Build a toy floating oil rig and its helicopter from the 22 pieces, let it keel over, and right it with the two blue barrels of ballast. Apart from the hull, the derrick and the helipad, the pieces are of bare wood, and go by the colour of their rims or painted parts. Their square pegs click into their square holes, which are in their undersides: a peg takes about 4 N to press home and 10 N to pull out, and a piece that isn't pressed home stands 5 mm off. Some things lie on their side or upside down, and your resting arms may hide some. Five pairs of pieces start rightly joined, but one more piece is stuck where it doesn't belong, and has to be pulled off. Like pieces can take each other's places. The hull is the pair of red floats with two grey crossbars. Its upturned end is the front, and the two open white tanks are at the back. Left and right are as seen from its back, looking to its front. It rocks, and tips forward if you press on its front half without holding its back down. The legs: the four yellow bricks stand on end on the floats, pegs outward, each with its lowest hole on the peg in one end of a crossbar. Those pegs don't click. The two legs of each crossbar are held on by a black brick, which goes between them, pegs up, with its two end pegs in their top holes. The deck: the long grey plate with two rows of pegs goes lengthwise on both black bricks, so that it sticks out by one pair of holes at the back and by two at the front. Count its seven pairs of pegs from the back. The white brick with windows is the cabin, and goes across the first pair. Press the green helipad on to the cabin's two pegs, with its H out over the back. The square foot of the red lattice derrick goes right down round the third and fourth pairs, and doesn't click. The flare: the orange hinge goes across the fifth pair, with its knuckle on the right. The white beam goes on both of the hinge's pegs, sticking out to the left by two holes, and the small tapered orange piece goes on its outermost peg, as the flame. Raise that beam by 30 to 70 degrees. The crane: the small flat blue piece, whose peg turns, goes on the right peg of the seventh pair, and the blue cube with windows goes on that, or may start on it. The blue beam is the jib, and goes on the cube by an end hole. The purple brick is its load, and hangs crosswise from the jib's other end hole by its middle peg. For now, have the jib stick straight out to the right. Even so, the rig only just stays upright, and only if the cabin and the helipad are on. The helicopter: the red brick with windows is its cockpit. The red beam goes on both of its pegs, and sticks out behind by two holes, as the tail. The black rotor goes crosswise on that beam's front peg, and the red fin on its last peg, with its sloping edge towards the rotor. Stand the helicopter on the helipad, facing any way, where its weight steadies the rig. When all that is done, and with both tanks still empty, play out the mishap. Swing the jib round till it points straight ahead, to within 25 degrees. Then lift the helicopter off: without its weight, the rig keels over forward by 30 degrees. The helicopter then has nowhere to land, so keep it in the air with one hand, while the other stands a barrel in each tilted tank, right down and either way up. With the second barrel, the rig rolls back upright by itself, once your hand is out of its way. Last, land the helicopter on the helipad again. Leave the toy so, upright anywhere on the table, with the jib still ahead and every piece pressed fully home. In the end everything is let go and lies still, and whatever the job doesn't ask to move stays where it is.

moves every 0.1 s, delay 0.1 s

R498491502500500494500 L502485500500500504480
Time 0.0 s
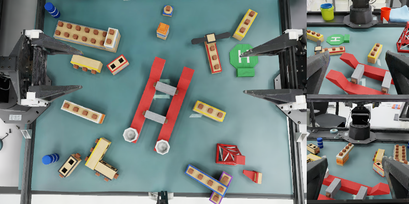C583 R538602277400502497496497600066 L455604279599512501501501400066

R496481503500501489500 L503470500500500508480
R498471504500501487500 L506457499500501510489
R501470505500502486500 L507455498501501512500
R505491503499501483500 L518478495502503516500
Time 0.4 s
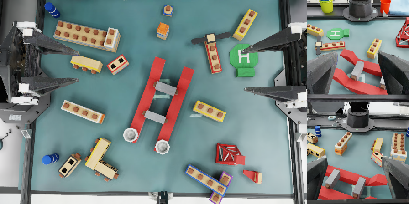C583 R538597278402520498498497600066 L457595279597525501500501400047

R507512503498501481500 L527500491503504519500
R508528503497502480500 L532514490503505519500
R508532504497503482500 L532518489503505518500
R506523503497502487500 L523512492502504513500
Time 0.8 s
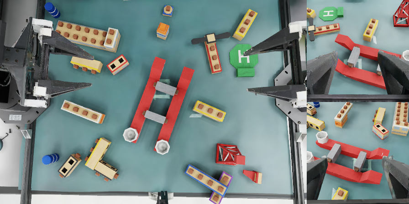C583 R541606278410543498498501600066 L466600276587549497495503400047

R503510502499501494500 L522513491503505512500
R501503503 L524515490503505513500
R499501503 L521513491502504511500
R499500502 L520515490502505512500
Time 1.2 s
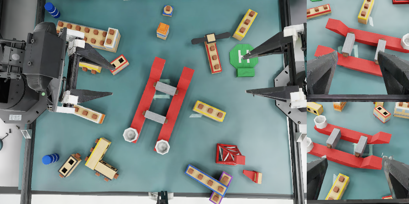C583 R542609278412548498499502600066 L474609272576564494489504401047

R499499503 L522517489503505513500
R499498502 L518513491502504510500
R499499502 L518515489502505510500
R499499502 L519518489503505512500
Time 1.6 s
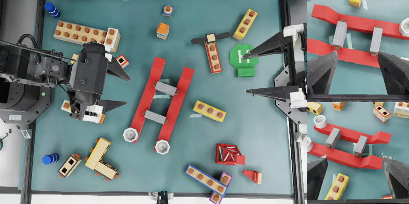C583 R542609278412548498499502600066 L480618269564577492483504402047

R499498502 L517516490502505510500
R499498502 L515517489502505510500
R499498502 L515522489502506512500
R499498502 L513519489502505511500
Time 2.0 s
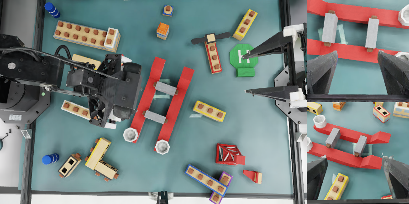C583 R542609278412548498499501600066 L484629265548587491476504403047

R499499502 L512519487502505510500
R499498502 L512522488502506511500
R499499502 L512518488502506510500
R499499503 L509516490501505508500
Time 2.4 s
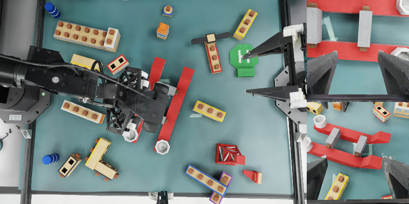C583 R542609278412548498499501600066 L487641261532594491470501405047

R500498502 L508512492501504506500
R499498502 L507508493500503504500
R499498503 L506504493500503503500
R499498502 L506498495
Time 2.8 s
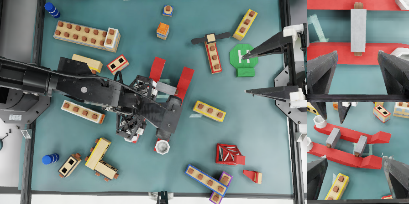C583 R542609278412548498499502600066 L488649259522597491466499406047

R499499503 L507496498
R499499503 L507495498500501497500
R499497502 L508495498499501497500
R499498503 L507495497499501496500
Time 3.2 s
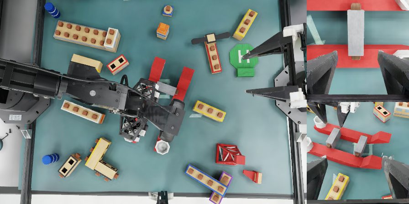C583 R542609278412548498499502600066 L489652258520598492465499406047

R499498502 L508495498499501496500
R499498502 L506496498500500497500
R499498502 L506494498499500497500
R499498503 L504491498499500497500
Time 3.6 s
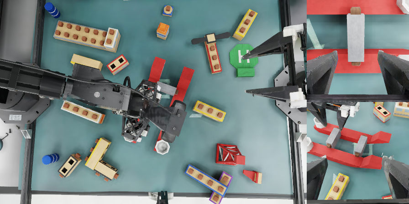C583 R542609278412548498499502600066 L490655258520598492465499406047

R499498502 L505488497499501496500
R499498502 L504488498499500496500
R499498502 L503489499499500497500
R499498502 L503490500
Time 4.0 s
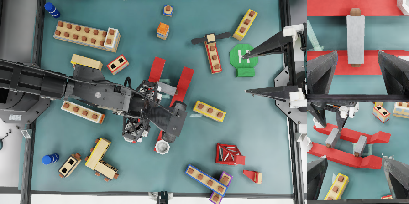C583 R542609278412548498499501600066 L490655258521597491465499406047

R500499502 L503489499
R499497502 L503489500
R499499502 L503489499
R499498502 L503488500500500497500
R499498502 L503489499
R499499502 L503489500
L503489500
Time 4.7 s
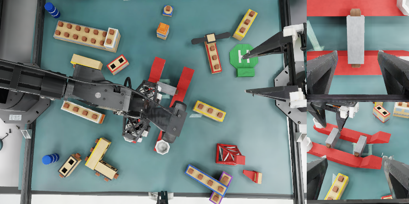C583 R542609278412548498499501600066 L490655258521597491465499406047

R499498502 L504488499499500497500
R500498502 L504488499499500497500
R499499502 L503489500
R499499502 L506492499500500496500
R499499502 L509495498500500495500
R499497502 L511500497500500495500
R499499502 L510502497500500495500
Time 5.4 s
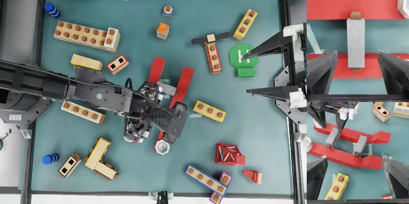C583 R542609278412548498499502600066 L492656258522597492465500406047

R499498502 L508500497499500496500
R499497502 L506499499499499497500
R499498502 L505498499499499497500
R499499502 L505499499
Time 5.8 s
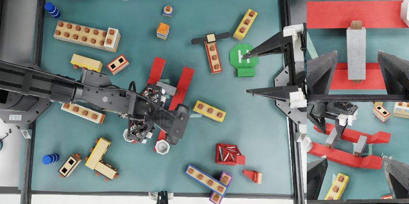C583 R542609278412548498499502600066 L494660257524597492465501406047

R499499502 L504500499
R499498502 L503500499
R499498502 L503498499
R500498502 L502496499
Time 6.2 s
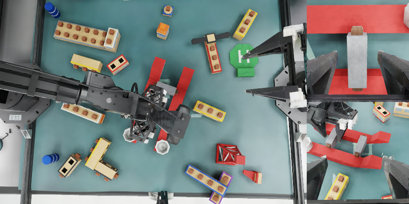C583 R542609278412548498499502600066 L495662257524597492465501406047

R499498502 L500494499
R499498502 L501491499
R499498502 L501490499
R499498502 L501492499
R499498502 L502490500
R499499502 L500492499
R499498502 L501491499
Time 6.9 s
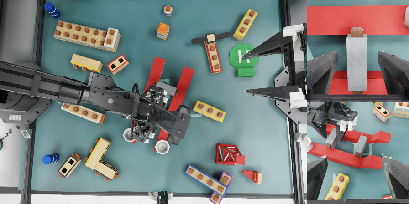C583 R542609278412548498499502600066 L495663257524597492465501406047

R500499502 L501491499
R499497502 L501491498
R499498502 L501490499
R499498503 L501490499
R499498502 L501492499
R499498502 L501492499
R499498502 L501493499
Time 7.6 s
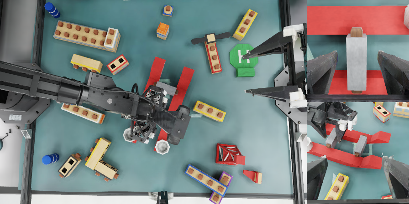C583 R542609278412548498499502600066 L495662257525597492465501406047

R499498502 L501494500
R499498503 L501494500
R499498502 L501493500
R499498501 L501494499
R499499502 L501494500
R500498502 L501494500
R499499502 L501494500
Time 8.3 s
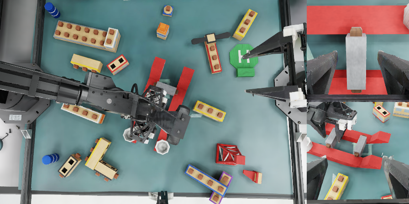C583 R542609278412548498499502600066 L495662257525597492465501406047

R499498502 L501494500
R499498502 L502494500
R499498502 L501494500
R499499502 L502494500
R499498502 L501495500
R499498502 L501494500
R499498502 L502493500
R499498502 L501494500
R499497502 L502493500
R499498502 L502494500
R499498502 L501494500
R500498502 L502494500
R499498502 L501495501
R499498502 L502494499
R499498502 L502494500
R499498502 L502495500
R499498502 L501494500
R499498502 L502494501
R499498502 L502496501
R499497502 L501497501
R499498502 L501499502
R499498502 L500500501
R499498502 L501499502
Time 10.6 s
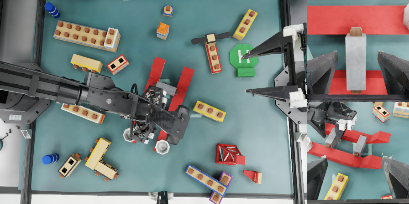C583 R542609278412548498499501600066 L495663256525596491465501406047

R499499502 L501498502
R499498502 L501497502
R499497502 L500499501
R499499502 L501497501
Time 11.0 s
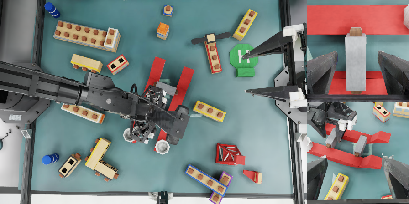C583 R542609278412548498499502600066 L495663256526596491465501406047

R499498502 L502497501
R500498502 L501497501
R499498502 L501497501
R499497502 L501498502
R499498502 L501497501
R499498502 L501498502
R499498502 L501498501
R499499502 L501497501
R499498502 L501498502
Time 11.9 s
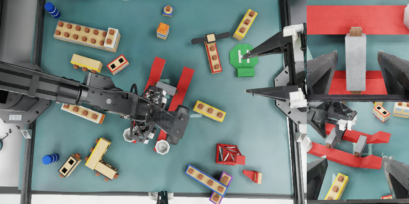C583 R542609278412548498499502600066 L494663256526596491465501406047

R499498502 L501498501
R499499502 L500499501
R499498502 L501497501
R499498502
R499498502 L502497502
R499498502 L501497501
R499499502 L501498501
R499498502 L501498501
R499498502 L501497502
R499498502 L501497501
R499498502 L501498501
R499499502 L501497501
R499498502 L501498501
R499498502 L500498501500500500460
R499498502 L501498502500500500460
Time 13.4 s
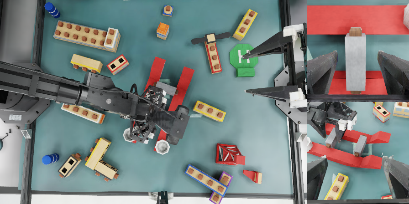C583 R542609278412548498499502600066 L494663256526596491465501406033

R499498502 L501498501500500500467
R499498502 L501497501500500499479
R499498502 L501497501500500499479
R499498502 L501497501500500499479
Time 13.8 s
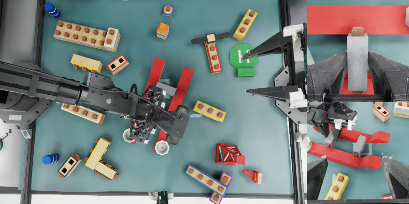C583 R542609278412548498499502600066 L494663256525596491465501406022

R499498502 L501490501
R499498503 L501482501
R499498503 L501474501
R499499502 L504467502
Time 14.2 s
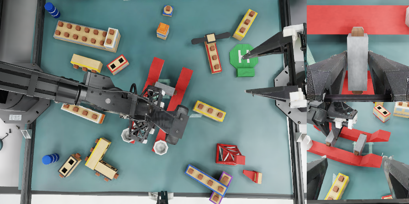C583 R542609278412548498499502600066 L493661257523597492465500406022

R499498502 L508471500500500497490
R499498502 L507481501
R499498502 L507489500
R499499502 L507491501499500496490
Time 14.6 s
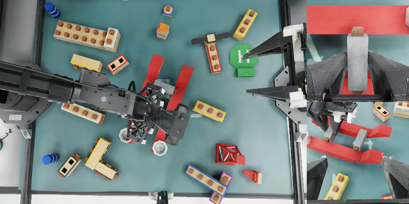C583 R542609278412548498499502600066 L493657257523597492465500406022

R499498502 L507492501499499497490
R499498502 L506493501
R499498502 L506492501
R499499502 L505493500
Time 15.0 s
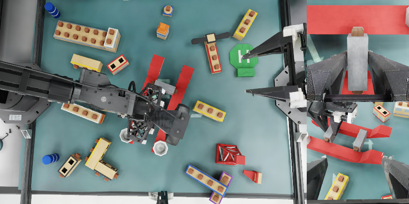C583 R542609278412548498499502600066 L493657257524597492465500406022

R499497502 L505492501
R499498502 L505493501
R499498502 L504493501
R499499502 L505492501
R499498502 L504493501
R499497502 L505492500
R499499502 L506491501500500497490
R499498502 L505492501
R499498502 L505492500
R499498502 L505492500
R499498502 L505493500
R499499502 L506492500
R499498502 L504493501
R499497503 L504493501
R499497502 L505492501
R500498502 L505492500
R499498502 L505492501
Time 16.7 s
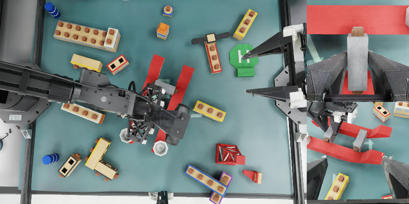C583 R542609278412548498499501600066 L493657257524597492465500406022

R499499502 L505492500
R499498502 L505492501
R499498502 L505492500
R499499502 L505492500
R499499502 L504493500
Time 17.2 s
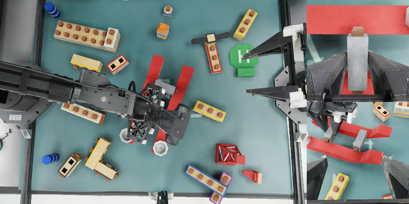C583 R542609278412548498499502600066 L493657257524597492465500406022

R499498502 L505492502
R500498502 L504493501
R499497502 L505492500
R499497502 L506492502
R499499502 L505492501
R499498502 L505493501
R499498502 L505492500
R499497502 L505492501
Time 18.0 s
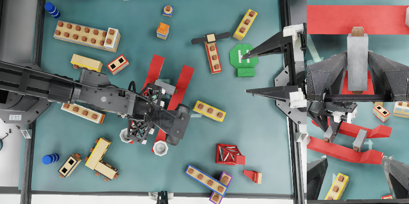C583 R542609278412548498499502600066 L493657257524597492465500406022

R499497502 L505492500
R499498502 L505492500
R499498502 L504493500
R499498502 L505493501
R499498502 L505492500
R499498503 L505492501
R499498502 L505485502
R499498502 L505477503500498497490
R499498502 L505479512499491498490
R499499502 L506483520499486497490
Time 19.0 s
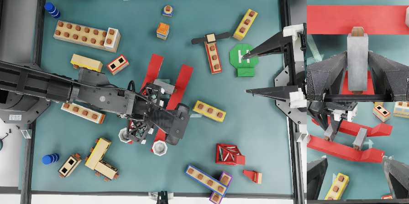C583 R542609278412548498499502600066 L493655257523597492468500405022

R499498502 L506488519500488497490
R499497502 L505495520500489497490
R499498503 L504499517500491497490
R499498502 L503501516500491498490
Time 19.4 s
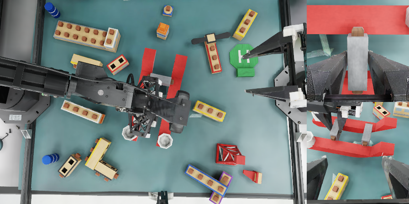C583 R542609278412548498499502600066 L494655262525597495481500402022

R499498502 L501499513500493498490
R499498502 L502500509500496498490
R499498502 L502503506
R499498502 L502503506
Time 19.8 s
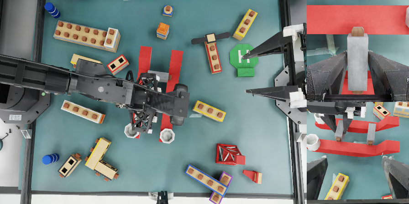C583 R542609278412548498499502600066 L494656264526596496486500401022

R499497502 L502506505
R499498502 L501508505
R499496502 L501506505
R500498502 L501505506
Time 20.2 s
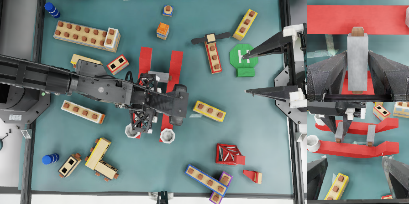C583 R542609278412548498499502600066 L494657264528596496486500401022

R499498502 L501503505
R499498502 L501502505
R499498502 L501502506
R499498502 L501503506
R499498502 L501502504
R499497502 L501501505
R499498502 L502501506
R499499502 L501502506
R499497502 L501501504
R499498502 L501502506
R499498502 L501501505
R499498502 L502501505
R499498502 L501502505
R499499502 L500502505
R499498502 L502501505
R499498502 L501501506
R499498502 L502500506
R499499502 L501502505
R500498502 L501504506
R499497502 L502506507
R499498502 L501508508501499501490
R500498502 L501508508
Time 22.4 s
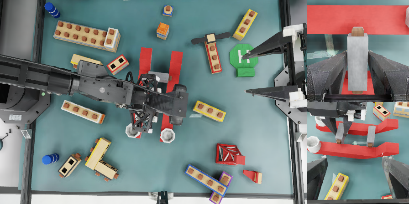C583 R541609278412548498499502600066 L494659265527596496486500401022

R500498502 L500509509
R500498502 L501508508
R499499502 L500509507
R499498501 L501509506
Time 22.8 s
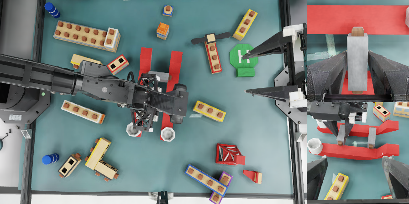C583 R541609278412548498499502600066 L494661265527596497487500401022

R499498502 L501508505
R500497502 L502507505
R499497502 L501505505
R500498502 L500504505
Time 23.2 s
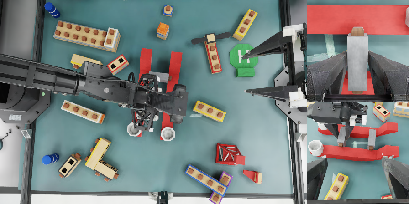C583 R541609278412548498499502600066 L494663265527596497487500401022

R499498501 L500503505
R499498502 L500503506
R499497501 L501503505
R499498501 L500503505
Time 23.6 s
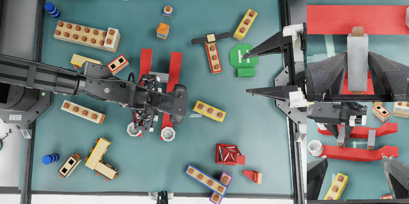C583 R541609278412548498499502600066 L494663265527596497487500401022

R499498501 L501502505
R499497501 L501502505
R500498501 L500504506
R499498501 L501503506
L501502505
R499498501 L500504506
L500503505
R500498501 L500503505
R499498501 L500504505
R499497501 L500503505
R499497501 L500503506
R499498502 L500504505
R499497501 L499504505
R499498501 L500503506
R500497501 L500503506501499501515
R500498501 L501502506501499501515
R499497501 L500502505501499501512
R499498502 L501502505
R499498501 L501502504
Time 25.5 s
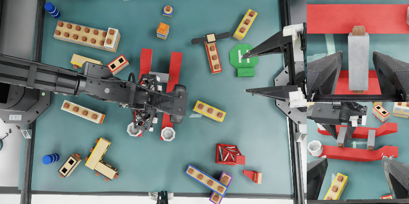C583 R541609278412548498499501600066 L494663266527596497487501401035

R499498501 L501501504
R500498502 L501501504
R495507497496501494489 L497493505
R491517494493502487489 L496482505
R490519491492502484493 L494468505
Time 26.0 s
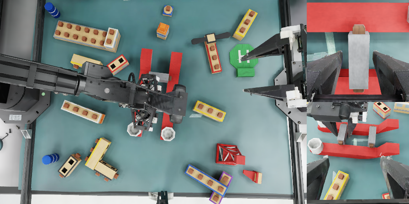C583 R540613278417555498501505600057 L493662266525597497487501401035

R490518490492502485500 L494457506
R492510492495502489500 L497463504500499497500
R493509492495502490500 L497461506499499493500
R494508492496502490500 L494459509499498490500
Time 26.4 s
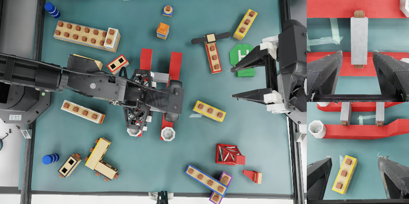C583 R538621275428569495505512599055 L490651266527596497487501401035

R494511492496502489500 L490457510499498489500
R494511492496503489500 L484460511499498488500
R494511491496503489500 L481463512499497486500
R494512491496503489500 L480464513499497485500
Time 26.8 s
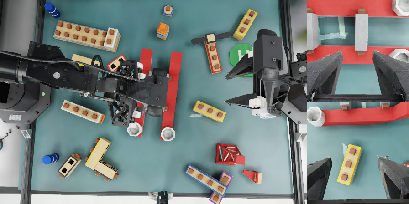C583 R537628272440580494512516598055 L485636268541591496489501401035

R495511491497503489500 L477467513498497485500
R496512491497504488500 L475469513498496484500
R497511491497503489500 L477473511499497485500
R497512491498504489500 L475476511499497485500
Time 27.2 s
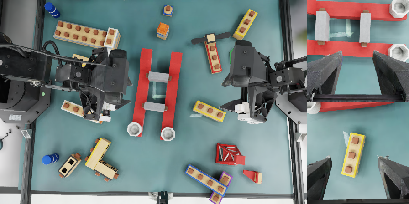C583 R536635269454589494519517597055 L476624271558581495491501400035

R498513490498505488500 L473477512499497485500
R498511491499503489500 L476480511499497487500
R499512491500504488500 L474484510499497486500
R499514491500505487500 L471486510499497484500
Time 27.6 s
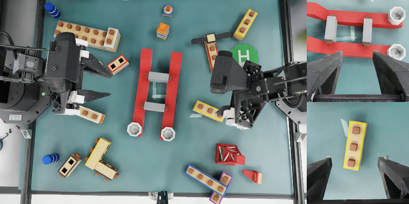C583 R537642267469595495528514595055 L466615274572569496494500400035

R500510492500504490500 L477490509499497487500
R501511492501504489500 L476493509500497487500
R501512491501504488500 L474495508500497487500
R502510493501503490500 L479497508500497488500
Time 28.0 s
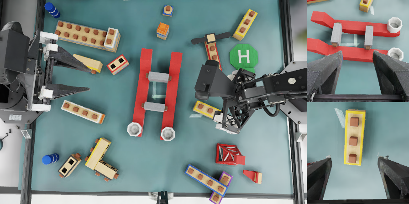C583 R538649264486599497535508593055 L455610276585553497496500400035

R502510493501503491500 L490501507500498494500
R502510494502504492500 L499504505
R501509493502504492500 L502505504
R500506495501503495500 L503505503
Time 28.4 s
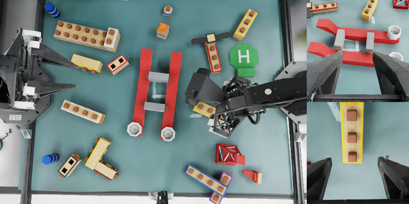C583 R539655262499600499541501591055 L452608277588547497498499400035

R499503498 L503506503501499503500
R498502498 L504505502
R498502499 L504505502
R498503498 L504505502
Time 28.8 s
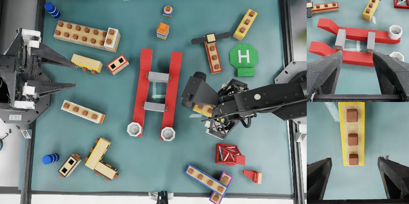C583 R539658262501600500542500591055 L452609277588547498498499400035

R501505499 L504505502
R501504499 L504503502
L504505502
R501497499 L504505502
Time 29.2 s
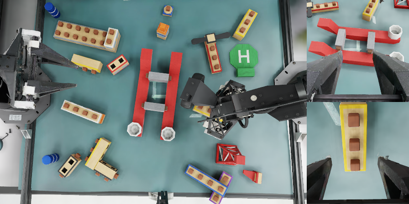C583 R539660261501600500542500591055 L452609277588547498498499400035

R501496500 L504504502
R502496499 L504505502
R501496499 L504504501
R502497500 L504504502
R502497499 L504504502
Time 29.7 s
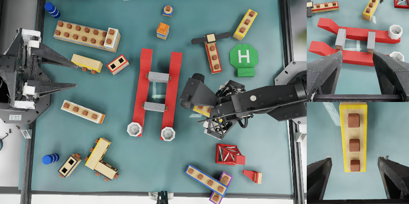C583 R539660261501600500542500591055 L452609277588547498498499400035

R501496500 L505504502
R501496499 L504505501
R501496499 L504504502
R501496499 L504504502
R501495500 L504504501
R500496500 L504504502
R500502499 L504504501
R501511499499499501500 L504504501
R501508499 L504504501
R501507499 L505504501
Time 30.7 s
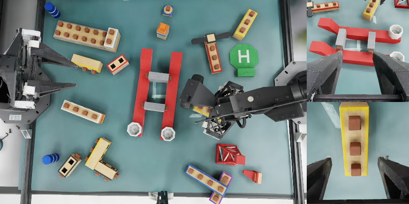C583 R539664261501600499542500591055 L452609277588547498498499400035

R501507500499500502500 L505505501
R501509500 L504504502
R501504501 L504504502
R501503501 L504504501
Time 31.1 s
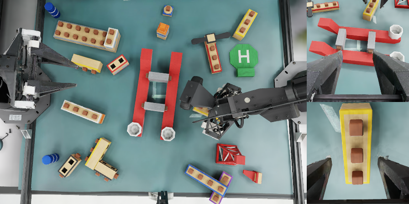C583 R539667261500600498542502591055 L452609277588547498498499400035

R501503501 L504504501
R501505501 L504504502
R501505501 L505504502
R501504501 L505504502
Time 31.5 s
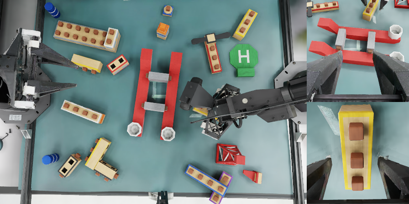C583 R539670261500600498542502591055 L452609277588547498498499400035

L504505502
R500498501 L504505502
R500497501 L504504502
R501497501 L505504502
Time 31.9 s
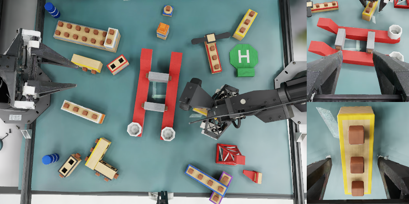C583 R539671261500600498542502591055 L452609277588547498498499400035

R501496501 L504504502
R501497501 L504505502
R501497501 L505504502
R501496502 L504504501
R500495501 L504504501
R501496501 L504504502
R501496501 L504504502
R501496502 L504505502
R501496501 L504504502
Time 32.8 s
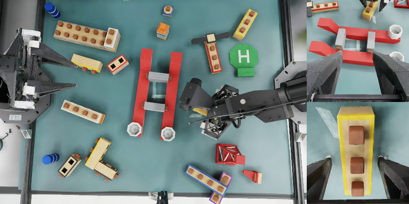C583 R539671261500600498542502591055 L452609277588547498498499400035

R501496501500499501460 L504505502
R500496501500499501460 L504504502
R501496501500500501460 L504504502
R500496501500500501469 L504503502
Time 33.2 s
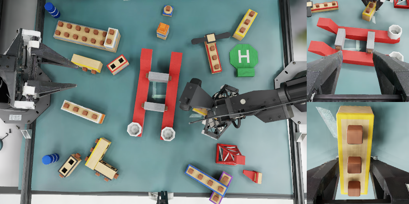C583 R539671261500600498541502591031 L452609277588547498498499400035

R501496501500500501469 L504504502
R500496501500500501469 L505504501
R500488501 L504504501
R500481501 L504504501
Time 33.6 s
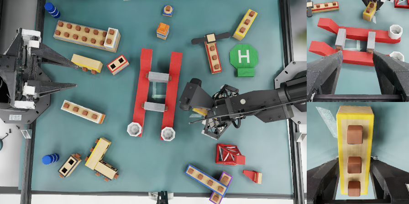C583 R539671261500600498541501591031 L452609277588547498498499400035

R499475501 L504504502
R495471500 L504504502
R495477500499500503490 L504504501
R495485500499500503490 L504503501
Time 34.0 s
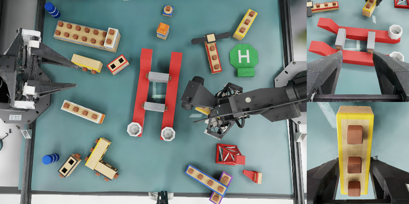C583 R540665261502600499541500591031 L452609277588547498498499400035

R495490500499500503490 L505503501
R495491500500500503490 L504504501
R495491500500500503490 L504504502
R495491501500500503490 L504504501
R494491500499500504490 L504504502
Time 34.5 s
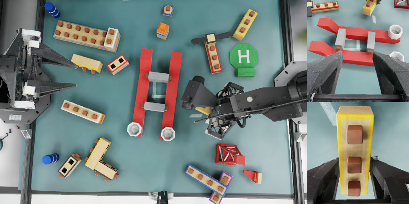C583 R540665261502600499541500591031 L452609277588547498498499400035

R495491500499500503490 L504504501
R495491499499500503490 L504504501
R495492500 L504504501
R495491501500500503490 L505505502
R495492500 L504504501
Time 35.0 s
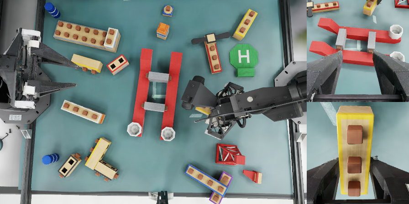C583 R540665261502600499541500591031 L452609277588547498498499400035

R495491500500500503490 L504504501
R494491500499500503490 L504504501
R494491501500500503490 L505503501
R495492500499500503490 L504504501
R495492499499500503490 L504504501
R495492500500500503490 L505505501
R495492500500500503490 L504505501
R496492500 L504504502
R494484500500501503490 L508506500494497504516
R492476499501501504490 L513506498487494506516
R482473496505506505490 L517506497482492508509
R473475492510509506490 L518504497481492508500
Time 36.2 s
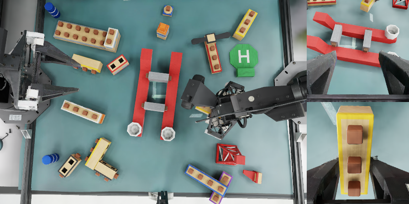C583 R538661261501600501544499590031 L453611276586551496504486401050

R468477488512510508490 L519502497481492508500
R467479487513510509490 L519503499482490508500
R467478486512511511490 L519504498482490508500
R467477486512511512490 L520502497482491507500
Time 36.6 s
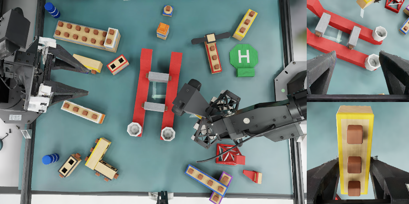C583 R528655257494599516558491581031 L458612274582557492517463408050

R469477484511511513490 L519503497482491507500
R470475483510511514490 L519502498482490507500
R480480488506506511490 L520503499482490508500
R489486495503502506490 L520504499483490508500
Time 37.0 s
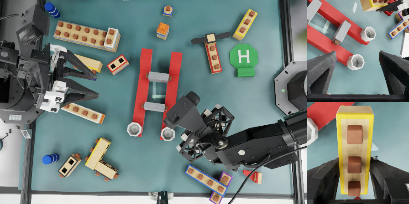C583 R520650251484595528569490572031 L463614272578561487530445422050

R494489500501500503490 L520503500483489508500
R496490500 L520503499483489508500
R497491500 L520505499483489508500
R496491500500500503490 L521504499483489507500
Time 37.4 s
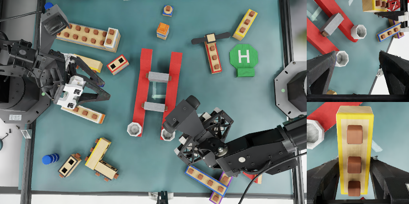C583 R519650251484594529569490571031 L468616270573565482545433441050

R496491500 L521504500483489507500
R496491500 L521504500483489508500
R496490500500500503490 L521504500483488508500
R496491500 L521505500483489508500
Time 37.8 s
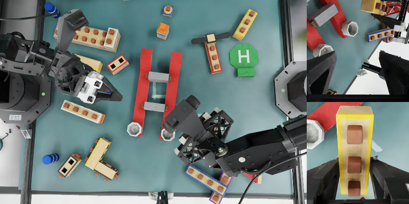C583 R519650251484594529569490571031 L473618268570568477559428463050

R496491500 L521505500483489508500
R497492500 L521504500483488508500
R498493500 L520506500484488508500
R499494499 L521506500484488508500
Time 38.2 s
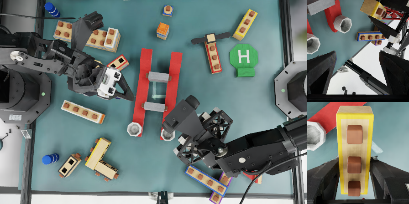C583 R518649251483594529569490571031 L478620267566570472570429487050

R499494499 L521507500484488508500
R499494500 L521507501484488509500
R499495499 L521506501484488509500
R499495500 L522506501484488508500
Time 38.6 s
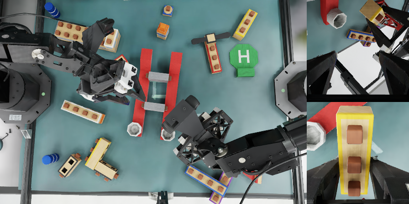C583 R518649251483594529569490571031 L484623265563571467577437512050

R500494499 L521507501484488508500
R500495499 L522506502484488508500
R499496499 L521508502484488509500
R500496500 L522507502483488509500
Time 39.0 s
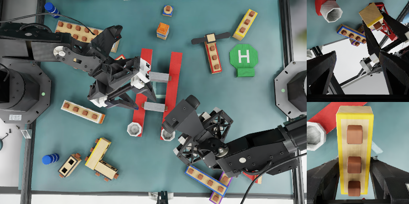C583 R518649251483594529569491571031 L489626264560570462580451535050

R499496499 L521507503484488509500
R499496500 L521508503484488509500
R500496498 L521507502484488509500
R499496500 L521508502483488509500
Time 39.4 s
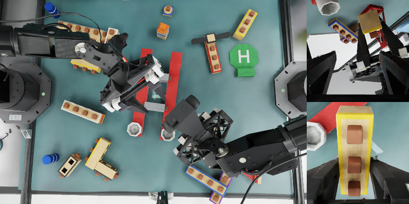C583 R518649251483594529570491571031 L495629263558569457578469554050

R500496499 L520509503484488509500
R500497499 L519508503486489508500
R500496499 L516505502489492506500
R499495499 L512504502493495503500
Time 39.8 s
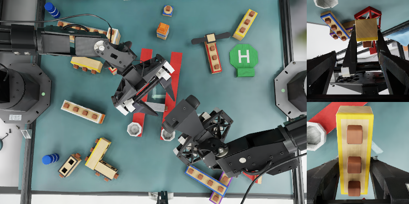C583 R518649251483594529570491571031 L500632262556568452573487567050

R500497499 L511503502497497501500
R499496500 L510504501
R499497500 L511503499
R501497499 L510504499498498500500
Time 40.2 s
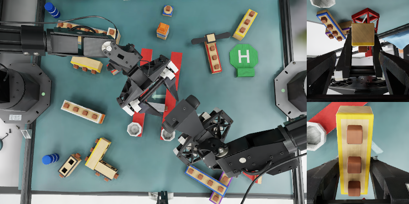C583 R518649251483594529570491571031 L502634263556568453571489570050

R499497500 L509503496
R499496500 L508501497
R500496499 L505500498
R500496499 L504498498
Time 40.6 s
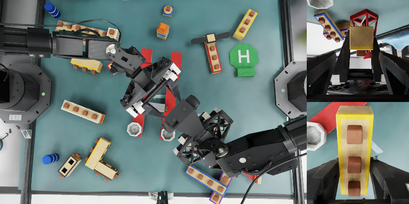C583 R518649251483594529570491571031 L503635262557567452570490570050

R500497499 L504498500
R500497499 L504499500
R499497500 L504498500
R500497499 L504499499
R500496500 L503499500
R499497500 L503499500
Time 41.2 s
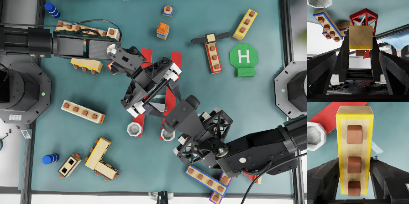C583 R518649251482594529570491571031 L504635262557567452570490571050

R499495499 L503499500
R500497499 L503498500
R500496499 L502499500
R500496498 L503497500
R500497499 L502498500
R500497499 L502498499
R500497499 L502498500
R500495499 L502499500
R500497499 L502499500
R500497500
L502498499
R500497499 L502498500
hold
R500498499
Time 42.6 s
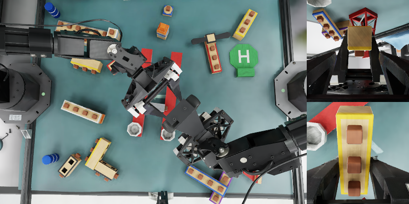C583 R518648251482594529570492571031 L505635262557567452570490570050

hold
R499498499
hold
hold
R500498499
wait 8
L505505497500501501500
L509512494
L507510495
L507508494501501501500
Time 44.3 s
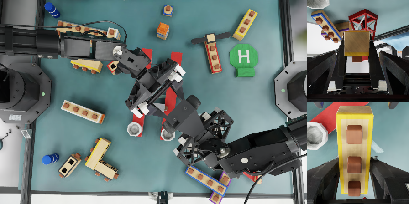C583 R518648251482594529570492571031 L507638261556567452571491570050

L508508494
L507510494501501501500
L505507495
L503505495
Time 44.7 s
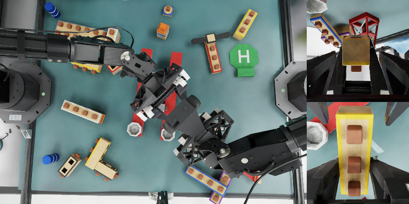C583 R518648251482594529570492571031 L509641259555568451572491569050

L504505497
L505505496
L505506496
L505505495
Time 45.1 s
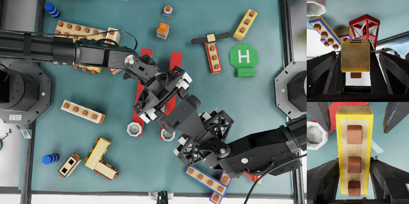C583 R518648251482594529570492571031 L510642258555568452572491569050

L503504496
L501502498
L500500498
hold
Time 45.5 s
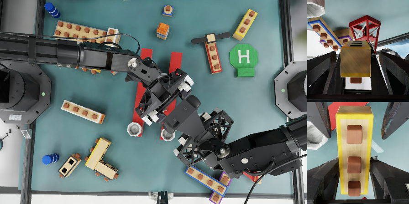C583 R518648251482594529570492571031 L511643257555568452572491569050

hold
L500500499500500500460
L500499499500500500460
L500500499500500500463
L500501500500500500470
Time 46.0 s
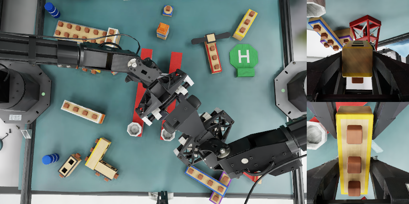C583 R518648251482594529570491571031 L511643257554568451572491569031

L500499500500500500470
L500500500500500500470
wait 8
R500500500500500500515
R500500500500500500515
R499499501500500500513
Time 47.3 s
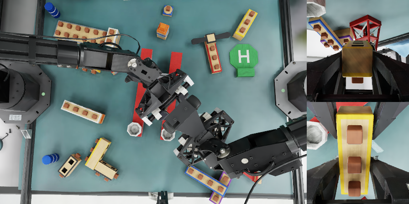C583 R518648251481594529570492571043 L511643257555568451572491569031

hold
R502500501
R501501501
R502500501
R503490499
R505481495
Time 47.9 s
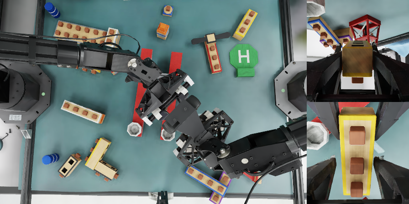C583 R518647251481594529570492571045 L511643257555568451572491569031

R508469493498497501500 L494499499505506498490
R511463492496493501500 L490497497510512495490
R513466497494488504500 L486495496513516493490
R514473503492484505500 L484492496514516493490
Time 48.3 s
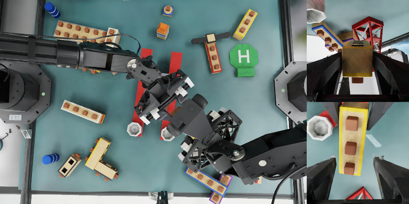C583 R520635249476594523564497577045 L510643257553570452579481559031

R515479508492482507500 L481494496514516494490
R515484512493483507500 L481495498514516494490
R515486512494484509500 L480497498514517494490
R516488512495483510500 L481496500514516494490
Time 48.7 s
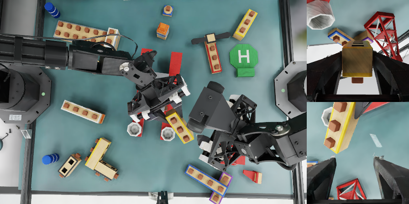C583 R524626251462592507543511590045 L505641256550574454586465537031

R516489511496483511500 L480497499514517495490
R516490511497484512500 L481496500514517494490
R516491510499485513500 L481498500514517495490
R517492510500486513500 L481499500514517495490
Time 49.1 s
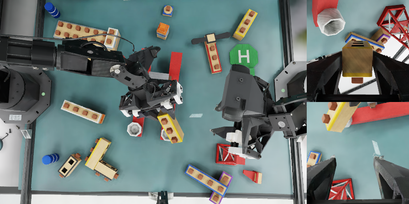C583 R529619255446584494519519596045 L500639256546578457588454512031

R517494510501487513500 L481498501514517495490
R516494510501488514500 L481498502514517495490
R515496509503488515500 L481499503514517495490
R515497509504489515500 L481500503514517496490
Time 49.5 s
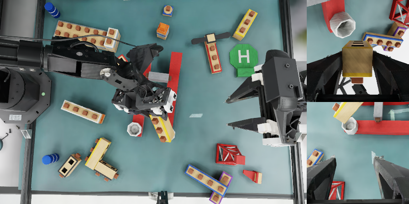C583 R535613259430570485498519598045 L495638257544581461584448485031

R515497509505490515500 L481501504514517496490
R514498509506492516500 L482501505514517495490
R513499510506494516500 L482502505514517495490
R514501509507494515500 L482505505515517496490
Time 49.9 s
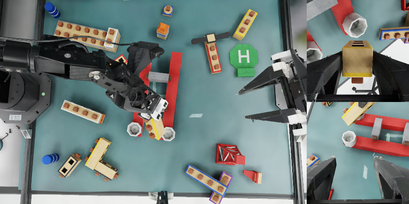C583 R541608262417553481482508598045 L491637258542584466574447459031

R508506506504497508500 L482506505515517497490
R501509502 L483506506514517496490
R498513500500500497500 L483507507514518497490
R497513499500500496500 L484506507514517496490
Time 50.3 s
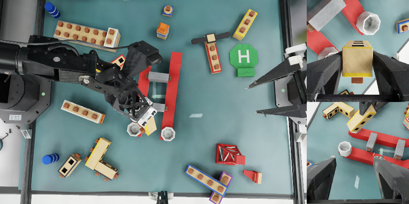C583 R544606264412544480479501598045 L486638260540587472560452436031

R497512500500501495500 L483507507514518497490
R498512500499501496500 L484508507515518497490
R497512499499500495500 L484507507515518497490
R497513499499500495500 L485506507514518497490
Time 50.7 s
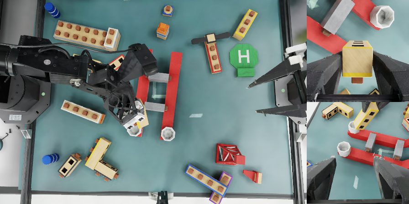C583 R544606264412544480479501598045 L482639262539589479541462417031

R497513500499501495500 L485506508514518498490
R497512499499501496500 L485508509514517498490
R497512499499501495500 L485508509514517498490
R497512499499500495500 L486507508514518498490
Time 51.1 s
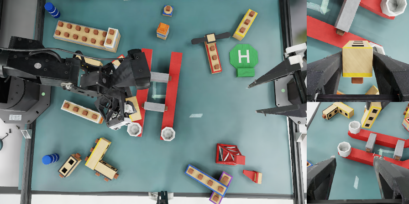C583 R544606265412544481479501598045 L478639265539591485520476405031

R497512498499500495500 L486507508514518498490
R498512498499500495500 L486508508514518499490
R498512499500500495500 L487509508514518499490
R497512500499501496500 L489510509514518499490
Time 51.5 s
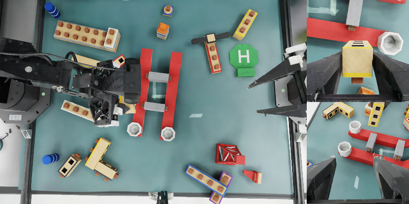C583 R544606264412544480479501598045 L474640267539592491497492400031

R497512499500500496500 L494512505509512500490
R497511499500500496500 L498512502505505501490
R497512499499501495500 L501512501502502501490
R497512499499501495500 L502515500
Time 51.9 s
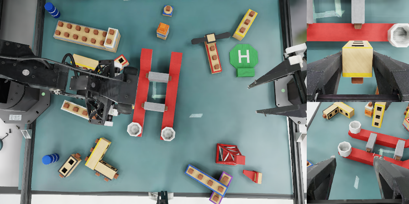C583 R544606264412544481479501598045 L474641268540591494487500401031

R497512499499500496500 L503514500
R497511498499500496500 L503513501
R497511499499500496500 L501511501
R497513499500500495500 L500509501
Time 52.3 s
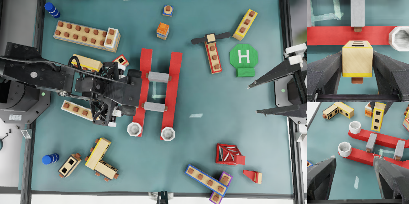C583 R544606264412543480479501598045 L476644268540592494486500401031

R497513500500501495500 L499507502
R497513499499501495500 L498508501
R497512499499501495500 L499506501
R498513498499500495500 L499505502
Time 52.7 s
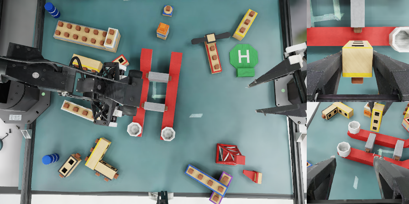C583 R544606265412544481480501598045 L476644268540592494486500401031

R497512498499500495500 L498506501
R498512497499500495500 L498506501
R498512498499500495500 L498507501
R497511498500500496500 L499505501
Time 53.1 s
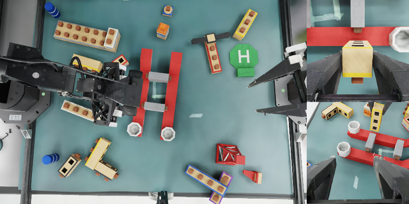C583 R544606265412544481480501598045 L476644268540592494486500401031

R497512498500500496500 L498506500
R497511497499500495500 L498505501
R497512496499499495500 L498506501
R498513497499499495500 L498507501
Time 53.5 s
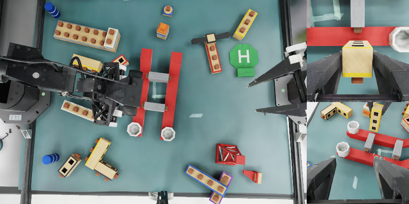C583 R544606265412544481480501598045 L476644268540592494486500401031

R497513498499500495500 L498506501
R497512499499500495500 L498506501
R497512499499500495500 L498506501
R497512499499501495500 L499505501
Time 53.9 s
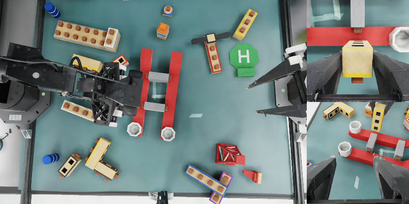C583 R544606264412544480478501598045 L476644268540592494486500401031

R497512499500501495500 L498505502
R497511499499500496500 L498505500
R497512497500500495500 L498504500
R497512498499500495500 L498504500
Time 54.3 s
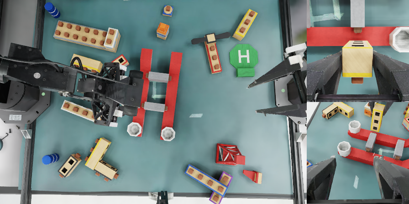C583 R544606265412544481479501598045 L476645268539592494486500401031

R497513499500500495500 L498503501
R497512498500500495500 L498504502
R497512499499500496500 L497505501
R497511498499500496500 L497504500
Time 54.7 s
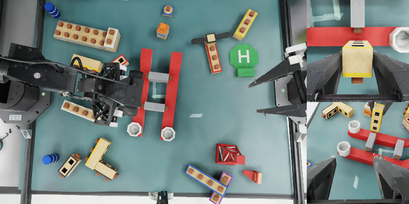C583 R544606264412544481479501598045 L476645268540592494486500401031

R497512498499500495500 L498503500
R497512499499501495500 L498503501
R497512499499501495500 L498504501
R497512499499500495500 L497505501
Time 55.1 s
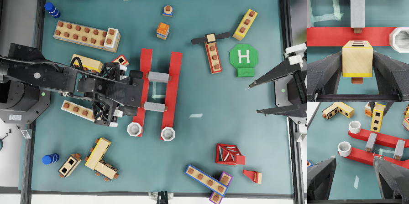C583 R544606265412544481479501598045 L476645268540592494486500401031

R497512498499500495500 L499507501501499501490
R497512499500500495500 L499509500502499501490
R497511499500500496500 L499512500502498502490
R497511499499500496500 L497511498
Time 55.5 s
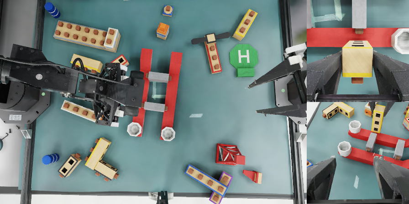C583 R544606264412544480479501598045 L477646268539592496487501401031

R497511499499501496500 L500509499501499501490
R497511499499501496500 L503507500
R497511499500501496500 L502506500
R498512498500500495500 L501503499
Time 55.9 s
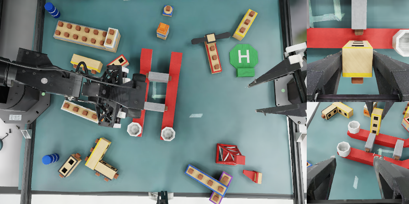C583 R544606265412544481480501598045 L477648268539592497487502401031

R497511497499499495500 L501503499
R497511498499499496500 L501503499
R497511498499500496500 L502503500
R497512499499501495500 L501504500
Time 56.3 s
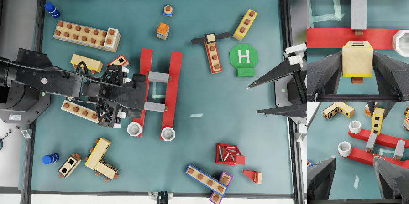C583 R544606264412544480479501598045 L477648268539592497487502401031

R497512499500501495500 L501503500
R498512498499500495500 L501503499
R497511497499499496500 L501502500
R497513497499500495500 L501503500
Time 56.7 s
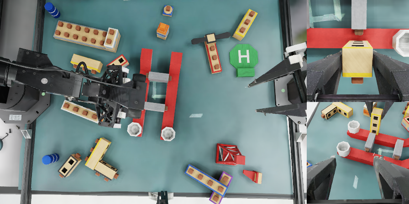C583 R544606264412544480479501598045 L477648268539592497487502401031

R497511499499501496500 L501503499
R497512499499500495500 L501503499
R498511497499499495500 L501502499
R497513498499500495500 L501502500
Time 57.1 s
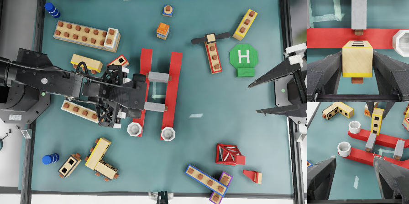C583 R544606264412544480479501598045 L477648268539592497487502401031

R497512500500501496500 L501503500
R497511499500501496500 L501503499
R497511499499501496500 L501503500
R497512497499499495500 L501503500
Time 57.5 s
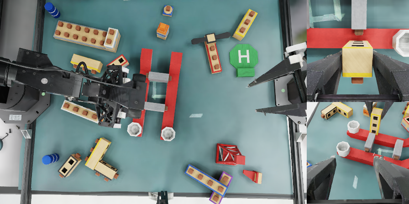C583 R544606265412544481480501598045 L477648268539592497487502401031

R497512497499499495500 L501502499
R497512498499500495500 L501503499
R497513500499501495500 L501503500
R497512500500501495500 L501503500
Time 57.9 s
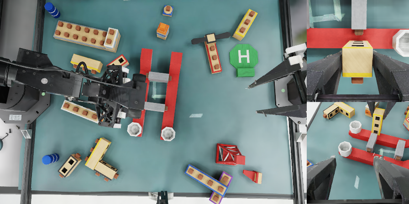C583 R544606264412544480479501598045 L477648268539592497487502401031

R497511499500501496500 L503502499
R497511499499501496500 L505501499501499500490
R497511497499499496500 L505501498
R497512497499500495500 L506502498
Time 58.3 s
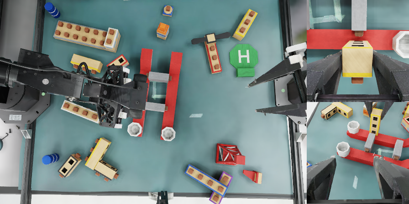C583 R544606264412544481479501598045 L478648268539592498488503401031

R497512498499500495500 L506501498
R497512499500500495500 L506502499
R497512498500500495500 L505502499
R497512499500500495500 L506501498
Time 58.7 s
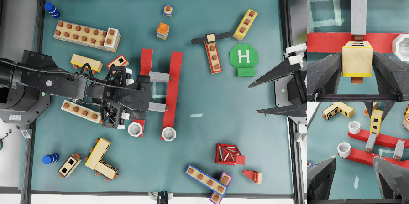C583 R544606264412544481479501598045 L480648267539592498488503401031

R497512498499500495500 L506501499
R497511498499500496500 L506502498
R497512499499500496500 L503503499
R497512498499500495500 L503501500
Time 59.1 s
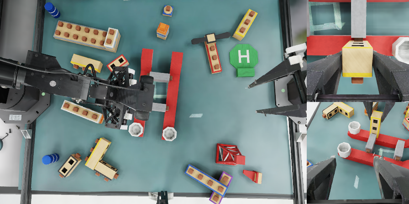C583 R544606264412544480479501598045 L481648267539592498488503401031

R497511500499501496500 L501502499
R497512500500501496500
R497512499499501495500 L501502499
R497512499499500495500 L501502499
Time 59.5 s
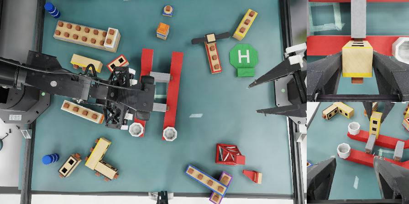C583 R544606265412544481479501598045 L481648267539592498488503401031

R497513498499500495500
R497511498499500495500
R497512499500500495500
R497512500500501495500 L500502500
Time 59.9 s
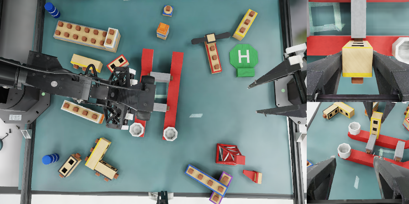C583 R544606264412544480479501598045 L482648267539592498488503401031

R497511499499501496500
R497511498499500496500
R497511498499500496500
R497512498499500495500
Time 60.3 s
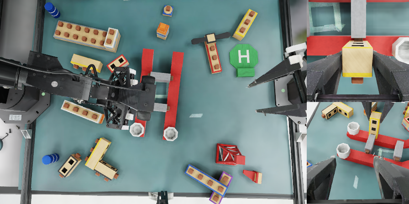C583 R544606265412544481479501598045 L482648267539592498488503401031

R497512498499500495500
R497512498500500495500
R497512499500500496500
R497512499500500496500
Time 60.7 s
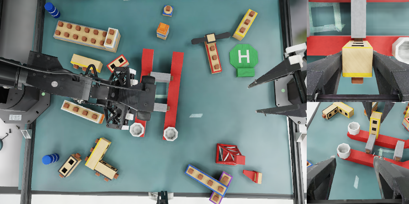C583 R544606265412544481479501598045 L482648267539592498488503401031

R497511498499500496500
R497512498499500495500
R497512498500500495500
R497512499500500495500
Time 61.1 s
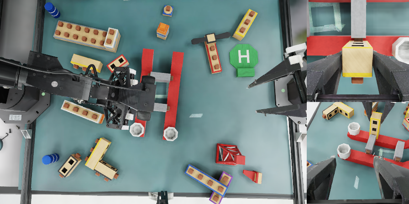C583 R544606264412544481479501598045 L482648267539592498488503401031

R497512499500500495500
R497511499499500496500 L500501499500500500527
R497511499499500496500 L499501500500499500527
R497511499499501496500 L499500500500500500523
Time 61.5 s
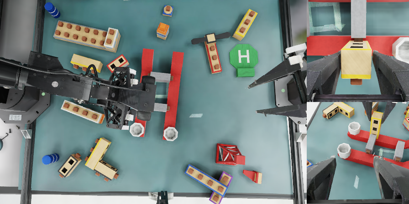C583 R544606264412544480479501598045 L482649267539592498489503401052

R497512499500501495500 L500498500500500499505
R497512499500501495500
R497512498499500495500
R497511497499499496500
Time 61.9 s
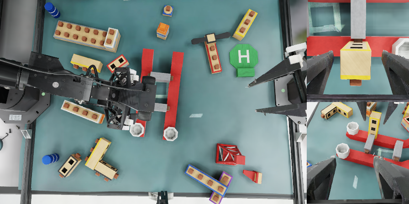C583 R544606265412544481480501598045 L482648267539592498489503401057

R497512498499500495500 L495491501
R497512499499500495500 L492483500
R497512499499500495500 L488470500
R497511500500501496500 L488462499
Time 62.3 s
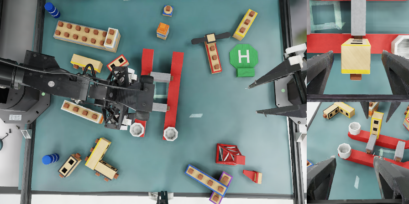C583 R544606264412544480479502598045 L480645267538592499489503401057

R497512499500501495500 L490470484500503503506
R497512498500500495500 L492482469499506505506
R497512497499500495500 L493491463499508506500
R497511498499500496500 L492500461499508507500
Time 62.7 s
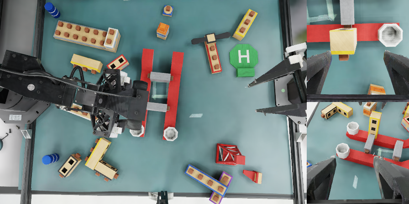C583 R544606265412544481480501598045 L476638259533594496482502402062

R497511498499500496500 L491507463500507508500
R497512497499499495500 L492509464500507508500
R497512498500500496500 L489511464501508508500
R497513499499500495500 L488511464501507507500
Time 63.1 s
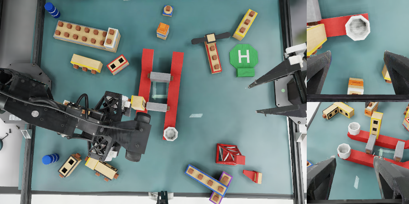C583 R544606264412544481479501598045 L473641246523597494473501404062

R497512499500500495500 L487509464501507507500
R497512499499500495500 L485510465502507507500
R497512499499501495500 L483510465502507508500
R497511499499501496500 L483509465502508507500
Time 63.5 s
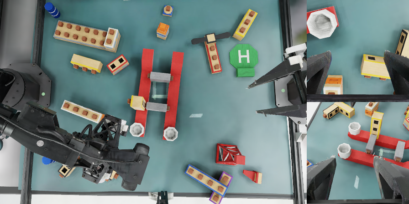C583 R544606264412544480479501598045 L467646233514599495464500407062

R497511498499500496500 L481509467503508507500
R497511497500500496500 L480509469503507507500
R497511498499500495500 L480509472503507506500
R497512498500500495500 L488504481502504503500
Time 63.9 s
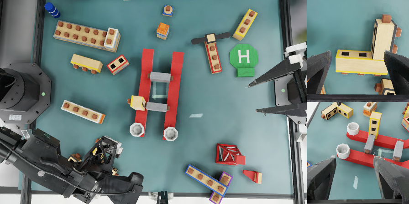C583 R544606265412544481480501598045 L460651222505600498455500411062

R498513498500500495500 L490504485501503503500
R497512498499500495500 L491505488502503503500
R497513497499500495500 L491505488501503503500
R497511498499500495500 L491504489501503502500
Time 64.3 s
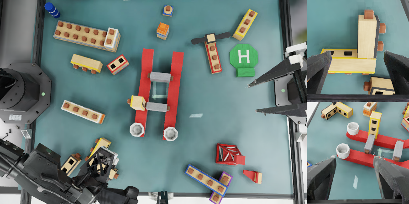C583 R544606265412544481480501598045 L456653218501600500452501412062

R497511497499499496500 L495501493
R497511498499500496500 L498502496
R497511499499500496500 L500504499
R497512499500501495500 L501505500
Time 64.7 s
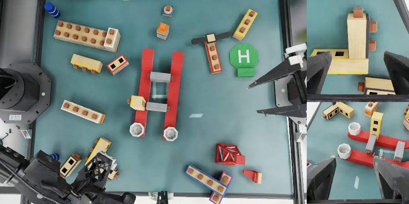C583 R544606264412543480479501598045 L455655216500600500450501413062

R497513500500501495500 L500507500
R497512499500500495500 L499508501
R497512498499500495500 L497508503
R497511498499500495500 L496506503
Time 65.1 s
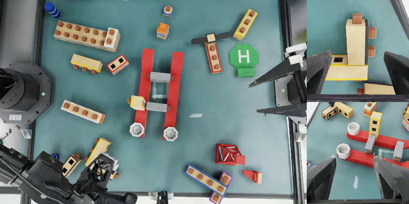C583 R544606264412544481479501598045 L456657215501600500450500413062

R497512498499500495500 L497502503
R497511498499500496500 L497501502
R497511499500500496500 L497501503
R497511499500500496500 L496501503
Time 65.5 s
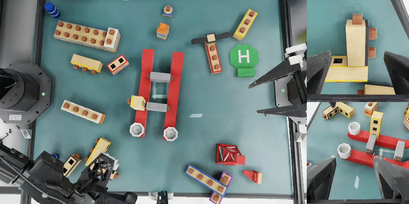C583 R544606264412544481479502598045 L456658215501600500450500413062

R497512499500500496500 L497501502
R497512499500500495500 L497501502
R497512499500500495500 L497500502
R497512499500500495500 L497500502
R497511499500501496500 L497501501
R497510500499501496500 L498500502
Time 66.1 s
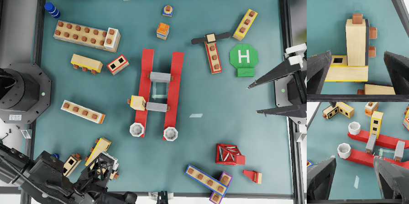C583 R544606265412544481480501598045 L456658215501600500451500413062

R497512498499500495500 L498500501
R497511498499500496500 L498500501
R497512499500500496500 L497500501
R497511499500500496500 L498501502
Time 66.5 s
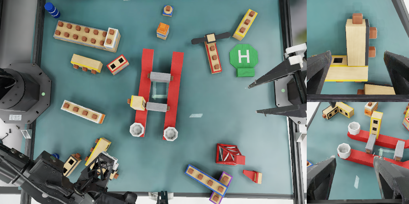C583 R544606264412544481479501598045 L456658215501600500451500413062

R497512499500500495500 L498500502
R497512499499500495500 L498500501
R497513499499500495500 L498500502
R497512500500501495500 L498500501
R497511499500501495500 L497500502
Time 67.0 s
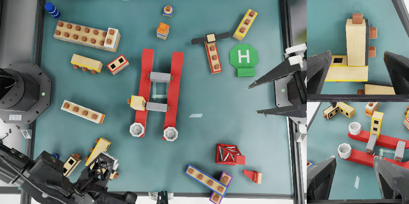C583 R544606264412544481479501598045 L456658215501600500451500413062

R497511499499500496500 L498500502
R497511498499500496500 L498500501
R497512499499500495500 L499500503
R497511499499500495500 L497501503
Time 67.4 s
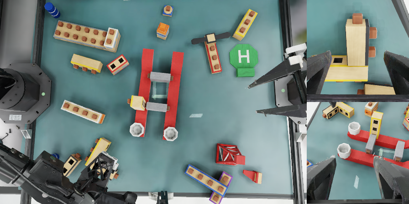C583 R544606264412544480479501598045 L456658215501600500451500413062

R497512499500500495500 L498500502
R497512500500501495500 L499500502
R496511499500501496500 L498500502
R497511498499501496500 L497500502
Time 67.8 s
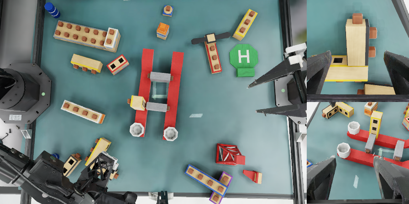C583 R544606265412544481480501598045 L456658215501600500451500413062

R497510497499500496500 L498500501
R497512497499499495500 L498500501
R497512497499499495500 L498499501
R497511499499500496500 L498500502
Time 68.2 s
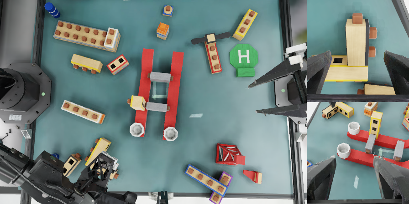C583 R544606264412544480478501598045 L456658215501600500451500413062

R497512500499501495500 L498500502
R496512499499501495500 L498500501
R497512500500501495500 L497507502500499501500
R497512499500500495500 L496515504
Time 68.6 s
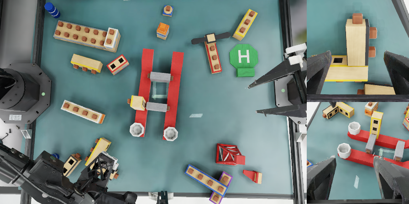C583 R544606265412544481479501598045 L456658215501600500451500413062

R497511498499500496500 L497512504
R497511498499500496500 L497512504501499502500
R497512498499500495500 L497513503
R497512498499500495500 L496514504
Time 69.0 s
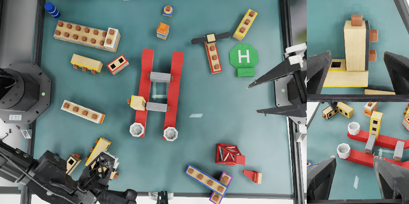C583 R544606264412544480479501598045 L455663216500600500451500413062

R497511498499500496500 L497508503
R497511499500500496500 L498507503
R497512499500500495500 L498508503
R497511499500500496500 L499509502
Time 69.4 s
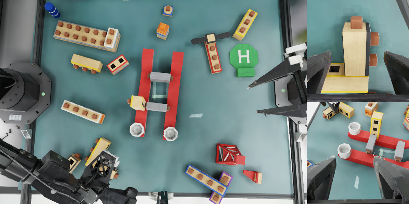C583 R544606264412544480479501598045 L455666216500600500451500413062

R497512499499501495500 L498509503
R497512499500501495500 L498508502
R497512499500500495500 L498506503
R497511498500500496500 L498503502
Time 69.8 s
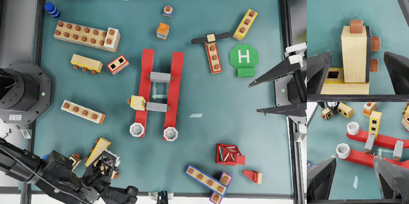C583 R544606265412544481480501598045 L455668216500600500451500413062

R497511498499500496500 L498501503
R497511498499500496500 L497501503
R497512498499500495500 L499500503
R497512498500499495500 L498501502
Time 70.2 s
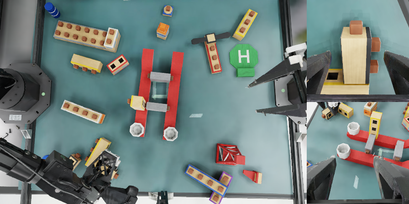C583 R544606265412544481480502598045 L455668216500600500451500413062

R497512499500500496500 L498501502
R497512499499500495500 L498501503
R497511499499501496500 L498500503
R497512499499501495500 L497500503
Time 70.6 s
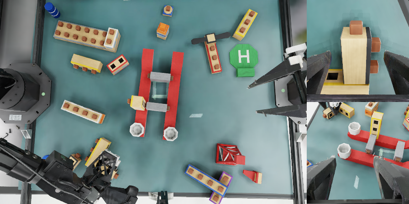C583 R544606264412544481479501598045 L455669216500600500451500413062

R497511499500500495500 L498501503
R497512497500500495500 L498501503
R497511498499500496500 L498500502
R497511497499500496500 L499500502
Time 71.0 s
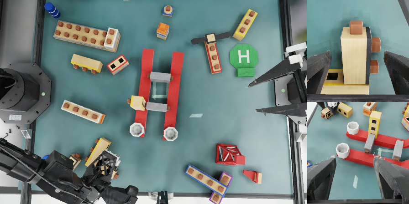C583 R544606265412544481480501598045 L455669216499600500451500413062

R497512498499500495500 L499499502
R497511498499500495500 L498500502
R497511498499500496500 L498500502500499501460
R497511498500500496500 L499500502500499501460
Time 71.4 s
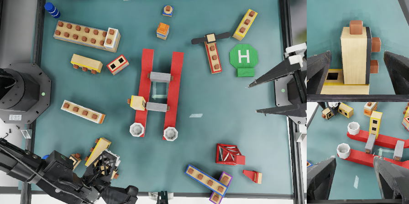C583 R544606265412544481480502598045 L455669216499600500451500413049

R497512499500500495500 L498500503500499501460
R497512498500500495500 L499500502500499501470
R497511498499500496500 L499500503500499501470
R497512497499500496500 L499500503501500501470
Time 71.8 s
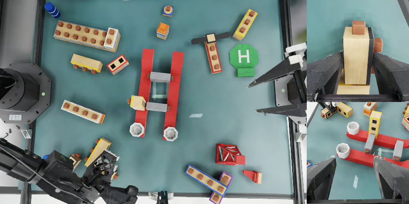C583 R544606265412544481480501598045 L454669215499600500451500413031

R497512497499500495500 L499499503
R497512498499500495500 L500500503
R497512497499499495500 L499500502
R497511498499499496500 L499499502
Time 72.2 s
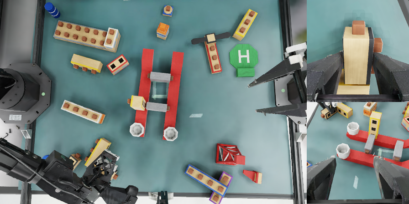C583 R544606264412544481479501598045 L454669216499600500451500413031

R497511499500500496500 L499499503
R497512500500501495500 L498500502
R497512499499501495500 L499500502
R497511498499500495500 L499500503
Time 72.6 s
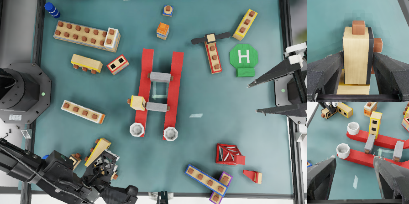C583 R544606265412544481479501598045 L454669216499600500451500413031

R497513498499500495500 L499500502
R497511498499500496500 L500499503
R497512498499500495500 L499498502
R497511498499500496500 L499500502
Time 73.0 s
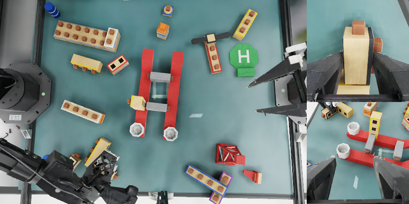C583 R544606265412544481479501598045 L454669216499600500451500413031

R497512498500500495500 L499500503
R497512499500500496500 L499499502
R497511498499500496500 L499500503
R497511497499500496500 L499500502
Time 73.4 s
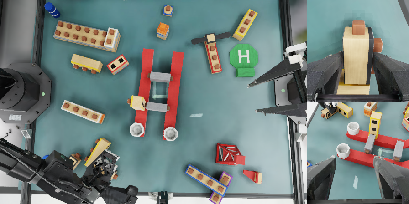C583 R544606265412544481479501598045 L454669216499600500451500413031

R497512498499500495500 L499499503
R497512498500500495500 L499499502
R497512498500500495500 L499492502
R498512498499500495500 L500485503
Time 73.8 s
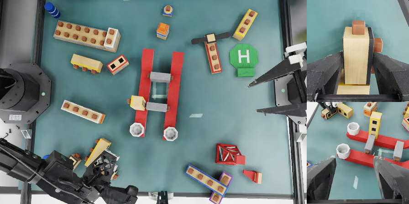C583 R544606265412544481480501598045 L454669216499600500451500413031

R498513497499500495500 L500478502
R497510497499500496500 L503471499
R497512498499500495500 L504476498498499498490
R498511497499499495500 L504484499498499498490
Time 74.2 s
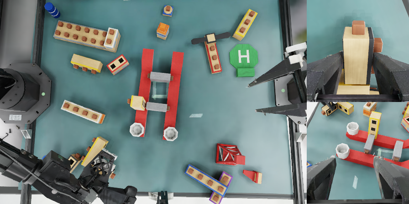C583 R544606265412544481480501598045 L453664217497600502451500413031

R497512497499500495500 L504489498
R497511499499500496500 L504490499
R497511498499500496500 L503490499
R497511498500500496500 L503490499
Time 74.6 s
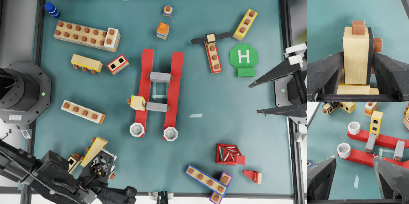C583 R544606264412544480479501598045 L453664217497600502451500413031

R497511499500501496500 L503490499
R497512499499501495500 L503491499
R497512497499500495500 L503491498
R497511498499500496500 L503493498
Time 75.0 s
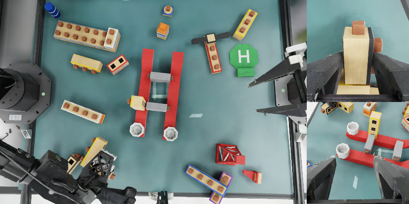C583 R544606265412544481480501598045 L453663217497600501451500413031

R497512498499500495500 L503495499
R497512497499500495500 L502497500
R497511498499500496500 L502497500
R497513498500500495500 L502496499
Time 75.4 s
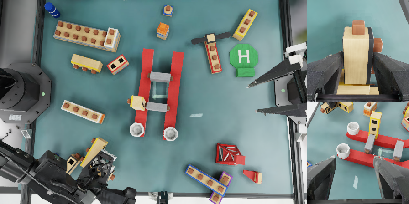C583 R544606265412544481480501598045 L454662216498600501451500413031

R497512498499500495500 L502497500
R497511498499500496500 L502496500
R497512498499500495500 L501497500
R497512498500500495500 L502497500
R497511499500500496500 L502498500
R497512498499500495500 L502497500
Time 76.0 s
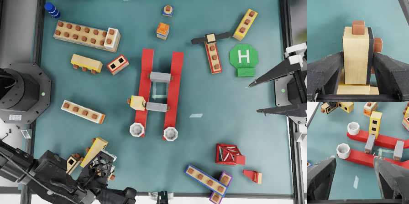C583 R544606265412544481480501598045 L454662216498600501451500413031

R497512498499500495500 L501497500
R497511498499500495500 L502497500
R497511499500500496500 L501498500
R497511498500500496500 L502497500
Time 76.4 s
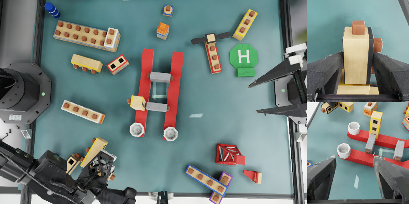C583 R544606264412544481479502598045 L454662216498600501451500413031

R497512499500500496500 L501497500
R497512499499500495500 L502497500
R497512498499500495500 L501498500
R497512499499501495500 L502497499
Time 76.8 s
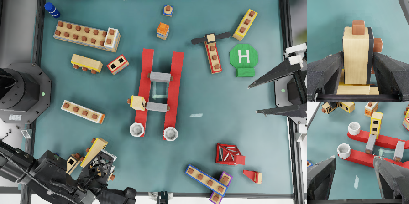C583 R544606264412544480479501598045 L454662216498600501451500413031

R497513499500500495500 L502497500
R497513499500500495500 L502497499
R497512500500501495500 L503496500
R497512499499500495500 L501498500
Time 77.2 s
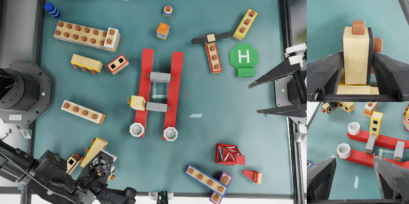C583 R544606265412544481479501598045 L454662216498600501451500413031

R497511498499500496500 L501498500
R497512499499500495500 L502497499
R497511499499501495500 L502497500
R496511500499501495500 L501497500
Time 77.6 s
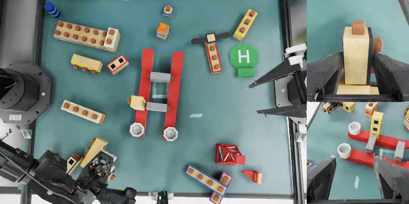C583 R544606264412544480479501598045 L454662216498600501451500413031

R497513499500500495500 L502497500
R497511498500500496500 L501497499
R497511499500500496500 L501498500
R497511498499500496500 L502497500
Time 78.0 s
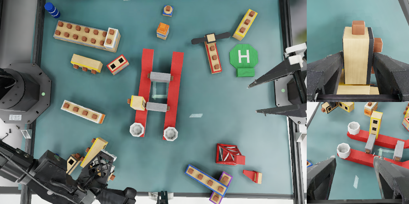C583 R544606265412544481479501598045 L454662216498600501451500413031

R497511499499500496500 L502497500
R497512499499500495500 L502497500
R497511499499501496500 L502497500
R497512499499501495500 L501498500
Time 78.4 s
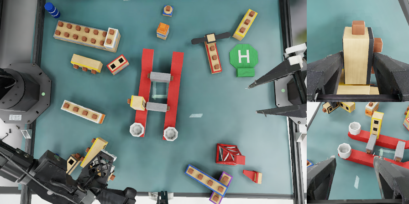C583 R544606264412544480479501598045 L454662216498600501451500413031

R497511499500500496500 L502497500
R497512498500500495500 L501498500
R497511498499500496500 L501497500
R497512498499500496500 L503488500499502499490
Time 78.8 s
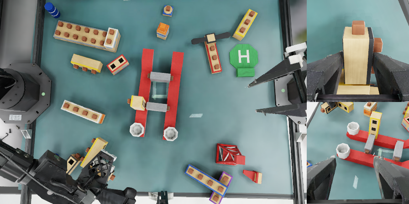C583 R544606265412544481479501598045 L454662216498600501451500413031

R497512498499500495500 L504480502500504498490
R497511498500500495500 L508477507503511497490
R497512498500500495500 L513480512505517496490
R497511498499500496500 L514483515506520496490
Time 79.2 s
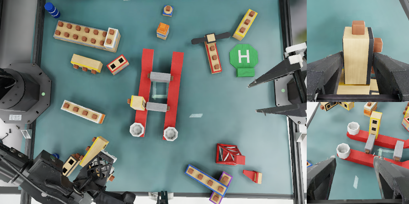C583 R544606265412544481480501598045 L455657218500600505442504419031

R497511497499500496500 L515483517507519496490
R497512497499500495500 L517482517508519496490
R497512497499500495500 L516483518508520496490
R498512497499499495500 L517484518508520496490
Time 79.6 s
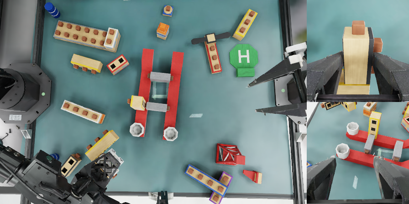C583 R544606265412544481480501598045 L459652223506599513423513437031

R497511497499500495500 L517485518508519497490
R497512498499500495500 L517486518509519497490
R497512499499500495500 L517487518509519497490
R497512498499500495500 L516489518510519498490
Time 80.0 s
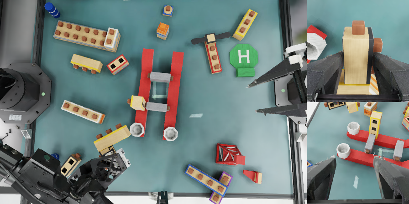C583 R544606264412544480479501598045 L464648228512597521410520460031

R497511499500501495500 L517490518510519498490
R497511499500500496500 L516492517510519499490
R497511498500500496500 L516493517510518499490
R497511498499500496500 L517493517510518499490
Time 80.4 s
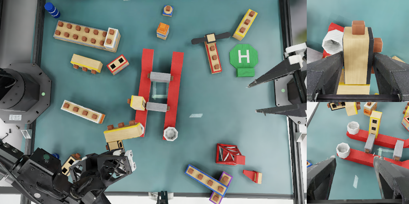C583 R544606265412544481479501598045 L468646233519594528404524486031

R497512498499500495500 L516495517511518500490
R497512498499500495500 L516494516511518500490
R497511499500500496500 L516496516512518501490
R497511498500500496500 L515496516512518501490
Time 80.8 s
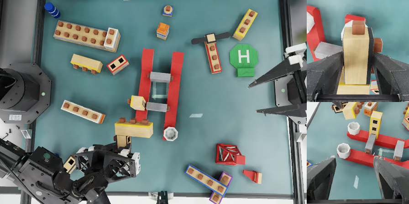C583 R544606265412544481479501598045 L473644238526590535403523512031

R497510498500500496500 L515496516513518502490
R497512498499500495500 L515498516514518503490
R497511497499500496500 L514498516514517503490
R492512497494503490506 L514497516514517503490
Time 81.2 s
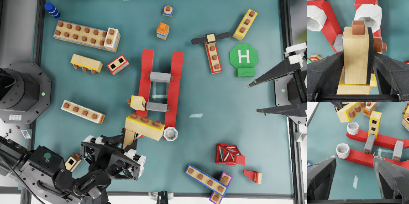C583 R544606265412544481480501598045 L478642242533585541409518537031

R486513497489506485506 L514497515514517504490
R482512495486508483500 L514498516515517504490
R480511497485510483500 L514498516515516505490
R480511496486510482500 L513498515515516505490
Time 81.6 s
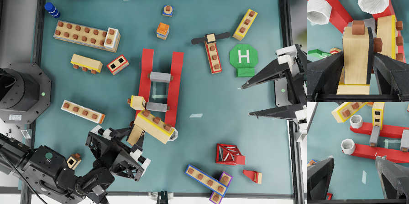C583 R540608263418554481488517598050 L482640246539580546419507558031

R480511497485511482500 L513498516515516505490
R480512496486511482500 L513497515516516505490
R480511496486512483500 L513497516517515506490
R480513497487512483500 L511498514517515506490
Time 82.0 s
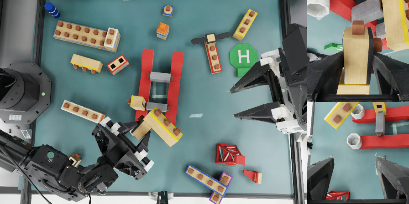C583 R533610262427565481506534594050 L487637249545574551432491573031

R480513497487512484500 L511499516517514506490
R480514497487512483500 L512499514517515507490
R480514497487513483500 L511501515518514507490
R480515497488513483500 L510503515519514507490
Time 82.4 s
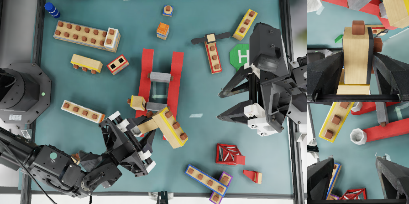C583 R527613261436575480526545585050 L491635253551567555447474581031

R481516497488513483500 L510504514519514508490
R481517497489512483500 L511506514519513508490
R482516496489513484500 L511506515519513508490
R481517496489514484500 L511509513520513508490
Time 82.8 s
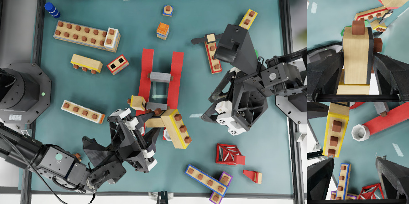C583 R521617260447582479547549573050 L495635255556560558464454581031

R482518496489513484500 L509510513519512508490
R488515498493508488500 L505510511514508506490
R491514498496504493500 L505509510512507505490
R493515498498502496500 L504510509512506506490
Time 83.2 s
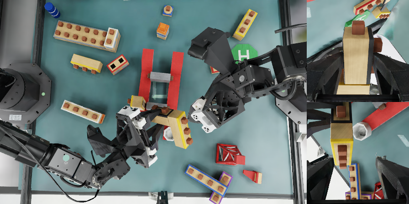C583 R517621259455587478560548564050 L498636257560554560476441577031

R493516496498502497500 L504509509512506506490
R494514497498502497500 L503509508510506505490
R495514497499501497500 L502507509508504504490
R498512497499500497500 L503508508511506506490
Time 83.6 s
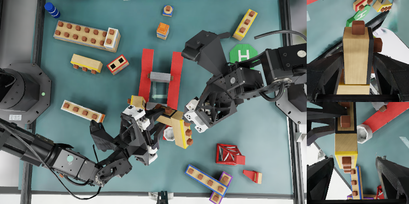C583 R515623259455587478562548562050 L499637258562551560483434573031

R499509497498500497500 L504510509513507507490
R500509498499500497500 L504511508514508507490
R500509498 L502509507511506505490
R500507498 L500507508507502504490
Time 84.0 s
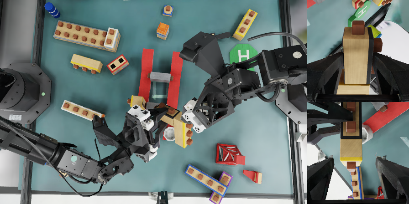C583 R514624259456587477562548562050 L501639258564547560492426567031

R500507498 L499505507505501503490
R500507498 L500504506504500502490
R500507498 L499506506504500502490
R500507498 L499505506503500502490
R500507498 L499505507504500503490
R500507498 L499504507503500502490
R500507497 L499504507504500502490
R500507498 L499505507503500502490
R500507498 L499504506504500502490
R500507498 L499504507504500502490
R500507498 L499504507504500502490
R500507498 L498504506504500502490
R500507498 L499504508504500502490
R500507498 L498504506503500502490
R499506498 L499504506503500502490
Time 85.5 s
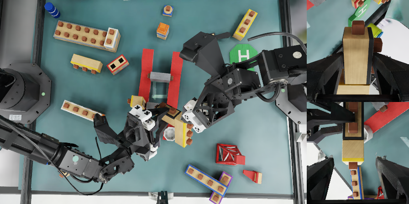C583 R514624259456587477562548562050 L501639259565547560493425566031

R500507499 L498505505503500502490
R500507498 L498505506503500502490
R500507498 L498504506504500502490
R500506498 L498504506503500502490
R500509495498501497500 L498504506503500502490
R500514491497501496500 L498504507503500502490
R498517488496501496500 L498505506503500502490
R497521486496500496500 L498504505503500502490
R497525487497500496500 L498505508504499502490
R497525488498500496500 L498505507503500502490
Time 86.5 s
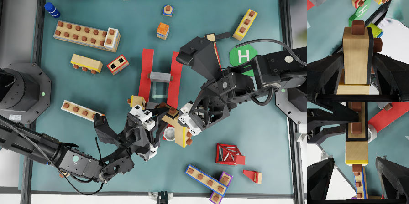C583 R512627256456586475563550560050 L501639259565547560493425566031

R498522490498500496500 L498503506503500502490
R498520492499500496500 L498504506503500502490
R499518493499500497500 L499503506503500502490
R500518494499500497500 L498503506503500502490
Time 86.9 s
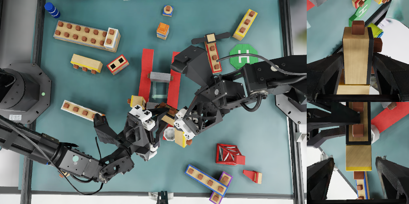C583 R511631254456586474563550559050 L501639258565547560494425566031

R500518494499500497500 L498504506503500502490
R500519495499500496500 L499503506503500502490
R500518494499499496500 L498504507504500502490
R501514496499500496500 L499503507504500502490
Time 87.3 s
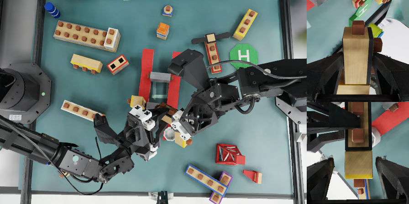C583 R509634253456586474564550558050 L501639258565547560494425566031

R503512495500499497500 L499504507503499502490
R502508495 L498504508504499502490
R504510495499499497500 L498503506503499502490
R503509496499500497500 L498505506503500502490
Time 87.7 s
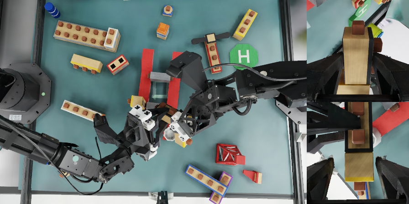C583 R509634253456586474564550558050 L501639259565547560493425566031

R504509497500499497500 L499504506503500502490
R504509497500500497500 L499504506503500502490
R503509497499500497500 L499503506503500502490
R504510497499499497500 L499504506504500502490
R504510497499499497500 L499503505504500502490
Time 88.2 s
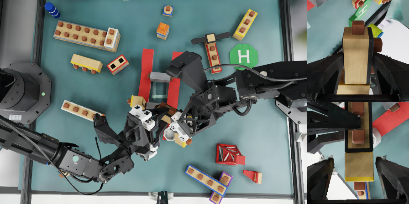C583 R509634253456586474564550558050 L501639259565547560494425566031

R503510497500499497500 L499504506504500502490
R504510499500500497500 L499503506503500502490
R504510499500500496500 L499504506503500502490
R504509497499500496500 L498504507503500502490
R503509498499500497500 L499503506503500502490
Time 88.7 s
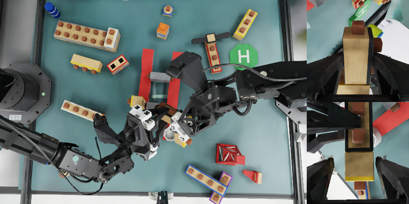C583 R509634253456586474564550559050 L501639259565547560494425566031

R503509498 L499503506504500502490
R503509497500500497500 L499503507503500502490
R503509498 L499503506503500502490
R503510498500500497500 L499503506503500502490
R504510496499500497500 L498504506504500502490
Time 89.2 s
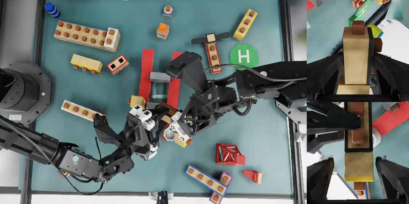C583 R509634253456586474564550559050 L501639259565547560494425566031

R504509497499500497500 L499503506504500502490
R504510498499500496500 L498504506504500502490
R504509497499500497500 L499503506503500502490
R503509497499500497500 L499503506503500502490
R503508497499499497500 L499503506503500502490
R503510497499500496500 L499503506504500502490
R504509497500500497500 L499503505504500502490
R503509498500500497500 L499503506503500502490
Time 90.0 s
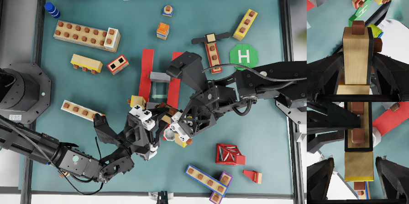C583 R509634253456586474564550559050 L501639259564547560493425566031

R503510498500500497500 L499504507503500502490
R504509498499500497500 L499503506503500502490
R503509497499500497500 L499504507503500502490
R502508497499500497500 L499503506503500502490
R503508497499500497500 L499503506503500502490
R503507497 L499503507504500502490
R503508497499500497500 L499502506503500502490
R504508497499499497500 L498503506504500502490
R504508497499499497500 L498504507504499502490
R503508498499500497500 L499504506504500502490
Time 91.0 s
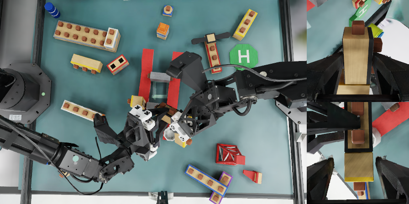C583 R509634253456586474564550559050 L501639259564547560494425566031

R503509498500500497500 L498504505503500502490
R503509497500500497500 L498503506503500502490
R503509497499499497500 L499503506503500502490
R504508497499499497500 L499503506503500502490
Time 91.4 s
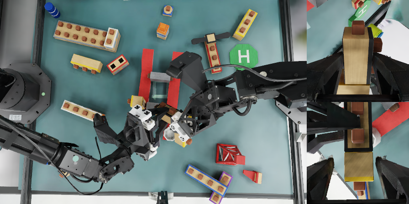C583 R509634253456586474564550559050 L501639259564547560494425566031

R503509498499500497460 L499503506503500502490
R503508499500500497460 L499503505503500502490
R503508497500500497463 L499503506503500502490
R501507498499500498469 L500502507503500501490
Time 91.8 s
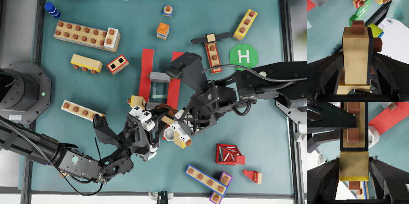C583 R510635253457587474564549559031 L501639258565547560494425566031

R501507497499500498470 L499504508503500502490
R501507497499500498469 L499503508503499502490
R501506497 L499503508504499502490
R501507497 L499503507503500502490
R501506498 L500503508503499501490
R501506497 L500503508503499502490
R501506497 L499503508504499502490
R502507496 L499504508504499502490
R501507497 L500503509504499502490
R501505497 L499504508503499502490
R501507498 L500503508503500501490
R501507498 L500503508503500501490
R501507497 L500502507503500501490
R501506497 L499503507503499502490
R501506497 L499504508503499502490
R501507498 L500503508503499502490
R501506498 L500503507503500501490
R501507498 L499503508503500502490
R501507498 L500503508503500502490
R501506497 L500503508503499502490
R501507497 L499503509503499501490
R501506498 L499503508503499502490
R501506497 L500501508503499501490
R502507498 L500504507503500502490
R501505498 L500502508503500501490
R501506498 L500503508503500502516
R502507498 L500502509503499501516
R502506498 L499503509504499502514
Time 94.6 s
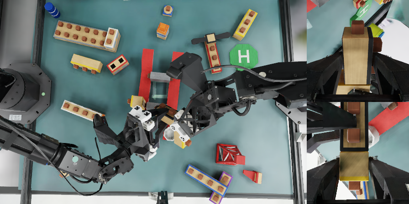C583 R510635253457587474564549558031 L501639258565547560494425566044

R501505498 L499503507504500502500
R501505498 L499502507504500502500
R502505498 L499503506503500502500
R501505499 L499503506503500502500
R503509503506496500490 L493499500503500502500
R505512509513492502490 L486494495503500502500
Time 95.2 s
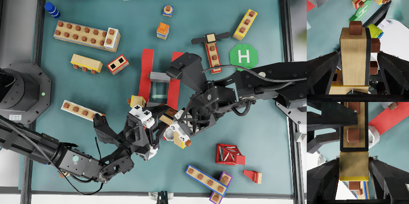C583 R509635253457587475564549560031 L501639259564547561494425566046

R507514512517489504490 L479488491500498500500
R508514512517489504490 L474485488496497499500
R507509512517488505490 L476489494491494497500
R506507511517487505490 L480493503487492495500
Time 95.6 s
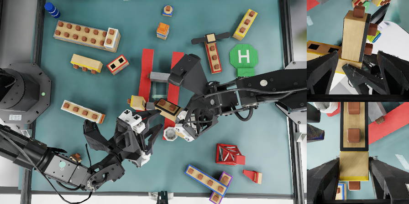C583 R511640258454588488553538576031 L494635254563550560489430570046

R506505510517487506490 L483497510485491495500
R505505509517487506490 L485499512484490495500
R505504507516486505490 L487499513484489494500
R505504506516486505490 L487501514484489495500
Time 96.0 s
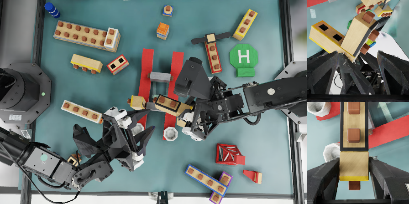C583 R512641261449586498538525589031 L489633255561557555474449582046

R505504505516485505490 L487501514485489495500
R503501505516485505490 L487501514484489495500
R502504504515485505490 L487501512484489495500
R501506502515485504490 L487502511484489495500
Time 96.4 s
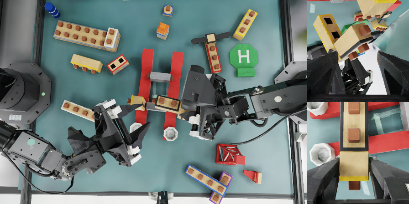C583 R512641263442582504521510597031 L485632258559564550460470586046

R495511501510490503490 L487503510484489496500
R491517501505495501490 L488503510485488496500
R494518500 L487502510484488495500
R499513502 L487503509484488495500
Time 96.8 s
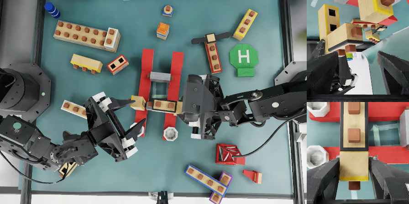C583 R509644263439579505510502599031 L482630260558569543446493584046

R502508502 L487503509484488496500
R501506503 L488502508484488496500
R502506503 L487503508484488496500
R501506503 L487503507484488496500
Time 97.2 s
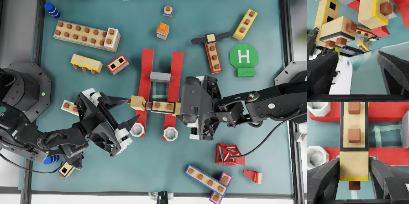C583 R509644263438579505510501599031 L478629261558573536435515574046

R502507503 L488504506484488496500
R501506503 L489503506484487496500
R502506503 L488504506484487497500
R502507503 L488504505484487497500
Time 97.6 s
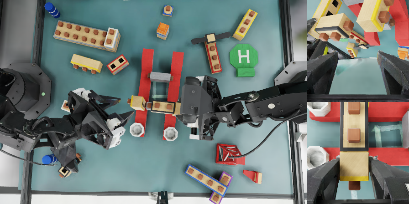C583 R509644263438579505510501599031 L474627261559576528427535559046

R502507503 L488504506484487497500
R502505503 L488504504484488497500
R502507503 L489503504483488496500
R502506503 L490504504483487497500
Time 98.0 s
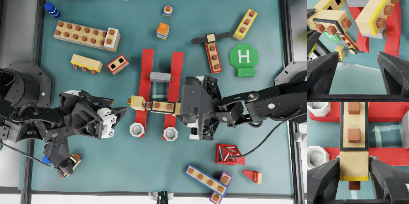C583 R509644263438579505510501599031 L471626262561577520423551538046

R502507503 L490504503484487497500
R502506503 L490504502483487497500
R502507503 L490503502483487497500
R502507503 L491504503483487498500
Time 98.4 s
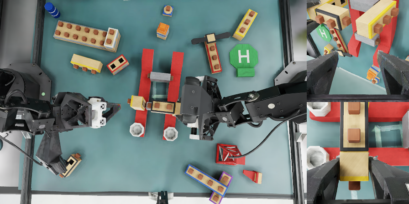C583 R509644263438579505510501599031 L468624262563577513422562513046

R502507503 L490504503483488498500
R502506503 L491504502483488498500
R502506502 L491503502483487498500
R501505503 L492503500482488498500
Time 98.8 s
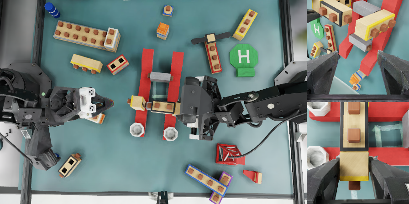C583 R509644263439579505510501599031 L464621262566575505426566488046

R502505503 L492503501482488498500
R502504503 L492503502482487499500
R502504503 L492504501482488499500
R502505503 L492503501482488499500
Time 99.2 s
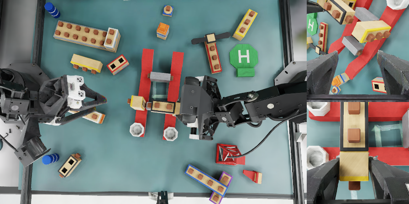C583 R509644263439579505510501599031 L461619261570572498433564463046

R502504502 L493504501482488499500
R502505501 L494504501482488499500
R501504502 L494503500482488499500
R502504502 L494503501482488499500
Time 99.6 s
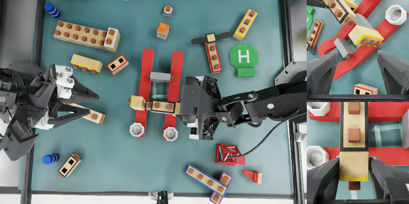C583 R509644263439579505510501599031 L458616261574567492443556440046

R502504502 L494503501482489499500
R501504503 L494503501481489500500
R502505503 L495502502481489500500
R502505503 L495503501481489500500
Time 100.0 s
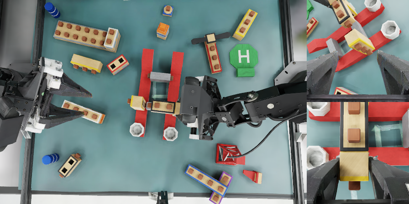C583 R509644263439579505510501599031 L455613261578561486454541422046

R502505503 L495503500481489500500
R502505502 L495502500481490500500
R502505502 L496503502483491500500
R502504502 L497503502484491500500
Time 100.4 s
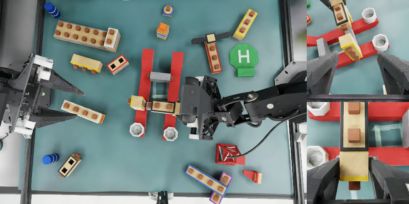C583 R509645263439579505510501599031 L453610261582554481465522409046

R502503501 L498506501487493501500
R502503501 L498505501488494501500
R502503502 L498505502486493501500
R502503502 L499505502488493502500
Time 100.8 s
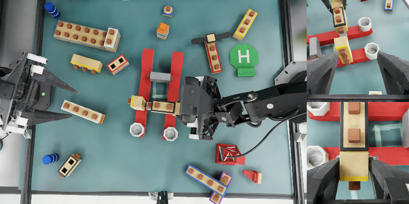C583 R509645263439579505511501599031 L451608261585548479472507404046

R501503502 L501508502493496502500
R502503502 L502510501498498503500
R501503503 L503510501500499503500
R501503502 L504509502501499503500
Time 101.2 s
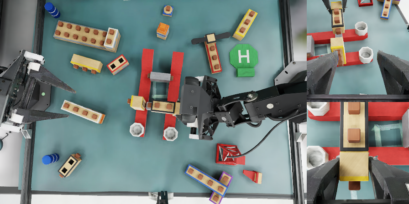C583 R509645263439579505511501599031 L450608262586546478476500403046

R502503502 L503511501501500503500
R502504501 L503511501501500503500
R502503502 L504511501502499503500
R502503502 L504511501502499503500
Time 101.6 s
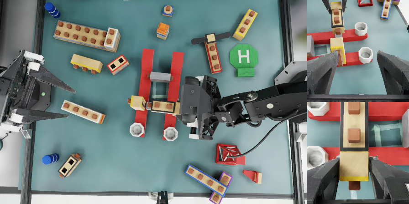C583 R509645263439579505511501599031 L450608262586546479476499403046

R502503501 L504510499502500503500
R502503501 L503511499501501504500
R502503502 L503511499501501503500
R501503502 L503511500501500504500
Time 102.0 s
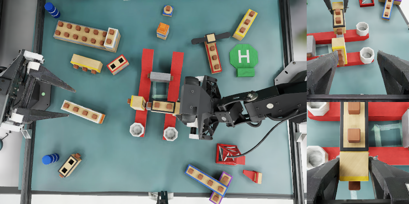C583 R509645263439579505511501599031 L450608262586546478476499403046

R502503501 L504511501501500503500
R501502501 L504511501501500503500
R502503501 L504511501502499503500
R501503501 L504510501502499503500
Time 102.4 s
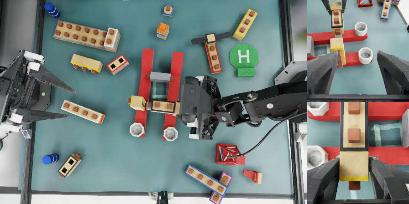C583 R509645263439579505511501599031 L450608262586546479476499403046

R501502501 L503511500502500503500
R501502501 L503511499501501503500
R501502502 L503511500501500504500
R501502501 L503510500501500503500
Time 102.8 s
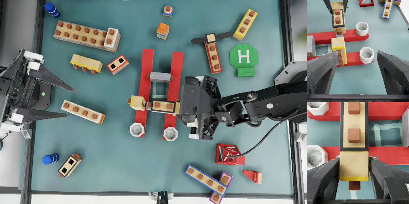C583 R509645263439579505511501599031 L450608262586546478476499403046

R501502501 L504512501502500503500
R501502501 L504510500502500503500
R501502501 L504510501502500503500
R501503502 L504510500501500503500
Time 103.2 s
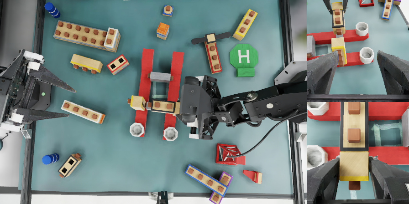C583 R509645263439579506511501599031 L450608262586546479476500403046

R501502501 L503510500501500503500
R501502501 L503511500501500504500
R501502501 L504511500501500503500
R501502501 L514518502503499511510
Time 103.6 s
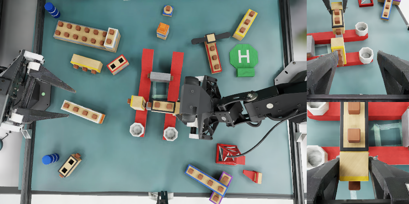C583 R509645263439579506511501599031 L450608262586546478476499403046

R501502500 L525524503506497519510
R502503501 L533526505507496524505
R501502502 L534528506506496524500
R501502501 L534529508506496524500
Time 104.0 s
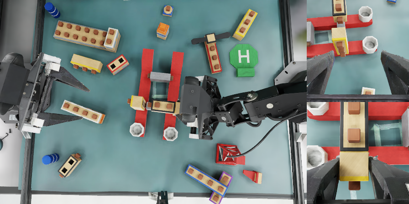C583 R509645263439579506511501599031 L458615262574566484479500402055

R501502500 L533530509505495523500
R501502501 L531534510505496523500
R501502501 L529533510504496522500
R501502501 L521523508503497515500
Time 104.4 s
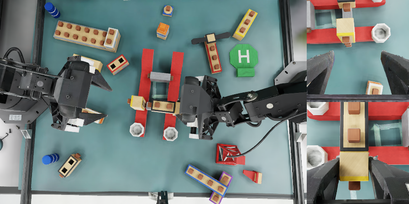C583 R509645263439579506511501599031 L468626265554584491484500401055

R501502501 L517521507502497512500
R501502501 L515521507502498511500
R501502501 L514521507502497511500
R501502501 L512519506502498509500
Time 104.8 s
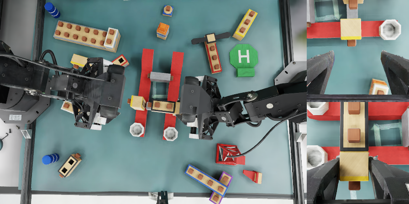C583 R509645263439579506511501599031 L473632266542591494486500401055

R501502501 L509513505501499506500
R501502501 L507511504500499503500
R501502501 L506511503
L506512502
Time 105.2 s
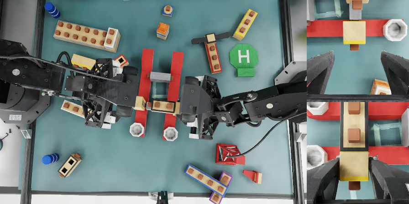C583 R509645263439579506511501599031 L474635267538592495487500401055

L507512502
L506512502
L505513503
L503511502
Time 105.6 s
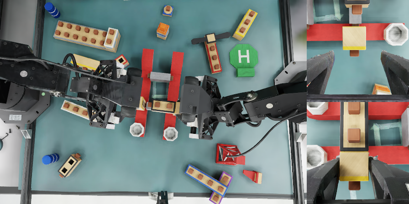C583 R509645263440579506511501599031 L476637267539592495487500401055

L502508503
L501508503
L500508503
L500507503
L501507504
L501508503
L500507503
L500507502
L499508503
L500507503
L499507503
L501507503
L500508503
L500506503
L500507503
L500507502
L500507502
L500507503
L500507504
L500507502
L499508503
L500507503
L500507503
L500507503
L500507503
L500507502
L500507502
L500507502
L503513503
L506517504501500502500
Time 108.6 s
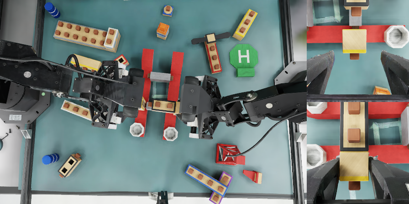C583 R509646263440580506511501599031 L477638267539592495487500401055

L506522505501500503500
L507523505501501503500
L504516504
L503516503
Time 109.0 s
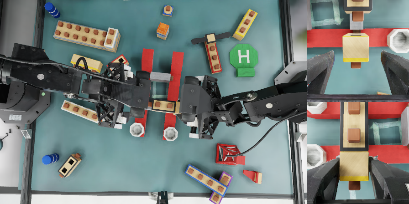C583 R509646263440580506511501599031 L479643267537593495487500401055

L504515503
L504516503
L501514503
L501513504
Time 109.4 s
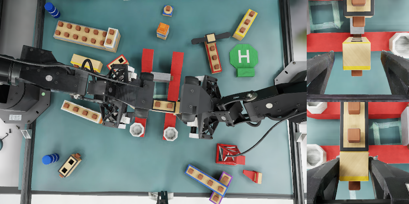C583 R509646263440580506511501599031 L481645267538592495486500401055

L502513503
L501516503
L501516503
L500514503
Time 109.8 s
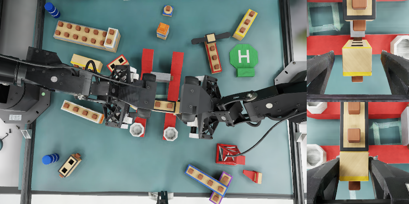C583 R509646263440580506511501599031 L482647267538592495486500401055

L499511503
L497510502
L498508503
L498508503
L497509504
L497509503
L497509504
L497509504
L498508503
L498508503
L498508504
L497509503
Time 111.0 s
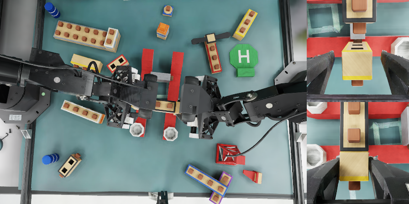C583 R509646263440580506511501599031 L482648267538593495486500401055

L499505502
L498507503
L498506502
L498505502
L498505502
L498505502
L498505502
L497506502
L498506502
L498505502
L498505502
L498505502
L498505503
L498505502
L498505503
L498506502
L498505502
L498505502
L498505502
L499504502
L498505502
L498505502
L498505502
L499505502
L499505502
L498505502
L498505502
L498505502501500501460
L498505502501500501460
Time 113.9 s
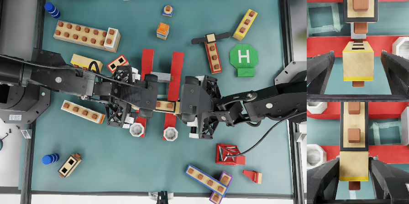C583 R509646263440580506511501599031 L482649267537593495486501401041

L498505502500500501460
L498505501500500501470
L498505501500499502470
L498505502500499502470
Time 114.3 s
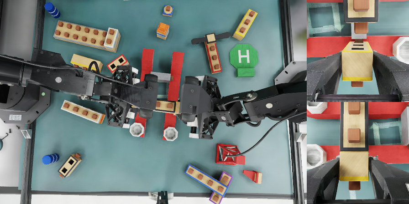C583 R509646263440580506511501599031 L482649267537593495486501401031

L498505501
L498505502
L499505502
L498505501
L498505502
L498505501
L499505502
L499505501
L498505501
L498505501
L498505501
L498505502
L499503501
L498505501
R499502501 L498505501501499501490
R499503502502500500490 L497506501502498502490
R498505503 L499504500503498501490
R496505504502500500490 L499503499503498501490
R495504503 L498505500503499502490
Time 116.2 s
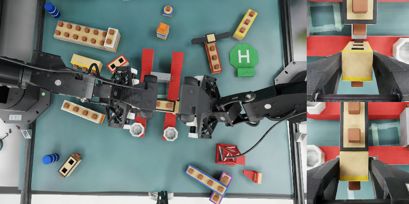C583 R509647264440580507511499599031 L482649267538593498489502401031

R495504503501501499490 L498505501
R493501502 L499504501
R493500502 L499505501
R495500502 L499505501
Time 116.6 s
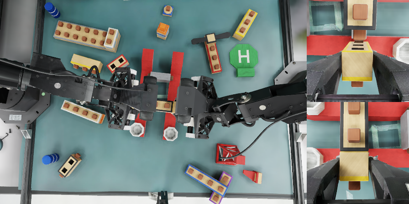C583 R507648264440580508511498599031 L482649267538593499490503401031

R497499502 L498505502
R498499502 L498505502
R498500502 L499504502
R498500501 L499504501
L499504502
L499504502
L499505501
L499504502
R499500502 L498505501
R500500503 L499505502
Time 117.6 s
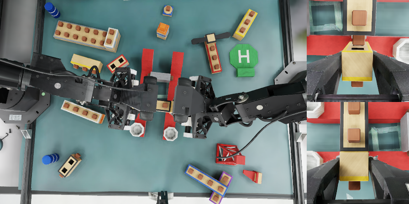C583 R506648264440580508511499599031 L482649267538593499490503401031

R501500502 L500504501
L499504501
L498505502
L499505501
L499504501
L498505501
L499505501
L499504503
L499505502
L499504502
L499505501
L498505501
R498500501501499501490 L499504501
R496501502 L501502502
R495501501 L501502502
R494501500 L501503502
R492500501 L501503502
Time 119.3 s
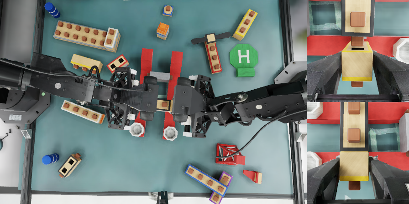C583 R506648265440579508511498599031 L482649267537593500490504401031

R492501501 L501504502
R492501501 L501503502
R491501501 L500504501
R493501501 L501504502
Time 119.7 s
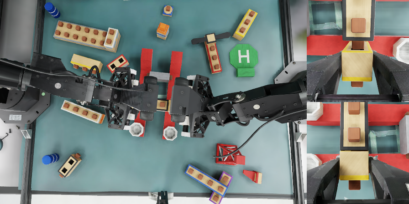C583 R505647265440580509511497599031 L482649267536593500490504401031

R493501501 L502503502
R493500501 L502503501
R494501501 L503503501
R494501501 L502503502
R494501501 L502503502
R494502502 L502503502
R493500501 L503503502
R494501500 L502503502
R494501500 L503503502
R493500502 L503503502
R494501501 L503503501
R494501500 L502504502
R496501500500500502490 L502503502
R499501500500500503490 L502503502
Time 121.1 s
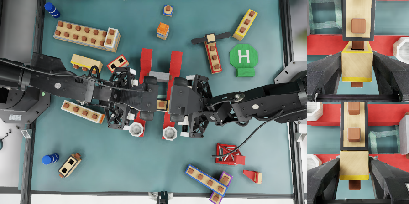C583 R504647265440580509511497599031 L481649267536593500490504401031

R501501500500500504490 L503503501
R503501499500499504490 L502503501
R504501500500499503490 L503503501
R506500499500499503490 L503502502
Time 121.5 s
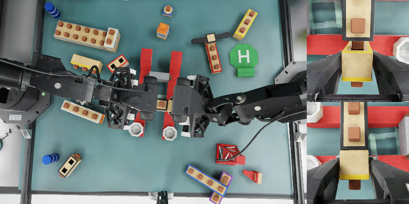C583 R505648265437577509511497599031 L481649267536593500490504401031

R506500499 L503503502
R504501498 L502504502
R504501498 L502503501
R504500498 L503502501
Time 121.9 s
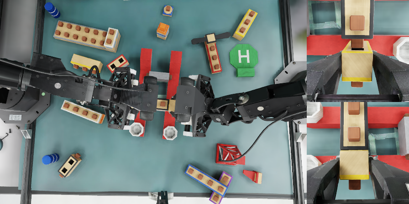C583 R505648265436576509510497599031 L482649267536593500490504401031

R504501499 L502503502
R503500499 L502503502
R503501498 L503503502
R503501499 L502503501
R503500498 L502503501
R504501499 L502504502
R503501499 L502502501
R503502499 L502504501
R503501499 L501504501
R504501498 L502503501
R503500499 L502504502
R503501498 L502503501
R503500498 L502503502
R504502498 L502503501
R503501498 L502504501
R504502498 L502503501
R504501498 L502503502
R503500498 L502503502
R503500498 L502502501
R503501497 L502503501
R503502498500500501490 L502504501
R503504498501500502490 L502503501
R502503498 L502503501
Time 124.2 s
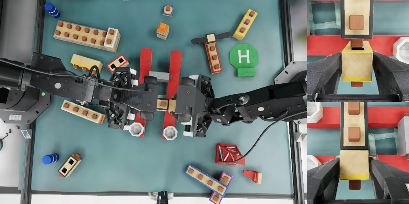C583 R505648265435575510511497599031 L482649267536593500490504401031

R502503498 L501503502
R502504498 L502502502
R503504498 L503503501
R502503498 L503503501
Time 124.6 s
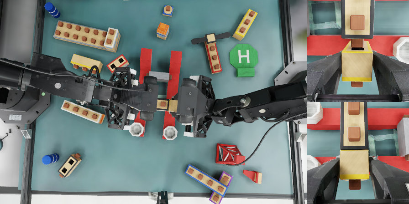C583 R505648265434574510510496599031 L482649267536593500490504401031

R502502498 L502503501
R502502499 L502502502
R502503498 L502502502
R503504498 L501503502
R502503499 L502503501
R502503498 L502503502
R502503498 L502503502
R502503498 L502503502
R502503498 L502503501
R502503498 L501503501
R502503499 L501504501
R502503498 L501504502
R503504499 L502503502
R502503499 L502503501
R502503499 L501503502
R502502499 L501503501
R502504498 L502503502
R502503499 L501503501
R502504499 L502503501
R503505499 L501504501
R502503499 L502503502
R502504499 L503502501
R503504499 L502503502
R503504498 L502503502
R502503498 L502502501
R502503498 L502503501
R503503498 L502503501
R503503498 L502503502
R503504499 L502503502
R503504498 L501503502
R502503499 L502502502
R501503499500500501490 L502503502
R499505499501500501490 L502503501
R496503499 L502503502
R494502500 L502503501
R494503500 L501503501
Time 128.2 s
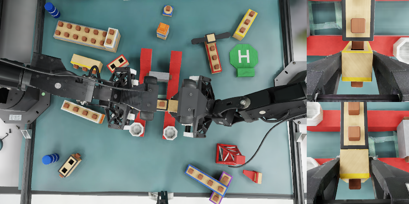C583 R505647265433573511511496599031 L482649267536593500490504401031

R492503501 L502502501
R493503501 L501503501
R493502500 L502503501
R494502502 L503502501
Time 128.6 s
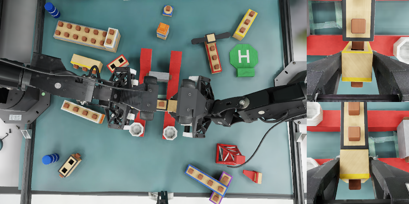C583 R504648265433574511511496599031 L481649267536593500490504401031

R494503501 L503503501
R493502501 L503502501
R493502500 L503502501
R494502501 L502502500
R494502501 L503502501
R494502501 L503502501
R494502501 L503502501
R495503501 L502503501
R494502501 L502503502
R494503502 L503502501
R494503500 L503502501
R494502501 L502503501
R494502501 L502504501
R494502501 L503502501
R494502501 L502503500
R497502501500499502490 L502503500
R499501500 L503502501
R501501499501499503490 L503502501
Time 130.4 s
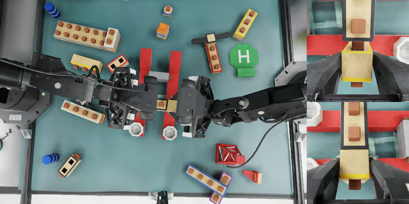C583 R504648265433573511511496599031 L481649267536593500490504401031

R503502500501499503490 L502503500
R505502500501499503490 L503502501
R507502499 L503503502
R506502499 L502504502
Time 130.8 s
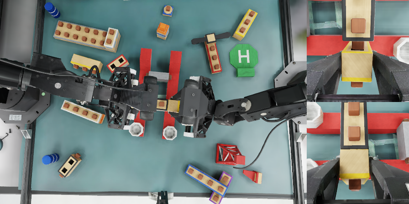C583 R504648265430570511511495599031 L482649267536593500490504401031

R505501498 L502504501
R505502499 L502503501
R504501498 L503503501
R504503499 L501504501
R504501498 L502502501
R505502498 L501503501
R503501498 L501503501
R504502498 L502503501
R504502498 L502503501
R504503497 L502502501
R504502498 L502502501
R505502498 L502502501
R504501498 L502503501
R504502498 L502503501
R504502498 L502503500
R504502498498500502490 L502503500502499499490
R503502499497500504490 L502503500503499499490
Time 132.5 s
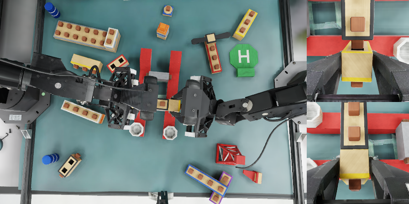C583 R505648266429570511511495599031 L482649267536593500490504401031

R503502498498500503490 L502502501503499499490
R502502498 L501503501
R503503498 L500502502
R503502497 L501502502
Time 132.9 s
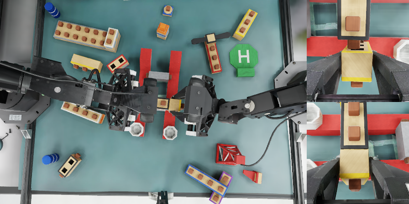C583 R505648266427568510511497599031 L482649267537593502491506401031

R502502499 L500503501
R502502498 L500503502
R503502498 L500503501
R502502498 L500503502
R503502498 L501503502
R503502497 L500503501
R502502497 L500503502
R503503498 L500503502
R503503498 L500503502
R503503498 L501502501
R502502498 L500503503
R503502497 L500503502
R502502498 L500503501
R504502495 L500503501
R506501493499499500490 L500504502500500501490
R506502493 L501503503
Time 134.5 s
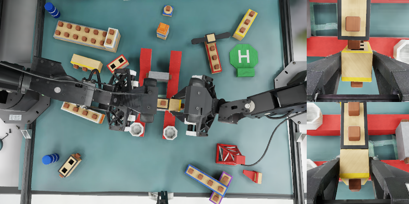C583 R505648266427568510511497599031 L482649267537593502491506401031

R505502494 L500504501
R504501493 L501504502
R504501493 L501504502
R505502493 L501504502
R504500494 L501503502
R504501494 L501504501
R504500494 L501504502
R504501493 L500504502
R504501494 L501503501
R504501493 L501503501
R504501493 L501504502
R504501494 L501504501
R504501493 L501504502
R504501494 L501503502
R505501493 L501503502
R504501493 L500504502
R505502494 L501504502
R504501493 L500504501
R504501494 L501504502
R505501495 L500504501
R504501494 L501504502
R503501492499498500490 L500504501
R503502490500498501490 L500504503
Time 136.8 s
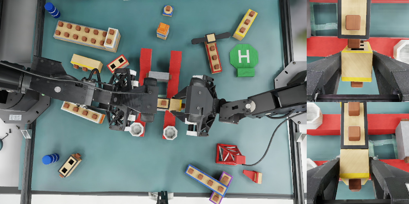C583 R505648266427568510511497599031 L482649267537593502492506401031

R503503491 L500504501
R503503492 L500504501
R503503491 L501504502
R503503493 L501504502
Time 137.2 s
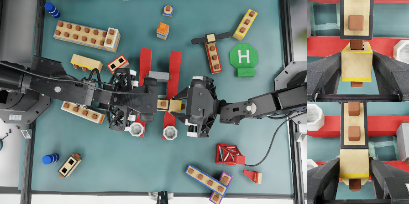C583 R505647265426566510511497599031 L482649267537593502492506401031

R504503492 L500504503
R504503493 L501503502
R503503493 L501503502
R504504493 L501504501
R503503494 L501504502
R504503492 L501504502
R503503493 L501503502
R503503493 L501503502
R503504492 L500503501
R503502493 L500504501
R503503493 L500504501
R504504493 L501504502
R502505494 L500504502
R500505494 L500504502
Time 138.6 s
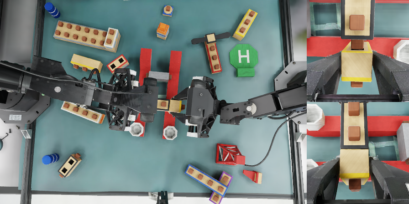C583 R505647265426566510511497599031 L482649267537593502492506401031

R498505495 L501503501
R497504495 L500504502
R496503495 L501504502
R495504495 L501504501
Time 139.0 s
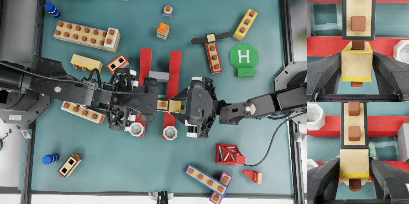C583 R505648265426566510511497599031 L482649267537593502492506401031

R495503494 L501504501
R498504495 L501504502
R498503495 L501504500
R498503494 L500504502
R499504494 L501503502
R498502494 L501504502
R498503495 L500504502
R498503494 L501503501
R498503493 L500504501
R499504494 L501504502
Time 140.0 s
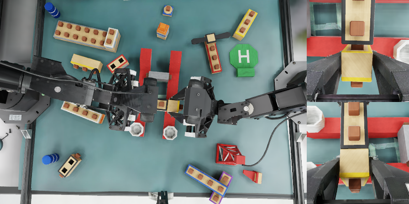C583 R504648265426566510511497599031 L482649267537593502492506401031

R498504495 L501503501
R498503494 L501504502
R499503494 L501504502
R498504494 L501504502
R497502495 L502502502
R496501495 L503501501499501500490
R495500496499498500490 L505501501498501499490
R494498497 L507498500498501498490
R493497496498498501490 L508498500497500498490
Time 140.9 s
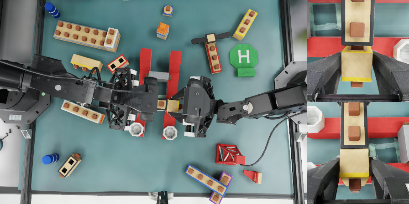C583 R503648265426567509511498599031 L482649267537593501491504401031

R493495497 L508498500497501498490
R492493497499499502490 L510497500497501497490
R492492497499499503490 L511495500497500496490
R491490498499499504490 L510496499498500496490
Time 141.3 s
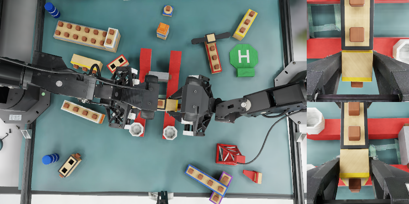C583 R503647266426567509511499599031 L483649267537593497490501401031

R491491499499499503490 L509495499499500497490
R490490499499499503490 L509496499499500497490
R489488500498499504490 L509495499499500496490
R490488500498499504490 L510494500499500496490
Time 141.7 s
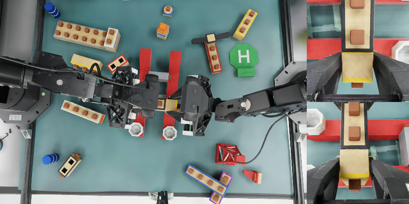C583 R502647265426567508510500599031 L483649267537593497490501401031

R489487501499499504490 L509495500500500497490
R490488501499500504490 L509495500500500496490
R491488500499500504490 L509496501499500497490
R491489500500500503490 L510495500499500496490
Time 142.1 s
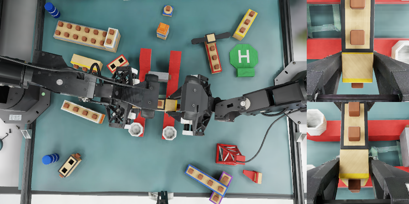C583 R502647265426566507510501600031 L482649267537593497489501401031

R491489500500500503490 L510495500500500496490
R490488500500500504490 L510495500500500496490
R491488500500500504490 L511495500500500496490
R491488500500499503490 L510495499500500496490
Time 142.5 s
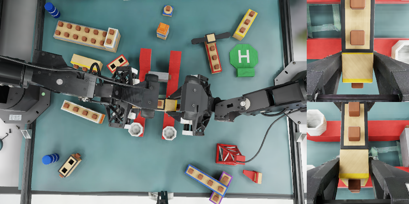C583 R502647265425566507510501599031 L482649267536593497489501401031

R491488500500499503490 L510495499500500496490
R491488499499500503490 L510496499500500496490
R491489500500500503490 L511495500500500496490
R492489501500500503490 L510496500500500496490
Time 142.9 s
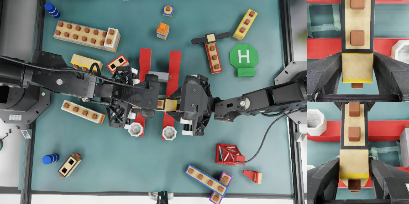C583 R502647265426567507510501600031 L482649267536593497489501401031

R491488501500500504490 L511495500500500496490
R491489501500500504490 L511494500500500496490
R491488501500500504490 L510495500500500496490
R492490500500500503490 L510496500500500496490
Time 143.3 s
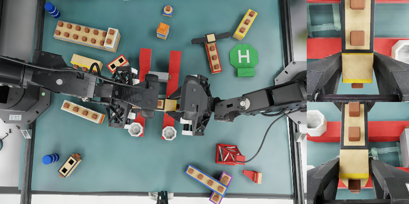C583 R502647265425566507510501600031 L482649267536593497489501401031

R492489500500500503490 L511495500500500496490
R492490501 L511496500500500496490
R492489501500500503490 L511495500499500496490
R492489500500500503490 L510496500500500496490
R492490500 L511495500500500496490
R492489500499500503490 L511495500500500496490
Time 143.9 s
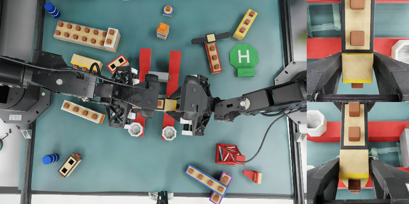C583 R502647265425566507510501600031 L482649267536593497489501401031

R492489501500500503490 L510496499500500496490
R492489500500500503490 L511495500500500496490
R492490500500500503490 L510496500500500496490
R492490500500500503490 L511494500500500496490
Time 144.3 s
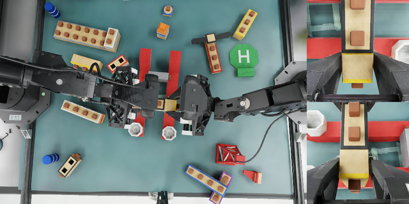C583 R502647265426566507510501600031 L482649267536593497489501401031

R492488501500500504490 L511494500500500495490
R492488500499500504490 L510496500500500496490
R492489501500500503490 L511495500500500496490
R493490501 L511495500499500496490
R492489500500500503490 L511495500500500496490
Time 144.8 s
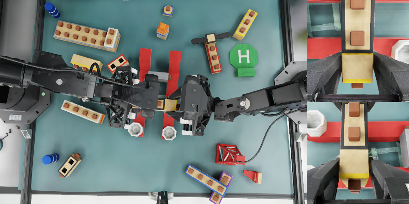C583 R502647265425566507510501600031 L482649267536593497489501401031

R492489501499500503490 L511495500500500496490
R492489500500500503490 L510496500499500496490
R497496500500500501490 L505499501500500498490
R501503499500500499490 L500502503501500500490
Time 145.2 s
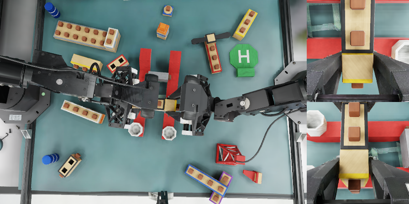C583 R502647265426566507510501600031 L482649267536593497489500401031

L500503501
R501501499 L501502501
R500501500500500500519 L500503502500500500519
R501502499500500500519 L501502502500500500519
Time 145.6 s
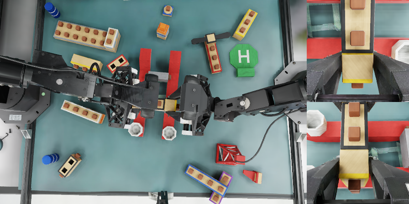C583 R502647265426566507510500600032 L482649267536593497489500401033

R501502499500500500516 L501502502500500500516
R501502498
R501501498
R502502497
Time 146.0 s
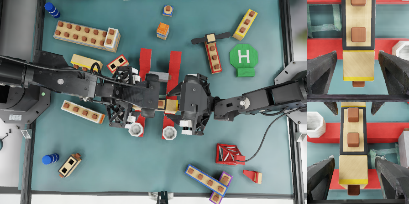C583 R501647266425566507510500600048 L482649267536593496489500401049

R502503498
R508496496 L496491501
R516490495 L492482502
R522481495 L489466501
R525475494499500499500 L488454502500500498500
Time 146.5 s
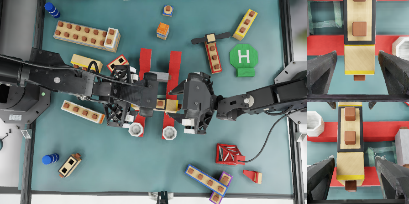C583 R504643267425566508510499599048 L480646268535594497489500401049

R520481504496506498507 L487451505500499492500
R516489514494511497507 L486451507499498486500
R512496520495512496500 L487461508498498486500
R510502527495515496500 L481469509498498485500
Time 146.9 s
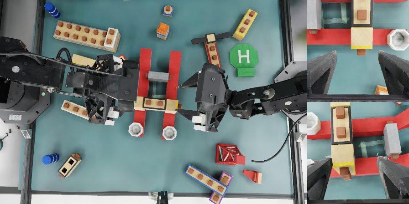C583 R510637272428568513520502598054 L475630270546589496491500400049

R509506533494518495500 L477471510498498482500
R506505523495513497500 L483479508499498487500
R506505524495514498500 L481481507499498486500
R508507527495516497500 L477480508499498483500
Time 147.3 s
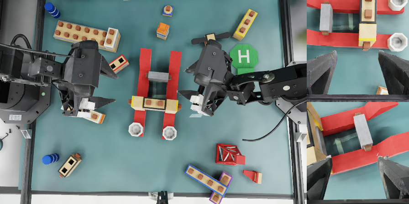C583 R512639282434572522537505593054 L468621273561579496493500400049

R506506520496512498500 L483485506499498487500
R508506524495514498500 L481487507499498486500
R511509527494517497500 L476487508499498483500
R515511532493520496500 L472484510499497479500
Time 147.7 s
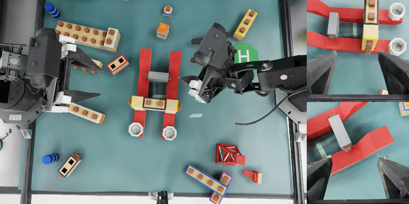C583 R516641292441575530554508584054 L460614276577564497496500400049

R516512534493522496500 L471487509500497479500
R518512532493522496500 L482494506500498488500
R519512530493521496500 L494500502500499495500
R519510529493521497500 L500504500
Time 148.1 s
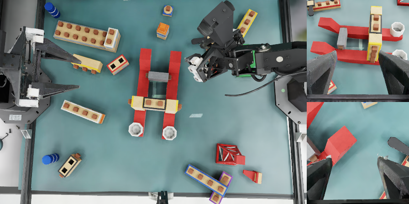C583 R522644305454580538574511566054 L453609278588548499499501400049

R521511528493521497500 L501504499
R522511526493521496500 L502504499
R523511525493521496500 L502505499
R524510523493521497500 L502504498
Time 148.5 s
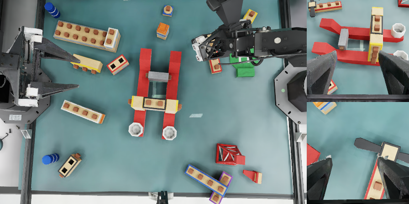C583 R530647316468585542589512544054 L452609278588548500499501400049

R525510522493522497500 L502505498
R525510520493522497500 L502506498
R526510518494521497500 L502505498
R525508517494521498500 L502504498
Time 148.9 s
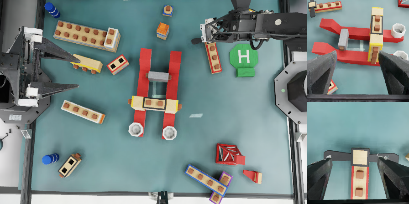C583 R540650325483589542598511517054 L452609279588548500499501400049

R527509515493521498500 L502504498
R526509513493521498500 L502504498
R527509512493521497500 L502504498
R527509510493521497500 L502504498
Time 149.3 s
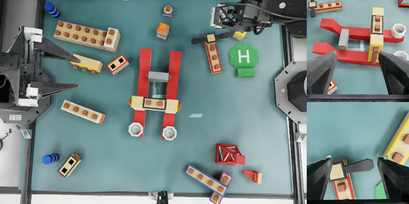C583 R550652331495593538599509491054 L452609279588548500499501400049

R527508509492521498500 L502504498
R526508507492522499500 L502504498
R527508506493522498500 L502504498
R516506502495514498500 L502505497
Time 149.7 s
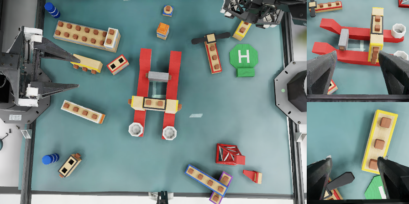C583 R560655335506595529593505465054 L452609279588548500499501400049

R514506501496512499500 L502504498
R513507501496512499500 L502503498
R514508501496512499500 L502505498
R511507499496509499500 L502505498
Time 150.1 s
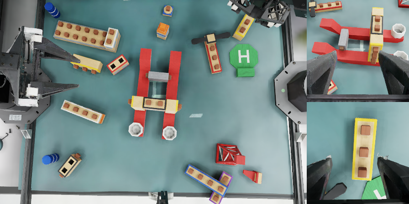C583 R566656336511596524588502452054 L452609279588548500499501400049

R506508499497504499500 L502504498
R504511498 L502504498
R502512498 L502504497
R502512498 L502505498
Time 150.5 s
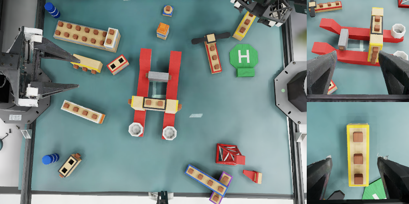C583 R567658337511597523586502448054 L452609279588548500499501400049

R503513498 L502503498
R504514497499501498500 L502505498
R504511496 L502504498
R504509495 L502504498
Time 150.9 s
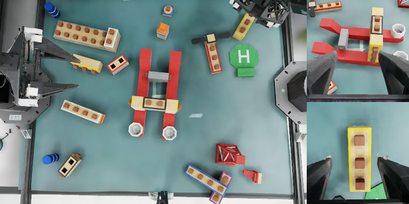C583 R567660338512597523585502448054 L452609279588548500499501400049

R503506495 L502505498
R502506495 L502504498
R503506495 L502504498
R503506495 L502504498
R503505495 L502503498
R503505496 L502504498
R502505496 L502504498
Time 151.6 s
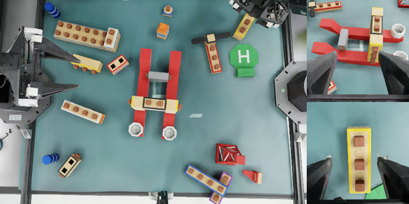C583 R567660338512597523585502448054 L452609278588548500499500400049

R503505496 L502504498
R503505496 L502505499
R503505495 L502505498
R503505496 L502503498
R502505496 L502505498
R503506495 L502504498
R503505495 L502504498
R504512496 L502504498
R506520497498500498500 L502505498
R505517497 L502504498
R505517496 L502504498
R505517496 L502503498
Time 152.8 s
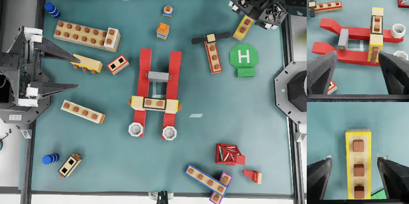C583 R568664339512597522585501448054 L452609279588548500499501400049

R506518496498499498500 L502504497
R506514496 L502505498
R505512496 L502505498
R504512496 L502504498
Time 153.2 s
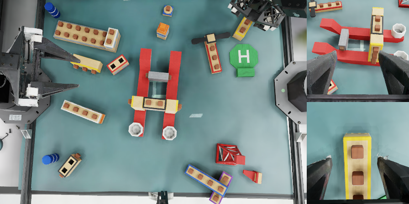C583 R568668339512597522586501448054 L452609279588548500499501400049

R505513496 L502503498
R505513497 L502505498
R504513497 L502503498
R503509496 L502505498
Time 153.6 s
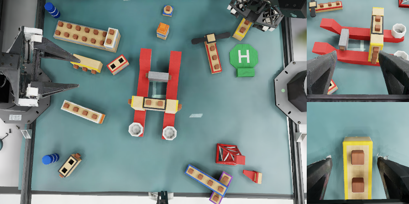C583 R569671340512597522586501449054 L452609279588548500500501400049

R505508494 L502504498
R504506494 L502504498
R504506494 L501504498
R503505494 L502504498
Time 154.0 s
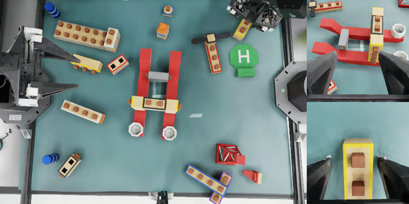C583 R569671340512597522586501449054 L452609279588548500500500400049

R503505494 L502504498
R503505494 L502505498
R504505493 L502504498
R503505494 L502503498
R504505494 L502504498
R503504494 L502503498
R503505494 L502504498
R503504494 L502504498
R503505495 L502504498
R504505494 L502504498
R503504494499500498460 L502504498
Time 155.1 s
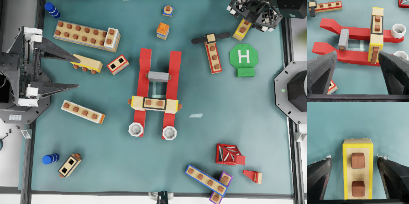C583 R569671340512597522586501449054 L452609279588548500500501400049

R503505494499501498460 L502504498
R503504494499500499460 L502504497
R502505494498500499469 L502505498
R503505494498500498469 L502506498
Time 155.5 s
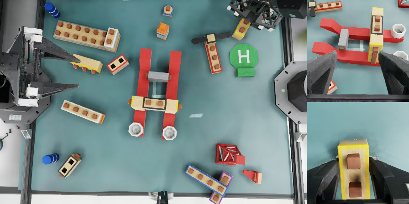C583 R569671340513597522586501448031 L452609279588548500500500400049

R502505494499500499469 L502504498
R502498494 L502504498
R503490493 L502503498
R502483495 L502503498
R500480495 L502504498
R498485497 L502504498
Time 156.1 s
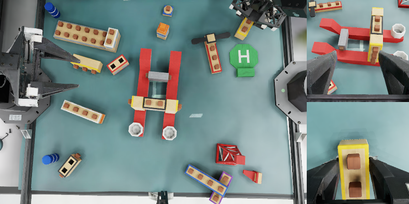C583 R570667339514597521585499448031 L452609279588548500500500400049

R497493497 L502505498
R497498498 L502504497
R497498499 L502504498
R497499497 L502504498
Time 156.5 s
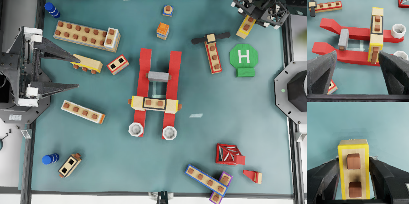C583 R570665339514597521585499447031 L452609279588548500500501400049

R498499498 L502503498
R497500497 L502504498
R498499498 L502504498
R497499498 L502505497
R498500498 L502504498
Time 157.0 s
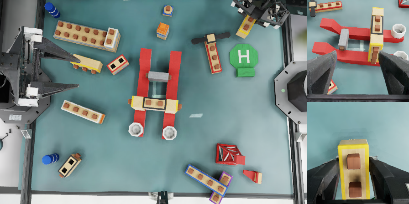C583 R570665339514597521585499447031 L452609279588548500500500400049

R497500497 L502504498
R498500498 L502503498
R498499498 L502504498
R498499498 L502504498
R496492496 L507503498507504504500
R494484495498500500490 L512503499514507506500
R481483489496502501490 L517501499518509507500
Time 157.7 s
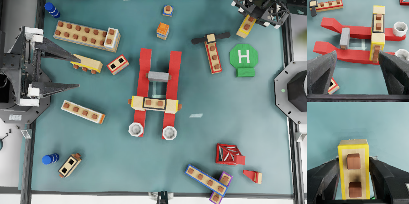C583 R570663339514597520585499447031 L453611279586550501497508400049

R469485483494505503490 L518499498519511506500
R472491484495504503490 L514498497513508504500
R473495479494504501490 L513497498510506503500
R470494477493505501490 L513497497511507503500
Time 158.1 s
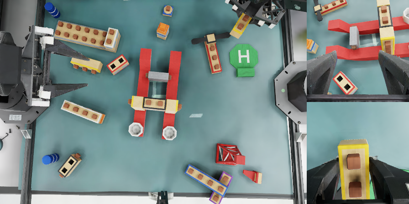C583 R562659335512598514581498442031 L458611279584555503487525404049

R465493473492505502490 L514497498513507504500
R466492470491505501490 L515497498513508504500
R467491469490505501490 L515497498513508504500
R468491468491505500490 L515498498512507503500
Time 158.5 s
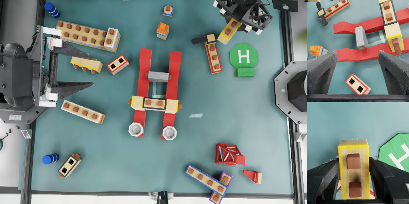C583 R551655326511599503577494436031 L461611280581558505477539411049

R469491466491504500490 L515498497512507503500
R470490465490503500490 L516498497513508504500
R471490465490503500490 L516497497513508504500
R474490463490503499490 L515497497513508503500
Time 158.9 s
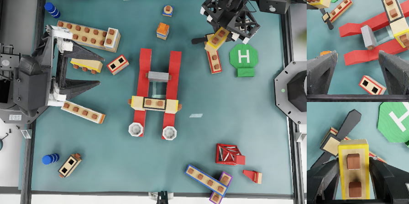C583 R541651316510599492573487433031 L465611280579561508468551420049

R475489461490502498490 L515498497513508503500
R476488461490502498490 L515498496512508503500
R477487460491501498490 L516498497512508504500
R480487459490501497490 L516498496512508504500
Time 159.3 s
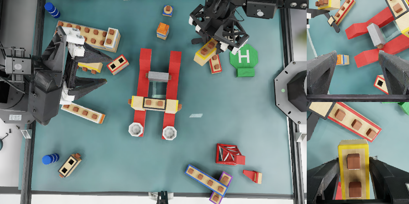C583 R533647304511598481571479432031 L469612280576564511458561433049

R481486459490500497490 L516497496512508503500
R482485458490500497490 L517498496513509504500
R483485458490500496490 L519498495515510504500
R488489466493499497490 L516497496511508503500
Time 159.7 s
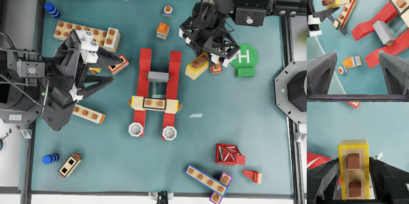C583 R527642292514595470569469435031 L474613280574566514448568449049

R494494478496499498490 L516499495512508503500
R498498489 L519498496514510504500
R499499493 L521501495517512505500
R499500493 L522500495518512505500
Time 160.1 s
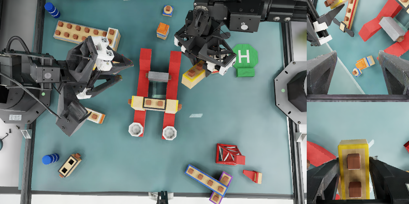C583 R526641288515594468569467436031 L479614280571568517439572468049

R499500493 L522501494518512505500
R500500493 L523500493518512505500
R499499493 L523501494517511505500
R500500494 L523500494517512505500
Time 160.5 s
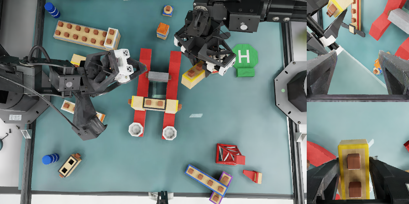C583 R526641288515593468569467436031 L486616280569569522430572494049

R501500495 L523501493518512505500
R500500495 L523501493517512505500
R500500494 L522501491517512505500
R499499495 L522501492517512505500
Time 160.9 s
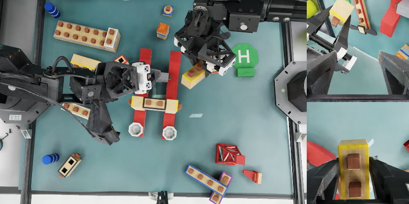C583 R526641288515593468569467436031 L493619279567569527426564520049

R500500495 L523501492517512505500
R500500495 L523502491517512505500
R500500494 L522502490517512505500
R500500495 L522502489517513505500
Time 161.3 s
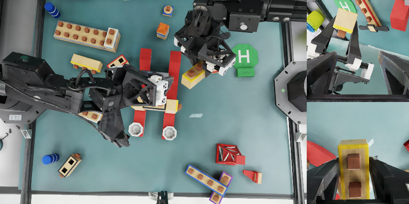C583 R525641288515593468569467436031 L500622278565569532425551543049

R500500495 L521501490517512505500
R500500494 L519500491515510504500
R500500495 L516499491511508502500
R500500495 L513499493507506501500
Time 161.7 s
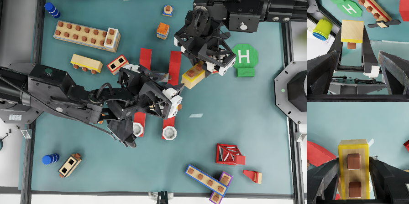C583 R525641288515593468569467436031 L506625276564567537429535561049

R500500495 L510499496503503499500
R500500495 L510498498
R501501495 L509498498
R500500495 L509496500501500498500
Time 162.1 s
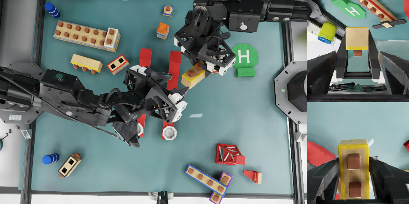C583 R525641288515593468569467436031 L509627276565567536431533564049

R500500495 L509497501
R500500495 L506496501
R500500495 L504494501
R500499494 L504492500
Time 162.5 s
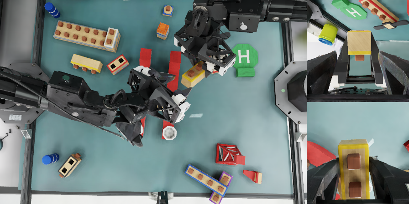C583 R525641288515593467569466436031 L510628276565567537431532565049

R501501495 L503493501
R501500497 L503492500
L503493500
L503492500
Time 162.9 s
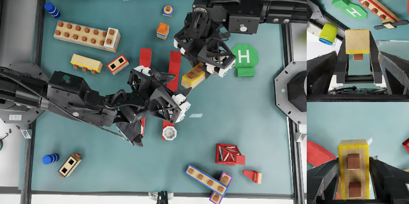C583 R526641287516593467569466436031 L510628276565567537431532565049

L503493500
L503493500
L503493499
L502492501
L503493501
L503491499
L503493500
L503492499
L503492500
L502492501
L502492500
L503492500
L503492501
L502493501
L502492500
L503492500
L502492501
L502492500
L503493501
L503493500
L503493500
L503492500
L503492501
L502492500
L502492499
L503493499
L502492500
L503493500
L503492500
L502493500
L503493500
L502492501
L503493500
L508498502498498498500
L513503504498497498500
L511500504498497498500
L511501504498497498500
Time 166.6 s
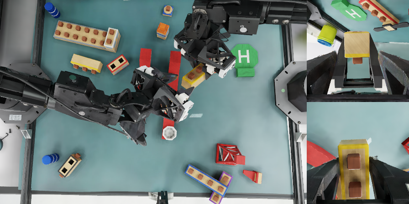C583 R526641287516593467569466436031 L512630277564567537430532563049

L511499504498497498500
L511501505498497498500
L508498503499498498500
L507497502499498498500
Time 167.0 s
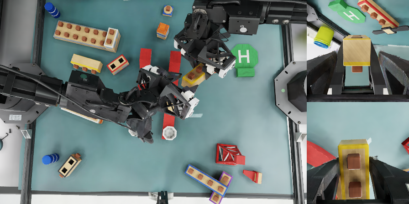C583 R526641287516593467569466436031 L515633278563568538428532562049

L508496502499499497500
L509496503499499497500
L509496503499499497500
L509497505
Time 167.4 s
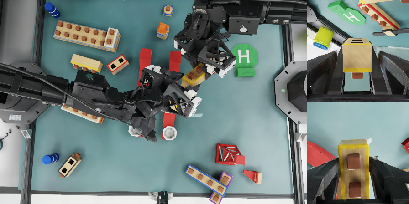C583 R526641287516593467569466436031 L517635279563568538428533561049

L506495503
L505492501500499497500
L504492500500499497500
L504491499
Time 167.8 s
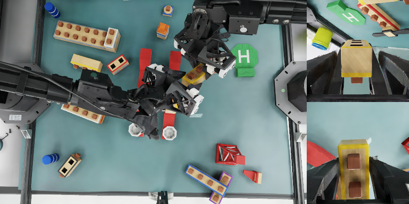C583 R526641287516593467569466436031 L518636280563568538428532561049

L503492498
L503492498
L503492498
L503492498
L503490499499499497500
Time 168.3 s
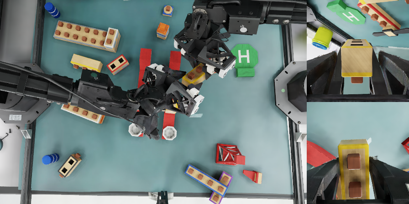C583 R526641287516593467569466436031 L518635280563567538428533561049

L502494498
L502494499
L502494499
L501495499
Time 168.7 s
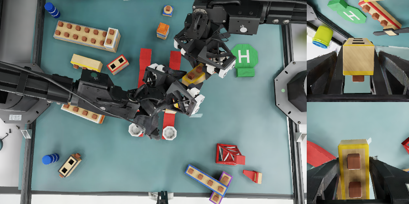C583 R526641287516593467569466436031 L518635280564567538428533561049

L501494499
L501495500
L501494498
L501495499
L501495499
L502494498
L502495499
L501494499
L502494499
L501494500
L502495499
L502494499499500499460
L501494500499500499460
L502494498500500499465
L502494498500500498470
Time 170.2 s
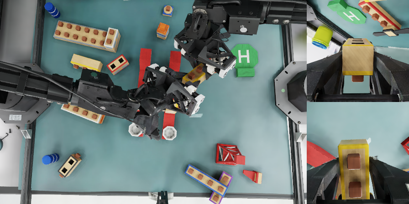C583 R526641286516593467569465437031 L518635280563567538428534561031

L502494499500500498470
L501495499500500499470
L501494499
L502493499
L501496499
L502494499
L501494499
L502494499
L502494499
L502494498
L501495499
L501495499
L502493499
L501494499
L501494500
L501495498
L501495499
L501494499
L502493498
L502495499
L502493500
L502493499
L501493498
L501495498
L502494498
L502494500
L502494498
L502493498
R499500500500500500515 L502493498
R499500500500500500515 L502494499
R500501500500500500513 L502495499
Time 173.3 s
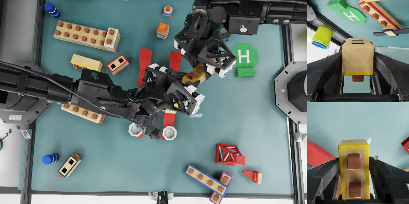C583 R525641287515593467569466436043 L518635280563567538428534561031

L501494499
L501495499
L501494499
L501495500
R499490503 L501495499
R498480506 L501494499
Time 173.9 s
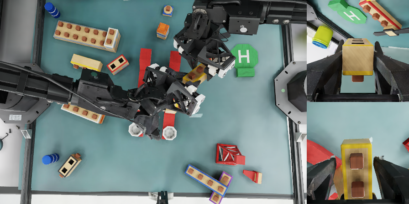C583 R525640287516593467569466436045 L518635280563567538428534560031

R496473510500497503500 L501495498
R497469512501494506500 L501495499
R499475511503490511500 L501496499
R502482507504487514500 L501495498
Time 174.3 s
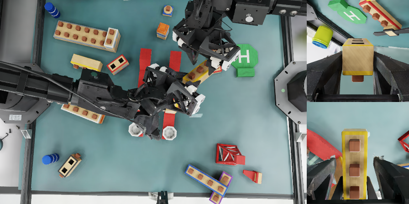C583 R524631289512594468575471441045 L518635280563567538428534560031

R504489505505485515500 L501496499
R504494503505485515500 L501496499
R506498502506485514500 L494496504495494499490
R506497502507484514500 L489497512490488498490
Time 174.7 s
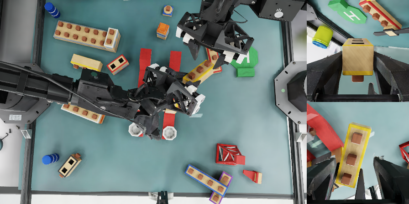C583 R525626291498597475589490455045 L518635280563568538427535559031

R506498501507483513500 L484496516487484498490
R506498501507483513500 L481493518486483497490
R505499500508483513500 L479494517486483498490
R505498500509483512500 L478497515486483498490
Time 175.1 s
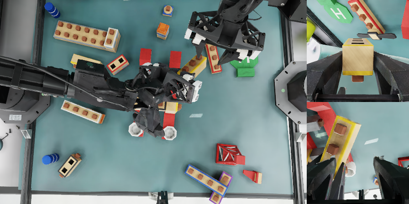C583 R527624292485597482596510474045 L513635285557573538419544538031

R505499500509483512500 L478497512485483498490
R505499499509483512500 L478496512485483498490
R505499500510483511500 L478496511486483498490
R505500501511483511500 L477498510485483498490
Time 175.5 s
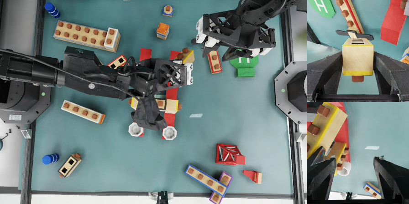C583 R529622293473596489596527494045 L507635289551578536415551512031

R505500500511483510500 L477499508485483498490
R505500501512483510500 L478497509486483498490
R504500501512483510500 L478498507486483499490
R504501501513483510500 L478498506486483499490
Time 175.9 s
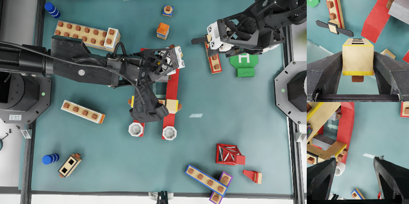C583 R531619293461592496590539518045 L501634292546583531416552485031

R505501501513484509500 L478500504485483499490
R504501501514484509500 L478502505485483499490
R504501501514484508500 L479503504485483499490
R504501501514485509500 L479504503486483499490
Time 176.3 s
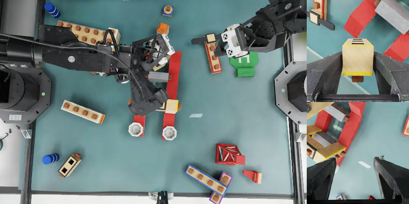C583 R534617294449586502579546541045 L495635294542587525422549460031

R504501501515485508500 L479505502486483499490
R504501501515485508500 L480505501486483499490
R504501500516485508500 L480506500486482499490
R504502500516486507500 L480507500486482499490
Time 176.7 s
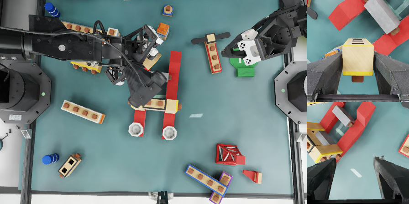C583 R536615294438578507565545561045 L489637294539590519434541437031

R503501501517486507500 L480507499486483499490
R503502500517486507500 L481506499486483499490
R503502500518487507500 L482506498485482499490
R504502500518487506500 L483506498486482499490
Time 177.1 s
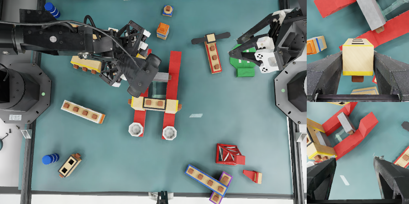C583 R539613295428569512549537579045 L483639294537592511450530419031

R504502500518487506500 L484506498486483499490
R504503500518488505500 L483506497486483500490
R503503501518489505500 L484505497486482500490
R503503500519489505500 L484506496486483500490
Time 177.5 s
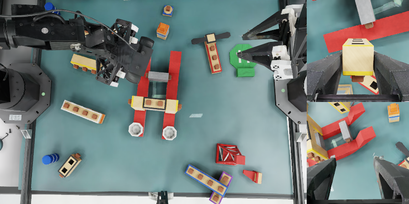C583 R542611295420558516534522591045 L478640294536593504469516406031

R504503500519490505500 L486508496486483500490
R503504498519490505500 L488508497487482500490
R500505499512493502500 L494510496491489500490
R497507498505496500500 L499509497496495500490
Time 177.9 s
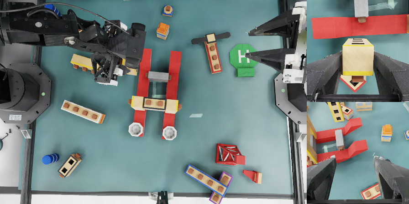C583 R544609294414547519523503597045 L475642293537593497487502401031

R496507500 L502509498
R496508500 L502512497
R496507501 L503512497
R496508501 L503511496
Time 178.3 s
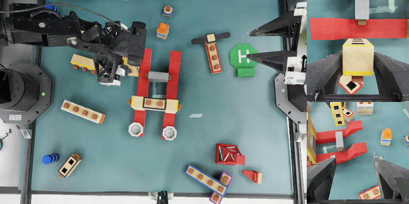C583 R545609294413546518522503597045 L477644293537593497489501401031

R496508501 L501508497
R495508501 L500506496
R496508501 L500504496
R496508501 L499504496
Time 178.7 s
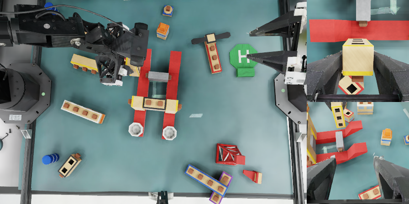C583 R545609294413546518522503597045 L477645294537593497490501401031

R496507501 L500503496
R496508501 L499503496
R496508502 L499502497
R496508501 L499503497
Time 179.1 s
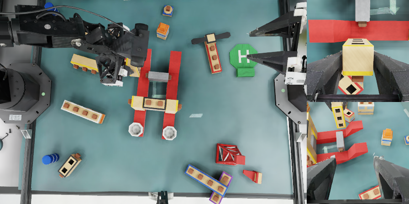C583 R545609294413546518522503598045 L477646293537593497490501401031

R495508501 L499502497
R496507501 L499503497
R496507501 L499503497
R496507501 L499502497
R495507501 L499502497
R495508501 L499502497
R496508501 L499502498
R495508500 L499503497
R496508501 L499502497
R496507501 L498503497
R495508501 L499502498
R495507501 L500502497
R496507501 L499502498
R496507501 L499503497
R495508500 L499503498
R495509501500500497500 L499502497
R496508501500500497500 L500502498
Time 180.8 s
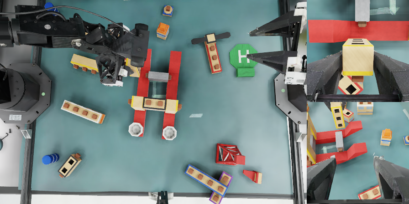C583 R545609294413546519523503597045 L477646293537593497490501401031

R495508500 L498504497
R495508500500499497500 L498503497
R495507499 L499503497
R495508500 L499503497
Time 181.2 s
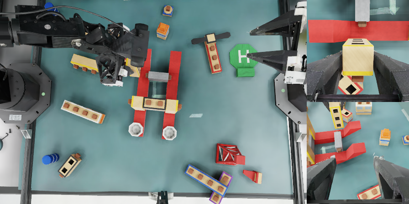C583 R545609294413546519523503597045 L477646293537593497490501401031

R495507500 L498502498
R495507500 L498503497
R496509500500499497500 L499503497
R495508500 L498503497
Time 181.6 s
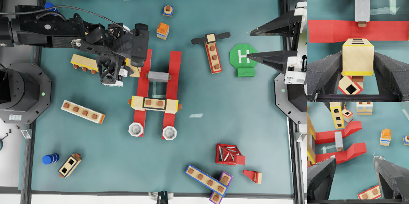C583 R545609294413546519522503597045 L477646293537593497490501401031

R495508500 L499505496
R496508501 L499508494498500501490
R495508501 L500510492
R496508501 L500511493498500501490
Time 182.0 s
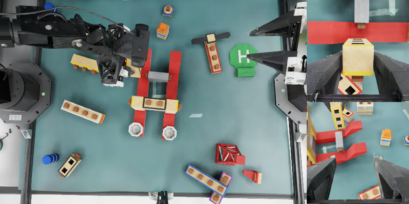C583 R545609294413546518522502598045 L478646293537593496490500400031

R496508502 L502508492
R496507502 L503506494498499500490
R496508502 L503506495
R496508502 L505503496
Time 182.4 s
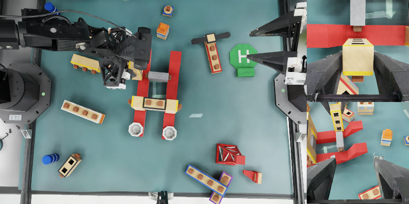C583 R545609294413546518522502598045 L479648291537593495491499400031

R496508502 L504501497
R496509501500500497500 L503500497
R496509502500501497500 L501501497
R496508501 L502500497
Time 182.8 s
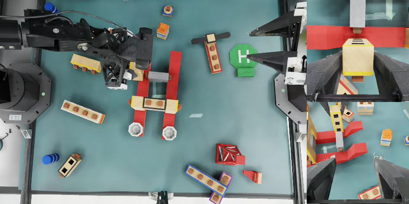C583 R545609294413546519523503597045 L479649291537593495491498400031

R495507500 L502500497
R495508499500499497500 L501501496
R495509500499499497500 L501501496
R496508499500499497500 L501501497
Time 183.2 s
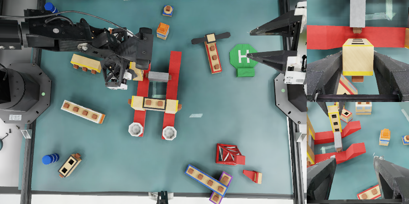C583 R545609294413546519523502597045 L479649291537593495491498400031

R495508500 L501501497
R495507501 L501501498
R495508500 L502500498
R495508499 L502500497
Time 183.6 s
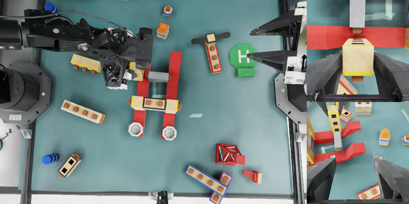C583 R545609294413546520523502597045 L479649291537593495491498400031

R495508500 L502501498
R495508499 L502501497
R495508499499499497500 L501501497
R495508499499499497500 L501500498
R495508500 L501500498
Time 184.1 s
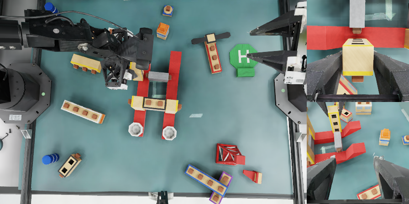C583 R545609294413546519523503597045 L480649291537593495491498400031

R495508500 L501501498
R495507500 L501501498
R496507501 L501501498
R495507501 L503500498
R495508501 L504500498501501500490
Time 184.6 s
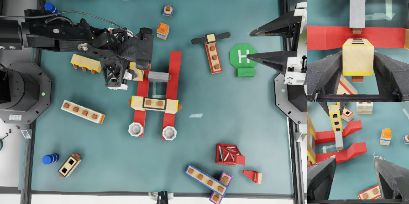C583 R545609294413546519522503597045 L480649291537593495491498400031

R495507502 L506499497
R495507501 L506500498
R495508501 L506499498
R495508501 L506499499
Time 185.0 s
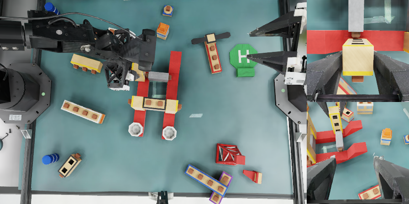C583 R545609294413546519522503597045 L481649291537593495491499400031

R495506501 L506498499
R495508502 L506499498
R495508501 L506499499
R495507501 L506499498
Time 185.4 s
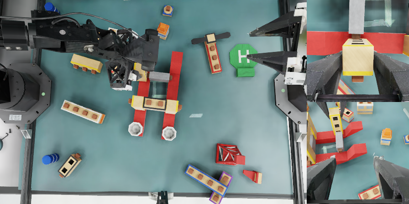C583 R545609294413546519522503597045 L483649291537593495491499400031

R495507501 L504499499
R495508501 L504498498
R495507501 L502500499
R495508501 L502498498
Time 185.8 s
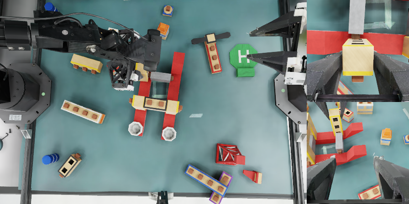C583 R545609294413546519522503597045 L484649290537593495490499400031

R495508501 L501499498
R495508502 L501500498
R495508501 L502498498
R496507501 L502498498
R495508501 L501499499
R495507501 L502498499
R495508501 L502499499
R496507501 L502498499
R495507501 L502499499
R495508501 L502498498
R495508501 L501499497
R495507501
R495507501
R495507501
R495507501
R495507501 L498498502500502499490
R495507501 L496497503500503499490
R495508501 L497497504
R495508501 L495495506499502499490
R495508501 L493495507499503499490
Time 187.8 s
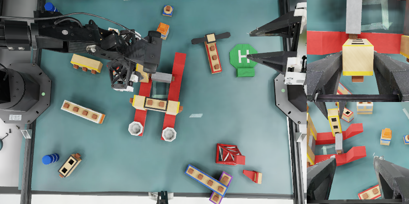C583 R545609294413546519522502597045 L484648290538592493486499401031

R496508501 L493496507
R496508501 L494498505
R495507501 L495499504
R495508501 L494501503
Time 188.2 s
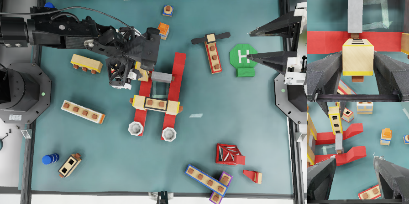C583 R545609294413547519522503597045 L483647291538592492484498401031

R495507501 L496501503
R495507501 L497501502
R495508501 L499500501
R495507501 L498499502
R495508501 L499499501
R495507501 L498501501
R495508501
R495507501 L499500502
R495505501
R495507501
R495507501
R495507501
R496508501
R495507501
R495508501
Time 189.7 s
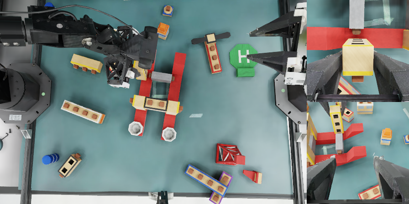C583 R545609294413547519522503597045 L482647292538592492485498401031

R495507501
R495506501
R495507501
R495506501
R495507501
R495507501
R495507501
R495507501
R495507501 L502502501
R496507501 L504504503501501500490
R495508501 L504504503
R495508501 L504504502
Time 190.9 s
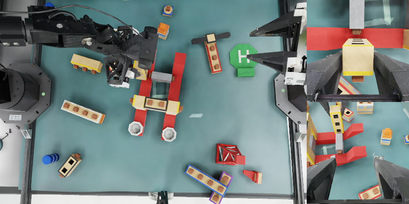C583 R545609294413547519522502597045 L482647292538592492484499401031

R495507501 L503502501
R495507501 L503502501
R495508502 L504502501
R495507501 L503501501
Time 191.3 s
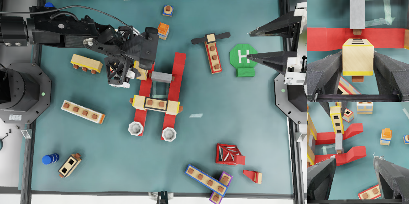C583 R545609294413547519522503597045 L483648292537592492484498401031

R495507501 L502500501
R495507501 L502499501
R495507502 L503498502
R495507502 L503499501
R495507501 L502499500
R495507501 L502499501
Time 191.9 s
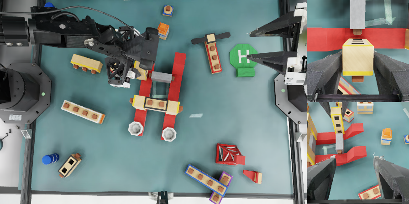C583 R545609294413547519522503597045 L483648292537592492484499401031

R495507501 L502499501
R495507501 L502499501
R496507501 L502499501
R495507501 L502499500
R495508501 L502499502
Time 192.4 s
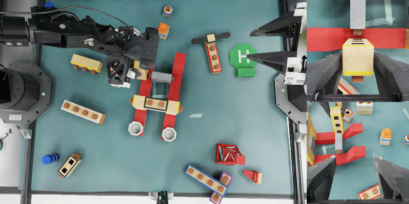C583 R545609294414547519522502597045 L483649292537592493484499401031

R495508501 L503498500
R495508501 L502499501
R495507501 L503499501
R495508501 L504498500
R495507501 L506498499501500500490
R495506501 L508497499
R495507501 L508498497
R495506501 L508497497
R495507501 L508498495
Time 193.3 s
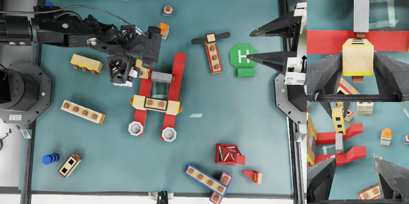C583 R545609294413547519522503597045 L484648293537593494484500401031

R495507501 L509497495
R495507501 L509497495
R495507501 L508498495
R495508501 L505498496
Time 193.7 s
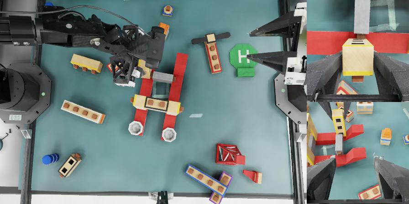C583 R545609294413547519522503597045 L486648293537593494484500401031

R495506502 L504498496
R496508501 L505497497
R495508501 L504496496
R495508501 L503497496
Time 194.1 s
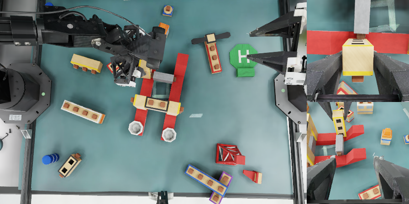C583 R545609294413547519522503597045 L486648293537593494484500401031

R495507501 L503497496
R495508501 L504497496
R495507501 L504497496
R495507501 L503497496
R495507501 L503498497
R495507501 L503498496
R495508501 L503498497
R495508501 L502498497
R495507501 L503498497
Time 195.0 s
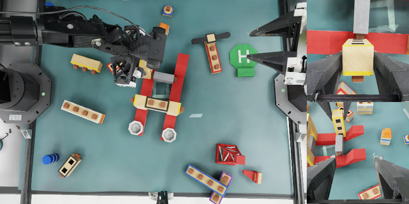C583 R545609294413547519522503597045 L486648293537593494484500401031

R495507501 L503498496
R495508502 L503498497
R495507501 L502499497
R495508502 L502499497
R495506501 L502499497
R495507501 L502498498
R495507501 L502498498
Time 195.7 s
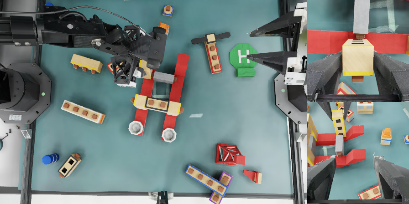C583 R545609294413547518522503597045 L486648293537593494484500401031

R495507501 L502499497
R495508502 L502499498
R495508501 L502500497
R495507501 L502498497
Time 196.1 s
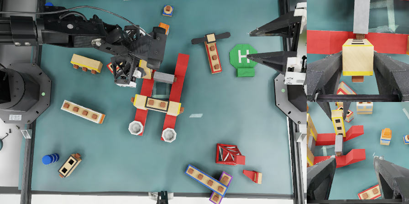C583 R545609294413547519522503597045 L486648293537593494484500401031

R495508501 L500498497500502500490
R495507501 L497498498499503500490
R495506501 L497497498499504499490
R495508501 L496496499499504499490
R496507501 L496497500
R495508501 L496498501
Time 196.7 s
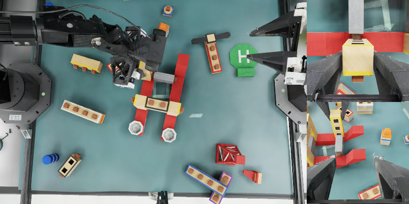C583 R545609294413547519522503597045 L486648291537592491479499402031

R495506501 L496499500
R495507501 L495500501
R495507501 L496500501
R495508501 L497499501
R495507501 L497499500
R495508501 L497499501
R495508501 L497499500
R495508501 L496499501
R495508501 L496499501
R495507501 L496499501
R495508501 L496499501
R495508501 L497499502
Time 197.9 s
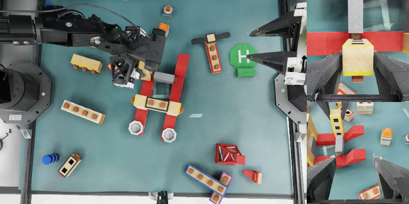C583 R545609294413547519522503597045 L486647291537592491479499402031

R495507501 L497500501
R495507501
R495509501
R495507501
R495508501
R495507501
R495507501
R495507501
R495507501
R495508501
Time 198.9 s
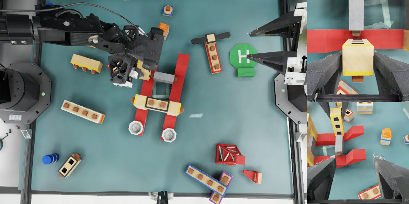C583 R545609294414547519522502597045 L485647292537592491479498402031

R495508501
R495507501
R495507501
R495508501 L501502499
R495507502 L502505498
R495507501 L503503499
R495506501 L501503499
R495508501 L501504499
R495508501 L500505498
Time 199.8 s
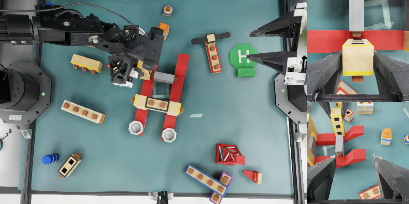C583 R545609294413547519522503597045 L485647292538592491479499402031

R495508501 L501504499
R496508502 L500504498
R495507502 L501503499
R495507501 L501504499
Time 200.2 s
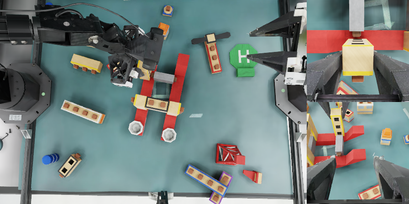C583 R545609294413547518522503597045 L485647292538592491479499402031

R495507502 L501503499
R495506501 L501503499
R495508502 L500504498
R495508501 L501504498
R495508501 L501503498
R495507501 L501504499
R495508501 L500504499
R495507501 L501503499
R495507502 L500504499
R495508501 L501504498
R495507501 L501504499
R495507501 L502505498
R495506501 L502506498501500501490
R495507501 L502507498
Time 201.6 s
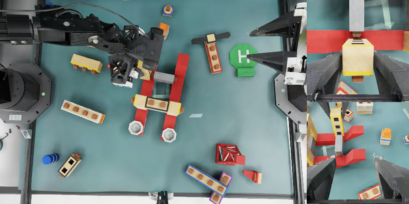C583 R545609294413547519522502597045 L485647292538592491479499402031

R495506502 L502505498
R495508501 L501506497
R495508501 L501504497
R495507501 L501505496
R495508501 L502503497
R495508501 L501504496
R495508501 L502504497
R495506501 L502504497
R495506501 L501504497
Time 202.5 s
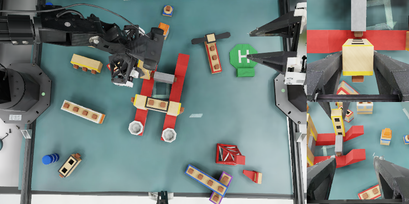C583 R545609294414547519522502597045 L485648292538592492480500402031

R495508501 L502503497
R495508501 L501505497
R495507501 L501504496
R495507501 L501504497
R495507501 L502504495
R495508501 L503505494
R495507501 L505505494
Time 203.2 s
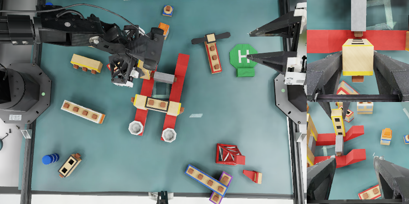C583 R545609294413547519522503597045 L485648292538592492480499402031

R495507501 L507504494
R495508501 L508502497
R495508501 L510501495
R495506501 L510501496
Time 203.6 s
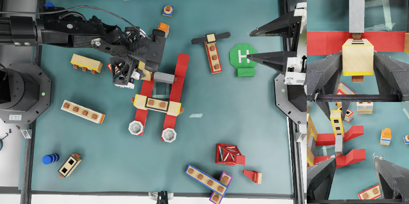C583 R545609294413547519522503597045 L486649291537592492480499402031

R495507501 L510502495
R495507501 L507502495
R495507501 L506502496
R495507501 L506502496
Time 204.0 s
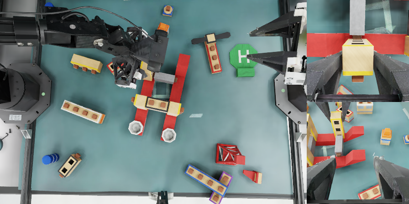C583 R545609294413547519522503597045 L487649291537593492480499402031

R495508501 L505502496
R495507502 L506502495
R495508501 L505502495
R495508501 L505503496
R495507501 L505501496
R495507501 L506501496
R495507501 L505501496
R496507501 L506501496
R495507501 L506501495
R495507501 L505502496
R495508502 L506501496
R495507501 L505502495
R495506502 L505501496
R495507502 L505502496
R495507501 L505502497
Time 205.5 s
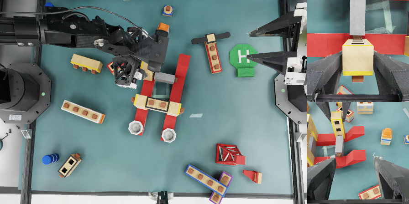C583 R545609294413547518522503597045 L487649291537593492480499402031

R495507502 L505502496
R495507501 L505501496
R495508501 L504502495
R495508501 L504502497
R495508501 L503502496
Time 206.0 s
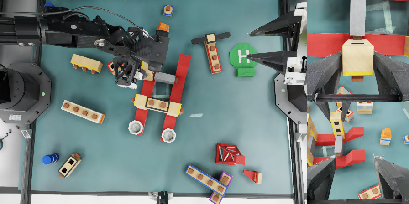C583 R545609294413547519522502597045 L488649291537593492480499402031

R495508501 L503502495
R495507501 L504502496
R495506501 L504501496
R495507501 L503502496
R495508501 L503502496
R495507501 L504502497
R495508501 L504502496
R495508501 L504502496500501500527
R495507502 L504501496500501500527
R495508501 L503501496500501500522
R495508501 L503501497500501500505
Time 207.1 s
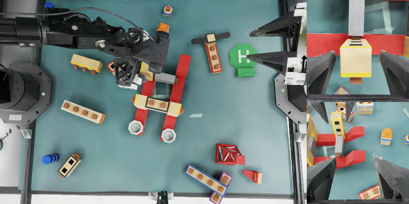C583 R545609294413547518522503597045 L488649291537593492479499402056

R495507501 L503501498
R495507501 L503501498
R495508501 L502501498
R495508502 L500490499
R495508501 L496482499
R495507501 L490467503
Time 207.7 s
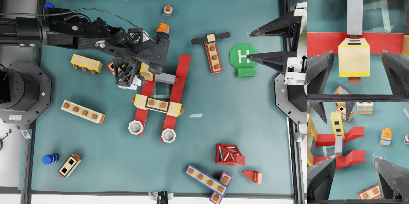C583 R545609294413547519522503597045 L486648290535593491479498402057

R495507501 L485457507501500500500
R495508501 L476470513503500503506
R495508502 L469488519504500505506
R495507502 L464501521504500507500
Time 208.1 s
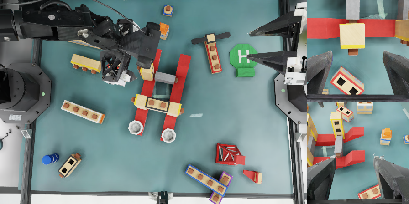C583 R545609294413547519522502597045 L479638293533594493478500403062

R495507502 L473505515503500506500
R495508501 L472509512503501506500
R495507502 L468513511503502507500
R495507501 L462516514503501508500
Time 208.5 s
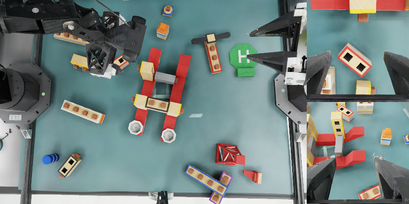C583 R545609294413547519522503597045 L469640297526596496476502403062

R495508501 L472511512502501506500
R495506502 L469513510502501507500
R495508501 L464514509502502508500
R496507501 L459517510502502510500
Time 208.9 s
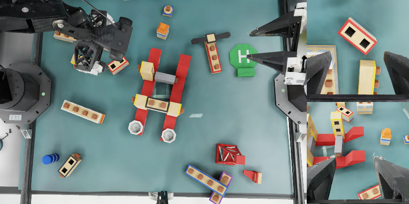C583 R545609294413547519522503597045 L458644301519598498474503403062

R495507501 L470512508501501507500
R495507501 L469513507501500507500
R495507501 L464514506501501509500
R495508501 L460516506501502510500
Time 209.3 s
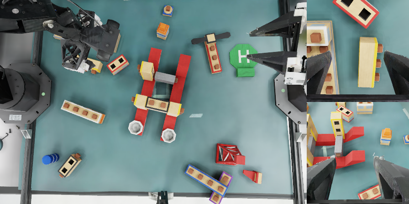C583 R545609294414547519522502597045 L447648303511599499473502404062

R495508501 L469513504500501508500
R495507501 L474512503500501507500
R495506501 L476512502500501506500
R495508501 L475513501499501506500
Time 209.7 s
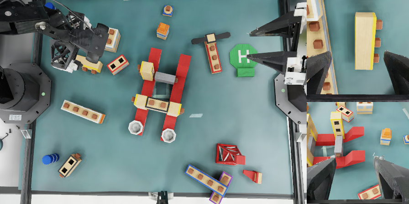C583 R545609294414547519522502597045 L438651304504600500471501404062

R495507501 L478511500499500506500
R495508501 L484509501499500505500
R495508501 L489511500500500504500
R495508501 L493512500
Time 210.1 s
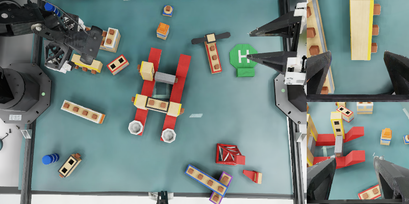C583 R545609294413547519522503597045 L434653305501600500471500404062

R495506501 L494513500
R495507501 L496513499
R495507501 L495514499498500503500
R495506501 L495514500499500503500
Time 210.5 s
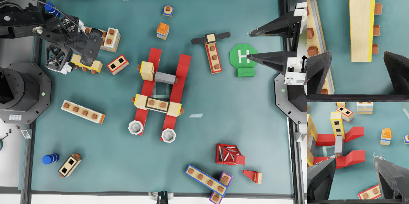C583 R545609294413547519522503597045 L433656305501600501470501404062

R495508502 L495512500499500503500
R495508501 L495509500
R495506501 L495507499
R495507501 L495506499
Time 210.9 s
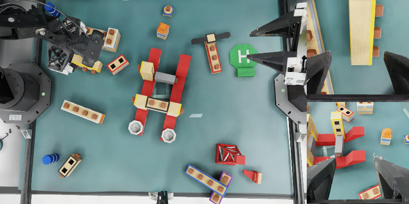C583 R545609294413547519522503597045 L433657305501600501470501404062

R495508502 L495505499
R495508501 L495506500499500503500
R495507501 L495505499
R495507501 L496505500
R495507501 L495506500
R495508500 L495506499499500503500
R495507501 L495505499499500503500
R495507502 L496505500
R495506501 L495506499499500503500
R495507501 L496505499
R495508501 L495505500
R495508501 L496505500
R495507501 L493510499498499503500
R495506501 L491514498498499503500
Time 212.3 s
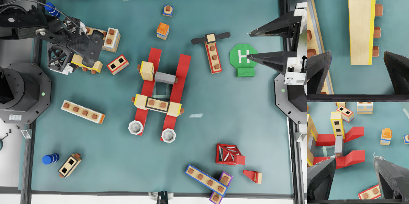C583 R545609294413547519522503597045 L433658305501600501470501404062

R495507501 L491520499498499503500
R495506501 L492522498498500503500
R496507501 L492519498498500503500
R495508501 L493517498498500503500
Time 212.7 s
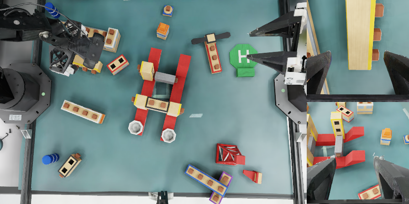C583 R545609294413547519522502597045 L432663305500600500471500404062

R495507501 L494515500499499503500
R495506501 L495515499499500503500
R495506501 L494515498499500503500
R495507501 L494514498499500503500
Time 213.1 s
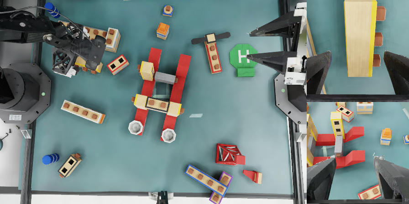C583 R545609294413547519522502597045 L432666305500600499471499404062

R495507501 L494514498
R495507501 L494512498499499503500
R495507501 L495509499
R495508501 L494507498
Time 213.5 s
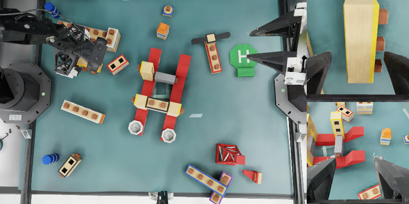C583 R545609294414547519522502597045 L432668305500600500471499404062

R495507501 L494506498499500503500
R495507501 L494505498
R495508501 L494506497498500503500
R495507501 L494505497
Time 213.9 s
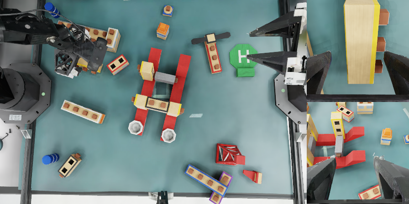C583 R545609294413547519522503597045 L432668305500600500471499404062

R495507501 L494505498
R495507501 L494505498
R495507502 L494505498
R495508502 L495505499
R495506501 L495505499
R495507501 L495505498
R495507501 L494504498
R495508501 L495504499
R495508501 L495505499
R495508501 L495504499
R495507501 L494505499
R495507501 L495504499
R495506501 L494505498
R495507501 L495505499
R495508501 L494505499
R495507501 L494505499
R495506501 L494504498
R496508501 L494504498
R495507501 L495505498
R495507501 L494505499499499502460
R495506501 L495504499499500502460
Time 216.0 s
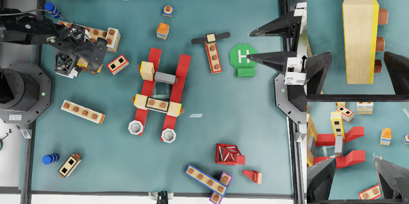C583 R545609294413547519522503597045 L432669305499600499471499404049

R495506501 L494505498499500502460
R495508501 L495505498499500502469
R495507501 L493504499499500502469
R496507501 L494505498499500503469
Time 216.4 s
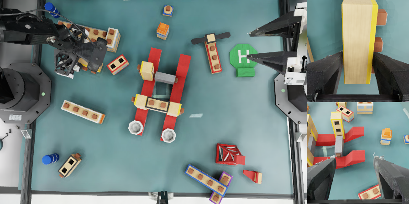C583 R545609294414547519522502597045 L432669305499600499471499404031

R495507501 L495505499
R495507501 L494505499
R495508501 L494505499
R495507501 L494505498
R495507501 L495505498
R495507501 L494505498
R495508501 L494505499
R495508501 L494505498
R495506501 L494504498
R495507501 L495504498
R497504501 L495504499
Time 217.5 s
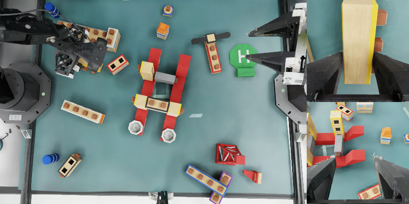C583 R544610294414548519522502597045 L432669305499600499471499404031

R497504501 L495504499
R497504501 L495504499
R497505501 L494505498
R497503502 L495505498
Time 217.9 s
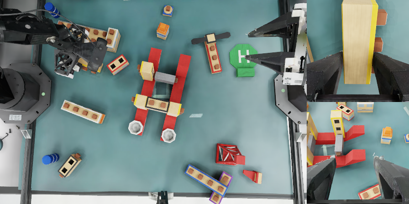C583 R544610294414548518522503597045 L432669305499600499471499404031

R497503501 L494505498
R497503501 L495504498
R497504501 L495504499
R497504500 L495505498
R497504500 L494505498
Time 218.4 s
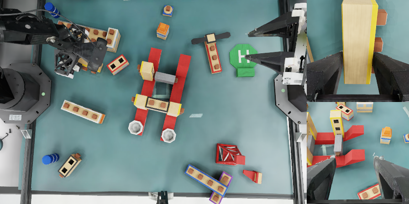C583 R544610294414548519522502597045 L432669305499600499471499404031

R497503501 L495505498
R497504501 L494497498
R497504501 L494490498
R497504500 L496483499
R497504501 L499480501
R497503501 L500487501
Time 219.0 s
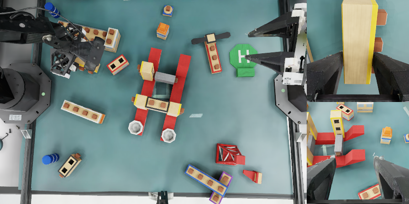C583 R544610294414548519522502597045 L430664304498600498471498404031

R497504501 L501494502
R497504500
R497503501
R497505501
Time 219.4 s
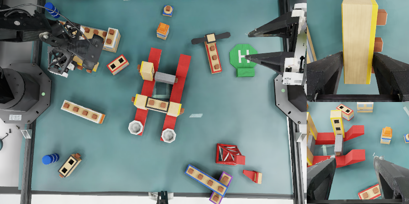C583 R544610294414548519522502597045 L430662304497600498471498404031

R497504501
R497502501
R497503501
R497503501
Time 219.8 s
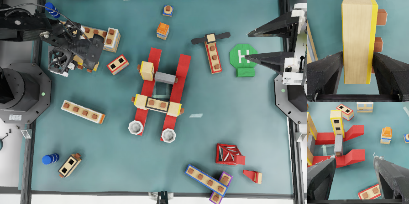C583 R544610294414548518522502597045 L430662304497600498470497405031

R497503501
R497504501
R497504501
R497503501
R497503501
R497502501
R497504500
R492502502493502498506 L502491500500499499490
R487500503485506498506 L504483500500498499490
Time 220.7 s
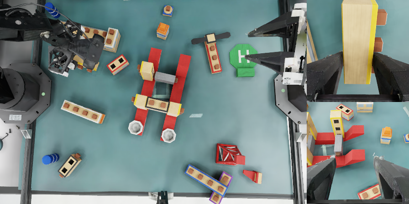C583 R544611294414549518523505597047 L431662304497600498471497404031

R483498504481508498500 L516478502501492495490
R482496504480508498500 L527478502501486493490
R481495504480508499500 L535477501500484491490
R481493505480509499500 L538476499499485490490
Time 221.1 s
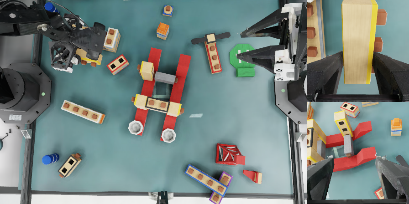C583 R539610295417554513532526591050 L438654306504600500487500401031

R485496504486506500500 L525485498499491493490
R485496503487505500500 L526484497498490493490
R483496504484507499500 L530480497498487492490
R486496505487505499500 L525484496499491494490
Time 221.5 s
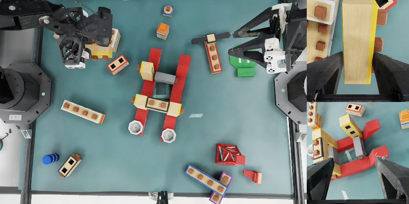C583 R534608295418557509539543581050 L448648307513599499505499400031

R485495504487505500500 L526482495498491493490
R483495505485506500500 L529479495497488492490
R486495504488505500500 L524483496497492493490
R485494506487506500500 L525481495497491493490
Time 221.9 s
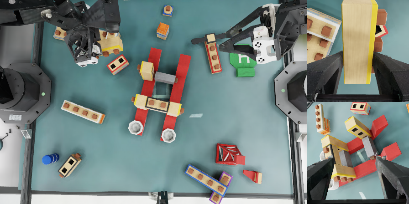C583 R530608296419559505544555571050 L456642306521598499518495402031

R482493507485507501500 L528477494496488492490
R484495506488505501500 L524479494497492493490
R484495506487505501500 L525478492496492492490
R482494507484506500500 L528475492495489492490
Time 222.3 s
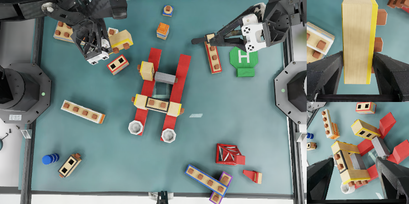C583 R525606297419559500549566557050 L464635305529596498532489406031

R485494507487505500500 L523480492496492493490
R484493507487505501500 L523477490496492493490
R481493507485506501500 L526473489494490492490
R485495507488505501500 L522476491495493492490
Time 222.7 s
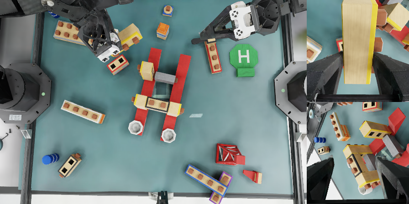C583 R520605299419559495552575541050 L472628303537593497544480413031

R484493509487505502500 L523475489494493492490
R481493510484506502500 L525471489493489491490
R484493509488505501500 L521476489495492493490
R484493510488506501500 L520474488494493493490
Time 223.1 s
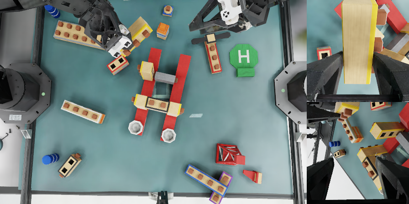C583 R515604302419557491554581524050 L479620301545589495553469421031

R483493508486505502500 L520473489493493492490
R484493509488504502500 L518476489494494493490
R484492511488505502500 L512483491497498495490
R483492511487505502500 L506491493
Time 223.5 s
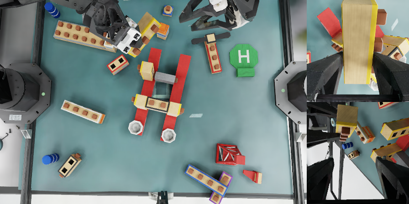C583 R510602304417555487554584507050 L484614299550586493558460429031

R485493510488504502500 L503494495
R489494509492503502500 L503495496
R490497505496502502500 L502495496
R491498502 L502495496
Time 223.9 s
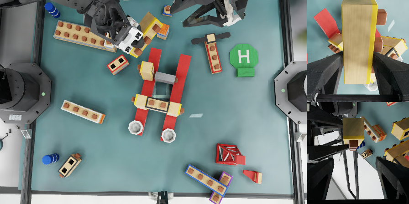C583 R506601306416552484554584495050 L484614299551586493558460429031

R490499502 L502495496
R489500500499500501500 L502494496
R489500498 L502495496
R490499498 L502495496
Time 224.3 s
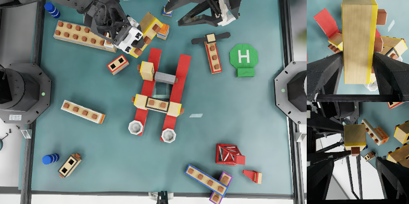C583 R503603307416552484554584493050 L484614299551586493558460429031

R493497497 L502496496
R495497497 L502495496
R496496498 L502495496
R496497499 L502496496
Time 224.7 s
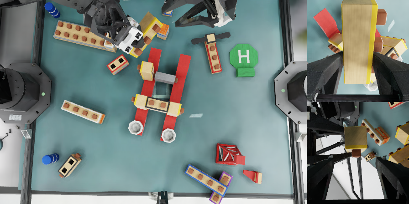C583 R502603307416552484554584493050 L484613299551586493558460429031

R496496498 L502495496
R497496499 L502495496
R497496498 L502494496
R497495498 L502495496
R497496498 L502495496
R497496497 L501496496
R497496498 L501497497
R497496498 L501497497
R497496498 L501496497
R497497498 L501497497
R497497498 L501498498
R497497499 L501496496
R497497498 L501495498
R497496498 L501496497
R498497498 L501496497
R498497499 L501497497
R498498498 L501497497
R498498499 L501497498
R498497499 L502497497
R499497500 L501496497
L501497497
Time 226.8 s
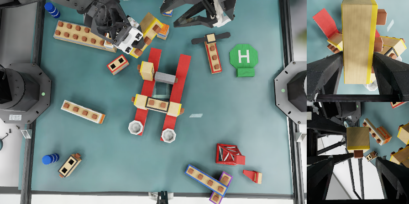C583 R502602307416551484553585493050 L485613298551586492558460429031

L501495497
L501496498
L501496497
L501496497
L501497498
L501496498
L501496497
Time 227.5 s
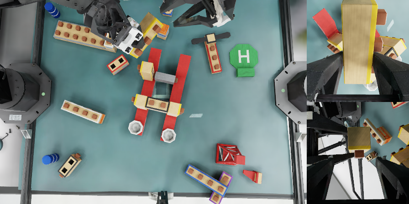C583 R501602307416551484553585494050 L485613298551586492558460429031

R494505499 L501496497
R488509499500502501500 L501496497
R485513498 L501496498
R484513499501503501500 L501497497
R490511501 L501497497
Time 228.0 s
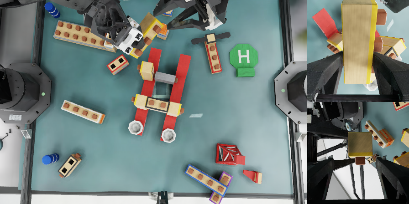C583 R497605306415550486551586493050 L485613298551586492558460429031

R491510500 L502496498
R491509500 L501497499
R490508500 L500497498
R493505500 L500497499
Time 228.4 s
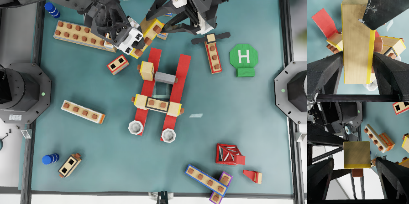C583 R493608306415550486552585493050 L485613298551586492557460429031

R494503501 L500498498
R495503501 L500498498
R494503500 L501498499
R493502499 L500497498
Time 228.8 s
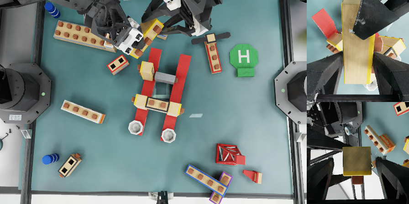C583 R491609306415550486552585493050 L485613298551586492557459429031

R493503500 L500498499
R495502500 L500498499
R498501500 L501497499
L501497499
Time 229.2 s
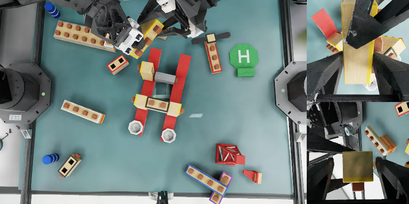C583 R489610305415550486552585493050 L485613298551586492557459429031

hold
L500496500
L500498500
L500498499
L500497499
L500498499
L500498499
L501497498
L501498499
L500498499
L500498500
L501496499
L500498498
hold
R500500500500500500460 L500498499
R500501500500500500460 L500498499
R500501499500500500463 L500497500
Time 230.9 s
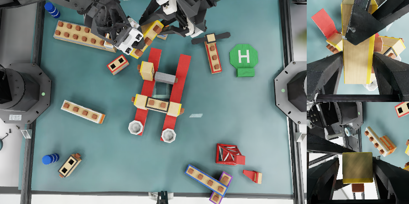C583 R489611305415551487552585494031 L485613298551586492557459429031

R499497501499501501469 L501499499
R500500500500500500470
R500499500500500501470
R499498499
R499498499
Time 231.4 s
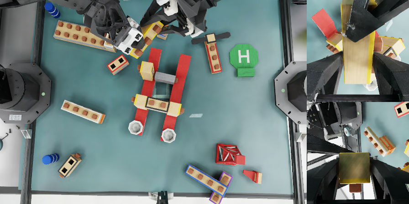C583 R489611305415551487552585494031 L485613298551586492557459429031

R500498499
R499497500
R499498500
R499498500
hold
R500497500
R500499499
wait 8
L500499500501500499515
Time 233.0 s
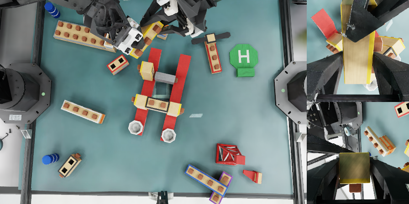C583 R489611305415550486551586494031 L485613298551586492557459429031

R499497500 L500500500500500500516
L500500500500500500513
L497501501
L497502503
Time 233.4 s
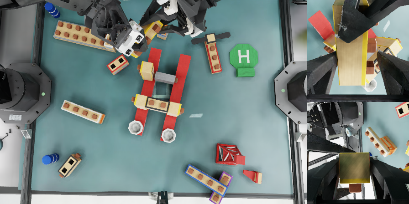C583 R489610306414550487551586494031 L486612297553585492556459428045

L497501503
L497502503
R506503489498493498490 L491494504
R510508480497486497490 L486486505
R515509474495481498490 L482483501501503502500
R517510476494481499490 L480484499502507502500
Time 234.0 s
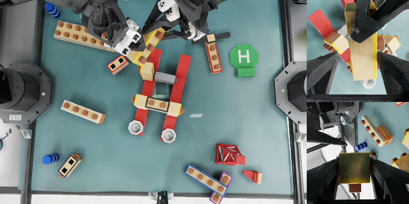C583 R491611299418551473553585500031 L484608296552585491554459426045

R519509478493482500490 L483498494503512504500
R519506478493482500490 L487508490504516505500
R519503478492482502490 L491516486504518505500
R519499478492481504490 L492520482503519506500
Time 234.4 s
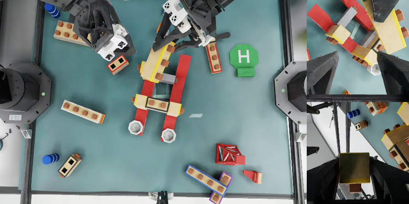C583 R498612290426547452550586507031 L481606292549586487538465415045

R521497481492482506490 L492526480502519507510
R521493482492483507490 L491530481502519507510
R521492484491484508490 L489529481502520507506
R520489485490484509490 L489529481501520507500
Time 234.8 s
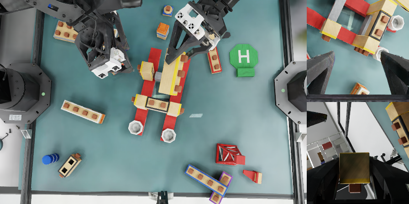C583 R504609283435537433540591512031 L480612285543588479515471406055

R521487487490485511490 L487527480501520507500
R520486490490486512490 L487528481501520506500
R521484491491487513490 L486527481501520506500
R522483492490488513490 L486528480500520506500
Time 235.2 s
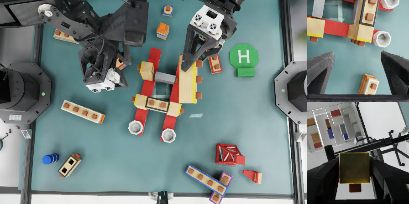C583 R511603278445522419524597510031 L478618277534590472489474404055

R522483495490489514490 L484527480500520505500
R522482497490489514490 L484526480500520505500
R515488500492493509490 L483525481499520505500
R507496501495497504490 L482525481499520505500
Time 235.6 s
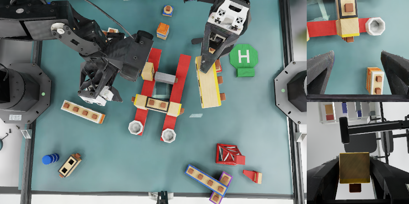C583 R518597276455507411507600504031 L476624270526590466463476410055

R502500502496500501490 L481525481499520505500
R501502503497501500490 L481524481498520505500
R502502503497500500490 L481523481498520504500
R502502503 L480524482498520505500
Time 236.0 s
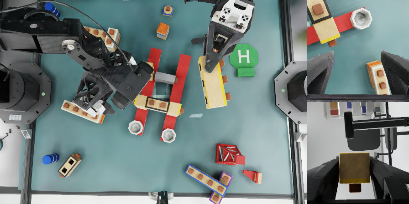C583 R519596275455505411506600503031 L472629263517590460440477423055

R501502503 L479523482497519504500
R501502503 L477522482497520504500
R501502502 L477521482497520504500
R501503503 L476521483496520504500
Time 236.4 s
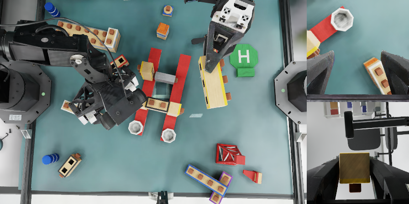C583 R519596275455505411506600503031 L468634256507590456421478442055

R501502503 L476520483496519504500
R501501502 L475521484496519504500
L474519483495520503500
L474519484495520503500
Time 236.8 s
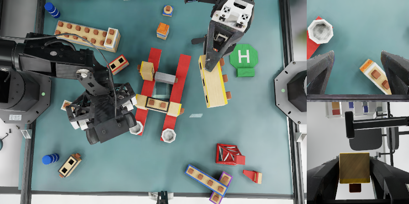C583 R519597276455504411507600501031 L463639250498588452408479466055

L473518484494520503500
L472518484494519504500
L472517485494519503500
L471516485494519503500
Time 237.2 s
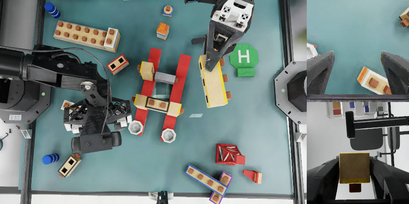C583 R519597276455504411507600501031 L457643244488585449402482493055

L471515485493519503500
L470515485493519503500
L470515487492519503500
L468514487492519504500
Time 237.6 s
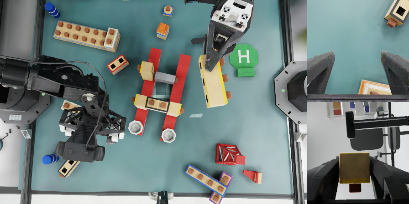C583 R519597276455503411507600501031 L451646238479582447403487520055

L469513488492518503500
L468513488492518503500
L467513489491518503500
L467512490491518503500
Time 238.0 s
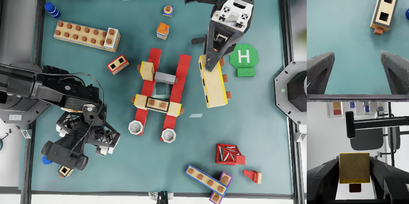C583 R519597276455503411507600501031 L444649233469578446410495544055

L468511491491516504500
L470510492492513504500
L474510494494510505500
L478507498497506506500
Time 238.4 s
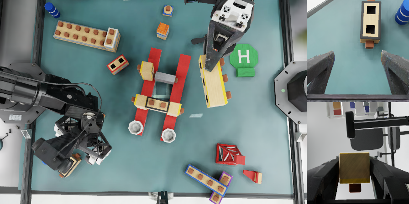C583 R519597276455503411507600501031 L438652229462574445420503561055

L482508499499502506500
L483509499499500507500
L483510499500500507500
L483509499500500507500
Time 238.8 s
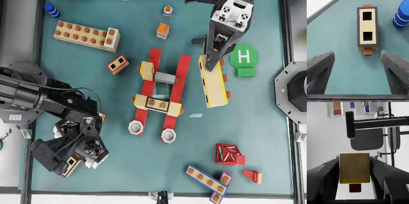C583 R519597276455503411507600501031 L436654227460574445422504563055

L483509499500499506500
L483509499500499506500
L484507500500499506500
L486505502500500507500
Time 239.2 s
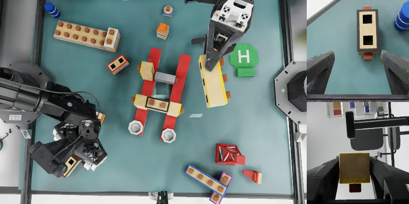C583 R519597276455503411507600501031 L435656225460574445422505563055

L487503503500500507500
L487504504501499507500
L488503504501499506500
L488502504500499506500
L487502504500500506500
L488502504500499506500
L487503504501499507500
L488503504501499506500
L487503504500499507500
L488502504500499506500
L488503504500499507500
L488503504501499506500
L487503505501499507500
L488502504500499506500
L487502504500500506500
L487502504501499506500
L483504503501499508500
L479507502500499510500
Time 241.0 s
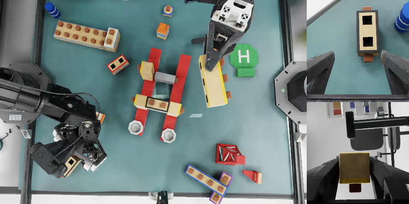C583 R519597276455503411507600501031 L434656225460573445423505563055

L476512500500498511500
L473515499501498512500
L473516496501499510500
L474517494501499509500
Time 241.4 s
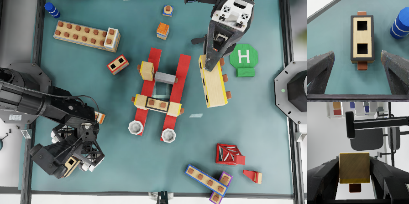C583 R519597276455503411507600501031 L430660223457571445422500562055

L477514495500499508500
L480512497500499507500
L481510499501499507500
L482510499501499507500
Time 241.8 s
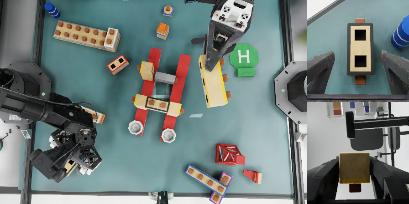C583 R519597276455503411507600501031 L428663220456571445421500562055

L482509500501499507500
L482508500500500506500
L483508500500500506500
L482507501501500507500
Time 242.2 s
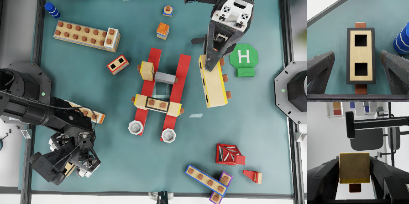C583 R519597276455503411507600501031 L426666218456571445422500562055

L484505503501499507500
L486503504501499506500
L486502505501499506500
L486502505501499506500
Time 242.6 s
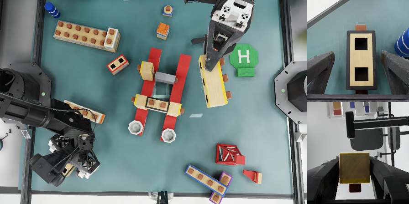C583 R519597276455503411507600501031 L426667218456571445422500562055

L486502505501499507500
L486502506501499507500
L486501505500499507500
L487501505501499506500
L486502506501499507500
L485502506501499507500
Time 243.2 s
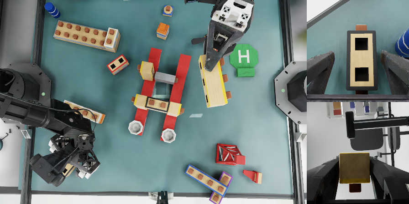C583 R519597276455503411507600501031 L426667218456571445422499562055

L485502506501500507500
L486502506501500507500
L486502506501500507500
L487501506501499506500
L487500506501500506500
L487501505501499506500
L487501505501499506460
L487501506501499506460
L486501505501499507460
L486500505500499507470
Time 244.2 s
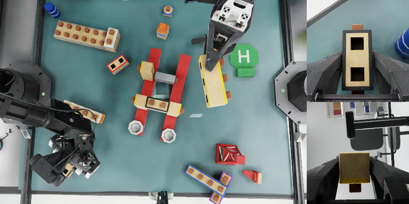C583 R519597276455503411507600501031 L426667218456571445422500562031

L487501506501499506470
L486501505501499506470
L487493506501499506490
L486485505500500506490
L486479506500500506490
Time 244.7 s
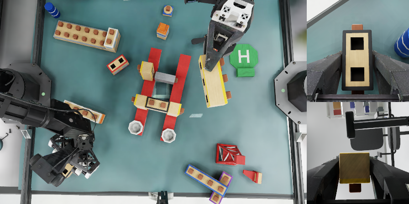C583 R519597276455503411507600501031 L425665218456570445422499562031

L488479506501499506490
L489486505501499506490
L491492504500499505490
L492496504500499505490
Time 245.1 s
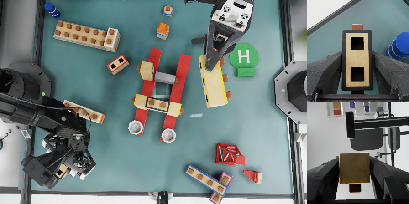C583 R519597276455503411507600501031 L424660218455570445422498562031

L492497504500499504490
L492498504501499505490
L492498504501499505490
L492498504501499505490
L493498503500499505490
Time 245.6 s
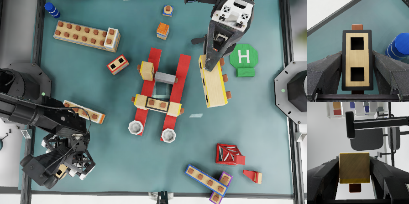C583 R519597276455503411507600501031 L424660218455570445422498562031

L492498504500499505490
L493498504500499504490
L492499504500499505490
L492498504500499505490
L493498503500499505490
L492498503500499505490
L493498503500499504490
L492499504500499505490
L493498503500499505490
L492499504500499505490
L492499504500499505490
L493498503500499504490
L492491506502500505490
L492484508504499506490
L493487517511500507490
L493494524517501507490
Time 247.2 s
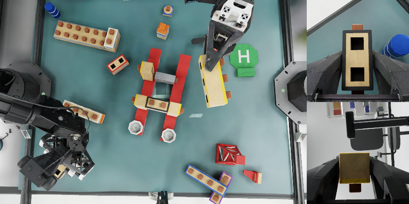C583 R519597276455503411507600501031 L424657220453572449422493562031

L495497529521502506490
L496498532522501505490
L499497532523500504490
L501497533523499503490
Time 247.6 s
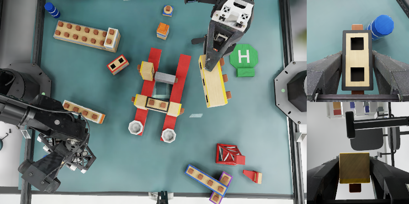C583 R519597276455503411507600501031 L425657229451582469423476558031

L503495533523498502490
L505495533523497500490
L505493533523495500490
L507492532522495498490
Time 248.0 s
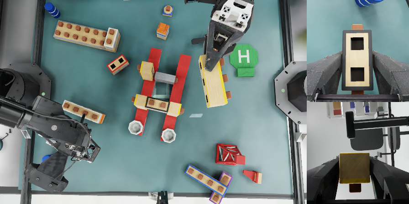C583 R519597276455503411507600501031 L429655239454588491420463547031

L509490532522494497490
L509490532521494496490
L510488532521493495490
L511486531521493494490
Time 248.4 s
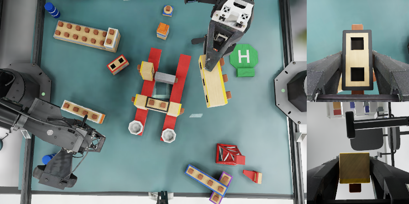C583 R519597276455503411507600501031 L435652248461592510414460532031

L511485530521492494490
L511484530520492493490
L511483529520491492490
L512482529519490491490
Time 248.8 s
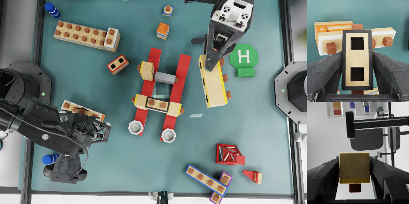C583 R519597276455503411507600501031 L441648257470592527408465516031

L513481528518490490490
L512480527518490489490
L512480527518490488490
L512481526518490488490
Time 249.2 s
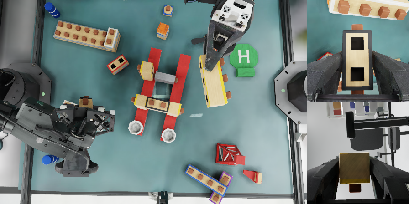C583 R519597276455503411507600501031 L447642264480588542402478500031

L513482526517490487490
L513483525517490487490
L513484525517490486490
L514485523516490486490
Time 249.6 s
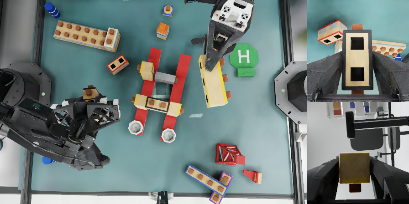C583 R519597276455503411507600501031 L454636271491583556401498488031

L515487522516491485490
L515488522516491485490
L516488520515491484490
L517487519515492483490
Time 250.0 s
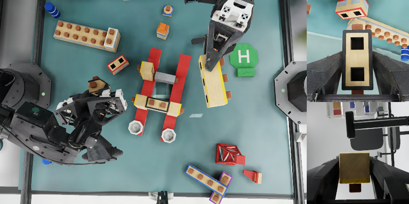C583 R519597276455503411507600501031 L460632276501574567404520480031

L517487519514492483490
L518485517514493482490
L517484516513494481490
L517483515512494480490
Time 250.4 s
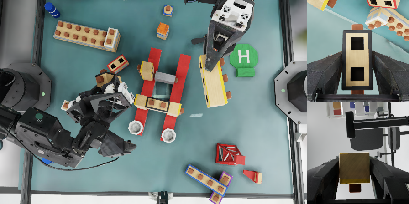C583 R519597276455503411507600501031 L468627280512563577413543478031

L518482513512495480490
L518482512512496480490
L518480511511496479490
L518480510511497478490
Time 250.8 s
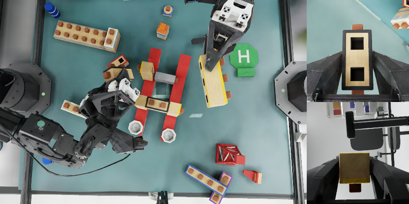C583 R519597276455503411507600501031 L475621282524550583427565481031

L518478509510498477490
L518478507510498478490
L517477505509499478490
L517476505508500477490
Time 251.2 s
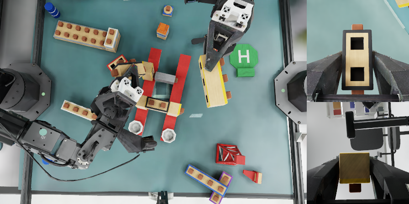C583 R519597276455503411507600501031 L482615282535536586446583488031

L517477503507501477490
L517477501507502477490
L517475500506502477490
L517475498506503477490
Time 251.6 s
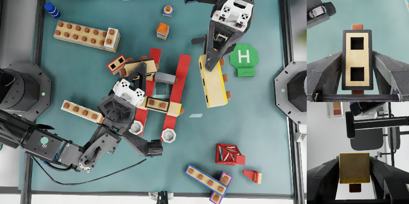C583 R519597276455503411507600501031 L489607281547521586469595494031

L516475496505504477490
L516475495505505477490
L519476494504506478490
L522476495504506479490
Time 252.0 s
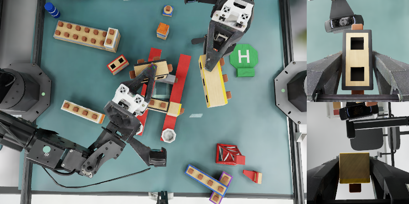C583 R519597276455503411507600501031 L496600277557505582493600498031

L518483500503503486490
L512489505502500492490
L508492509502498496490
L507494512502497496490
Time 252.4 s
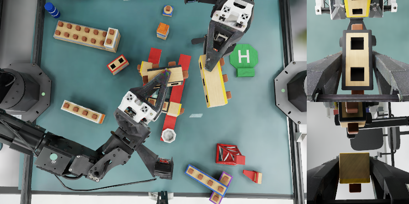C583 R519597276455503411507600501031 L502597274561499579503600499031

L506494513502497497490
L505494512502497497490
L503494512502496497490
L500494511502497497490
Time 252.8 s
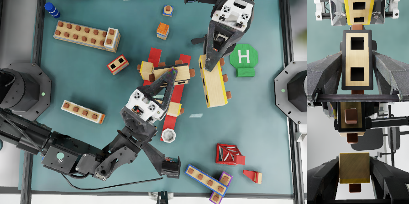C583 R519597276455503411507600501031 L505597275561498579503600500031

L498495511502497497490
L497496511502497498490
L497495511502497497490
L497495512502496497490
L496495512501496497490
L496494511501497497490
L496496511501497498490
L497494512502496497490
L496495511502496497490
L496495513501496497490
L496495512501496497490
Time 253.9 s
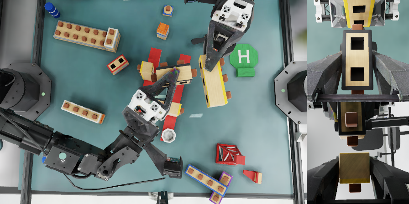C583 R519597276455503411507600501031 L505597275561498579503600500031

L497495512502496497490
L496496511502497498490
L496495511501497497490
L496495511502497497490
L496494511502496497490
L496495512502496497490
L496495511501496497490
L496496512501496497490
L497495512502497497490
L496496512502496498490
L496495512502496497490
L496496511501497498490
L496496511501497498490
L496496511502497498490
L496496512501496497490
L496495512501496497490
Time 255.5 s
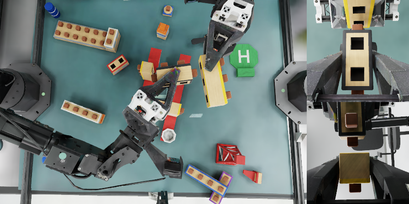C583 R519597276455503411507600501031 L505597275561498579503600500031

L495494512502496497490
L496495512502496497490
L497495512501497497490
L496495511502497497490
L496496512502496497490
L496495511502497497490
L495495512501496497490
L496496512501496497490
L496494511502497497490
L496495512502496497490
L496495512501496497490
L496495511501497497490
L496496515502496496490
L497497517503495495490
L496498520503494495490
L496500520503495496490
L498498517502496496490
L500498516502496496490
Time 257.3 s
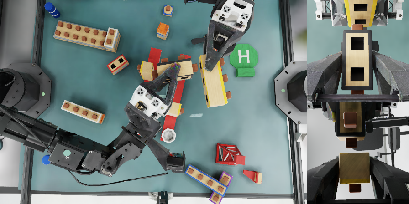C583 R519597276455503411507600501031 L506597278560496580506600501031

L499498513502496496490
L498498511502497497490
L497495510501497496490
L497494510501497496490
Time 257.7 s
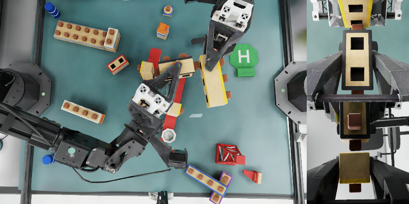C583 R519597276455503411507600501031 L507598278559495580506600502031

L497494511501497496490
L497494511502497496490
L496495510502497496490
L496494510501497496490
L496495510501497496490
L496495510501497497490
L496495511501497497490
L496496511501497497490
L495496511501496497490
L496494511501496497490
L496495511501496497490
L496495511501497497490
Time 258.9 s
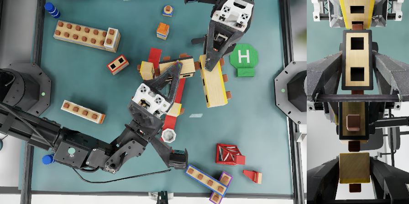C583 R519597276455503411507600501031 L507597278559495580506600501031

L495496512502496497490
L495495511502496497490
L497495510502497497490
L499495511502496497490
L501495511502496497490
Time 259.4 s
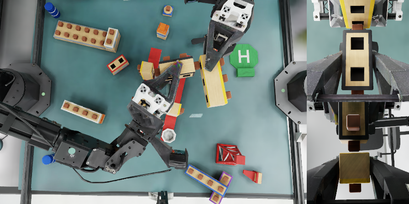C583 R519597276455503411507600501031 L507598278559495580506600501031

L500494512502496497490
R499500501 L500494512502497497490
R498500500500501499490 L500493512502497497490
R497500500 L501495513502497498490
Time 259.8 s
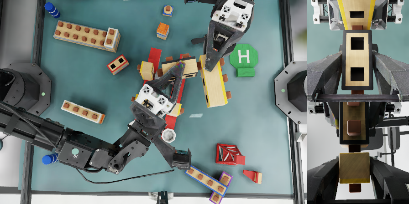C583 R519597276455504411507600501031 L508598278559495581506600502031

R496500501 L502495513502497497490
R496500501500502500490 L503495513502498497490
R495499501 L503495513502498497490
R495499501 L502494512502498497490
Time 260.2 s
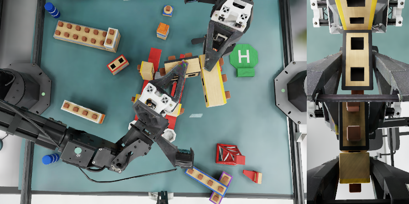C583 R518597276454504411507600501031 L510598279559495580506600502031

R496498501 L500494511502498497490
R496499500 L499494511502498497490
R496499501 L500494510502498497490
R496499500 L500494511502498497490
R496499500 L500495512502498497490
R496499500 L499493512501498497490
R496499500 L499494512502498497490
R496499501 L500494510502498497490
R496499501 L500495511502498497490
R496499501 L499494511502498497490
R496499501 L500495510502498497490
R496499501 L500494510502498497490
R496499500 L499494511502498497490
R496499500 L498494506501499498490
R496499501 L497494502499499499490
R496499500 L498495501
R496499500 L497494504
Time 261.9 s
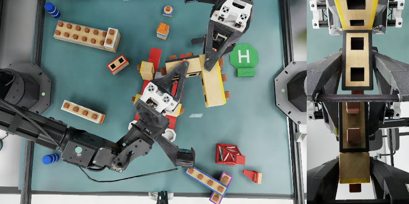C583 R519597276454504411507600501031 L510598279559496581505600501031

R496499502 L498495503501499498520
R496499501 L498494503501500498520
R496499501 L497495504501499498516
R498498500 L496493505501498497500
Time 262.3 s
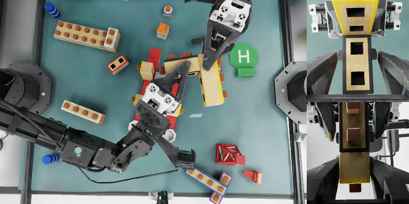C583 R518597277453504412507600501031 L510598278560497580504600500049

R498499499 L496494506501498497500
R499498499 L496494505501498497500
R498498500 L496493507501498497500
R498498500 L489494499501498497500
R499498499 L484495490501498497500
R499498499 L474496488499496499500
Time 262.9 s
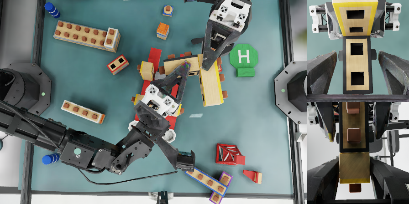C583 R518597277453504412507600501031 L509598276560497580504600500049

R499498499 L466497491498493501500
R501510493504498494490 L463497510494489505506
R503522485508497488490 L464497530492486508506
R506531481512495484490 L465498542490484509500
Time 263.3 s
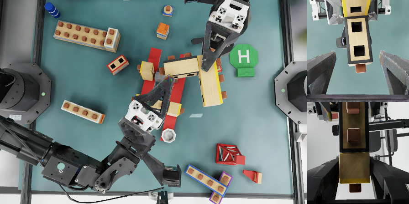C583 R518601276454511412514599505031 L500599273555508583496600493054

R510533480514495483490 L465500547488484510500
R513534480516495483490 L464500547488484510500
R514533482517495485490 L464502545487485510500
R514532488517497486490 L463504538486487511500
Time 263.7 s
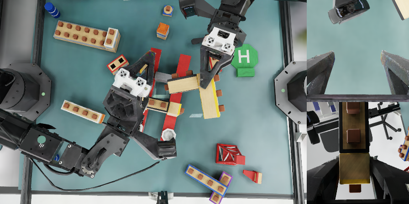C583 R521613270463535414532592524031 L490600284540529587483595475055

R514532491518498487490 L462506532485488511500
R515531494519498487490 L462506528485489511500
R515530497519498488490 L462507525484491511500
R514529500520499490490 L462506521483492510500
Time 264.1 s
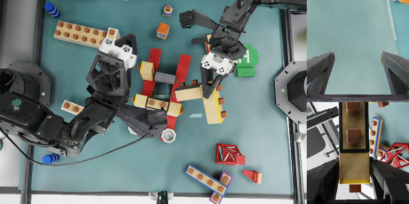C583 R526625269473558423546578543031 L480602291528552581472585455055

R514529504521499491490 L462506518483493510500
R513527507522499492490 L465508513482495509500
R512525509523499494490 L466511510482497509500
R511522511523500496490 L474517507482498508500
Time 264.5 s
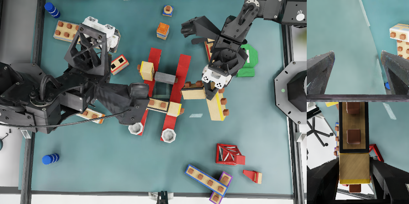C583 R530634272480578441552560561031 L470604292521572566464568436055

R508521514523500497490 L481523505481499507500
R506520515523500498490 L491533503481499505500
R504519518524500500490 L497538503480498504500
R502517518524498503490 L501540502480497503500
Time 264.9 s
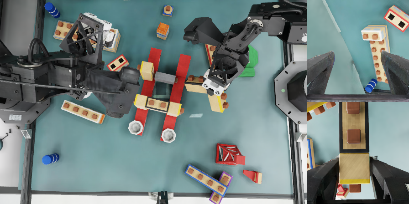C583 R532642277483592464555539574031 L469612291520587544459548423055

R500515519524497504490 L503540503480496502500
R497512519523497506490 L504540502480495500500
R494509519523496507490 L504537502479494499500
R491506516522495509490 L506534504480492498500
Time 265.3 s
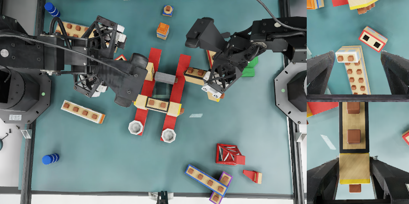C583 R531646283478597489550521584031 L473622289523595521460529413055

R489503514521493510490 L507530505481491497500
R486499511520492512490 L507528507481490495500
R485497508519491513490 L507525509481489494500
R483494503517489514490 L509523514483488493500
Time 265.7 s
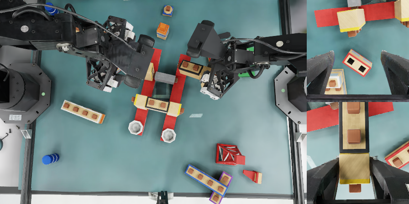C583 R527647288467594509542506591031 L479629289532595501469511406055

R482491500517487515490 L510523515484487494500
R482492496514488514490 L506525511490490497500
R482493493511488512490 L501526507495493501500
R484494493509490510490 L498525503497497503500
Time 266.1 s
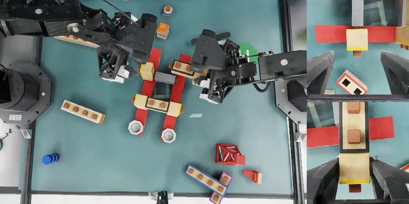C583 R521645287452586518529497596031 L484634292541591493478502402055

R490495495506493507490 L495520502498498504500
R492500497503496504490 L492515502498498505500
R494504499501498502490 L491512503499498505500
R492505499 L491511503499498504500
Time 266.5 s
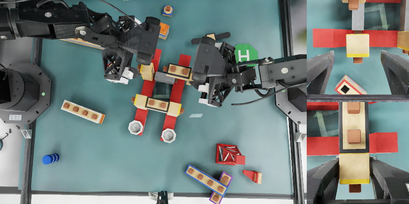C583 R519645286447582519524494597031 L485636292541591492478501402055

R493507501 L490510503499498504500
R492506501 L490509503499498504500
R492505502 L490510503498498504500
R492503502 L490509503499498504500
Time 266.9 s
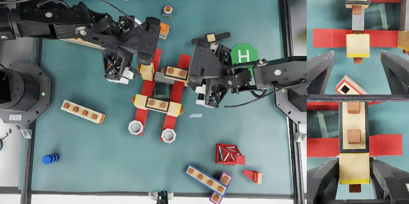C583 R518648285447583518523494597031 L485636292541591492478501402055

R494500502 L490510502499498504500
R495498501 L490510503499498504500
R495497501 L491510503499497504500
R495496501 L490510504499497504500
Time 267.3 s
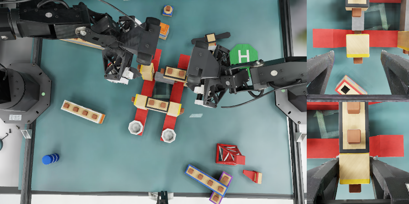C583 R517648286447583518523494597031 L485636292541591492478501402055

R495497501 L490509504499498504500
R495497501 L490509502499498504500
R495497500 L491509503498497504500
R496498501 L490509503498498504500
R495496501 L490509503499498504500
R496498501 L490509502499498504500
R495496501 L490509503499498504500
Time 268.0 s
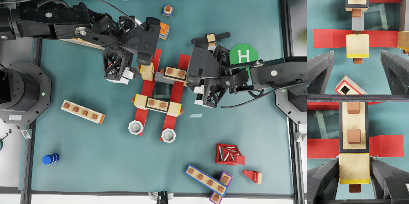C583 R517648286447583518523494597031 L485636292541591492478501402055

R495498502 L490509503499498504500
R495497501 L490509504499497504500
R495497501 L490510502498498504500
R496497501 L490515502498497505500
R495497501 L489520504498496507500
R495497501 L490526503498496507500
R496497501 L492528503498496507500
R495496501 L492525502498496506500
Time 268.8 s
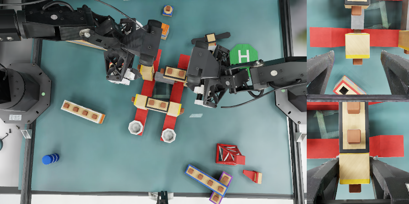C583 R517648286447583518523494597031 L485641292539592492480500402055

R495497501 L492522501498497505500
R495497501 L493520501498498504500
R495497501 L494519501498498504500
R496497502 L493519500498498505500
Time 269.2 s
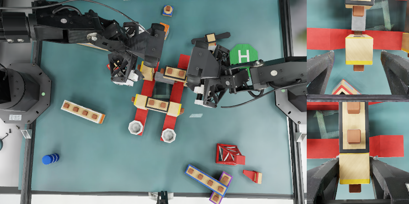C583 R517648286447583518523494597031 L486645292538592491481499402055

R495497501 L493517500499498504500
R496497501 L493516500499498504500
R496498500 L493515500499499504500
R496497500 L491514501499499504500
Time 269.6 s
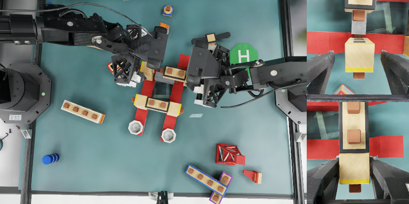C583 R517648286447583518523493597031 L487647292538592492481499402055

R497498501 L491510501499498504500
R496498501 L490509501499498504500
R496497500 L490509502499498504500
R496498500 L489509501499498504500
R497498500 L489510501499498504500
R496496500 L489509501499498504500
R497497501 L490509502498498504500
R497498501 L490509502499498504500
R496497500 L490509502499498504500
R496497501 L489509501499498504500
R497498501 L490509502499498504500
R496497500 L489510501498498505500
R497498500 L489509502498498504500
R498498501 L490509502499498504500
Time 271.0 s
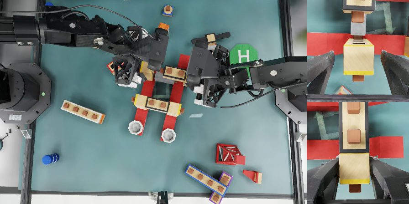C583 R517648286447583518524494597031 L488648292538592491481499402055

R497498501 L490508502499498504500
R497498501 L490509503499498504500
R497498500 L491507502499498504500
R497498500 L490508503499498504500
R497498500 L490508502499498504500
R497498500 L490508502499498504500
R498499501 L490508502499498504500
R497498500 L490508503499498504500
R497498500 L490508502499498504500
R497498500 L490508502499498504460
R497498500 L490508502499498504460
R497497500 L490507502499498504460
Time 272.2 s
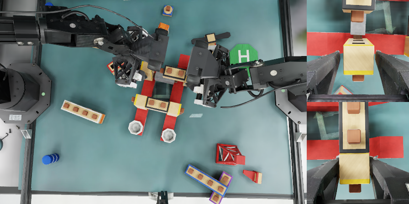C583 R517648286447583518524494597031 L487648292538592492481499402031

R496496500 L490508502499498504470
R497498501 L490508501498498504470
R497498500 L491507502498498503470
R497498501 L490508502499498504490
R497498500 L490508502499498504490
R497498501 L490508503499498504490
R496497500 L490507502499498504490
R497498500 L490508503499498504490
R497498500 L490508503499498504490
R497498500 L490508501498498504490
R497498501 L490508501498498504490
R497497500 L490508503499498503490
R497497500 L491507502499498504490
R497498501 L490508503499498504490
R496497500 L489508502499498504490
R497498501 L490508502499498504490
R497498500 L490508502499498504490
R497498500 L490508502499498504490
R495498500 L490508502499500504490
R493499501500500502490 L490507503500502504490
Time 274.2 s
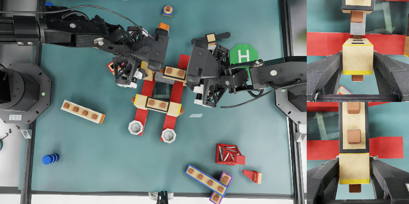C583 R517648286447583518524494597031 L488648292538592491480499402031

R491499500 L490508502500501505490
R491498500499500503490 L490507502499500505490
R491499501499500503490 L491507502499499504490
R490499501 L491508503499499504490
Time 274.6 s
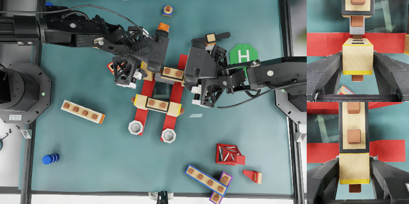C583 R515649286446582518524495597031 L487648291537593491478500403031

R490498501 L491508503499498504490
R491498501 L491508503499498504490
R491497502 L491507503499498504490
R491497502 L491508503499498504490
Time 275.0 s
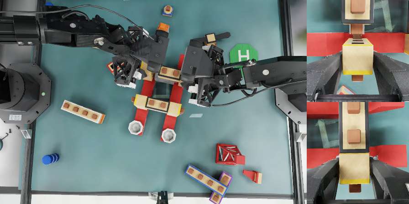C583 R513649286445582517524496597031 L487648291537593491477500403031

R493497501 L492507503499498504490
R495497500 L491508504499498504490
R495497501 L491507503498498504490
R496498501 L492506503499498504490
R495497500 L491508502498498504490
R496497501 L492508503499498504490
R496498500 L491508503499498504490
R496497501 L492507503499498503490
R496497501 L492507504499498503490
R497498501 L492507504499498503490
R496498500 L491508504499498504490
R496497501 L491508503499498504490
R497497501 L491508503499498504490
R496498500 L491508503499498504490
R496497500 L492508503499498504490
R496497500 L491509503499498504490
R496498501 L491508503499498504490
R496496501 L492507504499498504490
R496496501 L492507504499498503490
R496497500 L492507503499498503490
R496497500 L492507503499498504490
R497498500 L491508502499498504490
R496497500 L491508503499498504490
R496497499 L492507503499498503490
R496497500 L491508503499498504490
R496497500501499502490 L493506503499498503490
R496497499502498502490 L496503502499499502490
R496498498503497502490 L498502502499499501490
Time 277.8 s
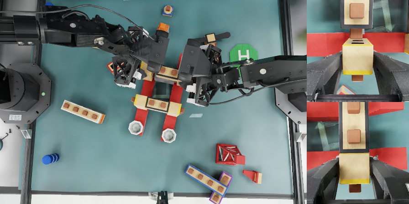C583 R512649286445582518524495597031 L487648291537593491477500403031

R497499498503498502490 L497503502
R497499498 L496502501
R498499497 L496503502
R499500497 L495503503
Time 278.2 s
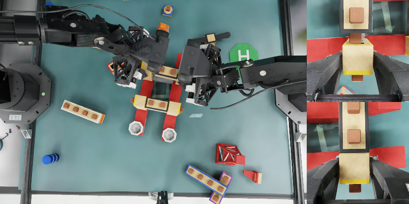C583 R511649287444581519524493597031 L488648291537592491477500403031

R499501497 L495503503
R499500497 L495503503
R498500496 L496502502
R499500496 L496503502
R499500497 L496502502
R499500497 L495502502
R499500496 L496502502
R499500496 L496502502
R499501498 L496502502
R499499498 L496503501
R499500497 L496502502
R499500497 L496502502
R499501496 L496502502
R499499497 L496503502
R499500497 L496503502
R499500498 L496503503
R499500497 L495504502
R499499497 L496502502
R500501497 L498501501
R499500498 L497502501
R499501498 L497502501
R500500497 L496503501
R499500497 L497502501
R499501497 L496503502
R499500497 L497502501
R500501497 L498502502
R500501497 L497502502
R501500497500498500490 L497502502
R503499496500497501490 L496503501
R504499495501496501490 L498501501
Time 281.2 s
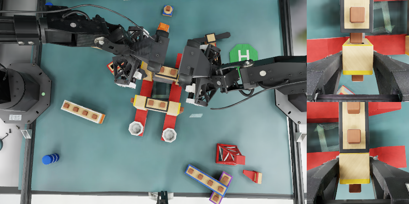C583 R512649287444581519523493597031 L487648291537593491477499403031

R505500496501496501490 L497502501
R503498497501497501490 L497502501
R502497497 L497502501
R501497497 L497503501
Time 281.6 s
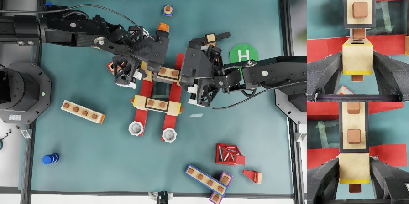C583 R512649286444581518521493597031 L487648291537593491477499403031

R501498497 L498501501
R502498498 L497502501
R502498497 L497502501
R502498497 L497503501
R501497497 L497502501
R501498497 L497501502
R501498497 L497501501
R501498497 L497502501
R500497497 L498501501
R501498498 L497502502
R500497497 L497502501
R501498497 L497502501
R502498497 L497502502
R501498497 L497502502
R501498497 L498502502
R500497497 L498501502
R501498497 L497501501
R501498497 L497502501
R501498497 L497502501
R501498497 L497502502
R500497497 L497501502
R500498497 L497502502
R501497498 L497502502
R501498497 L497502501
R499498499498498500490 L497502501500498501490
R498498503497498500490 L497502501500496501490
R498498501497499501490 L497502501500495501490
R498497501 L496503499500496501490
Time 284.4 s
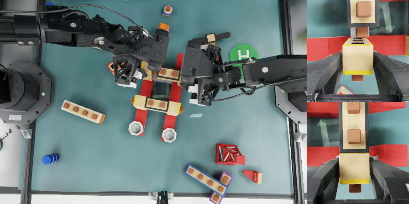C583 R513649286444582515519495598031 L487648292537593491480499402031

R499498501 L497501500500497501490
R498497500 L496502500
R499498500 L496502501
R499498501 L495502501
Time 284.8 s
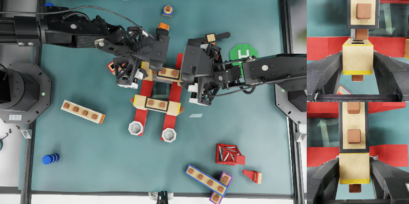C583 R513649286444582515519495598031 L488648291537593492482499402031

L496502500
R499498501 L496502500
R498497500 L496501500
R499498500 L496501500
R498497500 L496501502
R498497501 L496502501
R498497500 L496502501
R499498500 L496501500
R499498501 L495503501
R499498501 L496502501
R500498502 L496502502
R500498504500500502490 L496503501
R500498504 L496502502
R501498501 L496503500
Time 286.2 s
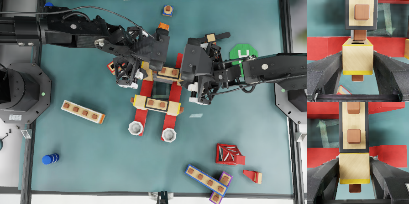C583 R512649287444581515520496598031 L488648291537593492482499402031

R501498501 L496503501
R501498500 L496503500
R501498500 L497503500
R501498500 L496503500
R501498500 L497502500
R500497500 L496502501
R501498500 L497502501
R500497500 L497502500
R500497500 L497502501
R500497500 L496503501
L497502501
R500497500 L496503500
R501498499 L496503500
R500497500 L497502501
L496503501
R501498499 L496503501
R498498499 L496503501
R496499500501500502490 L496503500
R494498500 L496503501
R493499501 L497502500
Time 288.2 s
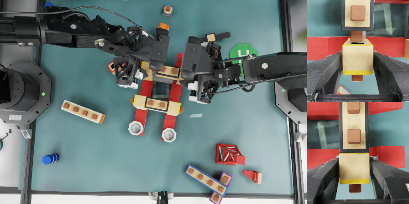C583 R512649288443581515520496598031 L488648292537593492482499402031

R493499501 L497502500
R491498500 L497502500
R492497500
R493497500 L498502500
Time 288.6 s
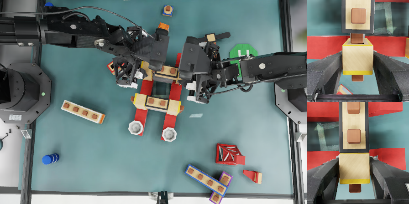C583 R511649288443581516520495598031 L487648292537593493483499402031

R494497500
R494497499
R494498499
R494498499
R494498500
R495498500
R493497500
R494497500
R495498500
R494497499
R494497500
R494497499
R495498500
R495498500
R494497499
R495498499
R495498499
R495498499
R494497500
R495498499
R495498499
R497498499
R498497498
R501496498
R503497498
R505498498500498502490
R506497499
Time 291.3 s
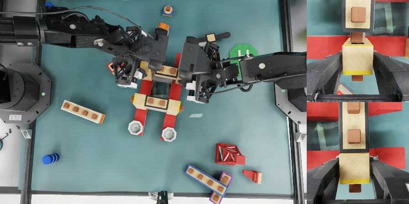C583 R512649288443581515520496598031 L487648292537593492483499401031

R504497498
R502496499
R501498500
R501497500
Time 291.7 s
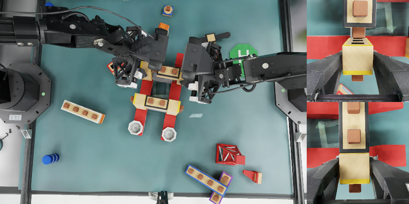C583 R513649287443581514519496598031 L487648292537593493483499401031

R501497500
R501497500
R501497500
R500497500
R500497500
R501497500
R501497500
R500497500
R500497500
R499498500499500501490 L500500500497501501490
R498499500498500500490 L500500501496501501490
R497498500 L500501501497501501490
R497497501
R497497500
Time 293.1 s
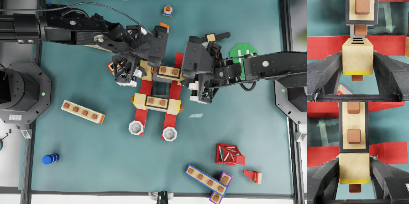C583 R513649287443581513519498598031 L487649292537592490483496402031

R497497501
R496497501
R497497501
R497497500
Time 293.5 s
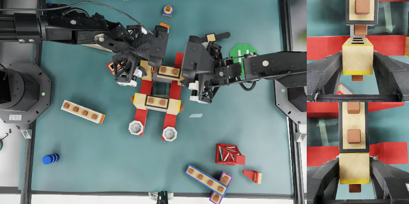C583 R513649287443581513519498598031 L487649292536593489482496402031

R496497500
R497496500
R497497501
R497497501
R497498501
R496496501
R496497500
R498498501
R498499500
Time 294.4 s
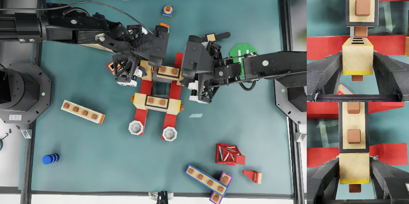C583 R512649287443581513519498598031 L487649292536593489482496402031

R498499500
hold
hold
R498499500
R499499499
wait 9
R500502502498500500490 L499501501
R501505502496500500490 L497502502500499501490
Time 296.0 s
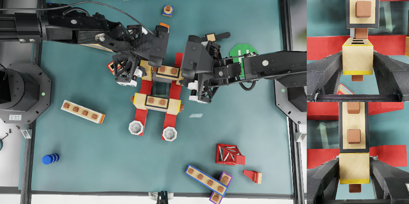C583 R512649287442581512518498598031 L487649292536593489482496402031

R501504502497501500490 L496502502
R501501501 L497501501
R502503500 L497502501
R503503500 L498501501
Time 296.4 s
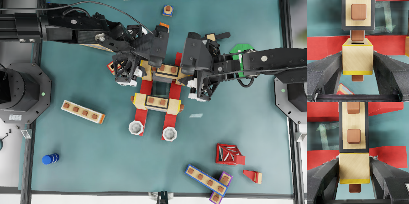C583 R512649288442581511519500598031 L487649292536593489482496402031

R502502499 L497501500
R502502499 L497501501
R502502500 L498501501
R501501499 L498501501
R502502499 L498501501
R502502500 L497502501
R502502499 L498501501
R503503499 L498501501
R502503499 L497501501
R500503499499499499490 L497501501
R498503500 L498501500
R497502500 L497502501
R495500501 L497501500
R496501501 L498501501
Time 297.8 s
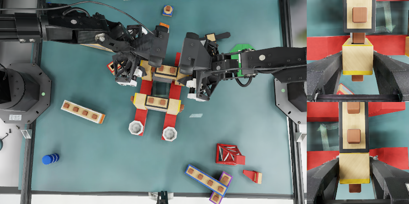C583 R511650288442581510519501598031 L487649292536593489482495402031

R495501501 L497501500
R496501501 L498502501
R497501500
R497499499
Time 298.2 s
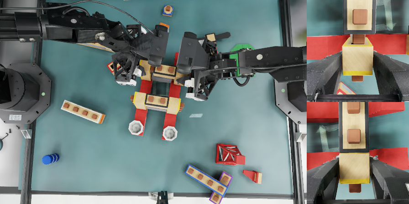C583 R510650289443581510519501598031 L486649293535593489482495402031

R497500500
R498500500
R498501500
R498501500
R498501500
R497499499
R497500500
R498500500
R497500500
R498500500
R500499500498499501490
R503499501496499501490
R506499501496499502490
R508499501496499502490
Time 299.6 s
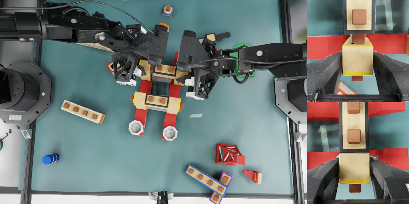C583 R510650289442581507517503599031 L486649293535593489483495402031

R508499501497500501490
R506499501
R504499499
R503498499
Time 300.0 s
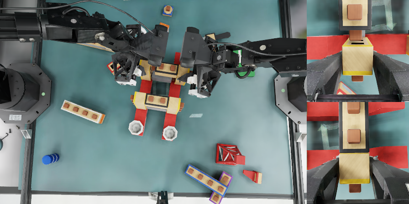C583 R511650289441581505517506598031 L486649293535593489483495402031

R504500499
R503499499
R503499499
R503498500
R503499500
R503499500
R504499500
R503499499
R504500500
R503499499
R503498499
R504499499
R503498500 L499502500
R504499500
R503499499
R504499499
R502500499501500500490
R499500498503500499490
R497498498
R497499496
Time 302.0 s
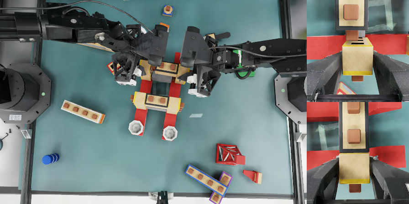C583 R511650290442581508518504598031 L486649293535593489483495402031

R495498497
R496500497
R495500497
R494499497
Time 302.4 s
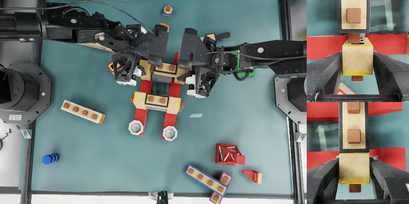C583 R510650290442581508517503598031 L486649293535593489483495402031

R494498497
R495498497
R495497497
R495498498
R494497497
R496499497
R496499497
R495498497
R495497497
R495498497
R495498497
R495497498
R495498497
R495498497
R495498497
R498497495
R500496495 L500500498502500499490
R500496494 L500499499502500498490
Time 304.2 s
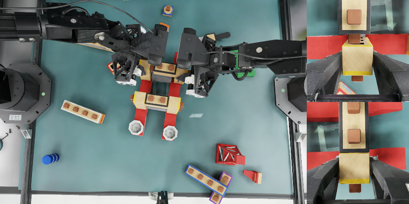C583 R510650290443582508518503598031 L486649293535593490484495401031

R502496493500498502490 L499500498503501498490
R505496493 L500500498504500498490
R505496493 L500500499503500498490
R503496495
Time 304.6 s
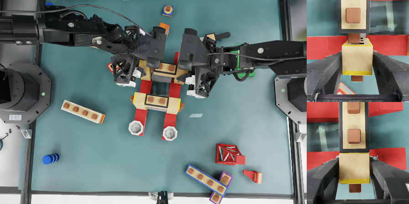C583 R510649289442581508517503599031 L486649292537593493484499401031

R503498495
R502498496 L499502500
R503498495
R503499495
R503499496
R502498496
R503499496
R503499496
R503499496
R503498497 L500502501
R503499496
R503499496
R503498497
R503499496
R503499495
R503499496
R503499496
R503499496
R503498495
R503500496
R503498496
R503498495
R502498496
R503498496 L499502500
R503498495 L499502500
R503498495
R503499496 L499502500
R503499496
R502500494502499499490 L500500500499499500490
R502501491504499498490 L499501500497497499490
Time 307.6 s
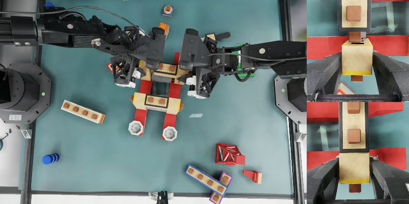C583 R511649289441581508517503598031 L486649292538592493484499401031

R501500492503498499490 L499502501498497499490
R500499494502498499490 L499502500
R501500498
R500499496
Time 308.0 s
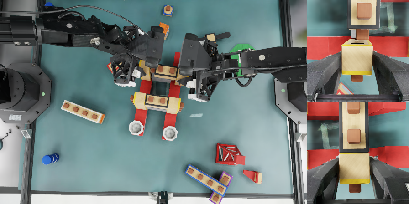C583 R511649288443581510517500599031 L486649293539592492485498401031

R500499497
R500499496
R499499496
R499499496
R499499497
R500499497
R499499496
R499498497
R500500497 L499502500
R499499497
R499498496
R499499496 L499501498
R500499497 L499501495501499500490
R499499497 L499500496502498500490
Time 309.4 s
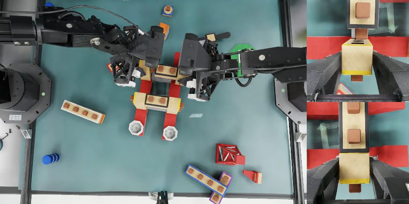C583 R511649288443581510517499599031 L486649293539592493486498401031

R500500497 L499499494503499499490
R500500496 L499500494
R500500497 L499500496
R500500497 L499500496
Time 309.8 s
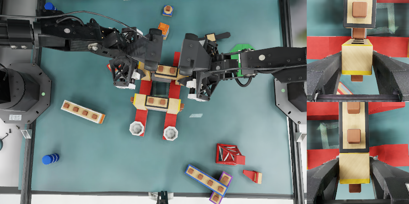C583 R511649288443581510517499599031 L486649292540592496487501401031

R500499497 L500501497
R499499496 L500501497
R500500497 L500500496
R499499496 L500500497
R500500497 L499502497
R500500496 L499501497
R500499497 L499501497
R500499496 L500500496
R499499497 L499500497
R499499497 L500500497
R499499497 L499500496
R499499496 L500500497
R499499497 L500501497
R500500496 L499500496
R500499497 L500499496
R499499497 L500501497
R500500497 L499502497
R501500497 L500500497
R500499497 L499501497
R499499496 L499501496
R500499497 L500501497
R501500497 L499501498
R500500497 L499500497
R500499497 L499500497
R499499498 L500499497
R498498498500498501490 L501498497
R499498499 L500498497
R499500500501498500490 L500497497
L501497497
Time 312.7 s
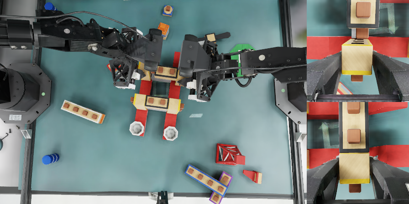C583 R511649287443581509515499599031 L486649292540592496487501401031

L501497497
L500498497
L501497497
L501498497
L500498498
L501497497
L501498497
L501497497
L501496498
L501497497
L501497497
L500498497
L500498497
L501497498
L500499498
L501498498
L501498498
L501497498
L501498498
L501498499
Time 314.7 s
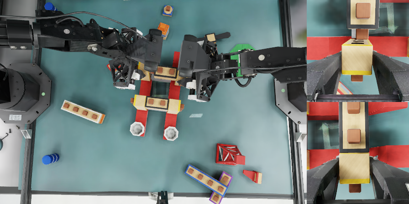C583 R511649287442581509514499599031 L486649292539592496487501401031

L501498499
R501500501 L501498499
R500499503 L501498499
R501500504
R500500506 L501499498
R500499505 L501498499
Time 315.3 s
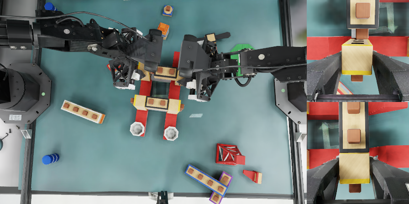C583 R511649288442581509513498599031 L485649292539592496487501401031

R500499504 L501498498
L501498499
hold
L502498499
L501498498
hold
L501498499
L501498500
L501498499
L501498499
L502498499
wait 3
L502498499
L501499499
L502498499
hold
hold
L501498499
L501498499
R499500499
R499501499
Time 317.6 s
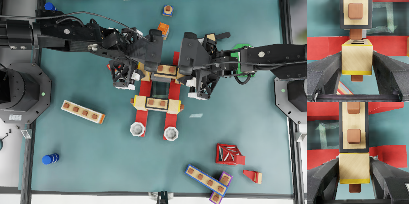C583 R511649289442581509514499599031 L485648291539592496487501401031

R499500498
R499501498
R498501499
R497501500
R495500499
R496502500
R496503500
R495502500
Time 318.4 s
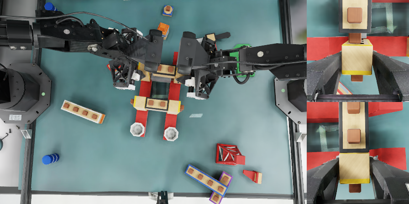C583 R510649289442581510514499599031 L485648291539592496487501401031

R495502500
R494502499
R494502500
R496501500
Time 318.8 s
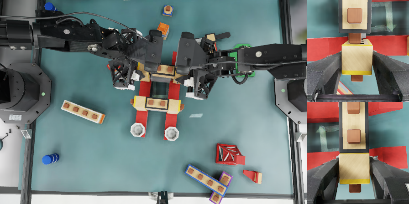C583 R509649289443582509514499599031 L485648291538592496487501401031

R496501499
R496501499 L502499501
R496500500
R496501500 L502499501
R496501499 L502499500
R496500499
R495499500 L502499501
R495500499 L502499501
R496500499 L502499501
R496500499 L502499501
R495501499
R495500500
R496501500 L502499500
R495500499 L502499501
R496500499
R496501500
R496500499
R496500499500497500490 L502499501500498499490
R495500500500496500490 L502499501500497498490
R495500500500496500490 L502498500500497498490
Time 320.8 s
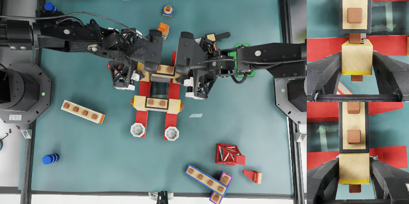C583 R509649289443582508513499599031 L485649291538592496489500401031

R495500499499497500490 L501498500500497498490
R495500498
R496502497
R495501498 L502499500
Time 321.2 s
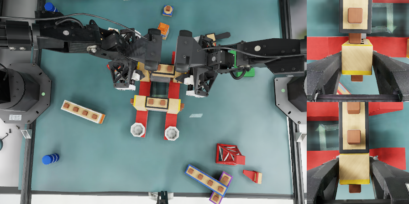C583 R509649290443582507511499599031 L485649291539592496491500400031

R496501497 L502498500
R494501497
R492500497
R492499498
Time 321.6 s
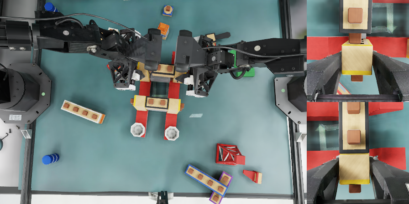C583 R509650290444582507511499599031 L485649291539592496492500400031

R493501498 L502499500
R493501498 L502499501
R494501498 L502498500
R493500497
R493500497
R493501497 L502499501
R493501498
R493500498 L502498501
R494501498 L501499501
R494501498 L502498500
R493500496
R493500498 L502499500
R493501498
R494501497 L502498500
R494501498
R493500497 L502499500
R493499497 L502498501
R493501497 L502498500
R495501498 L502498499
R498500497 L502499500
R500501496 L502498501
R502500496 L502498500
R502501495 L502499499
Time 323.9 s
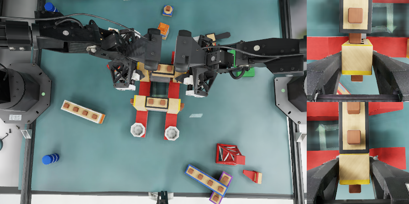C583 R509650290444582507511499599031 L485649291539592496492499400031

R502501495499498501490 L502498500
R501500495
R501501496
R501501496
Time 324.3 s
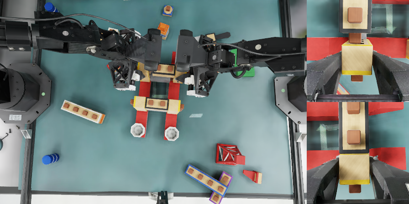C583 R509649290443582506510500599031 L485648291539592496492500400031

R501501495
R501501496
R500501495
R501501496
R501501496 L501499502
R500501496
R501503496
R500500496
R501501496
R501501496
R501501495
R503502495
R505502496
R505502496
R504501496
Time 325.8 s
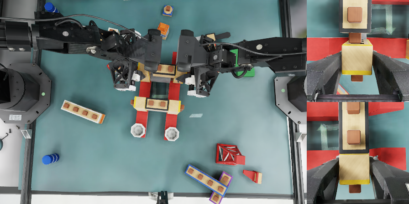C583 R510649290442582505510500600031 L486648291540592497491500400031

R503502496 L499501502
R502502496 L498501501
R502502496 L499501502
R503503496 L499501502
R503502496 L499501503
R503502497 L499501502
R503502496 L499501501
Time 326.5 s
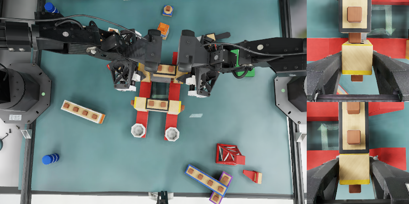C583 R510649289442581505510500600031 L486648290540591497491500400031

R502502496 L498501501
R503503497 L499501502
R503503497 L499500503
R503502497 L499500503
R503503497 L499500502
R503503497 L499501502
R503502497 L498501502
R503503497 L499500503
R502502498 L499500502
R502502497 L499501502
R503503497
R502501497 L499500502
R503502497 L498501502
R502502497 L499501503
R503503496 L498501502
R503503497 L499501502
R503503497 L499500502
R503503497 L499500502
R502502497 L498501502
R503502497 L499501502
R503503497 L499501502
R503502497 L499500502
R503503496 L498501502
R503503497 L499500502
R503503497 L499501502
R502502498 L499501503
R502501497 L499501503
R502503498 L498501503
R502502498 L498501502
R502502497 L498501503
R502502497 L499500502
R502501498 L499500502
R502500498 L499500502
R504500497 L498501503
R505501496 L498501503
R504501497 L498501502
R503501498 L498500503
R503502498 L498501503
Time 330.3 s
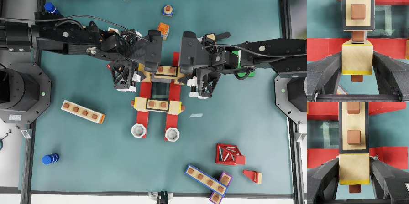C583 R511649288442581505509500600031 L486648290541591497491500400031

R503501498 L498501502
R502501499 L498500503
R502501498 L498501502
R502501499 L499500502
R502501499 L499500502
R502500498 L498501502
R501500498 L498502503
R502501498 L499501502
R502501498 L498502502
R502501499 L498500503
R502501499 L499501503
R501501499 L499500503
R500501500 L498501502
R499501499 L498501502
R498501499499501499490 L498501502
R498501499 L498501503
R498501499 L499501502
R498501499 L498500503
R498501500 L498501502
R497500500 L498501502
R498501499 L498500503
R497500499 L498501502
R498501500 L498501503
R498501500 L499501502
R498501500 L499500502
R498501500 L498500502
R497500500 L498500503
R498502500 L498500503
R498501500 L498501503
R498502500 L498501501
R498501500 L498500503
R498502499 L498500503
R498501500 L498501503
R498501499 L498501502
R498502500 L498502502
R498501499 L498501503
R498501499 L498500503
R497501500 L498501502
R498501500 L498500502
R497501500499500498490 L498500502
R497502499 L498501503
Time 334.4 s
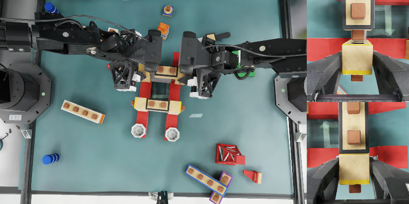C583 R511649288443582505509501600031 L486648290541591497491500400031

R496502500 L499501503
R496501500 L499500502
R498501501 L499501502
R498501501 L498501502
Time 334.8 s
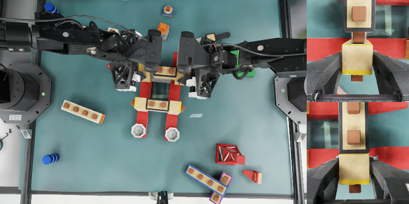C583 R510649288444582504509501600031 L486648290541591497491500400031

R498501501 L498501502
R498501500 L498501502
R498501501 L499500503
R498501501 L498502503
R498501502 L498500503
R498501500 L498500502
R498501501 L499500502
R498501501 L498501502
R498501501 L497502502
R498501501 L499500502
R498501501 L498500502
R497500500 L498501502
R498502501 L498501502
L498500502
L498502502
L498502503
L499501503
L498502502
L498500502
L498501503
L499500503
L499501503
R500500501
R500498502 L500499503
L499500502
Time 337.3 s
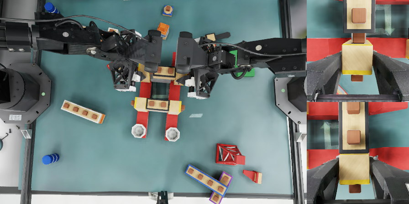C583 R510649288444583504509501600031 L486648290540591496491500400031

L499501502
R499500501 L499501502
R497499502
R496499502 L499501502
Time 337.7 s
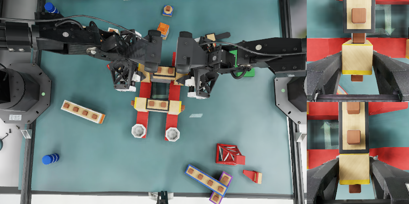C583 R510649288444583504509501600031 L485648290540592496491500400031

R495499502 L500499502
R496500501 L499501501
R496500501
R497500500 L499501502
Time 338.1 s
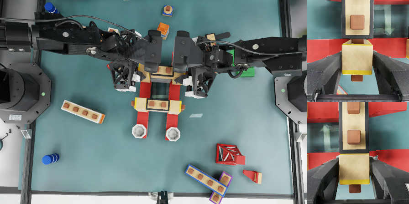C583 R508649289444583504509501600031 L486648290540592496491500400031

R498499501 L499501502
R499498501
L500499502
L499500502
hold
L499501502
hold
hold
hold
L499501502
L499500502
L500500502
L501499502
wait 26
R499499499
R497498500
R495496500501500502490
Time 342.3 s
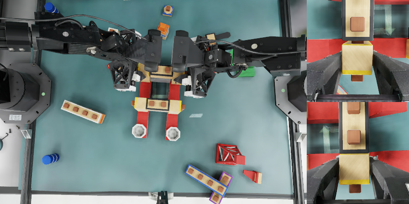C583 R508649289444583504509501600031 L486648291540592496491500400031

R494495501
R493493500500501503490 L501498500500500499490
R491493499500500504490 L502498498
R490491500500501504490 L503497498500500498490
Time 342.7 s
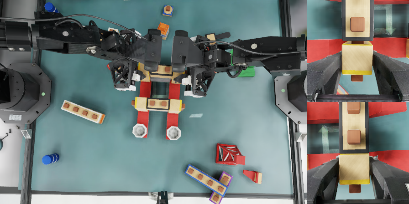C583 R508649289445583505509500600031 L485648291540591497492500400031

R489490500500500505490 L504496499
R488489499500500505490 L506494498500500497490
R487489499500500506490 L506495497500501497490
R487488500500500506490 L507494497500500496490
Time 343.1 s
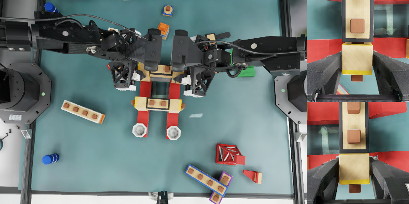C583 R507649289444583505509501600031 L486648291541591497491500400031

R486487500500500507490 L509492497500500496490
R487488499500500506490 L508494497500500496490
R486486499500500506490 L508493496500501496490
R487487499501500506490 L507494496500500497490
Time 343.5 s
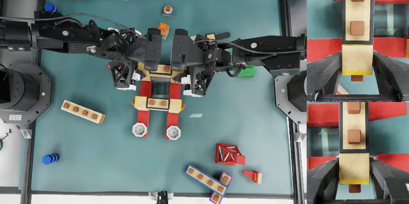C583 R507649290444583505510501600031 L486648291541591497491501400031

R487488498500500506490 L508494496500500496490
R487487498500500506490 L507494496500500497490
R487488497500500506490 L508494495500501497490
R487488498500500506490 L508494495500501497490
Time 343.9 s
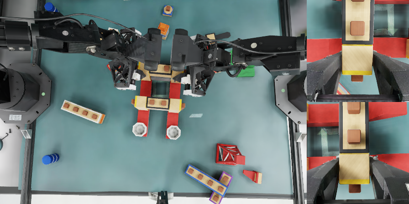C583 R507649290444583505510500600031 L486648292541591497491501400031

R487488497500500506490 L507494496500500497490
R486487498500500506490 L508493495500500496490
R486487498500500506490 L507494495500500497490
R486486498500500506490 L508494495499500496490
R487488498500499506490 L508493495500501496490
R487487497500499506490 L508493495499500496490
R487488497500500506490 L508493495499500496490
R487488497500500506490 L508493495499500496490
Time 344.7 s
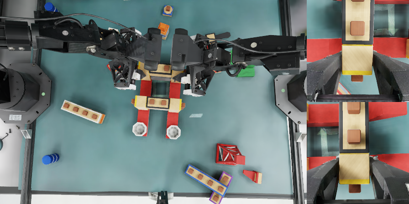C583 R507649290444582505510501600031 L486648292541591497491501400031

R488487497500500506490 L508494495499500496490
R487488497500500506490 L508494495500500497490
R494495499500500503490 L502498498499500499490
R500502500500500500490 L495502502499499501490
L496502501
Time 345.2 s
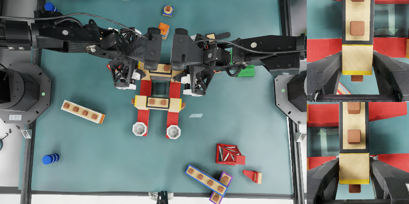C583 R507649290444582505510500600031 L486648292541591497491501400031

L497502501
R499500499500500501519 L498500500499499501520
R500501500500500500519 L497500500499499501520
R500501499500500500516 L498501500499499501516
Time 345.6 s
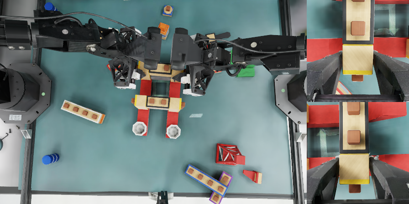C583 R506648290442581506510500600046 L485648293541591497492501400047

R502503499 L499501498
R503503498 L499500496
R503504498 L498501495
R503504499 L498501495
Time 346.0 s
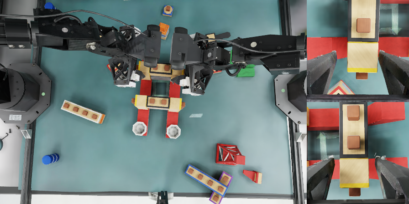C583 R506648291442581506510500600048 L485648293541591498492501400049

R508496497 L494492496
R514488496 L490482496
R520476495 L487469498499498500500
R523469493499500499500 L485461501498496500500
R525468491499499502500 L487470505497492501500
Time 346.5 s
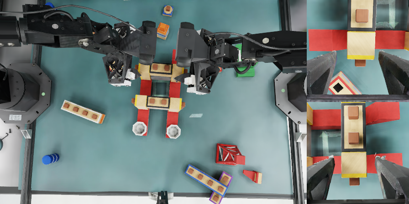C583 R510639290441581506510499600048 L481641294539592497494500400049

R526469490499499504500 L489481506496488501500
R526475487499498505500 L490489508495487501500
R529478486500498506500 L491494508495487502508
R532481485500497508500 L491496508495486502508
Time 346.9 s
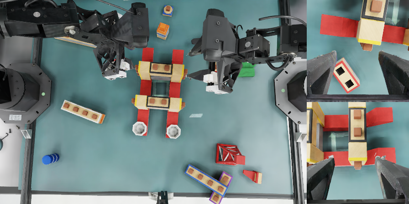C583 R517625287433574505508500600048 L478637297538593499510495401052

R533483485499497509500 L492498508496486502500
R534486486499497510500 L491500507496487502500
R534488485499497510500 L491501508495487502500
R533490485499497510500 L490502507495487502500
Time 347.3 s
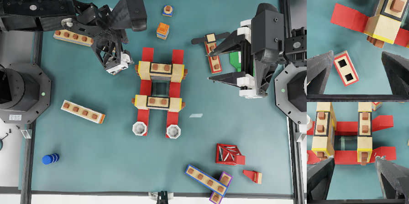C583 R528614283421561503505501600048 L475637301536593501527490404057

R535495486499496510500 L488505508494485502500
R536497486499496511500 L486506508494483503500
R528502490499497508500 L488506504495487503500
R514510493 L487507505495486504500
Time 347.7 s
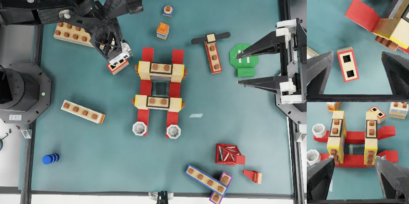C583 R540607279411546500500502600048 L473637306534594502546485412057

R505514497499500497500 L485507507494483504500
R501515498499500495500 L482509508494481504500
R500516498499500495500 L481509510494479504500
R500517498499500494500 L482509509494479504500
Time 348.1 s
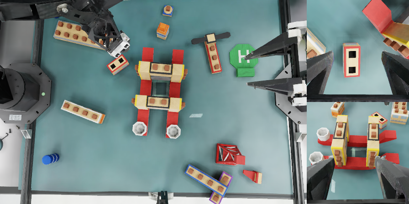C583 R542606279410544499500502600048 L469639310531595503565481427057

R500517498499500495500 L482509508493480504500
R500516498499499495500 L481509508493480504500
R500516498499499495500 L481509508494479504500
R500515500499500495500 L482508507494479503500
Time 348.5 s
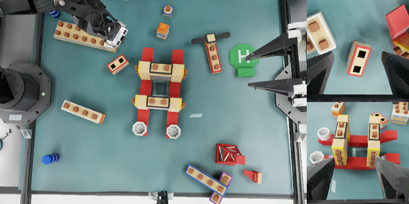C583 R542606278410544498499502600048 L464641315527596504583479449057

R500516501499501494500 L481508506494480503500
R500516501499501494500 L481508506494479504500
R500516501499501495500 L480508506495479504500
R499515500499501495500 L480509506495480504500
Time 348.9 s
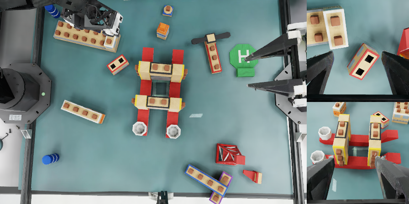C583 R542606278410544498499502600048 L458643319524597505594478475057

R500516500499501495500 L480509506495480504500
R499516500499500495500 L479508505494479504500
R499515498499500495500 L479509504494479504500
R500515499499500495500 L480508503495480504500
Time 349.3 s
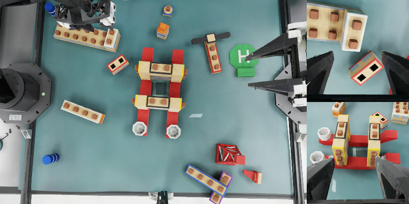C583 R542606279410544499500502600048 L453645323520598506598480502057

R500515500499500495500 L479509503495479504500
R499515499499499495500 L480509503495480504500
R499515500499500495500 L480508502495480504500
R500515501499501495500 L479509502495479504500
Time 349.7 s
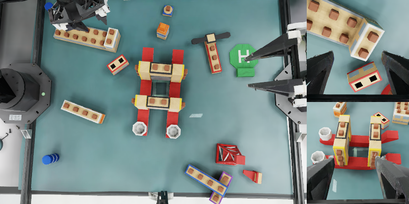C583 R542606278410544498499502600048 L447647326517598506594482529057

R500516501499501494500 L479509501495479504500
R500516500499501494500 L479508501495479503500
R499516500499501495500 L479508501495479504500
R499515500499500495500 L478509500495479504500
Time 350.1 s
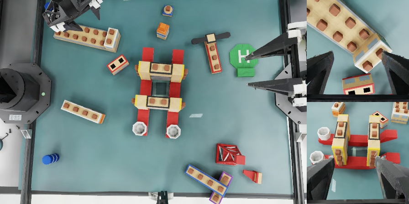C583 R542606279410544499500502600048 L441648328513599505582486555057

R500516498499500495500 L479509499495479504500
R500516499499500495500 L478508499496479504500
R500515499500500495500 L478508498496479505500
R500517499499500494500 L479508498495479505500
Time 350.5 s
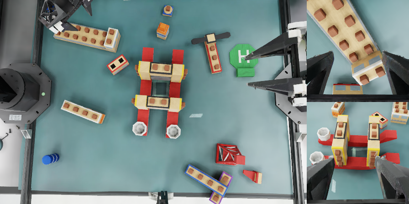C583 R542606279410544499500502600048 L435650331510599505564490576057

R499516499499500494500 L479509497495479504500
R499516499499500495500 L478508497496479504500
R499515498499499495500 L478508497496479504500
R499516499499500495500 L478511495495479505500
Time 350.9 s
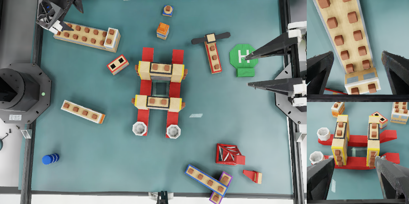C583 R542606279410544499500502600048 L430651332506600504542493591057

R500516500499500495500 L480512495495481505500
R500517500499500494500 L484511494496487504500
R499515500499501495500 L490512492496494503500
R500516500499501494500 L493514492497497503500
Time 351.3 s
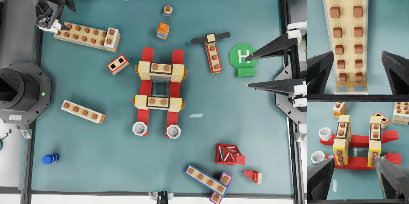C583 R542606279410544499500502600049 L425653333504600503525496597057

R499515500500500495500 L494515492497499503500
R499516499499500495500 L495515491497500503500
R499516499499500495500 L495515492497500503500
R500517499499500494500 L496515492497499503500
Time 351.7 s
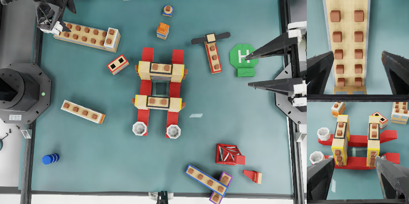C583 R542606279410544499500502600049 L425656333504600503524496597057

R500515499499500495500 L495512492497500503500
R500515499499500495500 L495509491497500502500
R500516499499500495500 L495508491497500502500
R499516499499500494500 L495507491497500502500
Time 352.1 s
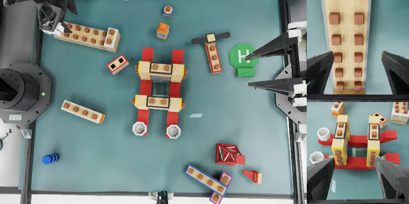C583 R542606279410544499500502600049 L425657333504600504523496597057

R500517499499500494500 L496506491497500503500
R500516499499500495500 L496505492497500502500
R499516499500500494500 L496506491497501503500
R499516499500500495500 L497505492497501502500
R499515499499500495500 L496506492497501503500
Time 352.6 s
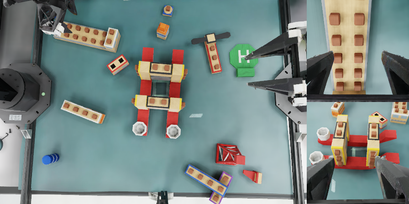C583 R542606279410544499500502600049 L425657333504600504523496597057

R499515498498500495500 L496506492497501503500
R500517498499500494500 L496506492497500502500
R500517499499500494500 L496505491497501502500
R500517498499499494500 L497506491497501502500
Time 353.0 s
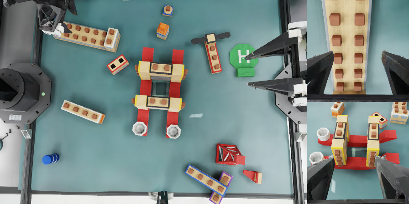C583 R542606279410544499500502600049 L425657333503600503523496597057

R499517499499500494500 L496506491497501503500
R499515499499500495500 L496506491497500502500
R499516500499500494500 L496506492497500502500
R499516500499500495500 L496505492497501502500
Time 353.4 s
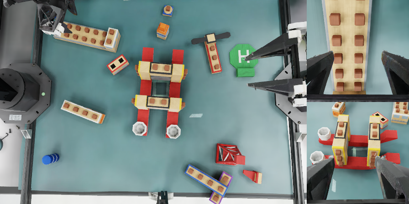C583 R542606278410544498499502600049 L425657333504600503523496597057

R499516500499501495500 L497505492497501502500
R499515501499501495500 L495506491497500503500
R500516501499501494500 L496505492497501503500
R499516500499500494500 L496506492497501502500
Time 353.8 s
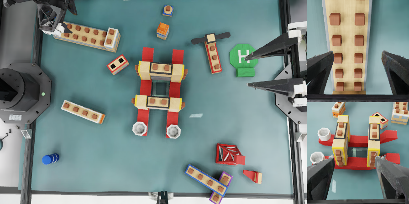C583 R542606279410544499500502600049 L425657333503600503523496597057

R500517499499500494500 L497505492497501502500
R500516500499500495500 L496505492497501502500
R499516499499500494500 L496505492498501502500
R499516501500501495500 L496510488496501504500
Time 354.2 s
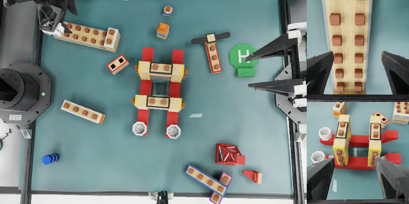C583 R542606278410544498499502600049 L425657333504600503523496597057

R499515501500501495500 L495514484495502505500
R499516500499500494500 L496519482495503505500
R499517499499500494500 L496522481495503505500
R499515500499500495500 L496521483496502505500
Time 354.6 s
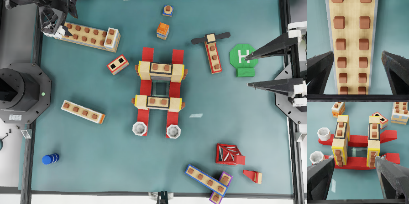C583 R542606279410544499499502600049 L425661331501600501524499597057

R499516499499500494500 L496518486496501504500
R500516499499500495500 L497517488497502503500
R499516500499500495500 L496516489497501503500
R499515500499501495500 L497515489497501503500
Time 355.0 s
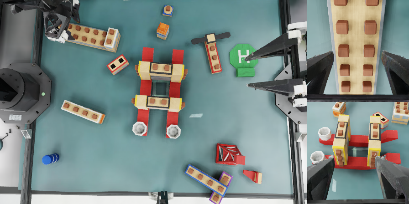C583 R542606278410544498499502600049 L425665330500600501524499597057

R500516500499501494500 L496515488497502503500
R499516501499501494500 L496514488497502503500
R499516499499500494500 L496512488497501503500
R499515499499500495500 L495510488497501503500
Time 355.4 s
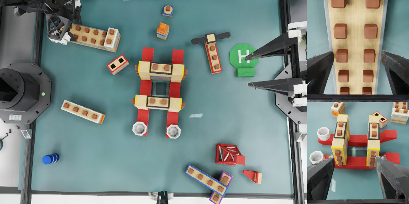C583 R542606279410544499500502600049 L425668330500600501524499597057

R499516499499500495500 L495507488497501503500
R499516500499500495500 L496506489497502503500
R499516499499500495500 L496506489497502503500
R500516499499500494500 L496506489497501503500
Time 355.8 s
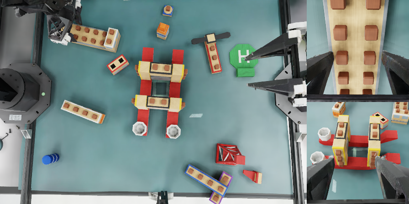C583 R542606278410543499500502600049 L425668330500600501524499597057

R499516500499500494500 L496505489497502503500
R500516500499500495500 L496505488497501503500
R499516500499501495500 L496505489497502503500
R500515501500501495500 L497505489497501502500
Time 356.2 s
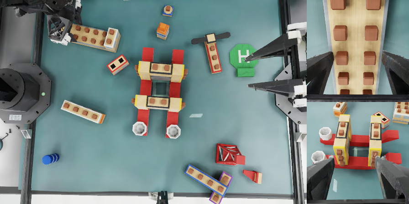C583 R542606278410544498499503600049 L425668330500600501524499597057

R499515501500500495500 L496506488497502503500
R499516499499500494500 L496505489497501503500
R500515499499500495500 L497506489497502503500
R500517499499500494500 L496505490497501502500
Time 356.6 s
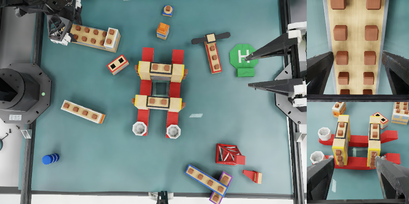C583 R542606279410544499499502600049 L425669330500600501524499597057

R499515499499500495500 L496505489497501503500
R499517500499501494500 L496505489497501503500
R500515500499500495500 L496505489497502502500
R499516499499500494500 L496505490497501502500
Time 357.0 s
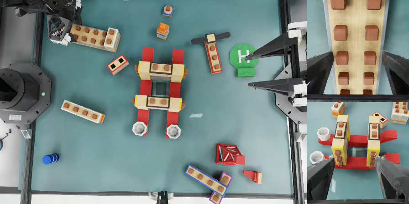C583 R542606279410544499500502600049 L425669330500600500524500597057

R499516500499500494500 L496505489497501502500
R500516500499501494500 L496506488497502503500
R499515500499501495500 L496505489497502503500
R499515500499500495500 L496505489497501503500
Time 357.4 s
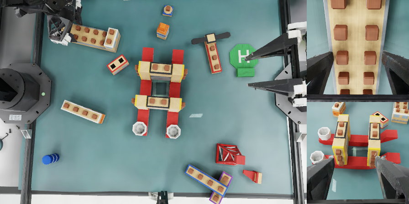C583 R542606279410544499500502600049 L425669330500600500524500597057

R499516499499500495500 L496505489497501503500
R499515500499500495500 L496505490497501503500
R500516500499500495500 L496505490497501502500
R499516500499500494500 L496505489497501503500
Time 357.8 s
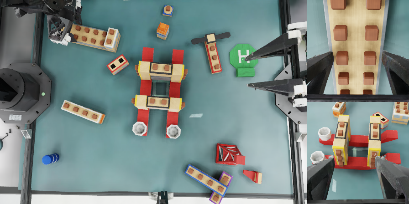C583 R542606278410544498499502600049 L425669330500600500524500597057

R499516501499501494500 L496505489497501503500
R500516501500501494500 L496505489497502503500
R499515501499501495500 L495505489497501503460
R499515500499500495500 L496505490497501502460
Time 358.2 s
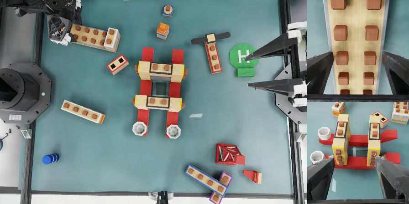C583 R542606279410544499500502600049 L425669330500600500524500597045

R499515499499500495500 L497505489497502502460
R499515500499500495500 L496505489497502503460
R499516500499501495500 L496505489497502503460
R499516501499501494500 L496497490497501502490
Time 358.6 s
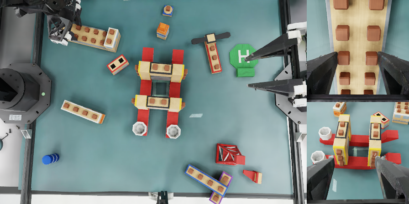C583 R542606278410544498499502600049 L425669330500600500524500597045

R500515500499500494500 L496490489497501502490
R500516499499500495500 L497483490498501502490
R499515500499501495500 L499480492
R499515500499501495500 L500487494
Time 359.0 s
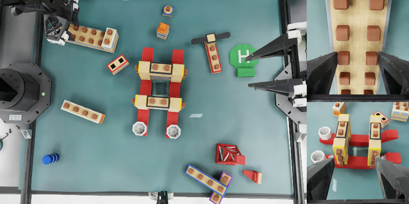C583 R542606279410544499500502600049 L423664329499600499524501597045

R499515500499500495500 L500494495
R499515498499499495500 L501498495
R499515499499500495500 L501499495
R499515501499501495500 L501499496
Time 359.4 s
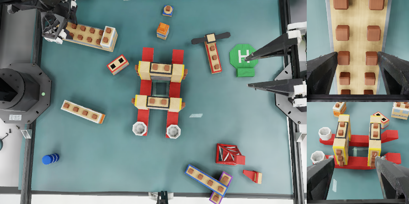C583 R542606278410544498499502600049 L423663328499600499524501597045

R499515501499501495500 L500500495
R499515501499501495500 L501499495
R499516499499500494500 L501499495
R500516500499501494500 L500500495
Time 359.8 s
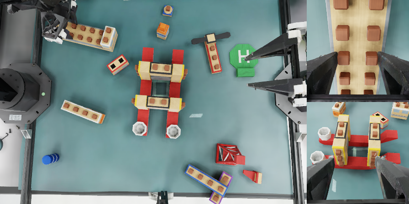C583 R542606279410544499499502600049 L423663329499600499524501597045

R499516500499500495500 L501500494
R499516499499500495500 L500500495
R499515499499500495500 L500500494
R500516499499500494500 L500500495
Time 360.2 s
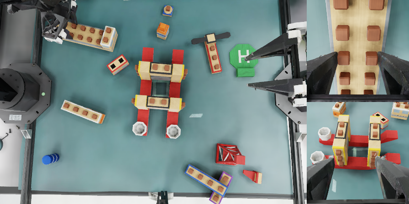C583 R542606279410544499499502600049 L423663329499600499524501597045

R500516500499501494500 L500500495
R499516500499501494500 L501500495
R499514499499500495500 L501499495
R499515498499499495500 L501500495
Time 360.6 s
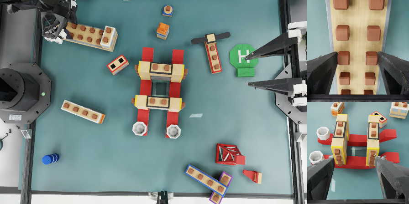C583 R542607279410544499500502600049 L423663329499600499524501597045

R499515498499500495500 L501499495
R499515500499500495500 L500500495
R499514500499500495500 L500500495
R499516499499500495500 L501500494
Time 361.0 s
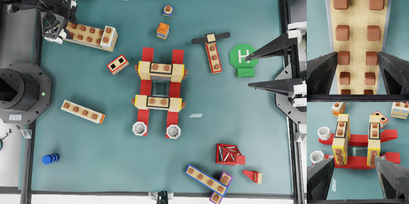C583 R542607278410544498499502600049 L423663329499600499524501597045

R499515501499501495500 L501500495
R499515500499500495500 L500500495
R499515500499500495500 L500500495
R499515500499501495500 L500500494
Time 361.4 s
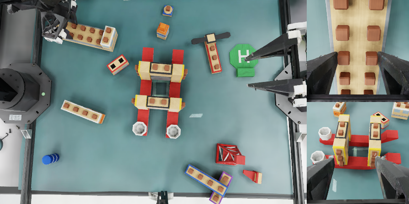C583 R542606278410544498499502600049 L423663329499600499524501597045

R499516501499501495500 L501500495
R499515500500500495500 L500500495
R499516500499500494500 L501499495
R500515499500500494500 L500500494
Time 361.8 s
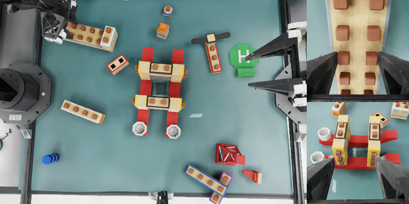C583 R542606279410544498499502600049 L423663329499600499524501597045

R499515500499500495500 L500500495
R499516500499500495500 L500500495
R499514500499501495500 L501500495
R499516500499501494500 L501500495
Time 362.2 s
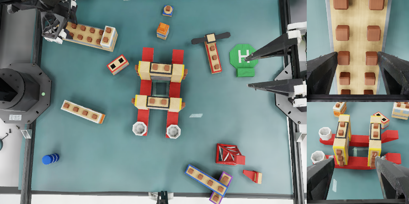C583 R542606279410544499500502600049 L423663329499600499524501597045

R499516499499500494500 L500500495
R499516499499500495500 L500500495
R499516499499500495500 L500500494
R499512492501496488474 L503491495499503501490
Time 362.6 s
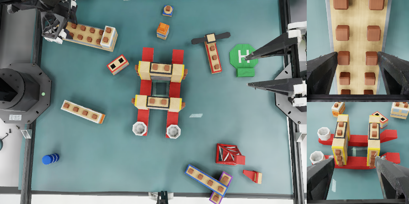C583 R542606279410544499500502600049 L423663329499600499524501597045

R497508486502491482474 L504483496499503501490
R498504479503487479485 L516477498499508501490
R499501479502487479500 L526475501499513501490
R499503484501491485500 L524483499499512501490
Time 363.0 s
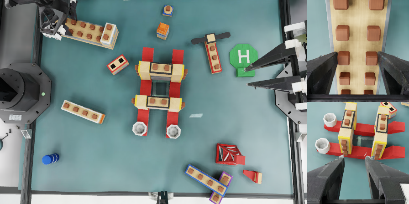C583 R541605274420559491488499599024 L428655330499600499530501595045

R500503485501491486500 L524484497498513501490
R501503484502490486500 L528481497499514501490
R502502483502490486500 L531479496499515501490
R502501482501489486500 L534478494499516501490
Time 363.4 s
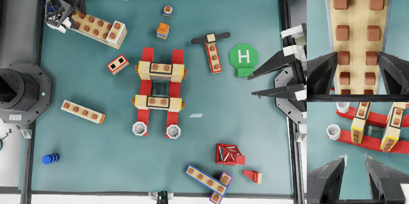C583 R542603269429569485478498597024 L437649331499600500543501590045

R503501481501488486500 L533477492498517502490
R504501483501489486500 L531478492499516501490
R505501482501488486500 L531477489499516501490
R506500482501487486500 L532476488499516501490
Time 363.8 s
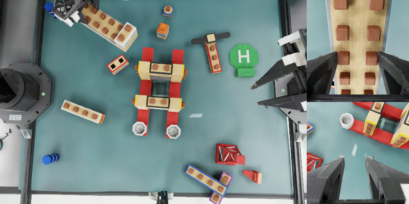C583 R543600264440577479465499594024 L448641330499600499559501581045

R506500483501488487500 L529478487499515501490
R507499483501487487500 L531477483499516501490
R508498482501486487500 L531476482499517501490
R508499484501488488500 L528477482499516501490
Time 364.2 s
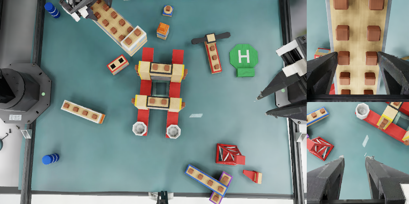C583 R546597259453584472451501587024 L459633328499600499572501569045

R509498484501486487500 L529481479499516501490
R510496483501484486500 L531482477500518501490
R509498485501487488500 L525486479500515500490
R511498486501487488500 L526488476500516500490
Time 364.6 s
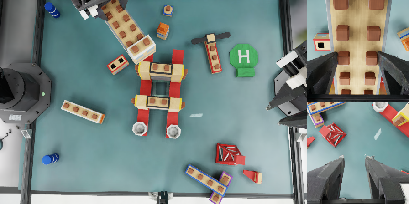C583 R548594255467589468438505579024 L469627322500600499584501555045

R511495485501484488500 L529491473499518501490
R510497487501487490500 L523493478499514501490
R510496488501486489500 L524493472500515500490
R511496488501484488500 L526493470500517500490
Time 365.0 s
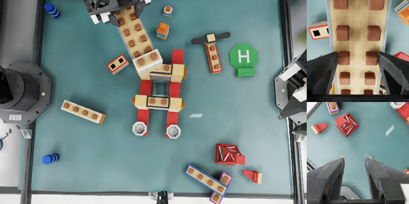C583 R552590251479592466427509568024 L477625316499600499592501540045

R509497489501487490500 L522493474500515500490
R495500494503487492500 L522493470500516500490
R481502497505485493500 L523493467500517500490
R482504498505488494500 L519493471500514500490
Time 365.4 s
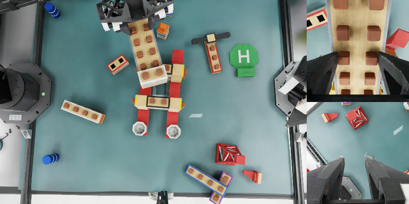C583 R550587249491594466417511555024 L486624309500600499597500523045

R476509502505491496500 L517493470500514500490
R469512505506491497500 L516495470500514500490
R464515507507491498500 L517494468500515500490
R475513506505495497500 L511495474500511501490
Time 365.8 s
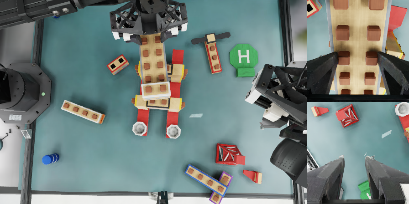C583 R540589250494596472411507546024 L493623301500600499600500508045

R476514508504495497500 L508499477500509500490
R470515510505494498500 L508502479500509500490
R464518511506493498500 L508505478500509500490
R476515508505496497500 L505502482500507500490
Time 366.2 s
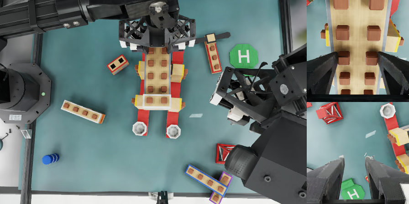C583 R529593252494597478408503539024 L496625296499600499600501499045

R477515508505495498500 L503504485500505500490
R473518510505493498500 L501508492
R467522513506492497500 L499512493
R479516510504496497500 L496509493
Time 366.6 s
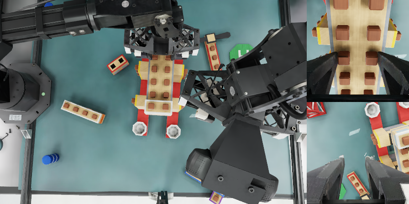C583 R519597255495599484405500531024 L498628293501600499600499496045

R480516510504495497500 L495505493
R476520512505493497500 L495502493
R471524515506492496500 L495500492
R471526516507492496500 L496499492
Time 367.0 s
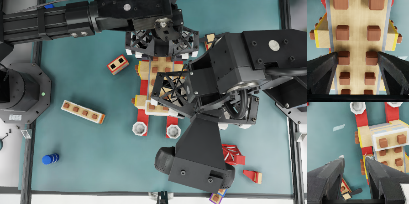C583 R509602259496599489403498523024 L498629293501600499600499496045

R472526517507492496500 L495500492
R475525516506492496500 L496500493
R486517511503496497500 L495499493
R490517509503497497500 L496499493
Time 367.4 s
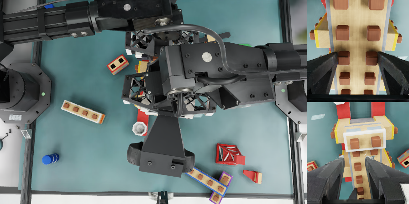C583 R499610263498600496401498513024 L498629293501600499600499496045

R492517508502496497500 L496499493
R492517508502496497500 L496499493
R494515508502497497500 L496499493
R497511505502499497500 L495499493
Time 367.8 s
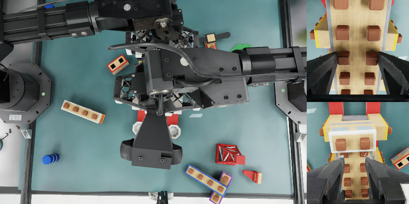C583 R495615265498600499400498508024 L498629293501600499600499496045

R501511503501500497500 L495501493
R503510501 L496500493
R504512501500500497500 L496500492
R506513501500500496500 L496499492
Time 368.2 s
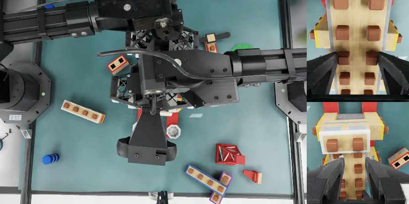C583 R493617266497600500400497508024 L498629293501600499600499496045

R507513501500500496500 L496499492
R507513501500500496500 L496500493
R507510502500500496500 L496499495
R507507501500500497500 L497498495
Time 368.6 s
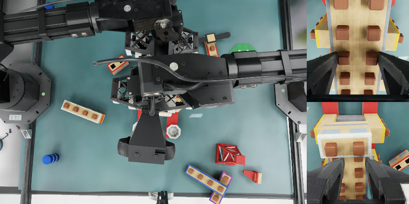C583 R493620266498600500400498508024 L497629293500600499600500495045

R508505501500501497500 L497498496
R508503501500500497500 L498497497
R508502501500500497500 L498497496
R508501501500500497500 L498498496
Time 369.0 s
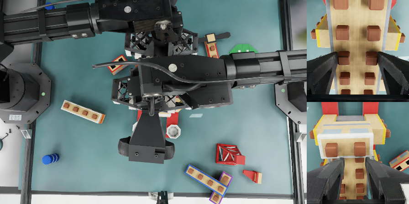C583 R493621266498600500400498508024 L497630292499600499600501495045

R507501501499501497500 L498497497
R507501501500501497500 L498497497
R507501501 L498497496
R507501501500501497500 L498497496
R507501501 L499496496
R507501502 L499497497
R507500501 L499497497
R507501501 L499496497
R507501501 L499497498
R507500501 L499496498
R507501502500501497500 L499497498
R507501501 L499497498
R507501501 L499498498
R506501501 L499497498
R507501502 L499496498
R507500501 L499497498
R506501501 L499497497
R507501500 L499497498
R507501501 L499497498
R507501501 L499497498
R507500500 L499497498
R507501501 L499497498
R506501501 L499497498
R505501501 L500497498
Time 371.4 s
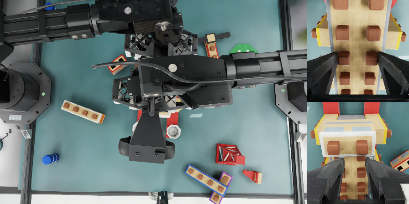C583 R494621266499600500400499508024 L497630292499600499600501495045

R506501500 L499497498
R506500501 L499497499
R505500501 L499497499
R506500500 L499496499
R505500500 L499497498
R505500500 L499497499
R505500501 L499497498
R505499501 L499498498
R505500501 L499497498
R505500500 L499499497500501499490
R505500500 L500501496501502498490
R504500501 L500504495501502498490
R505500500 L499504496
R505500500 L500499497
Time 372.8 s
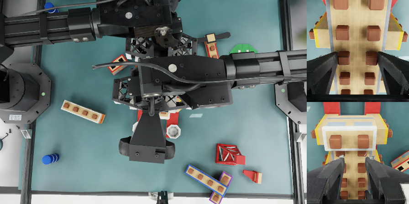C583 R494621266499600500400499508024 L497633291499600499600501493045

R505500501 L499500499
R505500500 L499500500
R505500501 L499501500
R503499501
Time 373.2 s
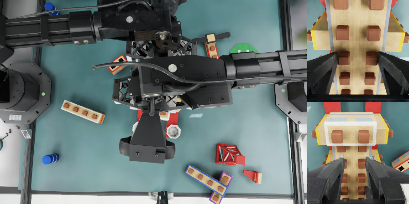C583 R494621266500600500400500508024 L497634291500600499600500493045

R503499501 L500495499
R503498501 L499495500
R502499500 L499495500
R502498501 L499495499
R502498501 L499496500
R502497500 L499495499
R503499500 L500496499
R502499500 L499496500
R502497500 L500496499
R502498501 L499495500
R502498501 L499495500
R502499500 L500495499
R502498501 L500496499
R502498500 L500496499
R502498501 L500496499
R502499500 L500496500
R502499501 L499496499
R502497501 L500496499
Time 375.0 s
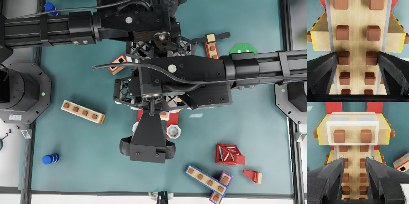C583 R495622266501600500400501508024 L497634291500600499600500493045

R502498501 L499497499
R502498500 L499497500
R502498501 L500496500
R502498501 L500497499
R502497501 L500496499
R502497501 L500497499
R502497501 L500496499
R502497500 L499497500
R502498500 L500497501
R502498501 L500497499
R502498500 L500496500
R502498500 L500496499
R502498500 L500497499
R502498501 L500496500
R502499499 L500497500
R502498500 L500497500
R502498500 L500496499
R503499501 L499498499
R503502502 L500499501
R503503502 L500500500
R503504503 L500502500
R503505503 L499503500
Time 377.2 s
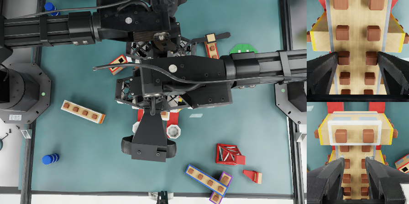C583 R495623267501600500400501508024 L497635291500600500600500493045

R503505504 L499502500
R503506503 L500500500
R503509502 L500498500
R501508502499501501500 L501497501
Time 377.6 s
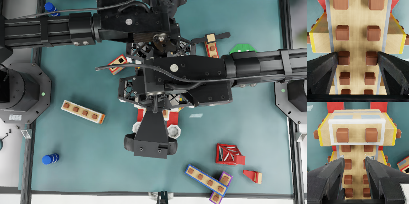C583 R496626267501600500400501509024 L497636291500600500600500493045

R501507501 L501497500
R501506501 L500497500
R501506501 L500499501
R500506500 L501501500
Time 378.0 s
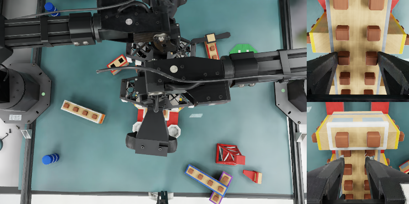C583 R496630268501600500400501509024 L497636291500600500600500493045

R501507500 L499501500
R501504500 L499502501
R501501499
hold
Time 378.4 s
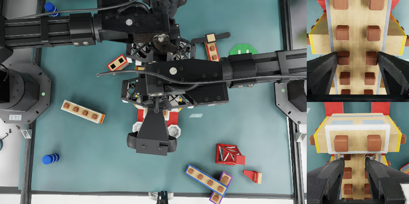C583 R496632268501600500400501509024 L497636291501600500600499493045

hold
hold
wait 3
L500498499
hold
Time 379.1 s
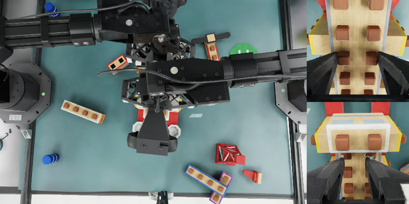C583 R496631268501600500400501509024 L497636291501600500600499493045

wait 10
R499502500
R499505501
R499507500
R499508499501499500500
R499510499 L501503500
R500511499 L501504500
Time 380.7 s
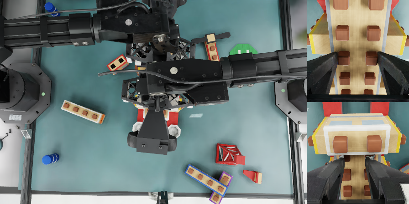C583 R496633268500600500400500509024 L497636291501600500600499493045

R500509499 L500506500
R501510498 L499509500
R501509499501500498500 L499508500499500502490
R502510498500500497500 L498509500
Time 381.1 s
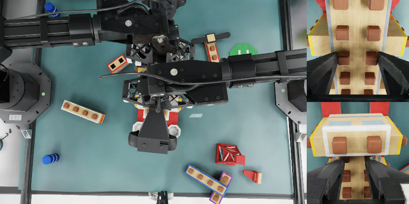C583 R496634268499600500400499509024 L497637291501600500600499493045

R502513499501499496500 L498511500499500503490
R503515498500500496500 L497512501500500503490
R503516499501500495500 L497514500500500504490
R503517499501500495500 L496516500499500505490
R503516498500499495500 L496516500499500505490
R503517498501499495500 L497515500499500504490
R503516498501500495500 L497515500499500504490
R503516499500500495500 L497515500499500504490
R502516499500500495500 L497515500500500504490
R503516498501499495500 L497515501500500504490
R503517498500499495500 L496516501499500505490
R503516497500499495500 L497515499499500505490
R503515499501500495500 L497515500499500504490
R503516498500500495500 L496516500499500505490
R503517497500499495500 L497516500499500505490
R503516498500499495500 L496515500500500504490
R503515498501499496500 L496515501500500505490
R503515497500499495500 L497514501499500504490
R502516498500500495500 L497515500499500504490
R503516498500500495500 L497515500500500504490
R503516497500499495500 L497515500499500504490
R503516498500499495500 L497515500499500504490
R503516498500499495500 L496515500499500505490
R503516497500499495500 L497515500499500504490
R503516498500500495500 L496514500500500504490
R503515497500499496500 L497514500500501504490
R503515498501499496500 L497515501499500504490
R502515497501499496500 L497515499499500504490
R503516498500500495500 L496514500499500504490
R503515498500500495500 L496515500499500505490
R502516498500500495500 L497515499499500504490
R503515498500499496500 L497515500499500504490
R503515499501500495500 L497515500500500504490
R502514498500500496500 L497515500500500504490
R503515498500499496500 L496515501499500505490
R503517497501499495500 L497515500499500504490
R503516498500499495500 L497514500500500504490
R503515498500500495500 L496515500499500505490
R503516498500500495500 L496515500499500505490
R503518498501499495500 L496518500499500505490
R504519498501499495500 L495520500499500506490
R503519498502500495500 L495520501498500506490
R503518498503500494500 L495519500496500506490
R503518498501500496500 L495517500499500504490
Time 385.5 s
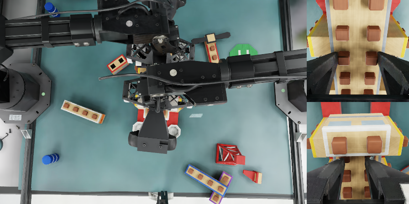C583 R496635268500600501401500510023 L497638291501600499600499493045

R503517498498499498500 L495517498502500502490
R503516498498499495500 L496514500503500504490
R503516496498499491500 L496514499502501508490
R503517497500499492500 L496516499500501508490
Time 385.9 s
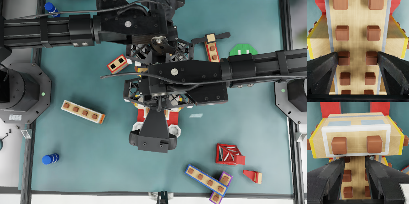C583 R496636268501600500401501510023 L497638291501600500600499493045

R503516497501499496500 L495516499499500505490
R503516498501499496500 L495515498498500504490
R503516498501498496500 L496513500499500504490
R503516497501499496500 L496514499499500504490
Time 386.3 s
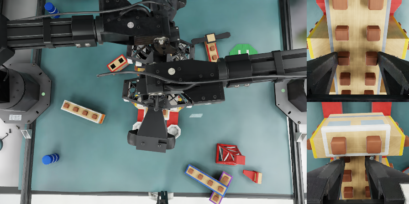C583 R496636268501600500401501511023 L497638291500600500600500493045

R503515497501499496500 L496514500499500504490
R503515498501499496500 L496514500499500504490
R503516497501498496500 L496514499499500504490
R503515498501499496500 L496513500499500504490
R503516497501499496500 L496513500499500504490
R502516497501498496500 L496514499499500504490
R503516497501498495500 L496514500499500504490
R503516497501499496500 L496515501499500505490
R503515497501499496500 L496514499499500504490
R503515497501498496500 L496514499499500504490
R503516498501499496500 L496514500499500504490
R504516497501499495500 L497513499499500504490
R503516497501499495500 L496513500499500504490
R503515497501499496500 L496514500499500504490
R502516497501498496500 L496514499499500504490
R502515497501499496500 L496513499499500504490
R504517497500499495500 L496514500499500504490
R502516498501499496500 L496514500499500504490
R503516497501498495500 L497513501499500504490
R502515498501499496500 L496513500499500504490
R503516497501499495500 L496514500499500504490
R503515499501499496500 L496514500499500504490
R503515497501499496500 L496514499499500504490
R503516497501499496500 L496514500499500504490
R501507499501499498500 L496505500499500502490
R500498501501500500500 L497497501500500500490
L497498500
L497498500
L498498500499500500514
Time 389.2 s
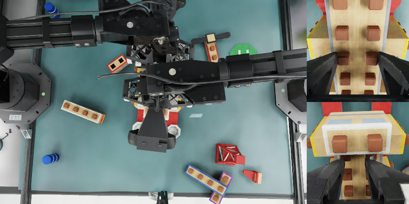C583 R496635269501600501401501510023 L496638291500600500600500493045

L499498501499500500513
R501502498 L498499500500500500511
L499501502
L499501502
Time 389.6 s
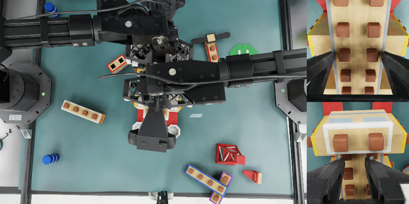C583 R496635269501600501401501511023 L496637291500600499600500493057

L500502502
R500501498 L498503503
R499490499 L499502502
R500481499 L499502502
R509468493499498500540 L499492502
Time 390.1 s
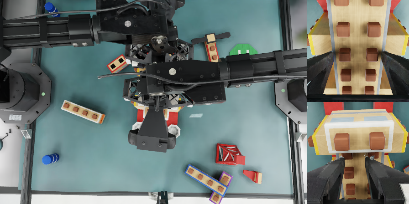C583 R497633269502600501401502511023 L496637291500600499600500493057

R518461488498497500540 L499482503
R530456482496496500529 L501466502
R540454477495494500510 L502455502500501498500
R541463479495494499500 L499459501501506495500
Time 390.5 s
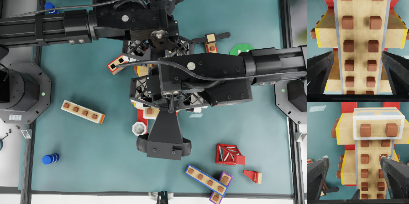C583 R506619265503600498400503508064 L495628291499600499600501493057

R538472482496494499500 L497468499501509492500
R535477486496495498500 L494475498502511492500
R524487491497496498500 L496486498501508495500
R525487492498496498500 L495493497502508495500
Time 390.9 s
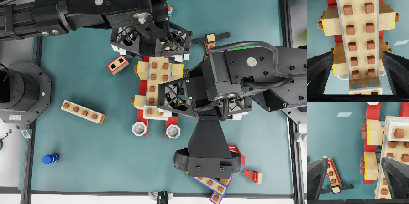C583 R518610260504600494400504503065 L494617290508600500598492482057

R530488491498494498500 L493496496502510494500
R536484489497493498500 L493494496502512493500
R525489491497495498500 L494497498502508495500
R523504503499494498500 L493497498502508494500
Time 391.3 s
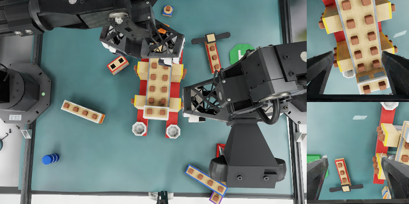C583 R528604258505600492400504498065 L491614289516599500594485471057

R524517513499493497500 L492498496503511493500
R523520517499493497500 L492497495504512493500
R516526522500496498500 L492498496504511493500
R512532524501497498500 L491499496504511494500
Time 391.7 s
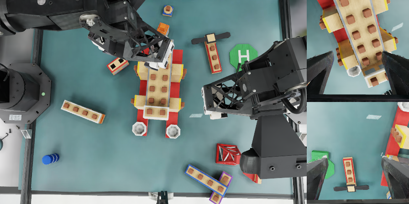C583 R537609263507599492401506490065 L488611287526597501588477459057

R510536525501497498500 L490499497504511493500
R506527519 L494501498503508495500
R507528519501500499500 L494501499503508495500
R509531521501501500500 L492503498504510495500
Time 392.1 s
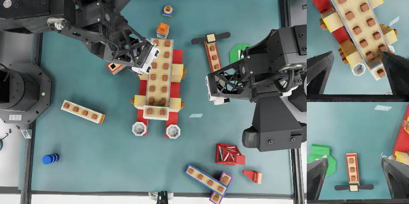C583 R540618270507600493401506488065 L484609286534594502581472449057

R510535525 L492502496505511494500
R507528519500502500500 L495504497503508496500
R510528518501502500500 L495504497504508496500
R512531519501502500500 L493505498505509495500
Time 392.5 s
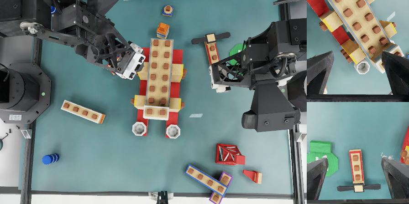C583 R543627277505600494401504490065 L481607285541591502573468439057

R515536523501503500500 L491504497506511494500
R512528519501503499500 L495505499504507496500
R514527516501502499500 L494506499504507496500
R518531516501502499500 L493508498505509496500
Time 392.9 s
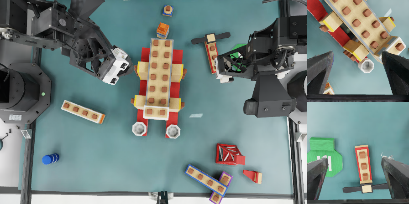C583 R548635283503600496400502494065 L477606284549587502564466430057

R521535518501503500500 L491506497506511494500
R516527515 L495506497504507496500
R517527513501501499500 L495507498505507496500
R522531512501501498500 L494509498506509496500
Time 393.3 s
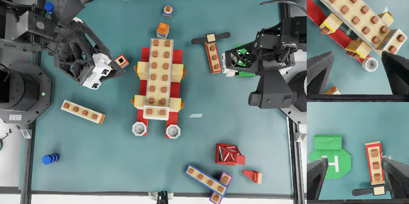C583 R554644289500600497400500496065 L473605283556583502553466423057

R526535514501502499500 L492508497507510494500
R519527511 L496508498505507496500
R519527509501502498500 L493509498506508495500
R524532507501502498500 L489510497509511493500
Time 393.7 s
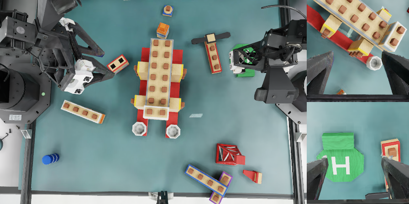C583 R561652293498600499400498499065 L469604282563578502542468415057

R520527506 L492511497507509495500
R512526504 L491511497508509494500
R507528502 L488515497510511493500
R505523501499500496500 L485514496513513491500
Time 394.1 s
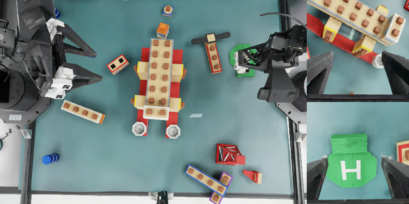C583 R564660294497600501400497500065 L463604281572570501527473408057

R505515500499500496500 L485515496513512490500
R506510499498499496500 L486516497513511491500
R505508499499499496500 L489516498511509492500
R505508500499500496500 L493516498509508495500
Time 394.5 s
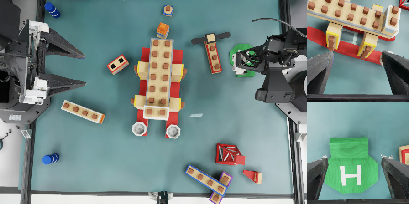C583 R564662295497600501400497500065 L456606279582558500511485402057

R505508500499500496500 L498514499506505498500
R505507499498500496500 L500514499505503499500
R505507499498500496500 L500512500505503499500
R505508499498500496500 L499514499505503499500
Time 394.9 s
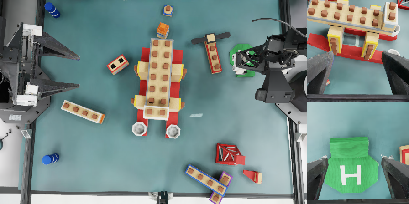C583 R564662295497600501400497500065 L453607279585552500505492400057

R504507500499500497500 L499514499505503499500
R505507499499500496500 L499513499506504498500
R504507500499500497500 L500513499506504499500
R505508499499499496500 L503512500503502501500
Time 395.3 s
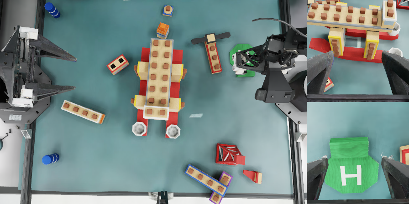C583 R564662295497600501400497500065 L450608278588547499500498400057

R505507500499500496500 L505511500501501503500
R505507499499500496500 L505510501500500503500
R504507499499500496500 L506509502501499503500
R505507499499500496500 L506511502501499504500
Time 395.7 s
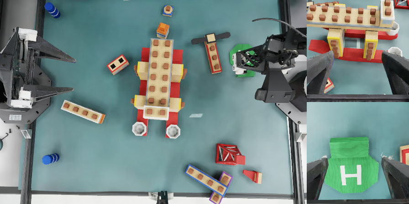C583 R564662295497600501400497500065 L450608278589546499499499400057

R505507499498500496500 L506510501500500503500
R505507499498500497500 L506510500500500503500
R504507498499500497500 L506510501500500503500
R504507499499500496500 L506509501500500504500
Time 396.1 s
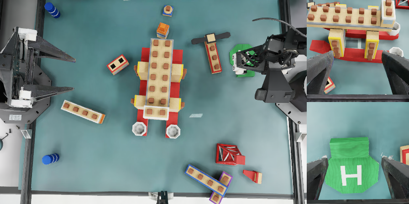C583 R565662295497600501400497500065 L450608278589546499499499400057

R504507499499499497500 L506509501500500503500
R504507499498499497500 L506510502500499504500
R504507499499499496500 L506509503500499503500
R505507499499500496500 L506509502500499503500
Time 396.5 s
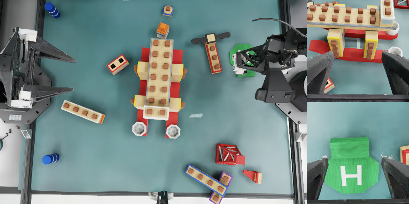C583 R565662295497600501400497500065 L450608277589546498498499400057

R505507499499500496500 L506510502500499504500
R504507499499500496500 L506510503500499504500
R504506500499500497500 L506510502500499504500
R504507499498500496500 L506510502500499504500
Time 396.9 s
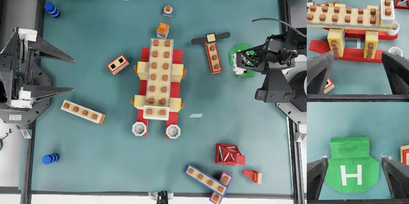C583 R565662295497600501400497500065 L450608277589546498499499400057

R504506499498500497500 L506510502500499504500
R505507498498500496500 L506510501500499504500
R504506499499500497500 L506510501500500504500
R504507499499500497500 L506510501500500504500
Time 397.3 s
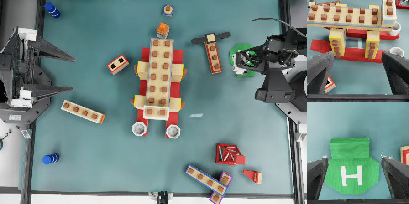C583 R565662295497600501400497500065 L450608278589546499499499400057

R504507499499500496500 L506510501500500504500
R504507499499500496500 L506509502500499503500
R504507500499500496500 L506509502500499503500
R506510500498499495500 L506509502501499504500
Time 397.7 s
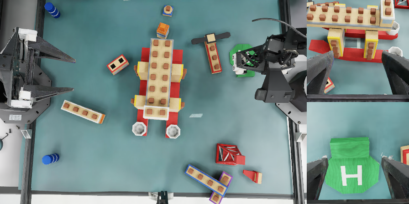C583 R565662295497600501400497500065 L450608278589546498499499400057

R508514500498499495500 L506510501500499504500
R509520500498499495500 L506510501500500504500
R510523500498500494500 L506509501500500503500
R509520501498500494500 L507509501500500503500
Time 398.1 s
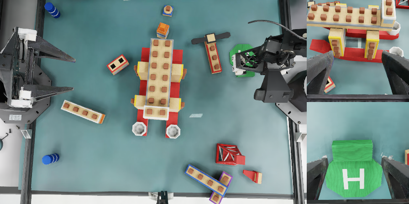C583 R566666295499600500400499500065 L450608277589546498499498400057

R507518500498499495500 L506510502501500504500
R507517499498500496500 L506510503501499504500
R507516499498500496500 L506510503500499504500
R506515499499500496500 L506509502500499503500
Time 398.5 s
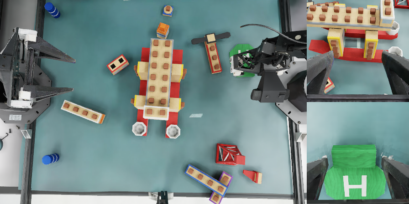C583 R566669295500600500400500500065 L450608277589546498499499400057

R507516499499500496500 L506509502500499503500
R507516499499500496500 L506509502500499503500
R507513498498500496500 L506510502500499504500
R507510498498500496500 L506510501500500504500
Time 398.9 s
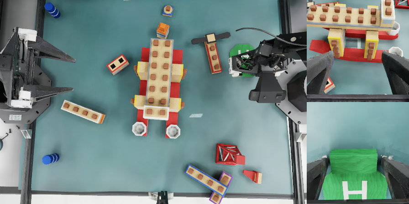C583 R566672295500600500400500500065 L450608278589546499499499400057

R507508499498500496500 L506509501500500503500
R507508499499500496500 L506510502500499504500
R507508498499500496500 L506510503500499504500
R507507499499499496500 L506510502500499504500
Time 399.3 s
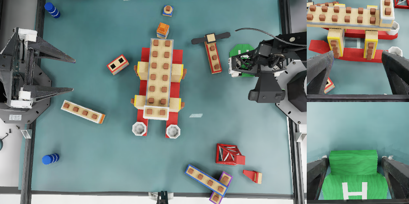C583 R566672295500600500400500500065 L450608277589546498498499400057

R507507498498500496500 L506509502500499503500
R507507498498500496500 L506509503500499503500
R507507498499500496500 L506509502501499503500
R506507498499499497500 L506510502501499504500
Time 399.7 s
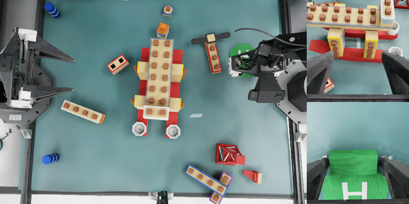C583 R566672295500600500400500500065 L450608278589546499499499400057

R507507498499500496500 L506510501500500504500
R507507498498499496500 L506509501500500504500
R508507498498500496500 L506510501500500504500
R506507498499499497500 L506510502500499503500
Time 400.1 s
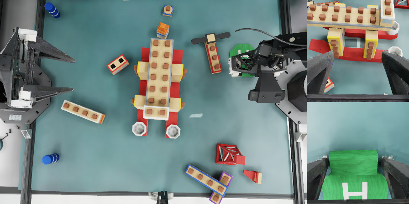C583 R566672295500600500400500500065 L450608277588547498499499400057

R506507498499500496500 L507509502501499503500
R507507499499500496500 L506510502501500504500
R506507498498500496500 L506509502500500504500
R507507498498500496500 L506510501500500504500
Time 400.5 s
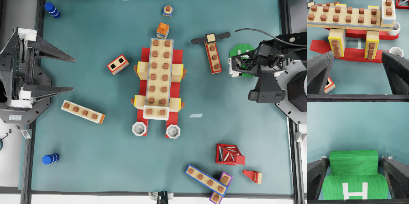C583 R566672295500600500400500500065 L450608277589546498498499400057

R507507499499500497500 L506510503500499504500
R507506499499500496500 L506509503500499503500
R507507498499499496500 L506509503500499503500
R506506498499499497460 L506510503500498504500
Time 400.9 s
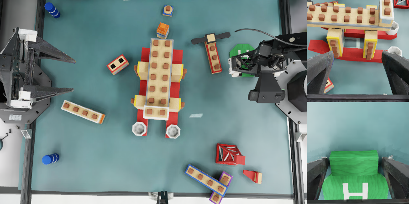C583 R566673295500600500400500500065 L450608277589546498498498400057

R506506499499500497460 L506509503501499503500
R506506499498500497460 L506509502501499503500
R506506498498500496460 L506509502500499504500
R506506499499500497460 L506510500500500504500
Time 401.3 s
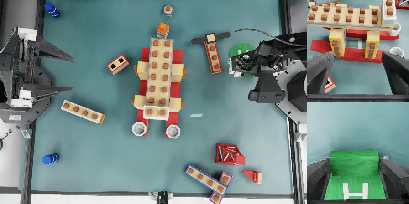C583 R566673295500600500400500500053 L450608278589546499500499400057

R505498499499499497490 L506510501500500504500
R505491498499499497490 L507509501500500503500
R504486499499499497490 L507509501501500503500
R502484500499500497490 L506511501501500504500
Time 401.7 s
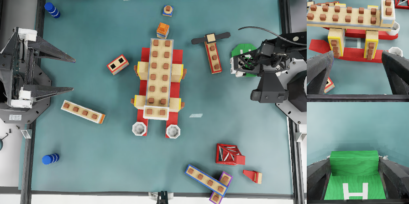C583 R567669295501600499400501500053 L450608278589546499499499400057

R502490500 L506510501500500504500
R501497500 L506510501500500504500
L506510501500500504500
R500503500 L506509502500499504500
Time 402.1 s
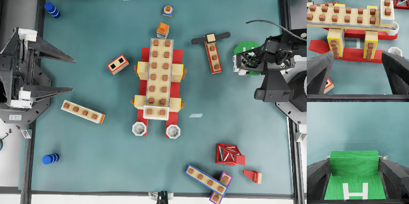C583 R568666295502600499400502500053 L450608277589546498498499400057

R501503500 L506509503501499503500
R500503500 L506509503500499503500
R501503500 L506510502500499504500
R501504500 L506510502500499504500
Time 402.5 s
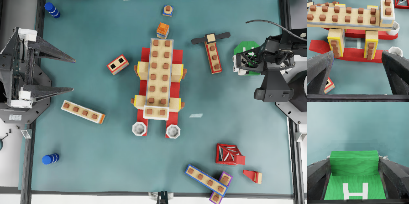C583 R567666295502600499400502500053 L450608277589546498499499400057

R501503499 L506511502500499504500
R501503500 L506509501500499503500
R501503500 L507509501500499504500
R500503500 L506510501500500504500
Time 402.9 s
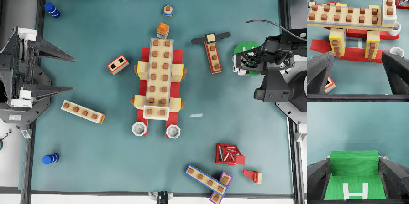C583 R567666295502600499400502500053 L450608278589546500500499400057

R501503500 L506509500500500503500
R501503500 L506509501500500503500
R500503500 L506509501501500503500
R501503500 L506510502500500504500
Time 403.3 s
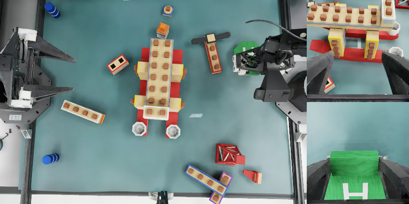C583 R567666295502600499400502500053 L450608278589546499499499400057

R501503501 L506509502500500504500
R501503500 L506509502500499503500
R501503500 L506509503500499503500
R501503499 L507509502500499503500
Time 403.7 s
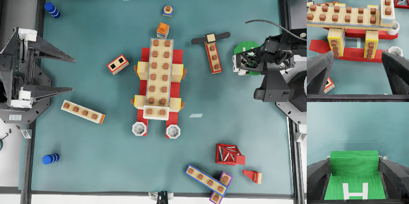C583 R567666295502600499400502500053 L450608278589546498499499400057

R502503500 L506509502500499504500
R501503500 L506510502500499504500
R501503500 L506510501500499504500
R501503500 L507509501500499503500
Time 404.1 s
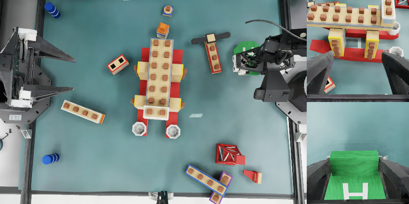C583 R567666295502600499400502500053 L450608278589546499500499400057

R501503500 L506510501500500504500
R501503500 L506510500500500504500
R502503500 L506509501500500503500
R501503500 L506510501500500504500
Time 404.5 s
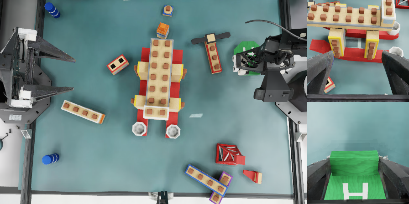C583 R567666295502600499400502500053 L450608278589546499499499400057

R501503500 L506510501500500504500
R501503500 L506510502500499504500
R501503500 L506510502501499504500
R499494500499501498490 L507508496501502504500
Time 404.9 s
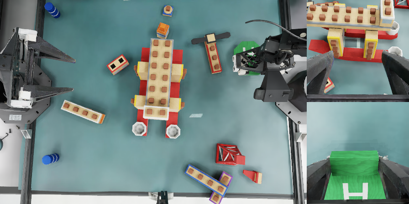C583 R567666295502600499400502500053 L450608278589547499499499400057

R496485500499503498490 L508505489501505503500
R489483501500511498490 L507505491500504503500
R481485501500517499490 L507506496500502504500
R477487501500520499490 L508505499500500503500
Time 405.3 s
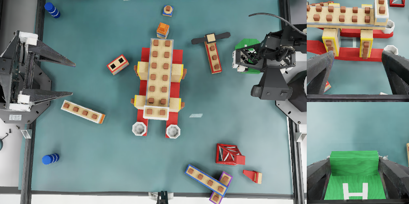C583 R564660295502600499401502513053 L450609275588547495495498400057

R477488500500521498490 L508506500501500503500
R476488499500521498490 L508504500501500503500
R475489499500520498490 L508505501500500503500
R476489498500520498490 L508504500
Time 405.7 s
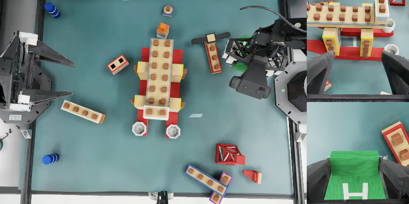C583 R556655296502600499408502540053 L450609275588547495495499400057

R476489498500520498490 L508504500
R475488497500520499490 L508506501501499503500
R475488497500521499490 L508505502501499503500
R476489496499521498490 L508505501501500503500
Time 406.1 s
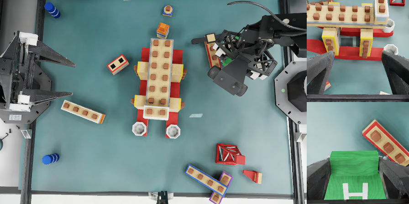C583 R547650295502600499423502564053 L450609275588547496496499400057

R476489495499520499490 L508504500
R476489495500520499490 L508504500
R475488495500520499490 L508504501
R475488494500520499490 L509505500
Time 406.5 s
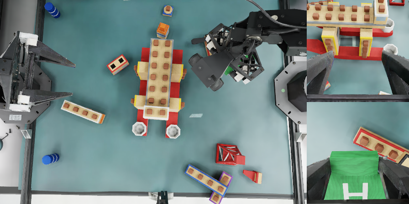C583 R540645294502600498444503582053 L450609275588548495495499400057

R475488493500520499490 L509505500
R476488493500520499490 L508504501
R476488493500521499490 L508504501
R476488491500521500490 L508504501
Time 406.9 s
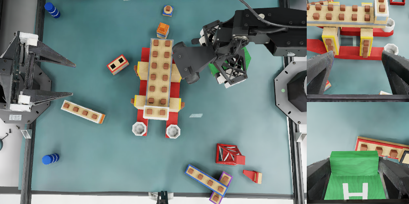C583 R532640291503600498468503595053 L450609275588548496495499400057

R476489491501520500490 L508504500
R477489491501520499490 L508504500
R477488491500520500490 L508504500
R478489491500520500490 L508504500
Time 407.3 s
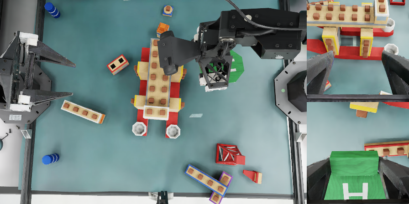C583 R525636288502600498496502600053 L450609275588548496495499400057

R478489490500520500490 L508504501
R478489488501520500490 L508504500
R478489488501520500490 L508504500
R480489488500520499490 L508504500
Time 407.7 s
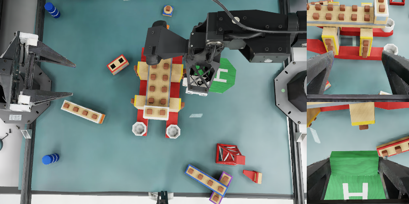C583 R518632285502600498524502597053 L450609275588548496495499400057

R479488489500520500490 L508504500
R480489488501520500490 L508504500
R481490487501521500490 L508504500
R481489486501520500490 L508504501
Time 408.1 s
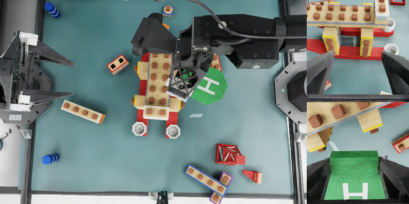C583 R512628281502600497550501587053 L450609275588548496496499400057

R481489486501520501490 L508504500
R482489486500520501490 L508504500
R483489486500520500490 L508505500
R484490485501520500490 L508505501
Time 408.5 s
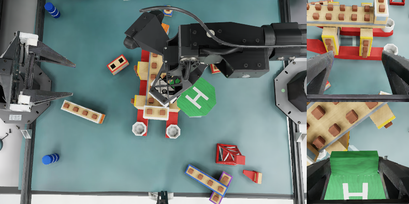C583 R507624276501600497572501570053 L450609275588548496495499400057

R484490485501520500490 L508504501
R485490485501520500490 L508504500
R485490485501520501490 L508504500
R486490485501521501490 L508504500
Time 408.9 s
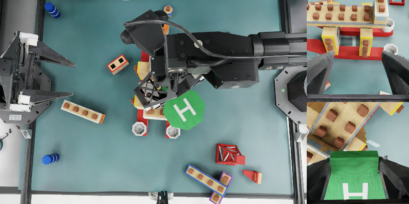C583 R503621271501600497588501547053 L450609275588548496495499400057

R486490485501520501490 L508504501
R487491484501520500490 L508504500
R488491484501520500490 L508503500
R489491484501520500490 L508503500
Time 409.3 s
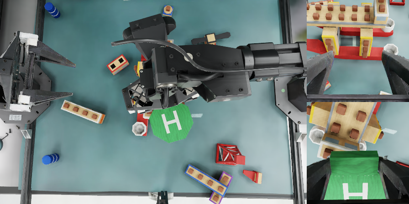C583 R499618265500600497598500521053 L450609275588548496495499400057

R489491485501521501490 L508504500
R491496486501519501490 L508504501
R492502488501517501490 L508504500
R494502491501510501490 L508504500
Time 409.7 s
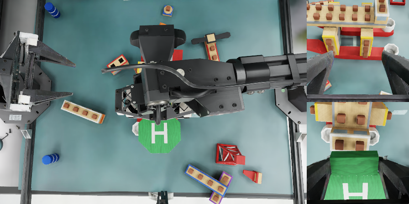C583 R496617260500600497600500496053 L450609275588548496495499400057

R496506495501504501490 L508503500
R497507499 L508503501
R498509500 L508504501
R499509501 L508504501
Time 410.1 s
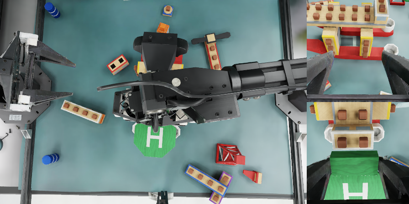C583 R495619258499600497600500492053 L450609275588548495495499400057

R500508500 L508504501
R500508502 L508505500
R501505500 L508504500
L508504501
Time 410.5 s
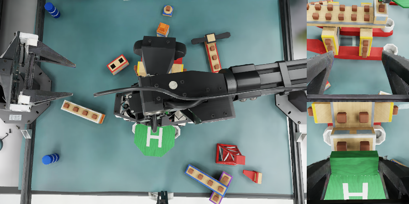C583 R495622258500600497600500492053 L450609275588548496495499400057

L508503501
R501498500 L508504501
R500498501 L508505500
R501497500 L508504501
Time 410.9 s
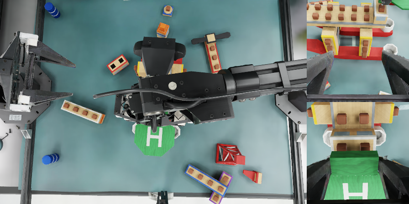C583 R495623259500600498600500492053 L450609275588548495495499400057

R501496501 L508504500
R501497500 L508504501
R501497499 L508504501
R501497500 L508504500
R501497500 L508503501
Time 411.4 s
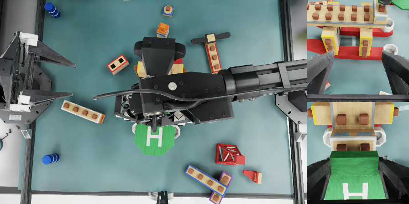C583 R495623259500600498600500492053 L450609275588548495495499400057

R501497500 L508503501
R501497500 L508504501
R501496500 L508504501
R501496500 L508504500
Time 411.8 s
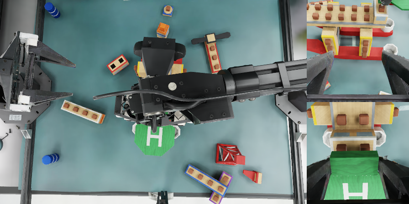C583 R495623259500600498600500492053 L450609275588548495495499400057

R499499501 L508504501
R500502500501501502490 L508505501
R500502500 L508504501
R500502500 L508504501
R500502500 L508504500
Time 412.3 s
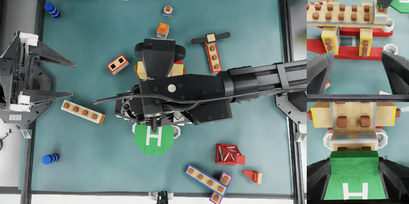C583 R494625259499600499600501491053 L450609275588548495495499400057

L508505501
R500498501 L508503501
R501496501 L508504501
R501495501 L508503501
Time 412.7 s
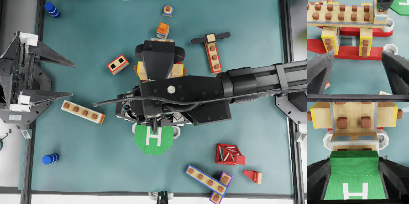C583 R494626259499600499600501491053 L450609275588548495495499400057

R501497499 L508504501
R500496500 L508504501
R501498500 L508504501
R501496500 L508503501
R501496500 L508503501
R501496500 L508504501
R500496500 L509503501
R501497500 L508504501
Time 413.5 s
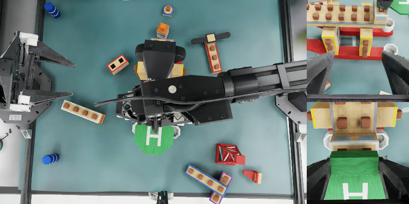C583 R494626259499600499600501491053 L450609275588548495495499400057

R500497500 L508503501
R500497500 L508504501
R501498500501500501490 L508503500
R500500500 L508504501
R501501500 L508504501
R501501500 L508503501
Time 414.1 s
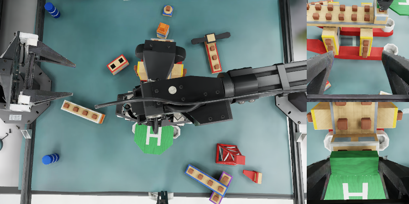C583 R494627259498600500600502491053 L450609275588548495495499400057

R500500499 L508504501
R500500499 L508503501
R500500500 L508503501
R501501500 L509504501
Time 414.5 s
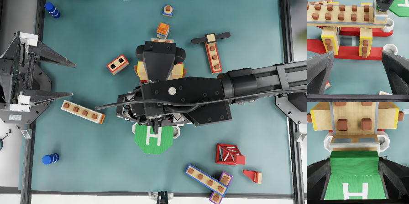C583 R494628259498600500600502491053 L450609275588548495495499400057

R501501499 L508503501
R501501499 L508504501
R501503499 L508504500
R501505500 L508504500
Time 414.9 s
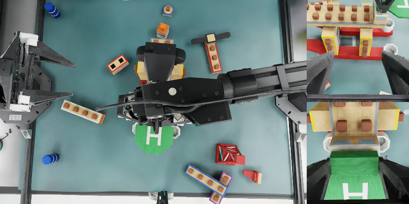C583 R494628259498600500600502491053 L450609275588548495495499400057

R501507500500500499490 L508504500
R502509500 L508504501
R501508501500500498490 L508503500
R502510500500500497490 L508504500
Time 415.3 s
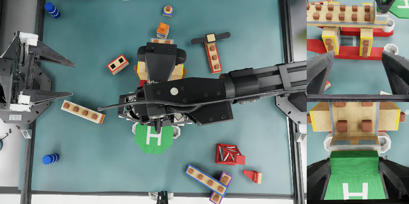C583 R494629259497600500600503491053 L450609275588548496495499400057

R502512500501500496490 L508503500
R502514499501500496490 L508503501
R503516500501500495490 L508504501
R502517499500500495490 L508504500
R502516500499500496490 L508504501
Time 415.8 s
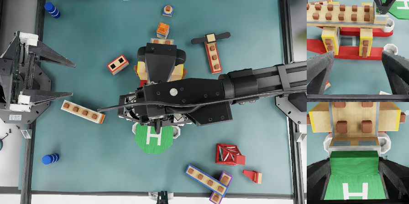C583 R494630259498600500600502491053 L450609275588548496495499400057

R503512501498500496490 L508503501
R503512500500500495490 L508504501
R503512500502500494490 L508504501
R502513500502500496490 L508504501
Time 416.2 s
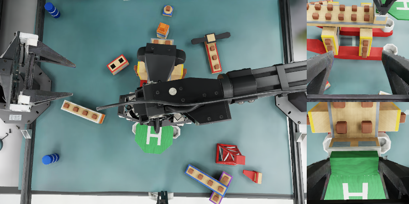C583 R494630259498600500600502491053 L450609275588548495495499400057

R503513499502500499490 L508504500
R502512499501500498490 L508504501
R502512500500500496490 L508504501
R502512501500500495490 L508504501
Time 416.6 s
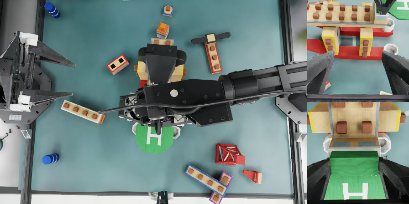C583 R495630259497600500600503491053 L450609275588548495495499400057

R501511500500500496490 L508504500
R502513500500500496490 L508503500
R502513502500500496490 L508504501
R502512501500500495490 L508504501
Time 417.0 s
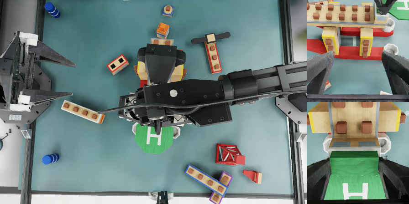C583 R494630259497600500600503491053 L450609275588548496495499400057

R502513500500500496490 L508504501
R502511502500500496490 L508504501
R502512500500500496490 L508504501
R502512501500500496490 L508505501
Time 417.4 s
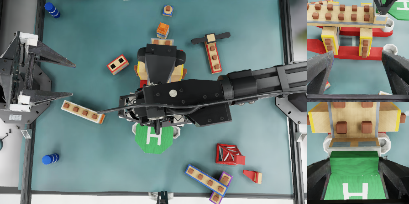C583 R494630259497600500600503491053 L450609275588548495495499400057

R503513501500500495490 L509503500
R502513501500500496490 L508504500
R502511501500500496490 L508504501
R502513501500500496490 L508505501
R502513500500500496490 L508504501
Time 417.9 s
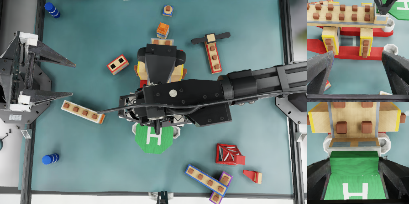C583 R494630259497600500600503491053 L450609275588548495495499400057

R502513499500500496490 L508504500
R502512500500500496490 L508504500
R503513501500500496490 L508503501
R502511500500500496490 L508503501
R502512501500500496490 L508504500
R502513500500500496490 L508504501
R502512502500500496490 L508503501
R502511500500500496490 L508504501
R501512501500500496490 L508504501
R502512501500500496490 L508503501
R502513501500500496490 L508503501
R502513501500500496490 L508504500
R502511501500500496490 L508504501
R502513501500500496490 L508504501
R502513502500500496490 L508503501
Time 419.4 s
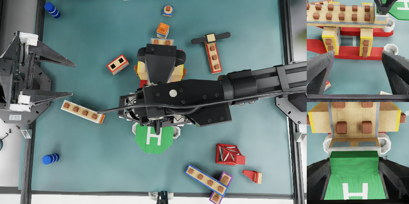C583 R494630259497600500600503491053 L450609275588548495495499400057

R502513499500500496490 L508504500
R502513501500500496490 L508504501
R502512501500500496490 L508504501
R501506501500500498490 L508504501
R500499500500500501490 L508503500
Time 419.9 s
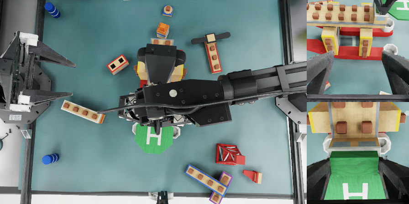C583 R494630259497600500600503491053 L450609275588548495495499400057

L508504500
L508504501
R501500500500500500514 L508504500
R501500501500500500513 L508504500
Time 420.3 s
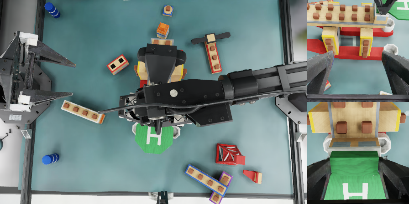C583 R494630259497600500600503491054 L450609275588548495495499400057

R501499500500500500511 L508503500
L508505500
R500498500 L508504501
L508503500
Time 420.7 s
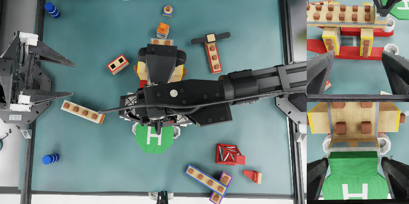C583 R495630259497600500600503491064 L450609275588548496495499400057

L508505500
R500489500 L508516496501502509500
R500479500 L509530491502505516500
R500467499 L507536486503507519500
R499458500 L505537486503506520500
R499467499 L505525490502505514500
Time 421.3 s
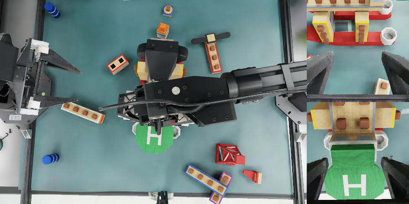C583 R495621259497600500600503491064 L450619271578563492489500401057

R500482499507496500500 L503527491503505515500
R501492502514493501500 L502531490503505517500
R501501501518490501500 L499536487504507520500
R500508501519489501500 L497536486505508521500
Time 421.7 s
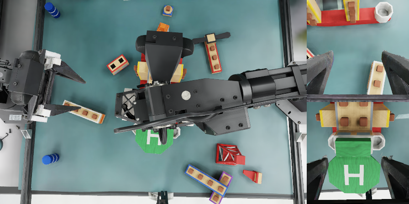C583 R496615260495599513600506497064 L448628268564576489483500401057

R500509503519488501500 L494535487505508521500
R500507505519489501500 L492534488505508520500
R500504504518488502500 L490533489505508520500
R500501503518488502500 L488533489505508521500
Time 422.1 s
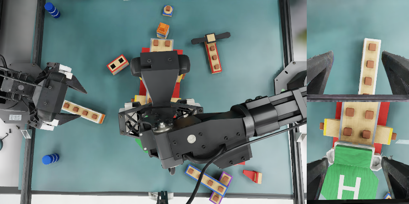C583 R496619261490594534599506511064 L444639264545589489473501404057

R499497502518487503500 L489532490506507520500
R499497503518487502500 L490531491505507518500
R499496502512491502500 L495522494504505512500
R498496501512491502500 L501520496502502506500
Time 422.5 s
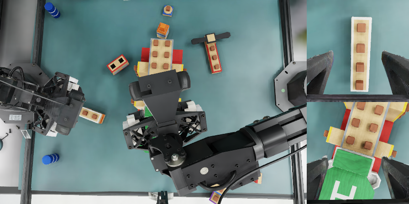C583 R496619260482585549596505526064 L439648261526596491466500406057

R498494502512491502500 L506520497501501503500
R499496500511492501500 L505520497
R498495497513490501500 L502517499501500503500
R497496497515488502500 L499513500501500503500
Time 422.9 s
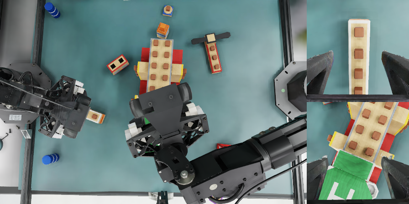C583 R495618261476578558594503535064 L441651260526596490465500406057

R498499499511491502460 L499510500501500503500
R499502499506495501460 L498510501501500504500
R499505501503498500460 L498511501501500504500
R499506503502499500468 L498510501501500504500
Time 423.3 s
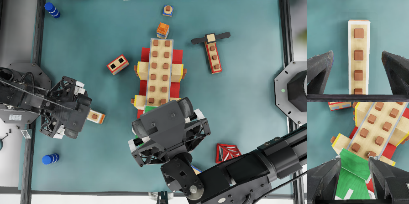C583 R495619259470572562590501543020 L441651260526596490465500406057

R499507502501500500480 L499509500501500503500
R499506502 L498510501501500504500
R499504502 L499509500501500504500
R498502502 L499509501501500504500
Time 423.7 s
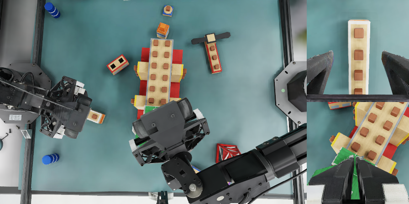C583 R495620259470572562590501543000 L441651260526596490465500406057

R499502502 L499508500501500503500
R499502503 L499508501501500503500
R499502502 L499509500501500503500
R499501502 L499509500501500503500
R499500502 L499508501501500503500
R499501502 L499509500501500503500
R499502503 L499509501501500503500
R499502502 L499509501501500503500
R499501501 L499509501501500503500
R498502502 L498510501501500503500
R499502502 L499509501501500503500
R499502502 L499516500501500504500
R499501502 L501522500501500504500
L500527500501500505500
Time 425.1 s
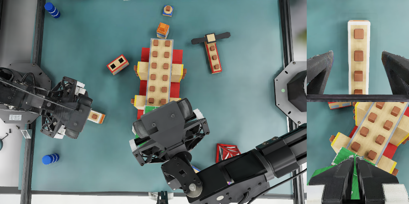C583 R495620259470572562590501543000 L442653260526596491465500406057

R499501503 L499528501501500505500
R498501502 L499521501501500505500
R499502502 L499520501501500504500
R499502503 L499521501500500504500
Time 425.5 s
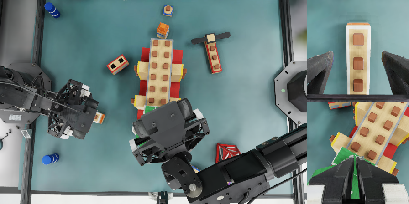C583 R495621259470572562590501543000 L443658259524597491465500406057

R499502502 L499521501501500504500
R499502502 L498517502501499504500
R499502502 L498516502501499504500
R499501502 L499516502501499503500
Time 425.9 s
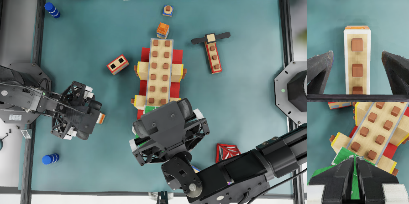C583 R495621259470572562590501543000 L443660259524597490464499407057

R499502503 L499518502501499503500
R499501502 L499518501501499503500
R499502502 L497516502501499504500
R499502502 L496514502501499504500
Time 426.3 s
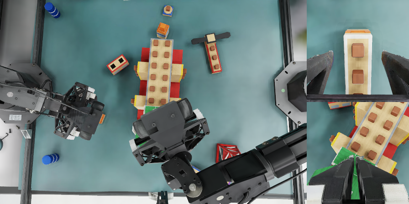C583 R495621259470572562590501543000 L444663259524597490464500407057

R499500502 L496512502501500504500
R499502502 L496511502501500503500
R499502502 L496510501500499503500
R499502501 L495511502501500504500
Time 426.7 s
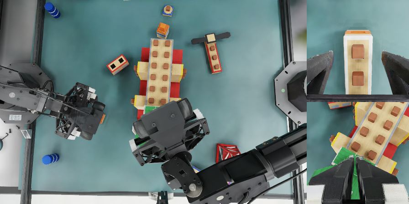C583 R495621259470572562590501543000 L444663258524597490464499407057

R498500503 L496510502501500504500
R499501502 L496510502501500503500
R498500502 L496509502501500503500
R498501501 L496510502501500503500
R499501502 L496509502501500503500
R499502502 L496509502501500503500
R499501502 L496509502501500503500
R499501502 L496510502501500504500
R499501502 L496510502501500504460
R499502502 L496509503501500503460
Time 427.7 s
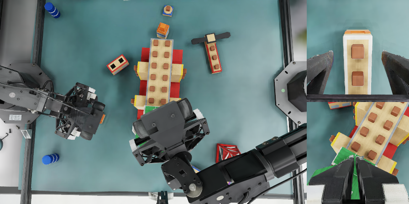C583 R495621259469572562590501543000 L444664258524597490464499407044

R499502502 L497509502501499503460
R499501502 L496509502501499503470
R499501503 L496509502501500503470
R499501503 L496509502501499503470
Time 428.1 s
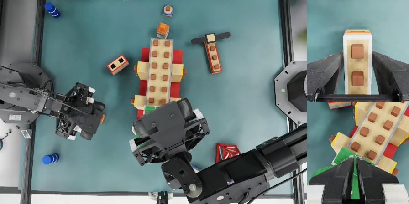C583 R495621259469572562590501543000 L444664259524597490464499407031

R499501502 L497502502501500503490
R499502503 L496494502500500503490
R499501503 L496489502501500503490
R498501503 L500485501
R499502501 L502491500
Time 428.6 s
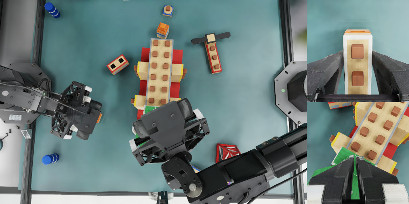C583 R495621259470572562590501543000 L442659259522597491464499407031

L503498500
R498500502 L504502501
R498500502 L503504501
R499502501 L503504500
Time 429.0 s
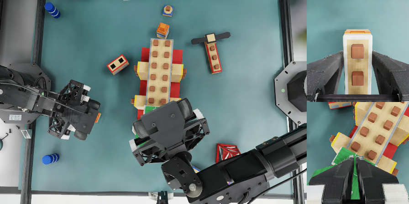C583 R495621259469572562590501543000 L442658259522597491464499407031

R499502502 L503504500
R498501502 L502505500
R499501503 L503504500
R499500502 L504503500
R499502502 L504504500
R499501502 L504503500
R499501502 L503504500
R499502503 L503504500
R499501502 L503504500
R499501502 L504495500
R499502502 L506486501
R499501503 L514476503500497501490
R499501503 L522469505500496501490
R499502503 L527460510500495501490
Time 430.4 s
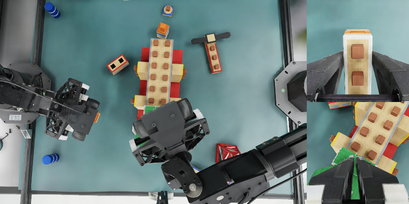C583 R495621259469572562590501543000 L445649259522597491465499406031

R499502503 L530454513500494501490
R499501502 L528450516501494501490
R499502502 L526448517500493502490
R499502502 L523447519501494501490
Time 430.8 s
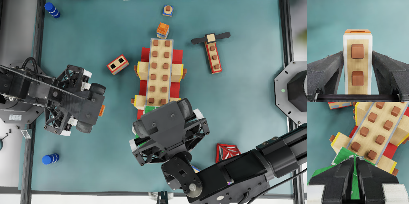C583 R495621259469572562590501543000 L453630264523597492472499404031

R499500503 L519447520501494501490
R499501502 L529454522501494501490
R499501503 L539463524501494502490
R499501503 L546480522500494502490
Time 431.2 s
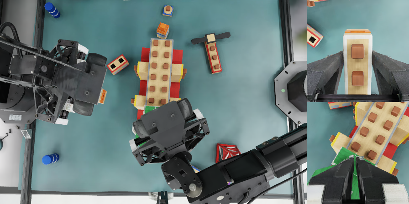C583 R495621259469572562590501543000 L461612271524597495478500402031

L546491520500495501490
R499501502 L545499518500495501490
L545503519500496501490
R499501502 L545503521500496501490
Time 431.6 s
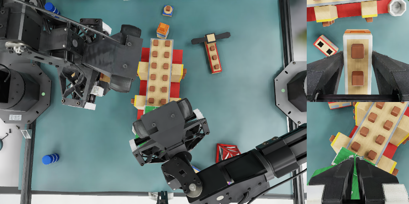C583 R495621259469572562590501543000 L475608277524597496484500401031

R498501502 L544505523500496501490
R499501502 L543507524501496501490
R498501503 L541508525500496501490
R499501502 L536508523500496500490
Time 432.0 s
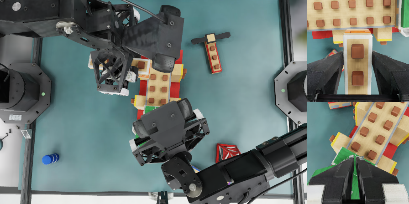C583 R495621259469572562590501543000 L488609283524597498488501401031

R499502502 L526508518500497500490
R499501502 L520511515
R499502502 L519514512500499500490
R499502502 L518516512
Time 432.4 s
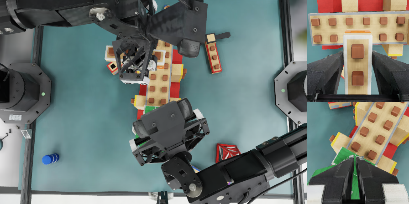C583 R495621259469572562590501543000 L494611288524597499490501400031

L516514512500498500490
R499501502 L511514509
R499502502 L508512508
R499502502 L506514505
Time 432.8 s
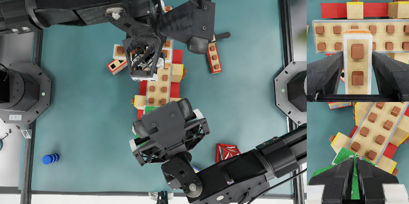C583 R495621259469572562590501543000 L497613289525597499491501400031

R499502502 L504517505
R499502502 L504519505
R499502501 L503517505
R499502502 L502515506
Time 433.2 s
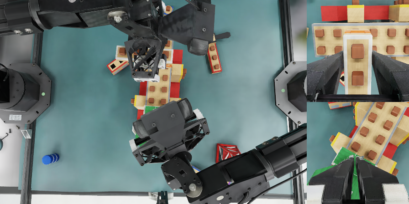C583 R495621259469572562590501543000 L498615289525597499491501400031

R499501502 L502513506
R498501502 L503511505
R499501502 L503509505
R499503502 L502507503
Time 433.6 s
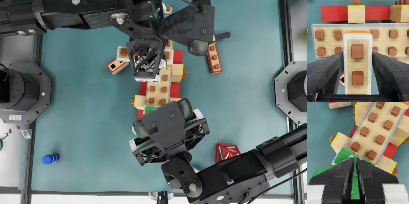C583 R495621259469572562590501543000 L498617290525597499492501400031

R499501501 L501507503
R499502502 L502506502
L501505503
R499501501 L501504502
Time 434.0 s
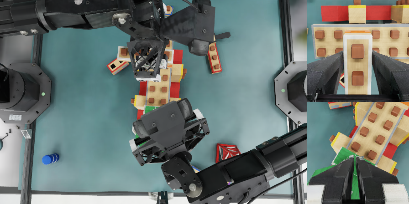C583 R495621259469572562590501543000 L498618290525597499492501400031

R499501502 L501504502
R499501502 L501504501
R499502502 L501504502
R498501502 L501505502
R499501502 L501504502
L501504502
R499502502 L501503502
R499502501 L501503502
R499502501 L501503501
R499502501 L501503502
R500502501 L500503503
L501503502
L500504501
R499502501 L501503502
L501503503
L501503502
L501503502
R499502501 L501504502
R500502499 L501503503
L501502501
L501503502
L501503502
L501503502
R499501501 L501503502
L501503502
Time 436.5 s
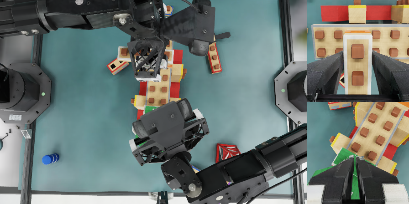C583 R495621260470572562590501543000 L498618290525597499492501400031

L501503502
L501503503
L500503503
R499503502 L500504501
R498504501 L501503501
R499508502501499501500 L501503501
R499509500 L501503502
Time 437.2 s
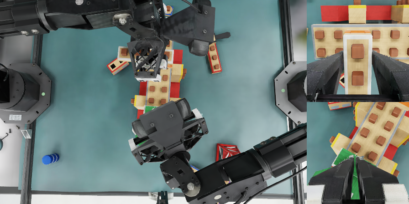C583 R494622260469572563590501543000 L498618290524597499492501400031

R500511501 L501505503
R501510501 L501508503
R502510501500500498500 L502511502498500500490
R503510500 L501511503
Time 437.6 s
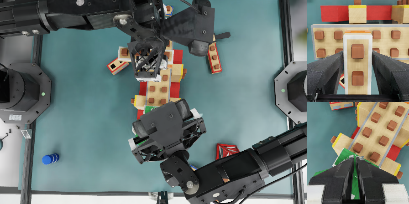C583 R494624260468571563590502544000 L498619290525597499492501400031

R503510500 L501511503
R503511500500500497500 L501511503499499500490
R503511499500500497500 L501512502
R504512499500500496500 L501512503
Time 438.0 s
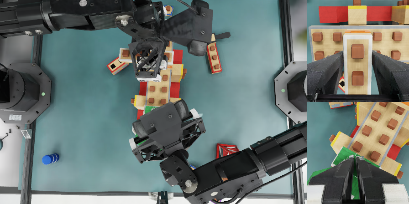C583 R494625260469571563590501544000 L498622291525597497492499400031

R504513499500501496500 L501511503
R504515498499501496500 L501511503
R504515499499500496500 L500509502
R504514498499500496500 L500507501
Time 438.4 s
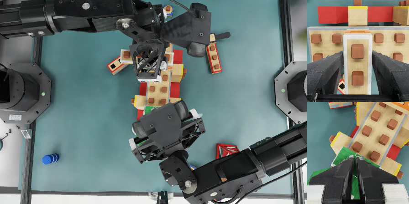C583 R494625260469571563590501544000 L498624291525597497492499400031

R504514499499501496500 L501505502
R504514499499500496500 L500504502
R504515499499501496500 L501504502
R505515499499500495500 L501504503
R504515498499500496500 L501503502
R504515499499501496500 L501503502
R504515499499501496500 L500504501
R504515499499500496500 L501503502
R504514498499500496500 L501503501
R505515499499501496500 L501504502
R504515499499500496500 L501503501
R504514498499500496500 L501504502
R504515500499501496500 L501502501
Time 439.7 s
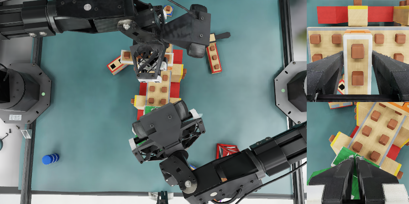C583 R494625260469571563590501544000 L499625291525597497492499400031

R504514498499500496500 L500502501
R504514499499501496500 L500503501
R504514499499501496500 L499502501500499500490
R504514498499500496500 L499499500
R504515499499500496500
R504515498499500496500
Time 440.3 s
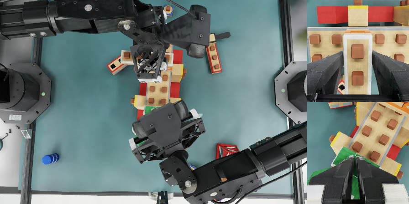C583 R494625260469571563590501544000 L498625291525597497492499400031

R504513499499500496500 L500502499
R504514499499501496500 L501504499
R504514499499500496500 L500503499
R504515499499500496500 L500502499
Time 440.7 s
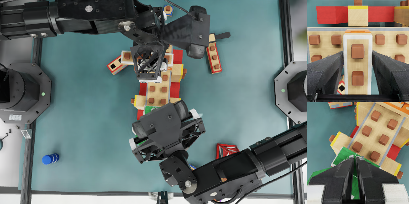C583 R494625260469571563590501544000 L498627291525597497492499400031

R504514499499501496500
R504514498499500496500
R505515499499501496500
R504514497499500496500
R504514499499500496500
R504515499499500496500
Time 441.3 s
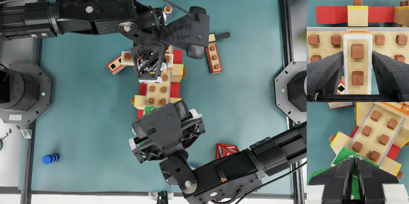C583 R494625260469571563590501544000 L498627291525597497493499400031

R504514498499500496500
R504514498499500496500
R504514498499500496500
R504514499499501496500
R504514498499500496500
R504515498499500496500
R504515498499500496500
R504516498499500496500
R504515498499500496500
R504514497499500496500
R504514499499500496500
R504515499499500496500
R504514498499500496500
R505515498499501496500
R504514498499500496500
R505514499499501496500
R504514498499500496500
R504514498499500496500
R504514498499500496500
R504515499499501496500
R504515499499500496500
R504514499499500496500
R504515499499501496500
R504514499499501496500
R504515500499501496500
R504514499499500496500
R505515499499500496500
R505515498499500496500
R504514499499501496500
R504514498499500496500
R504514498499500496500
R504515499499500496500
R505514499499501496500
R505515499499500496500 L499500500
R505514498499500496500 L499500500499501500490
R505514499499500496500 L500501500
R503514498499500496500 L500501500
R504514499499501496500 L500502500
R504515499499501496500 L500503499
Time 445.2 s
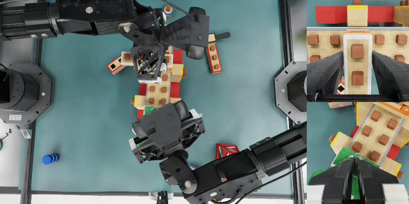C583 R494625260469571563590501544000 L498627291525597497493499400031

R504515498499500496500 L500504500
R504515499499500496500 L500505500
R504514499499501496500 L499505500
R504515499499501496500 L499507501
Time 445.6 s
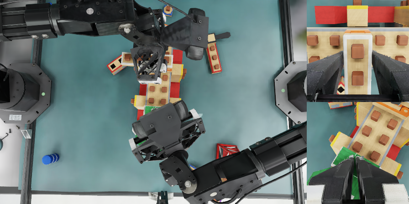C583 R494625260469571563590501544000 L498628291526597497493499400031

R505514499499501496500 L499508501500500501490
R504514498499500496500 L498510500499500503490
R504515499499500496500 L497511500499500503490
R504514498499500496500 L497514500499500504490
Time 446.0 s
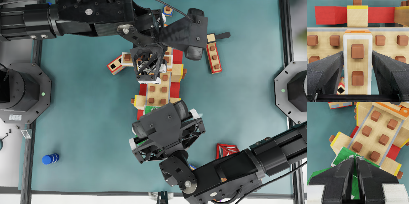C583 R494625260469571563590501544000 L498628291526596497493499400031

R504515499499501496500 L497515500499500504490
R504514499499501496500 L496517499499500505490
R504514498499500496500 L496518500499500505490
R504515499499500496500 L495520500499500506490
R504514498499500496500 L496518500499500507490
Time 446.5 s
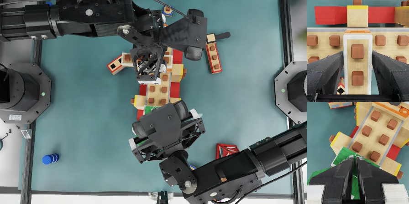C583 R494625260469571563590501544000 L498629291526596497493499400031

R505515498499500496500 L497516500499500507490
R505515498499500496500 L496516500498500505490
R504514499499500496500 L495513501497500503490
R503513499499500496500 L496514500499500503490
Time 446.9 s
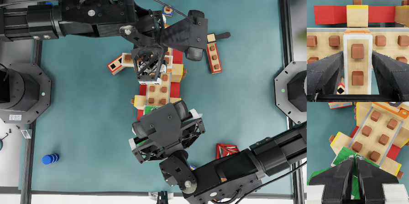C583 R494625260469571563590501544000 L498629291526597497492498400031

R505514499499501496500 L495514499502500503490
R504514498499500496500 L496514500501500504490
R504515499499500496500 L496514502499500506490
R504514498499500496500 L496515501499500506490
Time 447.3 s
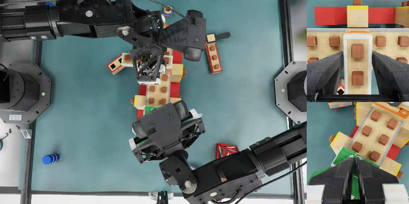C583 R494625260469571563590501544000 L498629291527596497493499400031

R504514499499500496500 L496515501499500506490
R504515499499500496500 L496515501499500506490
R504514499499500496500 L496514501499500505490
R504514499499500496500 L496515500499500505490
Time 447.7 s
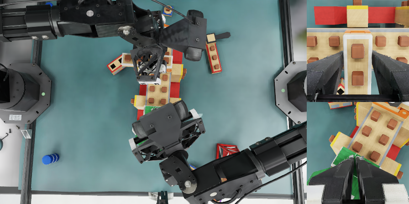C583 R494625260469571563590501544000 L498629291526596497493499400031

R504514499499500496500 L496515500499500505490
R504515499499500496500 L496515501499500505490
R505514498499500496500 L496515500499500505490
R504515498499500496500 L496514501499500505490
R504514498499500496500 L496515501499500506490
R504514498499500496500 L496515501499500506490
R504514499499501496500 L496515500499500505490
R504514499499501496500 L496514501499500505490
R504514498499500496500 L496514500499500505490
R504514498499500496500 L496514500499500505490
R504515498499500496500 L496515501499500505490
R504515498499500496500 L496514500499500505490
R505514498499500496500 L496515501499500505490
R505514499499501496500 L496514500499500505490
R504514499499500496500 L496514501499500505490
R504515499499500496500 L496514500499500505490
R504514498499500496500 L496514501499500505490
R504514499499501496500 L496515500499500505490
R504514499499500496500 L496514500499500505490
R504515499499500496500 L496514501499500505490
R504515498499500496500 L496515500499500505490
R504514499499501496500 L496515501499500505490
R504514499499500496500 L496515502499500505490
R504514498499500496500 L496515500499500505490
R504514499499500496500 L496514501499500505490
R504515499499500496500 L496514500499500505490
R505514499499501496500 L496514501499500505490
R504515499499500496500 L496515500499500505490
R504514499499500496500 L496515501499500505490
R504515499499500496500 L498506501499500503490
R504515499499500496500 L500497501500500501490
R504515498499500496500 L499498501
R504514498499500496500 L500498502
R505513498499500496500 L500498501500500501515
R505515498499501496500 L501499500500501501515
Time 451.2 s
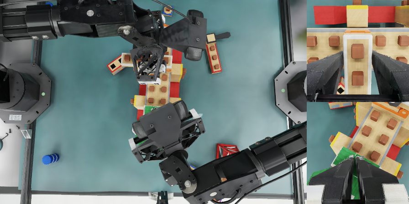C583 R494625260469571563590501544000 L498629291525597497493499400032

R505514498499500496500 L501498500500501501513
R505514498499500496500 L502498501
R505514498499500496500 L503499500
R505514498499501496500 L503499501
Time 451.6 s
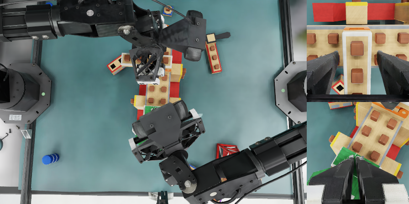C583 R494625260469571563590501544000 L497629291524597497493499400044

R505514498499500496500 L503499501
R505514498499500496500 L501489501
R505514498499500496500 L498479501
R505515498499500496500 L496465504500501499500
R504514499499501496500 L495455507499502498500
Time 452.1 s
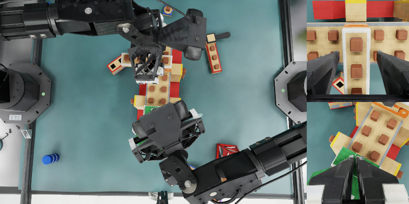C583 R494625260469571563590501544000 L496625290522597497492498400044

R504514497499500496500 L498472519496508496500
R505514498499500496500 L502494532493512494500
R505514498499500496500 L503504529494508496500
R505515498499500496500 L503512530494506495511
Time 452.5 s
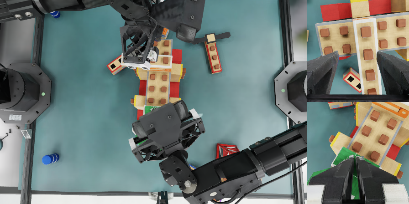C583 R494625260469571563590501544000 L495618299527596489481495402044

R504514498499500496500 L503520529494509494511
R504514498499500496500 L503521524494508494507
R505514498499500496500 L500522531494505493500
R504514498499500496500 L499522534495506492500
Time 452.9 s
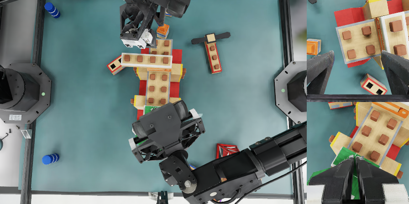C583 R494625260469571563590501544000 L496623307534592481469492405056

R504514498499500496500 L500520531495505493500
R505514499499501496500 L498522532496503492500
R505514498499500496500 L497524533497503490500
R504514498499500496500 L497524533497502491500
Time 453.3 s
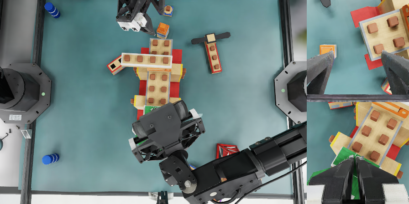C583 R494625260469571563590501544000 L495629318543587476461495408056

R505514498499500496500 L496529530497500493500
R504515499499501496500 L495535525498499494500
R505514498499500496500 L495539522499499495500
R505514499499501496500 L497528515498499496500
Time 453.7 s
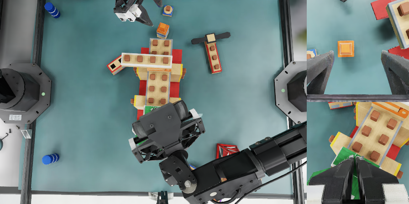C583 R494625260469571563590501544000 L494638328551583476459499409056

R505515499499500496500 L497524512498498497500
R505514498499500496500 L496525509498498498500
R505514498499500496500 L497525508
R504514498499500496500 L497522508499498499500
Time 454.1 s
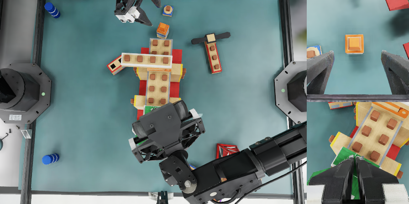C583 R494625260469571563590501544000 L493645331554581477460501408056

R504514498499500496500 L497517505
R504514498499500496500 L500514504
R505515499499500496500 L502513499
R505514497499500496500 L503513498
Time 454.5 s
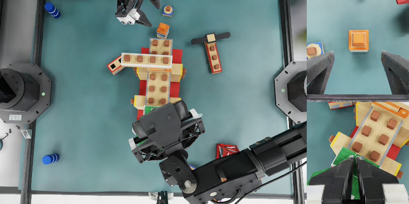C583 R494625260469571563590501544000 L493649332555581478461502408056

R505514498499500496500 L504513497
R505514498499500496500 L505513496
R504514498499500496500 L505513496
R505515497499500495500 L504509496
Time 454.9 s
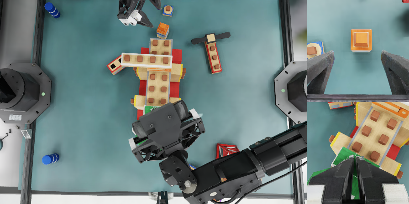C583 R494625260469571563590501544000 L494651333555581479462501408056

R504514498499500496500 L503506497
R505514499499501496500 L502504496
R505514498499500496500 L502503497
R505514498499500496500 L502504496
R505515498499500496500 L502505497
R505515498499500496500 L502504497
R504515498499500496500 L502504497
R504514498499500496500 L501504497
R504514498499500496500 L501504497
R504514498499500496500 L502504497
R505515498499500496500 L502504497
R505514498499500496500 L502504497
R505515498499500496500 L501504496
R504514498499500496500 L505510494
R504514498499500496500 L507515493
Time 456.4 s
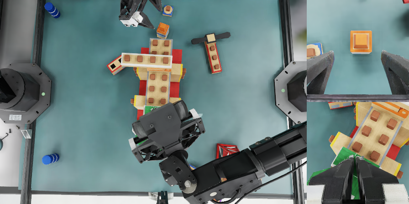C583 R494625260469571563590501544000 L495652333555581479462501407056

R505514498499500496500 L509519490496502500500
R505515499499501495500 L509519490496501500500
R504515497499500496500 L507513493497501500500
R504514497499500496500 L507511493
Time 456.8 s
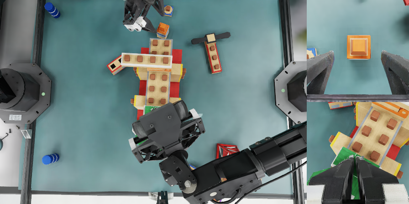C583 R494625260469571563590501544000 L497657331555580477461500408056

R505514498499500496500 L507511494
R505514498499500496500 L508511495
R505515498499500495500 L507508495
R505515498499500496500 L507507496
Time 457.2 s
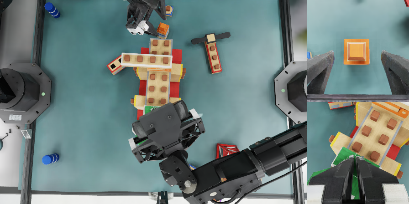C583 R494625260469571563590501544000 L498660329554581476461499408056

R505514499499501496500 L508506497
R504514498499500496500 L508508496
R504514498499500496500 L509507496
R505514498499500496500 L508505498
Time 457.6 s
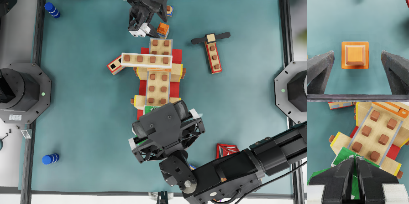C583 R494625260469571563590501544000 L499663329554581476461499408056

R504514498499500496500 L507502499
R505515497499500496500 L505500499
R504514498499500496500 L504501499
R505515498499500495500 L505499499
R504513499499500496500 L504500499
R504515498499500496500 L504500500
R504515499499501496500 L504501498
R505514499499501496500 L503502499
R504514498499500496500 L503501499
R505515498499500496500 L504501499
R505515498499500496500 L504500499
R505515498499500496500 L503501498
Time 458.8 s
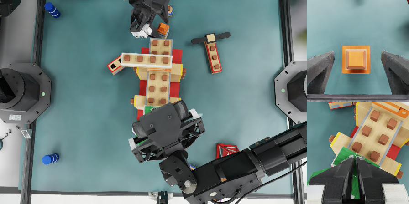C583 R494625260469571563590501544000 L500663329554581476461499408056

R504514498499500496500 L503500498
R505514498499501496500 L503500499
R504514497499500496500 L503500499
R505514498499500496500 L502500499
R504515499499500496500 L503499499
R505515498499500496500 L503500498
R505514498499500496500 L503500498499500499460
R504514498499500496500 L503500499499500499460
R504514499499501496500 L502500499499501500460
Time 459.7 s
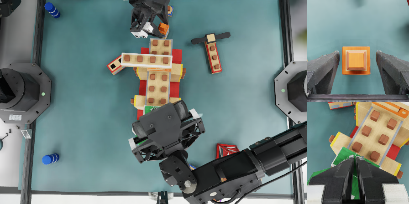C583 R494625260469571563590501544000 L500663328555580476461499408030

R504514498499500496500 L501501498499501500470
R504514497499500496500 L501502499499500500470
R505515498499500496500 L502501499499500500470
R505514498499500496500 L502493499
R504515498499500496500 L502486498
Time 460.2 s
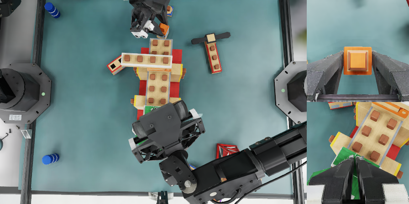C583 R494625260469571563590501544000 L500663328554580476461499408030

R505514498499500496500 L502478499
R504514498499500496500 L502473500
R504513498499500496500 L504477501
R504514498499500496500 L504484501
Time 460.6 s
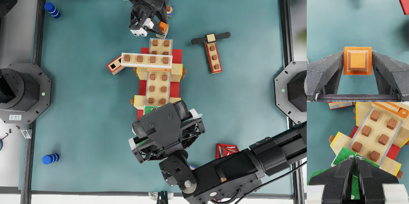C583 R494625260469571563590501544000 L500658328553581475461497408030

R505514498499500496500 L503490502
R505515499499501496500 L503490500
R504514498499500496500 L503490500
R505514498499500496500 L503491500
R505515498499500496500 L503490501
R504514498499500496500 L502491500
R504514498499500496500 L503491500
R505514498499500496500 L503490502
R505515498499500496500 L503491500
R504513498499501496500 L504490500
R504515498499500496500 L503491500
R505516499499501496500 L503491500
R505514499499501496500 L503490500
R505514498499500496500 L502492501
R505514498499500496500 L503491499
R505514498499500496500 L503481499500499499490
R504514497499500496500 L502471499499498500490
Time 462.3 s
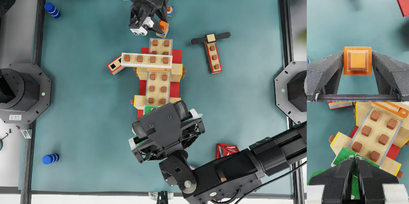C583 R494625260469571563590501544000 L500658328553581475461497408030

R505514498499500496500 L502464497497494505490
R505514498499500496500 L500464495496491509490
R504514498499500496500 L499463496498489511490
R505514498499500496500 L497464496499488512490
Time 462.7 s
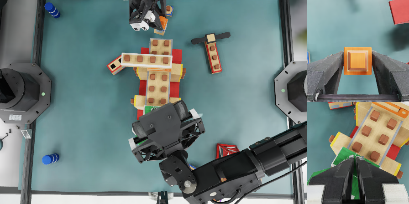C583 R494625260469571563590501544000 L499648327546586476473488404030

R505514498499500496500 L496470500500485512490
R505515498499500496500 L495474503501484511490
R505515498499500496500 L496482504502483510490
R504514498499500496500 L497487505503483509490
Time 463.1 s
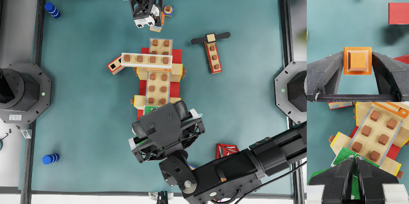C583 R494625260469571563590501544000 L496642327535592484496484401030

R504513498499500496500 L498491504504482508490
R505514498499500496500 L498493507505481507490
R505515498499500496500 L500494507505481506490
R504514498499500496500 L500493508506481505490
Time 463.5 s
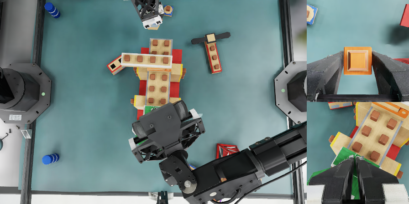C583 R494625260469571563590501544000 L495642329527596495523489403030

R504514499499500496500 L501494507506481505490
R505514498499500496500 L501495507507481504490
R505515498499500496500 L502495509508480503490
R504514499499500496500 L502495509508480502490
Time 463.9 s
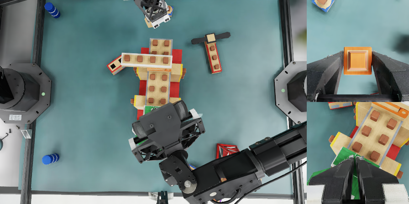C583 R494625260469571563590501544000 L494641332521598508547497412030

R504514498499500496500 L503495509508480501490
R504514498499500496500 L503495510508480501490
R505514497499500496500 L504495510509481500490
R504514499499500496500 L504495510510481499490
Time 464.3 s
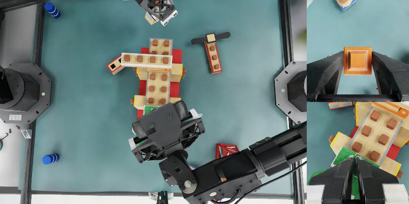C583 R494625260469571563590501544000 L495640334516596522569505427030

R505515498499500496500 L505497511510481497490
R505515498499500496500 L506498511510481496490
R504514498499500496500 L508504512511482495490
R505514498499500496500 L508509511511482494490
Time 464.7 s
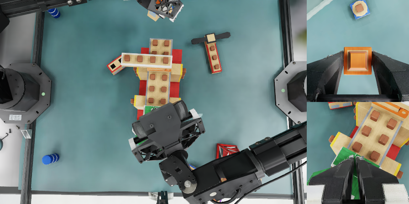C583 R493625260469571563590501544000 L496639338513593536585508448030

R504514498499500496500 L509515511511483492490
R505515498499500496500 L508523510511484492490
R505514498499500496500 L508526508510487492490
R504514499499500496500 L507524506508491494490
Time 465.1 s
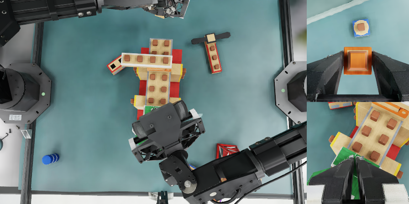C583 R493625260469571563590501544000 L499645341514586549595502469030

R504514498499500496500 L505520505507493495490
R505515498499500496500 L503514504505496497490
R504514498499500496500 L501510506503498500490
R504514499499500496500 L501507508
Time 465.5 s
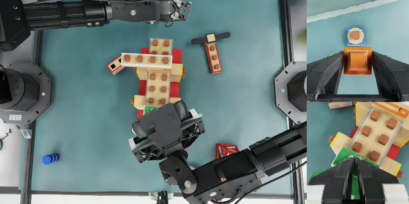C583 R493625260469571563590501544000 L501649342516582555597497475030

R505515498499500495500 L500507510
R504514499499500496500 L502504511
R505514499499501496500 L502502514
R505514498499500496500 L502501515
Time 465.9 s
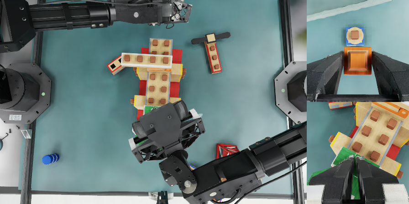C583 R493625260469571563590501544000 L502652342515582554597498475030

R505515499499500496500 L501499513
R505514498499500496500 L500498510
R505514498499500496500 L500498507
R504515498499500496500 L500498506
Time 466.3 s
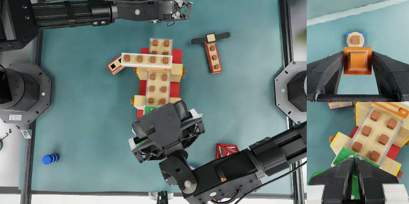C583 R493625260469571563590501544000 L502652344515582555597498476030

R505514498499500496500 L500498507
R505514498499500496500 L500498506
R504514498499500496500 L500499506
R504515498499500496500 L500498507
R505514498499500496500 L500497507
R505514497498500496500 L499499506
R504514498499500496500 L500497507
R504514499499500496500 L499498507
R505515497499500496500 L498499506
R505514498499500496500 L498500505
R505514498499500496500 L499500504
R504513499499501496500 L499498505
R505514499499500496500 L499499505
R505515498499500496500 L499499505
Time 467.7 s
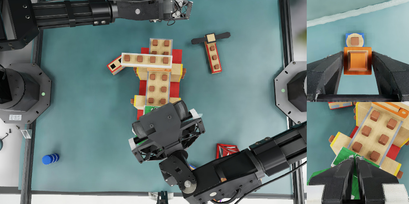C583 R493625260469571563590501544000 L502652345515582555597498476030

R504514499499500496500 L500499504
R504514498499500496500 L500499504
R504514499499500496500 L500499504
R505514498499500496500 L499500503
R504514498499500496500 L500499503
R504513499499500496500 L499499503
R505514498499500496500 L500498502
R505516498499500495500 L499499503
R505514499499501496500 L500499502
R505515498499500496500
R505514499499500496500 L500499502
R504514499499501496500
R505515498499500496500 L500499502
R505513499499501496500
R505514498499500496500
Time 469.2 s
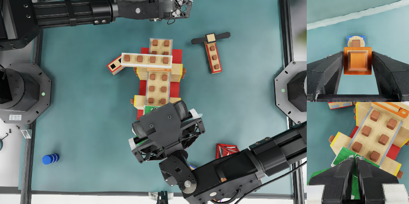C583 R493625260469571563590501544000 L502652346515582556597499476030

R505515497499500496500
R504514498499500496500
R504514498499500496500
R504514498499500496500
R504514498499500496500
R505515498499500496500
R504515499499500496500
R504514498499500496500
R504513498499500496500 L501501504501500499490
R505513499499500496500 L502503508502499500490
R505515499499500496500 L501504508
R505513499499500496500 L501503507
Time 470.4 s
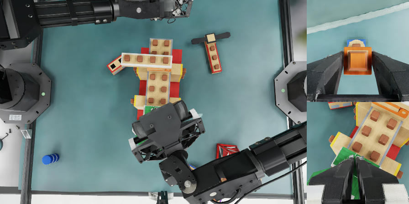C583 R493625260469571563590501544000 L503653348515581557597500475030

R505513498499500496500 L501504508501498499490
R505514498499500496500 L501502509
R505514498499500496500 L502502506
R504514499499501496500 L501502505501499499490
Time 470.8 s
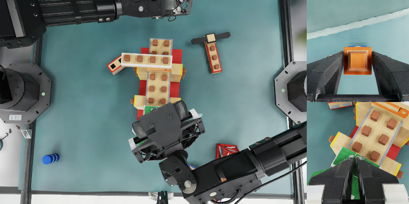C583 R493625260469571563590501544000 L503654350514580558597500476030

R504513498499500496500 L502500506
R505515499499500496500 L501502505501499499490
R504514499499500496500 L501501504
R504513499499501496500 L501500502
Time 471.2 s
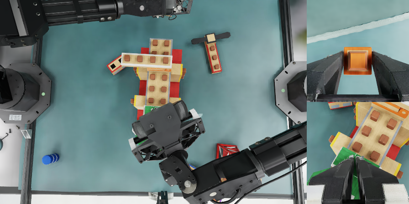C583 R493625260469571563590501544000 L503655352514580559597500476030

R504514498499500496500
R505514498499500496500
R505514498499500496500
R505514498499500496500
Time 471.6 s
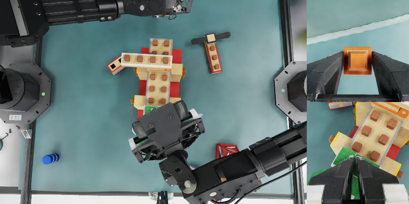C583 R493625260469571563590501544000 L503655352514579559597500477030

R505514497498500496500
R505513498499500496500
R504514498499500496500
R505514499499500496500
R505513499499501496500
R505514497499500496500
R505514498499500496500
R505515498499500496500
R504514499499500496500
R504514498499500496500
R505514498499500496500
R505514498499500496500
R505515499499500496500
R505514498499500496500
R504514498499500496500
R504515497499500496500
R505514498499500496500
R505515498499500496500
R505513498499500496500
R505514498499500496500
R505514498499500496500 L501502499
R505515497499500496500 L501502499500499501490
R504513499499500496500 L501503499
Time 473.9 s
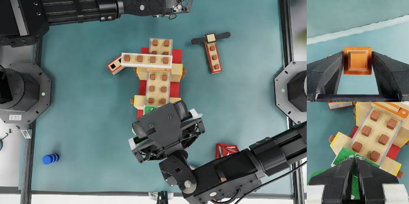C583 R493625260469571563590501544000 L503655352514579559597499478030

R504513498498500496500 L501502499
R505514498499500496500
R505514497499500496500 L502500498
R504514499499500496500
R505515498499500496500
R505515498499500496500
R505515498499500496500 L502500498
R504514498499500496500
R504514499499500496500
R505514498499500496500
R505515497499500496500
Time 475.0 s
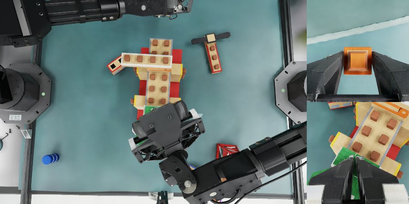C583 R493625260469571563590501544000 L503655352513579559598500478030

R504514499499500496500
R505514498499500496500
R504514498499500496500
R504514498499500496500
R505515499499501496500
R504513498499500496500
R505514499499500496500
R505514498499500496500 L500501499
R505515498499500496500 L500503499
R505513497499500496500 L500504498
R505514498499500496500 L500505498
R504514499499500496500 L499505498
R505514498499500496500 L499506499
R505514498499500496500 L497508499
R505514498499500496500 L497508499
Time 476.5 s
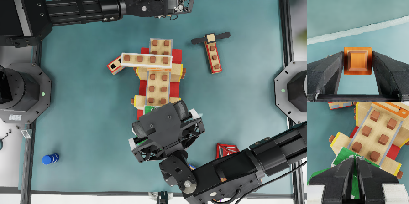C583 R493625260469571563590501544000 L504656352514579560598499478030

R504514498499500496500 L496509499
R505515498499500496500 L497508499
R505514498499500496500 L495511499
R504514498499500496500 L494512497498500503490
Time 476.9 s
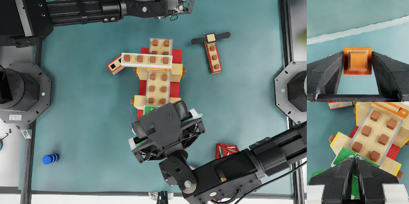C583 R493625260469571563590501544000 L504656352515579560598499478030

R505514498499500496500 L493514497498500503490
R505514497499500496500 L492516497497500503490
R504514499499501496500 L493517497497499503490
R504515499499500496500 L492520496497499504490
R505515499499500496500 L491523495497499504490
R505513499499500496500 L491524495497499504490
R505514498499500496500 L490525495496499505490
R504513498499500496500 L489528495496499505490
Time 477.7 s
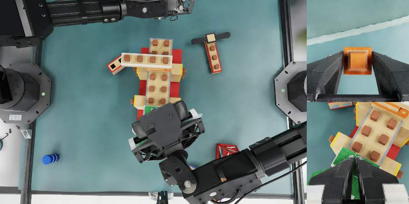C583 R493625260469571563590501544000 L505656352515578560597499477030

R504514498498500496500 L489526496495499505490
R504514497499500496500 L490525496494499505490
R505514498499500496500 L490523495496499503490
R505516497499500495500 L489523494498498501490
R505514497499500496500 L490522495497498503490
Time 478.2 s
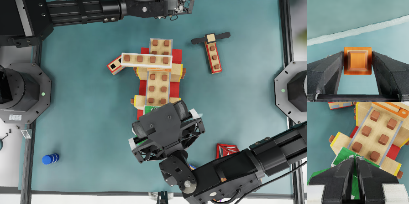C583 R493625260469571563590501544000 L505656353516578561597498477030

R505514498499500496500 L489521494496499506490
R505514498499500496500 L490521494496499506490
R505515499499500496500 L491519494496498505490
R505514498499500496500 L490524495496498505490
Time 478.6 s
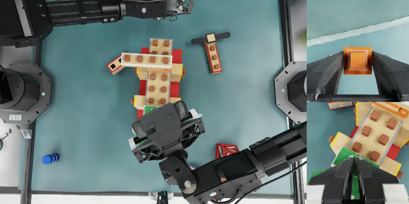C583 R493625260469571563590501544000 L505656353515578561597499477030

R504514498498500496500 L489526494496498505490
R504514498499500496500 L490527494496499505490
R504514497499500496500 L490525495496499505490
R505514498499500496500 L490524495496499505490
R505515498499500496500 L489525495496499505490
R505515498499500496500 L489525495496498505490
R504514499499500496500 L489525494496498505490
R505514499499500496500 L490525494496499505490
R504514498499500496500 L490524495496499504490
R504514498499500496500 L490525494496499505490
R504513499499500496500 L489525494496499505490
R505514498499500496500 L489525495495498505490
R505514499499500496500 L489526494495498505490
R505514498499500496500 L490525495496498504490
R505515498499500496500 L490525494496499504490
R504514499499500496500 L489525494496499505490
R504514498499500496500 L490525494496499505490
R504514497499500496500 L490525494496499505490
R505513498499500496500 L489525495496498505490
R505514498499500496500 L489524494496498505490
R505515498499500496500 L488525495496498505490
R504514499499500496500 L489525495496499505490
R505514498499500496500 L489524495496498505490
R505514498499500496500 L489525495496498505490
R504514498499500496500 L489525494496499505490
R504514499499500496500 L490525495495499505490
R504514498499500496500 L500500500500500500490
R505514499499500496500
R504514499499500496500 L499504499
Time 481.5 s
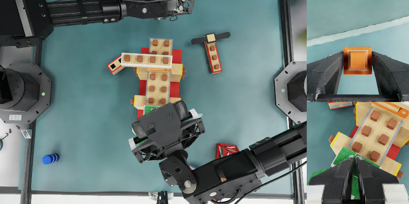C583 R493625260469571563590501544000 L505656353515578561597499477030

R505514498499500496500 L498504500
R505514498499500496500 L498501500
R505514497499500496500 L499497499
R504514498499500496500 L497498495
R504514498499500496500 L497497491499500501490
R505514498499500496500 L495499489
R504514498499500496500 L494499488
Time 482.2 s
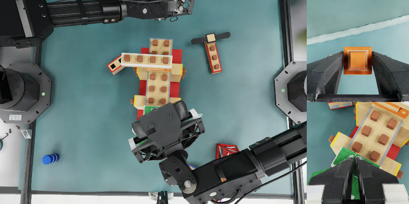C583 R493625260469571563590501544000 L504656351514578561597500477030

R504514499499500496500 L493499488498499501490
R504514499499500496500 L493500489
R505514498499500496500 L492499490
R505514498499500496500 L492500489
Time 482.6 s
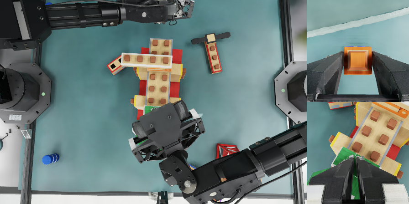C583 R493625260469571563590501544000 L503656349513579560597501477030

R505513498498500496500 L494499491
R505514498499500496500 L494499494
R504514498499500496500 L496499495
R504514498499500496500 L495499498
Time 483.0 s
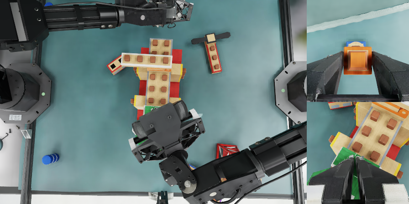C583 R493625260469571563590501544000 L503656347513579560597501477030

R504513498499500496500 L495500497
R504514498499500496500 L495500497
R505516498499500495500 L496499497
R505515499499500496500 L496499497
R504514499499500496500 L496499497
R504513498499500496500 L496500497
R505514497499500496500 L495499498
R505514498499500496500 L495499497
R505515498499500496500 L495500497
R505515499499500495500 L496499498
R504514498499500496500 L495500497
R504513498499500496500 L496500498
R505514499499501496500 L496500499
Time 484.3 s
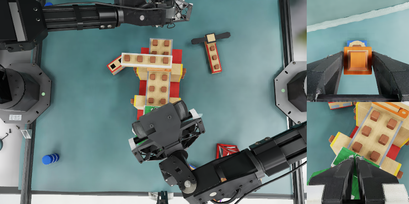C583 R493625260469571563590501544000 L502656347513579560597501478030

R505514498499500496500 L497500498
R505515498499500496500 L497500499
R505515498499500496500 L499499498
R504514499499500496500
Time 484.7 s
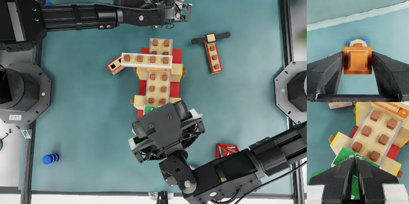C583 R493625260469571563590501544000 L502656346513580559597501478030

R505515499499501496500
R504514498499500496500
R505514498499500496500
R505514498499500496500
R504514497499500496500 L501498500
R505514499499500496500
R505514499499500496500
R504514498499500496500
R504514499499500496500
R505514498499500496500
R505514498499500496500
R505514498499500496500 L500497501
R505514497499500496500 L501493500
R505515497499500496500 L502493505
R505515498499500496500 L503495508
R504514498499500496500 L504497508
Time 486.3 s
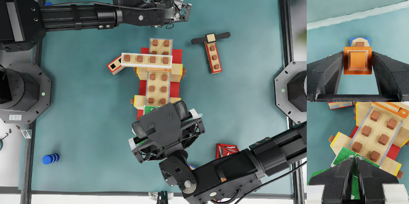C583 R493625260469571563590501544000 L502656346512580559598501478030

R505514499499501496500 L504497510502500498490
R505514499499500496500 L502499513
R505514499499500496500 L502500514
R504513498499500496500 L502502514
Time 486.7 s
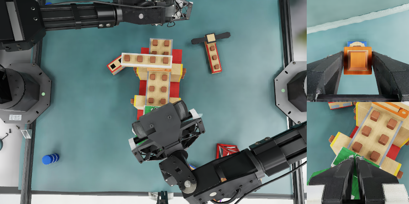C583 R493625260469571563590501544000 L503654348514579560597500477030

R505514498499501496500 L503504513502500499490
R505514498499500496500 L502506511
R505514498499500496500 L501508509
R505514498499500496500 L500508508
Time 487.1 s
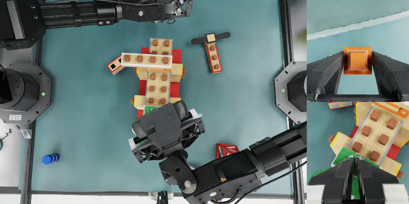C583 R493625260469571563590501544000 L503654349515578561597499477030

R505515498499500496500 L500507507
R505515498499500496500 L499508507
R504514498499500496500 L499508507
R505515498499500495500 L499508507
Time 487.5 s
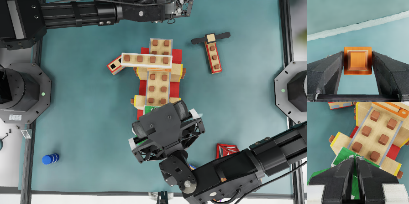C583 R493625260469571563590501544000 L503654350515578561597499477030

R504514499499500496500 L500506507
R504514499499500496500 L500506507
R505514498499500496500 L499506507
R505514498499500496500 L499508506
R505515498499500496500 L499507506
R504515499499500496500 L500506506
R505514498499500496500 L500506507
R504514498499500496500 L499505506
R505514498499500496500 L501502504
R504515499499500496500 L501503504
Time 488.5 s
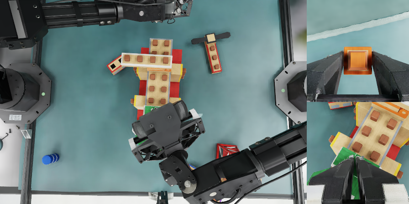C583 R493625260469571563590501544000 L503655350515578561597500477030

R505514498499500496500 L501503504
R504514499499500496500 L500502505
R505514497499500496500 L500503505
R504514499499500496500 L500503504
R505514498499500496500 L500504504
R505514498499500496500 L501503504
R504514498499500496500 L500501504
R505514498499500496500 L500501503
R505514498499500496500 L500501504
R505515498499500496500 L500501504
R505515499499501496500 L500502503
R504514497498500496500 L500501503
R505514498499500496500 L500502502
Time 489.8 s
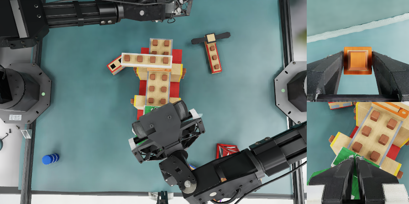C583 R493625260469571563590501544000 L503656351514578561597500477030

R505515498499500496500
R505514498499500496500 L500502501
R504514498499500496500 L500501502
R504514498499500496500 L500500502
R505514498499500496500
R505515499499500496500
R505515498499500496500
R504514498499500496500
R504514499499500496500
R505514498499500496500
R505514498499500496500
R505514498499500496500
R505514498499500496500 L499504500
R505515498499500496500 L499505500
R505515498499500496500 L498507501
R504514499499500496500 L498506499
R505514498499500496500 L498507499
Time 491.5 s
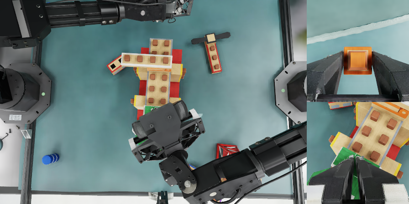C583 R493625260469571563590501544000 L504656352515577561597499477030

R505514498499500496500 L498507498
R504514498499500496500 L497508498
R504513498499500496500 L497509498
R504513497499500496500 L497508499
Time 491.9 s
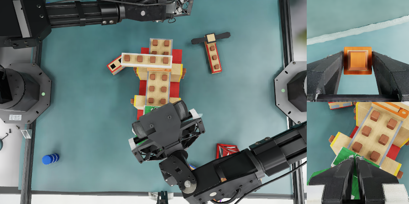C583 R493625260469571563590501544000 L504656352516577562597499477030

R505514499498500496500 L495510498
R505514499499500496500 L496509497
R505514499499500496500 L496508498
R505514497499500496500 L496509498
R505514498499500496500 L496508497
R504514498499500496500 L496508498
R505514498499500496500 L496509497
R504514498499500496500 L496508497
R504513497499500496500 L496509497
R505514498499500496500 L496509498
R505514498499500496500 L496508497
R505515497499500496500 L496509497
R505514498499500496500 L496508497
R505514498499500496500 L496508497
R505514499499500496500 L496508498
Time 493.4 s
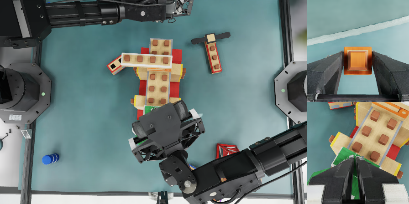C583 R493625260469571563590501544000 L504656352516577562597498477030

R504513498499500496500 L496508498
R504514498499500496500 L496508497
R505515498499500495500 L496508498
R505514499499500496500 L495508497
R504514498499500496500 L496508498
R504514499499500496500 L496508497
R505515498499500495500 L496509497
R505515498499500496500 L496507498
R505514498499500496500 L496509497498499502490
R505514498499500496500 L496508498
R505514498499501496500 L497508497
R505513498499500496500 L497508497
R505515498499500496500 L497508498
R505515498499500496500 L496508499
R505514498499500496500 L497507498
R505514497499500496500 L497508498
R505515498499500496500 L497507498
R504513498499500496500 L496508498
R504513498499500496500 L496508499
R505513498499500496500 L497506498
R505514497498500496500 L496508498
R505514499499500496500 L496508499
R505514498499500496500 L497508498
R505514499499500496500 L497508498
R505515498499500496500 L496506497
R505514498499500496500 L495504497
R504514498499500496500 L495503496
R505514499499500496500 L495502497
R505515498499500496500 L494503496
R505515498499500496500 L494503495
R505514499499500496500 L494503496
R504514499499500496500 L497499497
R504515497499500496500 L499497498
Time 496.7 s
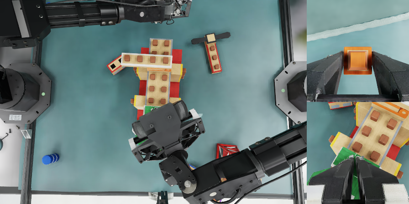C583 R493625260469571563590501544000 L502658351514578561598500478030

R505514499499500496500 L499496498
R505514498499500496500 L499497498
R505514497499500496500 L499497498
R504514498499500496500 L499496499
R505514498499500496500 L499497498
R504514498499500496500 L500496498
R505514498499500496500 L499495499
R505515498499500496500 L500495498
R505514499499500496500 L500495498
R505514498499500496500 L499496498
R505514499499500496500 L499496498
R504514498499500496500 L499496499
R505514498499500496500 L499496498
R505514498499500496500 L500496497
R505514498499500496500 L499495499
R505514498499500496500 L500496498
R504514499499501496500 L499496498
R504513499499501496500 L499496499
R505515499499500496500 L499497498
R505514498499500496500 L499496498
R505515498499500496500 L500496498
R505514498499500496500 L500497497
R504514498499500496500 L499496498
R504514497499500496500 L500497498
R505514498499500496500 L498498498
R504515499499500496500 L499496498
R505514498499500496500 L499497498
R505514498499500496500 L500496498
R505514498499500496500 L500496497
R504514499499501496500 L499498498
R504514498498500496500 L499496498
R505515498499500496500 L499497499
R505514498499500496500 L499496498
R504514498499500496500 L500495498
R504514498499500496500 L499497498
R505514498499500496500 L499497498
R504514499499500496500 L499497498
R505515498499500496500 L499498498
R505514498499500496500 L499497499
R505514498499500496500 L499500497
R505514498499500496500 L499504498
R504514498499500496500 L500506498
R504514497499500496500 L499508498
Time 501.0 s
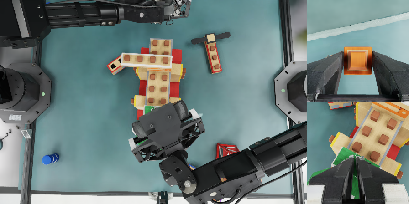C583 R493625260469571563590501544000 L502659351514578561598499478030

R505515498499500496500 L498509497
R505514498499500496500 L497510496499500502490
R505514498499500496500 L497511495
R504514499499500496500 L495513496498500503490
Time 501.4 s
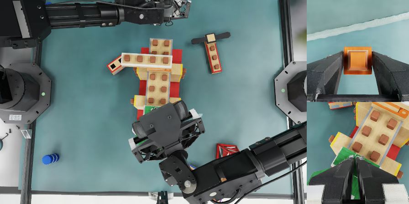C583 R493625260469571563590501544000 L502659351515577562597499478030

R504512498498500496500 L495515496498500503490
R505514497499500496500 L495517495498500503490
R505515498499500496500 L494516495498500503490
R505514499499500496500 L496514496498500503490
R505515498499500496500 L495516496498500503490
R505515498499500496500 L494516496498500503490
R504514499499500496500 L495514496498500503490
R505515497499500495500 L495515496498500503490
R505513497499500496500 L495514496498500503490
R504515498499500496500 L494516495497500503490
R505515498499500496500 L495516495498500503490
R505514498499500496500 L494515496498499503490
R505514498499500496500 L495514496498500503490
R504513497499500496500 L495515496498500503490
R504514498499500496500 L495514496498500503490
R505513499499501496500 L495514496498500503490
R505514499499500496500 L495514496498499503490
R505514498499500496500 L496514496498500503490
R505514497499500496500 L495515495498500503490
R505515498499500496500 L495515496498500503490
R505514499499500496500 L495515496498500503490
R504514498499500496500 L495516495498500503490
R505514498499500496500 L496514495498500503490
R504514498499500496500 L495516495497500503490
R505514498499500496500 L495515496497500503490
R505514498499500496500 L496509498498500502490
R505514498499500496500 L497503499499500501490
R505514497499500496500 L497506499
R504514499499501496500 L497506498
R504514498499500496500 L497496499
R505514498499500496500 L497485498
R505515498499500496500 L497475492497505504490
R505514498499500496500 L499466487495511505490
R505514498499500496500 L503458482494516503490
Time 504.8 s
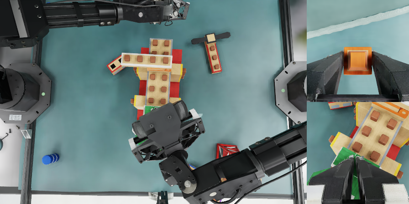C583 R493625260469571563590501544000 L500658348511582557596506471030

R505514498499500496500 L506454479494518501490
R504514498499500496500 L506456478494519500490
R504513498499500496500 L505459476494520500490
R505515497499500496500 L505458475495521498490
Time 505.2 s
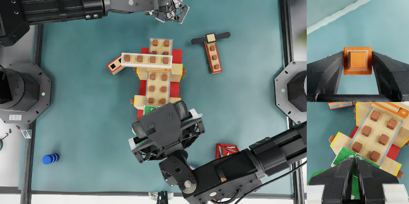C583 R493625260469571563590501544000 L501648341519587545586508449030

R504515499499500496500 L504460475495521498490
R505514498498500496500 L504460473496521497490
R504514499499500496500 L502465473496521497490
R505514498499500496500 L503466473497522495490
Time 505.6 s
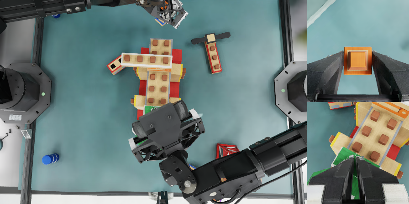C583 R493625260469571563590501544000 L502638333529590533569504428030

R505513498499500496500 L503468472497522495490
R504513498499500496500 L504469472499522494490
R504513498498500496500 L503472471499522494490
R505515497499500495500 L503472470500523492490
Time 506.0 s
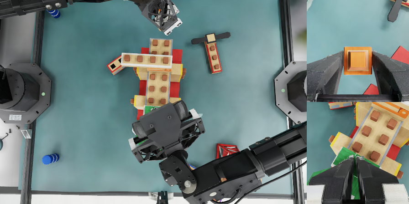C583 R493625260469571563590501544000 L502631325539590521547500412030

R505514498499500496500 L503471472500522491490
R505516498499500496500 L504471471501522490490
R505515498499500496500 L503471472501521490490
R505515498499500496500 L503470472502521489490
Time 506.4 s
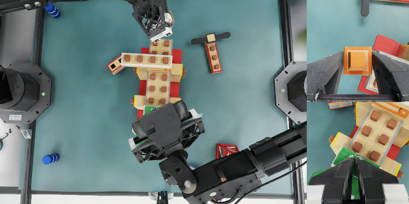C583 R493625260469571563590501544000 L502624316549586510521499402030

R505514499498500496500 L502469471502521489490
R504514497499500496500 L502475473503519488490
R504514498499500496500 L501483476503516489490
R505514497499500496500 L502487482502511491490
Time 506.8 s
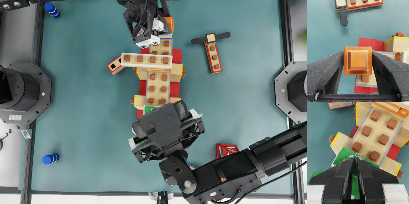C583 R493625260469571563590501544000 L502618309559581500498501400030

R505514497499500496500 L502494488500506495490
R505515498499500496500 L502498493499502496490
R505515498499500496500 L502501494500501497490
R504514498499500496500 L502500495500501497490
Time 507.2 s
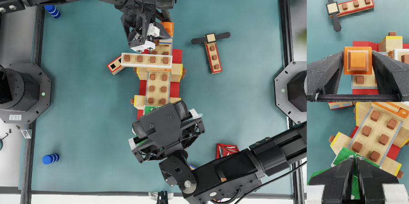C583 R493625260469571563590501544000 L503620307561579497494501400030

R505514498499500496500 L503501494500502497490
R504514499499500496500 L502502494
R505515498499500496500 L502500495
R504514499499500496500 L502498495
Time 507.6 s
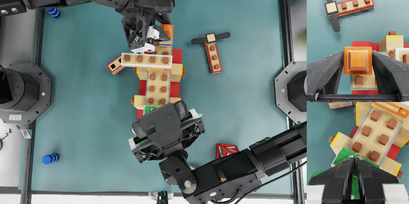C583 R493625260469571563590501544000 L502622307562578497493502400030

R505514498499500496500 L502496496
R504513498499500496500 L503496496
R505514498499500496500 L503496496
R505514498499500496500 L502497496
R504514498499500496500 L503495496
R505515497499500496500 L503495496
R505514498499500496500 L503494496
R505514499499500496500 L503495495
R505514498499500496500 L503496496
R505514498499500496500 L502494496
R504514499499500496500 L501496497
R504514498499500496500 L501497497
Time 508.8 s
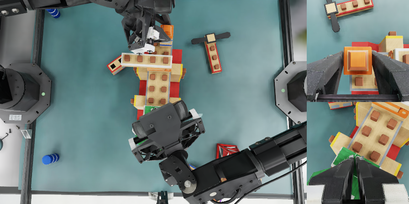C583 R493625260469571563590501544000 L503621307563578497493501400030

R505515498499500496500 L501496497
R504513499499500496500 L501497497
R505514498499500496500 L502496498
R505513499499501496500 L501497498
R505515499499501495500 L501496497
R505515498499500496500 L501497497
R504514499499500496500 L502496498
R505514498499500496500 L502496497
R505514497499500496500 L502496498
R505514498499500496500 L501497497
R505515498499500496500 L501497497
R505514497499500496500 L501497498
R505514498499500496500 L501497498
R505515498499500496500 L501497498
R505513498499500496500 L501496498
R504513499499500496500 L501496497
R504513499499500496500 L501496498
R504513498498500496500 L501497498
R504513498498500496500 L501497498
R505514498499501496500 L501498498
R505514498499500496500 L501497498
R505515498499500496500 L501497498
R505514499499500496500 L501497498
R504513498499500496500 L501497499
R504514497499500496500 L501498498
R505514498499500496500 L501497498
R505515498499500496500 L501496498
R505514498499500496500 L502496497499500498490
R505515498499500496500 L502497498
R504514498498500496500 L501497497
R505516497499500495500 L500498499
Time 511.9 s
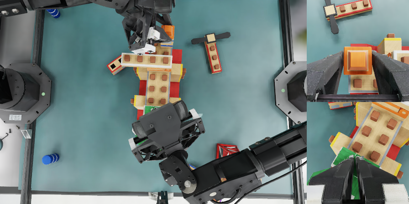C583 R493625260469571563590501544000 L503621306563577496493501400030

R504514498499500496500 L500498499
R505515498499500496500 L501498499
R505514498499500496500 L501498499
R504514498498500496500 L501497499
R504514498499500496500 L501498498
R505513498499500496500 L501497499
R505515499499500496500 L501499499
R505514498499500496500 L500497499
R504514499499500496500 L501496499
R504514498498500496500 L500497499
R505514499499500496500 L500498499
R505514498499500496500 L501498498
R504514498498500496500 L500499498
R504514498499500496500 L499501499
R505514498499500496500 L499503499
R505514498499500496500 L500501499
R504514499499500496500 L500501499
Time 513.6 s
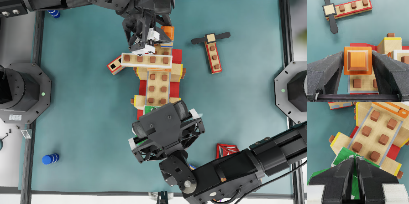C583 R493625260469571563590501544000 L503622306564577496493501400030

R505514498499500496500
R505513499499500496500
R504515499499500496500
R505514498499500496500
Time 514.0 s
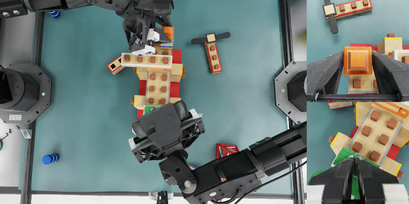C583 R493625260469571563590501544000 L503623306564577496493501400030

R505514498499500496500
R505514498498500496500
R505514498499500496500
R505514498499500496500
R504513498498500496500
R504514498499500496500
R505515497499500496500
R505515498499500495500
R505515498499500496500
R505514498499500496500
R505514497499500496500
R504514498499500496500
R504514498499500496500
R505514498499500496500
R505514498499500496500 L499503500
R505514498499500496500 L499504500
R504514498499500496500 L499505499499500501490
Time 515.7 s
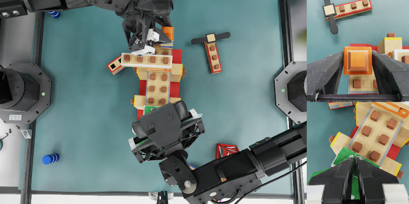C583 R493625260469571563590501544000 L503623306564577496493501400030

R504515498499500496500 L499507500
R505514498499500496500 L499509500
R504514498499500496500 L498511500499500503490
R505515498499500496500 L498512500499500503490
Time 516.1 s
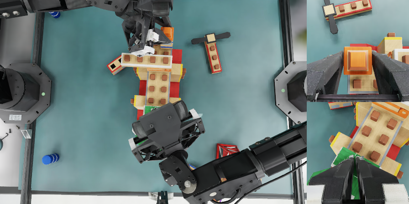C583 R493625260469571563590501544000 L503623306564576496493501400030

R505513499499500496500 L497514500499500504490
R505513498499500496500 L498515501500500504490
R505515499499501496500 L498517500499500504490
R505515498499500496500 L499516499500501504490
R505514498499500496500 L499515499499501505490
R505514499499500496500 L498513499499501504490
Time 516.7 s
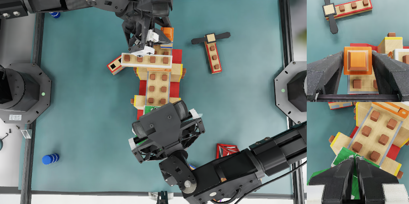C583 R493625260469571563590501544000 L503624306564576496493501400030

R505514497499500496500 L498513500499500503490
R505514498499500496500 L498513498499500503490
R504515499499500496500 L498513498500501503490
R505514498499500496500 L498513499500501503490
R504515499499500496500 L498513499499501504490
R505514499499500496500 L498512499499500504490
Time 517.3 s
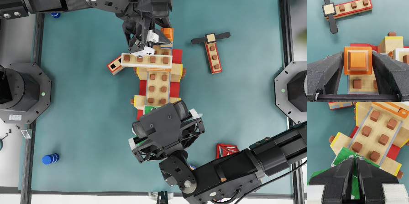C583 R493625260469571563590501544000 L503624306565576496493501400030

R504514498498500496500 L499512499499500504490
R505514498499500496500 L499512500499500504490
R504514499499500496500 L499511499499501504490
R504515498499500496500 L498513500499500504490
R504514498498500496500 L498513500499500504490
R505515499499501496500 L499513499499501504490
R505515498499500496500 L499512500499501504490
R505514499499500496500 L499512500499500504490
R504515499499500496500 L499512499499500504490
R505514499499501496500 L498513500499500504490
R505514497499500496500 L499511499499501504490
R505514498499500496500 L498513499499501504490
R505515498499500496500 L499508499500500503490
R505514498499500496500 L500503499500500501490
R502508499499500498500 L499501499
R500502501500500500500 L500499500501500500490
R501504500
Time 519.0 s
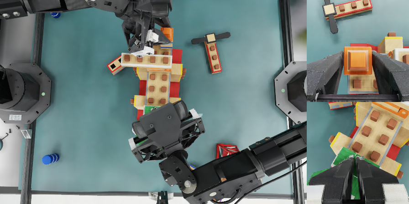C583 R493625260469571563590501544000 L503623306565576496493501400030

R501504500 L499502500
R501494501 L500502500
R501485500 L500503499
R510478503497497494500 L500503500
R519475504494495490500 L500503499
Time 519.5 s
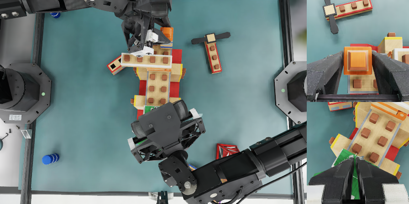C583 R494623260471572563589497545000 L503623306565576497493501400030

R527475504490493487540 L500503499
R531478505489492486540 L500503500
R533481503488490486538
R535485502488488485519 L499502500
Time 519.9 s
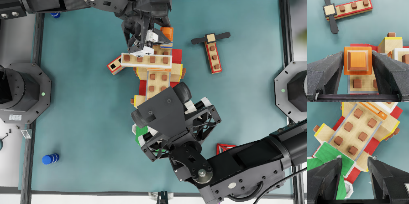C583 R503616262478582553583487555042 L503623306565576497493501400030

R535486500488487485507 L500503499
R535487499488487486500 L499503499
R534489497487486487500 L499502499
R532490495487485489500 L500503499
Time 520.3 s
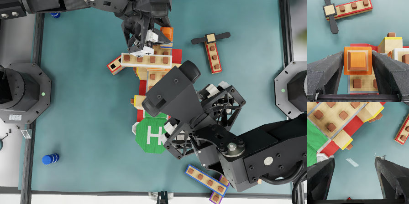C583 R514611262487591538569481570048 L503623306565576497493501400030

R528497494487485489500 L500503499
R524501492487484490500 L500502500
R518508490486484491500 L500502499
R515511488486484492500 L499503500
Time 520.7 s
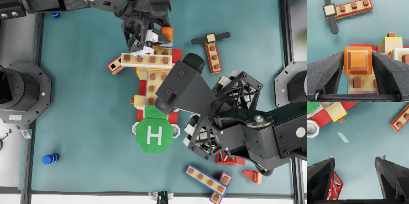C583 R522611260492597523552484584048 L503623306565576497493501400030

R511514486485484493500 L500502499
R509515485485483494500 L500503499
R509515486484484495500 L500503499
R508515484483484496500 L500503500
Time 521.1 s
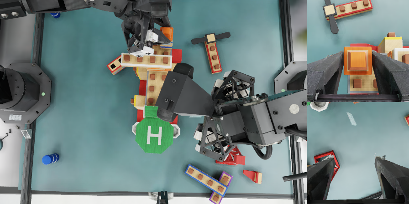C583 R525616256498600506532495595048 L503623306565576497493501400030

R508513483483484497500 L499503499
R508511482482484498500 L499503500
R508509482482485500500 L500503499
R507508482481486501500 L500502499
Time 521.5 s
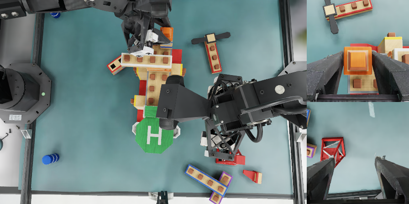C583 R527620252502599487512512598048 L503623306565576497493501400030

R506507481480486502500 L500503499
R505505481480487503500 L500503500
R503504481480488505500 L500503499
R502501481479489506500 L500503499
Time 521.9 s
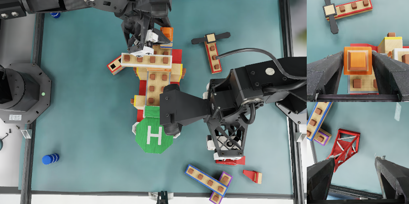C583 R528623247503594467495533594048 L503623306565576497493501400030

R501500482479490508500 L500503499
R500498483480491509500 L500503499
R498497484480492511500 L500502500
R497495484480493512500 L500503499
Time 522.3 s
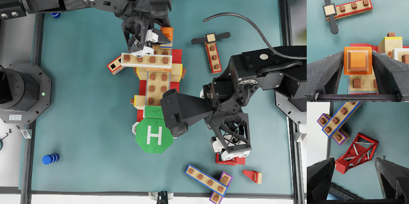C583 R528623242499585448478551583048 L503623306565576497493501400030

R494492487480495513500 L500503499
R493492488480497514500
R490490491481499516500
R490489494482500517500 L500502499
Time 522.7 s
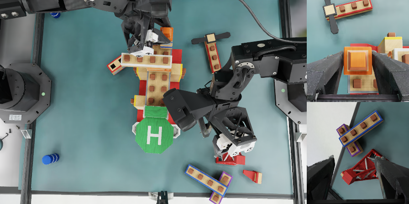C583 R525621240490572431463561569048 L503623306565576497493501400030

R487489497483502518500 L499502499
R486488499484504518500 L499503499
R485488503486505519500 L500503499
R484488506487507519500 L500503499
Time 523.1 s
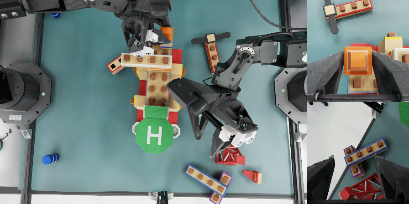C583 R520618240475556421449561560048 L503623306565576497493502400030

R483489510488509519500 L499503499
R483489513489510519500 L500504500
R483491517491512518500 L500502500
R482490520493514518500 L500502500
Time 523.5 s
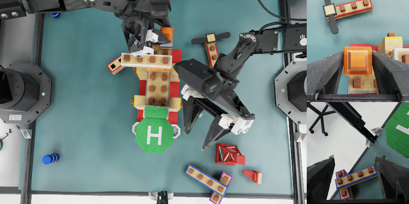C583 R514616245457540419440554559048 L503623306565576497493502400030

R484492525495516518500 L500503500
R485495528496516517500
R486497532497518515500 L500504499
R487499534499519514500 L500502500
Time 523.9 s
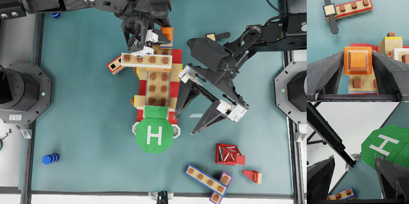C583 R509614254436527428440541569048 L503623306565576497493502400030

R490501538501520513500 L500502500
R492502540502520512500 L500503499
R495505542503521510500 L500502500
R497508542503521508500 L499503500
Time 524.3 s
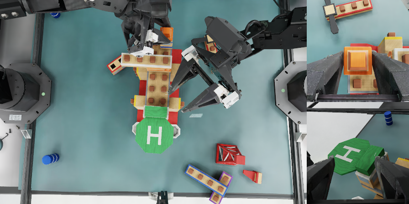C583 R505615268418519445451527583048 L503623306565576497493502400030

R499506529501515505500
R502509529502514503500 L500503499
R504510533504516503500 L500504500
R504510529503514502500 L500503499
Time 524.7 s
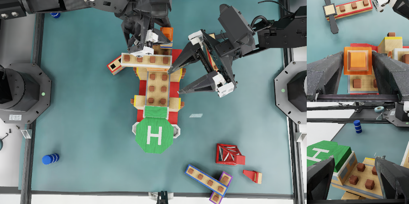C583 R505618279409516462465518592048 L503623306565576497493502400030

R506511530502515501500 L499503500
R508515533504516500500 L500504499
R507513530504514500500 L500504499
R510516531504515499500 L500503499
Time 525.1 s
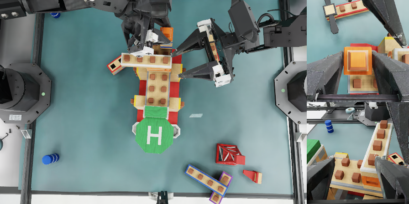C583 R507621289404517478480511597048 L503623306565576497493502400030

R513518531504515498500 L500502499
R513518528503514497500 L500503499
R513516526503513497500
R512515521503511497500 L500503500
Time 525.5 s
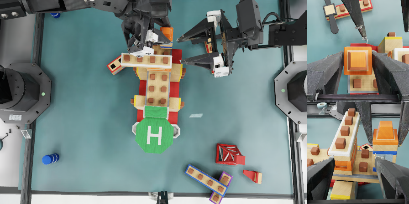C583 R510626299402520494494503600048 L503623306565576497493502400030

R511514519502510497500 L500502500
R510513515501508497500 L500502499
R508511512500507498500 L500502499
R502509507499505499500 L500502500
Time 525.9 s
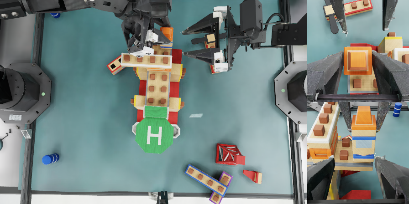C583 R512629304403523503503498600048 L503623306565576497493502400030

R498509505498503499500 L500503499
R495510502498502499500 L500503499
R494509503 L500503500
R492505502 L499502500
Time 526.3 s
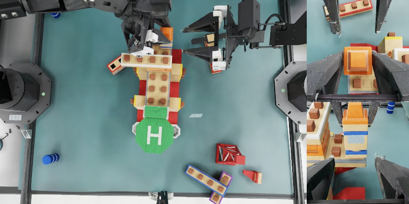C583 R512631306403524506505498600048 L503623306565576497493502400030

R492504501
R494502499 L500502500
R497502499 L500502500
R498502498 L500504499
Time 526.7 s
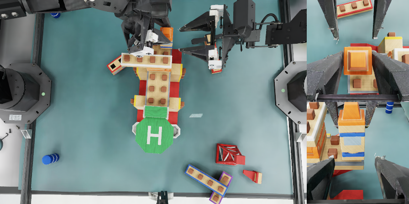C583 R510631307403524506506499600048 L503623306565576497493502400030

R499503498
R498502498 L500503500
R499502498
R499503497
R498502498 L500503500
R499503498 L500503499
R499502498
R499502498 L500502500
R498502498 L500502500
R498503498 L500503499
R499502498
R498501499 L500502500
R499501498
R499502498 L500502499
R498501497 L500502500
R499501498
R498502498 L500502500
R499501499
R499501499 L500502500
R499502499
R499502498 L500503500
R499502498 L500502499
R493499498499501499500 L500502499
R488496498498501497500
R482496496498501497500 L500502500
R481497497 L500503501
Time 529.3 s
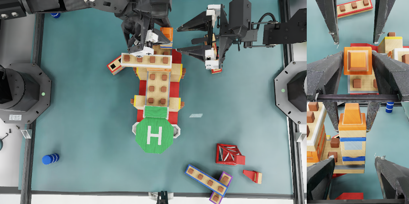C583 R507630307404526506506498600048 L503623306565576497493502400030

R483499497
R485501498
R488504500 L500502500
R489503499 L500502499
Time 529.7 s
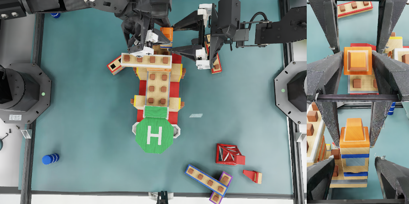C583 R502630307404527507507499600048 L503623306565576497493502400030

R489504499 L500502500
R489504498 L500501498
R491504498
R492503498
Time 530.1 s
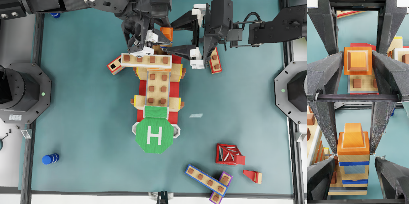C583 R499631307404527507507499600048 L502623306565576497493502400030

R495504498 L500503500
R497502498
R498501498
R498502497
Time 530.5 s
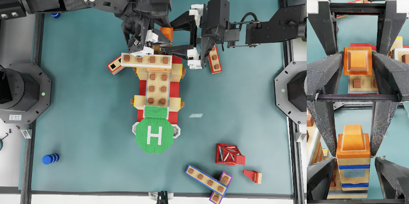C583 R498631307404527507507499600048 L503623306565576497493502400030

R498502497
R498503497
R498502498
R498501497
R498501497
R498501497
R498501497
R499502497
hold
R499502497
R499501498
R499500498
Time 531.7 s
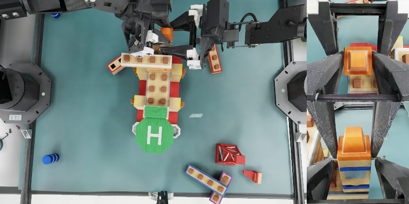C583 R498631307404527507507499600048 L503624306564576497493502400030

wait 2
R499502498
R499502498
R499501498
R499500498
R499501498
R500502498500499499460
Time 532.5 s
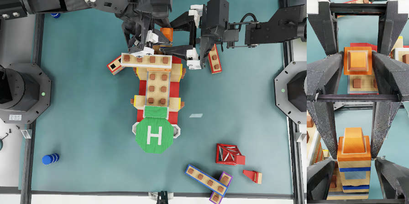C583 R498631307404527507507499600048 L503624306564577497493501400030

R499502498500499499460
R499500499499500500465
R500502498499500500470
R499501497499500500470
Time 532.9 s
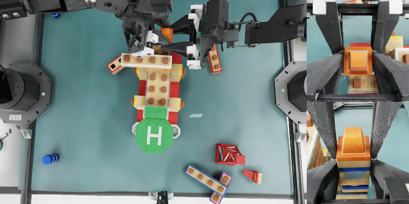C583 R498631307404527507507499600030 L503624306564577497493501400030

R499501498499500500470
R499500498
R499500497
R499502498
hold
R499501498
hold
R500502499
R499501498
R499500498
R499501498
hold
R499501498
hold
R500501498
R500501498
L500494500
R501501498499500499490 L501488500500500498490
R502501499499500498490 L502482500501500497490
R502500498 L503475501502500496490
R503500500500500497490 L504469501502500495490
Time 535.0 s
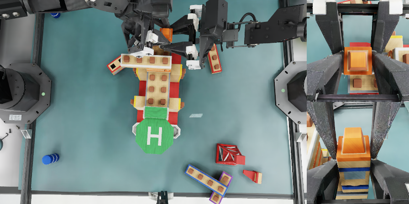C583 R497631307404528507507500600030 L502623306563577496493501400030

R504502500500500497490 L504467501502500494490
R504502499 L505467502502500493490
R504504500500500497490 L505466500502500492490
R504505500500500497490 L505463501503499492490
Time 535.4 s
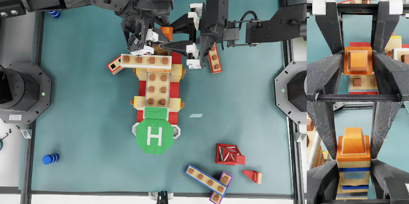C583 R498629307404528507507500600030 L502622306563578496493500400030

R504506500500500496490 L505462502503499492490
R505507501500501496490 L506464502503500492490
R505510501500500496490 L506461503503500491490
R505510502500500496490 L506461502503499491490
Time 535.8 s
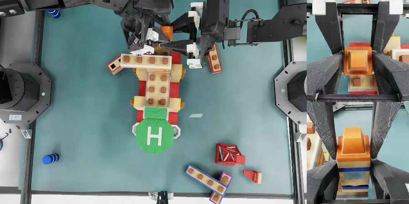C583 R498628306404529506507500600030 L502620305562578496493501400030

R505511503500501496490 L505461503503499490490
R505512503500501496490 L505462502503500490490
R505512503500501496490 L506462503503499490490
R505513502500501496490 L506463503503499490490
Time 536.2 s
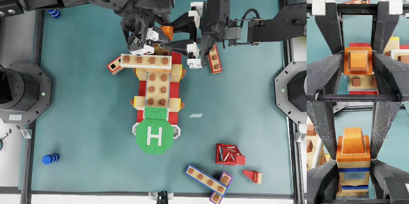C583 R498627306404528506507501600030 L502620305563578497493501400030

R505512503500501496490 L505464503503499491490
R505513503500501496490 L505463503503499490490
R506515503500501495490 L506463503502499490490
R506513501500500495490 L506463503503499490490
R505512503501500496490 L506462504502499490490
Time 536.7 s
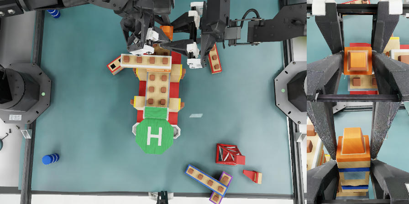C583 R498627306404529506507501600030 L502620305562578497493501400030

R505513503501501496490 L506463504502499490490
R505513504500501496490 L506463502503499490490
R506514503500501496490 L505463504503499490490
R505512503500501496490 L505465503503499491490
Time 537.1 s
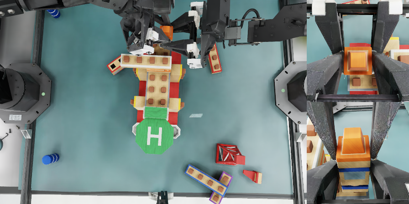C583 R498627306404529506507501600030 L502620305563578497493501400030

R505513503501501496490 L506463503503499490490
R506514504500501496490 L506463503503499490490
R506515502500500495490 L506464504502499490490
R505513502500500496490 L506463503502499490490
R500500500500500500490 L500500500500500500490
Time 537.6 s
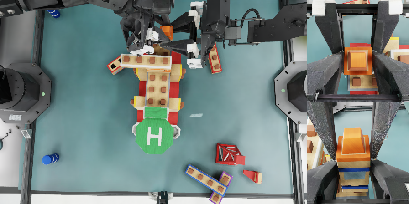C583 R498627306404529506506501600030 L502620305563578497493501400030

R500500500 L500500500
L501497501
L501498501
L501497502
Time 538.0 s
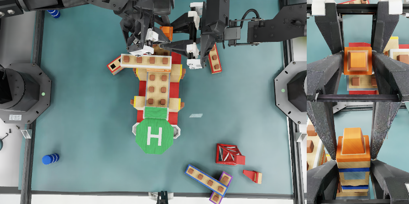C583 R497627306404529506507501600030 L502620305562578496493501400030

L501496502
L501496502500499499514
L501496501500500499508
L501495501501500499506
L500496503
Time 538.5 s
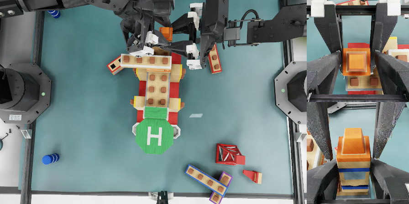C583 R497628306405530506507501600030 L502620304562578496492501400039

L500496504
L500496505
L501496505
L501497504
R500498501 L500492505
L500489505
L501487505
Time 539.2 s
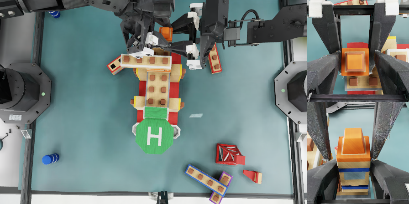C583 R497628306405530506506501600030 L502620304562579496492501400039

L501487505
L501489504
L502490504
L501490505501499497461
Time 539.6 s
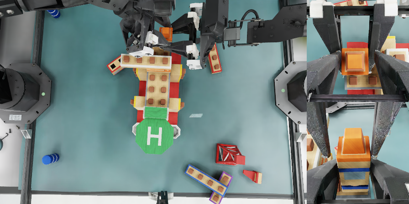C583 R497628306405530506506500600030 L502619304561579496492501400039

L501492506501499497461
R500499502 L501491505501499498470
R501499502 L501492504500499498470
L501492504500499497470
L501492504
R501500502 L501491503
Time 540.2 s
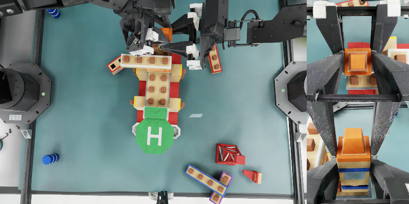C583 R497628305405530506506500600030 L502619305562579496492501400030

L501491503
R500498502 L501491503
R501500501 L501492503
L501492503
L501491503
L501491503
L501493503
L501492502
L501492503
L501492503
L501492503
L501491504
L501492503
L501493503
L500492504
L500493504
R500499502 L501491503
L501491503
L501493503
R501502501 L502486503501499497490
R502503501500500498490 L502480504501499496490
R503504501500500497490 L503474504501499495490
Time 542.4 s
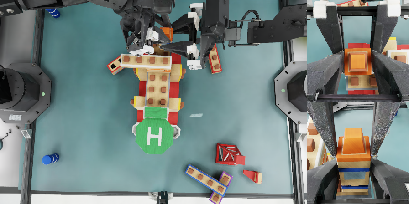C583 R498627305405529506506500600030 L502618305562578496493500400030

R503507500500500496490 L504469503501499494490
R503510501499501495490 L503470503502499494490
R502513500499501495490 L503469503502499491490
R503516501499501495490 L503468503501499490490
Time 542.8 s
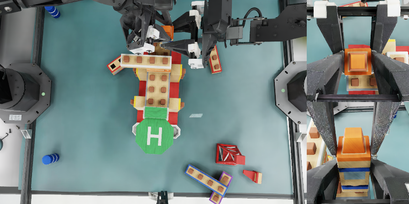C583 R498625306405529506506500600030 L503616305562578496493501400030

R502516500499500495490 L503465503501499488490
R502518499499500495490 L503466503501499488490
R503519499499500493490 L503465503502498493490
R503519498498500490490 L503464501502498499490
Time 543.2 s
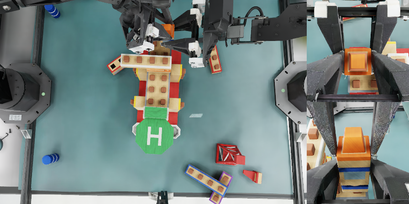C583 R498625306404529506507500600030 L503616305564577496493500400030

R503520498499500492490 L504464501502499494490
R502520499500500496490 L503471502502500488490
R499510496 L501484504501499491490
R499507495 L498490506501499495490
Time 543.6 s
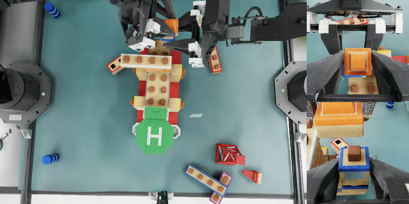C583 R499629307406533508508500600030 L505607304570572496493502400030

R499506494 L497494506
R498506494 L497495506
R498505494 L497495506
R498507494 L497494507
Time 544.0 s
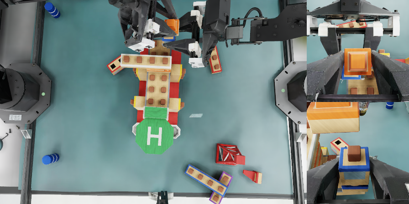C583 R500629307406533508509501600030 L505607303570571496492502400030

R498506495 L497495507
R498506495 L498496507
R498506495 L497497507
R498506493 L498496505
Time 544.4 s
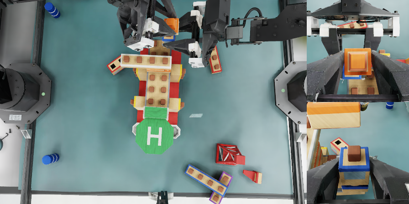C583 R499629307406533508508501600030 L505606304570571496492502400030

R499505495 L498497506
R499504496 L497496506
R499503495 L497497507
R499503496 L498497506
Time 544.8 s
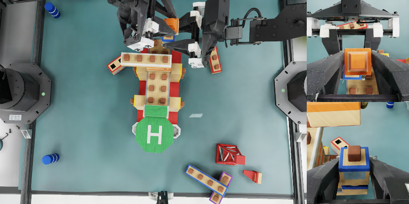C583 R499630307406534508508501600030 L505606304570571496493502400030

R499503495 L498497506
R500504496 L498498507
R499504496 L497497506
R500504496 L498497507
R499503496 L498496506
R499504496 L498497505
R499503495 L498497506
R499502496 L498498506
R499503496 L498496506
R499503496 L498499505
R499502496 L499498503
R499504495 L499498502
R499502496
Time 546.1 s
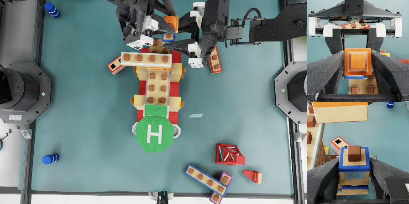C583 R499630307406534508508501600030 L504606305571570497493502400030

R499502496 L499498502
R499501497 L499499502
R499501497 L499499502
R500503496 L499499502
R499502496
R499501496
R499501496 L499499502
R499502495
R499501496
R500502496
R499501496
R499501495
R499501496
R499499495 L488501493499500502490
R499494495 L476503486499500505490
R499494496 L467503481499500506490
R497490497500499502490 L464505478499500506490
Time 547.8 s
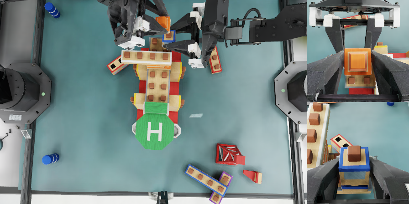C583 R500631307407536507508501600030 L497606303568573498494502400030

R496490497500498503490 L469507478499501506490
R495489498500498505490 L469508479498501506490
R495490500501499505490 L471511481498501507490
R495492502501499505490 L474509483499501506490
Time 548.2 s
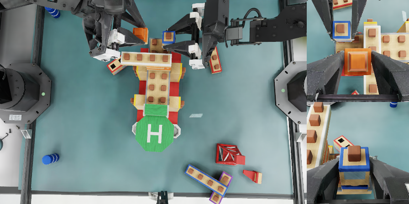C583 R499629306406533505506501600030 L485607297564577497494501400030

R496495503500500503490 L484509488499501504490
R497495503500500503490 L490511491499501503490
R497496503500500503490 L492516493499500503490
R497496502500500503490 L493517493499500503490
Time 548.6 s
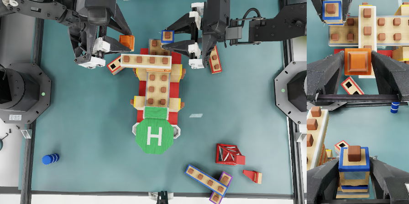C583 R498629306405530505505501600030 L480610295561579497494501400030

R497496502 L495514492
R498496502 L498511494
R498497502 L501513495
R498497502 L502513495
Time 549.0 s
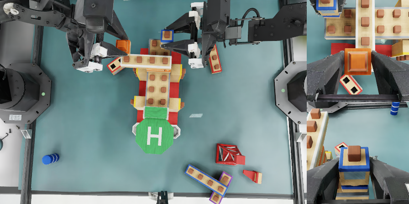C583 R498628306404529505505501600030 L478613294561579497494501400030

R498497501 L502513496
R498497502 L502513495
R499498502 L502512496
R498495501 L502510496
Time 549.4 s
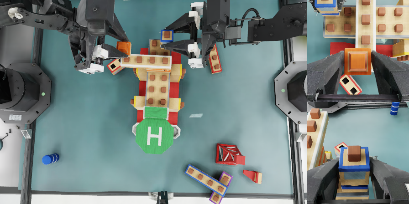C583 R498629306404529505505501600030 L478615294561579498495501400030

R499497502 L502506496
R499497501 L502506496
R498496501 L502507495
R498497501 L503507496
R498497502 L503506495
R499497502 L503505496
R499497501 L502507497
R498497501 L503506496
R499497501 L503506497
R499497501 L502507495
R499498501 L502507497
R499497502 L502507496
R498497501 L502507496
R499497502 L502507496
R499497501 L503507495
R498497501501500502490 L503508493499501503490
R498497503501500503490 L503508490498502503490
R498497503 L503510491498502503490
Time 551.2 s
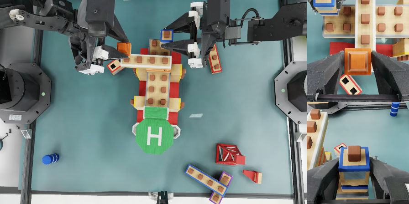C583 R498628306404527505505501600030 L478615294561579497494501400030

R499498502500501502490 L503510491498501502490
R499499502 L503512490498501503490
R500500501500501501490 L503511491499501503490
L502514492499501503490
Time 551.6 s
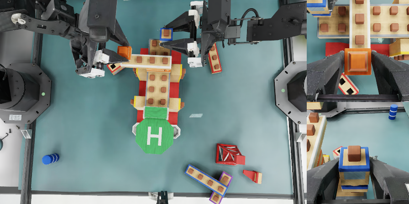C583 R497628307404526506506500600030 L478616292560580496493500400030

R499499500 L502515496
L502514496
L502511496
L502509496
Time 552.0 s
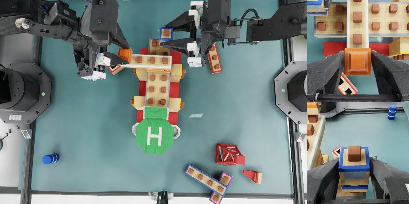C583 R497628307404526506506500600030 L478618292560580496494500400030

L503507496
L502508496
R499498500 L502508496
L502508496
L502508496
L502507496
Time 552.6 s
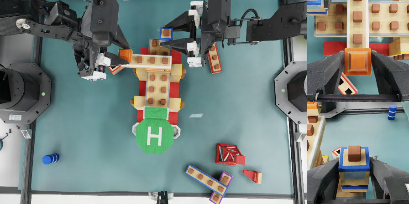C583 R497628307403525506506500600030 L478618292560580496494500400030

L502508496
L502505497
L502502498
hold
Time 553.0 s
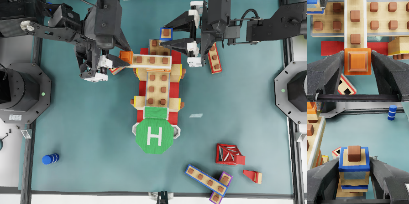C583 R497628307403525506506500600030 L479620291559581495493500400030

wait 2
L500499500499500499490
R500501499 L499498501499499498490
R500501500 L499498502
R500502499 L499497502
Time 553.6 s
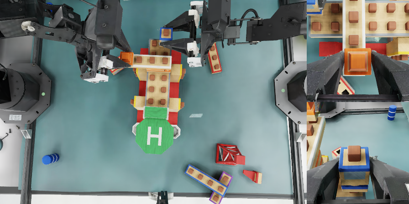C583 R497628308403525506506500600030 L479620290559580495493498400030

R501502499 L498497503501500498490
R501502499 L498498502
R501502498 L498497503
R501503498 L498498503
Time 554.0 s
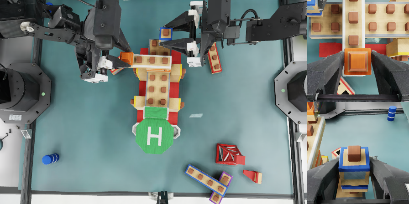C583 R497628308403525506506500600030 L479620290560580495493499400030

R501502499 L498498503
R501502498 L498499502
R501501498 L498499503
R501502497 L498498503
R501503498 L498497503
R501502498 L498498503
R501502499 L498498503
R501503498 L498499502
R501503499 L498498503
R501503498 L498498503
R501502498 L499498503
R501502499 L498498503
R501503498 L498498503
R501502497 L499497503
R501502499 L498499503
R501502498 L498499503
R501502498 L498499504
R501502496 L497498504
R502504497 L497499504
R502505496 L497499505
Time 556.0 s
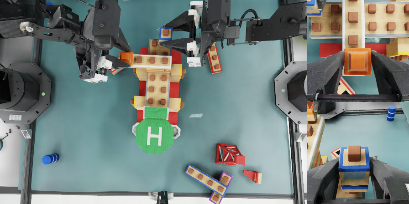C583 R497628308403525506507500600030 L479620290560580495493499400030

R502504496 L497499506
R502505495 L496499505
R503505496 L496499505
R502503497 L496499504
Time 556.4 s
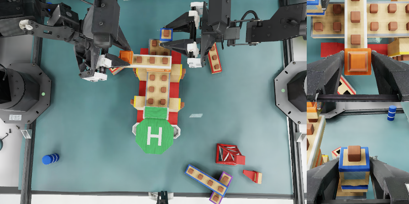C583 R498628307403525506507500600030 L478620291561579495493499400030

R501503497 L497499504
R501502498 L498499502
R502503498 L498499504
R501503497 L498498503
R502503497 L497500504
R502503497 L497499503
R501502497 L497498503
R501503497 L498498503
R502504498 L498498503
R501502498 L498499503
R501502497 L498498503
R501503497 L498498503
R501502498 L498499503
R502504498 L498498503
R502503497 L498499503
R501502497 L498499503
R501502497 L497499503
R502503497 L498498504
R502504496 L497499504
R502503497 L497499504
R502504496 L497501505
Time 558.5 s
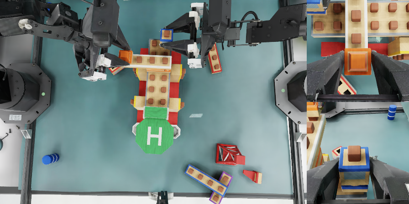C583 R498629307403525506507500600030 L478620291561579495493499400030

R501504498 L499502504500499500490
R502506497 L499504504
R502506497 L499505504499499502490
R502505498 L499507503
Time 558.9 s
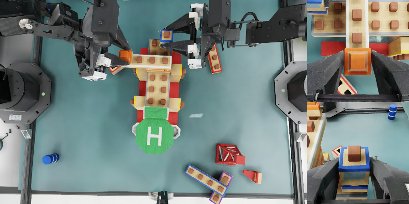C583 R498629307403524506506500600030 L478621292560580495493499400030

R502507497 L499507504
R501505497 L500505504
R501506497 L500506503500499502490
R502504497 L499505503
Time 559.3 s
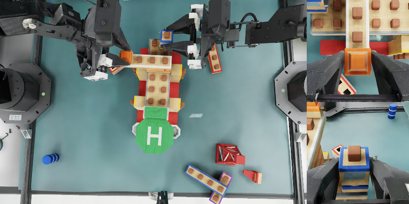C583 R498630307403525507507500600030 L478622292559580494493498400030

R502504497 L499504503
R501504497 L499504503
R502503497 L500502503
R501503496 L499503503
R501503496 L500503502
R502502497 L500502502
R502503496 L499502502
R501503496 L500502502
R501502496 L499502503
R502503497 L500502503
R502502497 L499503501
R501503496 L500502502
R501503497 L500504502
R502504496 L500505503
R502502497 L498509502500500502490
R501502497 L497509502
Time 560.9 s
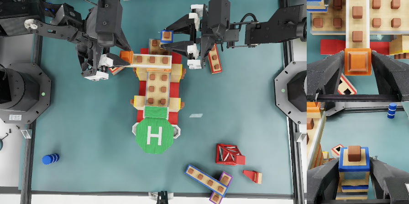C583 R498630307403525507507500600030 L478623292559581494494498400030

R501502497 L497511501499500503490
R501502497 L497510501499500503490
R501503496 L496512501499500504490
R501502497 L495513501500500504490
R500501496 L495512501499500504490
R501502497 L496513501499501504490
R501502496 L496512501499501504490
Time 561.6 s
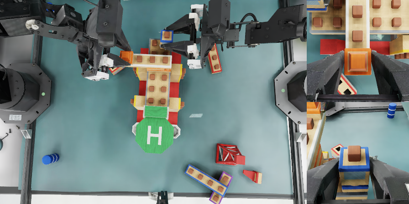C583 R498631307403525507507500600030 L478623292559581494493498400030

R501501497 L495512501499500504490
R501502496 L496513501499500504490
R501501497 L496513501500500504490
R501501496 L495514501499500504490
R501504496 L495513500499500504490
R501502497 L495513501499500504490
R501502496 L495513501500500504490
R501502497 L495513500499500504490
R501501497 L495513500499500504490
R501502496 L496513501499500504490
R500501496 L496513500499500504490
R500502496 L495513501499500504490
R500500496 L495513501500500504490
R501502496 L495513500499500505490
R501501496 L495513500499500505490
R500502496 L496513501500500504490
R500503496 L495512501499500504490
R501502496 L495513500499500504490
R501502497 L495513501499500504490
R501502497 L497507500499500503505
R500501496 L500500499500500501500
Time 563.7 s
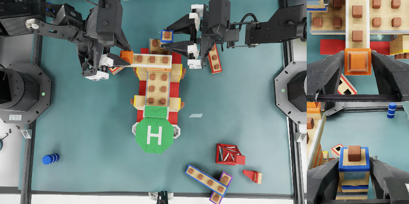C583 R498631307403525507507500600030 L478623292559581494493498400030

R501502496 L501497499500500503500
R501501496 L502496499500500506500
R500501496 L504492499500500510500
R501502496 L505489500500501512500
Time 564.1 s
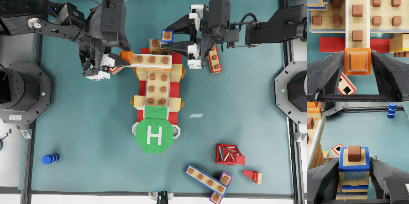C583 R498631307403525507507500600030 L478623292553585494494497400031

R501502497 L507484501501501513500
R500502496 L509483501501500514500
R500502497 L510483501502500516500
R501502496 L511482501502500516500
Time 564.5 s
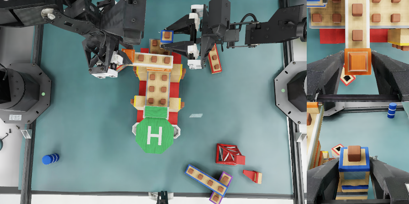C583 R498631307403525507507500600030 L480619292536593494494496400031

R500502496 L513483500502501516500
R500503497 L514482500502501516500
R500501497 L514483501502500516500
R500501497 L514484501502501515500
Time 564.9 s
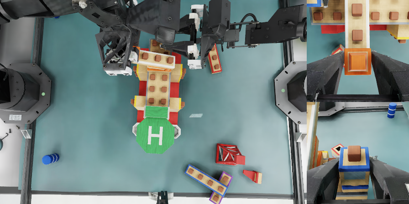C583 R498631307403525507507500600030 L484614292515599495494496400031

R501502497 L513486500502501514500
R500501497 L513487500501501513500
R501502496 L512487501502500510500
R501502496 L510490501501500509500
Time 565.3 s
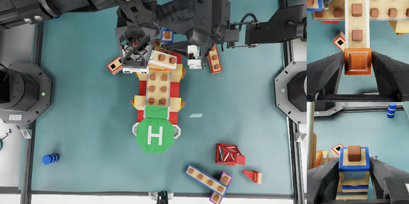C583 R498631307403525507507500600030 L488611292496600496494496400031

R500501496 L508490500501500507500
R500502497 L507492500501500505500
R500501496 L504493500
R500502497 L502494500
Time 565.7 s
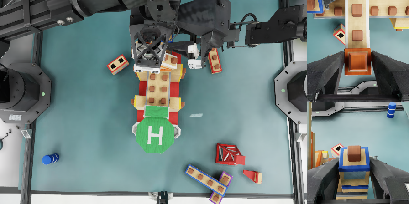C583 R498631307403525507507500600030 L490610292487599497495496400031

R500502496 L501494500
R500502495 L501494499
R500502496 L501495499
R500502497 L501495500
R500501495 L501496500
R500501496 L501496499
R500502497 L501496500
R500501496 L501495500
R500502496 L501495499
R500501497 L501495499
R500502496 L502496500
R500501496 L501495500501500498520
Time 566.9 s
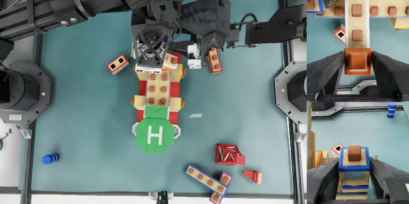C583 R498631307403525507507500600030 L490610292487599497495496400031

R500502496 L501495500501500498520
R500502496 L500493500501500498513
R500501497 L499493500
R501501497 L499493501
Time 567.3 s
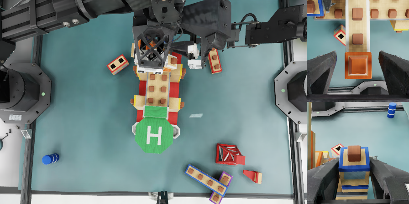C583 R498631307403525507507500600030 L491611292487599497494496400050

R500502496 L498492501
R500501497 L498491501
R500502497 L494482500
R500501496 L490473501
R501502496 L477472500
R500502497 L467475499503500498500
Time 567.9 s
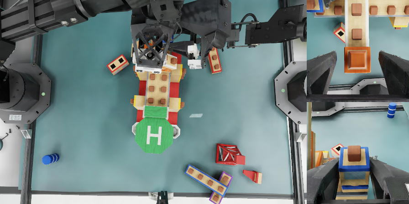C583 R498631307403525507507500600030 L489608291486599497494496400050

R500502496 L474481492510504497500
R500502497 L487488486516507496500
R500501497 L500491479520509495500
R500502496 L506489478521510494500
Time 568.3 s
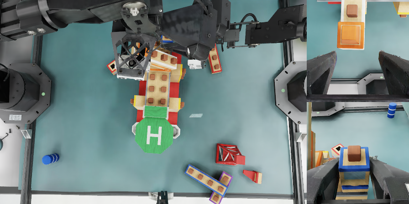C583 R498631307403525507507500600030 L485605287489599513488512401050

R501502496 L508489479521509493460
R500501497 L509489481520509492460
R500502497 L510499480520509491464
R501502496 L510506479519510491483
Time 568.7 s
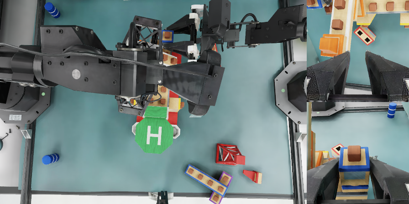C583 R498631307403525507507500600030 L490605279500593537477536410002

R501502498 L509511478518512490500
R500501496 L508511479517513489500
R500501497 L507511477515514489500
R500502497 L506508478513515489500
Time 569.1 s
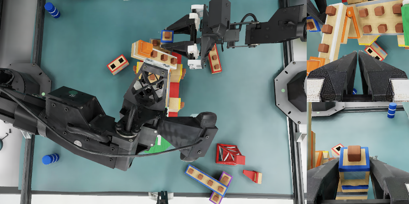C583 R498631307403525507507500600030 L494613269516583554468556424000

R501502496 L502501486509510492500
R500501497 L501498488506509492500
R500502497 L500497491506508493500
R500501497 L500497492505507493500
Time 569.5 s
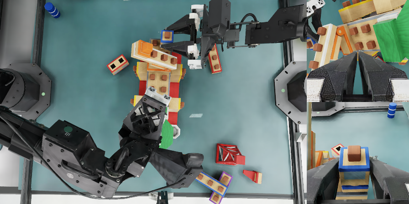C583 R498631307403525507507500600030 L496618262529576558462565434000

R500501497 L500497490505507494500
R500502497 L499497495503504495500
R500501497 L498496501501501496500
R500501496 L498497504501500496500
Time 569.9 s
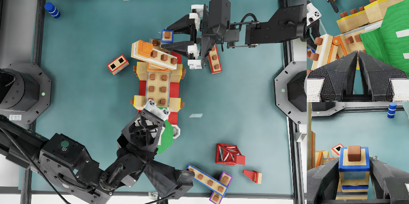C583 R498631307403525507507500600030 L496621258535573558459568439000

R500502497 L499498504501500497500
R500501497 L498497503500500497500
R500502496 L498498504500499497500
R500502496 L498495504501499497500
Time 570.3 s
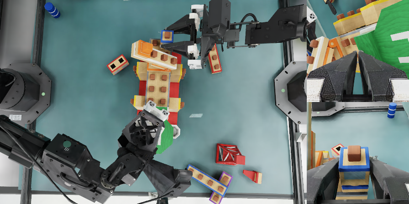C583 R498631307403525507507500600030 L496623258536573558459568440000

R500501498 L499491503501499497500
R500501497 L498491505
R500502497 L498491504
R500502497 L498491503
R500502497 L498491504
R501502497 L498491503
R500501497 L498492504
R501502496 L498491503
R500501497 L499490504
R501501498 L498491504
R500502497 L498491504
R500502496 L499491504
R500502496 L498491503
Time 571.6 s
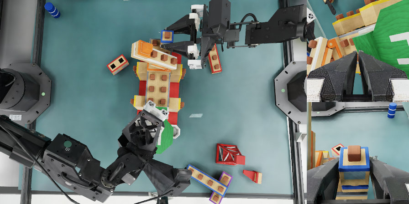C583 R498631307403525507507500600030 L496624259536572558460569440000

R501502497 L498492503
R500501497 L498492502
R500502497 L498492503
R500502497 L498492502
R501502498 L499491502
R501502497 L497492504
R500502496 L495493505
R501502497 L496493504
R501501498 L498495503
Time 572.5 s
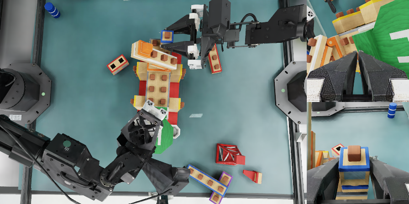C583 R498631307403525507507500600030 L495624259536572559460569440000

R500501496 L498496502
R500502497 L498498502500500499500
R500504498 L497499502499500500500
R500506497 L497499501
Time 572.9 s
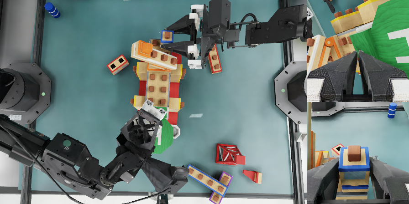C583 R498631307403525506507500600030 L495625259536573559459569440000

R501509498500500498490 L498497502
R502512497500500497490 L498497502
R503513497499500496490 L498495502
R503514496499500496490 L498495502
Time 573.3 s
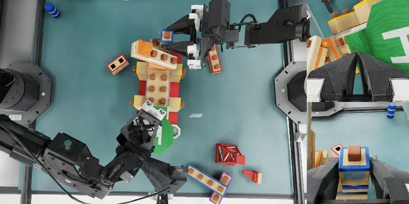C583 R498631307403524507507500600030 L495626259536573558459568440000

R504515496499500495490 L499495504
R504515496499499495490 L498495503
R503512496500499496490 L498494503
R504514496500499496490 L498494503
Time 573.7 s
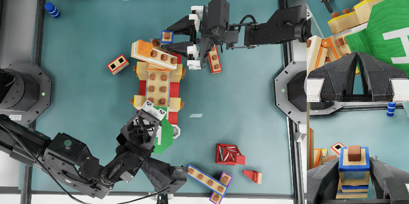C583 R498632307403525507508501600030 L495626259536573558459568440000

R503513496500499496490 L499495502
R503512495499499496490 L498495504
R503512495500499496490 L499495502
R504513496500499496490 L499495503
R503512496500499496490 L499495502
R503512496500499496490 L499495502
R503512495500499496490 L500495502
R503512496499499496490 L499495502
R503512495500499496490 L499495502
R503511496500499496490 L499495502
R503511496500499497490 L500495503
R503512496500499496490 L499495501
R503512496500499496490 L500494501
R503512495500499496490 L500494502
R503512496500499496490 L499496501
R503513496500499496490 L500495502
R503512495500499496490 L500496502
R503511495500499496490 L499495502
R503512495500499496490 L499495501
R503511496500499496490 L499495502
R503512496500499496490 L499495501
R504513495500499496490 L500495502
R503511495500499496490 L499495502
R503512495500499496490 L500495502
R503512496500499496490 L499495501
R503513495500499496490 L499496502
R503512495500499496490 L500494502
R504513495500499496490 L500495502
R504513496500499496490 L500495501
R503511496500499496490 L500495502
R503513495500499496490 L500494502
R503512495500498496490 L499495502
R503513496500499496490 L499495503
R503511495501498497490 L499495502
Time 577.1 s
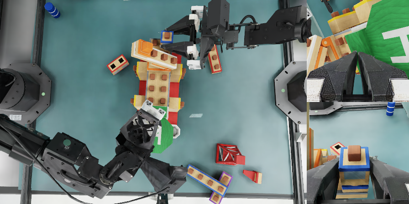C583 R498632308404525508508501600030 L494626259536573558459568440000

R503512495500499496490 L499495502
R503514495500499496490 L499495501
R502511496500499496490 L500496503
R503511495500499496490 L501498501
R503512495500498496490
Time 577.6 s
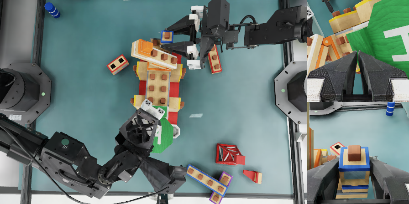C583 R498632308404525508508501600030 L494625259536573558459568439000

R503511495500498496490 L501498501
R502505498501499498490
R501501501501500500490
L500498502
R501503500 L501498501
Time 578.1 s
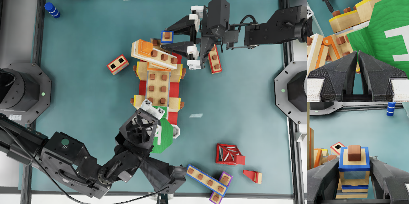C583 R498632307403525507508501600030 L494625259536573558459568439000

R502503501500500499518 L500498501
R501503501500500499518
R501503500500500499515
R501503502
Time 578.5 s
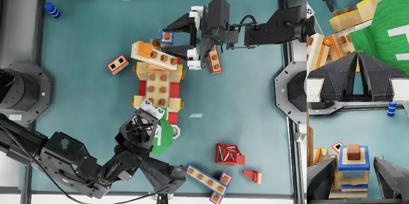C583 R498632307403525507507500600047 L494625259536573558460569439000

R501501502
R502503502
R502503502
R511500501
R520498500
R528489494500499501500
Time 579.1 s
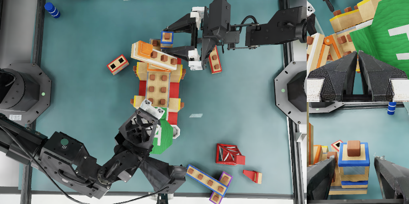C583 R501633306404526506507500600047 L494625260536573558460569439000

R533483489500497502500
R525485493500497502500
R521479480500491504500
R522474465500486505500
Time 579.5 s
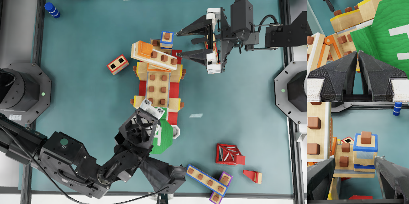C583 R510627301403524500500501600047 L494625260536573558460569439000

R522474460501484504500
R521481463501485502500
R520486464502485500500
R514492477501490500500
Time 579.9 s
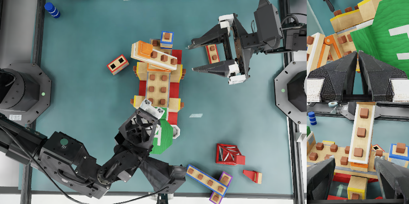C583 R517619287404520481481500598047 L494625260536573558460569439000

R511494474502489499500
R510497469501486497500
R508498470501487497500
R505498468502485497500
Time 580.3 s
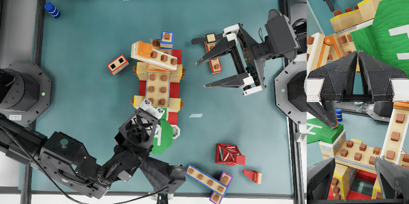C583 R521617277408522467466499594047 L494625260536573558460569439000

R502497465503484497500
R500497474502488498500
R501498473502487497500
R502499470503484495500
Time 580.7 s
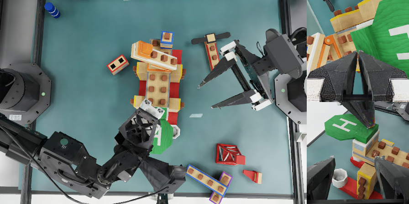C583 R523617266417527452450498586047 L494625260536573558460569439000

R501499477502488496500
R503500476503487496500
R504502473504485495500
R508502467505482494500
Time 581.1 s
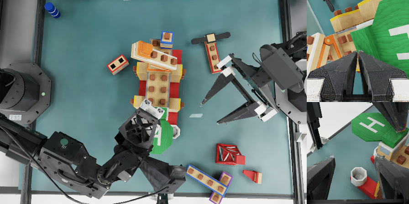C583 R526618255429534438434498575047 L494625260536573558460569439000

R511504465506481492500
R512505469507482492500
R513507472509482492500
R514507475509483492500
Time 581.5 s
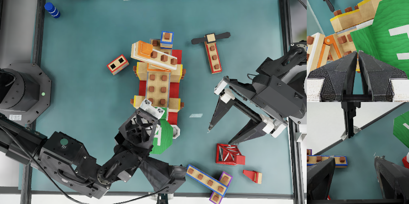C583 R532620243450546427418500557047 L494625260536573558460569439000

R515508477510484492500
R515509481512485492500
R516509482513485492500
R514509486514486492500
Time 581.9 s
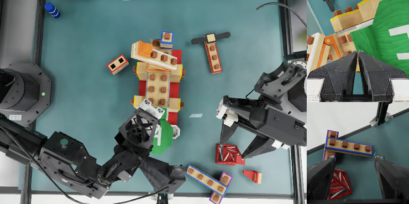C583 R539624235471561426408503538047 L494625260536573558460569439000

R514509488515487493500
R512508492516488494500
R511509495517489494500
R509507498518490495500
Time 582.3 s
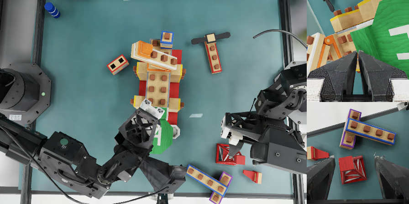C583 R546628231489577437403506523047 L494625260536573558460569439000

R507506499519491497500
R504504501520492499500
R502502502520493500500
R498502503520494501500
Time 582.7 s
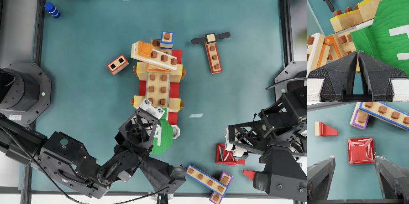C583 R550631232499590457401505513047 L494625260536573558460569439000

R495502504521495503500
R493503502513498503500
R494505498505499502500
R493505497
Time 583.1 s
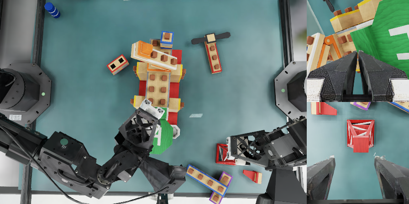C583 R550633233500597475400502508047 L494625260536573558460569439000

R493505497
R494507496
R496509496
R497507497
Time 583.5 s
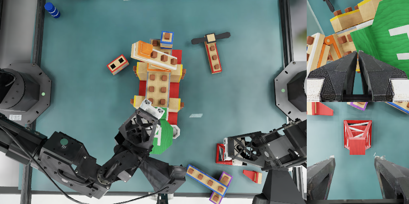C583 R549635232499597475400501509047 L494625260536573558460569439000

R498504498
R498502498
R497502498
R498502499
R497501498
R498502499
R498501498
R498502499
R497501499
R498501499
R497501499
R497502498
R497501499
R496507497499502501500
R495514494499503502500
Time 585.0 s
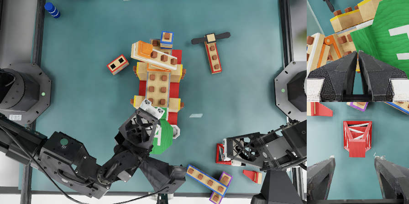C583 R549636232499597475400501509047 L494625260536573558460569439000

R496511495
R496511495
R496512496
R496513496
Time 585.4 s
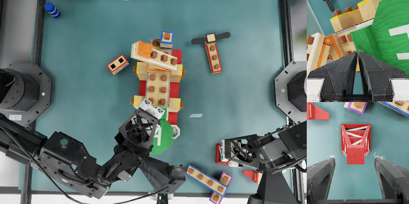C583 R549640230497597474401500510047 L494625260536573558460569439000

R497509497
R498507497
R497507497
R497509496
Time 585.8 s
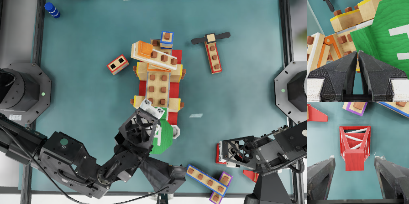C583 R548643230497597475401500510047 L494625260536573558460569439000

R498510496
R497507497
R498505498
R498503498
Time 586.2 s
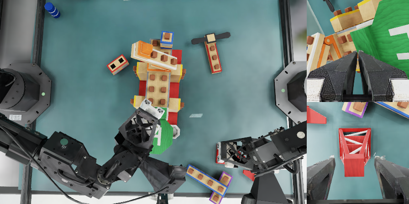C583 R548645229497597475401500510047 L494625260536573558460569439000

R498502498
R499501498
R498502499
R498501498
R498501498
R498501499
R497501499
R498501499
R497501499
R497501498
R497500498
R498501498
R498501499
R498501499
R497501499499502501460
R497501499499502501460
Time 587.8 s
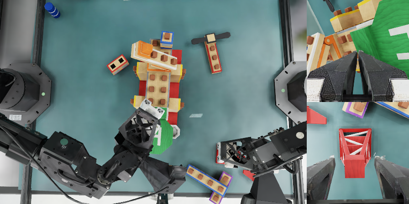C583 R548645229497597475401500510034 L494625260536573558460569439000

R497500499499502501466
R498500499499502501479
R498500499499502501479
R498501499499501500479
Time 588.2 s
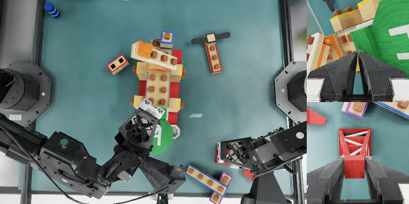C583 R548645229497597475401500511021 L494625260536573558460569439000

R498493499
R498485499
R497479498
R494473497498501503490
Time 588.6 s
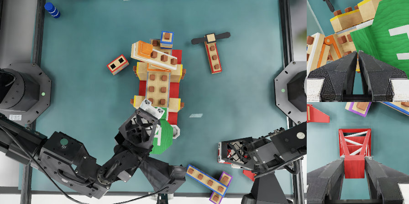C583 R549643229500597476401502510021 L494625260536573558460569439000

R494480498498502503490
R494486498498502503490
R494491498498501503490
R494493497498501503490
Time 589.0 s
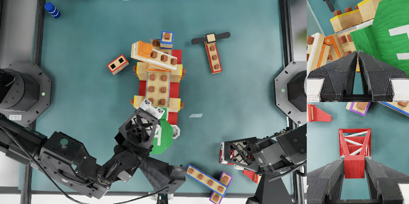C583 R549640229499597476401502511021 L494625260536573558460569439000

R494493497498501503490
R495494497498501503490
R494493497498501503490
R494492497498501503490
R495494496498501503490
R493493497498501503490
R494493496498501503490
R493493497498502503490
R494494497498501503490
R495494497498501502490
R494493497498501503490
R494494497498501503490
R493493497498501503490
R494493497497502503490
R494494497498501503490
R494494497498501503490
R495495498498501502490
R495493496498501503490
R494494497498502502490
R494494497498501503490
R494493497498502503490
R495494497498501502490
R494494496497501502490
R493493497498502503490
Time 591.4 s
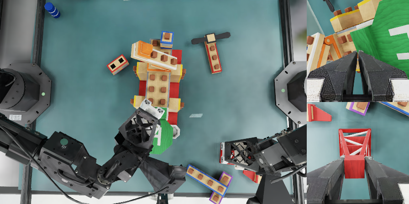C583 R549639229499597476401502511021 L494625260536573558460569439000

R494494497498501503490
R494494498498501503490
R493495497498501503490
R493493496497501503490
R494494497497501503490
R493485498498502503490
R491476499498503503490
R481469503499510502490
R470465508499517502490
R464465515499521501490
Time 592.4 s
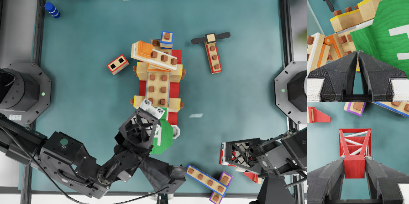C583 R546631230497597476402501519021 L494625260536573558460569439000

R463466519500523501490 L500502501
R464466520500523501490
R465465521500523502490
R467466523500523502490
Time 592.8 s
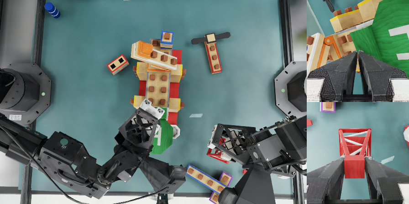C583 R535621236492597479411502545021 L494625260536573558460569439000

R469467525500523502490
R472467526500523502490
R474467526500523502490
R475467528500523502490
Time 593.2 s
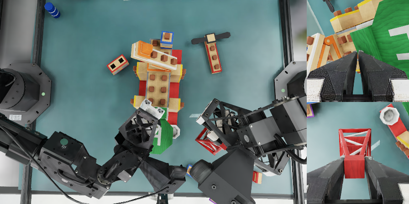C583 R527611244487598483426502567021 L494625260536573558460569439000

R477468529500523502490
R479469531500523503490
R480468531500523503490
R483468531500523503490
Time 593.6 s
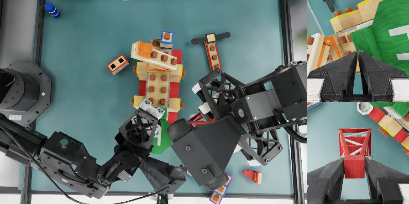C583 R521601254483598488447501585021 L494625260536573558460569439000

R484469531500523503490
R485472532500523503490
R485472532500523504490
R476479531500522504490
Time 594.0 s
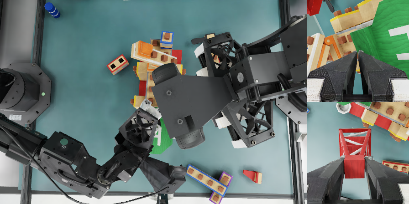C583 R517592263480598493471501596021 L494625260536573558460569439000

R468487530500521504490
R473491522500515504490
R471498519500513504490
R467503519500513504490
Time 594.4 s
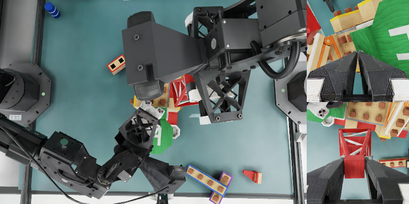C583 R508591270479598498490500600021 L494625260536573558460569439000

R464505518500512504490
R474500516500509504490
R479502514500507504490
R482505513500507504490
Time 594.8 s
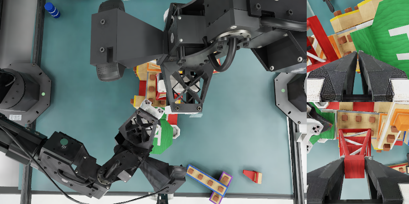C583 R499594274479598500500500600021 L494625260536573558460569439000

R483506513500507504490
R485503512500506505490
R489499511501505504490
R493500507500503504490
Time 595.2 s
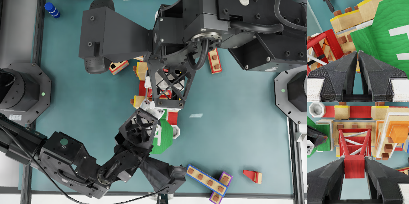C583 R495598276478598501506500600021 L494625260536573558460569439000

R495500507500502504490
R497502506500502504490
R498501506500502504490
R499499506500502504490
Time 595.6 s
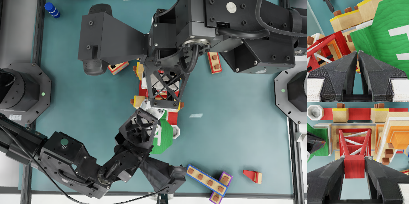C583 R494602276479598501506500600021 L494625260536573558460569439000

R500496506500502505490
R500493506500502505490
R500488507500502505490
R500485506500502505490
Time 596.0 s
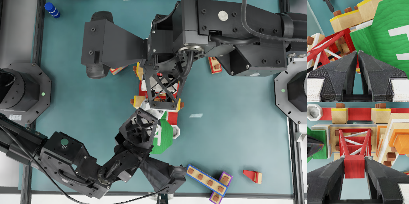C583 R494605276479598501505500600021 L494625260536573558460569439000

R500487507500502505490
R500486507500502505490
R500487507500502505490
R500486506500502505490
R499488505500502505490
R500487506500502505490
R500487507500502505490
R500487506500502505490
R501486506500502505490
R500487506500502505490
R500487506500502505490
R500486506500502505490
R500486506500502505490
R500487506500502505490
R500488507500502505490
R500486507500502505490
R500487506500502505490
R500487506500502505490
R500486507500502505490
R500485507500502505490
R500486506500502505490
R500486507500502505490
R500487509500502506490
R500488510500503507490
R501490512499503507490
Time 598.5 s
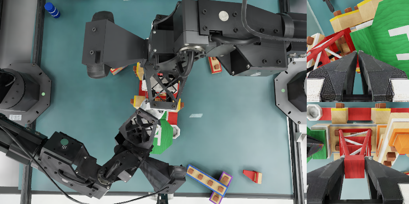C583 R494605276478598501506500600021 L494625260536573558460569439000

R501490513500503507490
R501490511500502506490
R500488510500502507490
R500488509500502506490
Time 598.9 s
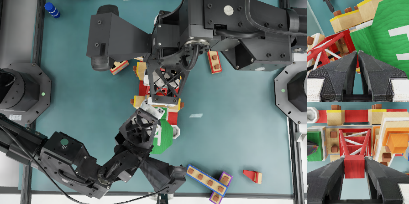C583 R495606278476597501508500600021 L494625260536573558460569439000

R500488508500501506490
R500487508500501506490
R500487506500501505490
R500487505500501505490
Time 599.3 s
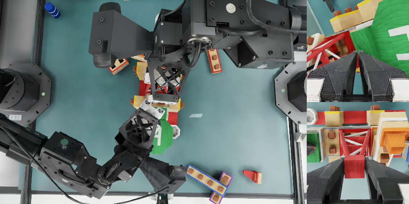C583 R495606279475597501508501600021 L494625260536573558460569439000

R500487505500501505490
R500487506500501505490
R500487505500501505490
R500487506500501505490
R500486506500501505490
R500487506500501505490
R500486506500501505490
R500488507500501505490
R500486505500501505490
R500487506500501505490
R500489506500501505490
R500492505500501505490
R500494506500501505490
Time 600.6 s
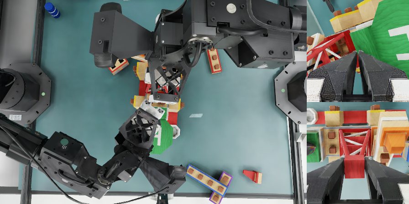C583 R495607279475597501508501600021 L494625260536573558460569439000

R500493506500501505490
R499494506500501505490
R499494506500501505490
R499494505500501505490
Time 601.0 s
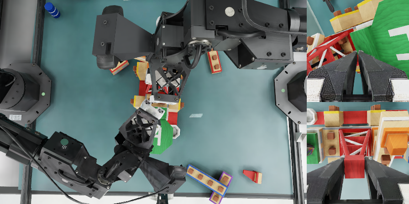C583 R495609279475597501508501600021 L494625260536573558460569439000

R499494505500501504490
R499490506500502505490
R499490505500501505490
R500491505500501504490
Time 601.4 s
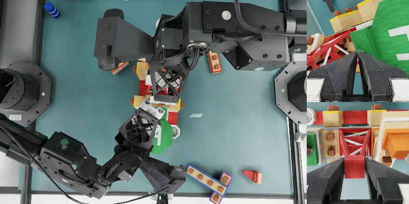C583 R495611279475597501508501600021 L494625260536573558460569439000

R500490504500501504490
R499490506500501504490
R499489506500501505490
R499490505500501504490
R499490506500501504490
R499490505500501504490
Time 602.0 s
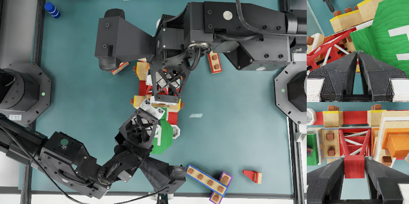C583 R495611279475597501508501600021 L494625260536573558460569439000

R499490506500501504490 L500498501
R499490505500501504490
R499490506500501504490
R499491505500501504490
R499490506500501504490
R499489505500501504490
R499489504500501504490
R499489505500501504490
R499489505500501504490
R499489505500501504490
R499490505500501504490
R499490504500501504490
R499489505500501504490
R499489505500501504490
R499489505500501504517
R500489505500501504517
R498489504500501504514
R499489506500501505500
R498490506500501504500
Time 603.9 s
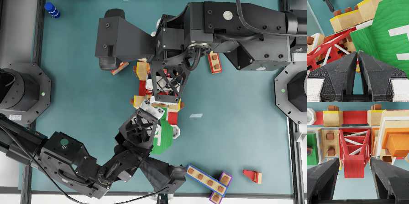C583 R495611279475597501508501600037 L494625260536573558460569439000

R498489506500501504500
R499489506500501504500
R501479505500501505500
R503470506500501505500
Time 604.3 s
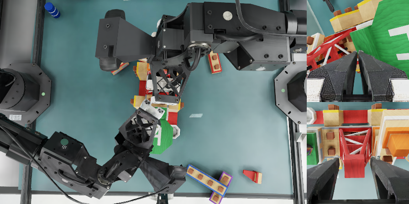C583 R496611279476597501508501600037 L494625260536573558460569439000

R506454503500501505500
R507443501501501505500
R513453489501503503518
R519467478502504500518
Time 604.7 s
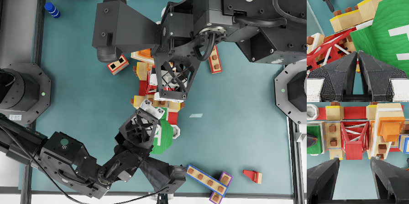C583 R499599279476597502510500600044 L494625260536573558460569439000

R522475470503504499510
R525480468503504499500
R527484469504504500500
R528488472504505499500
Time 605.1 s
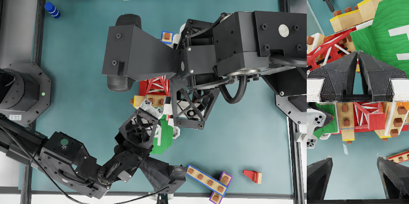C583 R507596267483598507514496599054 L494625260536573558460569439000

R519492483503504500500
R521492484504504500500
R526493484505506500500
R531493479506507500500
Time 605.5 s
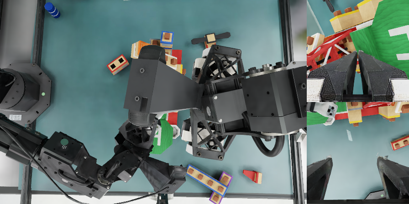C583 R516595259488598513520490597054 L494625260536573558460569439000

R522492485504504501500
R523494487505504501500
R528494488506506501500
R534492485508507502500
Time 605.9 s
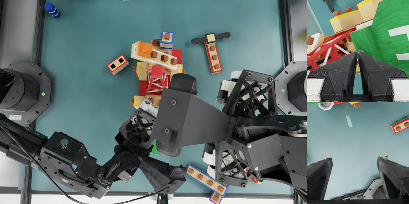C583 R525595253492598520525483595054 L494625260536573558460569439000

R524493488505504502500
R525493491506504503500
R529493493508507504500
R536492490509507504500
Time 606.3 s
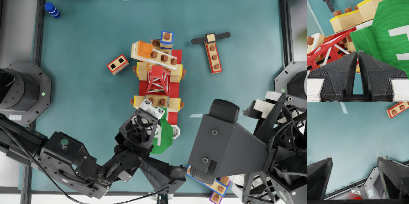C583 R535594248493596529532475592054 L494625260536573558460569439000

R524494492506504504500
R509506490505505507500
R497520486505507511500
R496520486504506510500
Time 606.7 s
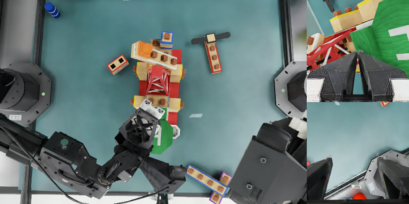C583 R542596243490593536540470587054 L494625260536573558460569439000

R489523484502503509500
R481527486501502509500
R475531484500502510500
R483521489500501507500
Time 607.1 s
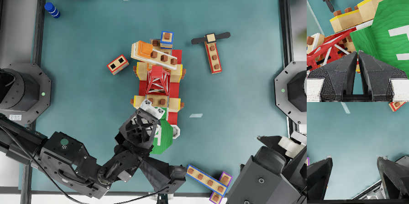C583 R538605237482591538545473585054 L494625260536573558460569439000

R484523489500500506500
R483526488499501508500
R480532484498501509500
R485521489498500506500
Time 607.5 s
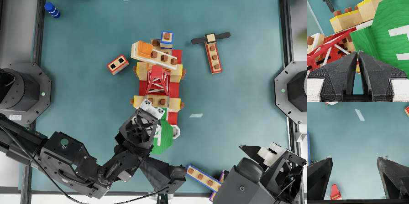C583 R533615232477590537547478585054 L494625260536573558460569439000

R486523489498500506500
R485528488498501507500
R484533484497500508500
R488521489498499506500
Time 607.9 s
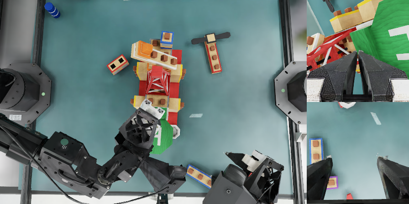C583 R530625227472590534549483586054 L494625260536573558460569439000

R490523488497499506500
R489528488497500506500
R489535483496499507500
R491523489497499505500
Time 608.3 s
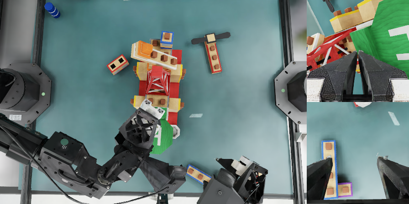C583 R527635223467589531549488586054 L494625260536573558460569439000

R493523489497499505500
R494529488496499505500
R494533485495499505500
R496522489496499504500
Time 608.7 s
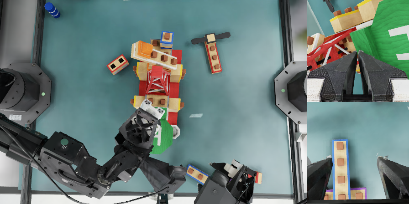C583 R526645218464589527549494587054 L494625260536573558460569439000

R496518493497499503500
R496516494496499503500
R496517494497499503500
R496514494497499503500
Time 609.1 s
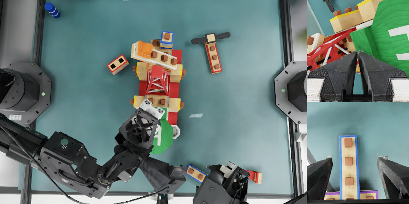C583 R526652216462590523549498587054 L494625260536573558460569439000

R497510496498499502500
R496508499
R494505500
R492506502
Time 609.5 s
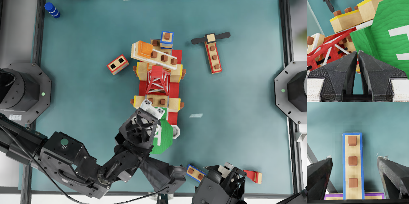C583 R526656214462590522548499588054 L494625260536573558460569439000

R492505503
R492506505
R491505505
R493503505
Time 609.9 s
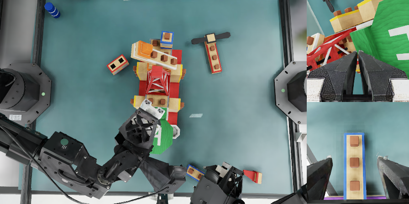C583 R525658214462590521547499588054 L494625260536573558460569439000

R494501504
R494499504
R495498503
R493497504
R494498503
R494498503
R494498504
R494498504
R494498504
R494498503
R494498504
R494498504
R494498503
R495498503
R494498503
R494498503
R491503505
R489509507499501503500
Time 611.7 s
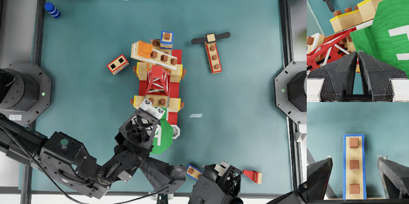C583 R525659214462590521547499588054 L494625260536573558460569439000

R486513508498501503500
R486513508498501503500
R489508507
R490507505
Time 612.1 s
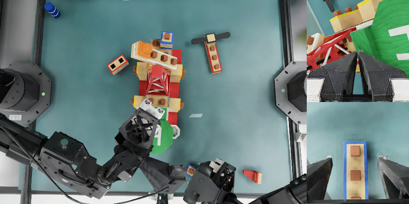C583 R522664216460590520548501588054 L494625260536573558460569439000

R490507506
R491507505
R492504505
R493504505
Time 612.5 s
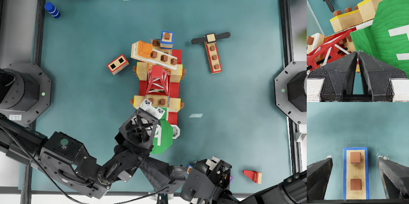C583 R520667216460589520548502588054 L494625260536573558460569439000

R492504505
R492506505
R491505506
R492504506
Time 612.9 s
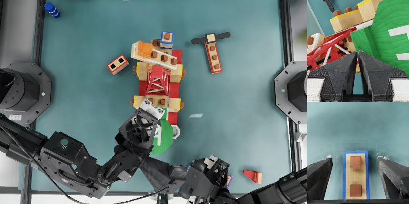C583 R519669217460589520548501588054 L494625260536573558460569439000

R494500505
R495499504
R496499504
R495498504
R495498503
R495498503
R495498503
R495498503
R495498503
R495498503
R494497503
R495497503
R495497503
R495498503
R495498503
R495497503
R495496503
R495498503
R496498504
R495498503
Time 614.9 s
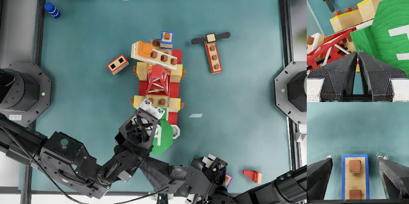C583 R519670217460589520548502588054 L494625260536573558460569439000

R496497502
R496498502
R496497502
R496498502
R495496502
R496498502
R496498502
R496497502
R496497502
R496497502
R496497503499501501460
R496498502499501501460
R496498502499501501460
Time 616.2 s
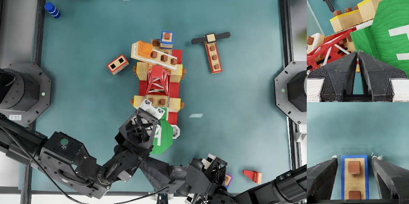C583 R519670218460589520548502588031 L494625260536573558460569439000

R496498502499501501469
R496498502500501501470
R497498503500501501470
R496492502
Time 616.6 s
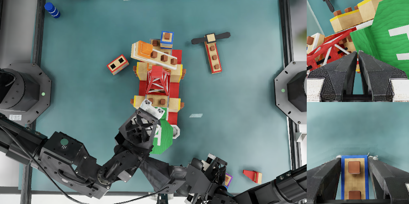C583 R519670218460589521548501587031 L494625260536573558460569439000

R495485501
R496481501
R495475498498500502490
R493472497497499503490
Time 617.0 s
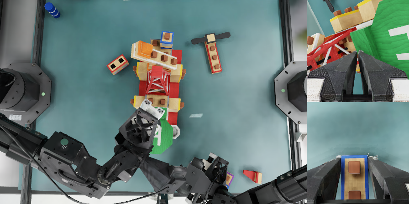C583 R520668219462590523549499587031 L494625260536573558460569439000

R493472497497499503490
R493477496497500503490
R493482498497500503490
R493485498497500503490
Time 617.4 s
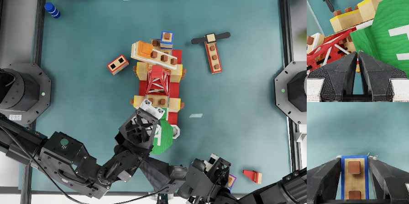C583 R520664219462590522549499587031 L494625260536573558460569439000

R492486498497500503490
R493486498497500503490
R493487497498500503490
R492488498498500503490
R493488498498499503490
R493488498497499503490
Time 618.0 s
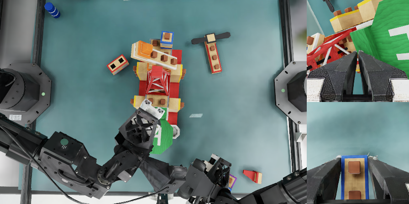C583 R519664219462590522549499587031 L494625260536573558460569439000

R493488498498500503490
R493488497497499503490
R492487498497500503490
R493488498497500503490
R493488499498500503490
R492487497498499504490
R492488497498499503490
R493488498498500503490
R493488498497500503490
R493489498497500503490
R494479498497500503490
R494469499498500503490
R497455501498500504490
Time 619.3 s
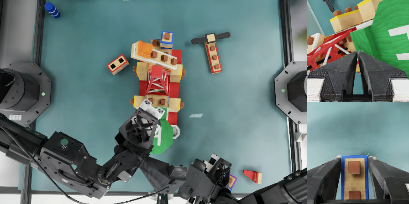C583 R520661219462590522549499587031 L494625260536573558460569439000

R499444501498500504490
R504436504498500504490
R508431506498499504490
R514429506497499504490
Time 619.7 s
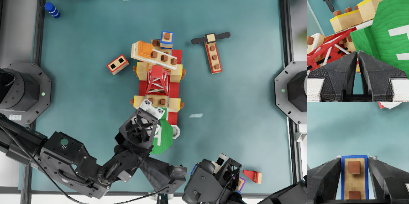C583 R522644222461589524550499587031 L494625260536573558460569439000

R518430507497499503490
R519434512497498502490
R519435517496497501490
R506443528494496500490
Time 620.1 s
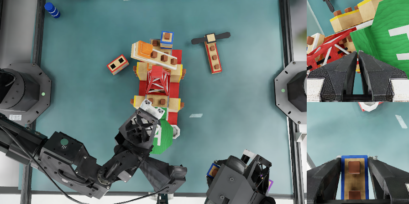C583 R529624227461589522548499587031 L494625260536573558460569439000

R493452539493495498490
R482462544492496499490
R479469542493496501490
R481473535493495502490
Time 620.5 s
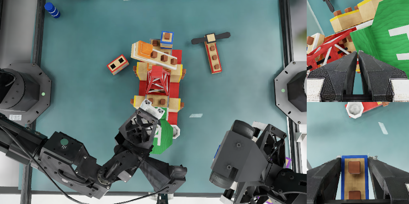C583 R527612241465592514542502591031 L494625260536573558460569439000

R483473534494495504490
R484472534493495506490
R485471535494495507490
R486471536495495508490
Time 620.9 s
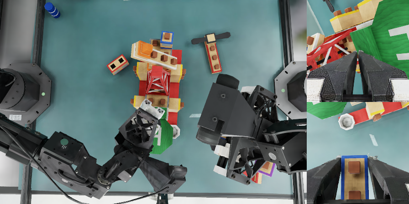C583 R522606253463593507535507593031 L494625260536573558460569439000

R488470536496495509490
R489471536497495509490
R491465542498494511490
R493460549499493514490
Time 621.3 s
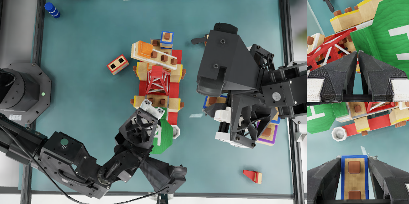C583 R520598266457590501527512596031 L494625260536573558460569439000

R495456554501493516490
R498455554502494517490
R503453552505494518490
R506453551507494519490
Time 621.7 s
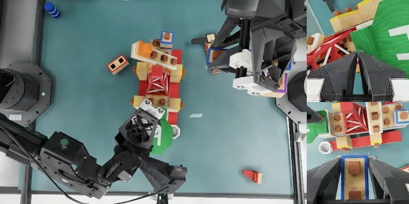C583 R520586285444583499515511598031 L494625260536573558460569439000

R502464547508495518490
R497474545509496517490
R495484531507498513490
R489504518503499508490
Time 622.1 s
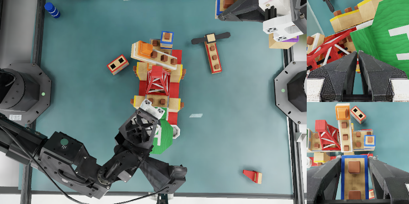C583 R521577301431572504508502600031 L494625260536573558460569439000

R482520509500499505490
R477530507499499503490
R477535507
R478536508
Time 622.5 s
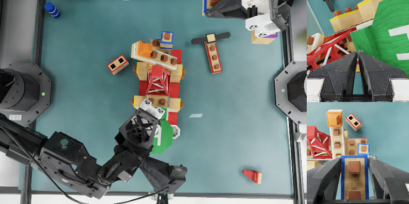C583 R515587302429570502505502600031 L494625260536573558460569439000

R480536508
R486522506
R488524506500502502490
R488530505
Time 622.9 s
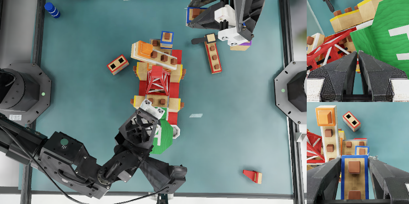C583 R511597304429570503506502600031 L494625260536573558460569439000

R488534506
R490521503
R491518503
R491517504501501501490
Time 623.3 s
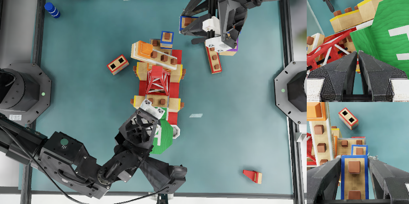C583 R509607305429570503507502600031 L494625260536573558460569439000

R492518504
R492515503
R493509501
R491505502
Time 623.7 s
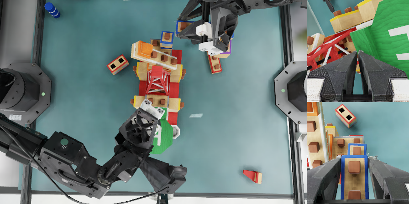C583 R507614306429571504508502600031 L494625260536573558460569439000

R490504502
R489504502
R488502502
R488500501
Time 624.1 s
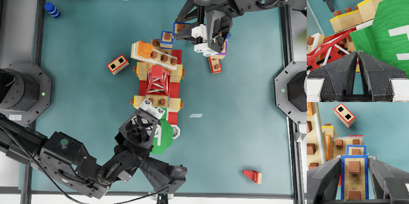C583 R506616306430571504508502600030 L494625260536573558460569439000

R488498503501501503490
R490495502501501503490
R492493502501501504490
R492491501500500504490
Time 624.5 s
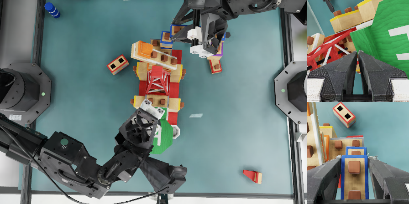C583 R504618306430571504508501600030 L494625260536573558460569439000

R493492502500500503490
R494493502
R494493503501501503490
R494492504501501503490
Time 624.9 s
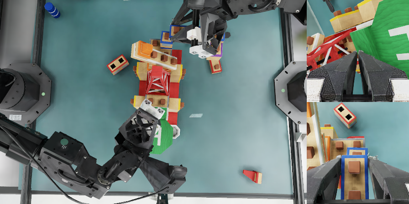C583 R504618306430571504508502600030 L494625260536573558460569439000

R494492503501501503490
R494492503500501503490
R493492502500501503490
R494491502500500503490
R494492503501501503490
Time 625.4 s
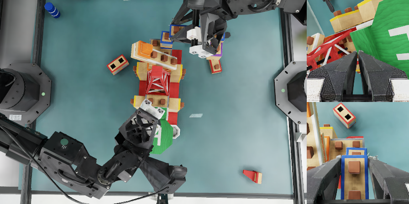C583 R504618306430572504508502600030 L494625260536573558460569439000

R494492502501501503490
R494491503501501504490
R494492502500500503490
R494492502500500503490
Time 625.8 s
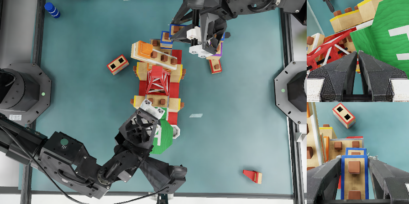C583 R504618306430571504508502600030 L494625260536573558460569439000

R494493502
R494492502501501503490
R494491503501501504490
R494491503501501503490
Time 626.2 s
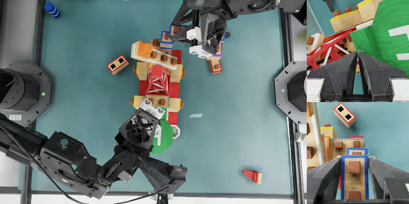C583 R504618306430571504508502600030 L494625260536573558460569439000

R494492502500500503490
R494492501500500503490
R494492502500501503490
R494492502501501503490
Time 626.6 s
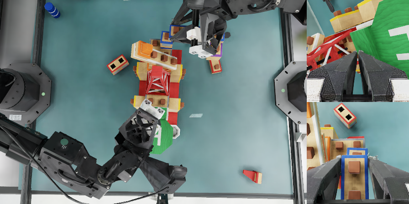C583 R504618306430571504507502600030 L494625260536573558460569439000

R494492502501501503490
R494492502500500503490
R494492502500500503490
R494492502500501503490
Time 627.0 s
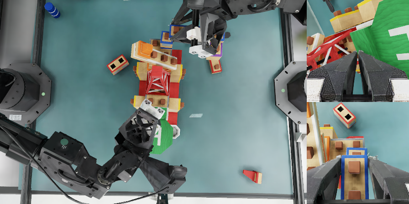C583 R504618306430572504507502600030 L494625260536573558460569439000

R494492503501501503490
R494492503501501503490
R494492503501501503490
R494491502500501504490
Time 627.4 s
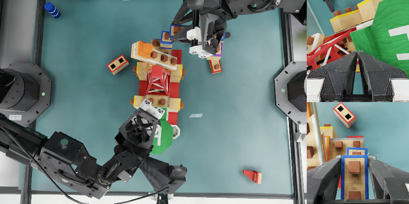C583 R504618306430572504507502600030 L494625260536573558460569439000

R494492502500501503490
R494493502500501503490
R495493502501500503490
R491493502501501503490
R488495504501502503490
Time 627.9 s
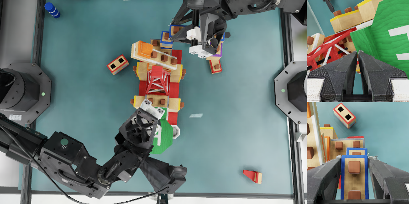C583 R504618306430572504508502600030 L494625260536573558460569439000

R488494502501502504490
R488493502501502504490
R487493503501502504490
R487493503501502503490
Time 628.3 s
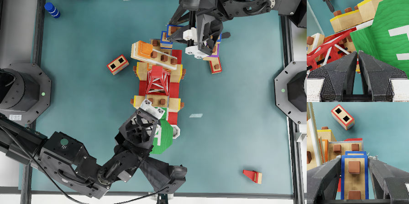C583 R502619307430571506510501600030 L494625260536573558460569439000

R487493504501502503490
R488492502502501504490
R489494502501501503490
R490492501501501503490
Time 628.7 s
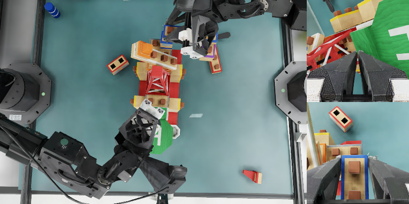C583 R500620307430571507511500599030 L494625260536573558460569439000

R492493502500501503490
R492491502500501504490
R493491501501501504490
R493492501501501503490
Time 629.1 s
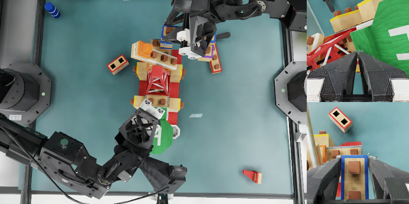C583 R500620307430571508511500599031 L494625260536573558460569439000

R493491502501500503490
R494492501500500503490
R493491502500500503490
R494492502501500503490
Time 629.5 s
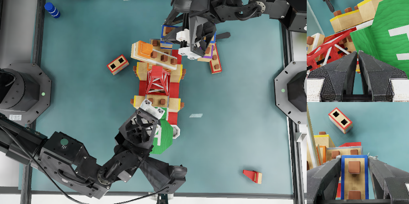C583 R499620307430571508511501599031 L494625260536573558460569439000

R494491503501501503490
R494492502501501503490
R494491503500501504490
R494492501500500503490
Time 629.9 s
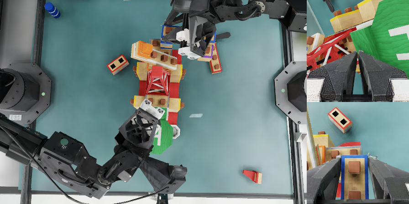C583 R499620307431571508512500599031 L494625260536573558460569439000

R494491502501500504490
R494491501501500504490
R494492503501501503490
R495492503500501503490
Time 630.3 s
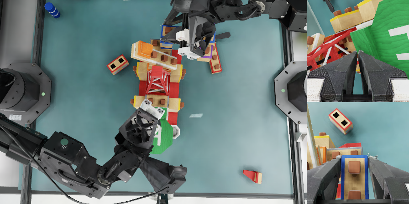C583 R499620307430571508511500599031 L494625260536573558460569439000

R495493502
R495492502
R495491502501500503490
R495492503501500503490
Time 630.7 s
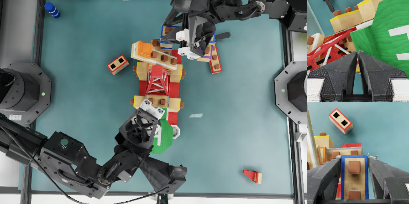C583 R499620307430571508512501599031 L494625260536573558460569439000

R494493503
R494496502
R494496501500500502490
R494497502
R494497503
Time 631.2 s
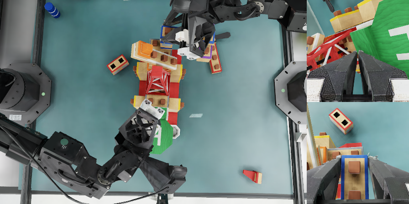C583 R499621307431572507511501599031 L494625260536573558460569439000

R493496503
R494497502501501502490
R494496503
R494496502
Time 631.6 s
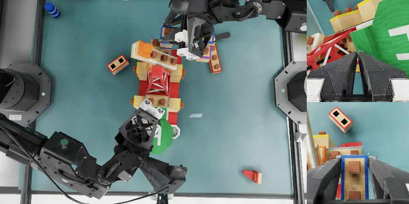C583 R499622307431572508511500599031 L494625260536573558460569439000

R494495501
R494496500
R494494501
R495496501
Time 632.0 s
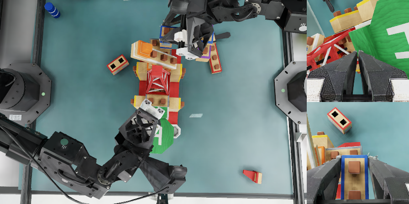C583 R498622307431572508512500599031 L494625260536573558460569439000

R496496500
R496495500
R496495500
R496495500
R496494500
R495495500
R496495500
R496495501
R496494500
R496494500
R496495500
R496495500
R496494500
R496494500
R496495501
R496494501
R496495500
R496495500
R496495500
R496494500
R496495499
R495494500
R496494500
R496494500
R496495499
R496495500
R496495500
R496495500
R496494500
R496494501
R496495500
R496494501
R496494500
R496495500
R496494500
R497497501 L500501499500500501500
R497500500 L499503500
R498501501 L499504500
R499504500 L499505499
R500505500500500500490 L499505499
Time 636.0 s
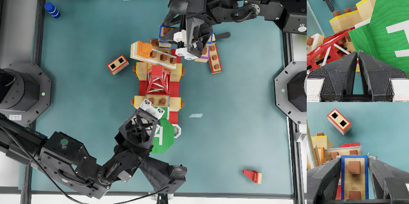C583 R498622307430571508512500599031 L494625260536573558460569439000

R500506499499499499490 L499505500
R501507499499499498490 L499504500
R501509498 L499504500
R502510499499500497490 L499504500
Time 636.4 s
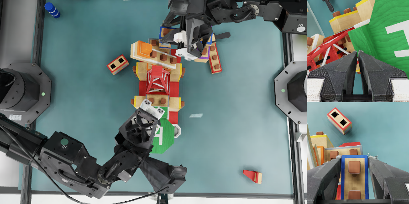C583 R498623307430571508512500599031 L494625260536573558460569439000

R503512497499500496490 L499504501
R502511498499500497490 L499504500
R501509497 L499503500
R502507497 L499504500
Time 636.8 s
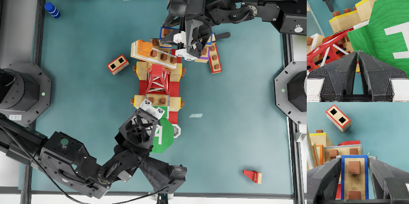C583 R498624308431572508512500599031 L494625260536573558460569439000

R501507498 L499503500
R501507497 L499504500
R501507497 L499502500
R502507498 L499503500
R501507498 L500504500
R502507498 L499504500
R501507497 L499504500
R501507497 L499503499
R501507496 L499504500
R501507498 L500503500
R501507497 L499504499
R502507497 L499504500
R501507497 L499503501
R501507496 L499504500
R502507497 L500503500
R502508497 L499504500
R501507497 L499504500
R501507497 L499504499
R502507497 L499504501
R502506497 L500503500
R502508498 L499504500
R502508497 L499503499
R502508497 L499504500
R501507497 L500504500
R501506496 L499503501
R501505497 L499504500
R501507497 L499503500
R500505498 L499504501
R500507497 L499503500
R501506497 L500504500
R501506497 L500504499
R500507497 L500503500
R500505497 L499503499
R501507497 L500503500
R502507498 L500503500
R501507497 L500503500
R501507498 L499503500
R500500499 L500503500
R499494499500500500490 L500503500
R498489499
R496484501500501502490 L500502500
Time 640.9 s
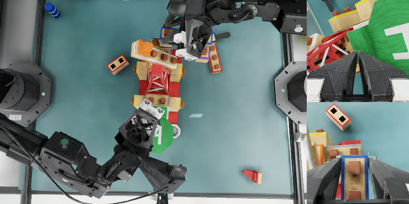C583 R499624308432573508512501599031 L494625260536573558459568439000

R496483500 L500502499
R495485501501500503490 L500502499
R496487502501500503490 L500503501
R495486502501500504490 L500502500
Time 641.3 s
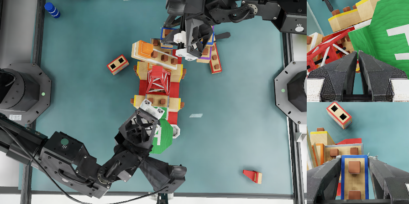C583 R499624307434574507512501599031 L494625260536573558459568439000

R495487501501500504490
R495487501501500504490 L500502499
R495486502501501504490 L500502500
R495487501501500504490 L500502500
R494485501501500504490
R495486502501500504490
R495485502501500504490
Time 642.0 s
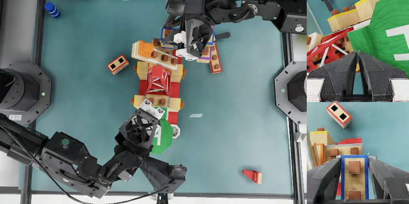C583 R499624307434574507512501599031 L494626259536573558459568439000

R494485502501500505490
R495485502501500504490
R495486501501500504490
R494486502501501504490
R495487502501501504490
R495486502501500504490
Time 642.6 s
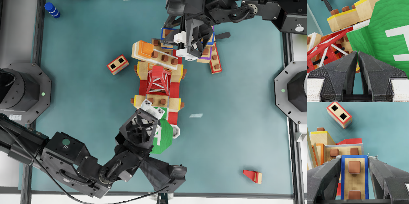C583 R499624307434575507512501599031 L494626259536573558459568439000

R495487501501500504490
R494485502501500505490
R495486502501501505490
R495486502501501504490
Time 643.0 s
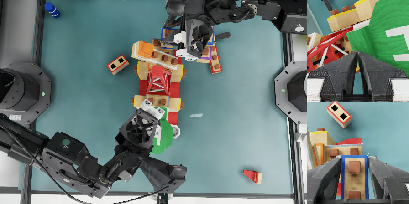C583 R499624307434574507512501599031 L494626259536573558459568439000

R495487503501501504490
R495486502501500504490
R495487502501500504490
R495486502501501504490
R495486502501501504490
R496489501501500503490 L500499500
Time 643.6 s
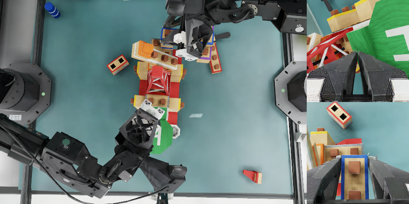C583 R499624307434574508512501599031 L494626259536573558459568439000

R498490500500501502490 L501497499
R498491500 L501498499
R498490501 L501497499
R497490501500500502515 L502496499
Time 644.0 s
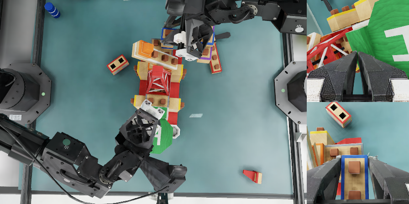C583 R499624307434575508513501599031 L494626260535573558459568439000

R497490500500500502516 L501497499
R497491500500500502513 L501496500
R496490502501500503500 L501497500
R496489502501500503500 L501497500
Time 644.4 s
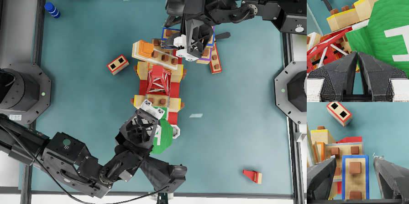C583 R500624307435575507513501599045 L494626260535573559459568439000

R496490501501500503500 L501498500
R496489501501500503500 L502497499
R503483501501500503500 L501487499
R509475499501500503500 L501477499
R515465496500500502500 L491478506500504505500
R519460491498500501500 L481481512500509509500
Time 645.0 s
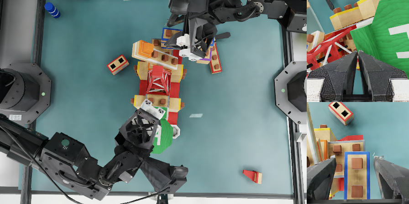C583 R503620306435576506512502599045 L493623260534573559456568441000

R512467494 L484486511499507506500
R508480484497499500511 L482493514500506506540
R508492471493498496511 L480499516501508508540
R509496463491497494506 L476499517501509509540
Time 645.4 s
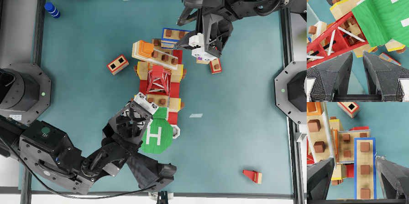C583 R508616300439579502512507599054 L487620263533576556444563447030

R510500461491497492500 L475499517500509509525
R511502462491498492500 L475501516500509510512
R511502463492497492500 L475502517500509510500
R507500476495498496500 L483502511500506506500
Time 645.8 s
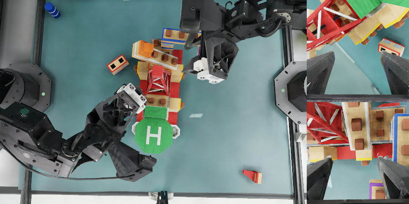C583 R513619286450586490510517598055 L479621268530579553430556455055

R509501476495499495500 L485504511500506506500
R514505472494499492500 L485506511500508508500
R518507466493498490500 L483507514500509510500
R512504476495498494500 L489504511500506506500
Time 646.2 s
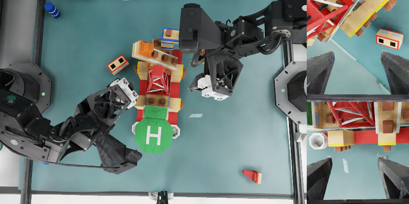C583 R517622276459590483510522597055 L474622271528582551422550463055

R514503476495498493500 L490506510500507506500
R519505474495499491500 L491508510500509508500
R523506468494498489500 L490509512500510510500
R524507466495497488500 L489510513500510510500
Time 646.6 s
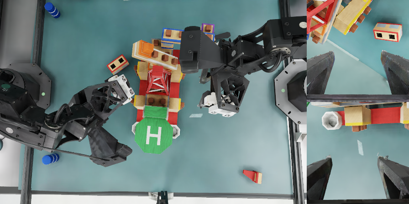C583 R523625267471593477511527596055 L471624275526584548414543472055

R526507466495497487500 L490510512499511509500
R525507469496497487500 L490510512499511509500
R522510470497497486500 L490511511499511509500
R520514468498498485500 L489511511499512509500
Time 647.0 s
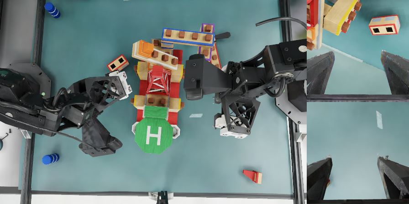C583 R532628256487595472513529595055 L468627278523586545407533485055

R516514470498498486500 L489511510499511508500
R513515469499497486500 L490511510498511508500
R511516468499498486500 L489512510498512508500
R508516469500498487500 L489512509499511508500
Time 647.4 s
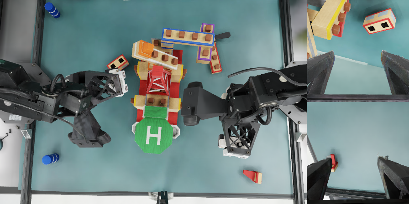C583 R539635245507596471517527595055 L465630282522589540403524500055

R510516468501497487500 L489512509499511508500
R511516468501497487500 L488512508498512508500
R512515469501498487500 L488511509498512507500
R515515470503498487500 L488512508498512507500
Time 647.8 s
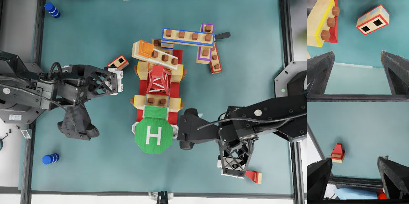C583 R544642234524594474518522596055 L461633284520591537402516514055

R517516471504498487500 L488512508498513507500
R516515471504497488500 L489512507498512507500
R518515473504497488500 L487513507498512507500
R521516473505497487500 L487513506498513506500
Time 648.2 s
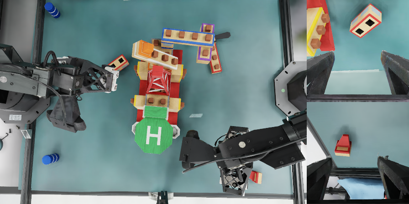C583 R551649225540590481519513597055 L458636287519593532405509530055

R521515475506497488500 L487513506498513506500
R522516477506498489500 L487515507498515506500
R523517477506498489500 L487516508497517506500
R521519484504498493500 L492519510497519507500
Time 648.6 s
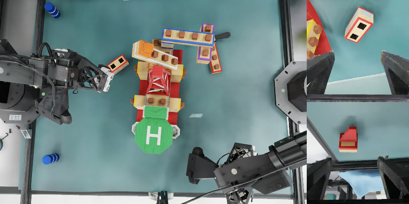C583 R560656217554584489517501598055 L454639289520594527413504549055

R517518491502499497500 L497522510498519506500
R510511496 L506526512498519505500
R504505499 L512528514498518505500
L508521510498512504500
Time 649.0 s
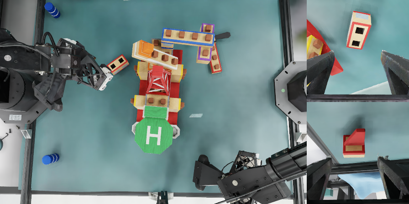C583 R564660214555583492516500599055 L456646294521595521428500570055

L507519510498509503500
L507519509499509503500
R502500501 L508519510499508502500
L506517508499507502500
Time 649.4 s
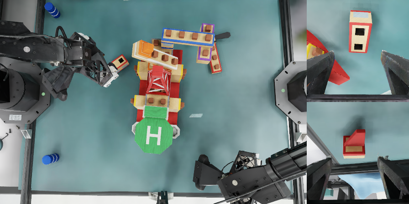C583 R564661214556583491516499599055 L459651297521596519437499578055

L503511505499504502500
L501510502
L502510502
L502511501
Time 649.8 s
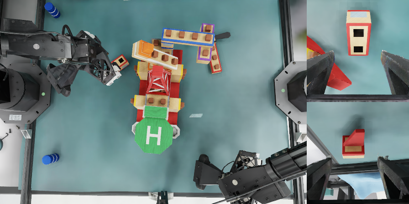C583 R564661214556582492516499599055 L460654298521596518440499580055

L501512502
R500498499 L500512502
R499498500 L500512502
L497510502
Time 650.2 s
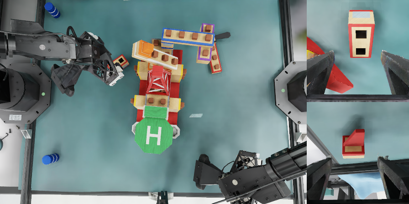C583 R564661214556582491516499599055 L462656299522596517440499580055

L496508501
L495507500
L495507501
R500498500 L495507500
L495506501
L495507501
L496506500
L496506501
L495506500
L495506501
L496506501
L496506500
L496506500
L495507501
L496505500
L496505500
R502506500 L495506500
R504511499499500499500 L496505500
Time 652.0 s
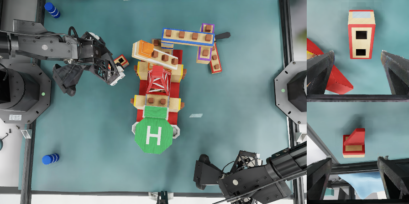C583 R565661214556583491517499599055 L462657299522596517440499580055

R506516498 L495506501
R508518497 L496505501
R506515498 L495506501
R506514498 L497505500
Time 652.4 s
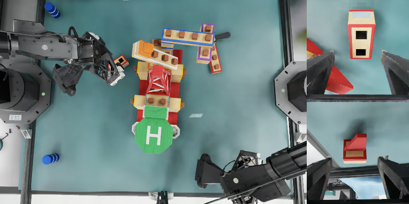C583 R566664213555583490517501598055 L462657299522596518440499580055

R507515499 L496505500
R506514499500498498500 L495506501
R506511501 L496506501
R505510501 L495506500
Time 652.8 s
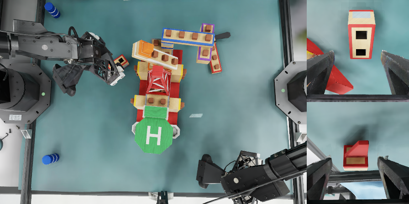C583 R567667213556582490516501599055 L462657299522596518440499580055

R506512500 L495506500
R507513499 L495506500
R507512499 L496506500
R505510499 L495506500
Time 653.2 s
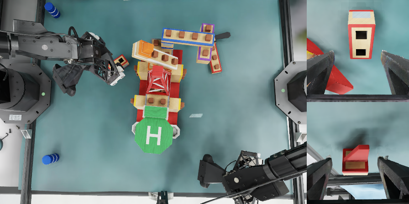C583 R569669213556582490516501599055 L462657299522596518440499580055

R504508501 L495506501
R502507501 L496506500
R503506501 L495506501
R502505501 L496506500
R502506501 L495506501
R502505501 L496505500
R502506501 L495506500
R502506501 L496505501
R503506501 L496505500
R502505501 L495506500
R502506501 L495506500
R503505501 L495506500
R503506501 L495506500
R502505502 L495506501
R502505501 L495506500
R502505501 L495506500
R502505501 L495506501
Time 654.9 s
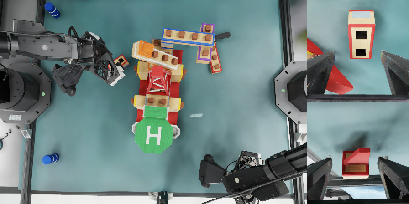C583 R569669213556582490516501599055 L462657299522596517440499580055

R502505501 L497504500
R502506501 L498503499
R502505501 L498503499
R501505501 L498503499
R502505501 L498502499
R502505501 L498502500
R501505501 L499502499
R501505501 L498502499
R501505500
R502505501
R502505501 L499502500
R502505501
R501505501
R501506501 L499502499
R503507501 L499502500
R503508501
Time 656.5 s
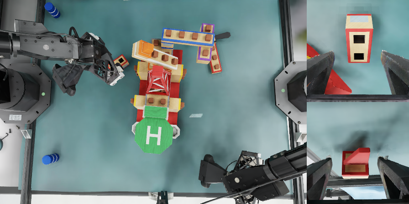C583 R570670213556582490516501599055 L461658299521596517440499580055

R504509501
R503509501
R504509501
R503507501 L498502499
R503506501
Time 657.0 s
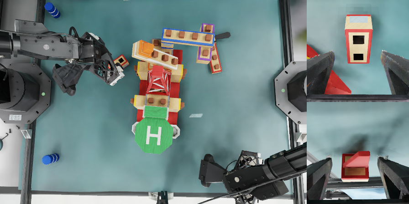C583 R570671213556582490516501599055 L461658299521596517440499580055

R503506501
R503506501
R503506501
R502505501
R502505501
R503506501
R502506501
R503506501
R502506501
R503506501
R502505501
R503505501
R502505501500499499460
R502506501501499499460
R502505501501499499460
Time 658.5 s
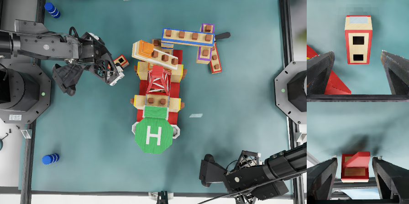C583 R570671213556582490516501599030 L461658299520596517440499580055

R503505501501499499470
R502506501501499499470
R502505501501499499470
R502498501
R503491502
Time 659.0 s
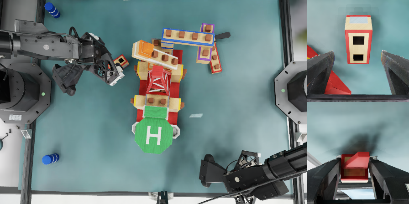C583 R570671213556582490516501599030 L461658299520596517440499580055

R501483501
R499480500
R498486499
R497493498
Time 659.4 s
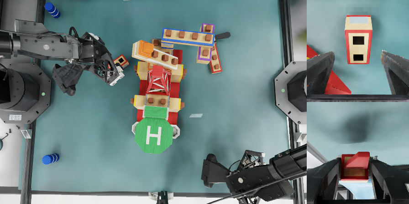C583 R571665214558581491516500599030 L461658299520596517440499580055

R498498498
R497499497
R498499497
R498500499
R497499498
R498499498
R498500498
R498500497
R498499498
R498500498
R497499498
R497500498
R498500498
R497492500501501501490 L501494498498493496500
R497485503504502501490 L501490496496487493500
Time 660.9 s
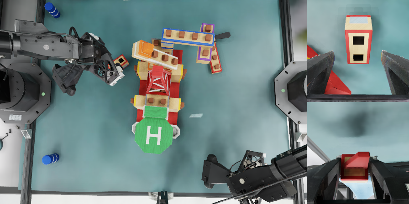C583 R571664214558581491516499599030 L461658299521596517438500578055

R496488509510505500490 L503484495495483490500
R493494513514509500490 L503483494495482489500
R492499517517510500490 L502485493494482489500
R491500518518511501490 L503484492494483489500
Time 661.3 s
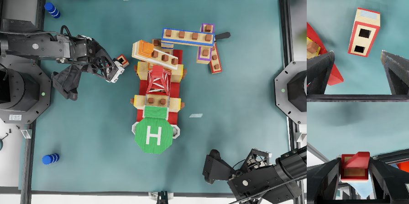C583 R571661218558582499525484595030 L461653297529594516422513561055

R490499520519511502490 L503485491493483489500
R489500520519512502490 L503484491492483489500
R490499519518512502490 L503484492492483490500
R490499519518512502490 L501485493492483490500
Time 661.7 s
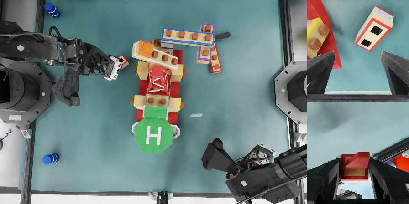C583 R569661224556582509540463584030 L462648295537592516413528541055

R490500519518512503490 L501485492491484490500
R489499519519512504490 L501485492491484489500
R490500520519511504490 L502484492490484489500
R489500521519511504490 L502484491490484490500
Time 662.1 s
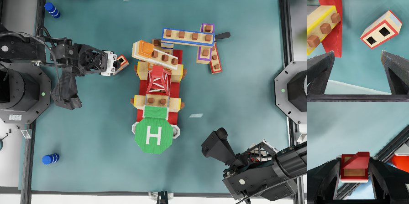C583 R567660231555581519553448567030 L462643293544588514411542518055

R489499521519512505490 L501485491489484490500
R490500521519512505490 L501485492489484489500
R490500521519511505490 L500486492488485490500
R489500520519511505490 L501484492488485490500
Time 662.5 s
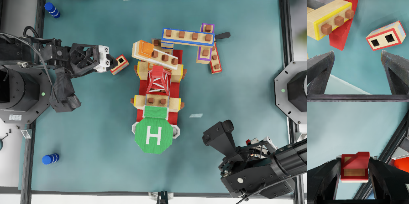C583 R564659237553580529565440546030 L461638291552585513415553494055

R489502520519512506490 L500485492488485490500
R489502521519512506490 L500485491488485490500
R490503520519511506490 L501485492487485490500
R490504521520511507490 L501486492487486490500
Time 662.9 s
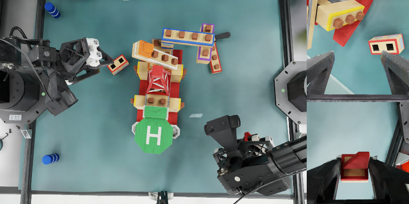C583 R562658244551577538576439523030 L460633288559580511425559469055

R490504520519511508490 L500485492486486490500
R489504520519511508490 L499485492485487490500
R489504521519511508490 L499485492485487490500
R489504521519511508490 L499486492484486491500
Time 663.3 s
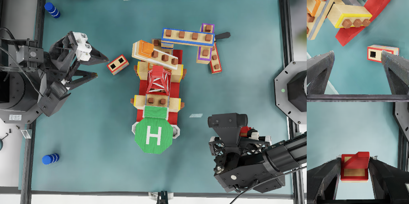C583 R559659250549573548584445499030 L459628286566575509440559447055

R489503521519510509490 L500485492485487490500
R489503521519510509490 L499486492485488491500
R489503521519510509490 L498486492484488491500
R490502520519509510490 L499486492484488491500
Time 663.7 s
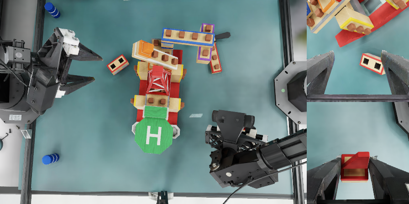C583 R556659256546569556588459477030 L458623284572569507456553427055

R489502520519509511490 L498487493483489491500
R489501520519509511490 L498487493483489491500
R489501520518509511490 L498487493483489492500
R490501520518508511490 L498487493483489492500
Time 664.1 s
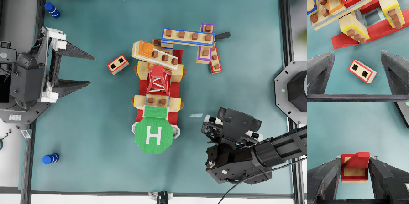C583 R553659262543563564589479460030 L456618282578563504473539412055

R490503519517507511490 L498487493483490492500
R490506518517507511490 L497486493483491492500
R493512513511504506490 L498489494485492493500
R496514509506502501490 L499492495488494495500
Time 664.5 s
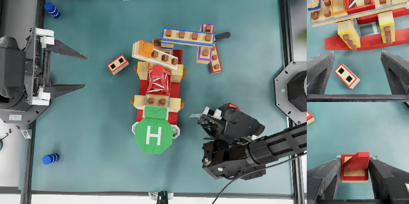C583 R550660266541558571587499450030 L454614280583556502488521403055

R498514505503501499490 L500493496491496496500
R498513504 L501494497492497497500
R498511504 L502495498494497497500
R499508504 L501495498493497497500
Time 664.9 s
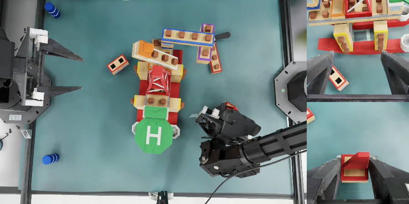C583 R550664266541557571587500450030 L453612279585553501493512401055

R499505504 L500493497491496496500
R499504504 L499492496489495495500
R499504504 L500493497491496496500
R499503504 L502496497496499498500
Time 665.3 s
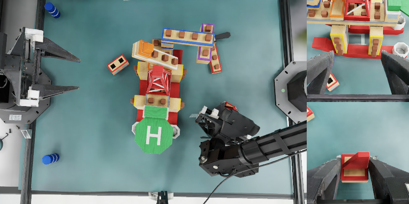C583 R550664267541557571587500450030 L451611278587549500499500400055

R499503504 L503498498
R499503504 L504498499
R499503504 L503498499
R499503504 L503498499
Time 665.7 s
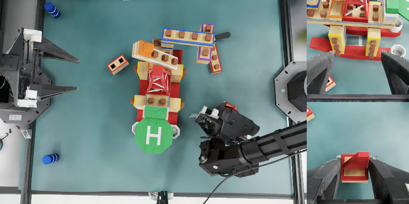C583 R550664267541557571587500450030 L451610278587549499500499400055

R499503504 L503499499
R499503504 L503500500
R499503504 L504498500
R499504503 L504499500
R499503504 L504499500
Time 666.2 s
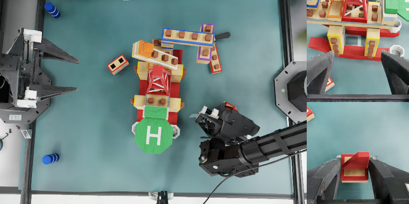C583 R550664267541557571587500450030 L451610278587549499499499400055

R499502503 L503498500
R498501503 L504499500
R499501503 L504499500
R499502502 L503500500
R499501502 L503499500
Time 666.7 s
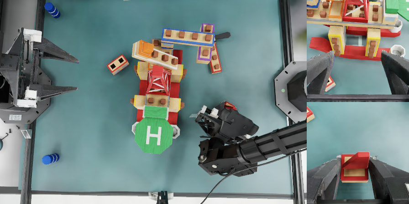C583 R550665267542556571586500450030 L451610278587549499500499400055

L504497500
L504499500
L504499500
R500504501 L504499500
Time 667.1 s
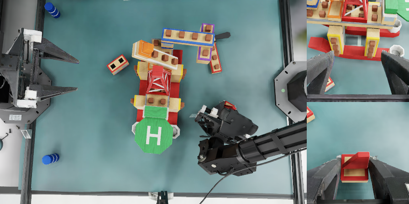C583 R550665267542556572586500450030 L451610278587549499499499400055

R500508500 L504499500
R499507500 L504498500
R499507500 L504498500
R499508500 L503499500
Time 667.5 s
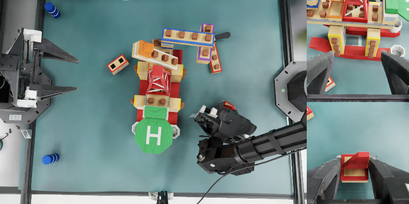C583 R550667268542555572586500450030 L451610278587549499499499400055

R499507500 L504499500
R500507499 L503498500
R499507499 L503500500
R499506500 L503499500
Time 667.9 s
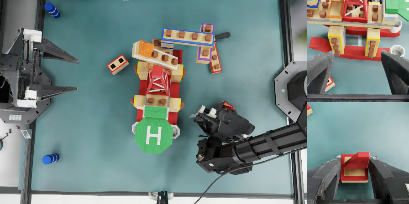C583 R550669268542555572586500450030 L451610278587549499499499400055

R500506500 L504498500
R500503500 L504498500
R499502500 L503498500
L504499500
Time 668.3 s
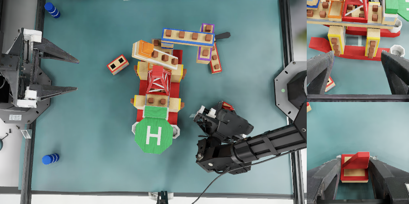C583 R550670268542556572586500450030 L451610278587549499499499400055

L504499500
L504499500
L504499500
L503500500
L504499500
L503498500
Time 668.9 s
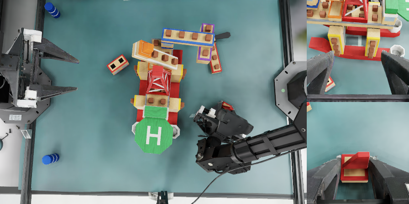C583 R550671268542556572586500450030 L451610278587549499499499400055

L504499500
L504500500
L503499500
L504499500
L503499500
R500500499501500500520 L504499500
R500500499500499501520 L503499500
R501500500500499500517 L503498500
L504499500
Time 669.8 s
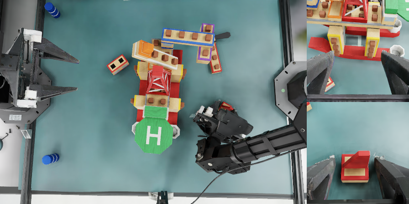C583 R549671268542556572586501450049 L451610278587549499499499400055

L504499500
L504498500
L504499500
R499490496 L504499500
R497481494 L504498500
R496471490499496501500 L504498500
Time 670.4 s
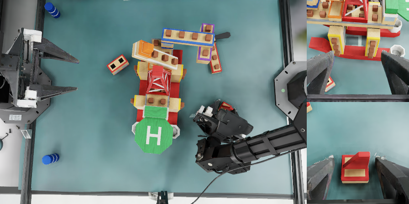C583 R550669268542555572586500449049 L451610278587549499500499400055

R494467489498493502500 L504498500
R497473492497486503500 L503498500
R499482497496481503500 L503498500
R501489500495478503500 L504498500
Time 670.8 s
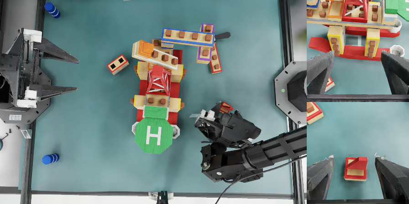C583 R548660265531558576592501462049 L451610278587549499500499400055

R502493502495478503500 L504498500
R503494502496478502500 L504499500
R503495503496478502500 L503499500
R502495501496477501500 L504498500
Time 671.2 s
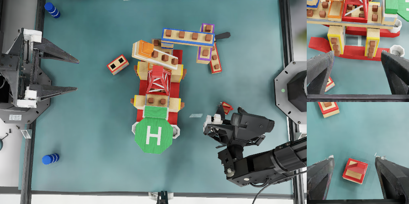C583 R549658266509563578599502487049 L451610278587549499500499400055

R502496501497477501500 L504499500
R502497500497477501500 L503500500
R502498499497477500500 L503498500
R502499498497477500500 L504499500
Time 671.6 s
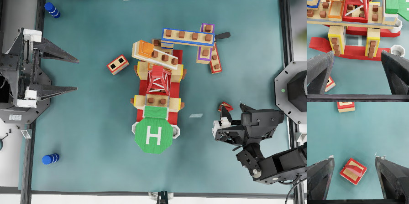C583 R550657266488566574599503514049 L451610278587549499500499400055

R502499498498477500500 L504499500
R503500497498477499500 L503500499
R503501497499476499500 L503499500
R504502497499477499500 L504499500
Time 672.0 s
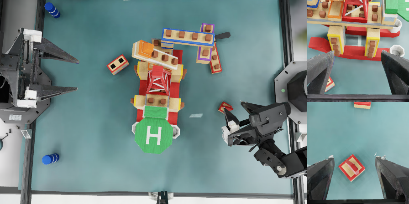C583 R551656266468568566592504540049 L451610278587549499499499400055

R505502496499477499500 L504499500
R506503496499477499500 L503499500
R506504495500476498500 L504499499
R507505495501476498500 L503498500
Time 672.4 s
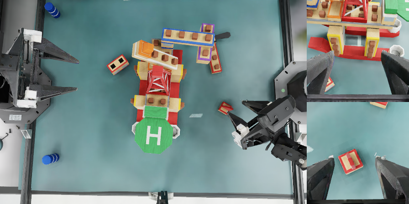C583 R553656264452569554578504563049 L451610278587549499499499400055

R507505495501477498500 L504498501
R507509496501477498500 L504499500
R506510496501476498500 L503499500
R502510499502484498500 L504498500
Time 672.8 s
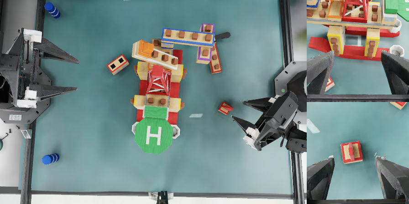C583 R555658263440570539558504581049 L451610278587549499499499400055

R499510502502492498500 L504499500
R497510503502496499500 L503498500
R496510505502498499500 L504499500
R496510505 L504499500
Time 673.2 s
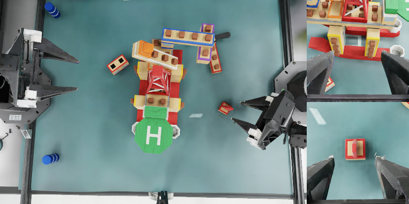C583 R554660263437570534551503586049 L451610278587549499499499400055

R496510506 L503499500
R498508505 L503500500
R500506504 L504499500
R501504502 L503500500
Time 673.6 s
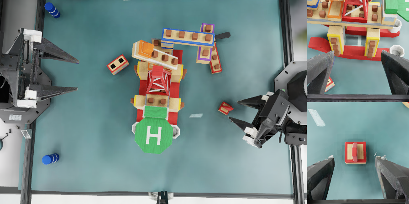C583 R553662263437570534551503586049 L451610278587549499499499400055

R502504502 L503498500
R501504502 L503499500
R502504503 L504499500
R502504503 L504499500
R502504502 L503498500
R502504502 L504498500
R501504502 L504499500
R501503502 L504499500
R501503502 L503498500
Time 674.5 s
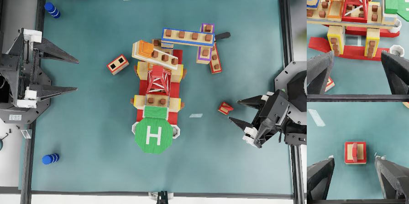C583 R553662263437570534551503586049 L451610278587549499499499400055

R502504502 L503499500
R502504502 L503498500
R497510503 L504499500
R493515505502500498500 L504498500
R492518508503501497500 L504499500
R492516507502500497500 L503500500
R493514505 L504499500
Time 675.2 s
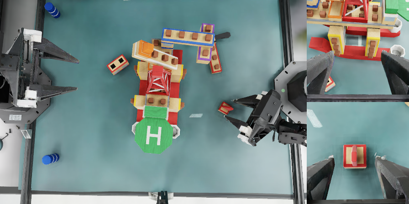C583 R550666265439571535551501586049 L451610278587549499499499400055

R496510503 L503498499
R496508502 L503499499
R496508503 L504499500
R496509505 L504498500
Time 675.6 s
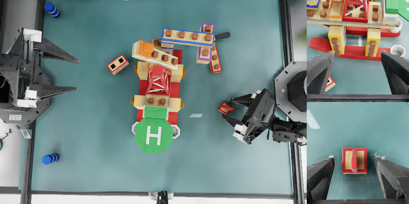C583 R548668266439571535550501586049 L451610278587549499500499400055

R495509504 L504498500
R496509504 L504499499
R497506503 L504498500
R498504501 L504499500
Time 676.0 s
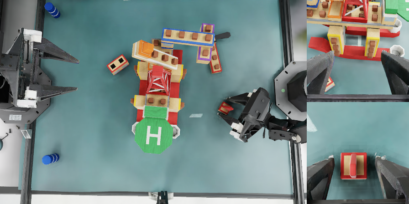C583 R547670267439571535550501586049 L451610278587549499500499400055

R499503500 L504497500
R500503500 L503500500
R499502501 L504498500
R500503500 L504499500
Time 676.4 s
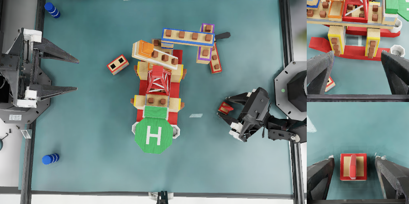C583 R547670267439571535550500586049 L451610278587549499500499400055

R500503500 L504498500
R499502501 L504498500
R499502500 L503498500
R500503501 L504498499
R499502500 L504499500
R499502500 L504498501
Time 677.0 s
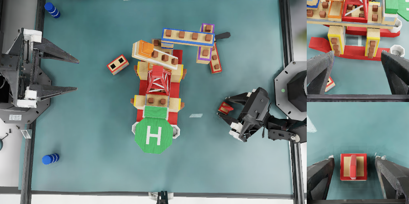C583 R547670267439571535550501586049 L451610278587549499499499400055

R500503501 L504499500
R500503500 L504499500
R500503501 L503500500
R500502500 L504499500
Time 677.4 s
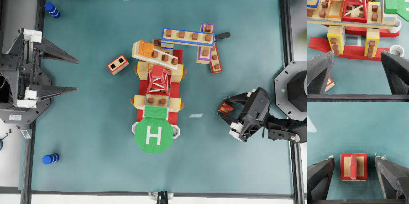C583 R547670267439571535550501586049 L451610278587549499499498400055

R500503501 L504499500
R500503501 L504499500
R500503500 L504499500
R499502500 L503500500
R500502500 L503499500
R500502501 L504499500
R500502500501501499460 L504499499
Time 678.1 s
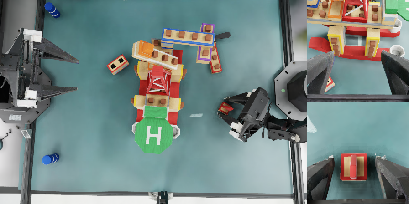C583 R547671267439571535550501586049 L451610278587549499500499400055

R499502500501501499460 L504499500
R499502500501501499464 L503500500
R499502500501500499470 L504499500
R500503501501500499470 L504499500
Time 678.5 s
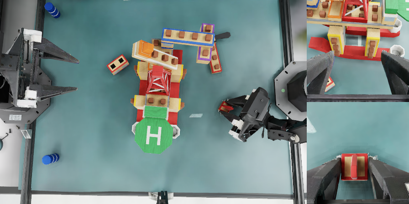C583 R547670267439571536551501586030 L451610278587549499499499400055

R500502500501500499470 L503499500
R500495500 L503499500
R500488499 L503500500
R499482499 L504499500
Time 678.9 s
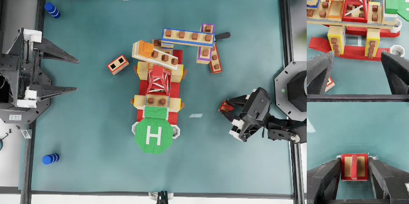C583 R547669267440571536551499586030 L451610278587549499499498400055

R499481499 L503499499
R499488499 L504499500
R499495499 L504499500
L503499500
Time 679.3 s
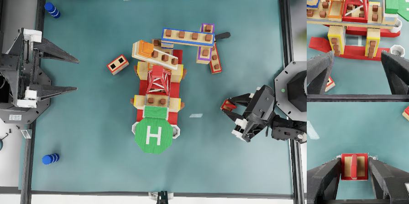C583 R547664267440571537552500586030 L451610278587549499499499400055

L504499499
R499500498 L504498500
R498500498 L503498500
R498500498 L503498500
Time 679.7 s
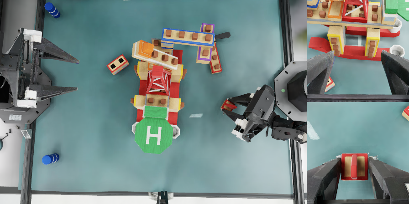C583 R547664267440571537552500586030 L451610278587549499499499400055

L503498500
L504498500
L504498500
L504499500
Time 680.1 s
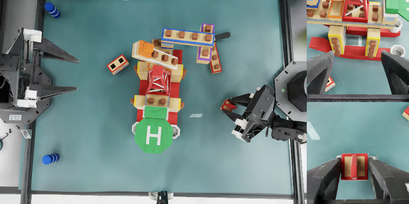C583 R547663267440571536552500586030 L451610278587549499500499400055

L504499500
L504499500
L504499500
L504499500
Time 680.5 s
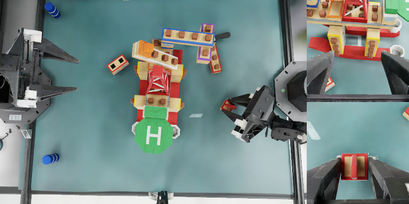C583 R547664267440571537552499586030 L451610278587549499500499400055

L504500500
R500493502500502500490 L503498500
R498485504500504500490 L504498500
R495485512499512502490 L504499500
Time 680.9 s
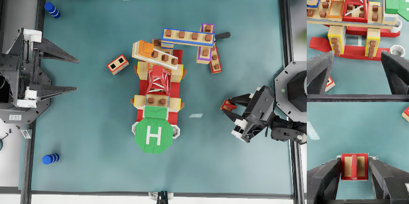C583 R547662267441571538552498585030 L451610278587549499500499400055

R493489520498519502490 L504499499
R492492524498522502490 L504499499
R494495525499523501490 L503499500
R495496525500523501490 L504498500
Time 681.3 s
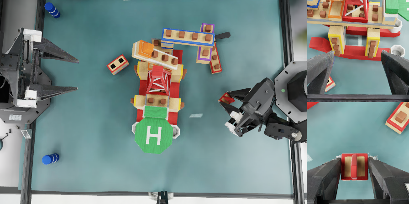C583 R544659274450571550570500571030 L451610278587549499500499400055

R496496525500523502490 L504498500
R497497526499523502490 L504499500
R497497524499523502490 L504498500
R500498525500523501490 L504499500
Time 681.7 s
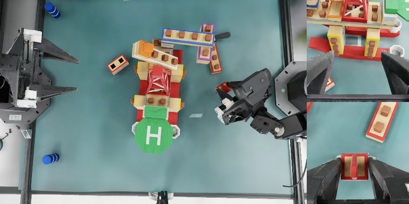C583 R543658283464570561586500551030 L451610278587549499499499400055

R501497524499523501490 L504498500
R501497523499522501490 L503500501
R502499521500519501490 L504499500
R501499518500516502490 L504500499
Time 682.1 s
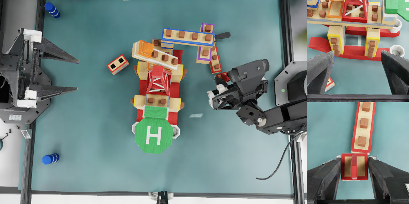C583 R543657291480570568596500528030 L451610278587549499499499400055

R500501514500510502490 L503500500
R499502511500505501490 L504498500
R498502510 L504499500
R498503509 L504499500
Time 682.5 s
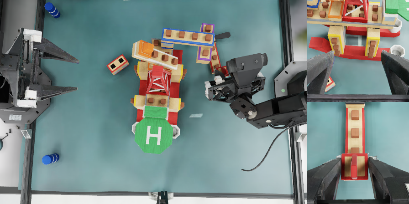C583 R543658295486570570598500520030 L451610278587549499499499400055

R498503509 L504499499
R499503509 L504499500
R501503507 L504498500
R502502504 L503500501
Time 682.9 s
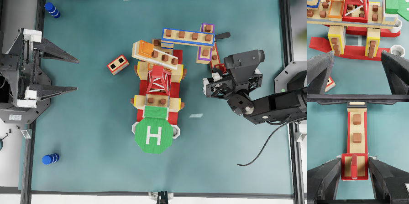C583 R542659297485570570598501520030 L451610278587549499499499400055

R501500503 L504498500
R502500503 L504499500
R502501503 L503499500
R502501503 L503500500
R502500503 L504498500
R502500503 L503499500
R501500503 L504499500
R502500503 L504499500
R503500503 L504499500
R503501503 L504499500
R502500503 L504499500
R503501503 L504498500
R502502506 L504498500
R502504508499502501490 L503499500
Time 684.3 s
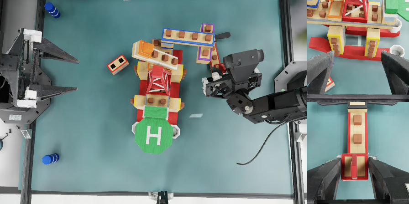C583 R542659297485570570598501520030 L451610278587549499499499400055

R503503508 L504498500
R504504509 L504498500
R504505509 L504498500
R504505508 L504499500
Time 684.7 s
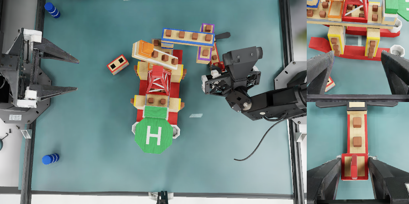C583 R542661299486571569598501519030 L451610278587549499499499400055

R503503507 L503499500
R503503507 L504499500
R504503507 L503498500
R504503506 L504498500
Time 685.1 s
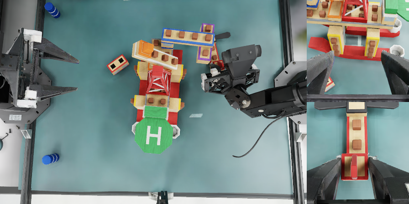C583 R542661300486571569598501519030 L451610278587549499499499400055

R504502505 L504498500
R503501504 L504499500
R504501503 L504499500
R504501503 L504499500
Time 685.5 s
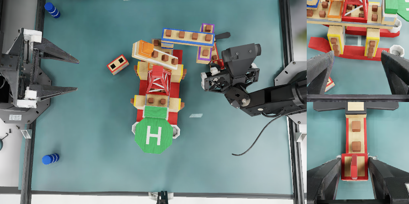C583 R542662301486571569598501519030 L451610278587549499499499400055

R503501503 L504498500
R504501502 L503499500
R504501503 L504498500
R504501503 L504498500
R503501503 L504499499
R504501503 L503499500
R503501503 L503499500
R504501503 L504499500
R504501503 L504498500
R504502503 L503498500
R504503503 L504499500
R504504503 L504498500
R504503503 L503498499
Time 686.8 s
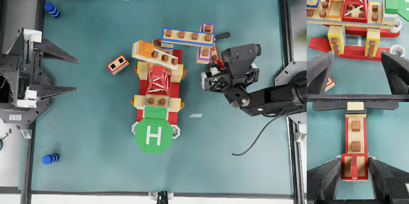C583 R542662301486571569598501519030 L451610278587549499499498400055

R505503503 L503498500
R504503504 L504499500
R503502503 L504498500
R504502503 L504498500
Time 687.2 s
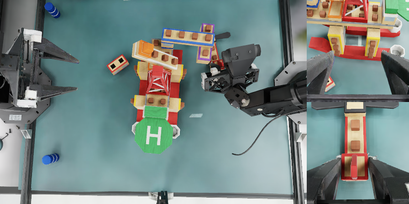C583 R542663301486571569598501519030 L451610278587549499499499400055

R504501503 L503499500
R504501503 L504499500
R504501502 L504498500
R503501503 L504499500
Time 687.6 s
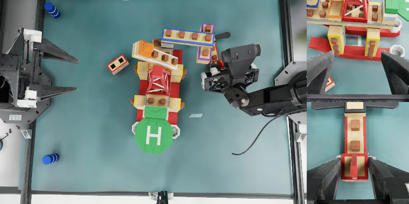C583 R542663301486571569598501519030 L451610278587549499499499400055

R504501503 L504499501
R504501503 L504499500
R504501503 L504498499
R504501503 L504498500
R504501502 L504499500
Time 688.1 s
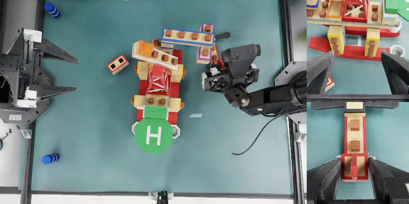C583 R542663301486571569598501519030 L451610278587549499499499400055

R504501503 L503498500
R503501503 L504499500
R504502503 L504499500
R504503503 L503498500
R504504503 L503499500
R503504502 L504499500
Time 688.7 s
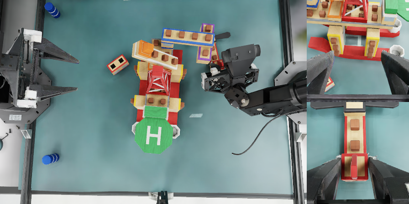C583 R542664301486571569598501519030 L451610278587549499499498400055

R503504502 L504499500
R504505503 L504498500
R504506503 L503498500
R504506503 L503500500
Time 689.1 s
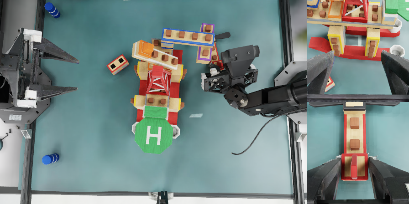C583 R542665301486571569598501519030 L451610278587549499499499400055

R504506502499501500490 L504498500
R507507502 L504499500
R507507501498501499490 L504499500
R509507501 L504499500
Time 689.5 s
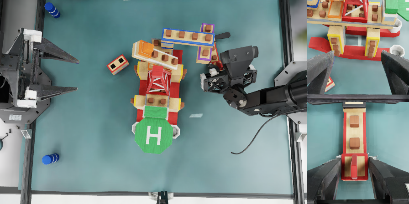C583 R542666301485571569598502519030 L451610278587549499499499400055

R508506501 L504499500
R508505501 L504499500
R507504501 L504499500
R508505502 L504499500
R508505501 L504498500
R507504501 L504499500
R508504502 L504499500
R508504502 L504499500
R508505501 L504499500
R507505501 L504499500
R508505502 L504498500
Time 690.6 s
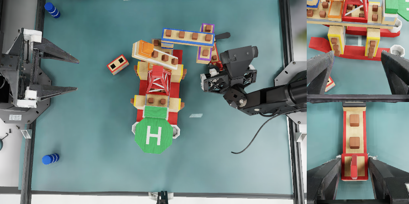C583 R542667301485571569598502519030 L451610278587549499499499400055

R508505501 L504498500
R508505502 L504499500
R508504502 L504497500
R509505501 L504497500
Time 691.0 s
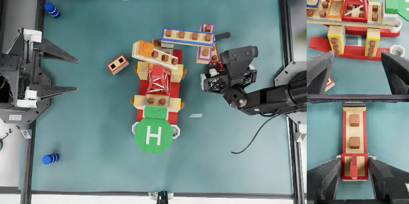C583 R542667301485571569598502519030 L451610278587549499500499400055

R508504501 L503498500
R508505501 L503499500
R508505501 L504498500
R506498502 L504498500
R505491503501501500490 L504498500
R507488502501503500490 L504499500
R509487501500505501490 L504499500
R515490498500509501490 L503498500
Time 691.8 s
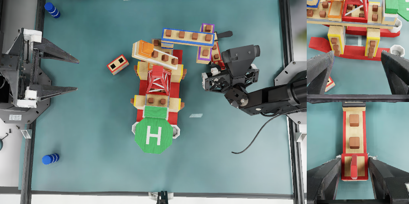C583 R544664301488571569599500516030 L451610278587549499499499400055

R518493495500511501490 L504499500
R521497493500512501490 L504499500
R520498494500513501490 L504498500
R517499496500510501490 L504499500
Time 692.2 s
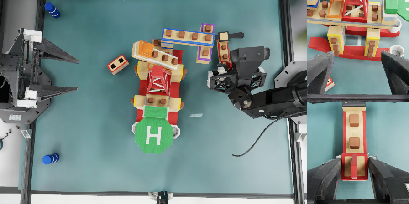C583 R550663300498571570600500503030 L451610278587549499499498400055

R514501497500508501490 L504499500
R512503498500507500490 L503498500
R512505498500506500490 L503500500
R511505499500505500490 L504499499
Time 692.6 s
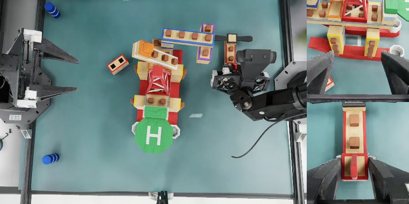C583 R554664299504571570600500494030 L451610278587549499499498400055

R509505500501503500490 L504498500
R509507500501503500490 L504498500
R507506500 L504498500
R505504500 L504499500
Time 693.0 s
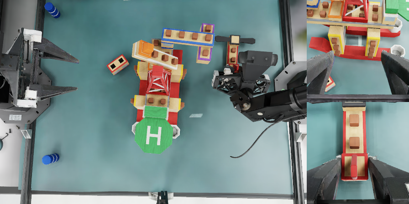C583 R555666298506571570600501491030 L451610278587549499500499400055

R504503500 L503500500
R504503501 L504499500
R504502501 L503498500
R504501501 L504499500
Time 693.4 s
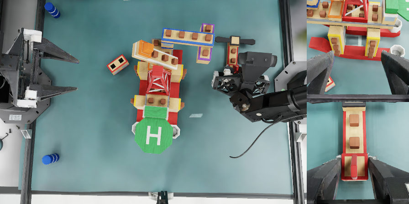C583 R555667298506571570600501490030 L451610278587549499499499400055

R504501501 L504499500
R504501501 L504499500
R504500501 L504499500
R504501501 L503498500
R504501501 L504498500
R504501501 L504499500
R505501502 L504498500
R505501502 L504499500
R505501501 L504498500
R504501502 L503499500
R504501501 L504498500
R504501501 L504499500
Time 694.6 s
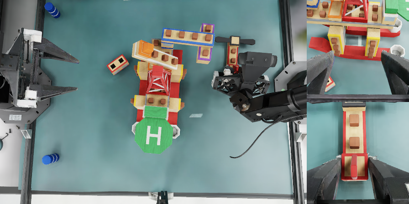C583 R555667298506571570600501490030 L451610278587549499499499400055

R503501501 L504498500
R504501501 L504498500
R504501501500500500522 L503498500
R504501501500500499522 L504498500
R504501501500500499518 L504499500
R504501502 L504498500
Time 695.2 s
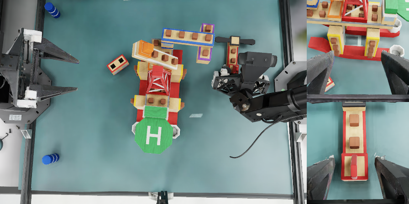C583 R555667298506571570600501490050 L451610278587549499499499400055

R505501502 L504498500
R505501501 L504499500
R505500501 L504499500
R506493502 L506502502507503502500
R505484501 L507507504514506504500
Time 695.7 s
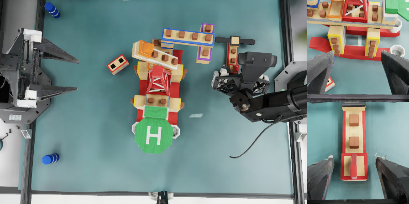C583 R556667298507571570600500491050 L451611278587550499499501400055

R504478504497502499500 L509507505518509506500
R505477505493503498500 L510507506519509506500
R507486509487505497500 L511504507517509506500
R506493511483506498500 L511504507517509506500
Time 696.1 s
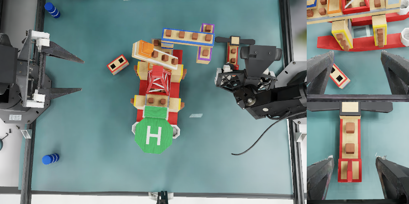C583 R557660299511576565599494491050 L453616279582557500484523404055

R504497513481505500500 L511502508517509505500
R502498513480505502500 L510504507517510506500
R497495514480504505500 L510503508517510506500
R495494516481503508500 L510503508517510506500
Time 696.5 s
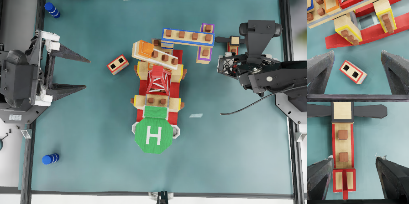C583 R559660304515588544599488489050 L454619281577564503469541414055

R493490519484501511500 L511503508516510506500
R492487521486501514500 L511503508516511506500
R493496518491501511500 L510504509516511506500
R494505515495502509500 L510503509515511506500
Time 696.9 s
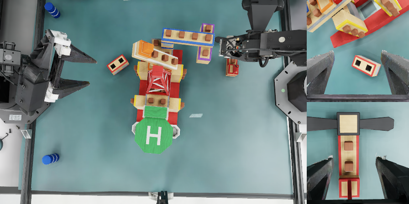C583 R558658311506596528600496491050 L456623282571570505452553430055

R495506507498501505500 L510504508515512506500
R499504503 L509505509514512506500
R501503500 L510503508514512506500
R501502501 L509504509514512507500
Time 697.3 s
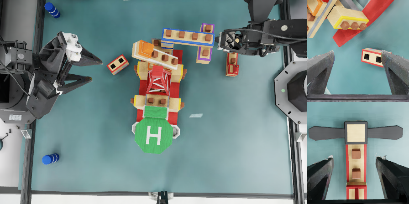C583 R556659313503596526600500491050 L457627285565576508437559450055

L509504508513513507500
L509503509513513506500
R502501500 L509504509513514506500
L509504509513514507500
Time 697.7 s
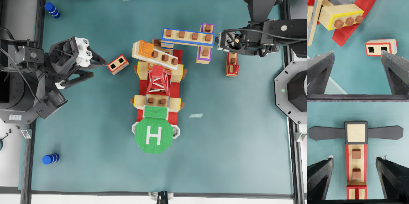C583 R556659313503596526600500491050 L458631287558581510423558474055

L509504508512514507500
L508505509511513507500
L508505509511514507500
L508505510511514507500
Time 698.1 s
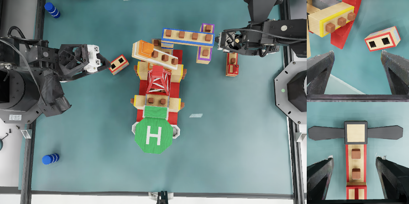C583 R556659312503597526600500491050 L458635289550586511414551498055

L508505509510515507500
L507506509510515507500
L507506509510515507500
L506507509509515508500
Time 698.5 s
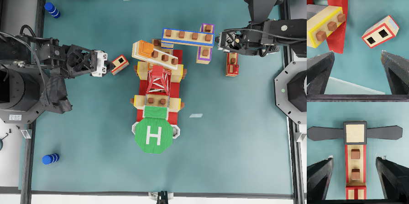C583 R556659313503597526600500491050 L459639291543589513411540523055

L507506509509516507500
L506507509509516508500
L506506509508516508500
L506507509508516508500
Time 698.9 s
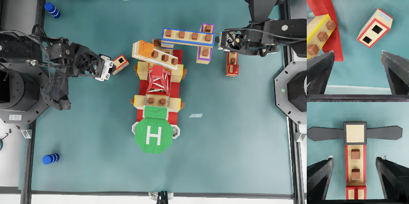C583 R556659313502597526600500491050 L459643293535593514415526545055

L505507510507516508500
L505507509507516508500
L504508509507517508500
L505507509506517508500
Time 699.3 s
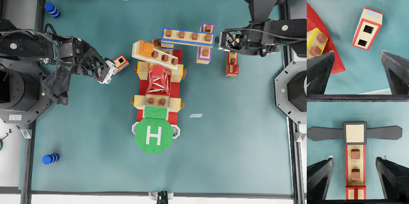C583 R556659313502597526600500491050 L458648295527595515425511565055

L504510510506517508500
L504510509505515507500
L504507507503510505500
L506505507502504502500
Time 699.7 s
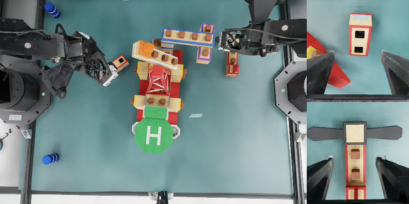C583 R556659313502597526600500491050 L458652297521597516438501579055

L507505506
L507505505
L507505505
L506505505
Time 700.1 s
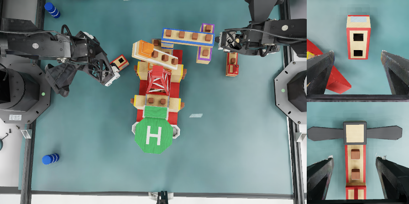C583 R556659313502597526600500491050 L459654298520597516439499580055

L505506504
L503504504
L503501504
L501501504
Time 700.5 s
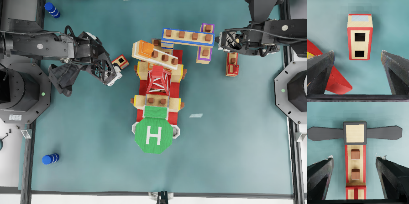C583 R556659313502597526600500491050 L460656298521597516440500580055

L502500503
L501500502
L501500503
L501500502
L501500503
L500500502
L500501502
L501500502
L501500502
L502500502
L501500502
L501500502
L501500502
R500507502 L502506503500500500500
R501513503 L503511505
R501517505 L503515506
R502518505500501501500 L503516506500501500500
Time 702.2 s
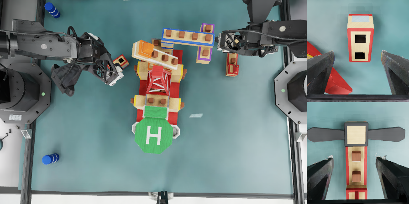C583 R556662313502597526600501491050 L461658299521596516440500580055

R501518505 L503515506
R502516504 L501514505
R502513503 L500512504
R501508502 L500508504
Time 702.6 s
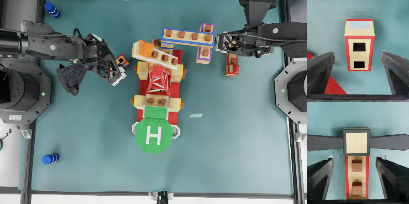C583 R556667315501597526600502491050 L462663300521596516440500580055

R502507502 L500507504
R503509502 L501507503
R502509503 L501508504
R502510503 L501508504
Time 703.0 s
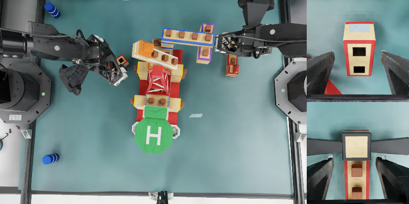C583 R556670315501597526600502491050 L462665300521596516441500581055

R502508502 L500507503
R502505501 L499504503
R502502501 L499502502
R502501501 L499501502
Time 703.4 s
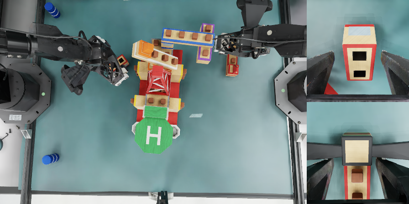C583 R556671316501597526600502491050 L463667300521596516441500581055

R503502500 L499501503
R502502500 L498502503
R502501500 L498502503
L500501502
R502501500 L500501503
R502501500 L499501502
L499501502
R502501500 L499501503
L499501502
L499501502
L499501502
L500500502
L499500502
L499501502
hold
L499501502
L500500502
L499501502
R499500499499500500460 L499501502501499500460
R500501499499500500460 L499501502500499500460
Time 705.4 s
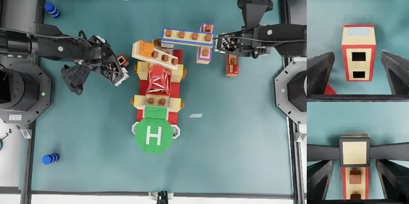C583 R557672316501597526600501490037 L463667301521596516441500580042

R499500500500500500463 L500501501500500500460
R500500500500500499470 L500501501500500500470
R499500500500500500470 L499500501500500500470
R499500500500499500470 L498501501500499500470
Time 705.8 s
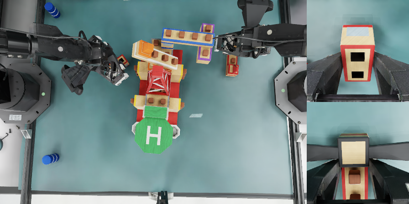C583 R557672316502597525599501490031 L463667301521596516441500580031

R499492500 L499493501
R499485500 L499486501
R497478501 L500479501
R494474502 L503475501
R493480502 L506481502
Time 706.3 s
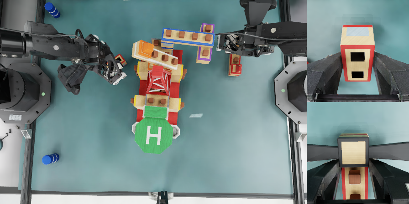C583 R558667315504597525599499490031 L461663301519597516440499580031

R493488501 L506487502
R494493501 L506491502
R493494502 L506493502
R493493503 L506494502
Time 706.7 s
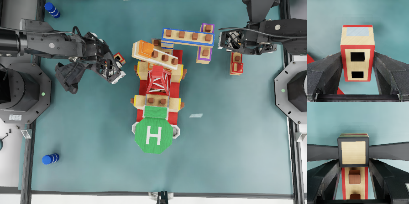C583 R558666315504597525599499489031 L461661301519597516440499580031

R493494502 L505494502
R493494502 L506493502
R493494502 L507493502
R494494501 L506494502
R493494502 L506493502
R492494502 L506494502
R494494502 L507493502
R493494501 L506494502
R493487501500501503490 L506485502500499498490
R493478499499502504490 L506475502499497497490
R492476496497508508490 L506473502496490495490
R491478493495513511490 L506473503494484492490
R489480492494516513490 L506475502492481492490
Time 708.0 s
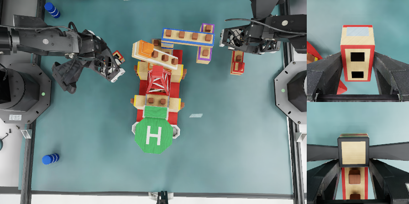C583 R558660313501598521598503481031 L461655300521597514432504573031

R488480491493517514490 L506476502491480492490
R489481491492518513490 L506475501491479492490
R487479491492518514490 L505474501490479491490
R487478490492517514490 L506474500490480491490
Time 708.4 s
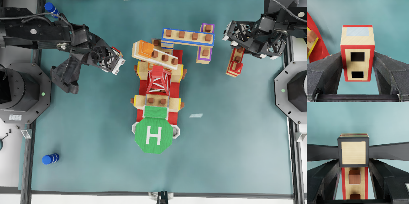C583 R556656309491599512590513459031 L461649300524597509417516553031

R486477490492516514490 L506473500490480491490
R486477491491516514490 L506473500490480492490
R486476490491516514490 L505473498489481492490
R486474490491516514490 L506472499489481492490
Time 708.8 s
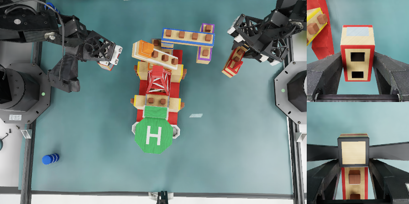C583 R554650305479598504577519440031 L461643299530595503408527530031

R485473490490515514490 L506472499488480492490
R485472490490514514490 L505471497488481492490
R485471491489515515490 L506469497487481491490
R485470490489514515490 L505469497487482491490
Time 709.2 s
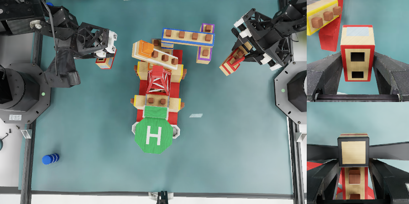C583 R550643301465594496562520424031 L461635297536593497407536503031

R485469491489514515490 L505469497487481491490
R482467491489513515490 L505468496486481492490
R481468492488512515490 L505467495486482492490
R478467493487512515490 L504467495485483492490
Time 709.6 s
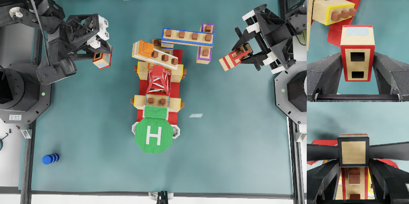C583 R547634297450586490545516412031 L461627295544590491412540476031

R475465495487512516490 L504465494485483491490
R472464498487512516490 L506466493484484491490
R471463500487512516490 L508467494484484491490
R470462501486512515490 L510469494483485491490
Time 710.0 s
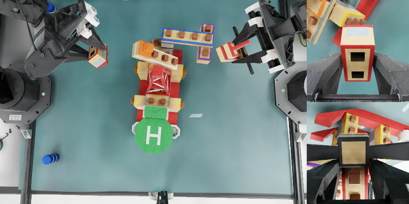C583 R539625295436575485530506405031 L461618293552584484422540451031

R470463503486512515490 L512470496483485491490
R470462505486512515490 L516472497483485491490
R472461506485512514490 L518473497482486492490
R473461507485512514490 L520474499482486492490
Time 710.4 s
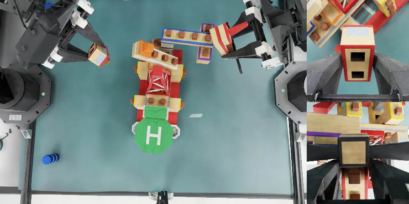C583 R531615295424562483516492402031 L464611290561576478435532431031

R474461507485512514490 L521476500482486492490
R475459508485511514490 L522477502482486492490
R477460508484511514490 L523475504481486491490
R478459508483510514490 L522475506481486492490
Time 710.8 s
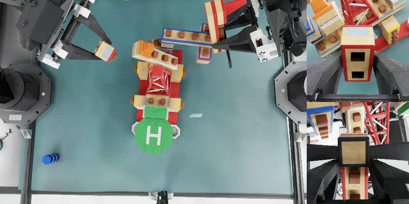C583 R523604297414548484504475403031 L470606290570566473449519416031

R479460510483510514490 L521475507481486492490
R480460512483510514490 L521474508482486492490
R482459513483510514490 L520475508481487493490
R481460514483510513490 L520475509481487493490
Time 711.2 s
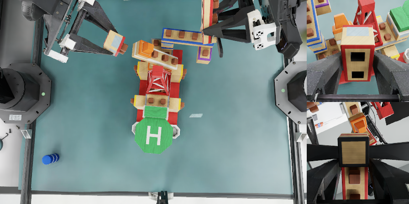C583 R517594300407533486498456410031 L475601291578555471464501407031

R480460514483510513490 L519475510481487493490
R476470510489506509490 L518474512481487492490
R473478503494502506490 L518474513481488492490
R480486499497500504490 L517474515481487493490
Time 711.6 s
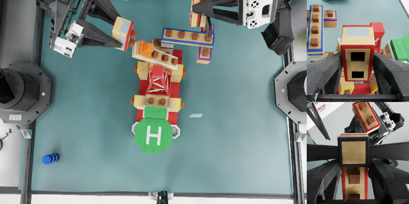C583 R510587304403524491494443418031 L481595294585544471478480404031

R489486497499499504490 L517474515481488493490
R494488498499499503490 L515474516481488493490
R496487497500499503490 L515474517481488493490
R496488498 L515476517481489493490
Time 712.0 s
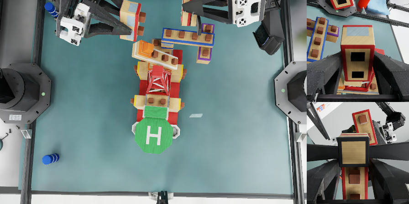C583 R508587304403523491494442418031 L485590298591533475491457410031

R497488498 L515476517484490493490
R497488498500499503490 L513479514488492494490
R497488497500499503490 L513483510493495495490
R497489499 L512486506497498496490
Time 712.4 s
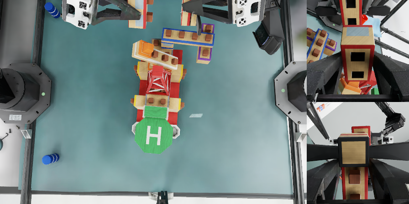C583 R508587304403523491494443418031 L489587302594526479497443418031

R497488498500500503490 L513488503500499497490
R497487498500500503490 L512486499501500497490
R497487497500499503490 L512487499501500497490
R497488497499499503490 L512488499501500497490
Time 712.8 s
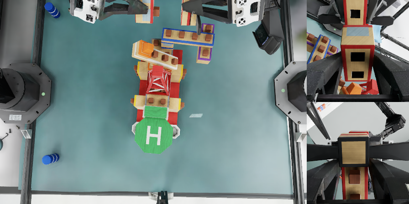C583 R508587305403523491494443418031 L492586303595525480498443418031

R497488497499499503490 L509489499
R497489497499499503490 L506488498501501497490
R497487497500499503490 L504487499501500497490
R497489498500499503490 L504488498500501497490
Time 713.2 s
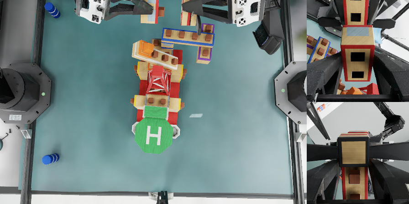C583 R508587304403523491494443418030 L494587304595525480498442418031

R497488498500500503490 L504488499501501497490
R497489498499500503490 L503489499
R497489498499499503490 L503488499501500497490
R497488497500499503490 L503488499501500497490
R497487497500499503490 L503488498501501497490
R497489497500499503490 L503488499501501497490
R498487497500499504490 L503487499501500497490
R497488497499499503490 L503489498
R497488497499499503490 L503488499501500497490
R497488498500500503490 L502488499501501497490
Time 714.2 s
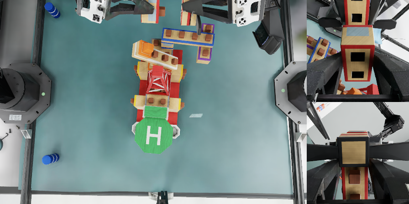C583 R508586304403523491494443418031 L494587304595525480498442418031

R497488498 L502489499501501497490
R498490498 L503489498501501497490
R498489497499499503490 L503488499501500497490
R498489497499499503490 L503487500501500497490
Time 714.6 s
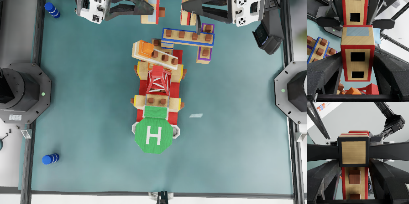C583 R508586304403523491494443418030 L494587303595525480498442418031

R494488497499499504490 L503488501501500497490
R491486498500499505490 L503489499501500497490
R491488498500499505490 L502488500501500497490
R491487496500499505490 L502488500501500497490
R490486497499499505490 L503488499501501497490
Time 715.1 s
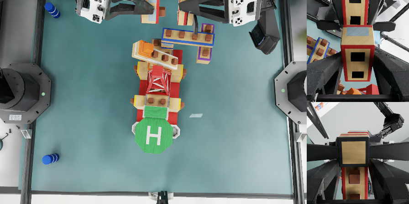C583 R506586305403521491495442419030 L494586303595525480498442418031

R490486496499499505490 L503489498501501497490
R491485496500499505490 L502488499501500497490
R492486497500499505490 L503489499502500497490
R493485497500499505490 L502489499502500497490
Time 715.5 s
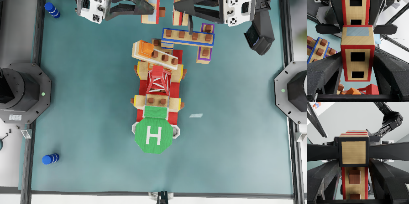C583 R504586304402519490496442419030 L494587304595525480498442419031

R493486497500499505490 L502488499502501497490
R494487496500499504490 L502489499502501497490
R495487496500499504490 L502489499502501497490
R497487497500499503490 L503489499502501497490
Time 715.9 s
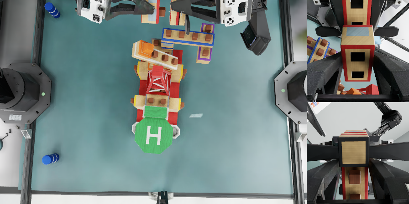C583 R503586304402518490497441419030 L494586303595525480498442419031

R497485497500499504490 L502489499502501497490
R498486497500499503490 L502488499501500497490
R497488498500500503490 L502488499502500497490
R497487497500499503490 L502488499501500497490
R497487497500499503490 L502489499501501497490
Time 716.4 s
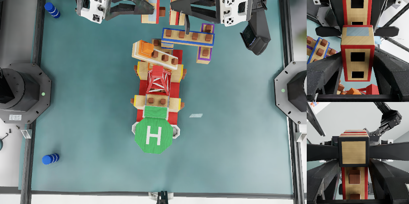C583 R503586304402518490497442419030 L494586303595525480498442419031

R497488496500499503490 L502489499502501497490
R497488498499500503490 L502488499501501497490
R497488497499500503490 L502489499502500497490
R497487497499499504490 L503489499502500497490
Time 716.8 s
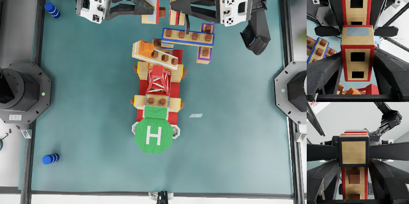C583 R503586305402518490497442419030 L494586303595525480498442419031

R497487496499499504490 L503489499502500497490
R498488496500499503490 L502488499501501497490
R497488496500499503490 L502489498501501498490
R497489497500499503490 L502490499
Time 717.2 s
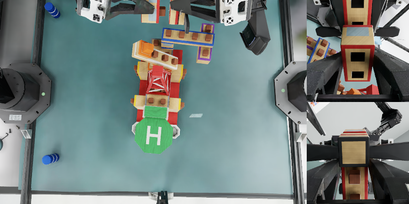C583 R503586305402518490497441419030 L494587303595525480498442419031

R498488497500499503490 L502489499501501497490
R498489497500499503490 L502488500502500497490
R498489497500499503490 L503488499502501497490
R498488497500499503490 L502487499502500497490
R498486497500499503490 L502486499502500496490
R498487497500499503490 L503488499501501497490
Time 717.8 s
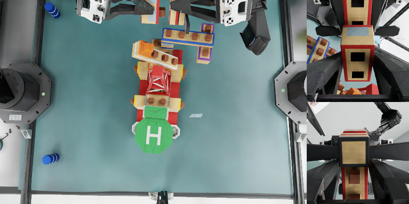C583 R503586304402518490497442419030 L494587304595525480498442419031

R497487497500500503490 L502488499502501497490
R498486497500500504490 L502488499502501497490
R498486497499499504490 L502489499501500497490
R498486497499499504490 L503488500502500497490
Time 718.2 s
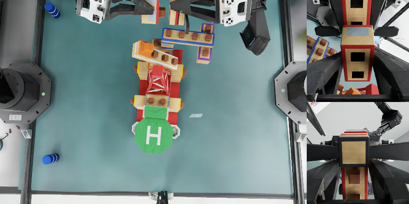C583 R503586304402518490497441419030 L494586303595525480498442419031

R498489497 L502488499502500497490
R498489497 L502489498502501497490
R498489498 L502489499502501497490
R497489498 L503489499501501497490
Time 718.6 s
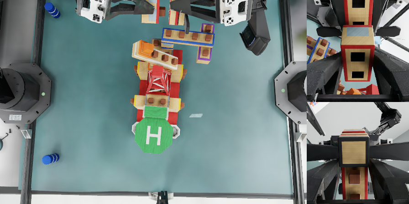C583 R503585304402517490498441419030 L494586304595525480498442419031

R497490498 L502489499501500497490
R496488498 L503488500502500497490
R495489498 L502489499502501497490
R495489499 L502489499502501497490
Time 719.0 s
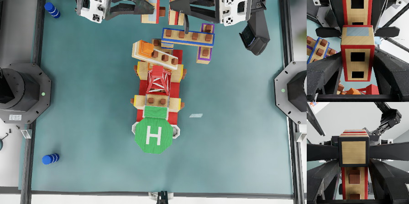C583 R502586304402518490497441419030 L494586303595525480498442419031

R495487498501499503490 L502489499502501497490
R495487497501499503490 L502488500502500497490
R496486497501499503490 L502489499501500497490
R497486497500499503490 L502490500
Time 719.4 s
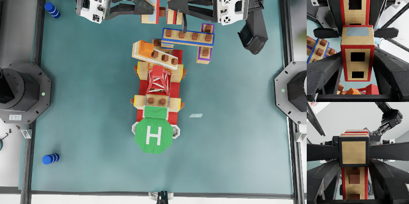C583 R502586305402518490497441419030 L494586303595525480498442419031

R497487496500499503490 L502489500502500497490
R497487497500499503490 L502489500502500497490
R497487497500499504490 L502490500502500497490
R497487497500499504490 L502489499502501497490
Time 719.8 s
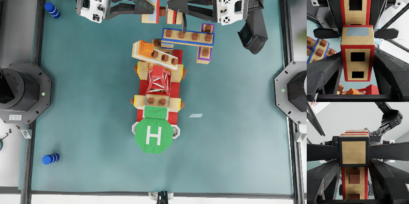C583 R502586305402518490497442419030 L494586304595525480498442419031

R498486497500499504490 L502489500502500497490
R498489497 L502489498501501497490
R497489497 L502490499
R498490497 L502490499
R498488497 L502489500502500497490
R498488497 L502490499502501498490
R498488497 L502489499502501497490
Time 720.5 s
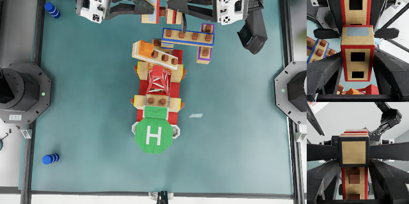C583 R502585305402518490498441419030 L494586303595525480498442419031

R498488497 L502488499502500497490
R498488497 L503488499501500497490
R498489497 L502489499501501497490
R498489497 L502488498501501497490
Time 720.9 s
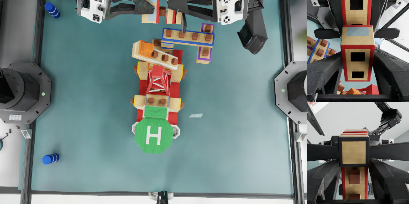C583 R502585305402517490498441419030 L494586304595525480498442418031

R498490497 L502488499502501497490
R499492497 L503489499502500497490
R499495498 L502489499502500497490
R500496500 L502489498501501497490
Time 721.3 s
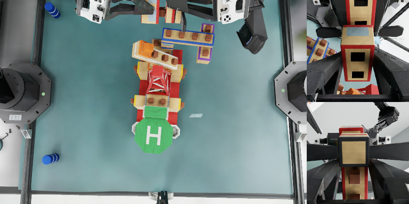C583 R501584304402516489499441419031 L494586303595525480498442419031

R499496499 L502488500502500497490
R499496499 L502488500501500497490
R500496500 L502490500
R500496499 L502490499
R500496499 L502488500502500497490
R499497499 L502490500
R499496499 L502489499
R499496499 L502489500501500497490
R499497499 L502489500501500497490
R499496499 L502488499502500497490
R499497499 L502489500501500497490
R499498500 L502489500502500497490
R499498500 L502489499501500497490
R499499499 L502488500501500497490
R499499499 L502489500501500497490
R498501499 L502489501502500497490
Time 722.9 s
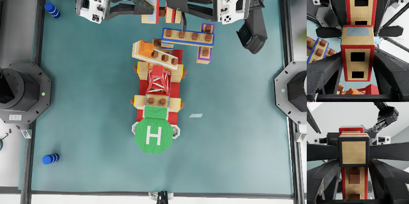C583 R501583304402515489500442419031 L494586303595525480498442419031

L503490499502500497490
R499502500 L503490499
R498503499 L503490499
R499502499 L503492499
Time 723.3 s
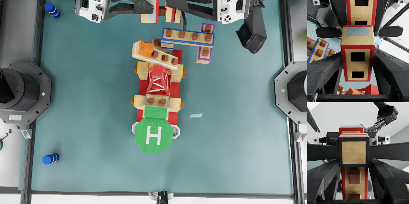C583 R501583304402515490500442418031 L494586303595525480498442418031

R499503499 L503491499
R499503500 L503491500
R499504500 L503490500
R499504499 L503492499
R499502500 L503491499
R499502499 L503491499
R499504499 L503491499
R499503500 L503491499
R499503499 L503491499
R499504499 L503491500
R499504499 L503492498
R499504498 L503491499
R498503499 L503491499
R499503499 L503491500
R499502499 L503492499
R499503498 L503492498
R499503498 L502491499
R499504499 L503492499
R499504499 L503491499
R499503499 L502491499
R499503499 L503492499
R498502498 L503493498
R499503499 L503492499
R498504498 L503491498
R499503499 L503492499
R499503499 L503493499
R499502498 L503492499
R499503499 L503490499
R499502498 L503492500
R499504498 L503492499
R499505498 L503491499
R499504498 L502491499
R499502499 L503491499
R499503499 L503492499
R499504498 L503492499
R499506499 L503492499
R499507499499500498490 L503492498
R500507498 L503491498
R500507498 L502491500
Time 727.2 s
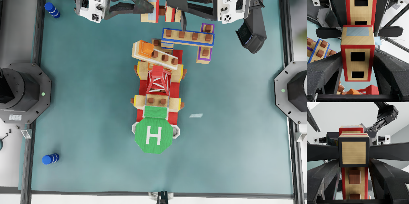C583 R501583305402515490500442418031 L494586304595524480498443418031

R500504497 L502492498
R500505497 L502492498
R500505497 L502491498
R500505498 L502492498
R500505497 L503492498
R500504498 L502491499
R500505498 L502491499
R500504497 L503491499
R499505498 L502492499
R500505497 L502492499
R500505498 L502492498
R500505498 L502492499
R500506498 L503491498
R500505497 L502491499
R500505498 L502492499
R500505498 L502491498
R500505498 L502492497
R500504499 L503493498
R500505498 L502491498
R500506498 L502491499
R500503497 L502491499
R500504497 L503492498
R500506498 L502491498
R500505497 L502491498
R500505498 L502492498
R500505499 L502492499
R500504498 L502491499
R500504498 L502491498
R500505498 L502493499
R500504498 L502492498
R499505498 L502491499
R499505497 L502491498
R500506498 L502492499
R500504497 L502491499
R500506498 L502492499
R499505498 L502492499
R500504498 L502491500
R500505498 L502492499
R499505498 L503492498
R500506498 L502492499
R500506499498500499490 L502492499
R500508499 L502492498
R500509500498501498490 L502492499
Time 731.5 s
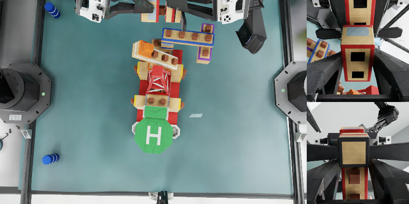C583 R501584305402515490500442419031 L494586304595524481498443418031

R501508499 L502492499
R500506499 L502493498
R501506499 L502493499
R501505499 L502492499
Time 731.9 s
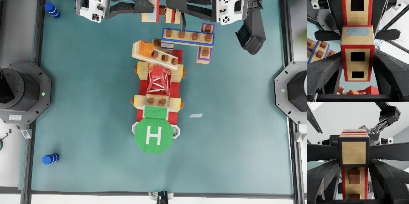C583 R501585305402516490499441419031 L494586304595524481498442418031

R501504499 L502492499
R501504499 L502492498
R500503499 L502493499
R500505499 L502493498
R501504499 L502492499
R500504499 L502493498
R501502498 L502493499
R500505500 L502492499
R500504499 L501493499
R501504499 L502492499
R500504499 L502492498
R500504499 L502492499
R501504499 L502493499501501499490
R500504499 L503494500
R500504499 L503495500
R500504499 L503494500
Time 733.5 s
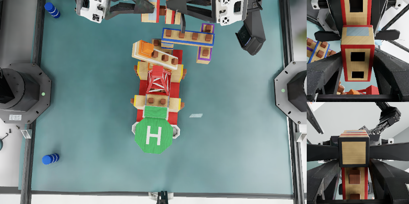C583 R501585305402516490499441419031 L494586304595525480498443418031

R500503499 L503495499
R500503499 L503494500
R500504499 L503493500
R501504499 L503495500
R500504500 L503493499
R500504499 L503494499
R500502499 L503494500
R500502499 L503494499
R501503500 L503494500
R500503499 L503495499
R500504499 L503494499
R500502498 L503494500
R500504499 L503494500
R500503499 L503493499
R500502499 L503494500
R500502499 L502494500
R500503499 L503493500
R500502499 L503494500
R500503500 L502494499
R500501499 L503494500
R500499500 L503493500
R499498500500500500490 L503494500
R499495500 L503495499
R499494500 L503494499
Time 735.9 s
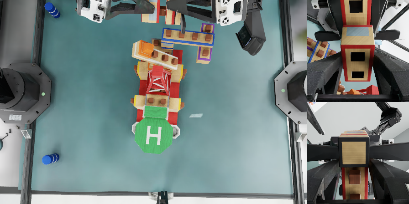C583 R501585305402517490498441419031 L494586304595525480498443418031

R499494500501500502490 L503494500
R499493500 L503495500500500499490
R499494501 L503495499
R499494500 L503496500
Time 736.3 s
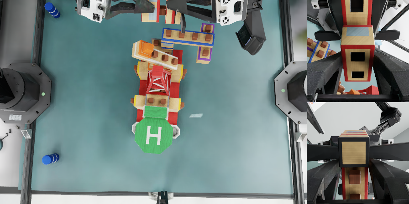C583 R501585305402516491498442419031 L494586304595525480498443418031

R498494500 L503495499
R499494500 L503495500
R499495499 L502494500
R499495500 L502495500
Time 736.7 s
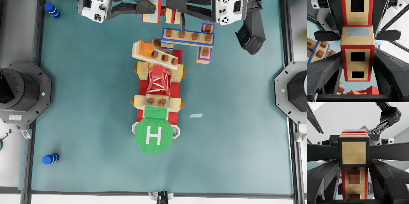C583 R501585305402516491498441419031 L495586304595525480498442418031

R499495500 L502495500
R499495500 L501496500
R499495501 L501495500
R499496499 L501495500
R499495500 L501495499
R499495499 L501496500
R499495500 L501496499
R499495499 L501495500
R499496499 L501494499
R499495500 L501495500
R499496499 L501496500
R499495500 L501494499
R499497500 L501494500
R500495500 L501494499
R499495500 L501496500
R499496500 L501495499
R499495500 L501495499
R499495500 L501494500
R499496499 L501496500
R497495500 L503496499
R496496500 L504495500
R496495499 L505496498
R495497498 L505498497500501499490
R494497496 L506497494
R494497496499499500490 L507499493500502500490
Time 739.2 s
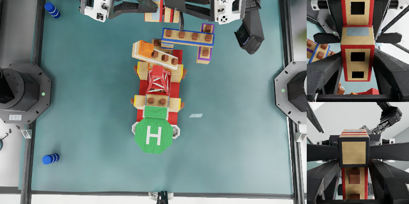C583 R500585305402516491498442419031 L496586304595525480498442419031

R494495495 L507498492
R494495495 L506497491500503499490
R495495495 L506497491499503499490
R494496494 L506498492
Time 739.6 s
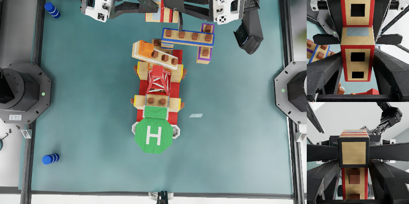C583 R500585305402516491498442419031 L496586304595525480498442418031

R495494495 L506497491
R495495495 L506498492
R495495495 L506497492
R495495495 L506496492
R495495495 L506498492
R494496494 L506497491
R495496495 L506497492
R495496496 L506497492
R495495496 L506498491
R494496495 L507497491
R495495495 L506498493
R495495495 L506498491
R495497495 L506499492
R494497496 L506498492
R495496495 L506498492
R497494498 L504496496500501499490
R499492499499499500490 L501495501
R499493499 L501496500
R498494500 L502496500
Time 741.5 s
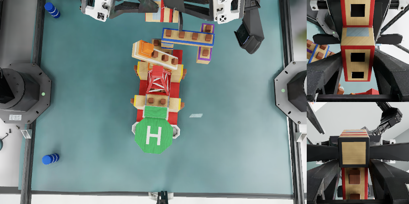C583 R500584305402517491497441419031 L496586304595525480498442419031

R498496500 L501497499500500500522
R499495501 L502498500500500500522
R499494500 L502498499500500499518
R499494500 L501497500
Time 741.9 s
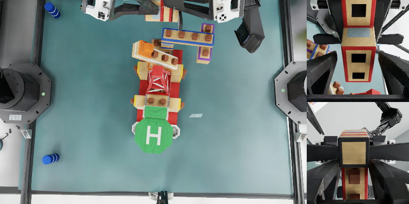C583 R500584305402517490498441419031 L496586304595525480498441419051

R499496500 L501497500
R499496499 L500497499
R499495500
R499497502 L494497501
R500497500 L487495503
R499496500 L479494504
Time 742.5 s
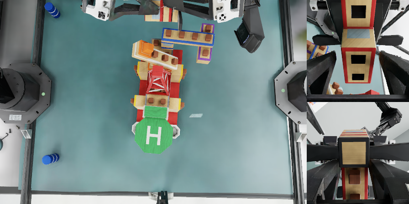C583 R500584305402517490498441419031 L495585303595524479497441419051

R500495500 L472494506
R508494494502497502490 L471495507
R516492488504493502490 L473494507
R518493484509490502490 L480496504501500502500
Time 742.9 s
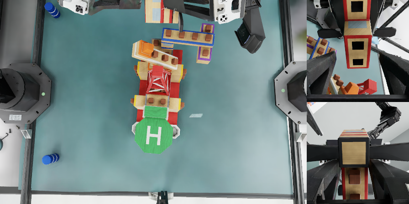C583 R501583302402516486502442418031 L487582305595524479497442418051

R516495485514488501490 L487500504502500503500
R512499484516487501490 L491501502502501503500
R509499484517487501490 L492499503502501503500
R507496485517486501490 L492497505
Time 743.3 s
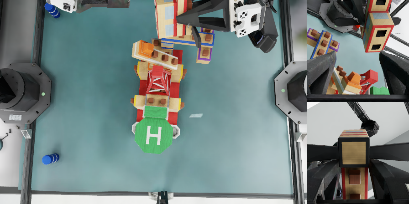C583 R505584296406520473517457411031 L484584306593528478498443418051

R506494485517486502490 L493494505503501502500
R504495486517486502490 L493494506503500502500
R502498488517486502490 L493494505503500501500
R500499487517486502490 L494494506503500501500
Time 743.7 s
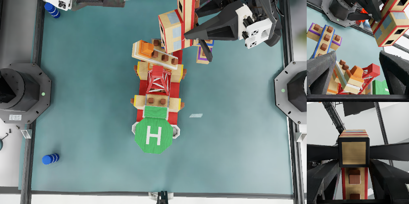C583 R507583290411525461534477409031 L482583307592532478499445416051

R500498486517485502490 L494493507503501502500
R500499486517485502490 L495494508502501502500
R499498485517484502490 L496497509502500502500
R499499484517484503490 L499498510502500502500
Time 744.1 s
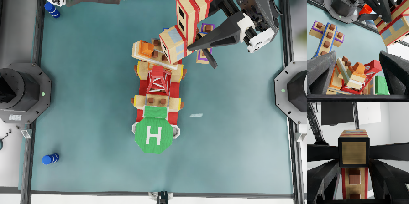C583 R507583285419532451551495414031 L480582308591535477498448415051

R499499485516484503490 L500499510502500502500
R498498485516484503490 L502498509503501502500
R498499486516484503490 L503499509503500503500
R498500487516484504490 L503499508503500503500
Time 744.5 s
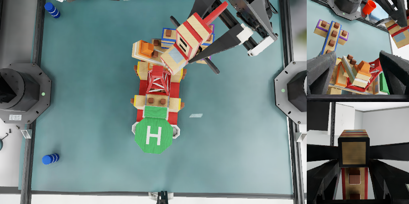C583 R507584279429540442567512426031 L481583310589539477499450413051

R497500487516484504490 L504500506502501503500
R497499488516484505490 L505501505502501503500
R497499487516483505490 L507500503502502503500
R497499488516484506490 L507500503503502503500
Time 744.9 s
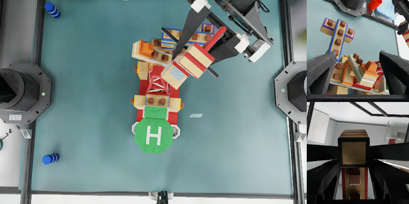C583 R506584275439548437579527445031 L482584312587543477501452412051

R498500487516484506490 L507501502503502503500
R497500488515484506490 L507501501503502503500
R497501487515484506490 L508501501503502503500
R497500488515484506490 L508499501504502503500
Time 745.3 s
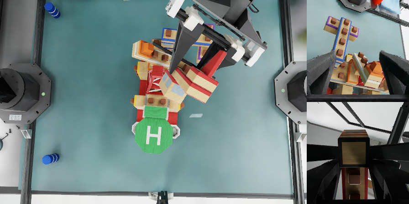C583 R505586270449556435586540467031 L485585313585548477500456410051

R497499488516484507490 L508501501503502504500
R496500489516483507490 L508501500503502504500
R496499489515483507490 L507500499504502503500
R496500490515484507490 L508502500504502504500
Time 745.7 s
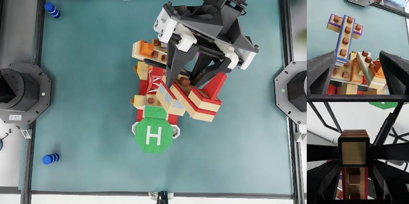C583 R504587266458565436587549493031 L487587313582553477501459409051

R496500491515485508490 L509500499504503504500
R496501490515484509490 L510500500504502504500
R496500488516484509490 L509502499504503504500
R495500490516485510490 L510502499505503504500
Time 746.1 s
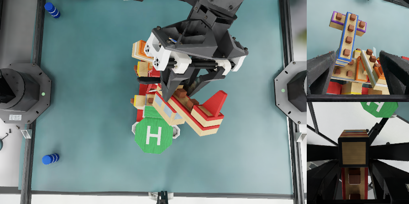C583 R503588262465573441581555519031 L491589313577559477500464407051

R495500490516485511490 L510502499505502504500
R495501490515485510490 L510502499505502505500
R494500491515485510490 L510502497505503505500
R495501491515485510490 L510503498505503506500
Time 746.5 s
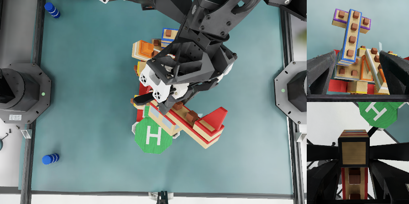C583 R501590257468579448570557543031 L494591313572565478499469405051

R494501492515485510490 L510502498505503505500
R494500491515485510490 L510502498505503505500
R494501492516484510490 L510502498505503505500
R493501493516484510490 L511502497505503506500
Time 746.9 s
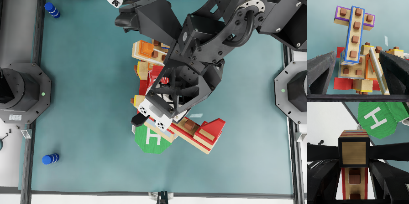C583 R499593254469584456554554565031 L498593312566572479498474403051

R494501492515484509490 L510503498506503506500
R494500492515484509490 L511503497506503506500
R494501494515484509490 L511503497506503506500
R493502494515484508490 L512504496507503507500
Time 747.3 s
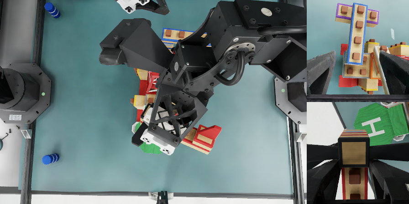C583 R497595251470589465535544583031 L502596311559579481496480402051

R493502494515484508490 L512503497507503507500
R493502495515484508490 L512505496508504507500
R493504495516484507490 L512504495508504507500
R493505496516484506490 L511504497508503507500
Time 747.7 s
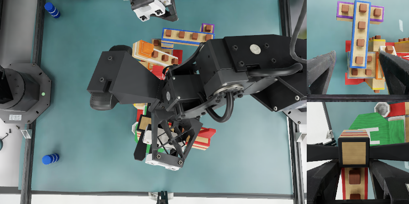C583 R495599248470592475514530594031 L506601310549586486493488401051

R492504496515484506490 L511504495508504507500
R493506497515484505490 L511507495508504508500
R492507499516484505490 L511505494508504508500
R493509498513487503490 L510507496506502507500
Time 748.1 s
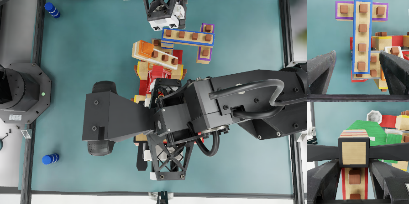C583 R493604246471595486493512599031 L511605308538592491488495401051

R495509499510491501490 L508504496505501504500
R495507501508494501490 L506501498504501501500
R497504502506495501490 L504499499503500501500
R497500503504497502490 L503498499
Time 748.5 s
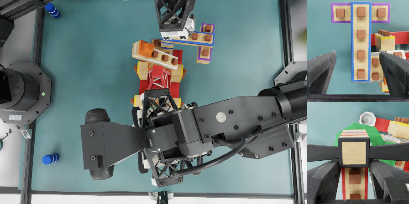C583 R491610245474596493484503599031 L513609306533594494486498401051

R497500503 L502498498
R498501503501499501490 L502497499
R498502502501499500490 L502498499
R499505503502500499490 L502500499
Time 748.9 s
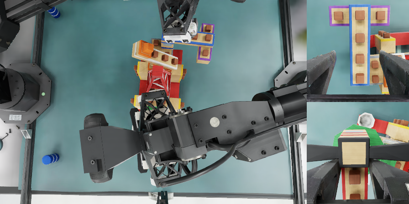C583 R491612245475597494483502599031 L515611306533594494486499401051

R499502503 L501498498
R500497503
R500494502 L498498499
R500494502 L497498501
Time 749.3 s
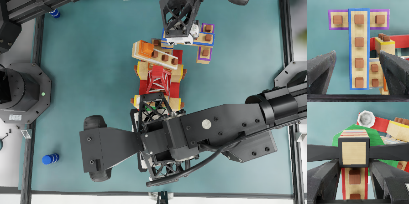C583 R491614245477597494483502599031 L516611305533594494486499401051

R500495502 L498497500
R499493503 L498497501
R499493502 L498496500
R500494503 L497496500
R500494503 L497496500
R499492503 L497497501
R500493503 L497494500
R499494503 L498495500
R500493503 L497496501
R501492502 L498496500
R500493502 L497494501
R500493503 L497495501
R500493502 L497494501
R500494503 L498495501
R500493502 L498495500
R500493503 L497494501
R499492503 L497494501
R500493503 L497494501
R500494503 L497494501
R499493503 L497494500
R500493503 L498494500
R500493503 L498494500
R500493502 L497494501
R500493503 L498494500
R500494503 L498494500
R500493503 L497494501
R499494503 L497495501
R500493503 L498496500
R500493502 L497494501
R500497503 L497494501
R501500503 L498494501
R501501504 L497495500
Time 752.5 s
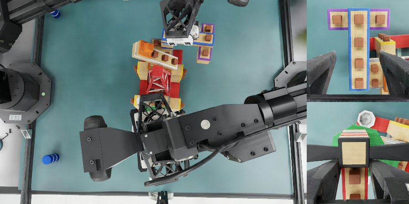C583 R491615244477597495483501599031 L516612305533594494486499401051

R501498503500500503490 L497495501
R501499504501500503490 L498495500
R501495504501500504490 L497495500
R501493505501500504490 L497495500
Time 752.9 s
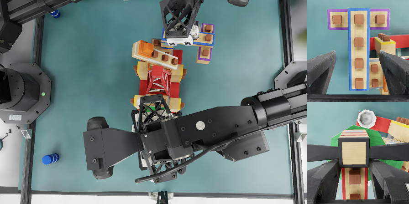C583 R491619245478597495483501599031 L516612305533594494486499401051

R502492504500500504490 L497494501
R503492505500500504490 L498495499
R502491504500500505490 L498494501
R502491504500500504490 L497495501
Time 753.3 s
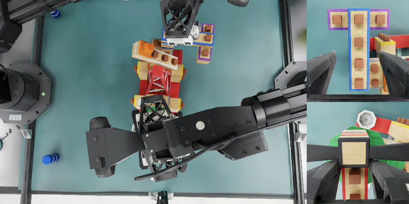C583 R491620245476597495483501598031 L516612305533594494486499401051

R502491504500500503490 L497494501
R502492505 L497494500
R502493505 L498494501
R502492504 L497495501
R502491505 L497494501
R502492503 L498496500
R501492505 L497495501
R502491504 L497493501
R502490503 L498495500
R501491504 L498494500
R501492504 L498494500
R502491504 L497495501
R501491504501500503490 L497494501
R501492505 L497494501
R501492504 L498495500
R502492504 L498494500
R502491504 L497494501
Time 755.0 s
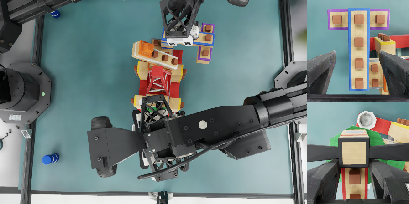C583 R491620245476597495483501598031 L516612305533594494486499401051

R501492504 L498494500
R501491502 L498494500
R501492503 L498495500
R501491503 L498494500
R501490502 L497496500
R501490504500500502523 L498494501
R501492503500500502523 L498495501
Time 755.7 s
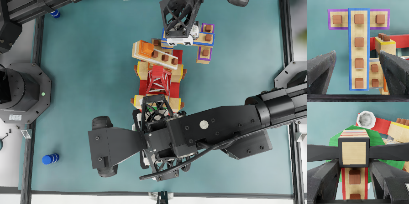C583 R491620245476597495483501598033 L516612305533594494486499401051

R501491503500500502520 L497495500
R501491503 L497493500
R501490503 L498493501
R500490503 L498494500
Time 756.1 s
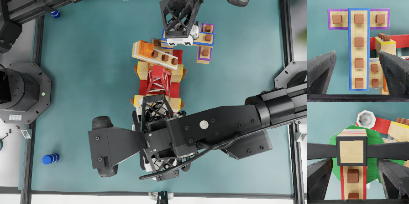C583 R491620245476597495483501598053 L515612305533594494486499401051

R500490503 L497495500
R502486503 L498494500
R503481503 L498495499
R505474504 L498494501
R504468503500500504500 L498494499
R505466503500500504500 L498494500
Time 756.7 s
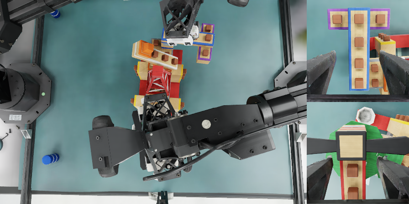C583 R493617245477597495483501599053 L515612305533594494486499401051

R505465503500500504500 L498494499
R503473502500499504500 L498494500
R501481501500500504500 L498494500
R500485502500500504500 L497494500
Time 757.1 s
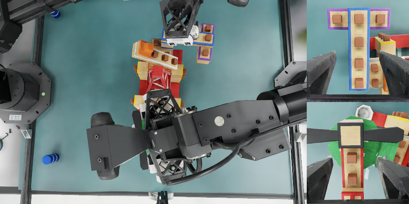C583 R494612246477597495483501599053 L515612305533594494486499401051

R501486501500499503500 L498495501
R500486500499499503500 L498494500
R500487501500500503500 L498493500
R500487501500500504500 L498494501
R500489501500500503500 L498494500
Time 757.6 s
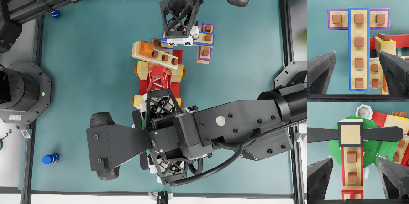C583 R494611246477597495483501599053 L515612305533594494486499401051

R500488501500499504500 L498494500
R500488501499500504500 L498494501
R500488501500500503500 L498493501
R501490501 L498494501
R500490501 L498495500
R499489500500499503500 L498493500
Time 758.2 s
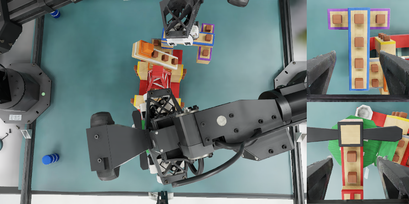C583 R494611246477597495483501599053 L515612305533594494486499401051

R500490501500500503500 L498494500
R500490500500499503500 L498494500
R500489500500499503500 L498494500
R500490501 L498496499
R499489502500500503500 L498495501
R500490501 L498494501
R499489501500500503500 L498493501
R500490500500500503500 L498494499
R499490501500500503500 L498494500
R500492501 L498493501
R500492500 L498494500
R500491500500499503500 L498493499
R500490501500500503500 L498494500
R500491500500500503500 L499495500
R500490501500500503500 L498494500
R500490501 L498498499
R500491502 L498502500501500498500
R500490501500500503500 L499506499
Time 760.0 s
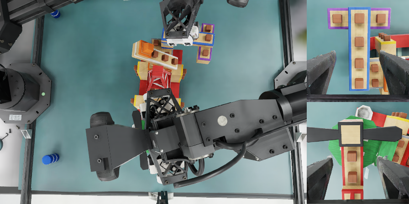C583 R494611246476597495483501599053 L515614305533594495487499401051

R500490501500499503500 L500509498
R500490501500500503500 L502513498
R500491501 L504515499
R500491502 L506515499501501498488
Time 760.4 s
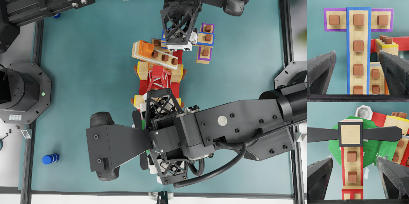C583 R494611246476597495483500599053 L516619305534594495487499401051

R500491501 L508519499500501498488
R501491499 L505513504500493499493
R500492501 L502509509500484500500
R500490501 L500505511500480501500
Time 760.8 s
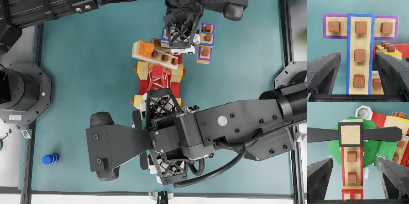C583 R494611246476597495483500599053 L518622306536593498496499400040

R500491501 L499504513500479501500
R500491501 L498503514500479500500
R500490501 L498504515500479500500
R501492501 L497503515501478500500
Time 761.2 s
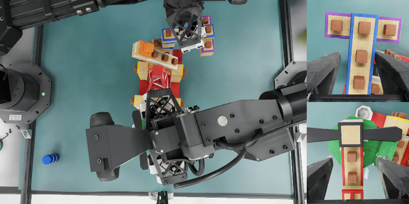C583 R494611246476597495483500599053 L518623310535593507523498403040

R500490501500500503500 L495500515501478500500
R500491502 L495500513501479500500
R500491502 L493501514501479501500
R501490500 L492501513500479501500
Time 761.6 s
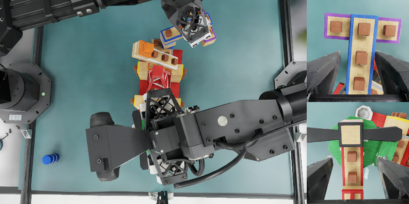C583 R494611246476597495483500599053 L516623314532593516550498413040

R500491501 L491500512500479501500
R500490502 L491500513501478501500
R501491501 L491501514501478501500
R500490501 L491500512501479501500
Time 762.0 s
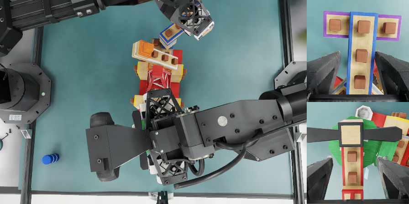C583 R494611246476597495483500599053 L512624318525594523572497431040

R500490501500500503500 L491499510501479500500
R500491502 L491499510501479500500
R500491502 L490498509501478500500
R500491501 L489498509501478501500
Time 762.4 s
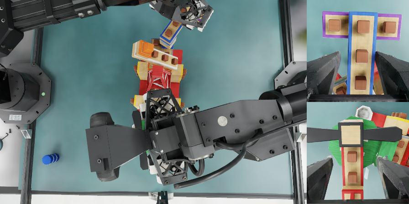C583 R494611246476597495483500599053 L509624321518594528588497453040

R500490501 L489498509502479501500
R500491502 L490500508501480501500
R500490502 L491499506501483500500
R500491502 L493498505502486500500
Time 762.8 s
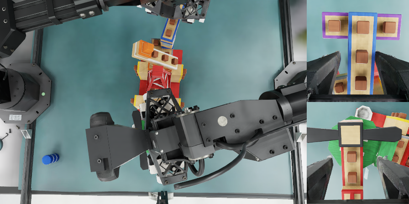C583 R494610246476597496483500599053 L505624322510594531597497477040

R500493501 L492498505502486500500
R500495501 L492500504501486501500
R500494500 L492498504501486501500
R501495500 L495499505501491501500
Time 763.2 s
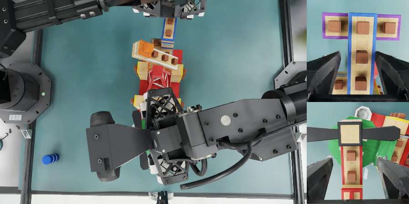C583 R494609246475597496483500599053 L502624322504594533600497495040

R500496499 L497499504502496501500
R500497500 L499499505
R500498500 L500499504
L500499503
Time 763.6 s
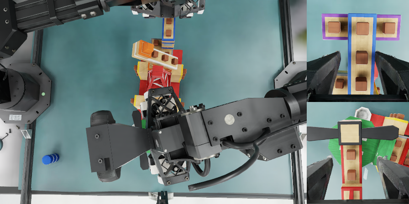C583 R494608246474596495483500599053 L501624323503594533600498498040

L500499503
L500500504
L499500504
L500499504
L500499503
L500499503
L500499503
L500499503
L500499502
L500500503
L499500503
L500501503
L500499503
L500500503
L500500503
L500499502
L500500503
L500500503
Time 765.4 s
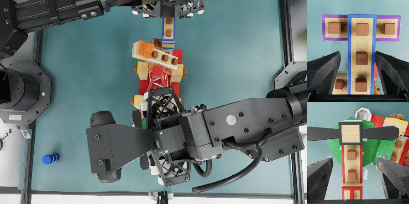C583 R494608246474596495483500599053 L501624323503594534600498498040

hold
L500499502
hold
L500499502
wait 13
L499499501500500500512
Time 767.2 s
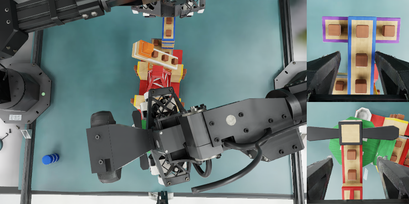C583 R494608246474596495483500599053 L501624323502594535600498498040

L500501500499500500512
L500500500499500500507
hold
hold
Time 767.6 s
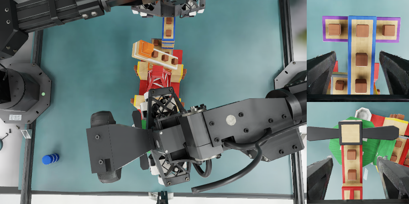C583 R494608246474596495483500599053 L501624323502594534600498498051

hold
L501491497
L500482494
L497470492501499500500
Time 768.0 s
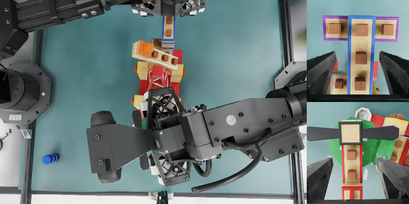C583 R494608246474596495483500599053 L501621323502594534600498499051

L496464491501498501500
L497472493
L487488504503494505500
L476502515505487508500
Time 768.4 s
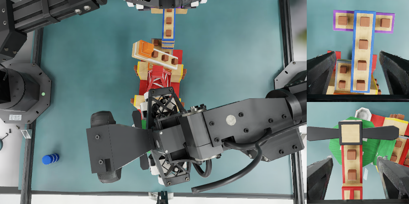C583 R494608246474596495483500599053 L499611321500594535600499503051

L468510521506482509500
L464517522507481510500
L473511518505487507500
L471507517506487507505
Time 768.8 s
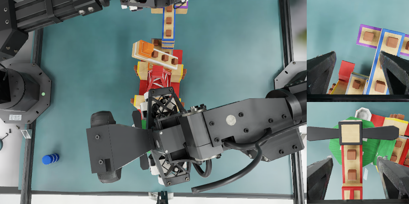C583 R494608246474596495483500599053 L490616326483590540597508522051

L465507517507485507505
L471505514506488506500
L468505515507488506500
L463505516509486507500
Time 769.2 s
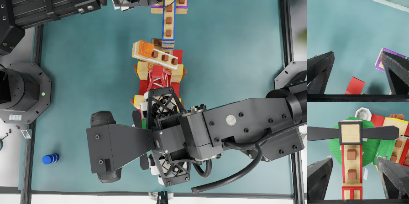C583 R494608246474596495483500599053 L482619331471585543592513537055

L470503513507488506500
L468505513507488507500
L462507514509486508500
L470505512507489506500
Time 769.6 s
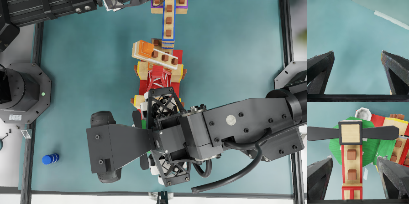C583 R494608246474596495483500599053 L472621335458578546584515552055

L469508512508490506500
L465513513510489507500
L468514511509490507500
L468518511509491506500
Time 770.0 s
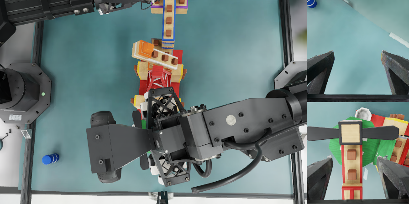C583 R494608246474596495483500599053 L463626338447570548576514563055

L467522510509492507500
L464526509509492507500
L473518507506494505500
R499504500 L471519506506495506500
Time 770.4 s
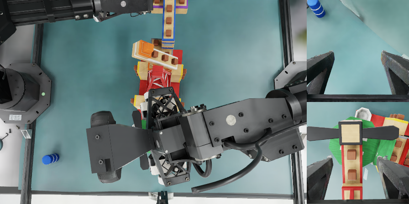C583 R494608246474596495483500599053 L454634341439562549569511571055

R498508498 L467521506508495506500
R497512498500500499500 L462526505509494507500
R498510499 L470517505506495506500
R499510498 L469517503506496506500
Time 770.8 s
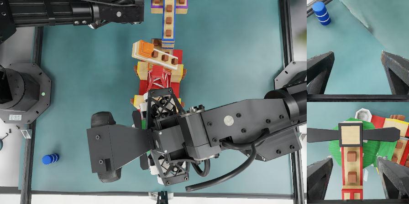C583 R493609246473596495483500598053 L445641342434555551565507576055

R498514498 L464520502507496506500
R497516498 L458525501507496507500
R498513497 L467518501504497506500
R497513497501500498500 L466516500504497507500
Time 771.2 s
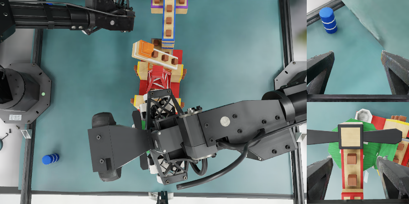C583 R493611246473596495483500598053 L436647343430548553561503579055

R498515497500500497500 L461518499506497507500
R498517497501500497500 L457520498506497507500
R498515497 L466515498504498507500
R498515497 L469513497502499507500
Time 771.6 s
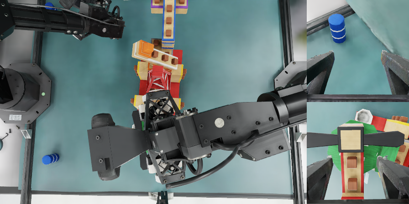C583 R493614246474597496483500599053 L426652343427541554559499581055

R498515497 L470511497502499506500
R498514497 L471511497502499506500
R498514497 L473510497501498505500
R498514498 L478508497500498505500
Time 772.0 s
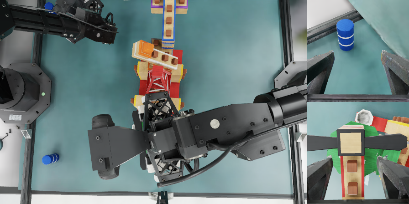C583 R492616245474597496483500599053 L420655342426537556559497581055

R498512498 L481506499500499505500
R498513498 L481506501499499505500
R498513499 L482506502499499504500
R498513498 L482506502499499504500
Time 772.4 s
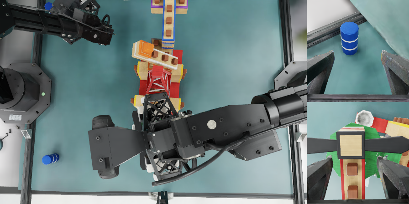C583 R492617245474597496483500599053 L417656343425536556559497581055

R499512498 L482505502499499504500
R498513499 L482506501499499504500
R499512499 L484505500499499504500
R499511499 L487503498499499504500
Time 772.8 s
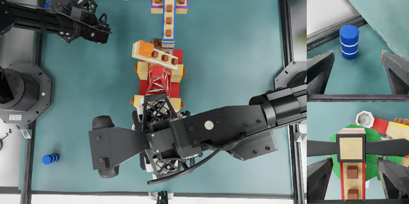C583 R491619245474597496483500599053 L415657345425536556559496581055

R499509499 L488503497498499504500
R499509499 L489503496498499504500
R500506498 L488503496498499504500
R500505498 L488503497498499504500
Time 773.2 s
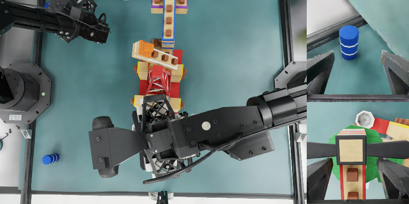C583 R491620245475597496483500599053 L414657345426536556559496581055

R499505499 L489503496498499504500
R500505498 L490502497499499504500
R500504497 L489502497499499505500
R499505500 L489502497499499505500
R500504499 L489502496499499504500
R500504499 L488502496498498504500
R500504499 L489501497499499504500
R500504499 L490501497499499504500
R499503499 L489502497499499504500
R500504499 L489502496498499504500
R500504499 L488502496498498504500
R500504499 L489502496499498504500
R500505498 L489502496498499504500
R500504499 L490501497499499504500
R500505498 L490502497499499504500
R500504498 L489501496499499504500
R499503499 L489502496499498504500
R500504498 L489502496499499504500
R500503499 L489502496498498504500
R500504499 L489502496498499504500
R499504499 L489502496498499504500
R499503499 L489501496499499504500
R499503498 L489502497499499504500
R500503498 L489502496498499504500
R499504499 L489502496498499504500
R500504498 L490502497498499504500
R499505499 L489501496499499504500
R500503498 L490502496499499504500
R499503499 L490502497499499504500
R499503499 L490501496499499504500
R500502497 L490502497499499504500
R500503498 L489502496498499504500
R500502498 L489502496498499504500
R500502500 L490502496498499504500
R500502499 L489501496499499504500
R499501497 L489502496499499504500
R500502496 L490501497499499504500
R500502496500500500460 L489502496498499504500
R501502495500500499460 L490502496498499504500
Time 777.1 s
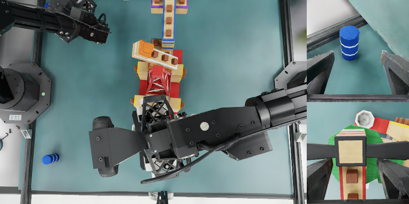C583 R491620245475597496483500599040 L414657345426536556559496581055

R501502496500499500460 L490501497499499504500
R500502498500499499470 L490501497499499504500
R500502496500499499470 L490502497498499504500
R500501497500499500470 L490501497499499504500
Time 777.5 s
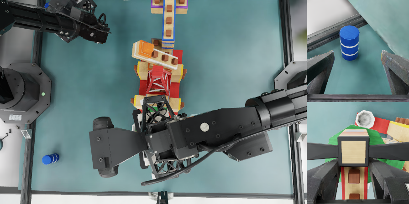C583 R491620245475597496484500599031 L414657345426536556559496581055

R500498497 L490502496499499504500
R500493496 L490501497499498504500
R500484495 L489502496498498504500
R499475494 L490502497499499504500
R499467493 L490502497499499504500
R499463492 L490502496498499504500
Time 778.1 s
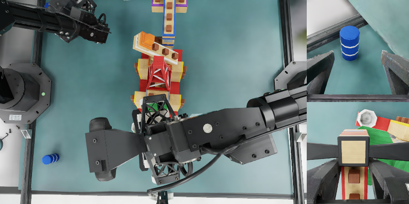C583 R491614244476597496483500599031 L414657345425536556559496581055

R511464494 L490502496498499504500
R523469496 L490502497499499504500
R522476497 L490502497499499504500
R529477501 L490502496499499504500
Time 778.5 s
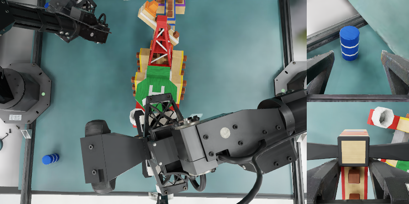C583 R496604243477597496483500599031 L414657345425536556559496581055

R536484505 L490502496498499504500
R532487504 L489503496498499504500
R533489504 L489502496498499504500
R536493506 L490502497499499504500
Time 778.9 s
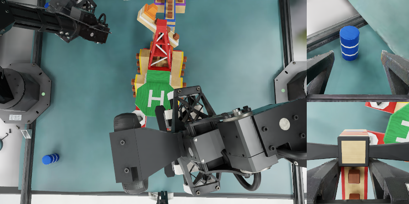C583 R507601246477597496483500599031 L414657345425536556559496581055

R532493504 L490502497498499504500
R533496504 L487502496498498504500
R537498505 L484504496498498505500
R532498505 L484504496498498505500
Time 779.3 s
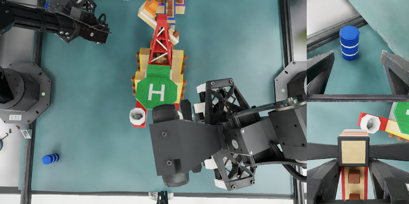C583 R519600248476597496483500599031 L414658345425536556559497581055

R532498505 L481506497498498505500
R536501506 L479507497498498505500
R530502505 L480506498498498505500
R531503505 L479506499498498505500
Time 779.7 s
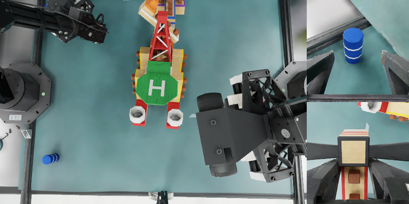C583 R531599251475597496483500599031 L411659345424536555558498581055

R535505506 L477507499498498506500
R530503505 L478507499498499506500
R530505505 L478508500498499505500
R530506505 L478507502498499504500
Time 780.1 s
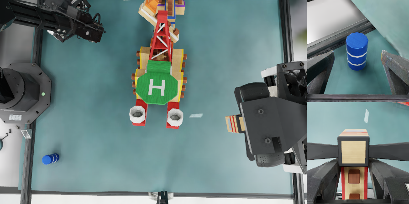C583 R542599254474597495483500599031 L407660347424535555558499582055

R529506504 L477507502498498504500
R519505502 L482505500498499505500
R515506502 L482505500498499504500
R514507502 L481506500498499504500
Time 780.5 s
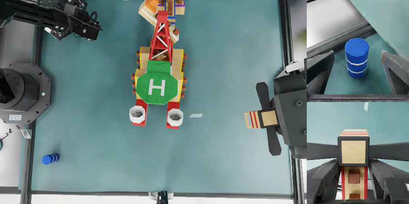C583 R550599255474596495483500599031 L405661349424535555558499582055

R513506502 L480506500498498504500
R512506501 L481506499498499504500
R510506501 L483505498498499504500
R506505499 L485504498498499504500
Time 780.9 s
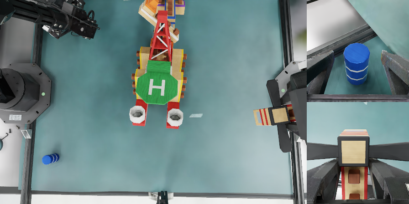C583 R555600257474596495483501599031 L402663351424535555558499582055

R505505500 L486503496498499504500
R505505500 L488503495498499504500
R507505500 L488503494498499504500
R506506500 L488503493498499504500
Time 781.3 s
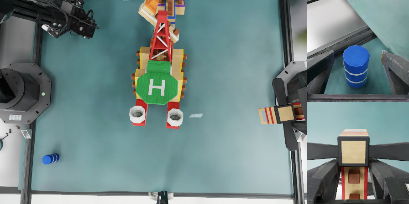C583 R557600257474596495483501599031 L402663351424535554558499582055

R503505499 L489503494498499504500
R500505498 L488503494498498504500
R499506498501499497490 L489502494498499504500
R499505498 L490502495498499504500
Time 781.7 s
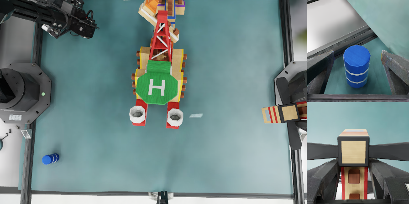C583 R558600257474596495483501599031 L401663351424534554558499582055

R499505498 L489502495498499504500
R498505498 L489502494498499504500
R498505498 L488502494498499504500
R498506499 L489502494498499504500
R499505498 L489502494498498504500
R498505498 L489503494498498504500
R498505498 L489502494498499504500
R498505498 L489502494498499504500
R498504498 L489502494498499504500
R498505498 L489502494498499504460
R498505499 L489501495498499504460
R498505499 L489502494498499504460
R498505498 L489502494498499504474
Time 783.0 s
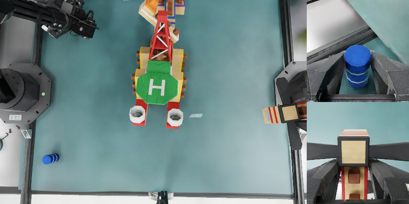C583 R558600257474596495483501599031 L401663351424534555558499582027

R499504498 L490502495498499504474
R499505499 L489502495498499504474
R498505499 L489496494498499504490
R499505498 L489490494498498504490
R498504498 L489478494499499502490
R498504499 L490470495501500500490
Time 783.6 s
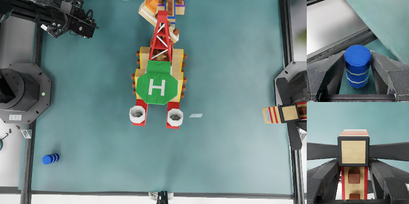C583 R558600257474596495483501599031 L401660351424535555558499582027

R498505498 L499474485499502500490
R498505499 L509481474497503502490
R498505498 L513489473496504503490
R498504499 L515487470495507503490
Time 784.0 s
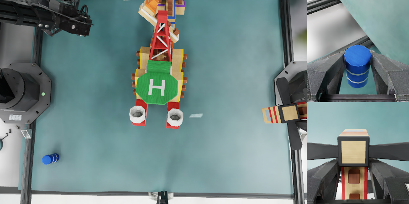C583 R558600257474596495483501599031 L406652346427537557561497579027

R498504498 L514485468494509502490
R498504498 L513484465493510501490
R498504499 L506490475495507502490
R498503499 L505490475495507503490
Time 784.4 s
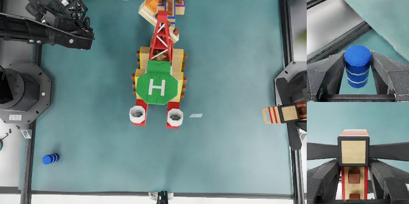C583 R558600257474596495483501599031 L414647337435543563569499572027

R498504498 L507488472494508503490
R498504498 L512486466493511502490
R498504499 L506492475495508503490
R498504499 L506492476496508503490
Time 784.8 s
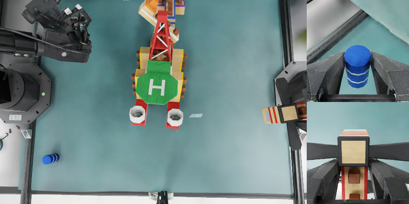C583 R558600257474596495483501599031 L419642328443548567577502564027

R498504499 L508490473495508502490
R499504499 L514487467494511502490
R499503498 L510491476496508502490
R499504499 L510491477496507502490
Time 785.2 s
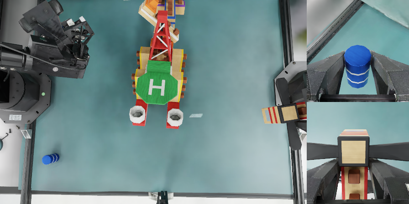C583 R558600257474596495483501599031 L424639318451552570584505555027

R498504499 L512490475495508501490
R498504498 L518488469494511501490
R498503498 L512492477496508501490
R499504499 L511492477497508501490
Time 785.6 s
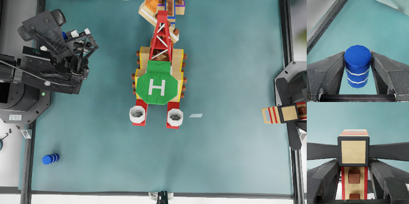C583 R558600257474596495483501599031 L430635309460557571589506545027

R499504499 L513490474496509501490
R498504499 L517489467495511501490
R499504498 L512493477496508501490
R498504499 L512493478496507501490
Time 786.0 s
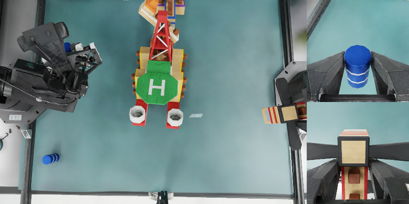C583 R558600257474596495483501599031 L436631300469562572593506535027

R499503499 L515492475496509500490
R499504499 L520490468495512500490
R499504499 L512495477497508501490
R498504499 L513496479497507501490
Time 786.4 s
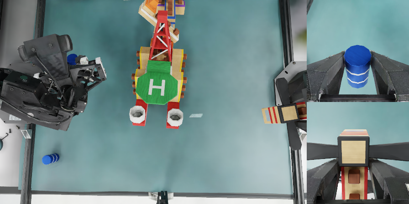C583 R558600257474596495483501599031 L442628291479567571597505524027

R498504498 L518495476496509501490
R498503499 L523494469495511501490
R499504498 L515497478497508502490
R498503499 L516498478497508502490
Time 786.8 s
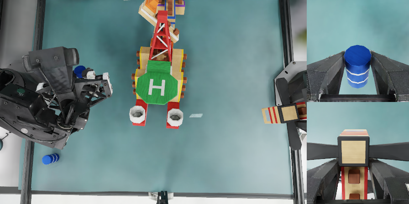C583 R558600257474596495483501599031 L449625282488572568599504513027

R498504499 L520497477497509501490
R499504499 L525496471496511500490
R498504499 L518499479497509500490
R498504499 L520499481499506501490
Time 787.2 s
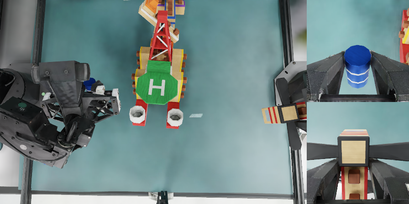C583 R558600257474596495483501599031 L457623274496575565600502503027

R498503499 L525500479499504502490
R499504499 L531498475499504501490
R498503499 L520500482500504502490
R498503499 L521500485
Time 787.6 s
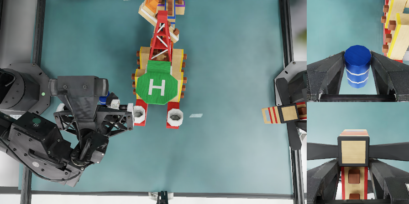C583 R558600257474596495483501599031 L466622267499577564600502499027

R498503499 L528501485
R498503498 L535500483
R499503499 L523500489
R498504499 L524501494
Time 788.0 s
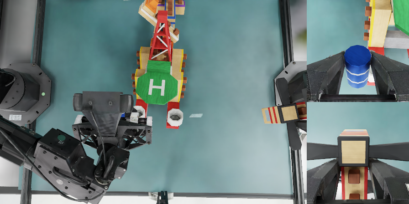C583 R558601257475597495483501599031 L476622262499577564600503498027

R499503499 L532502495
R499502499 L538502495
R499503499 L541502501
L540500505
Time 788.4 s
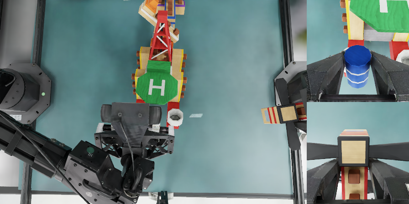C583 R558601257475597495483501599031 L488622258500577564600503496027

R499502499 L536500507
R500503499 L522500507
R499502500 L517499507
R499502499 L517500507
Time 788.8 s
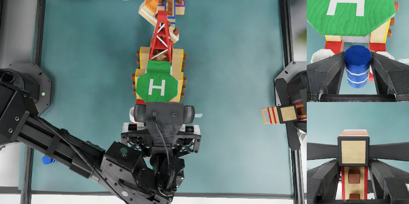C583 R558601257475597495483501599031 L498623259499577564600504497027

R499502499 L517501507
L515500509
R499503500 L510498508
R499503499 L507500507
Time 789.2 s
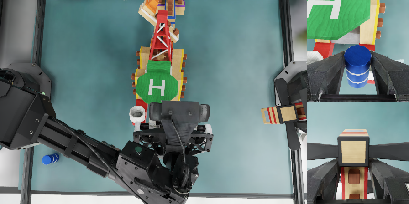C583 R558601257475597495483501599031 L503623260499577564600504497027

L507500506
L507500506
L508499507
L507499508
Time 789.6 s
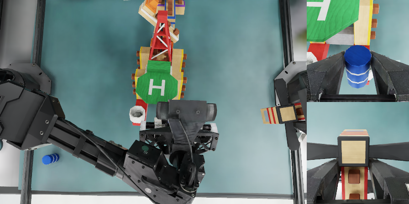C583 R558601257475597495483500599031 L506624260499577564600504497027

L505499507
L503499506
L501498506
L500497506
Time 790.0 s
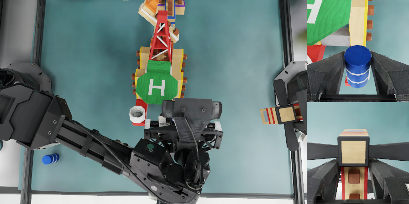C583 R558601257476597495483500599031 L507624261499577564600504497027

L499496504
L500498505
L500498505
L500497505
L500498505
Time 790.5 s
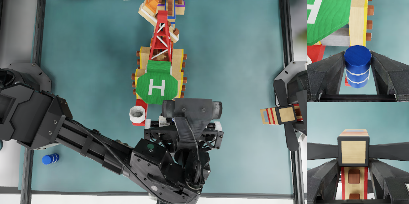C583 R558601257476597495483500598031 L508624261499577564600504497027

L499497505
L499497505
L499498506
L499498504
L500499504
L499497504
L499498505
L499504508
L499508511
L499511514501499500490
L498506514
L497501512
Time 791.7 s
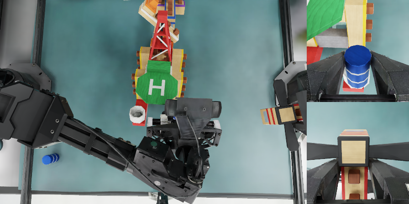C583 R558601257476597495483500598031 L508630263498576565600505497027

L497499511
L497498509
L497499509
L497497508
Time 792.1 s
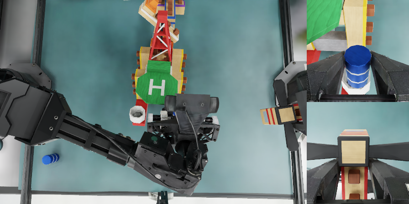C583 R558601257476597495483500598031 L508633265498576565600505496027

L497497509500498498490
L497498509
L497495508
L497493507
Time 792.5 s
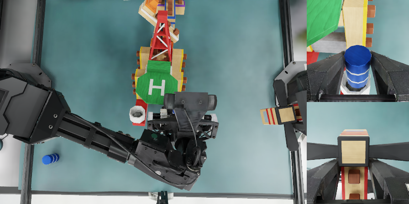C583 R558601257476597495483500598031 L508635266499576565600504497027

L496491505
L497491506
L498493505
L498496505
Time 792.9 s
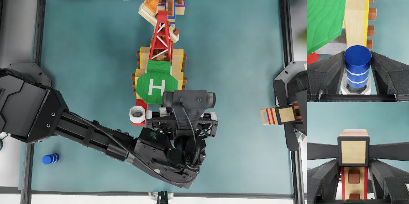C583 R558601257476597495483500598031 L508634266499576565600504498027

L498494503
L498495503
L498496503
L498495503
L498494502
L498495504
L499497503
L499498503
L499496501
L499497503
L499497501
L499497501
L499497502
L498496501
L499498501
L499497502
L499497502
L498497500
L497496498
L497497496
L497498496
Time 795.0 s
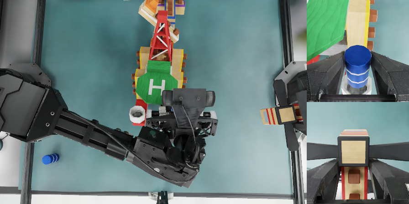C583 R558601257476597495483500598031 L507634267499576565600503499027

L497501495
L498501496
L498504493
L498507492
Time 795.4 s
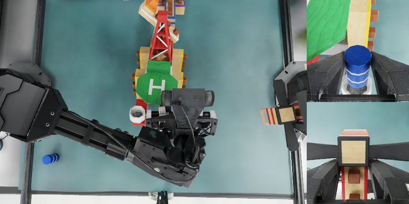C583 R558601257476597495483500598031 L507634267498576565600503500027

L498506493
L498507492
L498508492
L498509492
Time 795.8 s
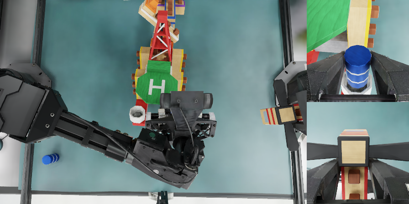C583 R558601257476597495483500598031 L507635266499576565600502500027

L498507494
L498507494
L498506496
L498506495
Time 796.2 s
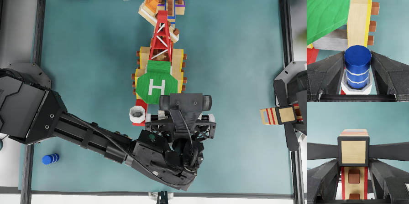C583 R558601257476597495483500598031 L507636265499576565600502499027

L499507496
L499505497
L498505496
L499505496
L498506496
L499505496
L498505496
L499504497
L499505496
L499505496
L499505496
L498505496
L498505497
L499504497
L499503498
L499505498
L499504498
L499505498
L498503497
L499504498
L499503498
L499504498
L499503498
L499504498
L499504498
L499502498
L499504497
L499503498
L499504498
L499506496
L498507494
L498509493
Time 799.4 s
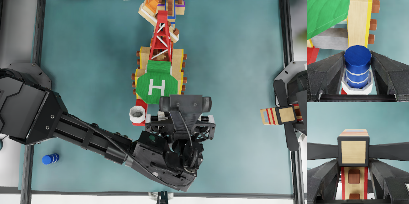C583 R558601257476597495483500598031 L507636264499576565600502499027

L499511492
L499511492
L499510493
L499508494
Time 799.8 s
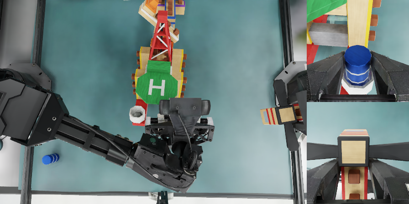C583 R558601257476597495483500598031 L507639263499576565600502500027

L499506495
L499505495501501501520
L499502495501501501520
L499501494501501501517
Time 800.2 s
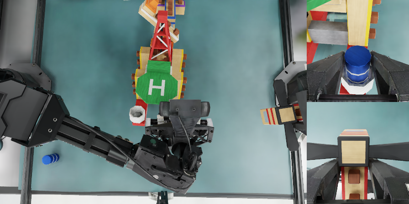C583 R558601257476597495483500598031 L507639262499576565600503499043

L500500494
L501494493
L501491490
L501487487
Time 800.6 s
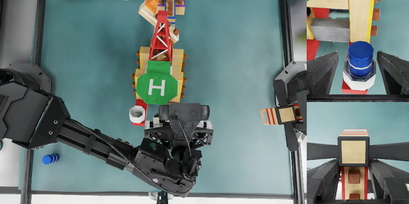C583 R558601257476597495483500598031 L506638261498576565600503500045

L501485485
L501489488
L502493491
L502497496
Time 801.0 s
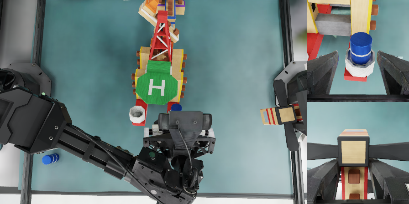C583 R558601257476597495483500598031 L506634257498576565600503499045

L501498498
L502500499
L501500498
hold
hold
L501500498
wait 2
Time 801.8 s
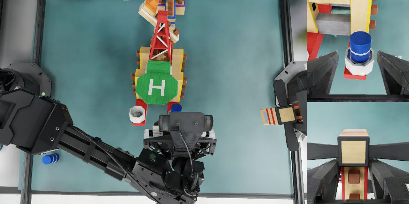C583 R558601257476597495483500598031 L506633257498575566600503499045

L501500498
L501500498
hold
L501500498
hold
L500499498
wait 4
L495493504
L489485511
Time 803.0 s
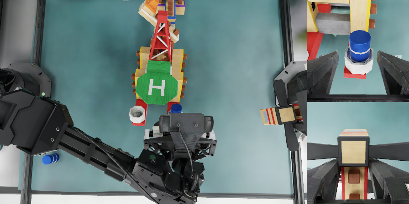C583 R558601257476597495483500598031 L506634256498575566600504499045

L476476514
L466469516
L459476512
L457486507
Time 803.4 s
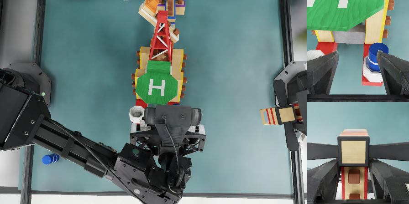C583 R558601257476597495483500598031 L496626261498575566600504498045

L460494501
L460499493
L460502489
L459504487
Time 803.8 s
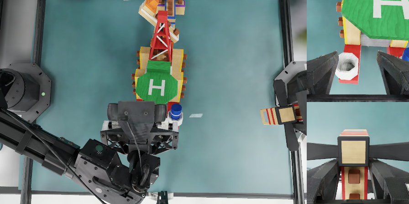C583 R558601257476597495483500598031 L483624259499575566600503498045

L471505491
L472506490501499501507
L469509487503498501507
L463509484503498501500
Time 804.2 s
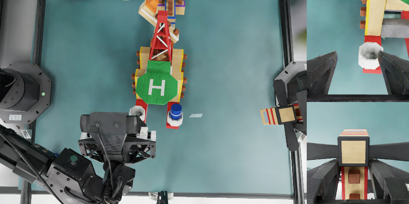C583 R558601257476597495483500598031 L473626255499574567600503499051

L473507487
L473508487503499501500
L470509486505497500500
L465511482507497500500
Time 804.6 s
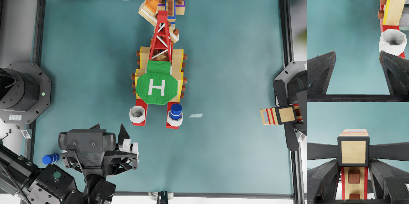C583 R558601257476597495483500598031 L464628249498572570600502500051

L473508486505499502500
L474509486505499502500
L471511485506497501500
L466513480507497501500
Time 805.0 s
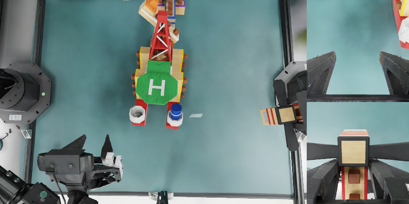C583 R558601257476597495483500598031 L455630243499568573600501501051

L474512485506499502500
L475513486506499503500
L471515485508497503500
L478513489506497502500
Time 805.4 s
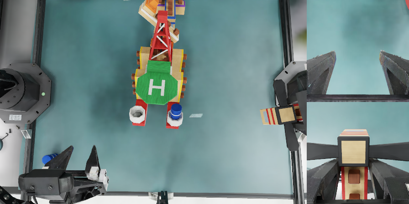C583 R558601257476597495483500598031 L446632236498564577600501503051

L486509495504499502500
L494506501503499502500
L497506504503498502500
L497505505503498502500
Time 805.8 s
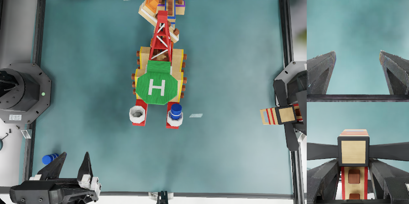C583 R558601257476597495483500598031 L443634233498563578600501502051

L497505504503498502500
L498505504502498502500
L498505504502498502500
L497506504502498502500
L497505505502498501500
L498505505502498502500
L498505504502498502500
L498505504502498502500
L498505504502498501500
L498505503
L497505504502498502500
L498505504502498502500
L498505504502498502500
L498504504502498502500
L497505504502498502500
L498504504502498502500
L498505504502498501500
L498504505502498501500
L498504504502498502500
L489512496503502501500
L480519487504506501500
L470525481505510501500
L465525480506512501500
L466525482506512500500
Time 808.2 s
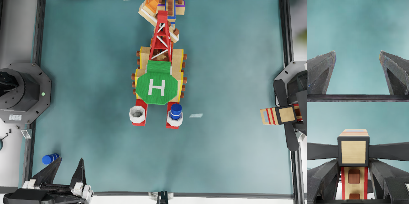C583 R558601257476597495483500598031 L436639227507560579600500491051

L477518490505507501500
L476517493505508500500
L472519494506508500500
L464523492507511500500
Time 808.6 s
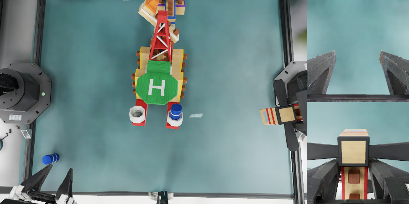C583 R558601257476597496483500598031 L428644222517557580598499479051

L471517494505508500500
L471515497506509500500
L470514499507510499500
L467514499508511499500
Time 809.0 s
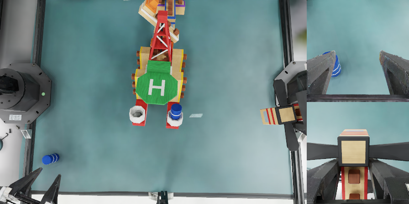C583 R558601257476597496483500598031 L418648218529554579594499466051

L476511501507507499500
L483513505506505499500
L487515507506503499500
L487515507506503499500
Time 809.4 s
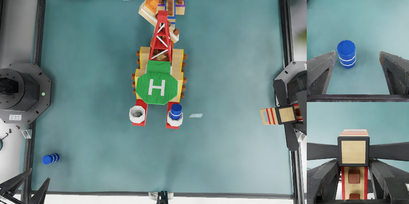C583 R558601257476597496483500598031 L411652217538550578590499457051

L487514507505503499500
L491510506504502500500
L494510508504500500500
L497511508503498500500
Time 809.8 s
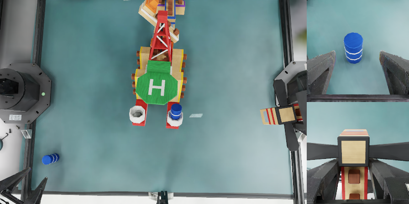C583 R558601257476597495483500598031 L407654216541548577588500453051

L497512508503498500500
L497513509503498500500
L497513509503498500500
L497510509503499500500
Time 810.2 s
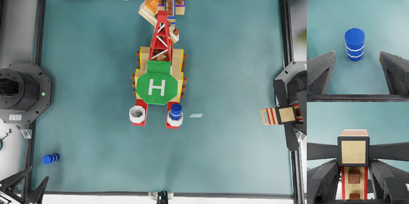C583 R558601257476597495483500598031 L407657217541548577589499454051

L498507509504499500500
L498505508504499500500
L498504508503498500500
L498504508503498500500
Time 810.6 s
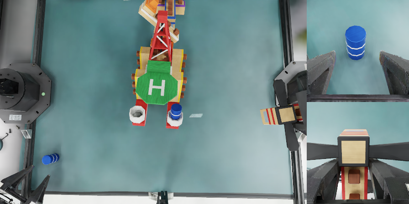C583 R558601257476597495483500598031 L407658217541548577588500453051

L498503507503499500500
L498503507503498500500
L498504508503499500500
L498503507503499500500
L498503507503499500500
L498503507503498500500
L498503507503499500500
L498503507503499500500
L498503508503498500500
L500504512503498500500
L502506516503499500500
L504507518503499500500
L505506519
L505506520
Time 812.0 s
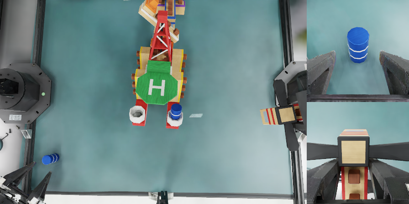C583 R558601257476597495483500598031 L407661220542547578588501452051

L506505520502497499500
L504503515502498499500
L504503515502497500500
L504503515
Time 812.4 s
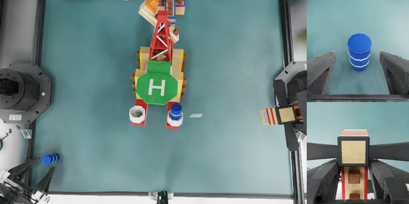C583 R558601257476597495483500598031 L409662223542547578588501452051

L505504514
L505504515502497499500
L504504515
L504504515
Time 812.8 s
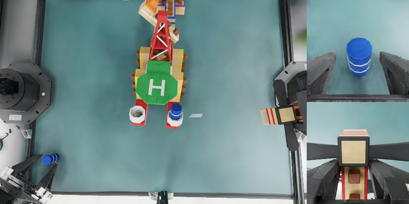C583 R558601257476597495483500598031 L410663226542547578588501452051

L503504513
L502502512
L500501510
L500500510
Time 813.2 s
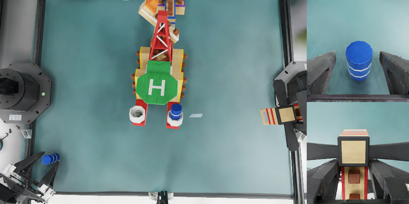C583 R558601257476597495483500598031 L411664227542547578588501452051

L501500509
L500500508
L501500509
L500500509
L500500508
L500500508
L500500509
L501500508
L501500509
L500500508
L500500509
L500499509501498500460
L500500509502498500460
L500500509502498500462
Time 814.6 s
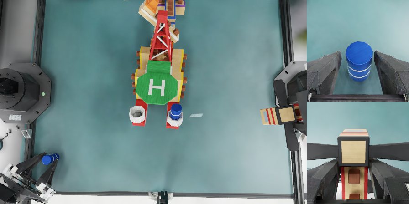C583 R558601257476597495483500598031 L411664227542547578588500452027

L500500509502498500473
L500500509502498500473
L500500509502498500473
L500494509503498500490
L500488508502498500490
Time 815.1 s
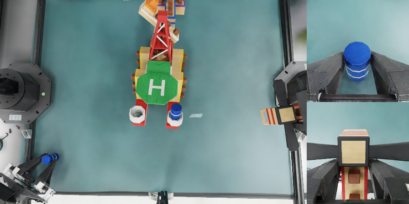C583 R558601257476597495483500598031 L411664227542547577588500452027

L501480511503497500490
L502474512503498500490
L515478518500500500490
L528484524498502499490
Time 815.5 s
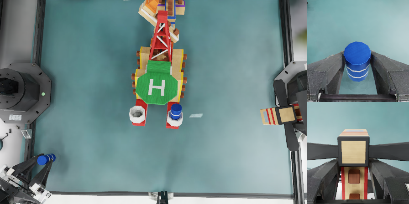C583 R558601257476597495483500598031 L412656228543548576587499451027

L528491523
L528492523497503499490
L530490524496505499490
L531488526495505499490
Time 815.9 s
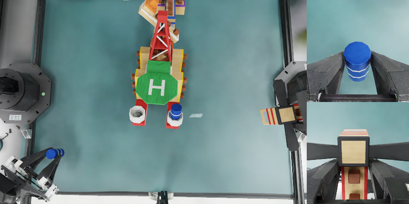C583 R558601257476597495483500598031 L423652233548552570584494447027

L533487528495505499490
L533488529495505499490
L531489529496505499490
L531488528496505499490
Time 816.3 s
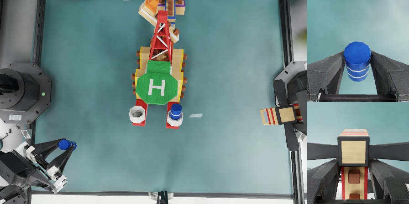C583 R558601257476597495483500598031 L435647240554558561580487441027

L530488529496505500490
L529488527495506500490
L529487528495506499490
L530487528495505499490
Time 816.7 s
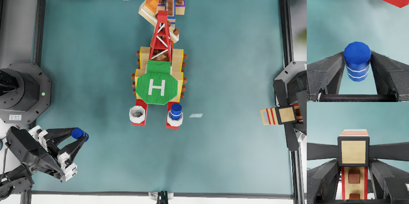C583 R558601257476597495483500598031 L446641248560562550574480436027

L529489528495505499490
L529490528495505500490
L530489526495506500490
L529490526495506500490
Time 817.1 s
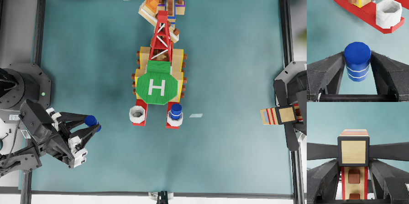C583 R558601257476597495483500598031 L457634256565565540568473432027

L531491525495506499490
L531493522495505499490
L529494518495505500490
L519496511496502500490
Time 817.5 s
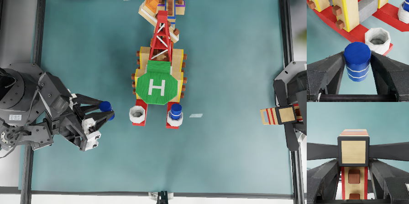C583 R558601257476597495483500598031 L467631263568566531563468429027

L517499508496502500490
L517500506496502500490
L519501507497502500490
L516503507
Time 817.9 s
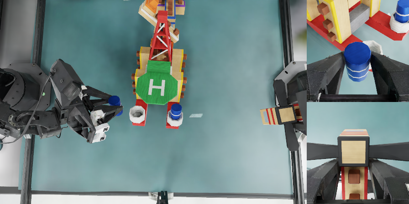C583 R558601257476597495483500598031 L472629266570566525560464428027

L512504503498501501490
L510504502
L511506502
L512506502
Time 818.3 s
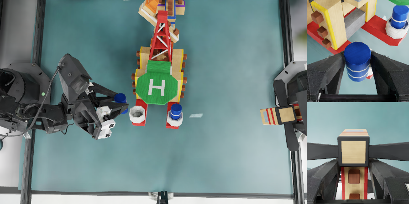C583 R558601257476597495483500598031 L475629266571567523558463428027

L511507502499500501490
L511507503
L509506503
L507504503
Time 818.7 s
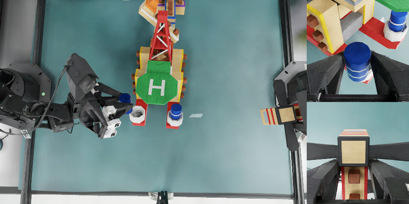C583 R558601257476597495483500598031 L477630266571567522558462428027

L504504502
L503503502
L503505502
L504504502
L503505502
L503505502
L503505502
L504505503
L503504502
L503504502
L503505501
L504503502
L503504502
L503504502
L503503502
L503504503
L504504502
L503505502
L507508503499500502490
L511509503
L510508503
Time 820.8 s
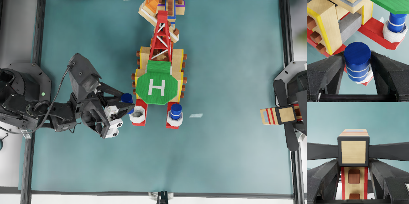C583 R558601257476597495483500598031 L479631266571567521558462428027

L510507502
L510508502
L511508503499500502490
L508508503
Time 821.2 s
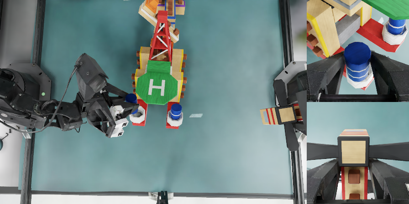C583 R558601257476597495483500598031 L481632266570568520557462427027

L508506503
L508508503
L507507503
L506505503
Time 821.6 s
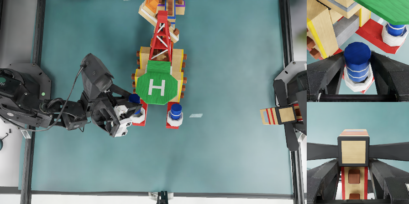C583 R558601257476597495483500598031 L483633266570569520558462427027

L504504502
L503504503
L503505503
L504503503
L503504503
L503504502
L503504502
L503504503
L503504502
L504504502
L503504502
L503504503
L504504502
L503504503
L503505503
L503504502
L504503502
L504503503
L503504502
L503503503
L503504502
L503504502
L503505502
L503507502499499501490
L503510500
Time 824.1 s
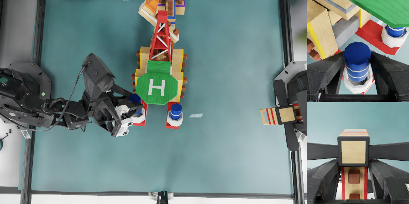C583 R558601257476597495483500598031 L483633266570569520557462427027

L502512498
L501514497
L500515497
L499515497
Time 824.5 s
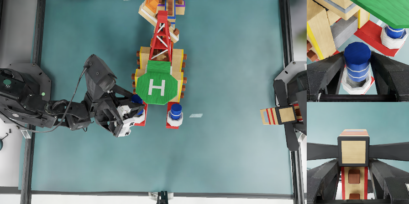C583 R558601257476597495483500598031 L484634266571568520558461429027

L498516496
L498517496
L498516498
L497515498
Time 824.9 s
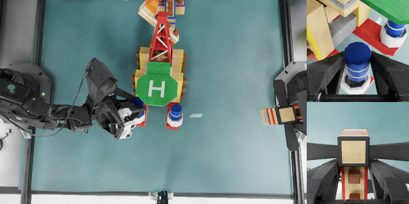C583 R558601257476597495483500598031 L484636264571568520558461428027

L498514498
L498513499
L497513500
L497511500
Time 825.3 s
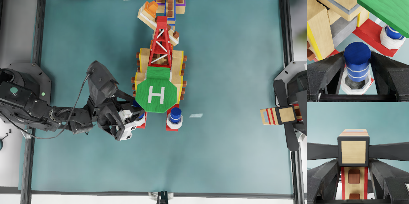C583 R558601257476597495483500598031 L484637264571568520558461428027

L497511500
L498510500
L498510500
L497511501
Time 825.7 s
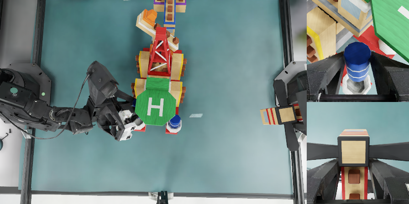C583 R558601257476597495483500598031 L484637264571568520557461428027

L498510500
L498511501
L498511501
L498510501
L498510501
L498510501
L497510501
L498511501
L497510501
L497511502
L498511501
L497508503
L496505506
L495501509
L495497512
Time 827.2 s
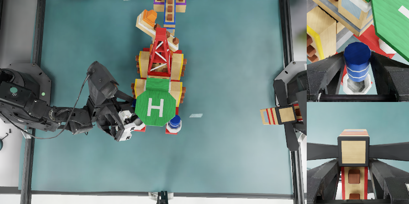C583 R558601257476597495483500598031 L484637264571568519557461427027

L496498515
L497500516
L497501516
L498500514
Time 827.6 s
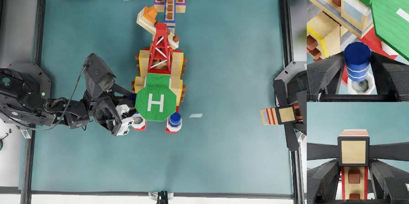C583 R558601257476597495483500598031 L483634268571568519557462427027

L498500513
L498500514
L498500512
L498501511
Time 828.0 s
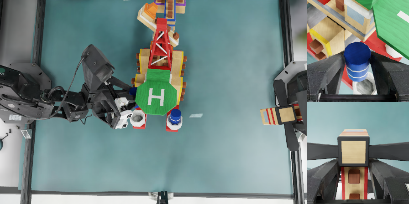C583 R558601257476597495483500598031 L482632271570569519557462427027

L499502509
L500505506
L501499498
L503493491
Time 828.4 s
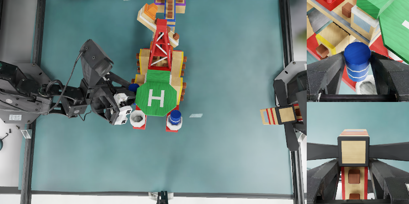C583 R558601257476597495483500598031 L482631273570569520558462428027

L502498488
L502504487
L502509489
L502511493
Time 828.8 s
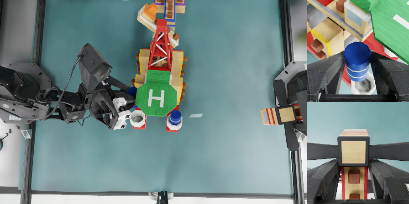C583 R558601257476597495483500598031 L482630269570569520558461428027

L501512494
L500515494
L499515495
L499516495
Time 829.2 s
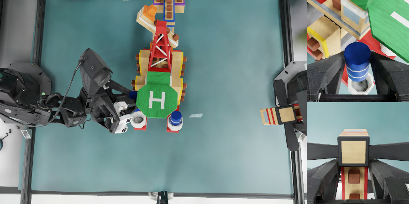C583 R558601257476597495483500598031 L483631268571568520558461429027

L498516497
L498514498
L499512498
L498511500
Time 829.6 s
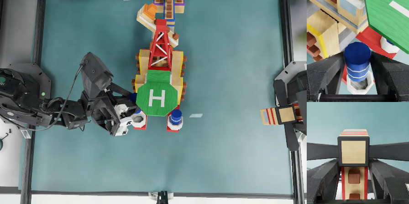C583 R558601257476597495483500598031 L483632267571568520558461428027

L499511501
L498510500
L498510500
L498511501
L499510499
L498510500
L498511500
L499510501
L498511500
L498510500
L498510501
L498511500
L498510499
L498511501
L498510500
L498511501
L498510501
L498510500
L498511500
L498511501
L498511500
L499510500
L499509501
L498511501
L498511500
L498510501
L499511496502499502490
L499511492505499502490
L499511493505500502490
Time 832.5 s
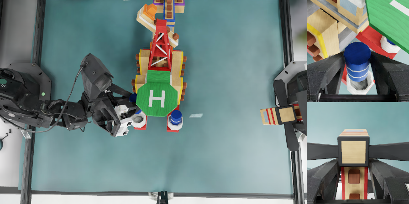C583 R558601257476597495483500598031 L482634266571567522558462428027

L500511494505501502490
L502510495505500501490
L502510497505499501490
L501511495504500501490
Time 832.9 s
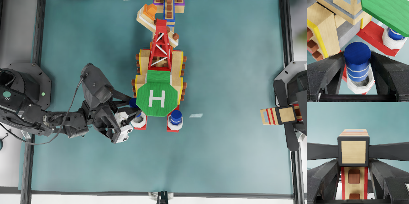C583 R558601257476597495482500598031 L482635264570566525558467426027

L501511495503500501490
L501512497
L500510498
L500509499
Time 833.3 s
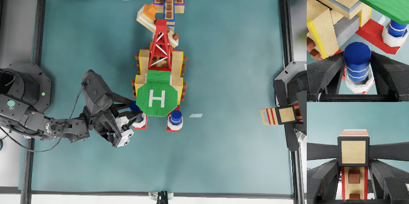C583 R558601257476597495482500598031 L483637262571565527558468425027

L500508499
L500508501
L500507500
L500508501
L500508500
L500507500
L500506500
L500507500
L500507500
L500507501
L500507500
L499507500
L500507500
L499507500
L499507500
L500507501
L499507500
L500506500
L499507501
L500507501
L500507499
L500507500
L500507500
L500506500
L499507500
L500506500
L500506501
L500507500
L500508498501501502490
L501509498
L500511497
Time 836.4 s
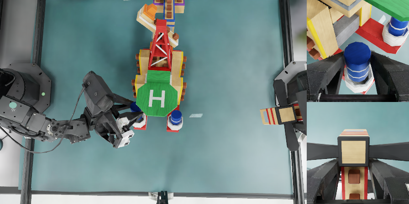C583 R558601257476597495483500598031 L483637262571565527558469424027

L500512497
L500513497
L499512499
L499510499
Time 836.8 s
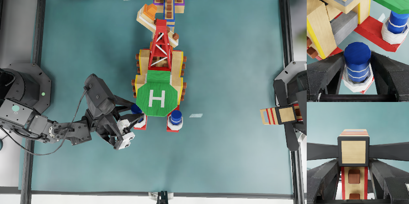C583 R558601257476597495483500598031 L483639261571565527557469424027

L499509500
L499508500
L498509500
L499509500
L499509501
L499509502
L498509501500499503490
L498508501
L499509501
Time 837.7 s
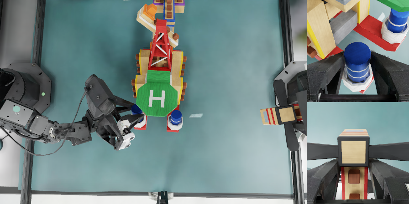C583 R558601257476597495483500598031 L483639261571566526557469424027

L499507501
L499507501
L500507501
L500507501
L500507501
L499507500
L500507501
L500507500
L500506501
L499508501
L500507501
L500507501
L500507501
L499508500
L500507501
L500507501
L500508501
L499507501
L500507501
L500507501
L500506501
L500507502
L500507501
L500509500
L500511499
L500514499501499502490
L500515497
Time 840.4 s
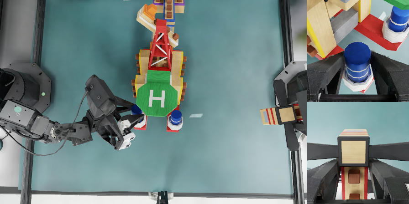C583 R558601257476597495483500598031 L483640261570566527558469424027

L499514497501499503490
L499513498500499503490
L499510500
L499508501
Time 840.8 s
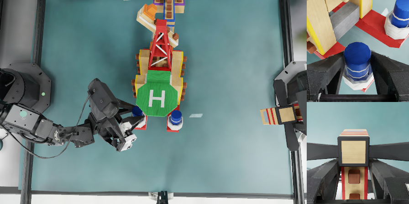C583 R558601257476597495483500598031 L483642260569567527558470424027

L499507501
L499508501
L499508500
L499507499
L499507500
L500506501
L499508501
L499507501
L499507500
L499507501
L500506501
L499506501
L499507500
L500507500
L500506500
L500506501
L499507500
L499507500
L497507500500499502529
L496506498500499501529
L483504492500499501524
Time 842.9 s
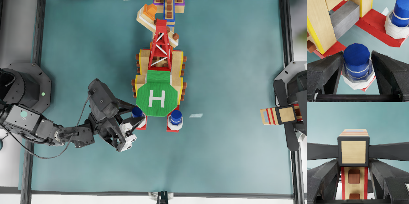C583 R558601257476597495483500598031 L483642259569567527559470425050

L470502487500499502506
L473502489
L470503490
L466503490
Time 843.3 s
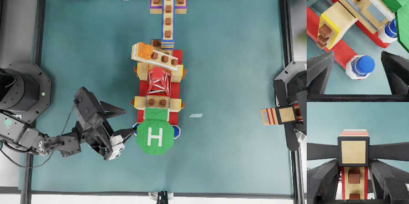C583 R558601257476597495483500598031 L475640255570567527558470424055

L463503488
L471504490
L476505495
L479506497
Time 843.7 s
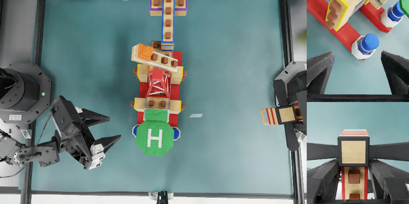C583 R558601257476597495483500598031 L465639250570567526558469424055

L480507497
L482507497
L485506499
L487507500
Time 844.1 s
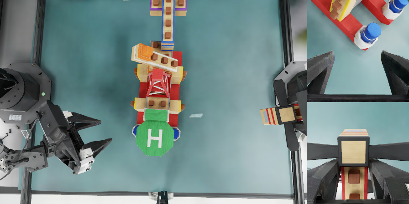C583 R558601257476597495483500598031 L460638247570567526558469425055

L490508501
L491509501
L491507500
L489507500
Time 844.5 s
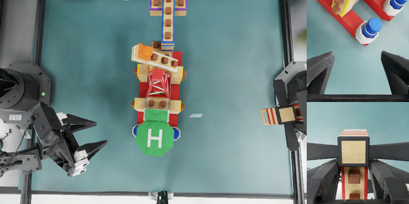C583 R558601257476597495483500598031 L457637246570567526558469425055

L491508502
L494509503
L496509505
L497509504
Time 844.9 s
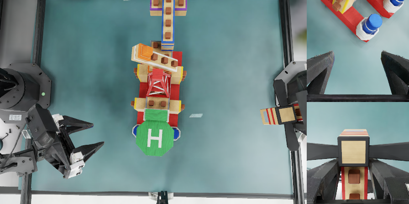C583 R558601257476597495483500598031 L456637246570567526558469425055

L497508504
L497509503
L497509504
L497509503
L497509504
L498508503
L498508503
L498507503
L498507503
L498507503
L498507503
L498507503
L498507503
L498507503
L499506503
L498507503
L510497503504501504460
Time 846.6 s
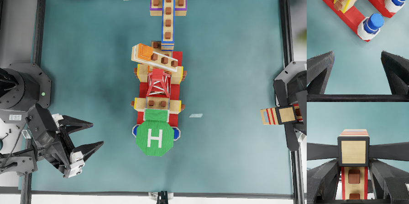C583 R558601257476597495482500598031 L455637246569567527559469425055

L523486503507502505460
L536474505508503506460
L542468508508503506477
L545469512508503506493
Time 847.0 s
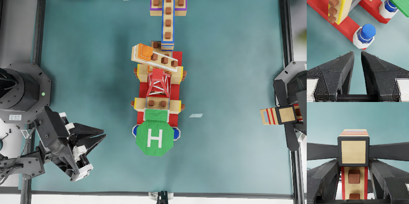C583 R558601257476597495482500598031 L465629246566569529555481419000

L547470514507504505500
L545478517506504504500
L543484518506504503500
L539489518505503503500
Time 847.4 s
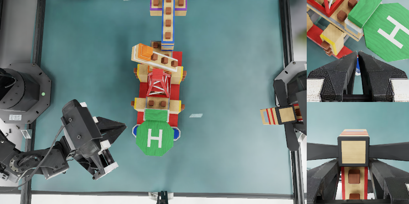C583 R558601257476597495482500598031 L480621252564570531550493414000

L526493512503502502500
L522495511503502501500
L521494510502502500500
L521494511502502500500
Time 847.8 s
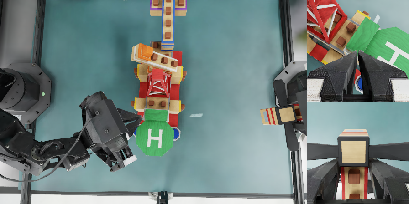C583 R558601257476597495482500598031 L487619256564570532546499411000

L519495512502501500500
L515496508
L512501507
L510504504500500500500
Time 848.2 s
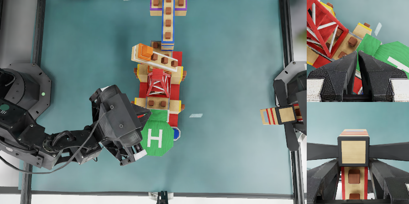C583 R558601257476597495482500598031 L491618258564570533545501411000

L510505504
L510505504
L510505506
L509503505
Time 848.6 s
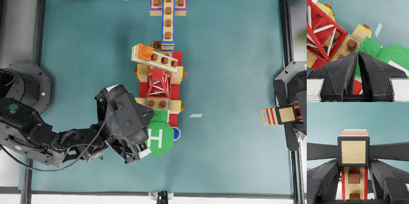C583 R558601257476597495482500598031 L493620259563570533545501411000

L507502504
L506501503
L505498502
L504499503
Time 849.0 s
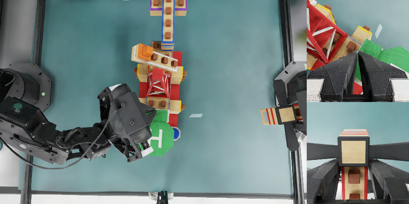C583 R558601257476597495482500598031 L494621259564570533545501411000

L505498503
L504499504
L504499502
L505500502
L505499503
L504500503
L504498503
L504498503
L504498502
L505498502
L504499504
L504500503
L505498503
L506501503500500499500
L507504501499501500500
L508506502
L507508503
L505507502
L504507503
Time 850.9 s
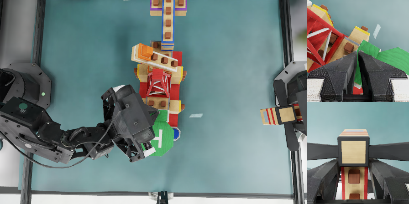C583 R558601257476597495482500598031 L495623259564570531543501410000

L502509504
L501511504499499501500
L500511504
L499511505500498503500
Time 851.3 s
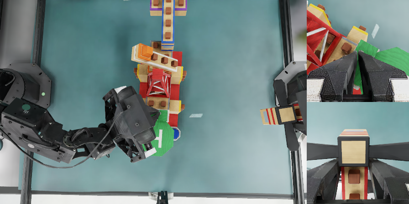C583 R558601257476597495482500598031 L496624258564570531543500410000

L499511506500498503500
L499512504500498503500
L499511505500498503500
L498514505500499503500
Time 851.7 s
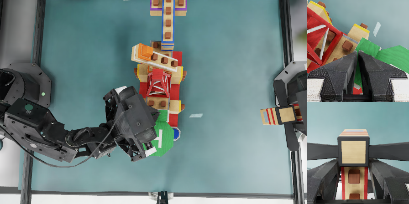C583 R558601257476597495482500598031 L495625259563571531543501410000

L498512504500499503500
L499512503500499503500
L498511504500498503500
L499512504500499503500
L499510504
L499512504500498503500
L498512504500498503500
L499511504499498503500
L498511504500498503500
L499512505500499503500
L499512504500499503500
L498512504500498503500
L498512504500498503500
L499504504501499501500
L500495506502499499500
L499496505
L500496504
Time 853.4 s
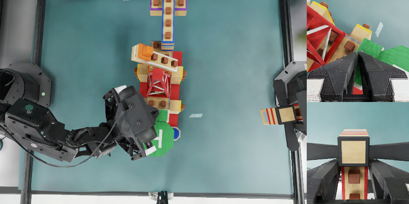C583 R558601257476597495482500598031 L495625260563570533544503410000

R486496496 L501489502
R472492491 L500482502
R475491492 L501483501
R472492492 L495481501498501496500
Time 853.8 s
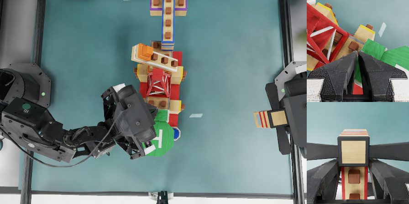C583 R552601255477597496482500598031 L494622260562570534544504410000

R466491490 L488482500497503494500
R461491489 L482484501497504493500
R459492489498499502490 L474490499496505493500
R458494490 L468494500496506492500
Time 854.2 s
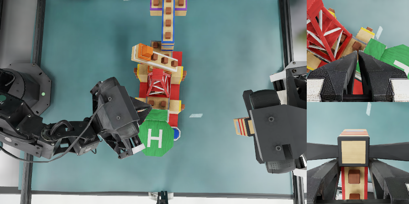C583 R540599251477597496482500598031 L489616261569567529541498409000

R459495491 L465495500496507491500
R459497492 L464499500496508491500
R458498493 L463503500495508492500
R458498493 L463506500495509493500
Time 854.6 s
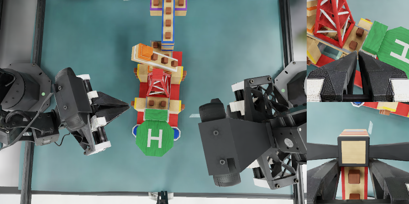C583 R525600247477597495481500598031 L476614261578559519532488406000

R459500495 L467508500495508494500
R459501495498500503490 L470512499496508495500
R460501496498500503490 L473514499497507496500
R460502498498499503490 L484511498498505498500
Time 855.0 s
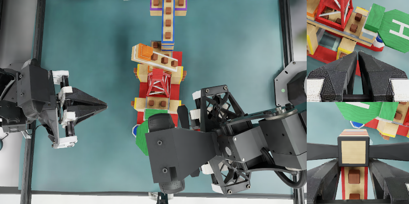C583 R511603245477597495481500598031 L464615261584553509522480405000

R462503497498499503490 L493510498
R465503499498500503490 L499507499
R478498499498500503490 L500508499
R482498499498500503490 L501507498
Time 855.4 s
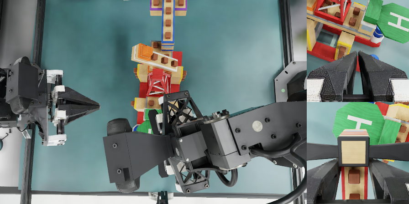C583 R499607244477597495481501598031 L462616261585552506520479404000

R483498500498500503490 L501507499
R483498501498500503490 L501507499
R485496501498499503490 L501507499
R490493501499500503490 L501508499
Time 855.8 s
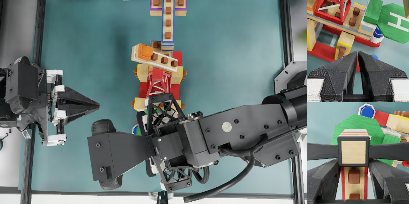C583 R494610243477597494480502598031 L462616261585552506520479404000

R495493502499500503490 L501508499
R498496501 L501507499
R499498500499500503490 L501507499
R500501502 L501507499
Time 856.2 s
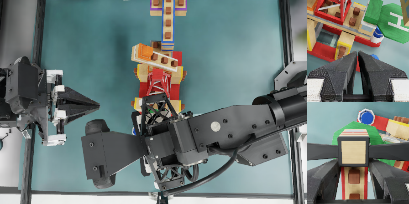C583 R492612243476597493480502598031 L462616261585552506520479404000

R500500501 L501508499
R501498501 L501507499
R501495502 L501507499
R502492502 L501507499
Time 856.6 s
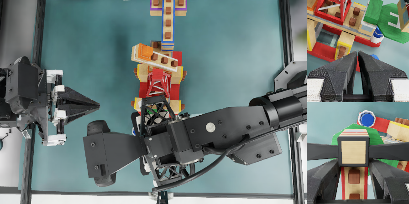C583 R492614243476597493480502598031 L462616261585552506520479404000

R502492502 L501508498
R501491502 L501508499
R502489501 L501508498
R502491502 L501507499
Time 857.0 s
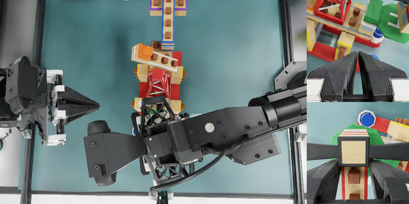C583 R492615243476597494480502598031 L462616261585552506520479404000

R502491503 L501507499
R501490503 L501507499
R501491503 L501508499
R502490502 L501508499
R501490502 L501507499
R502490502 L501508500
R502490502 L500507499
R502490502 L501507499
R502490502 L501507499
R501490502 L501508499
R502494503 L501508499
R503496504 L501507499
R503495503499500503490 L501507499
R503494503498500503490 L500508499
R503493503498500503490 L501508499
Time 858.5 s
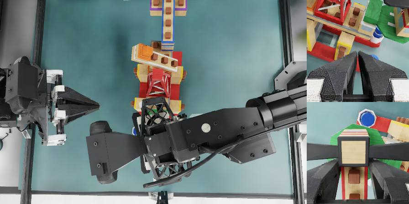C583 R492619243477597494480502598031 L462616261585552506520479404000

R504490504498500504490 L501507499
R504489504498500504490 L501507499
R504487503498500504490 L501507499
R504487504499500504490 L501508499
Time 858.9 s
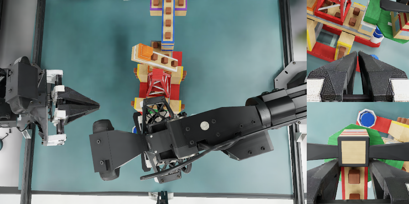C583 R492620244477597493480502598031 L462616261585552506520479404000

R503486504499500504490 L501508499
R503487503499500503490 L501507499
R503488503 L501507499
R503487503 L501508499
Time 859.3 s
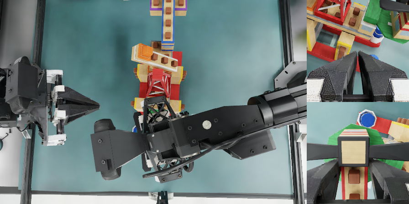C583 R492620244476597493480502598031 L462616261585552506520479404000

R503487503 L501508499
R503486503 L501507499
R503486503 L501508499
R503487502 L501508499
R502489502 L501507499
R502493502 L501507498
R501495501 L501507499
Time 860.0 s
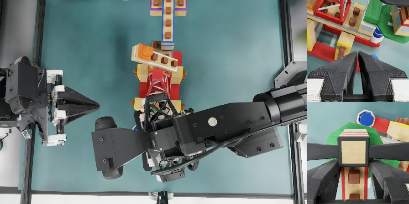C583 R493618245474596492480502598031 L462616261585552506520479404000

R501497500 L501507499
L501508499
L501508498
R500498500 L501508499
R500498500 L501507500
R500497499 L501507499
L501508499
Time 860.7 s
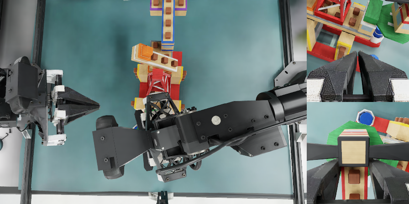C583 R493617245474596492480502598031 L462616261585552506520479404000

L501507499
L501507500
L501507499
L501508500
L501508500
L501508499
R499503499 L501508499
R499506498 L501507499
R499507500 L501507499
R500509500 L501508499
R501507499 L500508499
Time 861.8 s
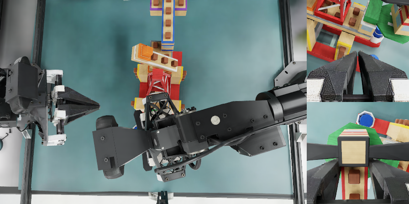C583 R492618244473596492480503598031 L462616261585552506520479404000

R501508499 L501507499
R501505499 L501507499
R500506500 L501508499
R501504500 L501507499
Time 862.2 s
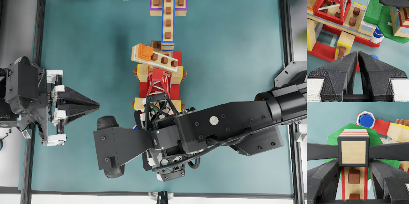C583 R492619244473596492480503598031 L462616261585552506520479404000

R501505500 L501507499
R501503499 L501508500
R501504500 L501507499
R500504500 L501508499
R501503500 L501507499
R501504501 L501507499
R500504500 L501506499
R501505500 L501507499
R501504500 L501508499
R500504500 L501508499
R501503499 L501507499
R501505501 L501507499
R501503499 L501508499
R501503499 L500508499
R501504500 L501507499
R501503500 L501507499
R501503500 L501507499
R501503499 L501507499
R501504499 L501507499
R501504501 L501508499
R501504500 L500508499
R501503501 L501508499
R500504500 L501507499
R500504500 L501508499
R501506500 L501508499
R501508500 L501507499
R501508499 L501507499
R500506501 L501507499
R501506500 L501507499
R500506500 L501508499
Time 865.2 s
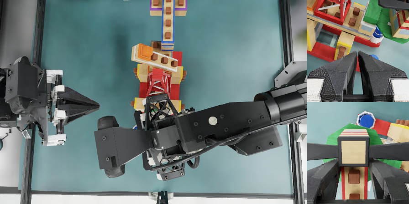C583 R492620244473596492480503598031 L462616261585552506520479404000

R501505501 L501507499
R501505500 L501506499
R501506500 L500506500
R501505501 L501505499
R501505500 L501505499
R501505501 L501504500
R501505500 L501506499
R501505500 L501505499
R501505500 L500505500
R501505500 L500505499
R501504500 L500505499
R501505500 L501505499
R501506501 L501506500
R501505500 L501505500
R501505500 L500505500
R501506501 L500505500
R501505500 L501505500
R501505500 L501504499
R501505500 L501505500
R500505501 L501504499
R501507500 L501506500
R501504499 L501504499
R501505500 L501504499
R501505500 L500505499
R501506500 L501504500
R501506500500501498523 L501505500
R501505500500501498523 L500505500
R501505500500500499520 L501504499
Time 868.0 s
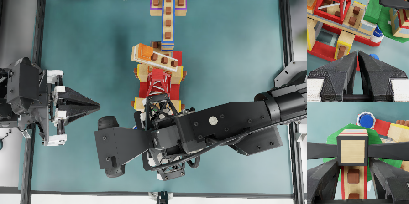C583 R492620244473596492480503598049 L462616261585552506520479404000

R500505500 L501504500
R501505499 L501505500
R501505500 L501504499
R500504500 L501505499
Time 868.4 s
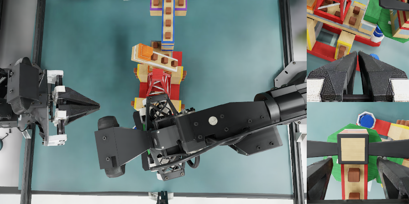C583 R492620244473596492480503598053 L462616261585552506520479404000

R502499500 L501504499500500501540
R502493501 L501505499500500501540
R504482502 L501504500500500501540
R505473502 L501505500501500501520
R507466502 L501505500500500501507
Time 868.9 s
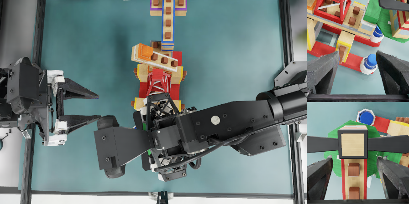C583 R494616245474596492480503598053 L462616261585552506520479404049

R508463503 L500506500
R518465502 L500505499
R527470504 L501504500
R528476502 L501503500
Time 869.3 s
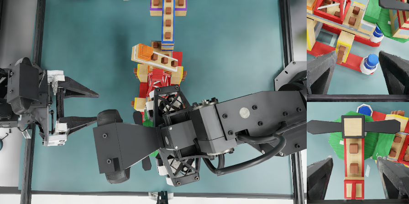C583 R499603246473596492480503598053 L462616261585552506520479404050

R533487503 L501504500
R538494502 L500504500
R538499502 L501505499
R538501502 L501505500
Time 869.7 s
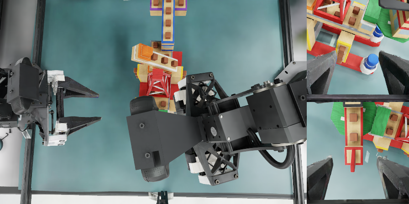C583 R511597249472596491480503598053 L462616261585552506520479404050

R540505503 L501505499
R538506503 L500504500
R538507503 L501504500
R539509504 L501505500
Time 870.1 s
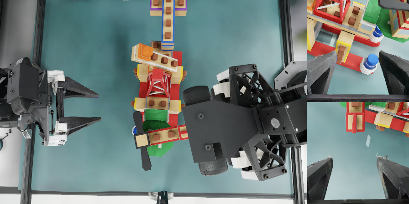C583 R525595251471595491480503598053 L462616261585552506520479404050

R537510503 L501504500
R537511505501500497500 L501504500
R537513505501501497500 L501504500
R534513504501500497500 L500504499
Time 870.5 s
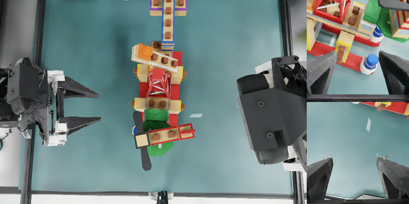C583 R539595254471595490480504598053 L462616261585552506520479404050

R522513502502500496500 L500504500
R517514501502500496500 L501505500
R517514501502500495500 L501505500
R516513501502500496500 L500505500
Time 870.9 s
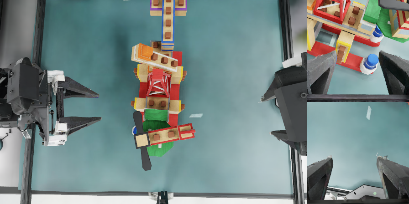C583 R548596256470595490480504598053 L462616261585552506520479404050

R513513501501501496500 L500504499
R510513500501501496500 L500505500
R506512499502500496500 L501505500
R505512498502500495500 L501505500
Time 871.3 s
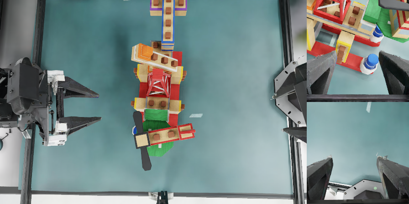C583 R552597257470595490480504598053 L462616261585552506520479404050

R505512499502500495500 L501504500
R505512499502500495500 L500504500
R505513499502500495500 L501503500
R503512498502500496500 L501504500
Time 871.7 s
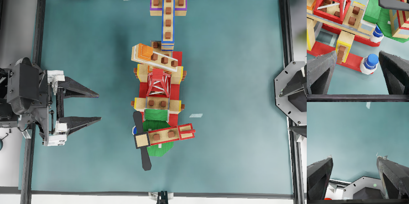C583 R555597257470595490480504598053 L462616261585552506520479404050

R500512498502501496500 L501504500
R498511498502501495500 L501505500
R497511497502500496500 L500504500
R497510497502500496500 L500505499
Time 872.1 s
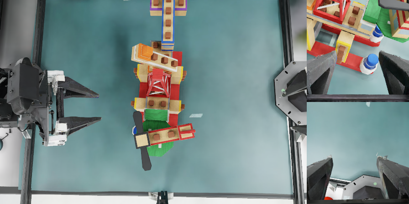C583 R556597258470595490480504598053 L462616261585552506520479404050

R497511497502500496500 L501504499
R496510497502500496500 L500504500
R496510497501500496500 L500505501
R496511497502500495500 L500504501
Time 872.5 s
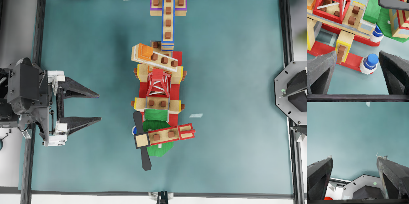C583 R556597257470595490480503598053 L462617261585552506520479404050

R496510498502500496500 L501503500
R496511497502500496500 L501503500
R497511498502501495500 L501504500
R496511497502500495500 L500504499
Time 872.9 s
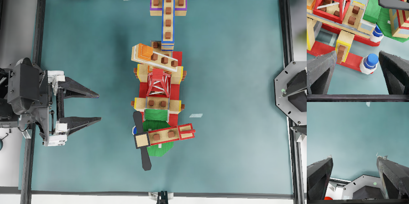C583 R556597257470595490480504598053 L462617261585552506520479404050

R496510497502500496500 L500502499
R497511497502500495500 L500503500
R496511497502500495500 L500503500
R496511497501500495500 L501503501
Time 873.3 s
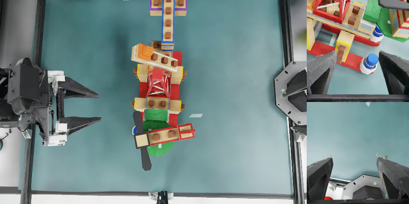C583 R556597258470595490480503598053 L462617261585552506520479404050

R496511497502500495500 L500504500
R496510497502500496500 L501503500
R497510498502500496500 L501503500
R496510497502500496500 L500504500
R496511497502500496500 L500503499
R497511498502500495500 L501504500
R496512497502500495500 L500504500
R496511497502500496500 L500503500
R496510497502500496500 L501504500
R496510497502500495500 L501504500
R497511497502500495500 L501502500
R496511497502500496500 L501504499
R496511497502500496500 L501503500
R496510497502500496500 L501503500
done
